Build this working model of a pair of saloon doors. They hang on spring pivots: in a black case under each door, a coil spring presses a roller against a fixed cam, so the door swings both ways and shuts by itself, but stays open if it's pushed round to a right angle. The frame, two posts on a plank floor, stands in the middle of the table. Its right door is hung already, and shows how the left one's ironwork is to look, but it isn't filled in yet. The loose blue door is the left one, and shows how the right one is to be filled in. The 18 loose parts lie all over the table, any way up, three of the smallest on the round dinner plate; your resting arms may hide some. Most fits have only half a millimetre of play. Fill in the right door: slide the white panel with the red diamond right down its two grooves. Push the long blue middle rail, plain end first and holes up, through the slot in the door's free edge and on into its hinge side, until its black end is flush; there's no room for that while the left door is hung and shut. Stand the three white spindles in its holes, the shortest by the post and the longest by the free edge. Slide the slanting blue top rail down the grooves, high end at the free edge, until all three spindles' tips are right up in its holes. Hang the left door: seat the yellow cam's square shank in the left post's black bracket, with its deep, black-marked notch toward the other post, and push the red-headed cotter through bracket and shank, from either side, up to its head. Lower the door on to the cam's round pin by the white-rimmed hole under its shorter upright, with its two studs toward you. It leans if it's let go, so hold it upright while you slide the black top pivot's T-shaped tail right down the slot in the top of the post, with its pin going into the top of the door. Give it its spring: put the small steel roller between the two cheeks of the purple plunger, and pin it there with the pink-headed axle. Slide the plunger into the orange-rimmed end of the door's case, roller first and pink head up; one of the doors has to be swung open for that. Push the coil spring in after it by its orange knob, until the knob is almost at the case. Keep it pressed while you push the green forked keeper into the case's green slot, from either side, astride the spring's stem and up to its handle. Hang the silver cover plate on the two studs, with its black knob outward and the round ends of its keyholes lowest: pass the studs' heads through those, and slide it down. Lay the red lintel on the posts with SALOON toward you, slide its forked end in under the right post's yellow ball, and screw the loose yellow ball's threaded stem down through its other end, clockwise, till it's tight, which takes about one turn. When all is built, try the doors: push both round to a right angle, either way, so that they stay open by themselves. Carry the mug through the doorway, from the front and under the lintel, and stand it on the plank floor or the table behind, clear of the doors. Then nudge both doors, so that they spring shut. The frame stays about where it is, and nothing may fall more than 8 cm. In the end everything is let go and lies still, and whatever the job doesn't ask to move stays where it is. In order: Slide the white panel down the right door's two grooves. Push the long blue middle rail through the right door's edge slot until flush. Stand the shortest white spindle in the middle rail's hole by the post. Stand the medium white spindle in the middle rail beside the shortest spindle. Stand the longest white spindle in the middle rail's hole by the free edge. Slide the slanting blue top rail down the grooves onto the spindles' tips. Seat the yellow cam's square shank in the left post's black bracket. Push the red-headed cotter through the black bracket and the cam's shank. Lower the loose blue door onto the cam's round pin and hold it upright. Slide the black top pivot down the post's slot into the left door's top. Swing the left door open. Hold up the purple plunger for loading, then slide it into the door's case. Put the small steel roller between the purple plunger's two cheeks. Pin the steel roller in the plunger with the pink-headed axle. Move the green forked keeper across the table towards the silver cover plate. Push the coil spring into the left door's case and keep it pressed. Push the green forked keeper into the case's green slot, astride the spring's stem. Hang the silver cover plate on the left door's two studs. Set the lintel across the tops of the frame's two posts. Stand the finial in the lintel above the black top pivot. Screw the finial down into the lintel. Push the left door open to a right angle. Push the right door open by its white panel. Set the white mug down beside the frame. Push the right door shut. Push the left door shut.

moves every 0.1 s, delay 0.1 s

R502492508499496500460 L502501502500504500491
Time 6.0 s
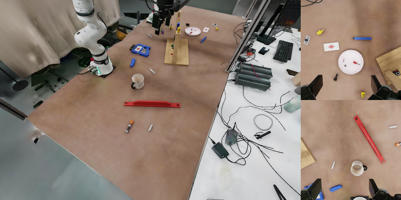C554 R513589422497600509443506418089e419551474 L641602640503600496443498418089e542548708

R504485516499492499460 L503502504500509500491
R509481538497481498460 L507523507501518500492
R511480557495472497460 L511543510501525500500
R512483575493464497460 L516567513501532500500
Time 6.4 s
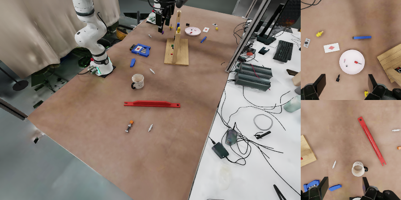C554 R517586430498600508455506411058e419550477 L642606640502600496433499426080e543548708

R510488583491460496465 L518583515501537500500
R510493585490458496474 L517591516501540500500
R509496583489457495484 L515592516501541500500
R509498581489457494493 L514590516501541500500
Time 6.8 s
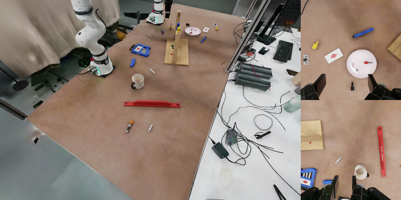C554 R523582458500600501494501400021e415548484 L648632644501600497411499455080e547549707

R510499580490457494500 L514588516501542500500
R511499579490457494500 L515587516501542500500
R512499578490457494500 L516587516501542499500
R514498577490457494500 L516588516501542499500
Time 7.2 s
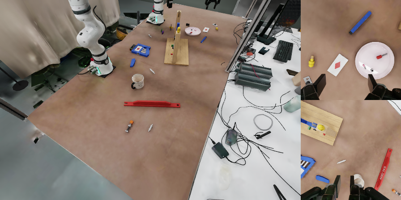C554 R528581486507600495537493407022e410546491 L653659649499600498400499495080e554553704

R515497578490456494500 L517588516501542499500
R516497578490456494500 L515582514501537499500
R518496578490456493500 L513575511501532499500
R520496579490457493500 L509561507501523500500
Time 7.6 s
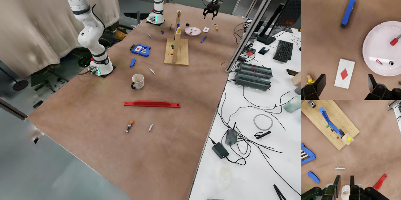C554 R531581512515598492572483433022e409546496 L658685654499600499405499531080e564559700

R523497580490457494500 L506549503501517500500
R525497581491456494500 L504536501500511499500
R528495583492456494500 L504528500500508499500
R530493583492456494500 L504516500500505499500
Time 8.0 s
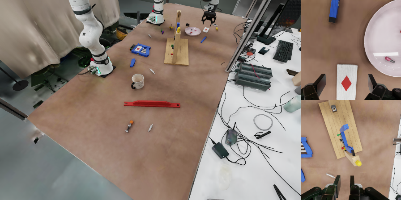C554 R535581538525597492592474472022e413548499 L659699654498600500410498543080e571564698

R531492584493457495500 L503508500500504499500
R529492575494462495500 L503501500500503499500
R528492567495466496500 L503498500500503499500
R526493552497473497500 L503498500
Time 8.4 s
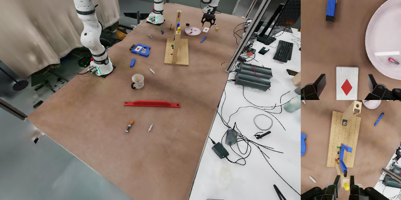C554 R539580561531595495595470512022e421551503 L659702654498600500410499543080e573566697

R523492541498479497500 L503498500
R518493525499487498500 L502498500
R513493513500492499500
R509493505500495499500
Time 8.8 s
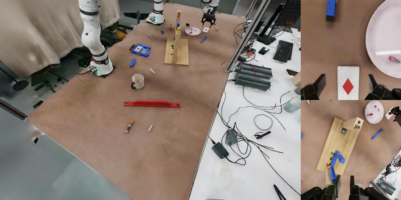C554 R544580571533594499591468527022e428554506 L660701654499600500411499545080e573566698

R506493502500497499500
R504494501
R503495501
R503496501
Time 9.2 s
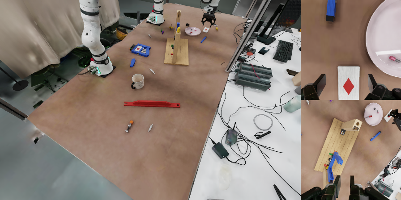C554 R545579571534594500590467529022e429555507 L660701654499600500411499546080e573566698

R502498501
hold
hold
hold
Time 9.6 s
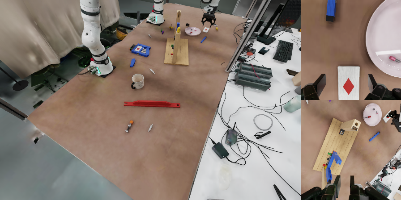C554 R545579572534594500590467530022e430556507 L660701654499600500411499546080e573566698

hold
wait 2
L500512501
L500524501
L500532502
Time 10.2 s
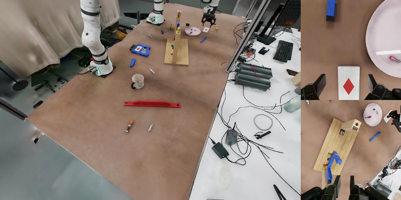C554 R545579572534594500590467530022e430556507 L660702654499600500411499546080e574567698

L500537502
L500533502
L500527501
L501519501
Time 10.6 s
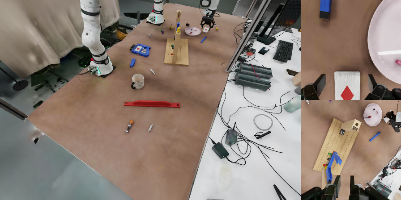C554 R545579572534594500590467530022e430556507 L659711655499600500411499546080e577570696

L502513501
L503508501
L503505500
L503504500
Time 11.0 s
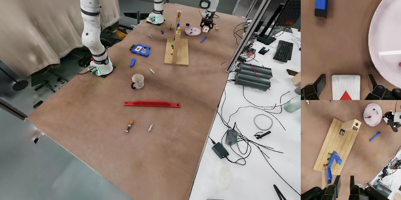C554 R545579572534594500590467530022e430556507 L659713655499600500411499546080e578571696

L503504500
L503504500
L503504500
L503504501
L502503501
L501502501
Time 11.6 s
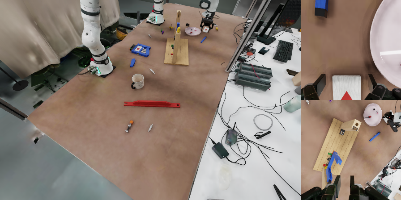C554 R545579572534594500590467530022e430556507 L660714655499600500411499546080e578572696

hold
hold
hold
hold
L499499500501499500460
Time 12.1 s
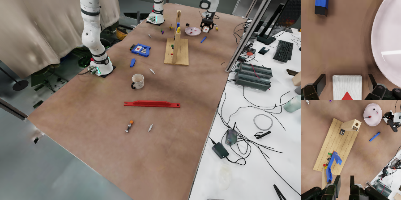C554 R545579572534594500590467530022e430556507 L660714655499600500411499546080e579572696

L499499500501500500460
L499499500500500500460
L499499499500500500460
L499499499500500500460
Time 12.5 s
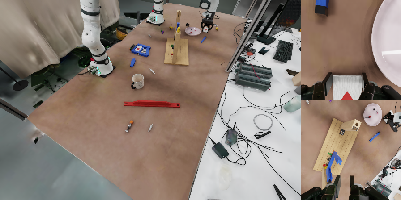C554 R545579572534594500590467530022e430556507 L660714655499600500411499546054e579572696

L499499499500500500460
L499499500500500500460
L499499500500500500460
hold
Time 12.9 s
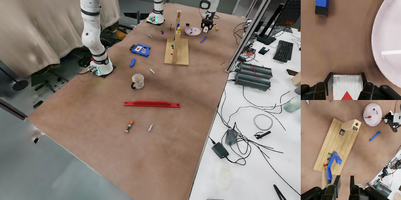C554 R545579572534594500590467530022e430556507 L660714655499600501411499546054e578572696

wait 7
L499488500
L499477500
L495460497500499502490
L490448496500499503490
L477436484500498508490
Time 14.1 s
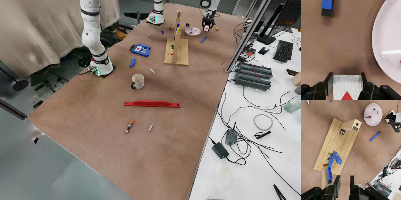C554 R545579572534594500590467530022e430556507 L661707654500600501411500545054e575569697

L465429472499497512490
L452431458498496516490
L445436449498495518490
L442443445498494520490
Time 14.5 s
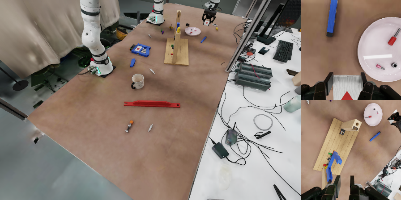C554 R545579571534594500590467530022e430556507 L649686644487599499410489542054e568562698

L442447444498494521490
L443450443497494521490
L445450443497494521490
L446449443497494521490
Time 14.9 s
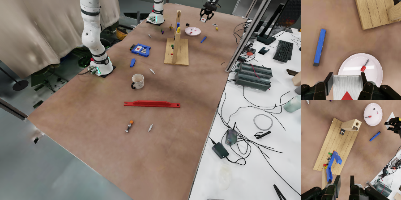C554 R545579571534594500590467530022e430556507 L630670628468595496412471537054e563560696

L447448443498494521490
L447447442498494522490
L448448441497494522490
L450450440497494522490
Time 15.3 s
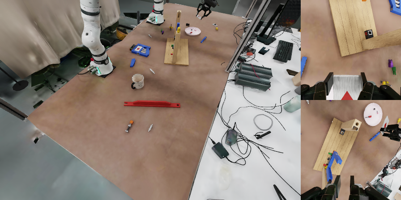C554 R545579571534594500590467530022e430556507 L612653611450586492417455532054e562560694

L451451439497494522490
L451451439498494522490
L451450439498494523490
L451449439497494523490
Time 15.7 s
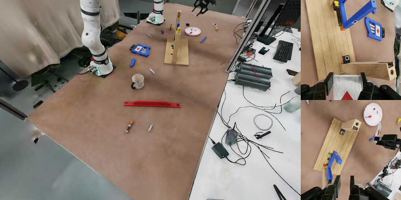C554 R545579571534594500590467529022e430556507 L594637594434574486426439528054e563562690

L452448439497494523490
L453447440497494523490
L453446440497494522490
L453445441498494522490
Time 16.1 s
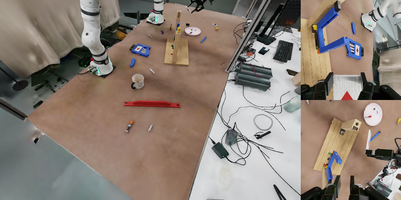C554 R545579571534594500590467529022e430556507 L577622576421558479438425525054e564565685

L453444442498494522490
L459446449498495520490
L466448455497496517490
L477454465497496513490
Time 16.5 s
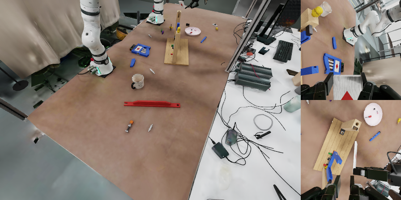C554 R545579571534594500590467529022e430556507 L560606562413542476453415523054e563567681

L485458472498496510490
L492464480498496507490
L497468484498497506490
L502478488498497504490
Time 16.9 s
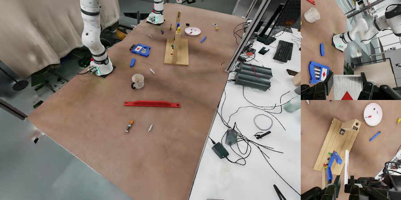C554 R545579571534594500590467529022e430556507 L553595556410536474458412523054e562568679

L506486491498497503490
L508491493498498503490
L508494493498498503490
L508494493498498503490
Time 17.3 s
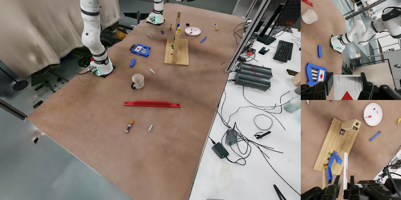C554 R545579571534594500590467529022e430556507 L552593556410536474458412523054e562568679

L508494493498498503490
L508495494499498502490
L506496496
L504498498
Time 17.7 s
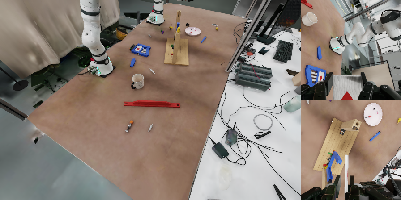C554 R545579571534594500590467529022e430556507 L554592554410534472459412523054e563569679

L501499499
hold
hold
hold
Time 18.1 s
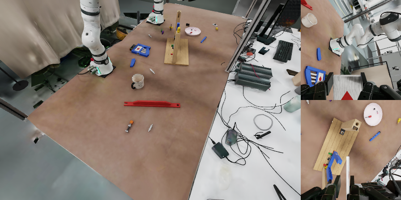C554 R545579571534594500590467529022e430556507 L554592554410533471460411523054e564570678

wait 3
R504511499
R509522499
R512533498500500501500
R513538497
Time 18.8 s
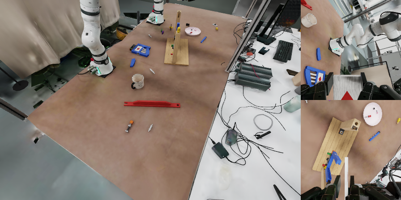C554 R547583571535594500590467530022e430555506 L554592554410533471460411523054e564570678

R510534498
R508529501
R506524503
R506522504
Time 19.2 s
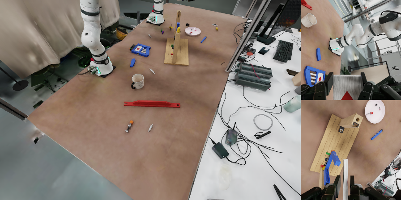C554 R551593570534594499590468530022e430556505 L554592554410533471460411523054e564570678

R504515504
R502509503
R501504504
R500501504
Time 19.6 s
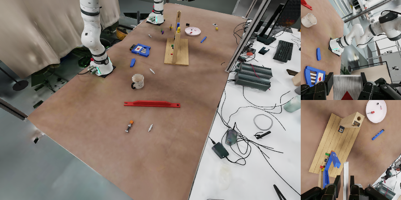C554 R552596570534594499590468530022e430556505 L554592554410533471460411523054e564570678

R500500504
R500500504
R500500504
R500500503
R500500503
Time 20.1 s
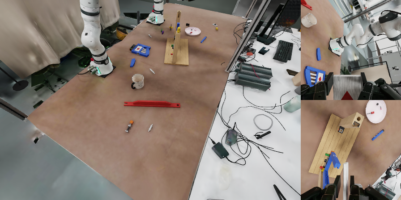C554 R551596570534594499590468529022e430556505 L554591554410533471460411523054e563570678

R500500502
R501500502
hold
hold
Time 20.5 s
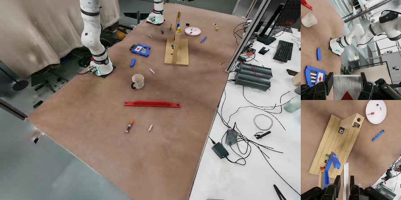C554 R551597570534594499590468529022e430556505 L554592554410533471460411523054e563569678

hold
hold
hold
hold
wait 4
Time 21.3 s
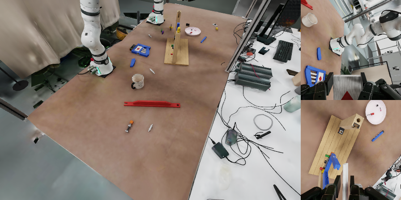C554 R552597571534594500590468529022e431556505 L554592554410533471460411523054e563569679

hold
hold
hold
R499500499500500501478
R499500499500500501478
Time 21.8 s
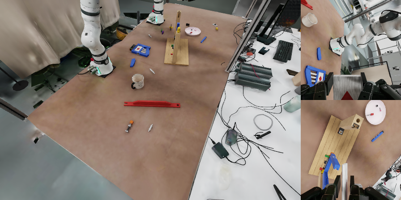C554 R552596571534594500590468529020e431556505 L554592554410533471460411523054e563569679

R499500499500500501480
R499500499500500501490
R499500499500500500494
R499500499500500500494
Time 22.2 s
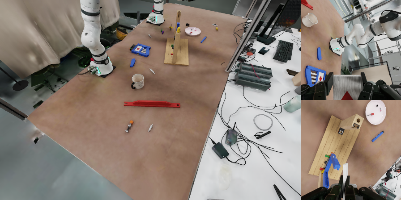C554 R552597571533594500590468529006e431556505 L554592554410534471460411523054e563569679

R499500499500500500494
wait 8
L500499500499500500522
L500499500499500500522
L501499500499500500522
L501499500499500501514
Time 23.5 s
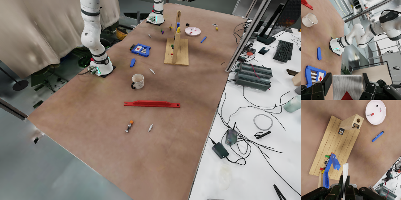C554 R552597571533594500590468529006e431556505 L554592554410534472460412523070e563569678

L503499501500500501505
L504499501
L506498501
L507498502
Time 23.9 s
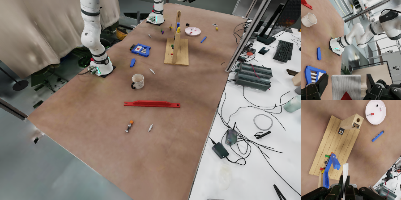C554 R552597571533594500590468529006e431556505 L554592554410534472460412523075e563569678

L511496503
L515495504
L519492506
L523491508
L533487512
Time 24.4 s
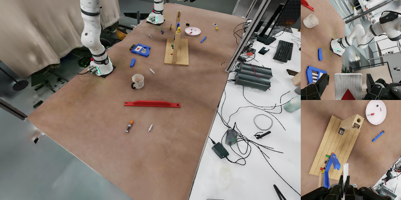C554 R551597571533594500590468529006e431556505 L557591555411534470459412524075e564570679

L542484514
L544484516502500501500
L541485516504499500500
R503509494503504503494 L542497524508496496500
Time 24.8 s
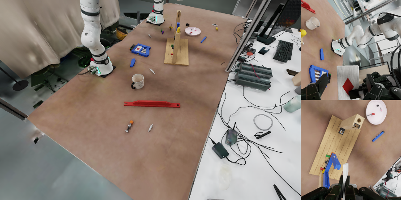C554 R551597571533594500590468529006e431556504 L568586559411534469458412524075e567572680

R504518488506507506494 L543507532512493493500
R507537477510513511494 L547524544516489489500
R510551468514517514494 L549535554519485487500
R513559461517521518494 L548543562521483485500
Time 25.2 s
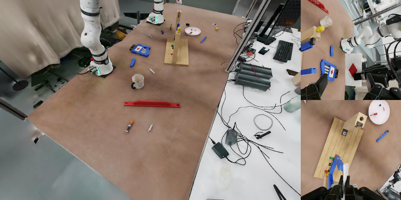C554 R551604565524597505595475520006e432556502 L582592568418546466448415511075e568569684

R515561457519524520494 L546547564522481484500
R516546460518523519494 L543549565522480483500
R516532465517521516494 L541551564522479483500
R512526481512515511494 L539552564522479483500
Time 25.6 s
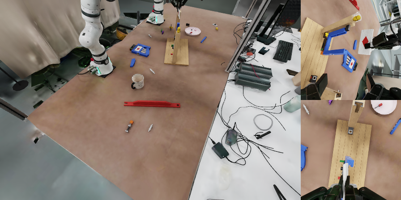C554 R555620550508598519600493496006e436558496 L599605585435566463434426485075e562560693

R508526495507510507494 L539552563522479484500
R504527506503505505494 L539551563521479484500
R503529511502503503494 L539551562521479484500
R503521511501503501494 L540551561520479484500
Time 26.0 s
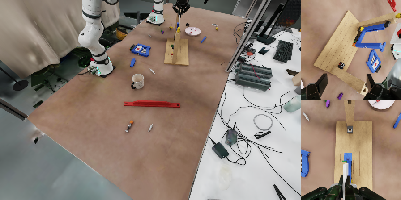C554 R556627547503597524599499489006e439560493 L613621602455583468428445458075e555554700

R504513510 L540550560520479484500
R504506508 L540550559520480484500
R504503507 L540549559520480484500
R503502507 L539547556519480484500
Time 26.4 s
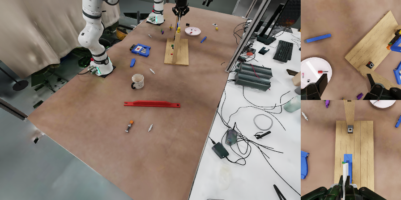C554 R556629547503597525599499489006e440560493 L628636620476595479431468435075e550551703

R503502507 L538545553518480484500
R503502507 L532539545516483486500
R503502505 L527532538513485488500
R503502503 L520524528510488491500
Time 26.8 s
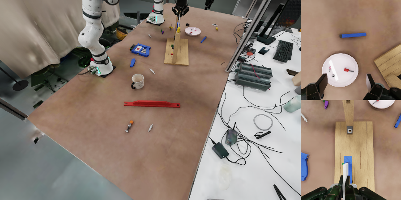C554 R556630549504597525599500487006e440560493 L640649636493600493439491421075e550551705

R503501500 L516518521508490493500
R503500499 L509511511506493495500
R503499498 L504506504504495497500
R503498498 L501504499502496498500
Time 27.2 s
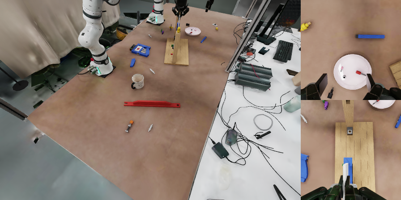C554 R556630550504597525599500487006e440561493 L644653642499600499444499417075e550551705

R502499498 L501502497501497499500
R501499498 L500502497
L500502498
L500502498
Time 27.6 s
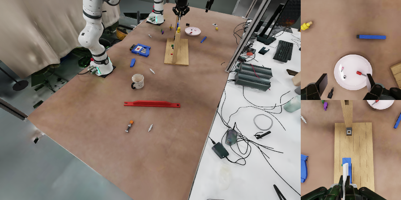C554 R557630550504597526599499487006e441561493 L644653641500600499445499416075e550551705

L501502498
L501501499
L501501500
L502501500
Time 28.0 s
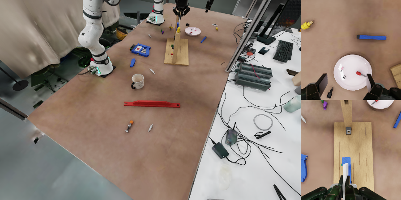C554 R557630549504597525599499487006e441561493 L644654641500600500446500416075e550551705

hold
hold
hold
hold
hold
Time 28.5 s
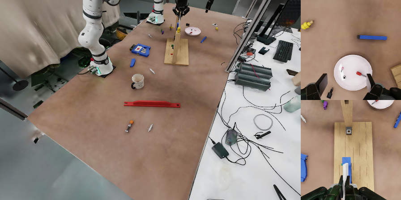C554 R557630549504597525599499487006e441561493 L644654641500600500446500416075e550551705

hold
hold
R500503499500499501494
R499506498501499502494
R500506498
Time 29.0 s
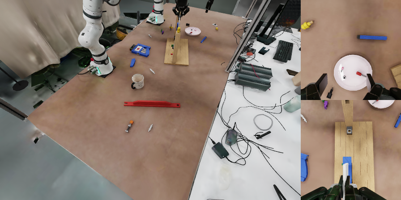C554 R557630549503597525599500487006e441561493 L644654641500600500446500416075e550551705

R500508499
R501509500
R500507501
R500505501
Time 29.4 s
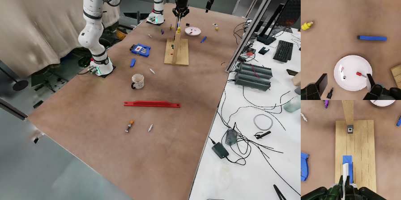C554 R557633548501597525599502487006e442562493 L644654641500600500446500416075e550551705

R500503501
hold
hold
hold
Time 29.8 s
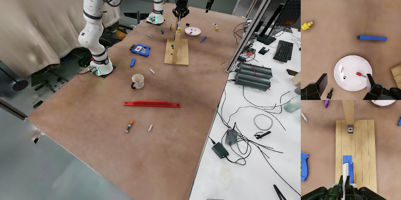C554 R557633548501597525599502487006e442562493 L644654641500600500446500416075e550551704

hold
hold
hold
hold
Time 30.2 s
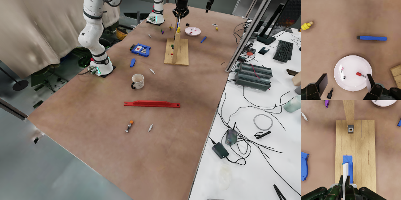C554 R557633549502597525599502488006e442562493 L644654641500600500446500416075e550551704

hold
hold
R499498499
R499498499
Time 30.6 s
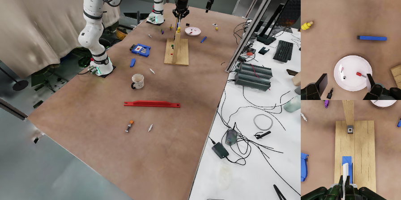C554 R557634549502597526599501488006e442562493 L644654641500600500446500416075e550551704

R499498499
R499498500
R498498500
R498498501
R498498500
R498499500
hold
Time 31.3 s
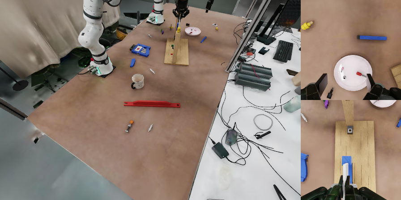C554 R557633549502597526599501488006e442562493 L644654641500600500446500416075e550551704

hold
hold
hold
hold
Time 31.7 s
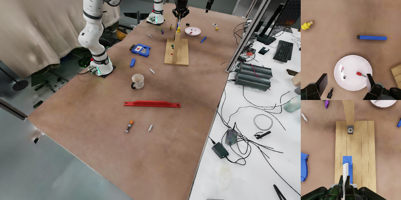C554 R557633549502597526599502488006e442561493 L644654641500600500446500416075e550551704

hold
R501502500
R501503501
R501505501
R501505501
R502507501
R502509500
R502510500
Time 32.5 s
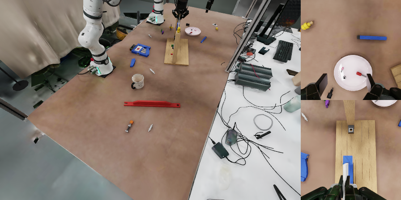C554 R556635549501597526599502488006e442561493 L644654641500600500446500416075e550551704

R502511500
R502511501
R502510501
R503511501
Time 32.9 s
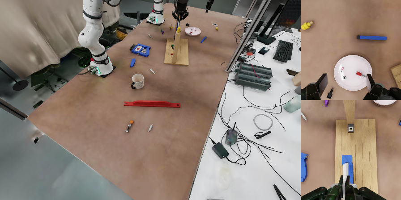C554 R556638548501597526599502487006e442561493 L644654641500600500446500416075e550551704

R503511501
R503511501
R503509501
R504508501
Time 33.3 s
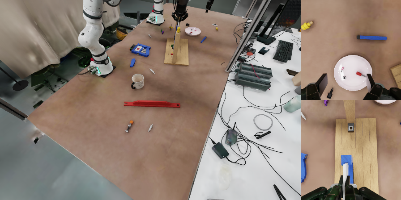C554 R556640548501597526599502487006e442561492 L644654641500600500446500416075e550551704

R504505501
R504504501
R504503501
R504503501
R504503501
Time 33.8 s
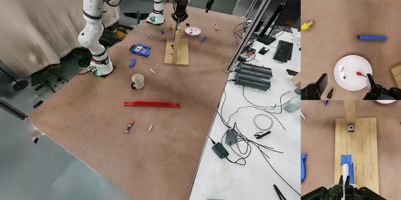C554 R556641549502597526599502488006e442561492 L644654641500600500446500416075e550551704

R504503501
R503503500
R503502500
R503501500
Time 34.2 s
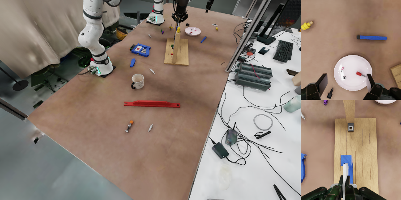C554 R556641549502597526599502488006e442562492 L644654641500600500446500416075e550551704

R502500500
R502499500
R502498500
R502498500
R502499500
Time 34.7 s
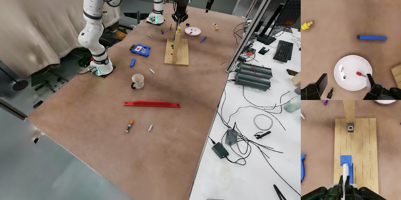C554 R556641549502597526599501488006e442562492 L644654641500600500446500416075e550551704

hold
hold
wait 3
R499502501
R499503501
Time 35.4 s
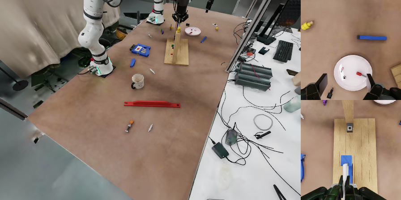C554 R557641549502597526599501488006e442562492 L644654641500600500446500416075e550551704

R499504501
R499505501
R499507501
R499509501
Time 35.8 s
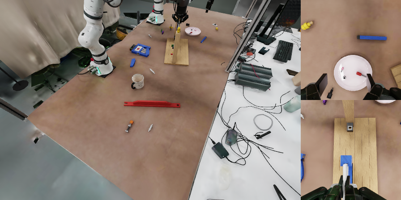C554 R557642549502597526599501488006e443562492 L644654641500600500446500416075e550551704

R499510501
R499513501
R499514501
R500514501
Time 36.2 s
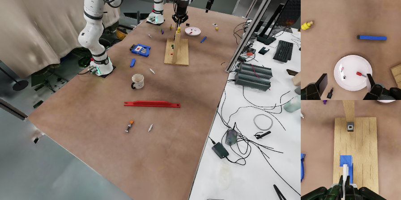C554 R557644549501597526599502488006e443563492 L644654641500600500446500416075e550551704

R499513501
R499512501
R499511501
R499512501
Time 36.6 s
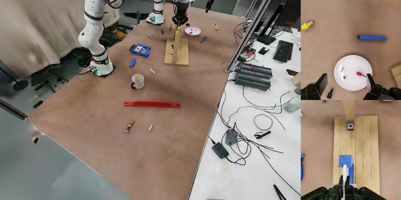C554 R557647549500597526599503488006e444564492 L644654641500600500446500416075e550551704

R499513501
R499513501
R499513501
R499513501
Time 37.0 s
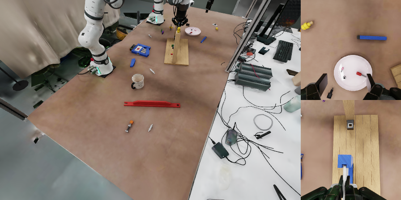C554 R557650549500597526599503488006e445564492 L644654641500600500446500416075e550551704

R499512501
R499513501
R498514501
R498513501
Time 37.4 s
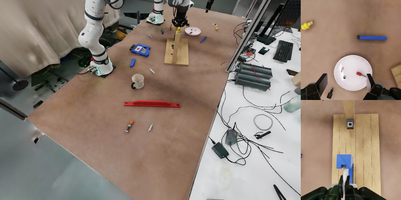C554 R557652549500597526599503488006e445565492 L644654641500600500446500416075e550551704

R498514501
R498513501
R498512501
R498512501
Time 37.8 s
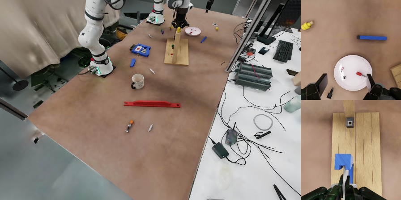C554 R557655549500597526599503488006e446565492 L644654641500600500446500416075e550551704

R498512501
R498511501
R498512501
R498512501
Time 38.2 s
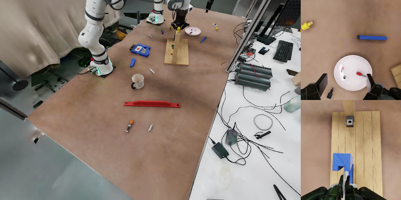C554 R557658549500597526599503488006e447566492 L644654641500600500446500416075e550551704

R498511501
R498512501
R498512501
R498512501
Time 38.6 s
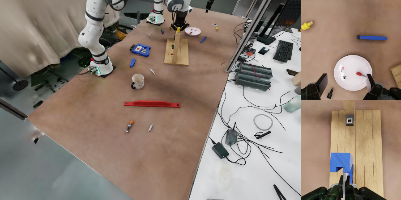C554 R557661549500597526599503488006e447566492 L644654641500600500446500416075e550551704

R498512501
R498512501
R498511501
R498511501
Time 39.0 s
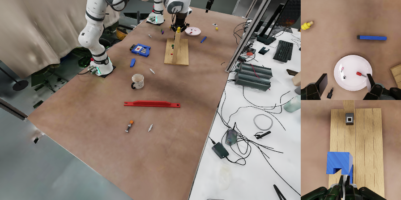C554 R557663549500597526599503488006e448567492 L644654641500600500446500416075e550551704

R498512501
R498512501
R498512501
R498512501
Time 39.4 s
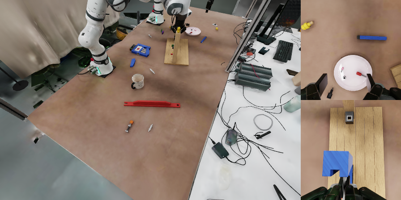C554 R557666549500597525599503488006e449567492 L644654641500600500446500416075e550551704

R498511500
R498512500
R498513500
R498512500
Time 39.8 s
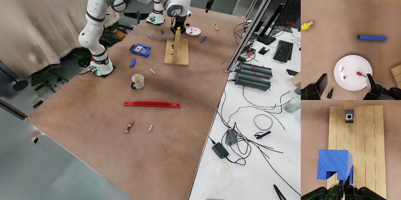C554 R557668549500597526599503488006e449568492 L644654641500600500446500416075e550551704

R498512500
R498512500
R498512500
R498513500
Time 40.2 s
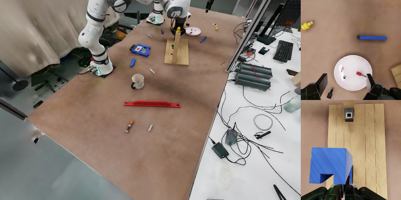C554 R557671549500597526599503488006e450569492 L644654641500600500446500416075e550551704

R498513500
R498511500
R498509500
R498508500
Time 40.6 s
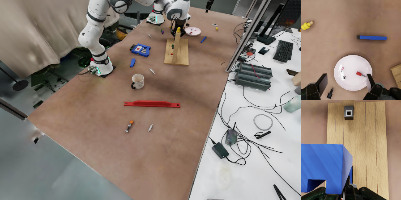C554 R557674549500597526599503488006e451570492 L644654641500600500446500416075e550551704

R498508500
R498509500
R498508500
R498507500
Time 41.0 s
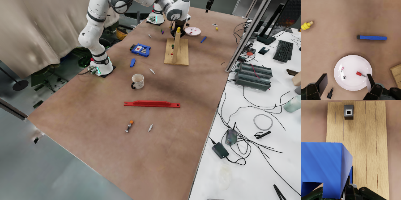C554 R557675549500597526599503488006e451570492 L644654641500600500446500416075e550551704

R498506500
R498505500
R498505500
R498504500
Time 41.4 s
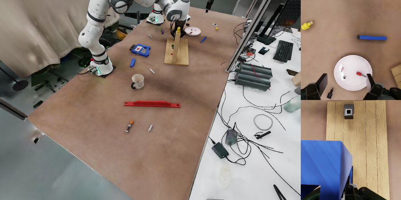C554 R557676549501597526599502488006e451570492 L644654641500600500446500416075e550551704

R500500500500500500494
hold
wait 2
R500500500500500500522 L500496497499504499465
R500500500500500500521 L500492494497508499465
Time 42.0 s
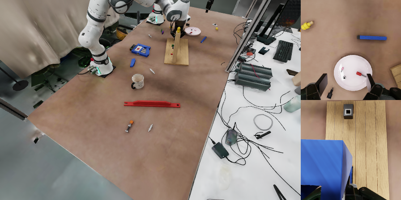C554 R557676549501597526599502488007e451570492 L644654641500600500446500416073e550551705

R500497499500500500521 L501499488495515499468
R500494498500500500511 L503507484492521498478
R500489496 L505521479489528497487
R500485495 L506533476487533497500
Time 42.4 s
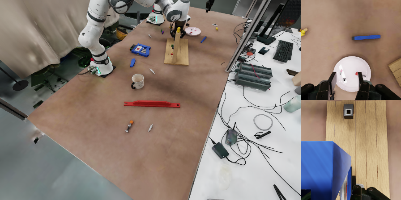C554 R557676549501597526599502488028e451570492 L643653637500600494431495427040e550551705

R500479494 L507541475487535497500
R498473492 L508544474487536496500
R496468490 L509545473487536496500
R493464488 L509544473487536496500
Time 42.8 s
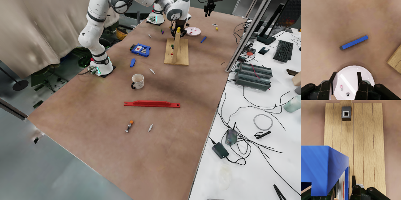C554 R559672549503597526599500488027e450569492 L644664630497598481410489457040e554553704

R491459487500501502500 L509542474486536496500
R490456487501502502500 L510542475486536496500
R488446486503507502500 L511541476486536496500
R485437485504511502500 L513541476486537496500
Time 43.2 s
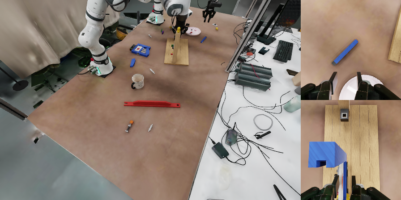C554 R560663545505597525599498486027e446566491 L643676625490595470401488494040e562557702

R481423481505518501500 L516539478485537496500
R477413477506525500500 L519539479485538496500
R471409471507530500500 L519538482485536497500
R465410466507533500500 L518537484486534498500
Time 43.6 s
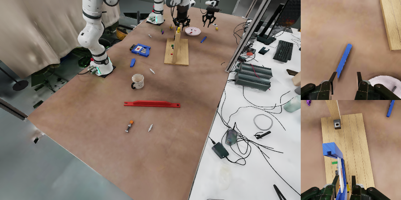C554 R561640540514595529594496467027e436558491 L646686621481591463406494533040e572564702

R457422454506534500500 L513538482488527499500
R452434443505534500500 L509540481491521500500
R447452431504533501500 L504538480494514500500
R443465423504531502500 L501535481496509500500
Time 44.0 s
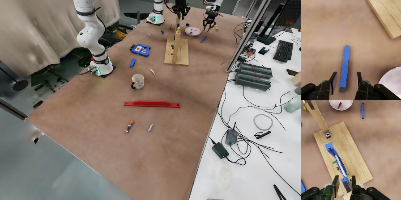C554 R555616525527592528579495439027e418549492 L647696618473587460416499554040e581572702

R441479419503529502500 L503525487498505500500
R440488419503527502500 L506516492499503499500
R441495420502525502500 L508510495
R442500422502523502500 L508508496
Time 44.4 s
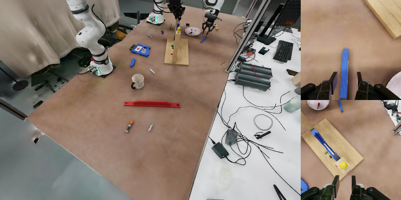C554 R544609499535591521561496421027e402545495 L646700615470586459418499557040e584576701

R443502424502522503500 L507508497
R445503425503522503500 L506509498
R446503426503521503500 L506509498
R447503427503521503500 L505508498
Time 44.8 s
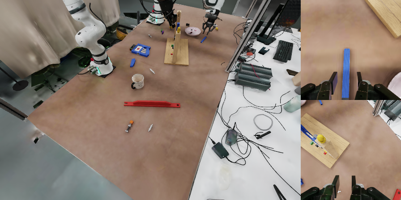C554 R532609473538592514543496410027e391545497 L647701615470586459418500558040e585577701

R448503428503521503500 L503505498
R448503428503521504500 L502502499
R449503428502521505500
R449503427502521506500
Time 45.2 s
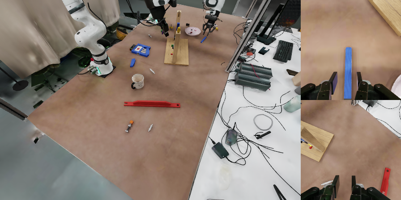C554 R520609447539592508524498403027e387545497 L648702614471586459419500558040e586579701

R451502427502521507500 L500499502
R452502427502521507500 L499499502
R454502426502521507500 L499500503
R457502425503521508500 L499500503
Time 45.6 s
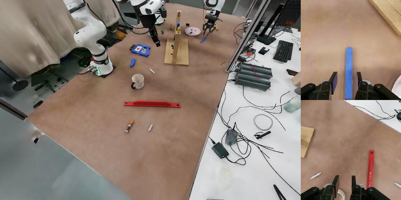C554 R506610423537593500504498400027e387545496 L648702614471586459419500558040e586579700

R460506424504522509500 L499499502
R462510423504524509500 L499499502
R464520424506527510500 L498499501
R465528426507529511500 L498499501
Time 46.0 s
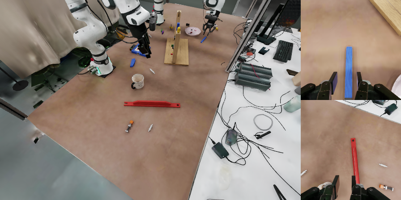C554 R494613399531595493482499402027e391545490 L648702614471586459419500558040e586579700

R469542433509532513500 L498498501
R473553439510535514500 L499498501
R479566452511537515500 L499498501
R484574462512538515500 L499499501
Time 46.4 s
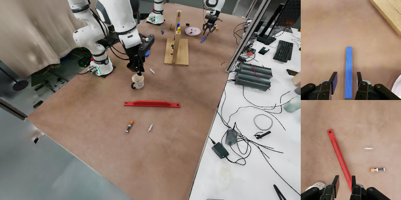C554 R484627379517598492451501413027e400546479 L648702614471586459419500558040e586579700

R488569471510534513500 L498499501
R491561476509530511500 L498500501
R493545480507524509500 L498500501
R495532483505520507500 L498500501
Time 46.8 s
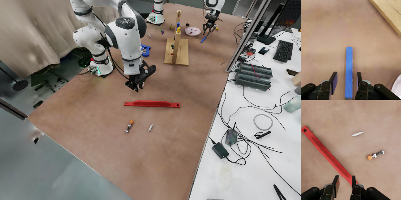C554 R481649372504600498427502431027e409550468 L648702614471586459419500558040e586578700

R496516489503513504500 L498500501
R497505494502508503500
R497498497501505502500
R496495499501504502500
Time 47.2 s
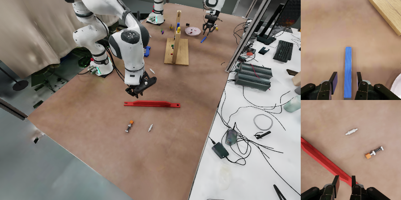C554 R481654369501600499422500437027e413552463 L648702614471587459419500558040e586578700

R496496500502504502500
R496497501502504502500
R496498502502503501500
R497499502
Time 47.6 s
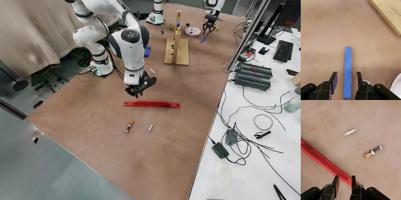C554 R481653369500600499420500440027e413552463 L648702614471587459419500558040e586578700

R499500502
R500500502
hold
hold
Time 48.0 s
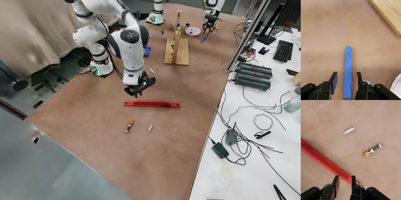C554 R480653369500600500420500440027e413552463 L648702614471587459419500558040e585578700

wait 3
L497509495
L494518490500499501500
L493524487
L494529484
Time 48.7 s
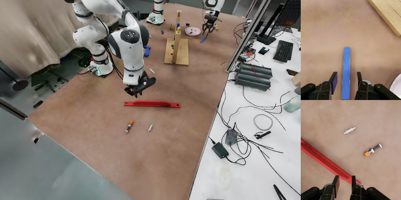C554 R480653369500600500420500440027e413552463 L646704614470587460419499558040e586579700

L496528485
L498525487
L501519489
L503514491
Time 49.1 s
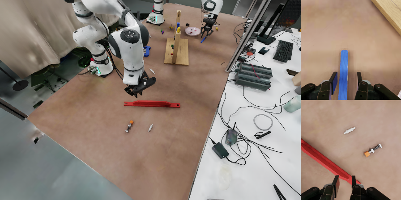C554 R480653369500600500420500440027e413552463 L643710611470586460419498558040e587581698

L505509493
L506507493
L506506494
L506505494
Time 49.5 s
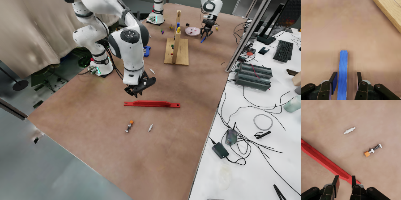C554 R480653369500600500420500440027e413552463 L643711610470587460418498558040e588582697

L506505494
L506505494
L505505494
L504504494
L503503496
L502501497
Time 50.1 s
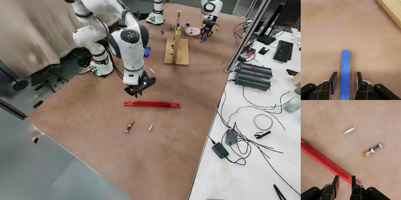C554 R480653369500600500420500440027e413552463 L644713609470586459418499557040e588583697

hold
hold
hold
hold
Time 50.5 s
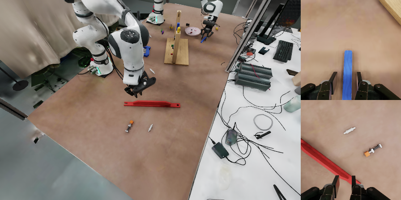C554 R480653369500600500420500440027e413552463 L644713609471586459418499557040e589584697

hold
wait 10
L499499501501501500460
L499499501501501500460
L499499502501501500462
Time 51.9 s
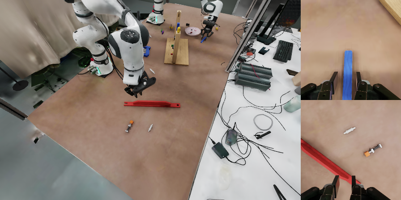C554 R480653369500600500420500440027e413552463 L644713608471586459418499557028e589584697

L500499502501500500473
L500499502501500500482
L500500503501500500485
L500500502500501500485
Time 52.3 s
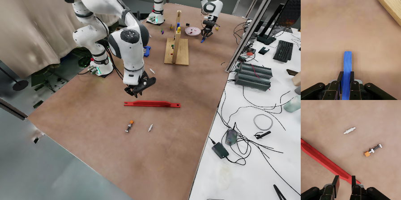C554 R480653369500600500420500440027e413552463 L644713608470586459418499557016e588584697

L500500502500501500485
hold
hold
hold
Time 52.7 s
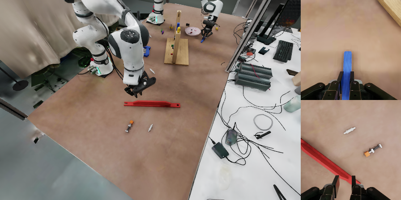C554 R480653369500600500420500440027e413552463 L644712609470586460418499558016e588583697

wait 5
L501489500
L501478500
L499461499
L497447498500499501490
L487431492499497506490
L478421486499495510490
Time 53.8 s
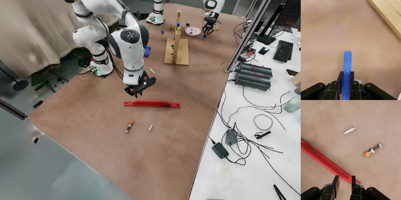C554 R480653369500600500420500440027e413552463 L644700608469586461419498559016e584578698

L467415478497494515490
L461415473497493518490
L454418470497491522490
L450422470498489526490
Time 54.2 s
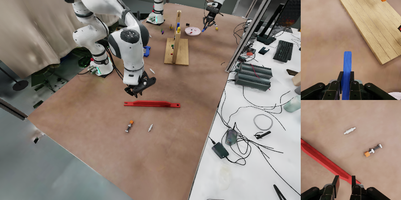C554 R480653369500600500420501440027e413552463 L633675603457580458418486556016e577569700

L444431474499487532490
L440438478501485537490
L434447474504486538490
L430453469506488537490
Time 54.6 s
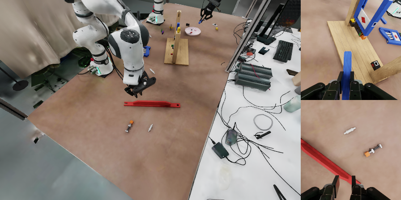C554 R480653369500600500420501440027e413552463 L613654596438563454422458546016e573565701

L427459459508492534490
L425463453510495531490
L425473450512497531490
L425482448514499533490
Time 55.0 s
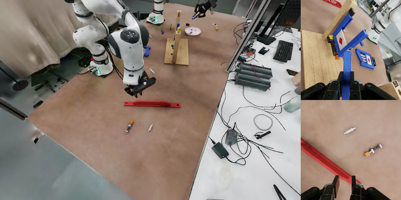C554 R480653369500600500420501440027e413552463 L590642586422546457438431538016e572565698

L438507459517498536490
L452528471520497538490
L471549486521495539490
L483562497521494539490
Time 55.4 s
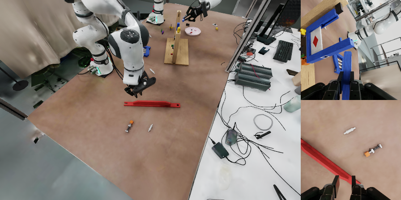C554 R480653369500600500420501440027e413552463 L569647579410527465465409521016e577573692

L489561500519494535490
L488554498516495530490
L486536491511496521490
L484520485508496514490
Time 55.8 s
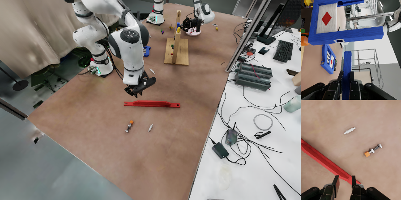C554 R480653369500600500420501440027e413552463 L563666582407505465494400503016e586586688

L490506484505497508490
L496499485503497504490
L501497487502497502490
L504497489501497501490
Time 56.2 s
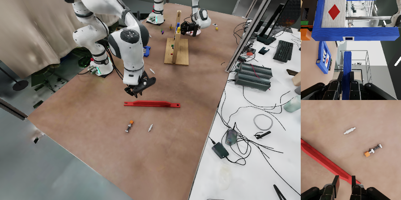C554 R480653369500600500420501440027e413552463 L560668581406500465500400499016e588590687

L505498489501497501490
L505498489501497501490
L505499490500497501490
L503501492
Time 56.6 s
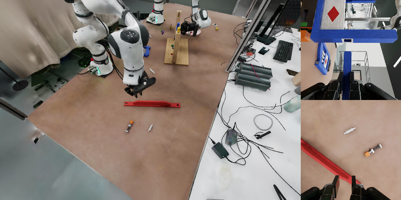C554 R480653369500600500420501440027e413552463 L560666580407499464501400499016e587590687

L502502494
L501503496
L501503498
L501503499
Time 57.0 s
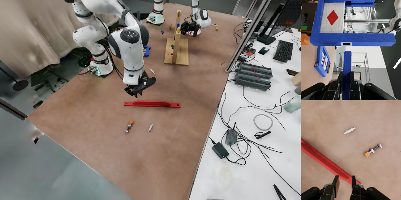C554 R480653369500600500420501440027e413552463 L561666578407500463501400499016e587590686

L501502500
hold
hold
hold
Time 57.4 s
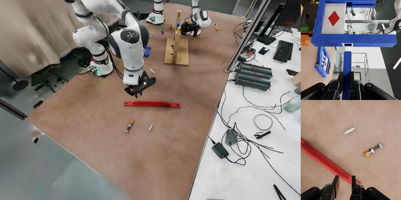C554 R480653369500600500420501440027e413552463 L561667578407499462501400499016e588591686

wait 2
L499500498
L498501495500499500490
L497501494
L497501492
L497501491
L498501492
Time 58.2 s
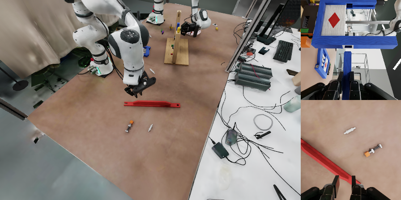C554 R480653369500600500420501440027e413552463 L560667576408499462501400499016e588591685

L499500494
L500500496
L500500497
L500500498
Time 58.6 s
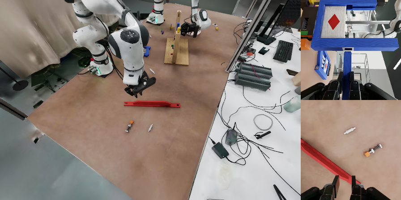C554 R480653369500600500420501440027e413552463 L560667575408499462501400499016e587592685

L500500498
L500500498
hold
hold
hold
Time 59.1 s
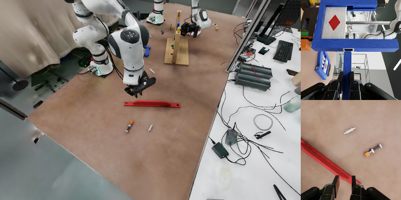C554 R480653369500600500420501440027e413552463 L560667575408499461501400499016e587592685

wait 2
L499499499
L499499497
L499499496
L499500495
L499500494
L499500493
L500500494
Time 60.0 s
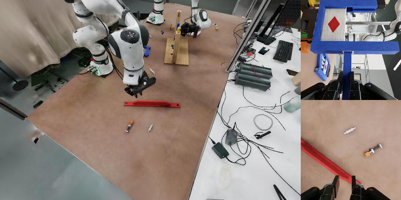C554 R480653369500600500420501440027e413552463 L560667573408499461501400499016e587593684

L500500496
L500500498
hold
hold
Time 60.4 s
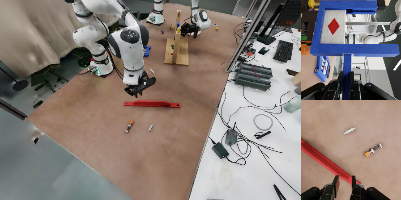C554 R480653369500600500420501440027e413552463 L560667572408499461501400499016e587593683

hold
L500500497
L499500494
L499500493
L498500491
L498500491
L499500491
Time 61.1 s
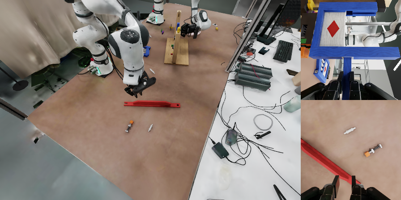C554 R480653369500600500420501440027e413552463 L559667570408499461501400499016e587594682

L499500491
L500500491
L500500491
L500500493
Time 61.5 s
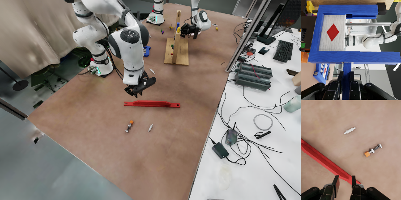C554 R480653369500600500420501440027e413552463 L559667567408499461501400499016e587595681

L500500495
L500500498
hold
hold
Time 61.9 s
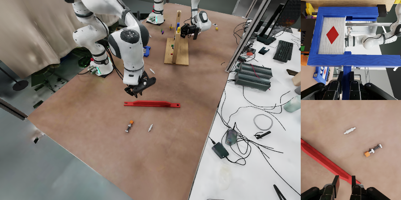C554 R480653369500600500420501440027e413552463 L559667566408499461501400499016e587596680

hold
L500500500500500500522
L501500500500500500522
L503500501500500500522
L505500502500500500513
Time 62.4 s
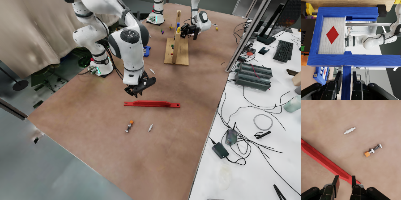C554 R480653369500600500420501440027e413552463 L559667566408499461501400499033e587596680

L508501504
L512501506
L517501509
L521501513
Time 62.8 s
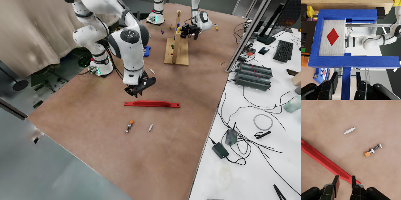C554 R480653369500600500420501440027e413552463 L561667566408499460501400499038e587597681

L524501517
L526501519
L522502526500503499500
L517502532500503499500
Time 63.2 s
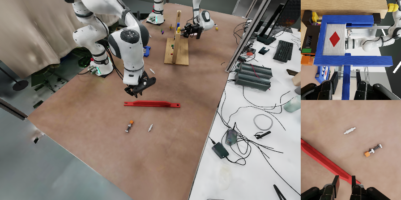C554 R480653369500600500420501440027e413552463 L568667568409499459501400499038e589598683

L507502544500503499500
L498501554500503499500
L491501563500503499500
L486499569499503498500
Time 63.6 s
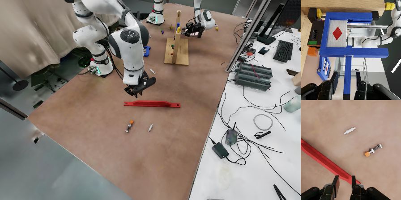C554 R480653369500600500420501440027e413552463 L571668577409497459504400498038e590596687

L479498562499503497463
L473497552499503496463
L469496536499503496466
L467497523499503496475
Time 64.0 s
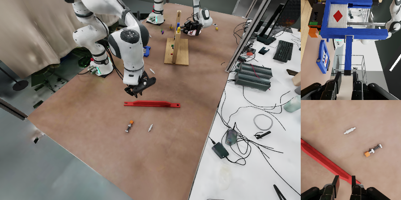C554 R480653369500600500420501440027e413552463 L567668589408496460505400498016e590590692

L475498515499502496485
L483499511499500496494
L489499509499500496500
L493499509498499496500
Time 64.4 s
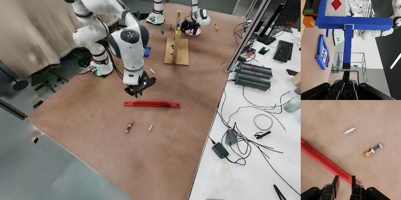C554 R480653369500600500420501440027e413552463 L562667590408497462504400498000e588587693

L494499509498500497500
L494499508498500497500
L496499508
L498499506
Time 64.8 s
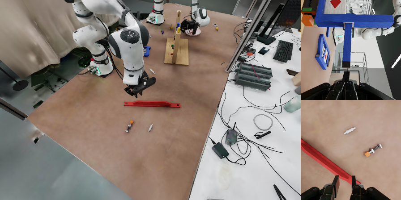C554 R480653369500600500420501440027e413552463 L561667591407498462502400499000e588585693

L500499505
L501500503
hold
hold
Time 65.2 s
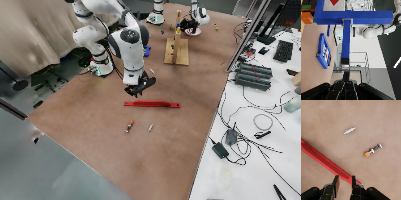C554 R480653369500600500420501440027e413552463 L561667593408500462500400499000e587583693

hold
L501500498
L500500498
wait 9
L501499498
L501499498
hold
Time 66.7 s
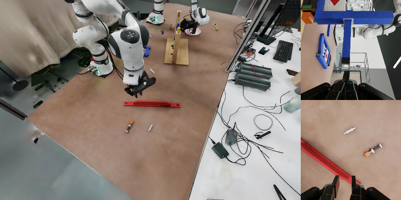C554 R480653369500600500420501440027e413552463 L561667593408499462501400499000e587584693

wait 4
L499500499
L499501496
L499501493
L499501492
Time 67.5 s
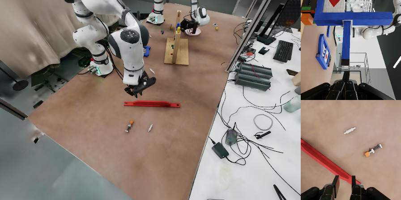C554 R480653369500600500420501440027e413552463 L561667592408499462501400500000e587584693

L499501490
L499501489
L500501490
L500501489
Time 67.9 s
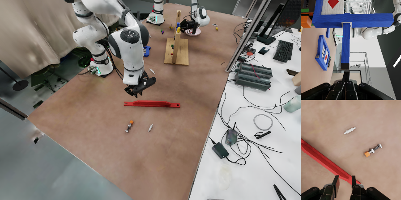C554 R480653369500600500420501440027e413552463 L560667589407499463501400501000e587585692

L500501488
L500501488
L500501485
L500500500500500500500
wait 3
L501501502501499500500
L502501503502498500500
L502501500
L501501497
L501501495
L500501493
L500502490
L499502489
L499502487
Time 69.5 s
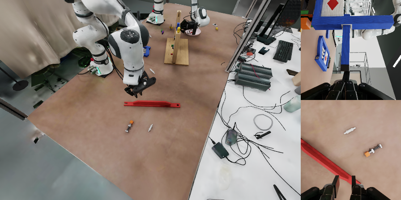C554 R480653369500600500420501440027e413552463 L560667589407499462501400501000e587586691

L500502484
L500502483
L500502481
L500500500500500500500
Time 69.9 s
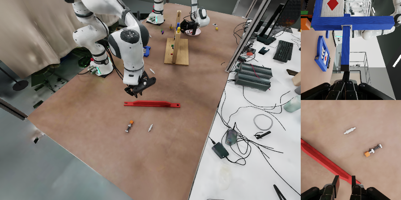C554 R480653369500600500420501440027e413552463 L560667588407498463501400501000e587586691

L500500500
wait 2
L502501502501499500500
L503502503502498499500
L503502500
L502502497
L501501496
L501501493
L500501490
L500501488
L500501486
L499502484
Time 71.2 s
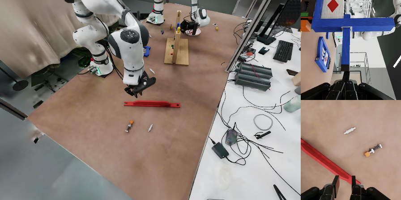C554 R480653369500600500420501440027e413552463 L560667587407499462501400501000e587586690

L499502485
L500502485
L500502483
L500502482
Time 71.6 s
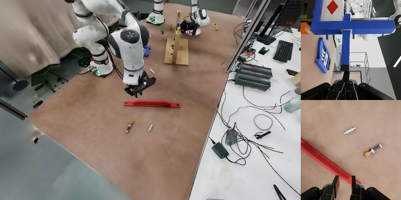C554 R480653369500600500420501440027e413552463 L559667585407499462501400501000e587587689

L500500500500500500500
L500500500
hold
L501500502
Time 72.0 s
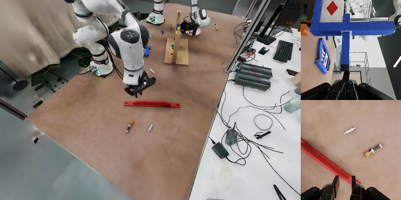C554 R480653369500600500420501440027e413552463 L560667584407499462501400501000e587587689

L502501503501499500500
L503503505502498500500
L503503502
L502503498
L500503496
L499502493
L499502490
L498502489
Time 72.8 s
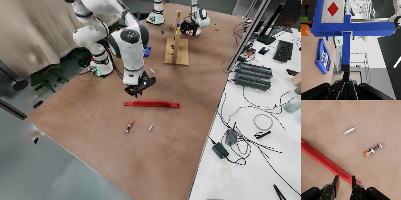C554 R480653369500600500420501440027e413552463 L560667584408499462501400501000e587587689

L499502486
L499502484
L499502483
L499502481
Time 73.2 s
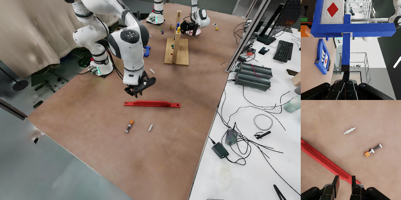C554 R480653369500600500420501440027e413552463 L559667583407499462501400501000e587588688

L499502480
L499502481
L499502480
L499502481
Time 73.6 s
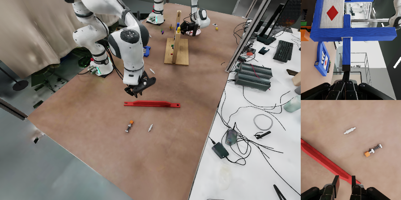C554 R480653369500600500420501440027e413552463 L559667580408499462501400501000e587589687

L499502484
L500502485
L501501485
L501501486
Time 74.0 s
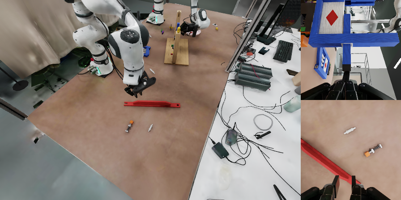C554 R480653369500600500420501440027e413552463 L558667577408499462501400501000e587590685

L500501486
L500502486
L500502486
L500502486
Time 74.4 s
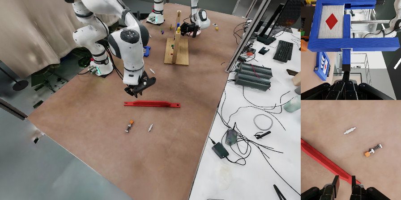C554 R480653369500600500420501440027e413552463 L558667574408499462501400501000e587592684

L500502485
L500501486
L500501485
L499501485
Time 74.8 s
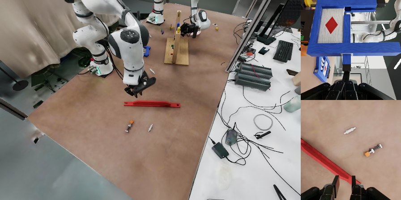C554 R480653369500600500420501440027e413552463 L558667571408499462501400501000e587593683

L500502486
L500502487
L500502488
L500502488
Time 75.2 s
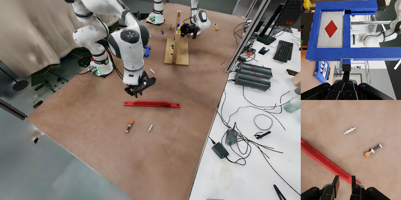C554 R480653369500600500420501440027e413552463 L557667569408499462501400501000e587594681

L500502488
L500501488
L500501488
L500501488
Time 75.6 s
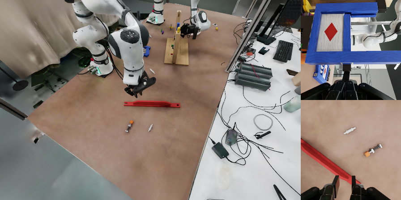C554 R480653369500600500420501440027e413552463 L557667567408499462501400501000e586595680

L500502488
L500502488
L500502488
L501501489
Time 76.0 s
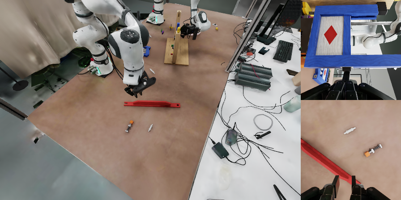C554 R480653369500600500420501440027e413552463 L557667565408499462501400501000e586596679

L501501491
L501501493
L501502494
L501502495
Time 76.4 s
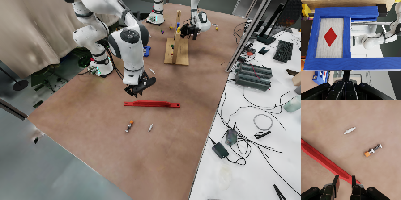C554 R480653369500600500420501440027e413552463 L557667564408499462501400501000e586597679

L501502495
L500501496
L500501497
L500501497
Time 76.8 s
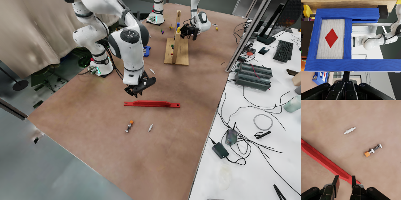C554 R480653369500600500420501440027e413552463 L557667564408499461501400499000e586597679

L500501497
R503496497500504501511 L501501504
R506492494500508501511 L502501511
R512503486500516501509 L507501513
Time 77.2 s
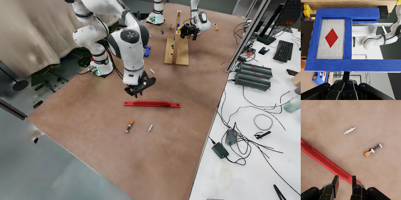C554 R480652369500600500418500442038e413553463 L557667564408499461501400499000e586597679

R518515479500523501500 L511501515
R524535472501531501500 L519500519
R531551465501537501500 L525500522
R535564462501540500500 L529494524501501497500
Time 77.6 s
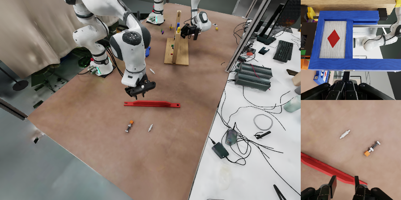C554 R483657365500600499406500467038e417556459 L561668565409500459501400499000e587597680

R537570461501542500500 L531488526502502495500
R536569462501542500500 L525471526506501487500
R535567463501542500500 L519456526510500479500
R532560467500540500500 L513438527515499470500
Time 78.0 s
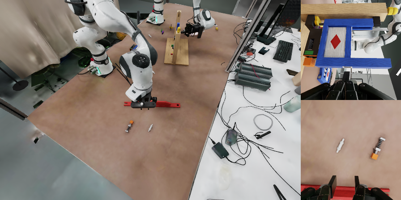C554 R491676357499600500400499508038e427566449 L571663566410506457495400496000e585590683

R529555470500537499500 L508429529519497463500
R523550476500527499500 L504428533521496460500
R519547481500519499500 L503432536522495459500
R514541486500512500500 L503447536520495463500
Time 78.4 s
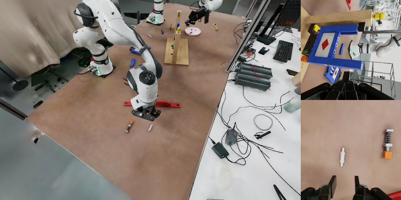C554 R495691351499600500407499538038e434575443 L574638567419541457464409481000e571570689

R512537489500508500500 L505460534517494468500
R510526491500505499500 L506476531514495476500
R509517493500503499500 L508487528511496481500
R508510494 L507501525509498488500
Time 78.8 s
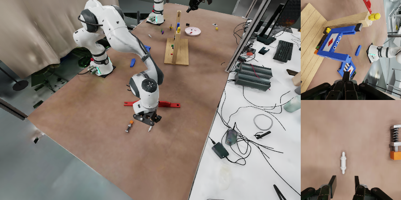C554 R496698350499600500410499543038e437580441 L575623571437566460442425468000e555556694

R507506494 L506509521506499493500
R507506495 L505514519505500496500
R507507496 L504515518504500497500
R506508497 L504514517504500497500
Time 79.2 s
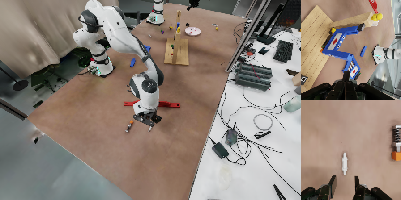C554 R497698349500600500410500543038e437581440 L575622572439569461440428465000e552554696

R504507497 L503512516504500497500
R502504498 L502509514503500497500
L501505511
L500501507
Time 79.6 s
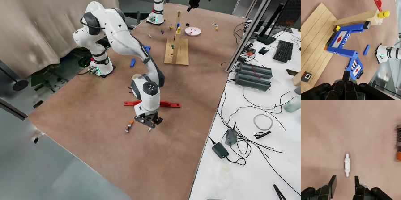C554 R499701348500600500410500544038e438583439 L576625575441572463439430463000e551554696

R499497501 L499500503
R498498502
R498498503
R498499504
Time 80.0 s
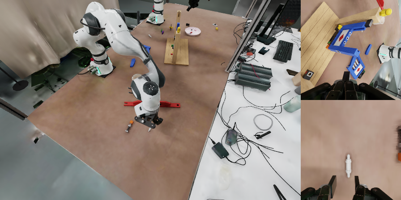C554 R499700348500600499410500544038e438583439 L576625576442573463438431462000e549553697

R498499503 L501501498
R498499503
R499498502
R499498502
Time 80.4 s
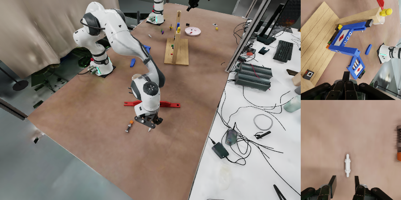C554 R498700348500600500410500544038e438583439 L576625576442573463438431462000e549553697

R499498502
R499498501
R499498501
R499498501
R499499501 L501499498
L500498498
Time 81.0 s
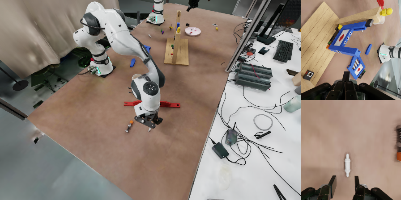C554 R499700348500600500410500544038e438583439 L576626576442573463438431463000e550553697

L500497498
L500497499
L500498499
hold
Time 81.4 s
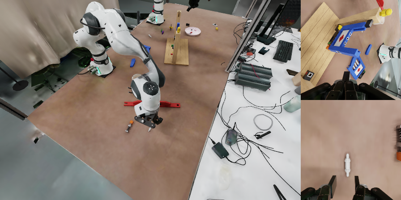C554 R498700348500600500410500544038e438583439 L576625576442573463438431463000e550553697

hold
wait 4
R500511498
R500522497
R500530496
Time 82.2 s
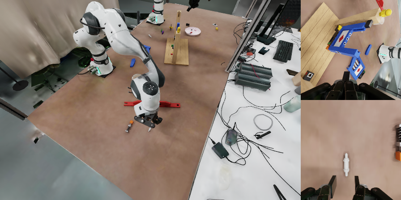C554 R498701349499600501410499544038e438583439 L576625576442572463438431463000e550553697

R502535494
R504533492
R505530492
R506522491497500498500
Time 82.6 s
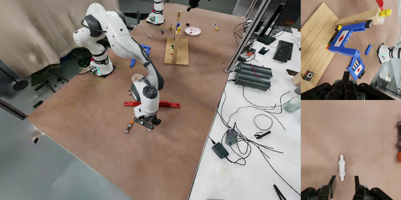C554 R496708350498600502411497545038e439586438 L576625576442572463438431463000e550553697

R507517491497499498500
R507512492498499498500
R507509493
R507508493
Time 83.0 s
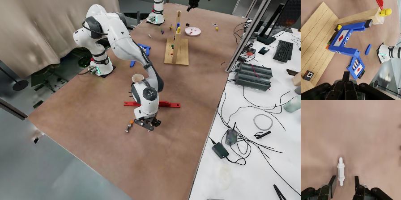C554 R496711350498600501411498545038e440587438 L576625576442572463438431463000e550553697

R507508493
R507508493
R507508493
R507507493
R506506494
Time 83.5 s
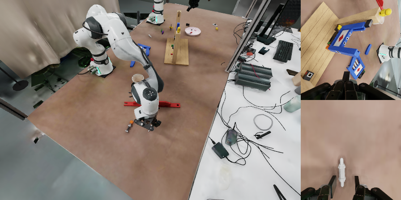C554 R497712349499600500411499545038e440588437 L576625576442572463438431463000e550553697

R504503495
R503501496
R501499497
hold
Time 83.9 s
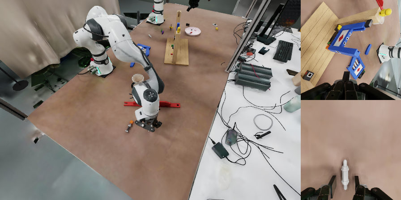C554 R498713348500600500410500544038e440589437 L576625576442572463438431463000e550553697

hold
R499500502
R499500503
R499500503
R499500502
R499500502
R498500502
R498500502
R498500502
R498500502
R499500502
R499500502
R499500502
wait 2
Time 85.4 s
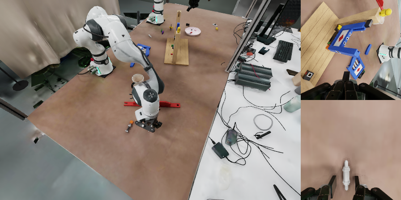C554 R498713348500600500410500544038e440590436 L576625576442572463438431463000e550553697

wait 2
R500499501500500500462
R500499500500500500462
R500499500500500500465
R500499500500500500474
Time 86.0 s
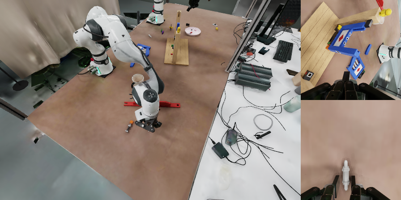C554 R498713348500600500410500544017e440590436 L576625576442572463438431463000e550553697

R500499500500500500484
R500499500500500500487
R500499500500500500487
R500499500500500500487
R500499500
R500499500
R500499500
R500499500
R500499500
R500499500
R500499500
R500499500
R500499500
R500488500
R500477500
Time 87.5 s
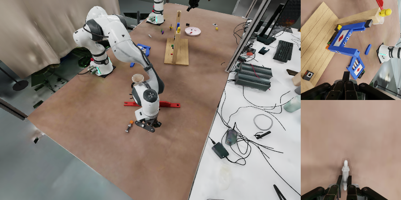C554 R498713348500600500410500544013e440589437 L576625576442572463438431463000e550553697

R494463506499499502490
R487453510498497504490
R467451527496492511490
R450452541495488517490
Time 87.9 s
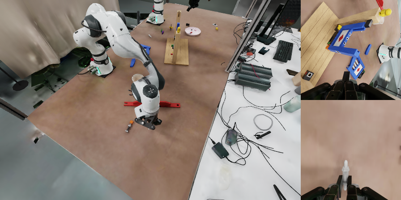C554 R497701349498600499409499542013e438582441 L576625576442572463438431463000e550553697

R435460556494484522490
R428466564493483524490
R424473569492482525490
R423477571492482525490
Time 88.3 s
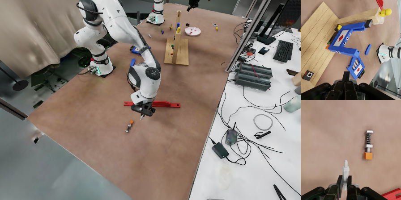C554 R479690363475596491406478526013e434567454 L576625576441572463438431463000e550553697

R425479572491481525490
R428479573491480525490
R436477576490478525490
R444475578490477526490
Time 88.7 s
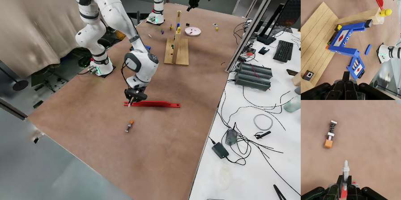C554 R457685384451584478413452510013e425556468 L576625576441572463438431463000e550553697

R458472582490476526490
R469471583489474527490
R487470583488473527490
R499469582487472528490
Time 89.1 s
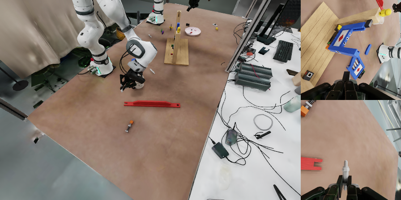C554 R445678411435564460431427495013e416549479 L576625576441572463438431463000e550553697

R516469578487473527490
R529471574488473527490
R540473571489475526490
R547478572489477525490
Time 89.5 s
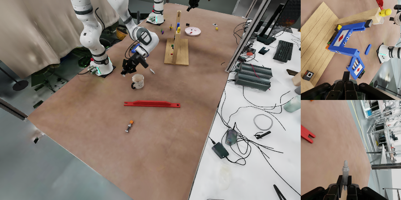C554 R448668436434539436458410488013e418549489 L576625576441572463438431463000e550553697

R554481572490478526490
R558484574491479526490
R560486576492480527490
R560488578492481527490
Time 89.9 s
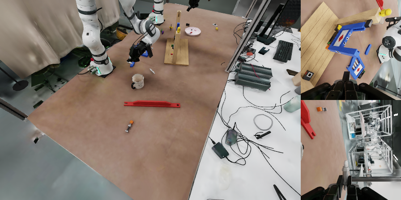C554 R459659458444516419486401491013e429554500 L576625576441572463438431463000e550553697

R560489579492482526490
R560489581493482525490
R561489581493482525490
R563489581493481525490
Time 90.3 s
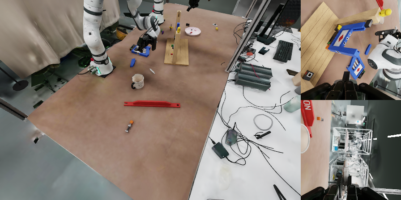C554 R472652482459496409514401498013e439564513 L576625576441572463438431463000e550553697

R564489581492480524490
R563490582492480524490
R563491583492480525490
R562491584493480525490
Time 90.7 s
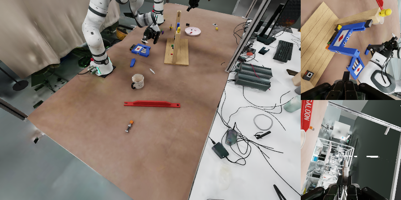C554 R487645505482480404539409512013e444574525 L576625576441572463438431463000e550553697

R563493582493480526490
R563493579492479526490
R564496571492478528490
R565498564491477529490
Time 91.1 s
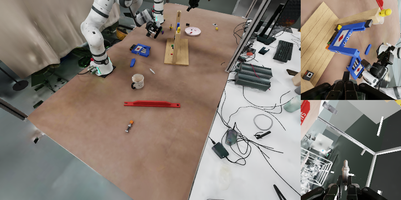C554 R503639527510471405559425530013e444581534 L576625576441572463438431463000e550553697

R565502552491476531490
R567507542492475532490
R567511528493474533490
R565511517493472534490
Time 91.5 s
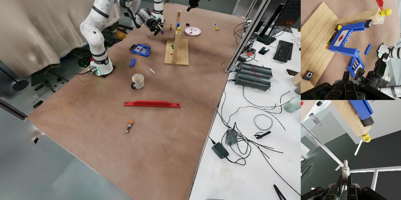C554 R520639541539469413571449550013e442580536 L576625576441572463438431463000e550553697

R563512504493471534490
R561511495492470535490
R559514489492471534490
R556517487492471533490
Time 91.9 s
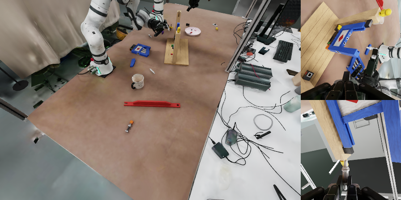C554 R539642541567481428569478569013e440572527 L576625576441572463438431463000e550553697

R548519489494475528490
R541521491495479523490
R531522496497484516490
R525523501498487511490
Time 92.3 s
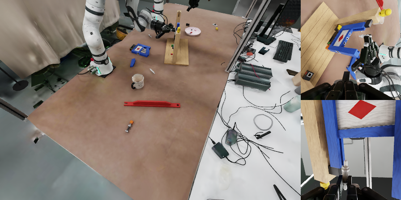C554 R552646534581495441559498581013e438564517 L576625576442572463438431463000e550553697

R516520506500490507490
R510515510501492505490
R507514509502494504490
R507512508502495503490
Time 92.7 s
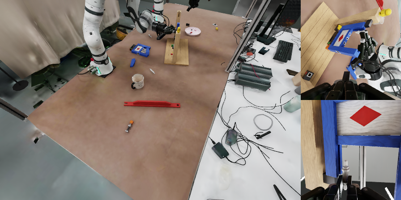C554 R555648534583497445555501583013e438563515 L576625576442572463438431463000e550553697

R507511508502495503490
R507511508502495503490
R506509507501495502490
R504506505501497501490
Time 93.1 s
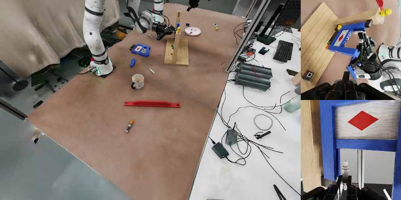C554 R556650535585499447553502585013e438563515 L576625576442572463438431463000e550553697

R502504503
R501502502
R500501502
hold
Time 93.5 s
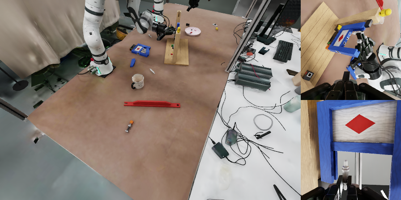C554 R556651535586500449551502586013e438563515 L576625576442572463438431463000e550553697

hold
R500504502
R499507502500500500490
R499507502
R499508502
R500508502
R500507502
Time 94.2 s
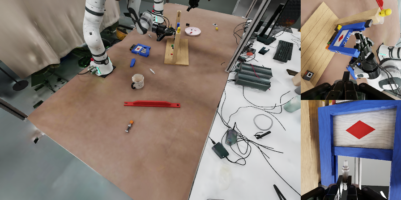C554 R556654535586501449551503586013e439564515 L576625576442572463438431463000e550553697

R500504502
R500501502
R501499502
R501497502
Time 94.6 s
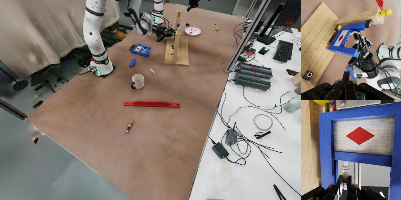C554 R556655535586501449551503586013e440565516 L576625576442572463438431463000e550553697

R501497502
R501498502
R500498501
hold
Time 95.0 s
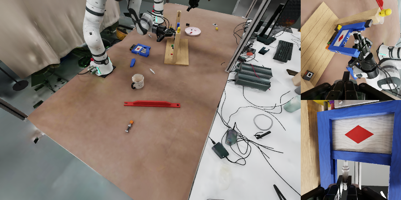C554 R556655536586500449551502586013e440565516 L576625576442572463438431463000e550553697

hold
hold
hold
hold
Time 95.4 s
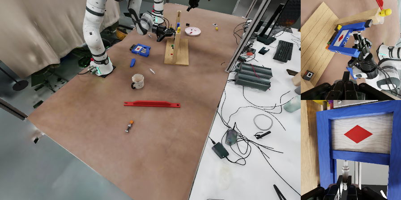C554 R556655536586500449551502586013e440566516 L576625576441572463438431463000e550553697

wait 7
R499502499
R499503499
R499505499
R499506499
R499509499
R499510499
R500510499
R500509500
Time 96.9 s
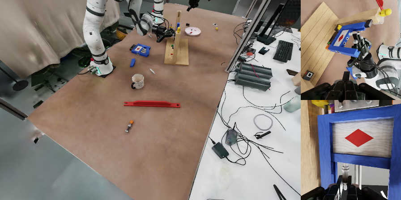C554 R556657536586500449551502586013e441566516 L576625576441572463438431463000e550553697

R501506500
R501504501
R501503501
R501502501
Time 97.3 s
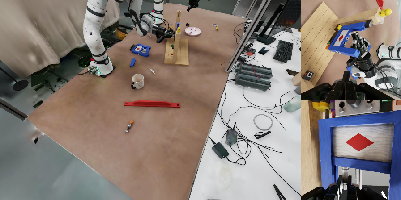C554 R556658536586500448552502586013e442567517 L576625576441572463438431463000e550553697

R501502501
hold
hold
hold
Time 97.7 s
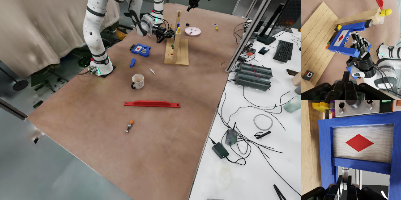C554 R556658536586500448552502586013e442567517 L576625576441572463438431463000e550553697

hold
hold
R501501501499499501514
R500501501500499501513
R499501501500500501513
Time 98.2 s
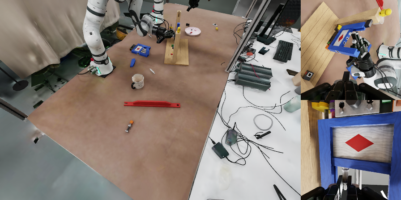C554 R556658536586499449551502586020e442567517 L576625576441572463438431463000e550553697

R498500502500500501505
R496499503
R495498503
R493498503
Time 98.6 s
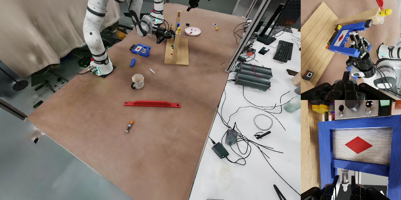C554 R556659537586500449551503586025e442568517 L576625576441572463438431463000e550553697

R491498503
R489498503
R486498503
R482498503
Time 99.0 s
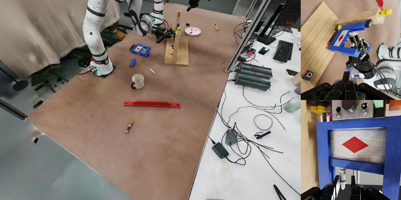C554 R555659539587500450550503587025e442568518 L576625576441572463438431463000e550553697

R478498503
R474497504
R471496506
R468496510501503501500
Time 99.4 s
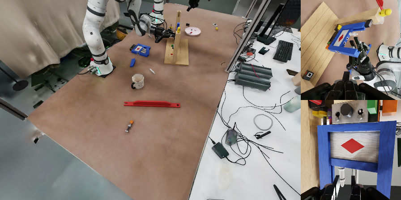C554 R551660542587500450550503587025e441568520 L576625576441572463438431463000e550553697

R465496513503503502500
R461500525508505507500
R458504535513507512500
R455508550519509518500
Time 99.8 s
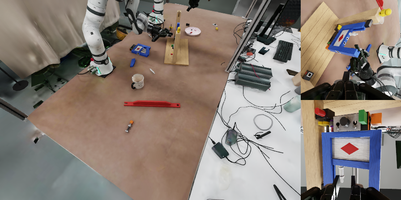C554 R542663549585507448552500585025e439567522 L576625576441572463438431463000e550553697

R457511563524510524500
R459514570526511527510
R461515573527511529510
R462518574528511529508
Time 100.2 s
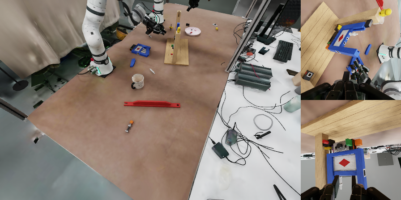C554 R528669570574540446562492578036e436566524 L576625576441572463438431463000e550553697

R462523575528510530500
R463527576528510530500
R464530577528510531500
R464530578529510531500
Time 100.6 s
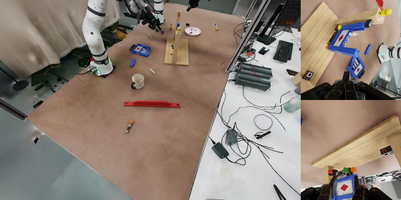C554 R516675592554571455572488568036e438569526 L576625576441572463438431463000e550553697

R464529580530510532500
R464527581530509531500
R463525582530509531500
R466526576528508529500
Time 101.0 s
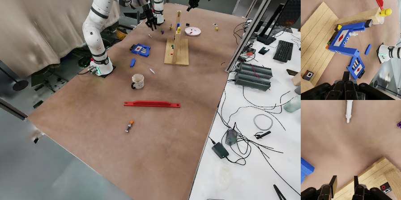C554 R504684614527593475582492556036e445577528 L576625576441572463438431463000e550553697

R469527571526507526500
R477528555520505520500
R483528541516503516500
R489524528511501511500
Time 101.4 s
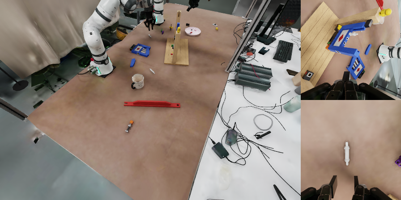C554 R496695630506600492587498549036e451586530 L576625576441572463438431463000e550553697

R493519519508500508500
R496507514506500505500
R498497511505499504500
R499490509504499502500
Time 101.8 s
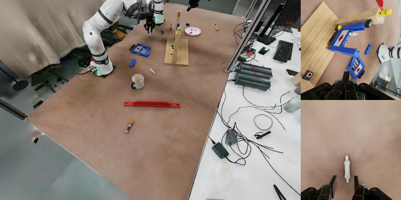C554 R495702633501600496588501548036e454592531 L576625576441572463438431463000e550553697

R499487508504499502500
R498487508504498502500
R498488507503498502500
R498490505503498502500
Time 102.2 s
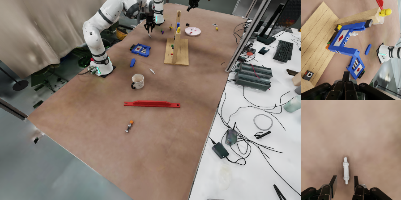C554 R495701635501600498588500548036e454592531 L576625576441572463438431463000e550553697

R499493502
R500496499
R500498498
R499499498
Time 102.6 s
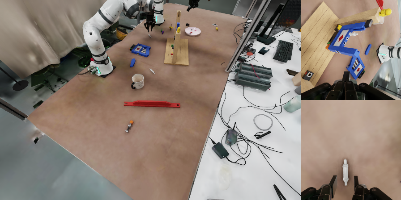C554 R495700635499600500587501549036e454592530 L576625576441572463438431463000e550553697

R499499498
R499499498
R499499498
R499499498
R499500498
R499500498
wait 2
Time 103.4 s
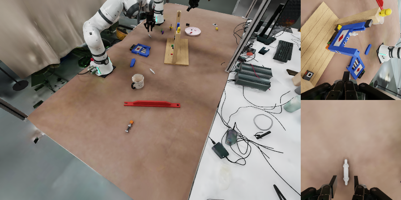C554 R494699635499600500587501549036e454591530 L576625576441572463438431463000e550553697

hold
hold
hold
hold
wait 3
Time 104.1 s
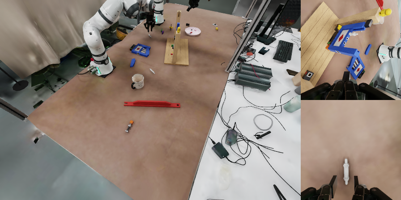C554 R495699635499600500587501549036e454591530 L576625576441572463438431463000e550553697

hold
R499510498
R499520496
R499527497
R499530499
R499528503
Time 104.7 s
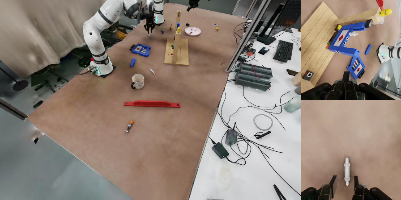C554 R495704633499600499587501549036e455592530 L576625576441572463438431463000e550553697

R500525506
R500520508
R501516508
R501512509
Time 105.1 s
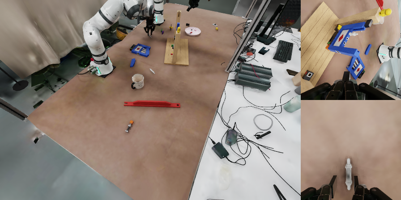C554 R494709632498600500587502549036e455593530 L576625576441572463438431463000e550553697

R502509508
R503508508
R503508508
R503508508
R503508508
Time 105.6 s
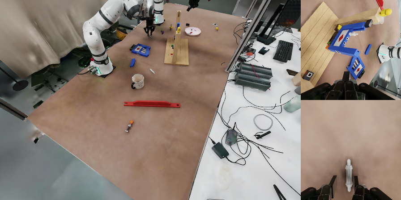C554 R494710632498600500587502549036e455594530 L576625576441572463438431463000e550553697

R502507508
R502505507
R502503506
R502501503
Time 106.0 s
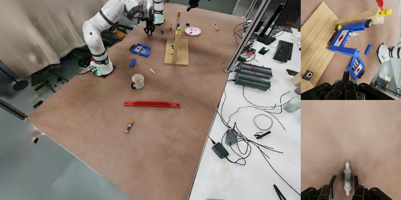C554 R494712634500600500587500549036e456596531 L576625576441572463438431463000e550553697

R502499501
R501498499
R499498499
R498498498
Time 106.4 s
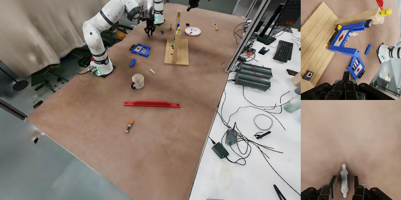C554 R495712635500600500587500549036e456597532 L576625576441572463438431463000e550553697

R498499498
R498499498
R498499498
R498499498
R498499498
R498499497
R499499498
R499499498
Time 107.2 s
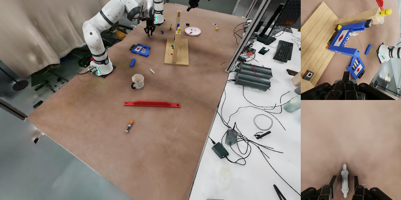C554 R494712634500600500587500549036e456597532 L576625576441572463438431463000e550553697

hold
hold
hold
R500499499500500500464
R500499499500500500464
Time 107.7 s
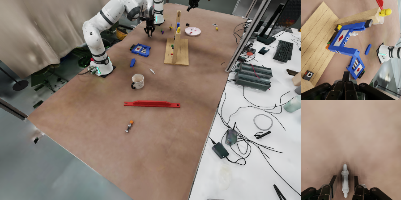C554 R494712634500600500587500549033e456597532 L576625576441572463438431463000e550553697

R500499499500500500467
R500499499500500500477
R500499499500500500486
R500499499500500500490
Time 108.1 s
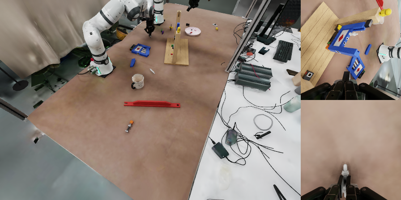C554 R494712634500600500587500549010e456596532 L576625576441572463438431463000e550553697

R500499499500500500490
R500499499500500500490
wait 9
R500490500
R500479500
R502463497
R503451494498499499490
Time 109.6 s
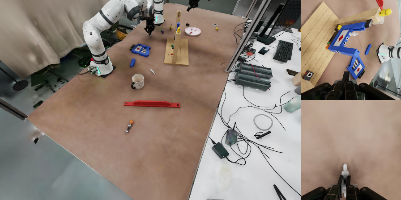C554 R495707634500600500587500549010e455594531 L576625576441572463438431463000e550553697

R512442477492497493490
R520438462487494488490
R530444445480492482490
R539451433476490477490
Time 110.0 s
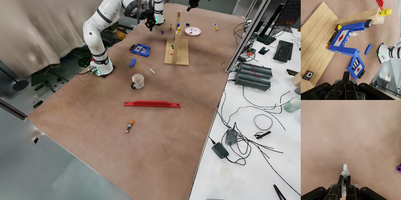C554 R499690626509599490585498552010e451585528 L576625576441572463438431463000e550553697

R546458426473489473490
R548462424472489472490
R548463425472489471490
R547461427472488471490
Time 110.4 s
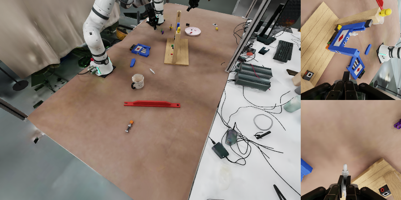C554 R514679603535587466579492561010e444574525 L576625576441572463438431463000e550553697

R546458428472488472490
R544457430472488472490
R543456431472488472490
R542457432473488471490
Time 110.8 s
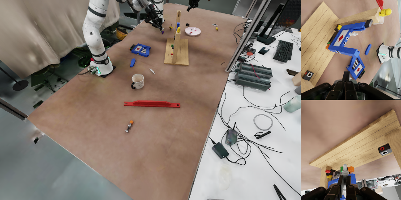C554 R529667580561561449569492572010e438567523 L576625576441572463438431463000e550553697

R541457433474488471490
R540458435474488471490
R538463440476489474490
R537468446478489476490
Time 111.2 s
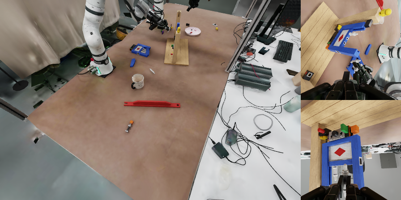C554 R543655556578525443559497580010e436564520 L576625576441572463438431463000e550553697

R532481460483490481491
R529493472488492485490
R523503486493494491491
R520511495497495494491
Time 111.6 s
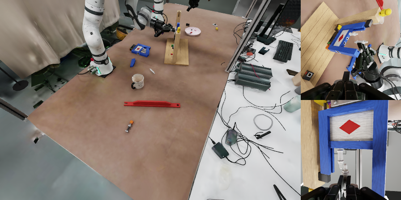C554 R552650541584502446554502584010e436563518 L576625576441572463438431463000e550553697

R515512505499496496491
R511511509501497497491
R508509512501497498491
R507507513501497498491
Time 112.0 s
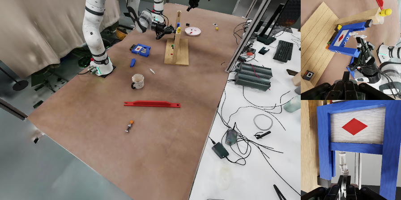C554 R554651539585500447553503585010e438564518 L576625576441572463438431463000e550553697

R507507513501497498491
R507507513501497498491
R506507511
R505505509
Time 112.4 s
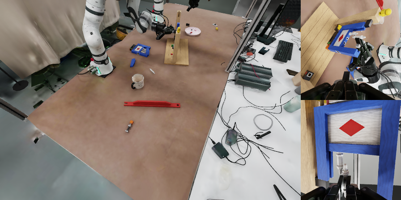C554 R555652541586499449551502586010e439565518 L576625576441572463438431463000e550553697

R503503507
R502500504
R501499502
R500498500
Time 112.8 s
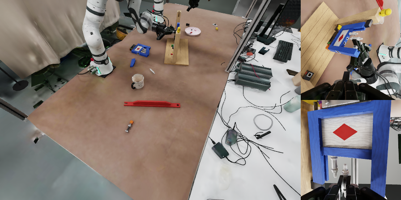C554 R556653543586499449551501586010e440567519 L576625576441572463438431463000e550553697

R499498498
R499499498
R499499498
R499499499
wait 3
R499502499501501500491
R500505498
R500507498
R500510499
R500512499
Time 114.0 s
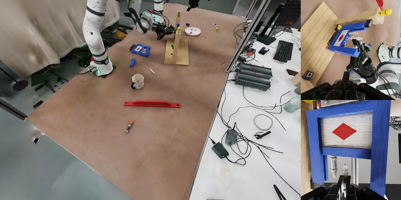C554 R556654542586499449551501586010e440567519 L576625576441572463438431463000e550553697

R500511500
R500508500
R501505500
R501504500
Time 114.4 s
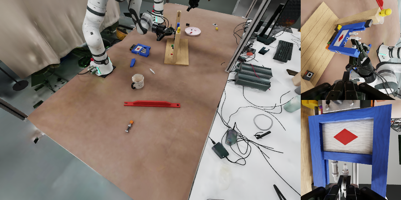C554 R556656542586499449551501586010e441568520 L576625576441572463438431463000e550553697

R502503500
R502503501
R502503501
R501502501
hold
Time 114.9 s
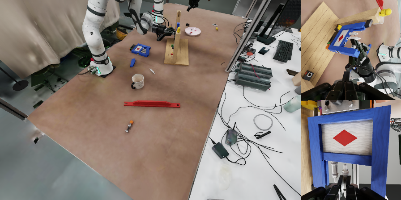C554 R556656542586499449551501586010e441568520 L576625576441572463438431463000e550553697

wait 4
R499501499
R499503499
R499504499
R499506499
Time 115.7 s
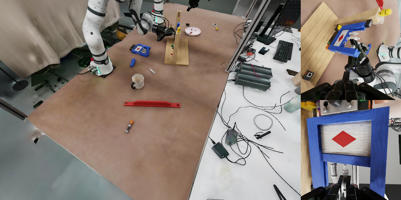C554 R557657542586499449551500586010e442569520 L576625576441572463438431463000e550553697

R499508499
R500509499
R500507500
R501506500
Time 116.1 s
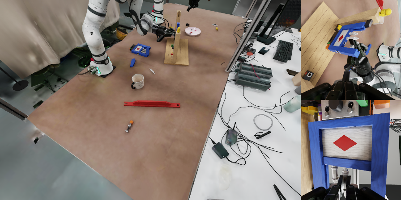C554 R556659542586499448552501586010e442570521 L576625576441572463438431463000e550553697

R501505500
R501504500
R501503500
R501502500
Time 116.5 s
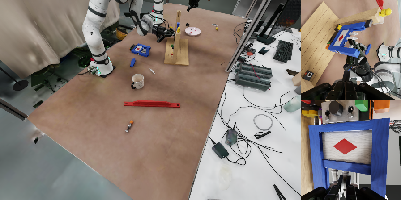C554 R556660542586499448552500586010e443570521 L576625576441572463438431463000e550553697

hold
hold
hold
R500501500500500500520
R500501500500500500520
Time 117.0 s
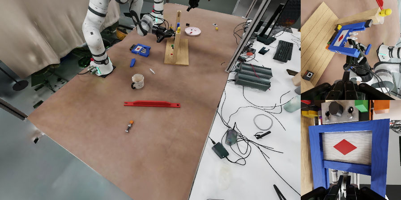C554 R556660542586499448552500586010e443571521 L576625576442572463438431463000e550553697

R498501501500500500520
R496500503500500500511
R493499505
R489498507
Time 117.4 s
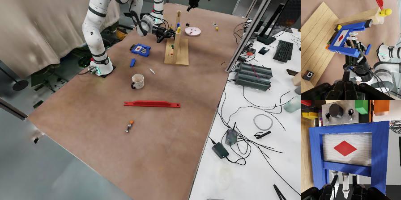C554 R556661543586499448552501586030e443571522 L576625576442572463438431463000e550553697

R484499509
R479499509
R474500510
R471499511
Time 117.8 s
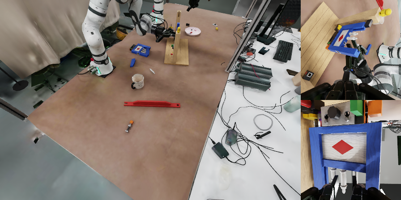C554 R553661546586498449551500586030e442571523 L576625576442572463438431463000e550553697

R468501506501503505500
R467502501501505509500
R468503489501509516500
R469501479500512523500
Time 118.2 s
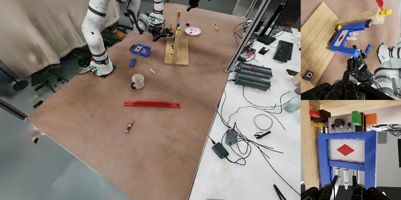C554 R545664548583504445555502583030e440570524 L576625576442572463438431463000e550553697

R471502469501515530500
R474504462503517535500
R476507457505517538500
R478509456508517540500
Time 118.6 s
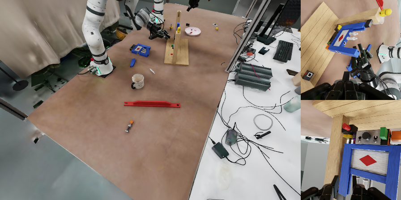C554 R536667538566526430568519571030e438565520 L576625576442572463438431463000e550553697

R478511456512515540500
R477512456515514539500
R476513456519513537500
R475513455523512535500
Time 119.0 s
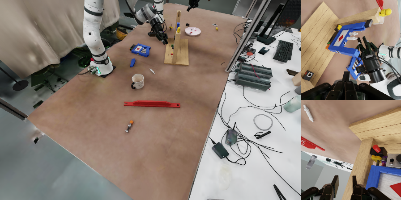C554 R530673523535555424570539560030e436561511 L576625576442572463438431463000e550553697

R474513454527511531500
R473513452531511527500
R470514448534510521500
R467515444537510516500
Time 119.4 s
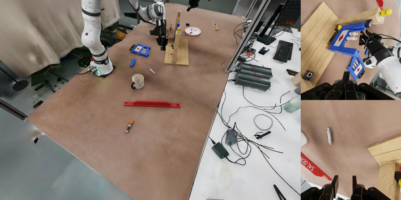C554 R523679508502581441568543560030e434557500 L576625576442572463438431463000e550553697

R463516438538510508500
R461517434539511501500
R461519435535511493500
R461520438530511487500
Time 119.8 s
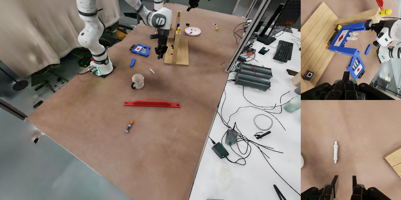C554 R515687489488597479575523562030e427553489 L576625576442572463438431463000e550553697

R467522454521508487500
R473524469514505489500
R482522486507501492500
R490521496504499494500
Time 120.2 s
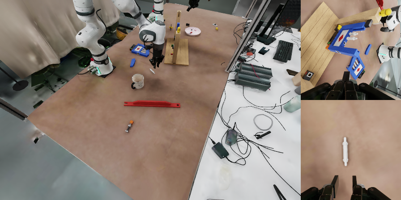C554 R507696476495600498582505557030e423551484 L576625576442572463438431463000e550553697

R496513501502498495500
R499507501502497496500
R501501499501498497500
R501498498501498497500
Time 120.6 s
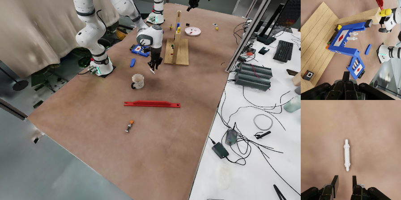C554 R506700476497600499582503556030e424551483 L576625576442572463438431463000e550553697

R501497497500498497500
R501497497500498497500
R500497498500498497500
R498498498
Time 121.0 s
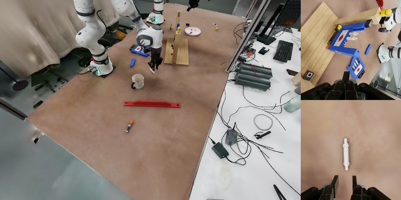C554 R507700476498600500582502557030e424551483 L576625576442572463438431463000e550553697

R497497500
R497497501
R498496502
R499496502
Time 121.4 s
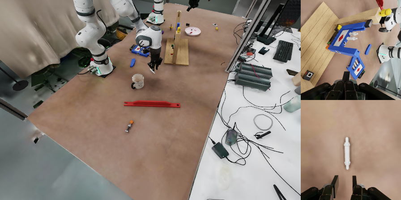C554 R506700476500600500581501558030e423551483 L576625576442572463438431463000e550553697

R500497501
hold
hold
hold
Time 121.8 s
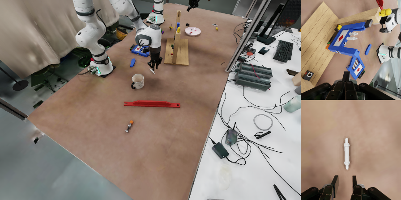C554 R506699476500600499581500558030e423551483 L576625576442572463438431463000e550553697

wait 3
R500513501
R500524501501500502500
R501531501
R503536500
R505533498
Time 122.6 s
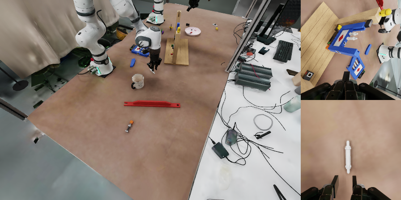C554 R504704477498600501581501558030e425552482 L576625576442572463438431463000e550553697

R507529496
R508522496
R509516497
R510511497
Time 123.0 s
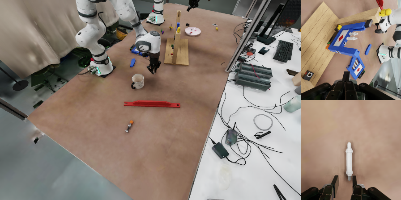C554 R503710476498600502581501558030e430555479 L576625576442572463438431463000e550553697

R510508498
R509507498
R509507498
R508507498
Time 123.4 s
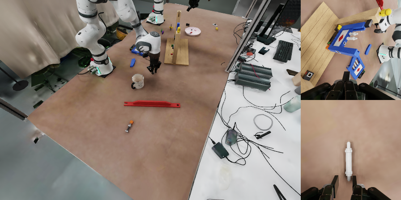C554 R504710476498600501581501558030e431555479 L576625576442572463438431463000e550553697

R507507499
R505505500
R503503500
hold
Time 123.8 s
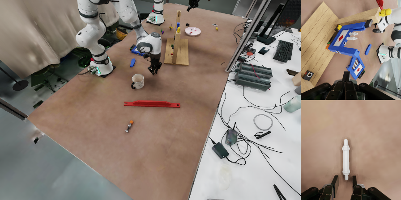C554 R506712476498600500581501558030e433556479 L576625576442572463438431463000e550553697

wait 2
R499498500
R499498500
R499498500
R499498500
R499498500
R499498500
R499498500
R499498500
R499498500
R499498500
R499499500
R498499500
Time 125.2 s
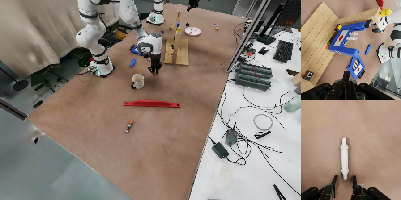C554 R506712476499600500582501558030e433557478 L576625576442572463438431463000e550553697

R498500500
R498500500
R498500500
R498500500500500500470
R498500500500500500470
R498500500500500500473
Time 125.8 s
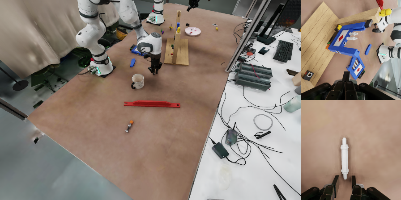C554 R506712476498600500582501558018e433557479 L576625576442572463438431463000e550553697

R499500500500500500482
R500500500500500500492
R500500500500500500495
R500500500500500500495
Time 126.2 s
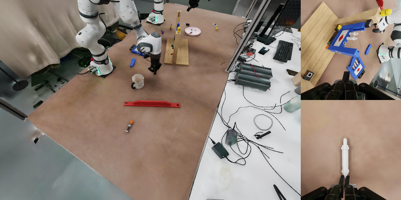C554 R506712476499600500581501558006e432556479 L576625576442572463438431463000e550553697

R500500500500500500495
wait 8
R500489500
R501478500
R501462502499499499495
R499449504499499499495
R500435517495496493495
R501425528492493487495
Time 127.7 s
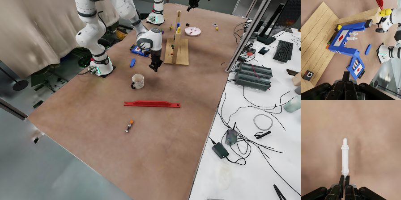C554 R509701477503600498581499559006e423552483 L576625576442572463438431463000e550553697

R502427542488490481495
R503431551485489476495
R504442552484488474495
R503451549485489475495
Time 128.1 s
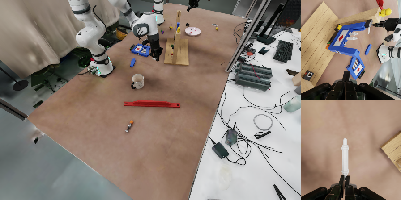C554 R513680491526596486571491569006e406546494 L576625576442572463438431463000e550553697

R505458544486490476495
R509461538487491477495
R513458540487491476495
R517455545487491476495
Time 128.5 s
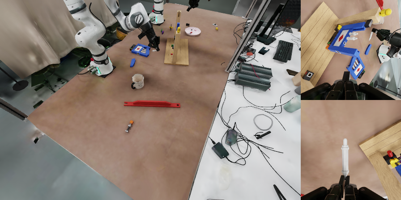C554 R514669506550584477559486579006e392546506 L576625576442572463438431463000e550553697

R520448554487491475495
R525441562486491474495
R528435569486491474495
R530432572487491475495
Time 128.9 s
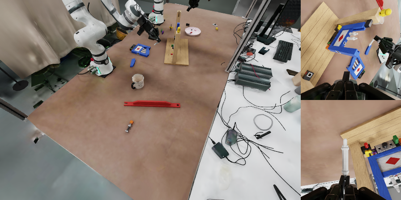C554 R518656523570567474547486587006e382551521 L576625576442572463438431463000e550553697

R535433571486491474495
R541434571486490472495
R547446559486490472495
R551457546486490473495e503563577
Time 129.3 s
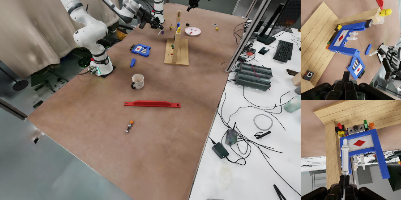C554 R526640543586544475533489594006e374561536 L576625576442572463438431463000e550553697

R552473529488491475495e514567575
R550485519489491478495
R552495513490491480495
R554501512491491481495
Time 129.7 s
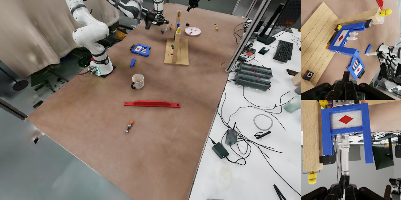C554 R539636546595520477523498597006e378575552 L576625576442572463438431463000e550553697

R553504514494491483495
R551507516497491486495
R544507517500493490495
R538506518502495493495
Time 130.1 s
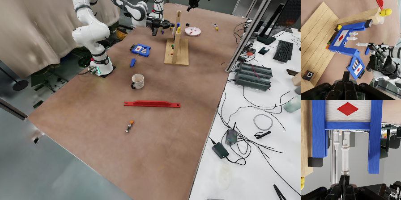C554 R551641544598505482518505598006e388582560 L576625576442572463438431463000e550553697

R527500520504496495495
R519494522504496495495
R513489523504496496495
R511488522504496496495
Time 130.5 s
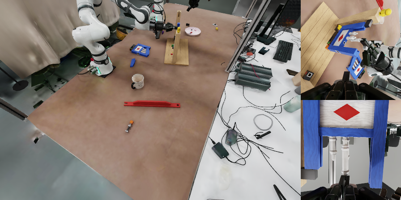C554 R555644543598503483517505598006e394585562 L576625576442572463438431463000e550553697

R510488521505496496495
R510488520505497496495
R509490517504497497495
R506494510503499499495
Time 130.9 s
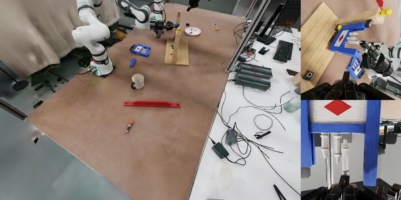C554 R557642548599501486514502599006e394586562 L576625576442572463438431463000e550553697

R504498503
hold
R499501498
R498501498
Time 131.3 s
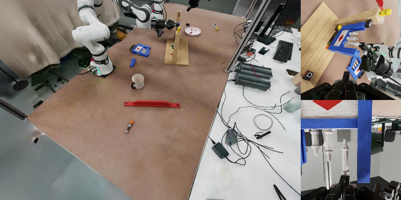C554 R558641549599500486514501599006e395586562 L576625576442572463438431463000e550553697

R498501499
R498501499
R498501499
R498501499
R498501499
R498501499
R498501499
R498501499
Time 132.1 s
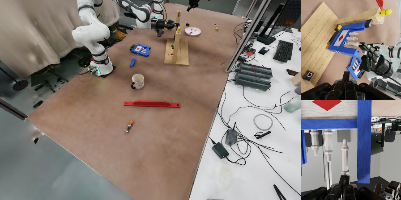C554 R558641549599501486514500599006e395585561 L576625576442572463438431463000e550553697

R498501499
R498501499
hold
hold
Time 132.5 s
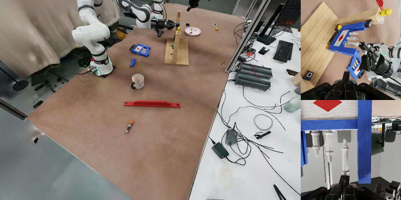C554 R558641549599501486514500599006e395585561 L576625576442572463438431463000e550553697

hold
hold
hold
hold
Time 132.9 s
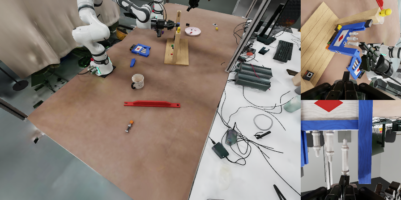C554 R558642549599501486514501599006e395585561 L576625576442572463438431463000e550553697

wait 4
R500501499
R500504498499500500495
R500506498
R501508499
R501510501
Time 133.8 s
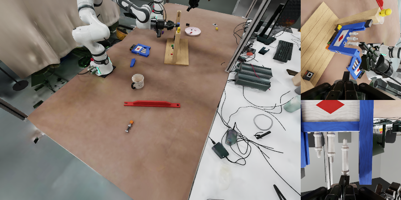C554 R557643548599502485515501599006e395585561 L576625576442572463438431463000e550553697

R502508501
R503506500
R504503499
R504502499
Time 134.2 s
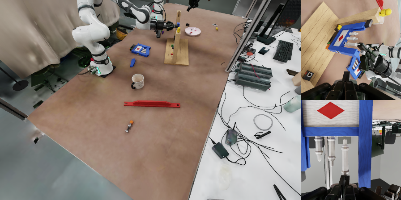C554 R557644549599503486514501599006e395585561 L576625576442572463438431463000e550553697

R504502499
R504502499
R504502499
R504501499
R504499500
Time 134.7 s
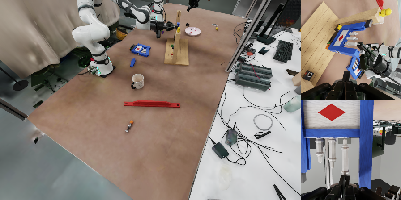C554 R557645548599503485515502599006e395585562 L576625576442572463438431463000e550553697

R503498502
R502498503
R502499503
R501499503
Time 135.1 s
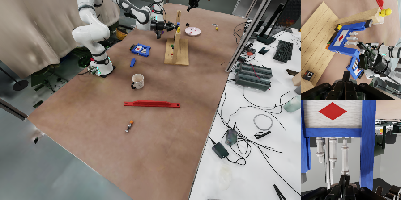C554 R557645548599501485515502599006e395586562 L576625576442572463438431463000e550553697

hold
hold
hold
hold
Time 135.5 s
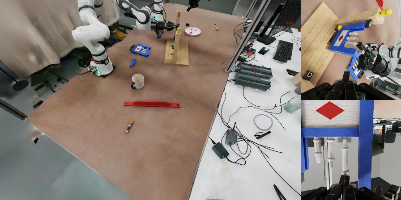C554 R558645549599501486514502599006e395587562 L576625576442572463438431463000e550553697

hold
R500502499
R500503499
R500504499
R500505499
R500507500
R500509500
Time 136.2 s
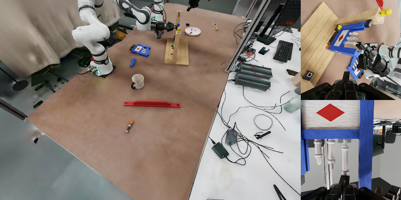C554 R558646548599501486514501599006e396587563 L576625576442572463438431463000e550553697

R500507500
R500507500
R501505500
R501504500
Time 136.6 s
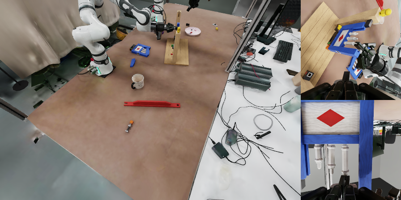C554 R558648548599501486514501599006e396588563 L576625576442572463438431463000e550553697

R500503500
hold
hold
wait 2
R500501500499500500514
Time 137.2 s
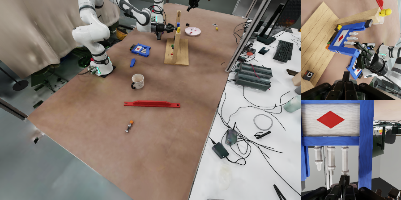C554 R558648548599501486514501599006e396589563 L576625576442572463438431463000e550553697

R499501500500500500510
R498501500500500500509
R497500500
R495498500
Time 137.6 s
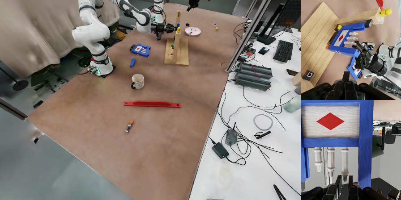C554 R558649549599501486514502599015e396589563 L576625576442572463438431463000e550553697

R494498500
R491497500
R489497500
R486497501
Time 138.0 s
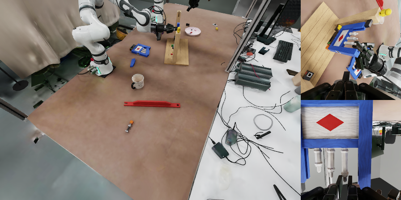C554 R557650549599501486514501599015e396589563 L576625576442572463438431463000e550553697

R483496501
R479495501
R476494501
R473492500
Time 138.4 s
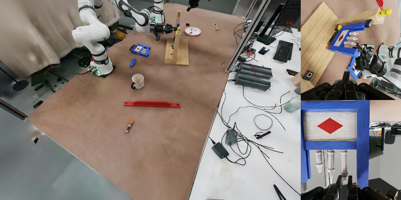C554 R554651550599502486514501599015e393589563 L576625576442572463438431463000e550553697

R470491500
R465490500501501499500 L495496500502501501532
R460489501503502499500 L490491500505501501532
R450487502511505497500 L473495494509502502530
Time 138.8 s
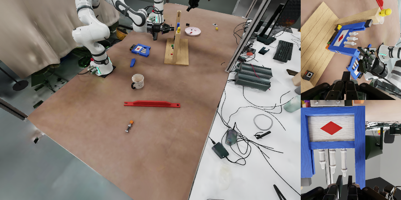C554 R547650551599501486514498599015e385588563 L575625576441572464438431462012e549553696

R442485502518507496500 L458500489512503502521
R434485502526510496500e444468468 L441507481516504502512
R429487500530512497500e446460458 L430513476518505502500
R424496494533514501540 L425516471519505503500
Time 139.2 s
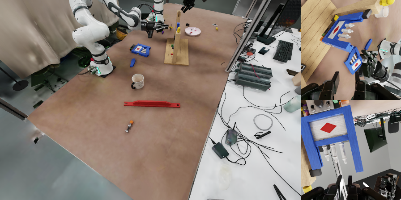C554 R532646555597498478521472594015e371585558 L559626573440576476438437454033e548554693

R420506489534516505540 L425518469519505504500
R416519482534517511540 L427519468519505505500
R413529478533518516533 L429519467520505505500
R410539476531519522524 L435517467519504505500
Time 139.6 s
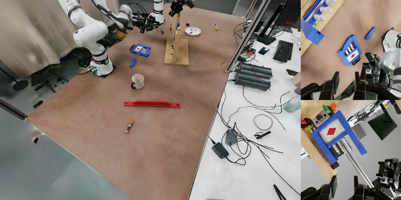C554 R510645555593508464533440573044e358575543 L534632566438578494436445446033e547558683

R408546475529519527515 L440516467517504505500
R408552475525519532506 L452513471515503505500
R408556476522519535500 L462510474512502505500
R413559477519518538500 L474507478510502504500
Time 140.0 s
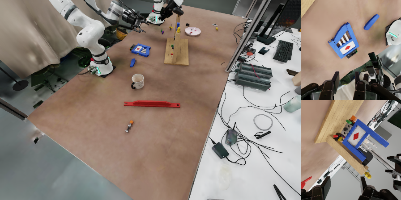C554 R485652550580538454558429541060e354561521 L514636560436577508436453440033e547566671

R418559478516517540500 L481505481508501503500
R432560477512516541500 L491502485505501503500
R443561475509516541500 L499500489503501502500
R459565473506515542500 L504499492
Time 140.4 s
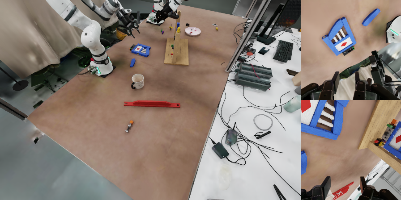C554 R464666544552570451584448515059e361552508 L508638556435575513436455438033e546572665

R470569471505515543500 L506499494
R477572470503513541500 L506499495
R482573471503512540500 L505500496
R485566478503508533500 L503500496
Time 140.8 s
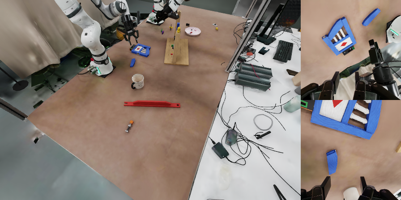C554 R458682534517584448598479498059e381547507 L509638556435575514435456438033e547574663

R488558484503505526500 L501500496
R491548489502501518500 L500499497
R492541492502498512500
R494530497502497507500
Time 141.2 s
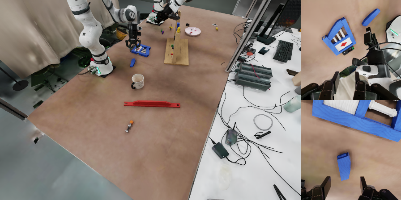C554 R457695528497586449599498490059e403547506 L509638554434574514436455438033e548576662

R494521500502497504500 L501498502
R496513501501497503500 L501499502
R497510501501496502500 L501500502
R498509500500496502500 L501500502
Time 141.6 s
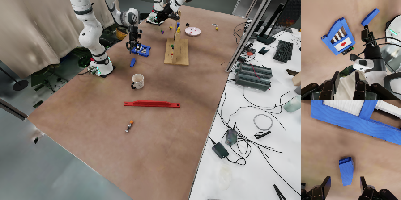C554 R456698528494586450599500489059e410548505 L509638554434574514436455438033e548576662

R497509499500496502500 L500500502
R496508500501497502500 L500500502
R496507500 L500500502
R497504500 L500500502
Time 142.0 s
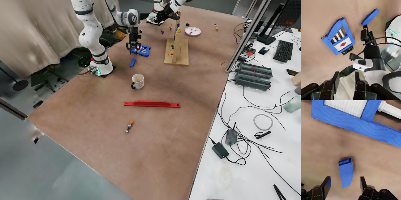C554 R456700528494587450600502492059e411548505 L509637554434574514436455438033e548576662

R498502499 L500500502
L500500502
L500500502
R500498499 L500500502
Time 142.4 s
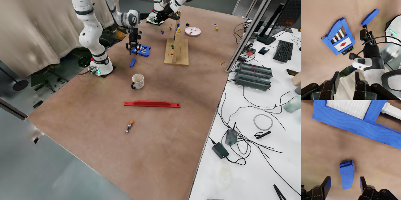C554 R455701528494587451600503492059e413548504 L509637554434574514436455438033e548576662

R501498499 L500500502
R501498498 L500500502
R501498498
R501498498
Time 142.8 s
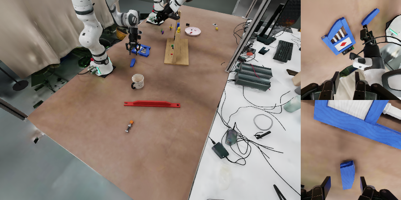C554 R455701528494587451600503493059e412548504 L509637555434574514436455438033e548576662

R501498499
R501498499
R501498499
hold
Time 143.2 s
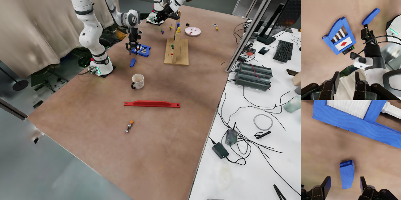C554 R455700528495587450600502493059e412548504 L509637555435574515436456438033e548575662

hold
hold
hold
hold
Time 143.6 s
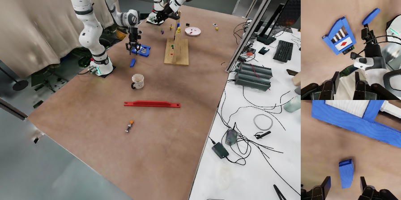C554 R455700528495587450600502493059e412548504 L509637555435574515436456438033e548575662

R498510496
R497520490
R497527487
R496531486
R496529491501503501500
R496526494501504501500
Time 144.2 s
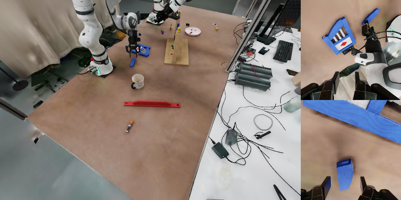C554 R455706523497586450600501495059e416549503 L509637555435574514436456438033e548575662

R497520498501504501500
R498516500501503501500
R499512502
R501509502
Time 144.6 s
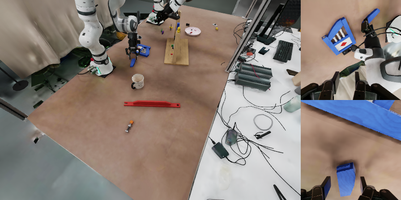C554 R454709521496586450600502494059e421551502 L509637555435574514436455438033e548575662

R501508502
R502507502
R501507503501503500460
R501507503501503500460
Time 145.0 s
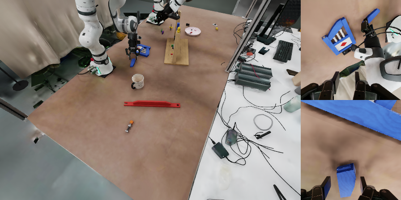C554 R454710521496586450600502494057e422551502 L509637555435574514436455438033e548575662

R501506503501502500460
R502505502501502500460
R502503502501501500462
R501502501501501500465
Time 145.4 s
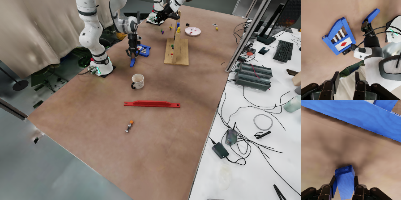C554 R454711521495587450600501493035e423552502 L509637555435574514436455438033e548575662

R502502501501501500465
R501502501501501501465
R501502501
R501502501
R501502502
R501502502
R501502501
R501502501
R501502501
R501502502
R501502502
R501502501
R501502501
R501502501
R502493501
R502484501
R502473502
R502462501
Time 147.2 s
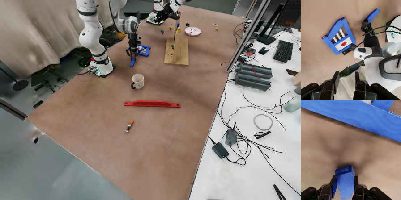C554 R454710522493587452599503490035e420551502 L509637555435574514436455438033e548575662

R512449503503498495490
R521439503504498490490
R541443512512499481490
R558452520519500474490
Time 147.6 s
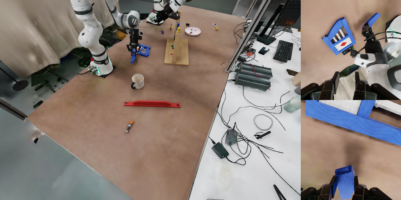C554 R460698528495591459599500488035e406547504 L509637555435574514436455438033e548575662

R562449528522501471490
R559444532523502471490
R550435537523502473490
R543427541522501474490e436505490
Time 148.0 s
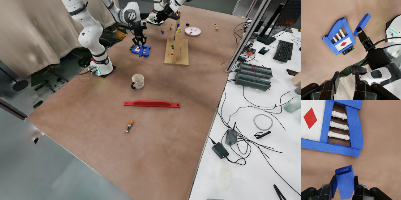C554 R480684540521596484595476480035e388546506 L509637555435574514436455438033e548575662

R531422545522501474490
R522420549523501474490
R507426551524502474490
R496432550524503474490
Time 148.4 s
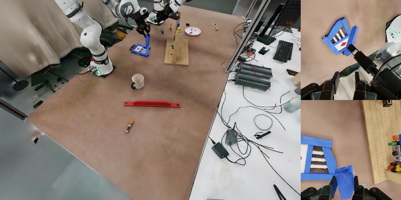C554 R492662557545589507586459470035e375547503 L509638555435574514436455438033e548575662

R495444535518503480490
R498452520513503485490
R505462506507503491490
R509468500504502494490
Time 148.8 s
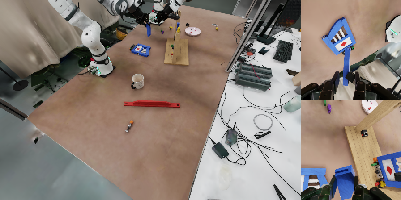C554 R493648567559578519578451461035e366549501 L509638555435574514436455438033e548575662

R506478498502501497490
R503485499
R499491500
R497494500
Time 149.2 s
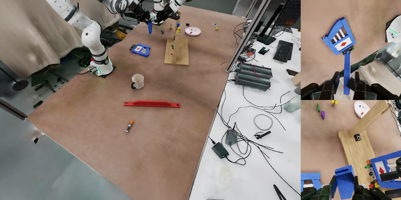C554 R495644566561577520576450458035e365550501 L509638555435574514436455438033e548575662

R496494500
R496494500
R496495500
R497496500
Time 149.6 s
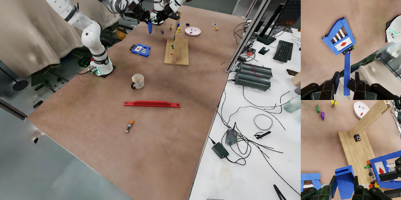C554 R495643567561576521576450458035e364550500 L509638555435574514436455438033e548575662

R497498499
R498501498
R498502498
R499502498
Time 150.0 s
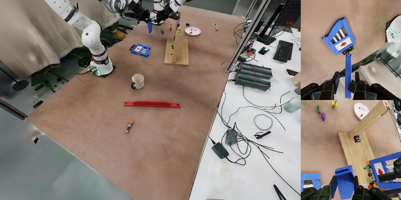C554 R494642567562576521576449459035e363550500 L509638555435574514436455438033e548575662

R499502499
hold
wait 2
L492509503
L484517505500499499500
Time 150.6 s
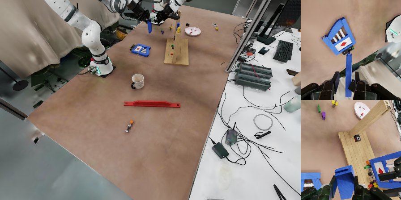C554 R494642566561576520576450459035e363550500 L509638555435574514436455438033e547575662

L476526508
L472530513
L475526515
L480521515
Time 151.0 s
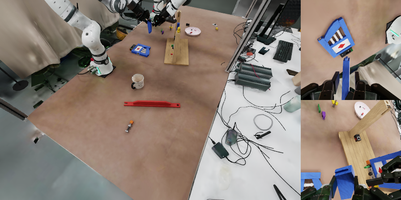C554 R494642566561576520576450459035e363550500 L502646554434574513437455437033e546575662

L485516515
L486514514
L491509512
L494504511
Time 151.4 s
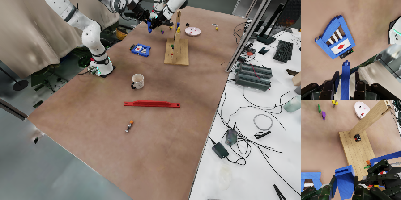C554 R494642566561576520576450459035e363550500 L498651556434574514437455437033e545574662

L497500510
L498498509
L498497508
L498497508
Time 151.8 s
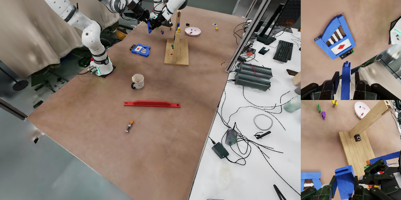C554 R494642566561576520576450459035e363550500 L497652556435574514436456437033e545573663

L499498508
L500498506
L501499504
hold
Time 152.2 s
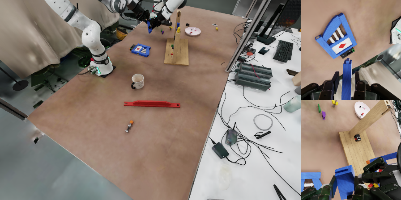C554 R494642566561576520576450459035e363550500 L497651558436575514436456437033e544572664

hold
hold
L498500498
L498500498
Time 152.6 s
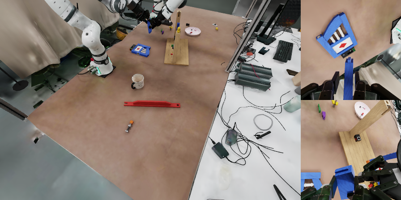C554 R494642566561576520576450460035e363550500 L497651559435575514436456437033e545571665

L499500498
L500500498
L500501498
L500501498
L500501498
L500501498
L500501498
L500500498
hold
L500500498
L500499498
L500499498
hold
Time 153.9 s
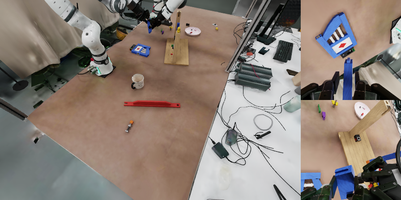C554 R494642566561576520576450459035e363550500 L497652559435575513436456437033e545571664

hold
hold
hold
hold
L499500501500500499467
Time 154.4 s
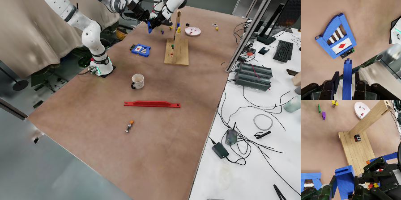C554 R494642566561576520576450459035e363550500 L497651558435575513436456437033e545572664

L499500501500500499467
L500500501500500499470
L500500501500500499480
L501500501500500499485
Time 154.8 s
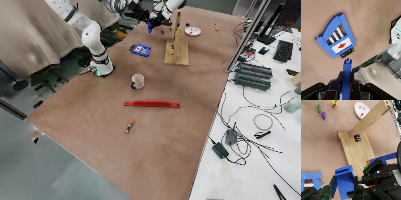C554 R494642566561576520576450459035e363550500 L497651558435575513436456437016e545572664

L501500501500500499485
L501500501500500499485
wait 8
R500500500500500500522
R500500499500500500522
R500500499500500500522
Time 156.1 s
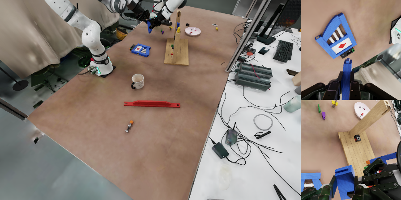C554 R494642566561576520576450459042e362550500 L497651558435575513436456438016e544572664

R500499499500500500515
R499498499500500500506
R497496499
R495493498
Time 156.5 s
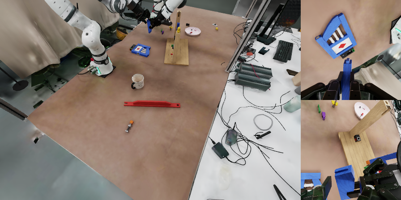C554 R494642566562576520576449459056e362550500 L497651558436575513435456438016e544571664

R492491497
R487487495
R483485493
R475476490
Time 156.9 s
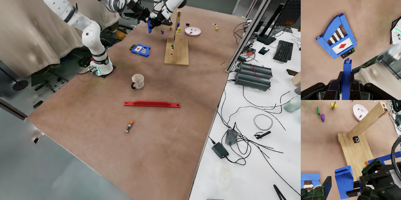C554 R493639566563575521575449458056e358552498 L497651558436576513436456437016e544571664

R469468487
R470467482499501502500
R474469477499503503500
R484484459500509507500 L503491498498503498490
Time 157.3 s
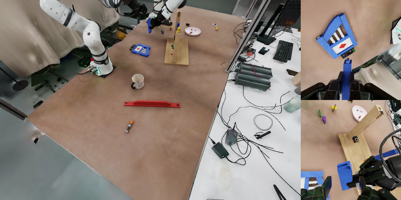C554 R486630564562575520575450456056e349556492 L497652558436575513435456437016e544571664

R492499444502515510500 L507483496496507495490
R500516430503522514500 L515468492492514490490
R506527421504527517500 L522455490490520486490
R507530415505530519500 L533444489487526482490
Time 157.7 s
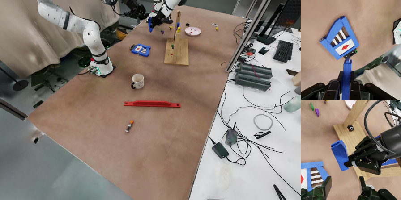C554 R486631546557581511570459441056e343560490 L500646558444581515427459445016e542571664

R505529414505532521500 L543439488486529479490
R500523418506532524500 L543438493485530478490
R496517423506532525500 L539438498485530478490
R493509429507531527500 L548454492486529480490
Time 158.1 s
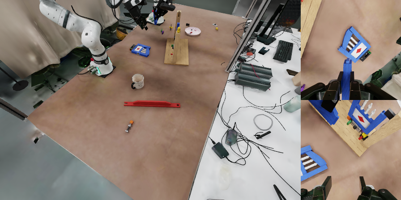C554 R486639520541591499553475419056e345559496 L512628556469594513407473473016e538570664

R493503432507531528500 L560468484488527480490
R498505430509531524500 L573490473491523484490
R505509426510531519500 L579507464494519488490
R506520430509532516500 L576523459496515492490
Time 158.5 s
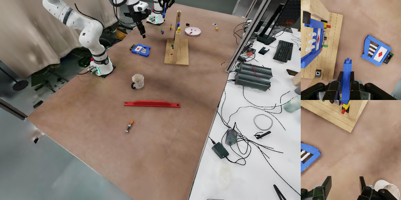C554 R485641499521598498527492404056e352555502 L531618552493600505400493498016e536571663

R505529436507532516500 L570534457497513495490
R502529450504528516500 L555541462498511497490
R501525461502523515500 L543543468499509498490
R501518470501518513500 L528540477499507499490
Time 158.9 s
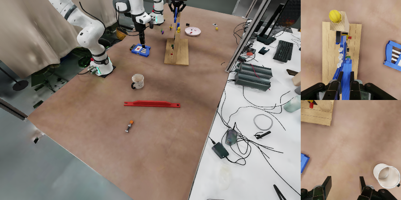C554 R485650483510599500498501400056e364550503 L551626542500600502400500508016e538580655

R501513475501514512500 L519535482499505500490e506521488
R500507482500509509500 L511530488499504500490
R500503487500505507500 L508526493500504500490
R499500491499502506500 L504520496500504500490
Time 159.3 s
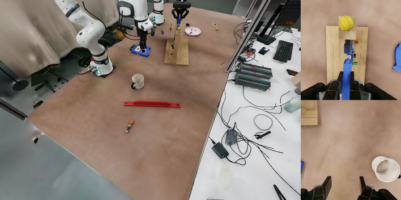C554 R486653478504600501486502401056e372548502 L555634538501600501400501510016e539585652

R498498492499501505500 L503516499501503501490
R497498492499501505500 L503512501501503501490
R497498492499500505500 L504509501
R498499493499500504500 L504508501
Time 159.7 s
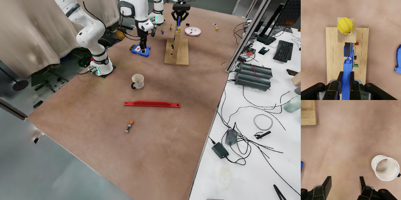C554 R485653477502600501485501401056e373547502 L555636537501600500401501510016e539585652

R500500495 L504508502
R501501498 L504507501
L502506501
L500503500
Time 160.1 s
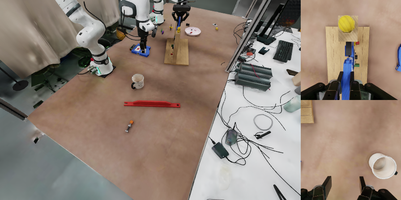C554 R486653476500600500485500401056e375547501 L556638538501600501401501512016e540585652

L498502499
L497500499
L497500499
L497500499
L498500499
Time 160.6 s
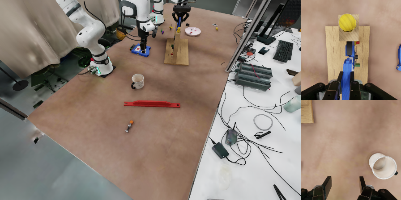C554 R486653476499600500485500401056e376547501 L556638538501600501401501513016e540585652

hold
hold
hold
hold
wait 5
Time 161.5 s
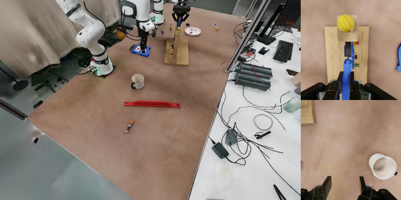C554 R486653476500600500485500401056e375547501 L556638538500600501401500513016e540586652

R498501501
R498501501
R498501501 L499502499
L499505499
L499506499
L499508499e503493505
L500509500e503491506
L500507501e503490507
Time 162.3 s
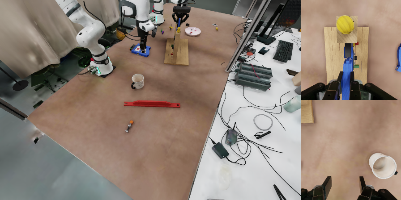C554 R485653476500600500485500401056e375547501 L556640537500600501401500513016e540586652

L500505502e503490507
L500503503e502490507
L500501503e502490507
L499500503
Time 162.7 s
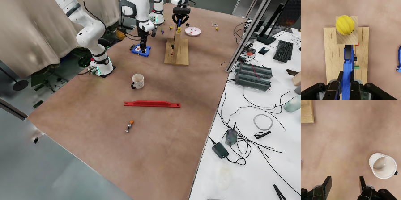C554 R485653476500600500486500401056e375547501 L556642537500600501401500513016e541586652

L499500503e502490507
L499499503e502490507
L500498503e501490507
L500498503e501490506
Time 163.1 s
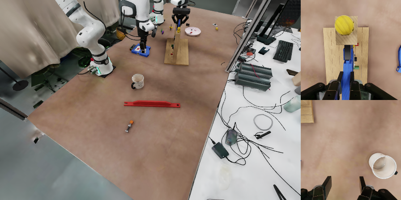C554 R485653476500600500486500401056e375547501 L556642537500600501401500513016e541586652

L500498503e501491506
L501499502e501492505
L501499501e501493504
Le501495504
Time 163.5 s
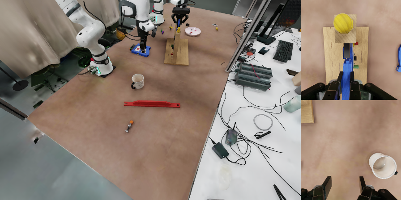C554 R485653476500600500486500401056e375547501 L555641538500600501401500513016e541585653

Le501496503
Le501496503
Le501496503
Le501496503
Le501496503
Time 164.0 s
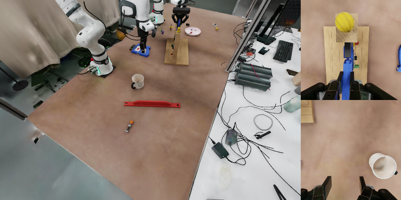C554 R485653476500600500486500401056e375547501 L556641538500600501401500512016e541584653

Le501496503
L499500499499500500490e501496503
Le501496503
hold
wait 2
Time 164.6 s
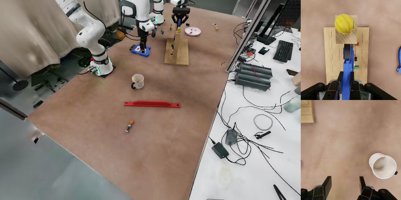C554 R485653476500600500486500401056e375547501 L555642537500600501401500513016e541584653

hold
hold
hold
hold
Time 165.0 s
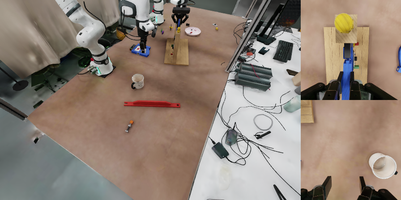C554 R485653476500600500486500401056e375547501 L556641538501600501401501512016e541584654

hold
hold
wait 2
L499502499
L500503499
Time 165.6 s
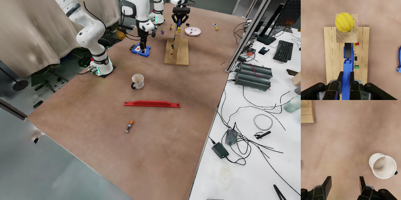C554 R485653476500600500486500401056e375547501 L555641538500600501401500512016e541583654

L500505499
L500506499
L500506500
L500505500
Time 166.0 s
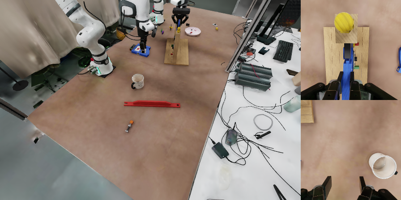C554 R485653476500600500486500401056e375547501 L555643537500600500401500513016e541583654

L500504500
L500504500
L500502500
hold
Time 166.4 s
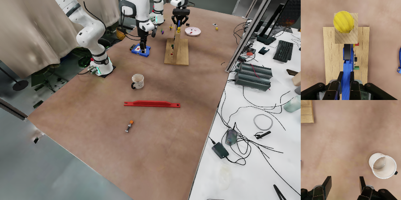C554 R485653476500600500486500401056e375547501 L556644538500600501401500513016e541583654

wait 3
L500502500
L500503500
L500506500
L500508500
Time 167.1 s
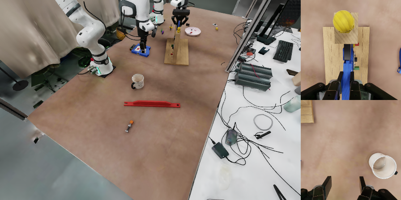C554 R485653476500600500486500401056e375547501 L556645538500600500401500512016e542583654

L500509500
L500508500
L500507500
L500505500
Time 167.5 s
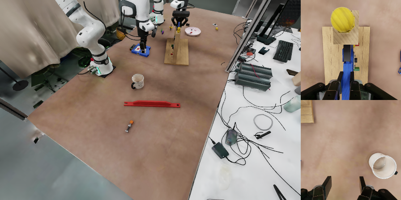C554 R485653476500600500486500401056e375547501 L556647538500600501401500512016e542583654

L500505500
L500504500
L500505500
L500505500
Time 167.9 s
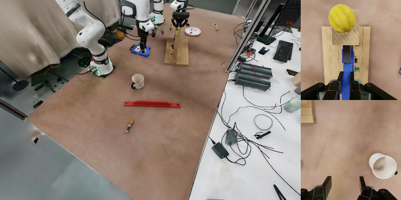C554 R485653476500600500486500401056e375547501 L556649538500600501401500512016e542583654

L500506500
L500506500
L500506500
L500504500
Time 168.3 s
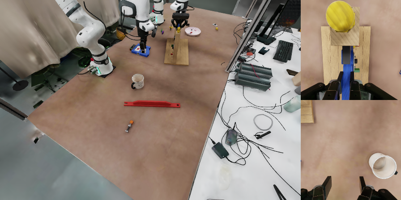C554 R485653476500600500486500401056e375547501 L556651538500600501401500512016e542583655

L500503500
L500503500
L500503500
L500503500
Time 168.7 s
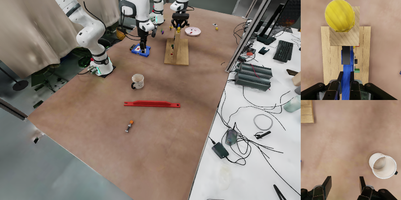C554 R485653476500600500485500401056e375547501 L556651538500600500401500512016e542582655

L500503500
L500503500
L500503500
L500503500
L500503500
L500503500
L500503500500500500521
L500502500500500500521
L500500500500500500521
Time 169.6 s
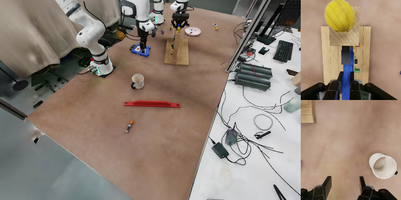C554 R485653476500600500485500401056e375547501 L555651538500600500401500512024e543582655

L500495499500500500513
L500488498
L501483498
L501476498
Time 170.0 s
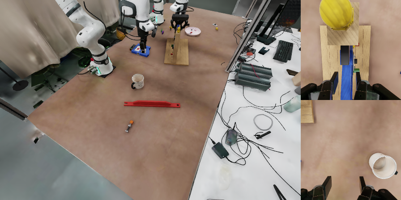C554 R485653476500600500485500401056e375547501 L555652538500600501401500512037e543582655

L501470499
L500465500
L500463500
L494463506502503498500
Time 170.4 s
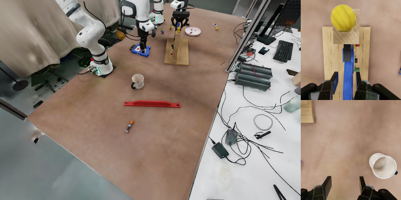C554 R485653476500600500485500401056e375547501 L556645538500600500401500512037e542581655

L489465511504506497500
L476473528508513492500
L467479542512518487500
L461490560516524482500
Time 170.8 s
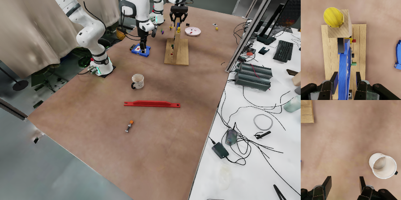C554 R485653476500600500485500401056e375547501 L550639542504600505402503518037e538578657

L459497574518527478500
L465508584519528477495
L473515590518527477495
L484522593517526479500
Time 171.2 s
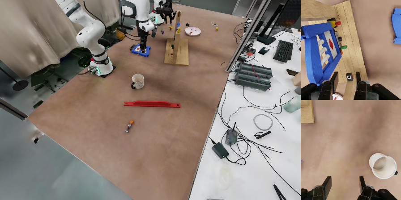C554 R485653476500600500485500401056e375547501 L534643562524595518411514543032e531567666

L491527591516525480500
L498528589515525481500
L502526587514526481500
L506522585513526482500
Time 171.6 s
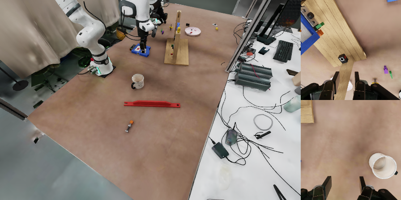C554 R485653476500600500485500401056e375547501 L529655589545585528426519564032e525557678

L508517584513526482500
L512513583513526483500
L514510581512527483500
L516513577512527484500
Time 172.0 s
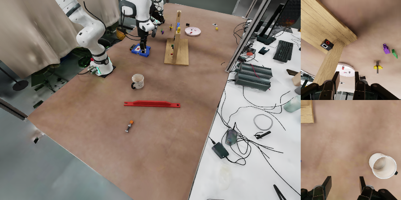C554 R485653476500600500485500401056e375547501 L530665617564571528444518581032e520551689

L517515574512526485500
L517521569512525486500
L516525564512525486500
L515531558511524487500
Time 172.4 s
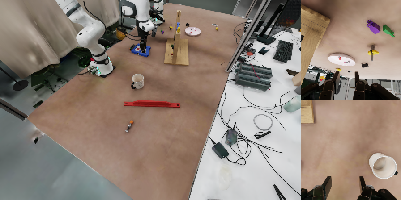C554 R485653476500600500485500401056e375547501 L536675643579556523466511593032e515548698

L513535554510523487500
L514536543508521489500
L514537534507518491500
L513533519505514494500
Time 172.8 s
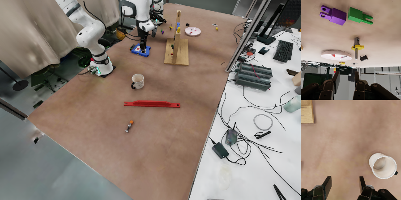C554 R485653476500600500485500401056e375547501 L544685664589543512485504599032e514549696

L512530509504511496500
L510524497502508498500
L510519489501505499500
L503513483500503500500
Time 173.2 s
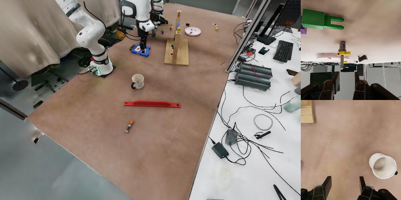C554 R485653476500600500485500401056e375547501 L550693672592538507493499600032e515552687

L498508479
L494504477498502501500
L492502476498503501500
L492501475498503501500
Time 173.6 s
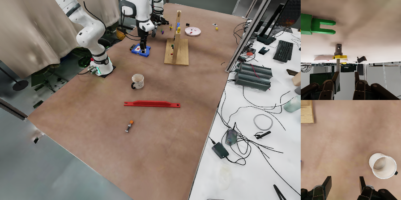C554 R485653476500600500485500401056e375547501 L552694673592538507493499600032e516554683

L492501475498503501500
L493501479
L494501485
L497500492
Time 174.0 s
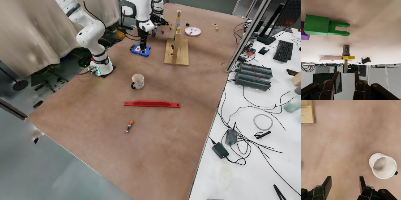C554 R485653476500600500485500401056e375547501 L550695668592540504495501600032e516554683

L498500497
hold
L500498501
L501497500
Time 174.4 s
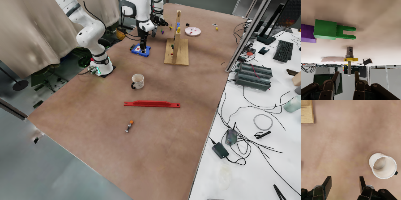C554 R485653476500600500485500401056e375547501 L549695667592540504495501600032e516554682

L501497500
L501498500
hold
hold
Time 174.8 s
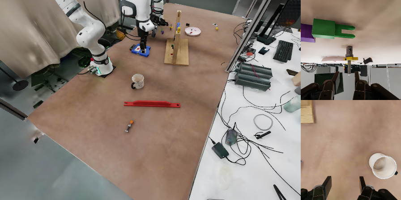C554 R485653476500600500485500401056e375547501 L550695667592539504496500600032e516555682

hold
L510504501
L521508503
L527512503
L529514507
L524515509
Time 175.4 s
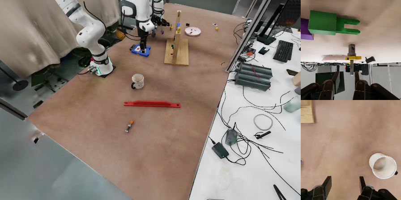C554 R485653476500600500485500401056e375547501 L556695666593537503497499600032e518556680

L519515509498498502500
L512513509498498502500
L507512508498499503500
L503510507497499503500
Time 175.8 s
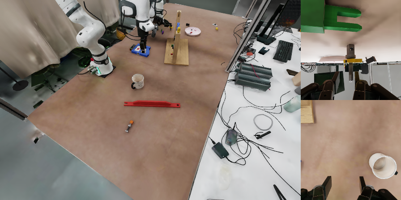C554 R485653476500600500485500401056e375547501 L561697666593536504496498600032e520557677

L501508506497499503500
L501507507497499503500
L501507507497499503500
L501507507497499503500
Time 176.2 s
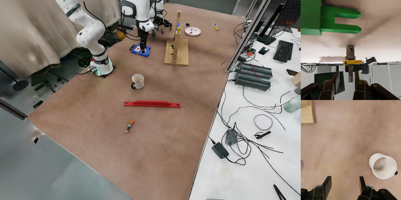C554 R485653476500600500485500401056e375547501 L561698666593537504497498600032e521557677

L501506506498499502500
L500504505
L499502502
hold
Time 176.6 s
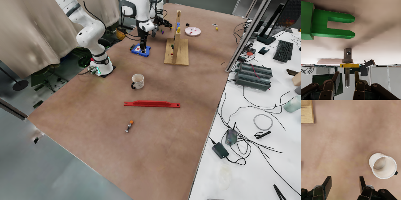C554 R485653476500600500485500401056e375547501 L562700668592538504495500600032e521557677

hold
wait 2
L497499500499495501500
L495499501499489501500
L495499501499489501500
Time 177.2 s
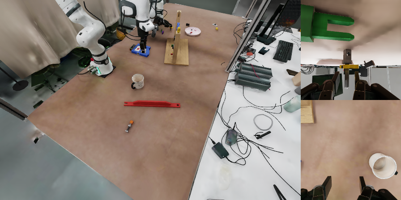C554 R485653476500600500485500401056e375547501 L561700669592539506493501600032e522558676

L496499499500492501500
L497499499501495500500
L497499501502497500500
L497499501502497500500
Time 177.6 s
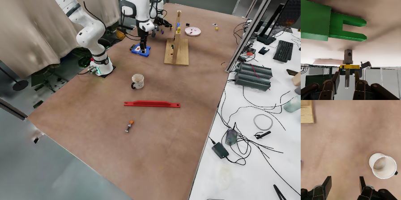C554 R485653476500600500485500401056e375547501 L561700668591540510488503599032e522558676

L497499501502497500500
L498499500
L498499499
hold
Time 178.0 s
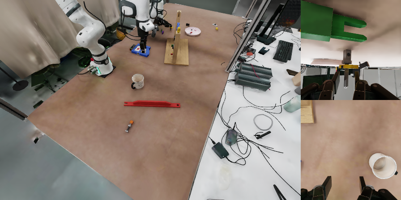C554 R485653476500600500485500401056e375547501 L560700669591540513486502599032e522558676

hold
hold
hold
hold
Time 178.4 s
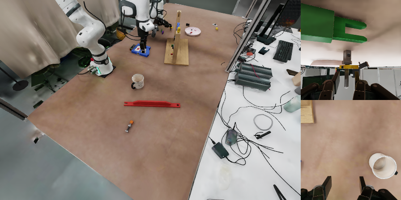C554 R485653476500600500485500401056e375547501 L560700669591540513485501599032e522558676

L501498500
hold
hold
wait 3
L500500500500501500468
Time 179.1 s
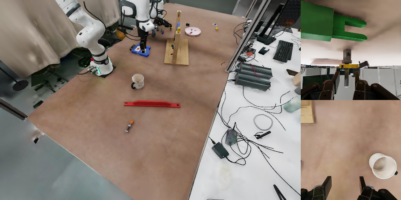C554 R485653476500600500485500401056e375547501 L560700668591540513486501599032e522558676

L500500500500501500468
L500500500500501500471
L500500500500501500480
L500500500500501500490
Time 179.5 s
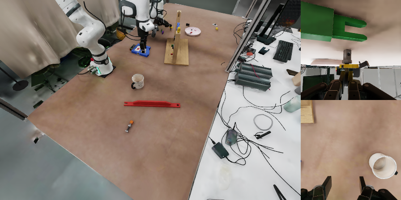C554 R485653476500600500485500401056e375547501 L560700668591540513486501599008e522558676

L501500500500500500493
L501500500500500500493
L501500500500500500493
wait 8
L501491500
L501481500
L500468499
L500456497
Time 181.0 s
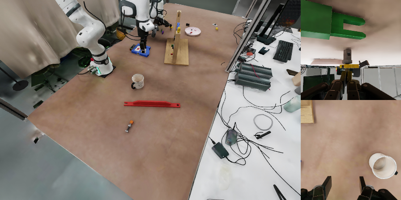C554 R485653476500600500485500401056e375547501 L560698669591539514486499599008e521556680

L497442484
L496432473
L493433451497501500493
L490438435497501500493
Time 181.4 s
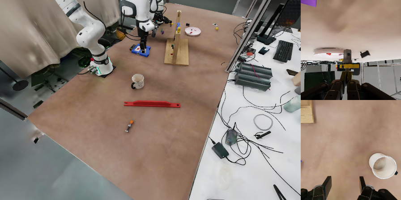C554 R485653476500600500485500401056e375547501 L559683662591539513486499599008e518549694

L485448423498497500493
L481459417499494500493
L478471414500491501493
L478481413502489502493
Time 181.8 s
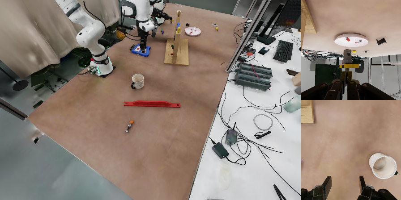C554 R485653476500600500485500401056e375547501 L554666638592537511487503599008e516548698

L478488411502488502493
L479492410503487502493
L482495406503488502493
L483496403502489501493
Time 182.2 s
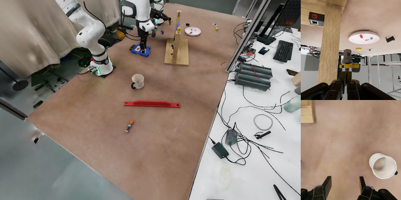C554 R485653476500600500485500401056e375547501 L548659613590539519478502598008e519555682

L505511421502488501493
L525526441501486501493
L540540471501487501493
L547545491501489501493
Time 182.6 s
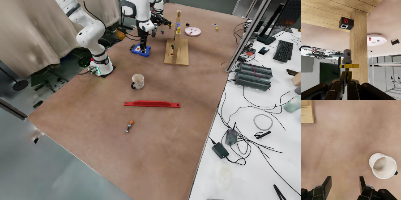C554 R485653476500600500485500401056e375547501 L551662595587540528469502595008e523565667

L541542502501493501493
L533538504499496501493
L524531502497497500493
L519527502496499500493
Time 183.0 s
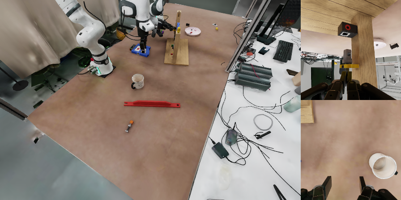C554 R485653476500600500485500401056e375547501 L562673597585540535463498593008e527571661

L512519501496499500493
L508513500496500500493
L506508499496500499493
L505505498496500499493
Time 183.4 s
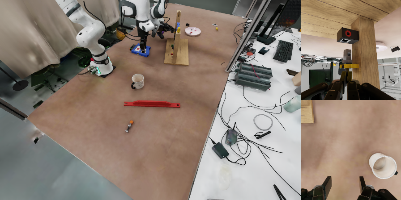C554 R485653476500600500485500401056e375547501 L564677598585540535462498593008e528573659

L505505499496500499493
L504505499496500500493
L504505499
L504504500
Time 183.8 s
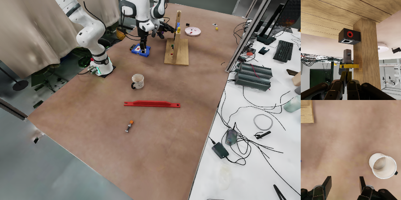C554 R485653476500600500485500401056e375547501 L565678597585540534463500593008e529573659

L503501500
hold
hold
L498499500
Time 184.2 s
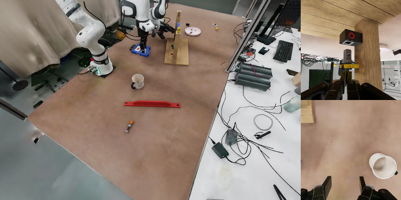C554 R485653476500600500485500401056e375547501 L565678597585541534463501593008e529573659

L498499500
L498499500
L498499500
L498499500
L499499500
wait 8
L501501501501499499493
L502504502
L502505502502499499493
L502508502
L502510501
L502510500
L503509499
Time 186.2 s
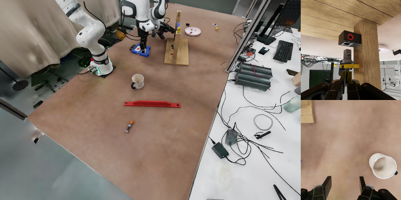C554 R485653476500600500485500401056e375547501 L565679598585541534463500593008e529573659

L503507499
L503506498
L503505498
L502505498
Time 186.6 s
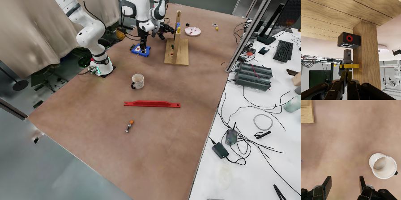C554 R485653476500600500485500401056e375547501 L566680598585540534463500593008e529574659

L501504497
L499502497
L499500497
L499498498
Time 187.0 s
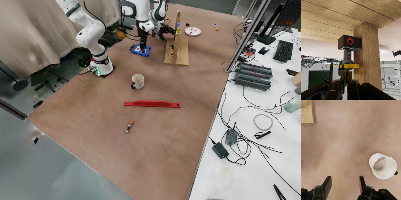C554 R485653476500600500485500401056e375547501 L566682598585540535462500592008e530575658

L499498499
L499498500
hold
hold
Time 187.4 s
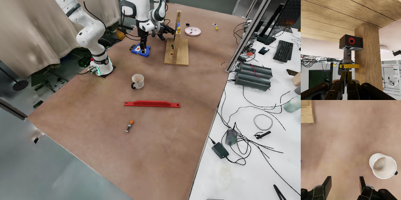C554 R485653476500600500485500401056e375547501 L566681597585540535462500592008e529575657

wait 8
L500501501
L500503501
L500504501
L500506501
L500508501
L500509501
L500507500
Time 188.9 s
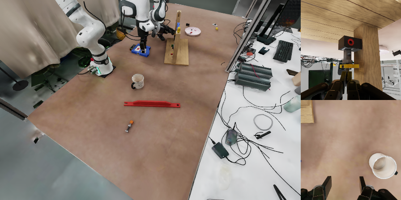C554 R485653476500600500485500401056e375547501 L566682597585539535462500592008e529575657

L500507500
L500507500
L500507500
L500507500
L500507500
L500507500
L500507500
L501504500
L502500500
L501501498
L501502497
L500502497
L498502497
L497502499
L497503500
L498503502
L499503503
L500503503
L502503502
L503503501
L503503499
L502503498
L501504497
L499504497
L498504497
L497504499
L497504500
L498505501
L499505502
L500506501
L501506501
L500507500
L500507500
L500507500
L500507500
L500507500
L500507500
L500507500
L500507500
L500507500
L500507500
L500504500
L500501500
L500498500
L500495500
L500495500
L500495500
L500495500
L500495500
L500495500
L500495500
L500495500
L500496500
L500497501
hold
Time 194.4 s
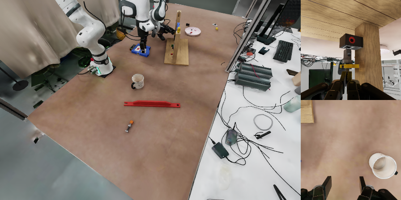C554 R485653476500600500486500401056e375547501 L566680597585539535462501592008e529575657

L499501502
L500502502
L500502502
L500501501
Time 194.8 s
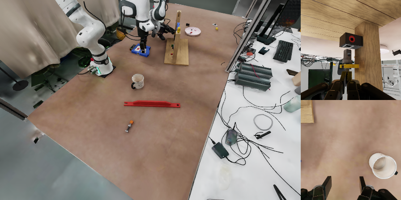C554 R485653476500600500486500401056e375547501 L566680597585539535461501592008e529575658

hold
hold
hold
hold
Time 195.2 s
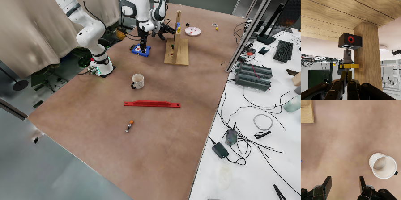C554 R485653476500600500486500401056e375547501 L566681597585540535461500592008e529575658

hold
L500501500
L501501500499499500493
L501501500
L500502500
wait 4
L499502500
L499503500
L499504500
L500505500
L500507500
L500508500
L500509500
L500510500
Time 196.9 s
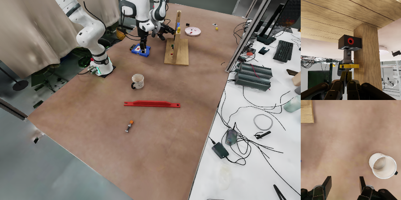C554 R485653476500600500486500401056e375547501 L566682598584540536461500592008e529575658

L500508500
L501508499
L501508499
L501508499
L501508499
L501508499
L501508499
L501507499
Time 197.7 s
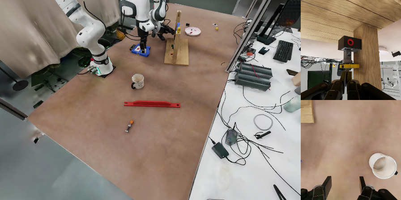C554 R485653476500600500486500401056e375547501 L566682598584540536461500592008e530575658

L501504499
L502500499
L502501498
L502502496
L500502496
L498502496
L498503498
L497503500
L498503501
L499503503
L501503502
L503503502
L503503500
L504503499
L503504497
L502504496
L500504496
L498504497
L498504498
L497504500
L498505501
L500505502
L501506501
L501506500
L501507500
L501507499
L501507499
L501507499
L501507499
L501507499
L501507499
L501507499
L501507499
L501507499
L501504499
L501501499
L502498499
L502495499
L502495499
L502495499
L502495499
L502495499
L502495499
L502495499
L502495499
L502495499
L501495499
L500496500
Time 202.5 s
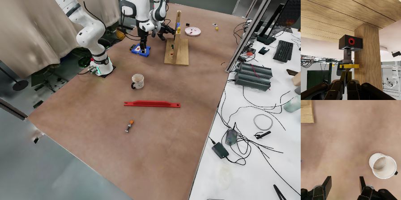C554 R485653476500600500486500401056e375547501 L567681597584540536460501592008e530575658

L499496500
L499497500
L499498500
hold
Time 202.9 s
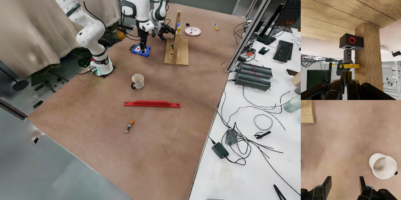C554 R485653476500600500486500401056e375547501 L567681597584540536460501592008e530575658

hold
hold
hold
hold
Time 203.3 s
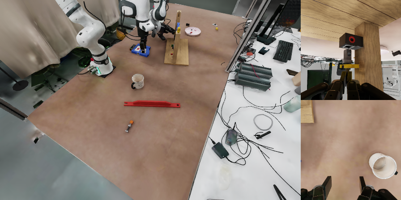C554 R485653476500600500486500401056e375547501 L567681598584540536461500592008e529575658

hold
hold
L501501501
L501501501
L501502501
L501502501
L501502501
L501502501
L501502501
L501502501
L501502501
L501502501
L501502500
L501501500
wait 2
L501502499
L500503499
L500504499
L500506499
L500507499
L500508499
L500508498
L500508498
L500508498
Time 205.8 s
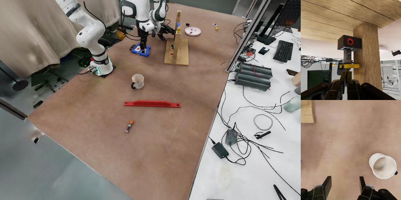C554 R485653476500600500486500401056e375547501 L567682598585539536461500592008e530575657

L500508498
L500508498
L500508498
L499508498
L499508498
L499508498
L499508498
L500504498
L501500498
L501501496
L500502495
L498502495
L496503495
L495503497
L494503499
L495503501
L497503502
L499503502
L501503502
L501503500
L502503498
L501504496
L499504495
L496504495
L494504495
L493504497
L493504499
L494505500
L496505501
L497506500
L498506500
L497507499
L497508498
L497508498
L497508498
L497508498
L497508498
L497507498
L497507498
L497508498
L497507498
L496504498
L495501498
L494498498
L493495497
L493495497
L493495497
L493495497
L493495497
L494495498
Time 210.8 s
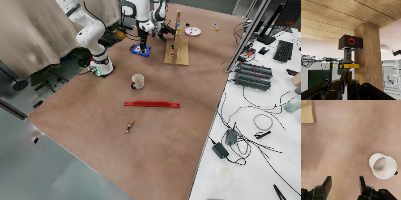C554 R485653476500600500486500401056e375547501 L567682597585539535461500592008e529575657

L496496500
L498496502
L500497503
L501497503
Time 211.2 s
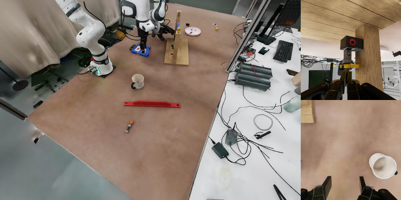C554 R485653476500600500486500401056e375547501 L565681597585540535461501592008e529575657

L501497502
L501498502
L502498502
L502499502
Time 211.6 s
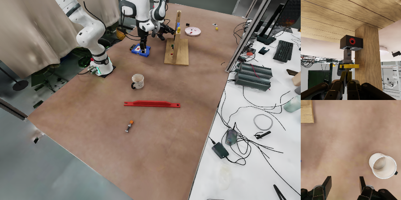C554 R485653476500600500486500401056e375547501 L565681597584540535461501592008e529575657

L502499502
hold
hold
hold
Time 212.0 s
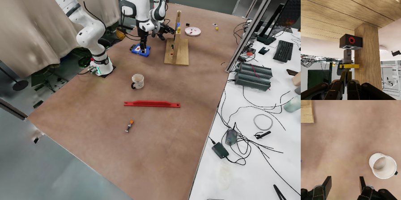C554 R485653476500600500486500401056e375547501 L566680597584540536460501592008e529575657

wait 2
L501501501501500499493
L500502501
L500502500
L499503500
L499503499
L499503499
L499503499
L499503499
L499502499
L499502499
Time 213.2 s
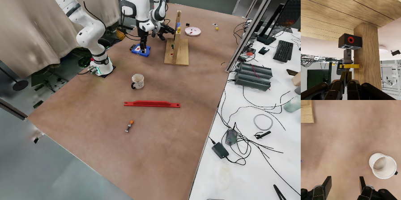C554 R485653476500600500486500401056e375547501 L566681598584539536460500592008e529575657

L499501498
L500500498
L500499497
L501499497
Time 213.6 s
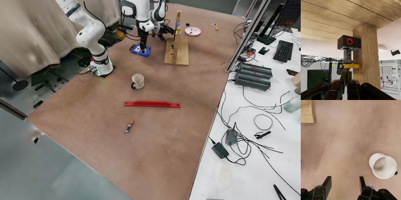C554 R485653476500600500486500401056e375547501 L566681598585539536461500592008e529576657

L501499497
L501499497
L501499498
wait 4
L500502500
L500503500
L500504500
L500505500
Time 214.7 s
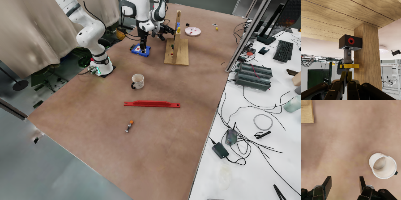C554 R485653476500600500486500401056e375547501 L566681597585539536461500592008e529576657

L500507499
L500508499
L500507499
L500507499
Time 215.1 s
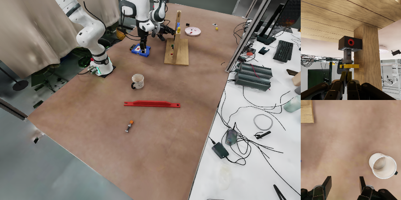C554 R485653476500600500486500401056e375547501 L566682597585538536461500592008e529576656

L500507499
L500507499
L500507499
L500507499
L500507499
L500507499
L501504499
L502500499
L502501497
L501502495
L499502496
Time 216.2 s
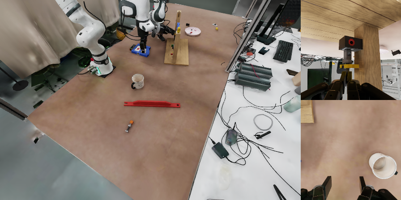C554 R485653476500600500486500401056e375547501 L566682597585538537460501592008e529577656

L496503497
L495503500
L494503503
L495503504
L497503506
L499503506
L501503506
L502503503
L503503501
L501504500
L500504498
L497504498
L495504499
L494504501
L493504503
L495505504
L497505505
L498506504
L499506504
L499507503
L498507502
L498507502
L498507502
L498507502
L498507502
L498507502
L498507502
L498507502
L498507502
L499504503
L499501504
L500498505
L500495506
L500495507
L500495506
L500495506
L500495507
L500495507
L500495507
L500495507
L500495506
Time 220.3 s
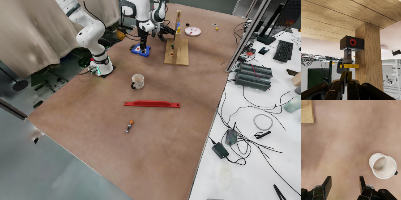C554 R485653476500600500485500401056e375547501 L566682597585538536460501592008e529576656

L499496504
L499497503
L498498501
hold
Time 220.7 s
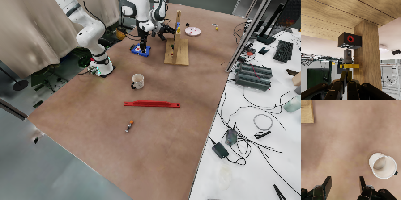C554 R485653476500600500485500401056e375547501 L567680598585539536461501592008e529575658

L499501499
L499502499
L500502499
L500502499
L500502499
L500502499
L500502499
L500502499
L500502499
L500502499
hold
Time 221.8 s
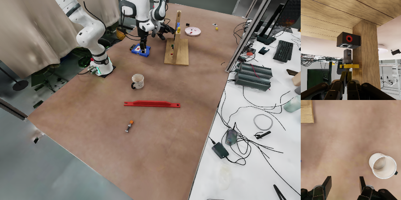C554 R485653476500600500485500401056e375547501 L566680599585539536461500592008e529574658

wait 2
L500500498
L500501498
L500501498
L500501498
hold
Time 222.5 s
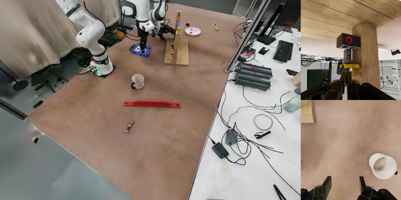C554 R485653476500600500485500401056e375547501 L566681598585539536461500592008e529575658

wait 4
L500501500
L500503500
L500504500
L500505500
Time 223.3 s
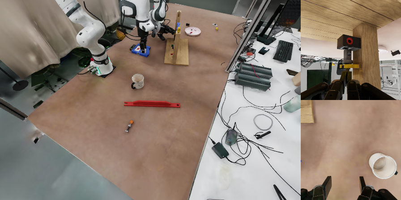C554 R485653476500600500485500401056e375547501 L566682598584539536460500592008e529575657

L500506500
L500507499
L500507499
L500507499
L500507499
L500507499
L501507499
L500507500
L500507499
L501507500
L502504499
L503500499
L502501497
L502502495
L500502496
L497502497
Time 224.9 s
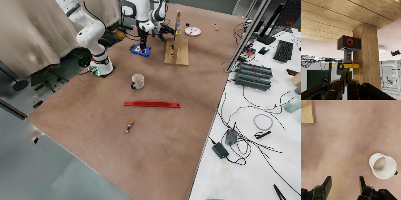C554 R485653476500600500485500401056e375547501 L566682598584539537460500592008e529576657

L497503500
L496503503
L497503505
L499503506
L501503506
L503503506
L504503503
L505503501
L504503499
L502504497
L500504498
L497504498
L496504501
L496504503
L497505504
L499505505
L500506504
L501506503
L501507503
L500507502
L500507502
L500507502
L500507502
L500507502
L500507502
L500507502
L500507502
L500507502
L501504501
L501501500
L502498499
L502495498
L502495498
L502495498
L502495498
L502496499
L502496499
L502496500
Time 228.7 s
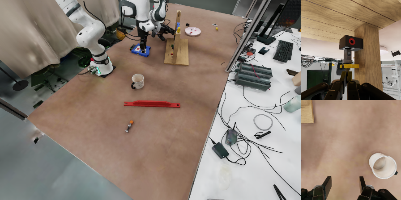C554 R485653476500600500485500401056e375547501 L566681597584540537460500592008e529576657

L502496500
L502497500
L502497501
L501497501
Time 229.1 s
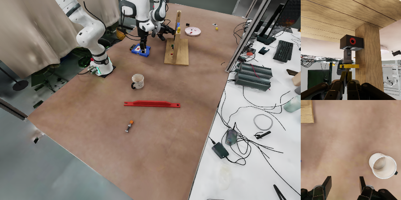C554 R485653476500600500485500401056e375547501 L567681597585539536460500592008e529576657

L501497501
L500497501
L500497501
L500498501
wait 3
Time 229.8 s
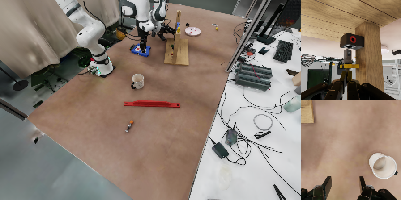C554 R485653476500600500485500401056e375547501 L567680597585539536460501592008e529575657

hold
L499501501499500501493
L499502501498500503493
L499502501498500503493
L499504502499500503493
L499505502499500503493
L499506502499499503493
L499506502499499503493
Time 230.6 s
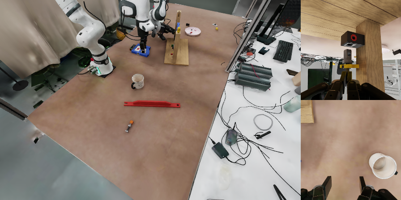C554 R485653476500600500485500401056e375547501 L567680596585539536461501592008e529575657

L499506502499499503493
L499506502499499503493
L499504502
L499502502
hold
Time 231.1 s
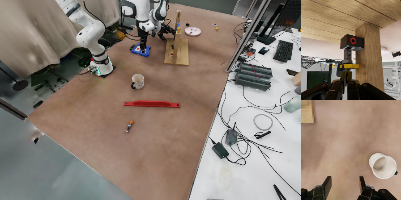C554 R485653476500600500485500401056e375547501 L567681597583542536460500592008e530575658

hold
hold
hold
hold
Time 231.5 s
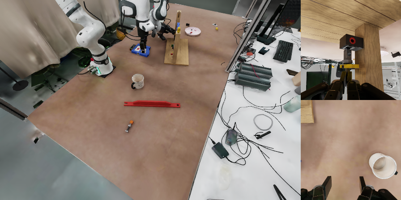C554 R485653476500600500485500401056e375547501 L567681597583542536460500592008e530575658

hold
L499501499
L499503499
L500504500
L500506500
L500508499
L500510499
L501509499
L501508499
L501508499
L501508499
L501508499
L501508499
L501508499
L501508499
L502505498
L503501498
L503502496
L503503494
L500503494
L498503494
L497503497
L496503499
L497504501
L499504503
L502504503
L504504503
L505504500
L506504498
L504504496
L503504494
L500505494
L497505494
L497505497
L496505499
L498505501
L500506502
L501507501
L502507500
L501508499
L501508499
L501508499
L501508499
L501508499
L501508499
L501508499
L501508499
L501508499
L501508499
L500505499
L498502499
L497499500
L496496500
L496496500
L496496500
L496496500
L496496500
L496496500
L497496500
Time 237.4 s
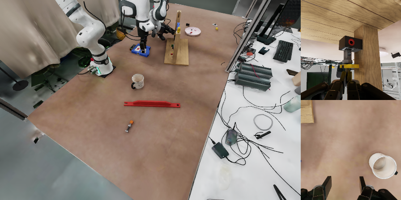C554 R485653476500600500485500401056e375547501 L566682597583542536460500592008e530575658

L499495501
L501495501
L501496501
L501496500
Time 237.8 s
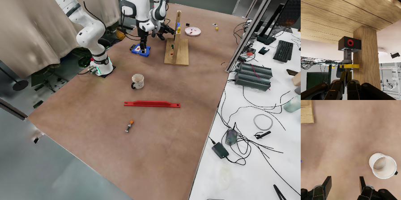C554 R485653476500600500485500401056e375547501 L565681598583542536460500592008e529574658

L501497499
L500497499
hold
hold
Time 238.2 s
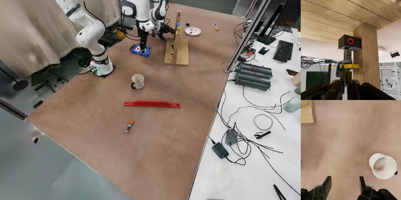C554 R485653476500600500485500401056e375547501 L565681597583542536460501591008e529574658

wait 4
L501501500
hold
L501502500
L501503500
L501503500
L501503500
L501503500
L501503500
L500503500
L500503500
L500503500
L500502500
hold
hold
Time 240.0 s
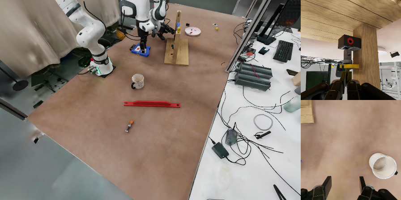C554 R485653476500600500485500401056e374547501 L565681598583542537460501591008e529574658

hold
hold
L500501499
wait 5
R495501511498497499500
R489501522496494497500
R479502542491489495500
R470502558487485492500
R461502571483482490500
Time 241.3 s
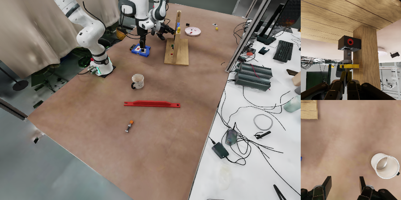C554 R482654486501600495495495400056e367550503 L565681598583542536460501592008e529575658

R455502577481480488500
R453502577480479486500
R454503575480478485500
R458504574480478485500
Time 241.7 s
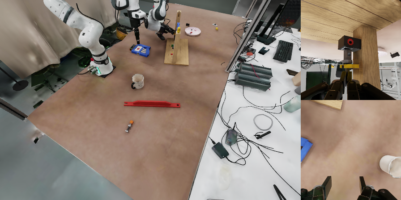C554 R470655512514596477517475405056e349558504 L565681598583542536460501592008e529575658

R463505574480478485500
R470508577480479486500
R475511581479479487500
R485514585479480488500
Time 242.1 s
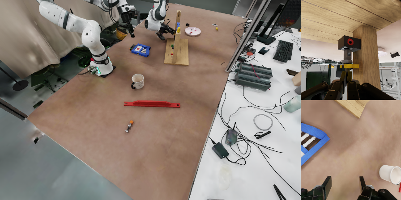C554 R458658535535586463533451419056e337566502 L565681598583542536460501592008e529575658

R493517589479480489500
R504521588479483490500
R513524585480485492500
R520528586481486492500e542505582
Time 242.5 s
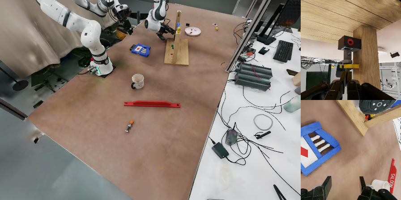C554 R456663558556568453538428441056e339569514 L565681598583542536460501592008e529575658

R524529587481485492500e536520583
R522533591482482494500
R518535593481478495500
R511538591483473499500
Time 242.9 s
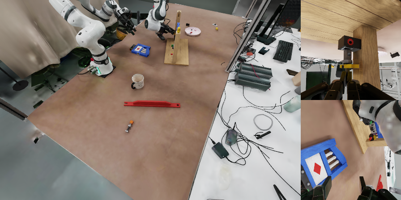C554 R461675581568556452542417463056e346575536 L565681598583542536460501592008e529575658

R504541587483468503500
R525532575485475503500
R548521565488483502500
R576502549492497497500
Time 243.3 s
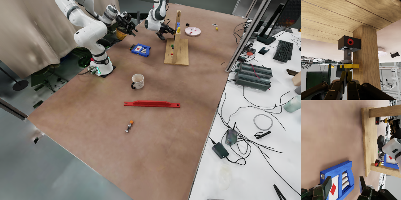C554 R463688601577552462551415487056e352586549 L565681598583542536460501592008e529575658

R594489538495507493500
R600479528497514489500
R597475522497518487500
R584477521497518487500
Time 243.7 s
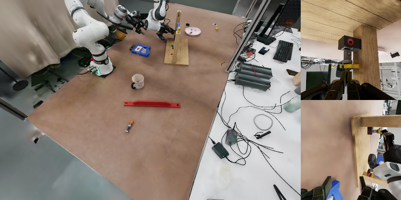C554 R492684606575545452543411484056e366598562 L565681598583542536460501592008e529575658

R572480522498517488500
R554485522498513490500
R542487521499510492500
R529489520499507494500
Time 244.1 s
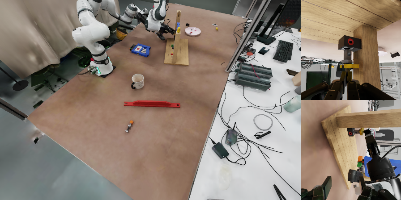C554 R513680606571536439531407480056e383610570 L565681597583542536460501592008e529575658

R521489519500506495500
R512489517500504496500
R506490516501502498500
R501490514
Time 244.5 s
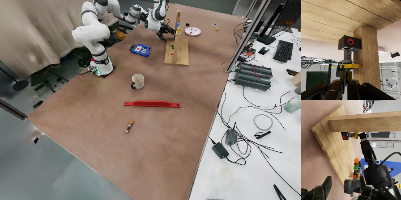C554 R518680608569533436527406480056e391616572 L565681597583542536460501592008e529575658

R499489512
R499489511
R499489510
R500490508
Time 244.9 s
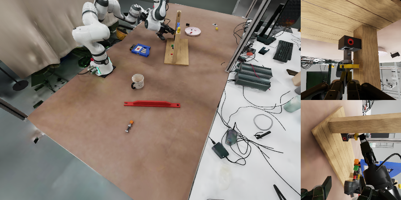C554 R517679610569533436526406479056e392617572 L565681597583542536460501592008e529575658

R501492505
R502495502
R502498500
hold
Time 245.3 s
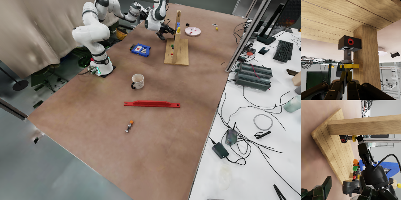C554 R518677611569534436526406478056e393617572 L565681597583542536460501592008e529575658

hold
hold
hold
hold
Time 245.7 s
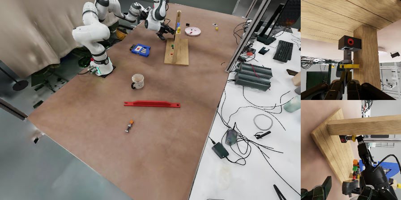C554 R518677611569534436526406478056e393617572 L565681597583542536460501592008e529575658

L500499499501498499493
L500499499501496497493
L500499499501496497493
L499499501501497498493
L498498502501497498493
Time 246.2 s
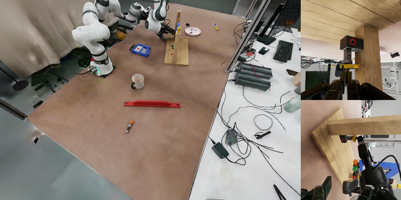C554 R518677611569534436526406479056e393617572 L566682597583541538458501591008e529576657

L497497503
L497497503
L497498503
L497499503
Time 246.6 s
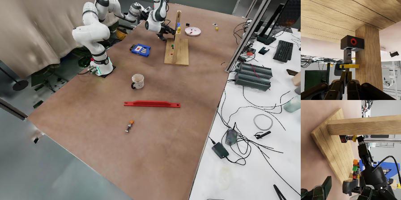C554 R518677611569534436526406479056e393617572 L566681596583540539458501591008e529577656

L498499503
L499499502
hold
hold
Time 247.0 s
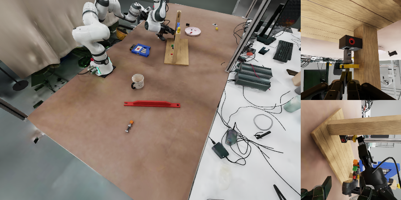C554 R518677611569534436526406479056e393617572 L565681597583539540457500590008e529577656

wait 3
L500502501
L500503501
L500504501
L500506501
L500508501
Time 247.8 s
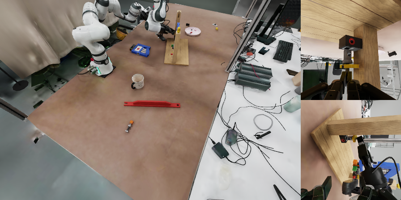C554 R518677611569534436526406479056e393617572 L565681597583539540456501590008e529577656

L500509500
L500508500
L500506499
L501506499
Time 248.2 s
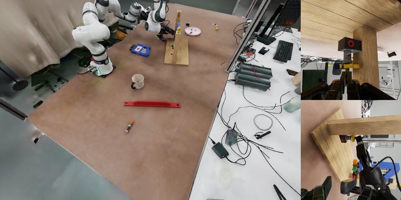C554 R518677611569533436526406479056e393617572 L565682597583539540456501590008e529578655

L501506499
L501505499
L501505499
L501505499
L501504500
L500504500
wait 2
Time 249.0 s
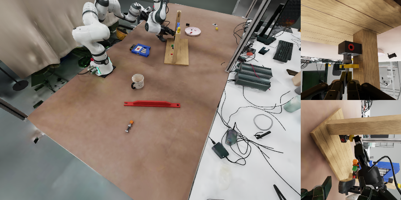C554 R518677611569533436526406479056e393617572 L565684597583540540456501590008e529579655

L500497500
L500497500
L500497500
L500497500
L500497500
L500497500
L500497500
L500497500
L500497500
L500497500
L500497500
L500498500
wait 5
L500503500
L500506500
L500509500
L500509500
L500511500
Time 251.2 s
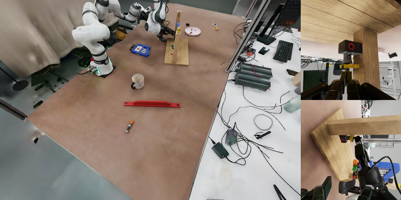C554 R518677611569533436526406479056e393617572 L565684597583539539457501590008e529578655

L500512500
L500514500
L500515500
L500515500
L500514500
L500513500
L500512500
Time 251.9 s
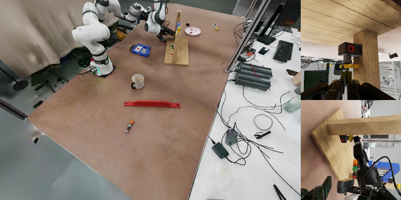C554 R518677611569533436526406479056e393617572 L565685597583539539457501590008e529579654

L500511500
L500509500
L500509500
L500508500
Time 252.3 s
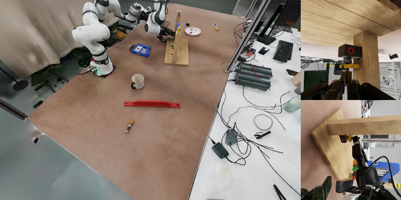C554 R518677611569533436526406479056e393617572 L565686597583539539457501590008e529579654

L500507500
L500507500
L500506500
L500505500
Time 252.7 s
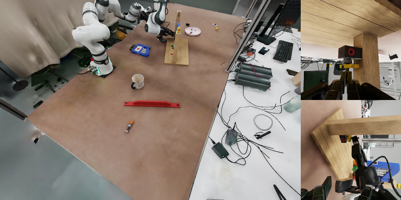C554 R518677611569533436526406479056e393617572 L565686597583539539457501590008e529580654

L500505500
L500504500
L500503500
L500502500
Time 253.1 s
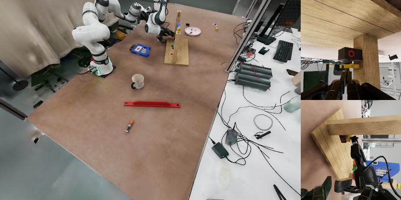C554 R518677611569533436526406479056e393617572 L565687597583539539457501590008e529580653

hold
L500502500500500501517
L500502500500500501517
L498501499500500501517
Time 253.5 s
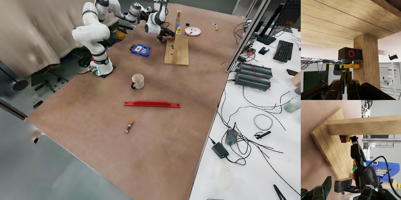C554 R518677611569533436526406479056e393617572 L565688597583539539457501590017e529581653

L496497498500500500508
L492492495
L488490494
L483487491
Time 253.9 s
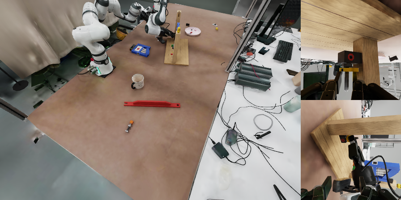C554 R518677611569534436526406479056e393617572 L565689597583540539457501590025e529581653

L479485490
R493491501500500498500 L476481489
R486483503501500497500 L474479490
R472468498504500492500 L476470491503498501500
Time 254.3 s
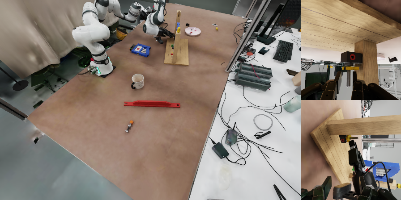C554 R517676611569533436525406478056e390615572 L559687594583541538458502591025e526582652

R460458491507501488500 L478463493504497503500
R447447479510501483500 L485444496507495509500
R438442469512500479500 L490428499510493513500
R435441457514500477500 L496409503512491518500
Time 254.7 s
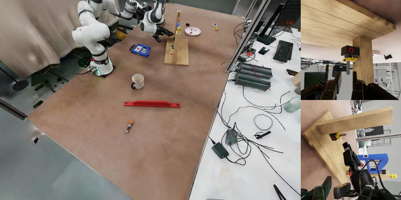C554 R505662610573529438511406469056e375609568 L554679592579543543454497589025e525580654

R435443449516501476500 L501396506512490522500
R439448440519502477500 L504391509513490524514
R445451435522502479500 L505390512513490526514
R453457427526504483500 L508394516513490528512
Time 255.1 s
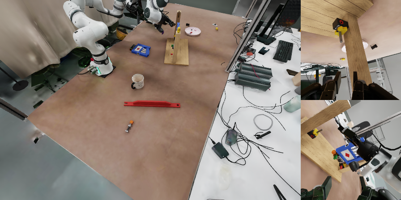C554 R486645596577523441488414451056e350600555 L556650593564552557446477581036e528573659

R459462421530505486500e436470426 L510399518513490530500
R466472415534506493500e447465420 L518407525511489534500
R471480412536506498500 L526414530510487537500
R476488410537506505500 L539432539506486541500
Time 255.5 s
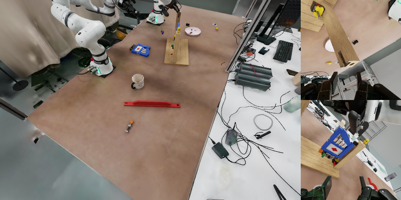C554 R474633572576532444474436428056e332591534 L562623599539560570447453570039e534570662

R480494410537505510500 L549448545502486543500
R485501413535504516500 L558469551497486543500
R489505417534503520500 L562481556494486541500
R496510420530501523500 L563486560490487538500
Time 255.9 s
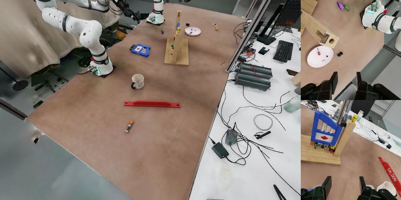C554 R470631542566560454473462411056e326582509 L580613613499569572459434563039e547570668

R502512422528500524500 L562487562487488535500
R510515423525499525500 L561487562482489532500
R516515424523498524500 L560487561478490529500
R522517426520497524500 L559495559474489525500
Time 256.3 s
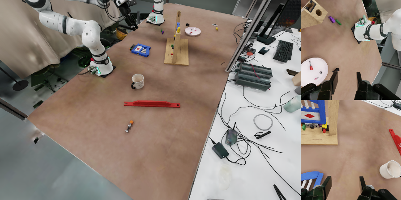C554 R470639516544586473478481404056e329574496 L602613631463573557472432568039e563569680

R529519425518497524500 L558503557472489522500
R534520425515498524500 L549525550471489518500
R539520425513498525500 L540544543471489515500
R540514433510498522500 L525563533473490510500
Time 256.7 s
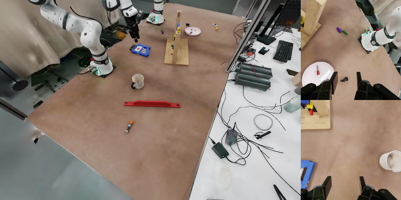C554 R474649495521597491483495402056e343561495 L623621646441576526472450582039e573568694

R540509440508498519500 L513573526476492507500
R535504451505497515500 L500579520479493504500
R529500459503497512500 L493580516481494502500
R520492472501497508500 L488581513482494500500
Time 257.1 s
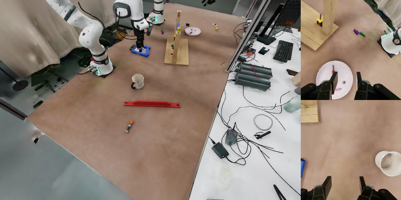C554 R482656481504600501483502401056e366549494 L632648651434575500464468588039e577568705

R514486481499497505500 L487580512482494499500
R510481486498498502500 L485580511483494498500
R507479489498498500500 L485580509483494498500
R506479489498498499500 L485574505485495498500
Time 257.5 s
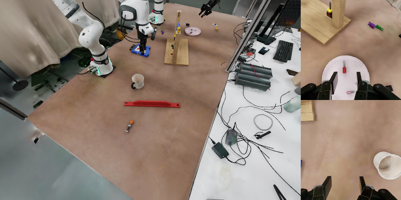C554 R484658479499600502484502401056e375546493 L632676653436574481456484588039e580569710

R505480489498498499500 L485568502486495499500
R504482490 L484554499489497499500
R502487493 L484542496491499499500
R500493496 L483528494493500499500
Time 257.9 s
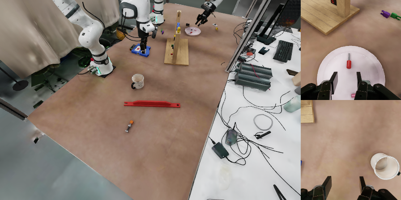C554 R486653476500600501485501401056e374546493 L629698653437571469450493586039e584573712

R498498499 L483518493494501499500
R498501500 L487506494496502499500
R498502501 L490498496497502498500
R498502501 L493492496497502498500
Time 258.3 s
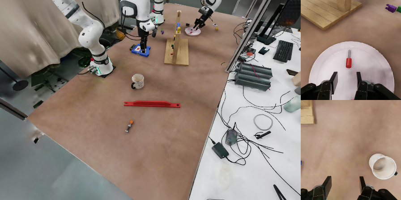C554 R486652476500600501485501401056e374546493 L626705653438571466449495586039e586575713

R498502501 L493490496497502498500
R498502501 L493490497498502499500
R498502501 L492490497498503499500
L493490498498502499500
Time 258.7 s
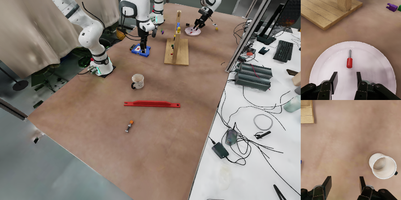C554 R486653476500600501485501401056e374546493 L626705652438570466449497586039e586575713

L494491500
L497493502
L499496503
hold
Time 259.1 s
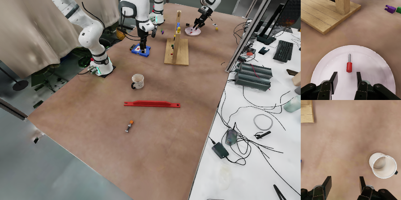C554 R485653476500600501485501401056e373546493 L625702652438571466450498587039e585573713

R502500500
R502501500 L500502499
R502501500 L500502498
R502501500 L501502498
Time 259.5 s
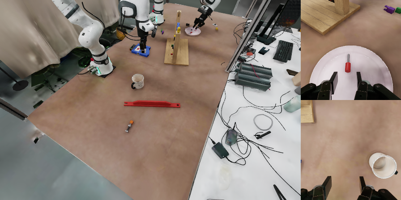C554 R485653476500600501485501401056e373546493 L624702652438571466450498587039e584573713

R502501500 L501502498
R502501500 L502502499
R502501500 L502502499
L501502499
L501502499
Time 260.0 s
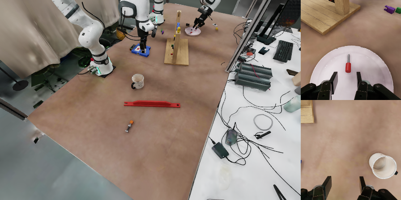C554 R485653476500600501485501401056e373546493 L625702652438571466450498587039e584573713

L501502499
L501501499
hold
hold
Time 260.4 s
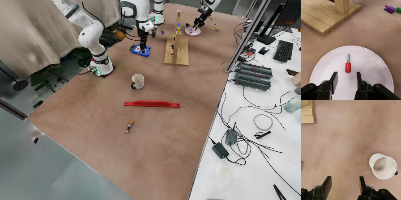C554 R485653476500600501485501401056e373546493 L624702652438571466450498587039e584573713

L502500499
L502500499
L495508495
L488516492
L483521490
L479523490
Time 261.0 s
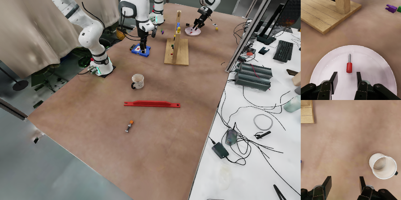C554 R485653476500600501485501401056e373546493 L623705650438570465450499586039e585574713

L480520493
L483515495
L487509498
L490506500
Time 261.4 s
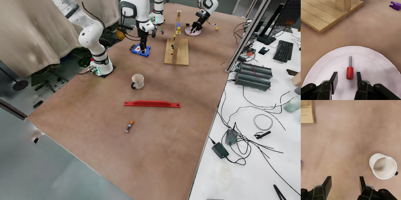C554 R485653476500600501485501401056e373546493 L619711647438570465450498586039e586576711

L492503501
L494501502
L494500502
L495500502
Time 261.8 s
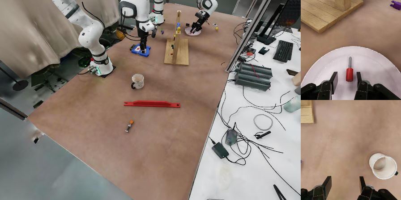C554 R485653476500600501485501401056e373546493 L618712647438570465450498586039e587576711

L495500502
L495500502
L495500502
L496499502
L498498502
L499497502
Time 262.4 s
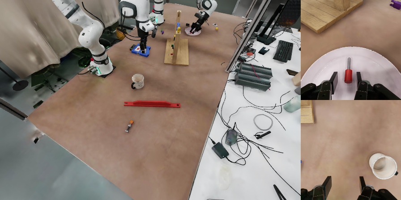C554 R485653476500600501485501401056e373546493 L617712647438570465450498587039e586576711

L500497502
L500498502
hold
hold
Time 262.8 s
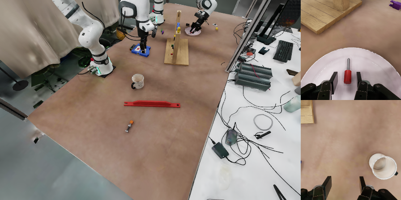C554 R486653476500600501485501401056e373546493 L617711647438570466450499587039e586575711

hold
hold
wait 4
L500500499500500500462
L501500499500500500462
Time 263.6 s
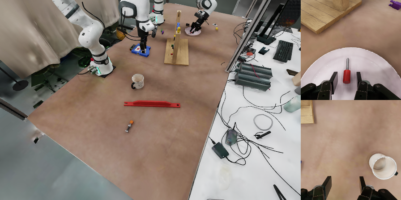C554 R486653476500600501485501401056e373546493 L617711647438571466450498587037e586575711

L501500499500500500464
L501500500500500500474
L501500500500500500483
L501500500500500500487
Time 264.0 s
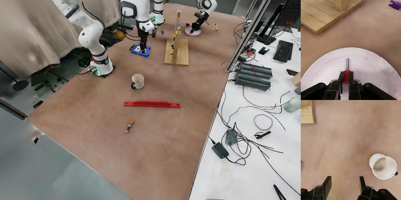C554 R486653476500600501485501401056e374546493 L617711647438571466450498587013e585575711

L501500500500500500487
L501500500500500500487
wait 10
L499490499
L499479499
L498463498
L496449496
L486447478500507503490
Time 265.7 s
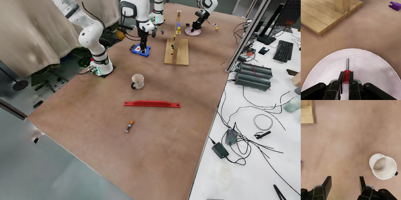C554 R486653476500600501485501401056e374546493 L619706647439571465451500587013e583572710

L476451460500514504490
L467469439501520506490
L463487427502525506490
L463501422503527507490
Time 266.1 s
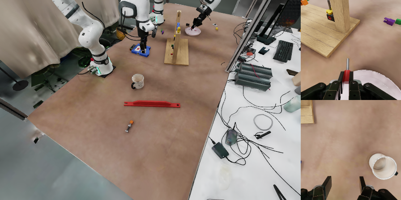C554 R486653476500600501485501401056e374546493 L611692632432569475467501594013e580571705

L466509420502527508490
L471512422502526508490
L476513424502525508490
L478513436502521507490
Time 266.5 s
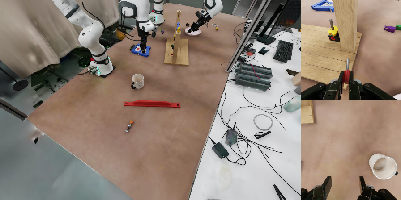C554 R486653476500600501485501401056e374546493 L597693608424565497496501600013e584582690

L479514447502517506490
L478515466502511505490
L478514482503507504490
L481512495503503503490
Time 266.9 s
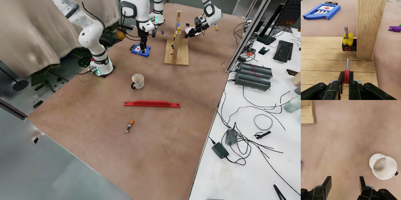C554 R486653476500600501485501401056e374546493 L587697593422562509512501599013e585595678

L483509503503501502490
L490505505
L495503506
L498502505
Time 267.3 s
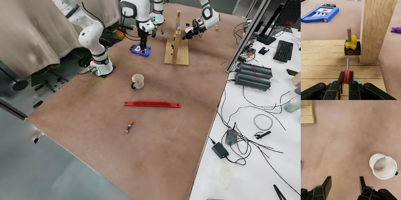C554 R486653476500600501485501401056e374546493 L583699593421560511514501599013e585598676

L500501504
L500501504
L500500503
hold
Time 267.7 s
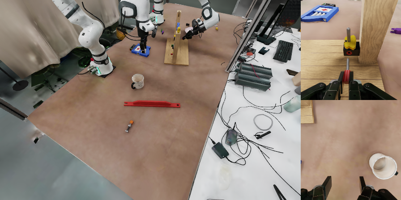C554 R486653476500600501485501401056e374546493 L583699594421560511513499599013e585597677

hold
hold
hold
hold
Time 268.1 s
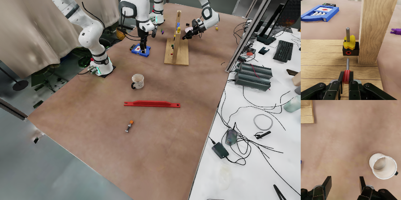C554 R486653476500600501485501401056e374546493 L583699594421560511513499599013e585597677

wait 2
L498500500
L495499501
L493499501
L491499502
L490498502
L492498502
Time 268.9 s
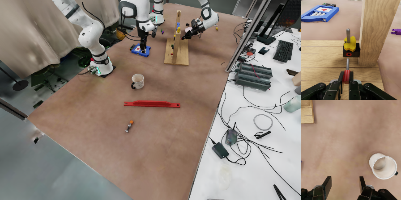C554 R486653476500600501485501401056e374546493 L581700594421561511513499599013e585596677

L494498502
L497497501
L498497501
L499497500
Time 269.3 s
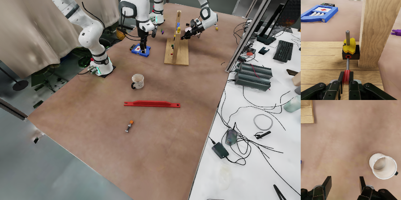C554 R486653476500600501485501401056e374546493 L579700594421561512514499599013e585595678

L499498500
L499498500
hold
hold
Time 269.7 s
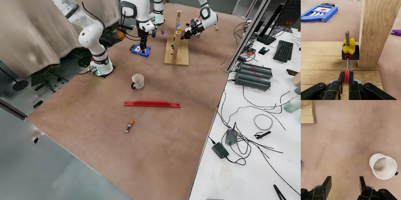C554 R486653476500600501485501401056e374546493 L579699595422561512514499599013e585595678

L499498499
hold
hold
hold
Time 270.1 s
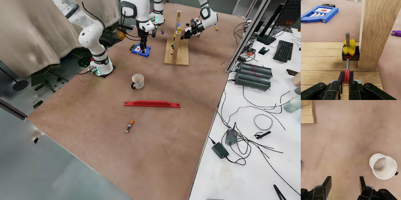C554 R486653476500600501485501401056e374546493 L579699594421561511513499599013e585594678

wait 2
L501501500500499500490
L500501500500499499490
hold
L500500501
hold
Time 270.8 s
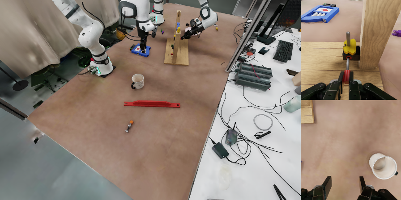C554 R486653476500600501485501401056e374546493 L579699594421561510512499599013e585594678

hold
hold
hold
hold
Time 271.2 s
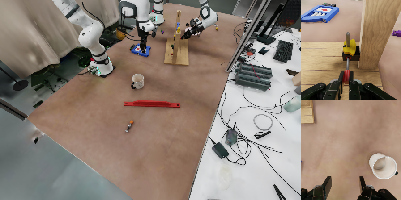C554 R486653476500600501485501401056e374546493 L579699594422561510512499599013e584594678

hold
L499501500
L497501500
L496501500
L495500500
L495499500
L494499500
L494499500
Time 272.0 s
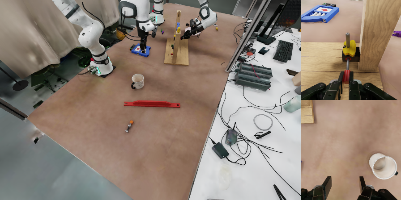C554 R486653476500600501485501401056e374546493 L578699595421561510512499599013e584593679

L493499500
L493500500
L493500500
L494499500
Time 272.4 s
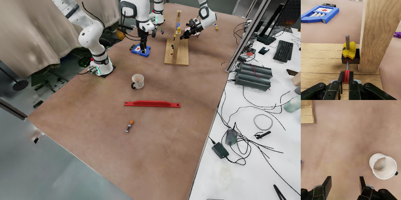C554 R486653476500600501485501401056e374546493 L577699595421561510512499599013e584592679

L494499500
L495500500
L496500499
L497500499
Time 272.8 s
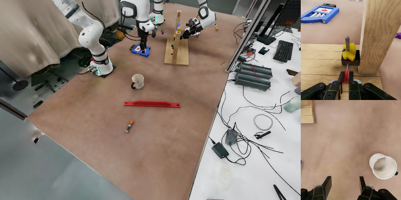C554 R486653476500600501485501401056e374546493 L576699595422561510512499599013e583591679

L498500499
L498500499
L498500499
L498500499
hold
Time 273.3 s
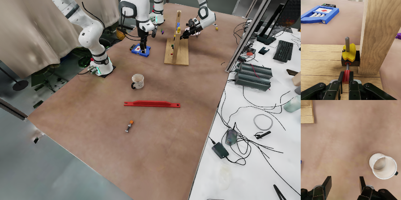C554 R486653476500600501485501401056e374546493 L575699595421561510512499599013e583591679

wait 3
L498500500
L495500500
L493500501
L491500501
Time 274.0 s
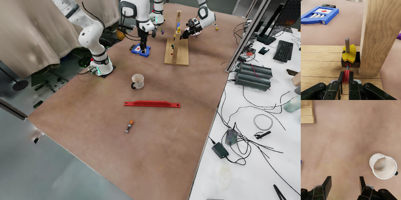C554 R486653476500600501485501401056e374546493 L574699595421561510512499599013e583591679

L490500501
L491500501
L492500501
L493500501
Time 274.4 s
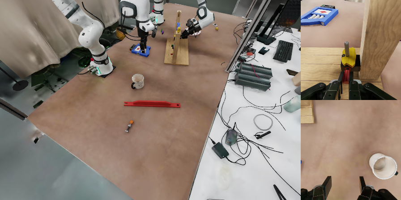C554 R486653476500600501485501401056e374546493 L571699596422561511513499599013e583590679

L495500501
L496500501
L498500500
L498500500
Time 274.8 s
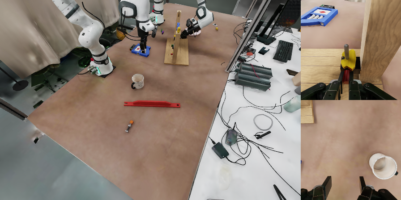C554 R486653476500600501485501401056e374546493 L571699596422561511513499599013e583589680

L498500500
L498500500
L498500500
L498500500
L498500500
L498500500
L498500500
L498500500
L498500500
R498495508500501500477 L498500500500500500521
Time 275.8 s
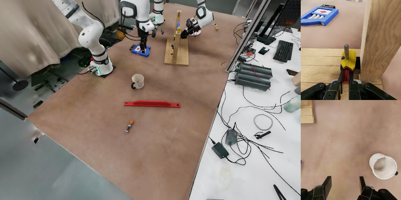C554 R486653476500600501485501401056e373546493 L571699596422561510512499599013e582588680

R497491517500502500478 L498500500500500500521
R493500533500504500480 L501499500500500500521
R490511546500505500490 L506499500500500499513
R485526561499507500500 L512496499
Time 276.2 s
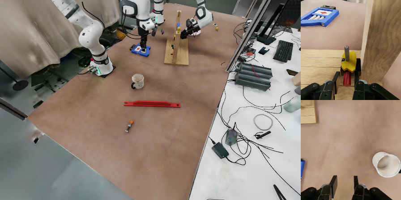C554 R486653484499600501482501402034e373546494 L569699596421561510511499599034e582588680

R481538571499508499500 L517495498
R481546575499509498500 L524493498
R481550576499510497500 L530491497
R482551574499511498500 L533487498
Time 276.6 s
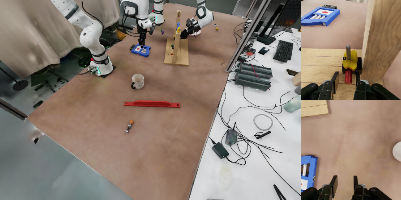C554 R480664507497600501474500403034e374546496 L572698595422562508510500599034e582588680

R484552574499511498500 L534484499
R486552573500511498500 L539479498
R487552573500511499500 L544476498
R490551564501509499500 L550472497
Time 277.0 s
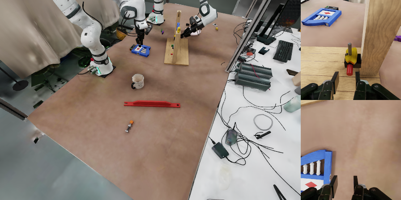C554 R474677531498600499464499407034e381546499 L579691594422562508510500600034e583589680

R492549556501508499500 L555471496
R497546540502506500500 L556473496
R500543528501505500500 L555476496
R504539515 L548483497
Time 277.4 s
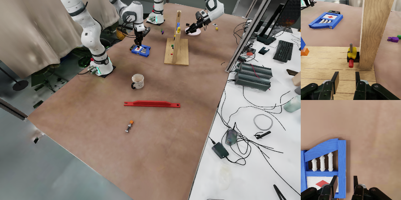C554 R470690546498600500458499409034e395545502 L592680592422562507510501599034e584593679

R506535507 L541490497
R507525502 L531498498
R508515500 L525503500502502499500
R508507499 L519506502502502499500
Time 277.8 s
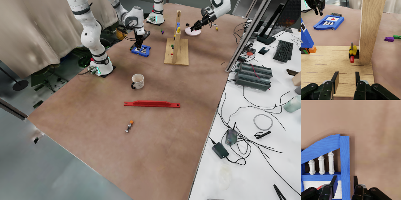C554 R470699548497600500456498410034e405546503 L599675591421561507510502599034e586599677

R507502498 L516508504503502499500
R506500497 L514508506503501499500
R506501497 L513508506503501499500
R504501496 L513508507503501498500
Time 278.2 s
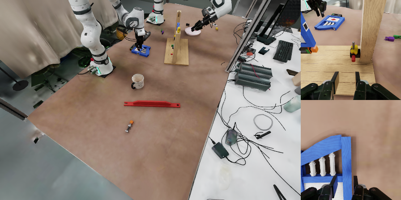C554 R471699548498600500456499410034e408547503 L600675590421560507510502599034e586602675

R502501496 L513507508503502498500
R500502497 L512506505
R498502498 L511502501
R498501498 L510498498
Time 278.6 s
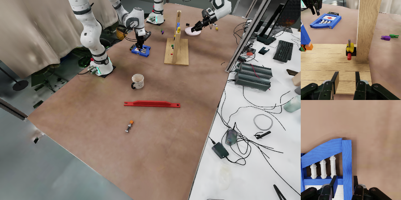C554 R472699548499600500456500410034e408547503 L601678592421560511513498599034e586604674

R498501499 L508495498
L505495498
L502497499
hold
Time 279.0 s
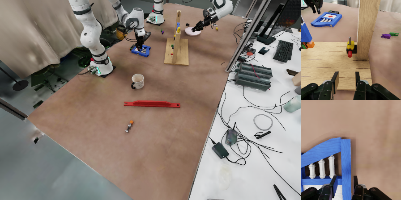C554 R472699548499600500457499410034e408547503 L603676591422562510512499599034e586606674

L498501501
L498501501
L499501501
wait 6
R500510500
R501520501
R500528501
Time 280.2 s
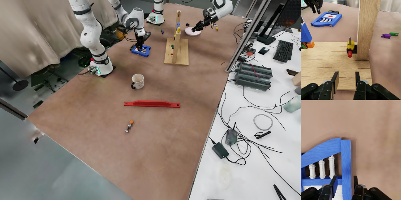C554 R472700548500600499457499410034e410547503 L603677591422562510512499599034e586606673

R499533501
R499531500501500503500
R500527500501500503500
R502520502
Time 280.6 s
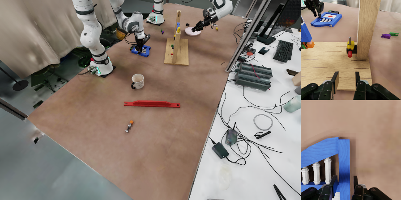C554 R471708547500600499457499410034e418549502 L603677591422561511512499599035e586606673

R503514504
R503509504
R503506504
R503504504
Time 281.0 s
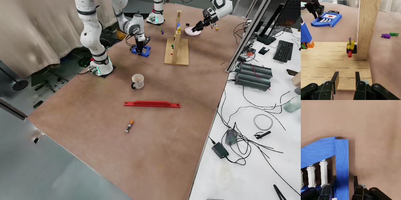C554 R471711547499600500457499410034e422551502 L603677592422561510512499599035e586606674

R503503504
R503503503
R503503503
R503503502
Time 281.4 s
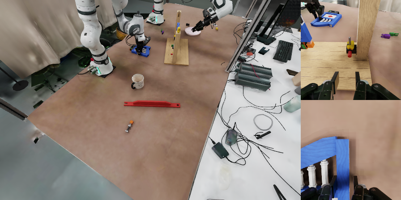C554 R471711547499600500457499410034e423551502 L603677592422562511512498599035e586606674

R502503502
R501502501
hold
hold
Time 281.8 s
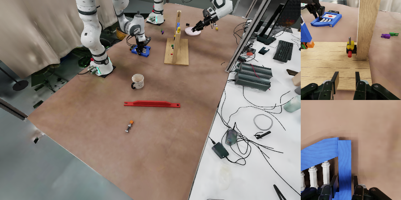C554 R472712548498600500457499410034e424552502 L603677592422562510512499599035e586606674

hold
hold
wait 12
R500499499500500500466
R500499499500500500466
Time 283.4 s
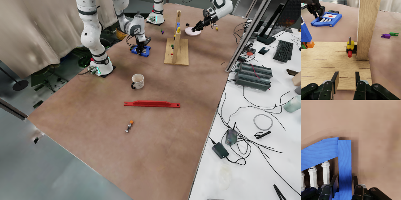C554 R472712548498600500457499410032e424552502 L603677592422562510512499599035e586606674

R500499499500500500468
R500499499500500500477
R500499499500500500477
R500499499500500500477
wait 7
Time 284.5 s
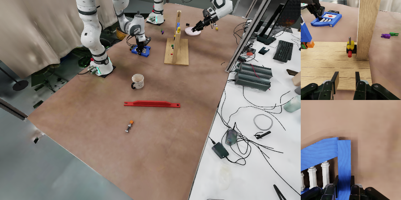C554 R472712548498600500457499410023e424552502 L603677592422562510512499599035e586606674

hold
R500494500
R500489500
R500483500
R500480499
R501475499
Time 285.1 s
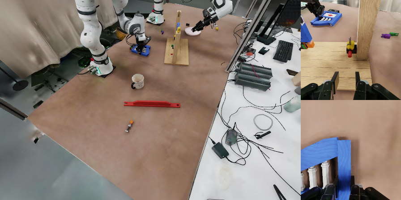C554 R471709548497600500456499410023e420550502 L603677592422562510512499599035e586606674

R501472498
R506463500498499499490
R510455501496499500490
R522449507492499500490
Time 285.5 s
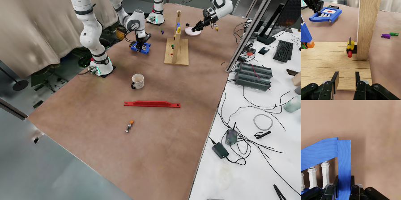C554 R471700548497600498456497410023e411548503 L603677592422562510512499599035e586606674

R534446514489499501490
R545451521485500501490
R552457525482501500490
R556465527480503498490
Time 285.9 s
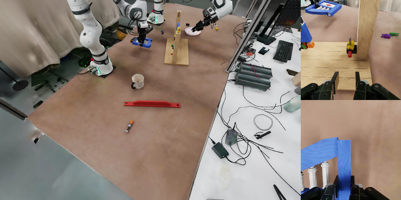C554 R480684550498598482458483411023e407547504 L603677592422562510512499599035e586606674

R557473529479504496490
R555479531478505493490
R553483532477506490490
R551485532477506486490
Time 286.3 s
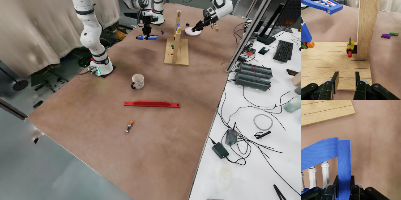C554 R493672554505591458454465419023e418551506 L603677592422562510512499599035e586606674

R550487530477506484490
R549489527478505481490
R548491525479505479490
R546492523480505477490
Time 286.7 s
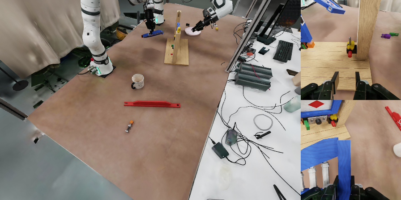C554 R504663560520576438443457430023e430558514 L603677592422562510512499599035e586606674

R544493522481504476490
R542494521482503475490
R540494521483503474490
R539494520484502472490
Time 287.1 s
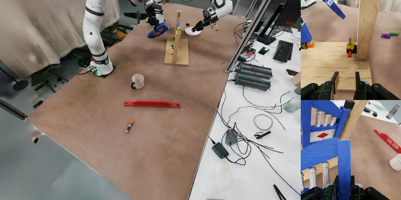C554 R514657564535556425431461439023e435565523 L603677592422562510512499599035e586606674

R537495520485501471490
R536495519486500470490
R534496519487500469490
R533497519488500470490
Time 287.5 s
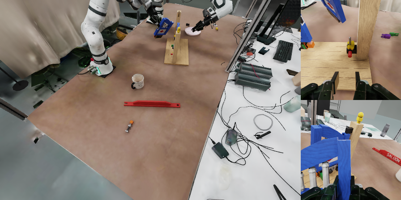C554 R522651568548534419421475443023e437573532 L603677592422562510512499599035e586606674

R533499519488499472490
R532503519489499475490
R531506519490499477490
R529511519492499481490
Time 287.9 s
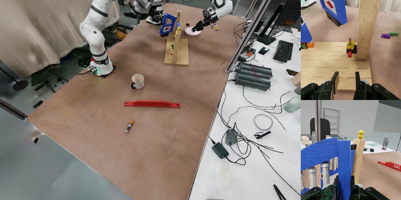C554 R530647571554514417418490444023e439581540 L603677592422562510512499599035e586606674

R528514520493499484490
R525517519494499488490
R522519518495499491490
R516517515496499494490
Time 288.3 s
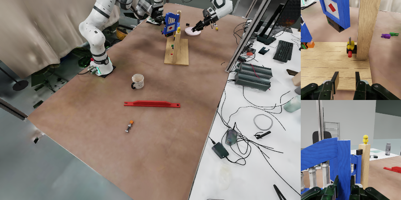C554 R536649574556505417417497444023e440588544 L603677592422562510512499599035e586606674

R511514512496499495490
R507510510496499496490
R505508509496499496490
R505508509496499496490
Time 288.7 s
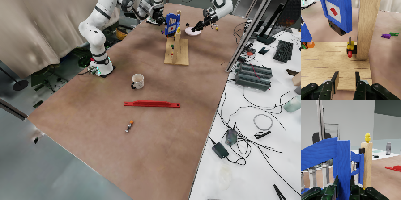C554 R537650575555505417417498445023e441593546 L603677592422562510512499599035e586606674

R505509508496498497490
R504510507496499497490
R503509504497499498490
R502505502
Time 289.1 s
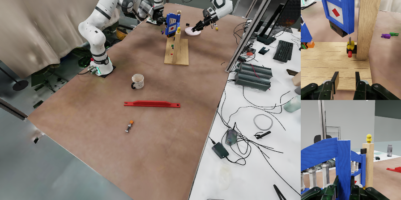C554 R538652577556500417417499444023e441595548 L603677592422562510512499599035e586606674

hold
R501498499
R500497499
R500498499
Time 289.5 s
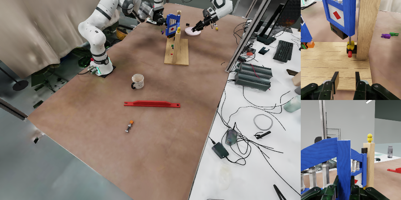C554 R539653577556499417417500444023e441597549 L603677592422562510512499599035e586606674

R499499498
R499500498
R499500498
R498503498
R497505498501501501490
R497508498
R497511498
R497512498
R497512499
R498510499
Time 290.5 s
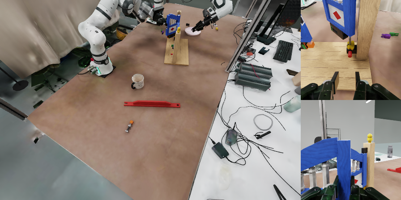C554 R539653577556499417417499444023e441598549 L603677592422562510512499599035e586606674

R498508499
R498507499
R498507499
R498507499
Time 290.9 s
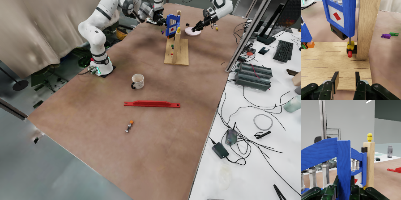C554 R539654577556499417417499444023e441598549 L603677592422562510512499599035e586606674

R498506499
R499504500
hold
hold
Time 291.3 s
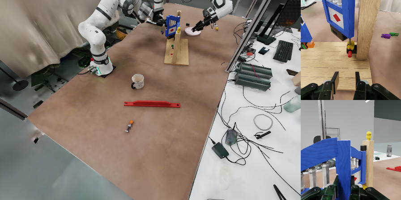C554 R538656577555500417417500445023e441599549 L603677592422562510512499599035e586606674

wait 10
R500500500
R500502500
R500503500
R500504500
R500506500
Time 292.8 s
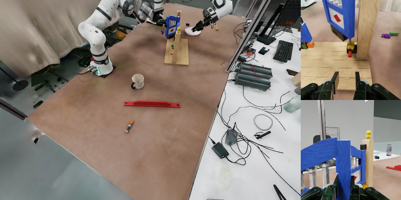C554 R538656577555501417417500445023e441599550 L603677591422562510512499599035e586606674

R500507500
R501506500
R501504501
R501503501
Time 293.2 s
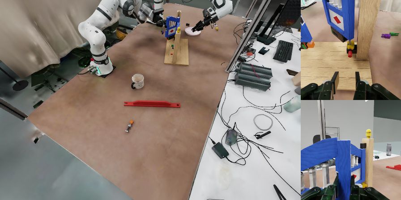C554 R538658577555501416416499445023e442600550 L603677591422562510512499599035e586606674

hold
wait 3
R500503500
R500506500
R500506500
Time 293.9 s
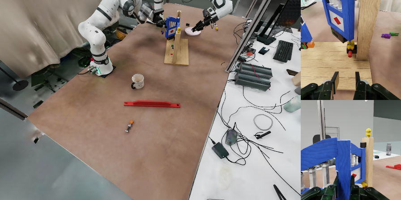C554 R538659577555501416416500445023e442601550 L603677591422562510512499599035e586606674

R500507500
R500506500
R501505500
R501504500
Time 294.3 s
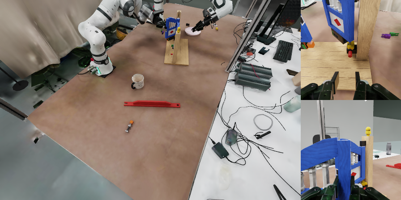C554 R538660577555501416416500445023e442601550 L603677591422562510512499599035e586606674

R501503500
R501503500
R501502500
hold
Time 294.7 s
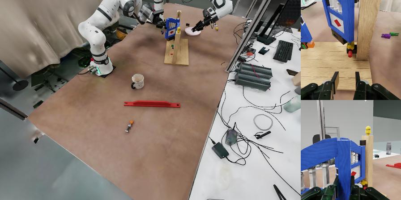C554 R538661577555501416416500445023e442602550 L603677591422562510512499599035e586606674

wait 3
L507496502501497499500
L513492505503494498500
L519492511507487496500
L522493518512481494500
L521496526517474491500
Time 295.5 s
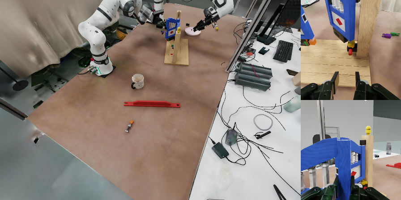C554 R538661577555501416416500445023e442602550 L608676592423563506504496600035e587603677

L518499535521470488500
L514502545523467487500
L511504554525465486500
L509506562526464486500
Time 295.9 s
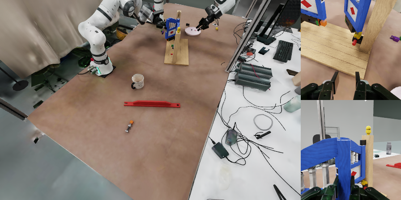C554 R538661577555501416416500445023e442602550 L616677598430571495473480594035e587591685

L508508567526463486500
L506509571526463486500
L505510573525463486500
L503510575524462486500
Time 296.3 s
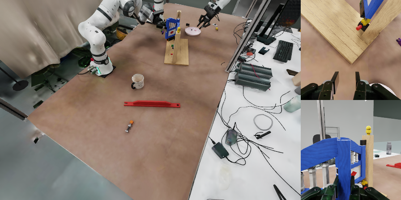C554 R538661577555501416416500445023e442602550 L623680614442581491441465573035e580576693

L502510576524462486500
L498510578524462485500
L496510580524463485500
L493509582524463485500
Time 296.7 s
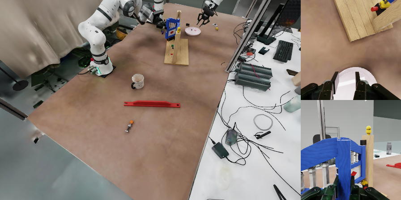C554 R538661577555501417417500445023e442602550 L626684633456589492416462538035e571564699

L491508583524463484500
L488506583524464484500
L484504582523464484500
L480501580523464484500
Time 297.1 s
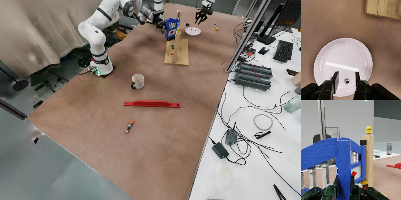C554 R538661577555501417417500445023e442602550 L626687654469595500405469497035e561556704

L477499579522464484500
L475501575521466484500
L473504571519468485500
L474511560515474487500
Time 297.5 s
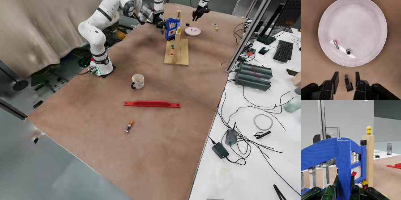C554 R538661577555501417417500445023e442602550 L622689675480597514409487460035e553551708

L476517549512479490500
L480521535507486492500
L484522525504491494500
L489515516502495496500
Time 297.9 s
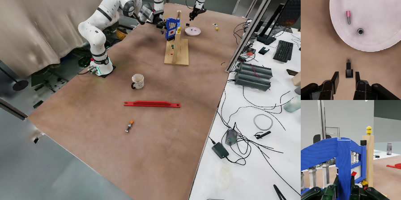C554 R538661577555501417417500445023e442602550 L618695686484596521416497445035e550550710

L492508510501496497500
L495503507501497497500
L496502506501498497500
L496501506
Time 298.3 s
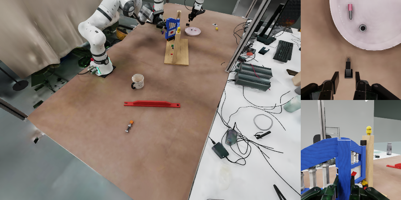C554 R538661577555500417417500445023e442602550 L617696687484596521417499444035e550550710

L496501506
L495501505
L496499504
L497497503
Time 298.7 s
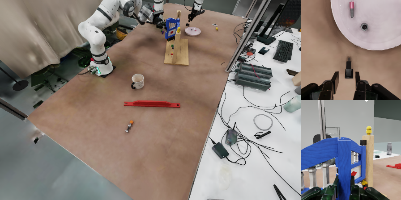C554 R538661577555500417417499445023e442602550 L616698688485597521418500443035e550550710

L499496501
L500496500
L500498500
hold
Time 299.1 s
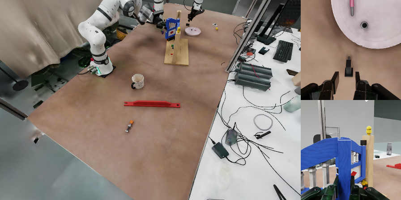C554 R538661577555500417417499445023e442602550 L616696689486597521418501443035e548549710

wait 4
L499512503
L498523505501500502500
L497530506
L497534506
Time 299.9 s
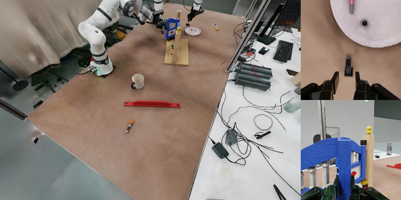C554 R538661577555500417417499445023e442602550 L615699690486597522418501443035e550550710

L498531504
L499526503
L501518502
L502513501
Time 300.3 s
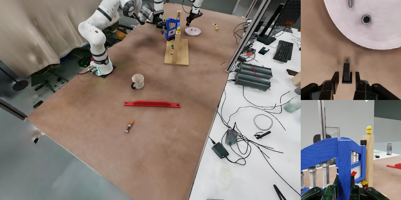C554 R538661577555500417417499445023e442602550 L613707692485596522418500443035e555552708

L502508500
L502505500
L502504500
L502504500
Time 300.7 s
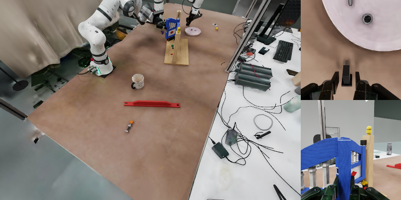C554 R538661577555501417417499445023e442602550 L613708692485596522418500443035e556553708

L502504500
L502504500
L502503500
L502503500
L502502500
L502501500
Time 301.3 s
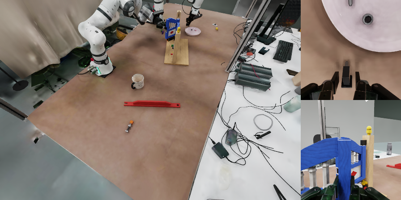C554 R538661577555501417417499445023e442602550 L613709692485596522418500443035e556553708

L503500500
L503499500
L503499500
hold
hold
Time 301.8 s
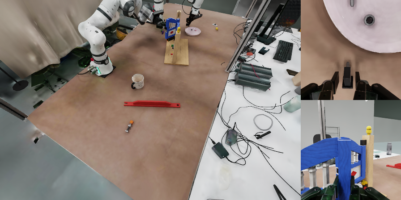C554 R538661577555501417417499445023e442602550 L614709692485596522418500442035e557553708

hold
hold
hold
L499499500500501500466
L499499500500501500466
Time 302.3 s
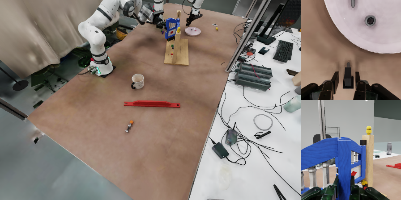C554 R538661577555501417417499445023e442602550 L614709692485596522418500443032e557553708

L499499499500500500468
L498499499500500500478
L498499499500500500487
L498499499500500500489
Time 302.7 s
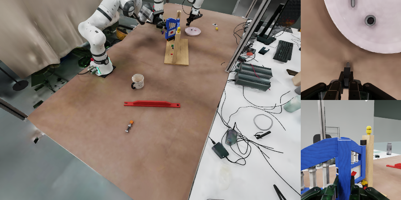C554 R538661577555501417417499445023e442602550 L614709692485596522418500443012e556553708

L498499500500500500489
L499499500500500500489
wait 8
L499489500
L499478500
L500463497
L500450494500501500490
L504444474501505500490
L508442456502509501490
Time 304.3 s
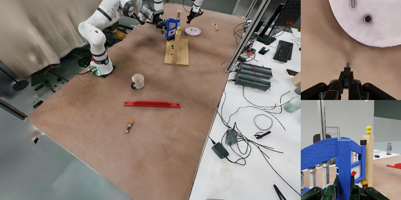C554 R538661577555501417417499445023e442602550 L615698691486596525418502443012e550550709

L509450433504513502490
L510461418506516503490
L505467412507517504490
L502471411507516505490
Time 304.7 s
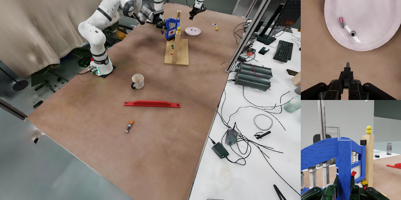C554 R538661577555501417417500445023e442602550 L616681671490594531410505457012e545549707

L497470415508515504490
L494467419509514504490
L487464422509513503490
L481462424508513503490
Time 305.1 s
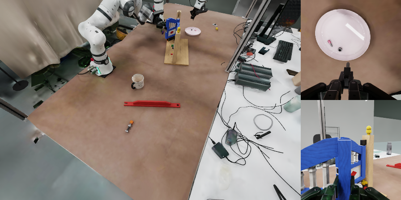C554 R538661577555501417417500445023e442602550 L612669648493591540404505472012e547551699

L474461427508513503490
L469461430508513503490
L464460433508513503490
L460460435508512503490
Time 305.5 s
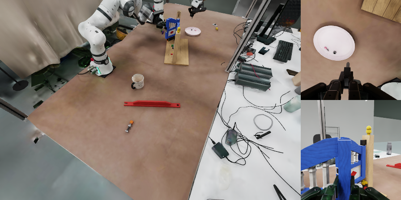C554 R538661577555501417417500445023e442602550 L601654629498588548401505486012e546554692

L456459439507512503490
L453459441507511503490
L451459445506511503490
L449459447506510503490
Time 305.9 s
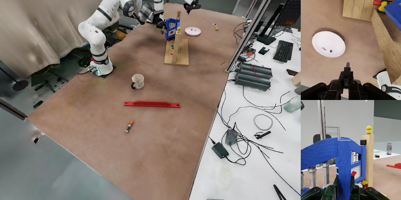C554 R538661577555501417417500445023e442602550 L585639614503584554400505499012e544557684

L452465452506509503490
L454471456506508503490
L462489464505507503490
L467503470504506503490
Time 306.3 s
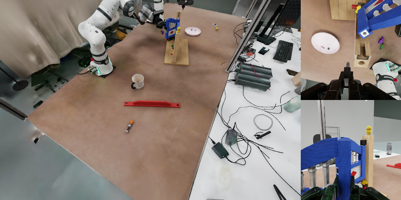C554 R538661577555501417417500445023e442602550 L570625604509581557401504509012e542561676

L480519480503504503490
L489527489502502503490
L497524493502501502490
L500518494
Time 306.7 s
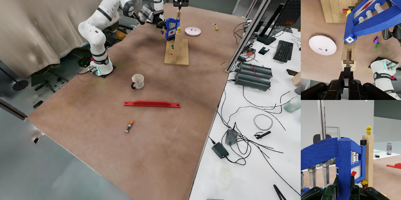C554 R538661577555501417417500445023e442602550 L564628601509580560401502512012e541564672

L500514494
L500511494
L500511494
L500511494
L500510494
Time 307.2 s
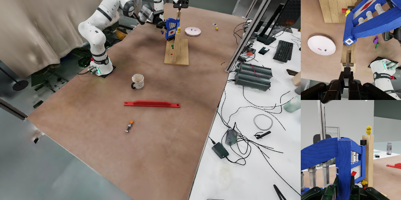C554 R538661577555501417417500445023e442602550 L564630601509580560401502512012e541564671

L500508495
L500505496
L500502498
hold
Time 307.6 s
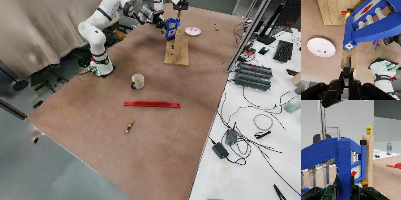C554 R538661577555501417417500445023e442602550 L564632600508580560401501513012e542565670

L500498499
L500498500
L501498500
L501498500
L501498500
L501498500
L501498500
hold
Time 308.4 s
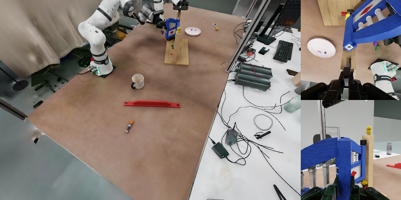C554 R538661577555501417417500445023e442602550 L564632600509580560401501513012e542565670

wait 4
R500499501499500501490
R501498502498500501490
R501498502
R501498502
R501498502
R501498502
R500498502
hold
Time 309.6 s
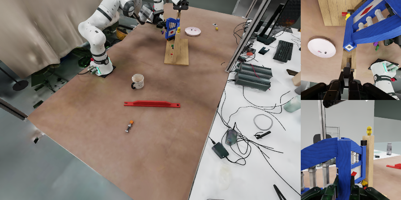C554 R539661577555501417417499445023e442602550 L564632599509580559401501513012e542565670

hold
hold
hold
hold
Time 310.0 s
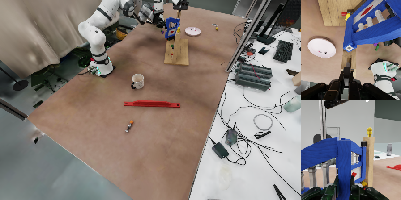C554 R538660577555500417417498445023e442602550 L564632599509580559401501513012e542565670

hold
L500502502499500500490
L500506502498501500490
L500506502
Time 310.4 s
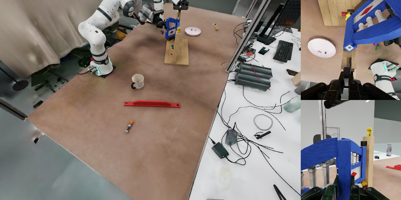C554 R538660577555500417417498445023e442602551 L564632600509580559401501513012e541565670

L500509502
L501512501
L501511500
L501509500
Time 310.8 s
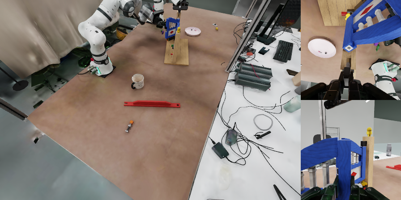C554 R538660577555500417417498445023e442602551 L564633600510580559401501514012e541565670

L501507500
L501506499
L501505499
L500504500
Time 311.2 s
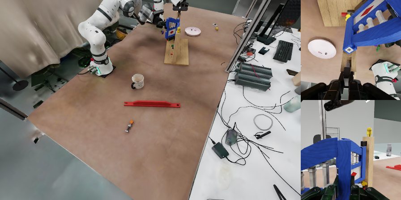C554 R538660577555500417417498445023e442602551 L565634600510580559401502514012e541564671

L499502501
L498501501
L497500500
L497500499
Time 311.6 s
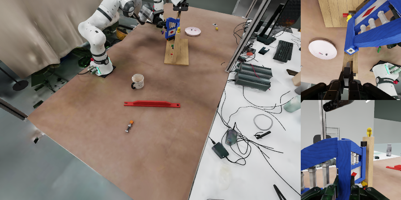C554 R538660577555500417417498445023e442602551 L565635600510581558401502514012e541564672

L497500499
L498501499
hold
hold
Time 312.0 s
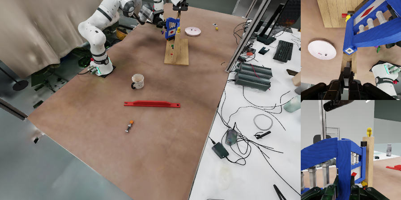C554 R538660577555500417417498445023e442602551 L564635600509581558401501514012e541563672

hold
L500502499
L500503499
L499505499
L499506499
L500507499
L500508499
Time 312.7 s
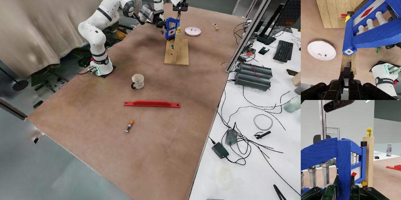C554 R538660577555500417417498445023e442602551 L564636600509581558401501514012e541563672

L500507499
L499507499
L499505500
L499503499
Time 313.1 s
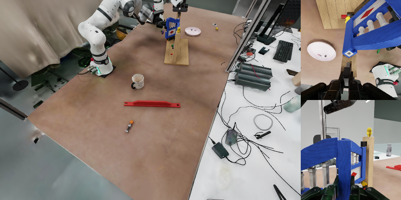C554 R538660577555500417417498445023e442602551 L565637600509581558401501515012e542564672

L499502499
L499501499
L499501499
L500501499
L500501499
L500504500
L500507500
L500508500
L500509500
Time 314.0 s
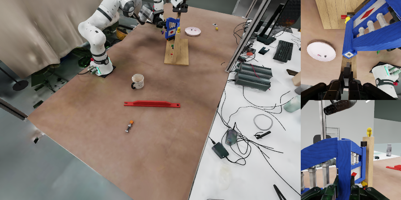C554 R538660577555500417417498445023e442602551 L564638600509581558401501514012e542564672

L500510500
L500509500
L500510500
L500512500
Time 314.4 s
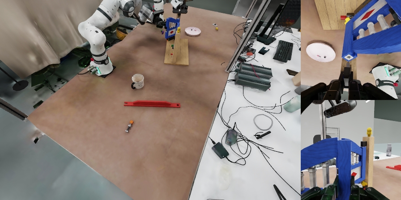C554 R538660577555500417417498445023e442602551 L564640600509581558401501514012e542564671

L500513500
L500514500
L500515500
L500515500
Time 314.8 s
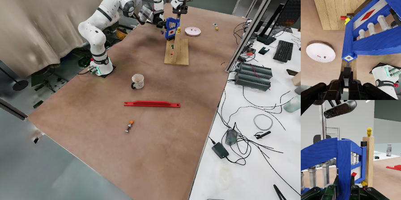C554 R538660577555500417417498445023e442602551 L564640600509581558401501514012e542564671

L500518499
L500500500
L500500500
hold
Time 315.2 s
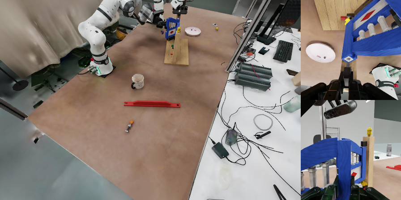C554 R538660577555500417417498445023e442602551 L564641600509581558401501514012e542564672

hold
L500503500
L500506500
L500507500
L500507500
L500507500
L500506500
L500506500
L500506500
L500505500
L500505500
L500505500
L500504500
L500504500
L500503500
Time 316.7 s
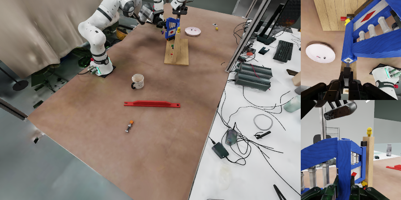C554 R538660577555500417417498445023e442602551 L564642600509581558401501514012e542564672

L500503500
L500502500
hold
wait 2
L500501500
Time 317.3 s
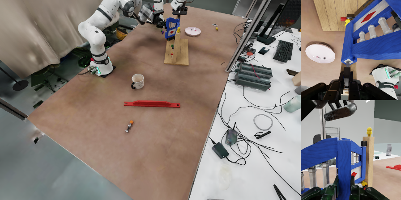C554 R538660577555500417417498445023e442602551 L564643600509581558401501514012e542564671

L500501500
L500502500
L500503500
L500505500
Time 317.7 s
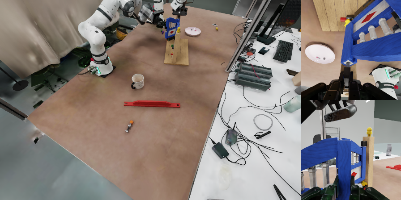C554 R538660577555500417417498445023e442602551 L564644600509581558401501514012e542564671

L500507500
L500507500
L500507500
L500506500
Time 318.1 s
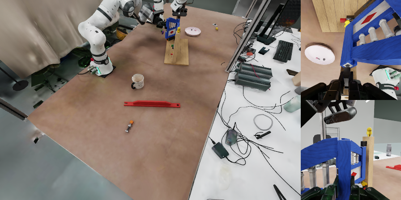C554 R538660577555500417417498445023e442602551 L564646600509581558401501514012e543564671

L500503500
L501501500
hold
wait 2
R500500500500500500514
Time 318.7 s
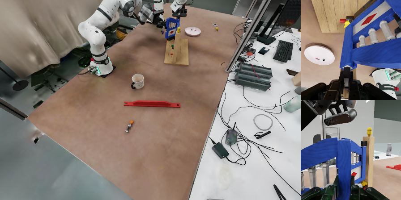C554 R538660577555500417417498445023e442602551 L564646600509581558401501514012e543565671

R500500500500500500513
R499500501500500500513
R498501502500500500506
R497502504
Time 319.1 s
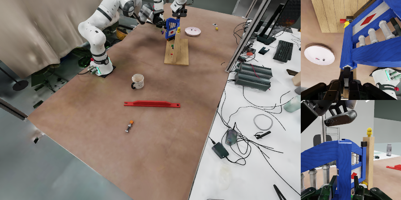C554 R539660578555500417417499445036e442602551 L564646600509581558401501514012e543565671

R496504504
R495504505
R495504506
R494504507
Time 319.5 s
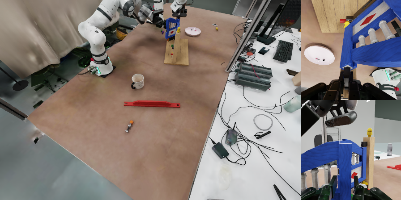C554 R538660579556500417417499444036e441602551 L564646600509581558401501514012e543565671

R493504508
R491504510
R490504512
R486505517499503501500
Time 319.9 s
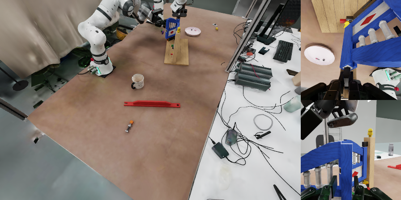C554 R536659582558500418418499442036e440602552 L564646600509581558401501514012e543565671

R483506522499503501500
R477503514500505504500
R472499504500507507500
R464495480502512515500
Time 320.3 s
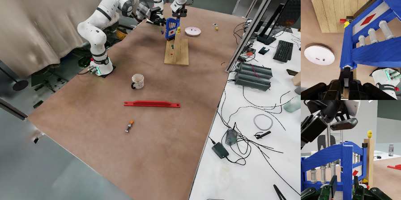C554 R530657588557501418418497443036e438602554 L564646600509581558401501514012e543565671

R458491461503515521500
R452487440504516527500 L501501500500500500521
R449484426505517531500 L501501499500500500521
R447483416506516532500 L500499498500500500521
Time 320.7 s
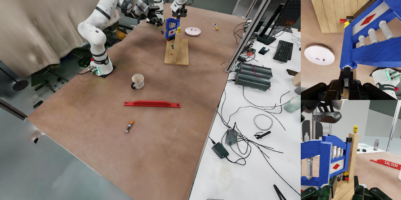C554 R517656576541517410412479457036e438592548 L564647600509581558401501514021e543565671

R446484412506515532500 L501495497499500500512
R447486410507513531500 L500488494
R449490410509512530500 L500483491
R451493410512510527500 L500477488
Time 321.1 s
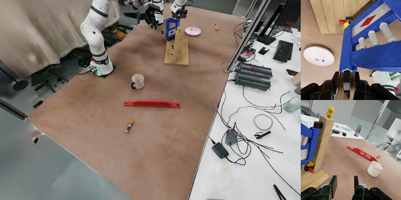C554 R503651552515533407416454470036e438573531 L564648600509581558401501514033e543565670

R453494410514510525500e456437435 L499472485
R454495409516509523500 L498468483
R455494409518509521500 L497467482
R457495409520509519500 L496467480501503501500
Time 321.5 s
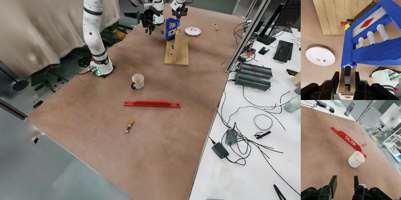C554 R490650527493547412427437472036e427557514 L563642596509582556401501513033e542566669

R459495408521509517500 L495467478500505501500
R461496409523509514500 L490472480498513503500
R462497411523508512500 L485477483495521504500
R464497412524507509500 L478481485492530506500
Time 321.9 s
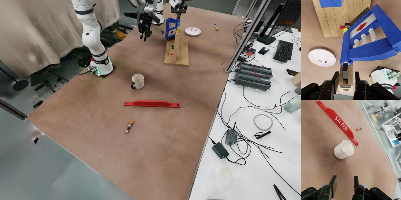C554 R480649499473561426435431467036e409547502 L559637591510584553402499520033e540567668

R465498414524507507500 L474483485489536506500
R466499416524507504500 L474481490488539506507
R468500417523507502500 L475480495487541505507
R471500418523506499500 L480478500488538504506
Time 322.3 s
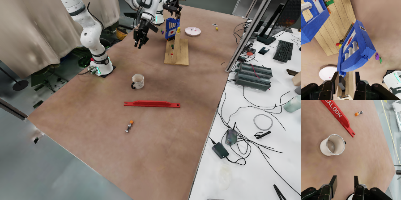C554 R470648472462574445437435457036e391545495 L548636582517592537415495552041e536562673

R473501418523506497500 L484477503489535503500
R476501418522506495500 L489484506492530503500
R479501417520506493500 L491491507493525503500
R483502416518506492500 L498502509496518502500
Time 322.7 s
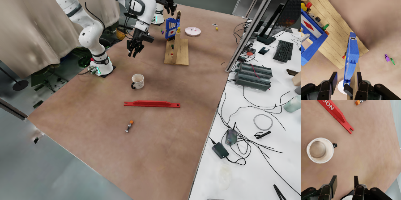C554 R462648446461586467431449449036e381545492 L542633580522596520435499576041e532555683

R486502414516505491500 L504510510497512501500
R489502412513505490500 L506508510499508500500
R493500409511505490500 L505501508499506500500
R497501406509506489500e538497481 L504494506500504500500
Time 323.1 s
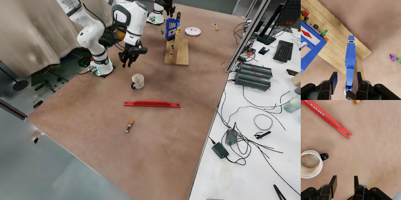C554 R456650421471594484423467446036e379545488 L542638581522596517440500580041e531552687

R501503403508506489500 L503489505499504499500
R503506400507507489500 L502487504499504499500
R504508398506507489500 L502487504500504499500
R505509402504506490500 L502489504
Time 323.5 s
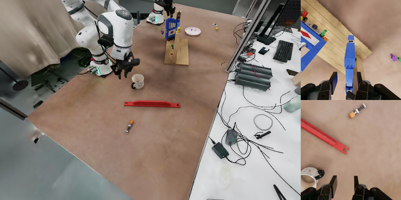C554 R454650396486599495415486449036e386545483 L543637582523596516442500582041e530552688

R505509405503505491500 L501493503
R505508417502504494500 L501497503
R505507427502503496500 L500500502
R505507441501502498500 L500502502
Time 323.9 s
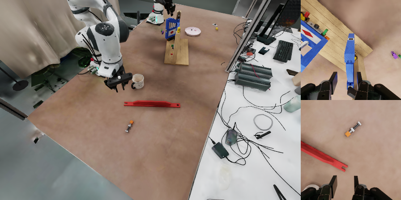C554 R453651374499600500411499454036e398546474 L543635582524596515444501583041e530551690

R506507450501502499500
R505506465
R504504476
R504503484
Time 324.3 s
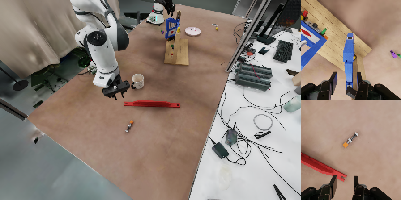C554 R454652364502600500410502456036e406549469 L543635583524596516444500583041e530551690

R503502489 L499500498
R502502491 L499500498
R502502492 L500500498
R501503493 L500500497
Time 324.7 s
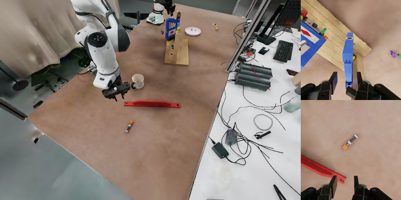C554 R454652362501600499410501456036e408549468 L543635583524596516444500583041e530551690

R501503496 L500500497
R501502498 L500500497
L500500497
L500499498
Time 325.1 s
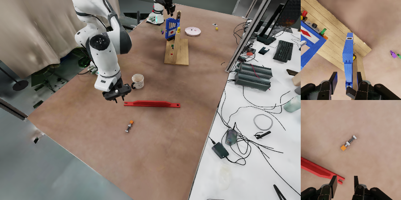C554 R454654361499600500410499456036e410550466 L543636583523596516444500583041e530551689

R500498502
R499498502
R499499502
R500499502
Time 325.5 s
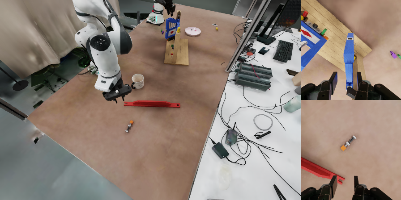C554 R454653361499600500410499456036e410551466 L543635582523596516443500582041e530551689

R500499503
R500499503
R500499503
R500499502
R500499502
R499500502
R499500502
R499501502
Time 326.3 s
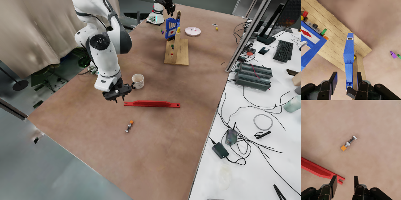C554 R455653361500600500410500456036e410550466 L543635582523596516444500583041e530551689

R499501502
hold
hold
hold
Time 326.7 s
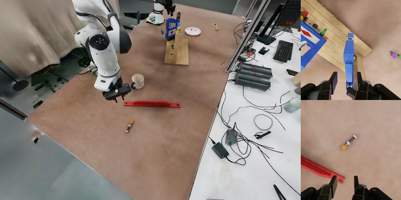C554 R454653362500600501410500456036e410550466 L543635582523596516444500583041e530551689

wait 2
L502510502499500501500
L505520505498500502500
L507527506
L508531506
L508527506
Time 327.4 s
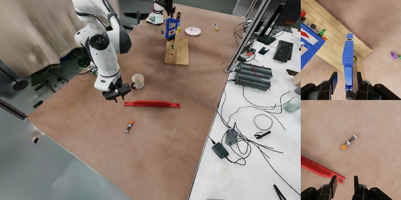C554 R454653362500600501410500456036e410550467 L544641583522596516444499583041e530551689

L506522505
L505516503498500501480
L504511502497500500480
L504507501497500500483
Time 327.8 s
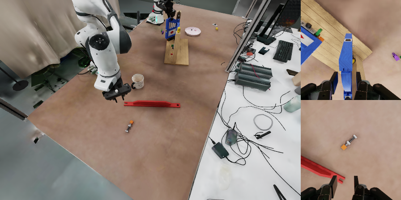C554 R454653362500600501410500456036e410550467 L545646585522596516444499583028e531551689

L504505500497500500493
L503503503498503500500
L502502505498507500500
L499502510498514500500
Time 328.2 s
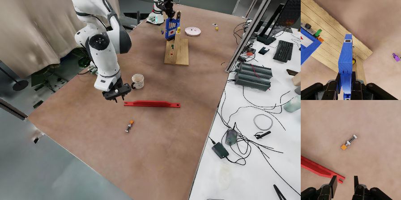C554 R454653362500600501410500456036e410550467 L545647584522596516445499583021e530551690

L497501515498520500500
L496499523498527500500
L495498530497532500500
L497497534497534499500
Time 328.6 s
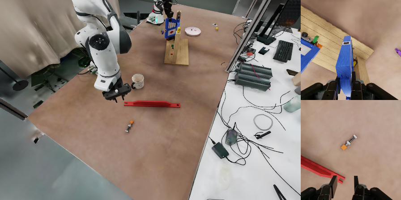C554 R454653362500600501410500456036e410550467 L543648587523597511465498594021e527549695

L498497536497534499500
L501497535497531499500
L504497532497527499500
L506498526497522499500
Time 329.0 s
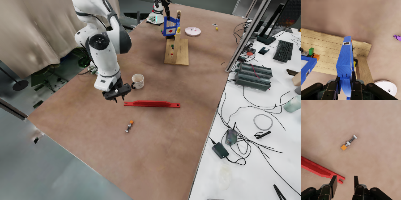C554 R454653361500600501410500456036e410550467 L541648594525597503495498600021e520546706

L508498521497518499500
L507499516497514499500
L505499513497511499500
L503499509498508500500
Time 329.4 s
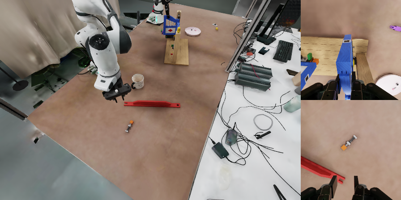C554 R454653361500600501410500456036e410550467 L542647598526597499509499600021e515545713

L502499507498506500500
L502499505498504500500
L503499504497503500500
L503499504497503501500
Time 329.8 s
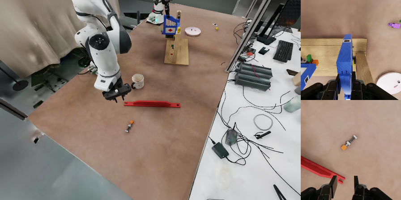C554 R454653361500600500410500456036e410550467 L542647599526597499512498599021e514545715

L503499504497503501500
L502498504
L501498503
L500499502
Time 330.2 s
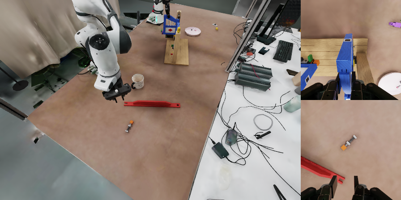C554 R454653361500600500410500456036e410550467 L543647600525597496515501599021e513545716

hold
hold
hold
L500501498
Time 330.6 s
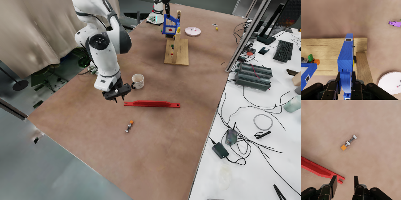C554 R454653361500600500410500456036e410550467 L543647600525597495515501599021e513545718

L500501498
L500501498
L499501498
L499501498
L499501498
L499501498
L500500498
L500499498
L500499498
L500498498
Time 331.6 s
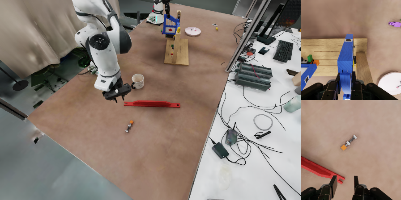C554 R454653361500600500410500456036e410550467 L543647600525597495515501599021e513545717

L500499498
hold
hold
hold
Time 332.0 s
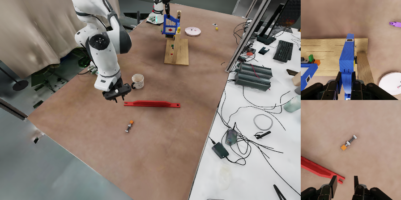C554 R454653361500600500410500456036e410550467 L543647600525597495515501599021e513545717

hold
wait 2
R507493505499499500500 L500499501501499499521
R513487510497497501500 L500499501501499499521
R529483522494495502500 L500497502501499499519
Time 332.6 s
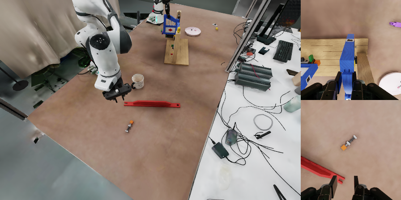C554 R455653362499600499411499455036e409550468 L543647599525597495515501599033e513545717

R542482534491493503500 L499495502501499499510
R556486548488490504500 L498491502
R564490558486488504500 L497488502
R565493565485487503500 L495483503
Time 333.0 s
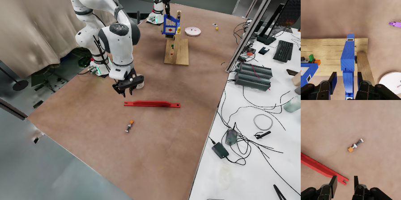C554 R471649372493599487416488447036e407548473 L543646599525597496515501599043e513545717

R562494567485487502500 L494479504
R557494568486487500500 L492472505
R553493568487487498500 L490466506
R549493569487486496500 L489463507499495501500
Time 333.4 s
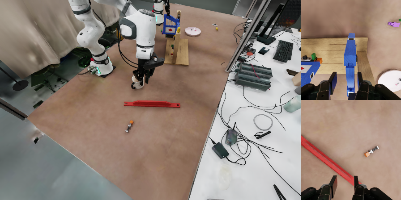C554 R493648392495595470426476438036e405546479 L541639599525597496514500599043e512545718

R546492571488486495500 L489462508498491501500
R543492573488486493500 L490461508496482503500
R540491575489485493500 L490461507495474504500
R535491577490485492500 L490461506494466505500
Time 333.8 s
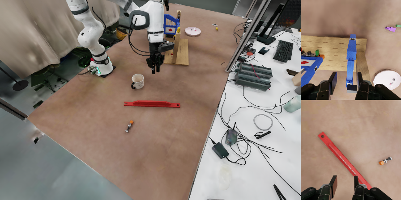C554 R510646415506590458435471429036e401545484 L538628600524597496502503600043e511545721

R531491578492485491500 L491461505493461506500
R526492579493484490500 L492464505492458507494
R521492580494484490500 L493466505492457507494
R516492582495484490500 L493473508493456506495
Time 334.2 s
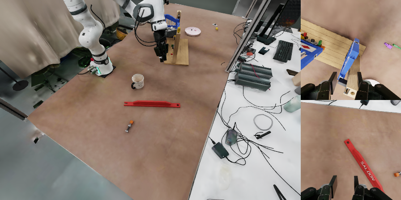C554 R522644441523585453446471421036e397545488 L535617601518598497463510592036e510545722

R512492583496484490500 L493480509493456506500
R507492583497484489500 L493490512494455506500
R504492583498483489500 L494497515494455505500
R498493583499483489500 L495508519495455505500
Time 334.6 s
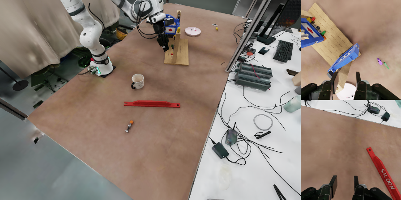C554 R528643469542580456459473413036e392544491 L533613603512599497427511568036e508546723

R494494583499483490500 L496516522495455504500
R488495582500483490500 L497528527496454504500
R484496581501483490500 L499537530496454503500
R478498580502482491500 L501545531495454502500
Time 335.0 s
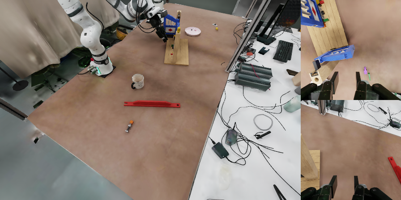C554 R527642498558575467476478406036e386545494 L530618609507600500405506530036e505546726

R473499578502482491500e470504512 L503550531495454501500
R468501576503482492500e469505511 L504552531495454501500
R464501574503483492500 L505552531495453500500
R462502570504483493500 L506549530495453500500e461516521
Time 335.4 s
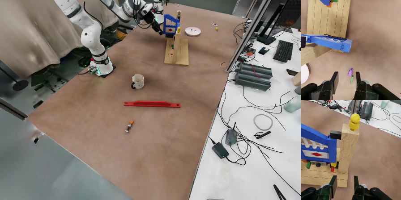C554 R518644526569571485496483402036e380545496 L529632616502600500401502487036e499548730

R460502568504483493500 L506547529495453499500e460517519
R461502565504483493500 L507544527496453499500
R464501562504484493500 L508542526496453498500
R471500550503488494500 L509539523496453498500
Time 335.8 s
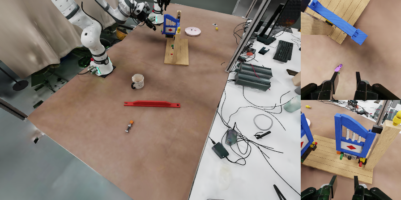C554 R505647550574567504516488402036e374547499 L528645623499600500416499445036e493551733

R479498539503491495500 L509537522497453498500
R488497527502494495500 L510534520498453497500
R494495520502495496500 L510531518498453497500
R502493511501498496500 L510530517498453497500
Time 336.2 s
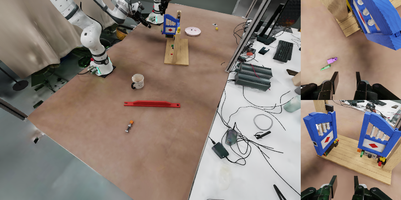C554 R496649562575565514527490404036e371548501 L528655628497600500448498414036e487554734

R508490505501500497500 L510530517498453497500
R511489501501501497500 L511531517498453497500
R512489499501502497500 L512531517499453496500
R512489499500502497500 L513532517499453496500
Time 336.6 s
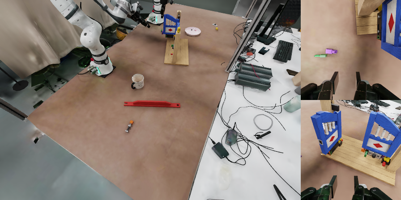C554 R495650564575564516528491404036e370548503 L527663632495600499490499400036e482556734

R512489499500502497500 L513532517499453496500
R510490500 L513532517500453495500
R506494499 L514532517500453495500
R503497499 L514532517500453495500
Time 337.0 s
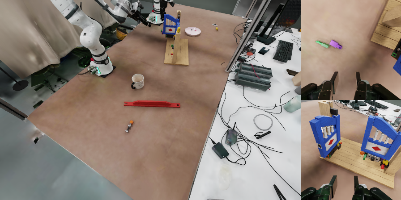C554 R497647564577562515527490404036e370548504 L527672635495600500534502406036e477559733

L515533517500453495500
L516535517500453494500
L516536517501453494500
L516538517501455494500
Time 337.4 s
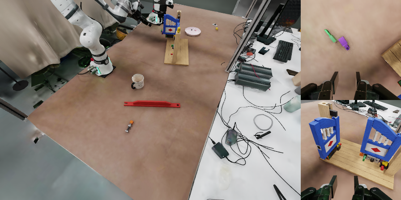C554 R498647564577562515526490404036e370548504 L527682639495600500571504430036e473562730

L516540516501458495500
L516541514501465495500
L515541512501471496500
L514530508500480496500
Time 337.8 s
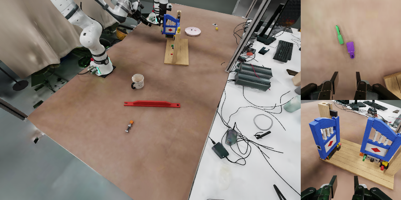C554 R498647564577562515526490404036e370548504 L528693642497600500591503459036e471563726

L512519506500487497500e500499483
L511509504500492497500e499501491
L511505503500495497500
L511503502499496496500
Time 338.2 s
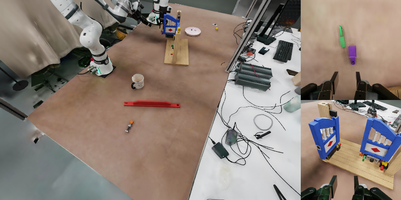C554 R498647563577562515526490404036e370548504 L528697643496600501594504466036e472562721

L511503502499496496500
L510503503500497497500
L507502504500498498500
L505501502
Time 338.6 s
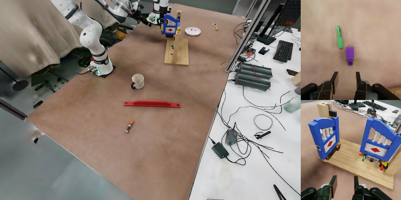C554 R498647563577562514526490404036e370548504 L531698643499600500595501468036e471562721

L503500501
hold
hold
hold
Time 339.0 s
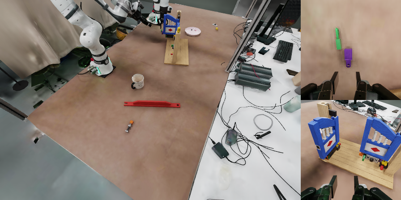C554 R498647563577562514526490404036e370548504 L531698644499600500595501469036e471563719

L499510499506499497500
L499520497512498495500
L499525497511499496500
L499525494508499498500
L498523494504500501500
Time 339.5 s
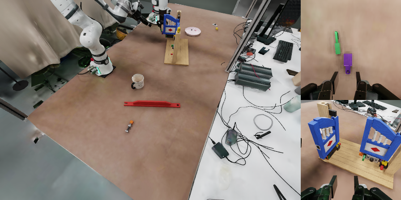C554 R498647563577562514526490404036e370548504 L532705645505599509596498471036e470565712

L497522495
L494519495
L493517494499501503500e507500479
L493512493498502503500e504501485
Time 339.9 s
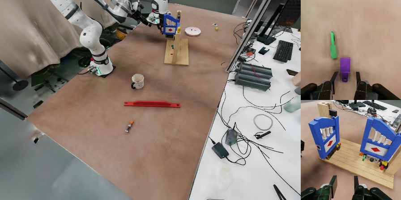C554 R498647564577562514526490404036e370548504 L533711646506599512596498473036e471565704

L495508492498502503500
L496503492498503502500
L497500491499503502500
L500500500500500500500
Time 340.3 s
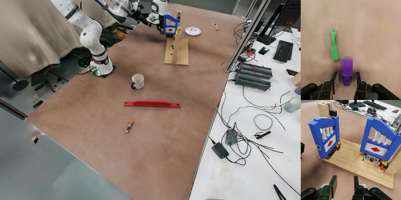C554 R498647564577562514526490404036e370548504 L532714646505599512596499473036e471566702

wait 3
L500499500
L500497500
L499497497500501501500
L498498494499502501500
L497498491499503502500
L497498491499503502500
L497499491499503502500
L498499492499503502500
L498499492499503502500
L498499492499503502500e500501497
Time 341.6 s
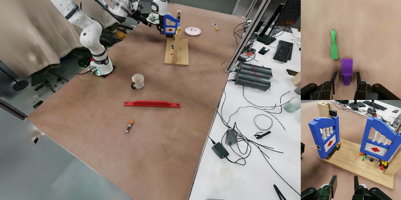C554 R498647563577562514526490404036e370548504 L532714646505599512596499473037e471566701

L497499493499503502500e499501498
L497499494499503502500
L498500496
L498500498
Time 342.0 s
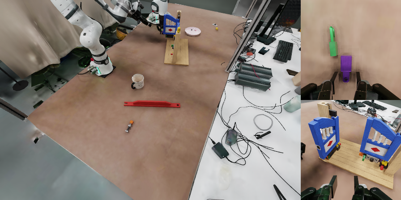C554 R498647563577562514526490404036e370548504 L532713644504599510596499471037e471566701

hold
hold
hold
hold
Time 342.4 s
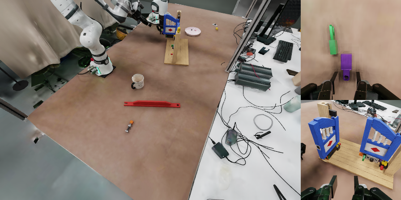C554 R498647563577562514526490404036e370548504 L531713644503599511595500470037e471566701

hold
hold
hold
L501500500500500500464
L501500500500500500464
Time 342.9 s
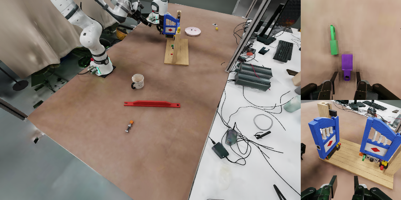C554 R498647563577562514526490404036e370548504 L531713644503599511595501470034e471566701

L501499500500500500467
L502500500500500499476
L501497501500500499486
L501497501500500499489
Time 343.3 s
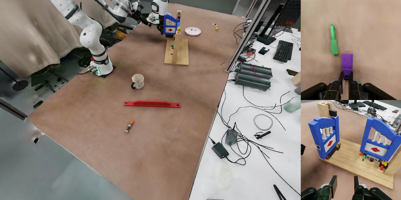C554 R498647563577562514526490404036e370548504 L531713644503599511595501470012e471566701

L501497502500500499489
L501497502500500499489
L501497502
L500497502
L500497502
L500498502
L501498503
L501499504
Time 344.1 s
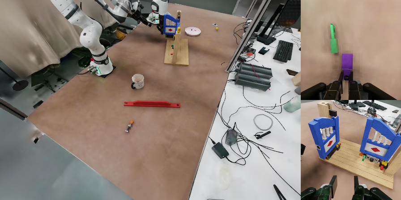C554 R498647563577562514526490404036e370548504 L531713643503599510595500470012e471566702

L501500503
L501500502
hold
hold
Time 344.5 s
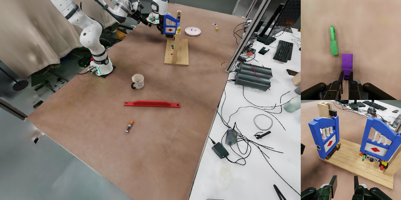C554 R498647563577562514526490404036e370548504 L531713644503599510595500470012e471566702

hold
hold
hold
L504492497
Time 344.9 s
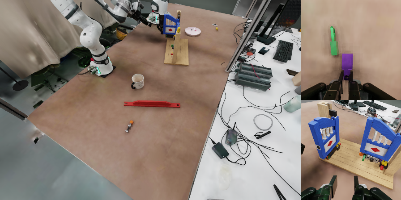C554 R498647563577562514526490404036e370548504 L531713644504599511595500470012e471566702

L508484495
L508473493
L505467493500501501490
L494454486499510500490
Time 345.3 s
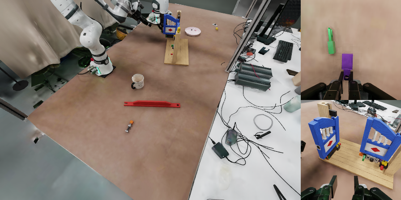C554 R498647563577562514526490404036e370548504 L534706643503599511595500470012e471565707

L485445478499518498490
L475443467498529496490
L469445459498536495490
L468452456498541495490
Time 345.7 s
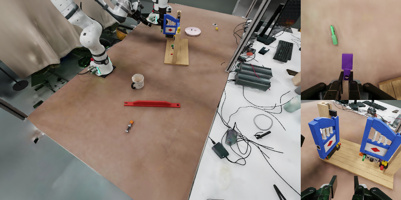C554 R498647563577562514526490404036e370548504 L528690635507599509587498450012e470564718

L470458456499543495490
L472463457500543496490
L473466457500544497490
L474467458500544498490
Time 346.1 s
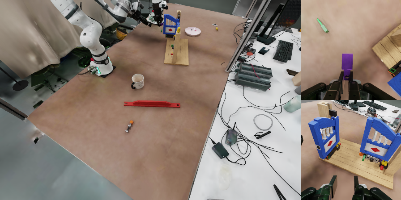C554 R498647563577562514526490404036e370548504 L518678622517599503558492419012e468565725

L475467459500544498490
L476468461501544499490
L476469462501545499490
L478470464501545500490
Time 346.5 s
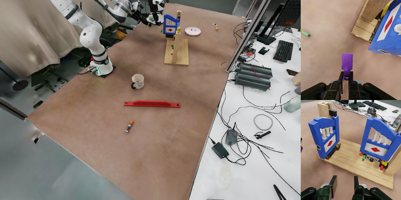C554 R498647563577562514526490404036e370548504 L511668612522597495519491402012e470564726

L480471465500545500490
L483472466500545500490
L484474468500545500490
L486476469500546500490
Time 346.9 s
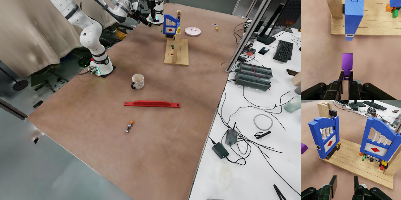C554 R498647563577562514526490404036e370548504 L507658604522596486476492403012e474560727

L488478469500546500490
L490482469500546500490
L492484470500545500490
L494488470501545501490
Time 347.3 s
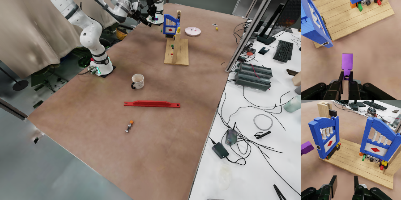C554 R498647563577562514526490404036e370548504 L505651598519596478437494422012e481556727

L496491471501546501490
L498494471500546501490
L499497471500546501490
L501501472500545500490
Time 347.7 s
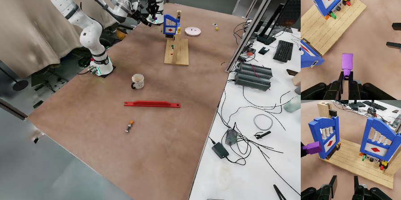C554 R498647563577562514526490404036e370548504 L505647592511595472410498456012e490551724

L503504472500545500490
L505507473500546500490
L508510473500546500490
L511513473499546500490
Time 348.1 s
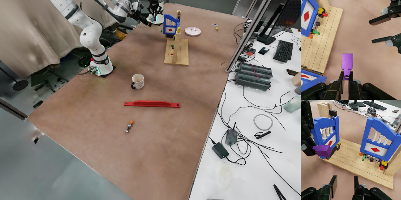C554 R498647563577562514526490404036e370548504 L508647587502596471400502498012e501548718

L513516473499545500490
L515519473499545500490
L516522474499545500490
L519525474499545500490
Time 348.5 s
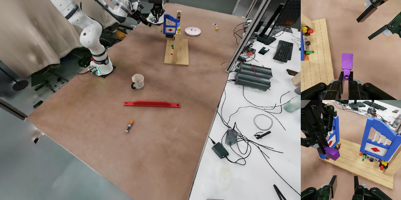C554 R498647563577562514526490404036e370548504 L515651582493596472409505541012e511546711

L521528474499545500490
L522529474498544500490
L523529474498543500490
L519525475498539501490
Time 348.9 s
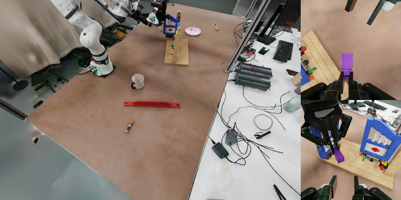C554 R498647563577562514526490404036e370548504 L522658578486596478434508575012e523547702

L516521477499536501490
L508514479499531502490
L503508481500527502490e526512475
L495500484500520502490e516509481
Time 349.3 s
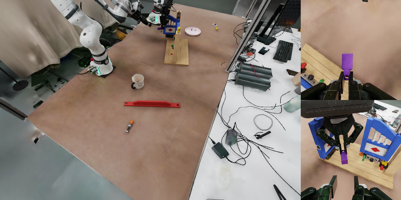C554 R498647563577562514526490404036e370548504 L526662573482597482461510591012e532549694

L488494486500516502490
L488494490500511502490
L492497493500507502490
L498501495500505502490
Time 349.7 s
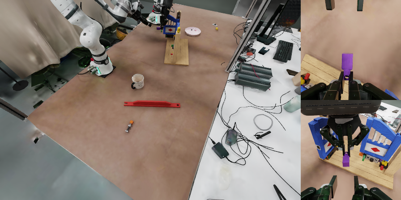C554 R498647563577562514526490404036e370548504 L523660570480597484471510595012e533551692

L501504497500504502490
L501505497500503502490
L501505497500503502490
L501504497500502502490
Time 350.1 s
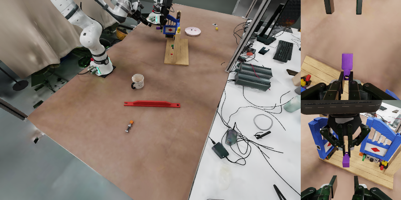C554 R498647563577562514526490404036e370548504 L523660570480597484472510596012e534551691

L500502497
L500501498
hold
hold
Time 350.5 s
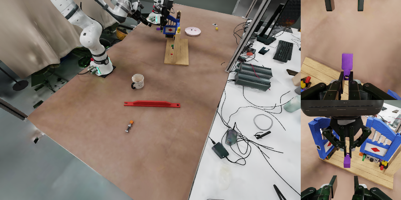C554 R498647563577562514526490404036e370548504 L523661569478596484474509596012e535551690

L499498501
L499498501
L499499502
L499499502
L499499502
L499499502
L500499502
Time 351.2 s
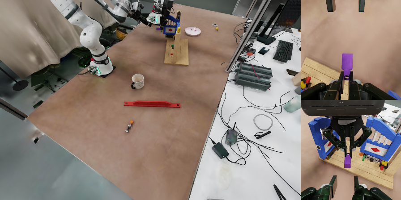C554 R498647563577562514526490404036e370548504 L523661569478596484473509596012e535552690

L500499502
L500499502
hold
hold
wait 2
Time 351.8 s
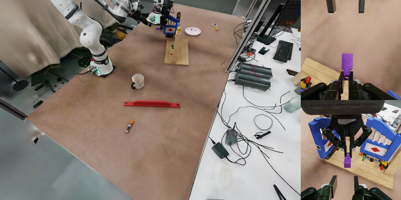C554 R498647563577562514526490404036e370548504 L523661569478596484473509596012e535551690

L500501502
hold
hold
hold
hold
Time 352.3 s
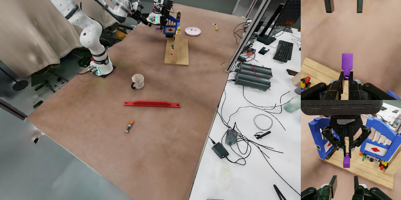C554 R498647563577562514526490404036e371548504 L523661569478596485473509596012e535551690

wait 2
R510508503
R519517506500501500500
R529524509
R538528513501503500500
R539525515502503500500
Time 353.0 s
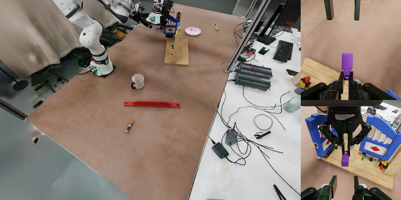C554 R501652563577562513525488404036e378547504 L523661569478596485473509596012e535551690

R536522516503502500500
R533518515503501500500
R530515513503501499500
R524509511503501499500
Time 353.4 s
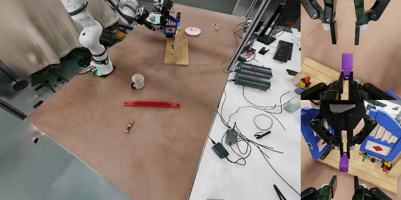C554 R508659565577563512524488404036e392545504 L523661569478596485473509596012e535551690

R518503510503500498500
R513499508502500498500
R510496507502501497500
R509495505502501497500
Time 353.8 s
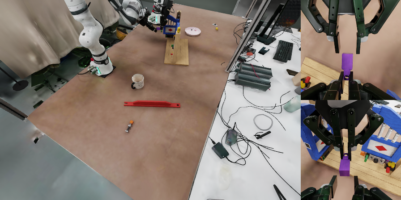C554 R510661566576564513525490404036e398546503 L523661569478596485473509596012e535551690

R509495505502501497500
R508496504
R506498502
R503500501
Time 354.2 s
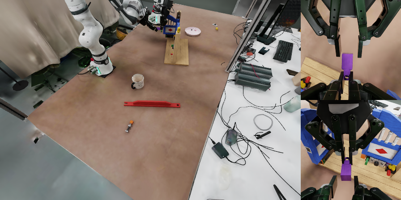C554 R512659567578562513524490403036e399546503 L523661569478596484473509596012e535551690

hold
hold
hold
hold
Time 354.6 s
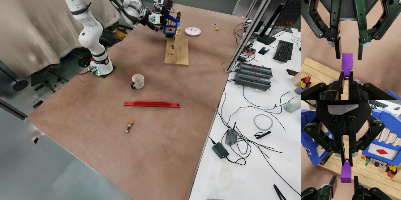C554 R513660567577562513524491403036e400546503 L523661569478596484473510596012e535551690

hold
R499498498
R499497497498500500500
R499497497
R499497497
R499497497
R499497497
R499497497
R499497497
R499498497
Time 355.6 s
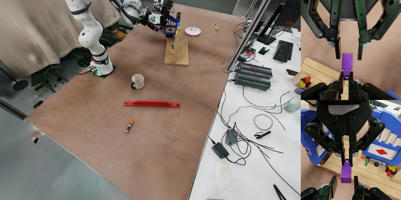C554 R513659567577562512524490403036e400546503 L523661569478596484473510596012e535551690

R498499498
R498500498
R497501498
R497502498
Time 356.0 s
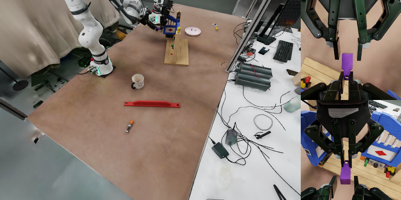C554 R513659567578562512524489403036e399546504 L523661569478596484473510596012e535551690

R498501499
hold
hold
hold
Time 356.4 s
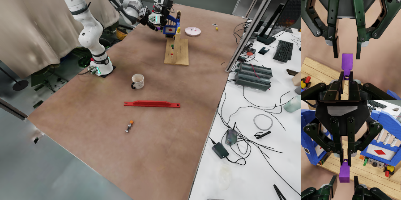C554 R513659566578562512523489403036e399546504 L523661569478596484473510596012e535551690

hold
R500501501501500501464
R500501501501500501464
R500500501501500501467
R500500501500500500477
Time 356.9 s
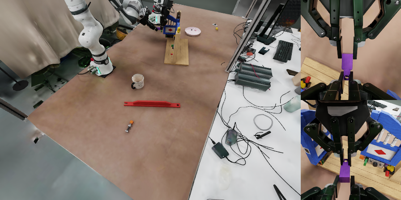C554 R513659567577562512524489403018e398546504 L523661569478596484473510596012e535551690

R500500500500500500482
R500500500500500500482
R500500500500500500482
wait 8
L500500500500500500521
L500500500500500500521
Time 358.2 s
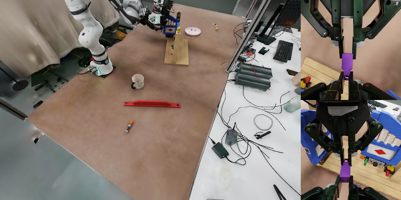C554 R513659567577562512524489403018e398546504 L523661569478596484473510596012e535551690

L500498500500500500521
L501496500500500500512
L502492501
L503487502
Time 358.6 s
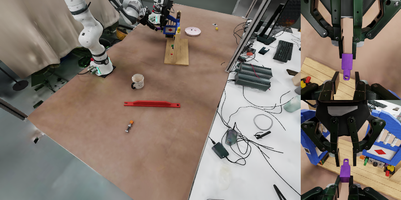C554 R513659567577562512523489403018e398546504 L523661569478596484473510596033e534551691

L505481503
L506475504
L508463507
L510452509
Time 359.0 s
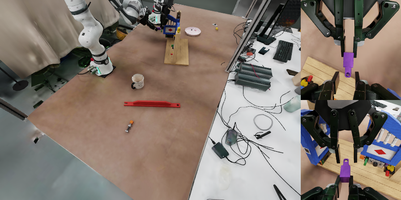C554 R513659567577562512523489403018e398546504 L524657569477596483473510596033e533550693

L512450512502499500500
L513452514502497499500
R500489500 L521454525503489500500
R500478499 L529456536504481500500
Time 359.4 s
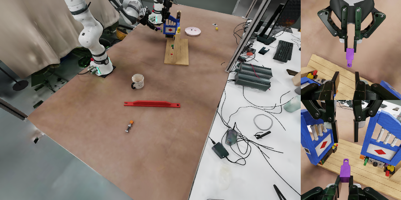C554 R512659567577562512524489403018e397546504 L528644572477596484470509595033e527548699

R501462497501498499490 L541460550505470500500
R501450495501496498490 L549466561506462499500
R501445491501495497490 L551474570507458499500
R500444488500495497490 L551480574508456499500
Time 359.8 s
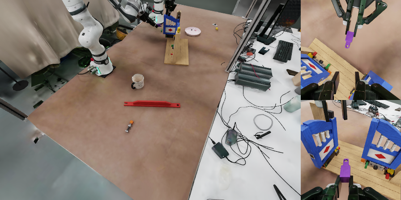C554 R513647567576563516527492404018e390545503 L541634585480596482443504582033e517546709

R498451485500495497490 L550486574508455499500
R497457484500495497490 L549490573507454499500
R496462484500495498490 L547496572507454500500
R494465486500494498490 L546499571507454500500
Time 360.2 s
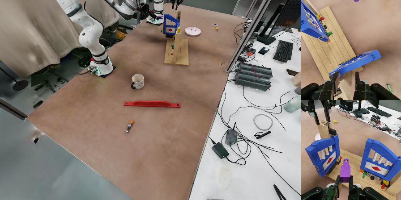C554 R515631564577560522532493406018e380546500 L556631605488598482413499550033e505546718

R494467487500492499490 L546503570507455501500
R494469486501490499490 L546504569506455501500
R495473485501488500490 L546507569506455501500
R496476484501487500490 L547509569507455500500e479508507
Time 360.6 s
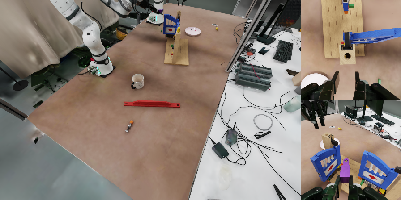C554 R515618560577557530540494409018e377546487 L571633624494599484400495508033e497549722

R496477485502486500490 L547512569508455500500e484506502
R496477485502486500490 L547514568508455500500
R496488484501485500490 L547519567508455500500
R495500482501485500490 L548523567508455500500
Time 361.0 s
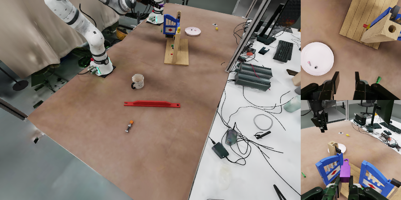C554 R517607554573552543552497415018e379549469 L585638644498599490407494464033e493550721

R494520483500486501490 L549528565507456500500
R493533485500487501490 L550532563507456499500
R493536491500489501490 L545531554506461500500
R494534495500490500490 L540529546506466500500
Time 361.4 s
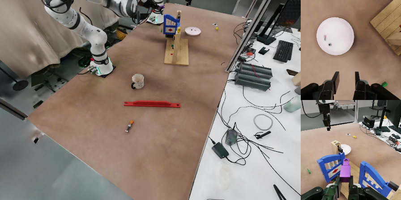C554 R517613547568551553562499421018e384553455 L599647663500600495431497428033e495549716

R495528498499492500490 L532522533505474500500
R496523499499493499490 L527517524505479500500
R497515502498495499490 L518510513504487499500
R497509503498496499490 L512504505503492499500
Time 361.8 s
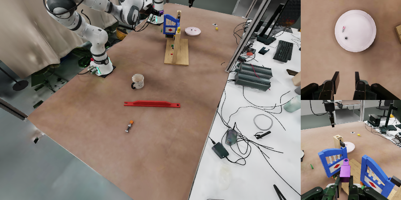C554 R516619545565550557566501424018e388555450 L606654672499600498448498414033e501548713

R497505504497497499490 L508499500502496498500
R497504505497497499490 L507497499502497498500
R498504504497497499490 L506496499502498498500
R498504504497497500490 L506496499502498498500
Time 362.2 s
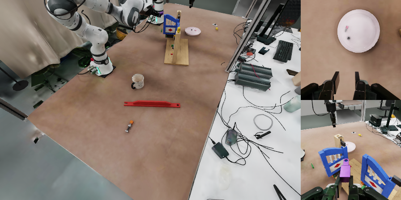C554 R516620545565550558566500425018e389556449 L606654673499600499450498413033e502547712

R498503503 L505497499
R500502501 L504497499
L503498499
R502501498
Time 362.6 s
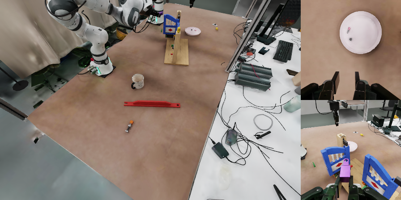C554 R515621546563550559568499427018e390556448 L608654673500600500452500413033e502547712

R502500498
R502499499
R502499500
hold
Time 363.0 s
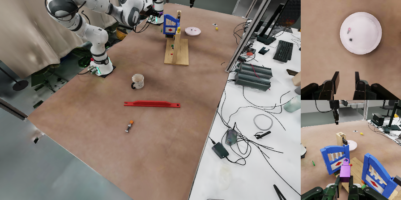C554 R516621546563551558568499427018e390557448 L608654672500600500452500412033e503547712

hold
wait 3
L502495501500496500495
L504490500500492500495
L507494500500485500500
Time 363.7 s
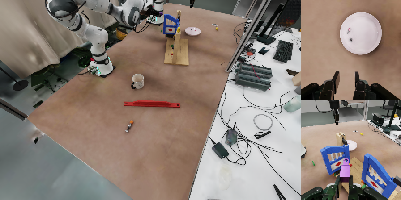C554 R516621546563551558568499427018e390557448 L609653672501600500454500411028e503547712

L509501500501479501500
L511513499501472501500
L514522498500467502500
L516529497500463501500
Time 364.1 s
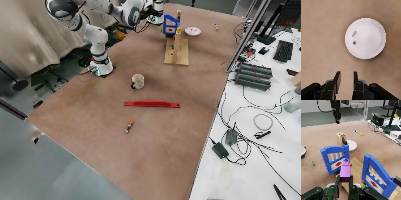C554 R516621546563551558568499427018e390557448 L612654672501600501478501402028e506547710

L518534496499460501500
L516537495499459501500
L515538495499459500500
L513539494499459500500
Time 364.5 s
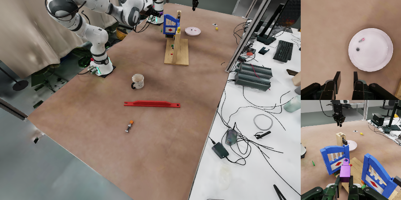C554 R516621546563551558568499427018e390557448 L617664671500600501520501402028e516546708

L511539494500458500500
L508540494500458500500
L506540494500459500500
L504538493499460500500
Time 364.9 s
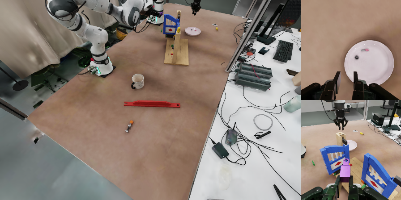C554 R516621546563552558568499427018e390556448 L620675669500600501559501419028e527546708

L502536492499461500500
L501532491499461499500
L500528490500462499500
L499524490500464499500
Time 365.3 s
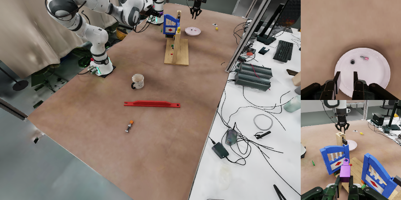C554 R516621546563552558568499427018e390556448 L622684667500600501586501449028e537546710

L499521490500467500500
L499521491500472500500
L500522492499477499500
L500524493499483499500
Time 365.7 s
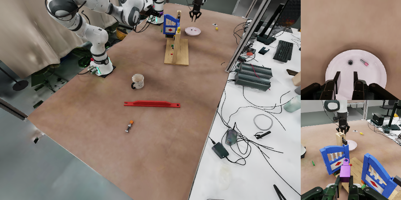C554 R516621546563552558568499427018e390556448 L622690664500600501597501477028e545548713

L499526494499487500500
L499527496499492500500
L499527497499495500500
L499520497499497500500
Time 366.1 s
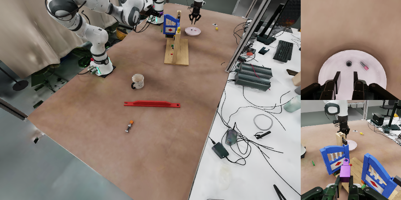C554 R516621546563552558568499427018e390556448 L622697663500600501599500487028e552550715

L499512498
L500505498
hold
hold
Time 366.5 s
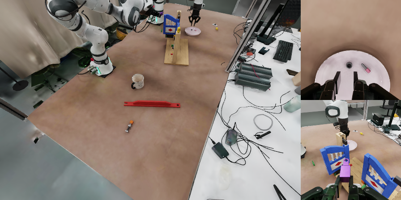C554 R516621546563552558568499427018e390556448 L622700663499600499599501489028e556552716

hold
hold
hold
L499500502
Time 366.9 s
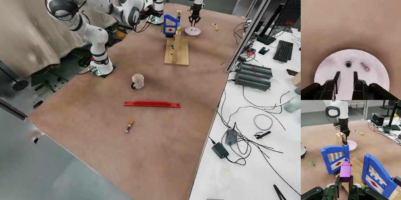C554 R516621546563552558568499427018e390556448 L622700662499600500599500489028e556552716

L499499503
L499499503
L499499502
L498499502
L498499502
L498499502
L498500501
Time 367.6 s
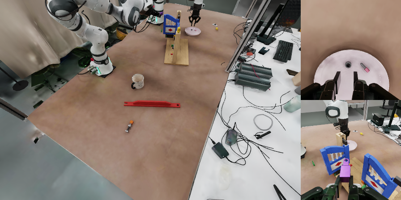C554 R516621546563551558568499427018e390556448 L622700663500600500599500489028e556552716

hold
hold
hold
hold
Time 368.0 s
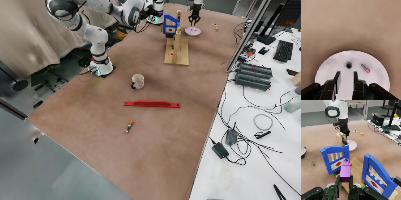C554 R516621546563551558568499427018e390556448 L622700663500600500599500489028e556552716

hold
L501511499
L502523499
L501530499
L500535497
L500533496
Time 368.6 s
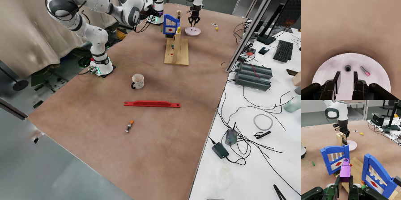C554 R516621546563551558568499427018e390556448 L622705664502600502599498488028e559553716

L501529496
L503522495
L505516495
L506511495
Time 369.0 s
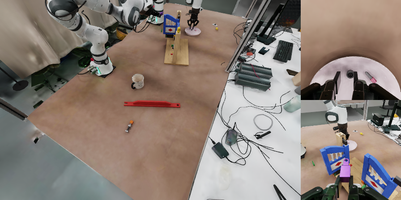C554 R516621546563551558568499427018e390556448 L621711664501600501599499488028e564556716

L506508496
L506507496
L505506497
L504506497
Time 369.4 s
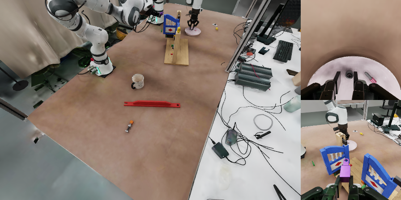C554 R516621546563551558568499427018e390556448 L622711663501600500599499489028e566557716

L503505498
L501503499
hold
hold
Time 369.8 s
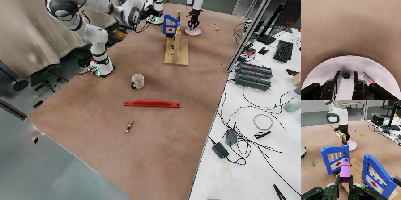C554 R516621546563551558568499427018e390556448 L623713663500600500599500489028e568558716

hold
L498500501
L499500501502500500473
L499500501502500500473
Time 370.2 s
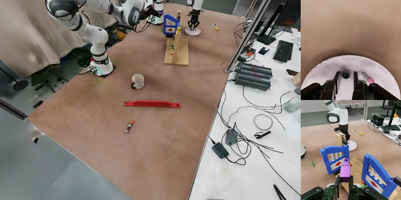C554 R516621546563551558568499427018e390556448 L623713662500600500599500489026e568558716

L499500501501500500475
L499500503501500500485
L499500503501500501485
L499500503501500501485
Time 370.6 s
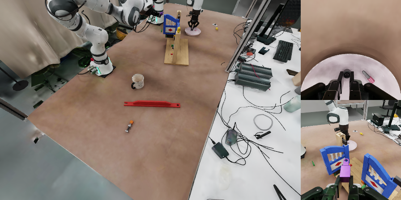C554 R516621546563551558568499427018e390556448 L622713662500600501599500489015e568558716

L499500503
L499500503
L499500502
hold
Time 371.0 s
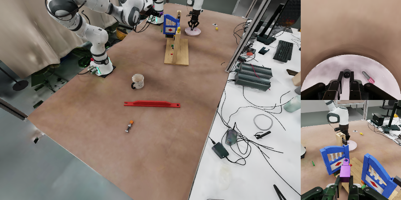C554 R516621546563551558568499427018e390556448 L622713662500600501599500489015e568558716

hold
hold
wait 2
L499489501
L499478501
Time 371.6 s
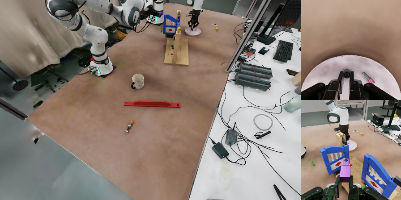C554 R516621546563551558568499427018e390556448 L622713663499600502599501489015e567557716

L500462496499504499490
L502447492499508498490
L503440480500519497490
L503440470501530497490
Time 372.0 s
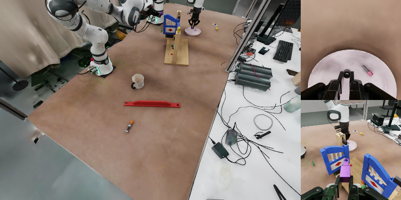C554 R516621546563551558568499427018e390556448 L622703660497600500599503484015e561554715

L503450461501537497490
L504461455500541497490
L504472453499542498490
L504479451499543499490
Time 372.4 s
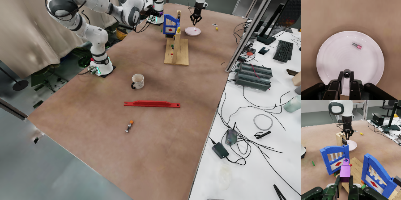C554 R516621546563551558568499427018e390556448 L622691648500600502586501448015e554551712

L502481449499543500490
L501481446499544500490
L499479444498544500490
L497477443498544500490
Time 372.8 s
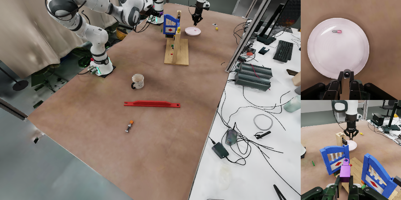C554 R516621546563551558568499427018e390556448 L620685635500600502556501417015e556552710

L494474443498544500490
L491472443498544500490
L488470443498544500490
L486469443498544500490
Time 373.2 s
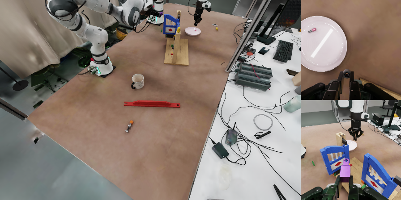C554 R516621546563551558568499427018e390556448 L615678620500600501516501401015e559554708

L483467443498544500490
L480466443498544500490
L477465444498544500490
L474464445498544500490
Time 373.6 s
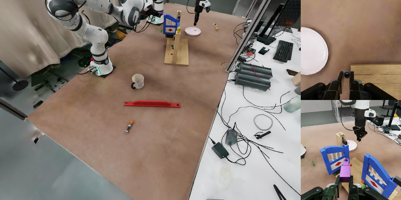C554 R516621546563551558568499427018e390556448 L607669606500600501473501404015e560555704

L471463447498544500490
L469462448498543500490
L466462449498543500490
L463461450498543501490
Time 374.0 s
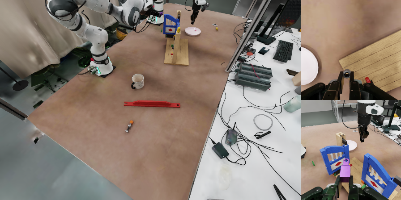C554 R516621546563551558568499427018e390556448 L596659593501600501435501424015e560557700

L460461452498544501490
L459460454498544501490
L457460458497543501490
L456459460497543501490
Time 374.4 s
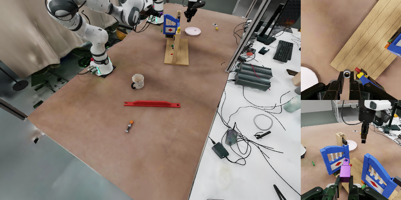C554 R516621546563551558568499427018e390556448 L582648581500600501409501459015e560558695

L455458464497543501490
L453457467498543501490
L452456470498543501490
L450456473498543501490
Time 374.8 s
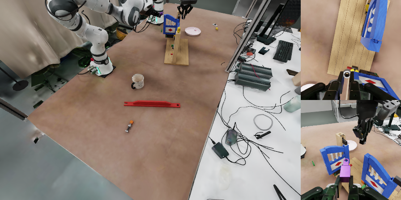C554 R516621546563551558568499427018e390556448 L566637573500600501400500501015e558559690

L449456476498543501490
L449457478498543501490
L449460478498542501490
L449463478498540502490
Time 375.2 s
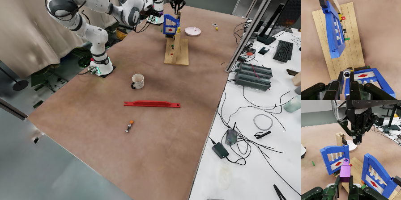C554 R516621546563551558568499427018e390556448 L549625568500600502410500543015e555560685

L454473477498534502490
L459482476498528502490
L470493477498520502490
L479501477498513502490
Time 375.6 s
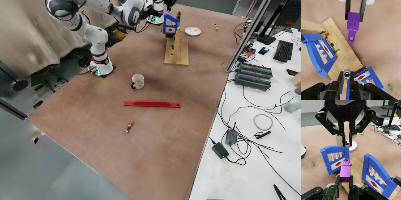C554 R516621546563551558568499427018e390556448 L533619564501600501427500568015e551562679

L492502482498508502490
L501501486498504502490
L506497489498502501490
L508495491
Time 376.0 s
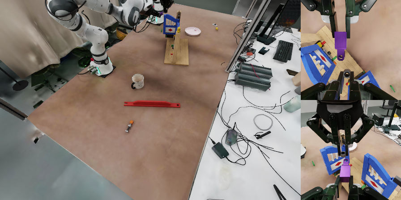C554 R516621546563551558568499427018e390556448 L530622562499600502431498572015e551564676

L507493491
L506493492
L504495493
L503497496
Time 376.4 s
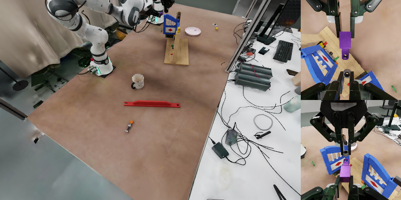C554 R516621546563551558568499427018e390556448 L531620560499600500431499573015e551565675

L501500498
hold
hold
hold
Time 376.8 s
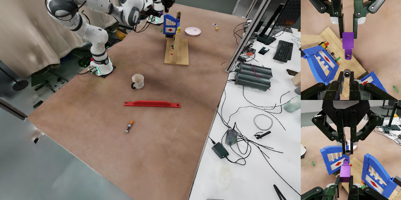C554 R516621546563551558568499427018e390556448 L531620559499600500432499573015e551565675

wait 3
L498499499500500499490
L496499497501500498490
L496499497
L494499496501500498490
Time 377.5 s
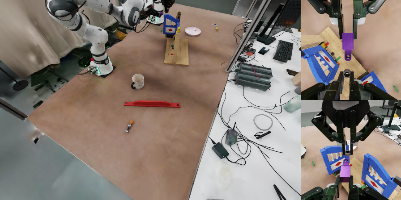C554 R516621546563551558568499427018e390556448 L531620559500600500432500573015e551565674

L493499495501500498490
L495500495
L496500496
L498500498
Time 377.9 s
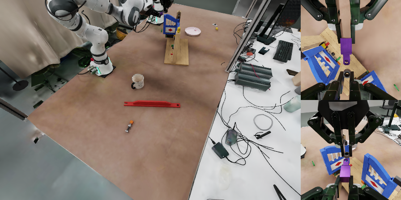C554 R516621546563551558568499427018e390556448 L529620558503600501433501574015e549566672

hold
hold
hold
hold
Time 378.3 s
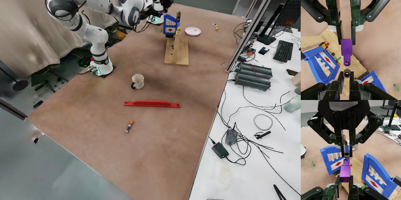C554 R516621546563551558568499427018e390556448 L529620558502600501433501574015e549567672

hold
hold
hold
hold
hold
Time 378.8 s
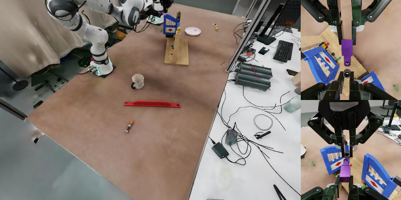C554 R516621546563551558568499427018e390556448 L529620558502600501432501573015e549567671

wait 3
L499500499
L498500498500500502490
L497500497
L496500496
L496500497
L497500498
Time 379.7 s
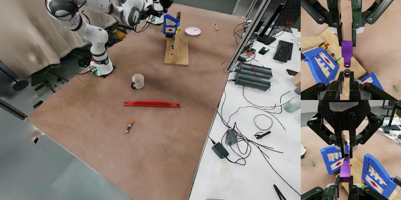C554 R516621546563551558568499427018e390556448 L528620557501600501432500573015e549567671

L499500499
hold
hold
hold
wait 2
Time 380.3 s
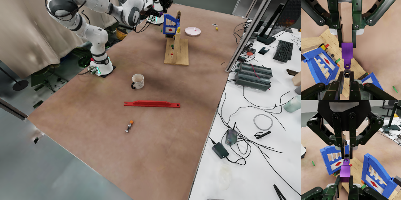C554 R516621546563551558568499427018e390556448 L528620557501600501432500573015e549567670

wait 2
L498500499
L497500499
L496500498
L496500497
L495500496
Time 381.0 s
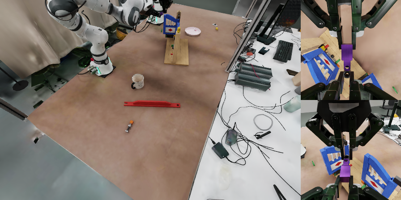C554 R516621546563551558568499427018e390556448 L527620556501600501432500573015e548568670

L494500494
L494500494
L495499494
L496499495
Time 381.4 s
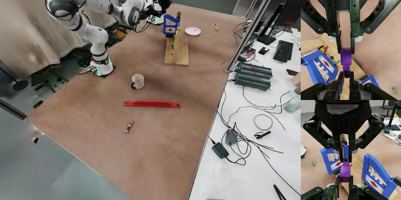C554 R516621546563551558568499427018e390556448 L525620555500600502432499574015e547569668

L498499496
L499499497
L500499497
L501499498
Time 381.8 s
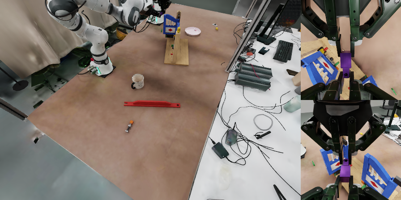C554 R516621546563551558568499427018e390556448 L524620554500600502432498573015e546569667

L501499498
L501500498
hold
hold
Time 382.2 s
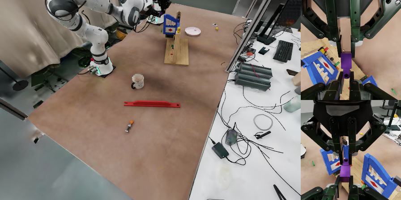C554 R516621546563551558568499427018e390556448 L525620554500600501432499573015e546570667

hold
hold
hold
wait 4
L500499500500500500521
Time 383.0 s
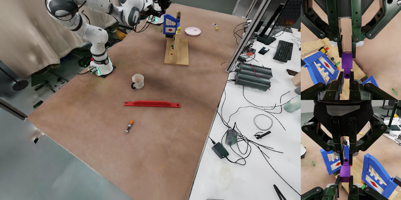C554 R516621546563551558568499427018e390556448 L525620554501600501432499573015e546570667

L500499500500500500521
L500497500500500500521
L500495501500500500513
L499492501
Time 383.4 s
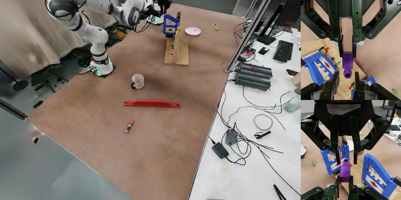C554 R516621546563551558568499427018e390556448 L525619554500600501432500573036e546570667

L499488501
L499483501
L500480501
L500476500
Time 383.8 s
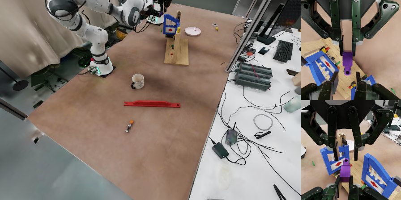C554 R516621546563551558568499427018e390556448 L524615554500600501431500573037e544570666

L501474499
L512481501500497499500
L523490502501494500500
L543507506501485500500
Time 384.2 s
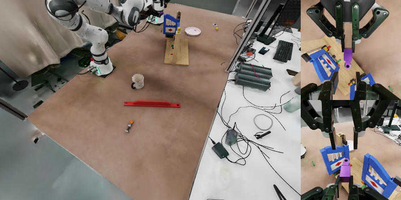C554 R516621546563551558568499427018e390556448 L526608554501600501429500570037e543570665

L559520510502478500500
L571533515502472500500
L576542517502469500500
L577547521502467500483
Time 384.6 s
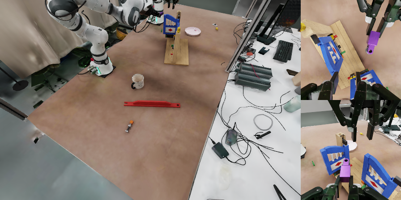C554 R516621546563551558568499427018e390556448 L545615556500600503414498550037e549570668

L576549524502466499483
L573549528502464498485
L572548531502463498495
L570548535502461498500
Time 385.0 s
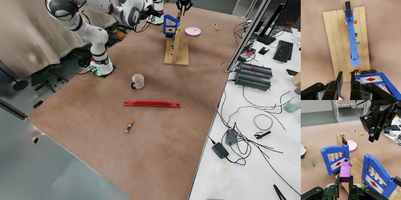C554 R516621546563551558568499427018e390556448 L569630561498600505401497516019e558570673

L569547539502460498500
L565546543502459498500
L562545546502458499500
L557542548502457499500
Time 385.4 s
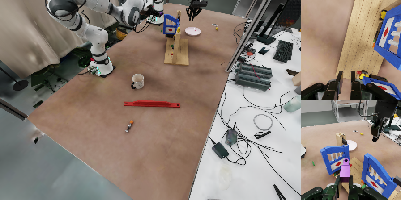C554 R516621546563551558568499427018e390556448 L591644570496600507403498475019e565570679

L553541550501457499500
L548538551501457499500
L544537553501457499500
L540535554501457499500
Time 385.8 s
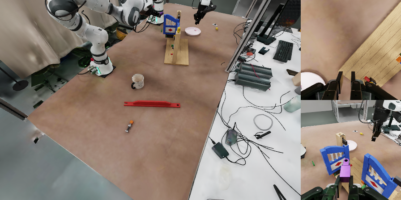C554 R516621546563551558568499427018e390556448 L608656582493599507422499437019e569569685

L537533555501456498500
L533532555501456498500
L530530555501456499500
L525528554501456499500
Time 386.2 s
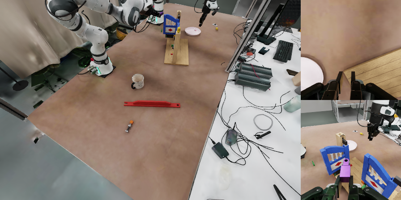C554 R516621546563551558568499427018e390556448 L620667594491599506456501410019e571568691

L523527554500456499500
L519525553500456498500
L516523553500456498500
L512521553500455498500
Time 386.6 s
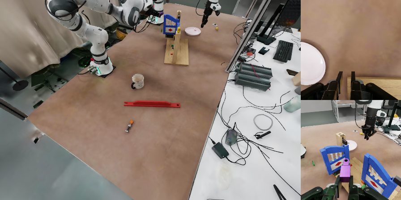C554 R516621546563551558568499427018e390556448 L629676607489599503498503400019e571566695

L510519552500455498500
L508517552499455498500
L506516552499455498500
L504514552499455498500
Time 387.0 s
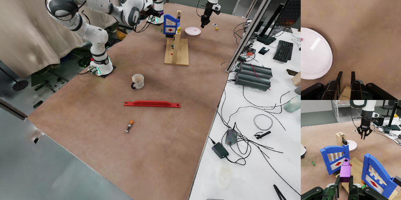C554 R516621546563551558568499427018e390556448 L634682618489599499540503409019e569563699

L503512551499455498500
L501510550499455498500
L499508549499455498500
L497506548499454498500
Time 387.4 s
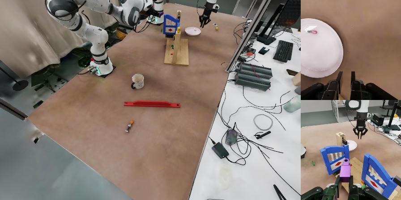C554 R516621546563551558568499427018e390556448 L637687629491599495575503434019e567560702

L495504547499454498500
L493502545498454498500
L492501544498454497500
L490499544498454497500
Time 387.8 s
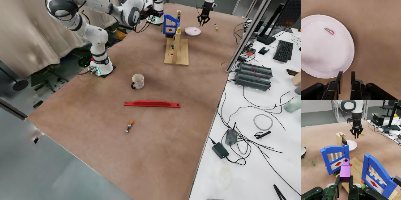C554 R516621546563551558568499427018e390556448 L637690638494599491596503473019e562557705

L489499543499454497500
L488499543499455497500
L488500541498455497500
L488503538498458497500
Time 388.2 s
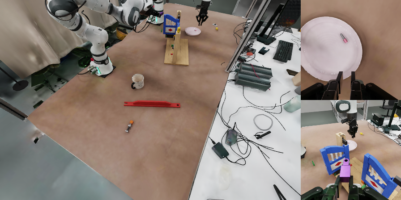C554 R516621546563551558568499427018e390556448 L637691648500599490599502516019e558554707

L489506536498460498500
L490511532498466498500
L491515528499470498500
L493518523499477498500
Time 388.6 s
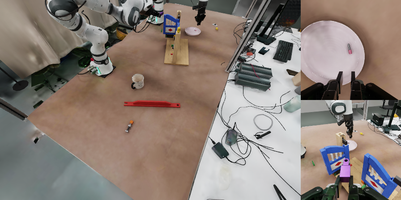C554 R516621546563551558568499427018e390556448 L636694655504599490588502548019e556553708

L494521518499483498500
L496517514499489498500
L497512512500493498500
L499506511500496498500
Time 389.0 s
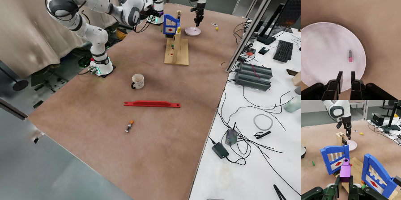C554 R516621546563551558568499427018e390556448 L635699657505599490582502558019e557553707

L499502510500497498500
L499500511500497498500
L499500511500497498500
L498500510500497498500
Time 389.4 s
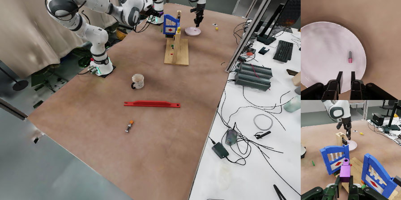C554 R516621546563551558568499427018e390556448 L635700657506599489581501559019e558554707

L497499507
L497498504
L498496502
L499496501
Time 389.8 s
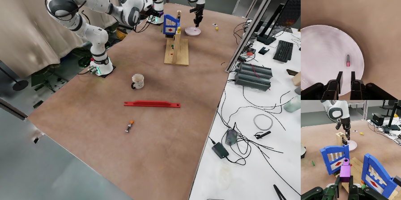C554 R516621546563551558568499427018e390556448 L635700659507599490580500560019e557553707

L500497500
hold
hold
hold
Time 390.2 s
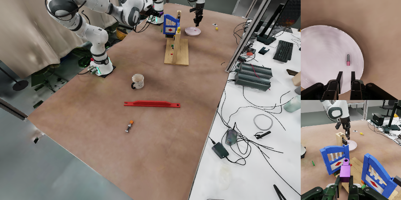C554 R516621546563551558568499427018e390556448 L635699659508599490580500560019e556553707

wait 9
L500513498
L500524496
L502530495
L505532493
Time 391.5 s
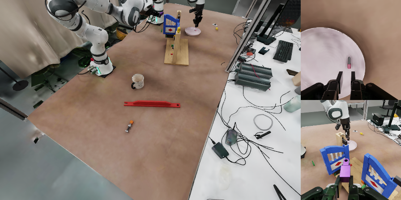C554 R516621546563551558568499427018e390556448 L633703659507599491580500560019e559554706

L507528493
L509523493
L510515494e512511486
L510510494e507508487
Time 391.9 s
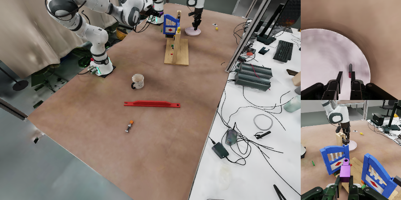C554 R516621546563551558568499427018e390556448 L633711659506599491580501560019e563557704

L509505494
L508502494
L508500496
L508500497
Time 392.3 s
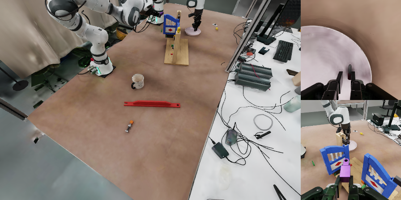C554 R516621546563551558568499427018e390556448 L634712658507599491579500561019e564559702

L506501498
L503501498
L501501498
hold
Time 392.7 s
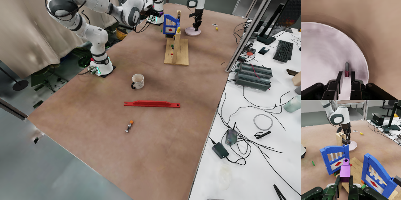C554 R516621546563551558568499427018e390556448 L635712658508599490580500560019e565559701

hold
hold
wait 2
L500500500500500501481
L500500500500500501481
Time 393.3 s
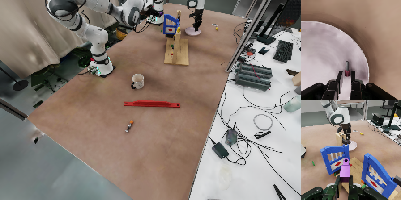C554 R516621546563551558568499427018e390556448 L635712657508599490580500560017e565559701

L500500500500500501484
L499500500500500501493
L499500501500500501493
L499500501500500501493
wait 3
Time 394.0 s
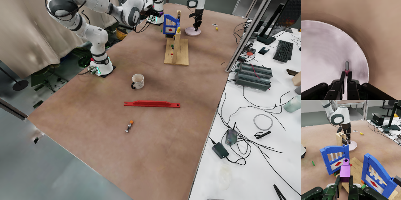C554 R516621546563551558568499427018e390556448 L635712657507599490580500560008e565559701

hold
hold
hold
hold
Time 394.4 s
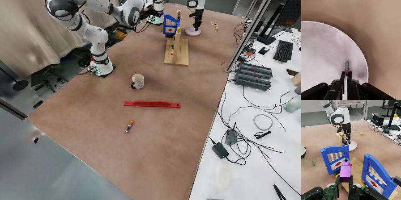C554 R516621546563551558568499427018e390556448 L635712658507599490580501560008e565559701

hold
hold
L499489499
L499479499
L498463497
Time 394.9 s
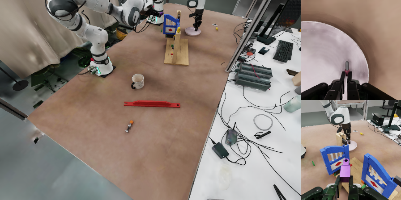C554 R516621546563551558568499427018e390556448 L635712657506599490580501560008e564558702

L497448495498501500493
L489434484493506501493
L481425473488510502493
L471426462483515504493
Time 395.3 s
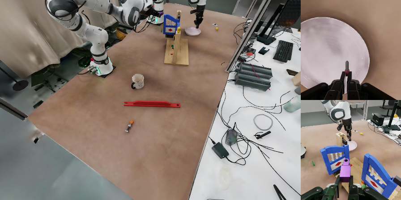C554 R516621546563551558568499427018e390556448 L634697652503599483582507556008e556553705

L465431454480519504493
L461438448478522505493
L459444444476523505493
L458450441476522505493
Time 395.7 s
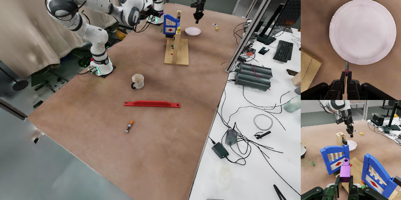C554 R516621546563551558568499427018e390556448 L622678635491592462591524534008e544548709

L458454441476522505493
L456458440477521505493
L454461439477521505493
L452463439478520505493
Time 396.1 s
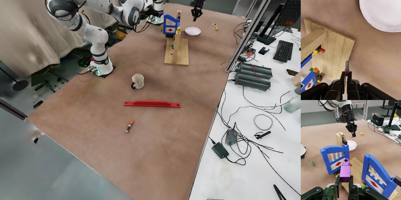C554 R516621546563551558568499427018e390556448 L607664615473578443593536505008e541547709

L451464439479519504493
L450464440480519505493
L450463442480518505493
L451461444481518505493
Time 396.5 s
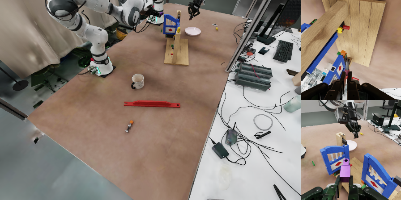C554 R516621546563551558568499427018e390556448 L590651596456561434589539477008e540548707

L452460446481518505493
L451458448481517505493
L451457449482517505493
L450456452481517506493
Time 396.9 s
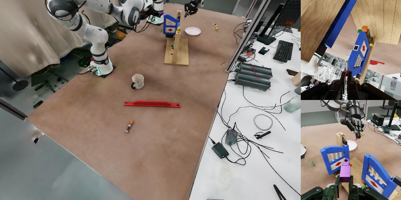C554 R516621546563551558568499427018e390556448 L573635580440544433580535452008e542549704

L449455453481518506493
L448455455480519506493
L447455456479520507493
L445456459478521507493
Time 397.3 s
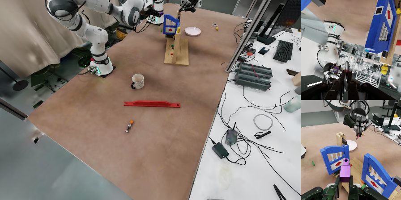C554 R516621546563551558568499427018e390556448 L555619568425525439566527430008e546551699

L443456461476522508493e527522465
L443462465476522508493
L443469467477522508493
L452485471482518506493
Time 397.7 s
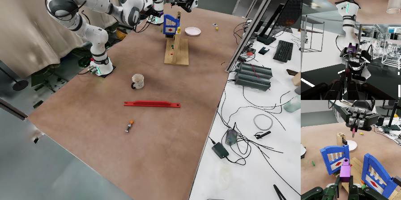C554 R516621546563551558568499427018e390556448 L535603559411505454546510412008e551555692

L460496474486514505493
L472508479492509504493
L479515484496506502493
L488516489499503501493
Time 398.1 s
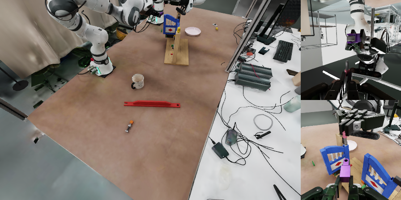C554 R516621546563551558568499427018e390556448 L523600553406495465535499406008e555561684

L494514493
L498511496
L499510497
L499510498503500498493
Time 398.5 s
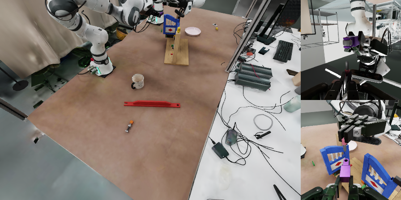C554 R516621546563551558568499427018e390556448 L522601552406493466534498406008e557563682

L499510498503500498493
L499510498503500498493
L500508498
L501505498
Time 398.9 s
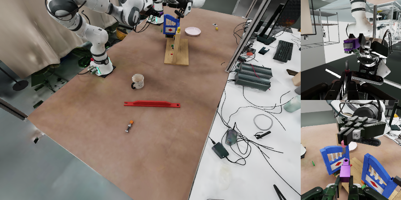C554 R516621546563551558568499427018e390556448 L522603552406494467533499406008e557563681

L501502498
hold
hold
hold
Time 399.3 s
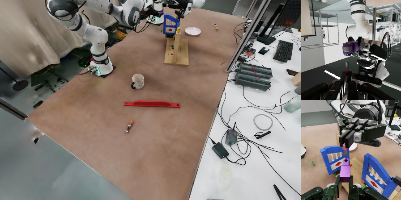C554 R516621546563551558568499427018e390556448 L522604551406495466534500406008e557563681

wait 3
L500503501499500500493
L500506501
L500508501
L500510501
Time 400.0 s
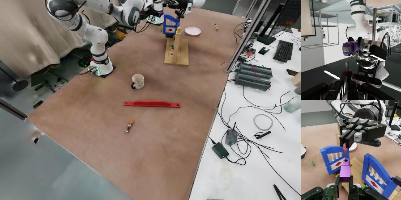C554 R516621546563551558568499427018e390556448 L522604551406496466534500406008e557564681

L500509501
L500507501
L499505501
L499504501
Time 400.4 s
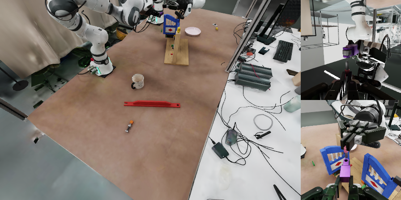C554 R516621546563551558568499427018e390556448 L522606551406496466534501406008e557564680

L499503501
L499502501
L499501501
hold
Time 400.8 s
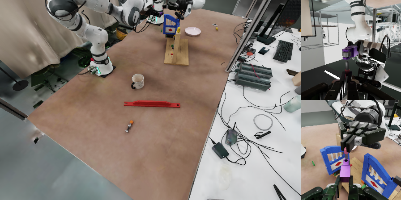C554 R516621546563551558568499427018e390556448 L522606551406495466534499406008e557564680

hold
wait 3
L500501501
L500503501
L500504501
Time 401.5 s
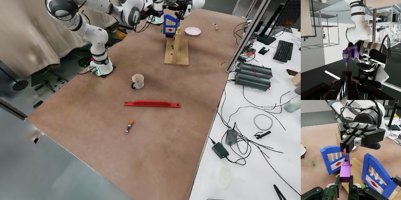C554 R516621546563551558568499427018e390556448 L522607551406495466534499406008e557564680

L501504500
L501505500
L502505499
L502507499
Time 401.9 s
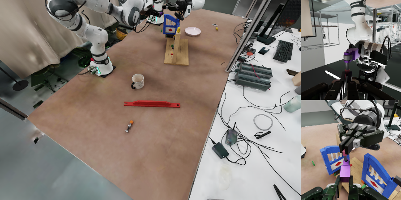C554 R516621546563552558568499427018e390556448 L522608552406495466534499406008e557565680

L502508499
L501507500
L501505500
L501503500
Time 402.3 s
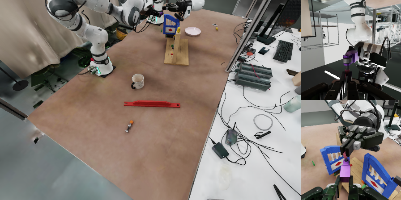C554 R516621546563552558568499427018e390556448 L522610551406495466534499406008e558565680

L501502500
L501502500
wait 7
L500501501
L500503500
L500504500
L500505500
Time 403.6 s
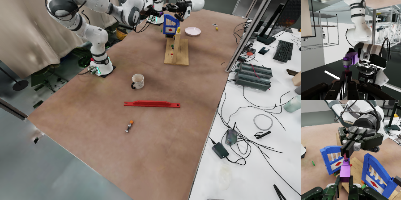C554 R516621546563552558568499427018e390556448 L522610551406495466534499406008e558565680

L500506500
L500505500
L500503500
hold
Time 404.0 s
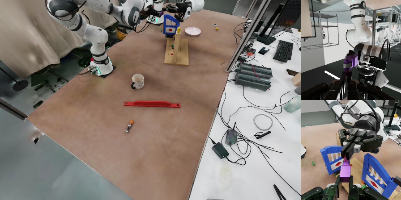C554 R516621546563552558568499427018e390556448 L522612551406495466534499406008e558566679

hold
hold
hold
L500501501500500500521
L500501501500500500521
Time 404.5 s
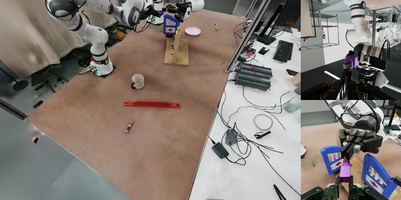C554 R516621546563552558568499427018e390556448 L522612551406495466534499406008e559566679

L503501501500500500521
L504499502499500501511
L507498503
L510498504
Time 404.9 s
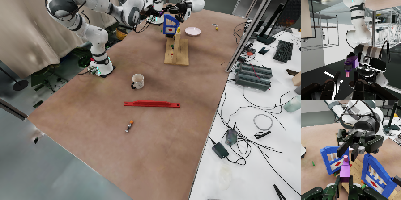C554 R516621546563551558568499426018e390556448 L523613552406496466534499406029e559566679

L515497507
L519496509
L524495510
L526494511
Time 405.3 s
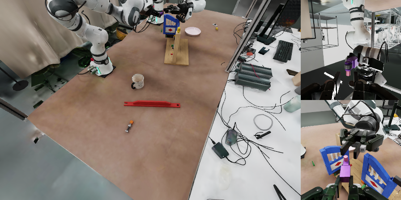C554 R516621546563551558568499426018e390556448 L527614553406497465535499406029e560566680

L520493508
L512493504
L505492501
L501492500499502502500
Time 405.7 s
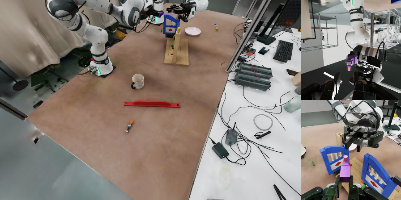C554 R516621546563551558568499426018e390556448 L532615555406497465535499406029e561566681

L501492500499502502500
L501492500
L501493499
L501495499
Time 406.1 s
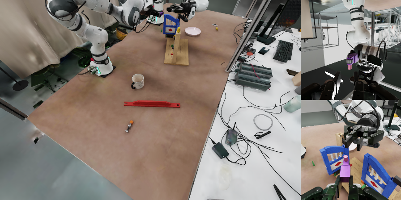C554 R516621546563551558568499427018e390556448 L532613556406496466534498406029e561567681

L500497499
hold
hold
hold
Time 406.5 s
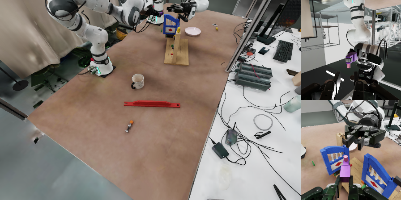C554 R516621546563551558568499427018e390556448 L532613555406495467533498406029e562567680

hold
hold
hold
hold
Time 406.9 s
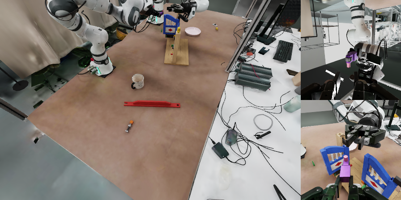C554 R516621546563551558568499427018e390556448 L533612555406495467534499406029e562567680

hold
R499508505499503502490 L508496507500500498500
R498515510497505504490 L516491513500501496500
R497525517495509507490 L527488529499504490500
R499534521493511510490 L535486543498507483500
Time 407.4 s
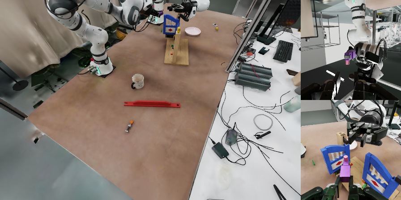C554 R514622549563554555567499425018e389553454 L536611558405497469531498405029e563566682

R500541524492514511490 L541488560497510474500
R502546526492515512490 L544491571496511468500
R504545524493516511490 L544497578495513465500
R507541522494516510490 L542502581493514463500
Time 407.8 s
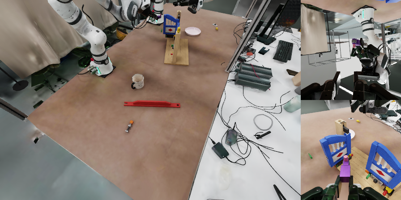C554 R511633557563565543558498419018e388547473 L549610577404522481517489402029e561562689

R509535519495515508490 L540510580492515463500
R510531517495515507490 L539516579492515464500
R510528516495515505490 L538521579492516465500
R509527516495515504490 L537526580492516466500
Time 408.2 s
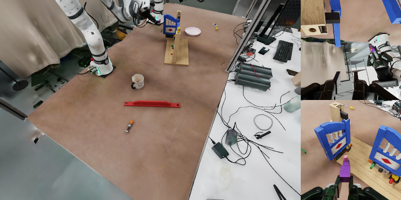C554 R510645564562572532548497412018e390545490 L563614600418556493496482402029e553554697

R509527517495515502490 L535530581492516467500
R509527519495516501490 L534533581491516467500
R508530524496518500490 L534538579491516466500
R508532529496519499490 L533541579491516466500
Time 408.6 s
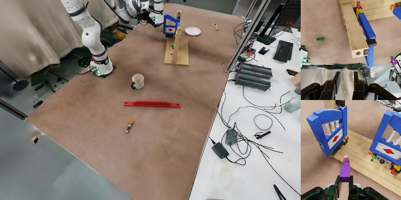C554 R508654569564575518536492407018e395545500 L577623623440580502474483405029e540548705

R507538535498520496490 L531546578491516467500
R507543540499520494490 L529549578491516468500
R506551545501521491490 L527552576492516469500
R505557551502521489490 L525553574493515470500
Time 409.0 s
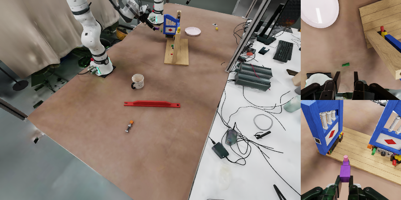C554 R507666578570571502517486402018e408548506 L590637644469595504456490411029e524545714

R502565557506520486490 L520547564493513474500
R501571561509518484490 L515541555494512478500
R506571558511516484490 L510531543495510482500
R512569553512514484490 L508524534496509485500
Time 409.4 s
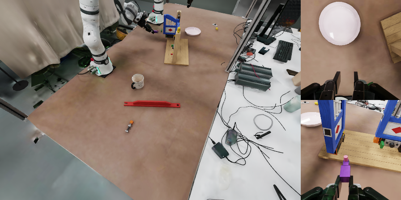C554 R505682593581558493498491400018e428558516 L597650660491600503446498416029e510545720

R526554537510511488490 L503514522496507490500
R537539523507508491490 L500507514497505494500
R542521510504506494490 L499503508497504496500
R541507503502505495490 L500501505498503497500
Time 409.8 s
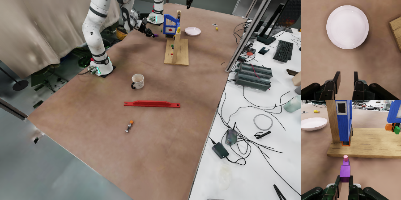C554 R511697602585551492491500400018e441572527 L598654664498600502443501418029e505546723

R528499501501504496490 L500501504498503498500
R515497501501502497490 L500501504498503499500
R507498501 L499501504498502499500
R504499500 L499501503
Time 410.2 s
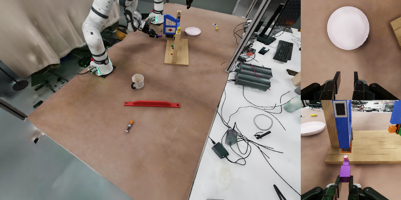C554 R518697603586550491489502401018e444576528 L599654665500600502442501419029e503547723

R503500499 L498500500
R503500499 L498500498
R503500499 L498500497
R502500499 L498500496
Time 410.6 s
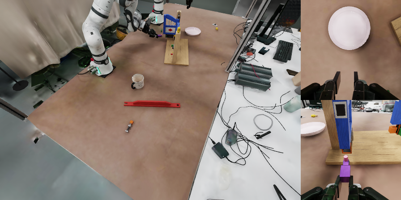C554 R518697603586549491488502401018e444576528 L598654666501600501441501419029e502547724

L498500496
L498500496
L499500498
hold
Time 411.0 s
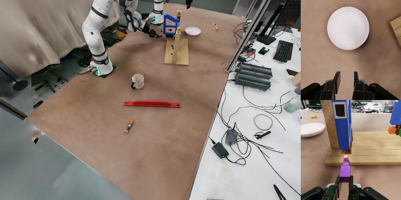C554 R518697603587549490488502401018e444576529 L598654666500600500441501419029e502547724

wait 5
R504500501500502501490
R509501503500504501490
R512501502499504501490
R513502500499503501490
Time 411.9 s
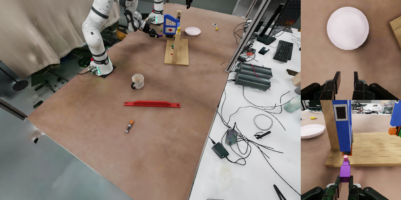C554 R520696603587548489486503401018e444577529 L598654666500600500441500419029e502547724

R511502498498502502490
R509500497498501502490
R507499498498501502490
R506499498498500502490
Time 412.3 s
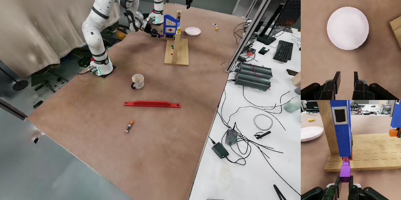C554 R524696603587547488485504401018e445578529 L598654666500600500441500419029e502547724

R506499498498500503490
R506500498498500503490
R506500498498500503490
R504501499498499503490
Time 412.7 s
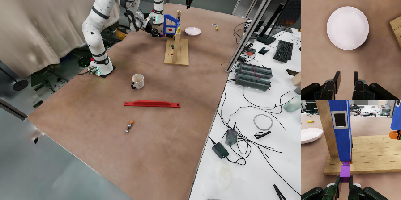C554 R526695603588546487484503401018e445578529 L598654666500600500441500419029e502547724

R503501499498499504490
R502501500498499504490
R501501500499499504490
R501501500499499504490
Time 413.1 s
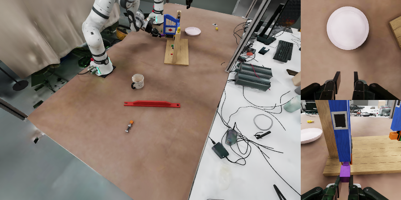C554 R526695603588546487484503401018e446578529 L598654666500600500441500419029e502547724

R501501500499499504490
R501501499499500503490
R500501498
R498501499
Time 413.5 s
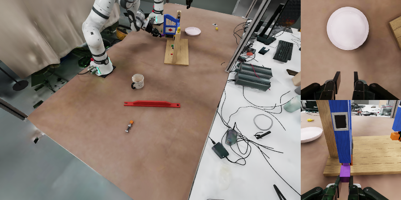C554 R527695603587548487485501401018e446578529 L598654665500600500441500419029e502547724

R497501499
R497500500
R497500500
R497500500
R498500500
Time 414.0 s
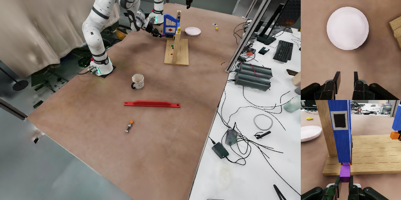C554 R527695603586549487484501401018e446578529 L598654665500600500441500419029e502547724

hold
hold
hold
R500499498
R500499498
R500499498
R500499498
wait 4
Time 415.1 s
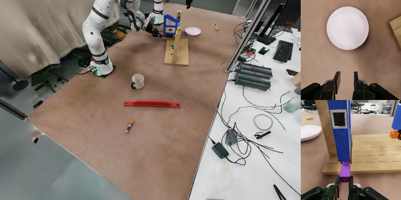C554 R526695602586549487484501401018e446578528 L598654665500600500441500419029e502547724

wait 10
R502500500
R503500500
R504500500
R505500500
R507500500
R509500501
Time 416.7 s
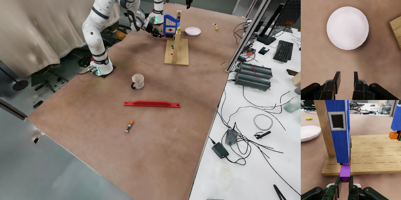C554 R527695602586549486484501401018e446578528 L598654665500600500442500419029e502547724

R508500502
R507500503
R506500504
R505500505
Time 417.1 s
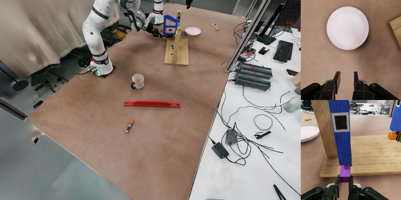C554 R528695601586549486483501401018e446578528 L598654665500600500442500419029e502547724

R504501505
R504501505
R504501504
R503502504
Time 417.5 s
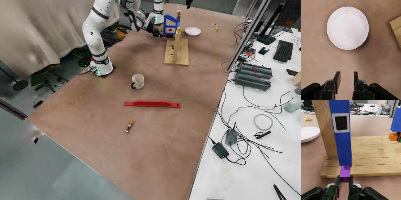C554 R528695601586549487484501401018e446578528 L598654665500600500442500419029e502547724

R503502503
R502503502
R501502501
R500502501
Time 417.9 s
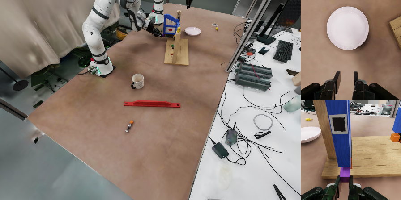C554 R529695602586549487484501401018e447578528 L598654665500600500442500419029e502547724

R499501501
R498501501
R498501500
R498501500
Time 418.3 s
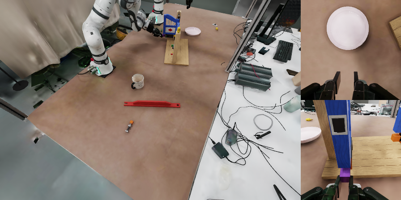C554 R529695602586549487484501401018e447579528 L598654665500600500442500419029e502547724

R498501500
R498501499
R499501499
R499501498
R499501498
R499501499
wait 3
R502500499
R505500498
R508500498
R508500499
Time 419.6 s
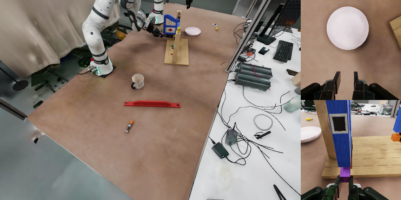C554 R530695602587548487484501401018e447579528 L598654665500600500442500419029e502547724

R508500500
R508500501
R508500501
R509501501
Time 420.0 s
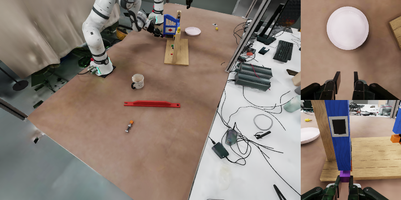C554 R531695601587548486484501401018e447579528 L598654665500600500442500419029e502547724

R511501501
R509501501
R508500501
R506500502
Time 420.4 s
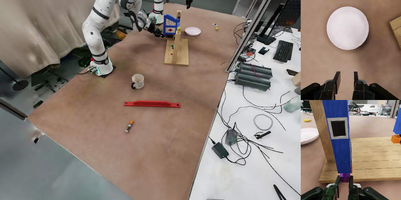C554 R533695601586548486483502401018e447579528 L598654665500600500442500419029e502547724

R505500502
R504500502
R504500501
R503500500
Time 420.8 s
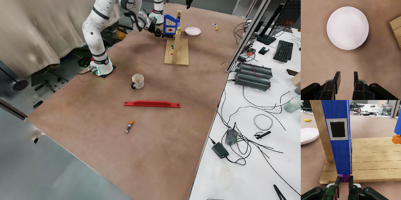C554 R533695601586548487484501401018e447579528 L598654665500600500442500419029e502547724

R502500500
hold
hold
hold
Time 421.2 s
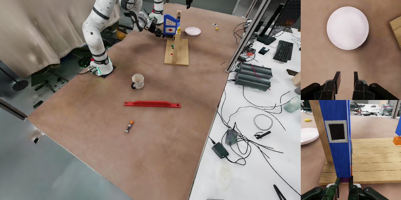C554 R534695601586548487484501401018e448580528 L598654665500600500442500419029e502547724

hold
hold
hold
hold
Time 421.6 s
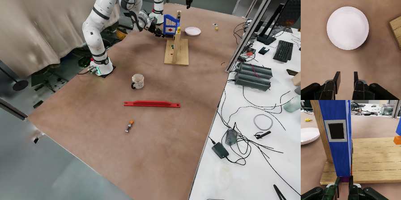C554 R534695602586549487485501401018e448580528 L598654665500600500442500419029e502547724

hold
hold
R500500499500500500522
R499500499500500500522
R497499500500500500522
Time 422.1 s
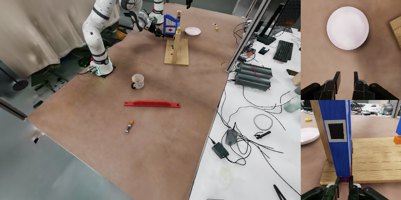C554 R534695601586549487484502401026e448580528 L598654665500600500442500419029e502547724

R495498500500500500513
R492496500 L491494501500503502500
R489494500 L483488503500505504500
R484491499 L461489506500511508500
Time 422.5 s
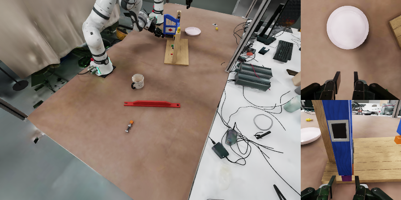C554 R533695603586549488485502401039e448580528 L596653666498600501441500419029e501547725

R479488497 L443492508500517512500
R475484496 L424501510500523516500
R472479493 L413510511499527519500
R471474485498504500500 L408521509502530520500
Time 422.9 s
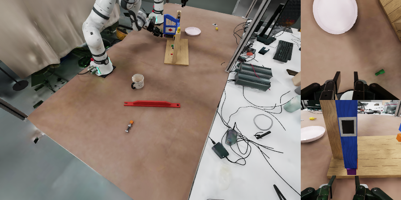C554 R528694606586550490487502401039e446578527 L578651669484599507428494431029e497549730

R471469477497506501500 L408528507505532520500
R469467457494510504500 L412536502509535518500
R468466439492513507500 L417542497513536516500
R467467418489517510500 L424548492517537511500
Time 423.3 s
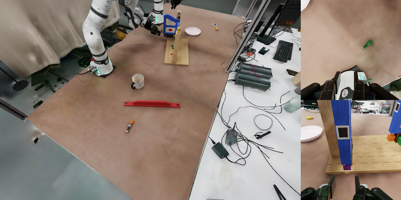C554 R521688600583554483480499402039e441571525 L552659672473593524411486456029e497550733

R466469404488520512500 L430552488519538507500
R466472395487521513500 L442559479519538502500
R465474393487522514500 L454565470517537497500
R465476392488522514500 L470568466514534493500
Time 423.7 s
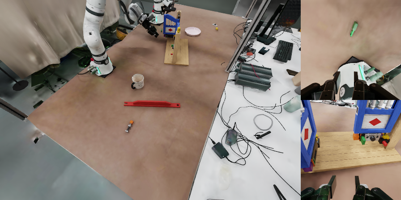C554 R514682575568562461463483409039e434561517 L535673670489586550401493490029e506547724

R464477394490521515500 L479569463511530493500
R464478395492520515500 L485565473508521496500
R463477396494520515500 L487560483505514500500
R463478397497519515500 L490550495503507503500
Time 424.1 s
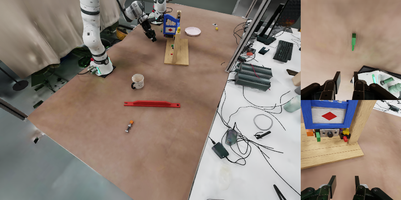C554 R506679546547567443449467420039e424554509 L532690663514580559402505518029e520547704

R464478399500519515500 L492541502502504504500
R464479400503518515500 L494526502501501503500
R465480402505518515500 L495516499
R464480404507518514500 L496509497
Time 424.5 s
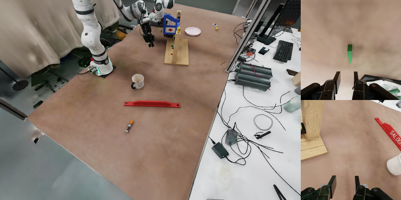C554 R498675516522573435443456431039e411548503 L531698665515578561402503521029e529549694

R464481406509517513500 L496506495498500503500
R464482408511516511500 L496505495498500503500
R464483410512516509500 L496505496498501503500
R463484411513515508500 L497504498
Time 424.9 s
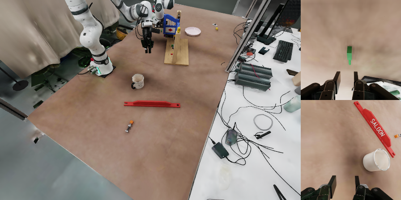C554 R491670487500579439439452438039e400545498 L531699664515579560402503520029e530550693

R464485414514515507500 L497504499
R465486416516514505500 L498503501
R466487418517514503500 L499502501
R467488419518514501500
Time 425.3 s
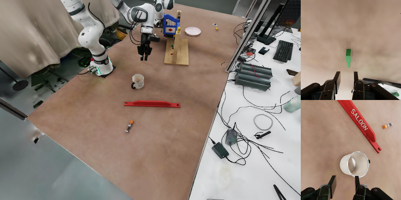C554 R482666458485585449434453441039e392544495 L530700663514579559402502521029e530550692

R468488420518513500500
R470488421518513498500
R474487421517512496500
R478487421516512494500
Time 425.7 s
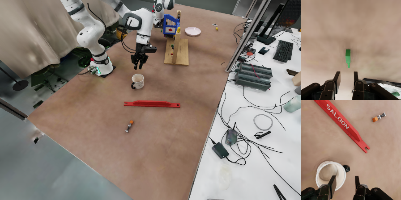C554 R472663431478591466428461442039e388544491 L531700663514579559402501521029e531550692

R480488420516511493500
R482489419515511492500
R484491416514511491500
R485492414513510490500
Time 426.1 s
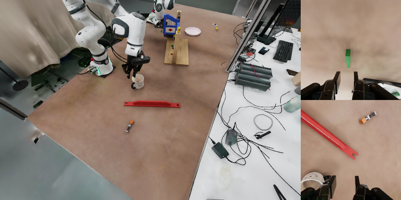C554 R464658405482597481420474445039e390545485 L531700663514579559402501521029e531550692

R486492412512510489500
R488493415510509489500
R490493418509509489500
R494494430508507491500
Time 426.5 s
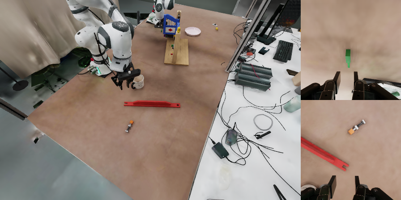C554 R457655380492599493414490450039e397546477 L531700663514579559402501521029e531550692

R496495441507506493500
R498496455506505495500
R500496466506505496500
R502496480505504497500
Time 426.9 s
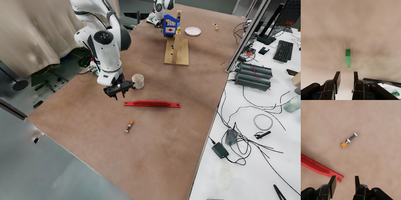C554 R454654364499600497412497453039e405548469 L531700663514579559402501521029e531550692

R504496490504503498500
R504496497504503499500
R504496501503502499500
R504496503503502498500
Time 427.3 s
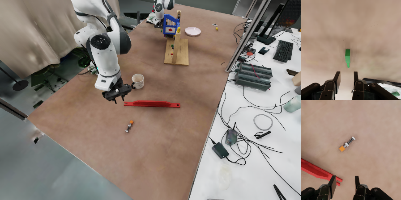C554 R454654361499600498412498453039e408550467 L530700663513579559402501521029e531550692

R503496503503503498500
R502497503503502499500
R501498501
hold
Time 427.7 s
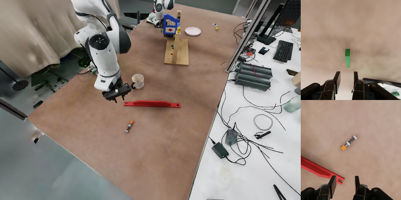C554 R454653361500600500411500455039e409550466 L531700663514579559402501521029e530550692

R502501500
R502501501
hold
hold
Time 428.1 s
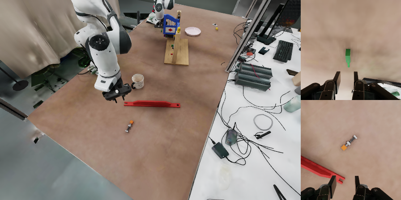C554 R455653361500600501411500455039e409550466 L531700663514579559402501521029e530550693

hold
hold
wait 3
L501509507
L502518513501499500500
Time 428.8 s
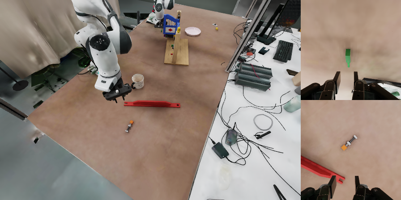C554 R455653361500600501411500455039e409550466 L531700664514580559402501521029e531550692

L504523518
L506526519
L506525515
L505522512
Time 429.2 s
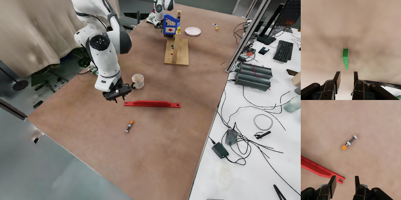C554 R455653361500600501411500455039e409550466 L531705669513579559402500521029e532551691

L504518507
L503514504
L503510502
L503508501
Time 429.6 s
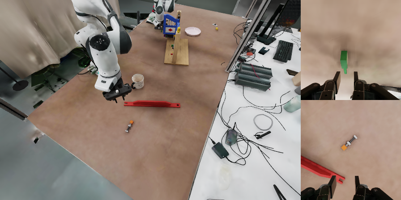C554 R455653361500600501411500455039e409550466 L531708671512579560402499521029e534552689

L503507500
L504506500
L504506500
L502506500
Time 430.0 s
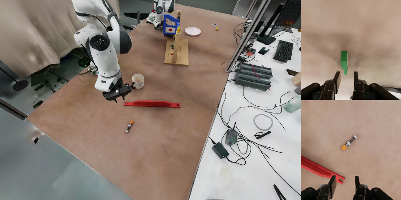C554 R455653361500600501411500455039e409550466 L532709671513579560402500521029e535552688

L500504499
L499502498
L499500497
L500499496
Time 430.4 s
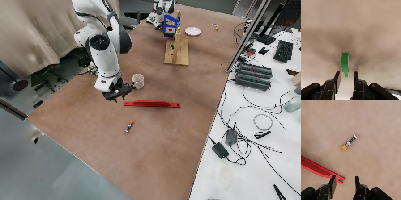C554 R455653361500600501411500455039e409550466 L532710672513579560402500520029e537553687

L500498497
L500498498
L500498500
hold
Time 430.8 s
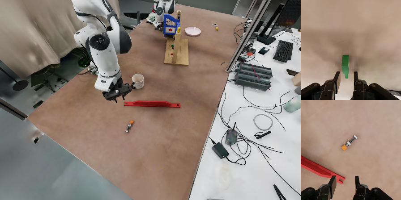C554 R455653361500600501411500455039e409550466 L532710671513579560402501520029e537553687

L501499502
L501499502
L501499502
L501498502
L501499501
hold
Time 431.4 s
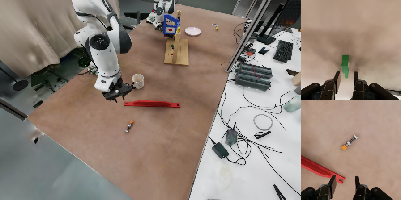C554 R455653361500600501411500455039e409550466 L532710671513579560402501520029e537553687

hold
hold
L500499500500500500472
L500499500500500500472
L500499500500500500475
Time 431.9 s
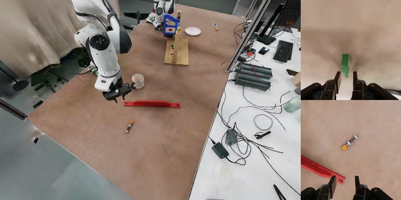C554 R455653361500600501411500455039e409550466 L532710671513579560402501520017e537553687

L500499500500500500484
L500499500500500500493
hold
hold
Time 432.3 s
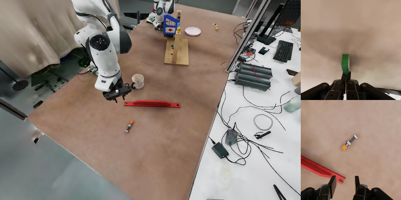C554 R455653362500600501411500455039e409550466 L532710671513579560402501520004e536553688

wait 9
L499489500
L499479500
L501463500500498500496
L504450499499496500496
L510448501498485500496
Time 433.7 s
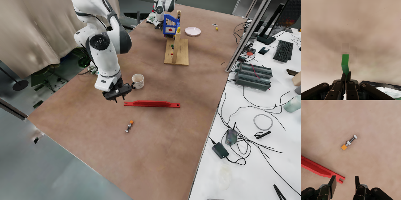C554 R455653362500600501411500455039e409550466 L530702671510578562401500516004e531550693

L516450503498475499496
L520462505498467500496
L521475506498462500496
L523486508498460501496
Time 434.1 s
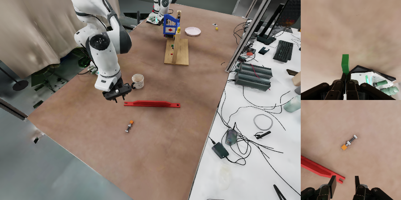C554 R455653362500600501411500455039e409550466 L534689671494579561401503487005e522546705

L524493509499459502496
L530496512500457501496
L536498514501457500496
L545499517501456500496
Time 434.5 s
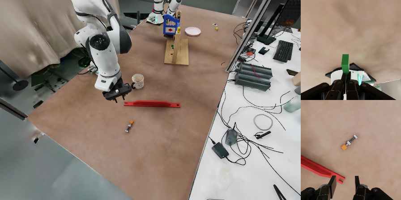C554 R455653362500600501411500455039e409550466 L542686674469579552414501448005e524545709

L551499519501456500496
L559499520501456500496
L565500521501456500496
L571502521501456501496
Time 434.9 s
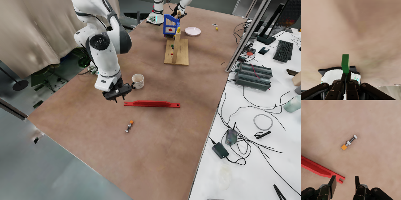C554 R455653362500600501411500455039e409550466 L558685679451581534444501417005e530545711

L574504521502456502496
L576506521502456503496
L578507521502456504496
L579509522502457504496
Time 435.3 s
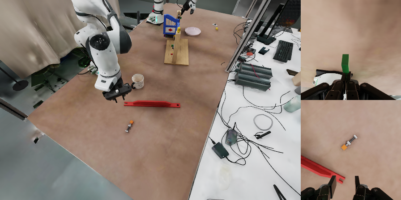C554 R455653362500600501411500455039e409550466 L580684686443581509484500401005e540547714

L580509523502457504496
L580510524502457504496
L579511524502457504496
L575513524501457504496
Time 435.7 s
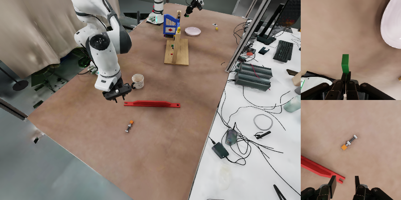C554 R455653362500600501411500455039e409550466 L603683691444581483527499404005e553550717

L571514524501457504496
L564517522501456505496
L558520522501456504496
L549525520502456504496
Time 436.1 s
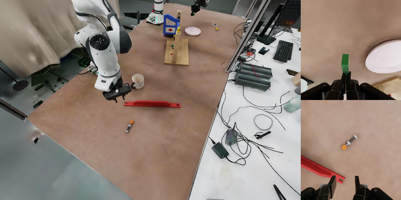C554 R455653362500600501411500455039e409550466 L623684695455580459565498424005e561554721

L543529519502456503496
L533532517503456503496
L525534516503456503496
L516536516503459503496
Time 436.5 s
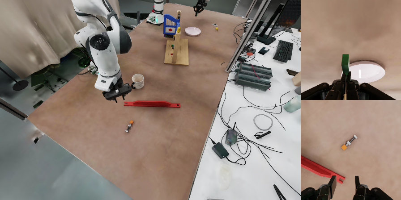C554 R455653362500600501411500455039e409550466 L636688697476579443591498458005e565556723

L510537516503462503496
L506539517503467503496
L503540517503471504496
L500541517503478504496
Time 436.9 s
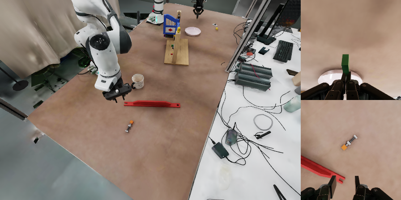C554 R455653361500600501411500455039e409550466 L641695698495578438599498489005e566557724

L498542516503484504496
L497534514503490503496
L497527513503494502496
L497520513503496502496
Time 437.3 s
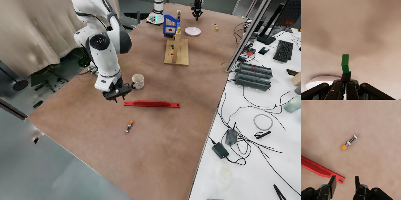C554 R455653361500600501411500455039e409550466 L642702698501578437600500501004e568558724

L497516513503497501496
L497515513503497501496
L497515513503498501496
L496514511503498501496
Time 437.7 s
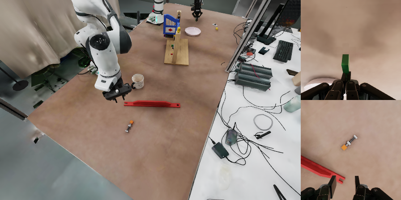C554 R455653361500600501411500455039e409550466 L642703700501579438600500502004e569559724

L496510507
L497506503
L498501500
hold
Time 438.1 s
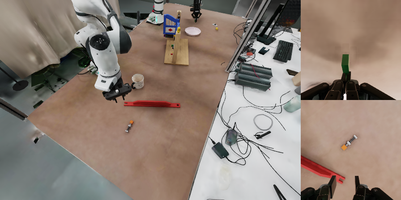C554 R455653361500600501411500455039e409550466 L641706702501580440600501504004e570559725

L500498500
L499498500
L499498501
L499498501
L499498501
L499498501
L499498501
L499498501
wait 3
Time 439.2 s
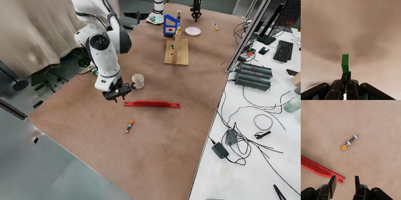C554 R455653361500600501411500455039e409550466 L641706702502580440600501504004e570559725

hold
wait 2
L500504500498501500496
L500507500497501500496
L500507500497501501496
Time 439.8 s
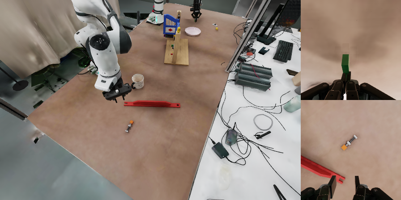C554 R455653361500600501411500455039e409550466 L641706702502580440600500503004e570559725

L501510499497501501496
L502511497497501501496
L503510496
L504510496
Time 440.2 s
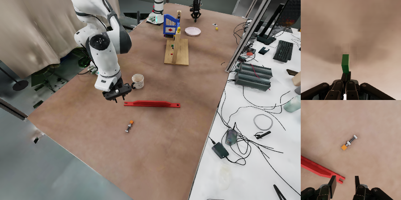C554 R455653361500600501411500455039e409550466 L640708703501580440600500502004e570560725

L505510496
L507509496
L508507496
L509506496
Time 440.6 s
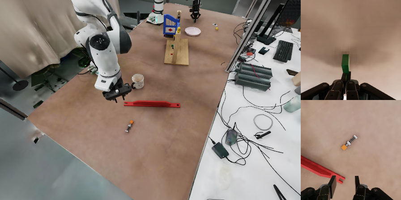C554 R455653361500600501411500455039e409550466 L639709703500580439600501501004e571560725

L509505496
L509505496
L509505496
L508504496
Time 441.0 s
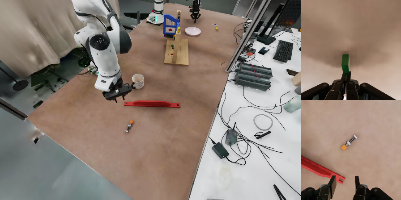C554 R455653361500600501411500455039e409550466 L640709703501579439600501502004e572561726

L505504496
L503502498
hold
hold
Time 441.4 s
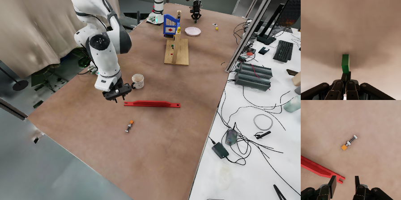C554 R455653361500600501411500455039e409550466 L641710702501578437600501502004e574562726

L498501500
L498501500
L498501500
L498501500
L498501500
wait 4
L499501500501500500521
L499501500501500500521
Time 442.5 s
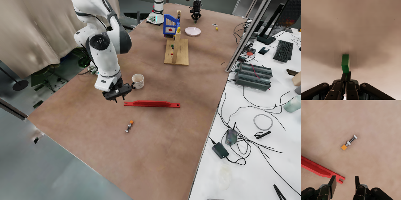C554 R455653361500600501411500455039e409550466 L641710702501578437600501502006e574562726

L499499501501500500520
L500495504501499500510
L502490507
L502486510
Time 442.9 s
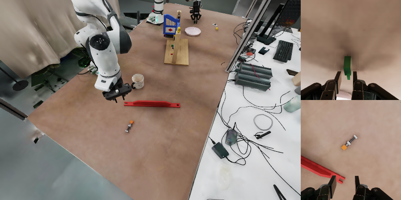C554 R455653361500600501411500455039e409550466 L641711702500578437600502502026e574563726

L502480513
L501475516
L500467520
L498461523
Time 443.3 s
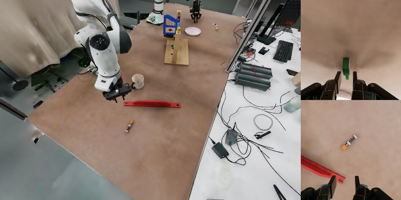C554 R455653361500600501411500455039e409550466 L642709705501578438600500502026e573562727

L497466517
L496473511
L494481504
L493486501
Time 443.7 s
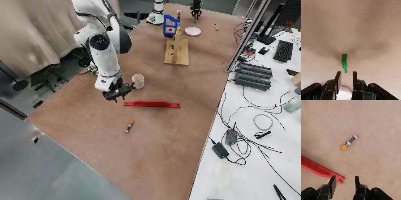C554 R455653361500600501411500455039e409550466 L642703709503578438600499502026e569559728

L493488501
L496489501
L498491501
L499495500
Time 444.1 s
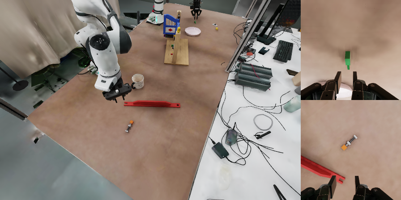C554 R455653361500600501411500455039e409550466 L641701710501578438600501503026e568558728

L499498499
hold
L500502499
L501502500
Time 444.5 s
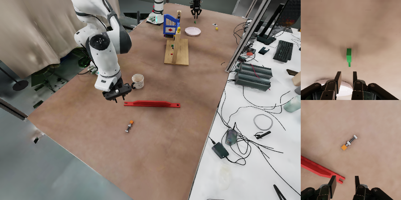C554 R455653361500600501411500455039e409550466 L640700709501578438600501503026e566557727

L502502501
L502502501
L502502501
R500497497500504500505 L502502501
R501494495500507500505 L502502501
R503510490500516500500 L502502501
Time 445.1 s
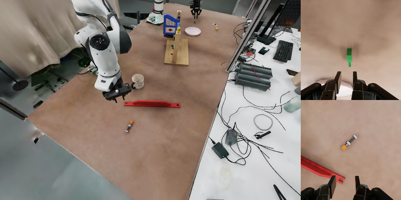C554 R454653361500600501410500457044e410550466 L640700709501578438600501503026e566557727

R506526485500523500500 L502502501
R510550482500531500500 L502502501
R514570481500536500500 L502502501
R517581484501539500500 L502502501
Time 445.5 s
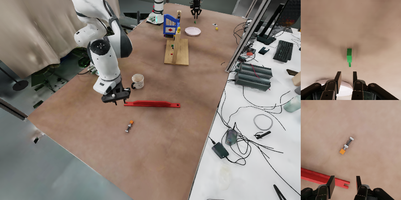C554 R456662358501600500402501482044e414553462 L640700709501578438600501503026e567557727

R519584487501541501500 L502502501
R520571491501538501500 L502501501
R521558494500534500500 L502501501
R518546495500525500500
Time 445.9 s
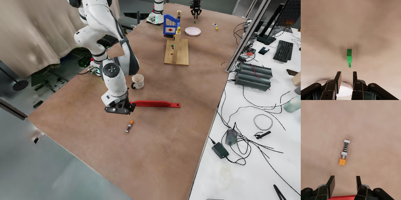C554 R460685357499600500402499521044e424560455 L641700709500578438600502503026e567558727

R515538494500517499500
R511532494500510499500
R508528493500506499500
R506519493500504499500
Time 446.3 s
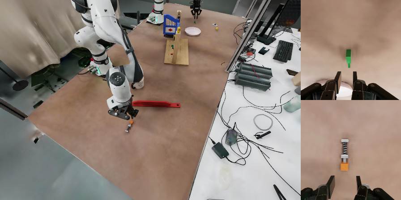C554 R463696357500600500406500533044e429565452 L641700710501578438600502503026e567558727

R505511493500503499500
R505505493
R506502493
R506501494
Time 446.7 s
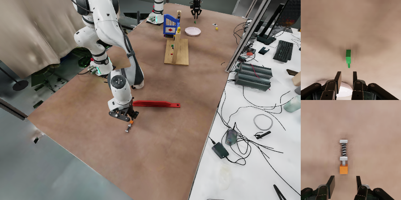C554 R462698357499600500406499534044e431566451 L641700710501578438600501503026e567558727

R506501494
R505502495
R503502497
R501502499
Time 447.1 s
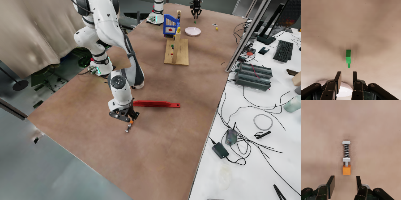C554 R464698355501600499406501535044e431567450 L641700710501578438600501503026e567558727

hold
hold
R500499502
R500498502
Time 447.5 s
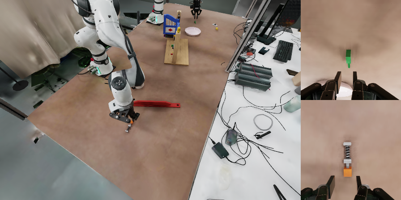C554 R464699355500600499406501535044e432568450 L641700710501578438600501503026e567558727

R500498503
R499499502
R499499502
R499499502
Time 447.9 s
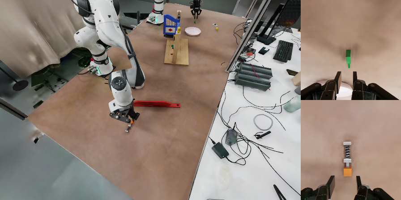C554 R464699355500600500406500535044e432568450 L641700710501578438600501503026e567558728

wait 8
R499509501
R499520501
R499528501
R499534499
R499533495
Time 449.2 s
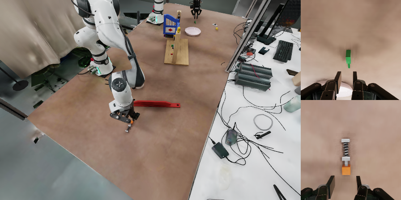C554 R464703357501600503407500536044e432569449 L641700710501578438600501503026e567558728

R499530493
R499523492497498499500
R500517491497498499500
R500512491497498499500
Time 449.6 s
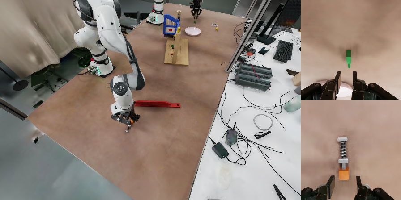C554 R464709358501600503407499537044e434571447 L641700710501578438600501503026e567558728

R500509491497498499500
R500507491497498500500
R500507491497498500500
R500507491497498500500
R500507491497498500500
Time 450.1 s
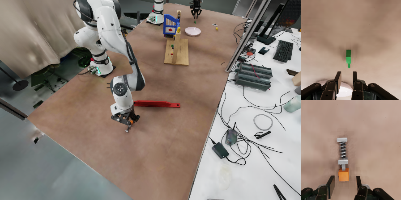C554 R464709357501600502407500537044e434572446 L641700710501578438600501503026e567558728

R500507493
R500506495
R500504496
R501501497
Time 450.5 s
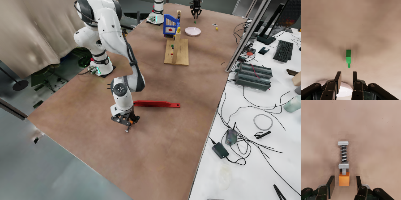C554 R463711356501600500407501536044e434573446 L641700710501578438600501503026e567558728

R502499498
R501498499
hold
hold
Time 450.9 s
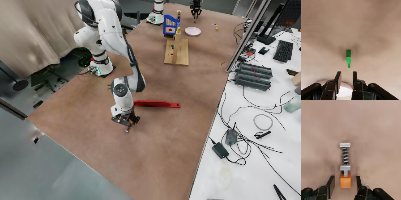C554 R464711355501600500406501535044e435573446 L641700710501578438600501503026e567558728

hold
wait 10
R500500502501500500460
R500500502501500500460
R500500501501500500460
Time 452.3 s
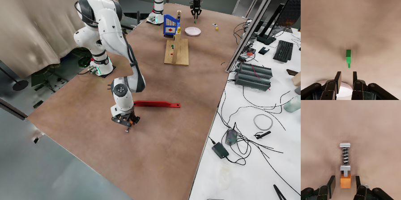C554 R464711355501600500407501535032e435573446 L641700710501578438600501503026e567558728

R500499501500500500468
R500499500500500500478
R500499500500500500480
R500499500500500500480
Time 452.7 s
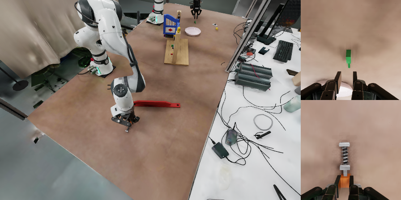C554 R464711355501600500407501536020e434573446 L641700710501578438600501503026e567558728

R500499500500500500480
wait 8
R500489500
R500479500
R501464502
R501453504
R509444517500498501490
R518440531499496502490
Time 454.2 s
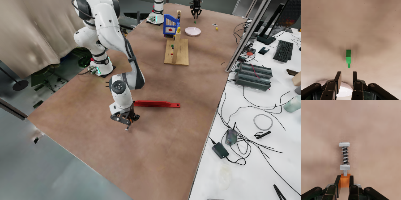C554 R465700355503600501406502534020e431568450 L641700710501578438600501503026e567558728

R530447550499495503490
R538456565499494503490
R542468575499493503490
R542477578499492502490
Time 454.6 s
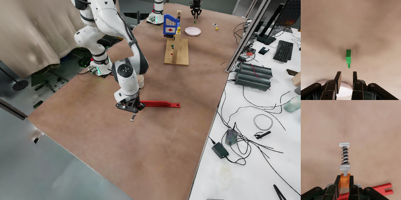C554 R478685369502600501404501528020e427560459 L641700710501578438600501503026e567558728

R541487578499492502490
R542493577499492502490
R542499575499492501490
R544503573498492501490
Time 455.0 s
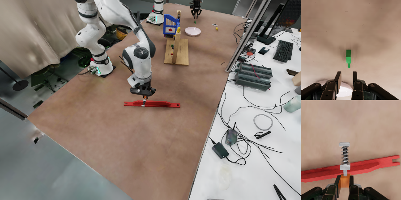C554 R493681393501600503402500518020e424555468 L641700710501578438600501503026e567558728

R544509571498492501490
R545512569497492500490
R546519567497492500490
R546525564496492499490
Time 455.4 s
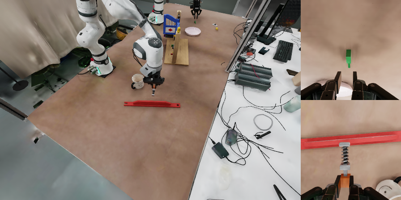C554 R507683416500600505400499509020e426554474 L641700710501578438600501503026e567558728

R545533560496493499490
R545540555495493500490
R539544545496495500490
R536545536496496500490
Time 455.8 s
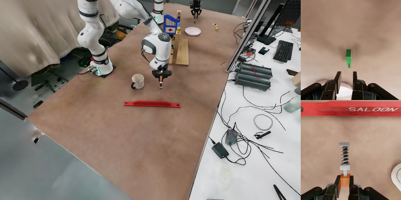C554 R519690436500600504400500500020e432556477 L641700710501578438600501503026e567558728

R530542523496497500490e537523509
R526540515496498499490e535523508
R521537508497499499490
R517534503497500499490
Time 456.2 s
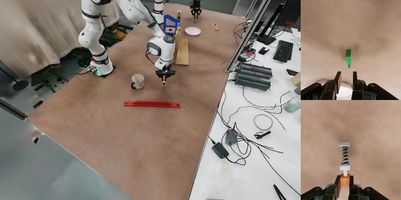C554 R525700444499600503400499496020e439561479 L641700710501578438600501503026e567558728

R514525499497501499490
R512517497497501498490
R511511497498501498490
R510507497498501498490
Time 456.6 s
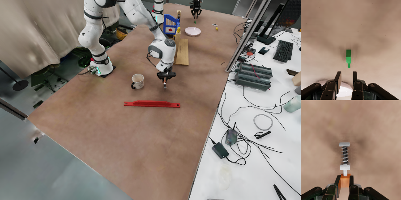C554 R526705444498600503400498495020e443563479 L641700710501578438600501503026e567558728

R509507498498501498490
R508507498
R507507498
R505506499
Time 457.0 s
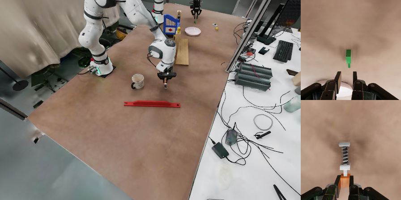C554 R527706444500600502400500496020e444564480 L641700710501578438600501503026e567558728

R503504499
R501501499
hold
hold
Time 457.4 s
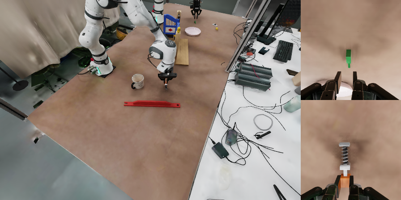C554 R528707444500600501400500496020e445565480 L641700710501578438600501503026e567558728

hold
R499499501
R499499501
R499499501
R499499501
R499499501
R499499501
R499499501
R499499501
R499499501
R499499501
R499499501
R499499501
R499502501
R499505502499500500490
R499508502
R499510502
R499512501
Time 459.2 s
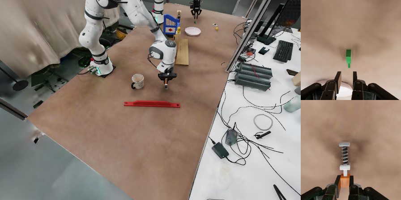C554 R528707444500600501400500496020e445565480 L641700710501578438600501503026e567558728

R500514499
R500514499
R501513499
R501510499
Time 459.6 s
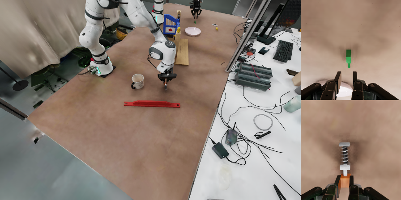C554 R528709444500600500400500496020e446566480 L641700710501578438600501503026e567558728

R501508499
R502507499
R502507499
R501506499
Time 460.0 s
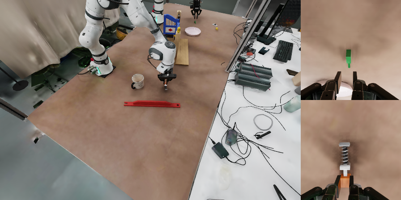C554 R528710444500600500400500496020e446566480 L641700710501578438600501503026e567558728

R501505500
R500502500
hold
hold
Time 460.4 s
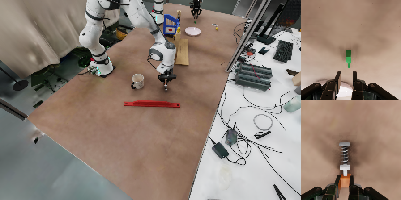C554 R528711444500600500400500496020e447567480 L641700710501578438600501503026e567558728

R500500500500500500522
R500500500500500500522
R500498500500500500522
R500496500500500500514
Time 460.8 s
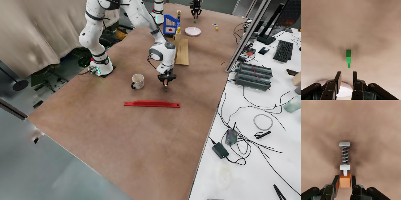C554 R528711444500600499400500496036e447567480 L641700710501578438600501503026e567558728

R500491500500500500505
R500486500
R500479500
R500473500
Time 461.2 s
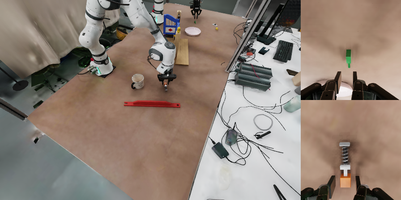C554 R528710444501600499400501497042e446566480 L641700710501578438600501503026e567558728

R498464500
R495458500
R492465500
R491474500500499503500
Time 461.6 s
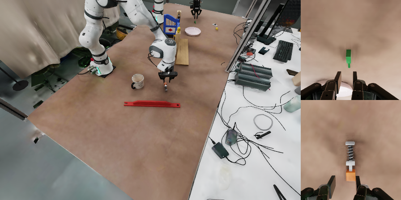C554 R531703444503600500400503497042e444564481 L641700710501578438600501503026e567558728

R489484500499499503500
R488491499499499504500
R488493499499499504500
R489493499499499504500
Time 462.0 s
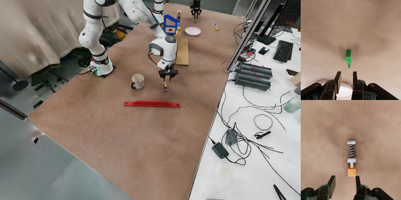C554 R530701444502600500400502497042e442562481 L641700710501578438600501503026e567558728

R492492500
R495493500
R497495501
R498498500
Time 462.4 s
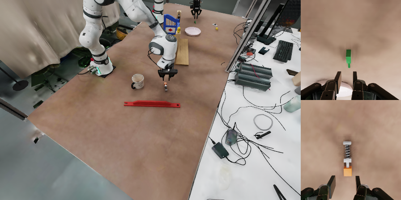C554 R528699444500600500400500496042e441561481 L641700710501578438600501503026e567558728

hold
hold
hold
hold
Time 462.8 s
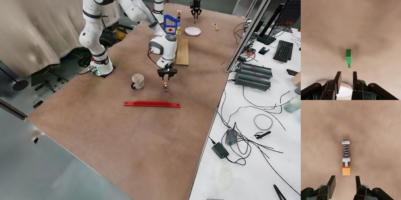C554 R528698444500600500400500496042e440561482 L641700710501578438600501503026e567558728

R502501500
R502501500
R502501500
R502501500
R502501500
R502501500
R502501500
R502501499
R502501499
R502501499
R502501499
R501502501496500499500
R501503503492500499500
R501504505488500499500
R499505507486500499500
R498506509483500498500
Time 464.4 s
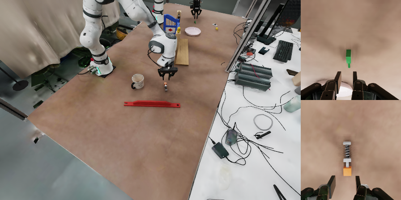C554 R528699445500599490400499496042e440561485 L641700710501578438600501503026e567558728

R497506508482501498500
R497506509479501498500
R497507510477500498500
R498508511473500498500
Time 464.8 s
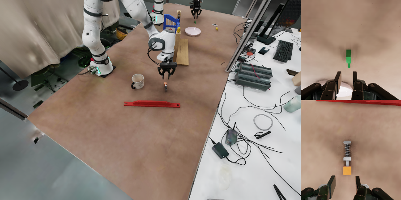C554 R528699448500595469400499496042e441562494 L641700710501578438600501503026e567558728

R498509513471500497500
R499510515467500497500
R499510515464500497500
R499510513462500498500
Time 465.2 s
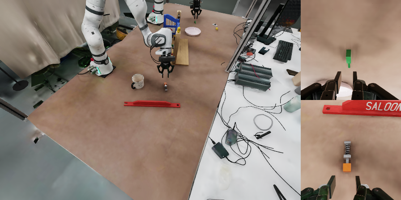C554 R527701454502581441400500496042e443566511 L641700710501578438600501503026e567558728

R501508511461500499500
R506505507463500499500
R508504504466500498500
R509503498471499498500
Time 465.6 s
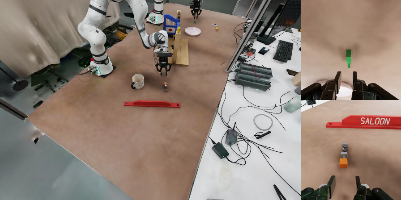C554 R525704460503556417400500497042e444578530 L641700710501578438600501503026e567558728

R509503494475499499500
R508504485481500500500
R507505480485500500500
R505504482490500500500
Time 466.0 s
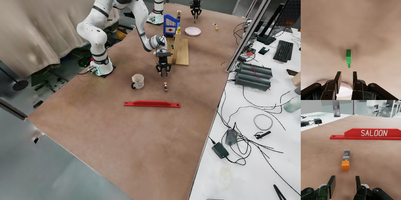C554 R526706459504538408400501496042e445590541 L641700710501578438600501503026e567558728

R504502486494500501500
R502500492496500501500
R501499496
R500498497
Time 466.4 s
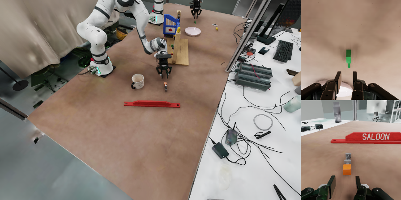C554 R528706456505534406400501495042e447595542 L641700710501578438600501503026e567558728

R499499497
R499500498
R499501498
hold
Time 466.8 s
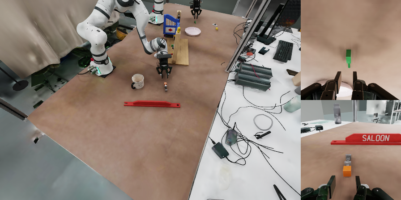C554 R527706456504532406400501496042e447595542 L641700710501578438600501503026e567558728

hold
hold
hold
hold
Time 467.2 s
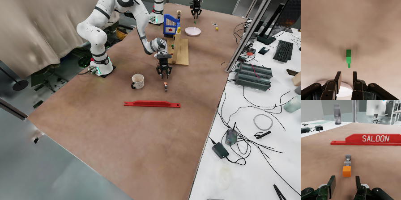C554 R527706455504532405400501496042e447596542 L641700710501578438600501503026e567558728

hold
R500504490
R501508479
R501511473
R503513470
R504513475
R505511480
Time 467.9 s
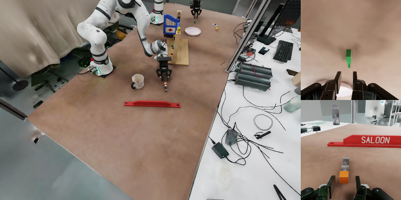C554 R526708447502531405400499497042e450598541 L641700710501578438600501503026e567558728

R505508487
R506507492
R505505496
R505504499
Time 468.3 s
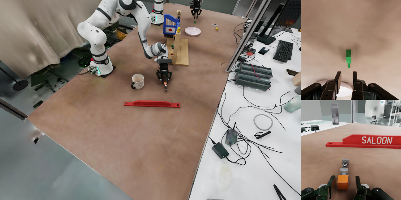C554 R527709444502531405400498497042e451599539 L641700710501578438600501503026e567558728

R505504499
R504504499
R504504499
R503503499
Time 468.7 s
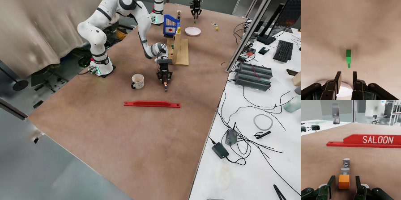C554 R528710444503532405400499496042e452600539 L641700710501578438600501503026e567558728

R501502499
hold
hold
hold
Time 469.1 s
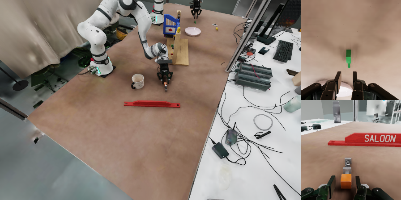C554 R528710444504532405400500496042e452600539 L641700710501578438600501503026e567558728

R498500500
R498500500
R498500500
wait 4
R500500500499501501500
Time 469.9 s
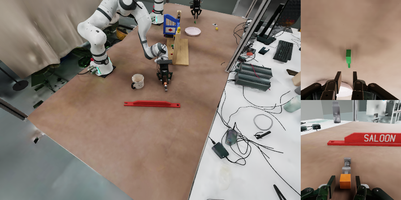C554 R528710443504532405400500496042e452600540 L641700710501578438600501503026e567558728

R500500499498502501500
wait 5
R501502500
R500503501
R499503501
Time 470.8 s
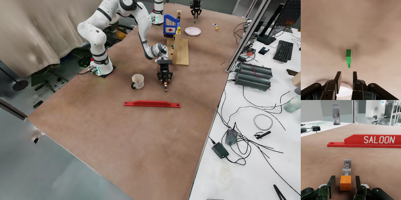C554 R528710443503530405400500497042e452601539 L641700710501578438600501503026e567558728

hold
hold
hold
hold
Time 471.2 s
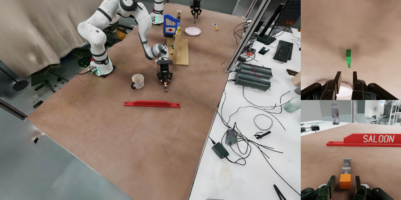C554 R528711443502531405400499498042e452602539 L641700710501578438600501503026e567558728

hold
R500499500501500500460
R500499500501500500460
R500499500501500500461
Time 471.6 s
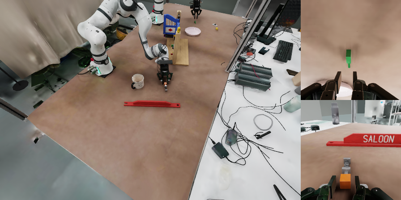C554 R528711443502530405400499498030e453602539 L641700710501578438600501503026e567558728

R500499500501500500471
R500500500501500500480
R500500500501500500480
R500500500501500500480
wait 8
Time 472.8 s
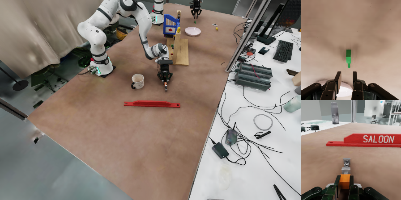C554 R528711443502531405400499498020e453601539 L641700710501578438600501503026e567558727

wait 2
R499489500 L494497492500501500535
R499478500 L487495484500501500535
R498461506500498500490 L477491472500502500533
R496447512499496500490 L469487464501502500524
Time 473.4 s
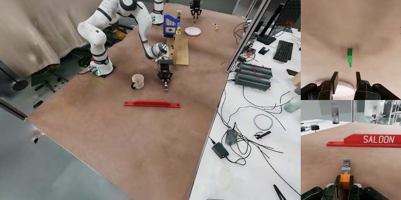C554 R529708443501532405400499498020e451598539 L639700707499578438600502501046e565557726

R491446539499490500490 L460482452501501499515
R484451563498484500490 L453478444502501499506
R478466584498479500490 L446475438
R473479594498477500490 L441473436502501498500
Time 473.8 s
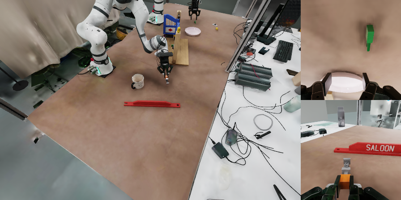C554 R528695457513533407401498486020e440587543 L627697691496579438600502497061e556552722

R472487595498476498490 L439472436502501498500
R474490591498476497490 L439472437
R477489587498477497490 L440472437502501498500
R480489586498477496490 L440472438
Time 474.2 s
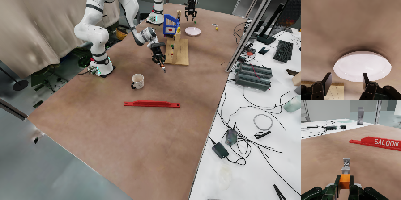C554 R521695488535534413408497462020e423579550 L610691671494580440600502494061e540547718

R482488586498477496490 L441473438502501498500
R483488588498477496490 L442473438502501498500
R482488588498477496490 L443473439502501498500
R483488589498477495490e455494506 L443473438501501499500
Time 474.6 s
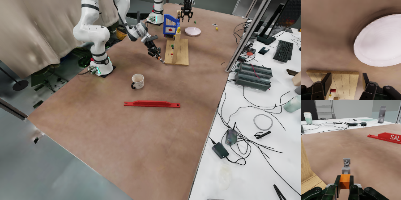C554 R515695516555535424420497440020e409576553 L593684650492581442599502490061e524545716

R483487589498477495490e457497506 L445475440501501499500
R484487589498477494490 L448476442
R486488591498477494490 L455482449500500499500
R488488593499477494490 L461487454500500499500
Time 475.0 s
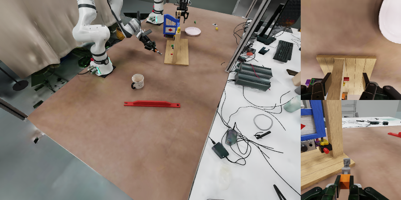C554 R509695544571536440436497423020e398575554 L577678632491582443599502487061e512545717

R490488594499477493490 L471494461
R490488595499476493490 L478500463
R490489595499476493490 L486505467499500501500
R489491596499476494490 L490511469
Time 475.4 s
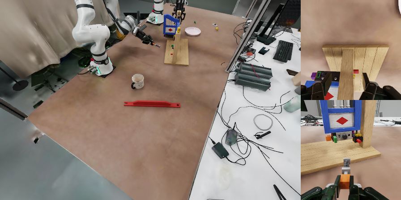C554 R503694572584536459456498410020e391575555 L569678624493582444599500486061e510545717

R496493591499477494490 L495510476
R502495587499478494490 L498508482
R516498569498481495490 L499504486
R527500553498485495490 L500501489
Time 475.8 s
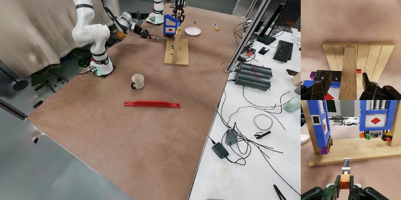C554 R500692597591536477476501403020e388577556 L567680620491583445599502487061e514545714

R534502533497489495490 L500499489
R538503520497493495490 L500499490
R530503512498495496490 L499499492
R520502510498496496490 L499500494
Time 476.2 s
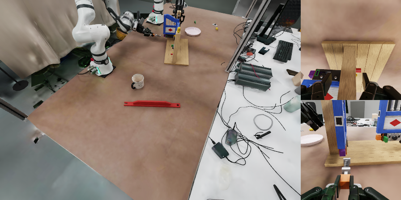C554 R508692602592534483481500402020e390580558 L567680619491582444599501487061e515545713

R511502511498496496490 L499501497
R506501511498496496490
R505501510498496496490
R505501510498496496490
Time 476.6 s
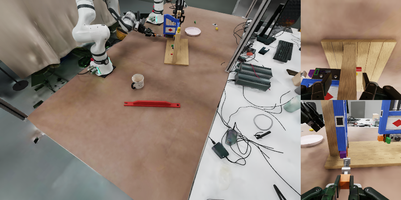C554 R510692603593534483482500402020e391582559 L567680618491582443599502486061e516545712

R504501508498497497490
R503500505499498497490
R501499503
R500498501
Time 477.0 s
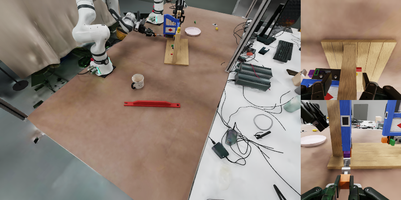C554 R511693605594531485485498401020e390584561 L567680618491582443599502486061e517545712

hold
hold
hold
R499500498
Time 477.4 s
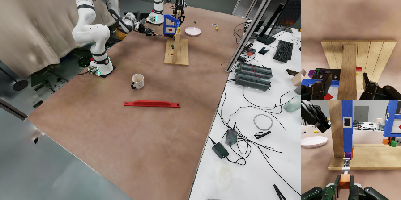C554 R511692605594530486485499401020e389585561 L567680618491582443599502486061e517545712

R499500498
R499501498
R503501498 L500508495
R506501497500501500490 L499515490
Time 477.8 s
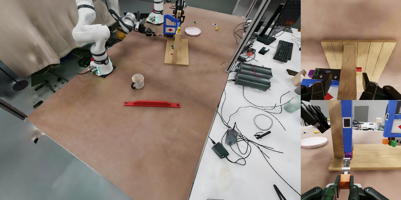C554 R511692605594530486485499401020e389585561 L567680618491582443599501487061e517545712

R507501497 L498517488
R509502497500502499490 L497520486
R511503498 L498521485
R511503499 L499519485
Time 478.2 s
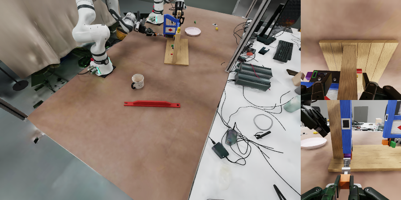C554 R512692605594530485485499401020e390585561 L567684615492582443599501487061e522545709

R513503500 L500518486
R514503500e503511506 L500516487
R513503501e502511506 L500513489
R513503500 L500510491
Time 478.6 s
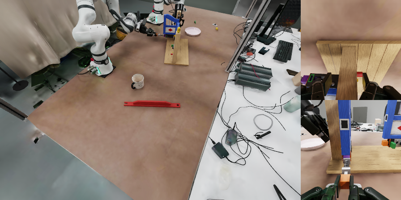C554 R515692604594530485484499401020e390586562 L566688613492582443599501487061e527546705

R512503501 L500508493
R511503501 L500506494
R508503502 L500505495
R507503501 L500504495
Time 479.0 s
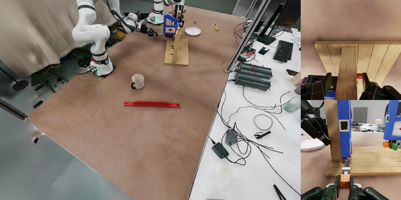C554 R517692604595529485484499401020e390587563 L566689612491582443599501487061e530547703

R505504501 L500504495500500500460
R505504501 L499503496500500500460
R505504501 L499503496500500500460
R505504501 L499503496500500500460
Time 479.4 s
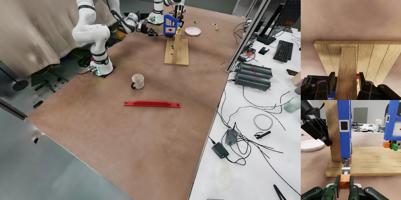C554 R517692604595529485485499401020e391588563 L566690612492582443599501487040e530547703

R504503501 L500502496500500500461
R502503501 L500503496500500500464
R500503501 L500503496500500500464
R499502500 L500503496500500500464
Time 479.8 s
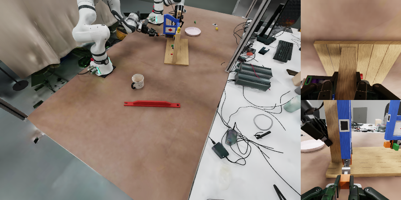C554 R519692604594529484484500401020e391588563 L566690612492582443599501487037e530547703

R498502500 L500503496
L500503496
L500502496
L500502496
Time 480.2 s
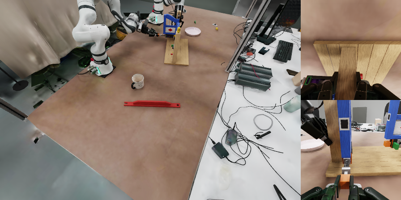C554 R518693604594529484484500401020e391589563 L566690612492582443599500487037e530547703

L500502496
L500502496
L500503496
L500502496
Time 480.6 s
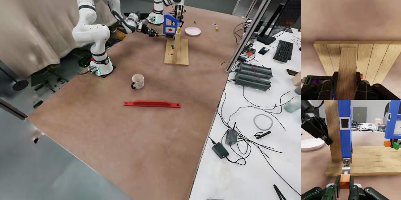C554 R518693604594529484484499401020e391589563 L566690612492582443599500487037e530547703

L500502496
L500503496
L500503496
R500498499 L500502496
R500498499 L500502496
R500498499 L500502496
R499498500 L500503496
L500502496
R500498501500501499490 L500502496
L500503496
L500502496
L500502496
L500502496
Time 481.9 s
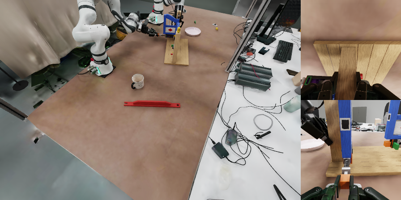C554 R518692604594529484483500401020e392589563 L566690612492582443599500487037e530547703

L500503496
L500502496
L500502496
L500502496
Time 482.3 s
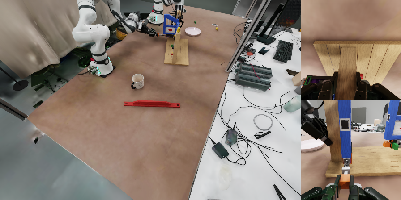C554 R518692604594529483483499402020e392589563 L566690612492582443599500487037e530547703

L500503496
L500503496
R501501500 L500502496
R503501499 L500502496
R504501499 L500502496
R505501499 L500502496
R507501500 L500502496
R509501500 L500503496
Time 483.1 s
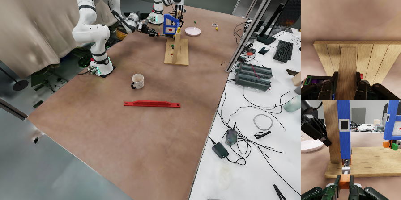C554 R519692604594529483482499402020e392589563 L566690612492582443599500487037e530547703

R510501500 L500503496
R510500500 L500502496
R510500501 L500502496
R508500502e497508504 L500502496
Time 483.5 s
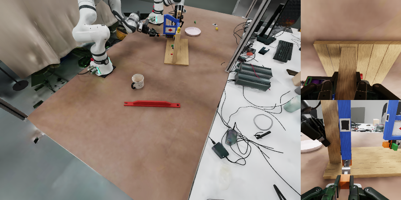C554 R521692603594529482481499402020e393589563 L566690612492582443599500487037e530547703

R506500503e496508504 L500502496
R505500504 L500503496
R505500504 L500502496
R505500504 L500502496
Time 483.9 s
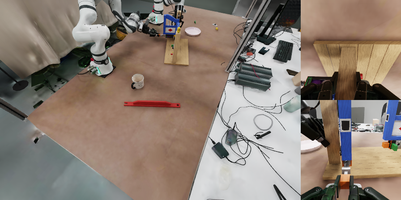C554 R521692603594529482481499402020e393589564 L566690612492582443599500487037e530547703

R504500503 L500502496
R501500502 L500502496
R499500502 L500502496
R497500501 L500502496
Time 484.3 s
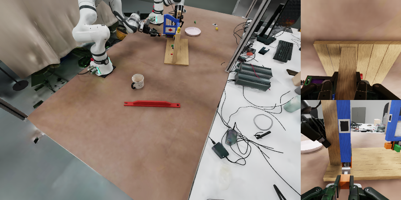C554 R523692603594529483483499402020e393591564 L566690612492582443599500487037e530547703

R498500501 L500502496
L500502496
L500502496
L500502496
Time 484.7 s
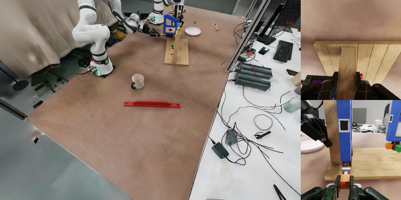C554 R522692604594528484483499401020e392591565 L566690612492582443599500487037e530547703

L500502496
R502500496501499501490 L499503497
R503500494501498501490 L499503497
R504500491501496500490 L498504497
R504500489500495500490 L498504497
R505500490500496500490 L497505497
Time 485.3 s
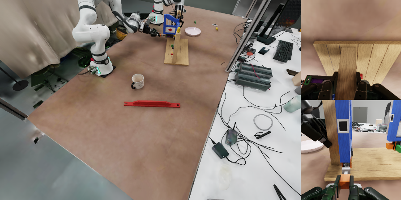C554 R524692603595529486485499401020e392591564 L566690612493582443599500487037e530547703

R506500493 L497505497
R506500496e497505503 L497505497
R507500497e498507503 L497505497
R508501498 L497505497
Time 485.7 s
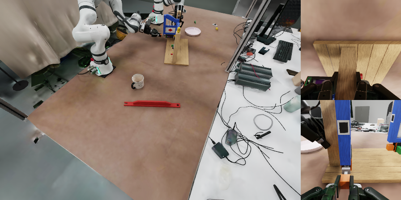C554 R526692601594530487487499401020e393591565 L566690612493582443599500488037e530547703

R508501498 L497505497
R507501500 L497505497
R507501501 L497505497
R507501501 L497505497
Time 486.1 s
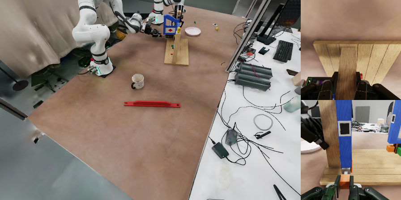C554 R527692600595530487487499401020e393593565 L566690612493582443599500488037e530547703

R507501501e499509504 L497505497
R508501501e499510504 L497505497
R508501500 L497505497
R508501500 L497505497
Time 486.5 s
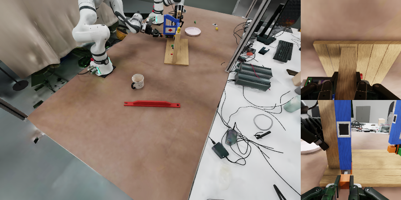C554 R529692600595530488487499401020e393594566 L566690612493582443599500488037e530547703

R509501501 L497505497
R508500500 L497505497
R508500500 L497505497
R507500499 L497505497
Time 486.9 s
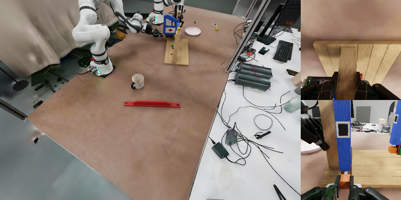C554 R529692600595530488488499401020e392595566 L566690612493582443599500488037e530547703

R507500499 L497505497
R507500499 L497505497
R507500499 L497505497
R500500500 L500500500500500500490
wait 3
R500500499
R500501498
R501502498
R502503498
R502503500e496508503
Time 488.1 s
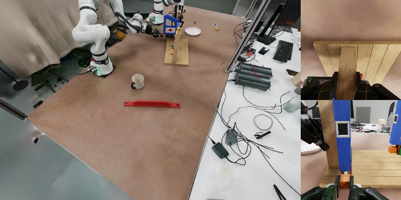C554 R529692600595529488488499401020e392595566 L566690612493582443599500488037e530547703

R502503502e496509504
R502501502
R502500502
R502499501
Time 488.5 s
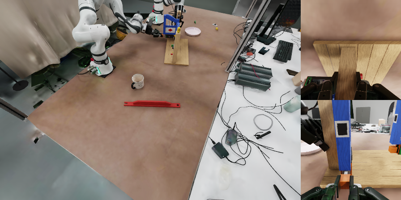C554 R530692601595529488487500401020e391597567 L566690612493582443599500488037e530547703

R502497500
R502497498
R502497497e495504502
R502499496e494507502
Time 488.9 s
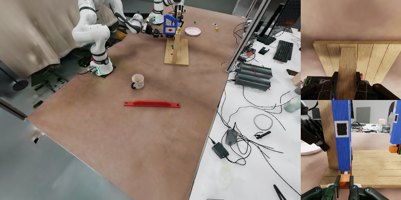C554 R530692601595529488487501401020e390598567 L566690612493582443599500488037e530547703

R502500495
R502502495
R502503496
R503503498
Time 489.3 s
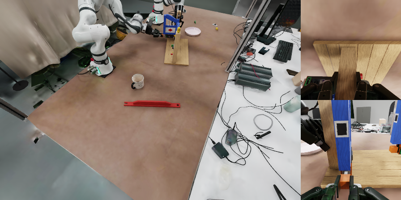C554 R530692601595529489488501401020e389599568 L566690612493582443599500488037e530547703

R503502500e498508503
R503501500e498508502
R503500501
R504499499
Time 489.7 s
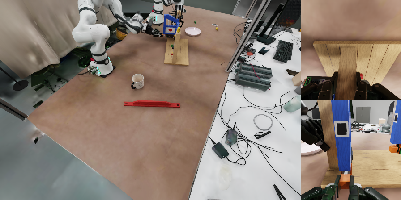C554 R530692601595529488487501401020e388600568 L566690612493582443599500488037e530547703

R505498498
R506498497
R507499496
R508499496e500509503
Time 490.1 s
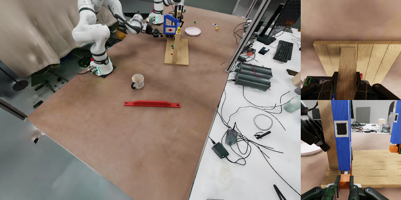C554 R530692601595529488487502401020e387601568 L566690612493582443599500488037e530547703

R509500496e500511503
R509500495
R509500495497500500490
R509499495
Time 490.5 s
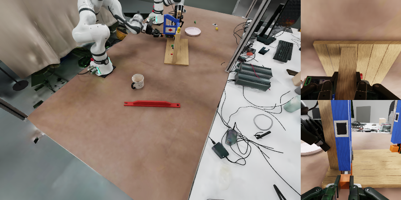C554 R530692601595529489488502401020e386603569 L566690612493582443599500488037e530547703

R507499496
R506499497
R505499497
R505499497
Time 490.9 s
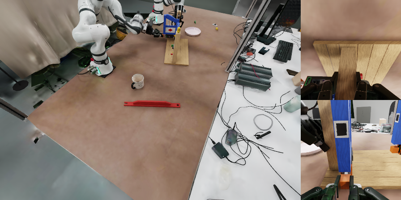C554 R531692601595529489488501401020e386604569 L566690612493582443599500488037e530547703

R505499497
R504500497
R503500497
R501500498
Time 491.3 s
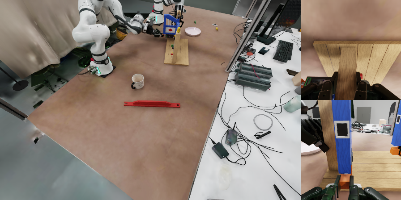C554 R532692600595529488488499401020e387604569 L566690612493582443599500488037e530547703

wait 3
R501500499
R503500498
R505500498
R506500498
R508501498e501509502
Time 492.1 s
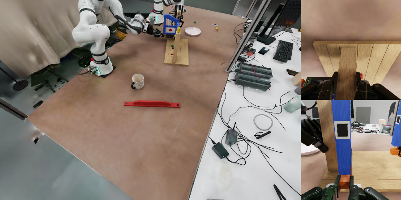C554 R533692600595529488488499401020e388604569 L566690612493582443599500488037e530547703

R509501498e501511503
R508500498
R507500498
R505500499
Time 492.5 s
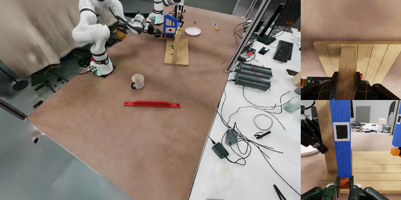C554 R534692600595530488487499401020e388605570 L566690612493582443599500488037e530547703

R504500499
R503500499
R503500499
R503500499
R503500499
R503500499
R503500499
R501500499 L500500500500500500521
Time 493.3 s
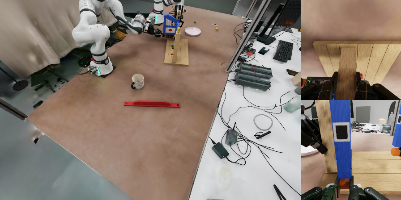C554 R535692600595530488487499401020e388606570 L566690612493582443599500488037e530547702

R500500499 L500500500500500500521
L500499500500500500521
L501499501500500500514
Re493509502 L502498502500500500506
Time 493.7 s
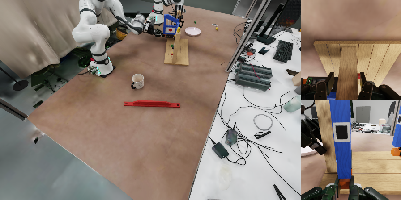C554 R535692600595530488487499401020e388606570 L566690611493582443599500487058e530547702

Re493510502 L502496504
L502492506
L503489509
L503483513
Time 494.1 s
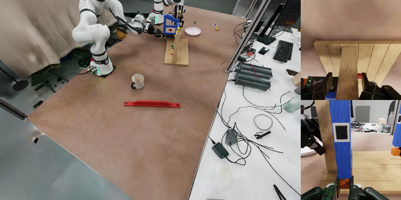C554 R535692600594530487487500401020e388606570 L566689611493582443599499487058e529547703

L501479517
L499473522
L499468526
L504469530
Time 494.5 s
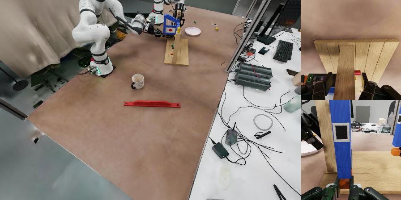C554 R535692600595530487487500401020e388607570 L568684614493582443599499486058e524546707

Re491511502 L510473532499498502500
Re491512502 L523484534498497502500
L534494535498497502500
R498500498 L549507538498497503500
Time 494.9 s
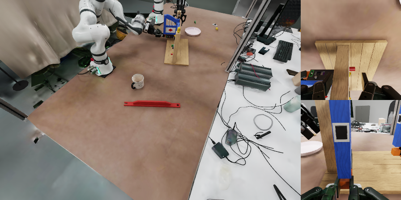C554 R535692600594530487487500401020e387608570 L575679621496581442599498490058e518545713

R498500498 L560516539497498503500
R498500498 L566522544496498503476
R498500498 L569525546496499503476
R498500498 L568526550496499503479
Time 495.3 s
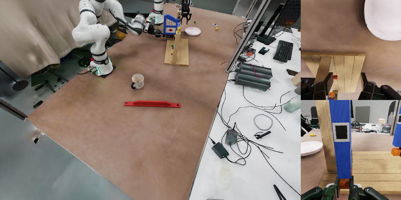C554 R535692600595530487487500401020e387608570 L594683635498580439600498494046e526545712

R497500498 L566525554495499503489
R497500498 L561523559495499503500
R497500498 L557521563495499503500
R498500498 L552518568495499503500
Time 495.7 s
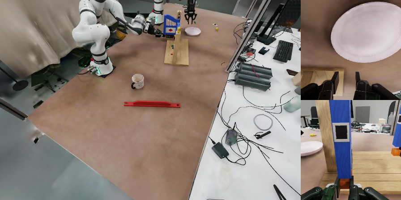C554 R535692600595530487487500401020e387608570 L614689653500577437600498498035e542547714

R497500498 L548516571495500503500
R497500498 L542513575496500502500
R497500498 L537511578496500502500
R498500498e491510501 L530509581496500502500
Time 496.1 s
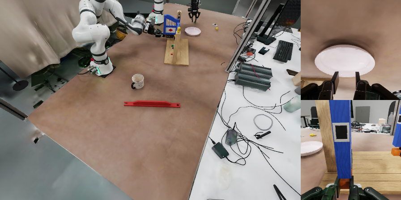C554 R535692600595530487487500401020e387609570 L629693677502575434600499501035e554551719

R497500498e491510501 L525507583496500503500
R497500498 L519506583496500503500
R497500498 L515505583496500503500
R497500498 L511506573496501502500
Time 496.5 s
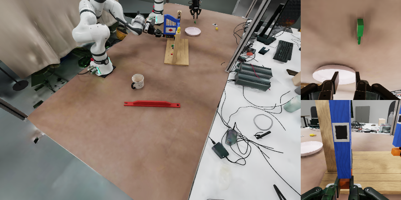C554 R535692600595530487487500401020e387609571 L637694702504573432600499504035e561554727

R497500498 L509507565496501502500
R497500498 L506512550497501503500
R497500498 L505516539497502503500
R497500498 L502520520498502503500
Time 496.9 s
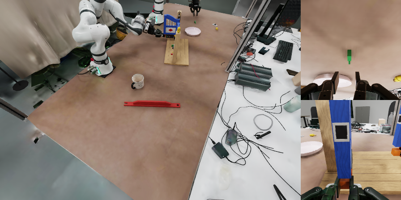C554 R535692600595530487487500401020e386610571 L641696720506572431600499507035e567558733

R497500498 L499523505498503503500
R497500498 L497517499499503503500
R497500498 L496510497499503502500
R497500498 L497503498
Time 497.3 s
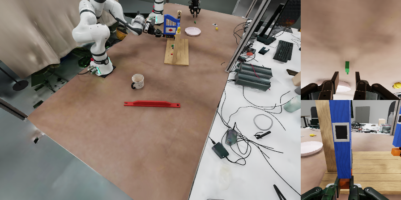C554 R535692600595530487487500401020e386610571 L642702722503571430600501505035e571562735

R497500498 L497499498
R497500498 L497498499
R497500498 L496498499
R497500498 L495499499
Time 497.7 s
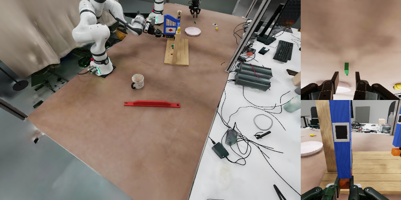C554 R535692600595530487487500401020e386610571 L642702722503571430600500505035e572562735

R497500498 L496499500
R497500498 L496500501
R497500498 L497500502
R497500498 L497500502
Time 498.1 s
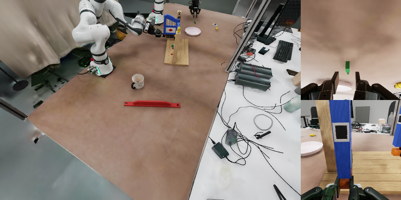C554 R535692600595530487487500401020e386610571 L641702721502571429600501504035e572562735

R497500498 L498500501
R497500498
R497500498
R497500498
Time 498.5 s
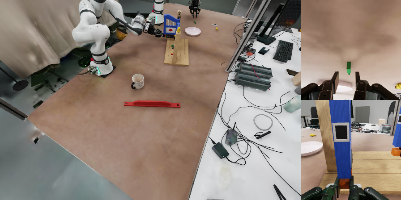C554 R535692600595530487487500401020e386610571 L641702721502571430600501504035e573563734

R497500498 L501508492
R497500498 L501516484499499500500
R497500498 L502521479
R497500498 L503525477
R497500498 L504523480
R497500498 L505520484
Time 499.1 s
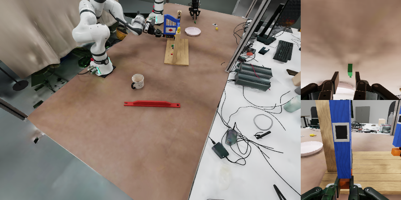C554 R535692600595530487487500401020e386610571 L640707715500570428600503502035e575565733

R497500498 L506514489501498498500
R497500498 L506510493501497498500
R497500498 L506506496501497498500
R497500498 L506504498501497498500
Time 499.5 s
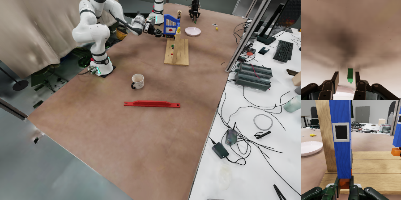C554 R535692600595530487487500401020e386610571 L640710713500570428600503502035e577566732

R497500498 L506504498501498498500
R497500498 L506504498501498498500
R497500498 L506504498501497498500
R497500498 L504503498
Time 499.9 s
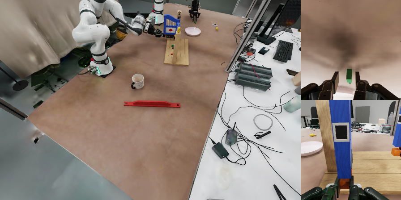C554 R535692600595530487487500401020e386610571 L641710713501570429600502503035e577566732

R497500498 L501502499
R497500498
R497500498 L498500501
R497500498 L498499501
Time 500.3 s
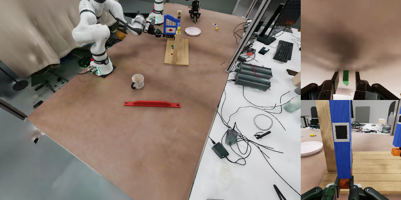C554 R535692600595530487487500401020e386610571 L642711712502571429600501505035e578567732

R497500498 L499499501
R497500498
R497500498
R497500498 L500498499
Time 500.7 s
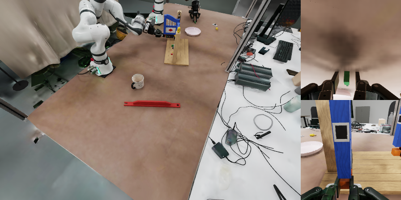C554 R535692600595530487487500401020e386610571 L641711713503571429600501505035e577566733

R497500498 L500498499
R497500498
R497500498
R497500498
R497500498
R497500498
R497500498
R497500498
R497500498
R497500498
R497500498
R497500498
R497500498 L499500500500500500466
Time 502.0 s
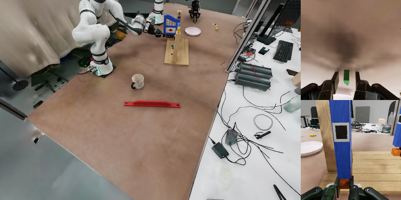C554 R535692600595530487487500401020e386610571 L641711712503571429600501505035e577566733

R497500498 L499500500500500500466
R497500498 L500500500500500500468
R497500498 L500500500500500500478
R497500498 L500500500500500500487
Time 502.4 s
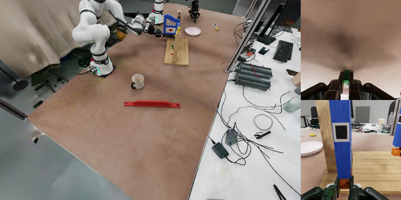C554 R535692600595530487487500401020e386610571 L641711712503570429600501505010e577566733

R497500498 L500500500500500500491
R497500498 L500500500500500500491
R497500498 L500500500500500500491
R497500498
R497500498
R497500498
R497500498
R497500498
R497500498
R497500498
R497500498
R497500498
R497500498
R497500498
R497500498
R497500498 L500490500
R497500498 L500479500
R497500498 L497464497500501500491
R497500498 L493452493
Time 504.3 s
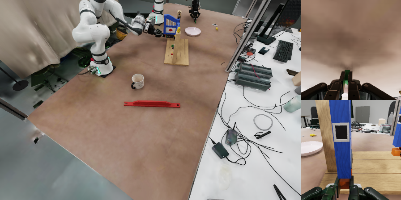C554 R535692600595530487487500401020e386610571 L642707712504570429600499505010e574564732

R497500498 L479446477498505500491
R497500498 L466444462498508499491
R497500498 L453452445497511498491
R497500498 L445461434497513498491
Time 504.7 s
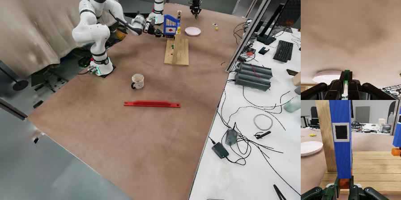C554 R535692600595530487487500401020e386610571 L637693704502568427600496499010e564556729

R497500498 L441470428497515497491
R497500498 L441476427497515496491
R497500498 L443482427498516495491
R497500498 L446486429500516494491
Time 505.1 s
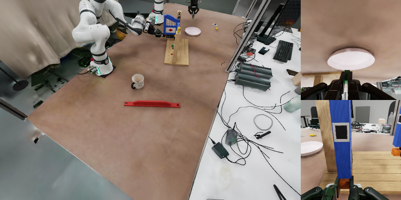C554 R535692600595530487487500401020e386610571 L620685681492565425598493484010e551550723

R497500498 L447492430502516494491
R497500498 L448496430504515494491
R497500498 L445501433502512495491
R497500498 L442504435501509497491
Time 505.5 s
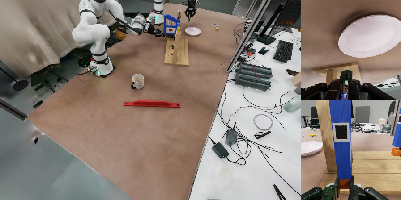C554 R535692600595530487487500401020e386610571 L603683658483566427594490468010e542547717

R497500498 L438508440498505500491
R497500498 L436511444497503502491
R497500498 L433512448496500503491
R497500498 L431512451496497504491
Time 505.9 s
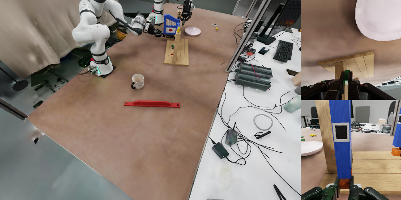C554 R535692600595530487487500401020e386610571 L583686640479563426593491466010e536546713

R497500498 L429509458499494503491
R497500498 L428505465502492503491
R497500498 L430500476506490502491
R497500498 L433494484509488501491
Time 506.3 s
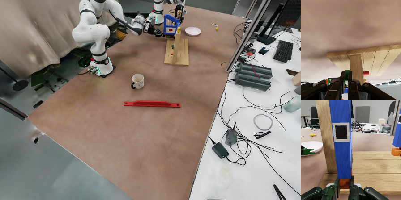C554 R535692600595530487487500401020e386610571 L561691629482563424596496474010e529546710

R497500498 L444492485509488501491
R497500498 L453490483508489501491
R497500498 L466493477505491501491
R497500498 L475497471503493502491
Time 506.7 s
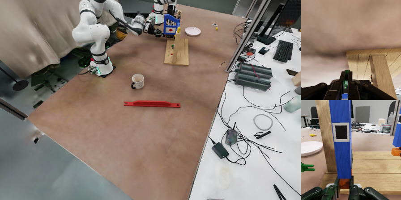C554 R535692600595530487487500401020e386610571 L546691626491570429599497485010e516545712

R497500498 L483501467502496502491
R497500498 L488504463501498503491
R497500498 L491504468
R497500498 L493504474
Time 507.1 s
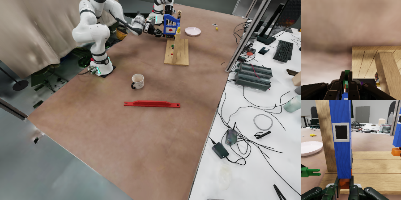C554 R535692600595530487487500401020e386610571 L542691621494571430599497489010e515545711

R497500498 L495503480
R497500498 L497501483
R497500498 L498499484
R497500498 L499499487
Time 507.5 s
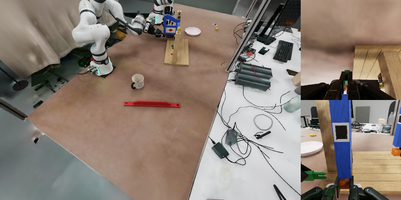C554 R535692600595530487487500401020e386610571 L541692618493572430599499488010e519546708

R497500498 L499500491
R497500498 L499501496
R497500498 L500501499
R497500498
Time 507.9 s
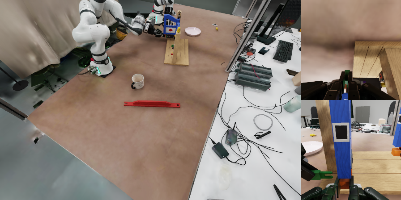C554 R535692600595530487487500401020e386610571 L541693616492571430599500488010e521546706

R497500498
R497500498 L500498501
R497500498 L500498501
R497500498 L500498501
R497500498 L500498501
R497500498 L500498501
R497500498 L500498501
R497500498 L500498501
R497500498
R497500498
R497500498 L499500502
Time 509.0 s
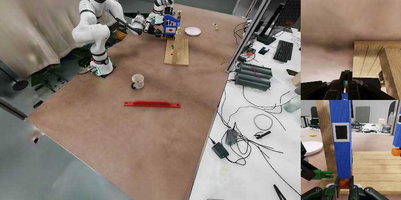C554 R535692600595530487487500401020e386610571 L541692616492571430599499488010e521546706

R497500498 L499500502
R497500498 L498501502
R497500498 L498500501
R497500498
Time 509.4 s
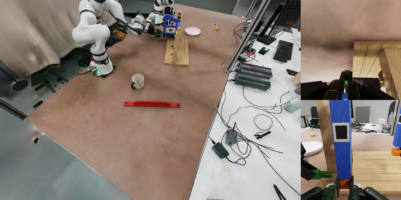C554 R535692600595530487487500401020e386610571 L541692616492571430599499488010e520546706

R497500498
R497500498
R497500498 L500500497499500501491
R497500498 L500501494498501502491
R497500498 L501501493497502502491
R497500498 L500501490498502502491
R497500498 L501502489
R497500498 L502502490
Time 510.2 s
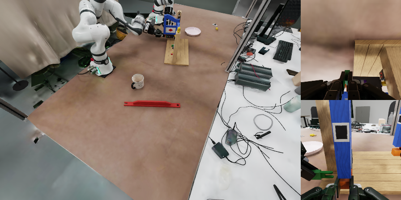C554 R535692600595530487487500401020e386610571 L541692615492570430599499487010e520546706

R497500498 L502503490
R497500498 L502503492
R497500498 L502504493
R497500498 L502504494
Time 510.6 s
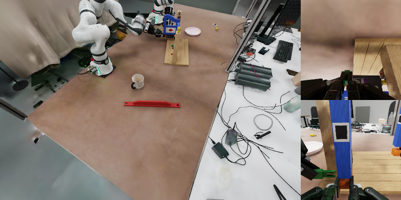C554 R535692600595530487487500401020e386610571 L541691614491570429599499487010e521546706

R497500498 L502504494
R497500498 L502504494
R497500498 L503503496
R497500498 L503502498
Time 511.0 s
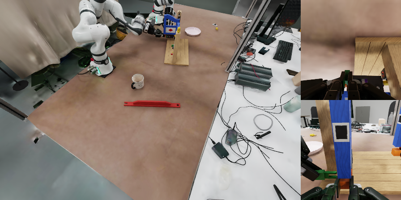C554 R535692600595530487487500401020e386610571 L541692613490570429599501486010e523546705

R497500498 L503501499
R497500498
R497500498
R497500498
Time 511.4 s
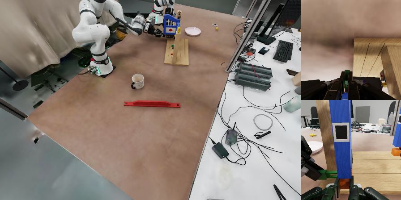C554 R535692600595530487487500401020e386610571 L541693613490570429599501486010e524546704

R497500498
R497500498
R497500498 L499499499
R497500498 L499499497
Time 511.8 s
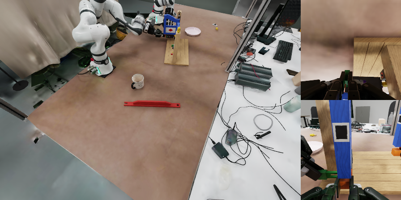C554 R535692600595530487487500401020e386610571 L541692612489570429599500486010e525546704

R497500498 L499499496
R497500498 L499499495
R497500498 L498500494
R497500498 L498500493
R497500498 L498501494
R497500498 L498500494
R497500499 L498500494
R497500499 L498500495
R497500499 L498500495
R497500499 L498500495
R497500499 L498500495
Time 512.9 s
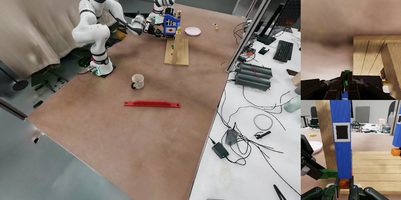C554 R535692600595530487487499401020e386610571 L541692612489570429599500486010e525546703

R497500499 L498500495
R497500499 L498499496
R497500499 L498499498
R497500499
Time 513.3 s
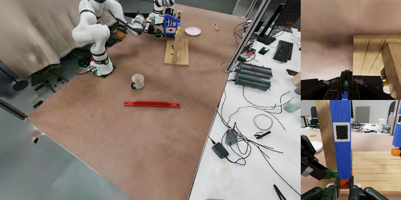C554 R535692600595530487487499401020e386610571 L541693610490570429599501486010e526547702

R497500499 L499499502
R497500499 L499499503
R497500499 L499499503
R497500499 L499499500
R497500499 L499499498
R497500499 L499499495
R497500499 L498499492
R497500499 L498499490
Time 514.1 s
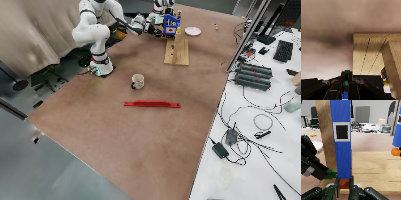C554 R535692600595530487487499401020e386610571 L541692609490570429599500486010e527547702

R497500499 L498500488
R497501499 L498500489
R497501499 L498500489
R497501498 L498500490
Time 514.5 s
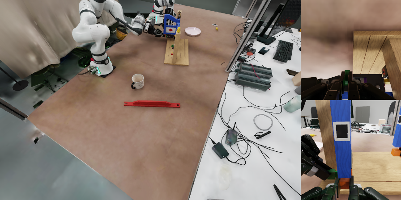C554 R535692600595530487487500401020e386610571 L541692607490570429599500486010e527547701

R497501498 L498500490
R497501499 L498500490
R497501499 L499500491
R497501499 L499500492
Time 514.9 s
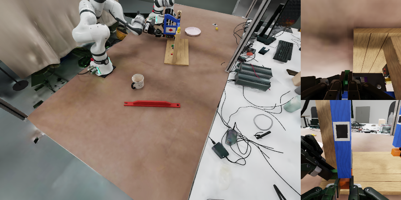C554 R535692600595530487487500401020e386610571 L541692606490570429599500486010e529547700

R497501498 L499500494
R497501499 L499500495
R497501499 L499500496
R497501499 L499500496
R497501499 L499500496
R497501499 L499500496
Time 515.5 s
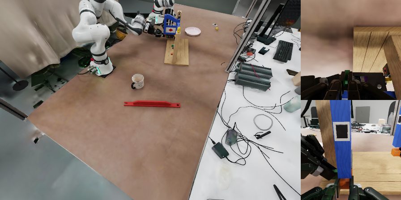C554 R535692600595530487487499401020e386610571 L541692605490570429599500487010e529547700

R497501499 L499500497
R497501499 L499500497
R497500500 L499500498
R497500500 L499500498
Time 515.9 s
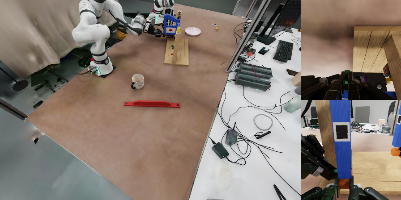C554 R535692600595530487487499401020e386610571 L540693605490570429599500486010e530548700

R497500500 L499500498
R496500500 L500499498499500500514
R494500500 L500499498499500500508
R494500500 L500498499499500500508
R494500500 L500499503
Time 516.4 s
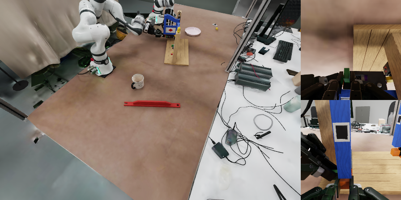C554 R535692600595530487487499401020e386610571 L540692604490570429599500486017e530548700

R495500500 L500499506
R495500501 L500497507
R495500501 L500495509
R495500501 L500494511
R495500500 L501491513
R495500500 L501489516
R495500500 L502486519
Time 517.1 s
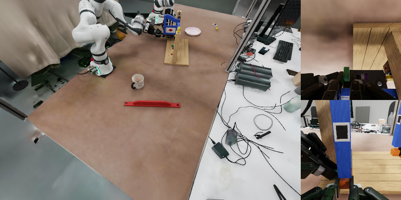C554 R535692600595530487487499401020e386610571 L540691604490570429599500486017e528547701

R495500500 L504484523
R496500499 L505482528
R497500499 L506481533
R498500499 L508481536500501498500
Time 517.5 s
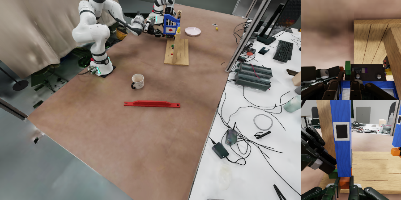C554 R534692600595529488488499401020e385611571 L540687606489569429599500485017e521546705

L511480537499504495500
L516481537497509490500
L519483536495513487500
L522486534493519482500
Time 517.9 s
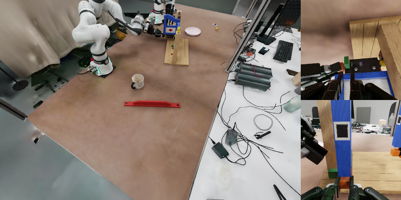C554 R534692600595529488488499401020e384611571 L542681611488568427597491476017e513545713

L524489533492524478500
L530492533491527475525
L535495534491528474525
L545497538492528473523
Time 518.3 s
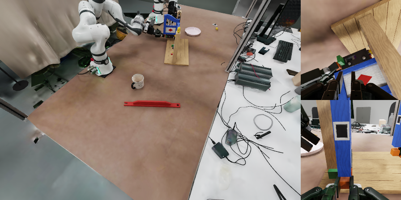C554 R534692600595529488488499401020e384611571 L548677615484564425581465453029e509546718

L552499541493529472514
L562501546494528472505e526497495
L570502548494528472500e538496494
L576504549495527474500
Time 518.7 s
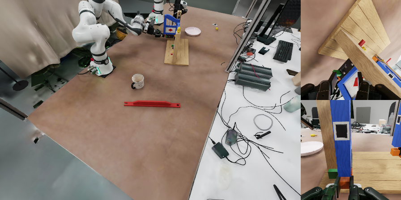C554 R534692600595529488487499401020e384611571 L566674626482564425549440437043e513545717

L580507549496525476500
L581509548497524478500
L581511548497523480500
L580511547498523481500
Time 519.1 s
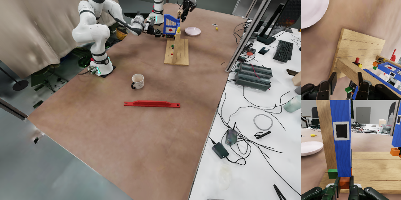C554 R534692600595529488487499401020e384611571 L591673638482566427512428432043e526545716

L580512547499522482500
L580512547500522482500
L579511548500522483500
L579511549501523483500
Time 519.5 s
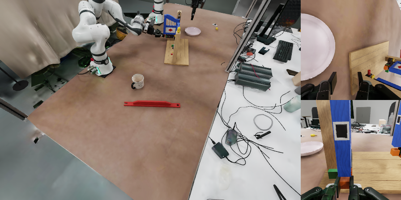C554 R534692600595529488487499401020e384611571 L616674650482570431479429433043e543547715

L579511550502523484500
L579512550504523484500
L579512550505523484500
L579512551506523484500
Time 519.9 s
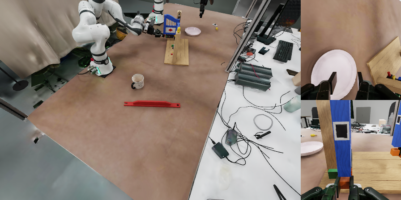C554 R534692600595529488487499401020e384611571 L642674662484576437449439439043e558553716

L579512552506524484500
L580514553508526484500
L580516554509527483500
L576519553512530484500
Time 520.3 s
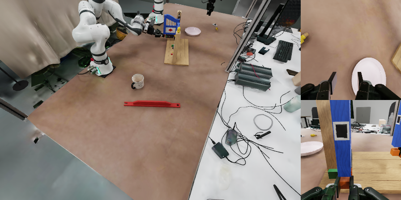C554 R534692600595529488487499401020e384611571 L667675674487583446423458453043e571561717

L572521552514531484500
L561524547516532485500
L552526544518533486500
L539528538521533488500
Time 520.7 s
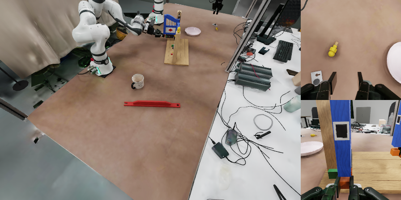C554 R534692600595529488487499401020e384611571 L688679684491592462404482478043e582571716

L530529534523533489500
L523532531523530490500
L520535530522528490500
L516539530519523492500
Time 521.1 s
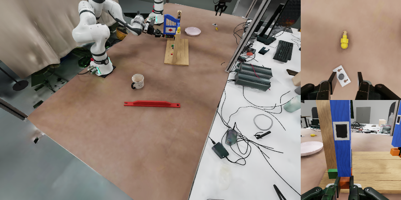C554 R534692600595529488487499401020e384611571 L697685688495599484400497509043e588578712

L513542530517519493500
L508540529513512496500
L504537528510507498500
L500526527507503500500
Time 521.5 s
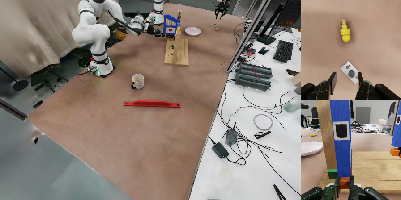C554 R534692600595529488487499401020e384611571 L701696689501600495403502526043e590582709

L498517526505501500500
L498509525505500501500
L497505525504499501500
L496505524504499501500
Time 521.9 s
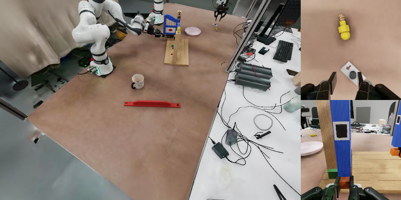C554 R534692600595529488487499401020e384611571 L702698690501600496404503528043e591584708

L495506524504498502500
L495506520504498502500
L494505513502498502500
L493503507
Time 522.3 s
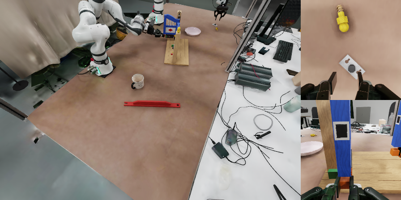C554 R534692600595529488487499401020e384611571 L702699695501600499404501528043e592584709

L494501502
L496499500
L497498498
L498497498
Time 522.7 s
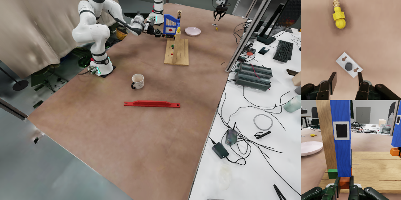C554 R534692600595529488487499401020e384611571 L701700697500600500404500527043e592584709

L498497498
L498497498
L499497498
L499498499
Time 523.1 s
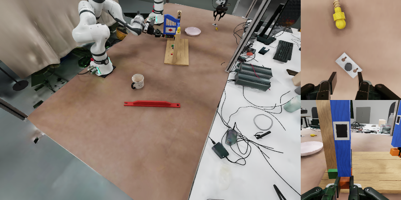C554 R534692600595529488487499401020e384611571 L701700696500600500404500526043e592584709

hold
hold
hold
hold
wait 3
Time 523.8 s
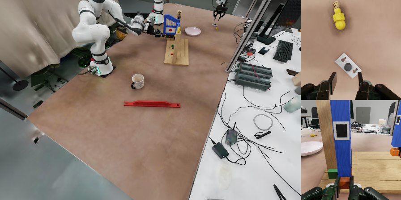C554 R534692600595529488487499401020e384611571 L701700696500600499404500526043e592584709

hold
L501510500
L501521500501501499500
L502529500
L505533499
L507532498
L508528498
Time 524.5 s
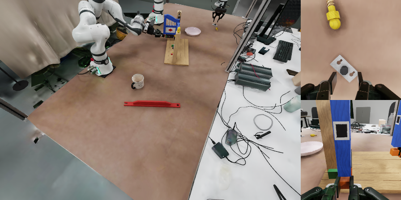C554 R534692600595529488487499401020e384611571 L699706696499600500404499527043e592585709

L509521499
L510515499
L510510499
L510508499
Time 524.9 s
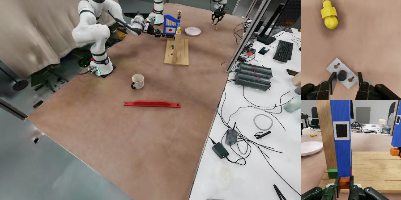C554 R534692600595529488487499401020e384611571 L698710696499600500404499527043e594587709

L510507499
L510507499
L510507499
L510507499
L509506499
L508505499
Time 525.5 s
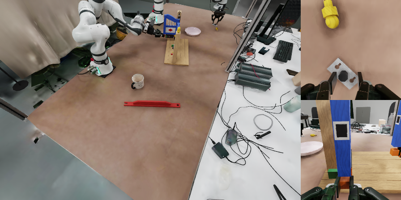C554 R534692600595529488487499401020e384611571 L699711696500600500404500527043e594588709

L506502499
L505500499
L502499500
hold
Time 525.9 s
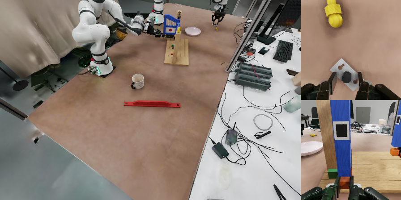C554 R534692600595529488487499401020e384611571 L701712696501600500404501527043e595590708

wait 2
L498499501
L498499501
L498499501
L498500500
L498500500
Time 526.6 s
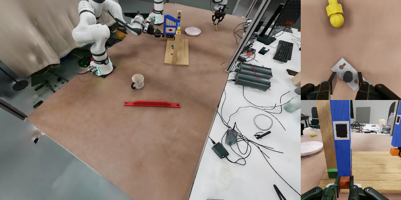C554 R534692600595529488487499401020e384611571 L701712696501600500404501527043e595590708

L498500500
L498500500
L498500500
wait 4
L499499500500500500460
L499499500500500500460
L499499500500500500460
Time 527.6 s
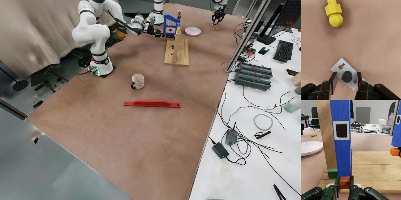C554 R534692600595529488487499401020e384611571 L701712696501600501404500527031e595590708

L499499500500500500470
L499499500500500500479
L499499500500500500483
L499499500500500500483
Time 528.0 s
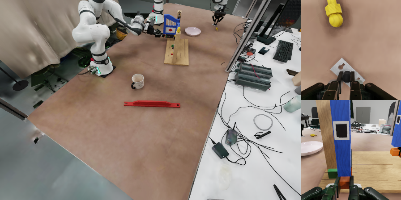C554 R534692600595529488487499401020e384611571 L701712696501600501404500527017e595590708

L499499500499500500483
hold
hold
hold
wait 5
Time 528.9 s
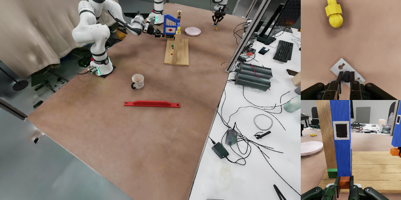C554 R534692600595529488487499401020e384611571 L701712696501600500404500527017e595589708

hold
hold
hold
hold
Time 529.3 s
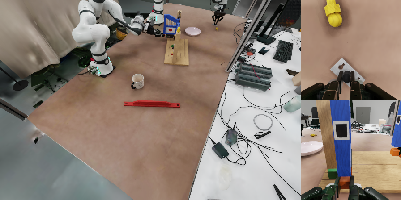C554 R534692600595529488487499401020e384611571 L701712696500600500404500527017e594589708

L501501498
L501501498
L501490498
L501479498
L497463496500500502490
L490451494500500504490
L468450481499500512490
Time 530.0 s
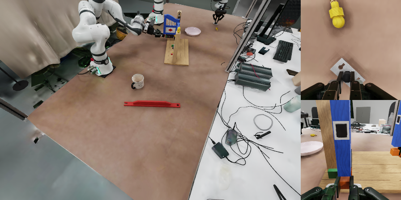C554 R534692600595529488487499401020e384611571 L701705696500600500404500527017e593586708

L449453469498501518490
L432469458496500524490
L423483453496500527490
L418493454494497529490
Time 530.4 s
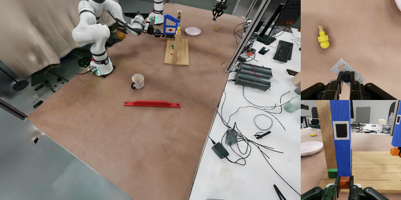C554 R534692600595529488487499401020e384611571 L683692685478598495407481530017e589580708

L417498457492494529490
L417497460490490530490
L416494464489487530490
L415492467488486528490
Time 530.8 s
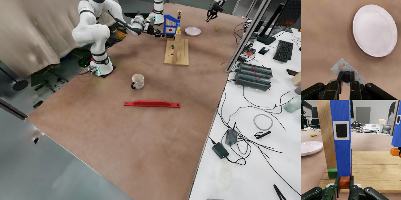C554 R534692600595529488487499401020e384611571 L657692670450585482415457530017e587578708

L414491469488485526490
L412491472490486523490
L409492473492487521490
L407493475493489518490
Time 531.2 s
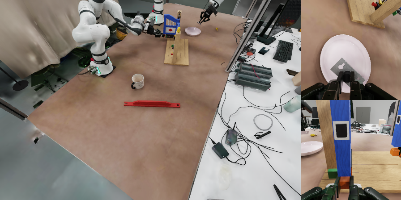C554 R534692600595529488487499401020e384611571 L632690659434565463425440529017e584574710

L407494476494490515490
L408497478495491511490
L409499480495491508490
L410500482495491506490
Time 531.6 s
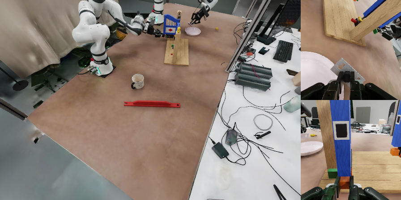C554 R534692600595529488487499401020e384611571 L603689649427550453434431529017e577566711

L411501482496491505490
L413502482495490504490
L414502480494489504490
L419502477492485504490
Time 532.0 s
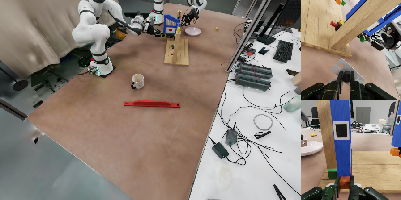C554 R534692600595529488487499401020e384611571 L574690642428539442437428529017e569560710

L423503474490481504490
L440503473488476504490
L455503473486472503490
L478502474484468503490
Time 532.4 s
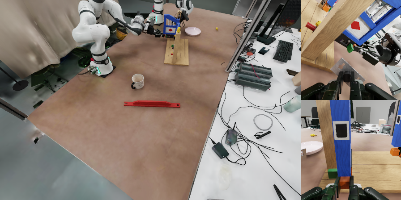C554 R534692600595529488487499401020e384611571 L551690633442525423436428525017e566558709

L495502473483466503490
L506500467482466503490
L512500461481467504490
L511501456484474504490
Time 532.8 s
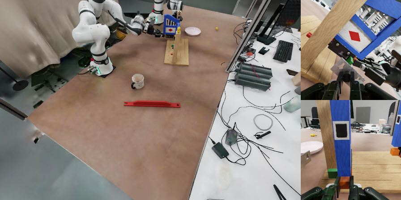C554 R534692600595529488487499401020e384611571 L548689625471511405429431514018e572563708

L510503454487480504490
L509503456491487503490
L509502458494492503490
L509502468495496502490
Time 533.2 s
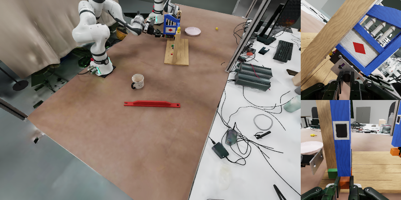C554 R534692600595529488487499401020e384611571 L548690615488502401429430507018e581571706

L508501477496498502490
L508500484497499502490e505509489
L508500487497499502490e503507491
L508500488
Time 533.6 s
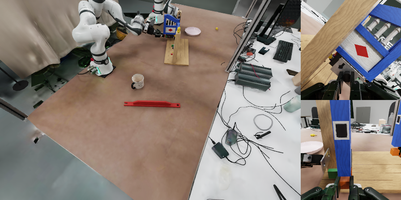C554 R534692600595529488487499401020e384611571 L548690612489501401429430507018e583574705

L508501488
L507502491
L505503494
L503502497
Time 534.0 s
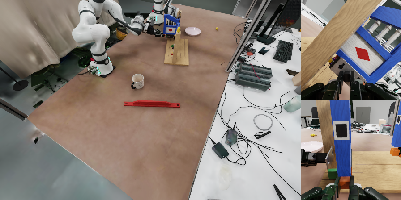C554 R534692600595529488487499401020e384611571 L549690609489498401428431509018e584575703

L502501500
hold
hold
hold
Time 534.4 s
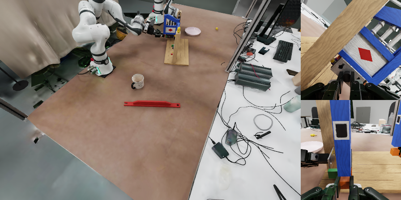C554 R534692600595529488487499401020e384611571 L550690609490498401430429508018e584576702

L499498501
L499498501
L499498501
L499498501
L499498501
L499498501
L499498501
L499498501
L499498501
L499498501
L499499501
hold
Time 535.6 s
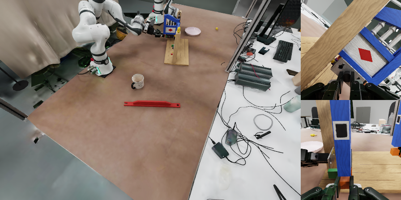C554 R534692600595529488487499401020e384611571 L550690609490498401430430508018e584575702

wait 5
L499500497502501500490
L497500494503501499490
L497500493504501499490
L497502491504501499490
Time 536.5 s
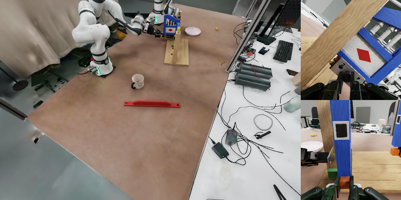C554 R534692600595529488487499401020e384611571 L549689608489498401430430509018e583574702

L498503490504500499490e486491485
L498504490503500499490e487493484
L499505492503500499490
L501505495
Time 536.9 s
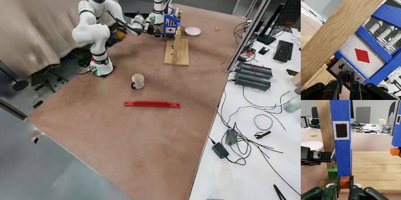C554 R534692600595529488487499401020e384611571 L548689606488500401429430509018e581572700

L502505497
L502505498
L502505498
L502505498
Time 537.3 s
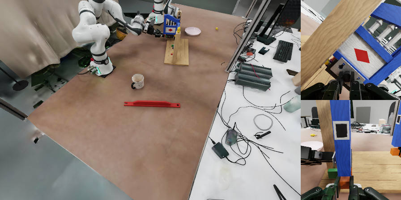C554 R534692600595529488487499401020e384611571 L548689606487500401429430509018e579572699

L502505498
L502504499
L502502499
L502501499
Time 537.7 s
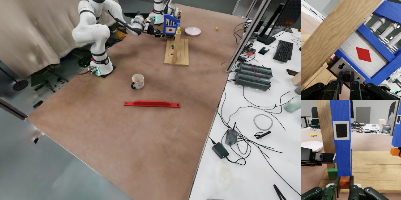C554 R534692600595529488487499401020e384611571 L548690605488502401429430507018e579572698

L502500499
hold
hold
hold
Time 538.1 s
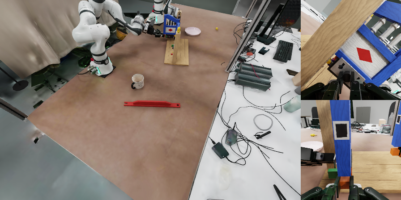C554 R534692600595529488487499401020e384611571 L549690605488502401429430507018e579572698

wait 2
L500501499
L500502498
L500501497
L500501497
L499500497e494498492
L497500498e493497491
L496500498
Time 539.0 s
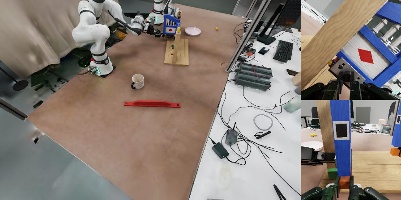C554 R534692600595529488487499401020e384611571 L549690605489502401429430507018e579572697

L496499498
L499499499
L500499499
L501499499e495499492
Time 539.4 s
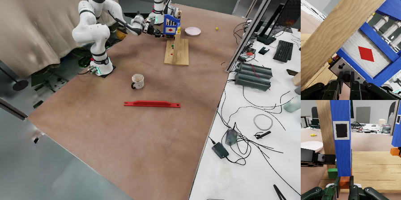C554 R534692600595529488487499401020e384611571 L549691604488503401429430507018e578572695

L502499498e494498491
L501498498
L500496498
L500495498
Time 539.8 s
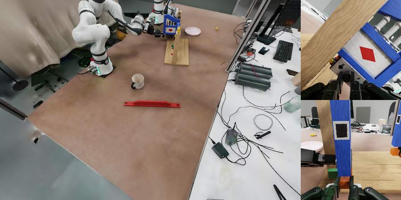C554 R534692600595529488487499401020e384611571 L549691604488503401429430507018e577572694

L499494498
L498494498
L497494498e490494493
L497495498e490495492
L496496498
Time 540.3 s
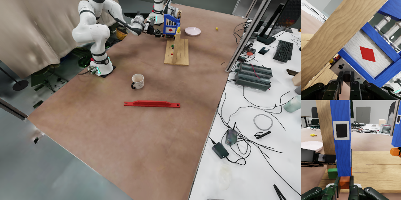C554 R534692600595529488487499401020e384611571 L549691604488503401429430507018e576571693

L497496498
L497497499
L498497498
L499497498
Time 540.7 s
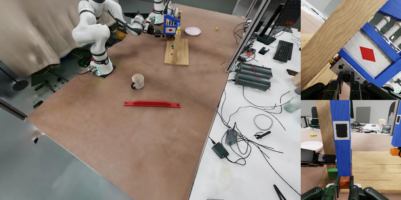C554 R534692600595529488487499401020e384611571 L549691604488503401429430507018e575571692

L499496498e492497493
L499495498e491495492
L499495497
L498495497
L498495497
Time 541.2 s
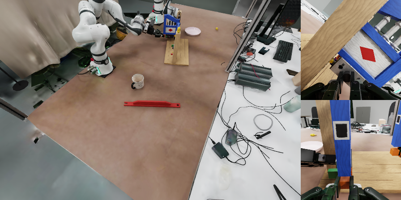C554 R534692600595529488487499401020e384611571 L549691604488503401429430507018e574570690

L498495497
L498495497
L498495497
L498495497
L498495497
L498495497
L498495497
L498495500
L498495503
L498495505
L499495508
L498495508
L497495507
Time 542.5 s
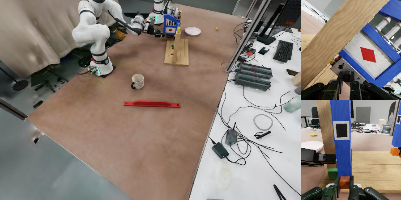C554 R534692600595529488488499401020e384611571 L550691605489503401429430506018e574570690

L496495507
L495495506
L495496506
L495496506
L495496506
L497497504
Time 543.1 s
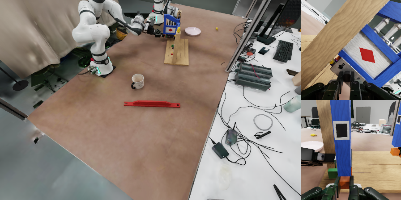C554 R534692600595529488488499401020e384611571 L549690606489502401429430507018e573570691

L499498502
hold
hold
hold
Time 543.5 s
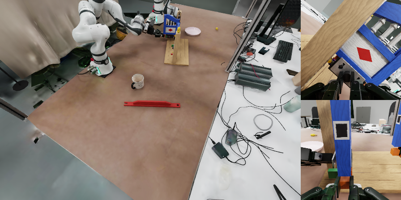C554 R534692600595529488488499401020e384611571 L549690606488502401429430507018e573569691

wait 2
L500501499
L500501498
L500501497
L500501496
L500501496
L500501496
L500501496
L500501496
L500501496
L500501496
L499501496
L499502497
L500502498
L500503499
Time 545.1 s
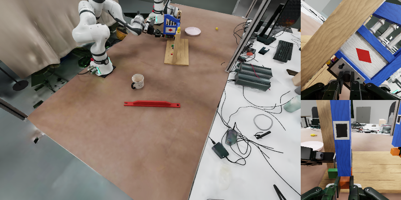C554 R534692600595529488488499401020e384611571 L549689605488501401429430508018e573569691

L500503500
L500503500
L500503500
L500502500
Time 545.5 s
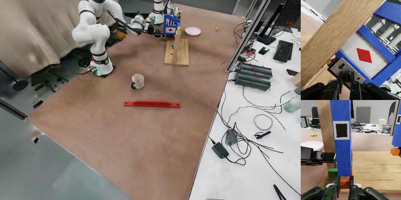C554 R534692600595529488488499401020e384611571 L549690605488501401429430507018e573569691

hold
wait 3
L500501499
L500501498
L499501498
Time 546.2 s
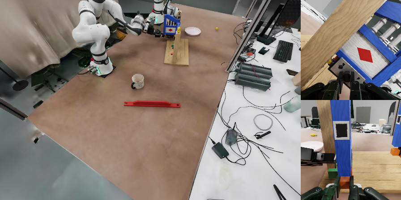C554 R534692600595529488488499401020e384611571 L549690605488502401429430507018e573570690

L498500497
L498501498
L499502499
L500502499e496500493
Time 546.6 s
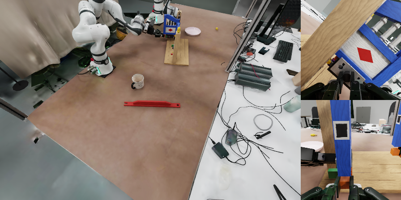C554 R534692600595529488488499401020e384611571 L548690604488502401429430507018e573570690

L502502499e496500493
L502501499
L502499500
L501498500
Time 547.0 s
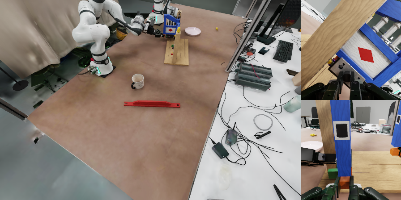C554 R534692600595529488487499401020e384611571 L549690604488502401429430507018e573570689

L501497500
L500497500
L499497500
L498498500
L498499500e490497492
Le491497491
L499501500
hold
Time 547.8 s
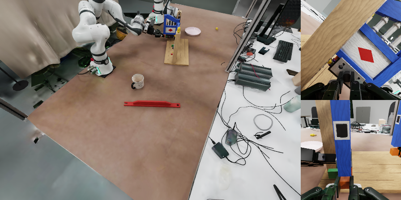C554 R534692599595529488487499401020e384611571 L549690604488501401429430507018e572570688

L501501500
L501500500
L502499499
L501498499
L501497499
L500497499e488494494
L499498499e488494493
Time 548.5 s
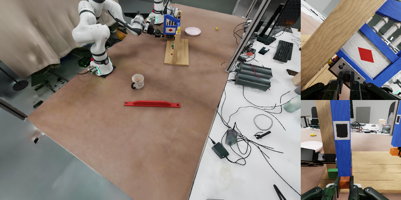C554 R534692599595529488487499401020e384611571 L549690604488501401429430507018e571570687

L499498498
L499499498
L499499498
L499499498
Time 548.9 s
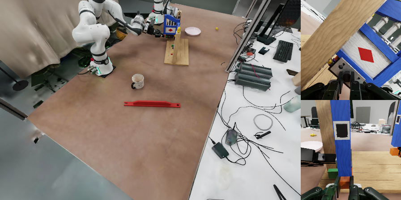C554 R534692599595529488487499401020e384611571 L549690604488502401429430507018e570569686

L499499498
L499499498
L499499498
L499499498
L499499498
L499499498
L499499498
L499499497
L499499496
L499499494
L499499494
L499499494
L499499494
L499499494
L499499494
L499499494
L499499494
L499499494
L499499494
L499499494
L499499496
L500499498
L500498499
L500498500
L500497500
L500497500
L500497500
L500496500
L500496499e488493496
L499496499e488493495
L500496498
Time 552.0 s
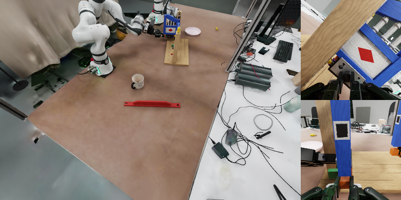C554 R534692600595529488487499401020e384611571 L549690604488502401429430507018e570569686

L500496497
L500496496
L499497494
L499497493
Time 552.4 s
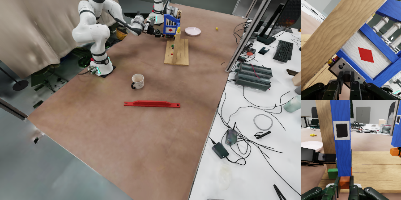C554 R534692600595529488487499401020e384611571 L549690604489502401429430507018e569569685

L499497492
L499497492
L499497492
L499497492
L499497492
L499497492
L499497492
L499497492
L499497492
L499497495
L500497498
L500497501
L500498502
L500498503
L500498503
L500498503
L500498503
L500498503
L500498503
L500498503
L500498503
L500498503
L500496503
L500494503
L500493504
L501491504
L500490504
L500489503
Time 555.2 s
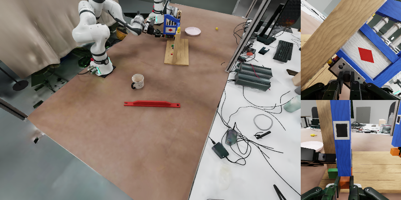C554 R534692600595529488487499401020e384611571 L549690604489502401429430506018e568568685

L500489503
L501489503
R500501497 L500489503
R500501497 L500489503
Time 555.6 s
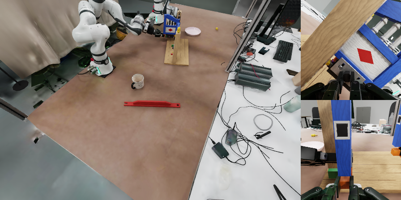C554 R534692601595529488488500401020e384611571 L549690604488502401429430507018e568568686

R500501497 L500490502
R500501497 L500490501
R500501497 L500492500
R500501497 L500494499
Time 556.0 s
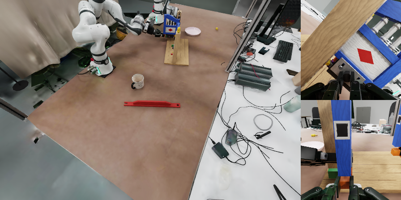C554 R534692601595529488488500401020e384611571 L548690604488502401429430507018e567568685

R500501497 L500494500
R500501497 L501494500
R500501497 L501494501
R500501497 L502494501
R500501497 L502494501
R500501497 L501494501
R500501498 L501495501
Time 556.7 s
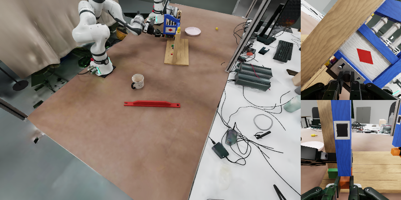C554 R534692600595529488488500401020e384611571 L548689603488502401429430507018e567568685

R500501498 L501495501
R500501498 L501496502
L501496502
L501496502e493496499
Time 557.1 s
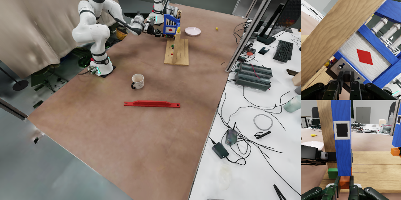C554 R534692600595529488488500401020e384611571 L548689603488502401429430507018e566567685

L501496502e494496499
L501496501
L500496501
L500496501
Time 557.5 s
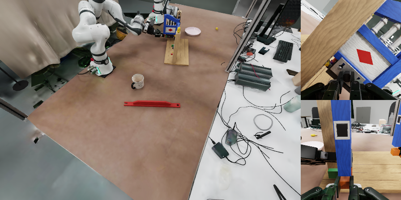C554 R534692600595529488488500401020e384611571 L548689603488503401429430507018e565567685

L500496501
L500496501
L500500500498498500490
R500501498 L500504499497497499490
R501501498 L500504498497497499490
R501501498 L500504499497498499490
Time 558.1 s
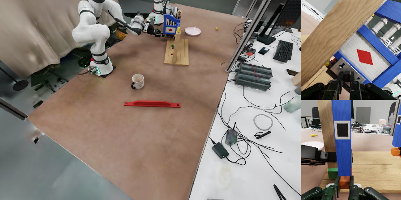C554 R534692600595529488488500401020e384611571 L548689603489502401430429506018e565567684

R501501498 L500504499498498498490
R501501498 L500504499
R501501498 L500504500
R501501498 L501505500
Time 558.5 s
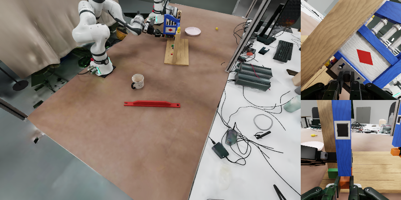C554 R534692600595529488488500401020e384611571 L548689603490501400429429506018e566568684

R501501498 L501505500
R501501498 L501506500
R501501498 L501506500e501506493
R501501498 L500506500e500506492
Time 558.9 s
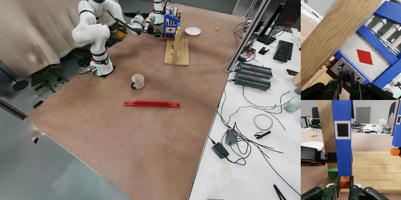C554 R534692600595529488488500401020e384611571 L548689603491500400429430506018e566568683

L499507500
L499507500
L499507500
L500508500
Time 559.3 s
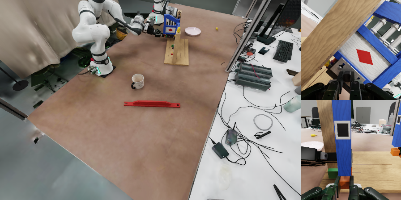C554 R534692600595529488488499401020e384611571 L548689603491500400429430507018e566569682

L500508500
L500509500
L500510500
L500511501
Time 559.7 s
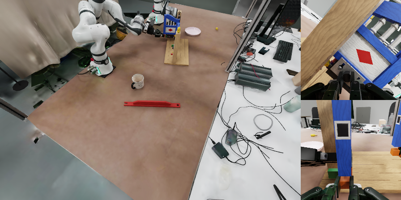C554 R534692600595529488487499401020e384611571 L548689603491499400428431507018e566569681

L500513501e501508490
L500513501e500508489
L500514501
L500514501503501501490
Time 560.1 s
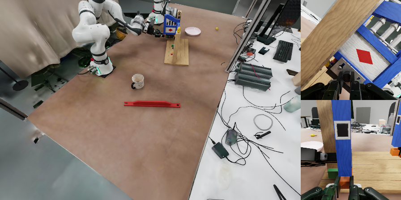C554 R534692600595529488487499401020e384611571 L548689603491498400428432508017e566570680

L500514501503501501490
L500514502503501502490
L499514502503501502490
L499512502503501502490
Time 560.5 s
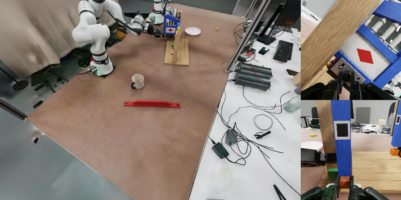C554 R534692600595529488487499401020e384611571 L549690603491498400428431508017e566571679

L499511501503501501490
L499510502503501501490
L499510502503501501490
L499510502503501501490
L499510502503501501490
L499509502503501501490
L499502504503501501490
L498496506503501501490
L498496506503501501490
L498496506503501501490
L498496506503501501490
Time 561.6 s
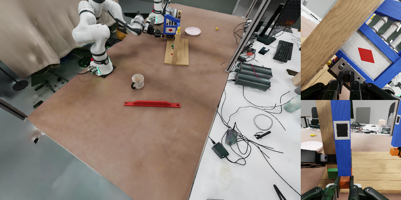C554 R534692600595529488487499401020e384611571 L549691603491498400428431508018e566571679

L498496506503501501490
L498497504
L498498502
L497499502
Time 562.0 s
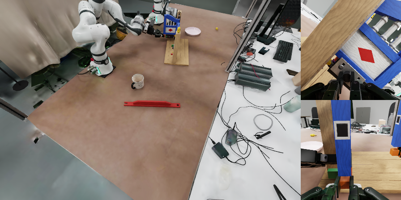C554 R534692600595529488487499401020e384611571 L549691603491499400428431507018e565570679

L497499503
L497499503
L497500502
L498500502
L499500502
L499501502e494497497
L499501502e494498497
L499501502
L498500502
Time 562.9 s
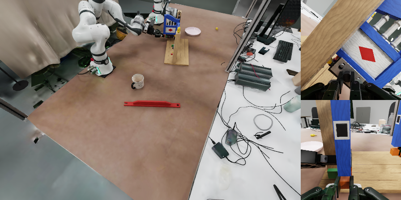C554 R534692600595529488487499401020e384611571 L549691603490500401428431507018e565570679

L498500502
L498501502
L498502502
L498504502
L498505502
L498505502
L498505502e498505492
L498505502e498505492
L498505501
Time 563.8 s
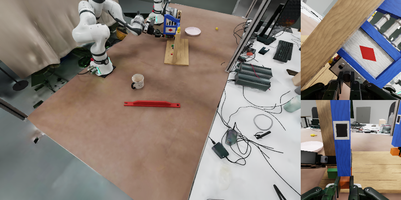C554 R534692600595529488488499401020e384611571 L549692603490500401428431507018e564571678

L498505501
L498505501
L498505501
L498505501
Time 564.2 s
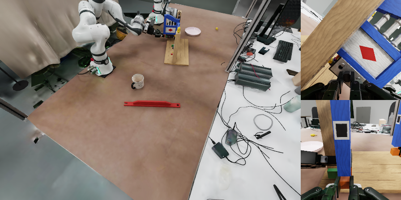C554 R534692600595529488488499401020e384611571 L549692603490500401428431507018e564571677

L498505501
L498505502500499501515
L498505502500499501515
L498505503500499501515
L498502502500499501508
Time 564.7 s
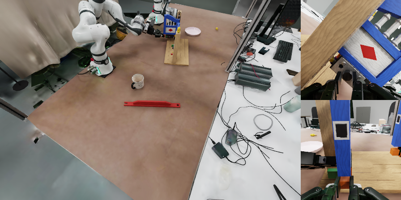C554 R534692600595529488487499401020e384611571 L549694604490502400428431506033e564571677

L498497501
L499494501
R499499501500500499518 L499492503
R499499501500500499518 L499491504
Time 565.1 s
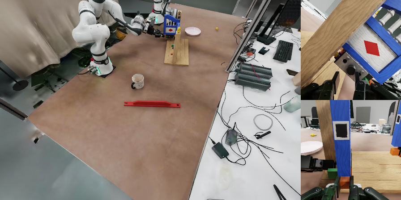C554 R534692600595529488487499401020e384611571 L549695606491503400429430504033e565572677

R497499497500500499518 L498490506497500500500
R496499493500500499510 L498490507497501499500e497498499
R496497483 L498490510496501499500e498499500
R495497476 L498490513496501499500
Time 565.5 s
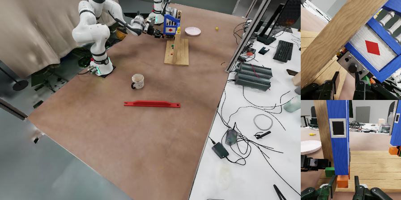C554 R534694597594530487487499401038e384611571 L550695609492503400429430503033e565572677

R496495469 L497490516497501499500
R499491464 L498490519497501499500
R503489463500499496500e473545502 L497490514497501499500
R506488465500498495500e474555502 L497490507496501498500
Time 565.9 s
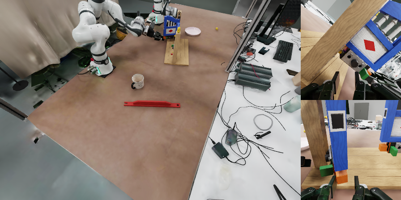C554 R533696586593534486486499401037e383613571 L550695614491504400430429503033e566572677

R506486480500498494500 L497490501496501498500
R504485494500497493500 L497490499496501498500
R500483507501497493500e478532498 L498490498496501498500
R496482512501497493500 L498491498496501498500e497499498
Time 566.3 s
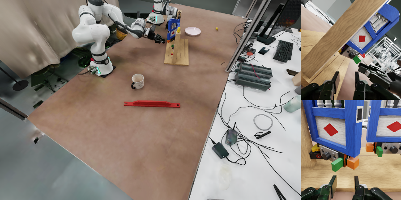C554 R534697579593534485485498401037e380619571 L549695615491503400429429504033e566572677

R492480512501497494500 L499492499497500498500e496499498
R489479511500497494500 L499496499
R486477510499497495500 L497498499
R483475510499497495500 L497499499
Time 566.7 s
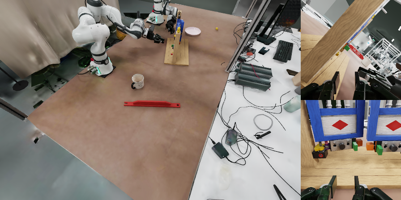C554 R531696580593533486486499401037e376621571 L550693615491500400428431506033e566572677

R477474510500498495500
R471472510500498495500
R476474509500499496500
R485475506500500496500
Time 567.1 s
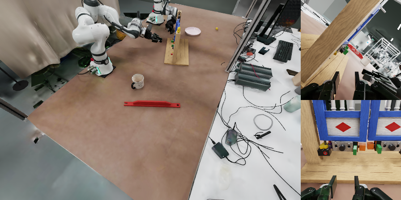C554 R524694582594532488488499401037e371620569 L549693615490500400428431507033e565572677

R493477504500501496500e484495495
R499479502501501496500e490498497
R501480502500501496500
R501481504500500496500
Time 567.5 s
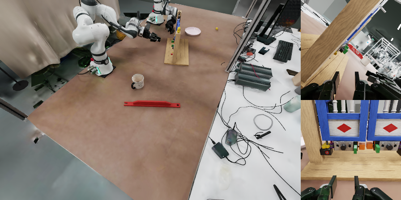C554 R523693582594532487487499401037e367618568 L549693615491500400428431507033e565572676

R500483505500500496500
R499488504
R498494502
R499498501
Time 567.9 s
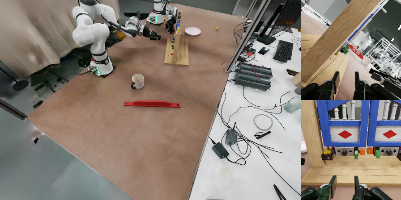C554 R523689583595529487487499401037e366618568 L549693615491500400428431506033e565572676

hold
hold
R502501500
hold
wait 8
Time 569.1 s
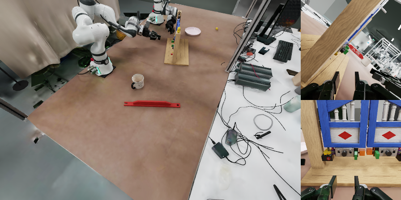C554 R523688582595529487487499401037e366618568 L549693615491500400428431506033e565572677

hold
R501501502
R500501502
R497499492502502501500 L502495508501502501500
R494497481503506502500 L504489515502504502500
R496497458506513504500 L507483524503508503500
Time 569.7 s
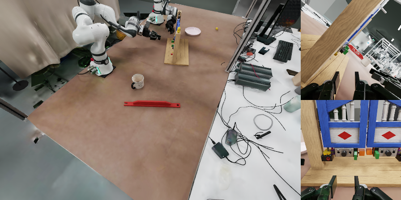C554 R523688582595528486486499401037e366616568 L549692615490500400429430507033e564570678

R498497438508519506500 L511480530505512504500
R502500421511524510500 L516476534507517505500
R504504411512528512500 L519473536509520506500
R506507406513530514500 L523472538511523506500
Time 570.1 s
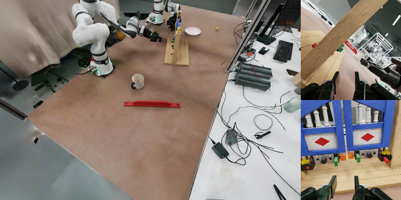C554 R526686562590532471467506406037e373608567 L551686624475504403435425514033e561563687

R506509407514530514500 L527472538512525506500
R503510409516530514500 L533473540516527506500
R500511411517530513500 L538474543519528505500
R496514413518531513500 L547476546525527503500
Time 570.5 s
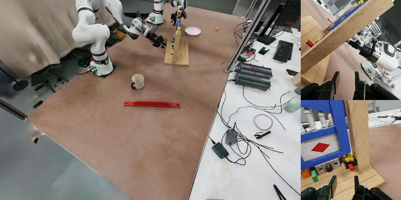C554 R532686532575544450440513421037e391592564 L557676635450511414447418521033e555554700

R492516415518532512500 L555477548530526500500
R487518418520534511500 L564479547535521496500
R483520420521535510500 L569481546538517492500
R478522425523535509500 L575482544540511489500
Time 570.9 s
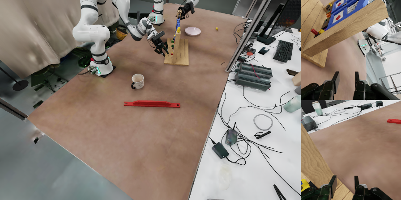C554 R533689503551558437416518449037e410579554 L572667648432533435451413507033e549550709

R475523430524535508500 L578483544541506487500
R472522436524535506500 L581485542541498485500
R470520441524536504500e538468437 L582487540540493483500
R469517445524536502500 L583489537537488482500
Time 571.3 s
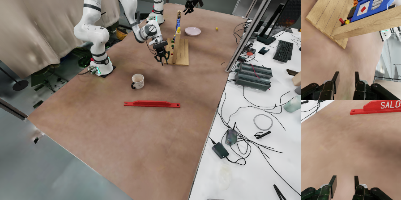C554 R527695477524573437403521487037e426570538 L594660658437563455440424475033e544547714

R470514448523535501500 L583490535535484481500
R471509450523535500500 L585492533533480481500
R473504452523535498500 L587493531531478481500
R475498455524535496500 L590494528529476481500
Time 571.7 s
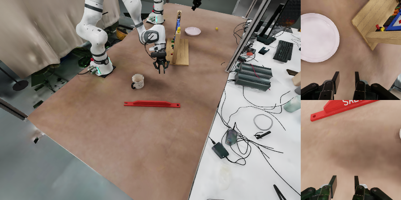C554 R519699457504586448406521528037e434564521 L616656666459585469437448442033e542547716

R476494458524535495500 L593496525528475481500
R476490460523535493500 L595499523527474481500
R477487461522534492500 L596502521526473482500
R476486459522534490500 L587505518523476484500
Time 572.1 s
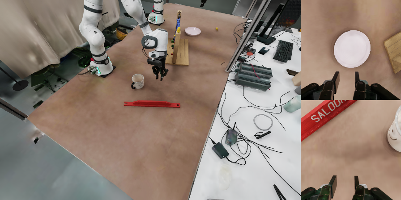C554 R513696439496595468425518564037e436559504 L640652670483597481451475416033e544548714

R475486457521534489500 L579507517520479486500
R474486452520534487500 L565507516517484489500
R473486449519534485500 L555507516515488492500
R472487446517534484500 L540506515512493494500
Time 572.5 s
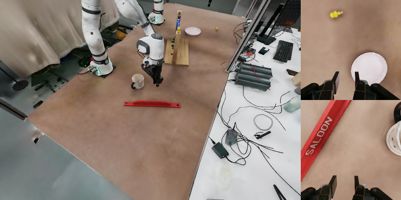C554 R505691419502599487455513588037e432555490 L657652672497600492468491406033e549550708

R472488445516534483500 L529506513509497496500
R476494449514531484500 L521506512508500498500
R481500454513528485500 L517506513507501498500
R489510468511521488500 L515505513506502498500
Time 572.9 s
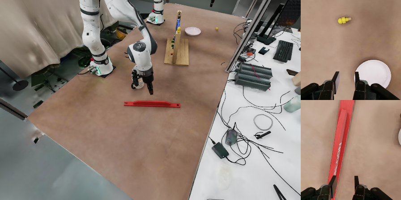C554 R496687399519598497489506599037e429554480 L661652672499600495471495404033e552551705

R496518479509516492500 L514505513506502499500
R502526490506510496500 L512505510505501499500
R506533497504506500500 L509504506504501500500
R506530502503503502500 L504503502
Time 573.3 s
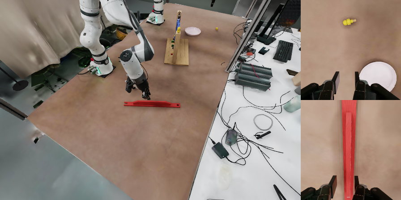C554 R495689392529596500502500600037e430556475 L664654675500600500471500404033e553552704

R504525504502502503500
R501518503502502503500
R500514503502501503500 L497498501
R499512503502501502500 L496498502
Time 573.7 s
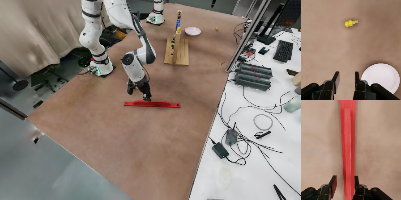C554 R496692392528596500503499600037e433558474 L665654675501600501470501404033e554553703

R499511504502501502500 L496498501
R499511504 L496499500
R499508503 L497499500
R500505502 L497498499
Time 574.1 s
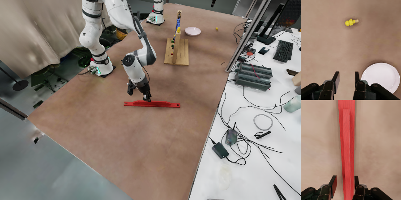C554 R496695393526596501503498600037e435559474 L665654675500600501471501404033e554553703

L498498499
L498498499
R500498500
R500498500
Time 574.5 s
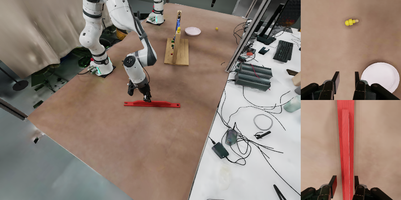C554 R496696393526597501503498600037e436559474 L664654675500600501471501404033e554553703

R500498501
R500498501 L499502500
R500498501 L499502500
R500498501 L499502500
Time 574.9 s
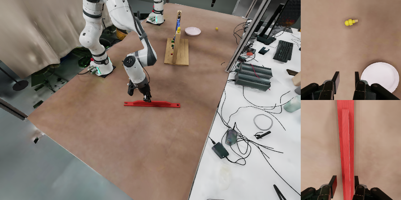C554 R496696392526597501504498600037e436559474 L664653675500600501470501404033e554553703

R500499501 L499502500
R499499501 L499502500
R499499501
R499499501
R499499501
R499499501
R499499501
R499499501
R501510502499500498500
R503521503498500497500
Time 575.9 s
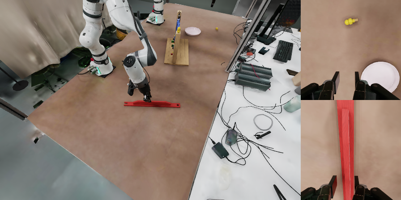C554 R496696393526596501504498600037e436560474 L664654675499600501470501405033e554553703

R504529502498499497500
R503534498496499499500
R501532494496499501500
R502529491496499502500
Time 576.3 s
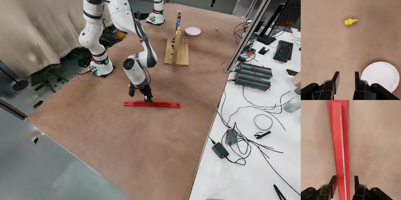C554 R498702396530595503504496600037e438561472 L664654675499600501470501405033e554553703

R502522489496499502500
R503517488495499501500
R502513489495499501500
R501511489496499501500
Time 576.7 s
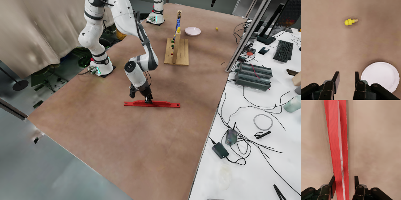C554 R499705396530596503504496600037e440563472 L664654675500600501470501405033e554553703

R500510490496500501500
R500510490496500501500
R500510490496500501463
R500510490496499501463
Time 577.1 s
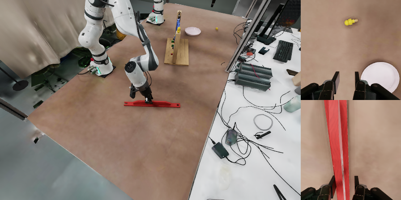C554 R499705395530595502504497600035e441564471 L664654675500600501470501405033e554553703

R500509492497499501466
R500507494498499501475
R500504498499500501485
R500503500499500501487
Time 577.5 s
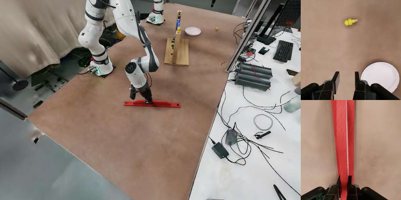C554 R499707393529596500504499600013e442565471 L664654675500600501470501405033e554553703

R500503500499500501487
R499503500499500501487
R499503500
R499503500
R499503500
R499503500
R499503500
R499503500
R499503500
R499503500
R499503500
R499503500
R499503500
R499503500
R499495500
R499488500
R499477501
R500466502
R502452508500499500490
R504442516501498499490
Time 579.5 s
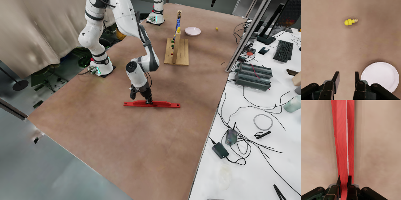C554 R499703391527596497502502600013e440563473 L664654675500600501470500405033e554553703

R506433530503496498490
R505430543504495498490
R504430554506494499490
R499448548506496499490
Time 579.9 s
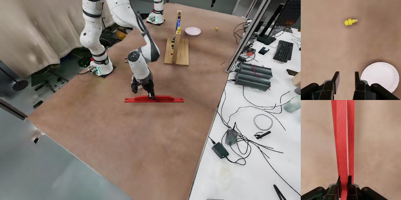C554 R504686395527596496496505600013e432557477 L664654675500600501470500405033e554553703

R498451551507495498490
R497453553506494499490
R499449557506492500490
R503444563506491499490
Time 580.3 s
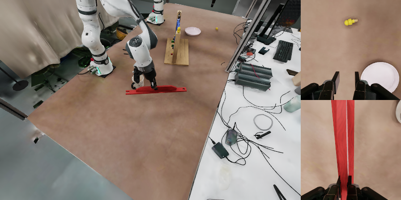C554 R508673404527596498489505599013e418550479 L664654675500600501470500405033e554553703

R504443566507491499490
R502444566507491499490
R502446566506490499490
R502448566505490500490
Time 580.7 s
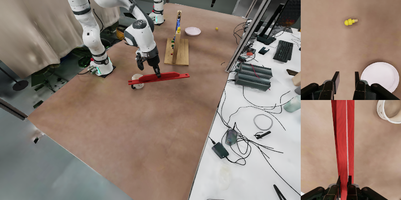C554 R513657419528596502479504598013e403546479 L664654675500600501470500405033e554553703

R503450566505489500490e452497499
R503452565504489501490e461498501
R503453561503489502490
R503455557502490503490
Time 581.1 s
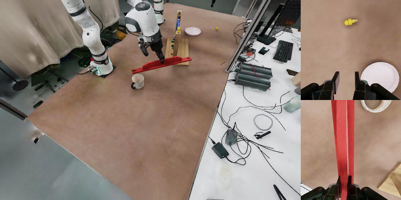C554 R518643439529595509466502594013e394545479 L664654675500600501470500405033e554553703

R503456554501490503490
R504458554501490503490
R505460556500489503490
R505465553500490503490
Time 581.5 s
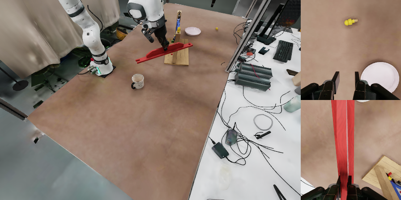C554 R524631455528595513454502589013e391545480 L664654675500600501470500405033e554553703

R503470548500491503490
R501474541500492503490
R501476538500493504490
R502476538500493504490
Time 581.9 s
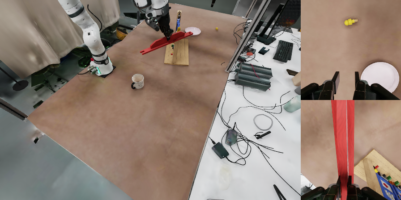C554 R528623470527595515444502583013e392545481 L664654675500600501470500405033e554553703

R503478537500493504490
R506479539500493504490
R507480540501493504490
R508481539501493504490
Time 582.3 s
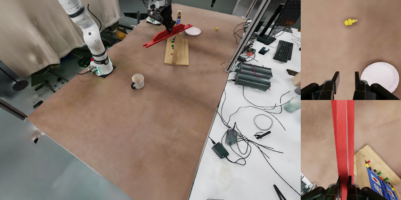C554 R531617482525595517437503577013e394545483 L664654675500600501470500405033e554553703

R509481540501493504490
R509481540501492503490
R509482539501492503490
R509482539500491503490
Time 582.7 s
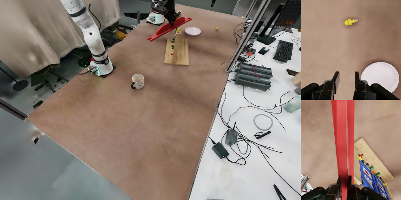C554 R535612494523595520430502572013e398545485 L664654675500600501470500405033e554553703

R509483540500490503490
R509483539500490503490
R510484539500490504490
R510484540500490504490
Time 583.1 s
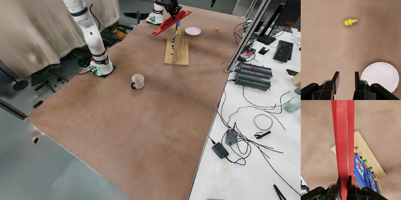C554 R539608507521595522423502564013e404545488 L664654675500600501470500405033e554553703

R510485538500491503490
R511486539499491503490
R511488540499490503490
R511488539499491503490
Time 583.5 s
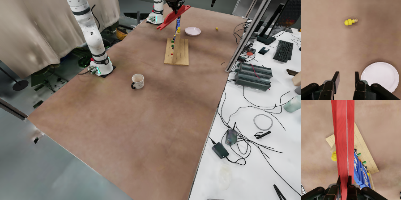C554 R543605521518595524417502556013e410547492 L664654675500600501470500405033e554553703

R512490540499490503490
R512492540499490503490
R512493539499490503490
R512495539499491503490
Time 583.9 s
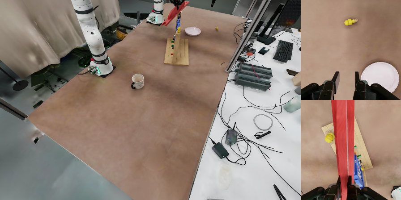C554 R548604534515595526412501547013e418549497 L664654675500600501470500405033e554553703

R513496540498490502490
R512496538498491502490
R512498539498491502490
R512500540498490502490e534520515
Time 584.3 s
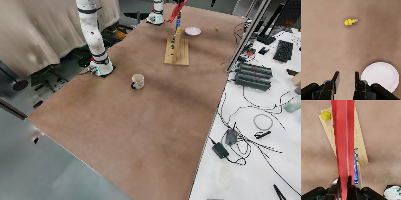C554 R552605547512595527407501537013e426553503 L664654675500600501470500405033e554553703

R512501538498491502490e534521514
R513504537498491502490
R515507533497491502490
R514507530497491502490
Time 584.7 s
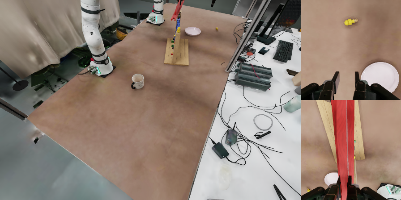C554 R556608561509595529404501527013e435559507 L664654675500600501470500405033e554553703

R514512530497491502490
R513515528497492501490
R510511520498494501490
R507513514498495501490
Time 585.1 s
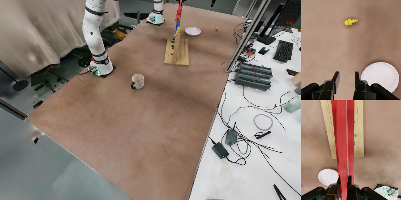C554 R560614572506595529402501519013e443566512 L664654675500600501470500405033e554553703

R503512509498496501490
R500509506498497501490
R499507504
R499506502
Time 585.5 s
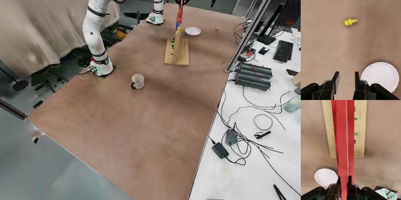C554 R562620575504596529401500514013e446570514 L664654675500600501470500405033e554553703

R499504501
R499503501
R498503500499500500490
R497503499
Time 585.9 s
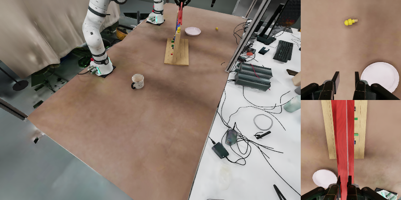C554 R562623575504596529401500514013e447571514 L664654675500600501470500405033e554553703

R497504498
R496504498
R496502498
R495499498
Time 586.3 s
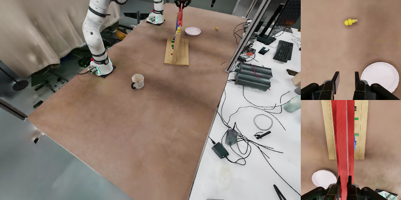C554 R563625575504596528401500513013e448571514 L664654675500600501470500405033e554553703

R495496498
R494495498
R494495498
R494495498
R494495498
R495496498
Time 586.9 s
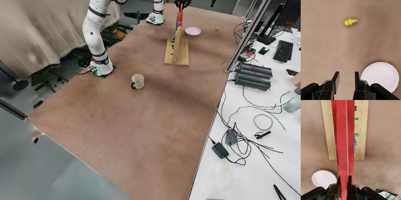C554 R563625575504596529401500513013e447571514 L664654675500600501470500405033e554553703

R496498497
R498499497
R499501498
hold
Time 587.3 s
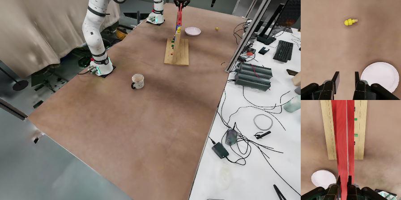C554 R561624575504596528401500513013e446570514 L664654675500600501470500405033e554553703

hold
hold
hold
hold
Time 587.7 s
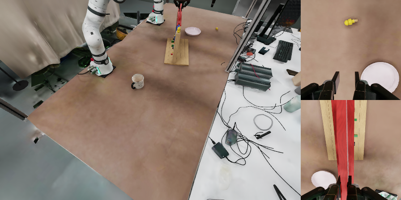C554 R561624575504596528401500514013e446570514 L664654675500600501470500405033e554553703

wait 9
R502502499501499498490
R502505498501499497490
R500509496
R496513494
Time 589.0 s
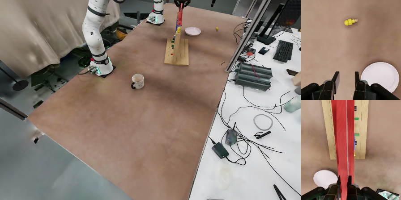C554 R563625575506596529401502515013e446569514 L664654675500600501470500405033e554553703

R494514492
R493513492
R492509492
R492508492
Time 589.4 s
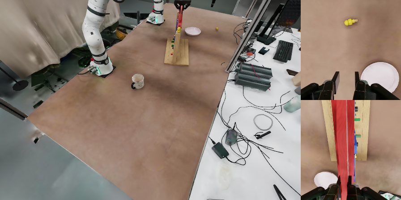C554 R563629574506596528401502516013e445569514 L664654675500600501470500405033e554553703

R492507492
R493507492
R493508493
R493507494
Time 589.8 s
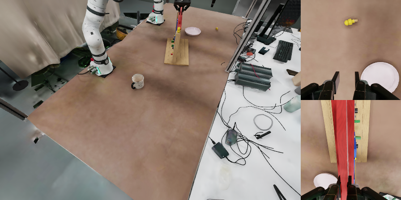C554 R563631572507596528401502516013e444568513 L664654675500600501470500405033e554553703

R494506495
R494504495
R494504496
R494503496
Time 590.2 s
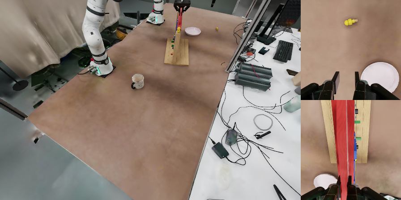C554 R563631572507596528401503516013e444567513 L664654675500600501470500405033e554553703

R494503496
R494503496
R494503496
R494503496
R495503497
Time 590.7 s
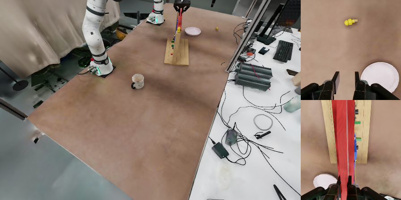C554 R562632572507596528401503514013e443567513 L664654675500600501470500405033e554553703

R496503498
R498502497
R499502497
R499502497
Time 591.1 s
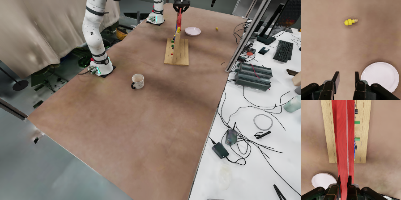C554 R561632572507595529401503513013e442566512 L664654675500600501470500405033e554553703

R500502497
R500501497
R500500497
R499500494
R499500491
R499500491
R499500488
R499501485
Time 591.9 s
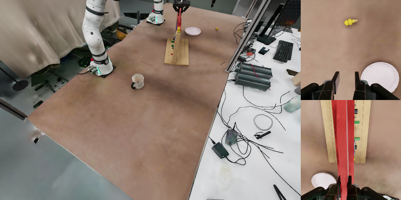C554 R561632572506595530401503512013e442566512 L664654675500600501470500405033e554553703

R499501483
R498502480
R498503478
R498503477
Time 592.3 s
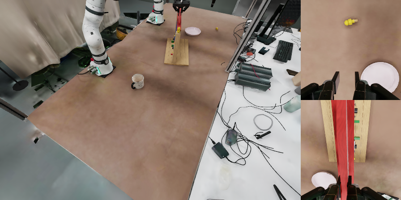C554 R561631571507595531401503513013e441565512 L664654675500600501470500405033e554553703

R499503475
R499502475
R500502476
R500501475
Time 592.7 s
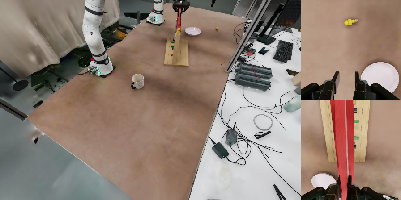C554 R560632568506595531401502513013e441564511 L664654675500600501470500405033e554553703

R500501475
R500501478
R500501477
R500501477
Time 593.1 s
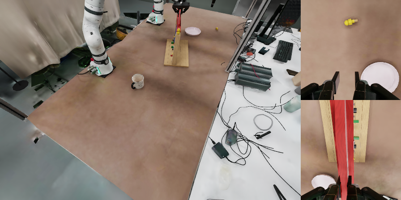C554 R559632566506595531401502513013e440563510 L664654675500600501470500405033e554553703

R501501478
R501501479
R502502480
R502502482
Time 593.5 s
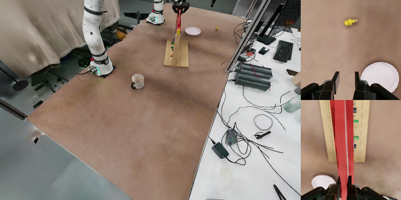C554 R559631565506595531401502513013e439562509 L664654675500600501470500405033e554553703

R503502483
R503502483
R503502483
R503502483
R503502483
R503502483
R504501492498501500490
R504500499498502500490
R505499503
R505497503
R505494503
R504494501
R504493498
R504494496
R503496494
R503498494
R503500493
R503502493
R503504493
R503504493
R503503492
R503503492
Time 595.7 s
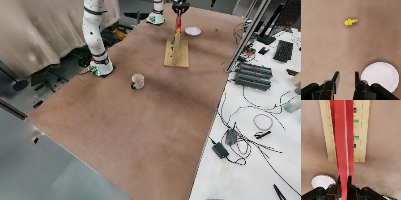C554 R559632565506595531401502513013e439562509 L664654675500600501470500405033e554553703

R503502492
R503502492
R503502492
R503502492
R503502492
R504497498
R505491504499502500490
R505488504
R505485504
R505485502
R504485499
R503488497
R503490496
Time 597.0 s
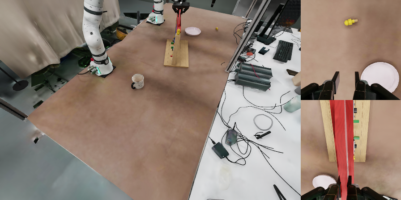C554 R559630564507595531401503513013e439562509 L664654675500600501470500405033e554553703

R502492498
R501496500
R500499501
R500499502
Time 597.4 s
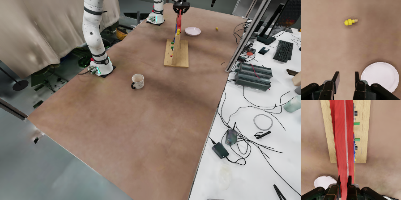C554 R560631562507595531401502514013e439562508 L664654675500600501470500405033e554553703

R500496503
R501494504
R502494504
R502494504
R502494504
R502494504
R502494504
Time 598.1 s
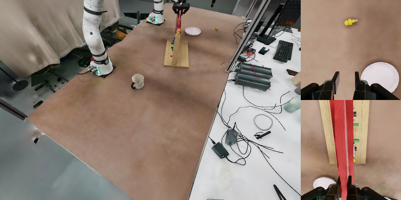C554 R559631561506595531401502514013e438561508 L664654675500600501470500405033e554553703

R502495504
R502497504
R501499503
R501501502
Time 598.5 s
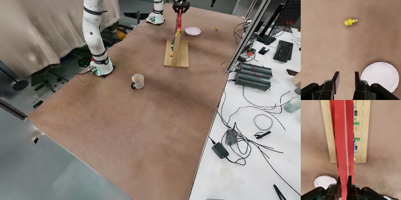C554 R559629562507595531401503514013e438561508 L664654675500600501470500405033e554553703

R501502501
R502502500
R502502500
R503502500
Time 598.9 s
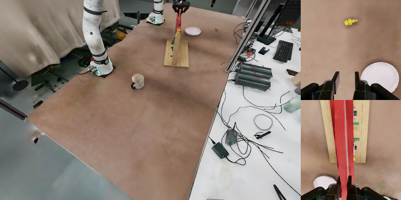C554 R559629562507595530401502514013e438561508 L664654675500600501470500405033e554553703

R502502500
R502502500
hold
hold
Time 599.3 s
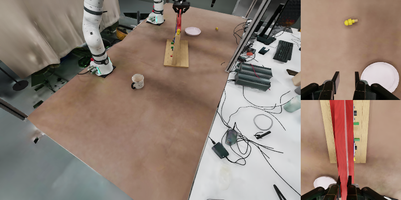C554 R560630562507595530401502514013e439562509 L664654675500600501470500405033e554553703

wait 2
R500502500
R499505500502500500490
R499506500
R499507500
R499507500
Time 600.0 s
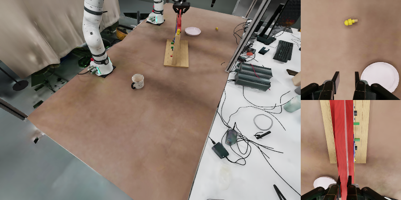C554 R560631562506595530401502514013e439562509 L664654675500600501470500405033e554553703

R499506500
R499505499
R499505498
R498505496
R498505494
R498505492
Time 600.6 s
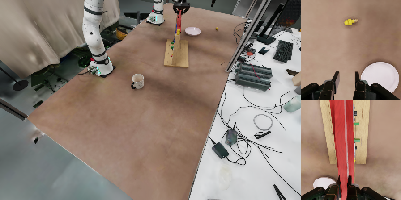C554 R560631562506595530401502515013e439562509 L664654675500600501470500405033e554553703

R497504491
R496503490
R495502490
R494502489
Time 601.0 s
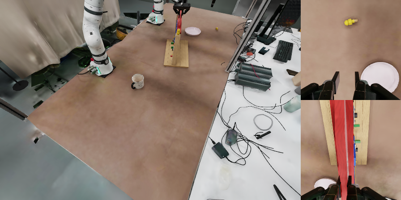C554 R561632560506595530401502516013e440562508 L664654675500600501470500405033e554553703

R493502488501499499490
R491502487
R490502486
R490502484
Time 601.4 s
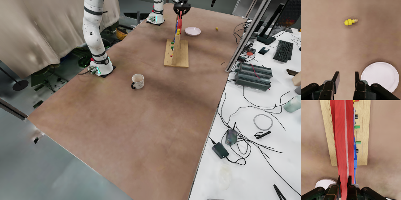C554 R561632559506595530401501516013e439562507 L664654675500600501470500405033e554553703

R491502483
R491502483501498498490
R492502485501497498490
R492502488501497498490
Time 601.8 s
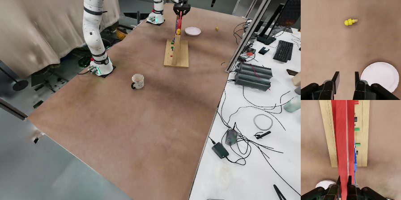C554 R560632556506595529401501517013e439561507 L664654675500600501470500405033e554553703

R493502491501497498490
R493502493501498498490
R493502494501498498490
R493502494501498498490
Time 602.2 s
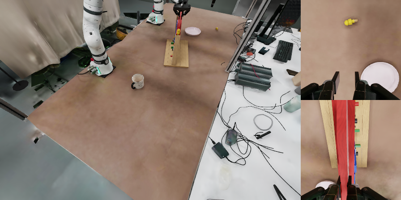C554 R560632555506595529401501516013e438561506 L664654675500600501470500405033e554553703

R494502494
R495502496
R496503499
R497503502
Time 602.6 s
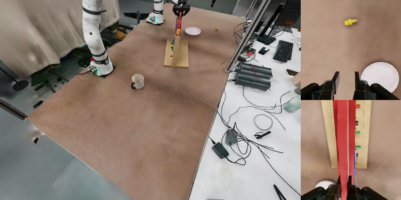C554 R559631553508595530401504514013e436559505 L664654675500600501470500405033e554553703

R498503502
R498503502
R499503502
R499502502
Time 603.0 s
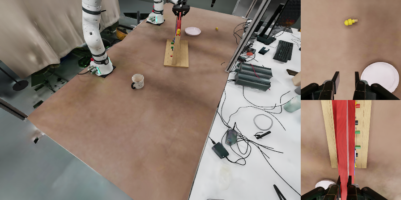C554 R558632553508595530401504514013e436559505 L664654675500600501470500405033e554553703

R499502502
R499502502
R499502502
R499502502
R499502502
R498501502500499501490
R498501501
R497501501500498501490
R496500501
R496500501
R496500501
R496500501
R496500501
R496500501
R496500501
R497500501
R498500500
hold
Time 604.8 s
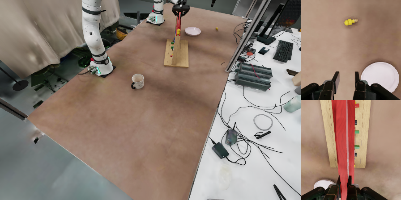C554 R558632553507595531401503513013e435559505 L664654675500600501470500405033e554553703

hold
hold
hold
R500500500500500500522
R500500500500500500522
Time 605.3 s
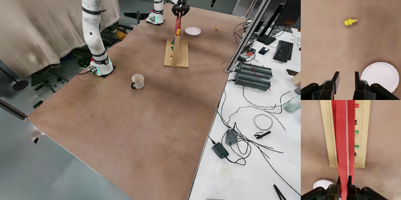C554 R557632553507595531401503512013e435559505 L664654675500600501470500405033e554553703

R500498499500500500522
R504494498500500499513
R505488496
R506484494
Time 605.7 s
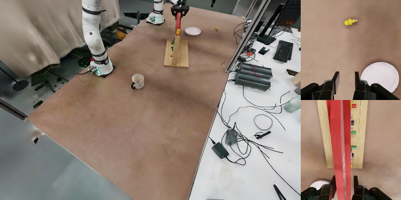C554 R555632554504595530401500511035e435559505 L664654675500600501470500405033e554553703

R507477492
R508472490
R508468487
R508466485
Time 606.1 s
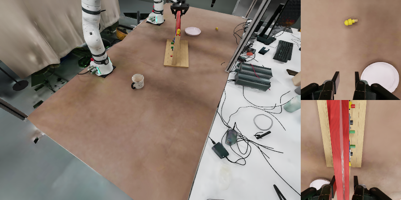C554 R555628553504595531401500511035e434558504 L664654675500600501470500405033e554553703

R508463482501501498500
R508461480502500498500
R508461465509497498500
R507462452515494498500
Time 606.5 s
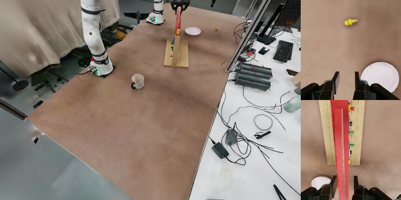C554 R553618550503594533400499509035e433557502 L664654675500600501470500405033e554553703

R506472429517493498500
R504481412516493497500
R502489405513494497465
R500494406512495497465
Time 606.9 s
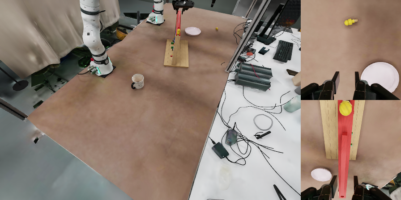C554 R553612527499587549400498501032e433556494 L664654675500600501470500405033e554553703

R498500409511495497468
R499506411511495498478
R503531423510495498487
R507554435509496498500
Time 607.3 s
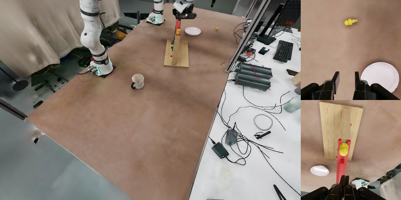C554 R548613501496580560400498495000e435557486 L664654675500600501470500405033e554553703

R511576454508496498500
R511589470507497499500
R511595482505498499500
R512596486503499497500
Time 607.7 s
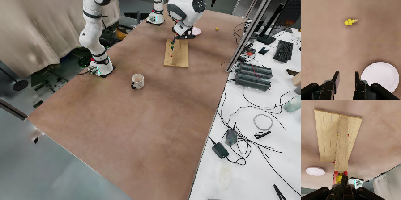C554 R547636490491574567401497490000e442563481 L664654675500600501470500405033e554553703

R513594491502500497500
R512591493502500497500
R512581498502501497500
R513573500501501496500
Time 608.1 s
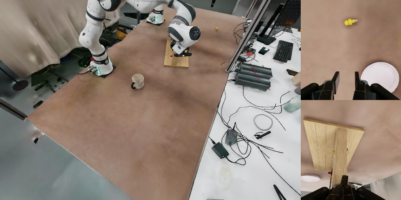C554 R547663491489570570401497487000e450570480 L664654675500600501470500405033e554553703

R513559503500502496500
R513548504499502496500
R513536506499502496500e509512495
R513528507498502497500e506509496
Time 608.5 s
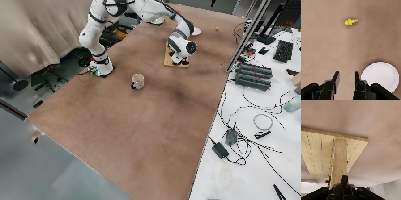C554 R547679496488568572401498486000e455575480 L664654675500600501470500405033e554553703

R512518502498502497500
R511512495497503497500
R511508489497503497500
R511507487497503497500
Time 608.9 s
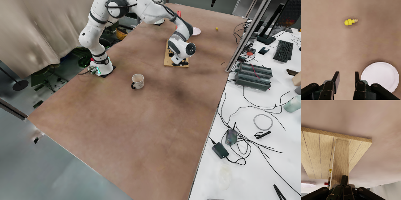C554 R548682499488568573401499485000e456577479 L664654675500600501470500405033e554553703

R510506487497503497500
R510506488497503497500
R508505490497502498500
R504505493
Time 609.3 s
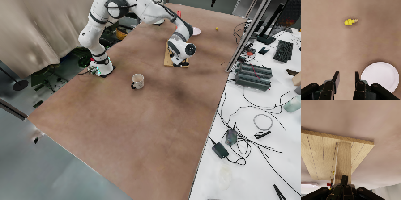C554 R550682497492569572401500488000e456577479 L664654675500600501470500405033e554553703

R502504496
R500503499
R499502500
hold
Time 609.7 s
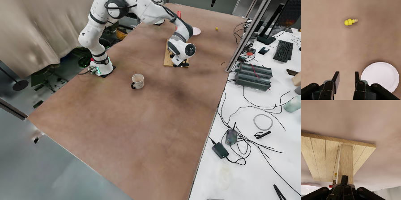C554 R550683496492570571401501488000e456577478 L664654675500600501470500405033e554553703

hold
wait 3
R502500504
R502500509
R503500513
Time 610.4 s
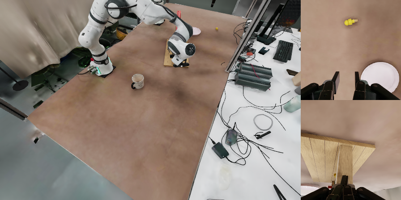C554 R550683497492570571401501487000e456577479 L664654675500600501470500405033e554553703

R503500515
R503500517
R503500517
R503499518
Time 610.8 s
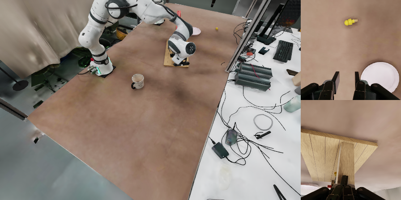C554 R551684499491570571401502486000e456577479 L664654675500600501470500405033e554553703

R503499523
R504499527
R504499530
R503498530
R503498532
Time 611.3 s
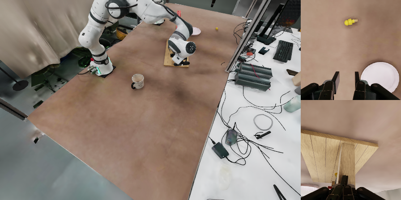C554 R552684500492571570401502487000e456577480 L664654675500600501470500405033e554553703

R502497534
R502497534
R501497534
R501497534503501502500
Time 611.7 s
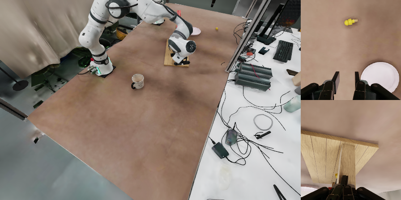C554 R552684502492572569401502486000e456577481 L664654675500600501470500405033e554553703

R500496533503501502500
R500496532503502502500
R500496530503502502500
R500496530503502502500
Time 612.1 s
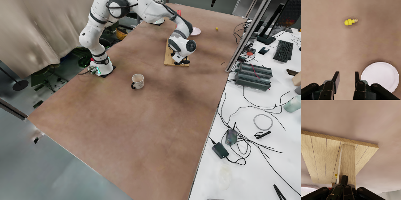C554 R552684503492572569401502486000e456577481 L664654675500600501470500405033e554553703

R500496529503501501500
R500496529503501501500
R500496529503501501500
R500496529503501501500
R500496529503501501500
R500496529503501501500
R500495533503501501500
R501495536503501501500
R501494539503501501500
R501493540503502502500
R500493540503502502500
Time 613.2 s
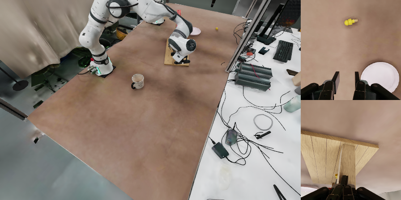C554 R553684504492572568401502486000e456577482 L664654675500600501470500405033e554553703

R500492538504502502500
R499492536504502502500
R499492533504502502500
R499492531504502502500
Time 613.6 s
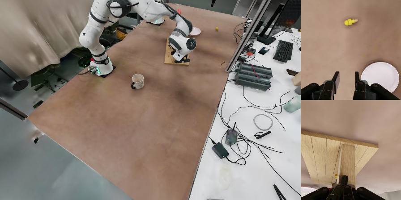C554 R553684507492573568401502486000e456577483 L664654675500600501470500405033e554553703

R499492531504502501500
R498491524504502501500
R497490517504502501500
R495488508504502501500
R494486500504502501500
R493485494504502501500
R493485494504502501500
R492483491504501502500
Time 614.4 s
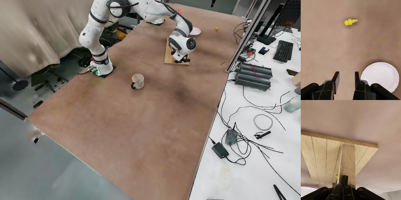C554 R554684506492572568401502487000e456577482 L664654675500600501470500405033e554553703

R491483492504501502500
R492484492503500501500
R492484493
R492485493
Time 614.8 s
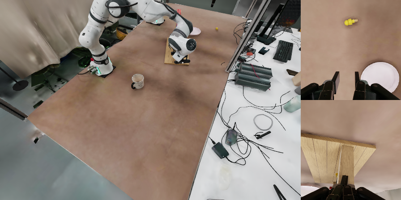C554 R553682503493572569401501488000e455576481 L664654675500600501470500405033e554553703

R492485493
R491486492
R492487494
R492489496
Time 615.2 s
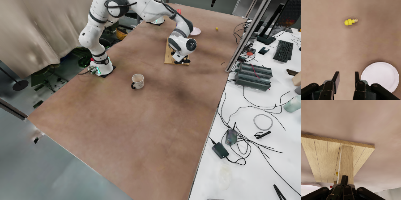C554 R553680500493571570401502489000e455576480 L664654675500600501470500405033e554553703

R492490498
R493490500
R493491500
R493491500
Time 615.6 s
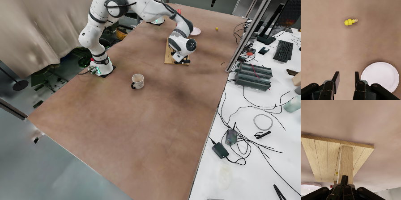C554 R552680500493571570401501488000e455575480 L664654675500600501470500405033e554553703

R494492499
R496494500
R498497501
R499500502
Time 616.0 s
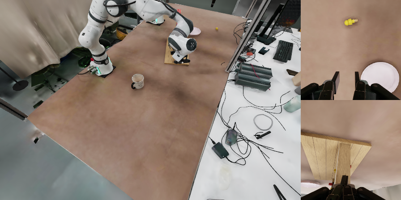C554 R551677500492570571401501487000e454575480 L664654675500600501470500405033e554553703

R499502502
R499502502
R499502502
R500502501
hold
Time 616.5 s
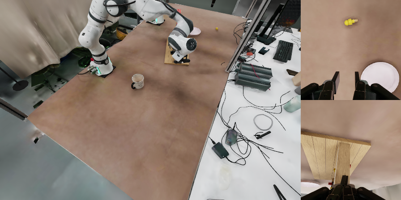C554 R551678500491570571401501487000e454575480 L664654675500600501470500405033e554553703

hold
hold
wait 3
R499492495 L504495499500504500516
R498483490500500498500 L509491498500508499516
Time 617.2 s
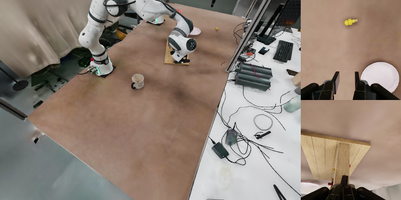C554 R551678500491570571401501487000e453574480 L664654675500600501470500405035e554553703

R486475479499498493500 L518499497500517500514
R474468471499496488500 L525511496500525500505
R453469462498492481500 L533529495500533501500
R437472455496490476500 L539543491499538501500
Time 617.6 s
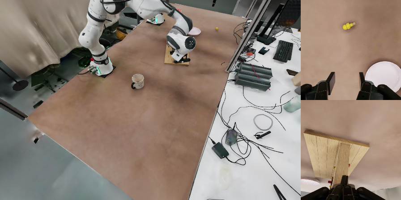C554 R547671493496572570402511483000e447568479 L669654675501600501452502412049e558555700

R426477452492488473500 L543553487499541501500
R419481452489486472500 L546558484499543500500
R416482454484485474500 L545559483498544500500
R417482456480484475500 L543559482498544500500
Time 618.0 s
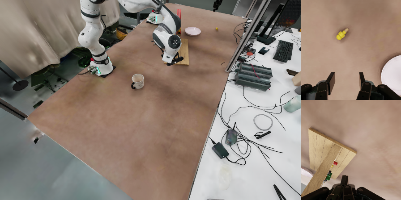C554 R528666476507576564412535469000e429555479 L679669673500600502421501439049e568564694

R418481456476483479500 L542554483497544500500
R419480457473482482500 L541549484497543500500
R421480455471481487500 L538542485497540500500
R423480454469481490500 L536536487497538500500e535538506
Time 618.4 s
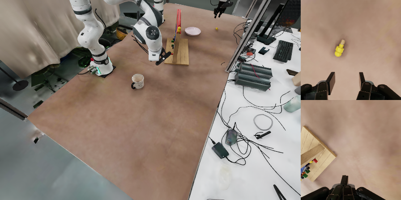C554 R505662462512588546426539445000e405547483 L689684670499600503403500477049e579575691

R426480453468481496500 L529536489497530499500e529533508
R428481452468482500500 L524537492497523499500
R439482457471485502500 L517535496498515499500
R449484461474488503500 L512532496498510499500
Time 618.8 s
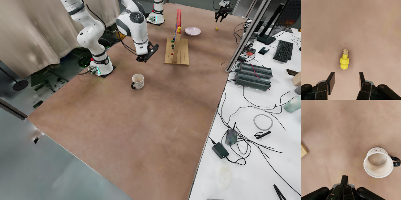C554 R483657448505598522439520423000e384545488 L695695668499600502400499501049e586584691

R463487468479491503500 L509522497498506499500
R471489473482494504500 L507512497498504499500
R483491480487497503500 L506504497498503499500
R492493485491499502500 L505501498498503499500
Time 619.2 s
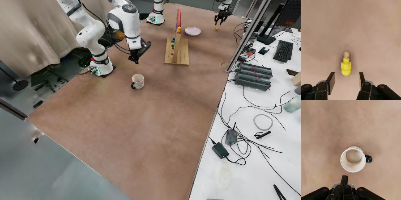C554 R472655442501600507447506416000e374546493 L696700668499600502400499504049e588588691

R497493489493500501500 L504500498498503499500
R499494489494501501500 L503502499498503499500
R500494489495501500500 L502502499
R500493489495502500500 L501502500
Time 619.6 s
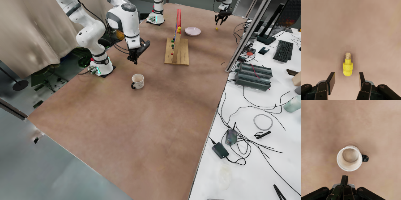C554 R471655442500600505447504415000e373547494 L698700667500600500400500506049e589588692

R501494491495502500500
R502495493497501500500
R503497496
R503499498
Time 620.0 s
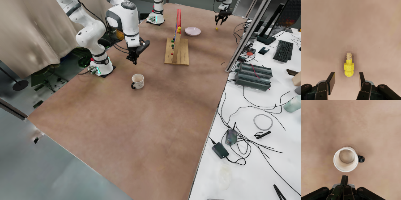C554 R471654440500600501446501416000e373547495 L698700667501600500400501507049e589588692

R503499498
R502500499
R502500499
hold
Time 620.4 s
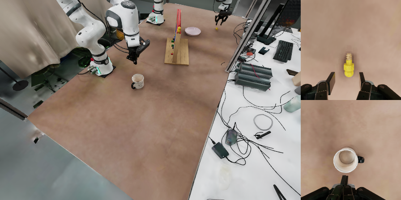C554 R471653439500600501446501416000e373547495 L698700667501600500400501507049e589588692

hold
hold
hold
hold
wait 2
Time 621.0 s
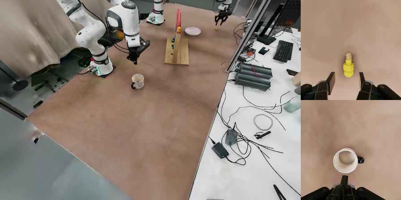C554 R472654439500600501446501416000e373547495 L698701667500600500400500507049e589588692

hold
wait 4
L499509500
L500520501
L500528501
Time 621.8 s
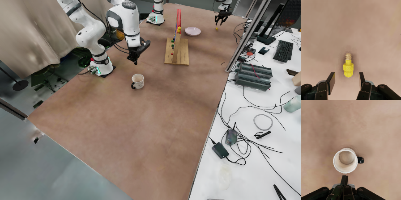C554 R472654439500600501446501416000e374546495 L697702667500600500400500507049e589588692

L502532500
L503531498
L504527497
L504520496
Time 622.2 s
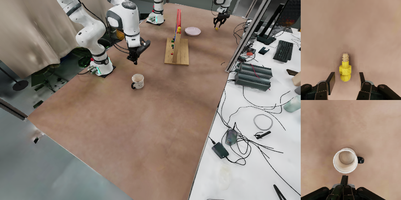C554 R472654439500600501446501416000e374546495 L696709668500600501400500507049e590590692

L505514495
L505509495
L505507495
L505506495
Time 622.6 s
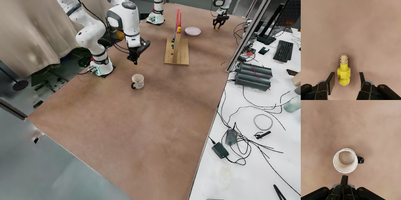C554 R472654439500600501446501416000e374546495 L696711668501600501400500507049e591592691

L505506495
L505506495
L505506495
L505506495
L505505496
L505503497
L504501498
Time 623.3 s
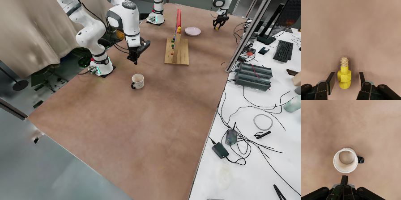C554 R472654439500600501446501416000e374546495 L697713667501600501400501507049e591593691

L503499500
hold
hold
L498499500
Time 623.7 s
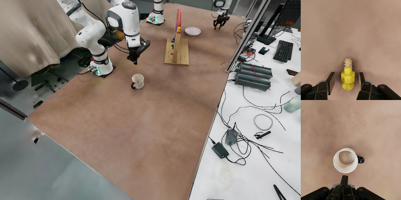C554 R472654439500600501446501416000e374546495 L698713667501600500400501506049e592594691

L497500500
L497500500
L497500500
L497500501
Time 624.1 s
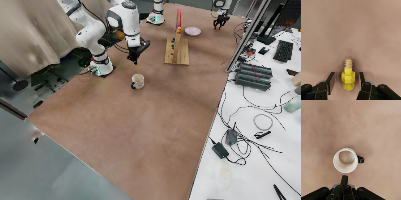C554 R472653439500600501446501416000e374546495 L698713667501600500400501506049e592594691

L498500501
L498499501
hold
hold
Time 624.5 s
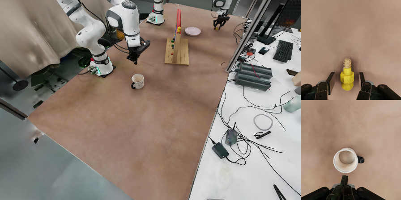C554 R472653439500600501446501416000e374546495 L698713667500600500400500507049e592594691

hold
L499499501501500500460
L499499501501500500460
L499499501501500500460
L500499500501500500464
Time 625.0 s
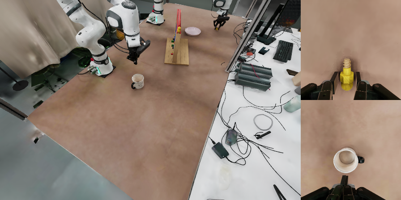C554 R472653439500600501446501416000e374546495 L698713667500600500400500507027e592594691

L500499500501500500473
L500499500501500500477
L500499500501500500477
L500499500501500500477
hold
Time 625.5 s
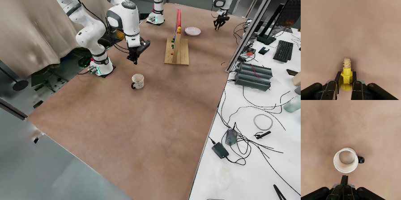C554 R472653439500600501446501416000e374546495 L697713667500600500400500507024e592594691

hold
L501499502
L501500502
hold
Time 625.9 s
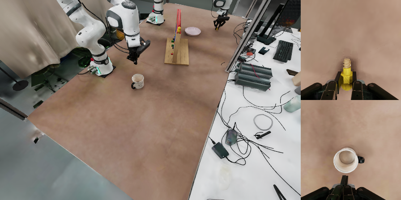C554 R472653439500600501446501416000e374546495 L697713667500600500400500507024e592594691

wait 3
L500489500
L500478500
L494462498501498502490
L488450495502496503490
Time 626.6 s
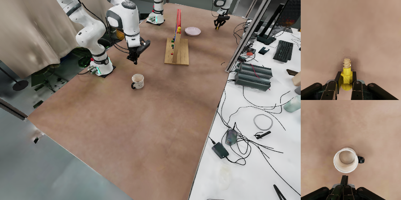C554 R472653439500600501446501416000e374546495 L698709667500600501400500507024e591592691

L464451484507488510490
L443457474511482515490
L426473464515477520490
L419487459517475522490
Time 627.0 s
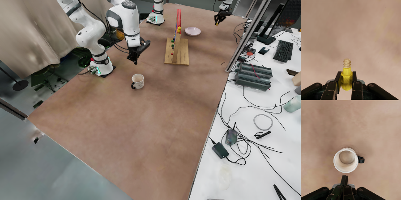C554 R472653439500600501446501416000e374546495 L683695661484598509401485492024e587588688

L419494459519474522490
L422495461519473522490
L426491461518473522490
L428486458516473522490
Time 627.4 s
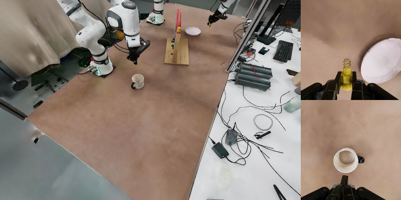C554 R472654439500600501446501416000e374546495 L655689650457588521414467462024e584590680

L430480457515474522490
L431475455515474521490
L431469455514474521490
L431465455514475521490
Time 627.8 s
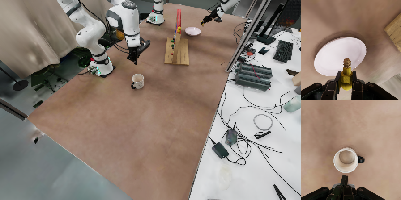C554 R472654439500600501446501416000e374546495 L631680638432571522436459435024e583595676

L431460457514475522490
L431457459514475522490
L431451461513474522490e491473510
L430446464514473522490e485459514
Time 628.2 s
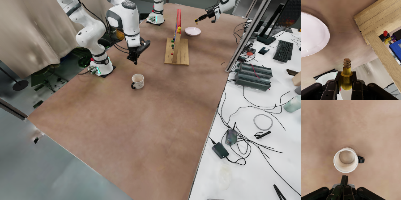C554 R472654439500600501446501416000e374546495 L611667626415551514463461415024e582593676

L429437469514472523490
L429430473514471524490
L431423479515470525490
L433420483516470525490
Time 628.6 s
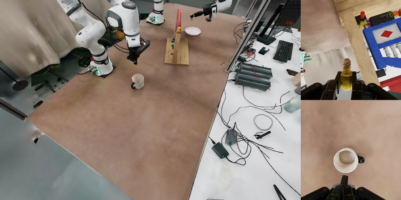C554 R472654439500600501446501416000e374546495 L593649617404529498494472404024e577582679

L434421486516470525490
L435423488516470524490
L440441489514473519490
L445459489512476515490
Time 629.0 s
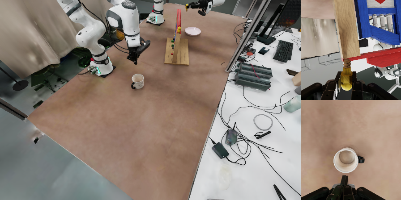C554 R472654439500600501446501416000e374546495 L577625613403507478522491403024e567567687

L454482489508481510490
L462499488506486506490
L476506489503489503490
L488506490502491501490
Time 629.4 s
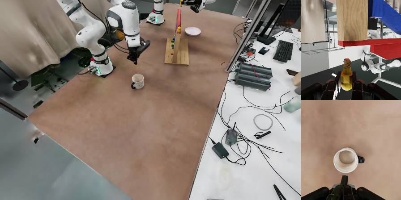C554 R472654439500600501446501416000e374546495 L565621611405500468532501405024e558558693

L496504490501493500490
L501502491500493499490
L502501491500494499490
L502500491500494499490
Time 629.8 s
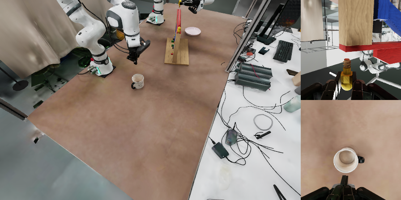C554 R472654439500600501446501416000e374546495 L564622611406499466534502406024e556557694

L501500493500495499490
L500500496500497499490
L499500498
hold
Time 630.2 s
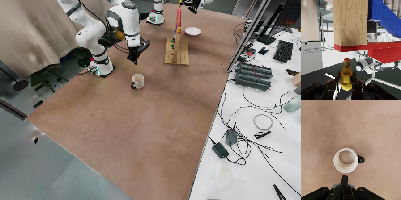C554 R472654439500600501446501416000e374546495 L564622609408500462538501408024e555556695

hold
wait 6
L500503499500500499490
L499506498500499497490
L498507498500499497490
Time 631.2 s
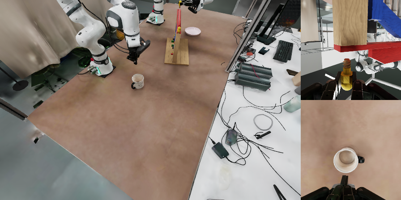C554 R472654439500600501446501416000e374546495 L564622609408501461539501408024e555555695

L497508500
L496509501
L497508502
L497506502
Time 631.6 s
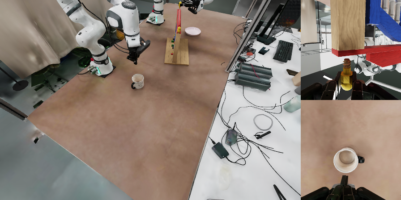C554 R472654439500600501446501416000e374546495 L563624608408502460540502408024e555555695

L498504502
L498504502
L498504502
L498504502
L498503502
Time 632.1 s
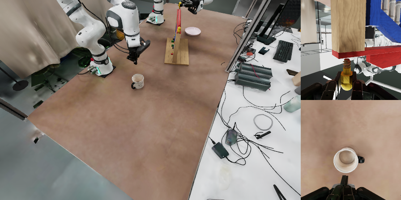C554 R472654439500600501446501416000e374546495 L563624608408502460540501408024e555555695

L498503502
L499502502
L500501502
hold
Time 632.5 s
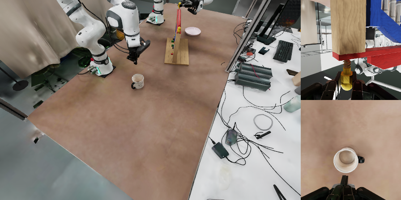C554 R472654439500600501446501416000e374546495 L563625608408503461539500408024e555555695

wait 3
L501500501
L502501501
L502502500
L501503500
L501504500
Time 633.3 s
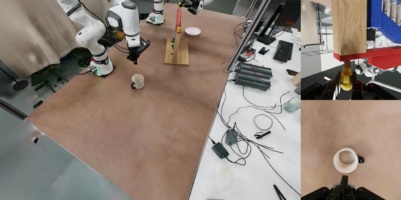C554 R472654439500600501446501416000e374546495 L563625609408503461539500408024e555555695

L500504500
L500505499
L500505499
L500505499
L500505499
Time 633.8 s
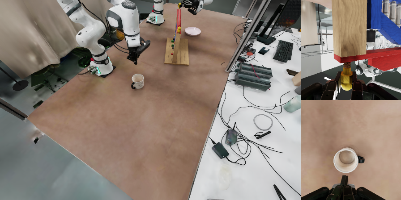C554 R472654439500600501446501416000e374546495 L563626609408503461539500408024e555556695

L500504499
L500504499
L500504499
L500504499
L500504499
L500503499
hold
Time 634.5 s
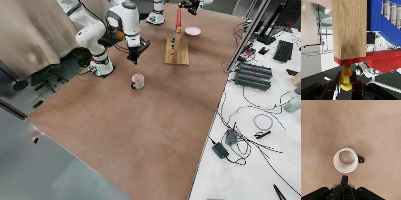C554 R472654439500600501446501416000e374546495 L563628609408503461539500408024e555556695

hold
L501497500
L501497500
L501497500
L501497500
L501497500
L501497500
L500497500
L500497500
L499498500
L499498500
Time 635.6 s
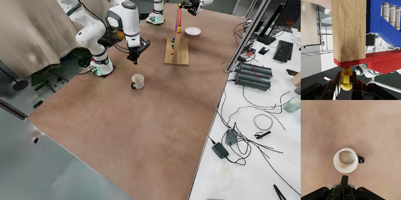C554 R472653439500600501446501416000e374546495 L563628609408503461539500408024e556556694

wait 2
L500499500
hold
L501500500
hold
L501503500
L501504500
L501506500
L501507500
L501507500
L501508500
L501508500
L501508500
L501508500
L501508500
L501507500
L501505500
L501503500
L501503500
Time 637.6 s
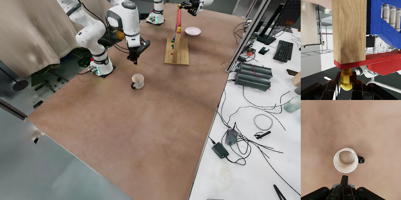C554 R472653439500600501446501416000e374546495 L563629609408503461539500408024e556557694

L501503500
L502503500500500499514
L502503500500500499512
L512503504500500499512
L522501508500500500505
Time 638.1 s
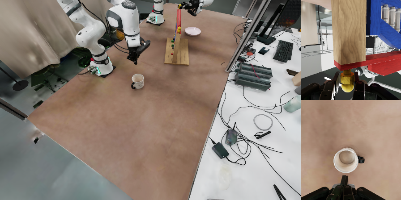C554 R472653439500600501446501416000e374546495 L563630609408503461539500408036e557557694

L532488513502499497500
L538475516505498496500
L529455514513494488500
L517440509521490482500
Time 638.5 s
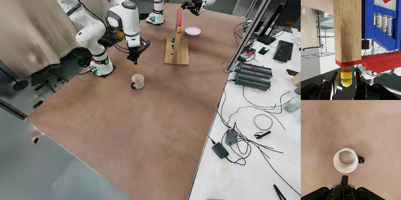C554 R472653439500600501446501416000e374546495 L574629612409509459541501409036e556556696

L502436504526486476507
L490438501528483473507
L481453500529482472507
L475471501529480473500
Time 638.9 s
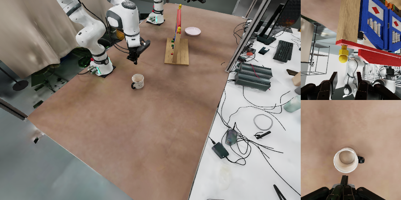C554 R472653439500600501446501416000e374546495 L577614611421544456553511416043e543549707

L472487500529480473500
L472497500528479474500
L474500500528479474500
L477502500527479473500
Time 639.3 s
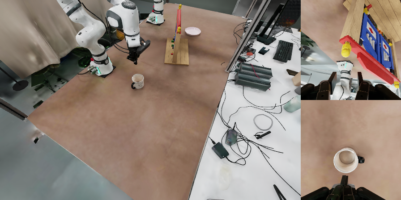C554 R472653439500600501446501416000e374546495 L571611609446576463569516430043e527545719

L481504501527479473500
L485506502526479473500
L490508503523480475500
L494509503521481477500
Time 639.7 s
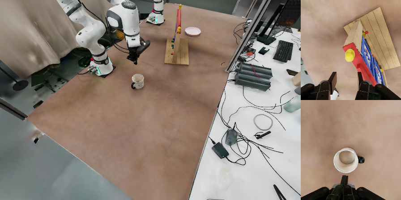C554 R472653439500600501446501416000e374546495 L566614608475595482583511445043e519544722

L498511503517483481500
L501512503515485483500
L503516501511487487500
L504519500508489490500
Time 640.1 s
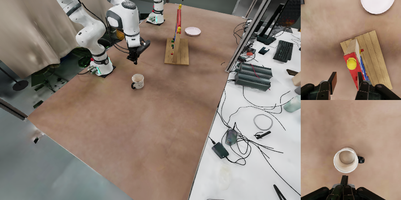C554 R472653439500600501446501416000e374546495 L565619609495600497589503455043e517545721

L504514499504491494500
L504508500502493497500
L503503502500493498500
L502499502500494498500
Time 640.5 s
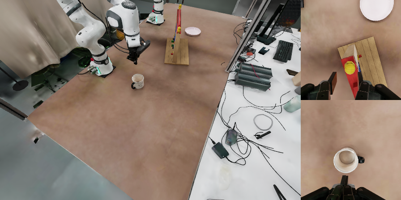C554 R472653439500600501446501416000e374546495 L565623609498600501591503458043e517544718

L501498502499494498500
L500498502499494498500
L500498502499495498500
L500498503500497498500
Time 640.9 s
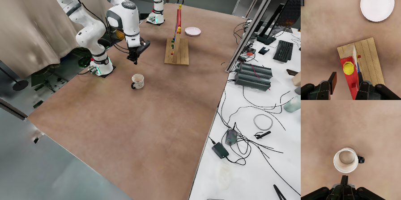C554 R472654439500600501446501416000e374546495 L566622608498600500592502461043e517545718

L499499504
L499500504
L499501503
L500501502
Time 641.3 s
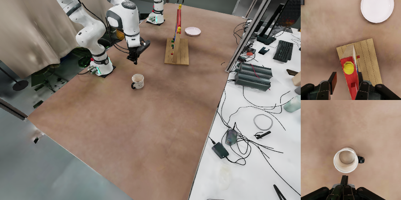C554 R472654439500600501446501416000e374546495 L566622609500600500593500463043e516545719

hold
hold
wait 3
L501506499
L501511499
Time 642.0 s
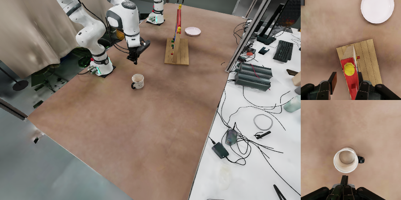C554 R472654439500600501446501416000e374546495 L566622609500600501593500463043e516545719

L501516500
L501518500
L501519499
L500518499
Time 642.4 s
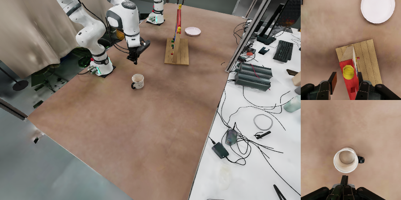C554 R472654439500600501446501416000e374546495 L566627609500600500593500463043e516545719

L500518498
L500518498
L500513498
L500508498
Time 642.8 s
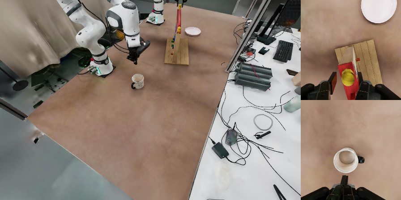C554 R472654439500600501446501416000e374546495 L566631610500600500593500463043e516545719

L500504497
L500502497
L500502497
L500501498
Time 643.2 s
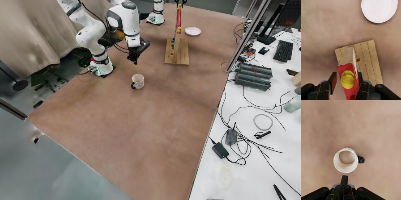C554 R472654439500600501446501416000e374546495 L566632610500600500593500463043e516545719

hold
hold
L500499498
L500498498
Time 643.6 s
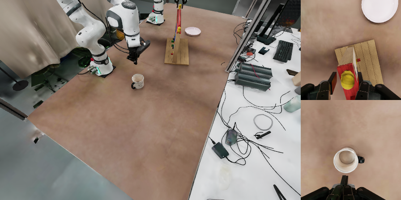C554 R472654439500600501446501416000e374546495 L566633609500600501593500463043e517545718

L500498498
L500498499
hold
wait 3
L499500501500500501460
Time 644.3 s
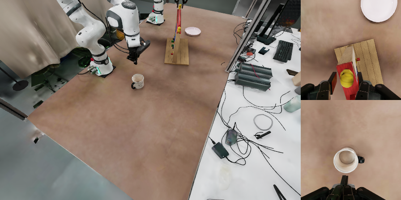C554 R472654439500600501446501416000e374546495 L566632609500600500593500463043e517545718

L499500501500500500460
L499500501500500500460
L499500501500500500470
L500500501500500500476
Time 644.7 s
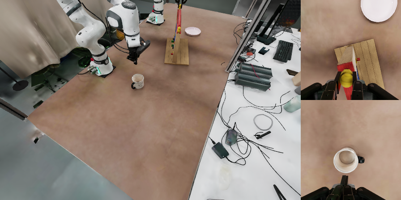C554 R472654439500600501446501416000e374546495 L566633609500600500593500462024e517545718

L500500501500500500476
L500500501500500500476
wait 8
L500500501500522500490
L500501500500544500490
L500501500500560500490
L499502500500568500490
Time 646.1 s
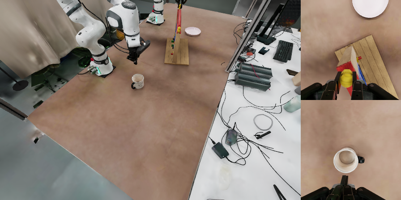C554 R472654439500600501446501416000e374546495 L566632609500600500575500434024e517545718

L499503500501571500490
L499504500501573500490
L499504500501573500490
L499504500501573500490
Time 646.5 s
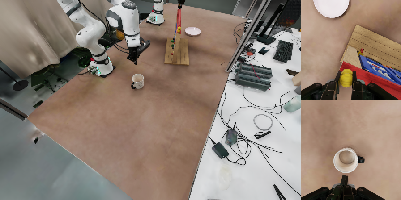C554 R472654439500600501446501416000e374546495 L565632610500600499510499401024e518544719

L500503500501574499490
L501504501501574499490
L502504501501574499490
L502505501501574499490
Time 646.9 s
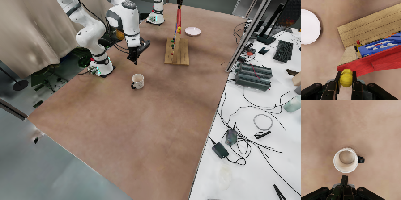C554 R472654439500600501446501416000e374546495 L565632610500600499438499421024e520544719

L502505501501573499490
L502506500501573499490
L502506500501574499490
L502506500501574499490
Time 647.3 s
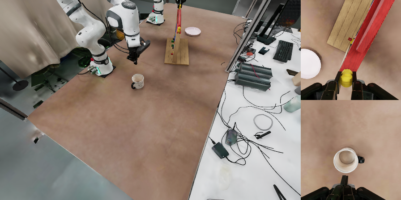C554 R472654439500600501446501416000e374546495 L565632611500600500401500486024e521544720

L502507500500574499490
L502507500500574499490
L502507500500574499490
L502507499499574499490
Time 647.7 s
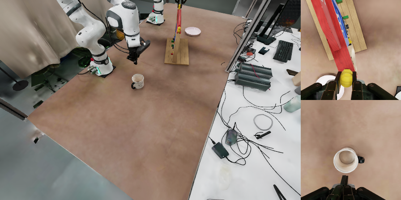C554 R472654439500600501446501416000e374546495 L566632612499600501419499559024e522544720

L502508499499573499490
L502508499499574499490
L502507499499574499490
L502507499498574499490
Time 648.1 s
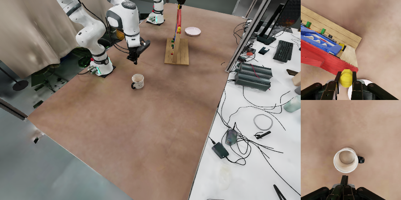C554 R472654439500600501446501416000e374546495 L567633611499600501483499598024e523544721

L502507499498574499490
L502506499498574499490
L502505499498558499490
L502505499499541498490
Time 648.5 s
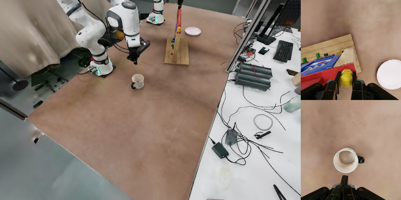C554 R472654439500600501446501416000e374546495 L567634610498600501553500585024e525544721

L501504499499523498490
L501504499499512498490
L501504499499506498490
L501504499499503498490
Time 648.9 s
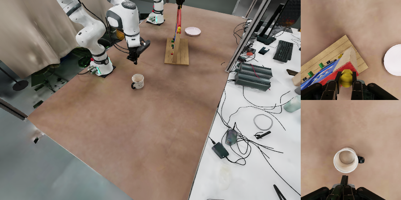C554 R472654439500600501446501416000e374546495 L567634610498600501568500573024e525544722

L501504499
L501504499
L501503499
L501503499
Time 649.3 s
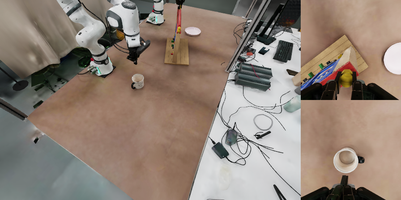C554 R472654439500600501446501416000e374546495 L567634610499600501569500572024e525544722

L501503499
L501503499
L501503499
L501503499
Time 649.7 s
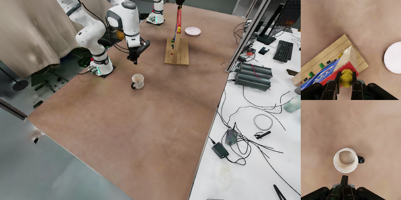C554 R472654439500600501446501416000e374546495 L567634610500600500569500572024e525544723

L501503499
L501503499500499500514
L501502499500499500514
L501502499500477500514
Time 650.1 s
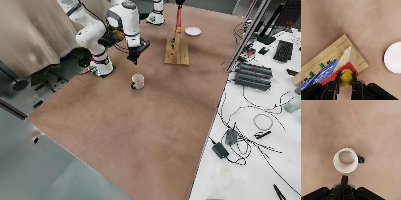C554 R472654439500600501446501416000e374546495 L567634610500600500569500572030e525544723

L500501499501455501506
L499500499501437501500
L498499499501428501500
L497498499501424501500
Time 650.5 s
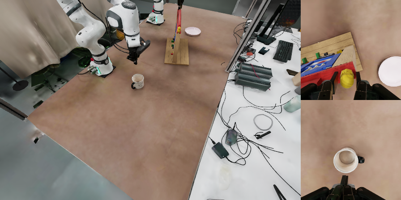C554 R472654439500600501446501416000e374546495 L568635610500600499526501597036e525544722

L496498499501423501500
L496498498501422501500
L496498498500422501500
L496498498500421502500
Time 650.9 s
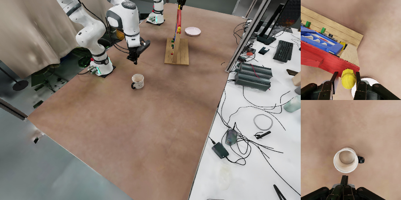C554 R472654439500600501446501416000e374546495 L568635611502600499451501587036e523544722

L496498498500421502500
L496498497500421503500
L495498497500421503500
L494497497500421503500
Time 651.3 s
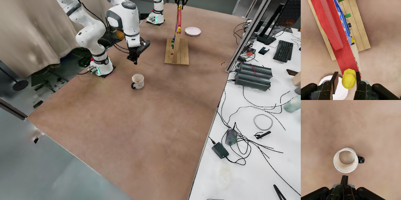C554 R472654439500600501446501416000e374546495 L568635612503600499404503527036e522544721

L494496496500421503500
L493496496500421504500
L494495496500422504500
L494495496500444504500
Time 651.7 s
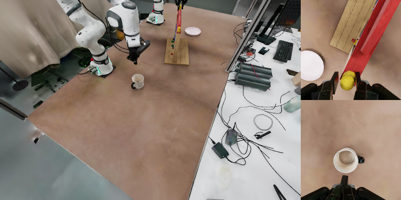C554 R472654439500600501446501416000e374546495 L567636612504600499413502451036e521544720

L494494497501466504500
L494494497501483504500
L493494496501491504500
L493494496501494504500
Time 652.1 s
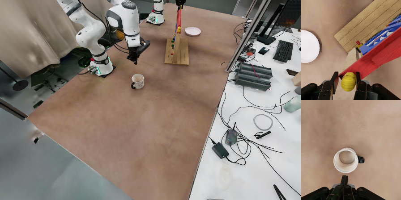C554 R472654439500600501446501416000e374546495 L567636611504600499428502431036e520544720

L493494496502495504500
L494495497502497503500
L496497498501498502500
L498499498
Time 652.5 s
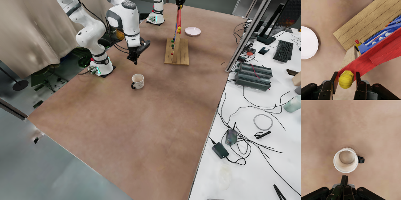C554 R472654439500600501446501416000e374546495 L566635610501600500431501428036e520544719

hold
hold
hold
hold
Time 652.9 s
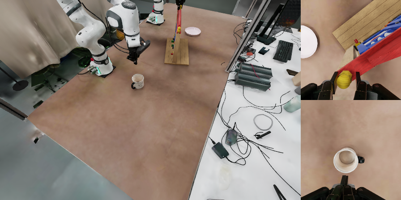C554 R472654439500600501446501416000e374546495 L565635610500600500431500427036e520544718

hold
L500500503
L500500504
L500500504500501500464
L500500504500501500464
L500499504500501500467
L500499504500501500476
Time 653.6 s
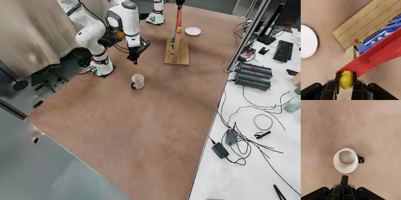C554 R472654439500600501446501416000e374546495 L565635610500600500431500427024e520544718

L500499504500501500477
L500499504500501500477
L500499504
L500499504
L500499504
L500500504
L500500503
L500501503
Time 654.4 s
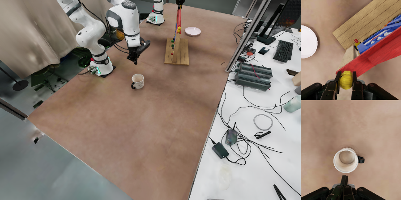C554 R472654439500600501446501416000e374546495 L565634610500600500431500428024e520544718

L500501503
L500501503
L500501503
L500501503
L500501503
L500501503
L500501503
L500501503
L500501503
L500501503
L500502503500521500490
L500503503500543500490
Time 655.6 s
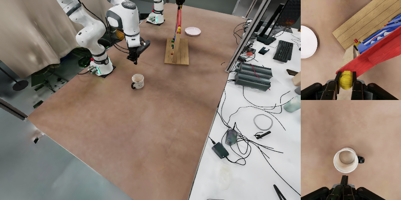C554 R472654439500600501446501416000e374546495 L565634610500600500427500431024e520544718

L500503503500560500490
L500504502500568499490
L500504503501557499490
L500505503501545498490
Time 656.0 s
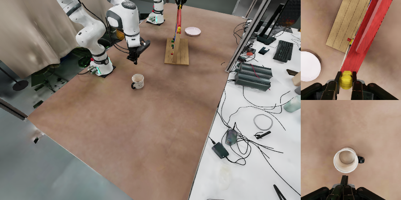C554 R472654439500600501446501416000e374546495 L565634611498600499401498486024e521544719

L500505502501535498490
L500506502501531498490
L500506502501529497490
L500506502501529497490
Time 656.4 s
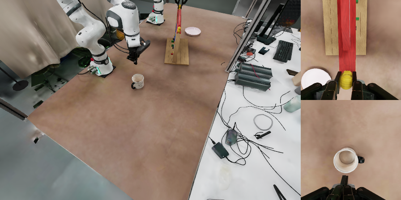C554 R472654439500600501446501416000e374546495 L566634611498600499402498520024e521544719

L500506502501528497490
L501506502501528498490
L501506502501528498490
L500506502501528498490
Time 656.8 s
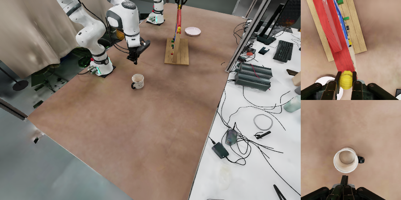C554 R472654439500600501446501416000e374546495 L566634611498600499412499547024e522544720

L500506502501527497490
L500507502500527497490
L500507502500528497490
L500507502501528497490
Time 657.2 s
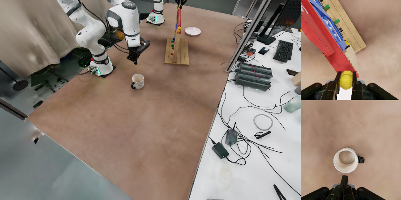C554 R472654439500600501446501416000e374546495 L566634611498600499428499569024e522544720

L500507502501528497490
L501507502501527497490
L501507502501527498490
L501507502501528498490
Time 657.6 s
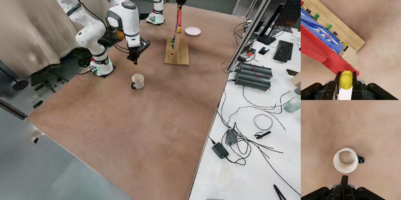C554 R472654439500600501446501416000e374546495 L566634611498600499450500586024e522544721

L501506502501528498490
L500506502501528497490
L500506502501527497490
L500506502501527497490
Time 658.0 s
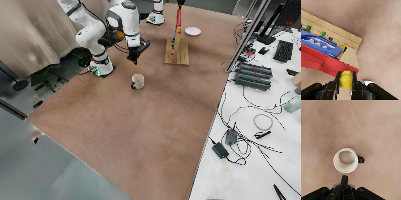C554 R472654439500600501446501416000e374546495 L566634611498600499476501597024e523544722

L500506502501527497490
L500506502501528497490
L500506502501528497490
L500506502501528497490
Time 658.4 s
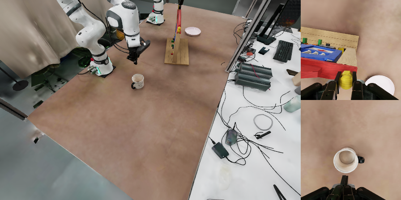C554 R472654439500600501446501416000e374546495 L566634611498600499503501600024e523544722

L500506502501528497490
L500506502501528497490
L500506502501528497490
L500506502501527497490
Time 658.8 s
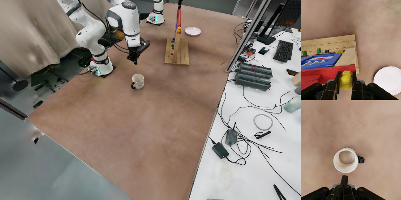C554 R472654439500600501446501416000e374546495 L566634611498600499531502595024e524544723

L500506501501527497490
L500506501501528497490
L500506501501528497490
L500506502501528497490
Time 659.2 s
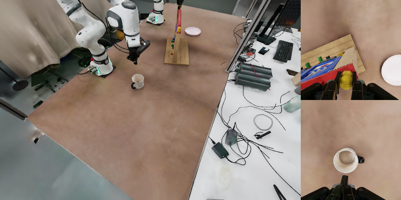C554 R472654439500600501446501416000e374546495 L567634610497600499556502583024e524544723

L500506501501522497490
L500506501501517497490
L500506501501510497490
L500505501502506497490
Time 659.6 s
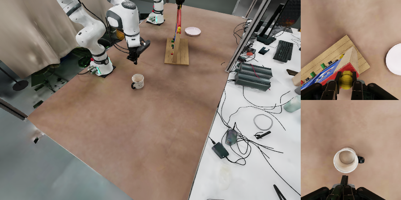C554 R472654439500600501446501416000e374546495 L567634610497600499570503571024e524544723

L500505501502503497490
L500505501502502497490
L500505501502501497490
L500505501502501497490
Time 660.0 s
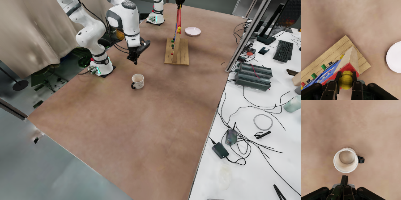C554 R472654439500600501446501416000e374546495 L566634610498600499572502569024e525544723

L500505501
L500505501
L500505501
L500505501
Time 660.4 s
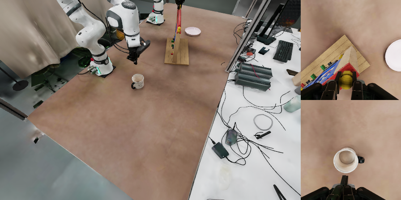C554 R472654439500600501446501416000e374546495 L566634610500600500573501568024e525544723

L500505501
L500505501
L500505501501498500514
L500504501501498500513
L501504499501476500513
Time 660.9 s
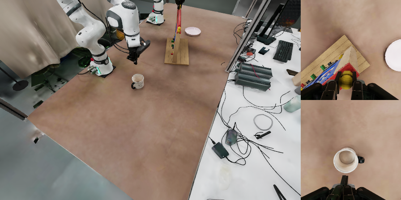C554 R472654439500600501446501416000e374546495 L566635611499600500573500568030e525544723

L502501494500455499506
L503497491499438499500
L503495489499430498500
L503495489499426498500
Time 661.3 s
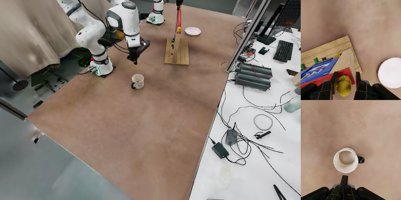C554 R472654439500600501446501416000e374546495 L566636613499600502531499595037e524544723

L504496489499423498500
L506496490498422499500
L508496491498422499500
L510497493499421500500
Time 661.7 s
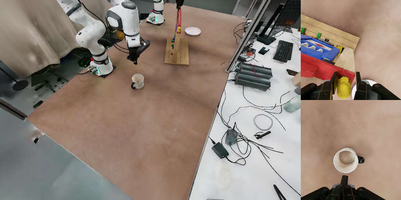C554 R472654439500600501446501416000e374546495 L564636612500600500456500590037e523544722

L511497496500421500500
L508497496500421501500
L504496492500422501500
L500496489499445501500
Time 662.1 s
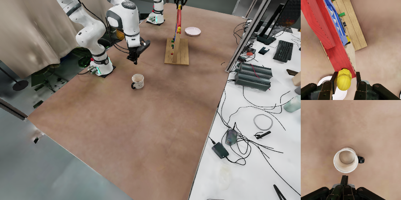C554 R472654439500600501446501416000e374546495 L566636615501600501405501531037e521544722

L499495486499467501500
L498495485498484501500
L499495485498491502500
L499495485498495502500
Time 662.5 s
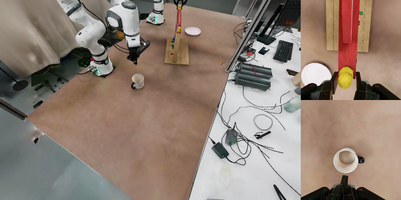C554 R472654439500600501446501416000e374546495 L566636615502600502400502507037e521544721

L500495485498496502500
L500495486498498501500
L500497489
L500499493
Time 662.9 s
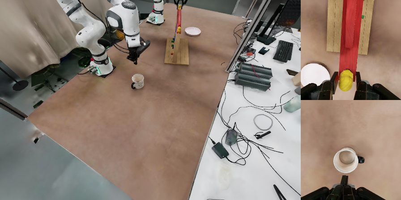C554 R472654439500600501446501416000e374546495 L566635612501600500400501503037e521544720

L500500497
hold
hold
hold
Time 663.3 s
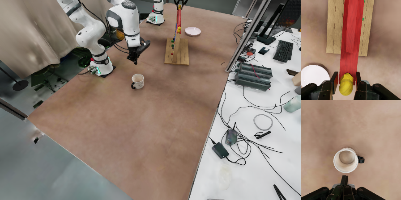C554 R472654439500600501446501416000e374546495 L566635611500600500400500503037e521544719

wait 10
L500501502
L500501502
L500501502
L500501501501500500464
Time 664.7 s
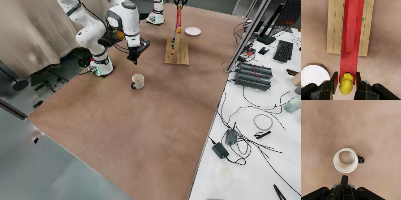C554 R472654439500600501446501416000e374546495 L566635611500600500400501503037e521544719

L500501501500500500464
L500501501500500500466
L500500500500500500476
L500500500500500500477
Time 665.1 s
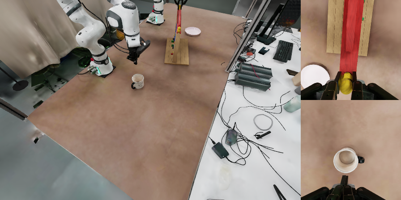C554 R472654439500600501446501416000e374546495 L566635611500600500400500503024e521544719

L500500500500500500477
L500500500500500500477
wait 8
L500501500500522500490
L500502500500544500490
L500502501500561500490
L500502501500569500490
L501502501500573500490
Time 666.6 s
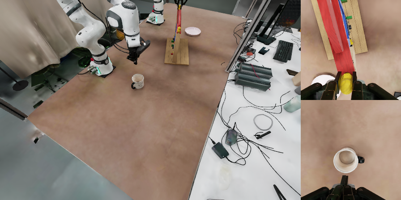C554 R472654439500600501446501416000e374546495 L565635611500600500414500550024e522544720

L502503502500576499490
L502503501500575499490
L503503501500575499490
L503503501500576498490
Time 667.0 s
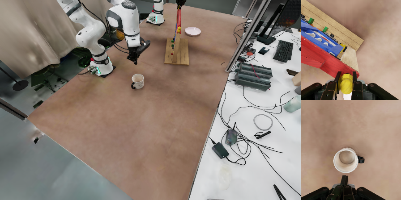C554 R472654439500600501446501416000e374546495 L566635611498600500472500596024e523544721

L503502500499576498490
L504502499499576498490
L504503499499576499490
L504502498499558498490
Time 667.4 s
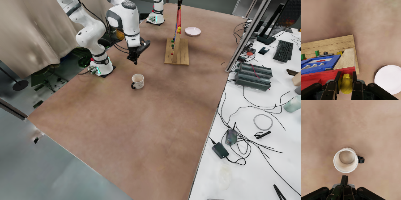C554 R472654439500600501446501416000e374546495 L566636611498600500547500588024e524544722

L504502497499540498490
L503502496500523498490
L503502496500512498490
L503501496500507498490
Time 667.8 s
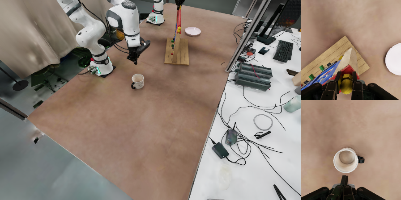C554 R472654439500600501446501416000e374546495 L566636611498600500572501570024e524544723

L503501496500504498490
L503501496500503498490
L503501496500503498490
L503501496
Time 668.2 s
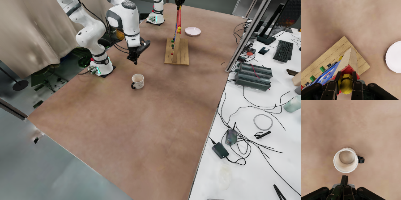C554 R472654439500600501446501416000e374546495 L566636611499600501574500568024e524544723

L503501496
L503501496
L503501496
L503501496499500499514
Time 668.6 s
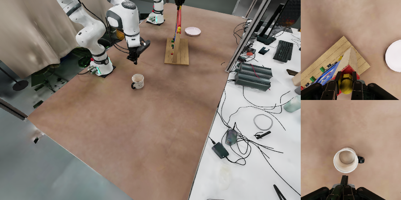C554 R472654439500600501446501416000e374546495 L566636611499600501574500567024e525544723

L503501496499500500514
L503498496499477500514
L502495498500454500507
L500495499501436500500
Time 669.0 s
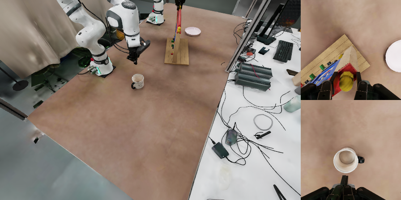C554 R472654439500600501446501416000e374546495 L567636610500600499563501577038e525544722

L500495499501427500500
L499495499501423500500
L499495499501422500500
L499496499500421501500
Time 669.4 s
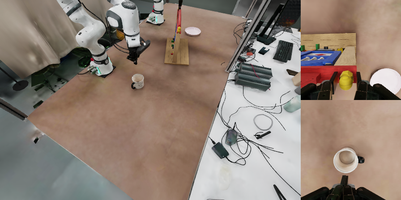C554 R472654439500600501446501416000e374546495 L567636611500600499495501600038e523544722

L499496499500421501500
L499497499500421501500
L498497498500420502500
L497497498500420502500
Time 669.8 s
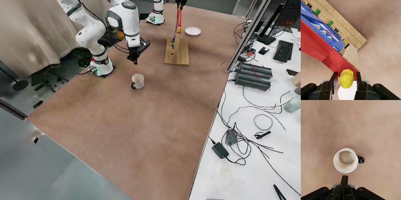C554 R472654439500600501446501416000e374546495 L567636612502600499426502568038e522544721

L497497498500420503500
L497497498500421503500
L496497499500421503500
L496496499501421503500
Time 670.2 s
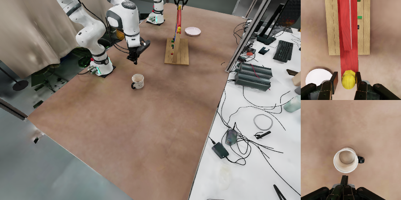C554 R472654439500600501446501416000e374546495 L567636611503600499400503496038e521544720

L495496499501420503500
L494496500501443504500
L494496500501465504500
L494496501501482504500
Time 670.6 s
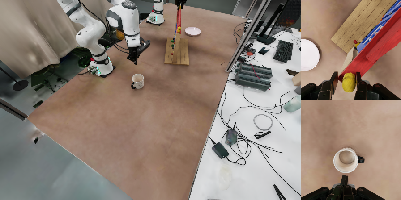C554 R472654439500600501446501416000e374546495 L566636611503600499420502440038e520544719

L494495501502490503500
L494495501502493503500
L494495500502494503500
L495496500501496503500
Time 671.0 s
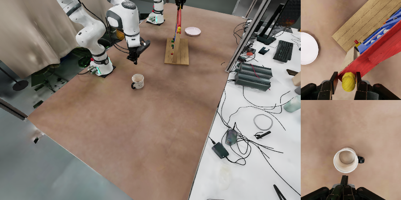C554 R472654439500600501446501416000e374546495 L566635611502600500425501434038e520544719

L497498499
hold
hold
hold
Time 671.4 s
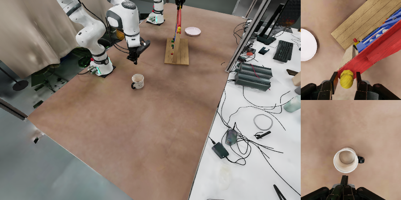C554 R472654439500600501446501416000e374546495 L565635611500600500426500432038e520544718

hold
hold
hold
L500499501500500500462
L500499501500500500462
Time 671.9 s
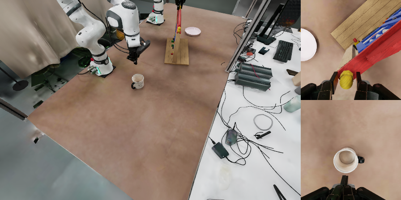C554 R472654439500600501446501416000e374546495 L565635610500600500426500432036e520544718

L500499501500500500465
L500500501500500500475
L500500501500500500476
L500500501500500500476
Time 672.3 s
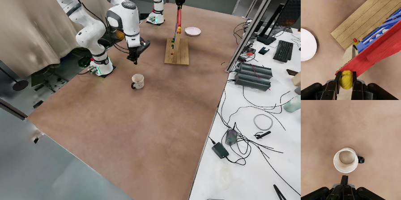C554 R472654439500600501446501416000e374546495 L565635610500600500426500432024e520544718

L500500501500500499476
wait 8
L500500501500523500490
L500501501500545500490
L500501500500563500490
L500502500500571500490
L500502500499574500490
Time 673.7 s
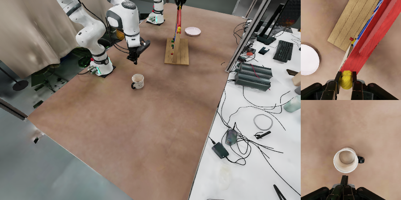C554 R472654439500600501446501416000e374546495 L565635611501600501403501476024e520544718

L500502500499576501490
L500502500499577501490
L501502500499577501490
L500502500499577500490
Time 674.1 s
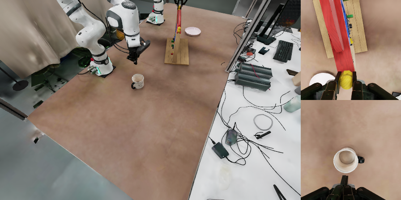C554 R472654439500600501446501416000e374546495 L566635611500600501413499549024e521544719

L500502500499577500490
L501502500498577500490
L501502500498577501490
L501502500498577501490
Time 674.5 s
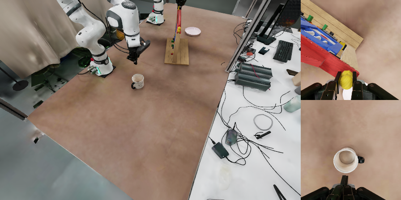C554 R472654439500600501446501416000e374546495 L566636611500600502471498596024e522544720

L501502500498577501490
L500502499498563500490
L500501499498549500490
L500501499498539500490
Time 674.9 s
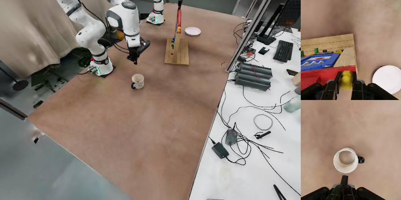C554 R472654439500600501446501416000e374546495 L567636610500600501535499594024e523544721

L500501499498534500490
L500501499498532500490
L500501499499531500490
L500501499499523500490
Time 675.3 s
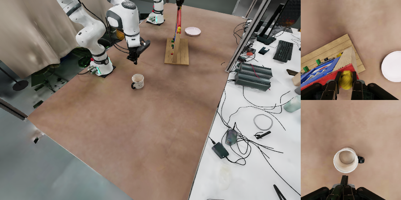C554 R472654439500600501446501416000e374546495 L567636610500600501562499579024e524544721

L500501499498516500490
L500501499498510500490
L500501499498507500490
L500501499498506500490
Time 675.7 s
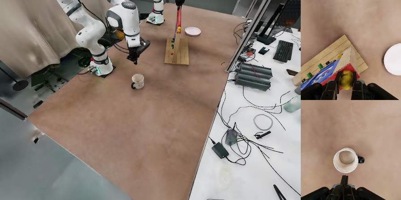C554 R472654439500600501446501416000e374546495 L567636610500600501568499573024e524544721

L500501499498505500490
L500501499499504500490
hold
hold
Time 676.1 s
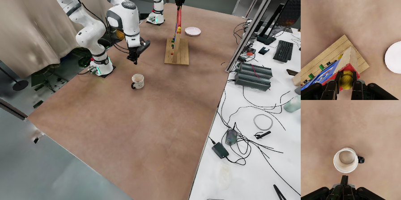C554 R472654439500600501446501416000e374546495 L566636610500600500571500570024e524544722

hold
hold
hold
L500501499500500500514
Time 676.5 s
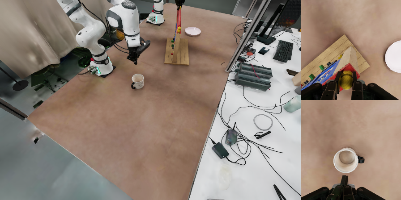C554 R472654439500600501446501416000e374546495 L566636610500600500572500570024e524544722

L500500499500500500513
L500499499500487500513
L501498500500474500506
L501497501500462500500
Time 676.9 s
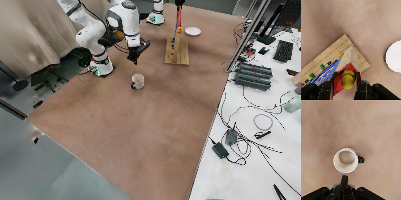C554 R472654439500600501446501416000e374546495 L566636609500600500567500574037e524544722

L501496501500457500500
L501497501501445500500
L501497502501434501500
L501498502501426501500
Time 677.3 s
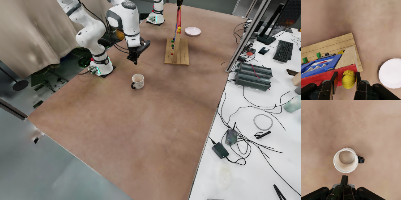C554 R472654439500600501446501416000e374546495 L566635610500600499524501597037e524544722

L501498501501422501500
L500498501501421501500
L500498500500420502500
L500498500500420502500
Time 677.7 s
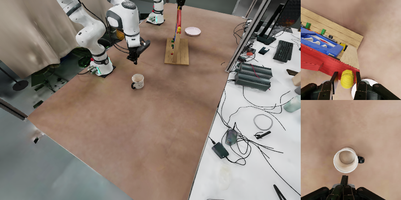C554 R472654439500600501446501416000e374546495 L566635611501600499451502587037e522544721

L500498500500420502500
L500498500501420502500
L500498499501420502500
L499498499501442503500
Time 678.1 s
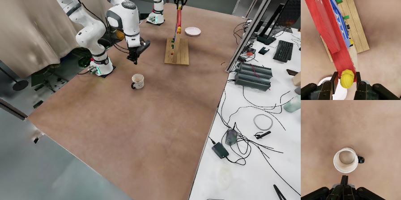C554 R472654439500600501446501416000e374546495 L566636611502600499404503527037e521544721

L499497499501464503500
L499497499502481503500
L499497499502489503500
L498497499502492503500
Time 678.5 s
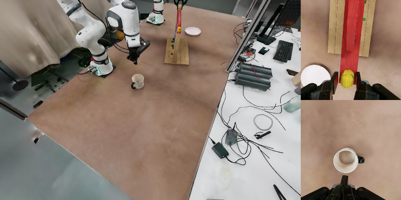C554 R472654439500600501446501416000e374546495 L566636611503600498400503502037e520544720

L498497499502494503500
L499498499502496502500
L500499499502497502500
hold
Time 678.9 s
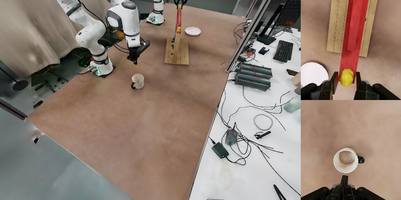C554 R472654439500600501446501416000e374546495 L565635611501600500400501497037e520544720

hold
hold
hold
hold
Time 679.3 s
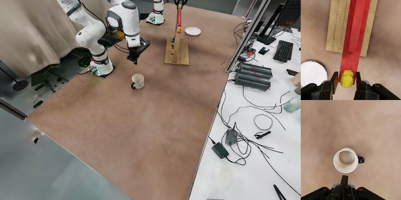C554 R472654439500600501446501416000e374546495 L565635611500600501400500496037e521544718

hold
hold
L499499501499501499464
L499499501499501499464
L500499501499501499466
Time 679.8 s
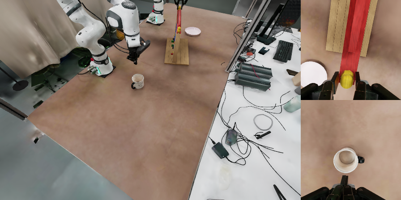C554 R472654439500600501446501416000e374546495 L565635611500600501400500496025e521544718

L500500501499501500476
L500500501499501500477
L500500501499501500477
L500500501499501500477
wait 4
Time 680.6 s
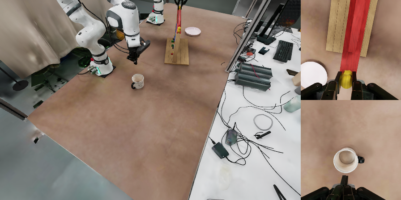C554 R472654439500600501446501416000e374546495 L565635611500600500400500496023e521544718

hold
hold
hold
hold
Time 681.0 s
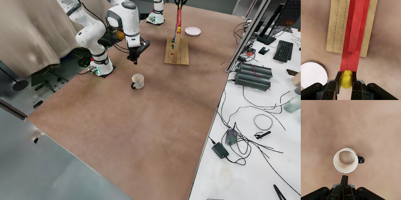C554 R472654439500600501446501416000e374546495 L565635611500600500400500496023e520544719

hold
hold
L500500501501508500490
L499501501501516500490
L499501501501522500490
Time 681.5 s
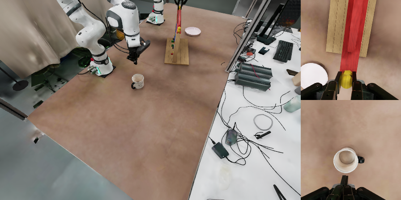C554 R472654439500600501446501416000e374546495 L565635611500600499400500502024e520544719

L499501501501526499490
L499501501501527499490
L499501501501528499490
L499502501501529499490
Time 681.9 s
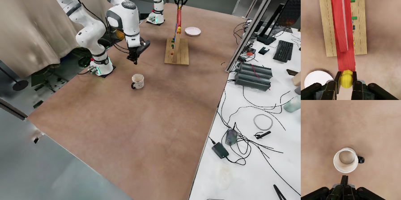C554 R472654439500600501446501416000e374546495 L566635611499600499404499526025e521544719

L499502500501529499490
L499502500501529499490
L499502500501529498490
L499502500501528498490
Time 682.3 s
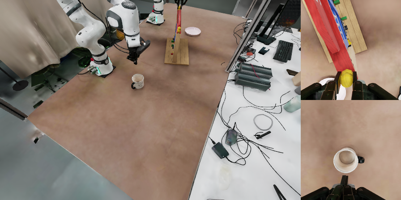C554 R472654439500600501446501416000e374546495 L566635611499600499415499553025e521544720

L498502500501528498490
L498503500501527498490
L498503500501527498490
L498503500501527498490
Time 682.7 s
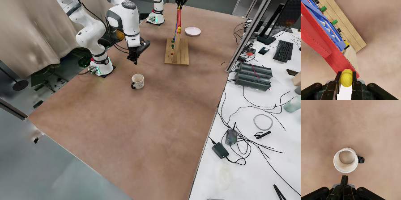C554 R472654439500600501446501416000e374546495 L566635611498600499432500574024e521544721

L498503500501529498490
L498503500501529498490
L498503500501530498490
L498503500502529498490
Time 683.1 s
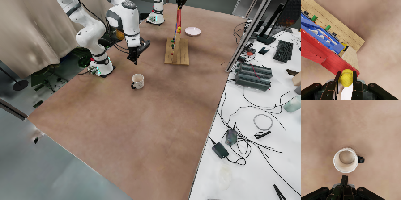C554 R472654439500600501446501416000e374546495 L566635611498600498455501589025e522544721

L498503500502529498490
L498503501502529497490
L498503501502529497490
L498503501502528498490
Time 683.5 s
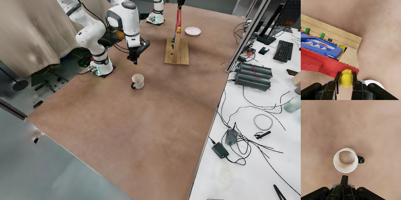C554 R472654439500600501446501416000e374546495 L566635611498600498482501598025e522544722

L498504501502528498490
L499504501502528498490
L499504501502527498490
L499504501502528498490
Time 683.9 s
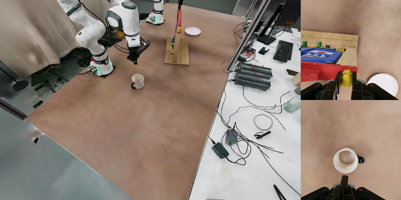C554 R472654439500600501446501416000e374546495 L566634611498600498509502600024e522544722

L500504501502529497490
L500504501502527497490
L500504501502525497490
L500504501502518497490
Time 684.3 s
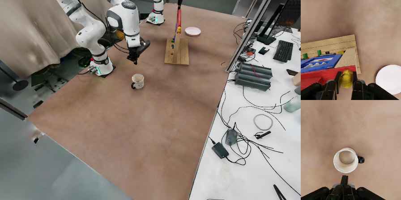C554 R472654439500600501446501416000e374546495 L566634610498600498535503594025e523544723

L500504500502511497490
L501504500502506497490
L501504500502504498490
L501504500502502498490
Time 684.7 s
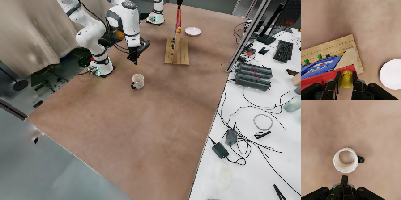C554 R472654439500600501446501416000e374546495 L566634611498600498542503591025e523544723

L501504500502502498490
L501504500502501498490
L501504500
L501504500
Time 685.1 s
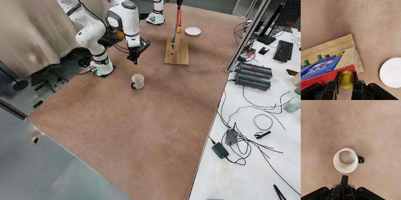C554 R472654439500600501446501416000e374546495 L566634611499600499544501590025e523544723

L501504500
L501504500
L501504500
L501504500501499500514
L501503500501499500514
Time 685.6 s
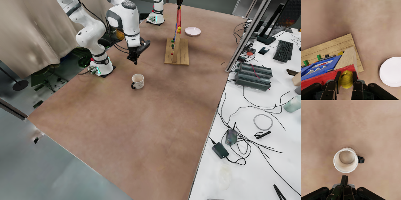C554 R472654439500600501446501416000e374546495 L566634611500600499545501589025e523544723

L502503499501476500514
L503502498501454500508
L504499497500436500500
L504497496500427499500
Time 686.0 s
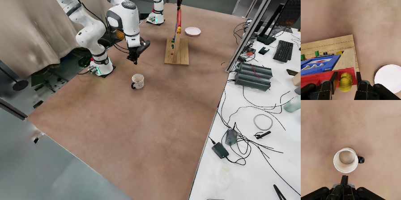C554 R472654439500600501446501416000e374546495 L565636612499600500514500599039e523544723

L504497496500423499500
L504496495500421499500
L504496495500420500500
L505496496500420500500
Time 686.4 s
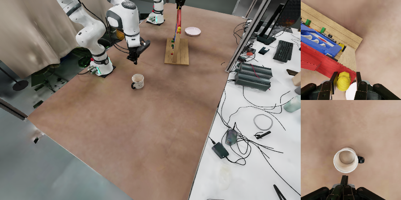C554 R472654439500600501446501416000e374546495 L565636612501600500443501582038e522544722

L506496497500442501500
L504496496500465501500
L502495496500482502500
L501495495500489502500
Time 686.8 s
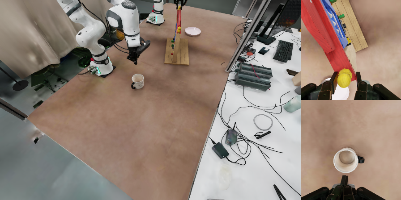C554 R472654439500600501446501416000e374546495 L566636613502600500413501550038e521544721

L501495495500492502500
L500495495500494502500
L500495495500496502500
L500496495
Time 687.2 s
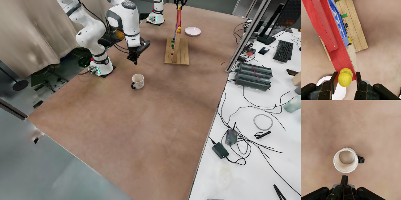C554 R472654439500600501446501416000e374546495 L566636612501600500411501545038e521544720

L500498496
L500499498
hold
hold
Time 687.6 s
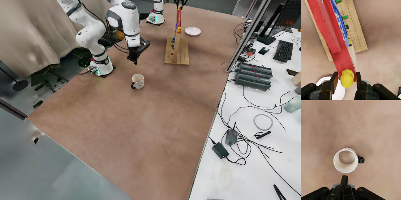C554 R472654439500600501446501416000e374546495 L566635611500600500410500544038e521544719

hold
hold
L499500501500500500462
L499500501500500500462
L499500501500500500465
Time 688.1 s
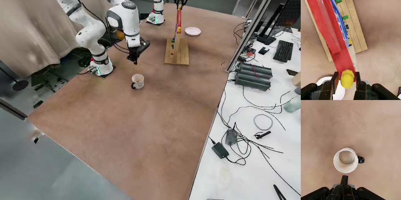C554 R472654439500600501446501416000e374546495 L566635611500600500410499544026e521544719

L500500501499500499475
L500500501499500499476
L500500501499500499476
L500500501499500499476
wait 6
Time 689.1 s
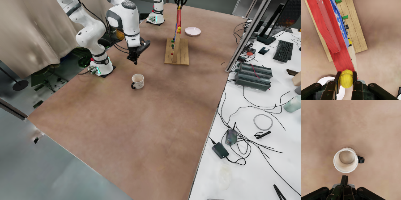C554 R472654439500600501446501416000e374546495 L566635611500600500410500544025e521544719

hold
hold
hold
hold
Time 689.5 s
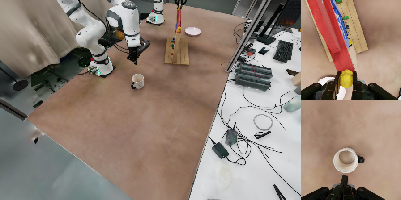C554 R472654439500600501446501416000e374546495 L566635611500600499410501544025e521544720

hold
L500500501501508500490
L500501501501516500490
L500501501501524500490
L500501501501529500490
L500501501501531501490
L500501501501531501490
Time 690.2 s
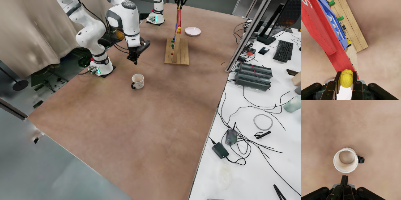C554 R472654439500600501446501416000e374546495 L566635611501600500422501562024e521544720

L500502501501531501490
L500502501501531501490
L500502501501532501490
L500500500500500500490
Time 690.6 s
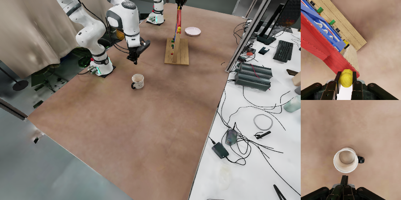C554 R472654439500600501446501416000e374546495 L566635611501600500440501580024e521544720

L500500500500500500490
hold
hold
hold
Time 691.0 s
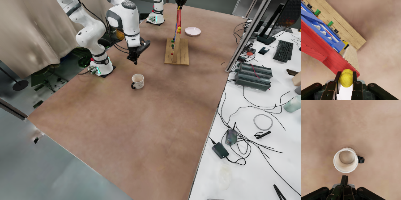C554 R472654439500600501446501416000e374546495 L566635611501600500440501580024e521544721

L500500500500500500521
L500500500500500500521
L500497500500500500521
L501495500500500500514
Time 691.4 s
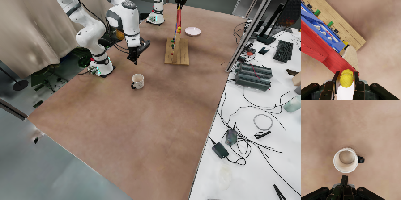C554 R472654439500600501446501416000e374546495 L566635611501600499440501580040e521544721

L502492500500500500505
L503489501
L503484501
L502480501
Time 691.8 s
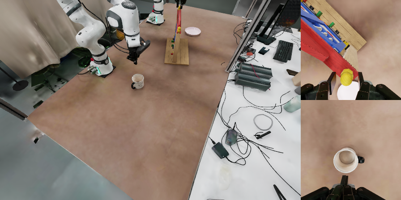C554 R472654439500600501446501416000e374546495 L566632611501600498440502580045e520544723

L503475499
L503471498
L498469499505503500500
L494469500508506499500
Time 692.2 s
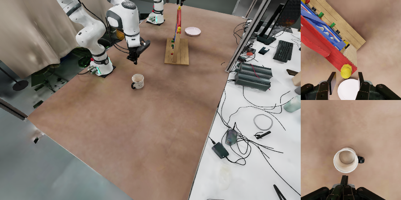C554 R472654439500600501446501416000e374546495 L565625612502600498440502580045e519544724

L484472503514513497500
L476476504519519496500
L469486502524526495500
L466495499528530494500
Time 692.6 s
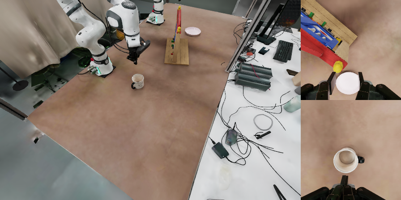C554 R472654439500600501446501416000e374546495 L558617617508599512451493587045e519544722

L469511490531533494460
L473524482532533494460
L479541471533533495460
L484553463533533496467
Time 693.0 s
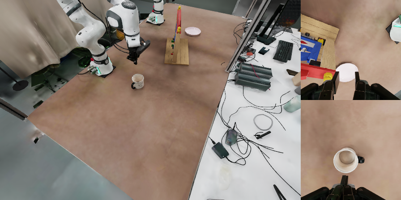C554 R472654439500600501446501416000e374546495 L548621617526590534477471593024e521546709

L486563456534532496477
L487568453534532496487
L486572451535531496500
L484574451535531496500
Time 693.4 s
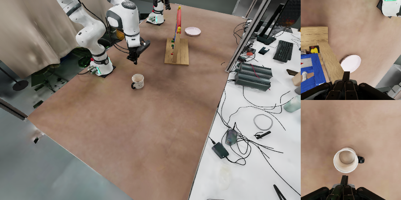C554 R472654439500600501446501416000e374546495 L543639607548574548502445583000e522553686

L488572451535530496500
L492570453535529496500
L502563456535528496500
L511557459535528495500
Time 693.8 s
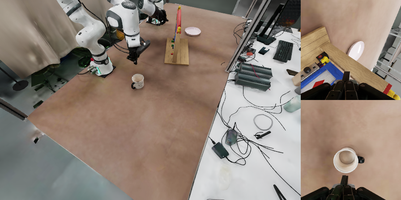C554 R472654439500600501446501416000e374546495 L540659594570552548519421559000e519569664

L523549464534526495500
L531542469533524495500
L537535478529520496500
L539530485525516497500
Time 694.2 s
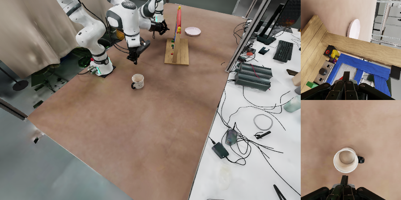C554 R472654439500600501446501416000e374546495 L547671585587533538523407528000e516582653

L536524493519510500500
L533520499514506501500
L524515502510503503500
L517512503508502503500
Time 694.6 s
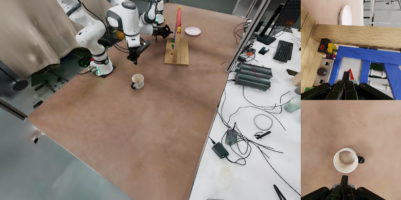C554 R472654439500600501446501416000e374546495 L555675583591525534521403515000e517586650

L511511502506501504500
L508510502506501504500
L507509502505501504500
L507509502505501503500
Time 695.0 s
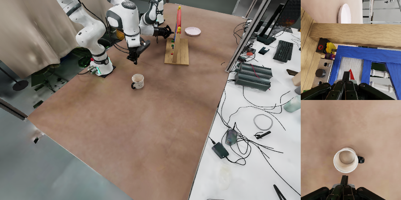C554 R472654439500600501446501416000e374546495 L556676583591525533522403514000e518586650

L507507502504500503500
L505505502503500502500
L502503501
L500502500
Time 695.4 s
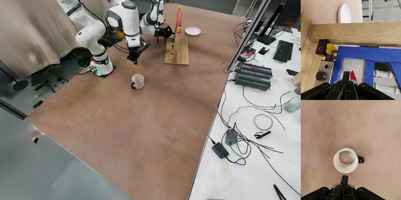C554 R472654439500600501446501416000e374546495 L558678584590526534524403510000e519586650

L498501500
L497501500
L497501500
L498500500
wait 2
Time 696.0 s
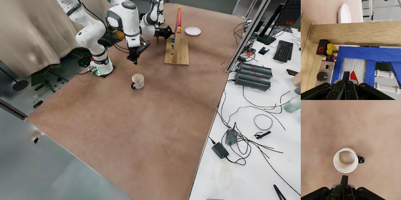C554 R472654439500600501446501416000e374546495 L558678583590526534525404510000e519586650

hold
L506500499
L511500498
L520500497
L527501497
L533501494
L537501491
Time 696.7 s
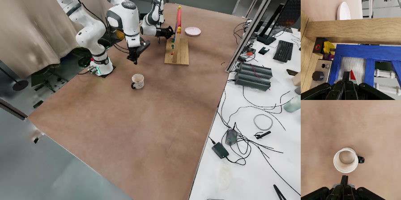C554 R472654439500600501446501416000e374546495 L563678583590526534524403510000e521586650

L538501491
L537500492
L533500500
L529500507
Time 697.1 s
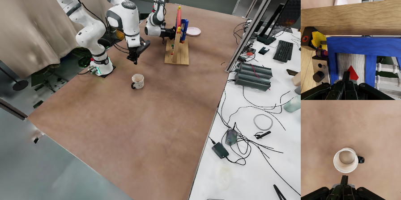C554 R472654439500600501446501416000e374546495 L573678581590526535524403511000e525586650

L523499514
L519497517
L515495518
L511494513
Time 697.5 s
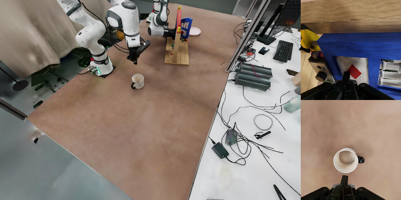C554 R472654439500600501446501416000e374546495 L578680584590526535524403509000e527584651

L509493513
L508493512
L507494513
L508494513
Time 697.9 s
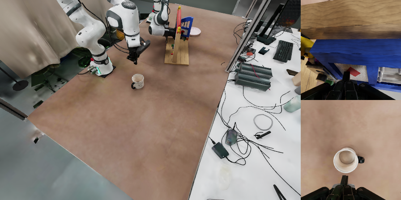C554 R472654439500600501446501416000e374546495 L580679587590526535525403508000e528582652

L508495514
L508495513
L507495510
L505495507
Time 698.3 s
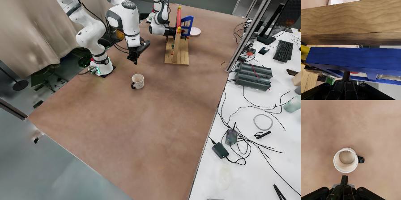C554 R472654439500600501446501416000e374546495 L581679590590526535525403507000e529580654

L504496504
L504496503
L503497502
L502497502
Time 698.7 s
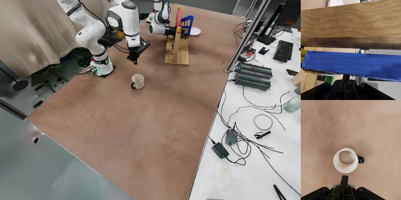C554 R472654439500600501446501416000e374546495 L582678591590526534524403509000e529579655

hold
hold
hold
hold
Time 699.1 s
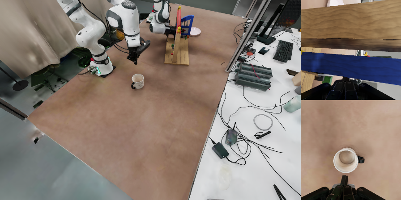C554 R472654439500600501446501416000e374546495 L582677591590526534524404510000e529578655

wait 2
L499501493
L498501487
L490493484499498500500
L483486481497497500500
L469474477491493500500
L457464476486488500500
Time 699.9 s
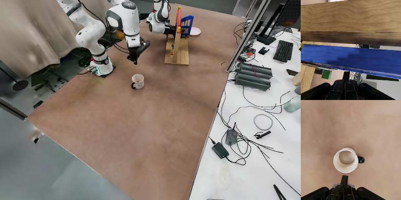C554 R472654439500600501446501416000e374546495 L579674587590528533524404514000e527578655

L443454472478482501500
L435448469472479502500
L433446468468476502500
L434448469467475503500
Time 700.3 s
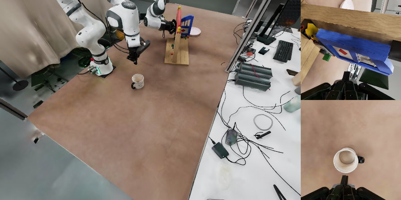C554 R472654439500600501446501416000e374546495 L563659578585537538519412543000e521577655

L440452476468473504500
L445457482468472505500
R505494507498498501500 L455462496470470508500
R509489514496496503500 L464465507472468510500
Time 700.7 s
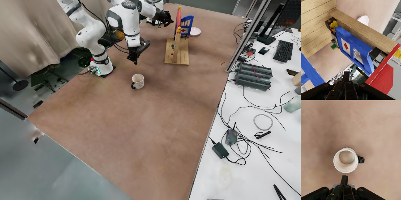C554 R472653440500600501447501415000e374546495 L546642572574554540507434575000e517576657

R521492533491491508500 L477466526474467513500
R530497548487488512500 L488465541476467515500
R540507560482484516500 L502467560478467518500
R546515565479482518500 L513470575480468520500
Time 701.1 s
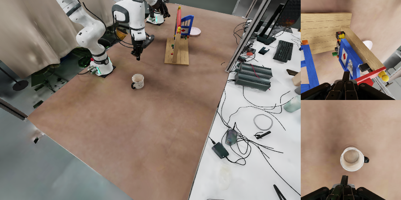C554 R479651453493599491457489410000e378546496 L541632580552574544486457589000e521567666

R550520566477481517500 L523476587482470520500
R553523565476480516500 L528481595484472520500
R555523564475480513500 L532485597486471518500
R557523564474480511500 L534488596487470517500
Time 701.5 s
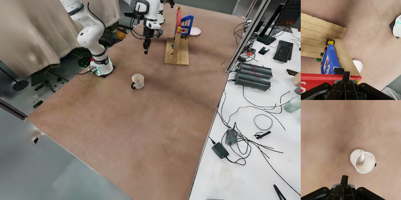C554 R492657475483592465481463409000e395545496 L551623603521589541466467588000e527552690

R558522565473479507500 L539489587487467515500
R560523567473478504500 L542489578487466513500
R561523568473478501500 L546489562489464510500
R562523570473477498500 L548488549491462508500
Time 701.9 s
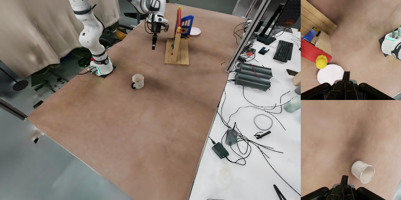C554 R507662496490578438505439421000e417550499 L566619628495594533440471574000e525545712

R563523571473476495500 L549489532494460505500
R563524572474475493500 L550489519497460504500
R563524574475474490500 L551490506500459502500
R562524575476473488500 L553488497502459501500
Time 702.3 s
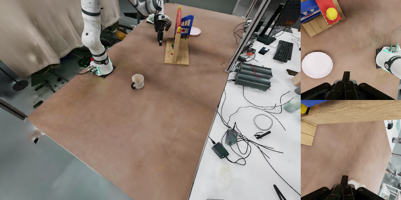C554 R523668518514559421521420444000e436561508 L583616641481596522415473544000e525544718

R561523573478472485500 L554490491503459500500
R560522570480472484500 L553493489504459499500
R555520554483476485500 L550500492504459499500
R551517540486480487500 L547505495504459498500
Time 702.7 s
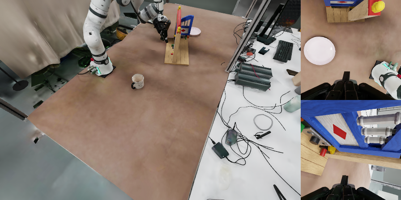C554 R539674539546538420522408468000e447574521 L598614643476596515403476503000e531545715

R543513518490487490500 L540515500503460496500
R537510503494491493500 L535523504502460494500
R526505498497495496500e510514501 L522538512500460492500
R517502500498497497500e507508499 L510552520499460490500
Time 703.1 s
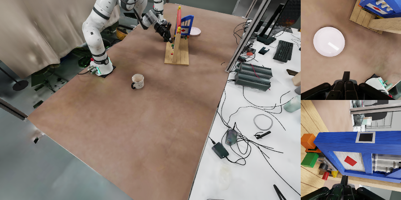C554 R548678542556528422518404479000e450582526 L611621645479597508409483462000e533545714

R510502504500497498500 L495564530499462487500
R506502505 L484570538499464486500
R504502505 L479563538500470486500
R504503505 L478554535500474487500
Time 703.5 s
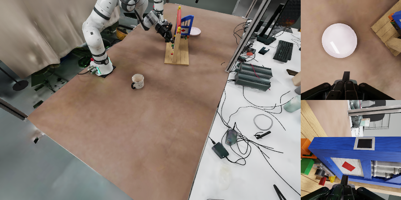C554 R550678542557527422517404479000e451583526 L611642654489599501428493430000e527545721

R503503503 L483540527500480488500
R502504502 L488529520500485490500
R502503500 L493515511500491493500
L498504505500495495500
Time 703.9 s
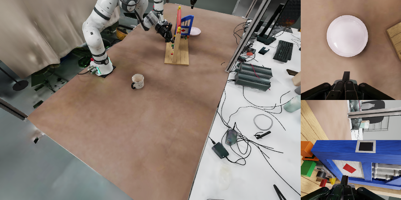C554 R551678543558526423517403480000e451583526 L606654662497600500442498419000e519545727

L501497501501498497500
L503495499
L504495498
L504495498
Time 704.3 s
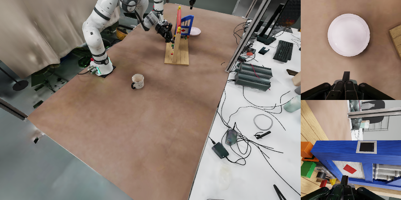C554 R551678543558526423516404480000e452583526 L605655662499600499444499417000e517545729

L504496498
L504496498
L504497498
L503497498
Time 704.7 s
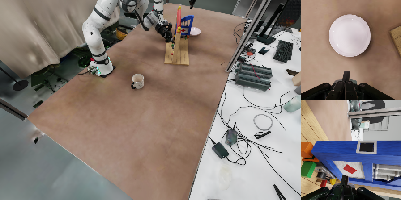C554 R551678543558526423517404479000e452583526 L606654662500600500443500418000e517545728

L502499499
hold
hold
hold
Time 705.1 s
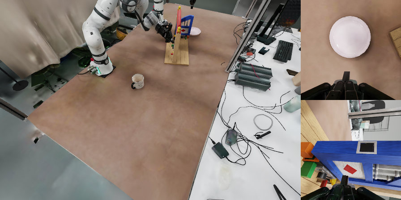C554 R551679543558527423517404479000e452583526 L606654662500600500443500418000e517545728

hold
R505500499
R511499498
R519499496
R526500494
R529501491
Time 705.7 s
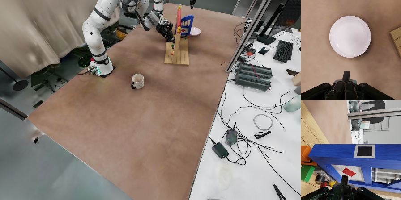C554 R554678542559527424515404478000e453584525 L607654662500600501443500418000e517545728

R530502489
R533501489
R536501490498500502500
R537501490498500502500
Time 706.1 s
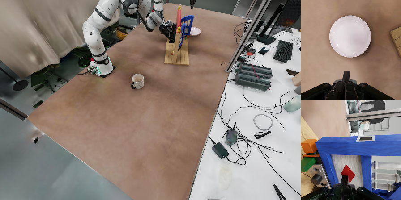C554 R562678539558527424515404477000e455587524 L606654662500600501443501418000e517545728

R536501491498499502500
R527501494498499502500
R519501490497499502500
R513501488497499502500
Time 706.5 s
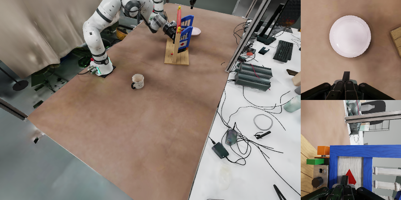C554 R570678536558527423515404477000e458590523 L606654662500600501443501418000e517545728

R510500487
R508499490
R506499490
R504499490
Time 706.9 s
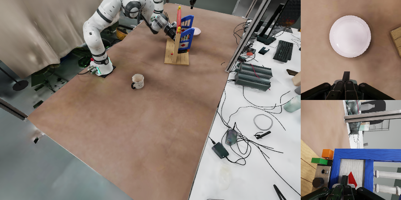C554 R572679533558527423516404478000e458591522 L606654662500600501443501418000e517545728

R503499490
R502498489
R501498488
R500498489
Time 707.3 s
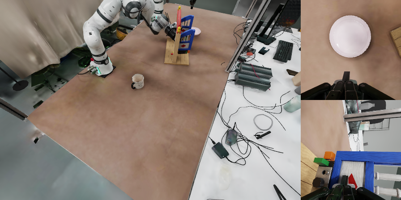C554 R573679530558527423515404478000e459591521 L606654662500600501443501418000e517545728

R499497492
R498496495
R497496497
R497495498
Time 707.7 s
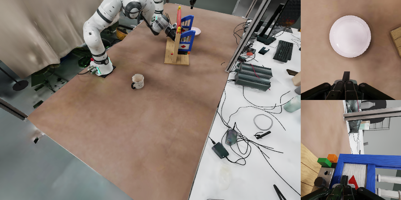C554 R574680529558527423516404478000e459591520 L606654662500600501443501418000e517545728

R497495498
R498494499
R499495499
R499496500
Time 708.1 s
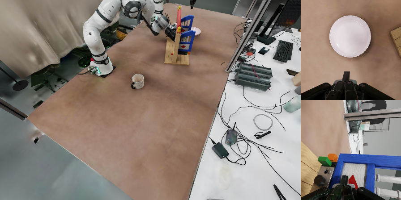C554 R573679528558527423517404479000e459590520 L606654662500600501443501418000e517545728

hold
hold
R500501502
R500501501
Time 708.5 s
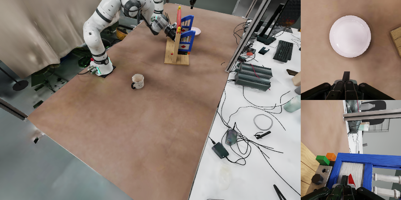C554 R573678528559526424518404480000e458589520 L607654662500600501444500417000e517545728

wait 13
R501501507
R502501513
R493499518500501502500
R483497520498501504500
R463494522494501512500
R446489523491501519500
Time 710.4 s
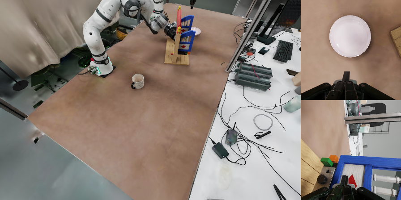C554 R570678534559527424520404481000e456588523 L606654662500600501443500418000e517545728

R427484525487500526500
R415478524485499531500
R407475520483498534530
R405474515482498536530
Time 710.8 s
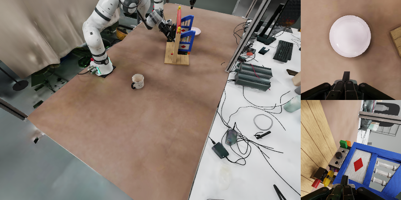C554 R550676544551533421546412493002e452583526 L606654662500600501443500418000e517545728

R406475503481499538528
R409477493481499538518
R414480474481501539509
R419483460481502538500
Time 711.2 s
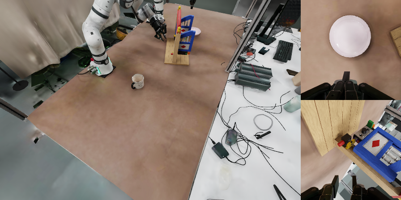C554 R523672546538536415576435507030e445576526 L606654662500600501443500418000e517545728

R428486440482504536500
R436489426483505534500
R443491416486507530500
R447492411488507527500
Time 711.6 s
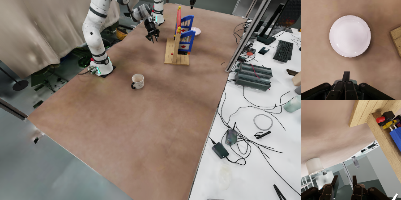C554 R504672529521531407594467511030e442570522 L606654662500600501443500418000e517545728

R448491411490508523500
R447491413492508521500
R447492416495507517500
R448493417498507515500
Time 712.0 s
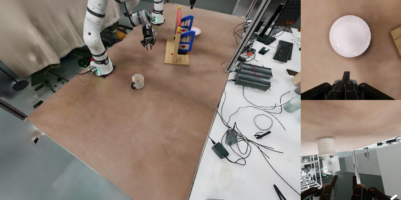C554 R490672504505523403599489503030e440565514 L606654662500600501443500418000e517545728

R448495417501507512500
R447495416502508510500
R446500417506509507500
R446505419508509505500
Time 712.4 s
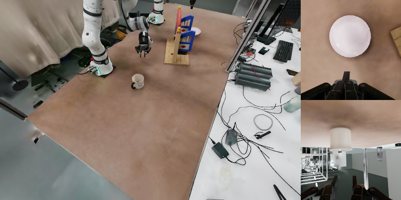C554 R477674480494523403600500494030e434558505 L606654662500600501443500418000e517545728

R452516434514508501500
R459524449518506497500
R471523460516503495500
R481518465512500495500
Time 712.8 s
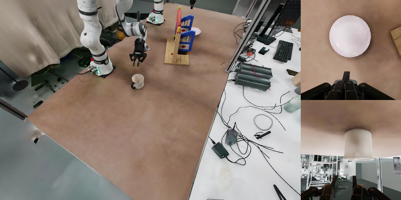C554 R465683463484538409599502484030e426552499 L606654662500600501443500418000e517545728

R488511468507499496500
R492509471504498497500
R495504480502498498500
R497501488
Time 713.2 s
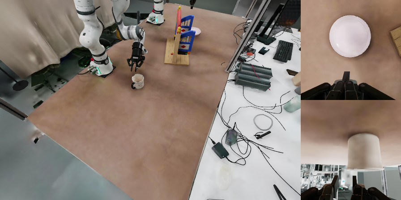C554 R462687455485544411599502484030e422550496 L606654662500600501443500418000e517545728

R498498494
R500497496
R500496496
R499496496
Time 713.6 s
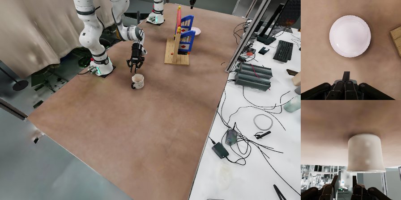C554 R462687454486544411599501484030e422550495 L606654662500600501443500418000e517545728

R499496497
R499497499
hold
hold
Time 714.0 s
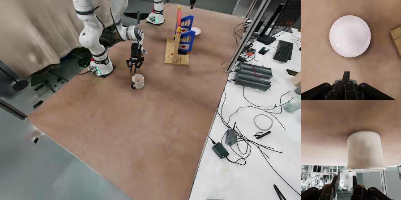C554 R461686453487544411599500485030e420549495 L606654662500600501443500418000e517545728

hold
hold
hold
hold
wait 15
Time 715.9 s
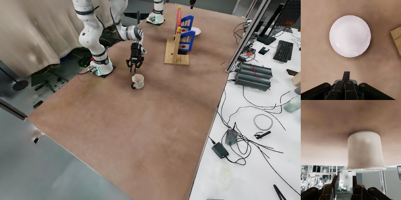C554 R461687454487544411599500485030e420550495 L606654662500600501443500418000e517545728

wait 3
R499504489
R497509479
R496512473
R494515471
R494514476
R494512482
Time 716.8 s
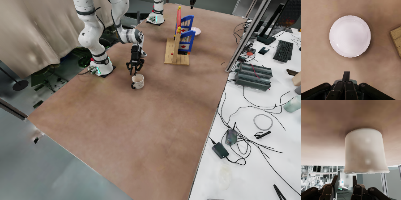C554 R461689446486543411599500484030e423551492 L606654662500600501443500418000e517545728

R496509488
R497506492
R497504496
R498502497
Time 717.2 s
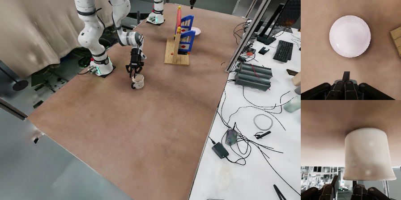C554 R460691443486543411599500484030e425552491 L606654662500600501443500418000e517545728

R498501498
R498501498
R498501498
R498501498
R498500499
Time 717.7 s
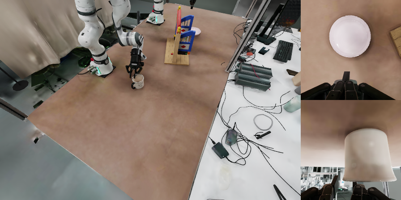C554 R460692443486544411599500485030e425552490 L606654662500600501443500418000e517545728

R498500499
hold
R500498500
R500497500
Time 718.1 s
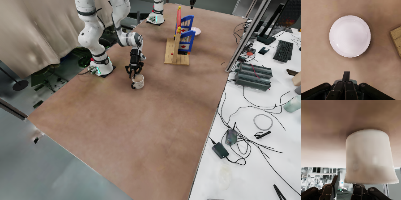C554 R460692442486544411599500485030e425552490 L606654662500600501443500418000e517545728

R501497500
R501497500
R500497501
R500498501
hold
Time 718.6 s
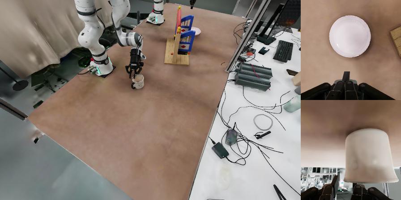C554 R460692442487544411599500485030e425551490 L606654662500600501443500418000e517545728

hold
hold
hold
hold
R500500501501500501470
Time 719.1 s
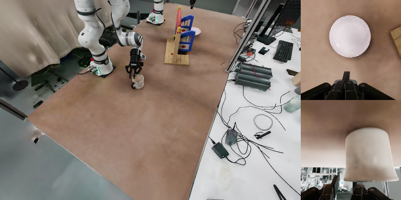C554 R460692442487544411599499485030e424551491 L606654662500600501443500418000e517545728

R500500501501500501470
R500500500501500501473
R500499500500500501482
R499500500500500501491
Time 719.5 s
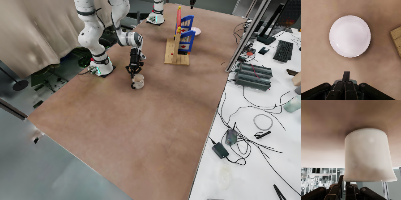C554 R460692442487545411599499485007e424551491 L606654662500600501443500418000e517545728

R499500500500500501494
R499500500500500501494
R499500500500500501494
hold
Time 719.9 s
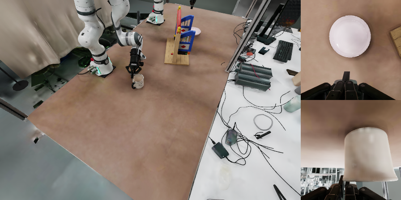C554 R460692442487545411599500486007e424551491 L606654662500600501443500418000e517545728

hold
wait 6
R499493500
R499485500
R500474500
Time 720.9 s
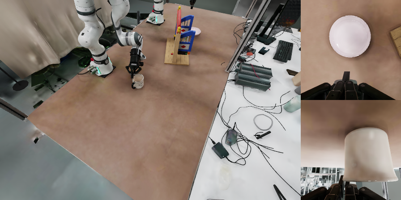C554 R459691442486545412599502485007e422550491 L606654662500600501443500418000e517545728

R502464500
R509454507499497497494
R515448515499494496494
R521454526498490496494
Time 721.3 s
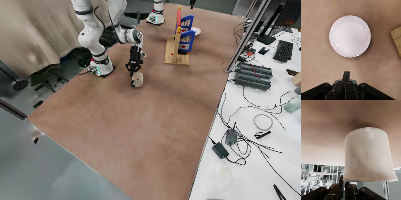C554 R460684444486546412599503486007e414548493 L606654662500600501443500418000e517545728

R525462533497487496494
R525471535497486496494
R526480536496486497494
R527485536496487497494
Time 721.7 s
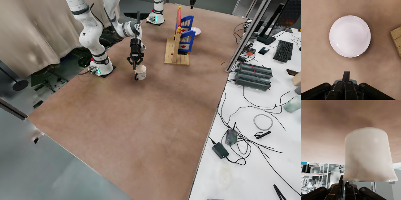C554 R467677455499547411600501499007e405546497 L606654662500600501443500418000e517545728

R527489535496487497494
R530490537496487497494
R534491539496487497494
R536492539496487497494
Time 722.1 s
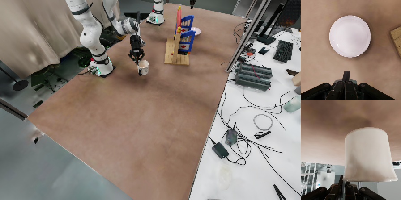C554 R472676466512546412599501513007e403546499 L606654662500600501443500418000e517545728

R538493540496487497494
R539494540496487497494
R539494539495487497494
R540494540495486497494
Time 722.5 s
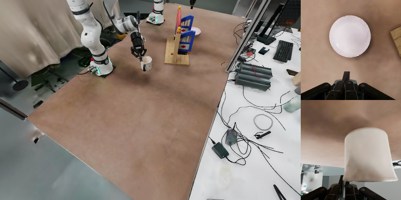C554 R480676478523547415597500526007e406546501 L606654662500600501443500418000e517545728

R540495541495486497494
R539495541496486496494
R539495542496486496494
R540495543496486496494
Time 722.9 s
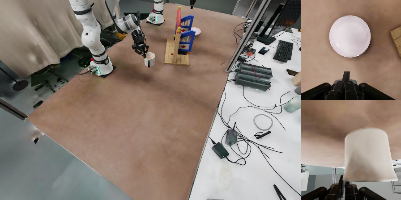C554 R488677489535546418592500540007e410547503 L606654662500600501443500418000e517545728

R539495543496486496494
R540496544496486496494
R540496545497486495494
R539496544497487495494
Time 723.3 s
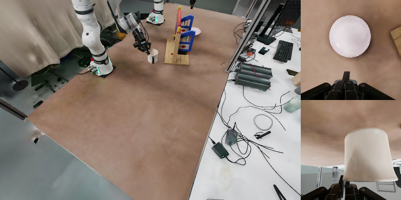C554 R496677501547545424585500553007e414549505 L606654662500600501443500418000e517545728

R539496545497487495494
R539496546497487495494
R539497546498487496494
R539497547498487496494
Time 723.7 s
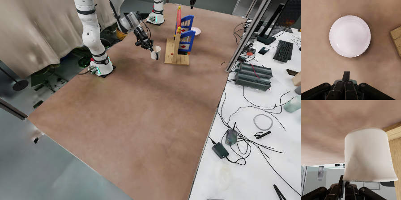C554 R503678513557543431577500564007e419551507 L606654662500600501443500418000e517545728

R539497547498486495494
R538497546499487495494
R538498547499486495494
R539498549499486496494
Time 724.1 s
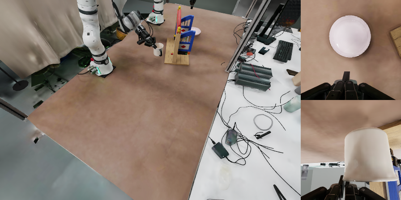C554 R511678524567542439567500574007e424553509 L606654662500600501443500418000e517545728

R538498548500487496494
R538499550500487496494
R539500551501486496494
R538501550501486496494
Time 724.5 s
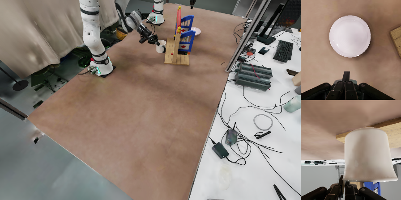C554 R519677536575540448556501583007e428556510 L606654662500600501443500418000e517545728

R541502548502487497494
R543503547502487497494
R544503544502488497494
R551505534502491497494
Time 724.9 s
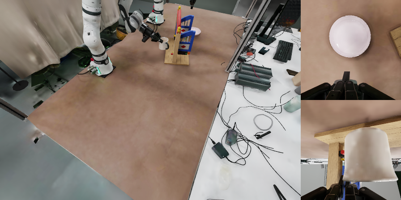C554 R527678548582539458545501589007e433559512 L606654662500600501443500418000e517545728

R556506525502493497494
R557507519502495497494
R559508512502497496494
R560509507503498495494
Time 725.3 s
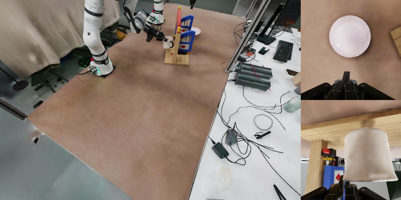C554 R540679552585538463539502592007e439563512 L606654662500600501443500418000e517545728

R560509505503499494494
R561509503503499495494
R562508502503500496494
R561507501503500496494
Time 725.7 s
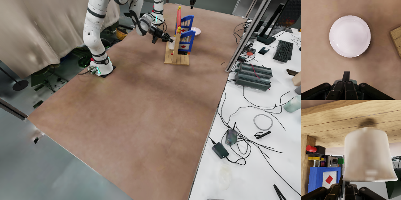C554 R553681551586535463539501592007e446569513 L606654662500600501443500418000e517545728

R562506500503500497494
R563506499503499497494
R562505499503499498494
R563505498504500498494
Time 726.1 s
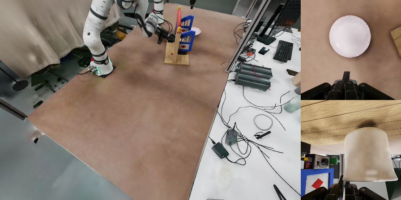C554 R567682550587534464538501592007e451575513 L606654662500600501443500418000e517545728

R564504497504500498494
R562504498503500498494
R563504497503500497494
R562505496503500496494
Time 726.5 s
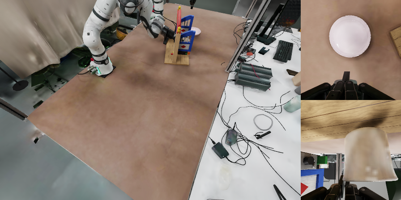C554 R581682549587534463539501592007e457582512 L606654662500600501443500418000e517545728

R553505497503500496494
R549507496503500496494
R544507496503500497494
R541507496503500497494
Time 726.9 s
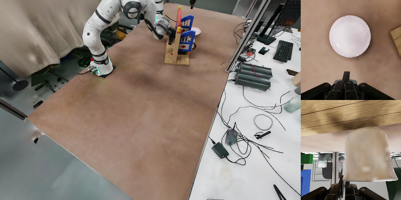C554 R592682548587533464539500592007e461588512 L606654662500600501443500418000e517545728

R533506496503500497494
R530506496503500498494
R527506496503500499494
R526506495503500500494
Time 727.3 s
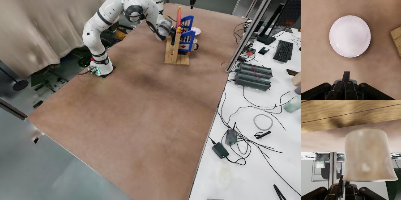C554 R597683548587533464538500592007e463593512 L606654662500600501443500418000e517545728

R525506494503500500494
R522506493504501500494
R519509492504502501494
R518511493504502502494
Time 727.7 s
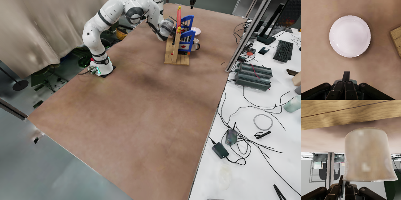C554 R600684548587534465537501593007e464595512 L606654662500600501443500418000e517545728

R517513493504502503494
R515511493504502502494
R514508492505502501494
R512507492505503500494
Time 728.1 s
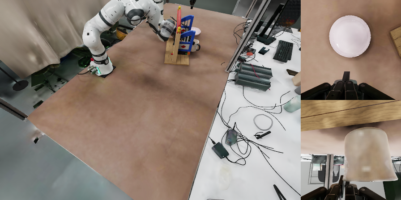C554 R602686548586537465536502593007e465597512 L606654662500600501443500418000e517545728

R511505492505503500494
R510505493504503500494
R510505493504502500494
R509505494503502500494
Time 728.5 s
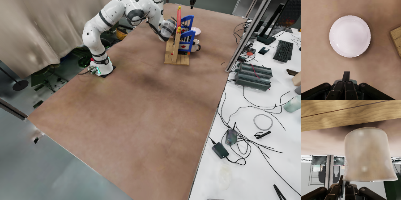C554 R603686548586537465537501593007e466598511 L606654662500600501443500418000e517545728

R507504495
R504503498
R501501502
R500499503
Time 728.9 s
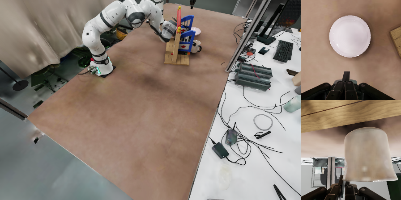C554 R605688546585539464539499592007e467600510 L606654662500600501443500418000e517545728

R499498503
R499497501
R499498500
R499498500
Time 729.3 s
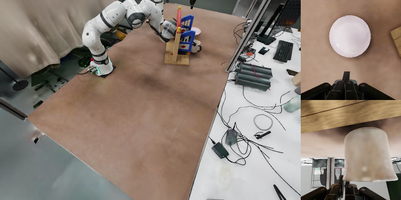C554 R605687547585538465538499592007e467601510 L606654662500600501443500418000e517545728

R499498500
R499498500
R499498500
R499498500
R499498500
R499498500
R499498500
R499498499
R499498499
R499498498
R499498498
R499498499
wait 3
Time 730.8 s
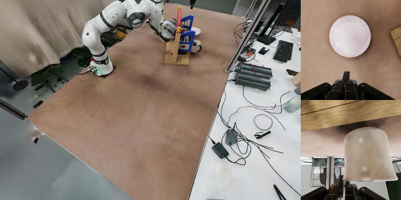C554 R605687547586538465538499592007e467600510 L606654662500600501443500418000e517545728

hold
hold
hold
hold
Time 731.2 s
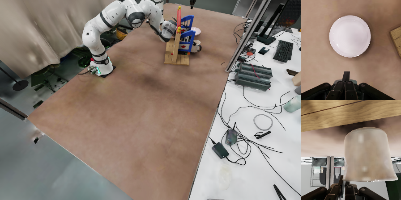C554 R605687547586538465538500592007e467600510 L606654662500600501443500418000e517545728

hold
R500504500501501497494
R500506500501501495494
R500507500501500495494
R500509500500501496494
R501510500
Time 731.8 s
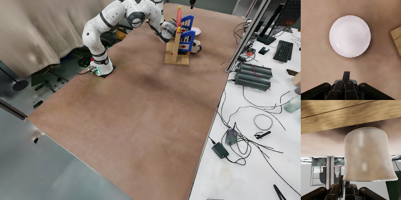C554 R604688547587536466538497593007e466600511 L606654662500600501443500418000e517545728

R502510501
R502511501
R503510501
R503509501
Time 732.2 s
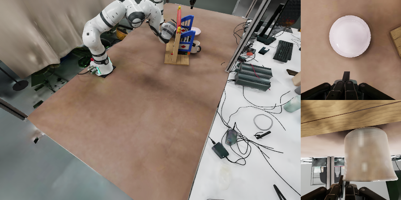C554 R604689546587535465538497592007e466601511 L606654662500600501443500418000e517545728

R504507501
R504506501
R504506501
R504505502
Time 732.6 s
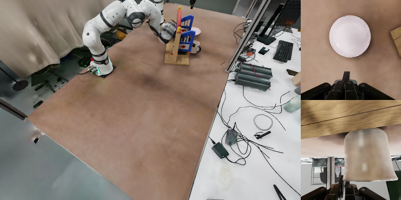C554 R603690546587535465538497592007e467601511 L606654662500600501443500418000e517545728

R504504502
R504503502
R503503502
R502503501
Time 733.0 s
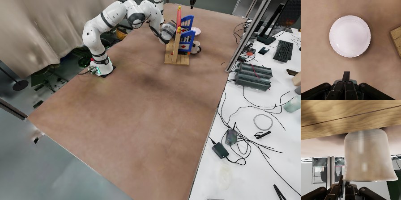C554 R605690547587533464539497592007e467603512 L606654662500600501443500418000e517545728

R500503501
R499503500
R498503500
R498503500
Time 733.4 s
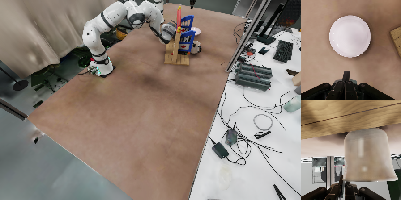C554 R605690547587533464539497592007e467603512 L606654662500600501443500418000e517545728

R498503500
R498503500
R498503500
R498503500
R498503500
R498503500
R498503500
R498503500
R498503500500499501514
R498503500500499501513
R497502500500499501512
R497499500
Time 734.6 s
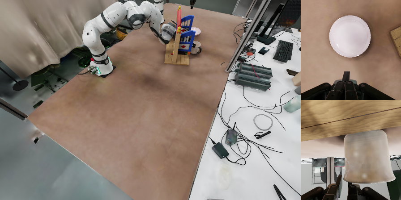C554 R605691547587534464539497592020e467604512 L606654662500600501443500418000e517545728

R496497500
R494496500
R492496500
R490495500
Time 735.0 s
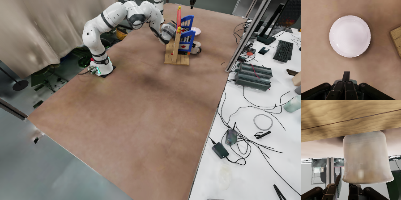C554 R604691548587534465539497592019e467603512 L606654662500600501443500418000e517545728

R488493501
R485492501
R482490502
R479488501
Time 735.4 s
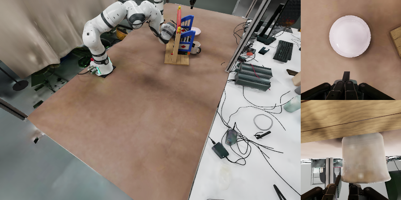C554 R603691549587535466538497593019e467602512 L606654662500600501443500418000e517545728

R477487501
R477486500
R460482499501502497500
R444477497501502495500
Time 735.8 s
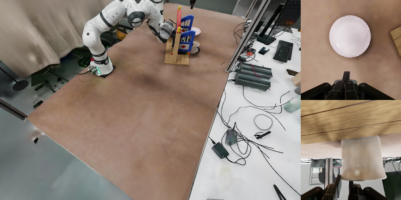C554 R598691552587535466537498593019e465597513 L606654662500600501443500418000e517545728

R429474495500502494500
R421471494499501493500
R421472493499501494500
R425472491500501495500
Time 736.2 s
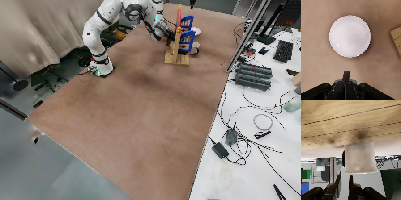C554 R580689555588533466537497593019e460587514 L606654662500600501443500418000e517545728

R430474490500502495500
R433475489501503496500
R452478487501503496500
R470479486501503497500
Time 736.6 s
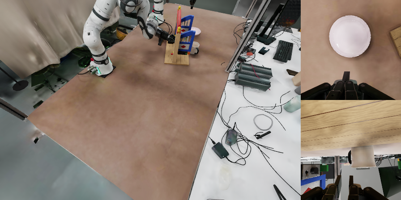C554 R561687557589532467536497593019e453578515 L606654662500600501443500418000e517545728

R486481484501503497500
R494482484501504497500
R497484485501504497500
R497486485501504497500
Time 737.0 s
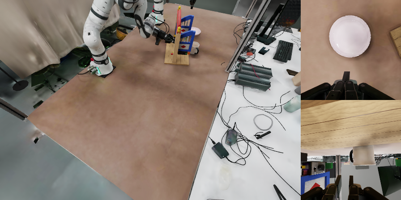C554 R558685556589531467536497593019e450575515 L606654662500600501443500418000e517545728

R498488488501503497500
R498490493
R498494498
R498498501
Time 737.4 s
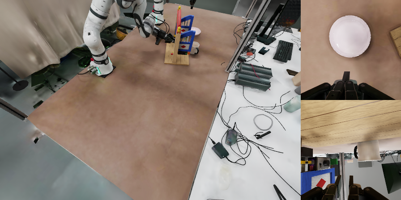C554 R558682552589529464539495592019e449573515 L606654662500600501443500418000e517545728

R499501503
R500502502
R502502501
R502502500
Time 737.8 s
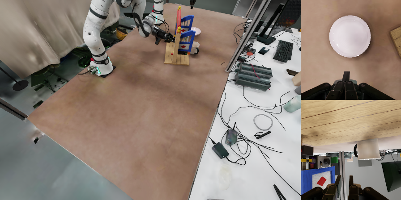C554 R557681553589529465538495592019e448572515 L606654662500600501443500418000e517545728

R502502500
R502502501
R502502501
R502502501
R502502501
R502502501
R502502501
R502502501
R502502501
R502502501
R502502501
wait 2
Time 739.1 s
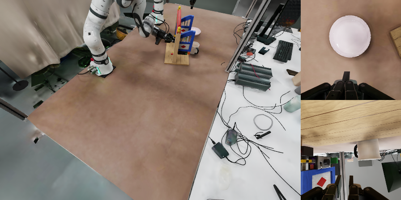C554 R558682553589529464539495592019e448573515 L606654662500600501443500418000e517545728

hold
hold
hold
R490493502501501500481 L498492495497501502500
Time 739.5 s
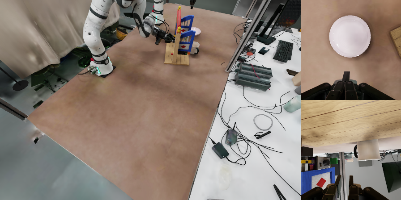C554 R558682553589529464539495592019e448573515 L606654662500600501443500418000e517545728

R481488504501503500481 L497485491495502504500
R470470505505509500484 L492488478489504510500
R461453505507514499493 L487493468484506515500
R457430503510521498500 L482501452479508521500
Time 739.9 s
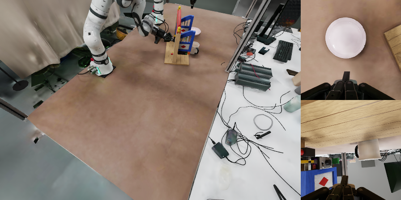C554 R553679555586531459546491589000e446570516 L605651657494599492442490419000e519545727

R455414501512525498500 L479507440476510525500
R458406498514528498500 L479506429475511527500
R464403497515530498500 L480504422475512528500
R471404494517532498500 L485498417474513527500
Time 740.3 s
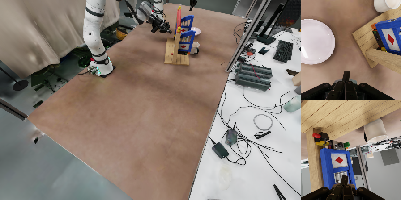C554 R542654556572537441568478570000e436562516 L598652639469589467443455432000e529545721

R475408493519533499500 L490492415474513527500
R485416489521533500500 L500487422475512525500
R492422486523533500500 L509483429476511524500
R510438476526530501500 L509488441480510519500
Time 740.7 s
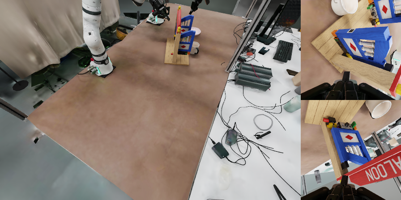C554 R536627553550549429586464536000e430558514 L595649617444566451453425453000e543549707

R526452468529528501500 L506493450484508515500
R543468453533523502500 L498500463490506510500
R553478443535518503500 L491503472494505507500
R548484439538509505500 L490500482496504504500
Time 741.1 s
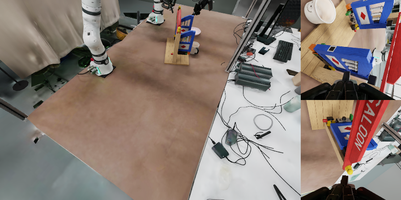C554 R546614540531571437591460500000e431557508 L596650605434553447460415465000e553554697

R538483436539502505500 L491496489497503503500
R528489443540497505500 L494494493498502502500
R521495451539493505500 L495493496
R523514464538492505500 L495494496
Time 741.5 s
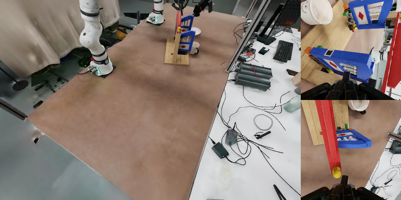C554 R559612521523593473594471483000e433556497 L595650603433552447460415467000e555556695

R528533474537491506500 L494494497
R537550484537491506500 L495496497
R547561491538490507500 L497498497
R553565498537491507500 L498499498
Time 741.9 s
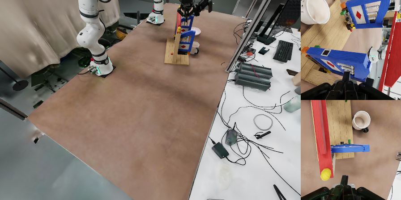C554 R566623512516598511597486482000e438560486 L594649602432550447461414468000e555556695

R557564503536492506500
R551553509530493504500
R543543513524494503500
R529529516517495502500
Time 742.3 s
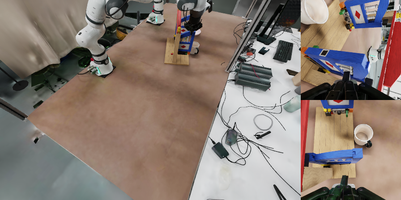C554 R580644511508591540599498485000e453574477 L594649602432550447461414468000e555556694

R520518517512496501500
R511505514507497500500
R506497511504498500500
R502492509503498500500
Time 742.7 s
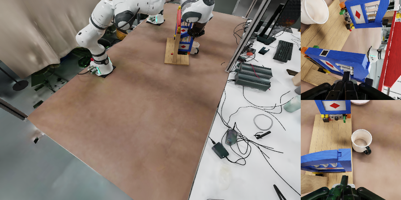C554 R584651513506587549599500486000e460584474 L594649602432550447461414468000e555556694

R501491508
R500493507
R500495506
R500497505
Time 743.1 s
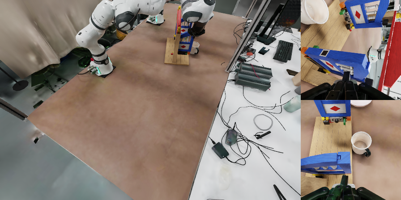C554 R585649515506587550599500487000e460585475 L594649602432550447461414468000e555556694

R500499503
hold
hold
hold
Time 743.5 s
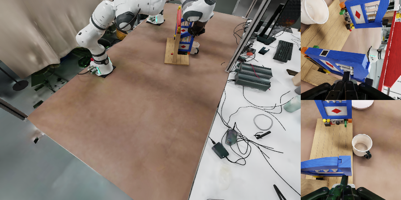C554 R585648516506586551599501488000e461585475 L594649602432550447461414468000e555556694

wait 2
R500500504 L499500494
R501500510 L499500488
R504500518 L497500481
R506500524 L496501475
R509501526 L496502471
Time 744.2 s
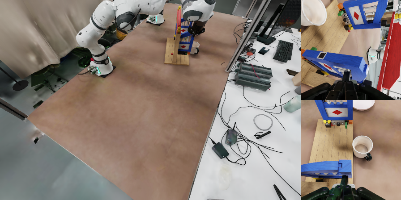C554 R585648520505586551599500490000e461586477 L593648598431549447461413470000e555556693

R510502526 L497503469
R507502525498503500500 L496504468502498500500
R504502523498503501500 L494504469503498500500
R501502522497503500500 L492504469503498500500
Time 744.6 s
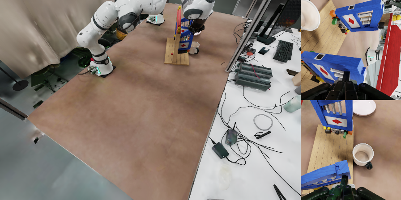C554 R586648529504585552600501491000e463588480 L591648591430549447461413471000e555558690

R501501521497503500500 L492503470503497500500
R504502509497503499500 L498503482503497500500
R508502497497504499500 L505503494503497500500
R508493487497504499500 L513496504502497500500
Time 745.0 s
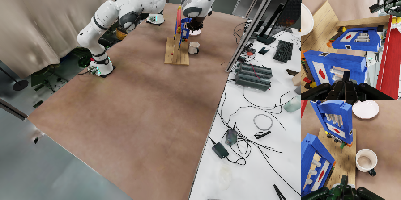C554 R585648535503585552600501492000e463588482 L588648585430549448461413471000e556559688

R508484483497504499500 L518489508502497500500
R504470479497504499500 L524478514502497500500
R501459476497503500500 L526468520503498500500
R499454475497503501500 L526464523503499500500
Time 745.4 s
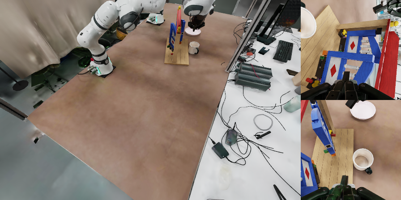C554 R587641531505585552600500491000e464588482 L594644587432548446461413471000e557559689

R497452475497503501500 L525463525504499500500
R498459480498503501500 L520469522504500500500
R500468485498503501500 L515476519504500500500
R502483491498503501500 L508486513504500500500
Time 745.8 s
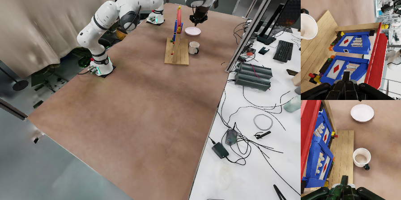C554 R585627524504586551600500491000e464589483 L601634592432548445461412472000e558558691

R505495496498504500500e504508506 L503494509504500500500
R506503498498504500500e503505504 L500498507505499500500
R505506498498504501500 L499500506505499501500
R505504497498504501500 L499500506505499500500
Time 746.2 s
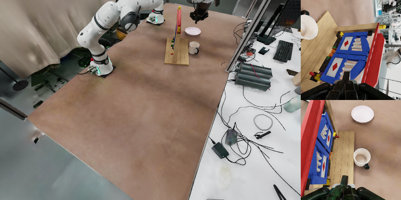C554 R585625524504586551600500492000e464590484 L602633593432548445461413471000e558558692

R505503497499504500500 L499500506504500500500
R504502497499503500500 L499499505503500500500
R503501497e500500500 L499498504
R503501497 L499498502
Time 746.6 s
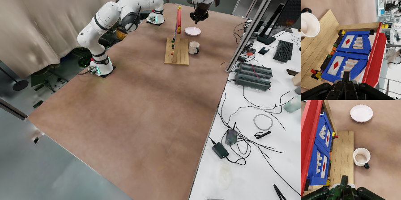C554 R585626524505586551599501489000e465590484 L602633594432550447461413469000e558558692

R503500498 L499499501
R502500499 L499500501
hold
hold
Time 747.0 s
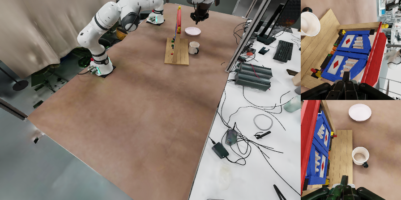C554 R586626523506586550599500488000e465590484 L602632594432550447461414468000e557558692

hold
hold
hold
R496498495500500500540 L500498505500500500540
R493495489500500500540 L501495510500500500540
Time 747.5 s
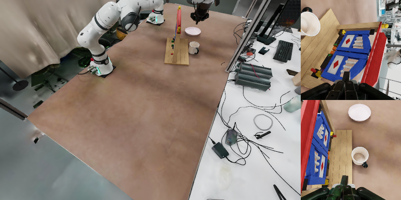C554 R586626523506586550599500488003e464590484 L602632594432550447461414468003e557558693

R488489479500500501540e487479485 L502489518500500500540
R482483471500499501540e482473481 L503485525500500500540
R478480468500498501540 L502482528499499500540
R474479470501497501540 L502482528499499500540
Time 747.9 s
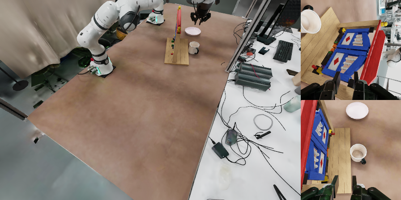C554 R586623516508587549599499485039e463587481 L603629600431550448461414468039e557557695

R474483477501497502540 L500485523499499499540
R475486483501496502540 L499489519499500499540
R478491492501496502532 L498494511500500499533
R481494499502496502523 L498498506499500500524
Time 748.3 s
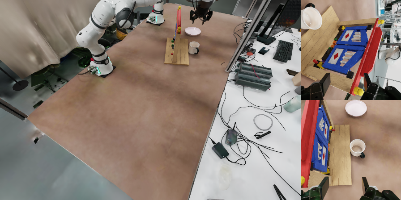C554 R583619508509587548599498484074e459583477 L604625606432550447461414468074e555555698

R484496503502496502514 L498500502499500500515
R486497504502496502505 L499501501499500500506
R488496504502496501500
R488496503503496501500
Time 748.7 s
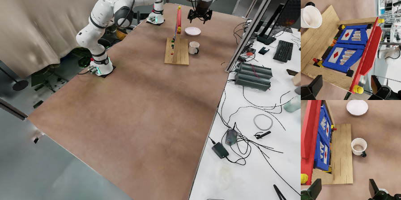C554 R582620509508587548599499485089e458581477 L604625606432550447462414468089e555554699

R489495502502497501500
R491496500
R494497500
R497499501
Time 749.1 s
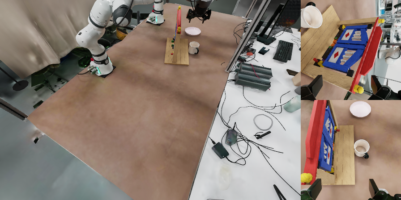C554 R579618509506587550599500487089e457579476 L604625607432550447462414467089e555554699

L498499499
R501501501 L499499499
R502501501 L499499498
R502500500
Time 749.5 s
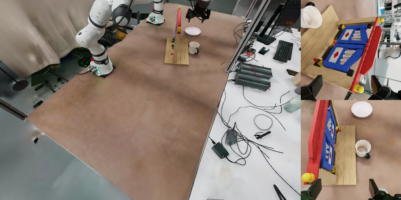C554 R578618509506587550599500488089e456579476 L604625607432550447461414468089e554554699

R502500500
R502500500
R502500500
R502500500
R502500500
R502500500
R502500500
R502500500
R502500500
R502500500
R502500500
R502500500
R502500500
R502500500
R502500500
R502500500
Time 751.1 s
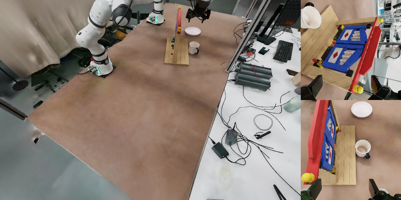C554 R579618509506587550599500488089e456579476 L604625607432550447461413469089e554554699

hold
hold
hold
hold
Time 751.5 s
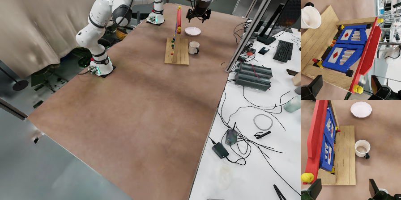C554 R579618509506586550599500488089e457579476 L604625607432550447461413469089e554554699

hold
hold
hold
hold
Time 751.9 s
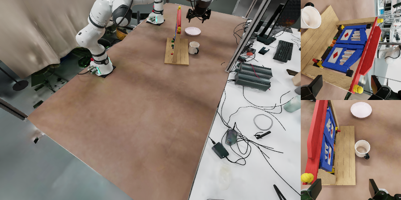C554 R579618509506586550599500488089e457579476 L604625607432550447461413469089e554554699

done
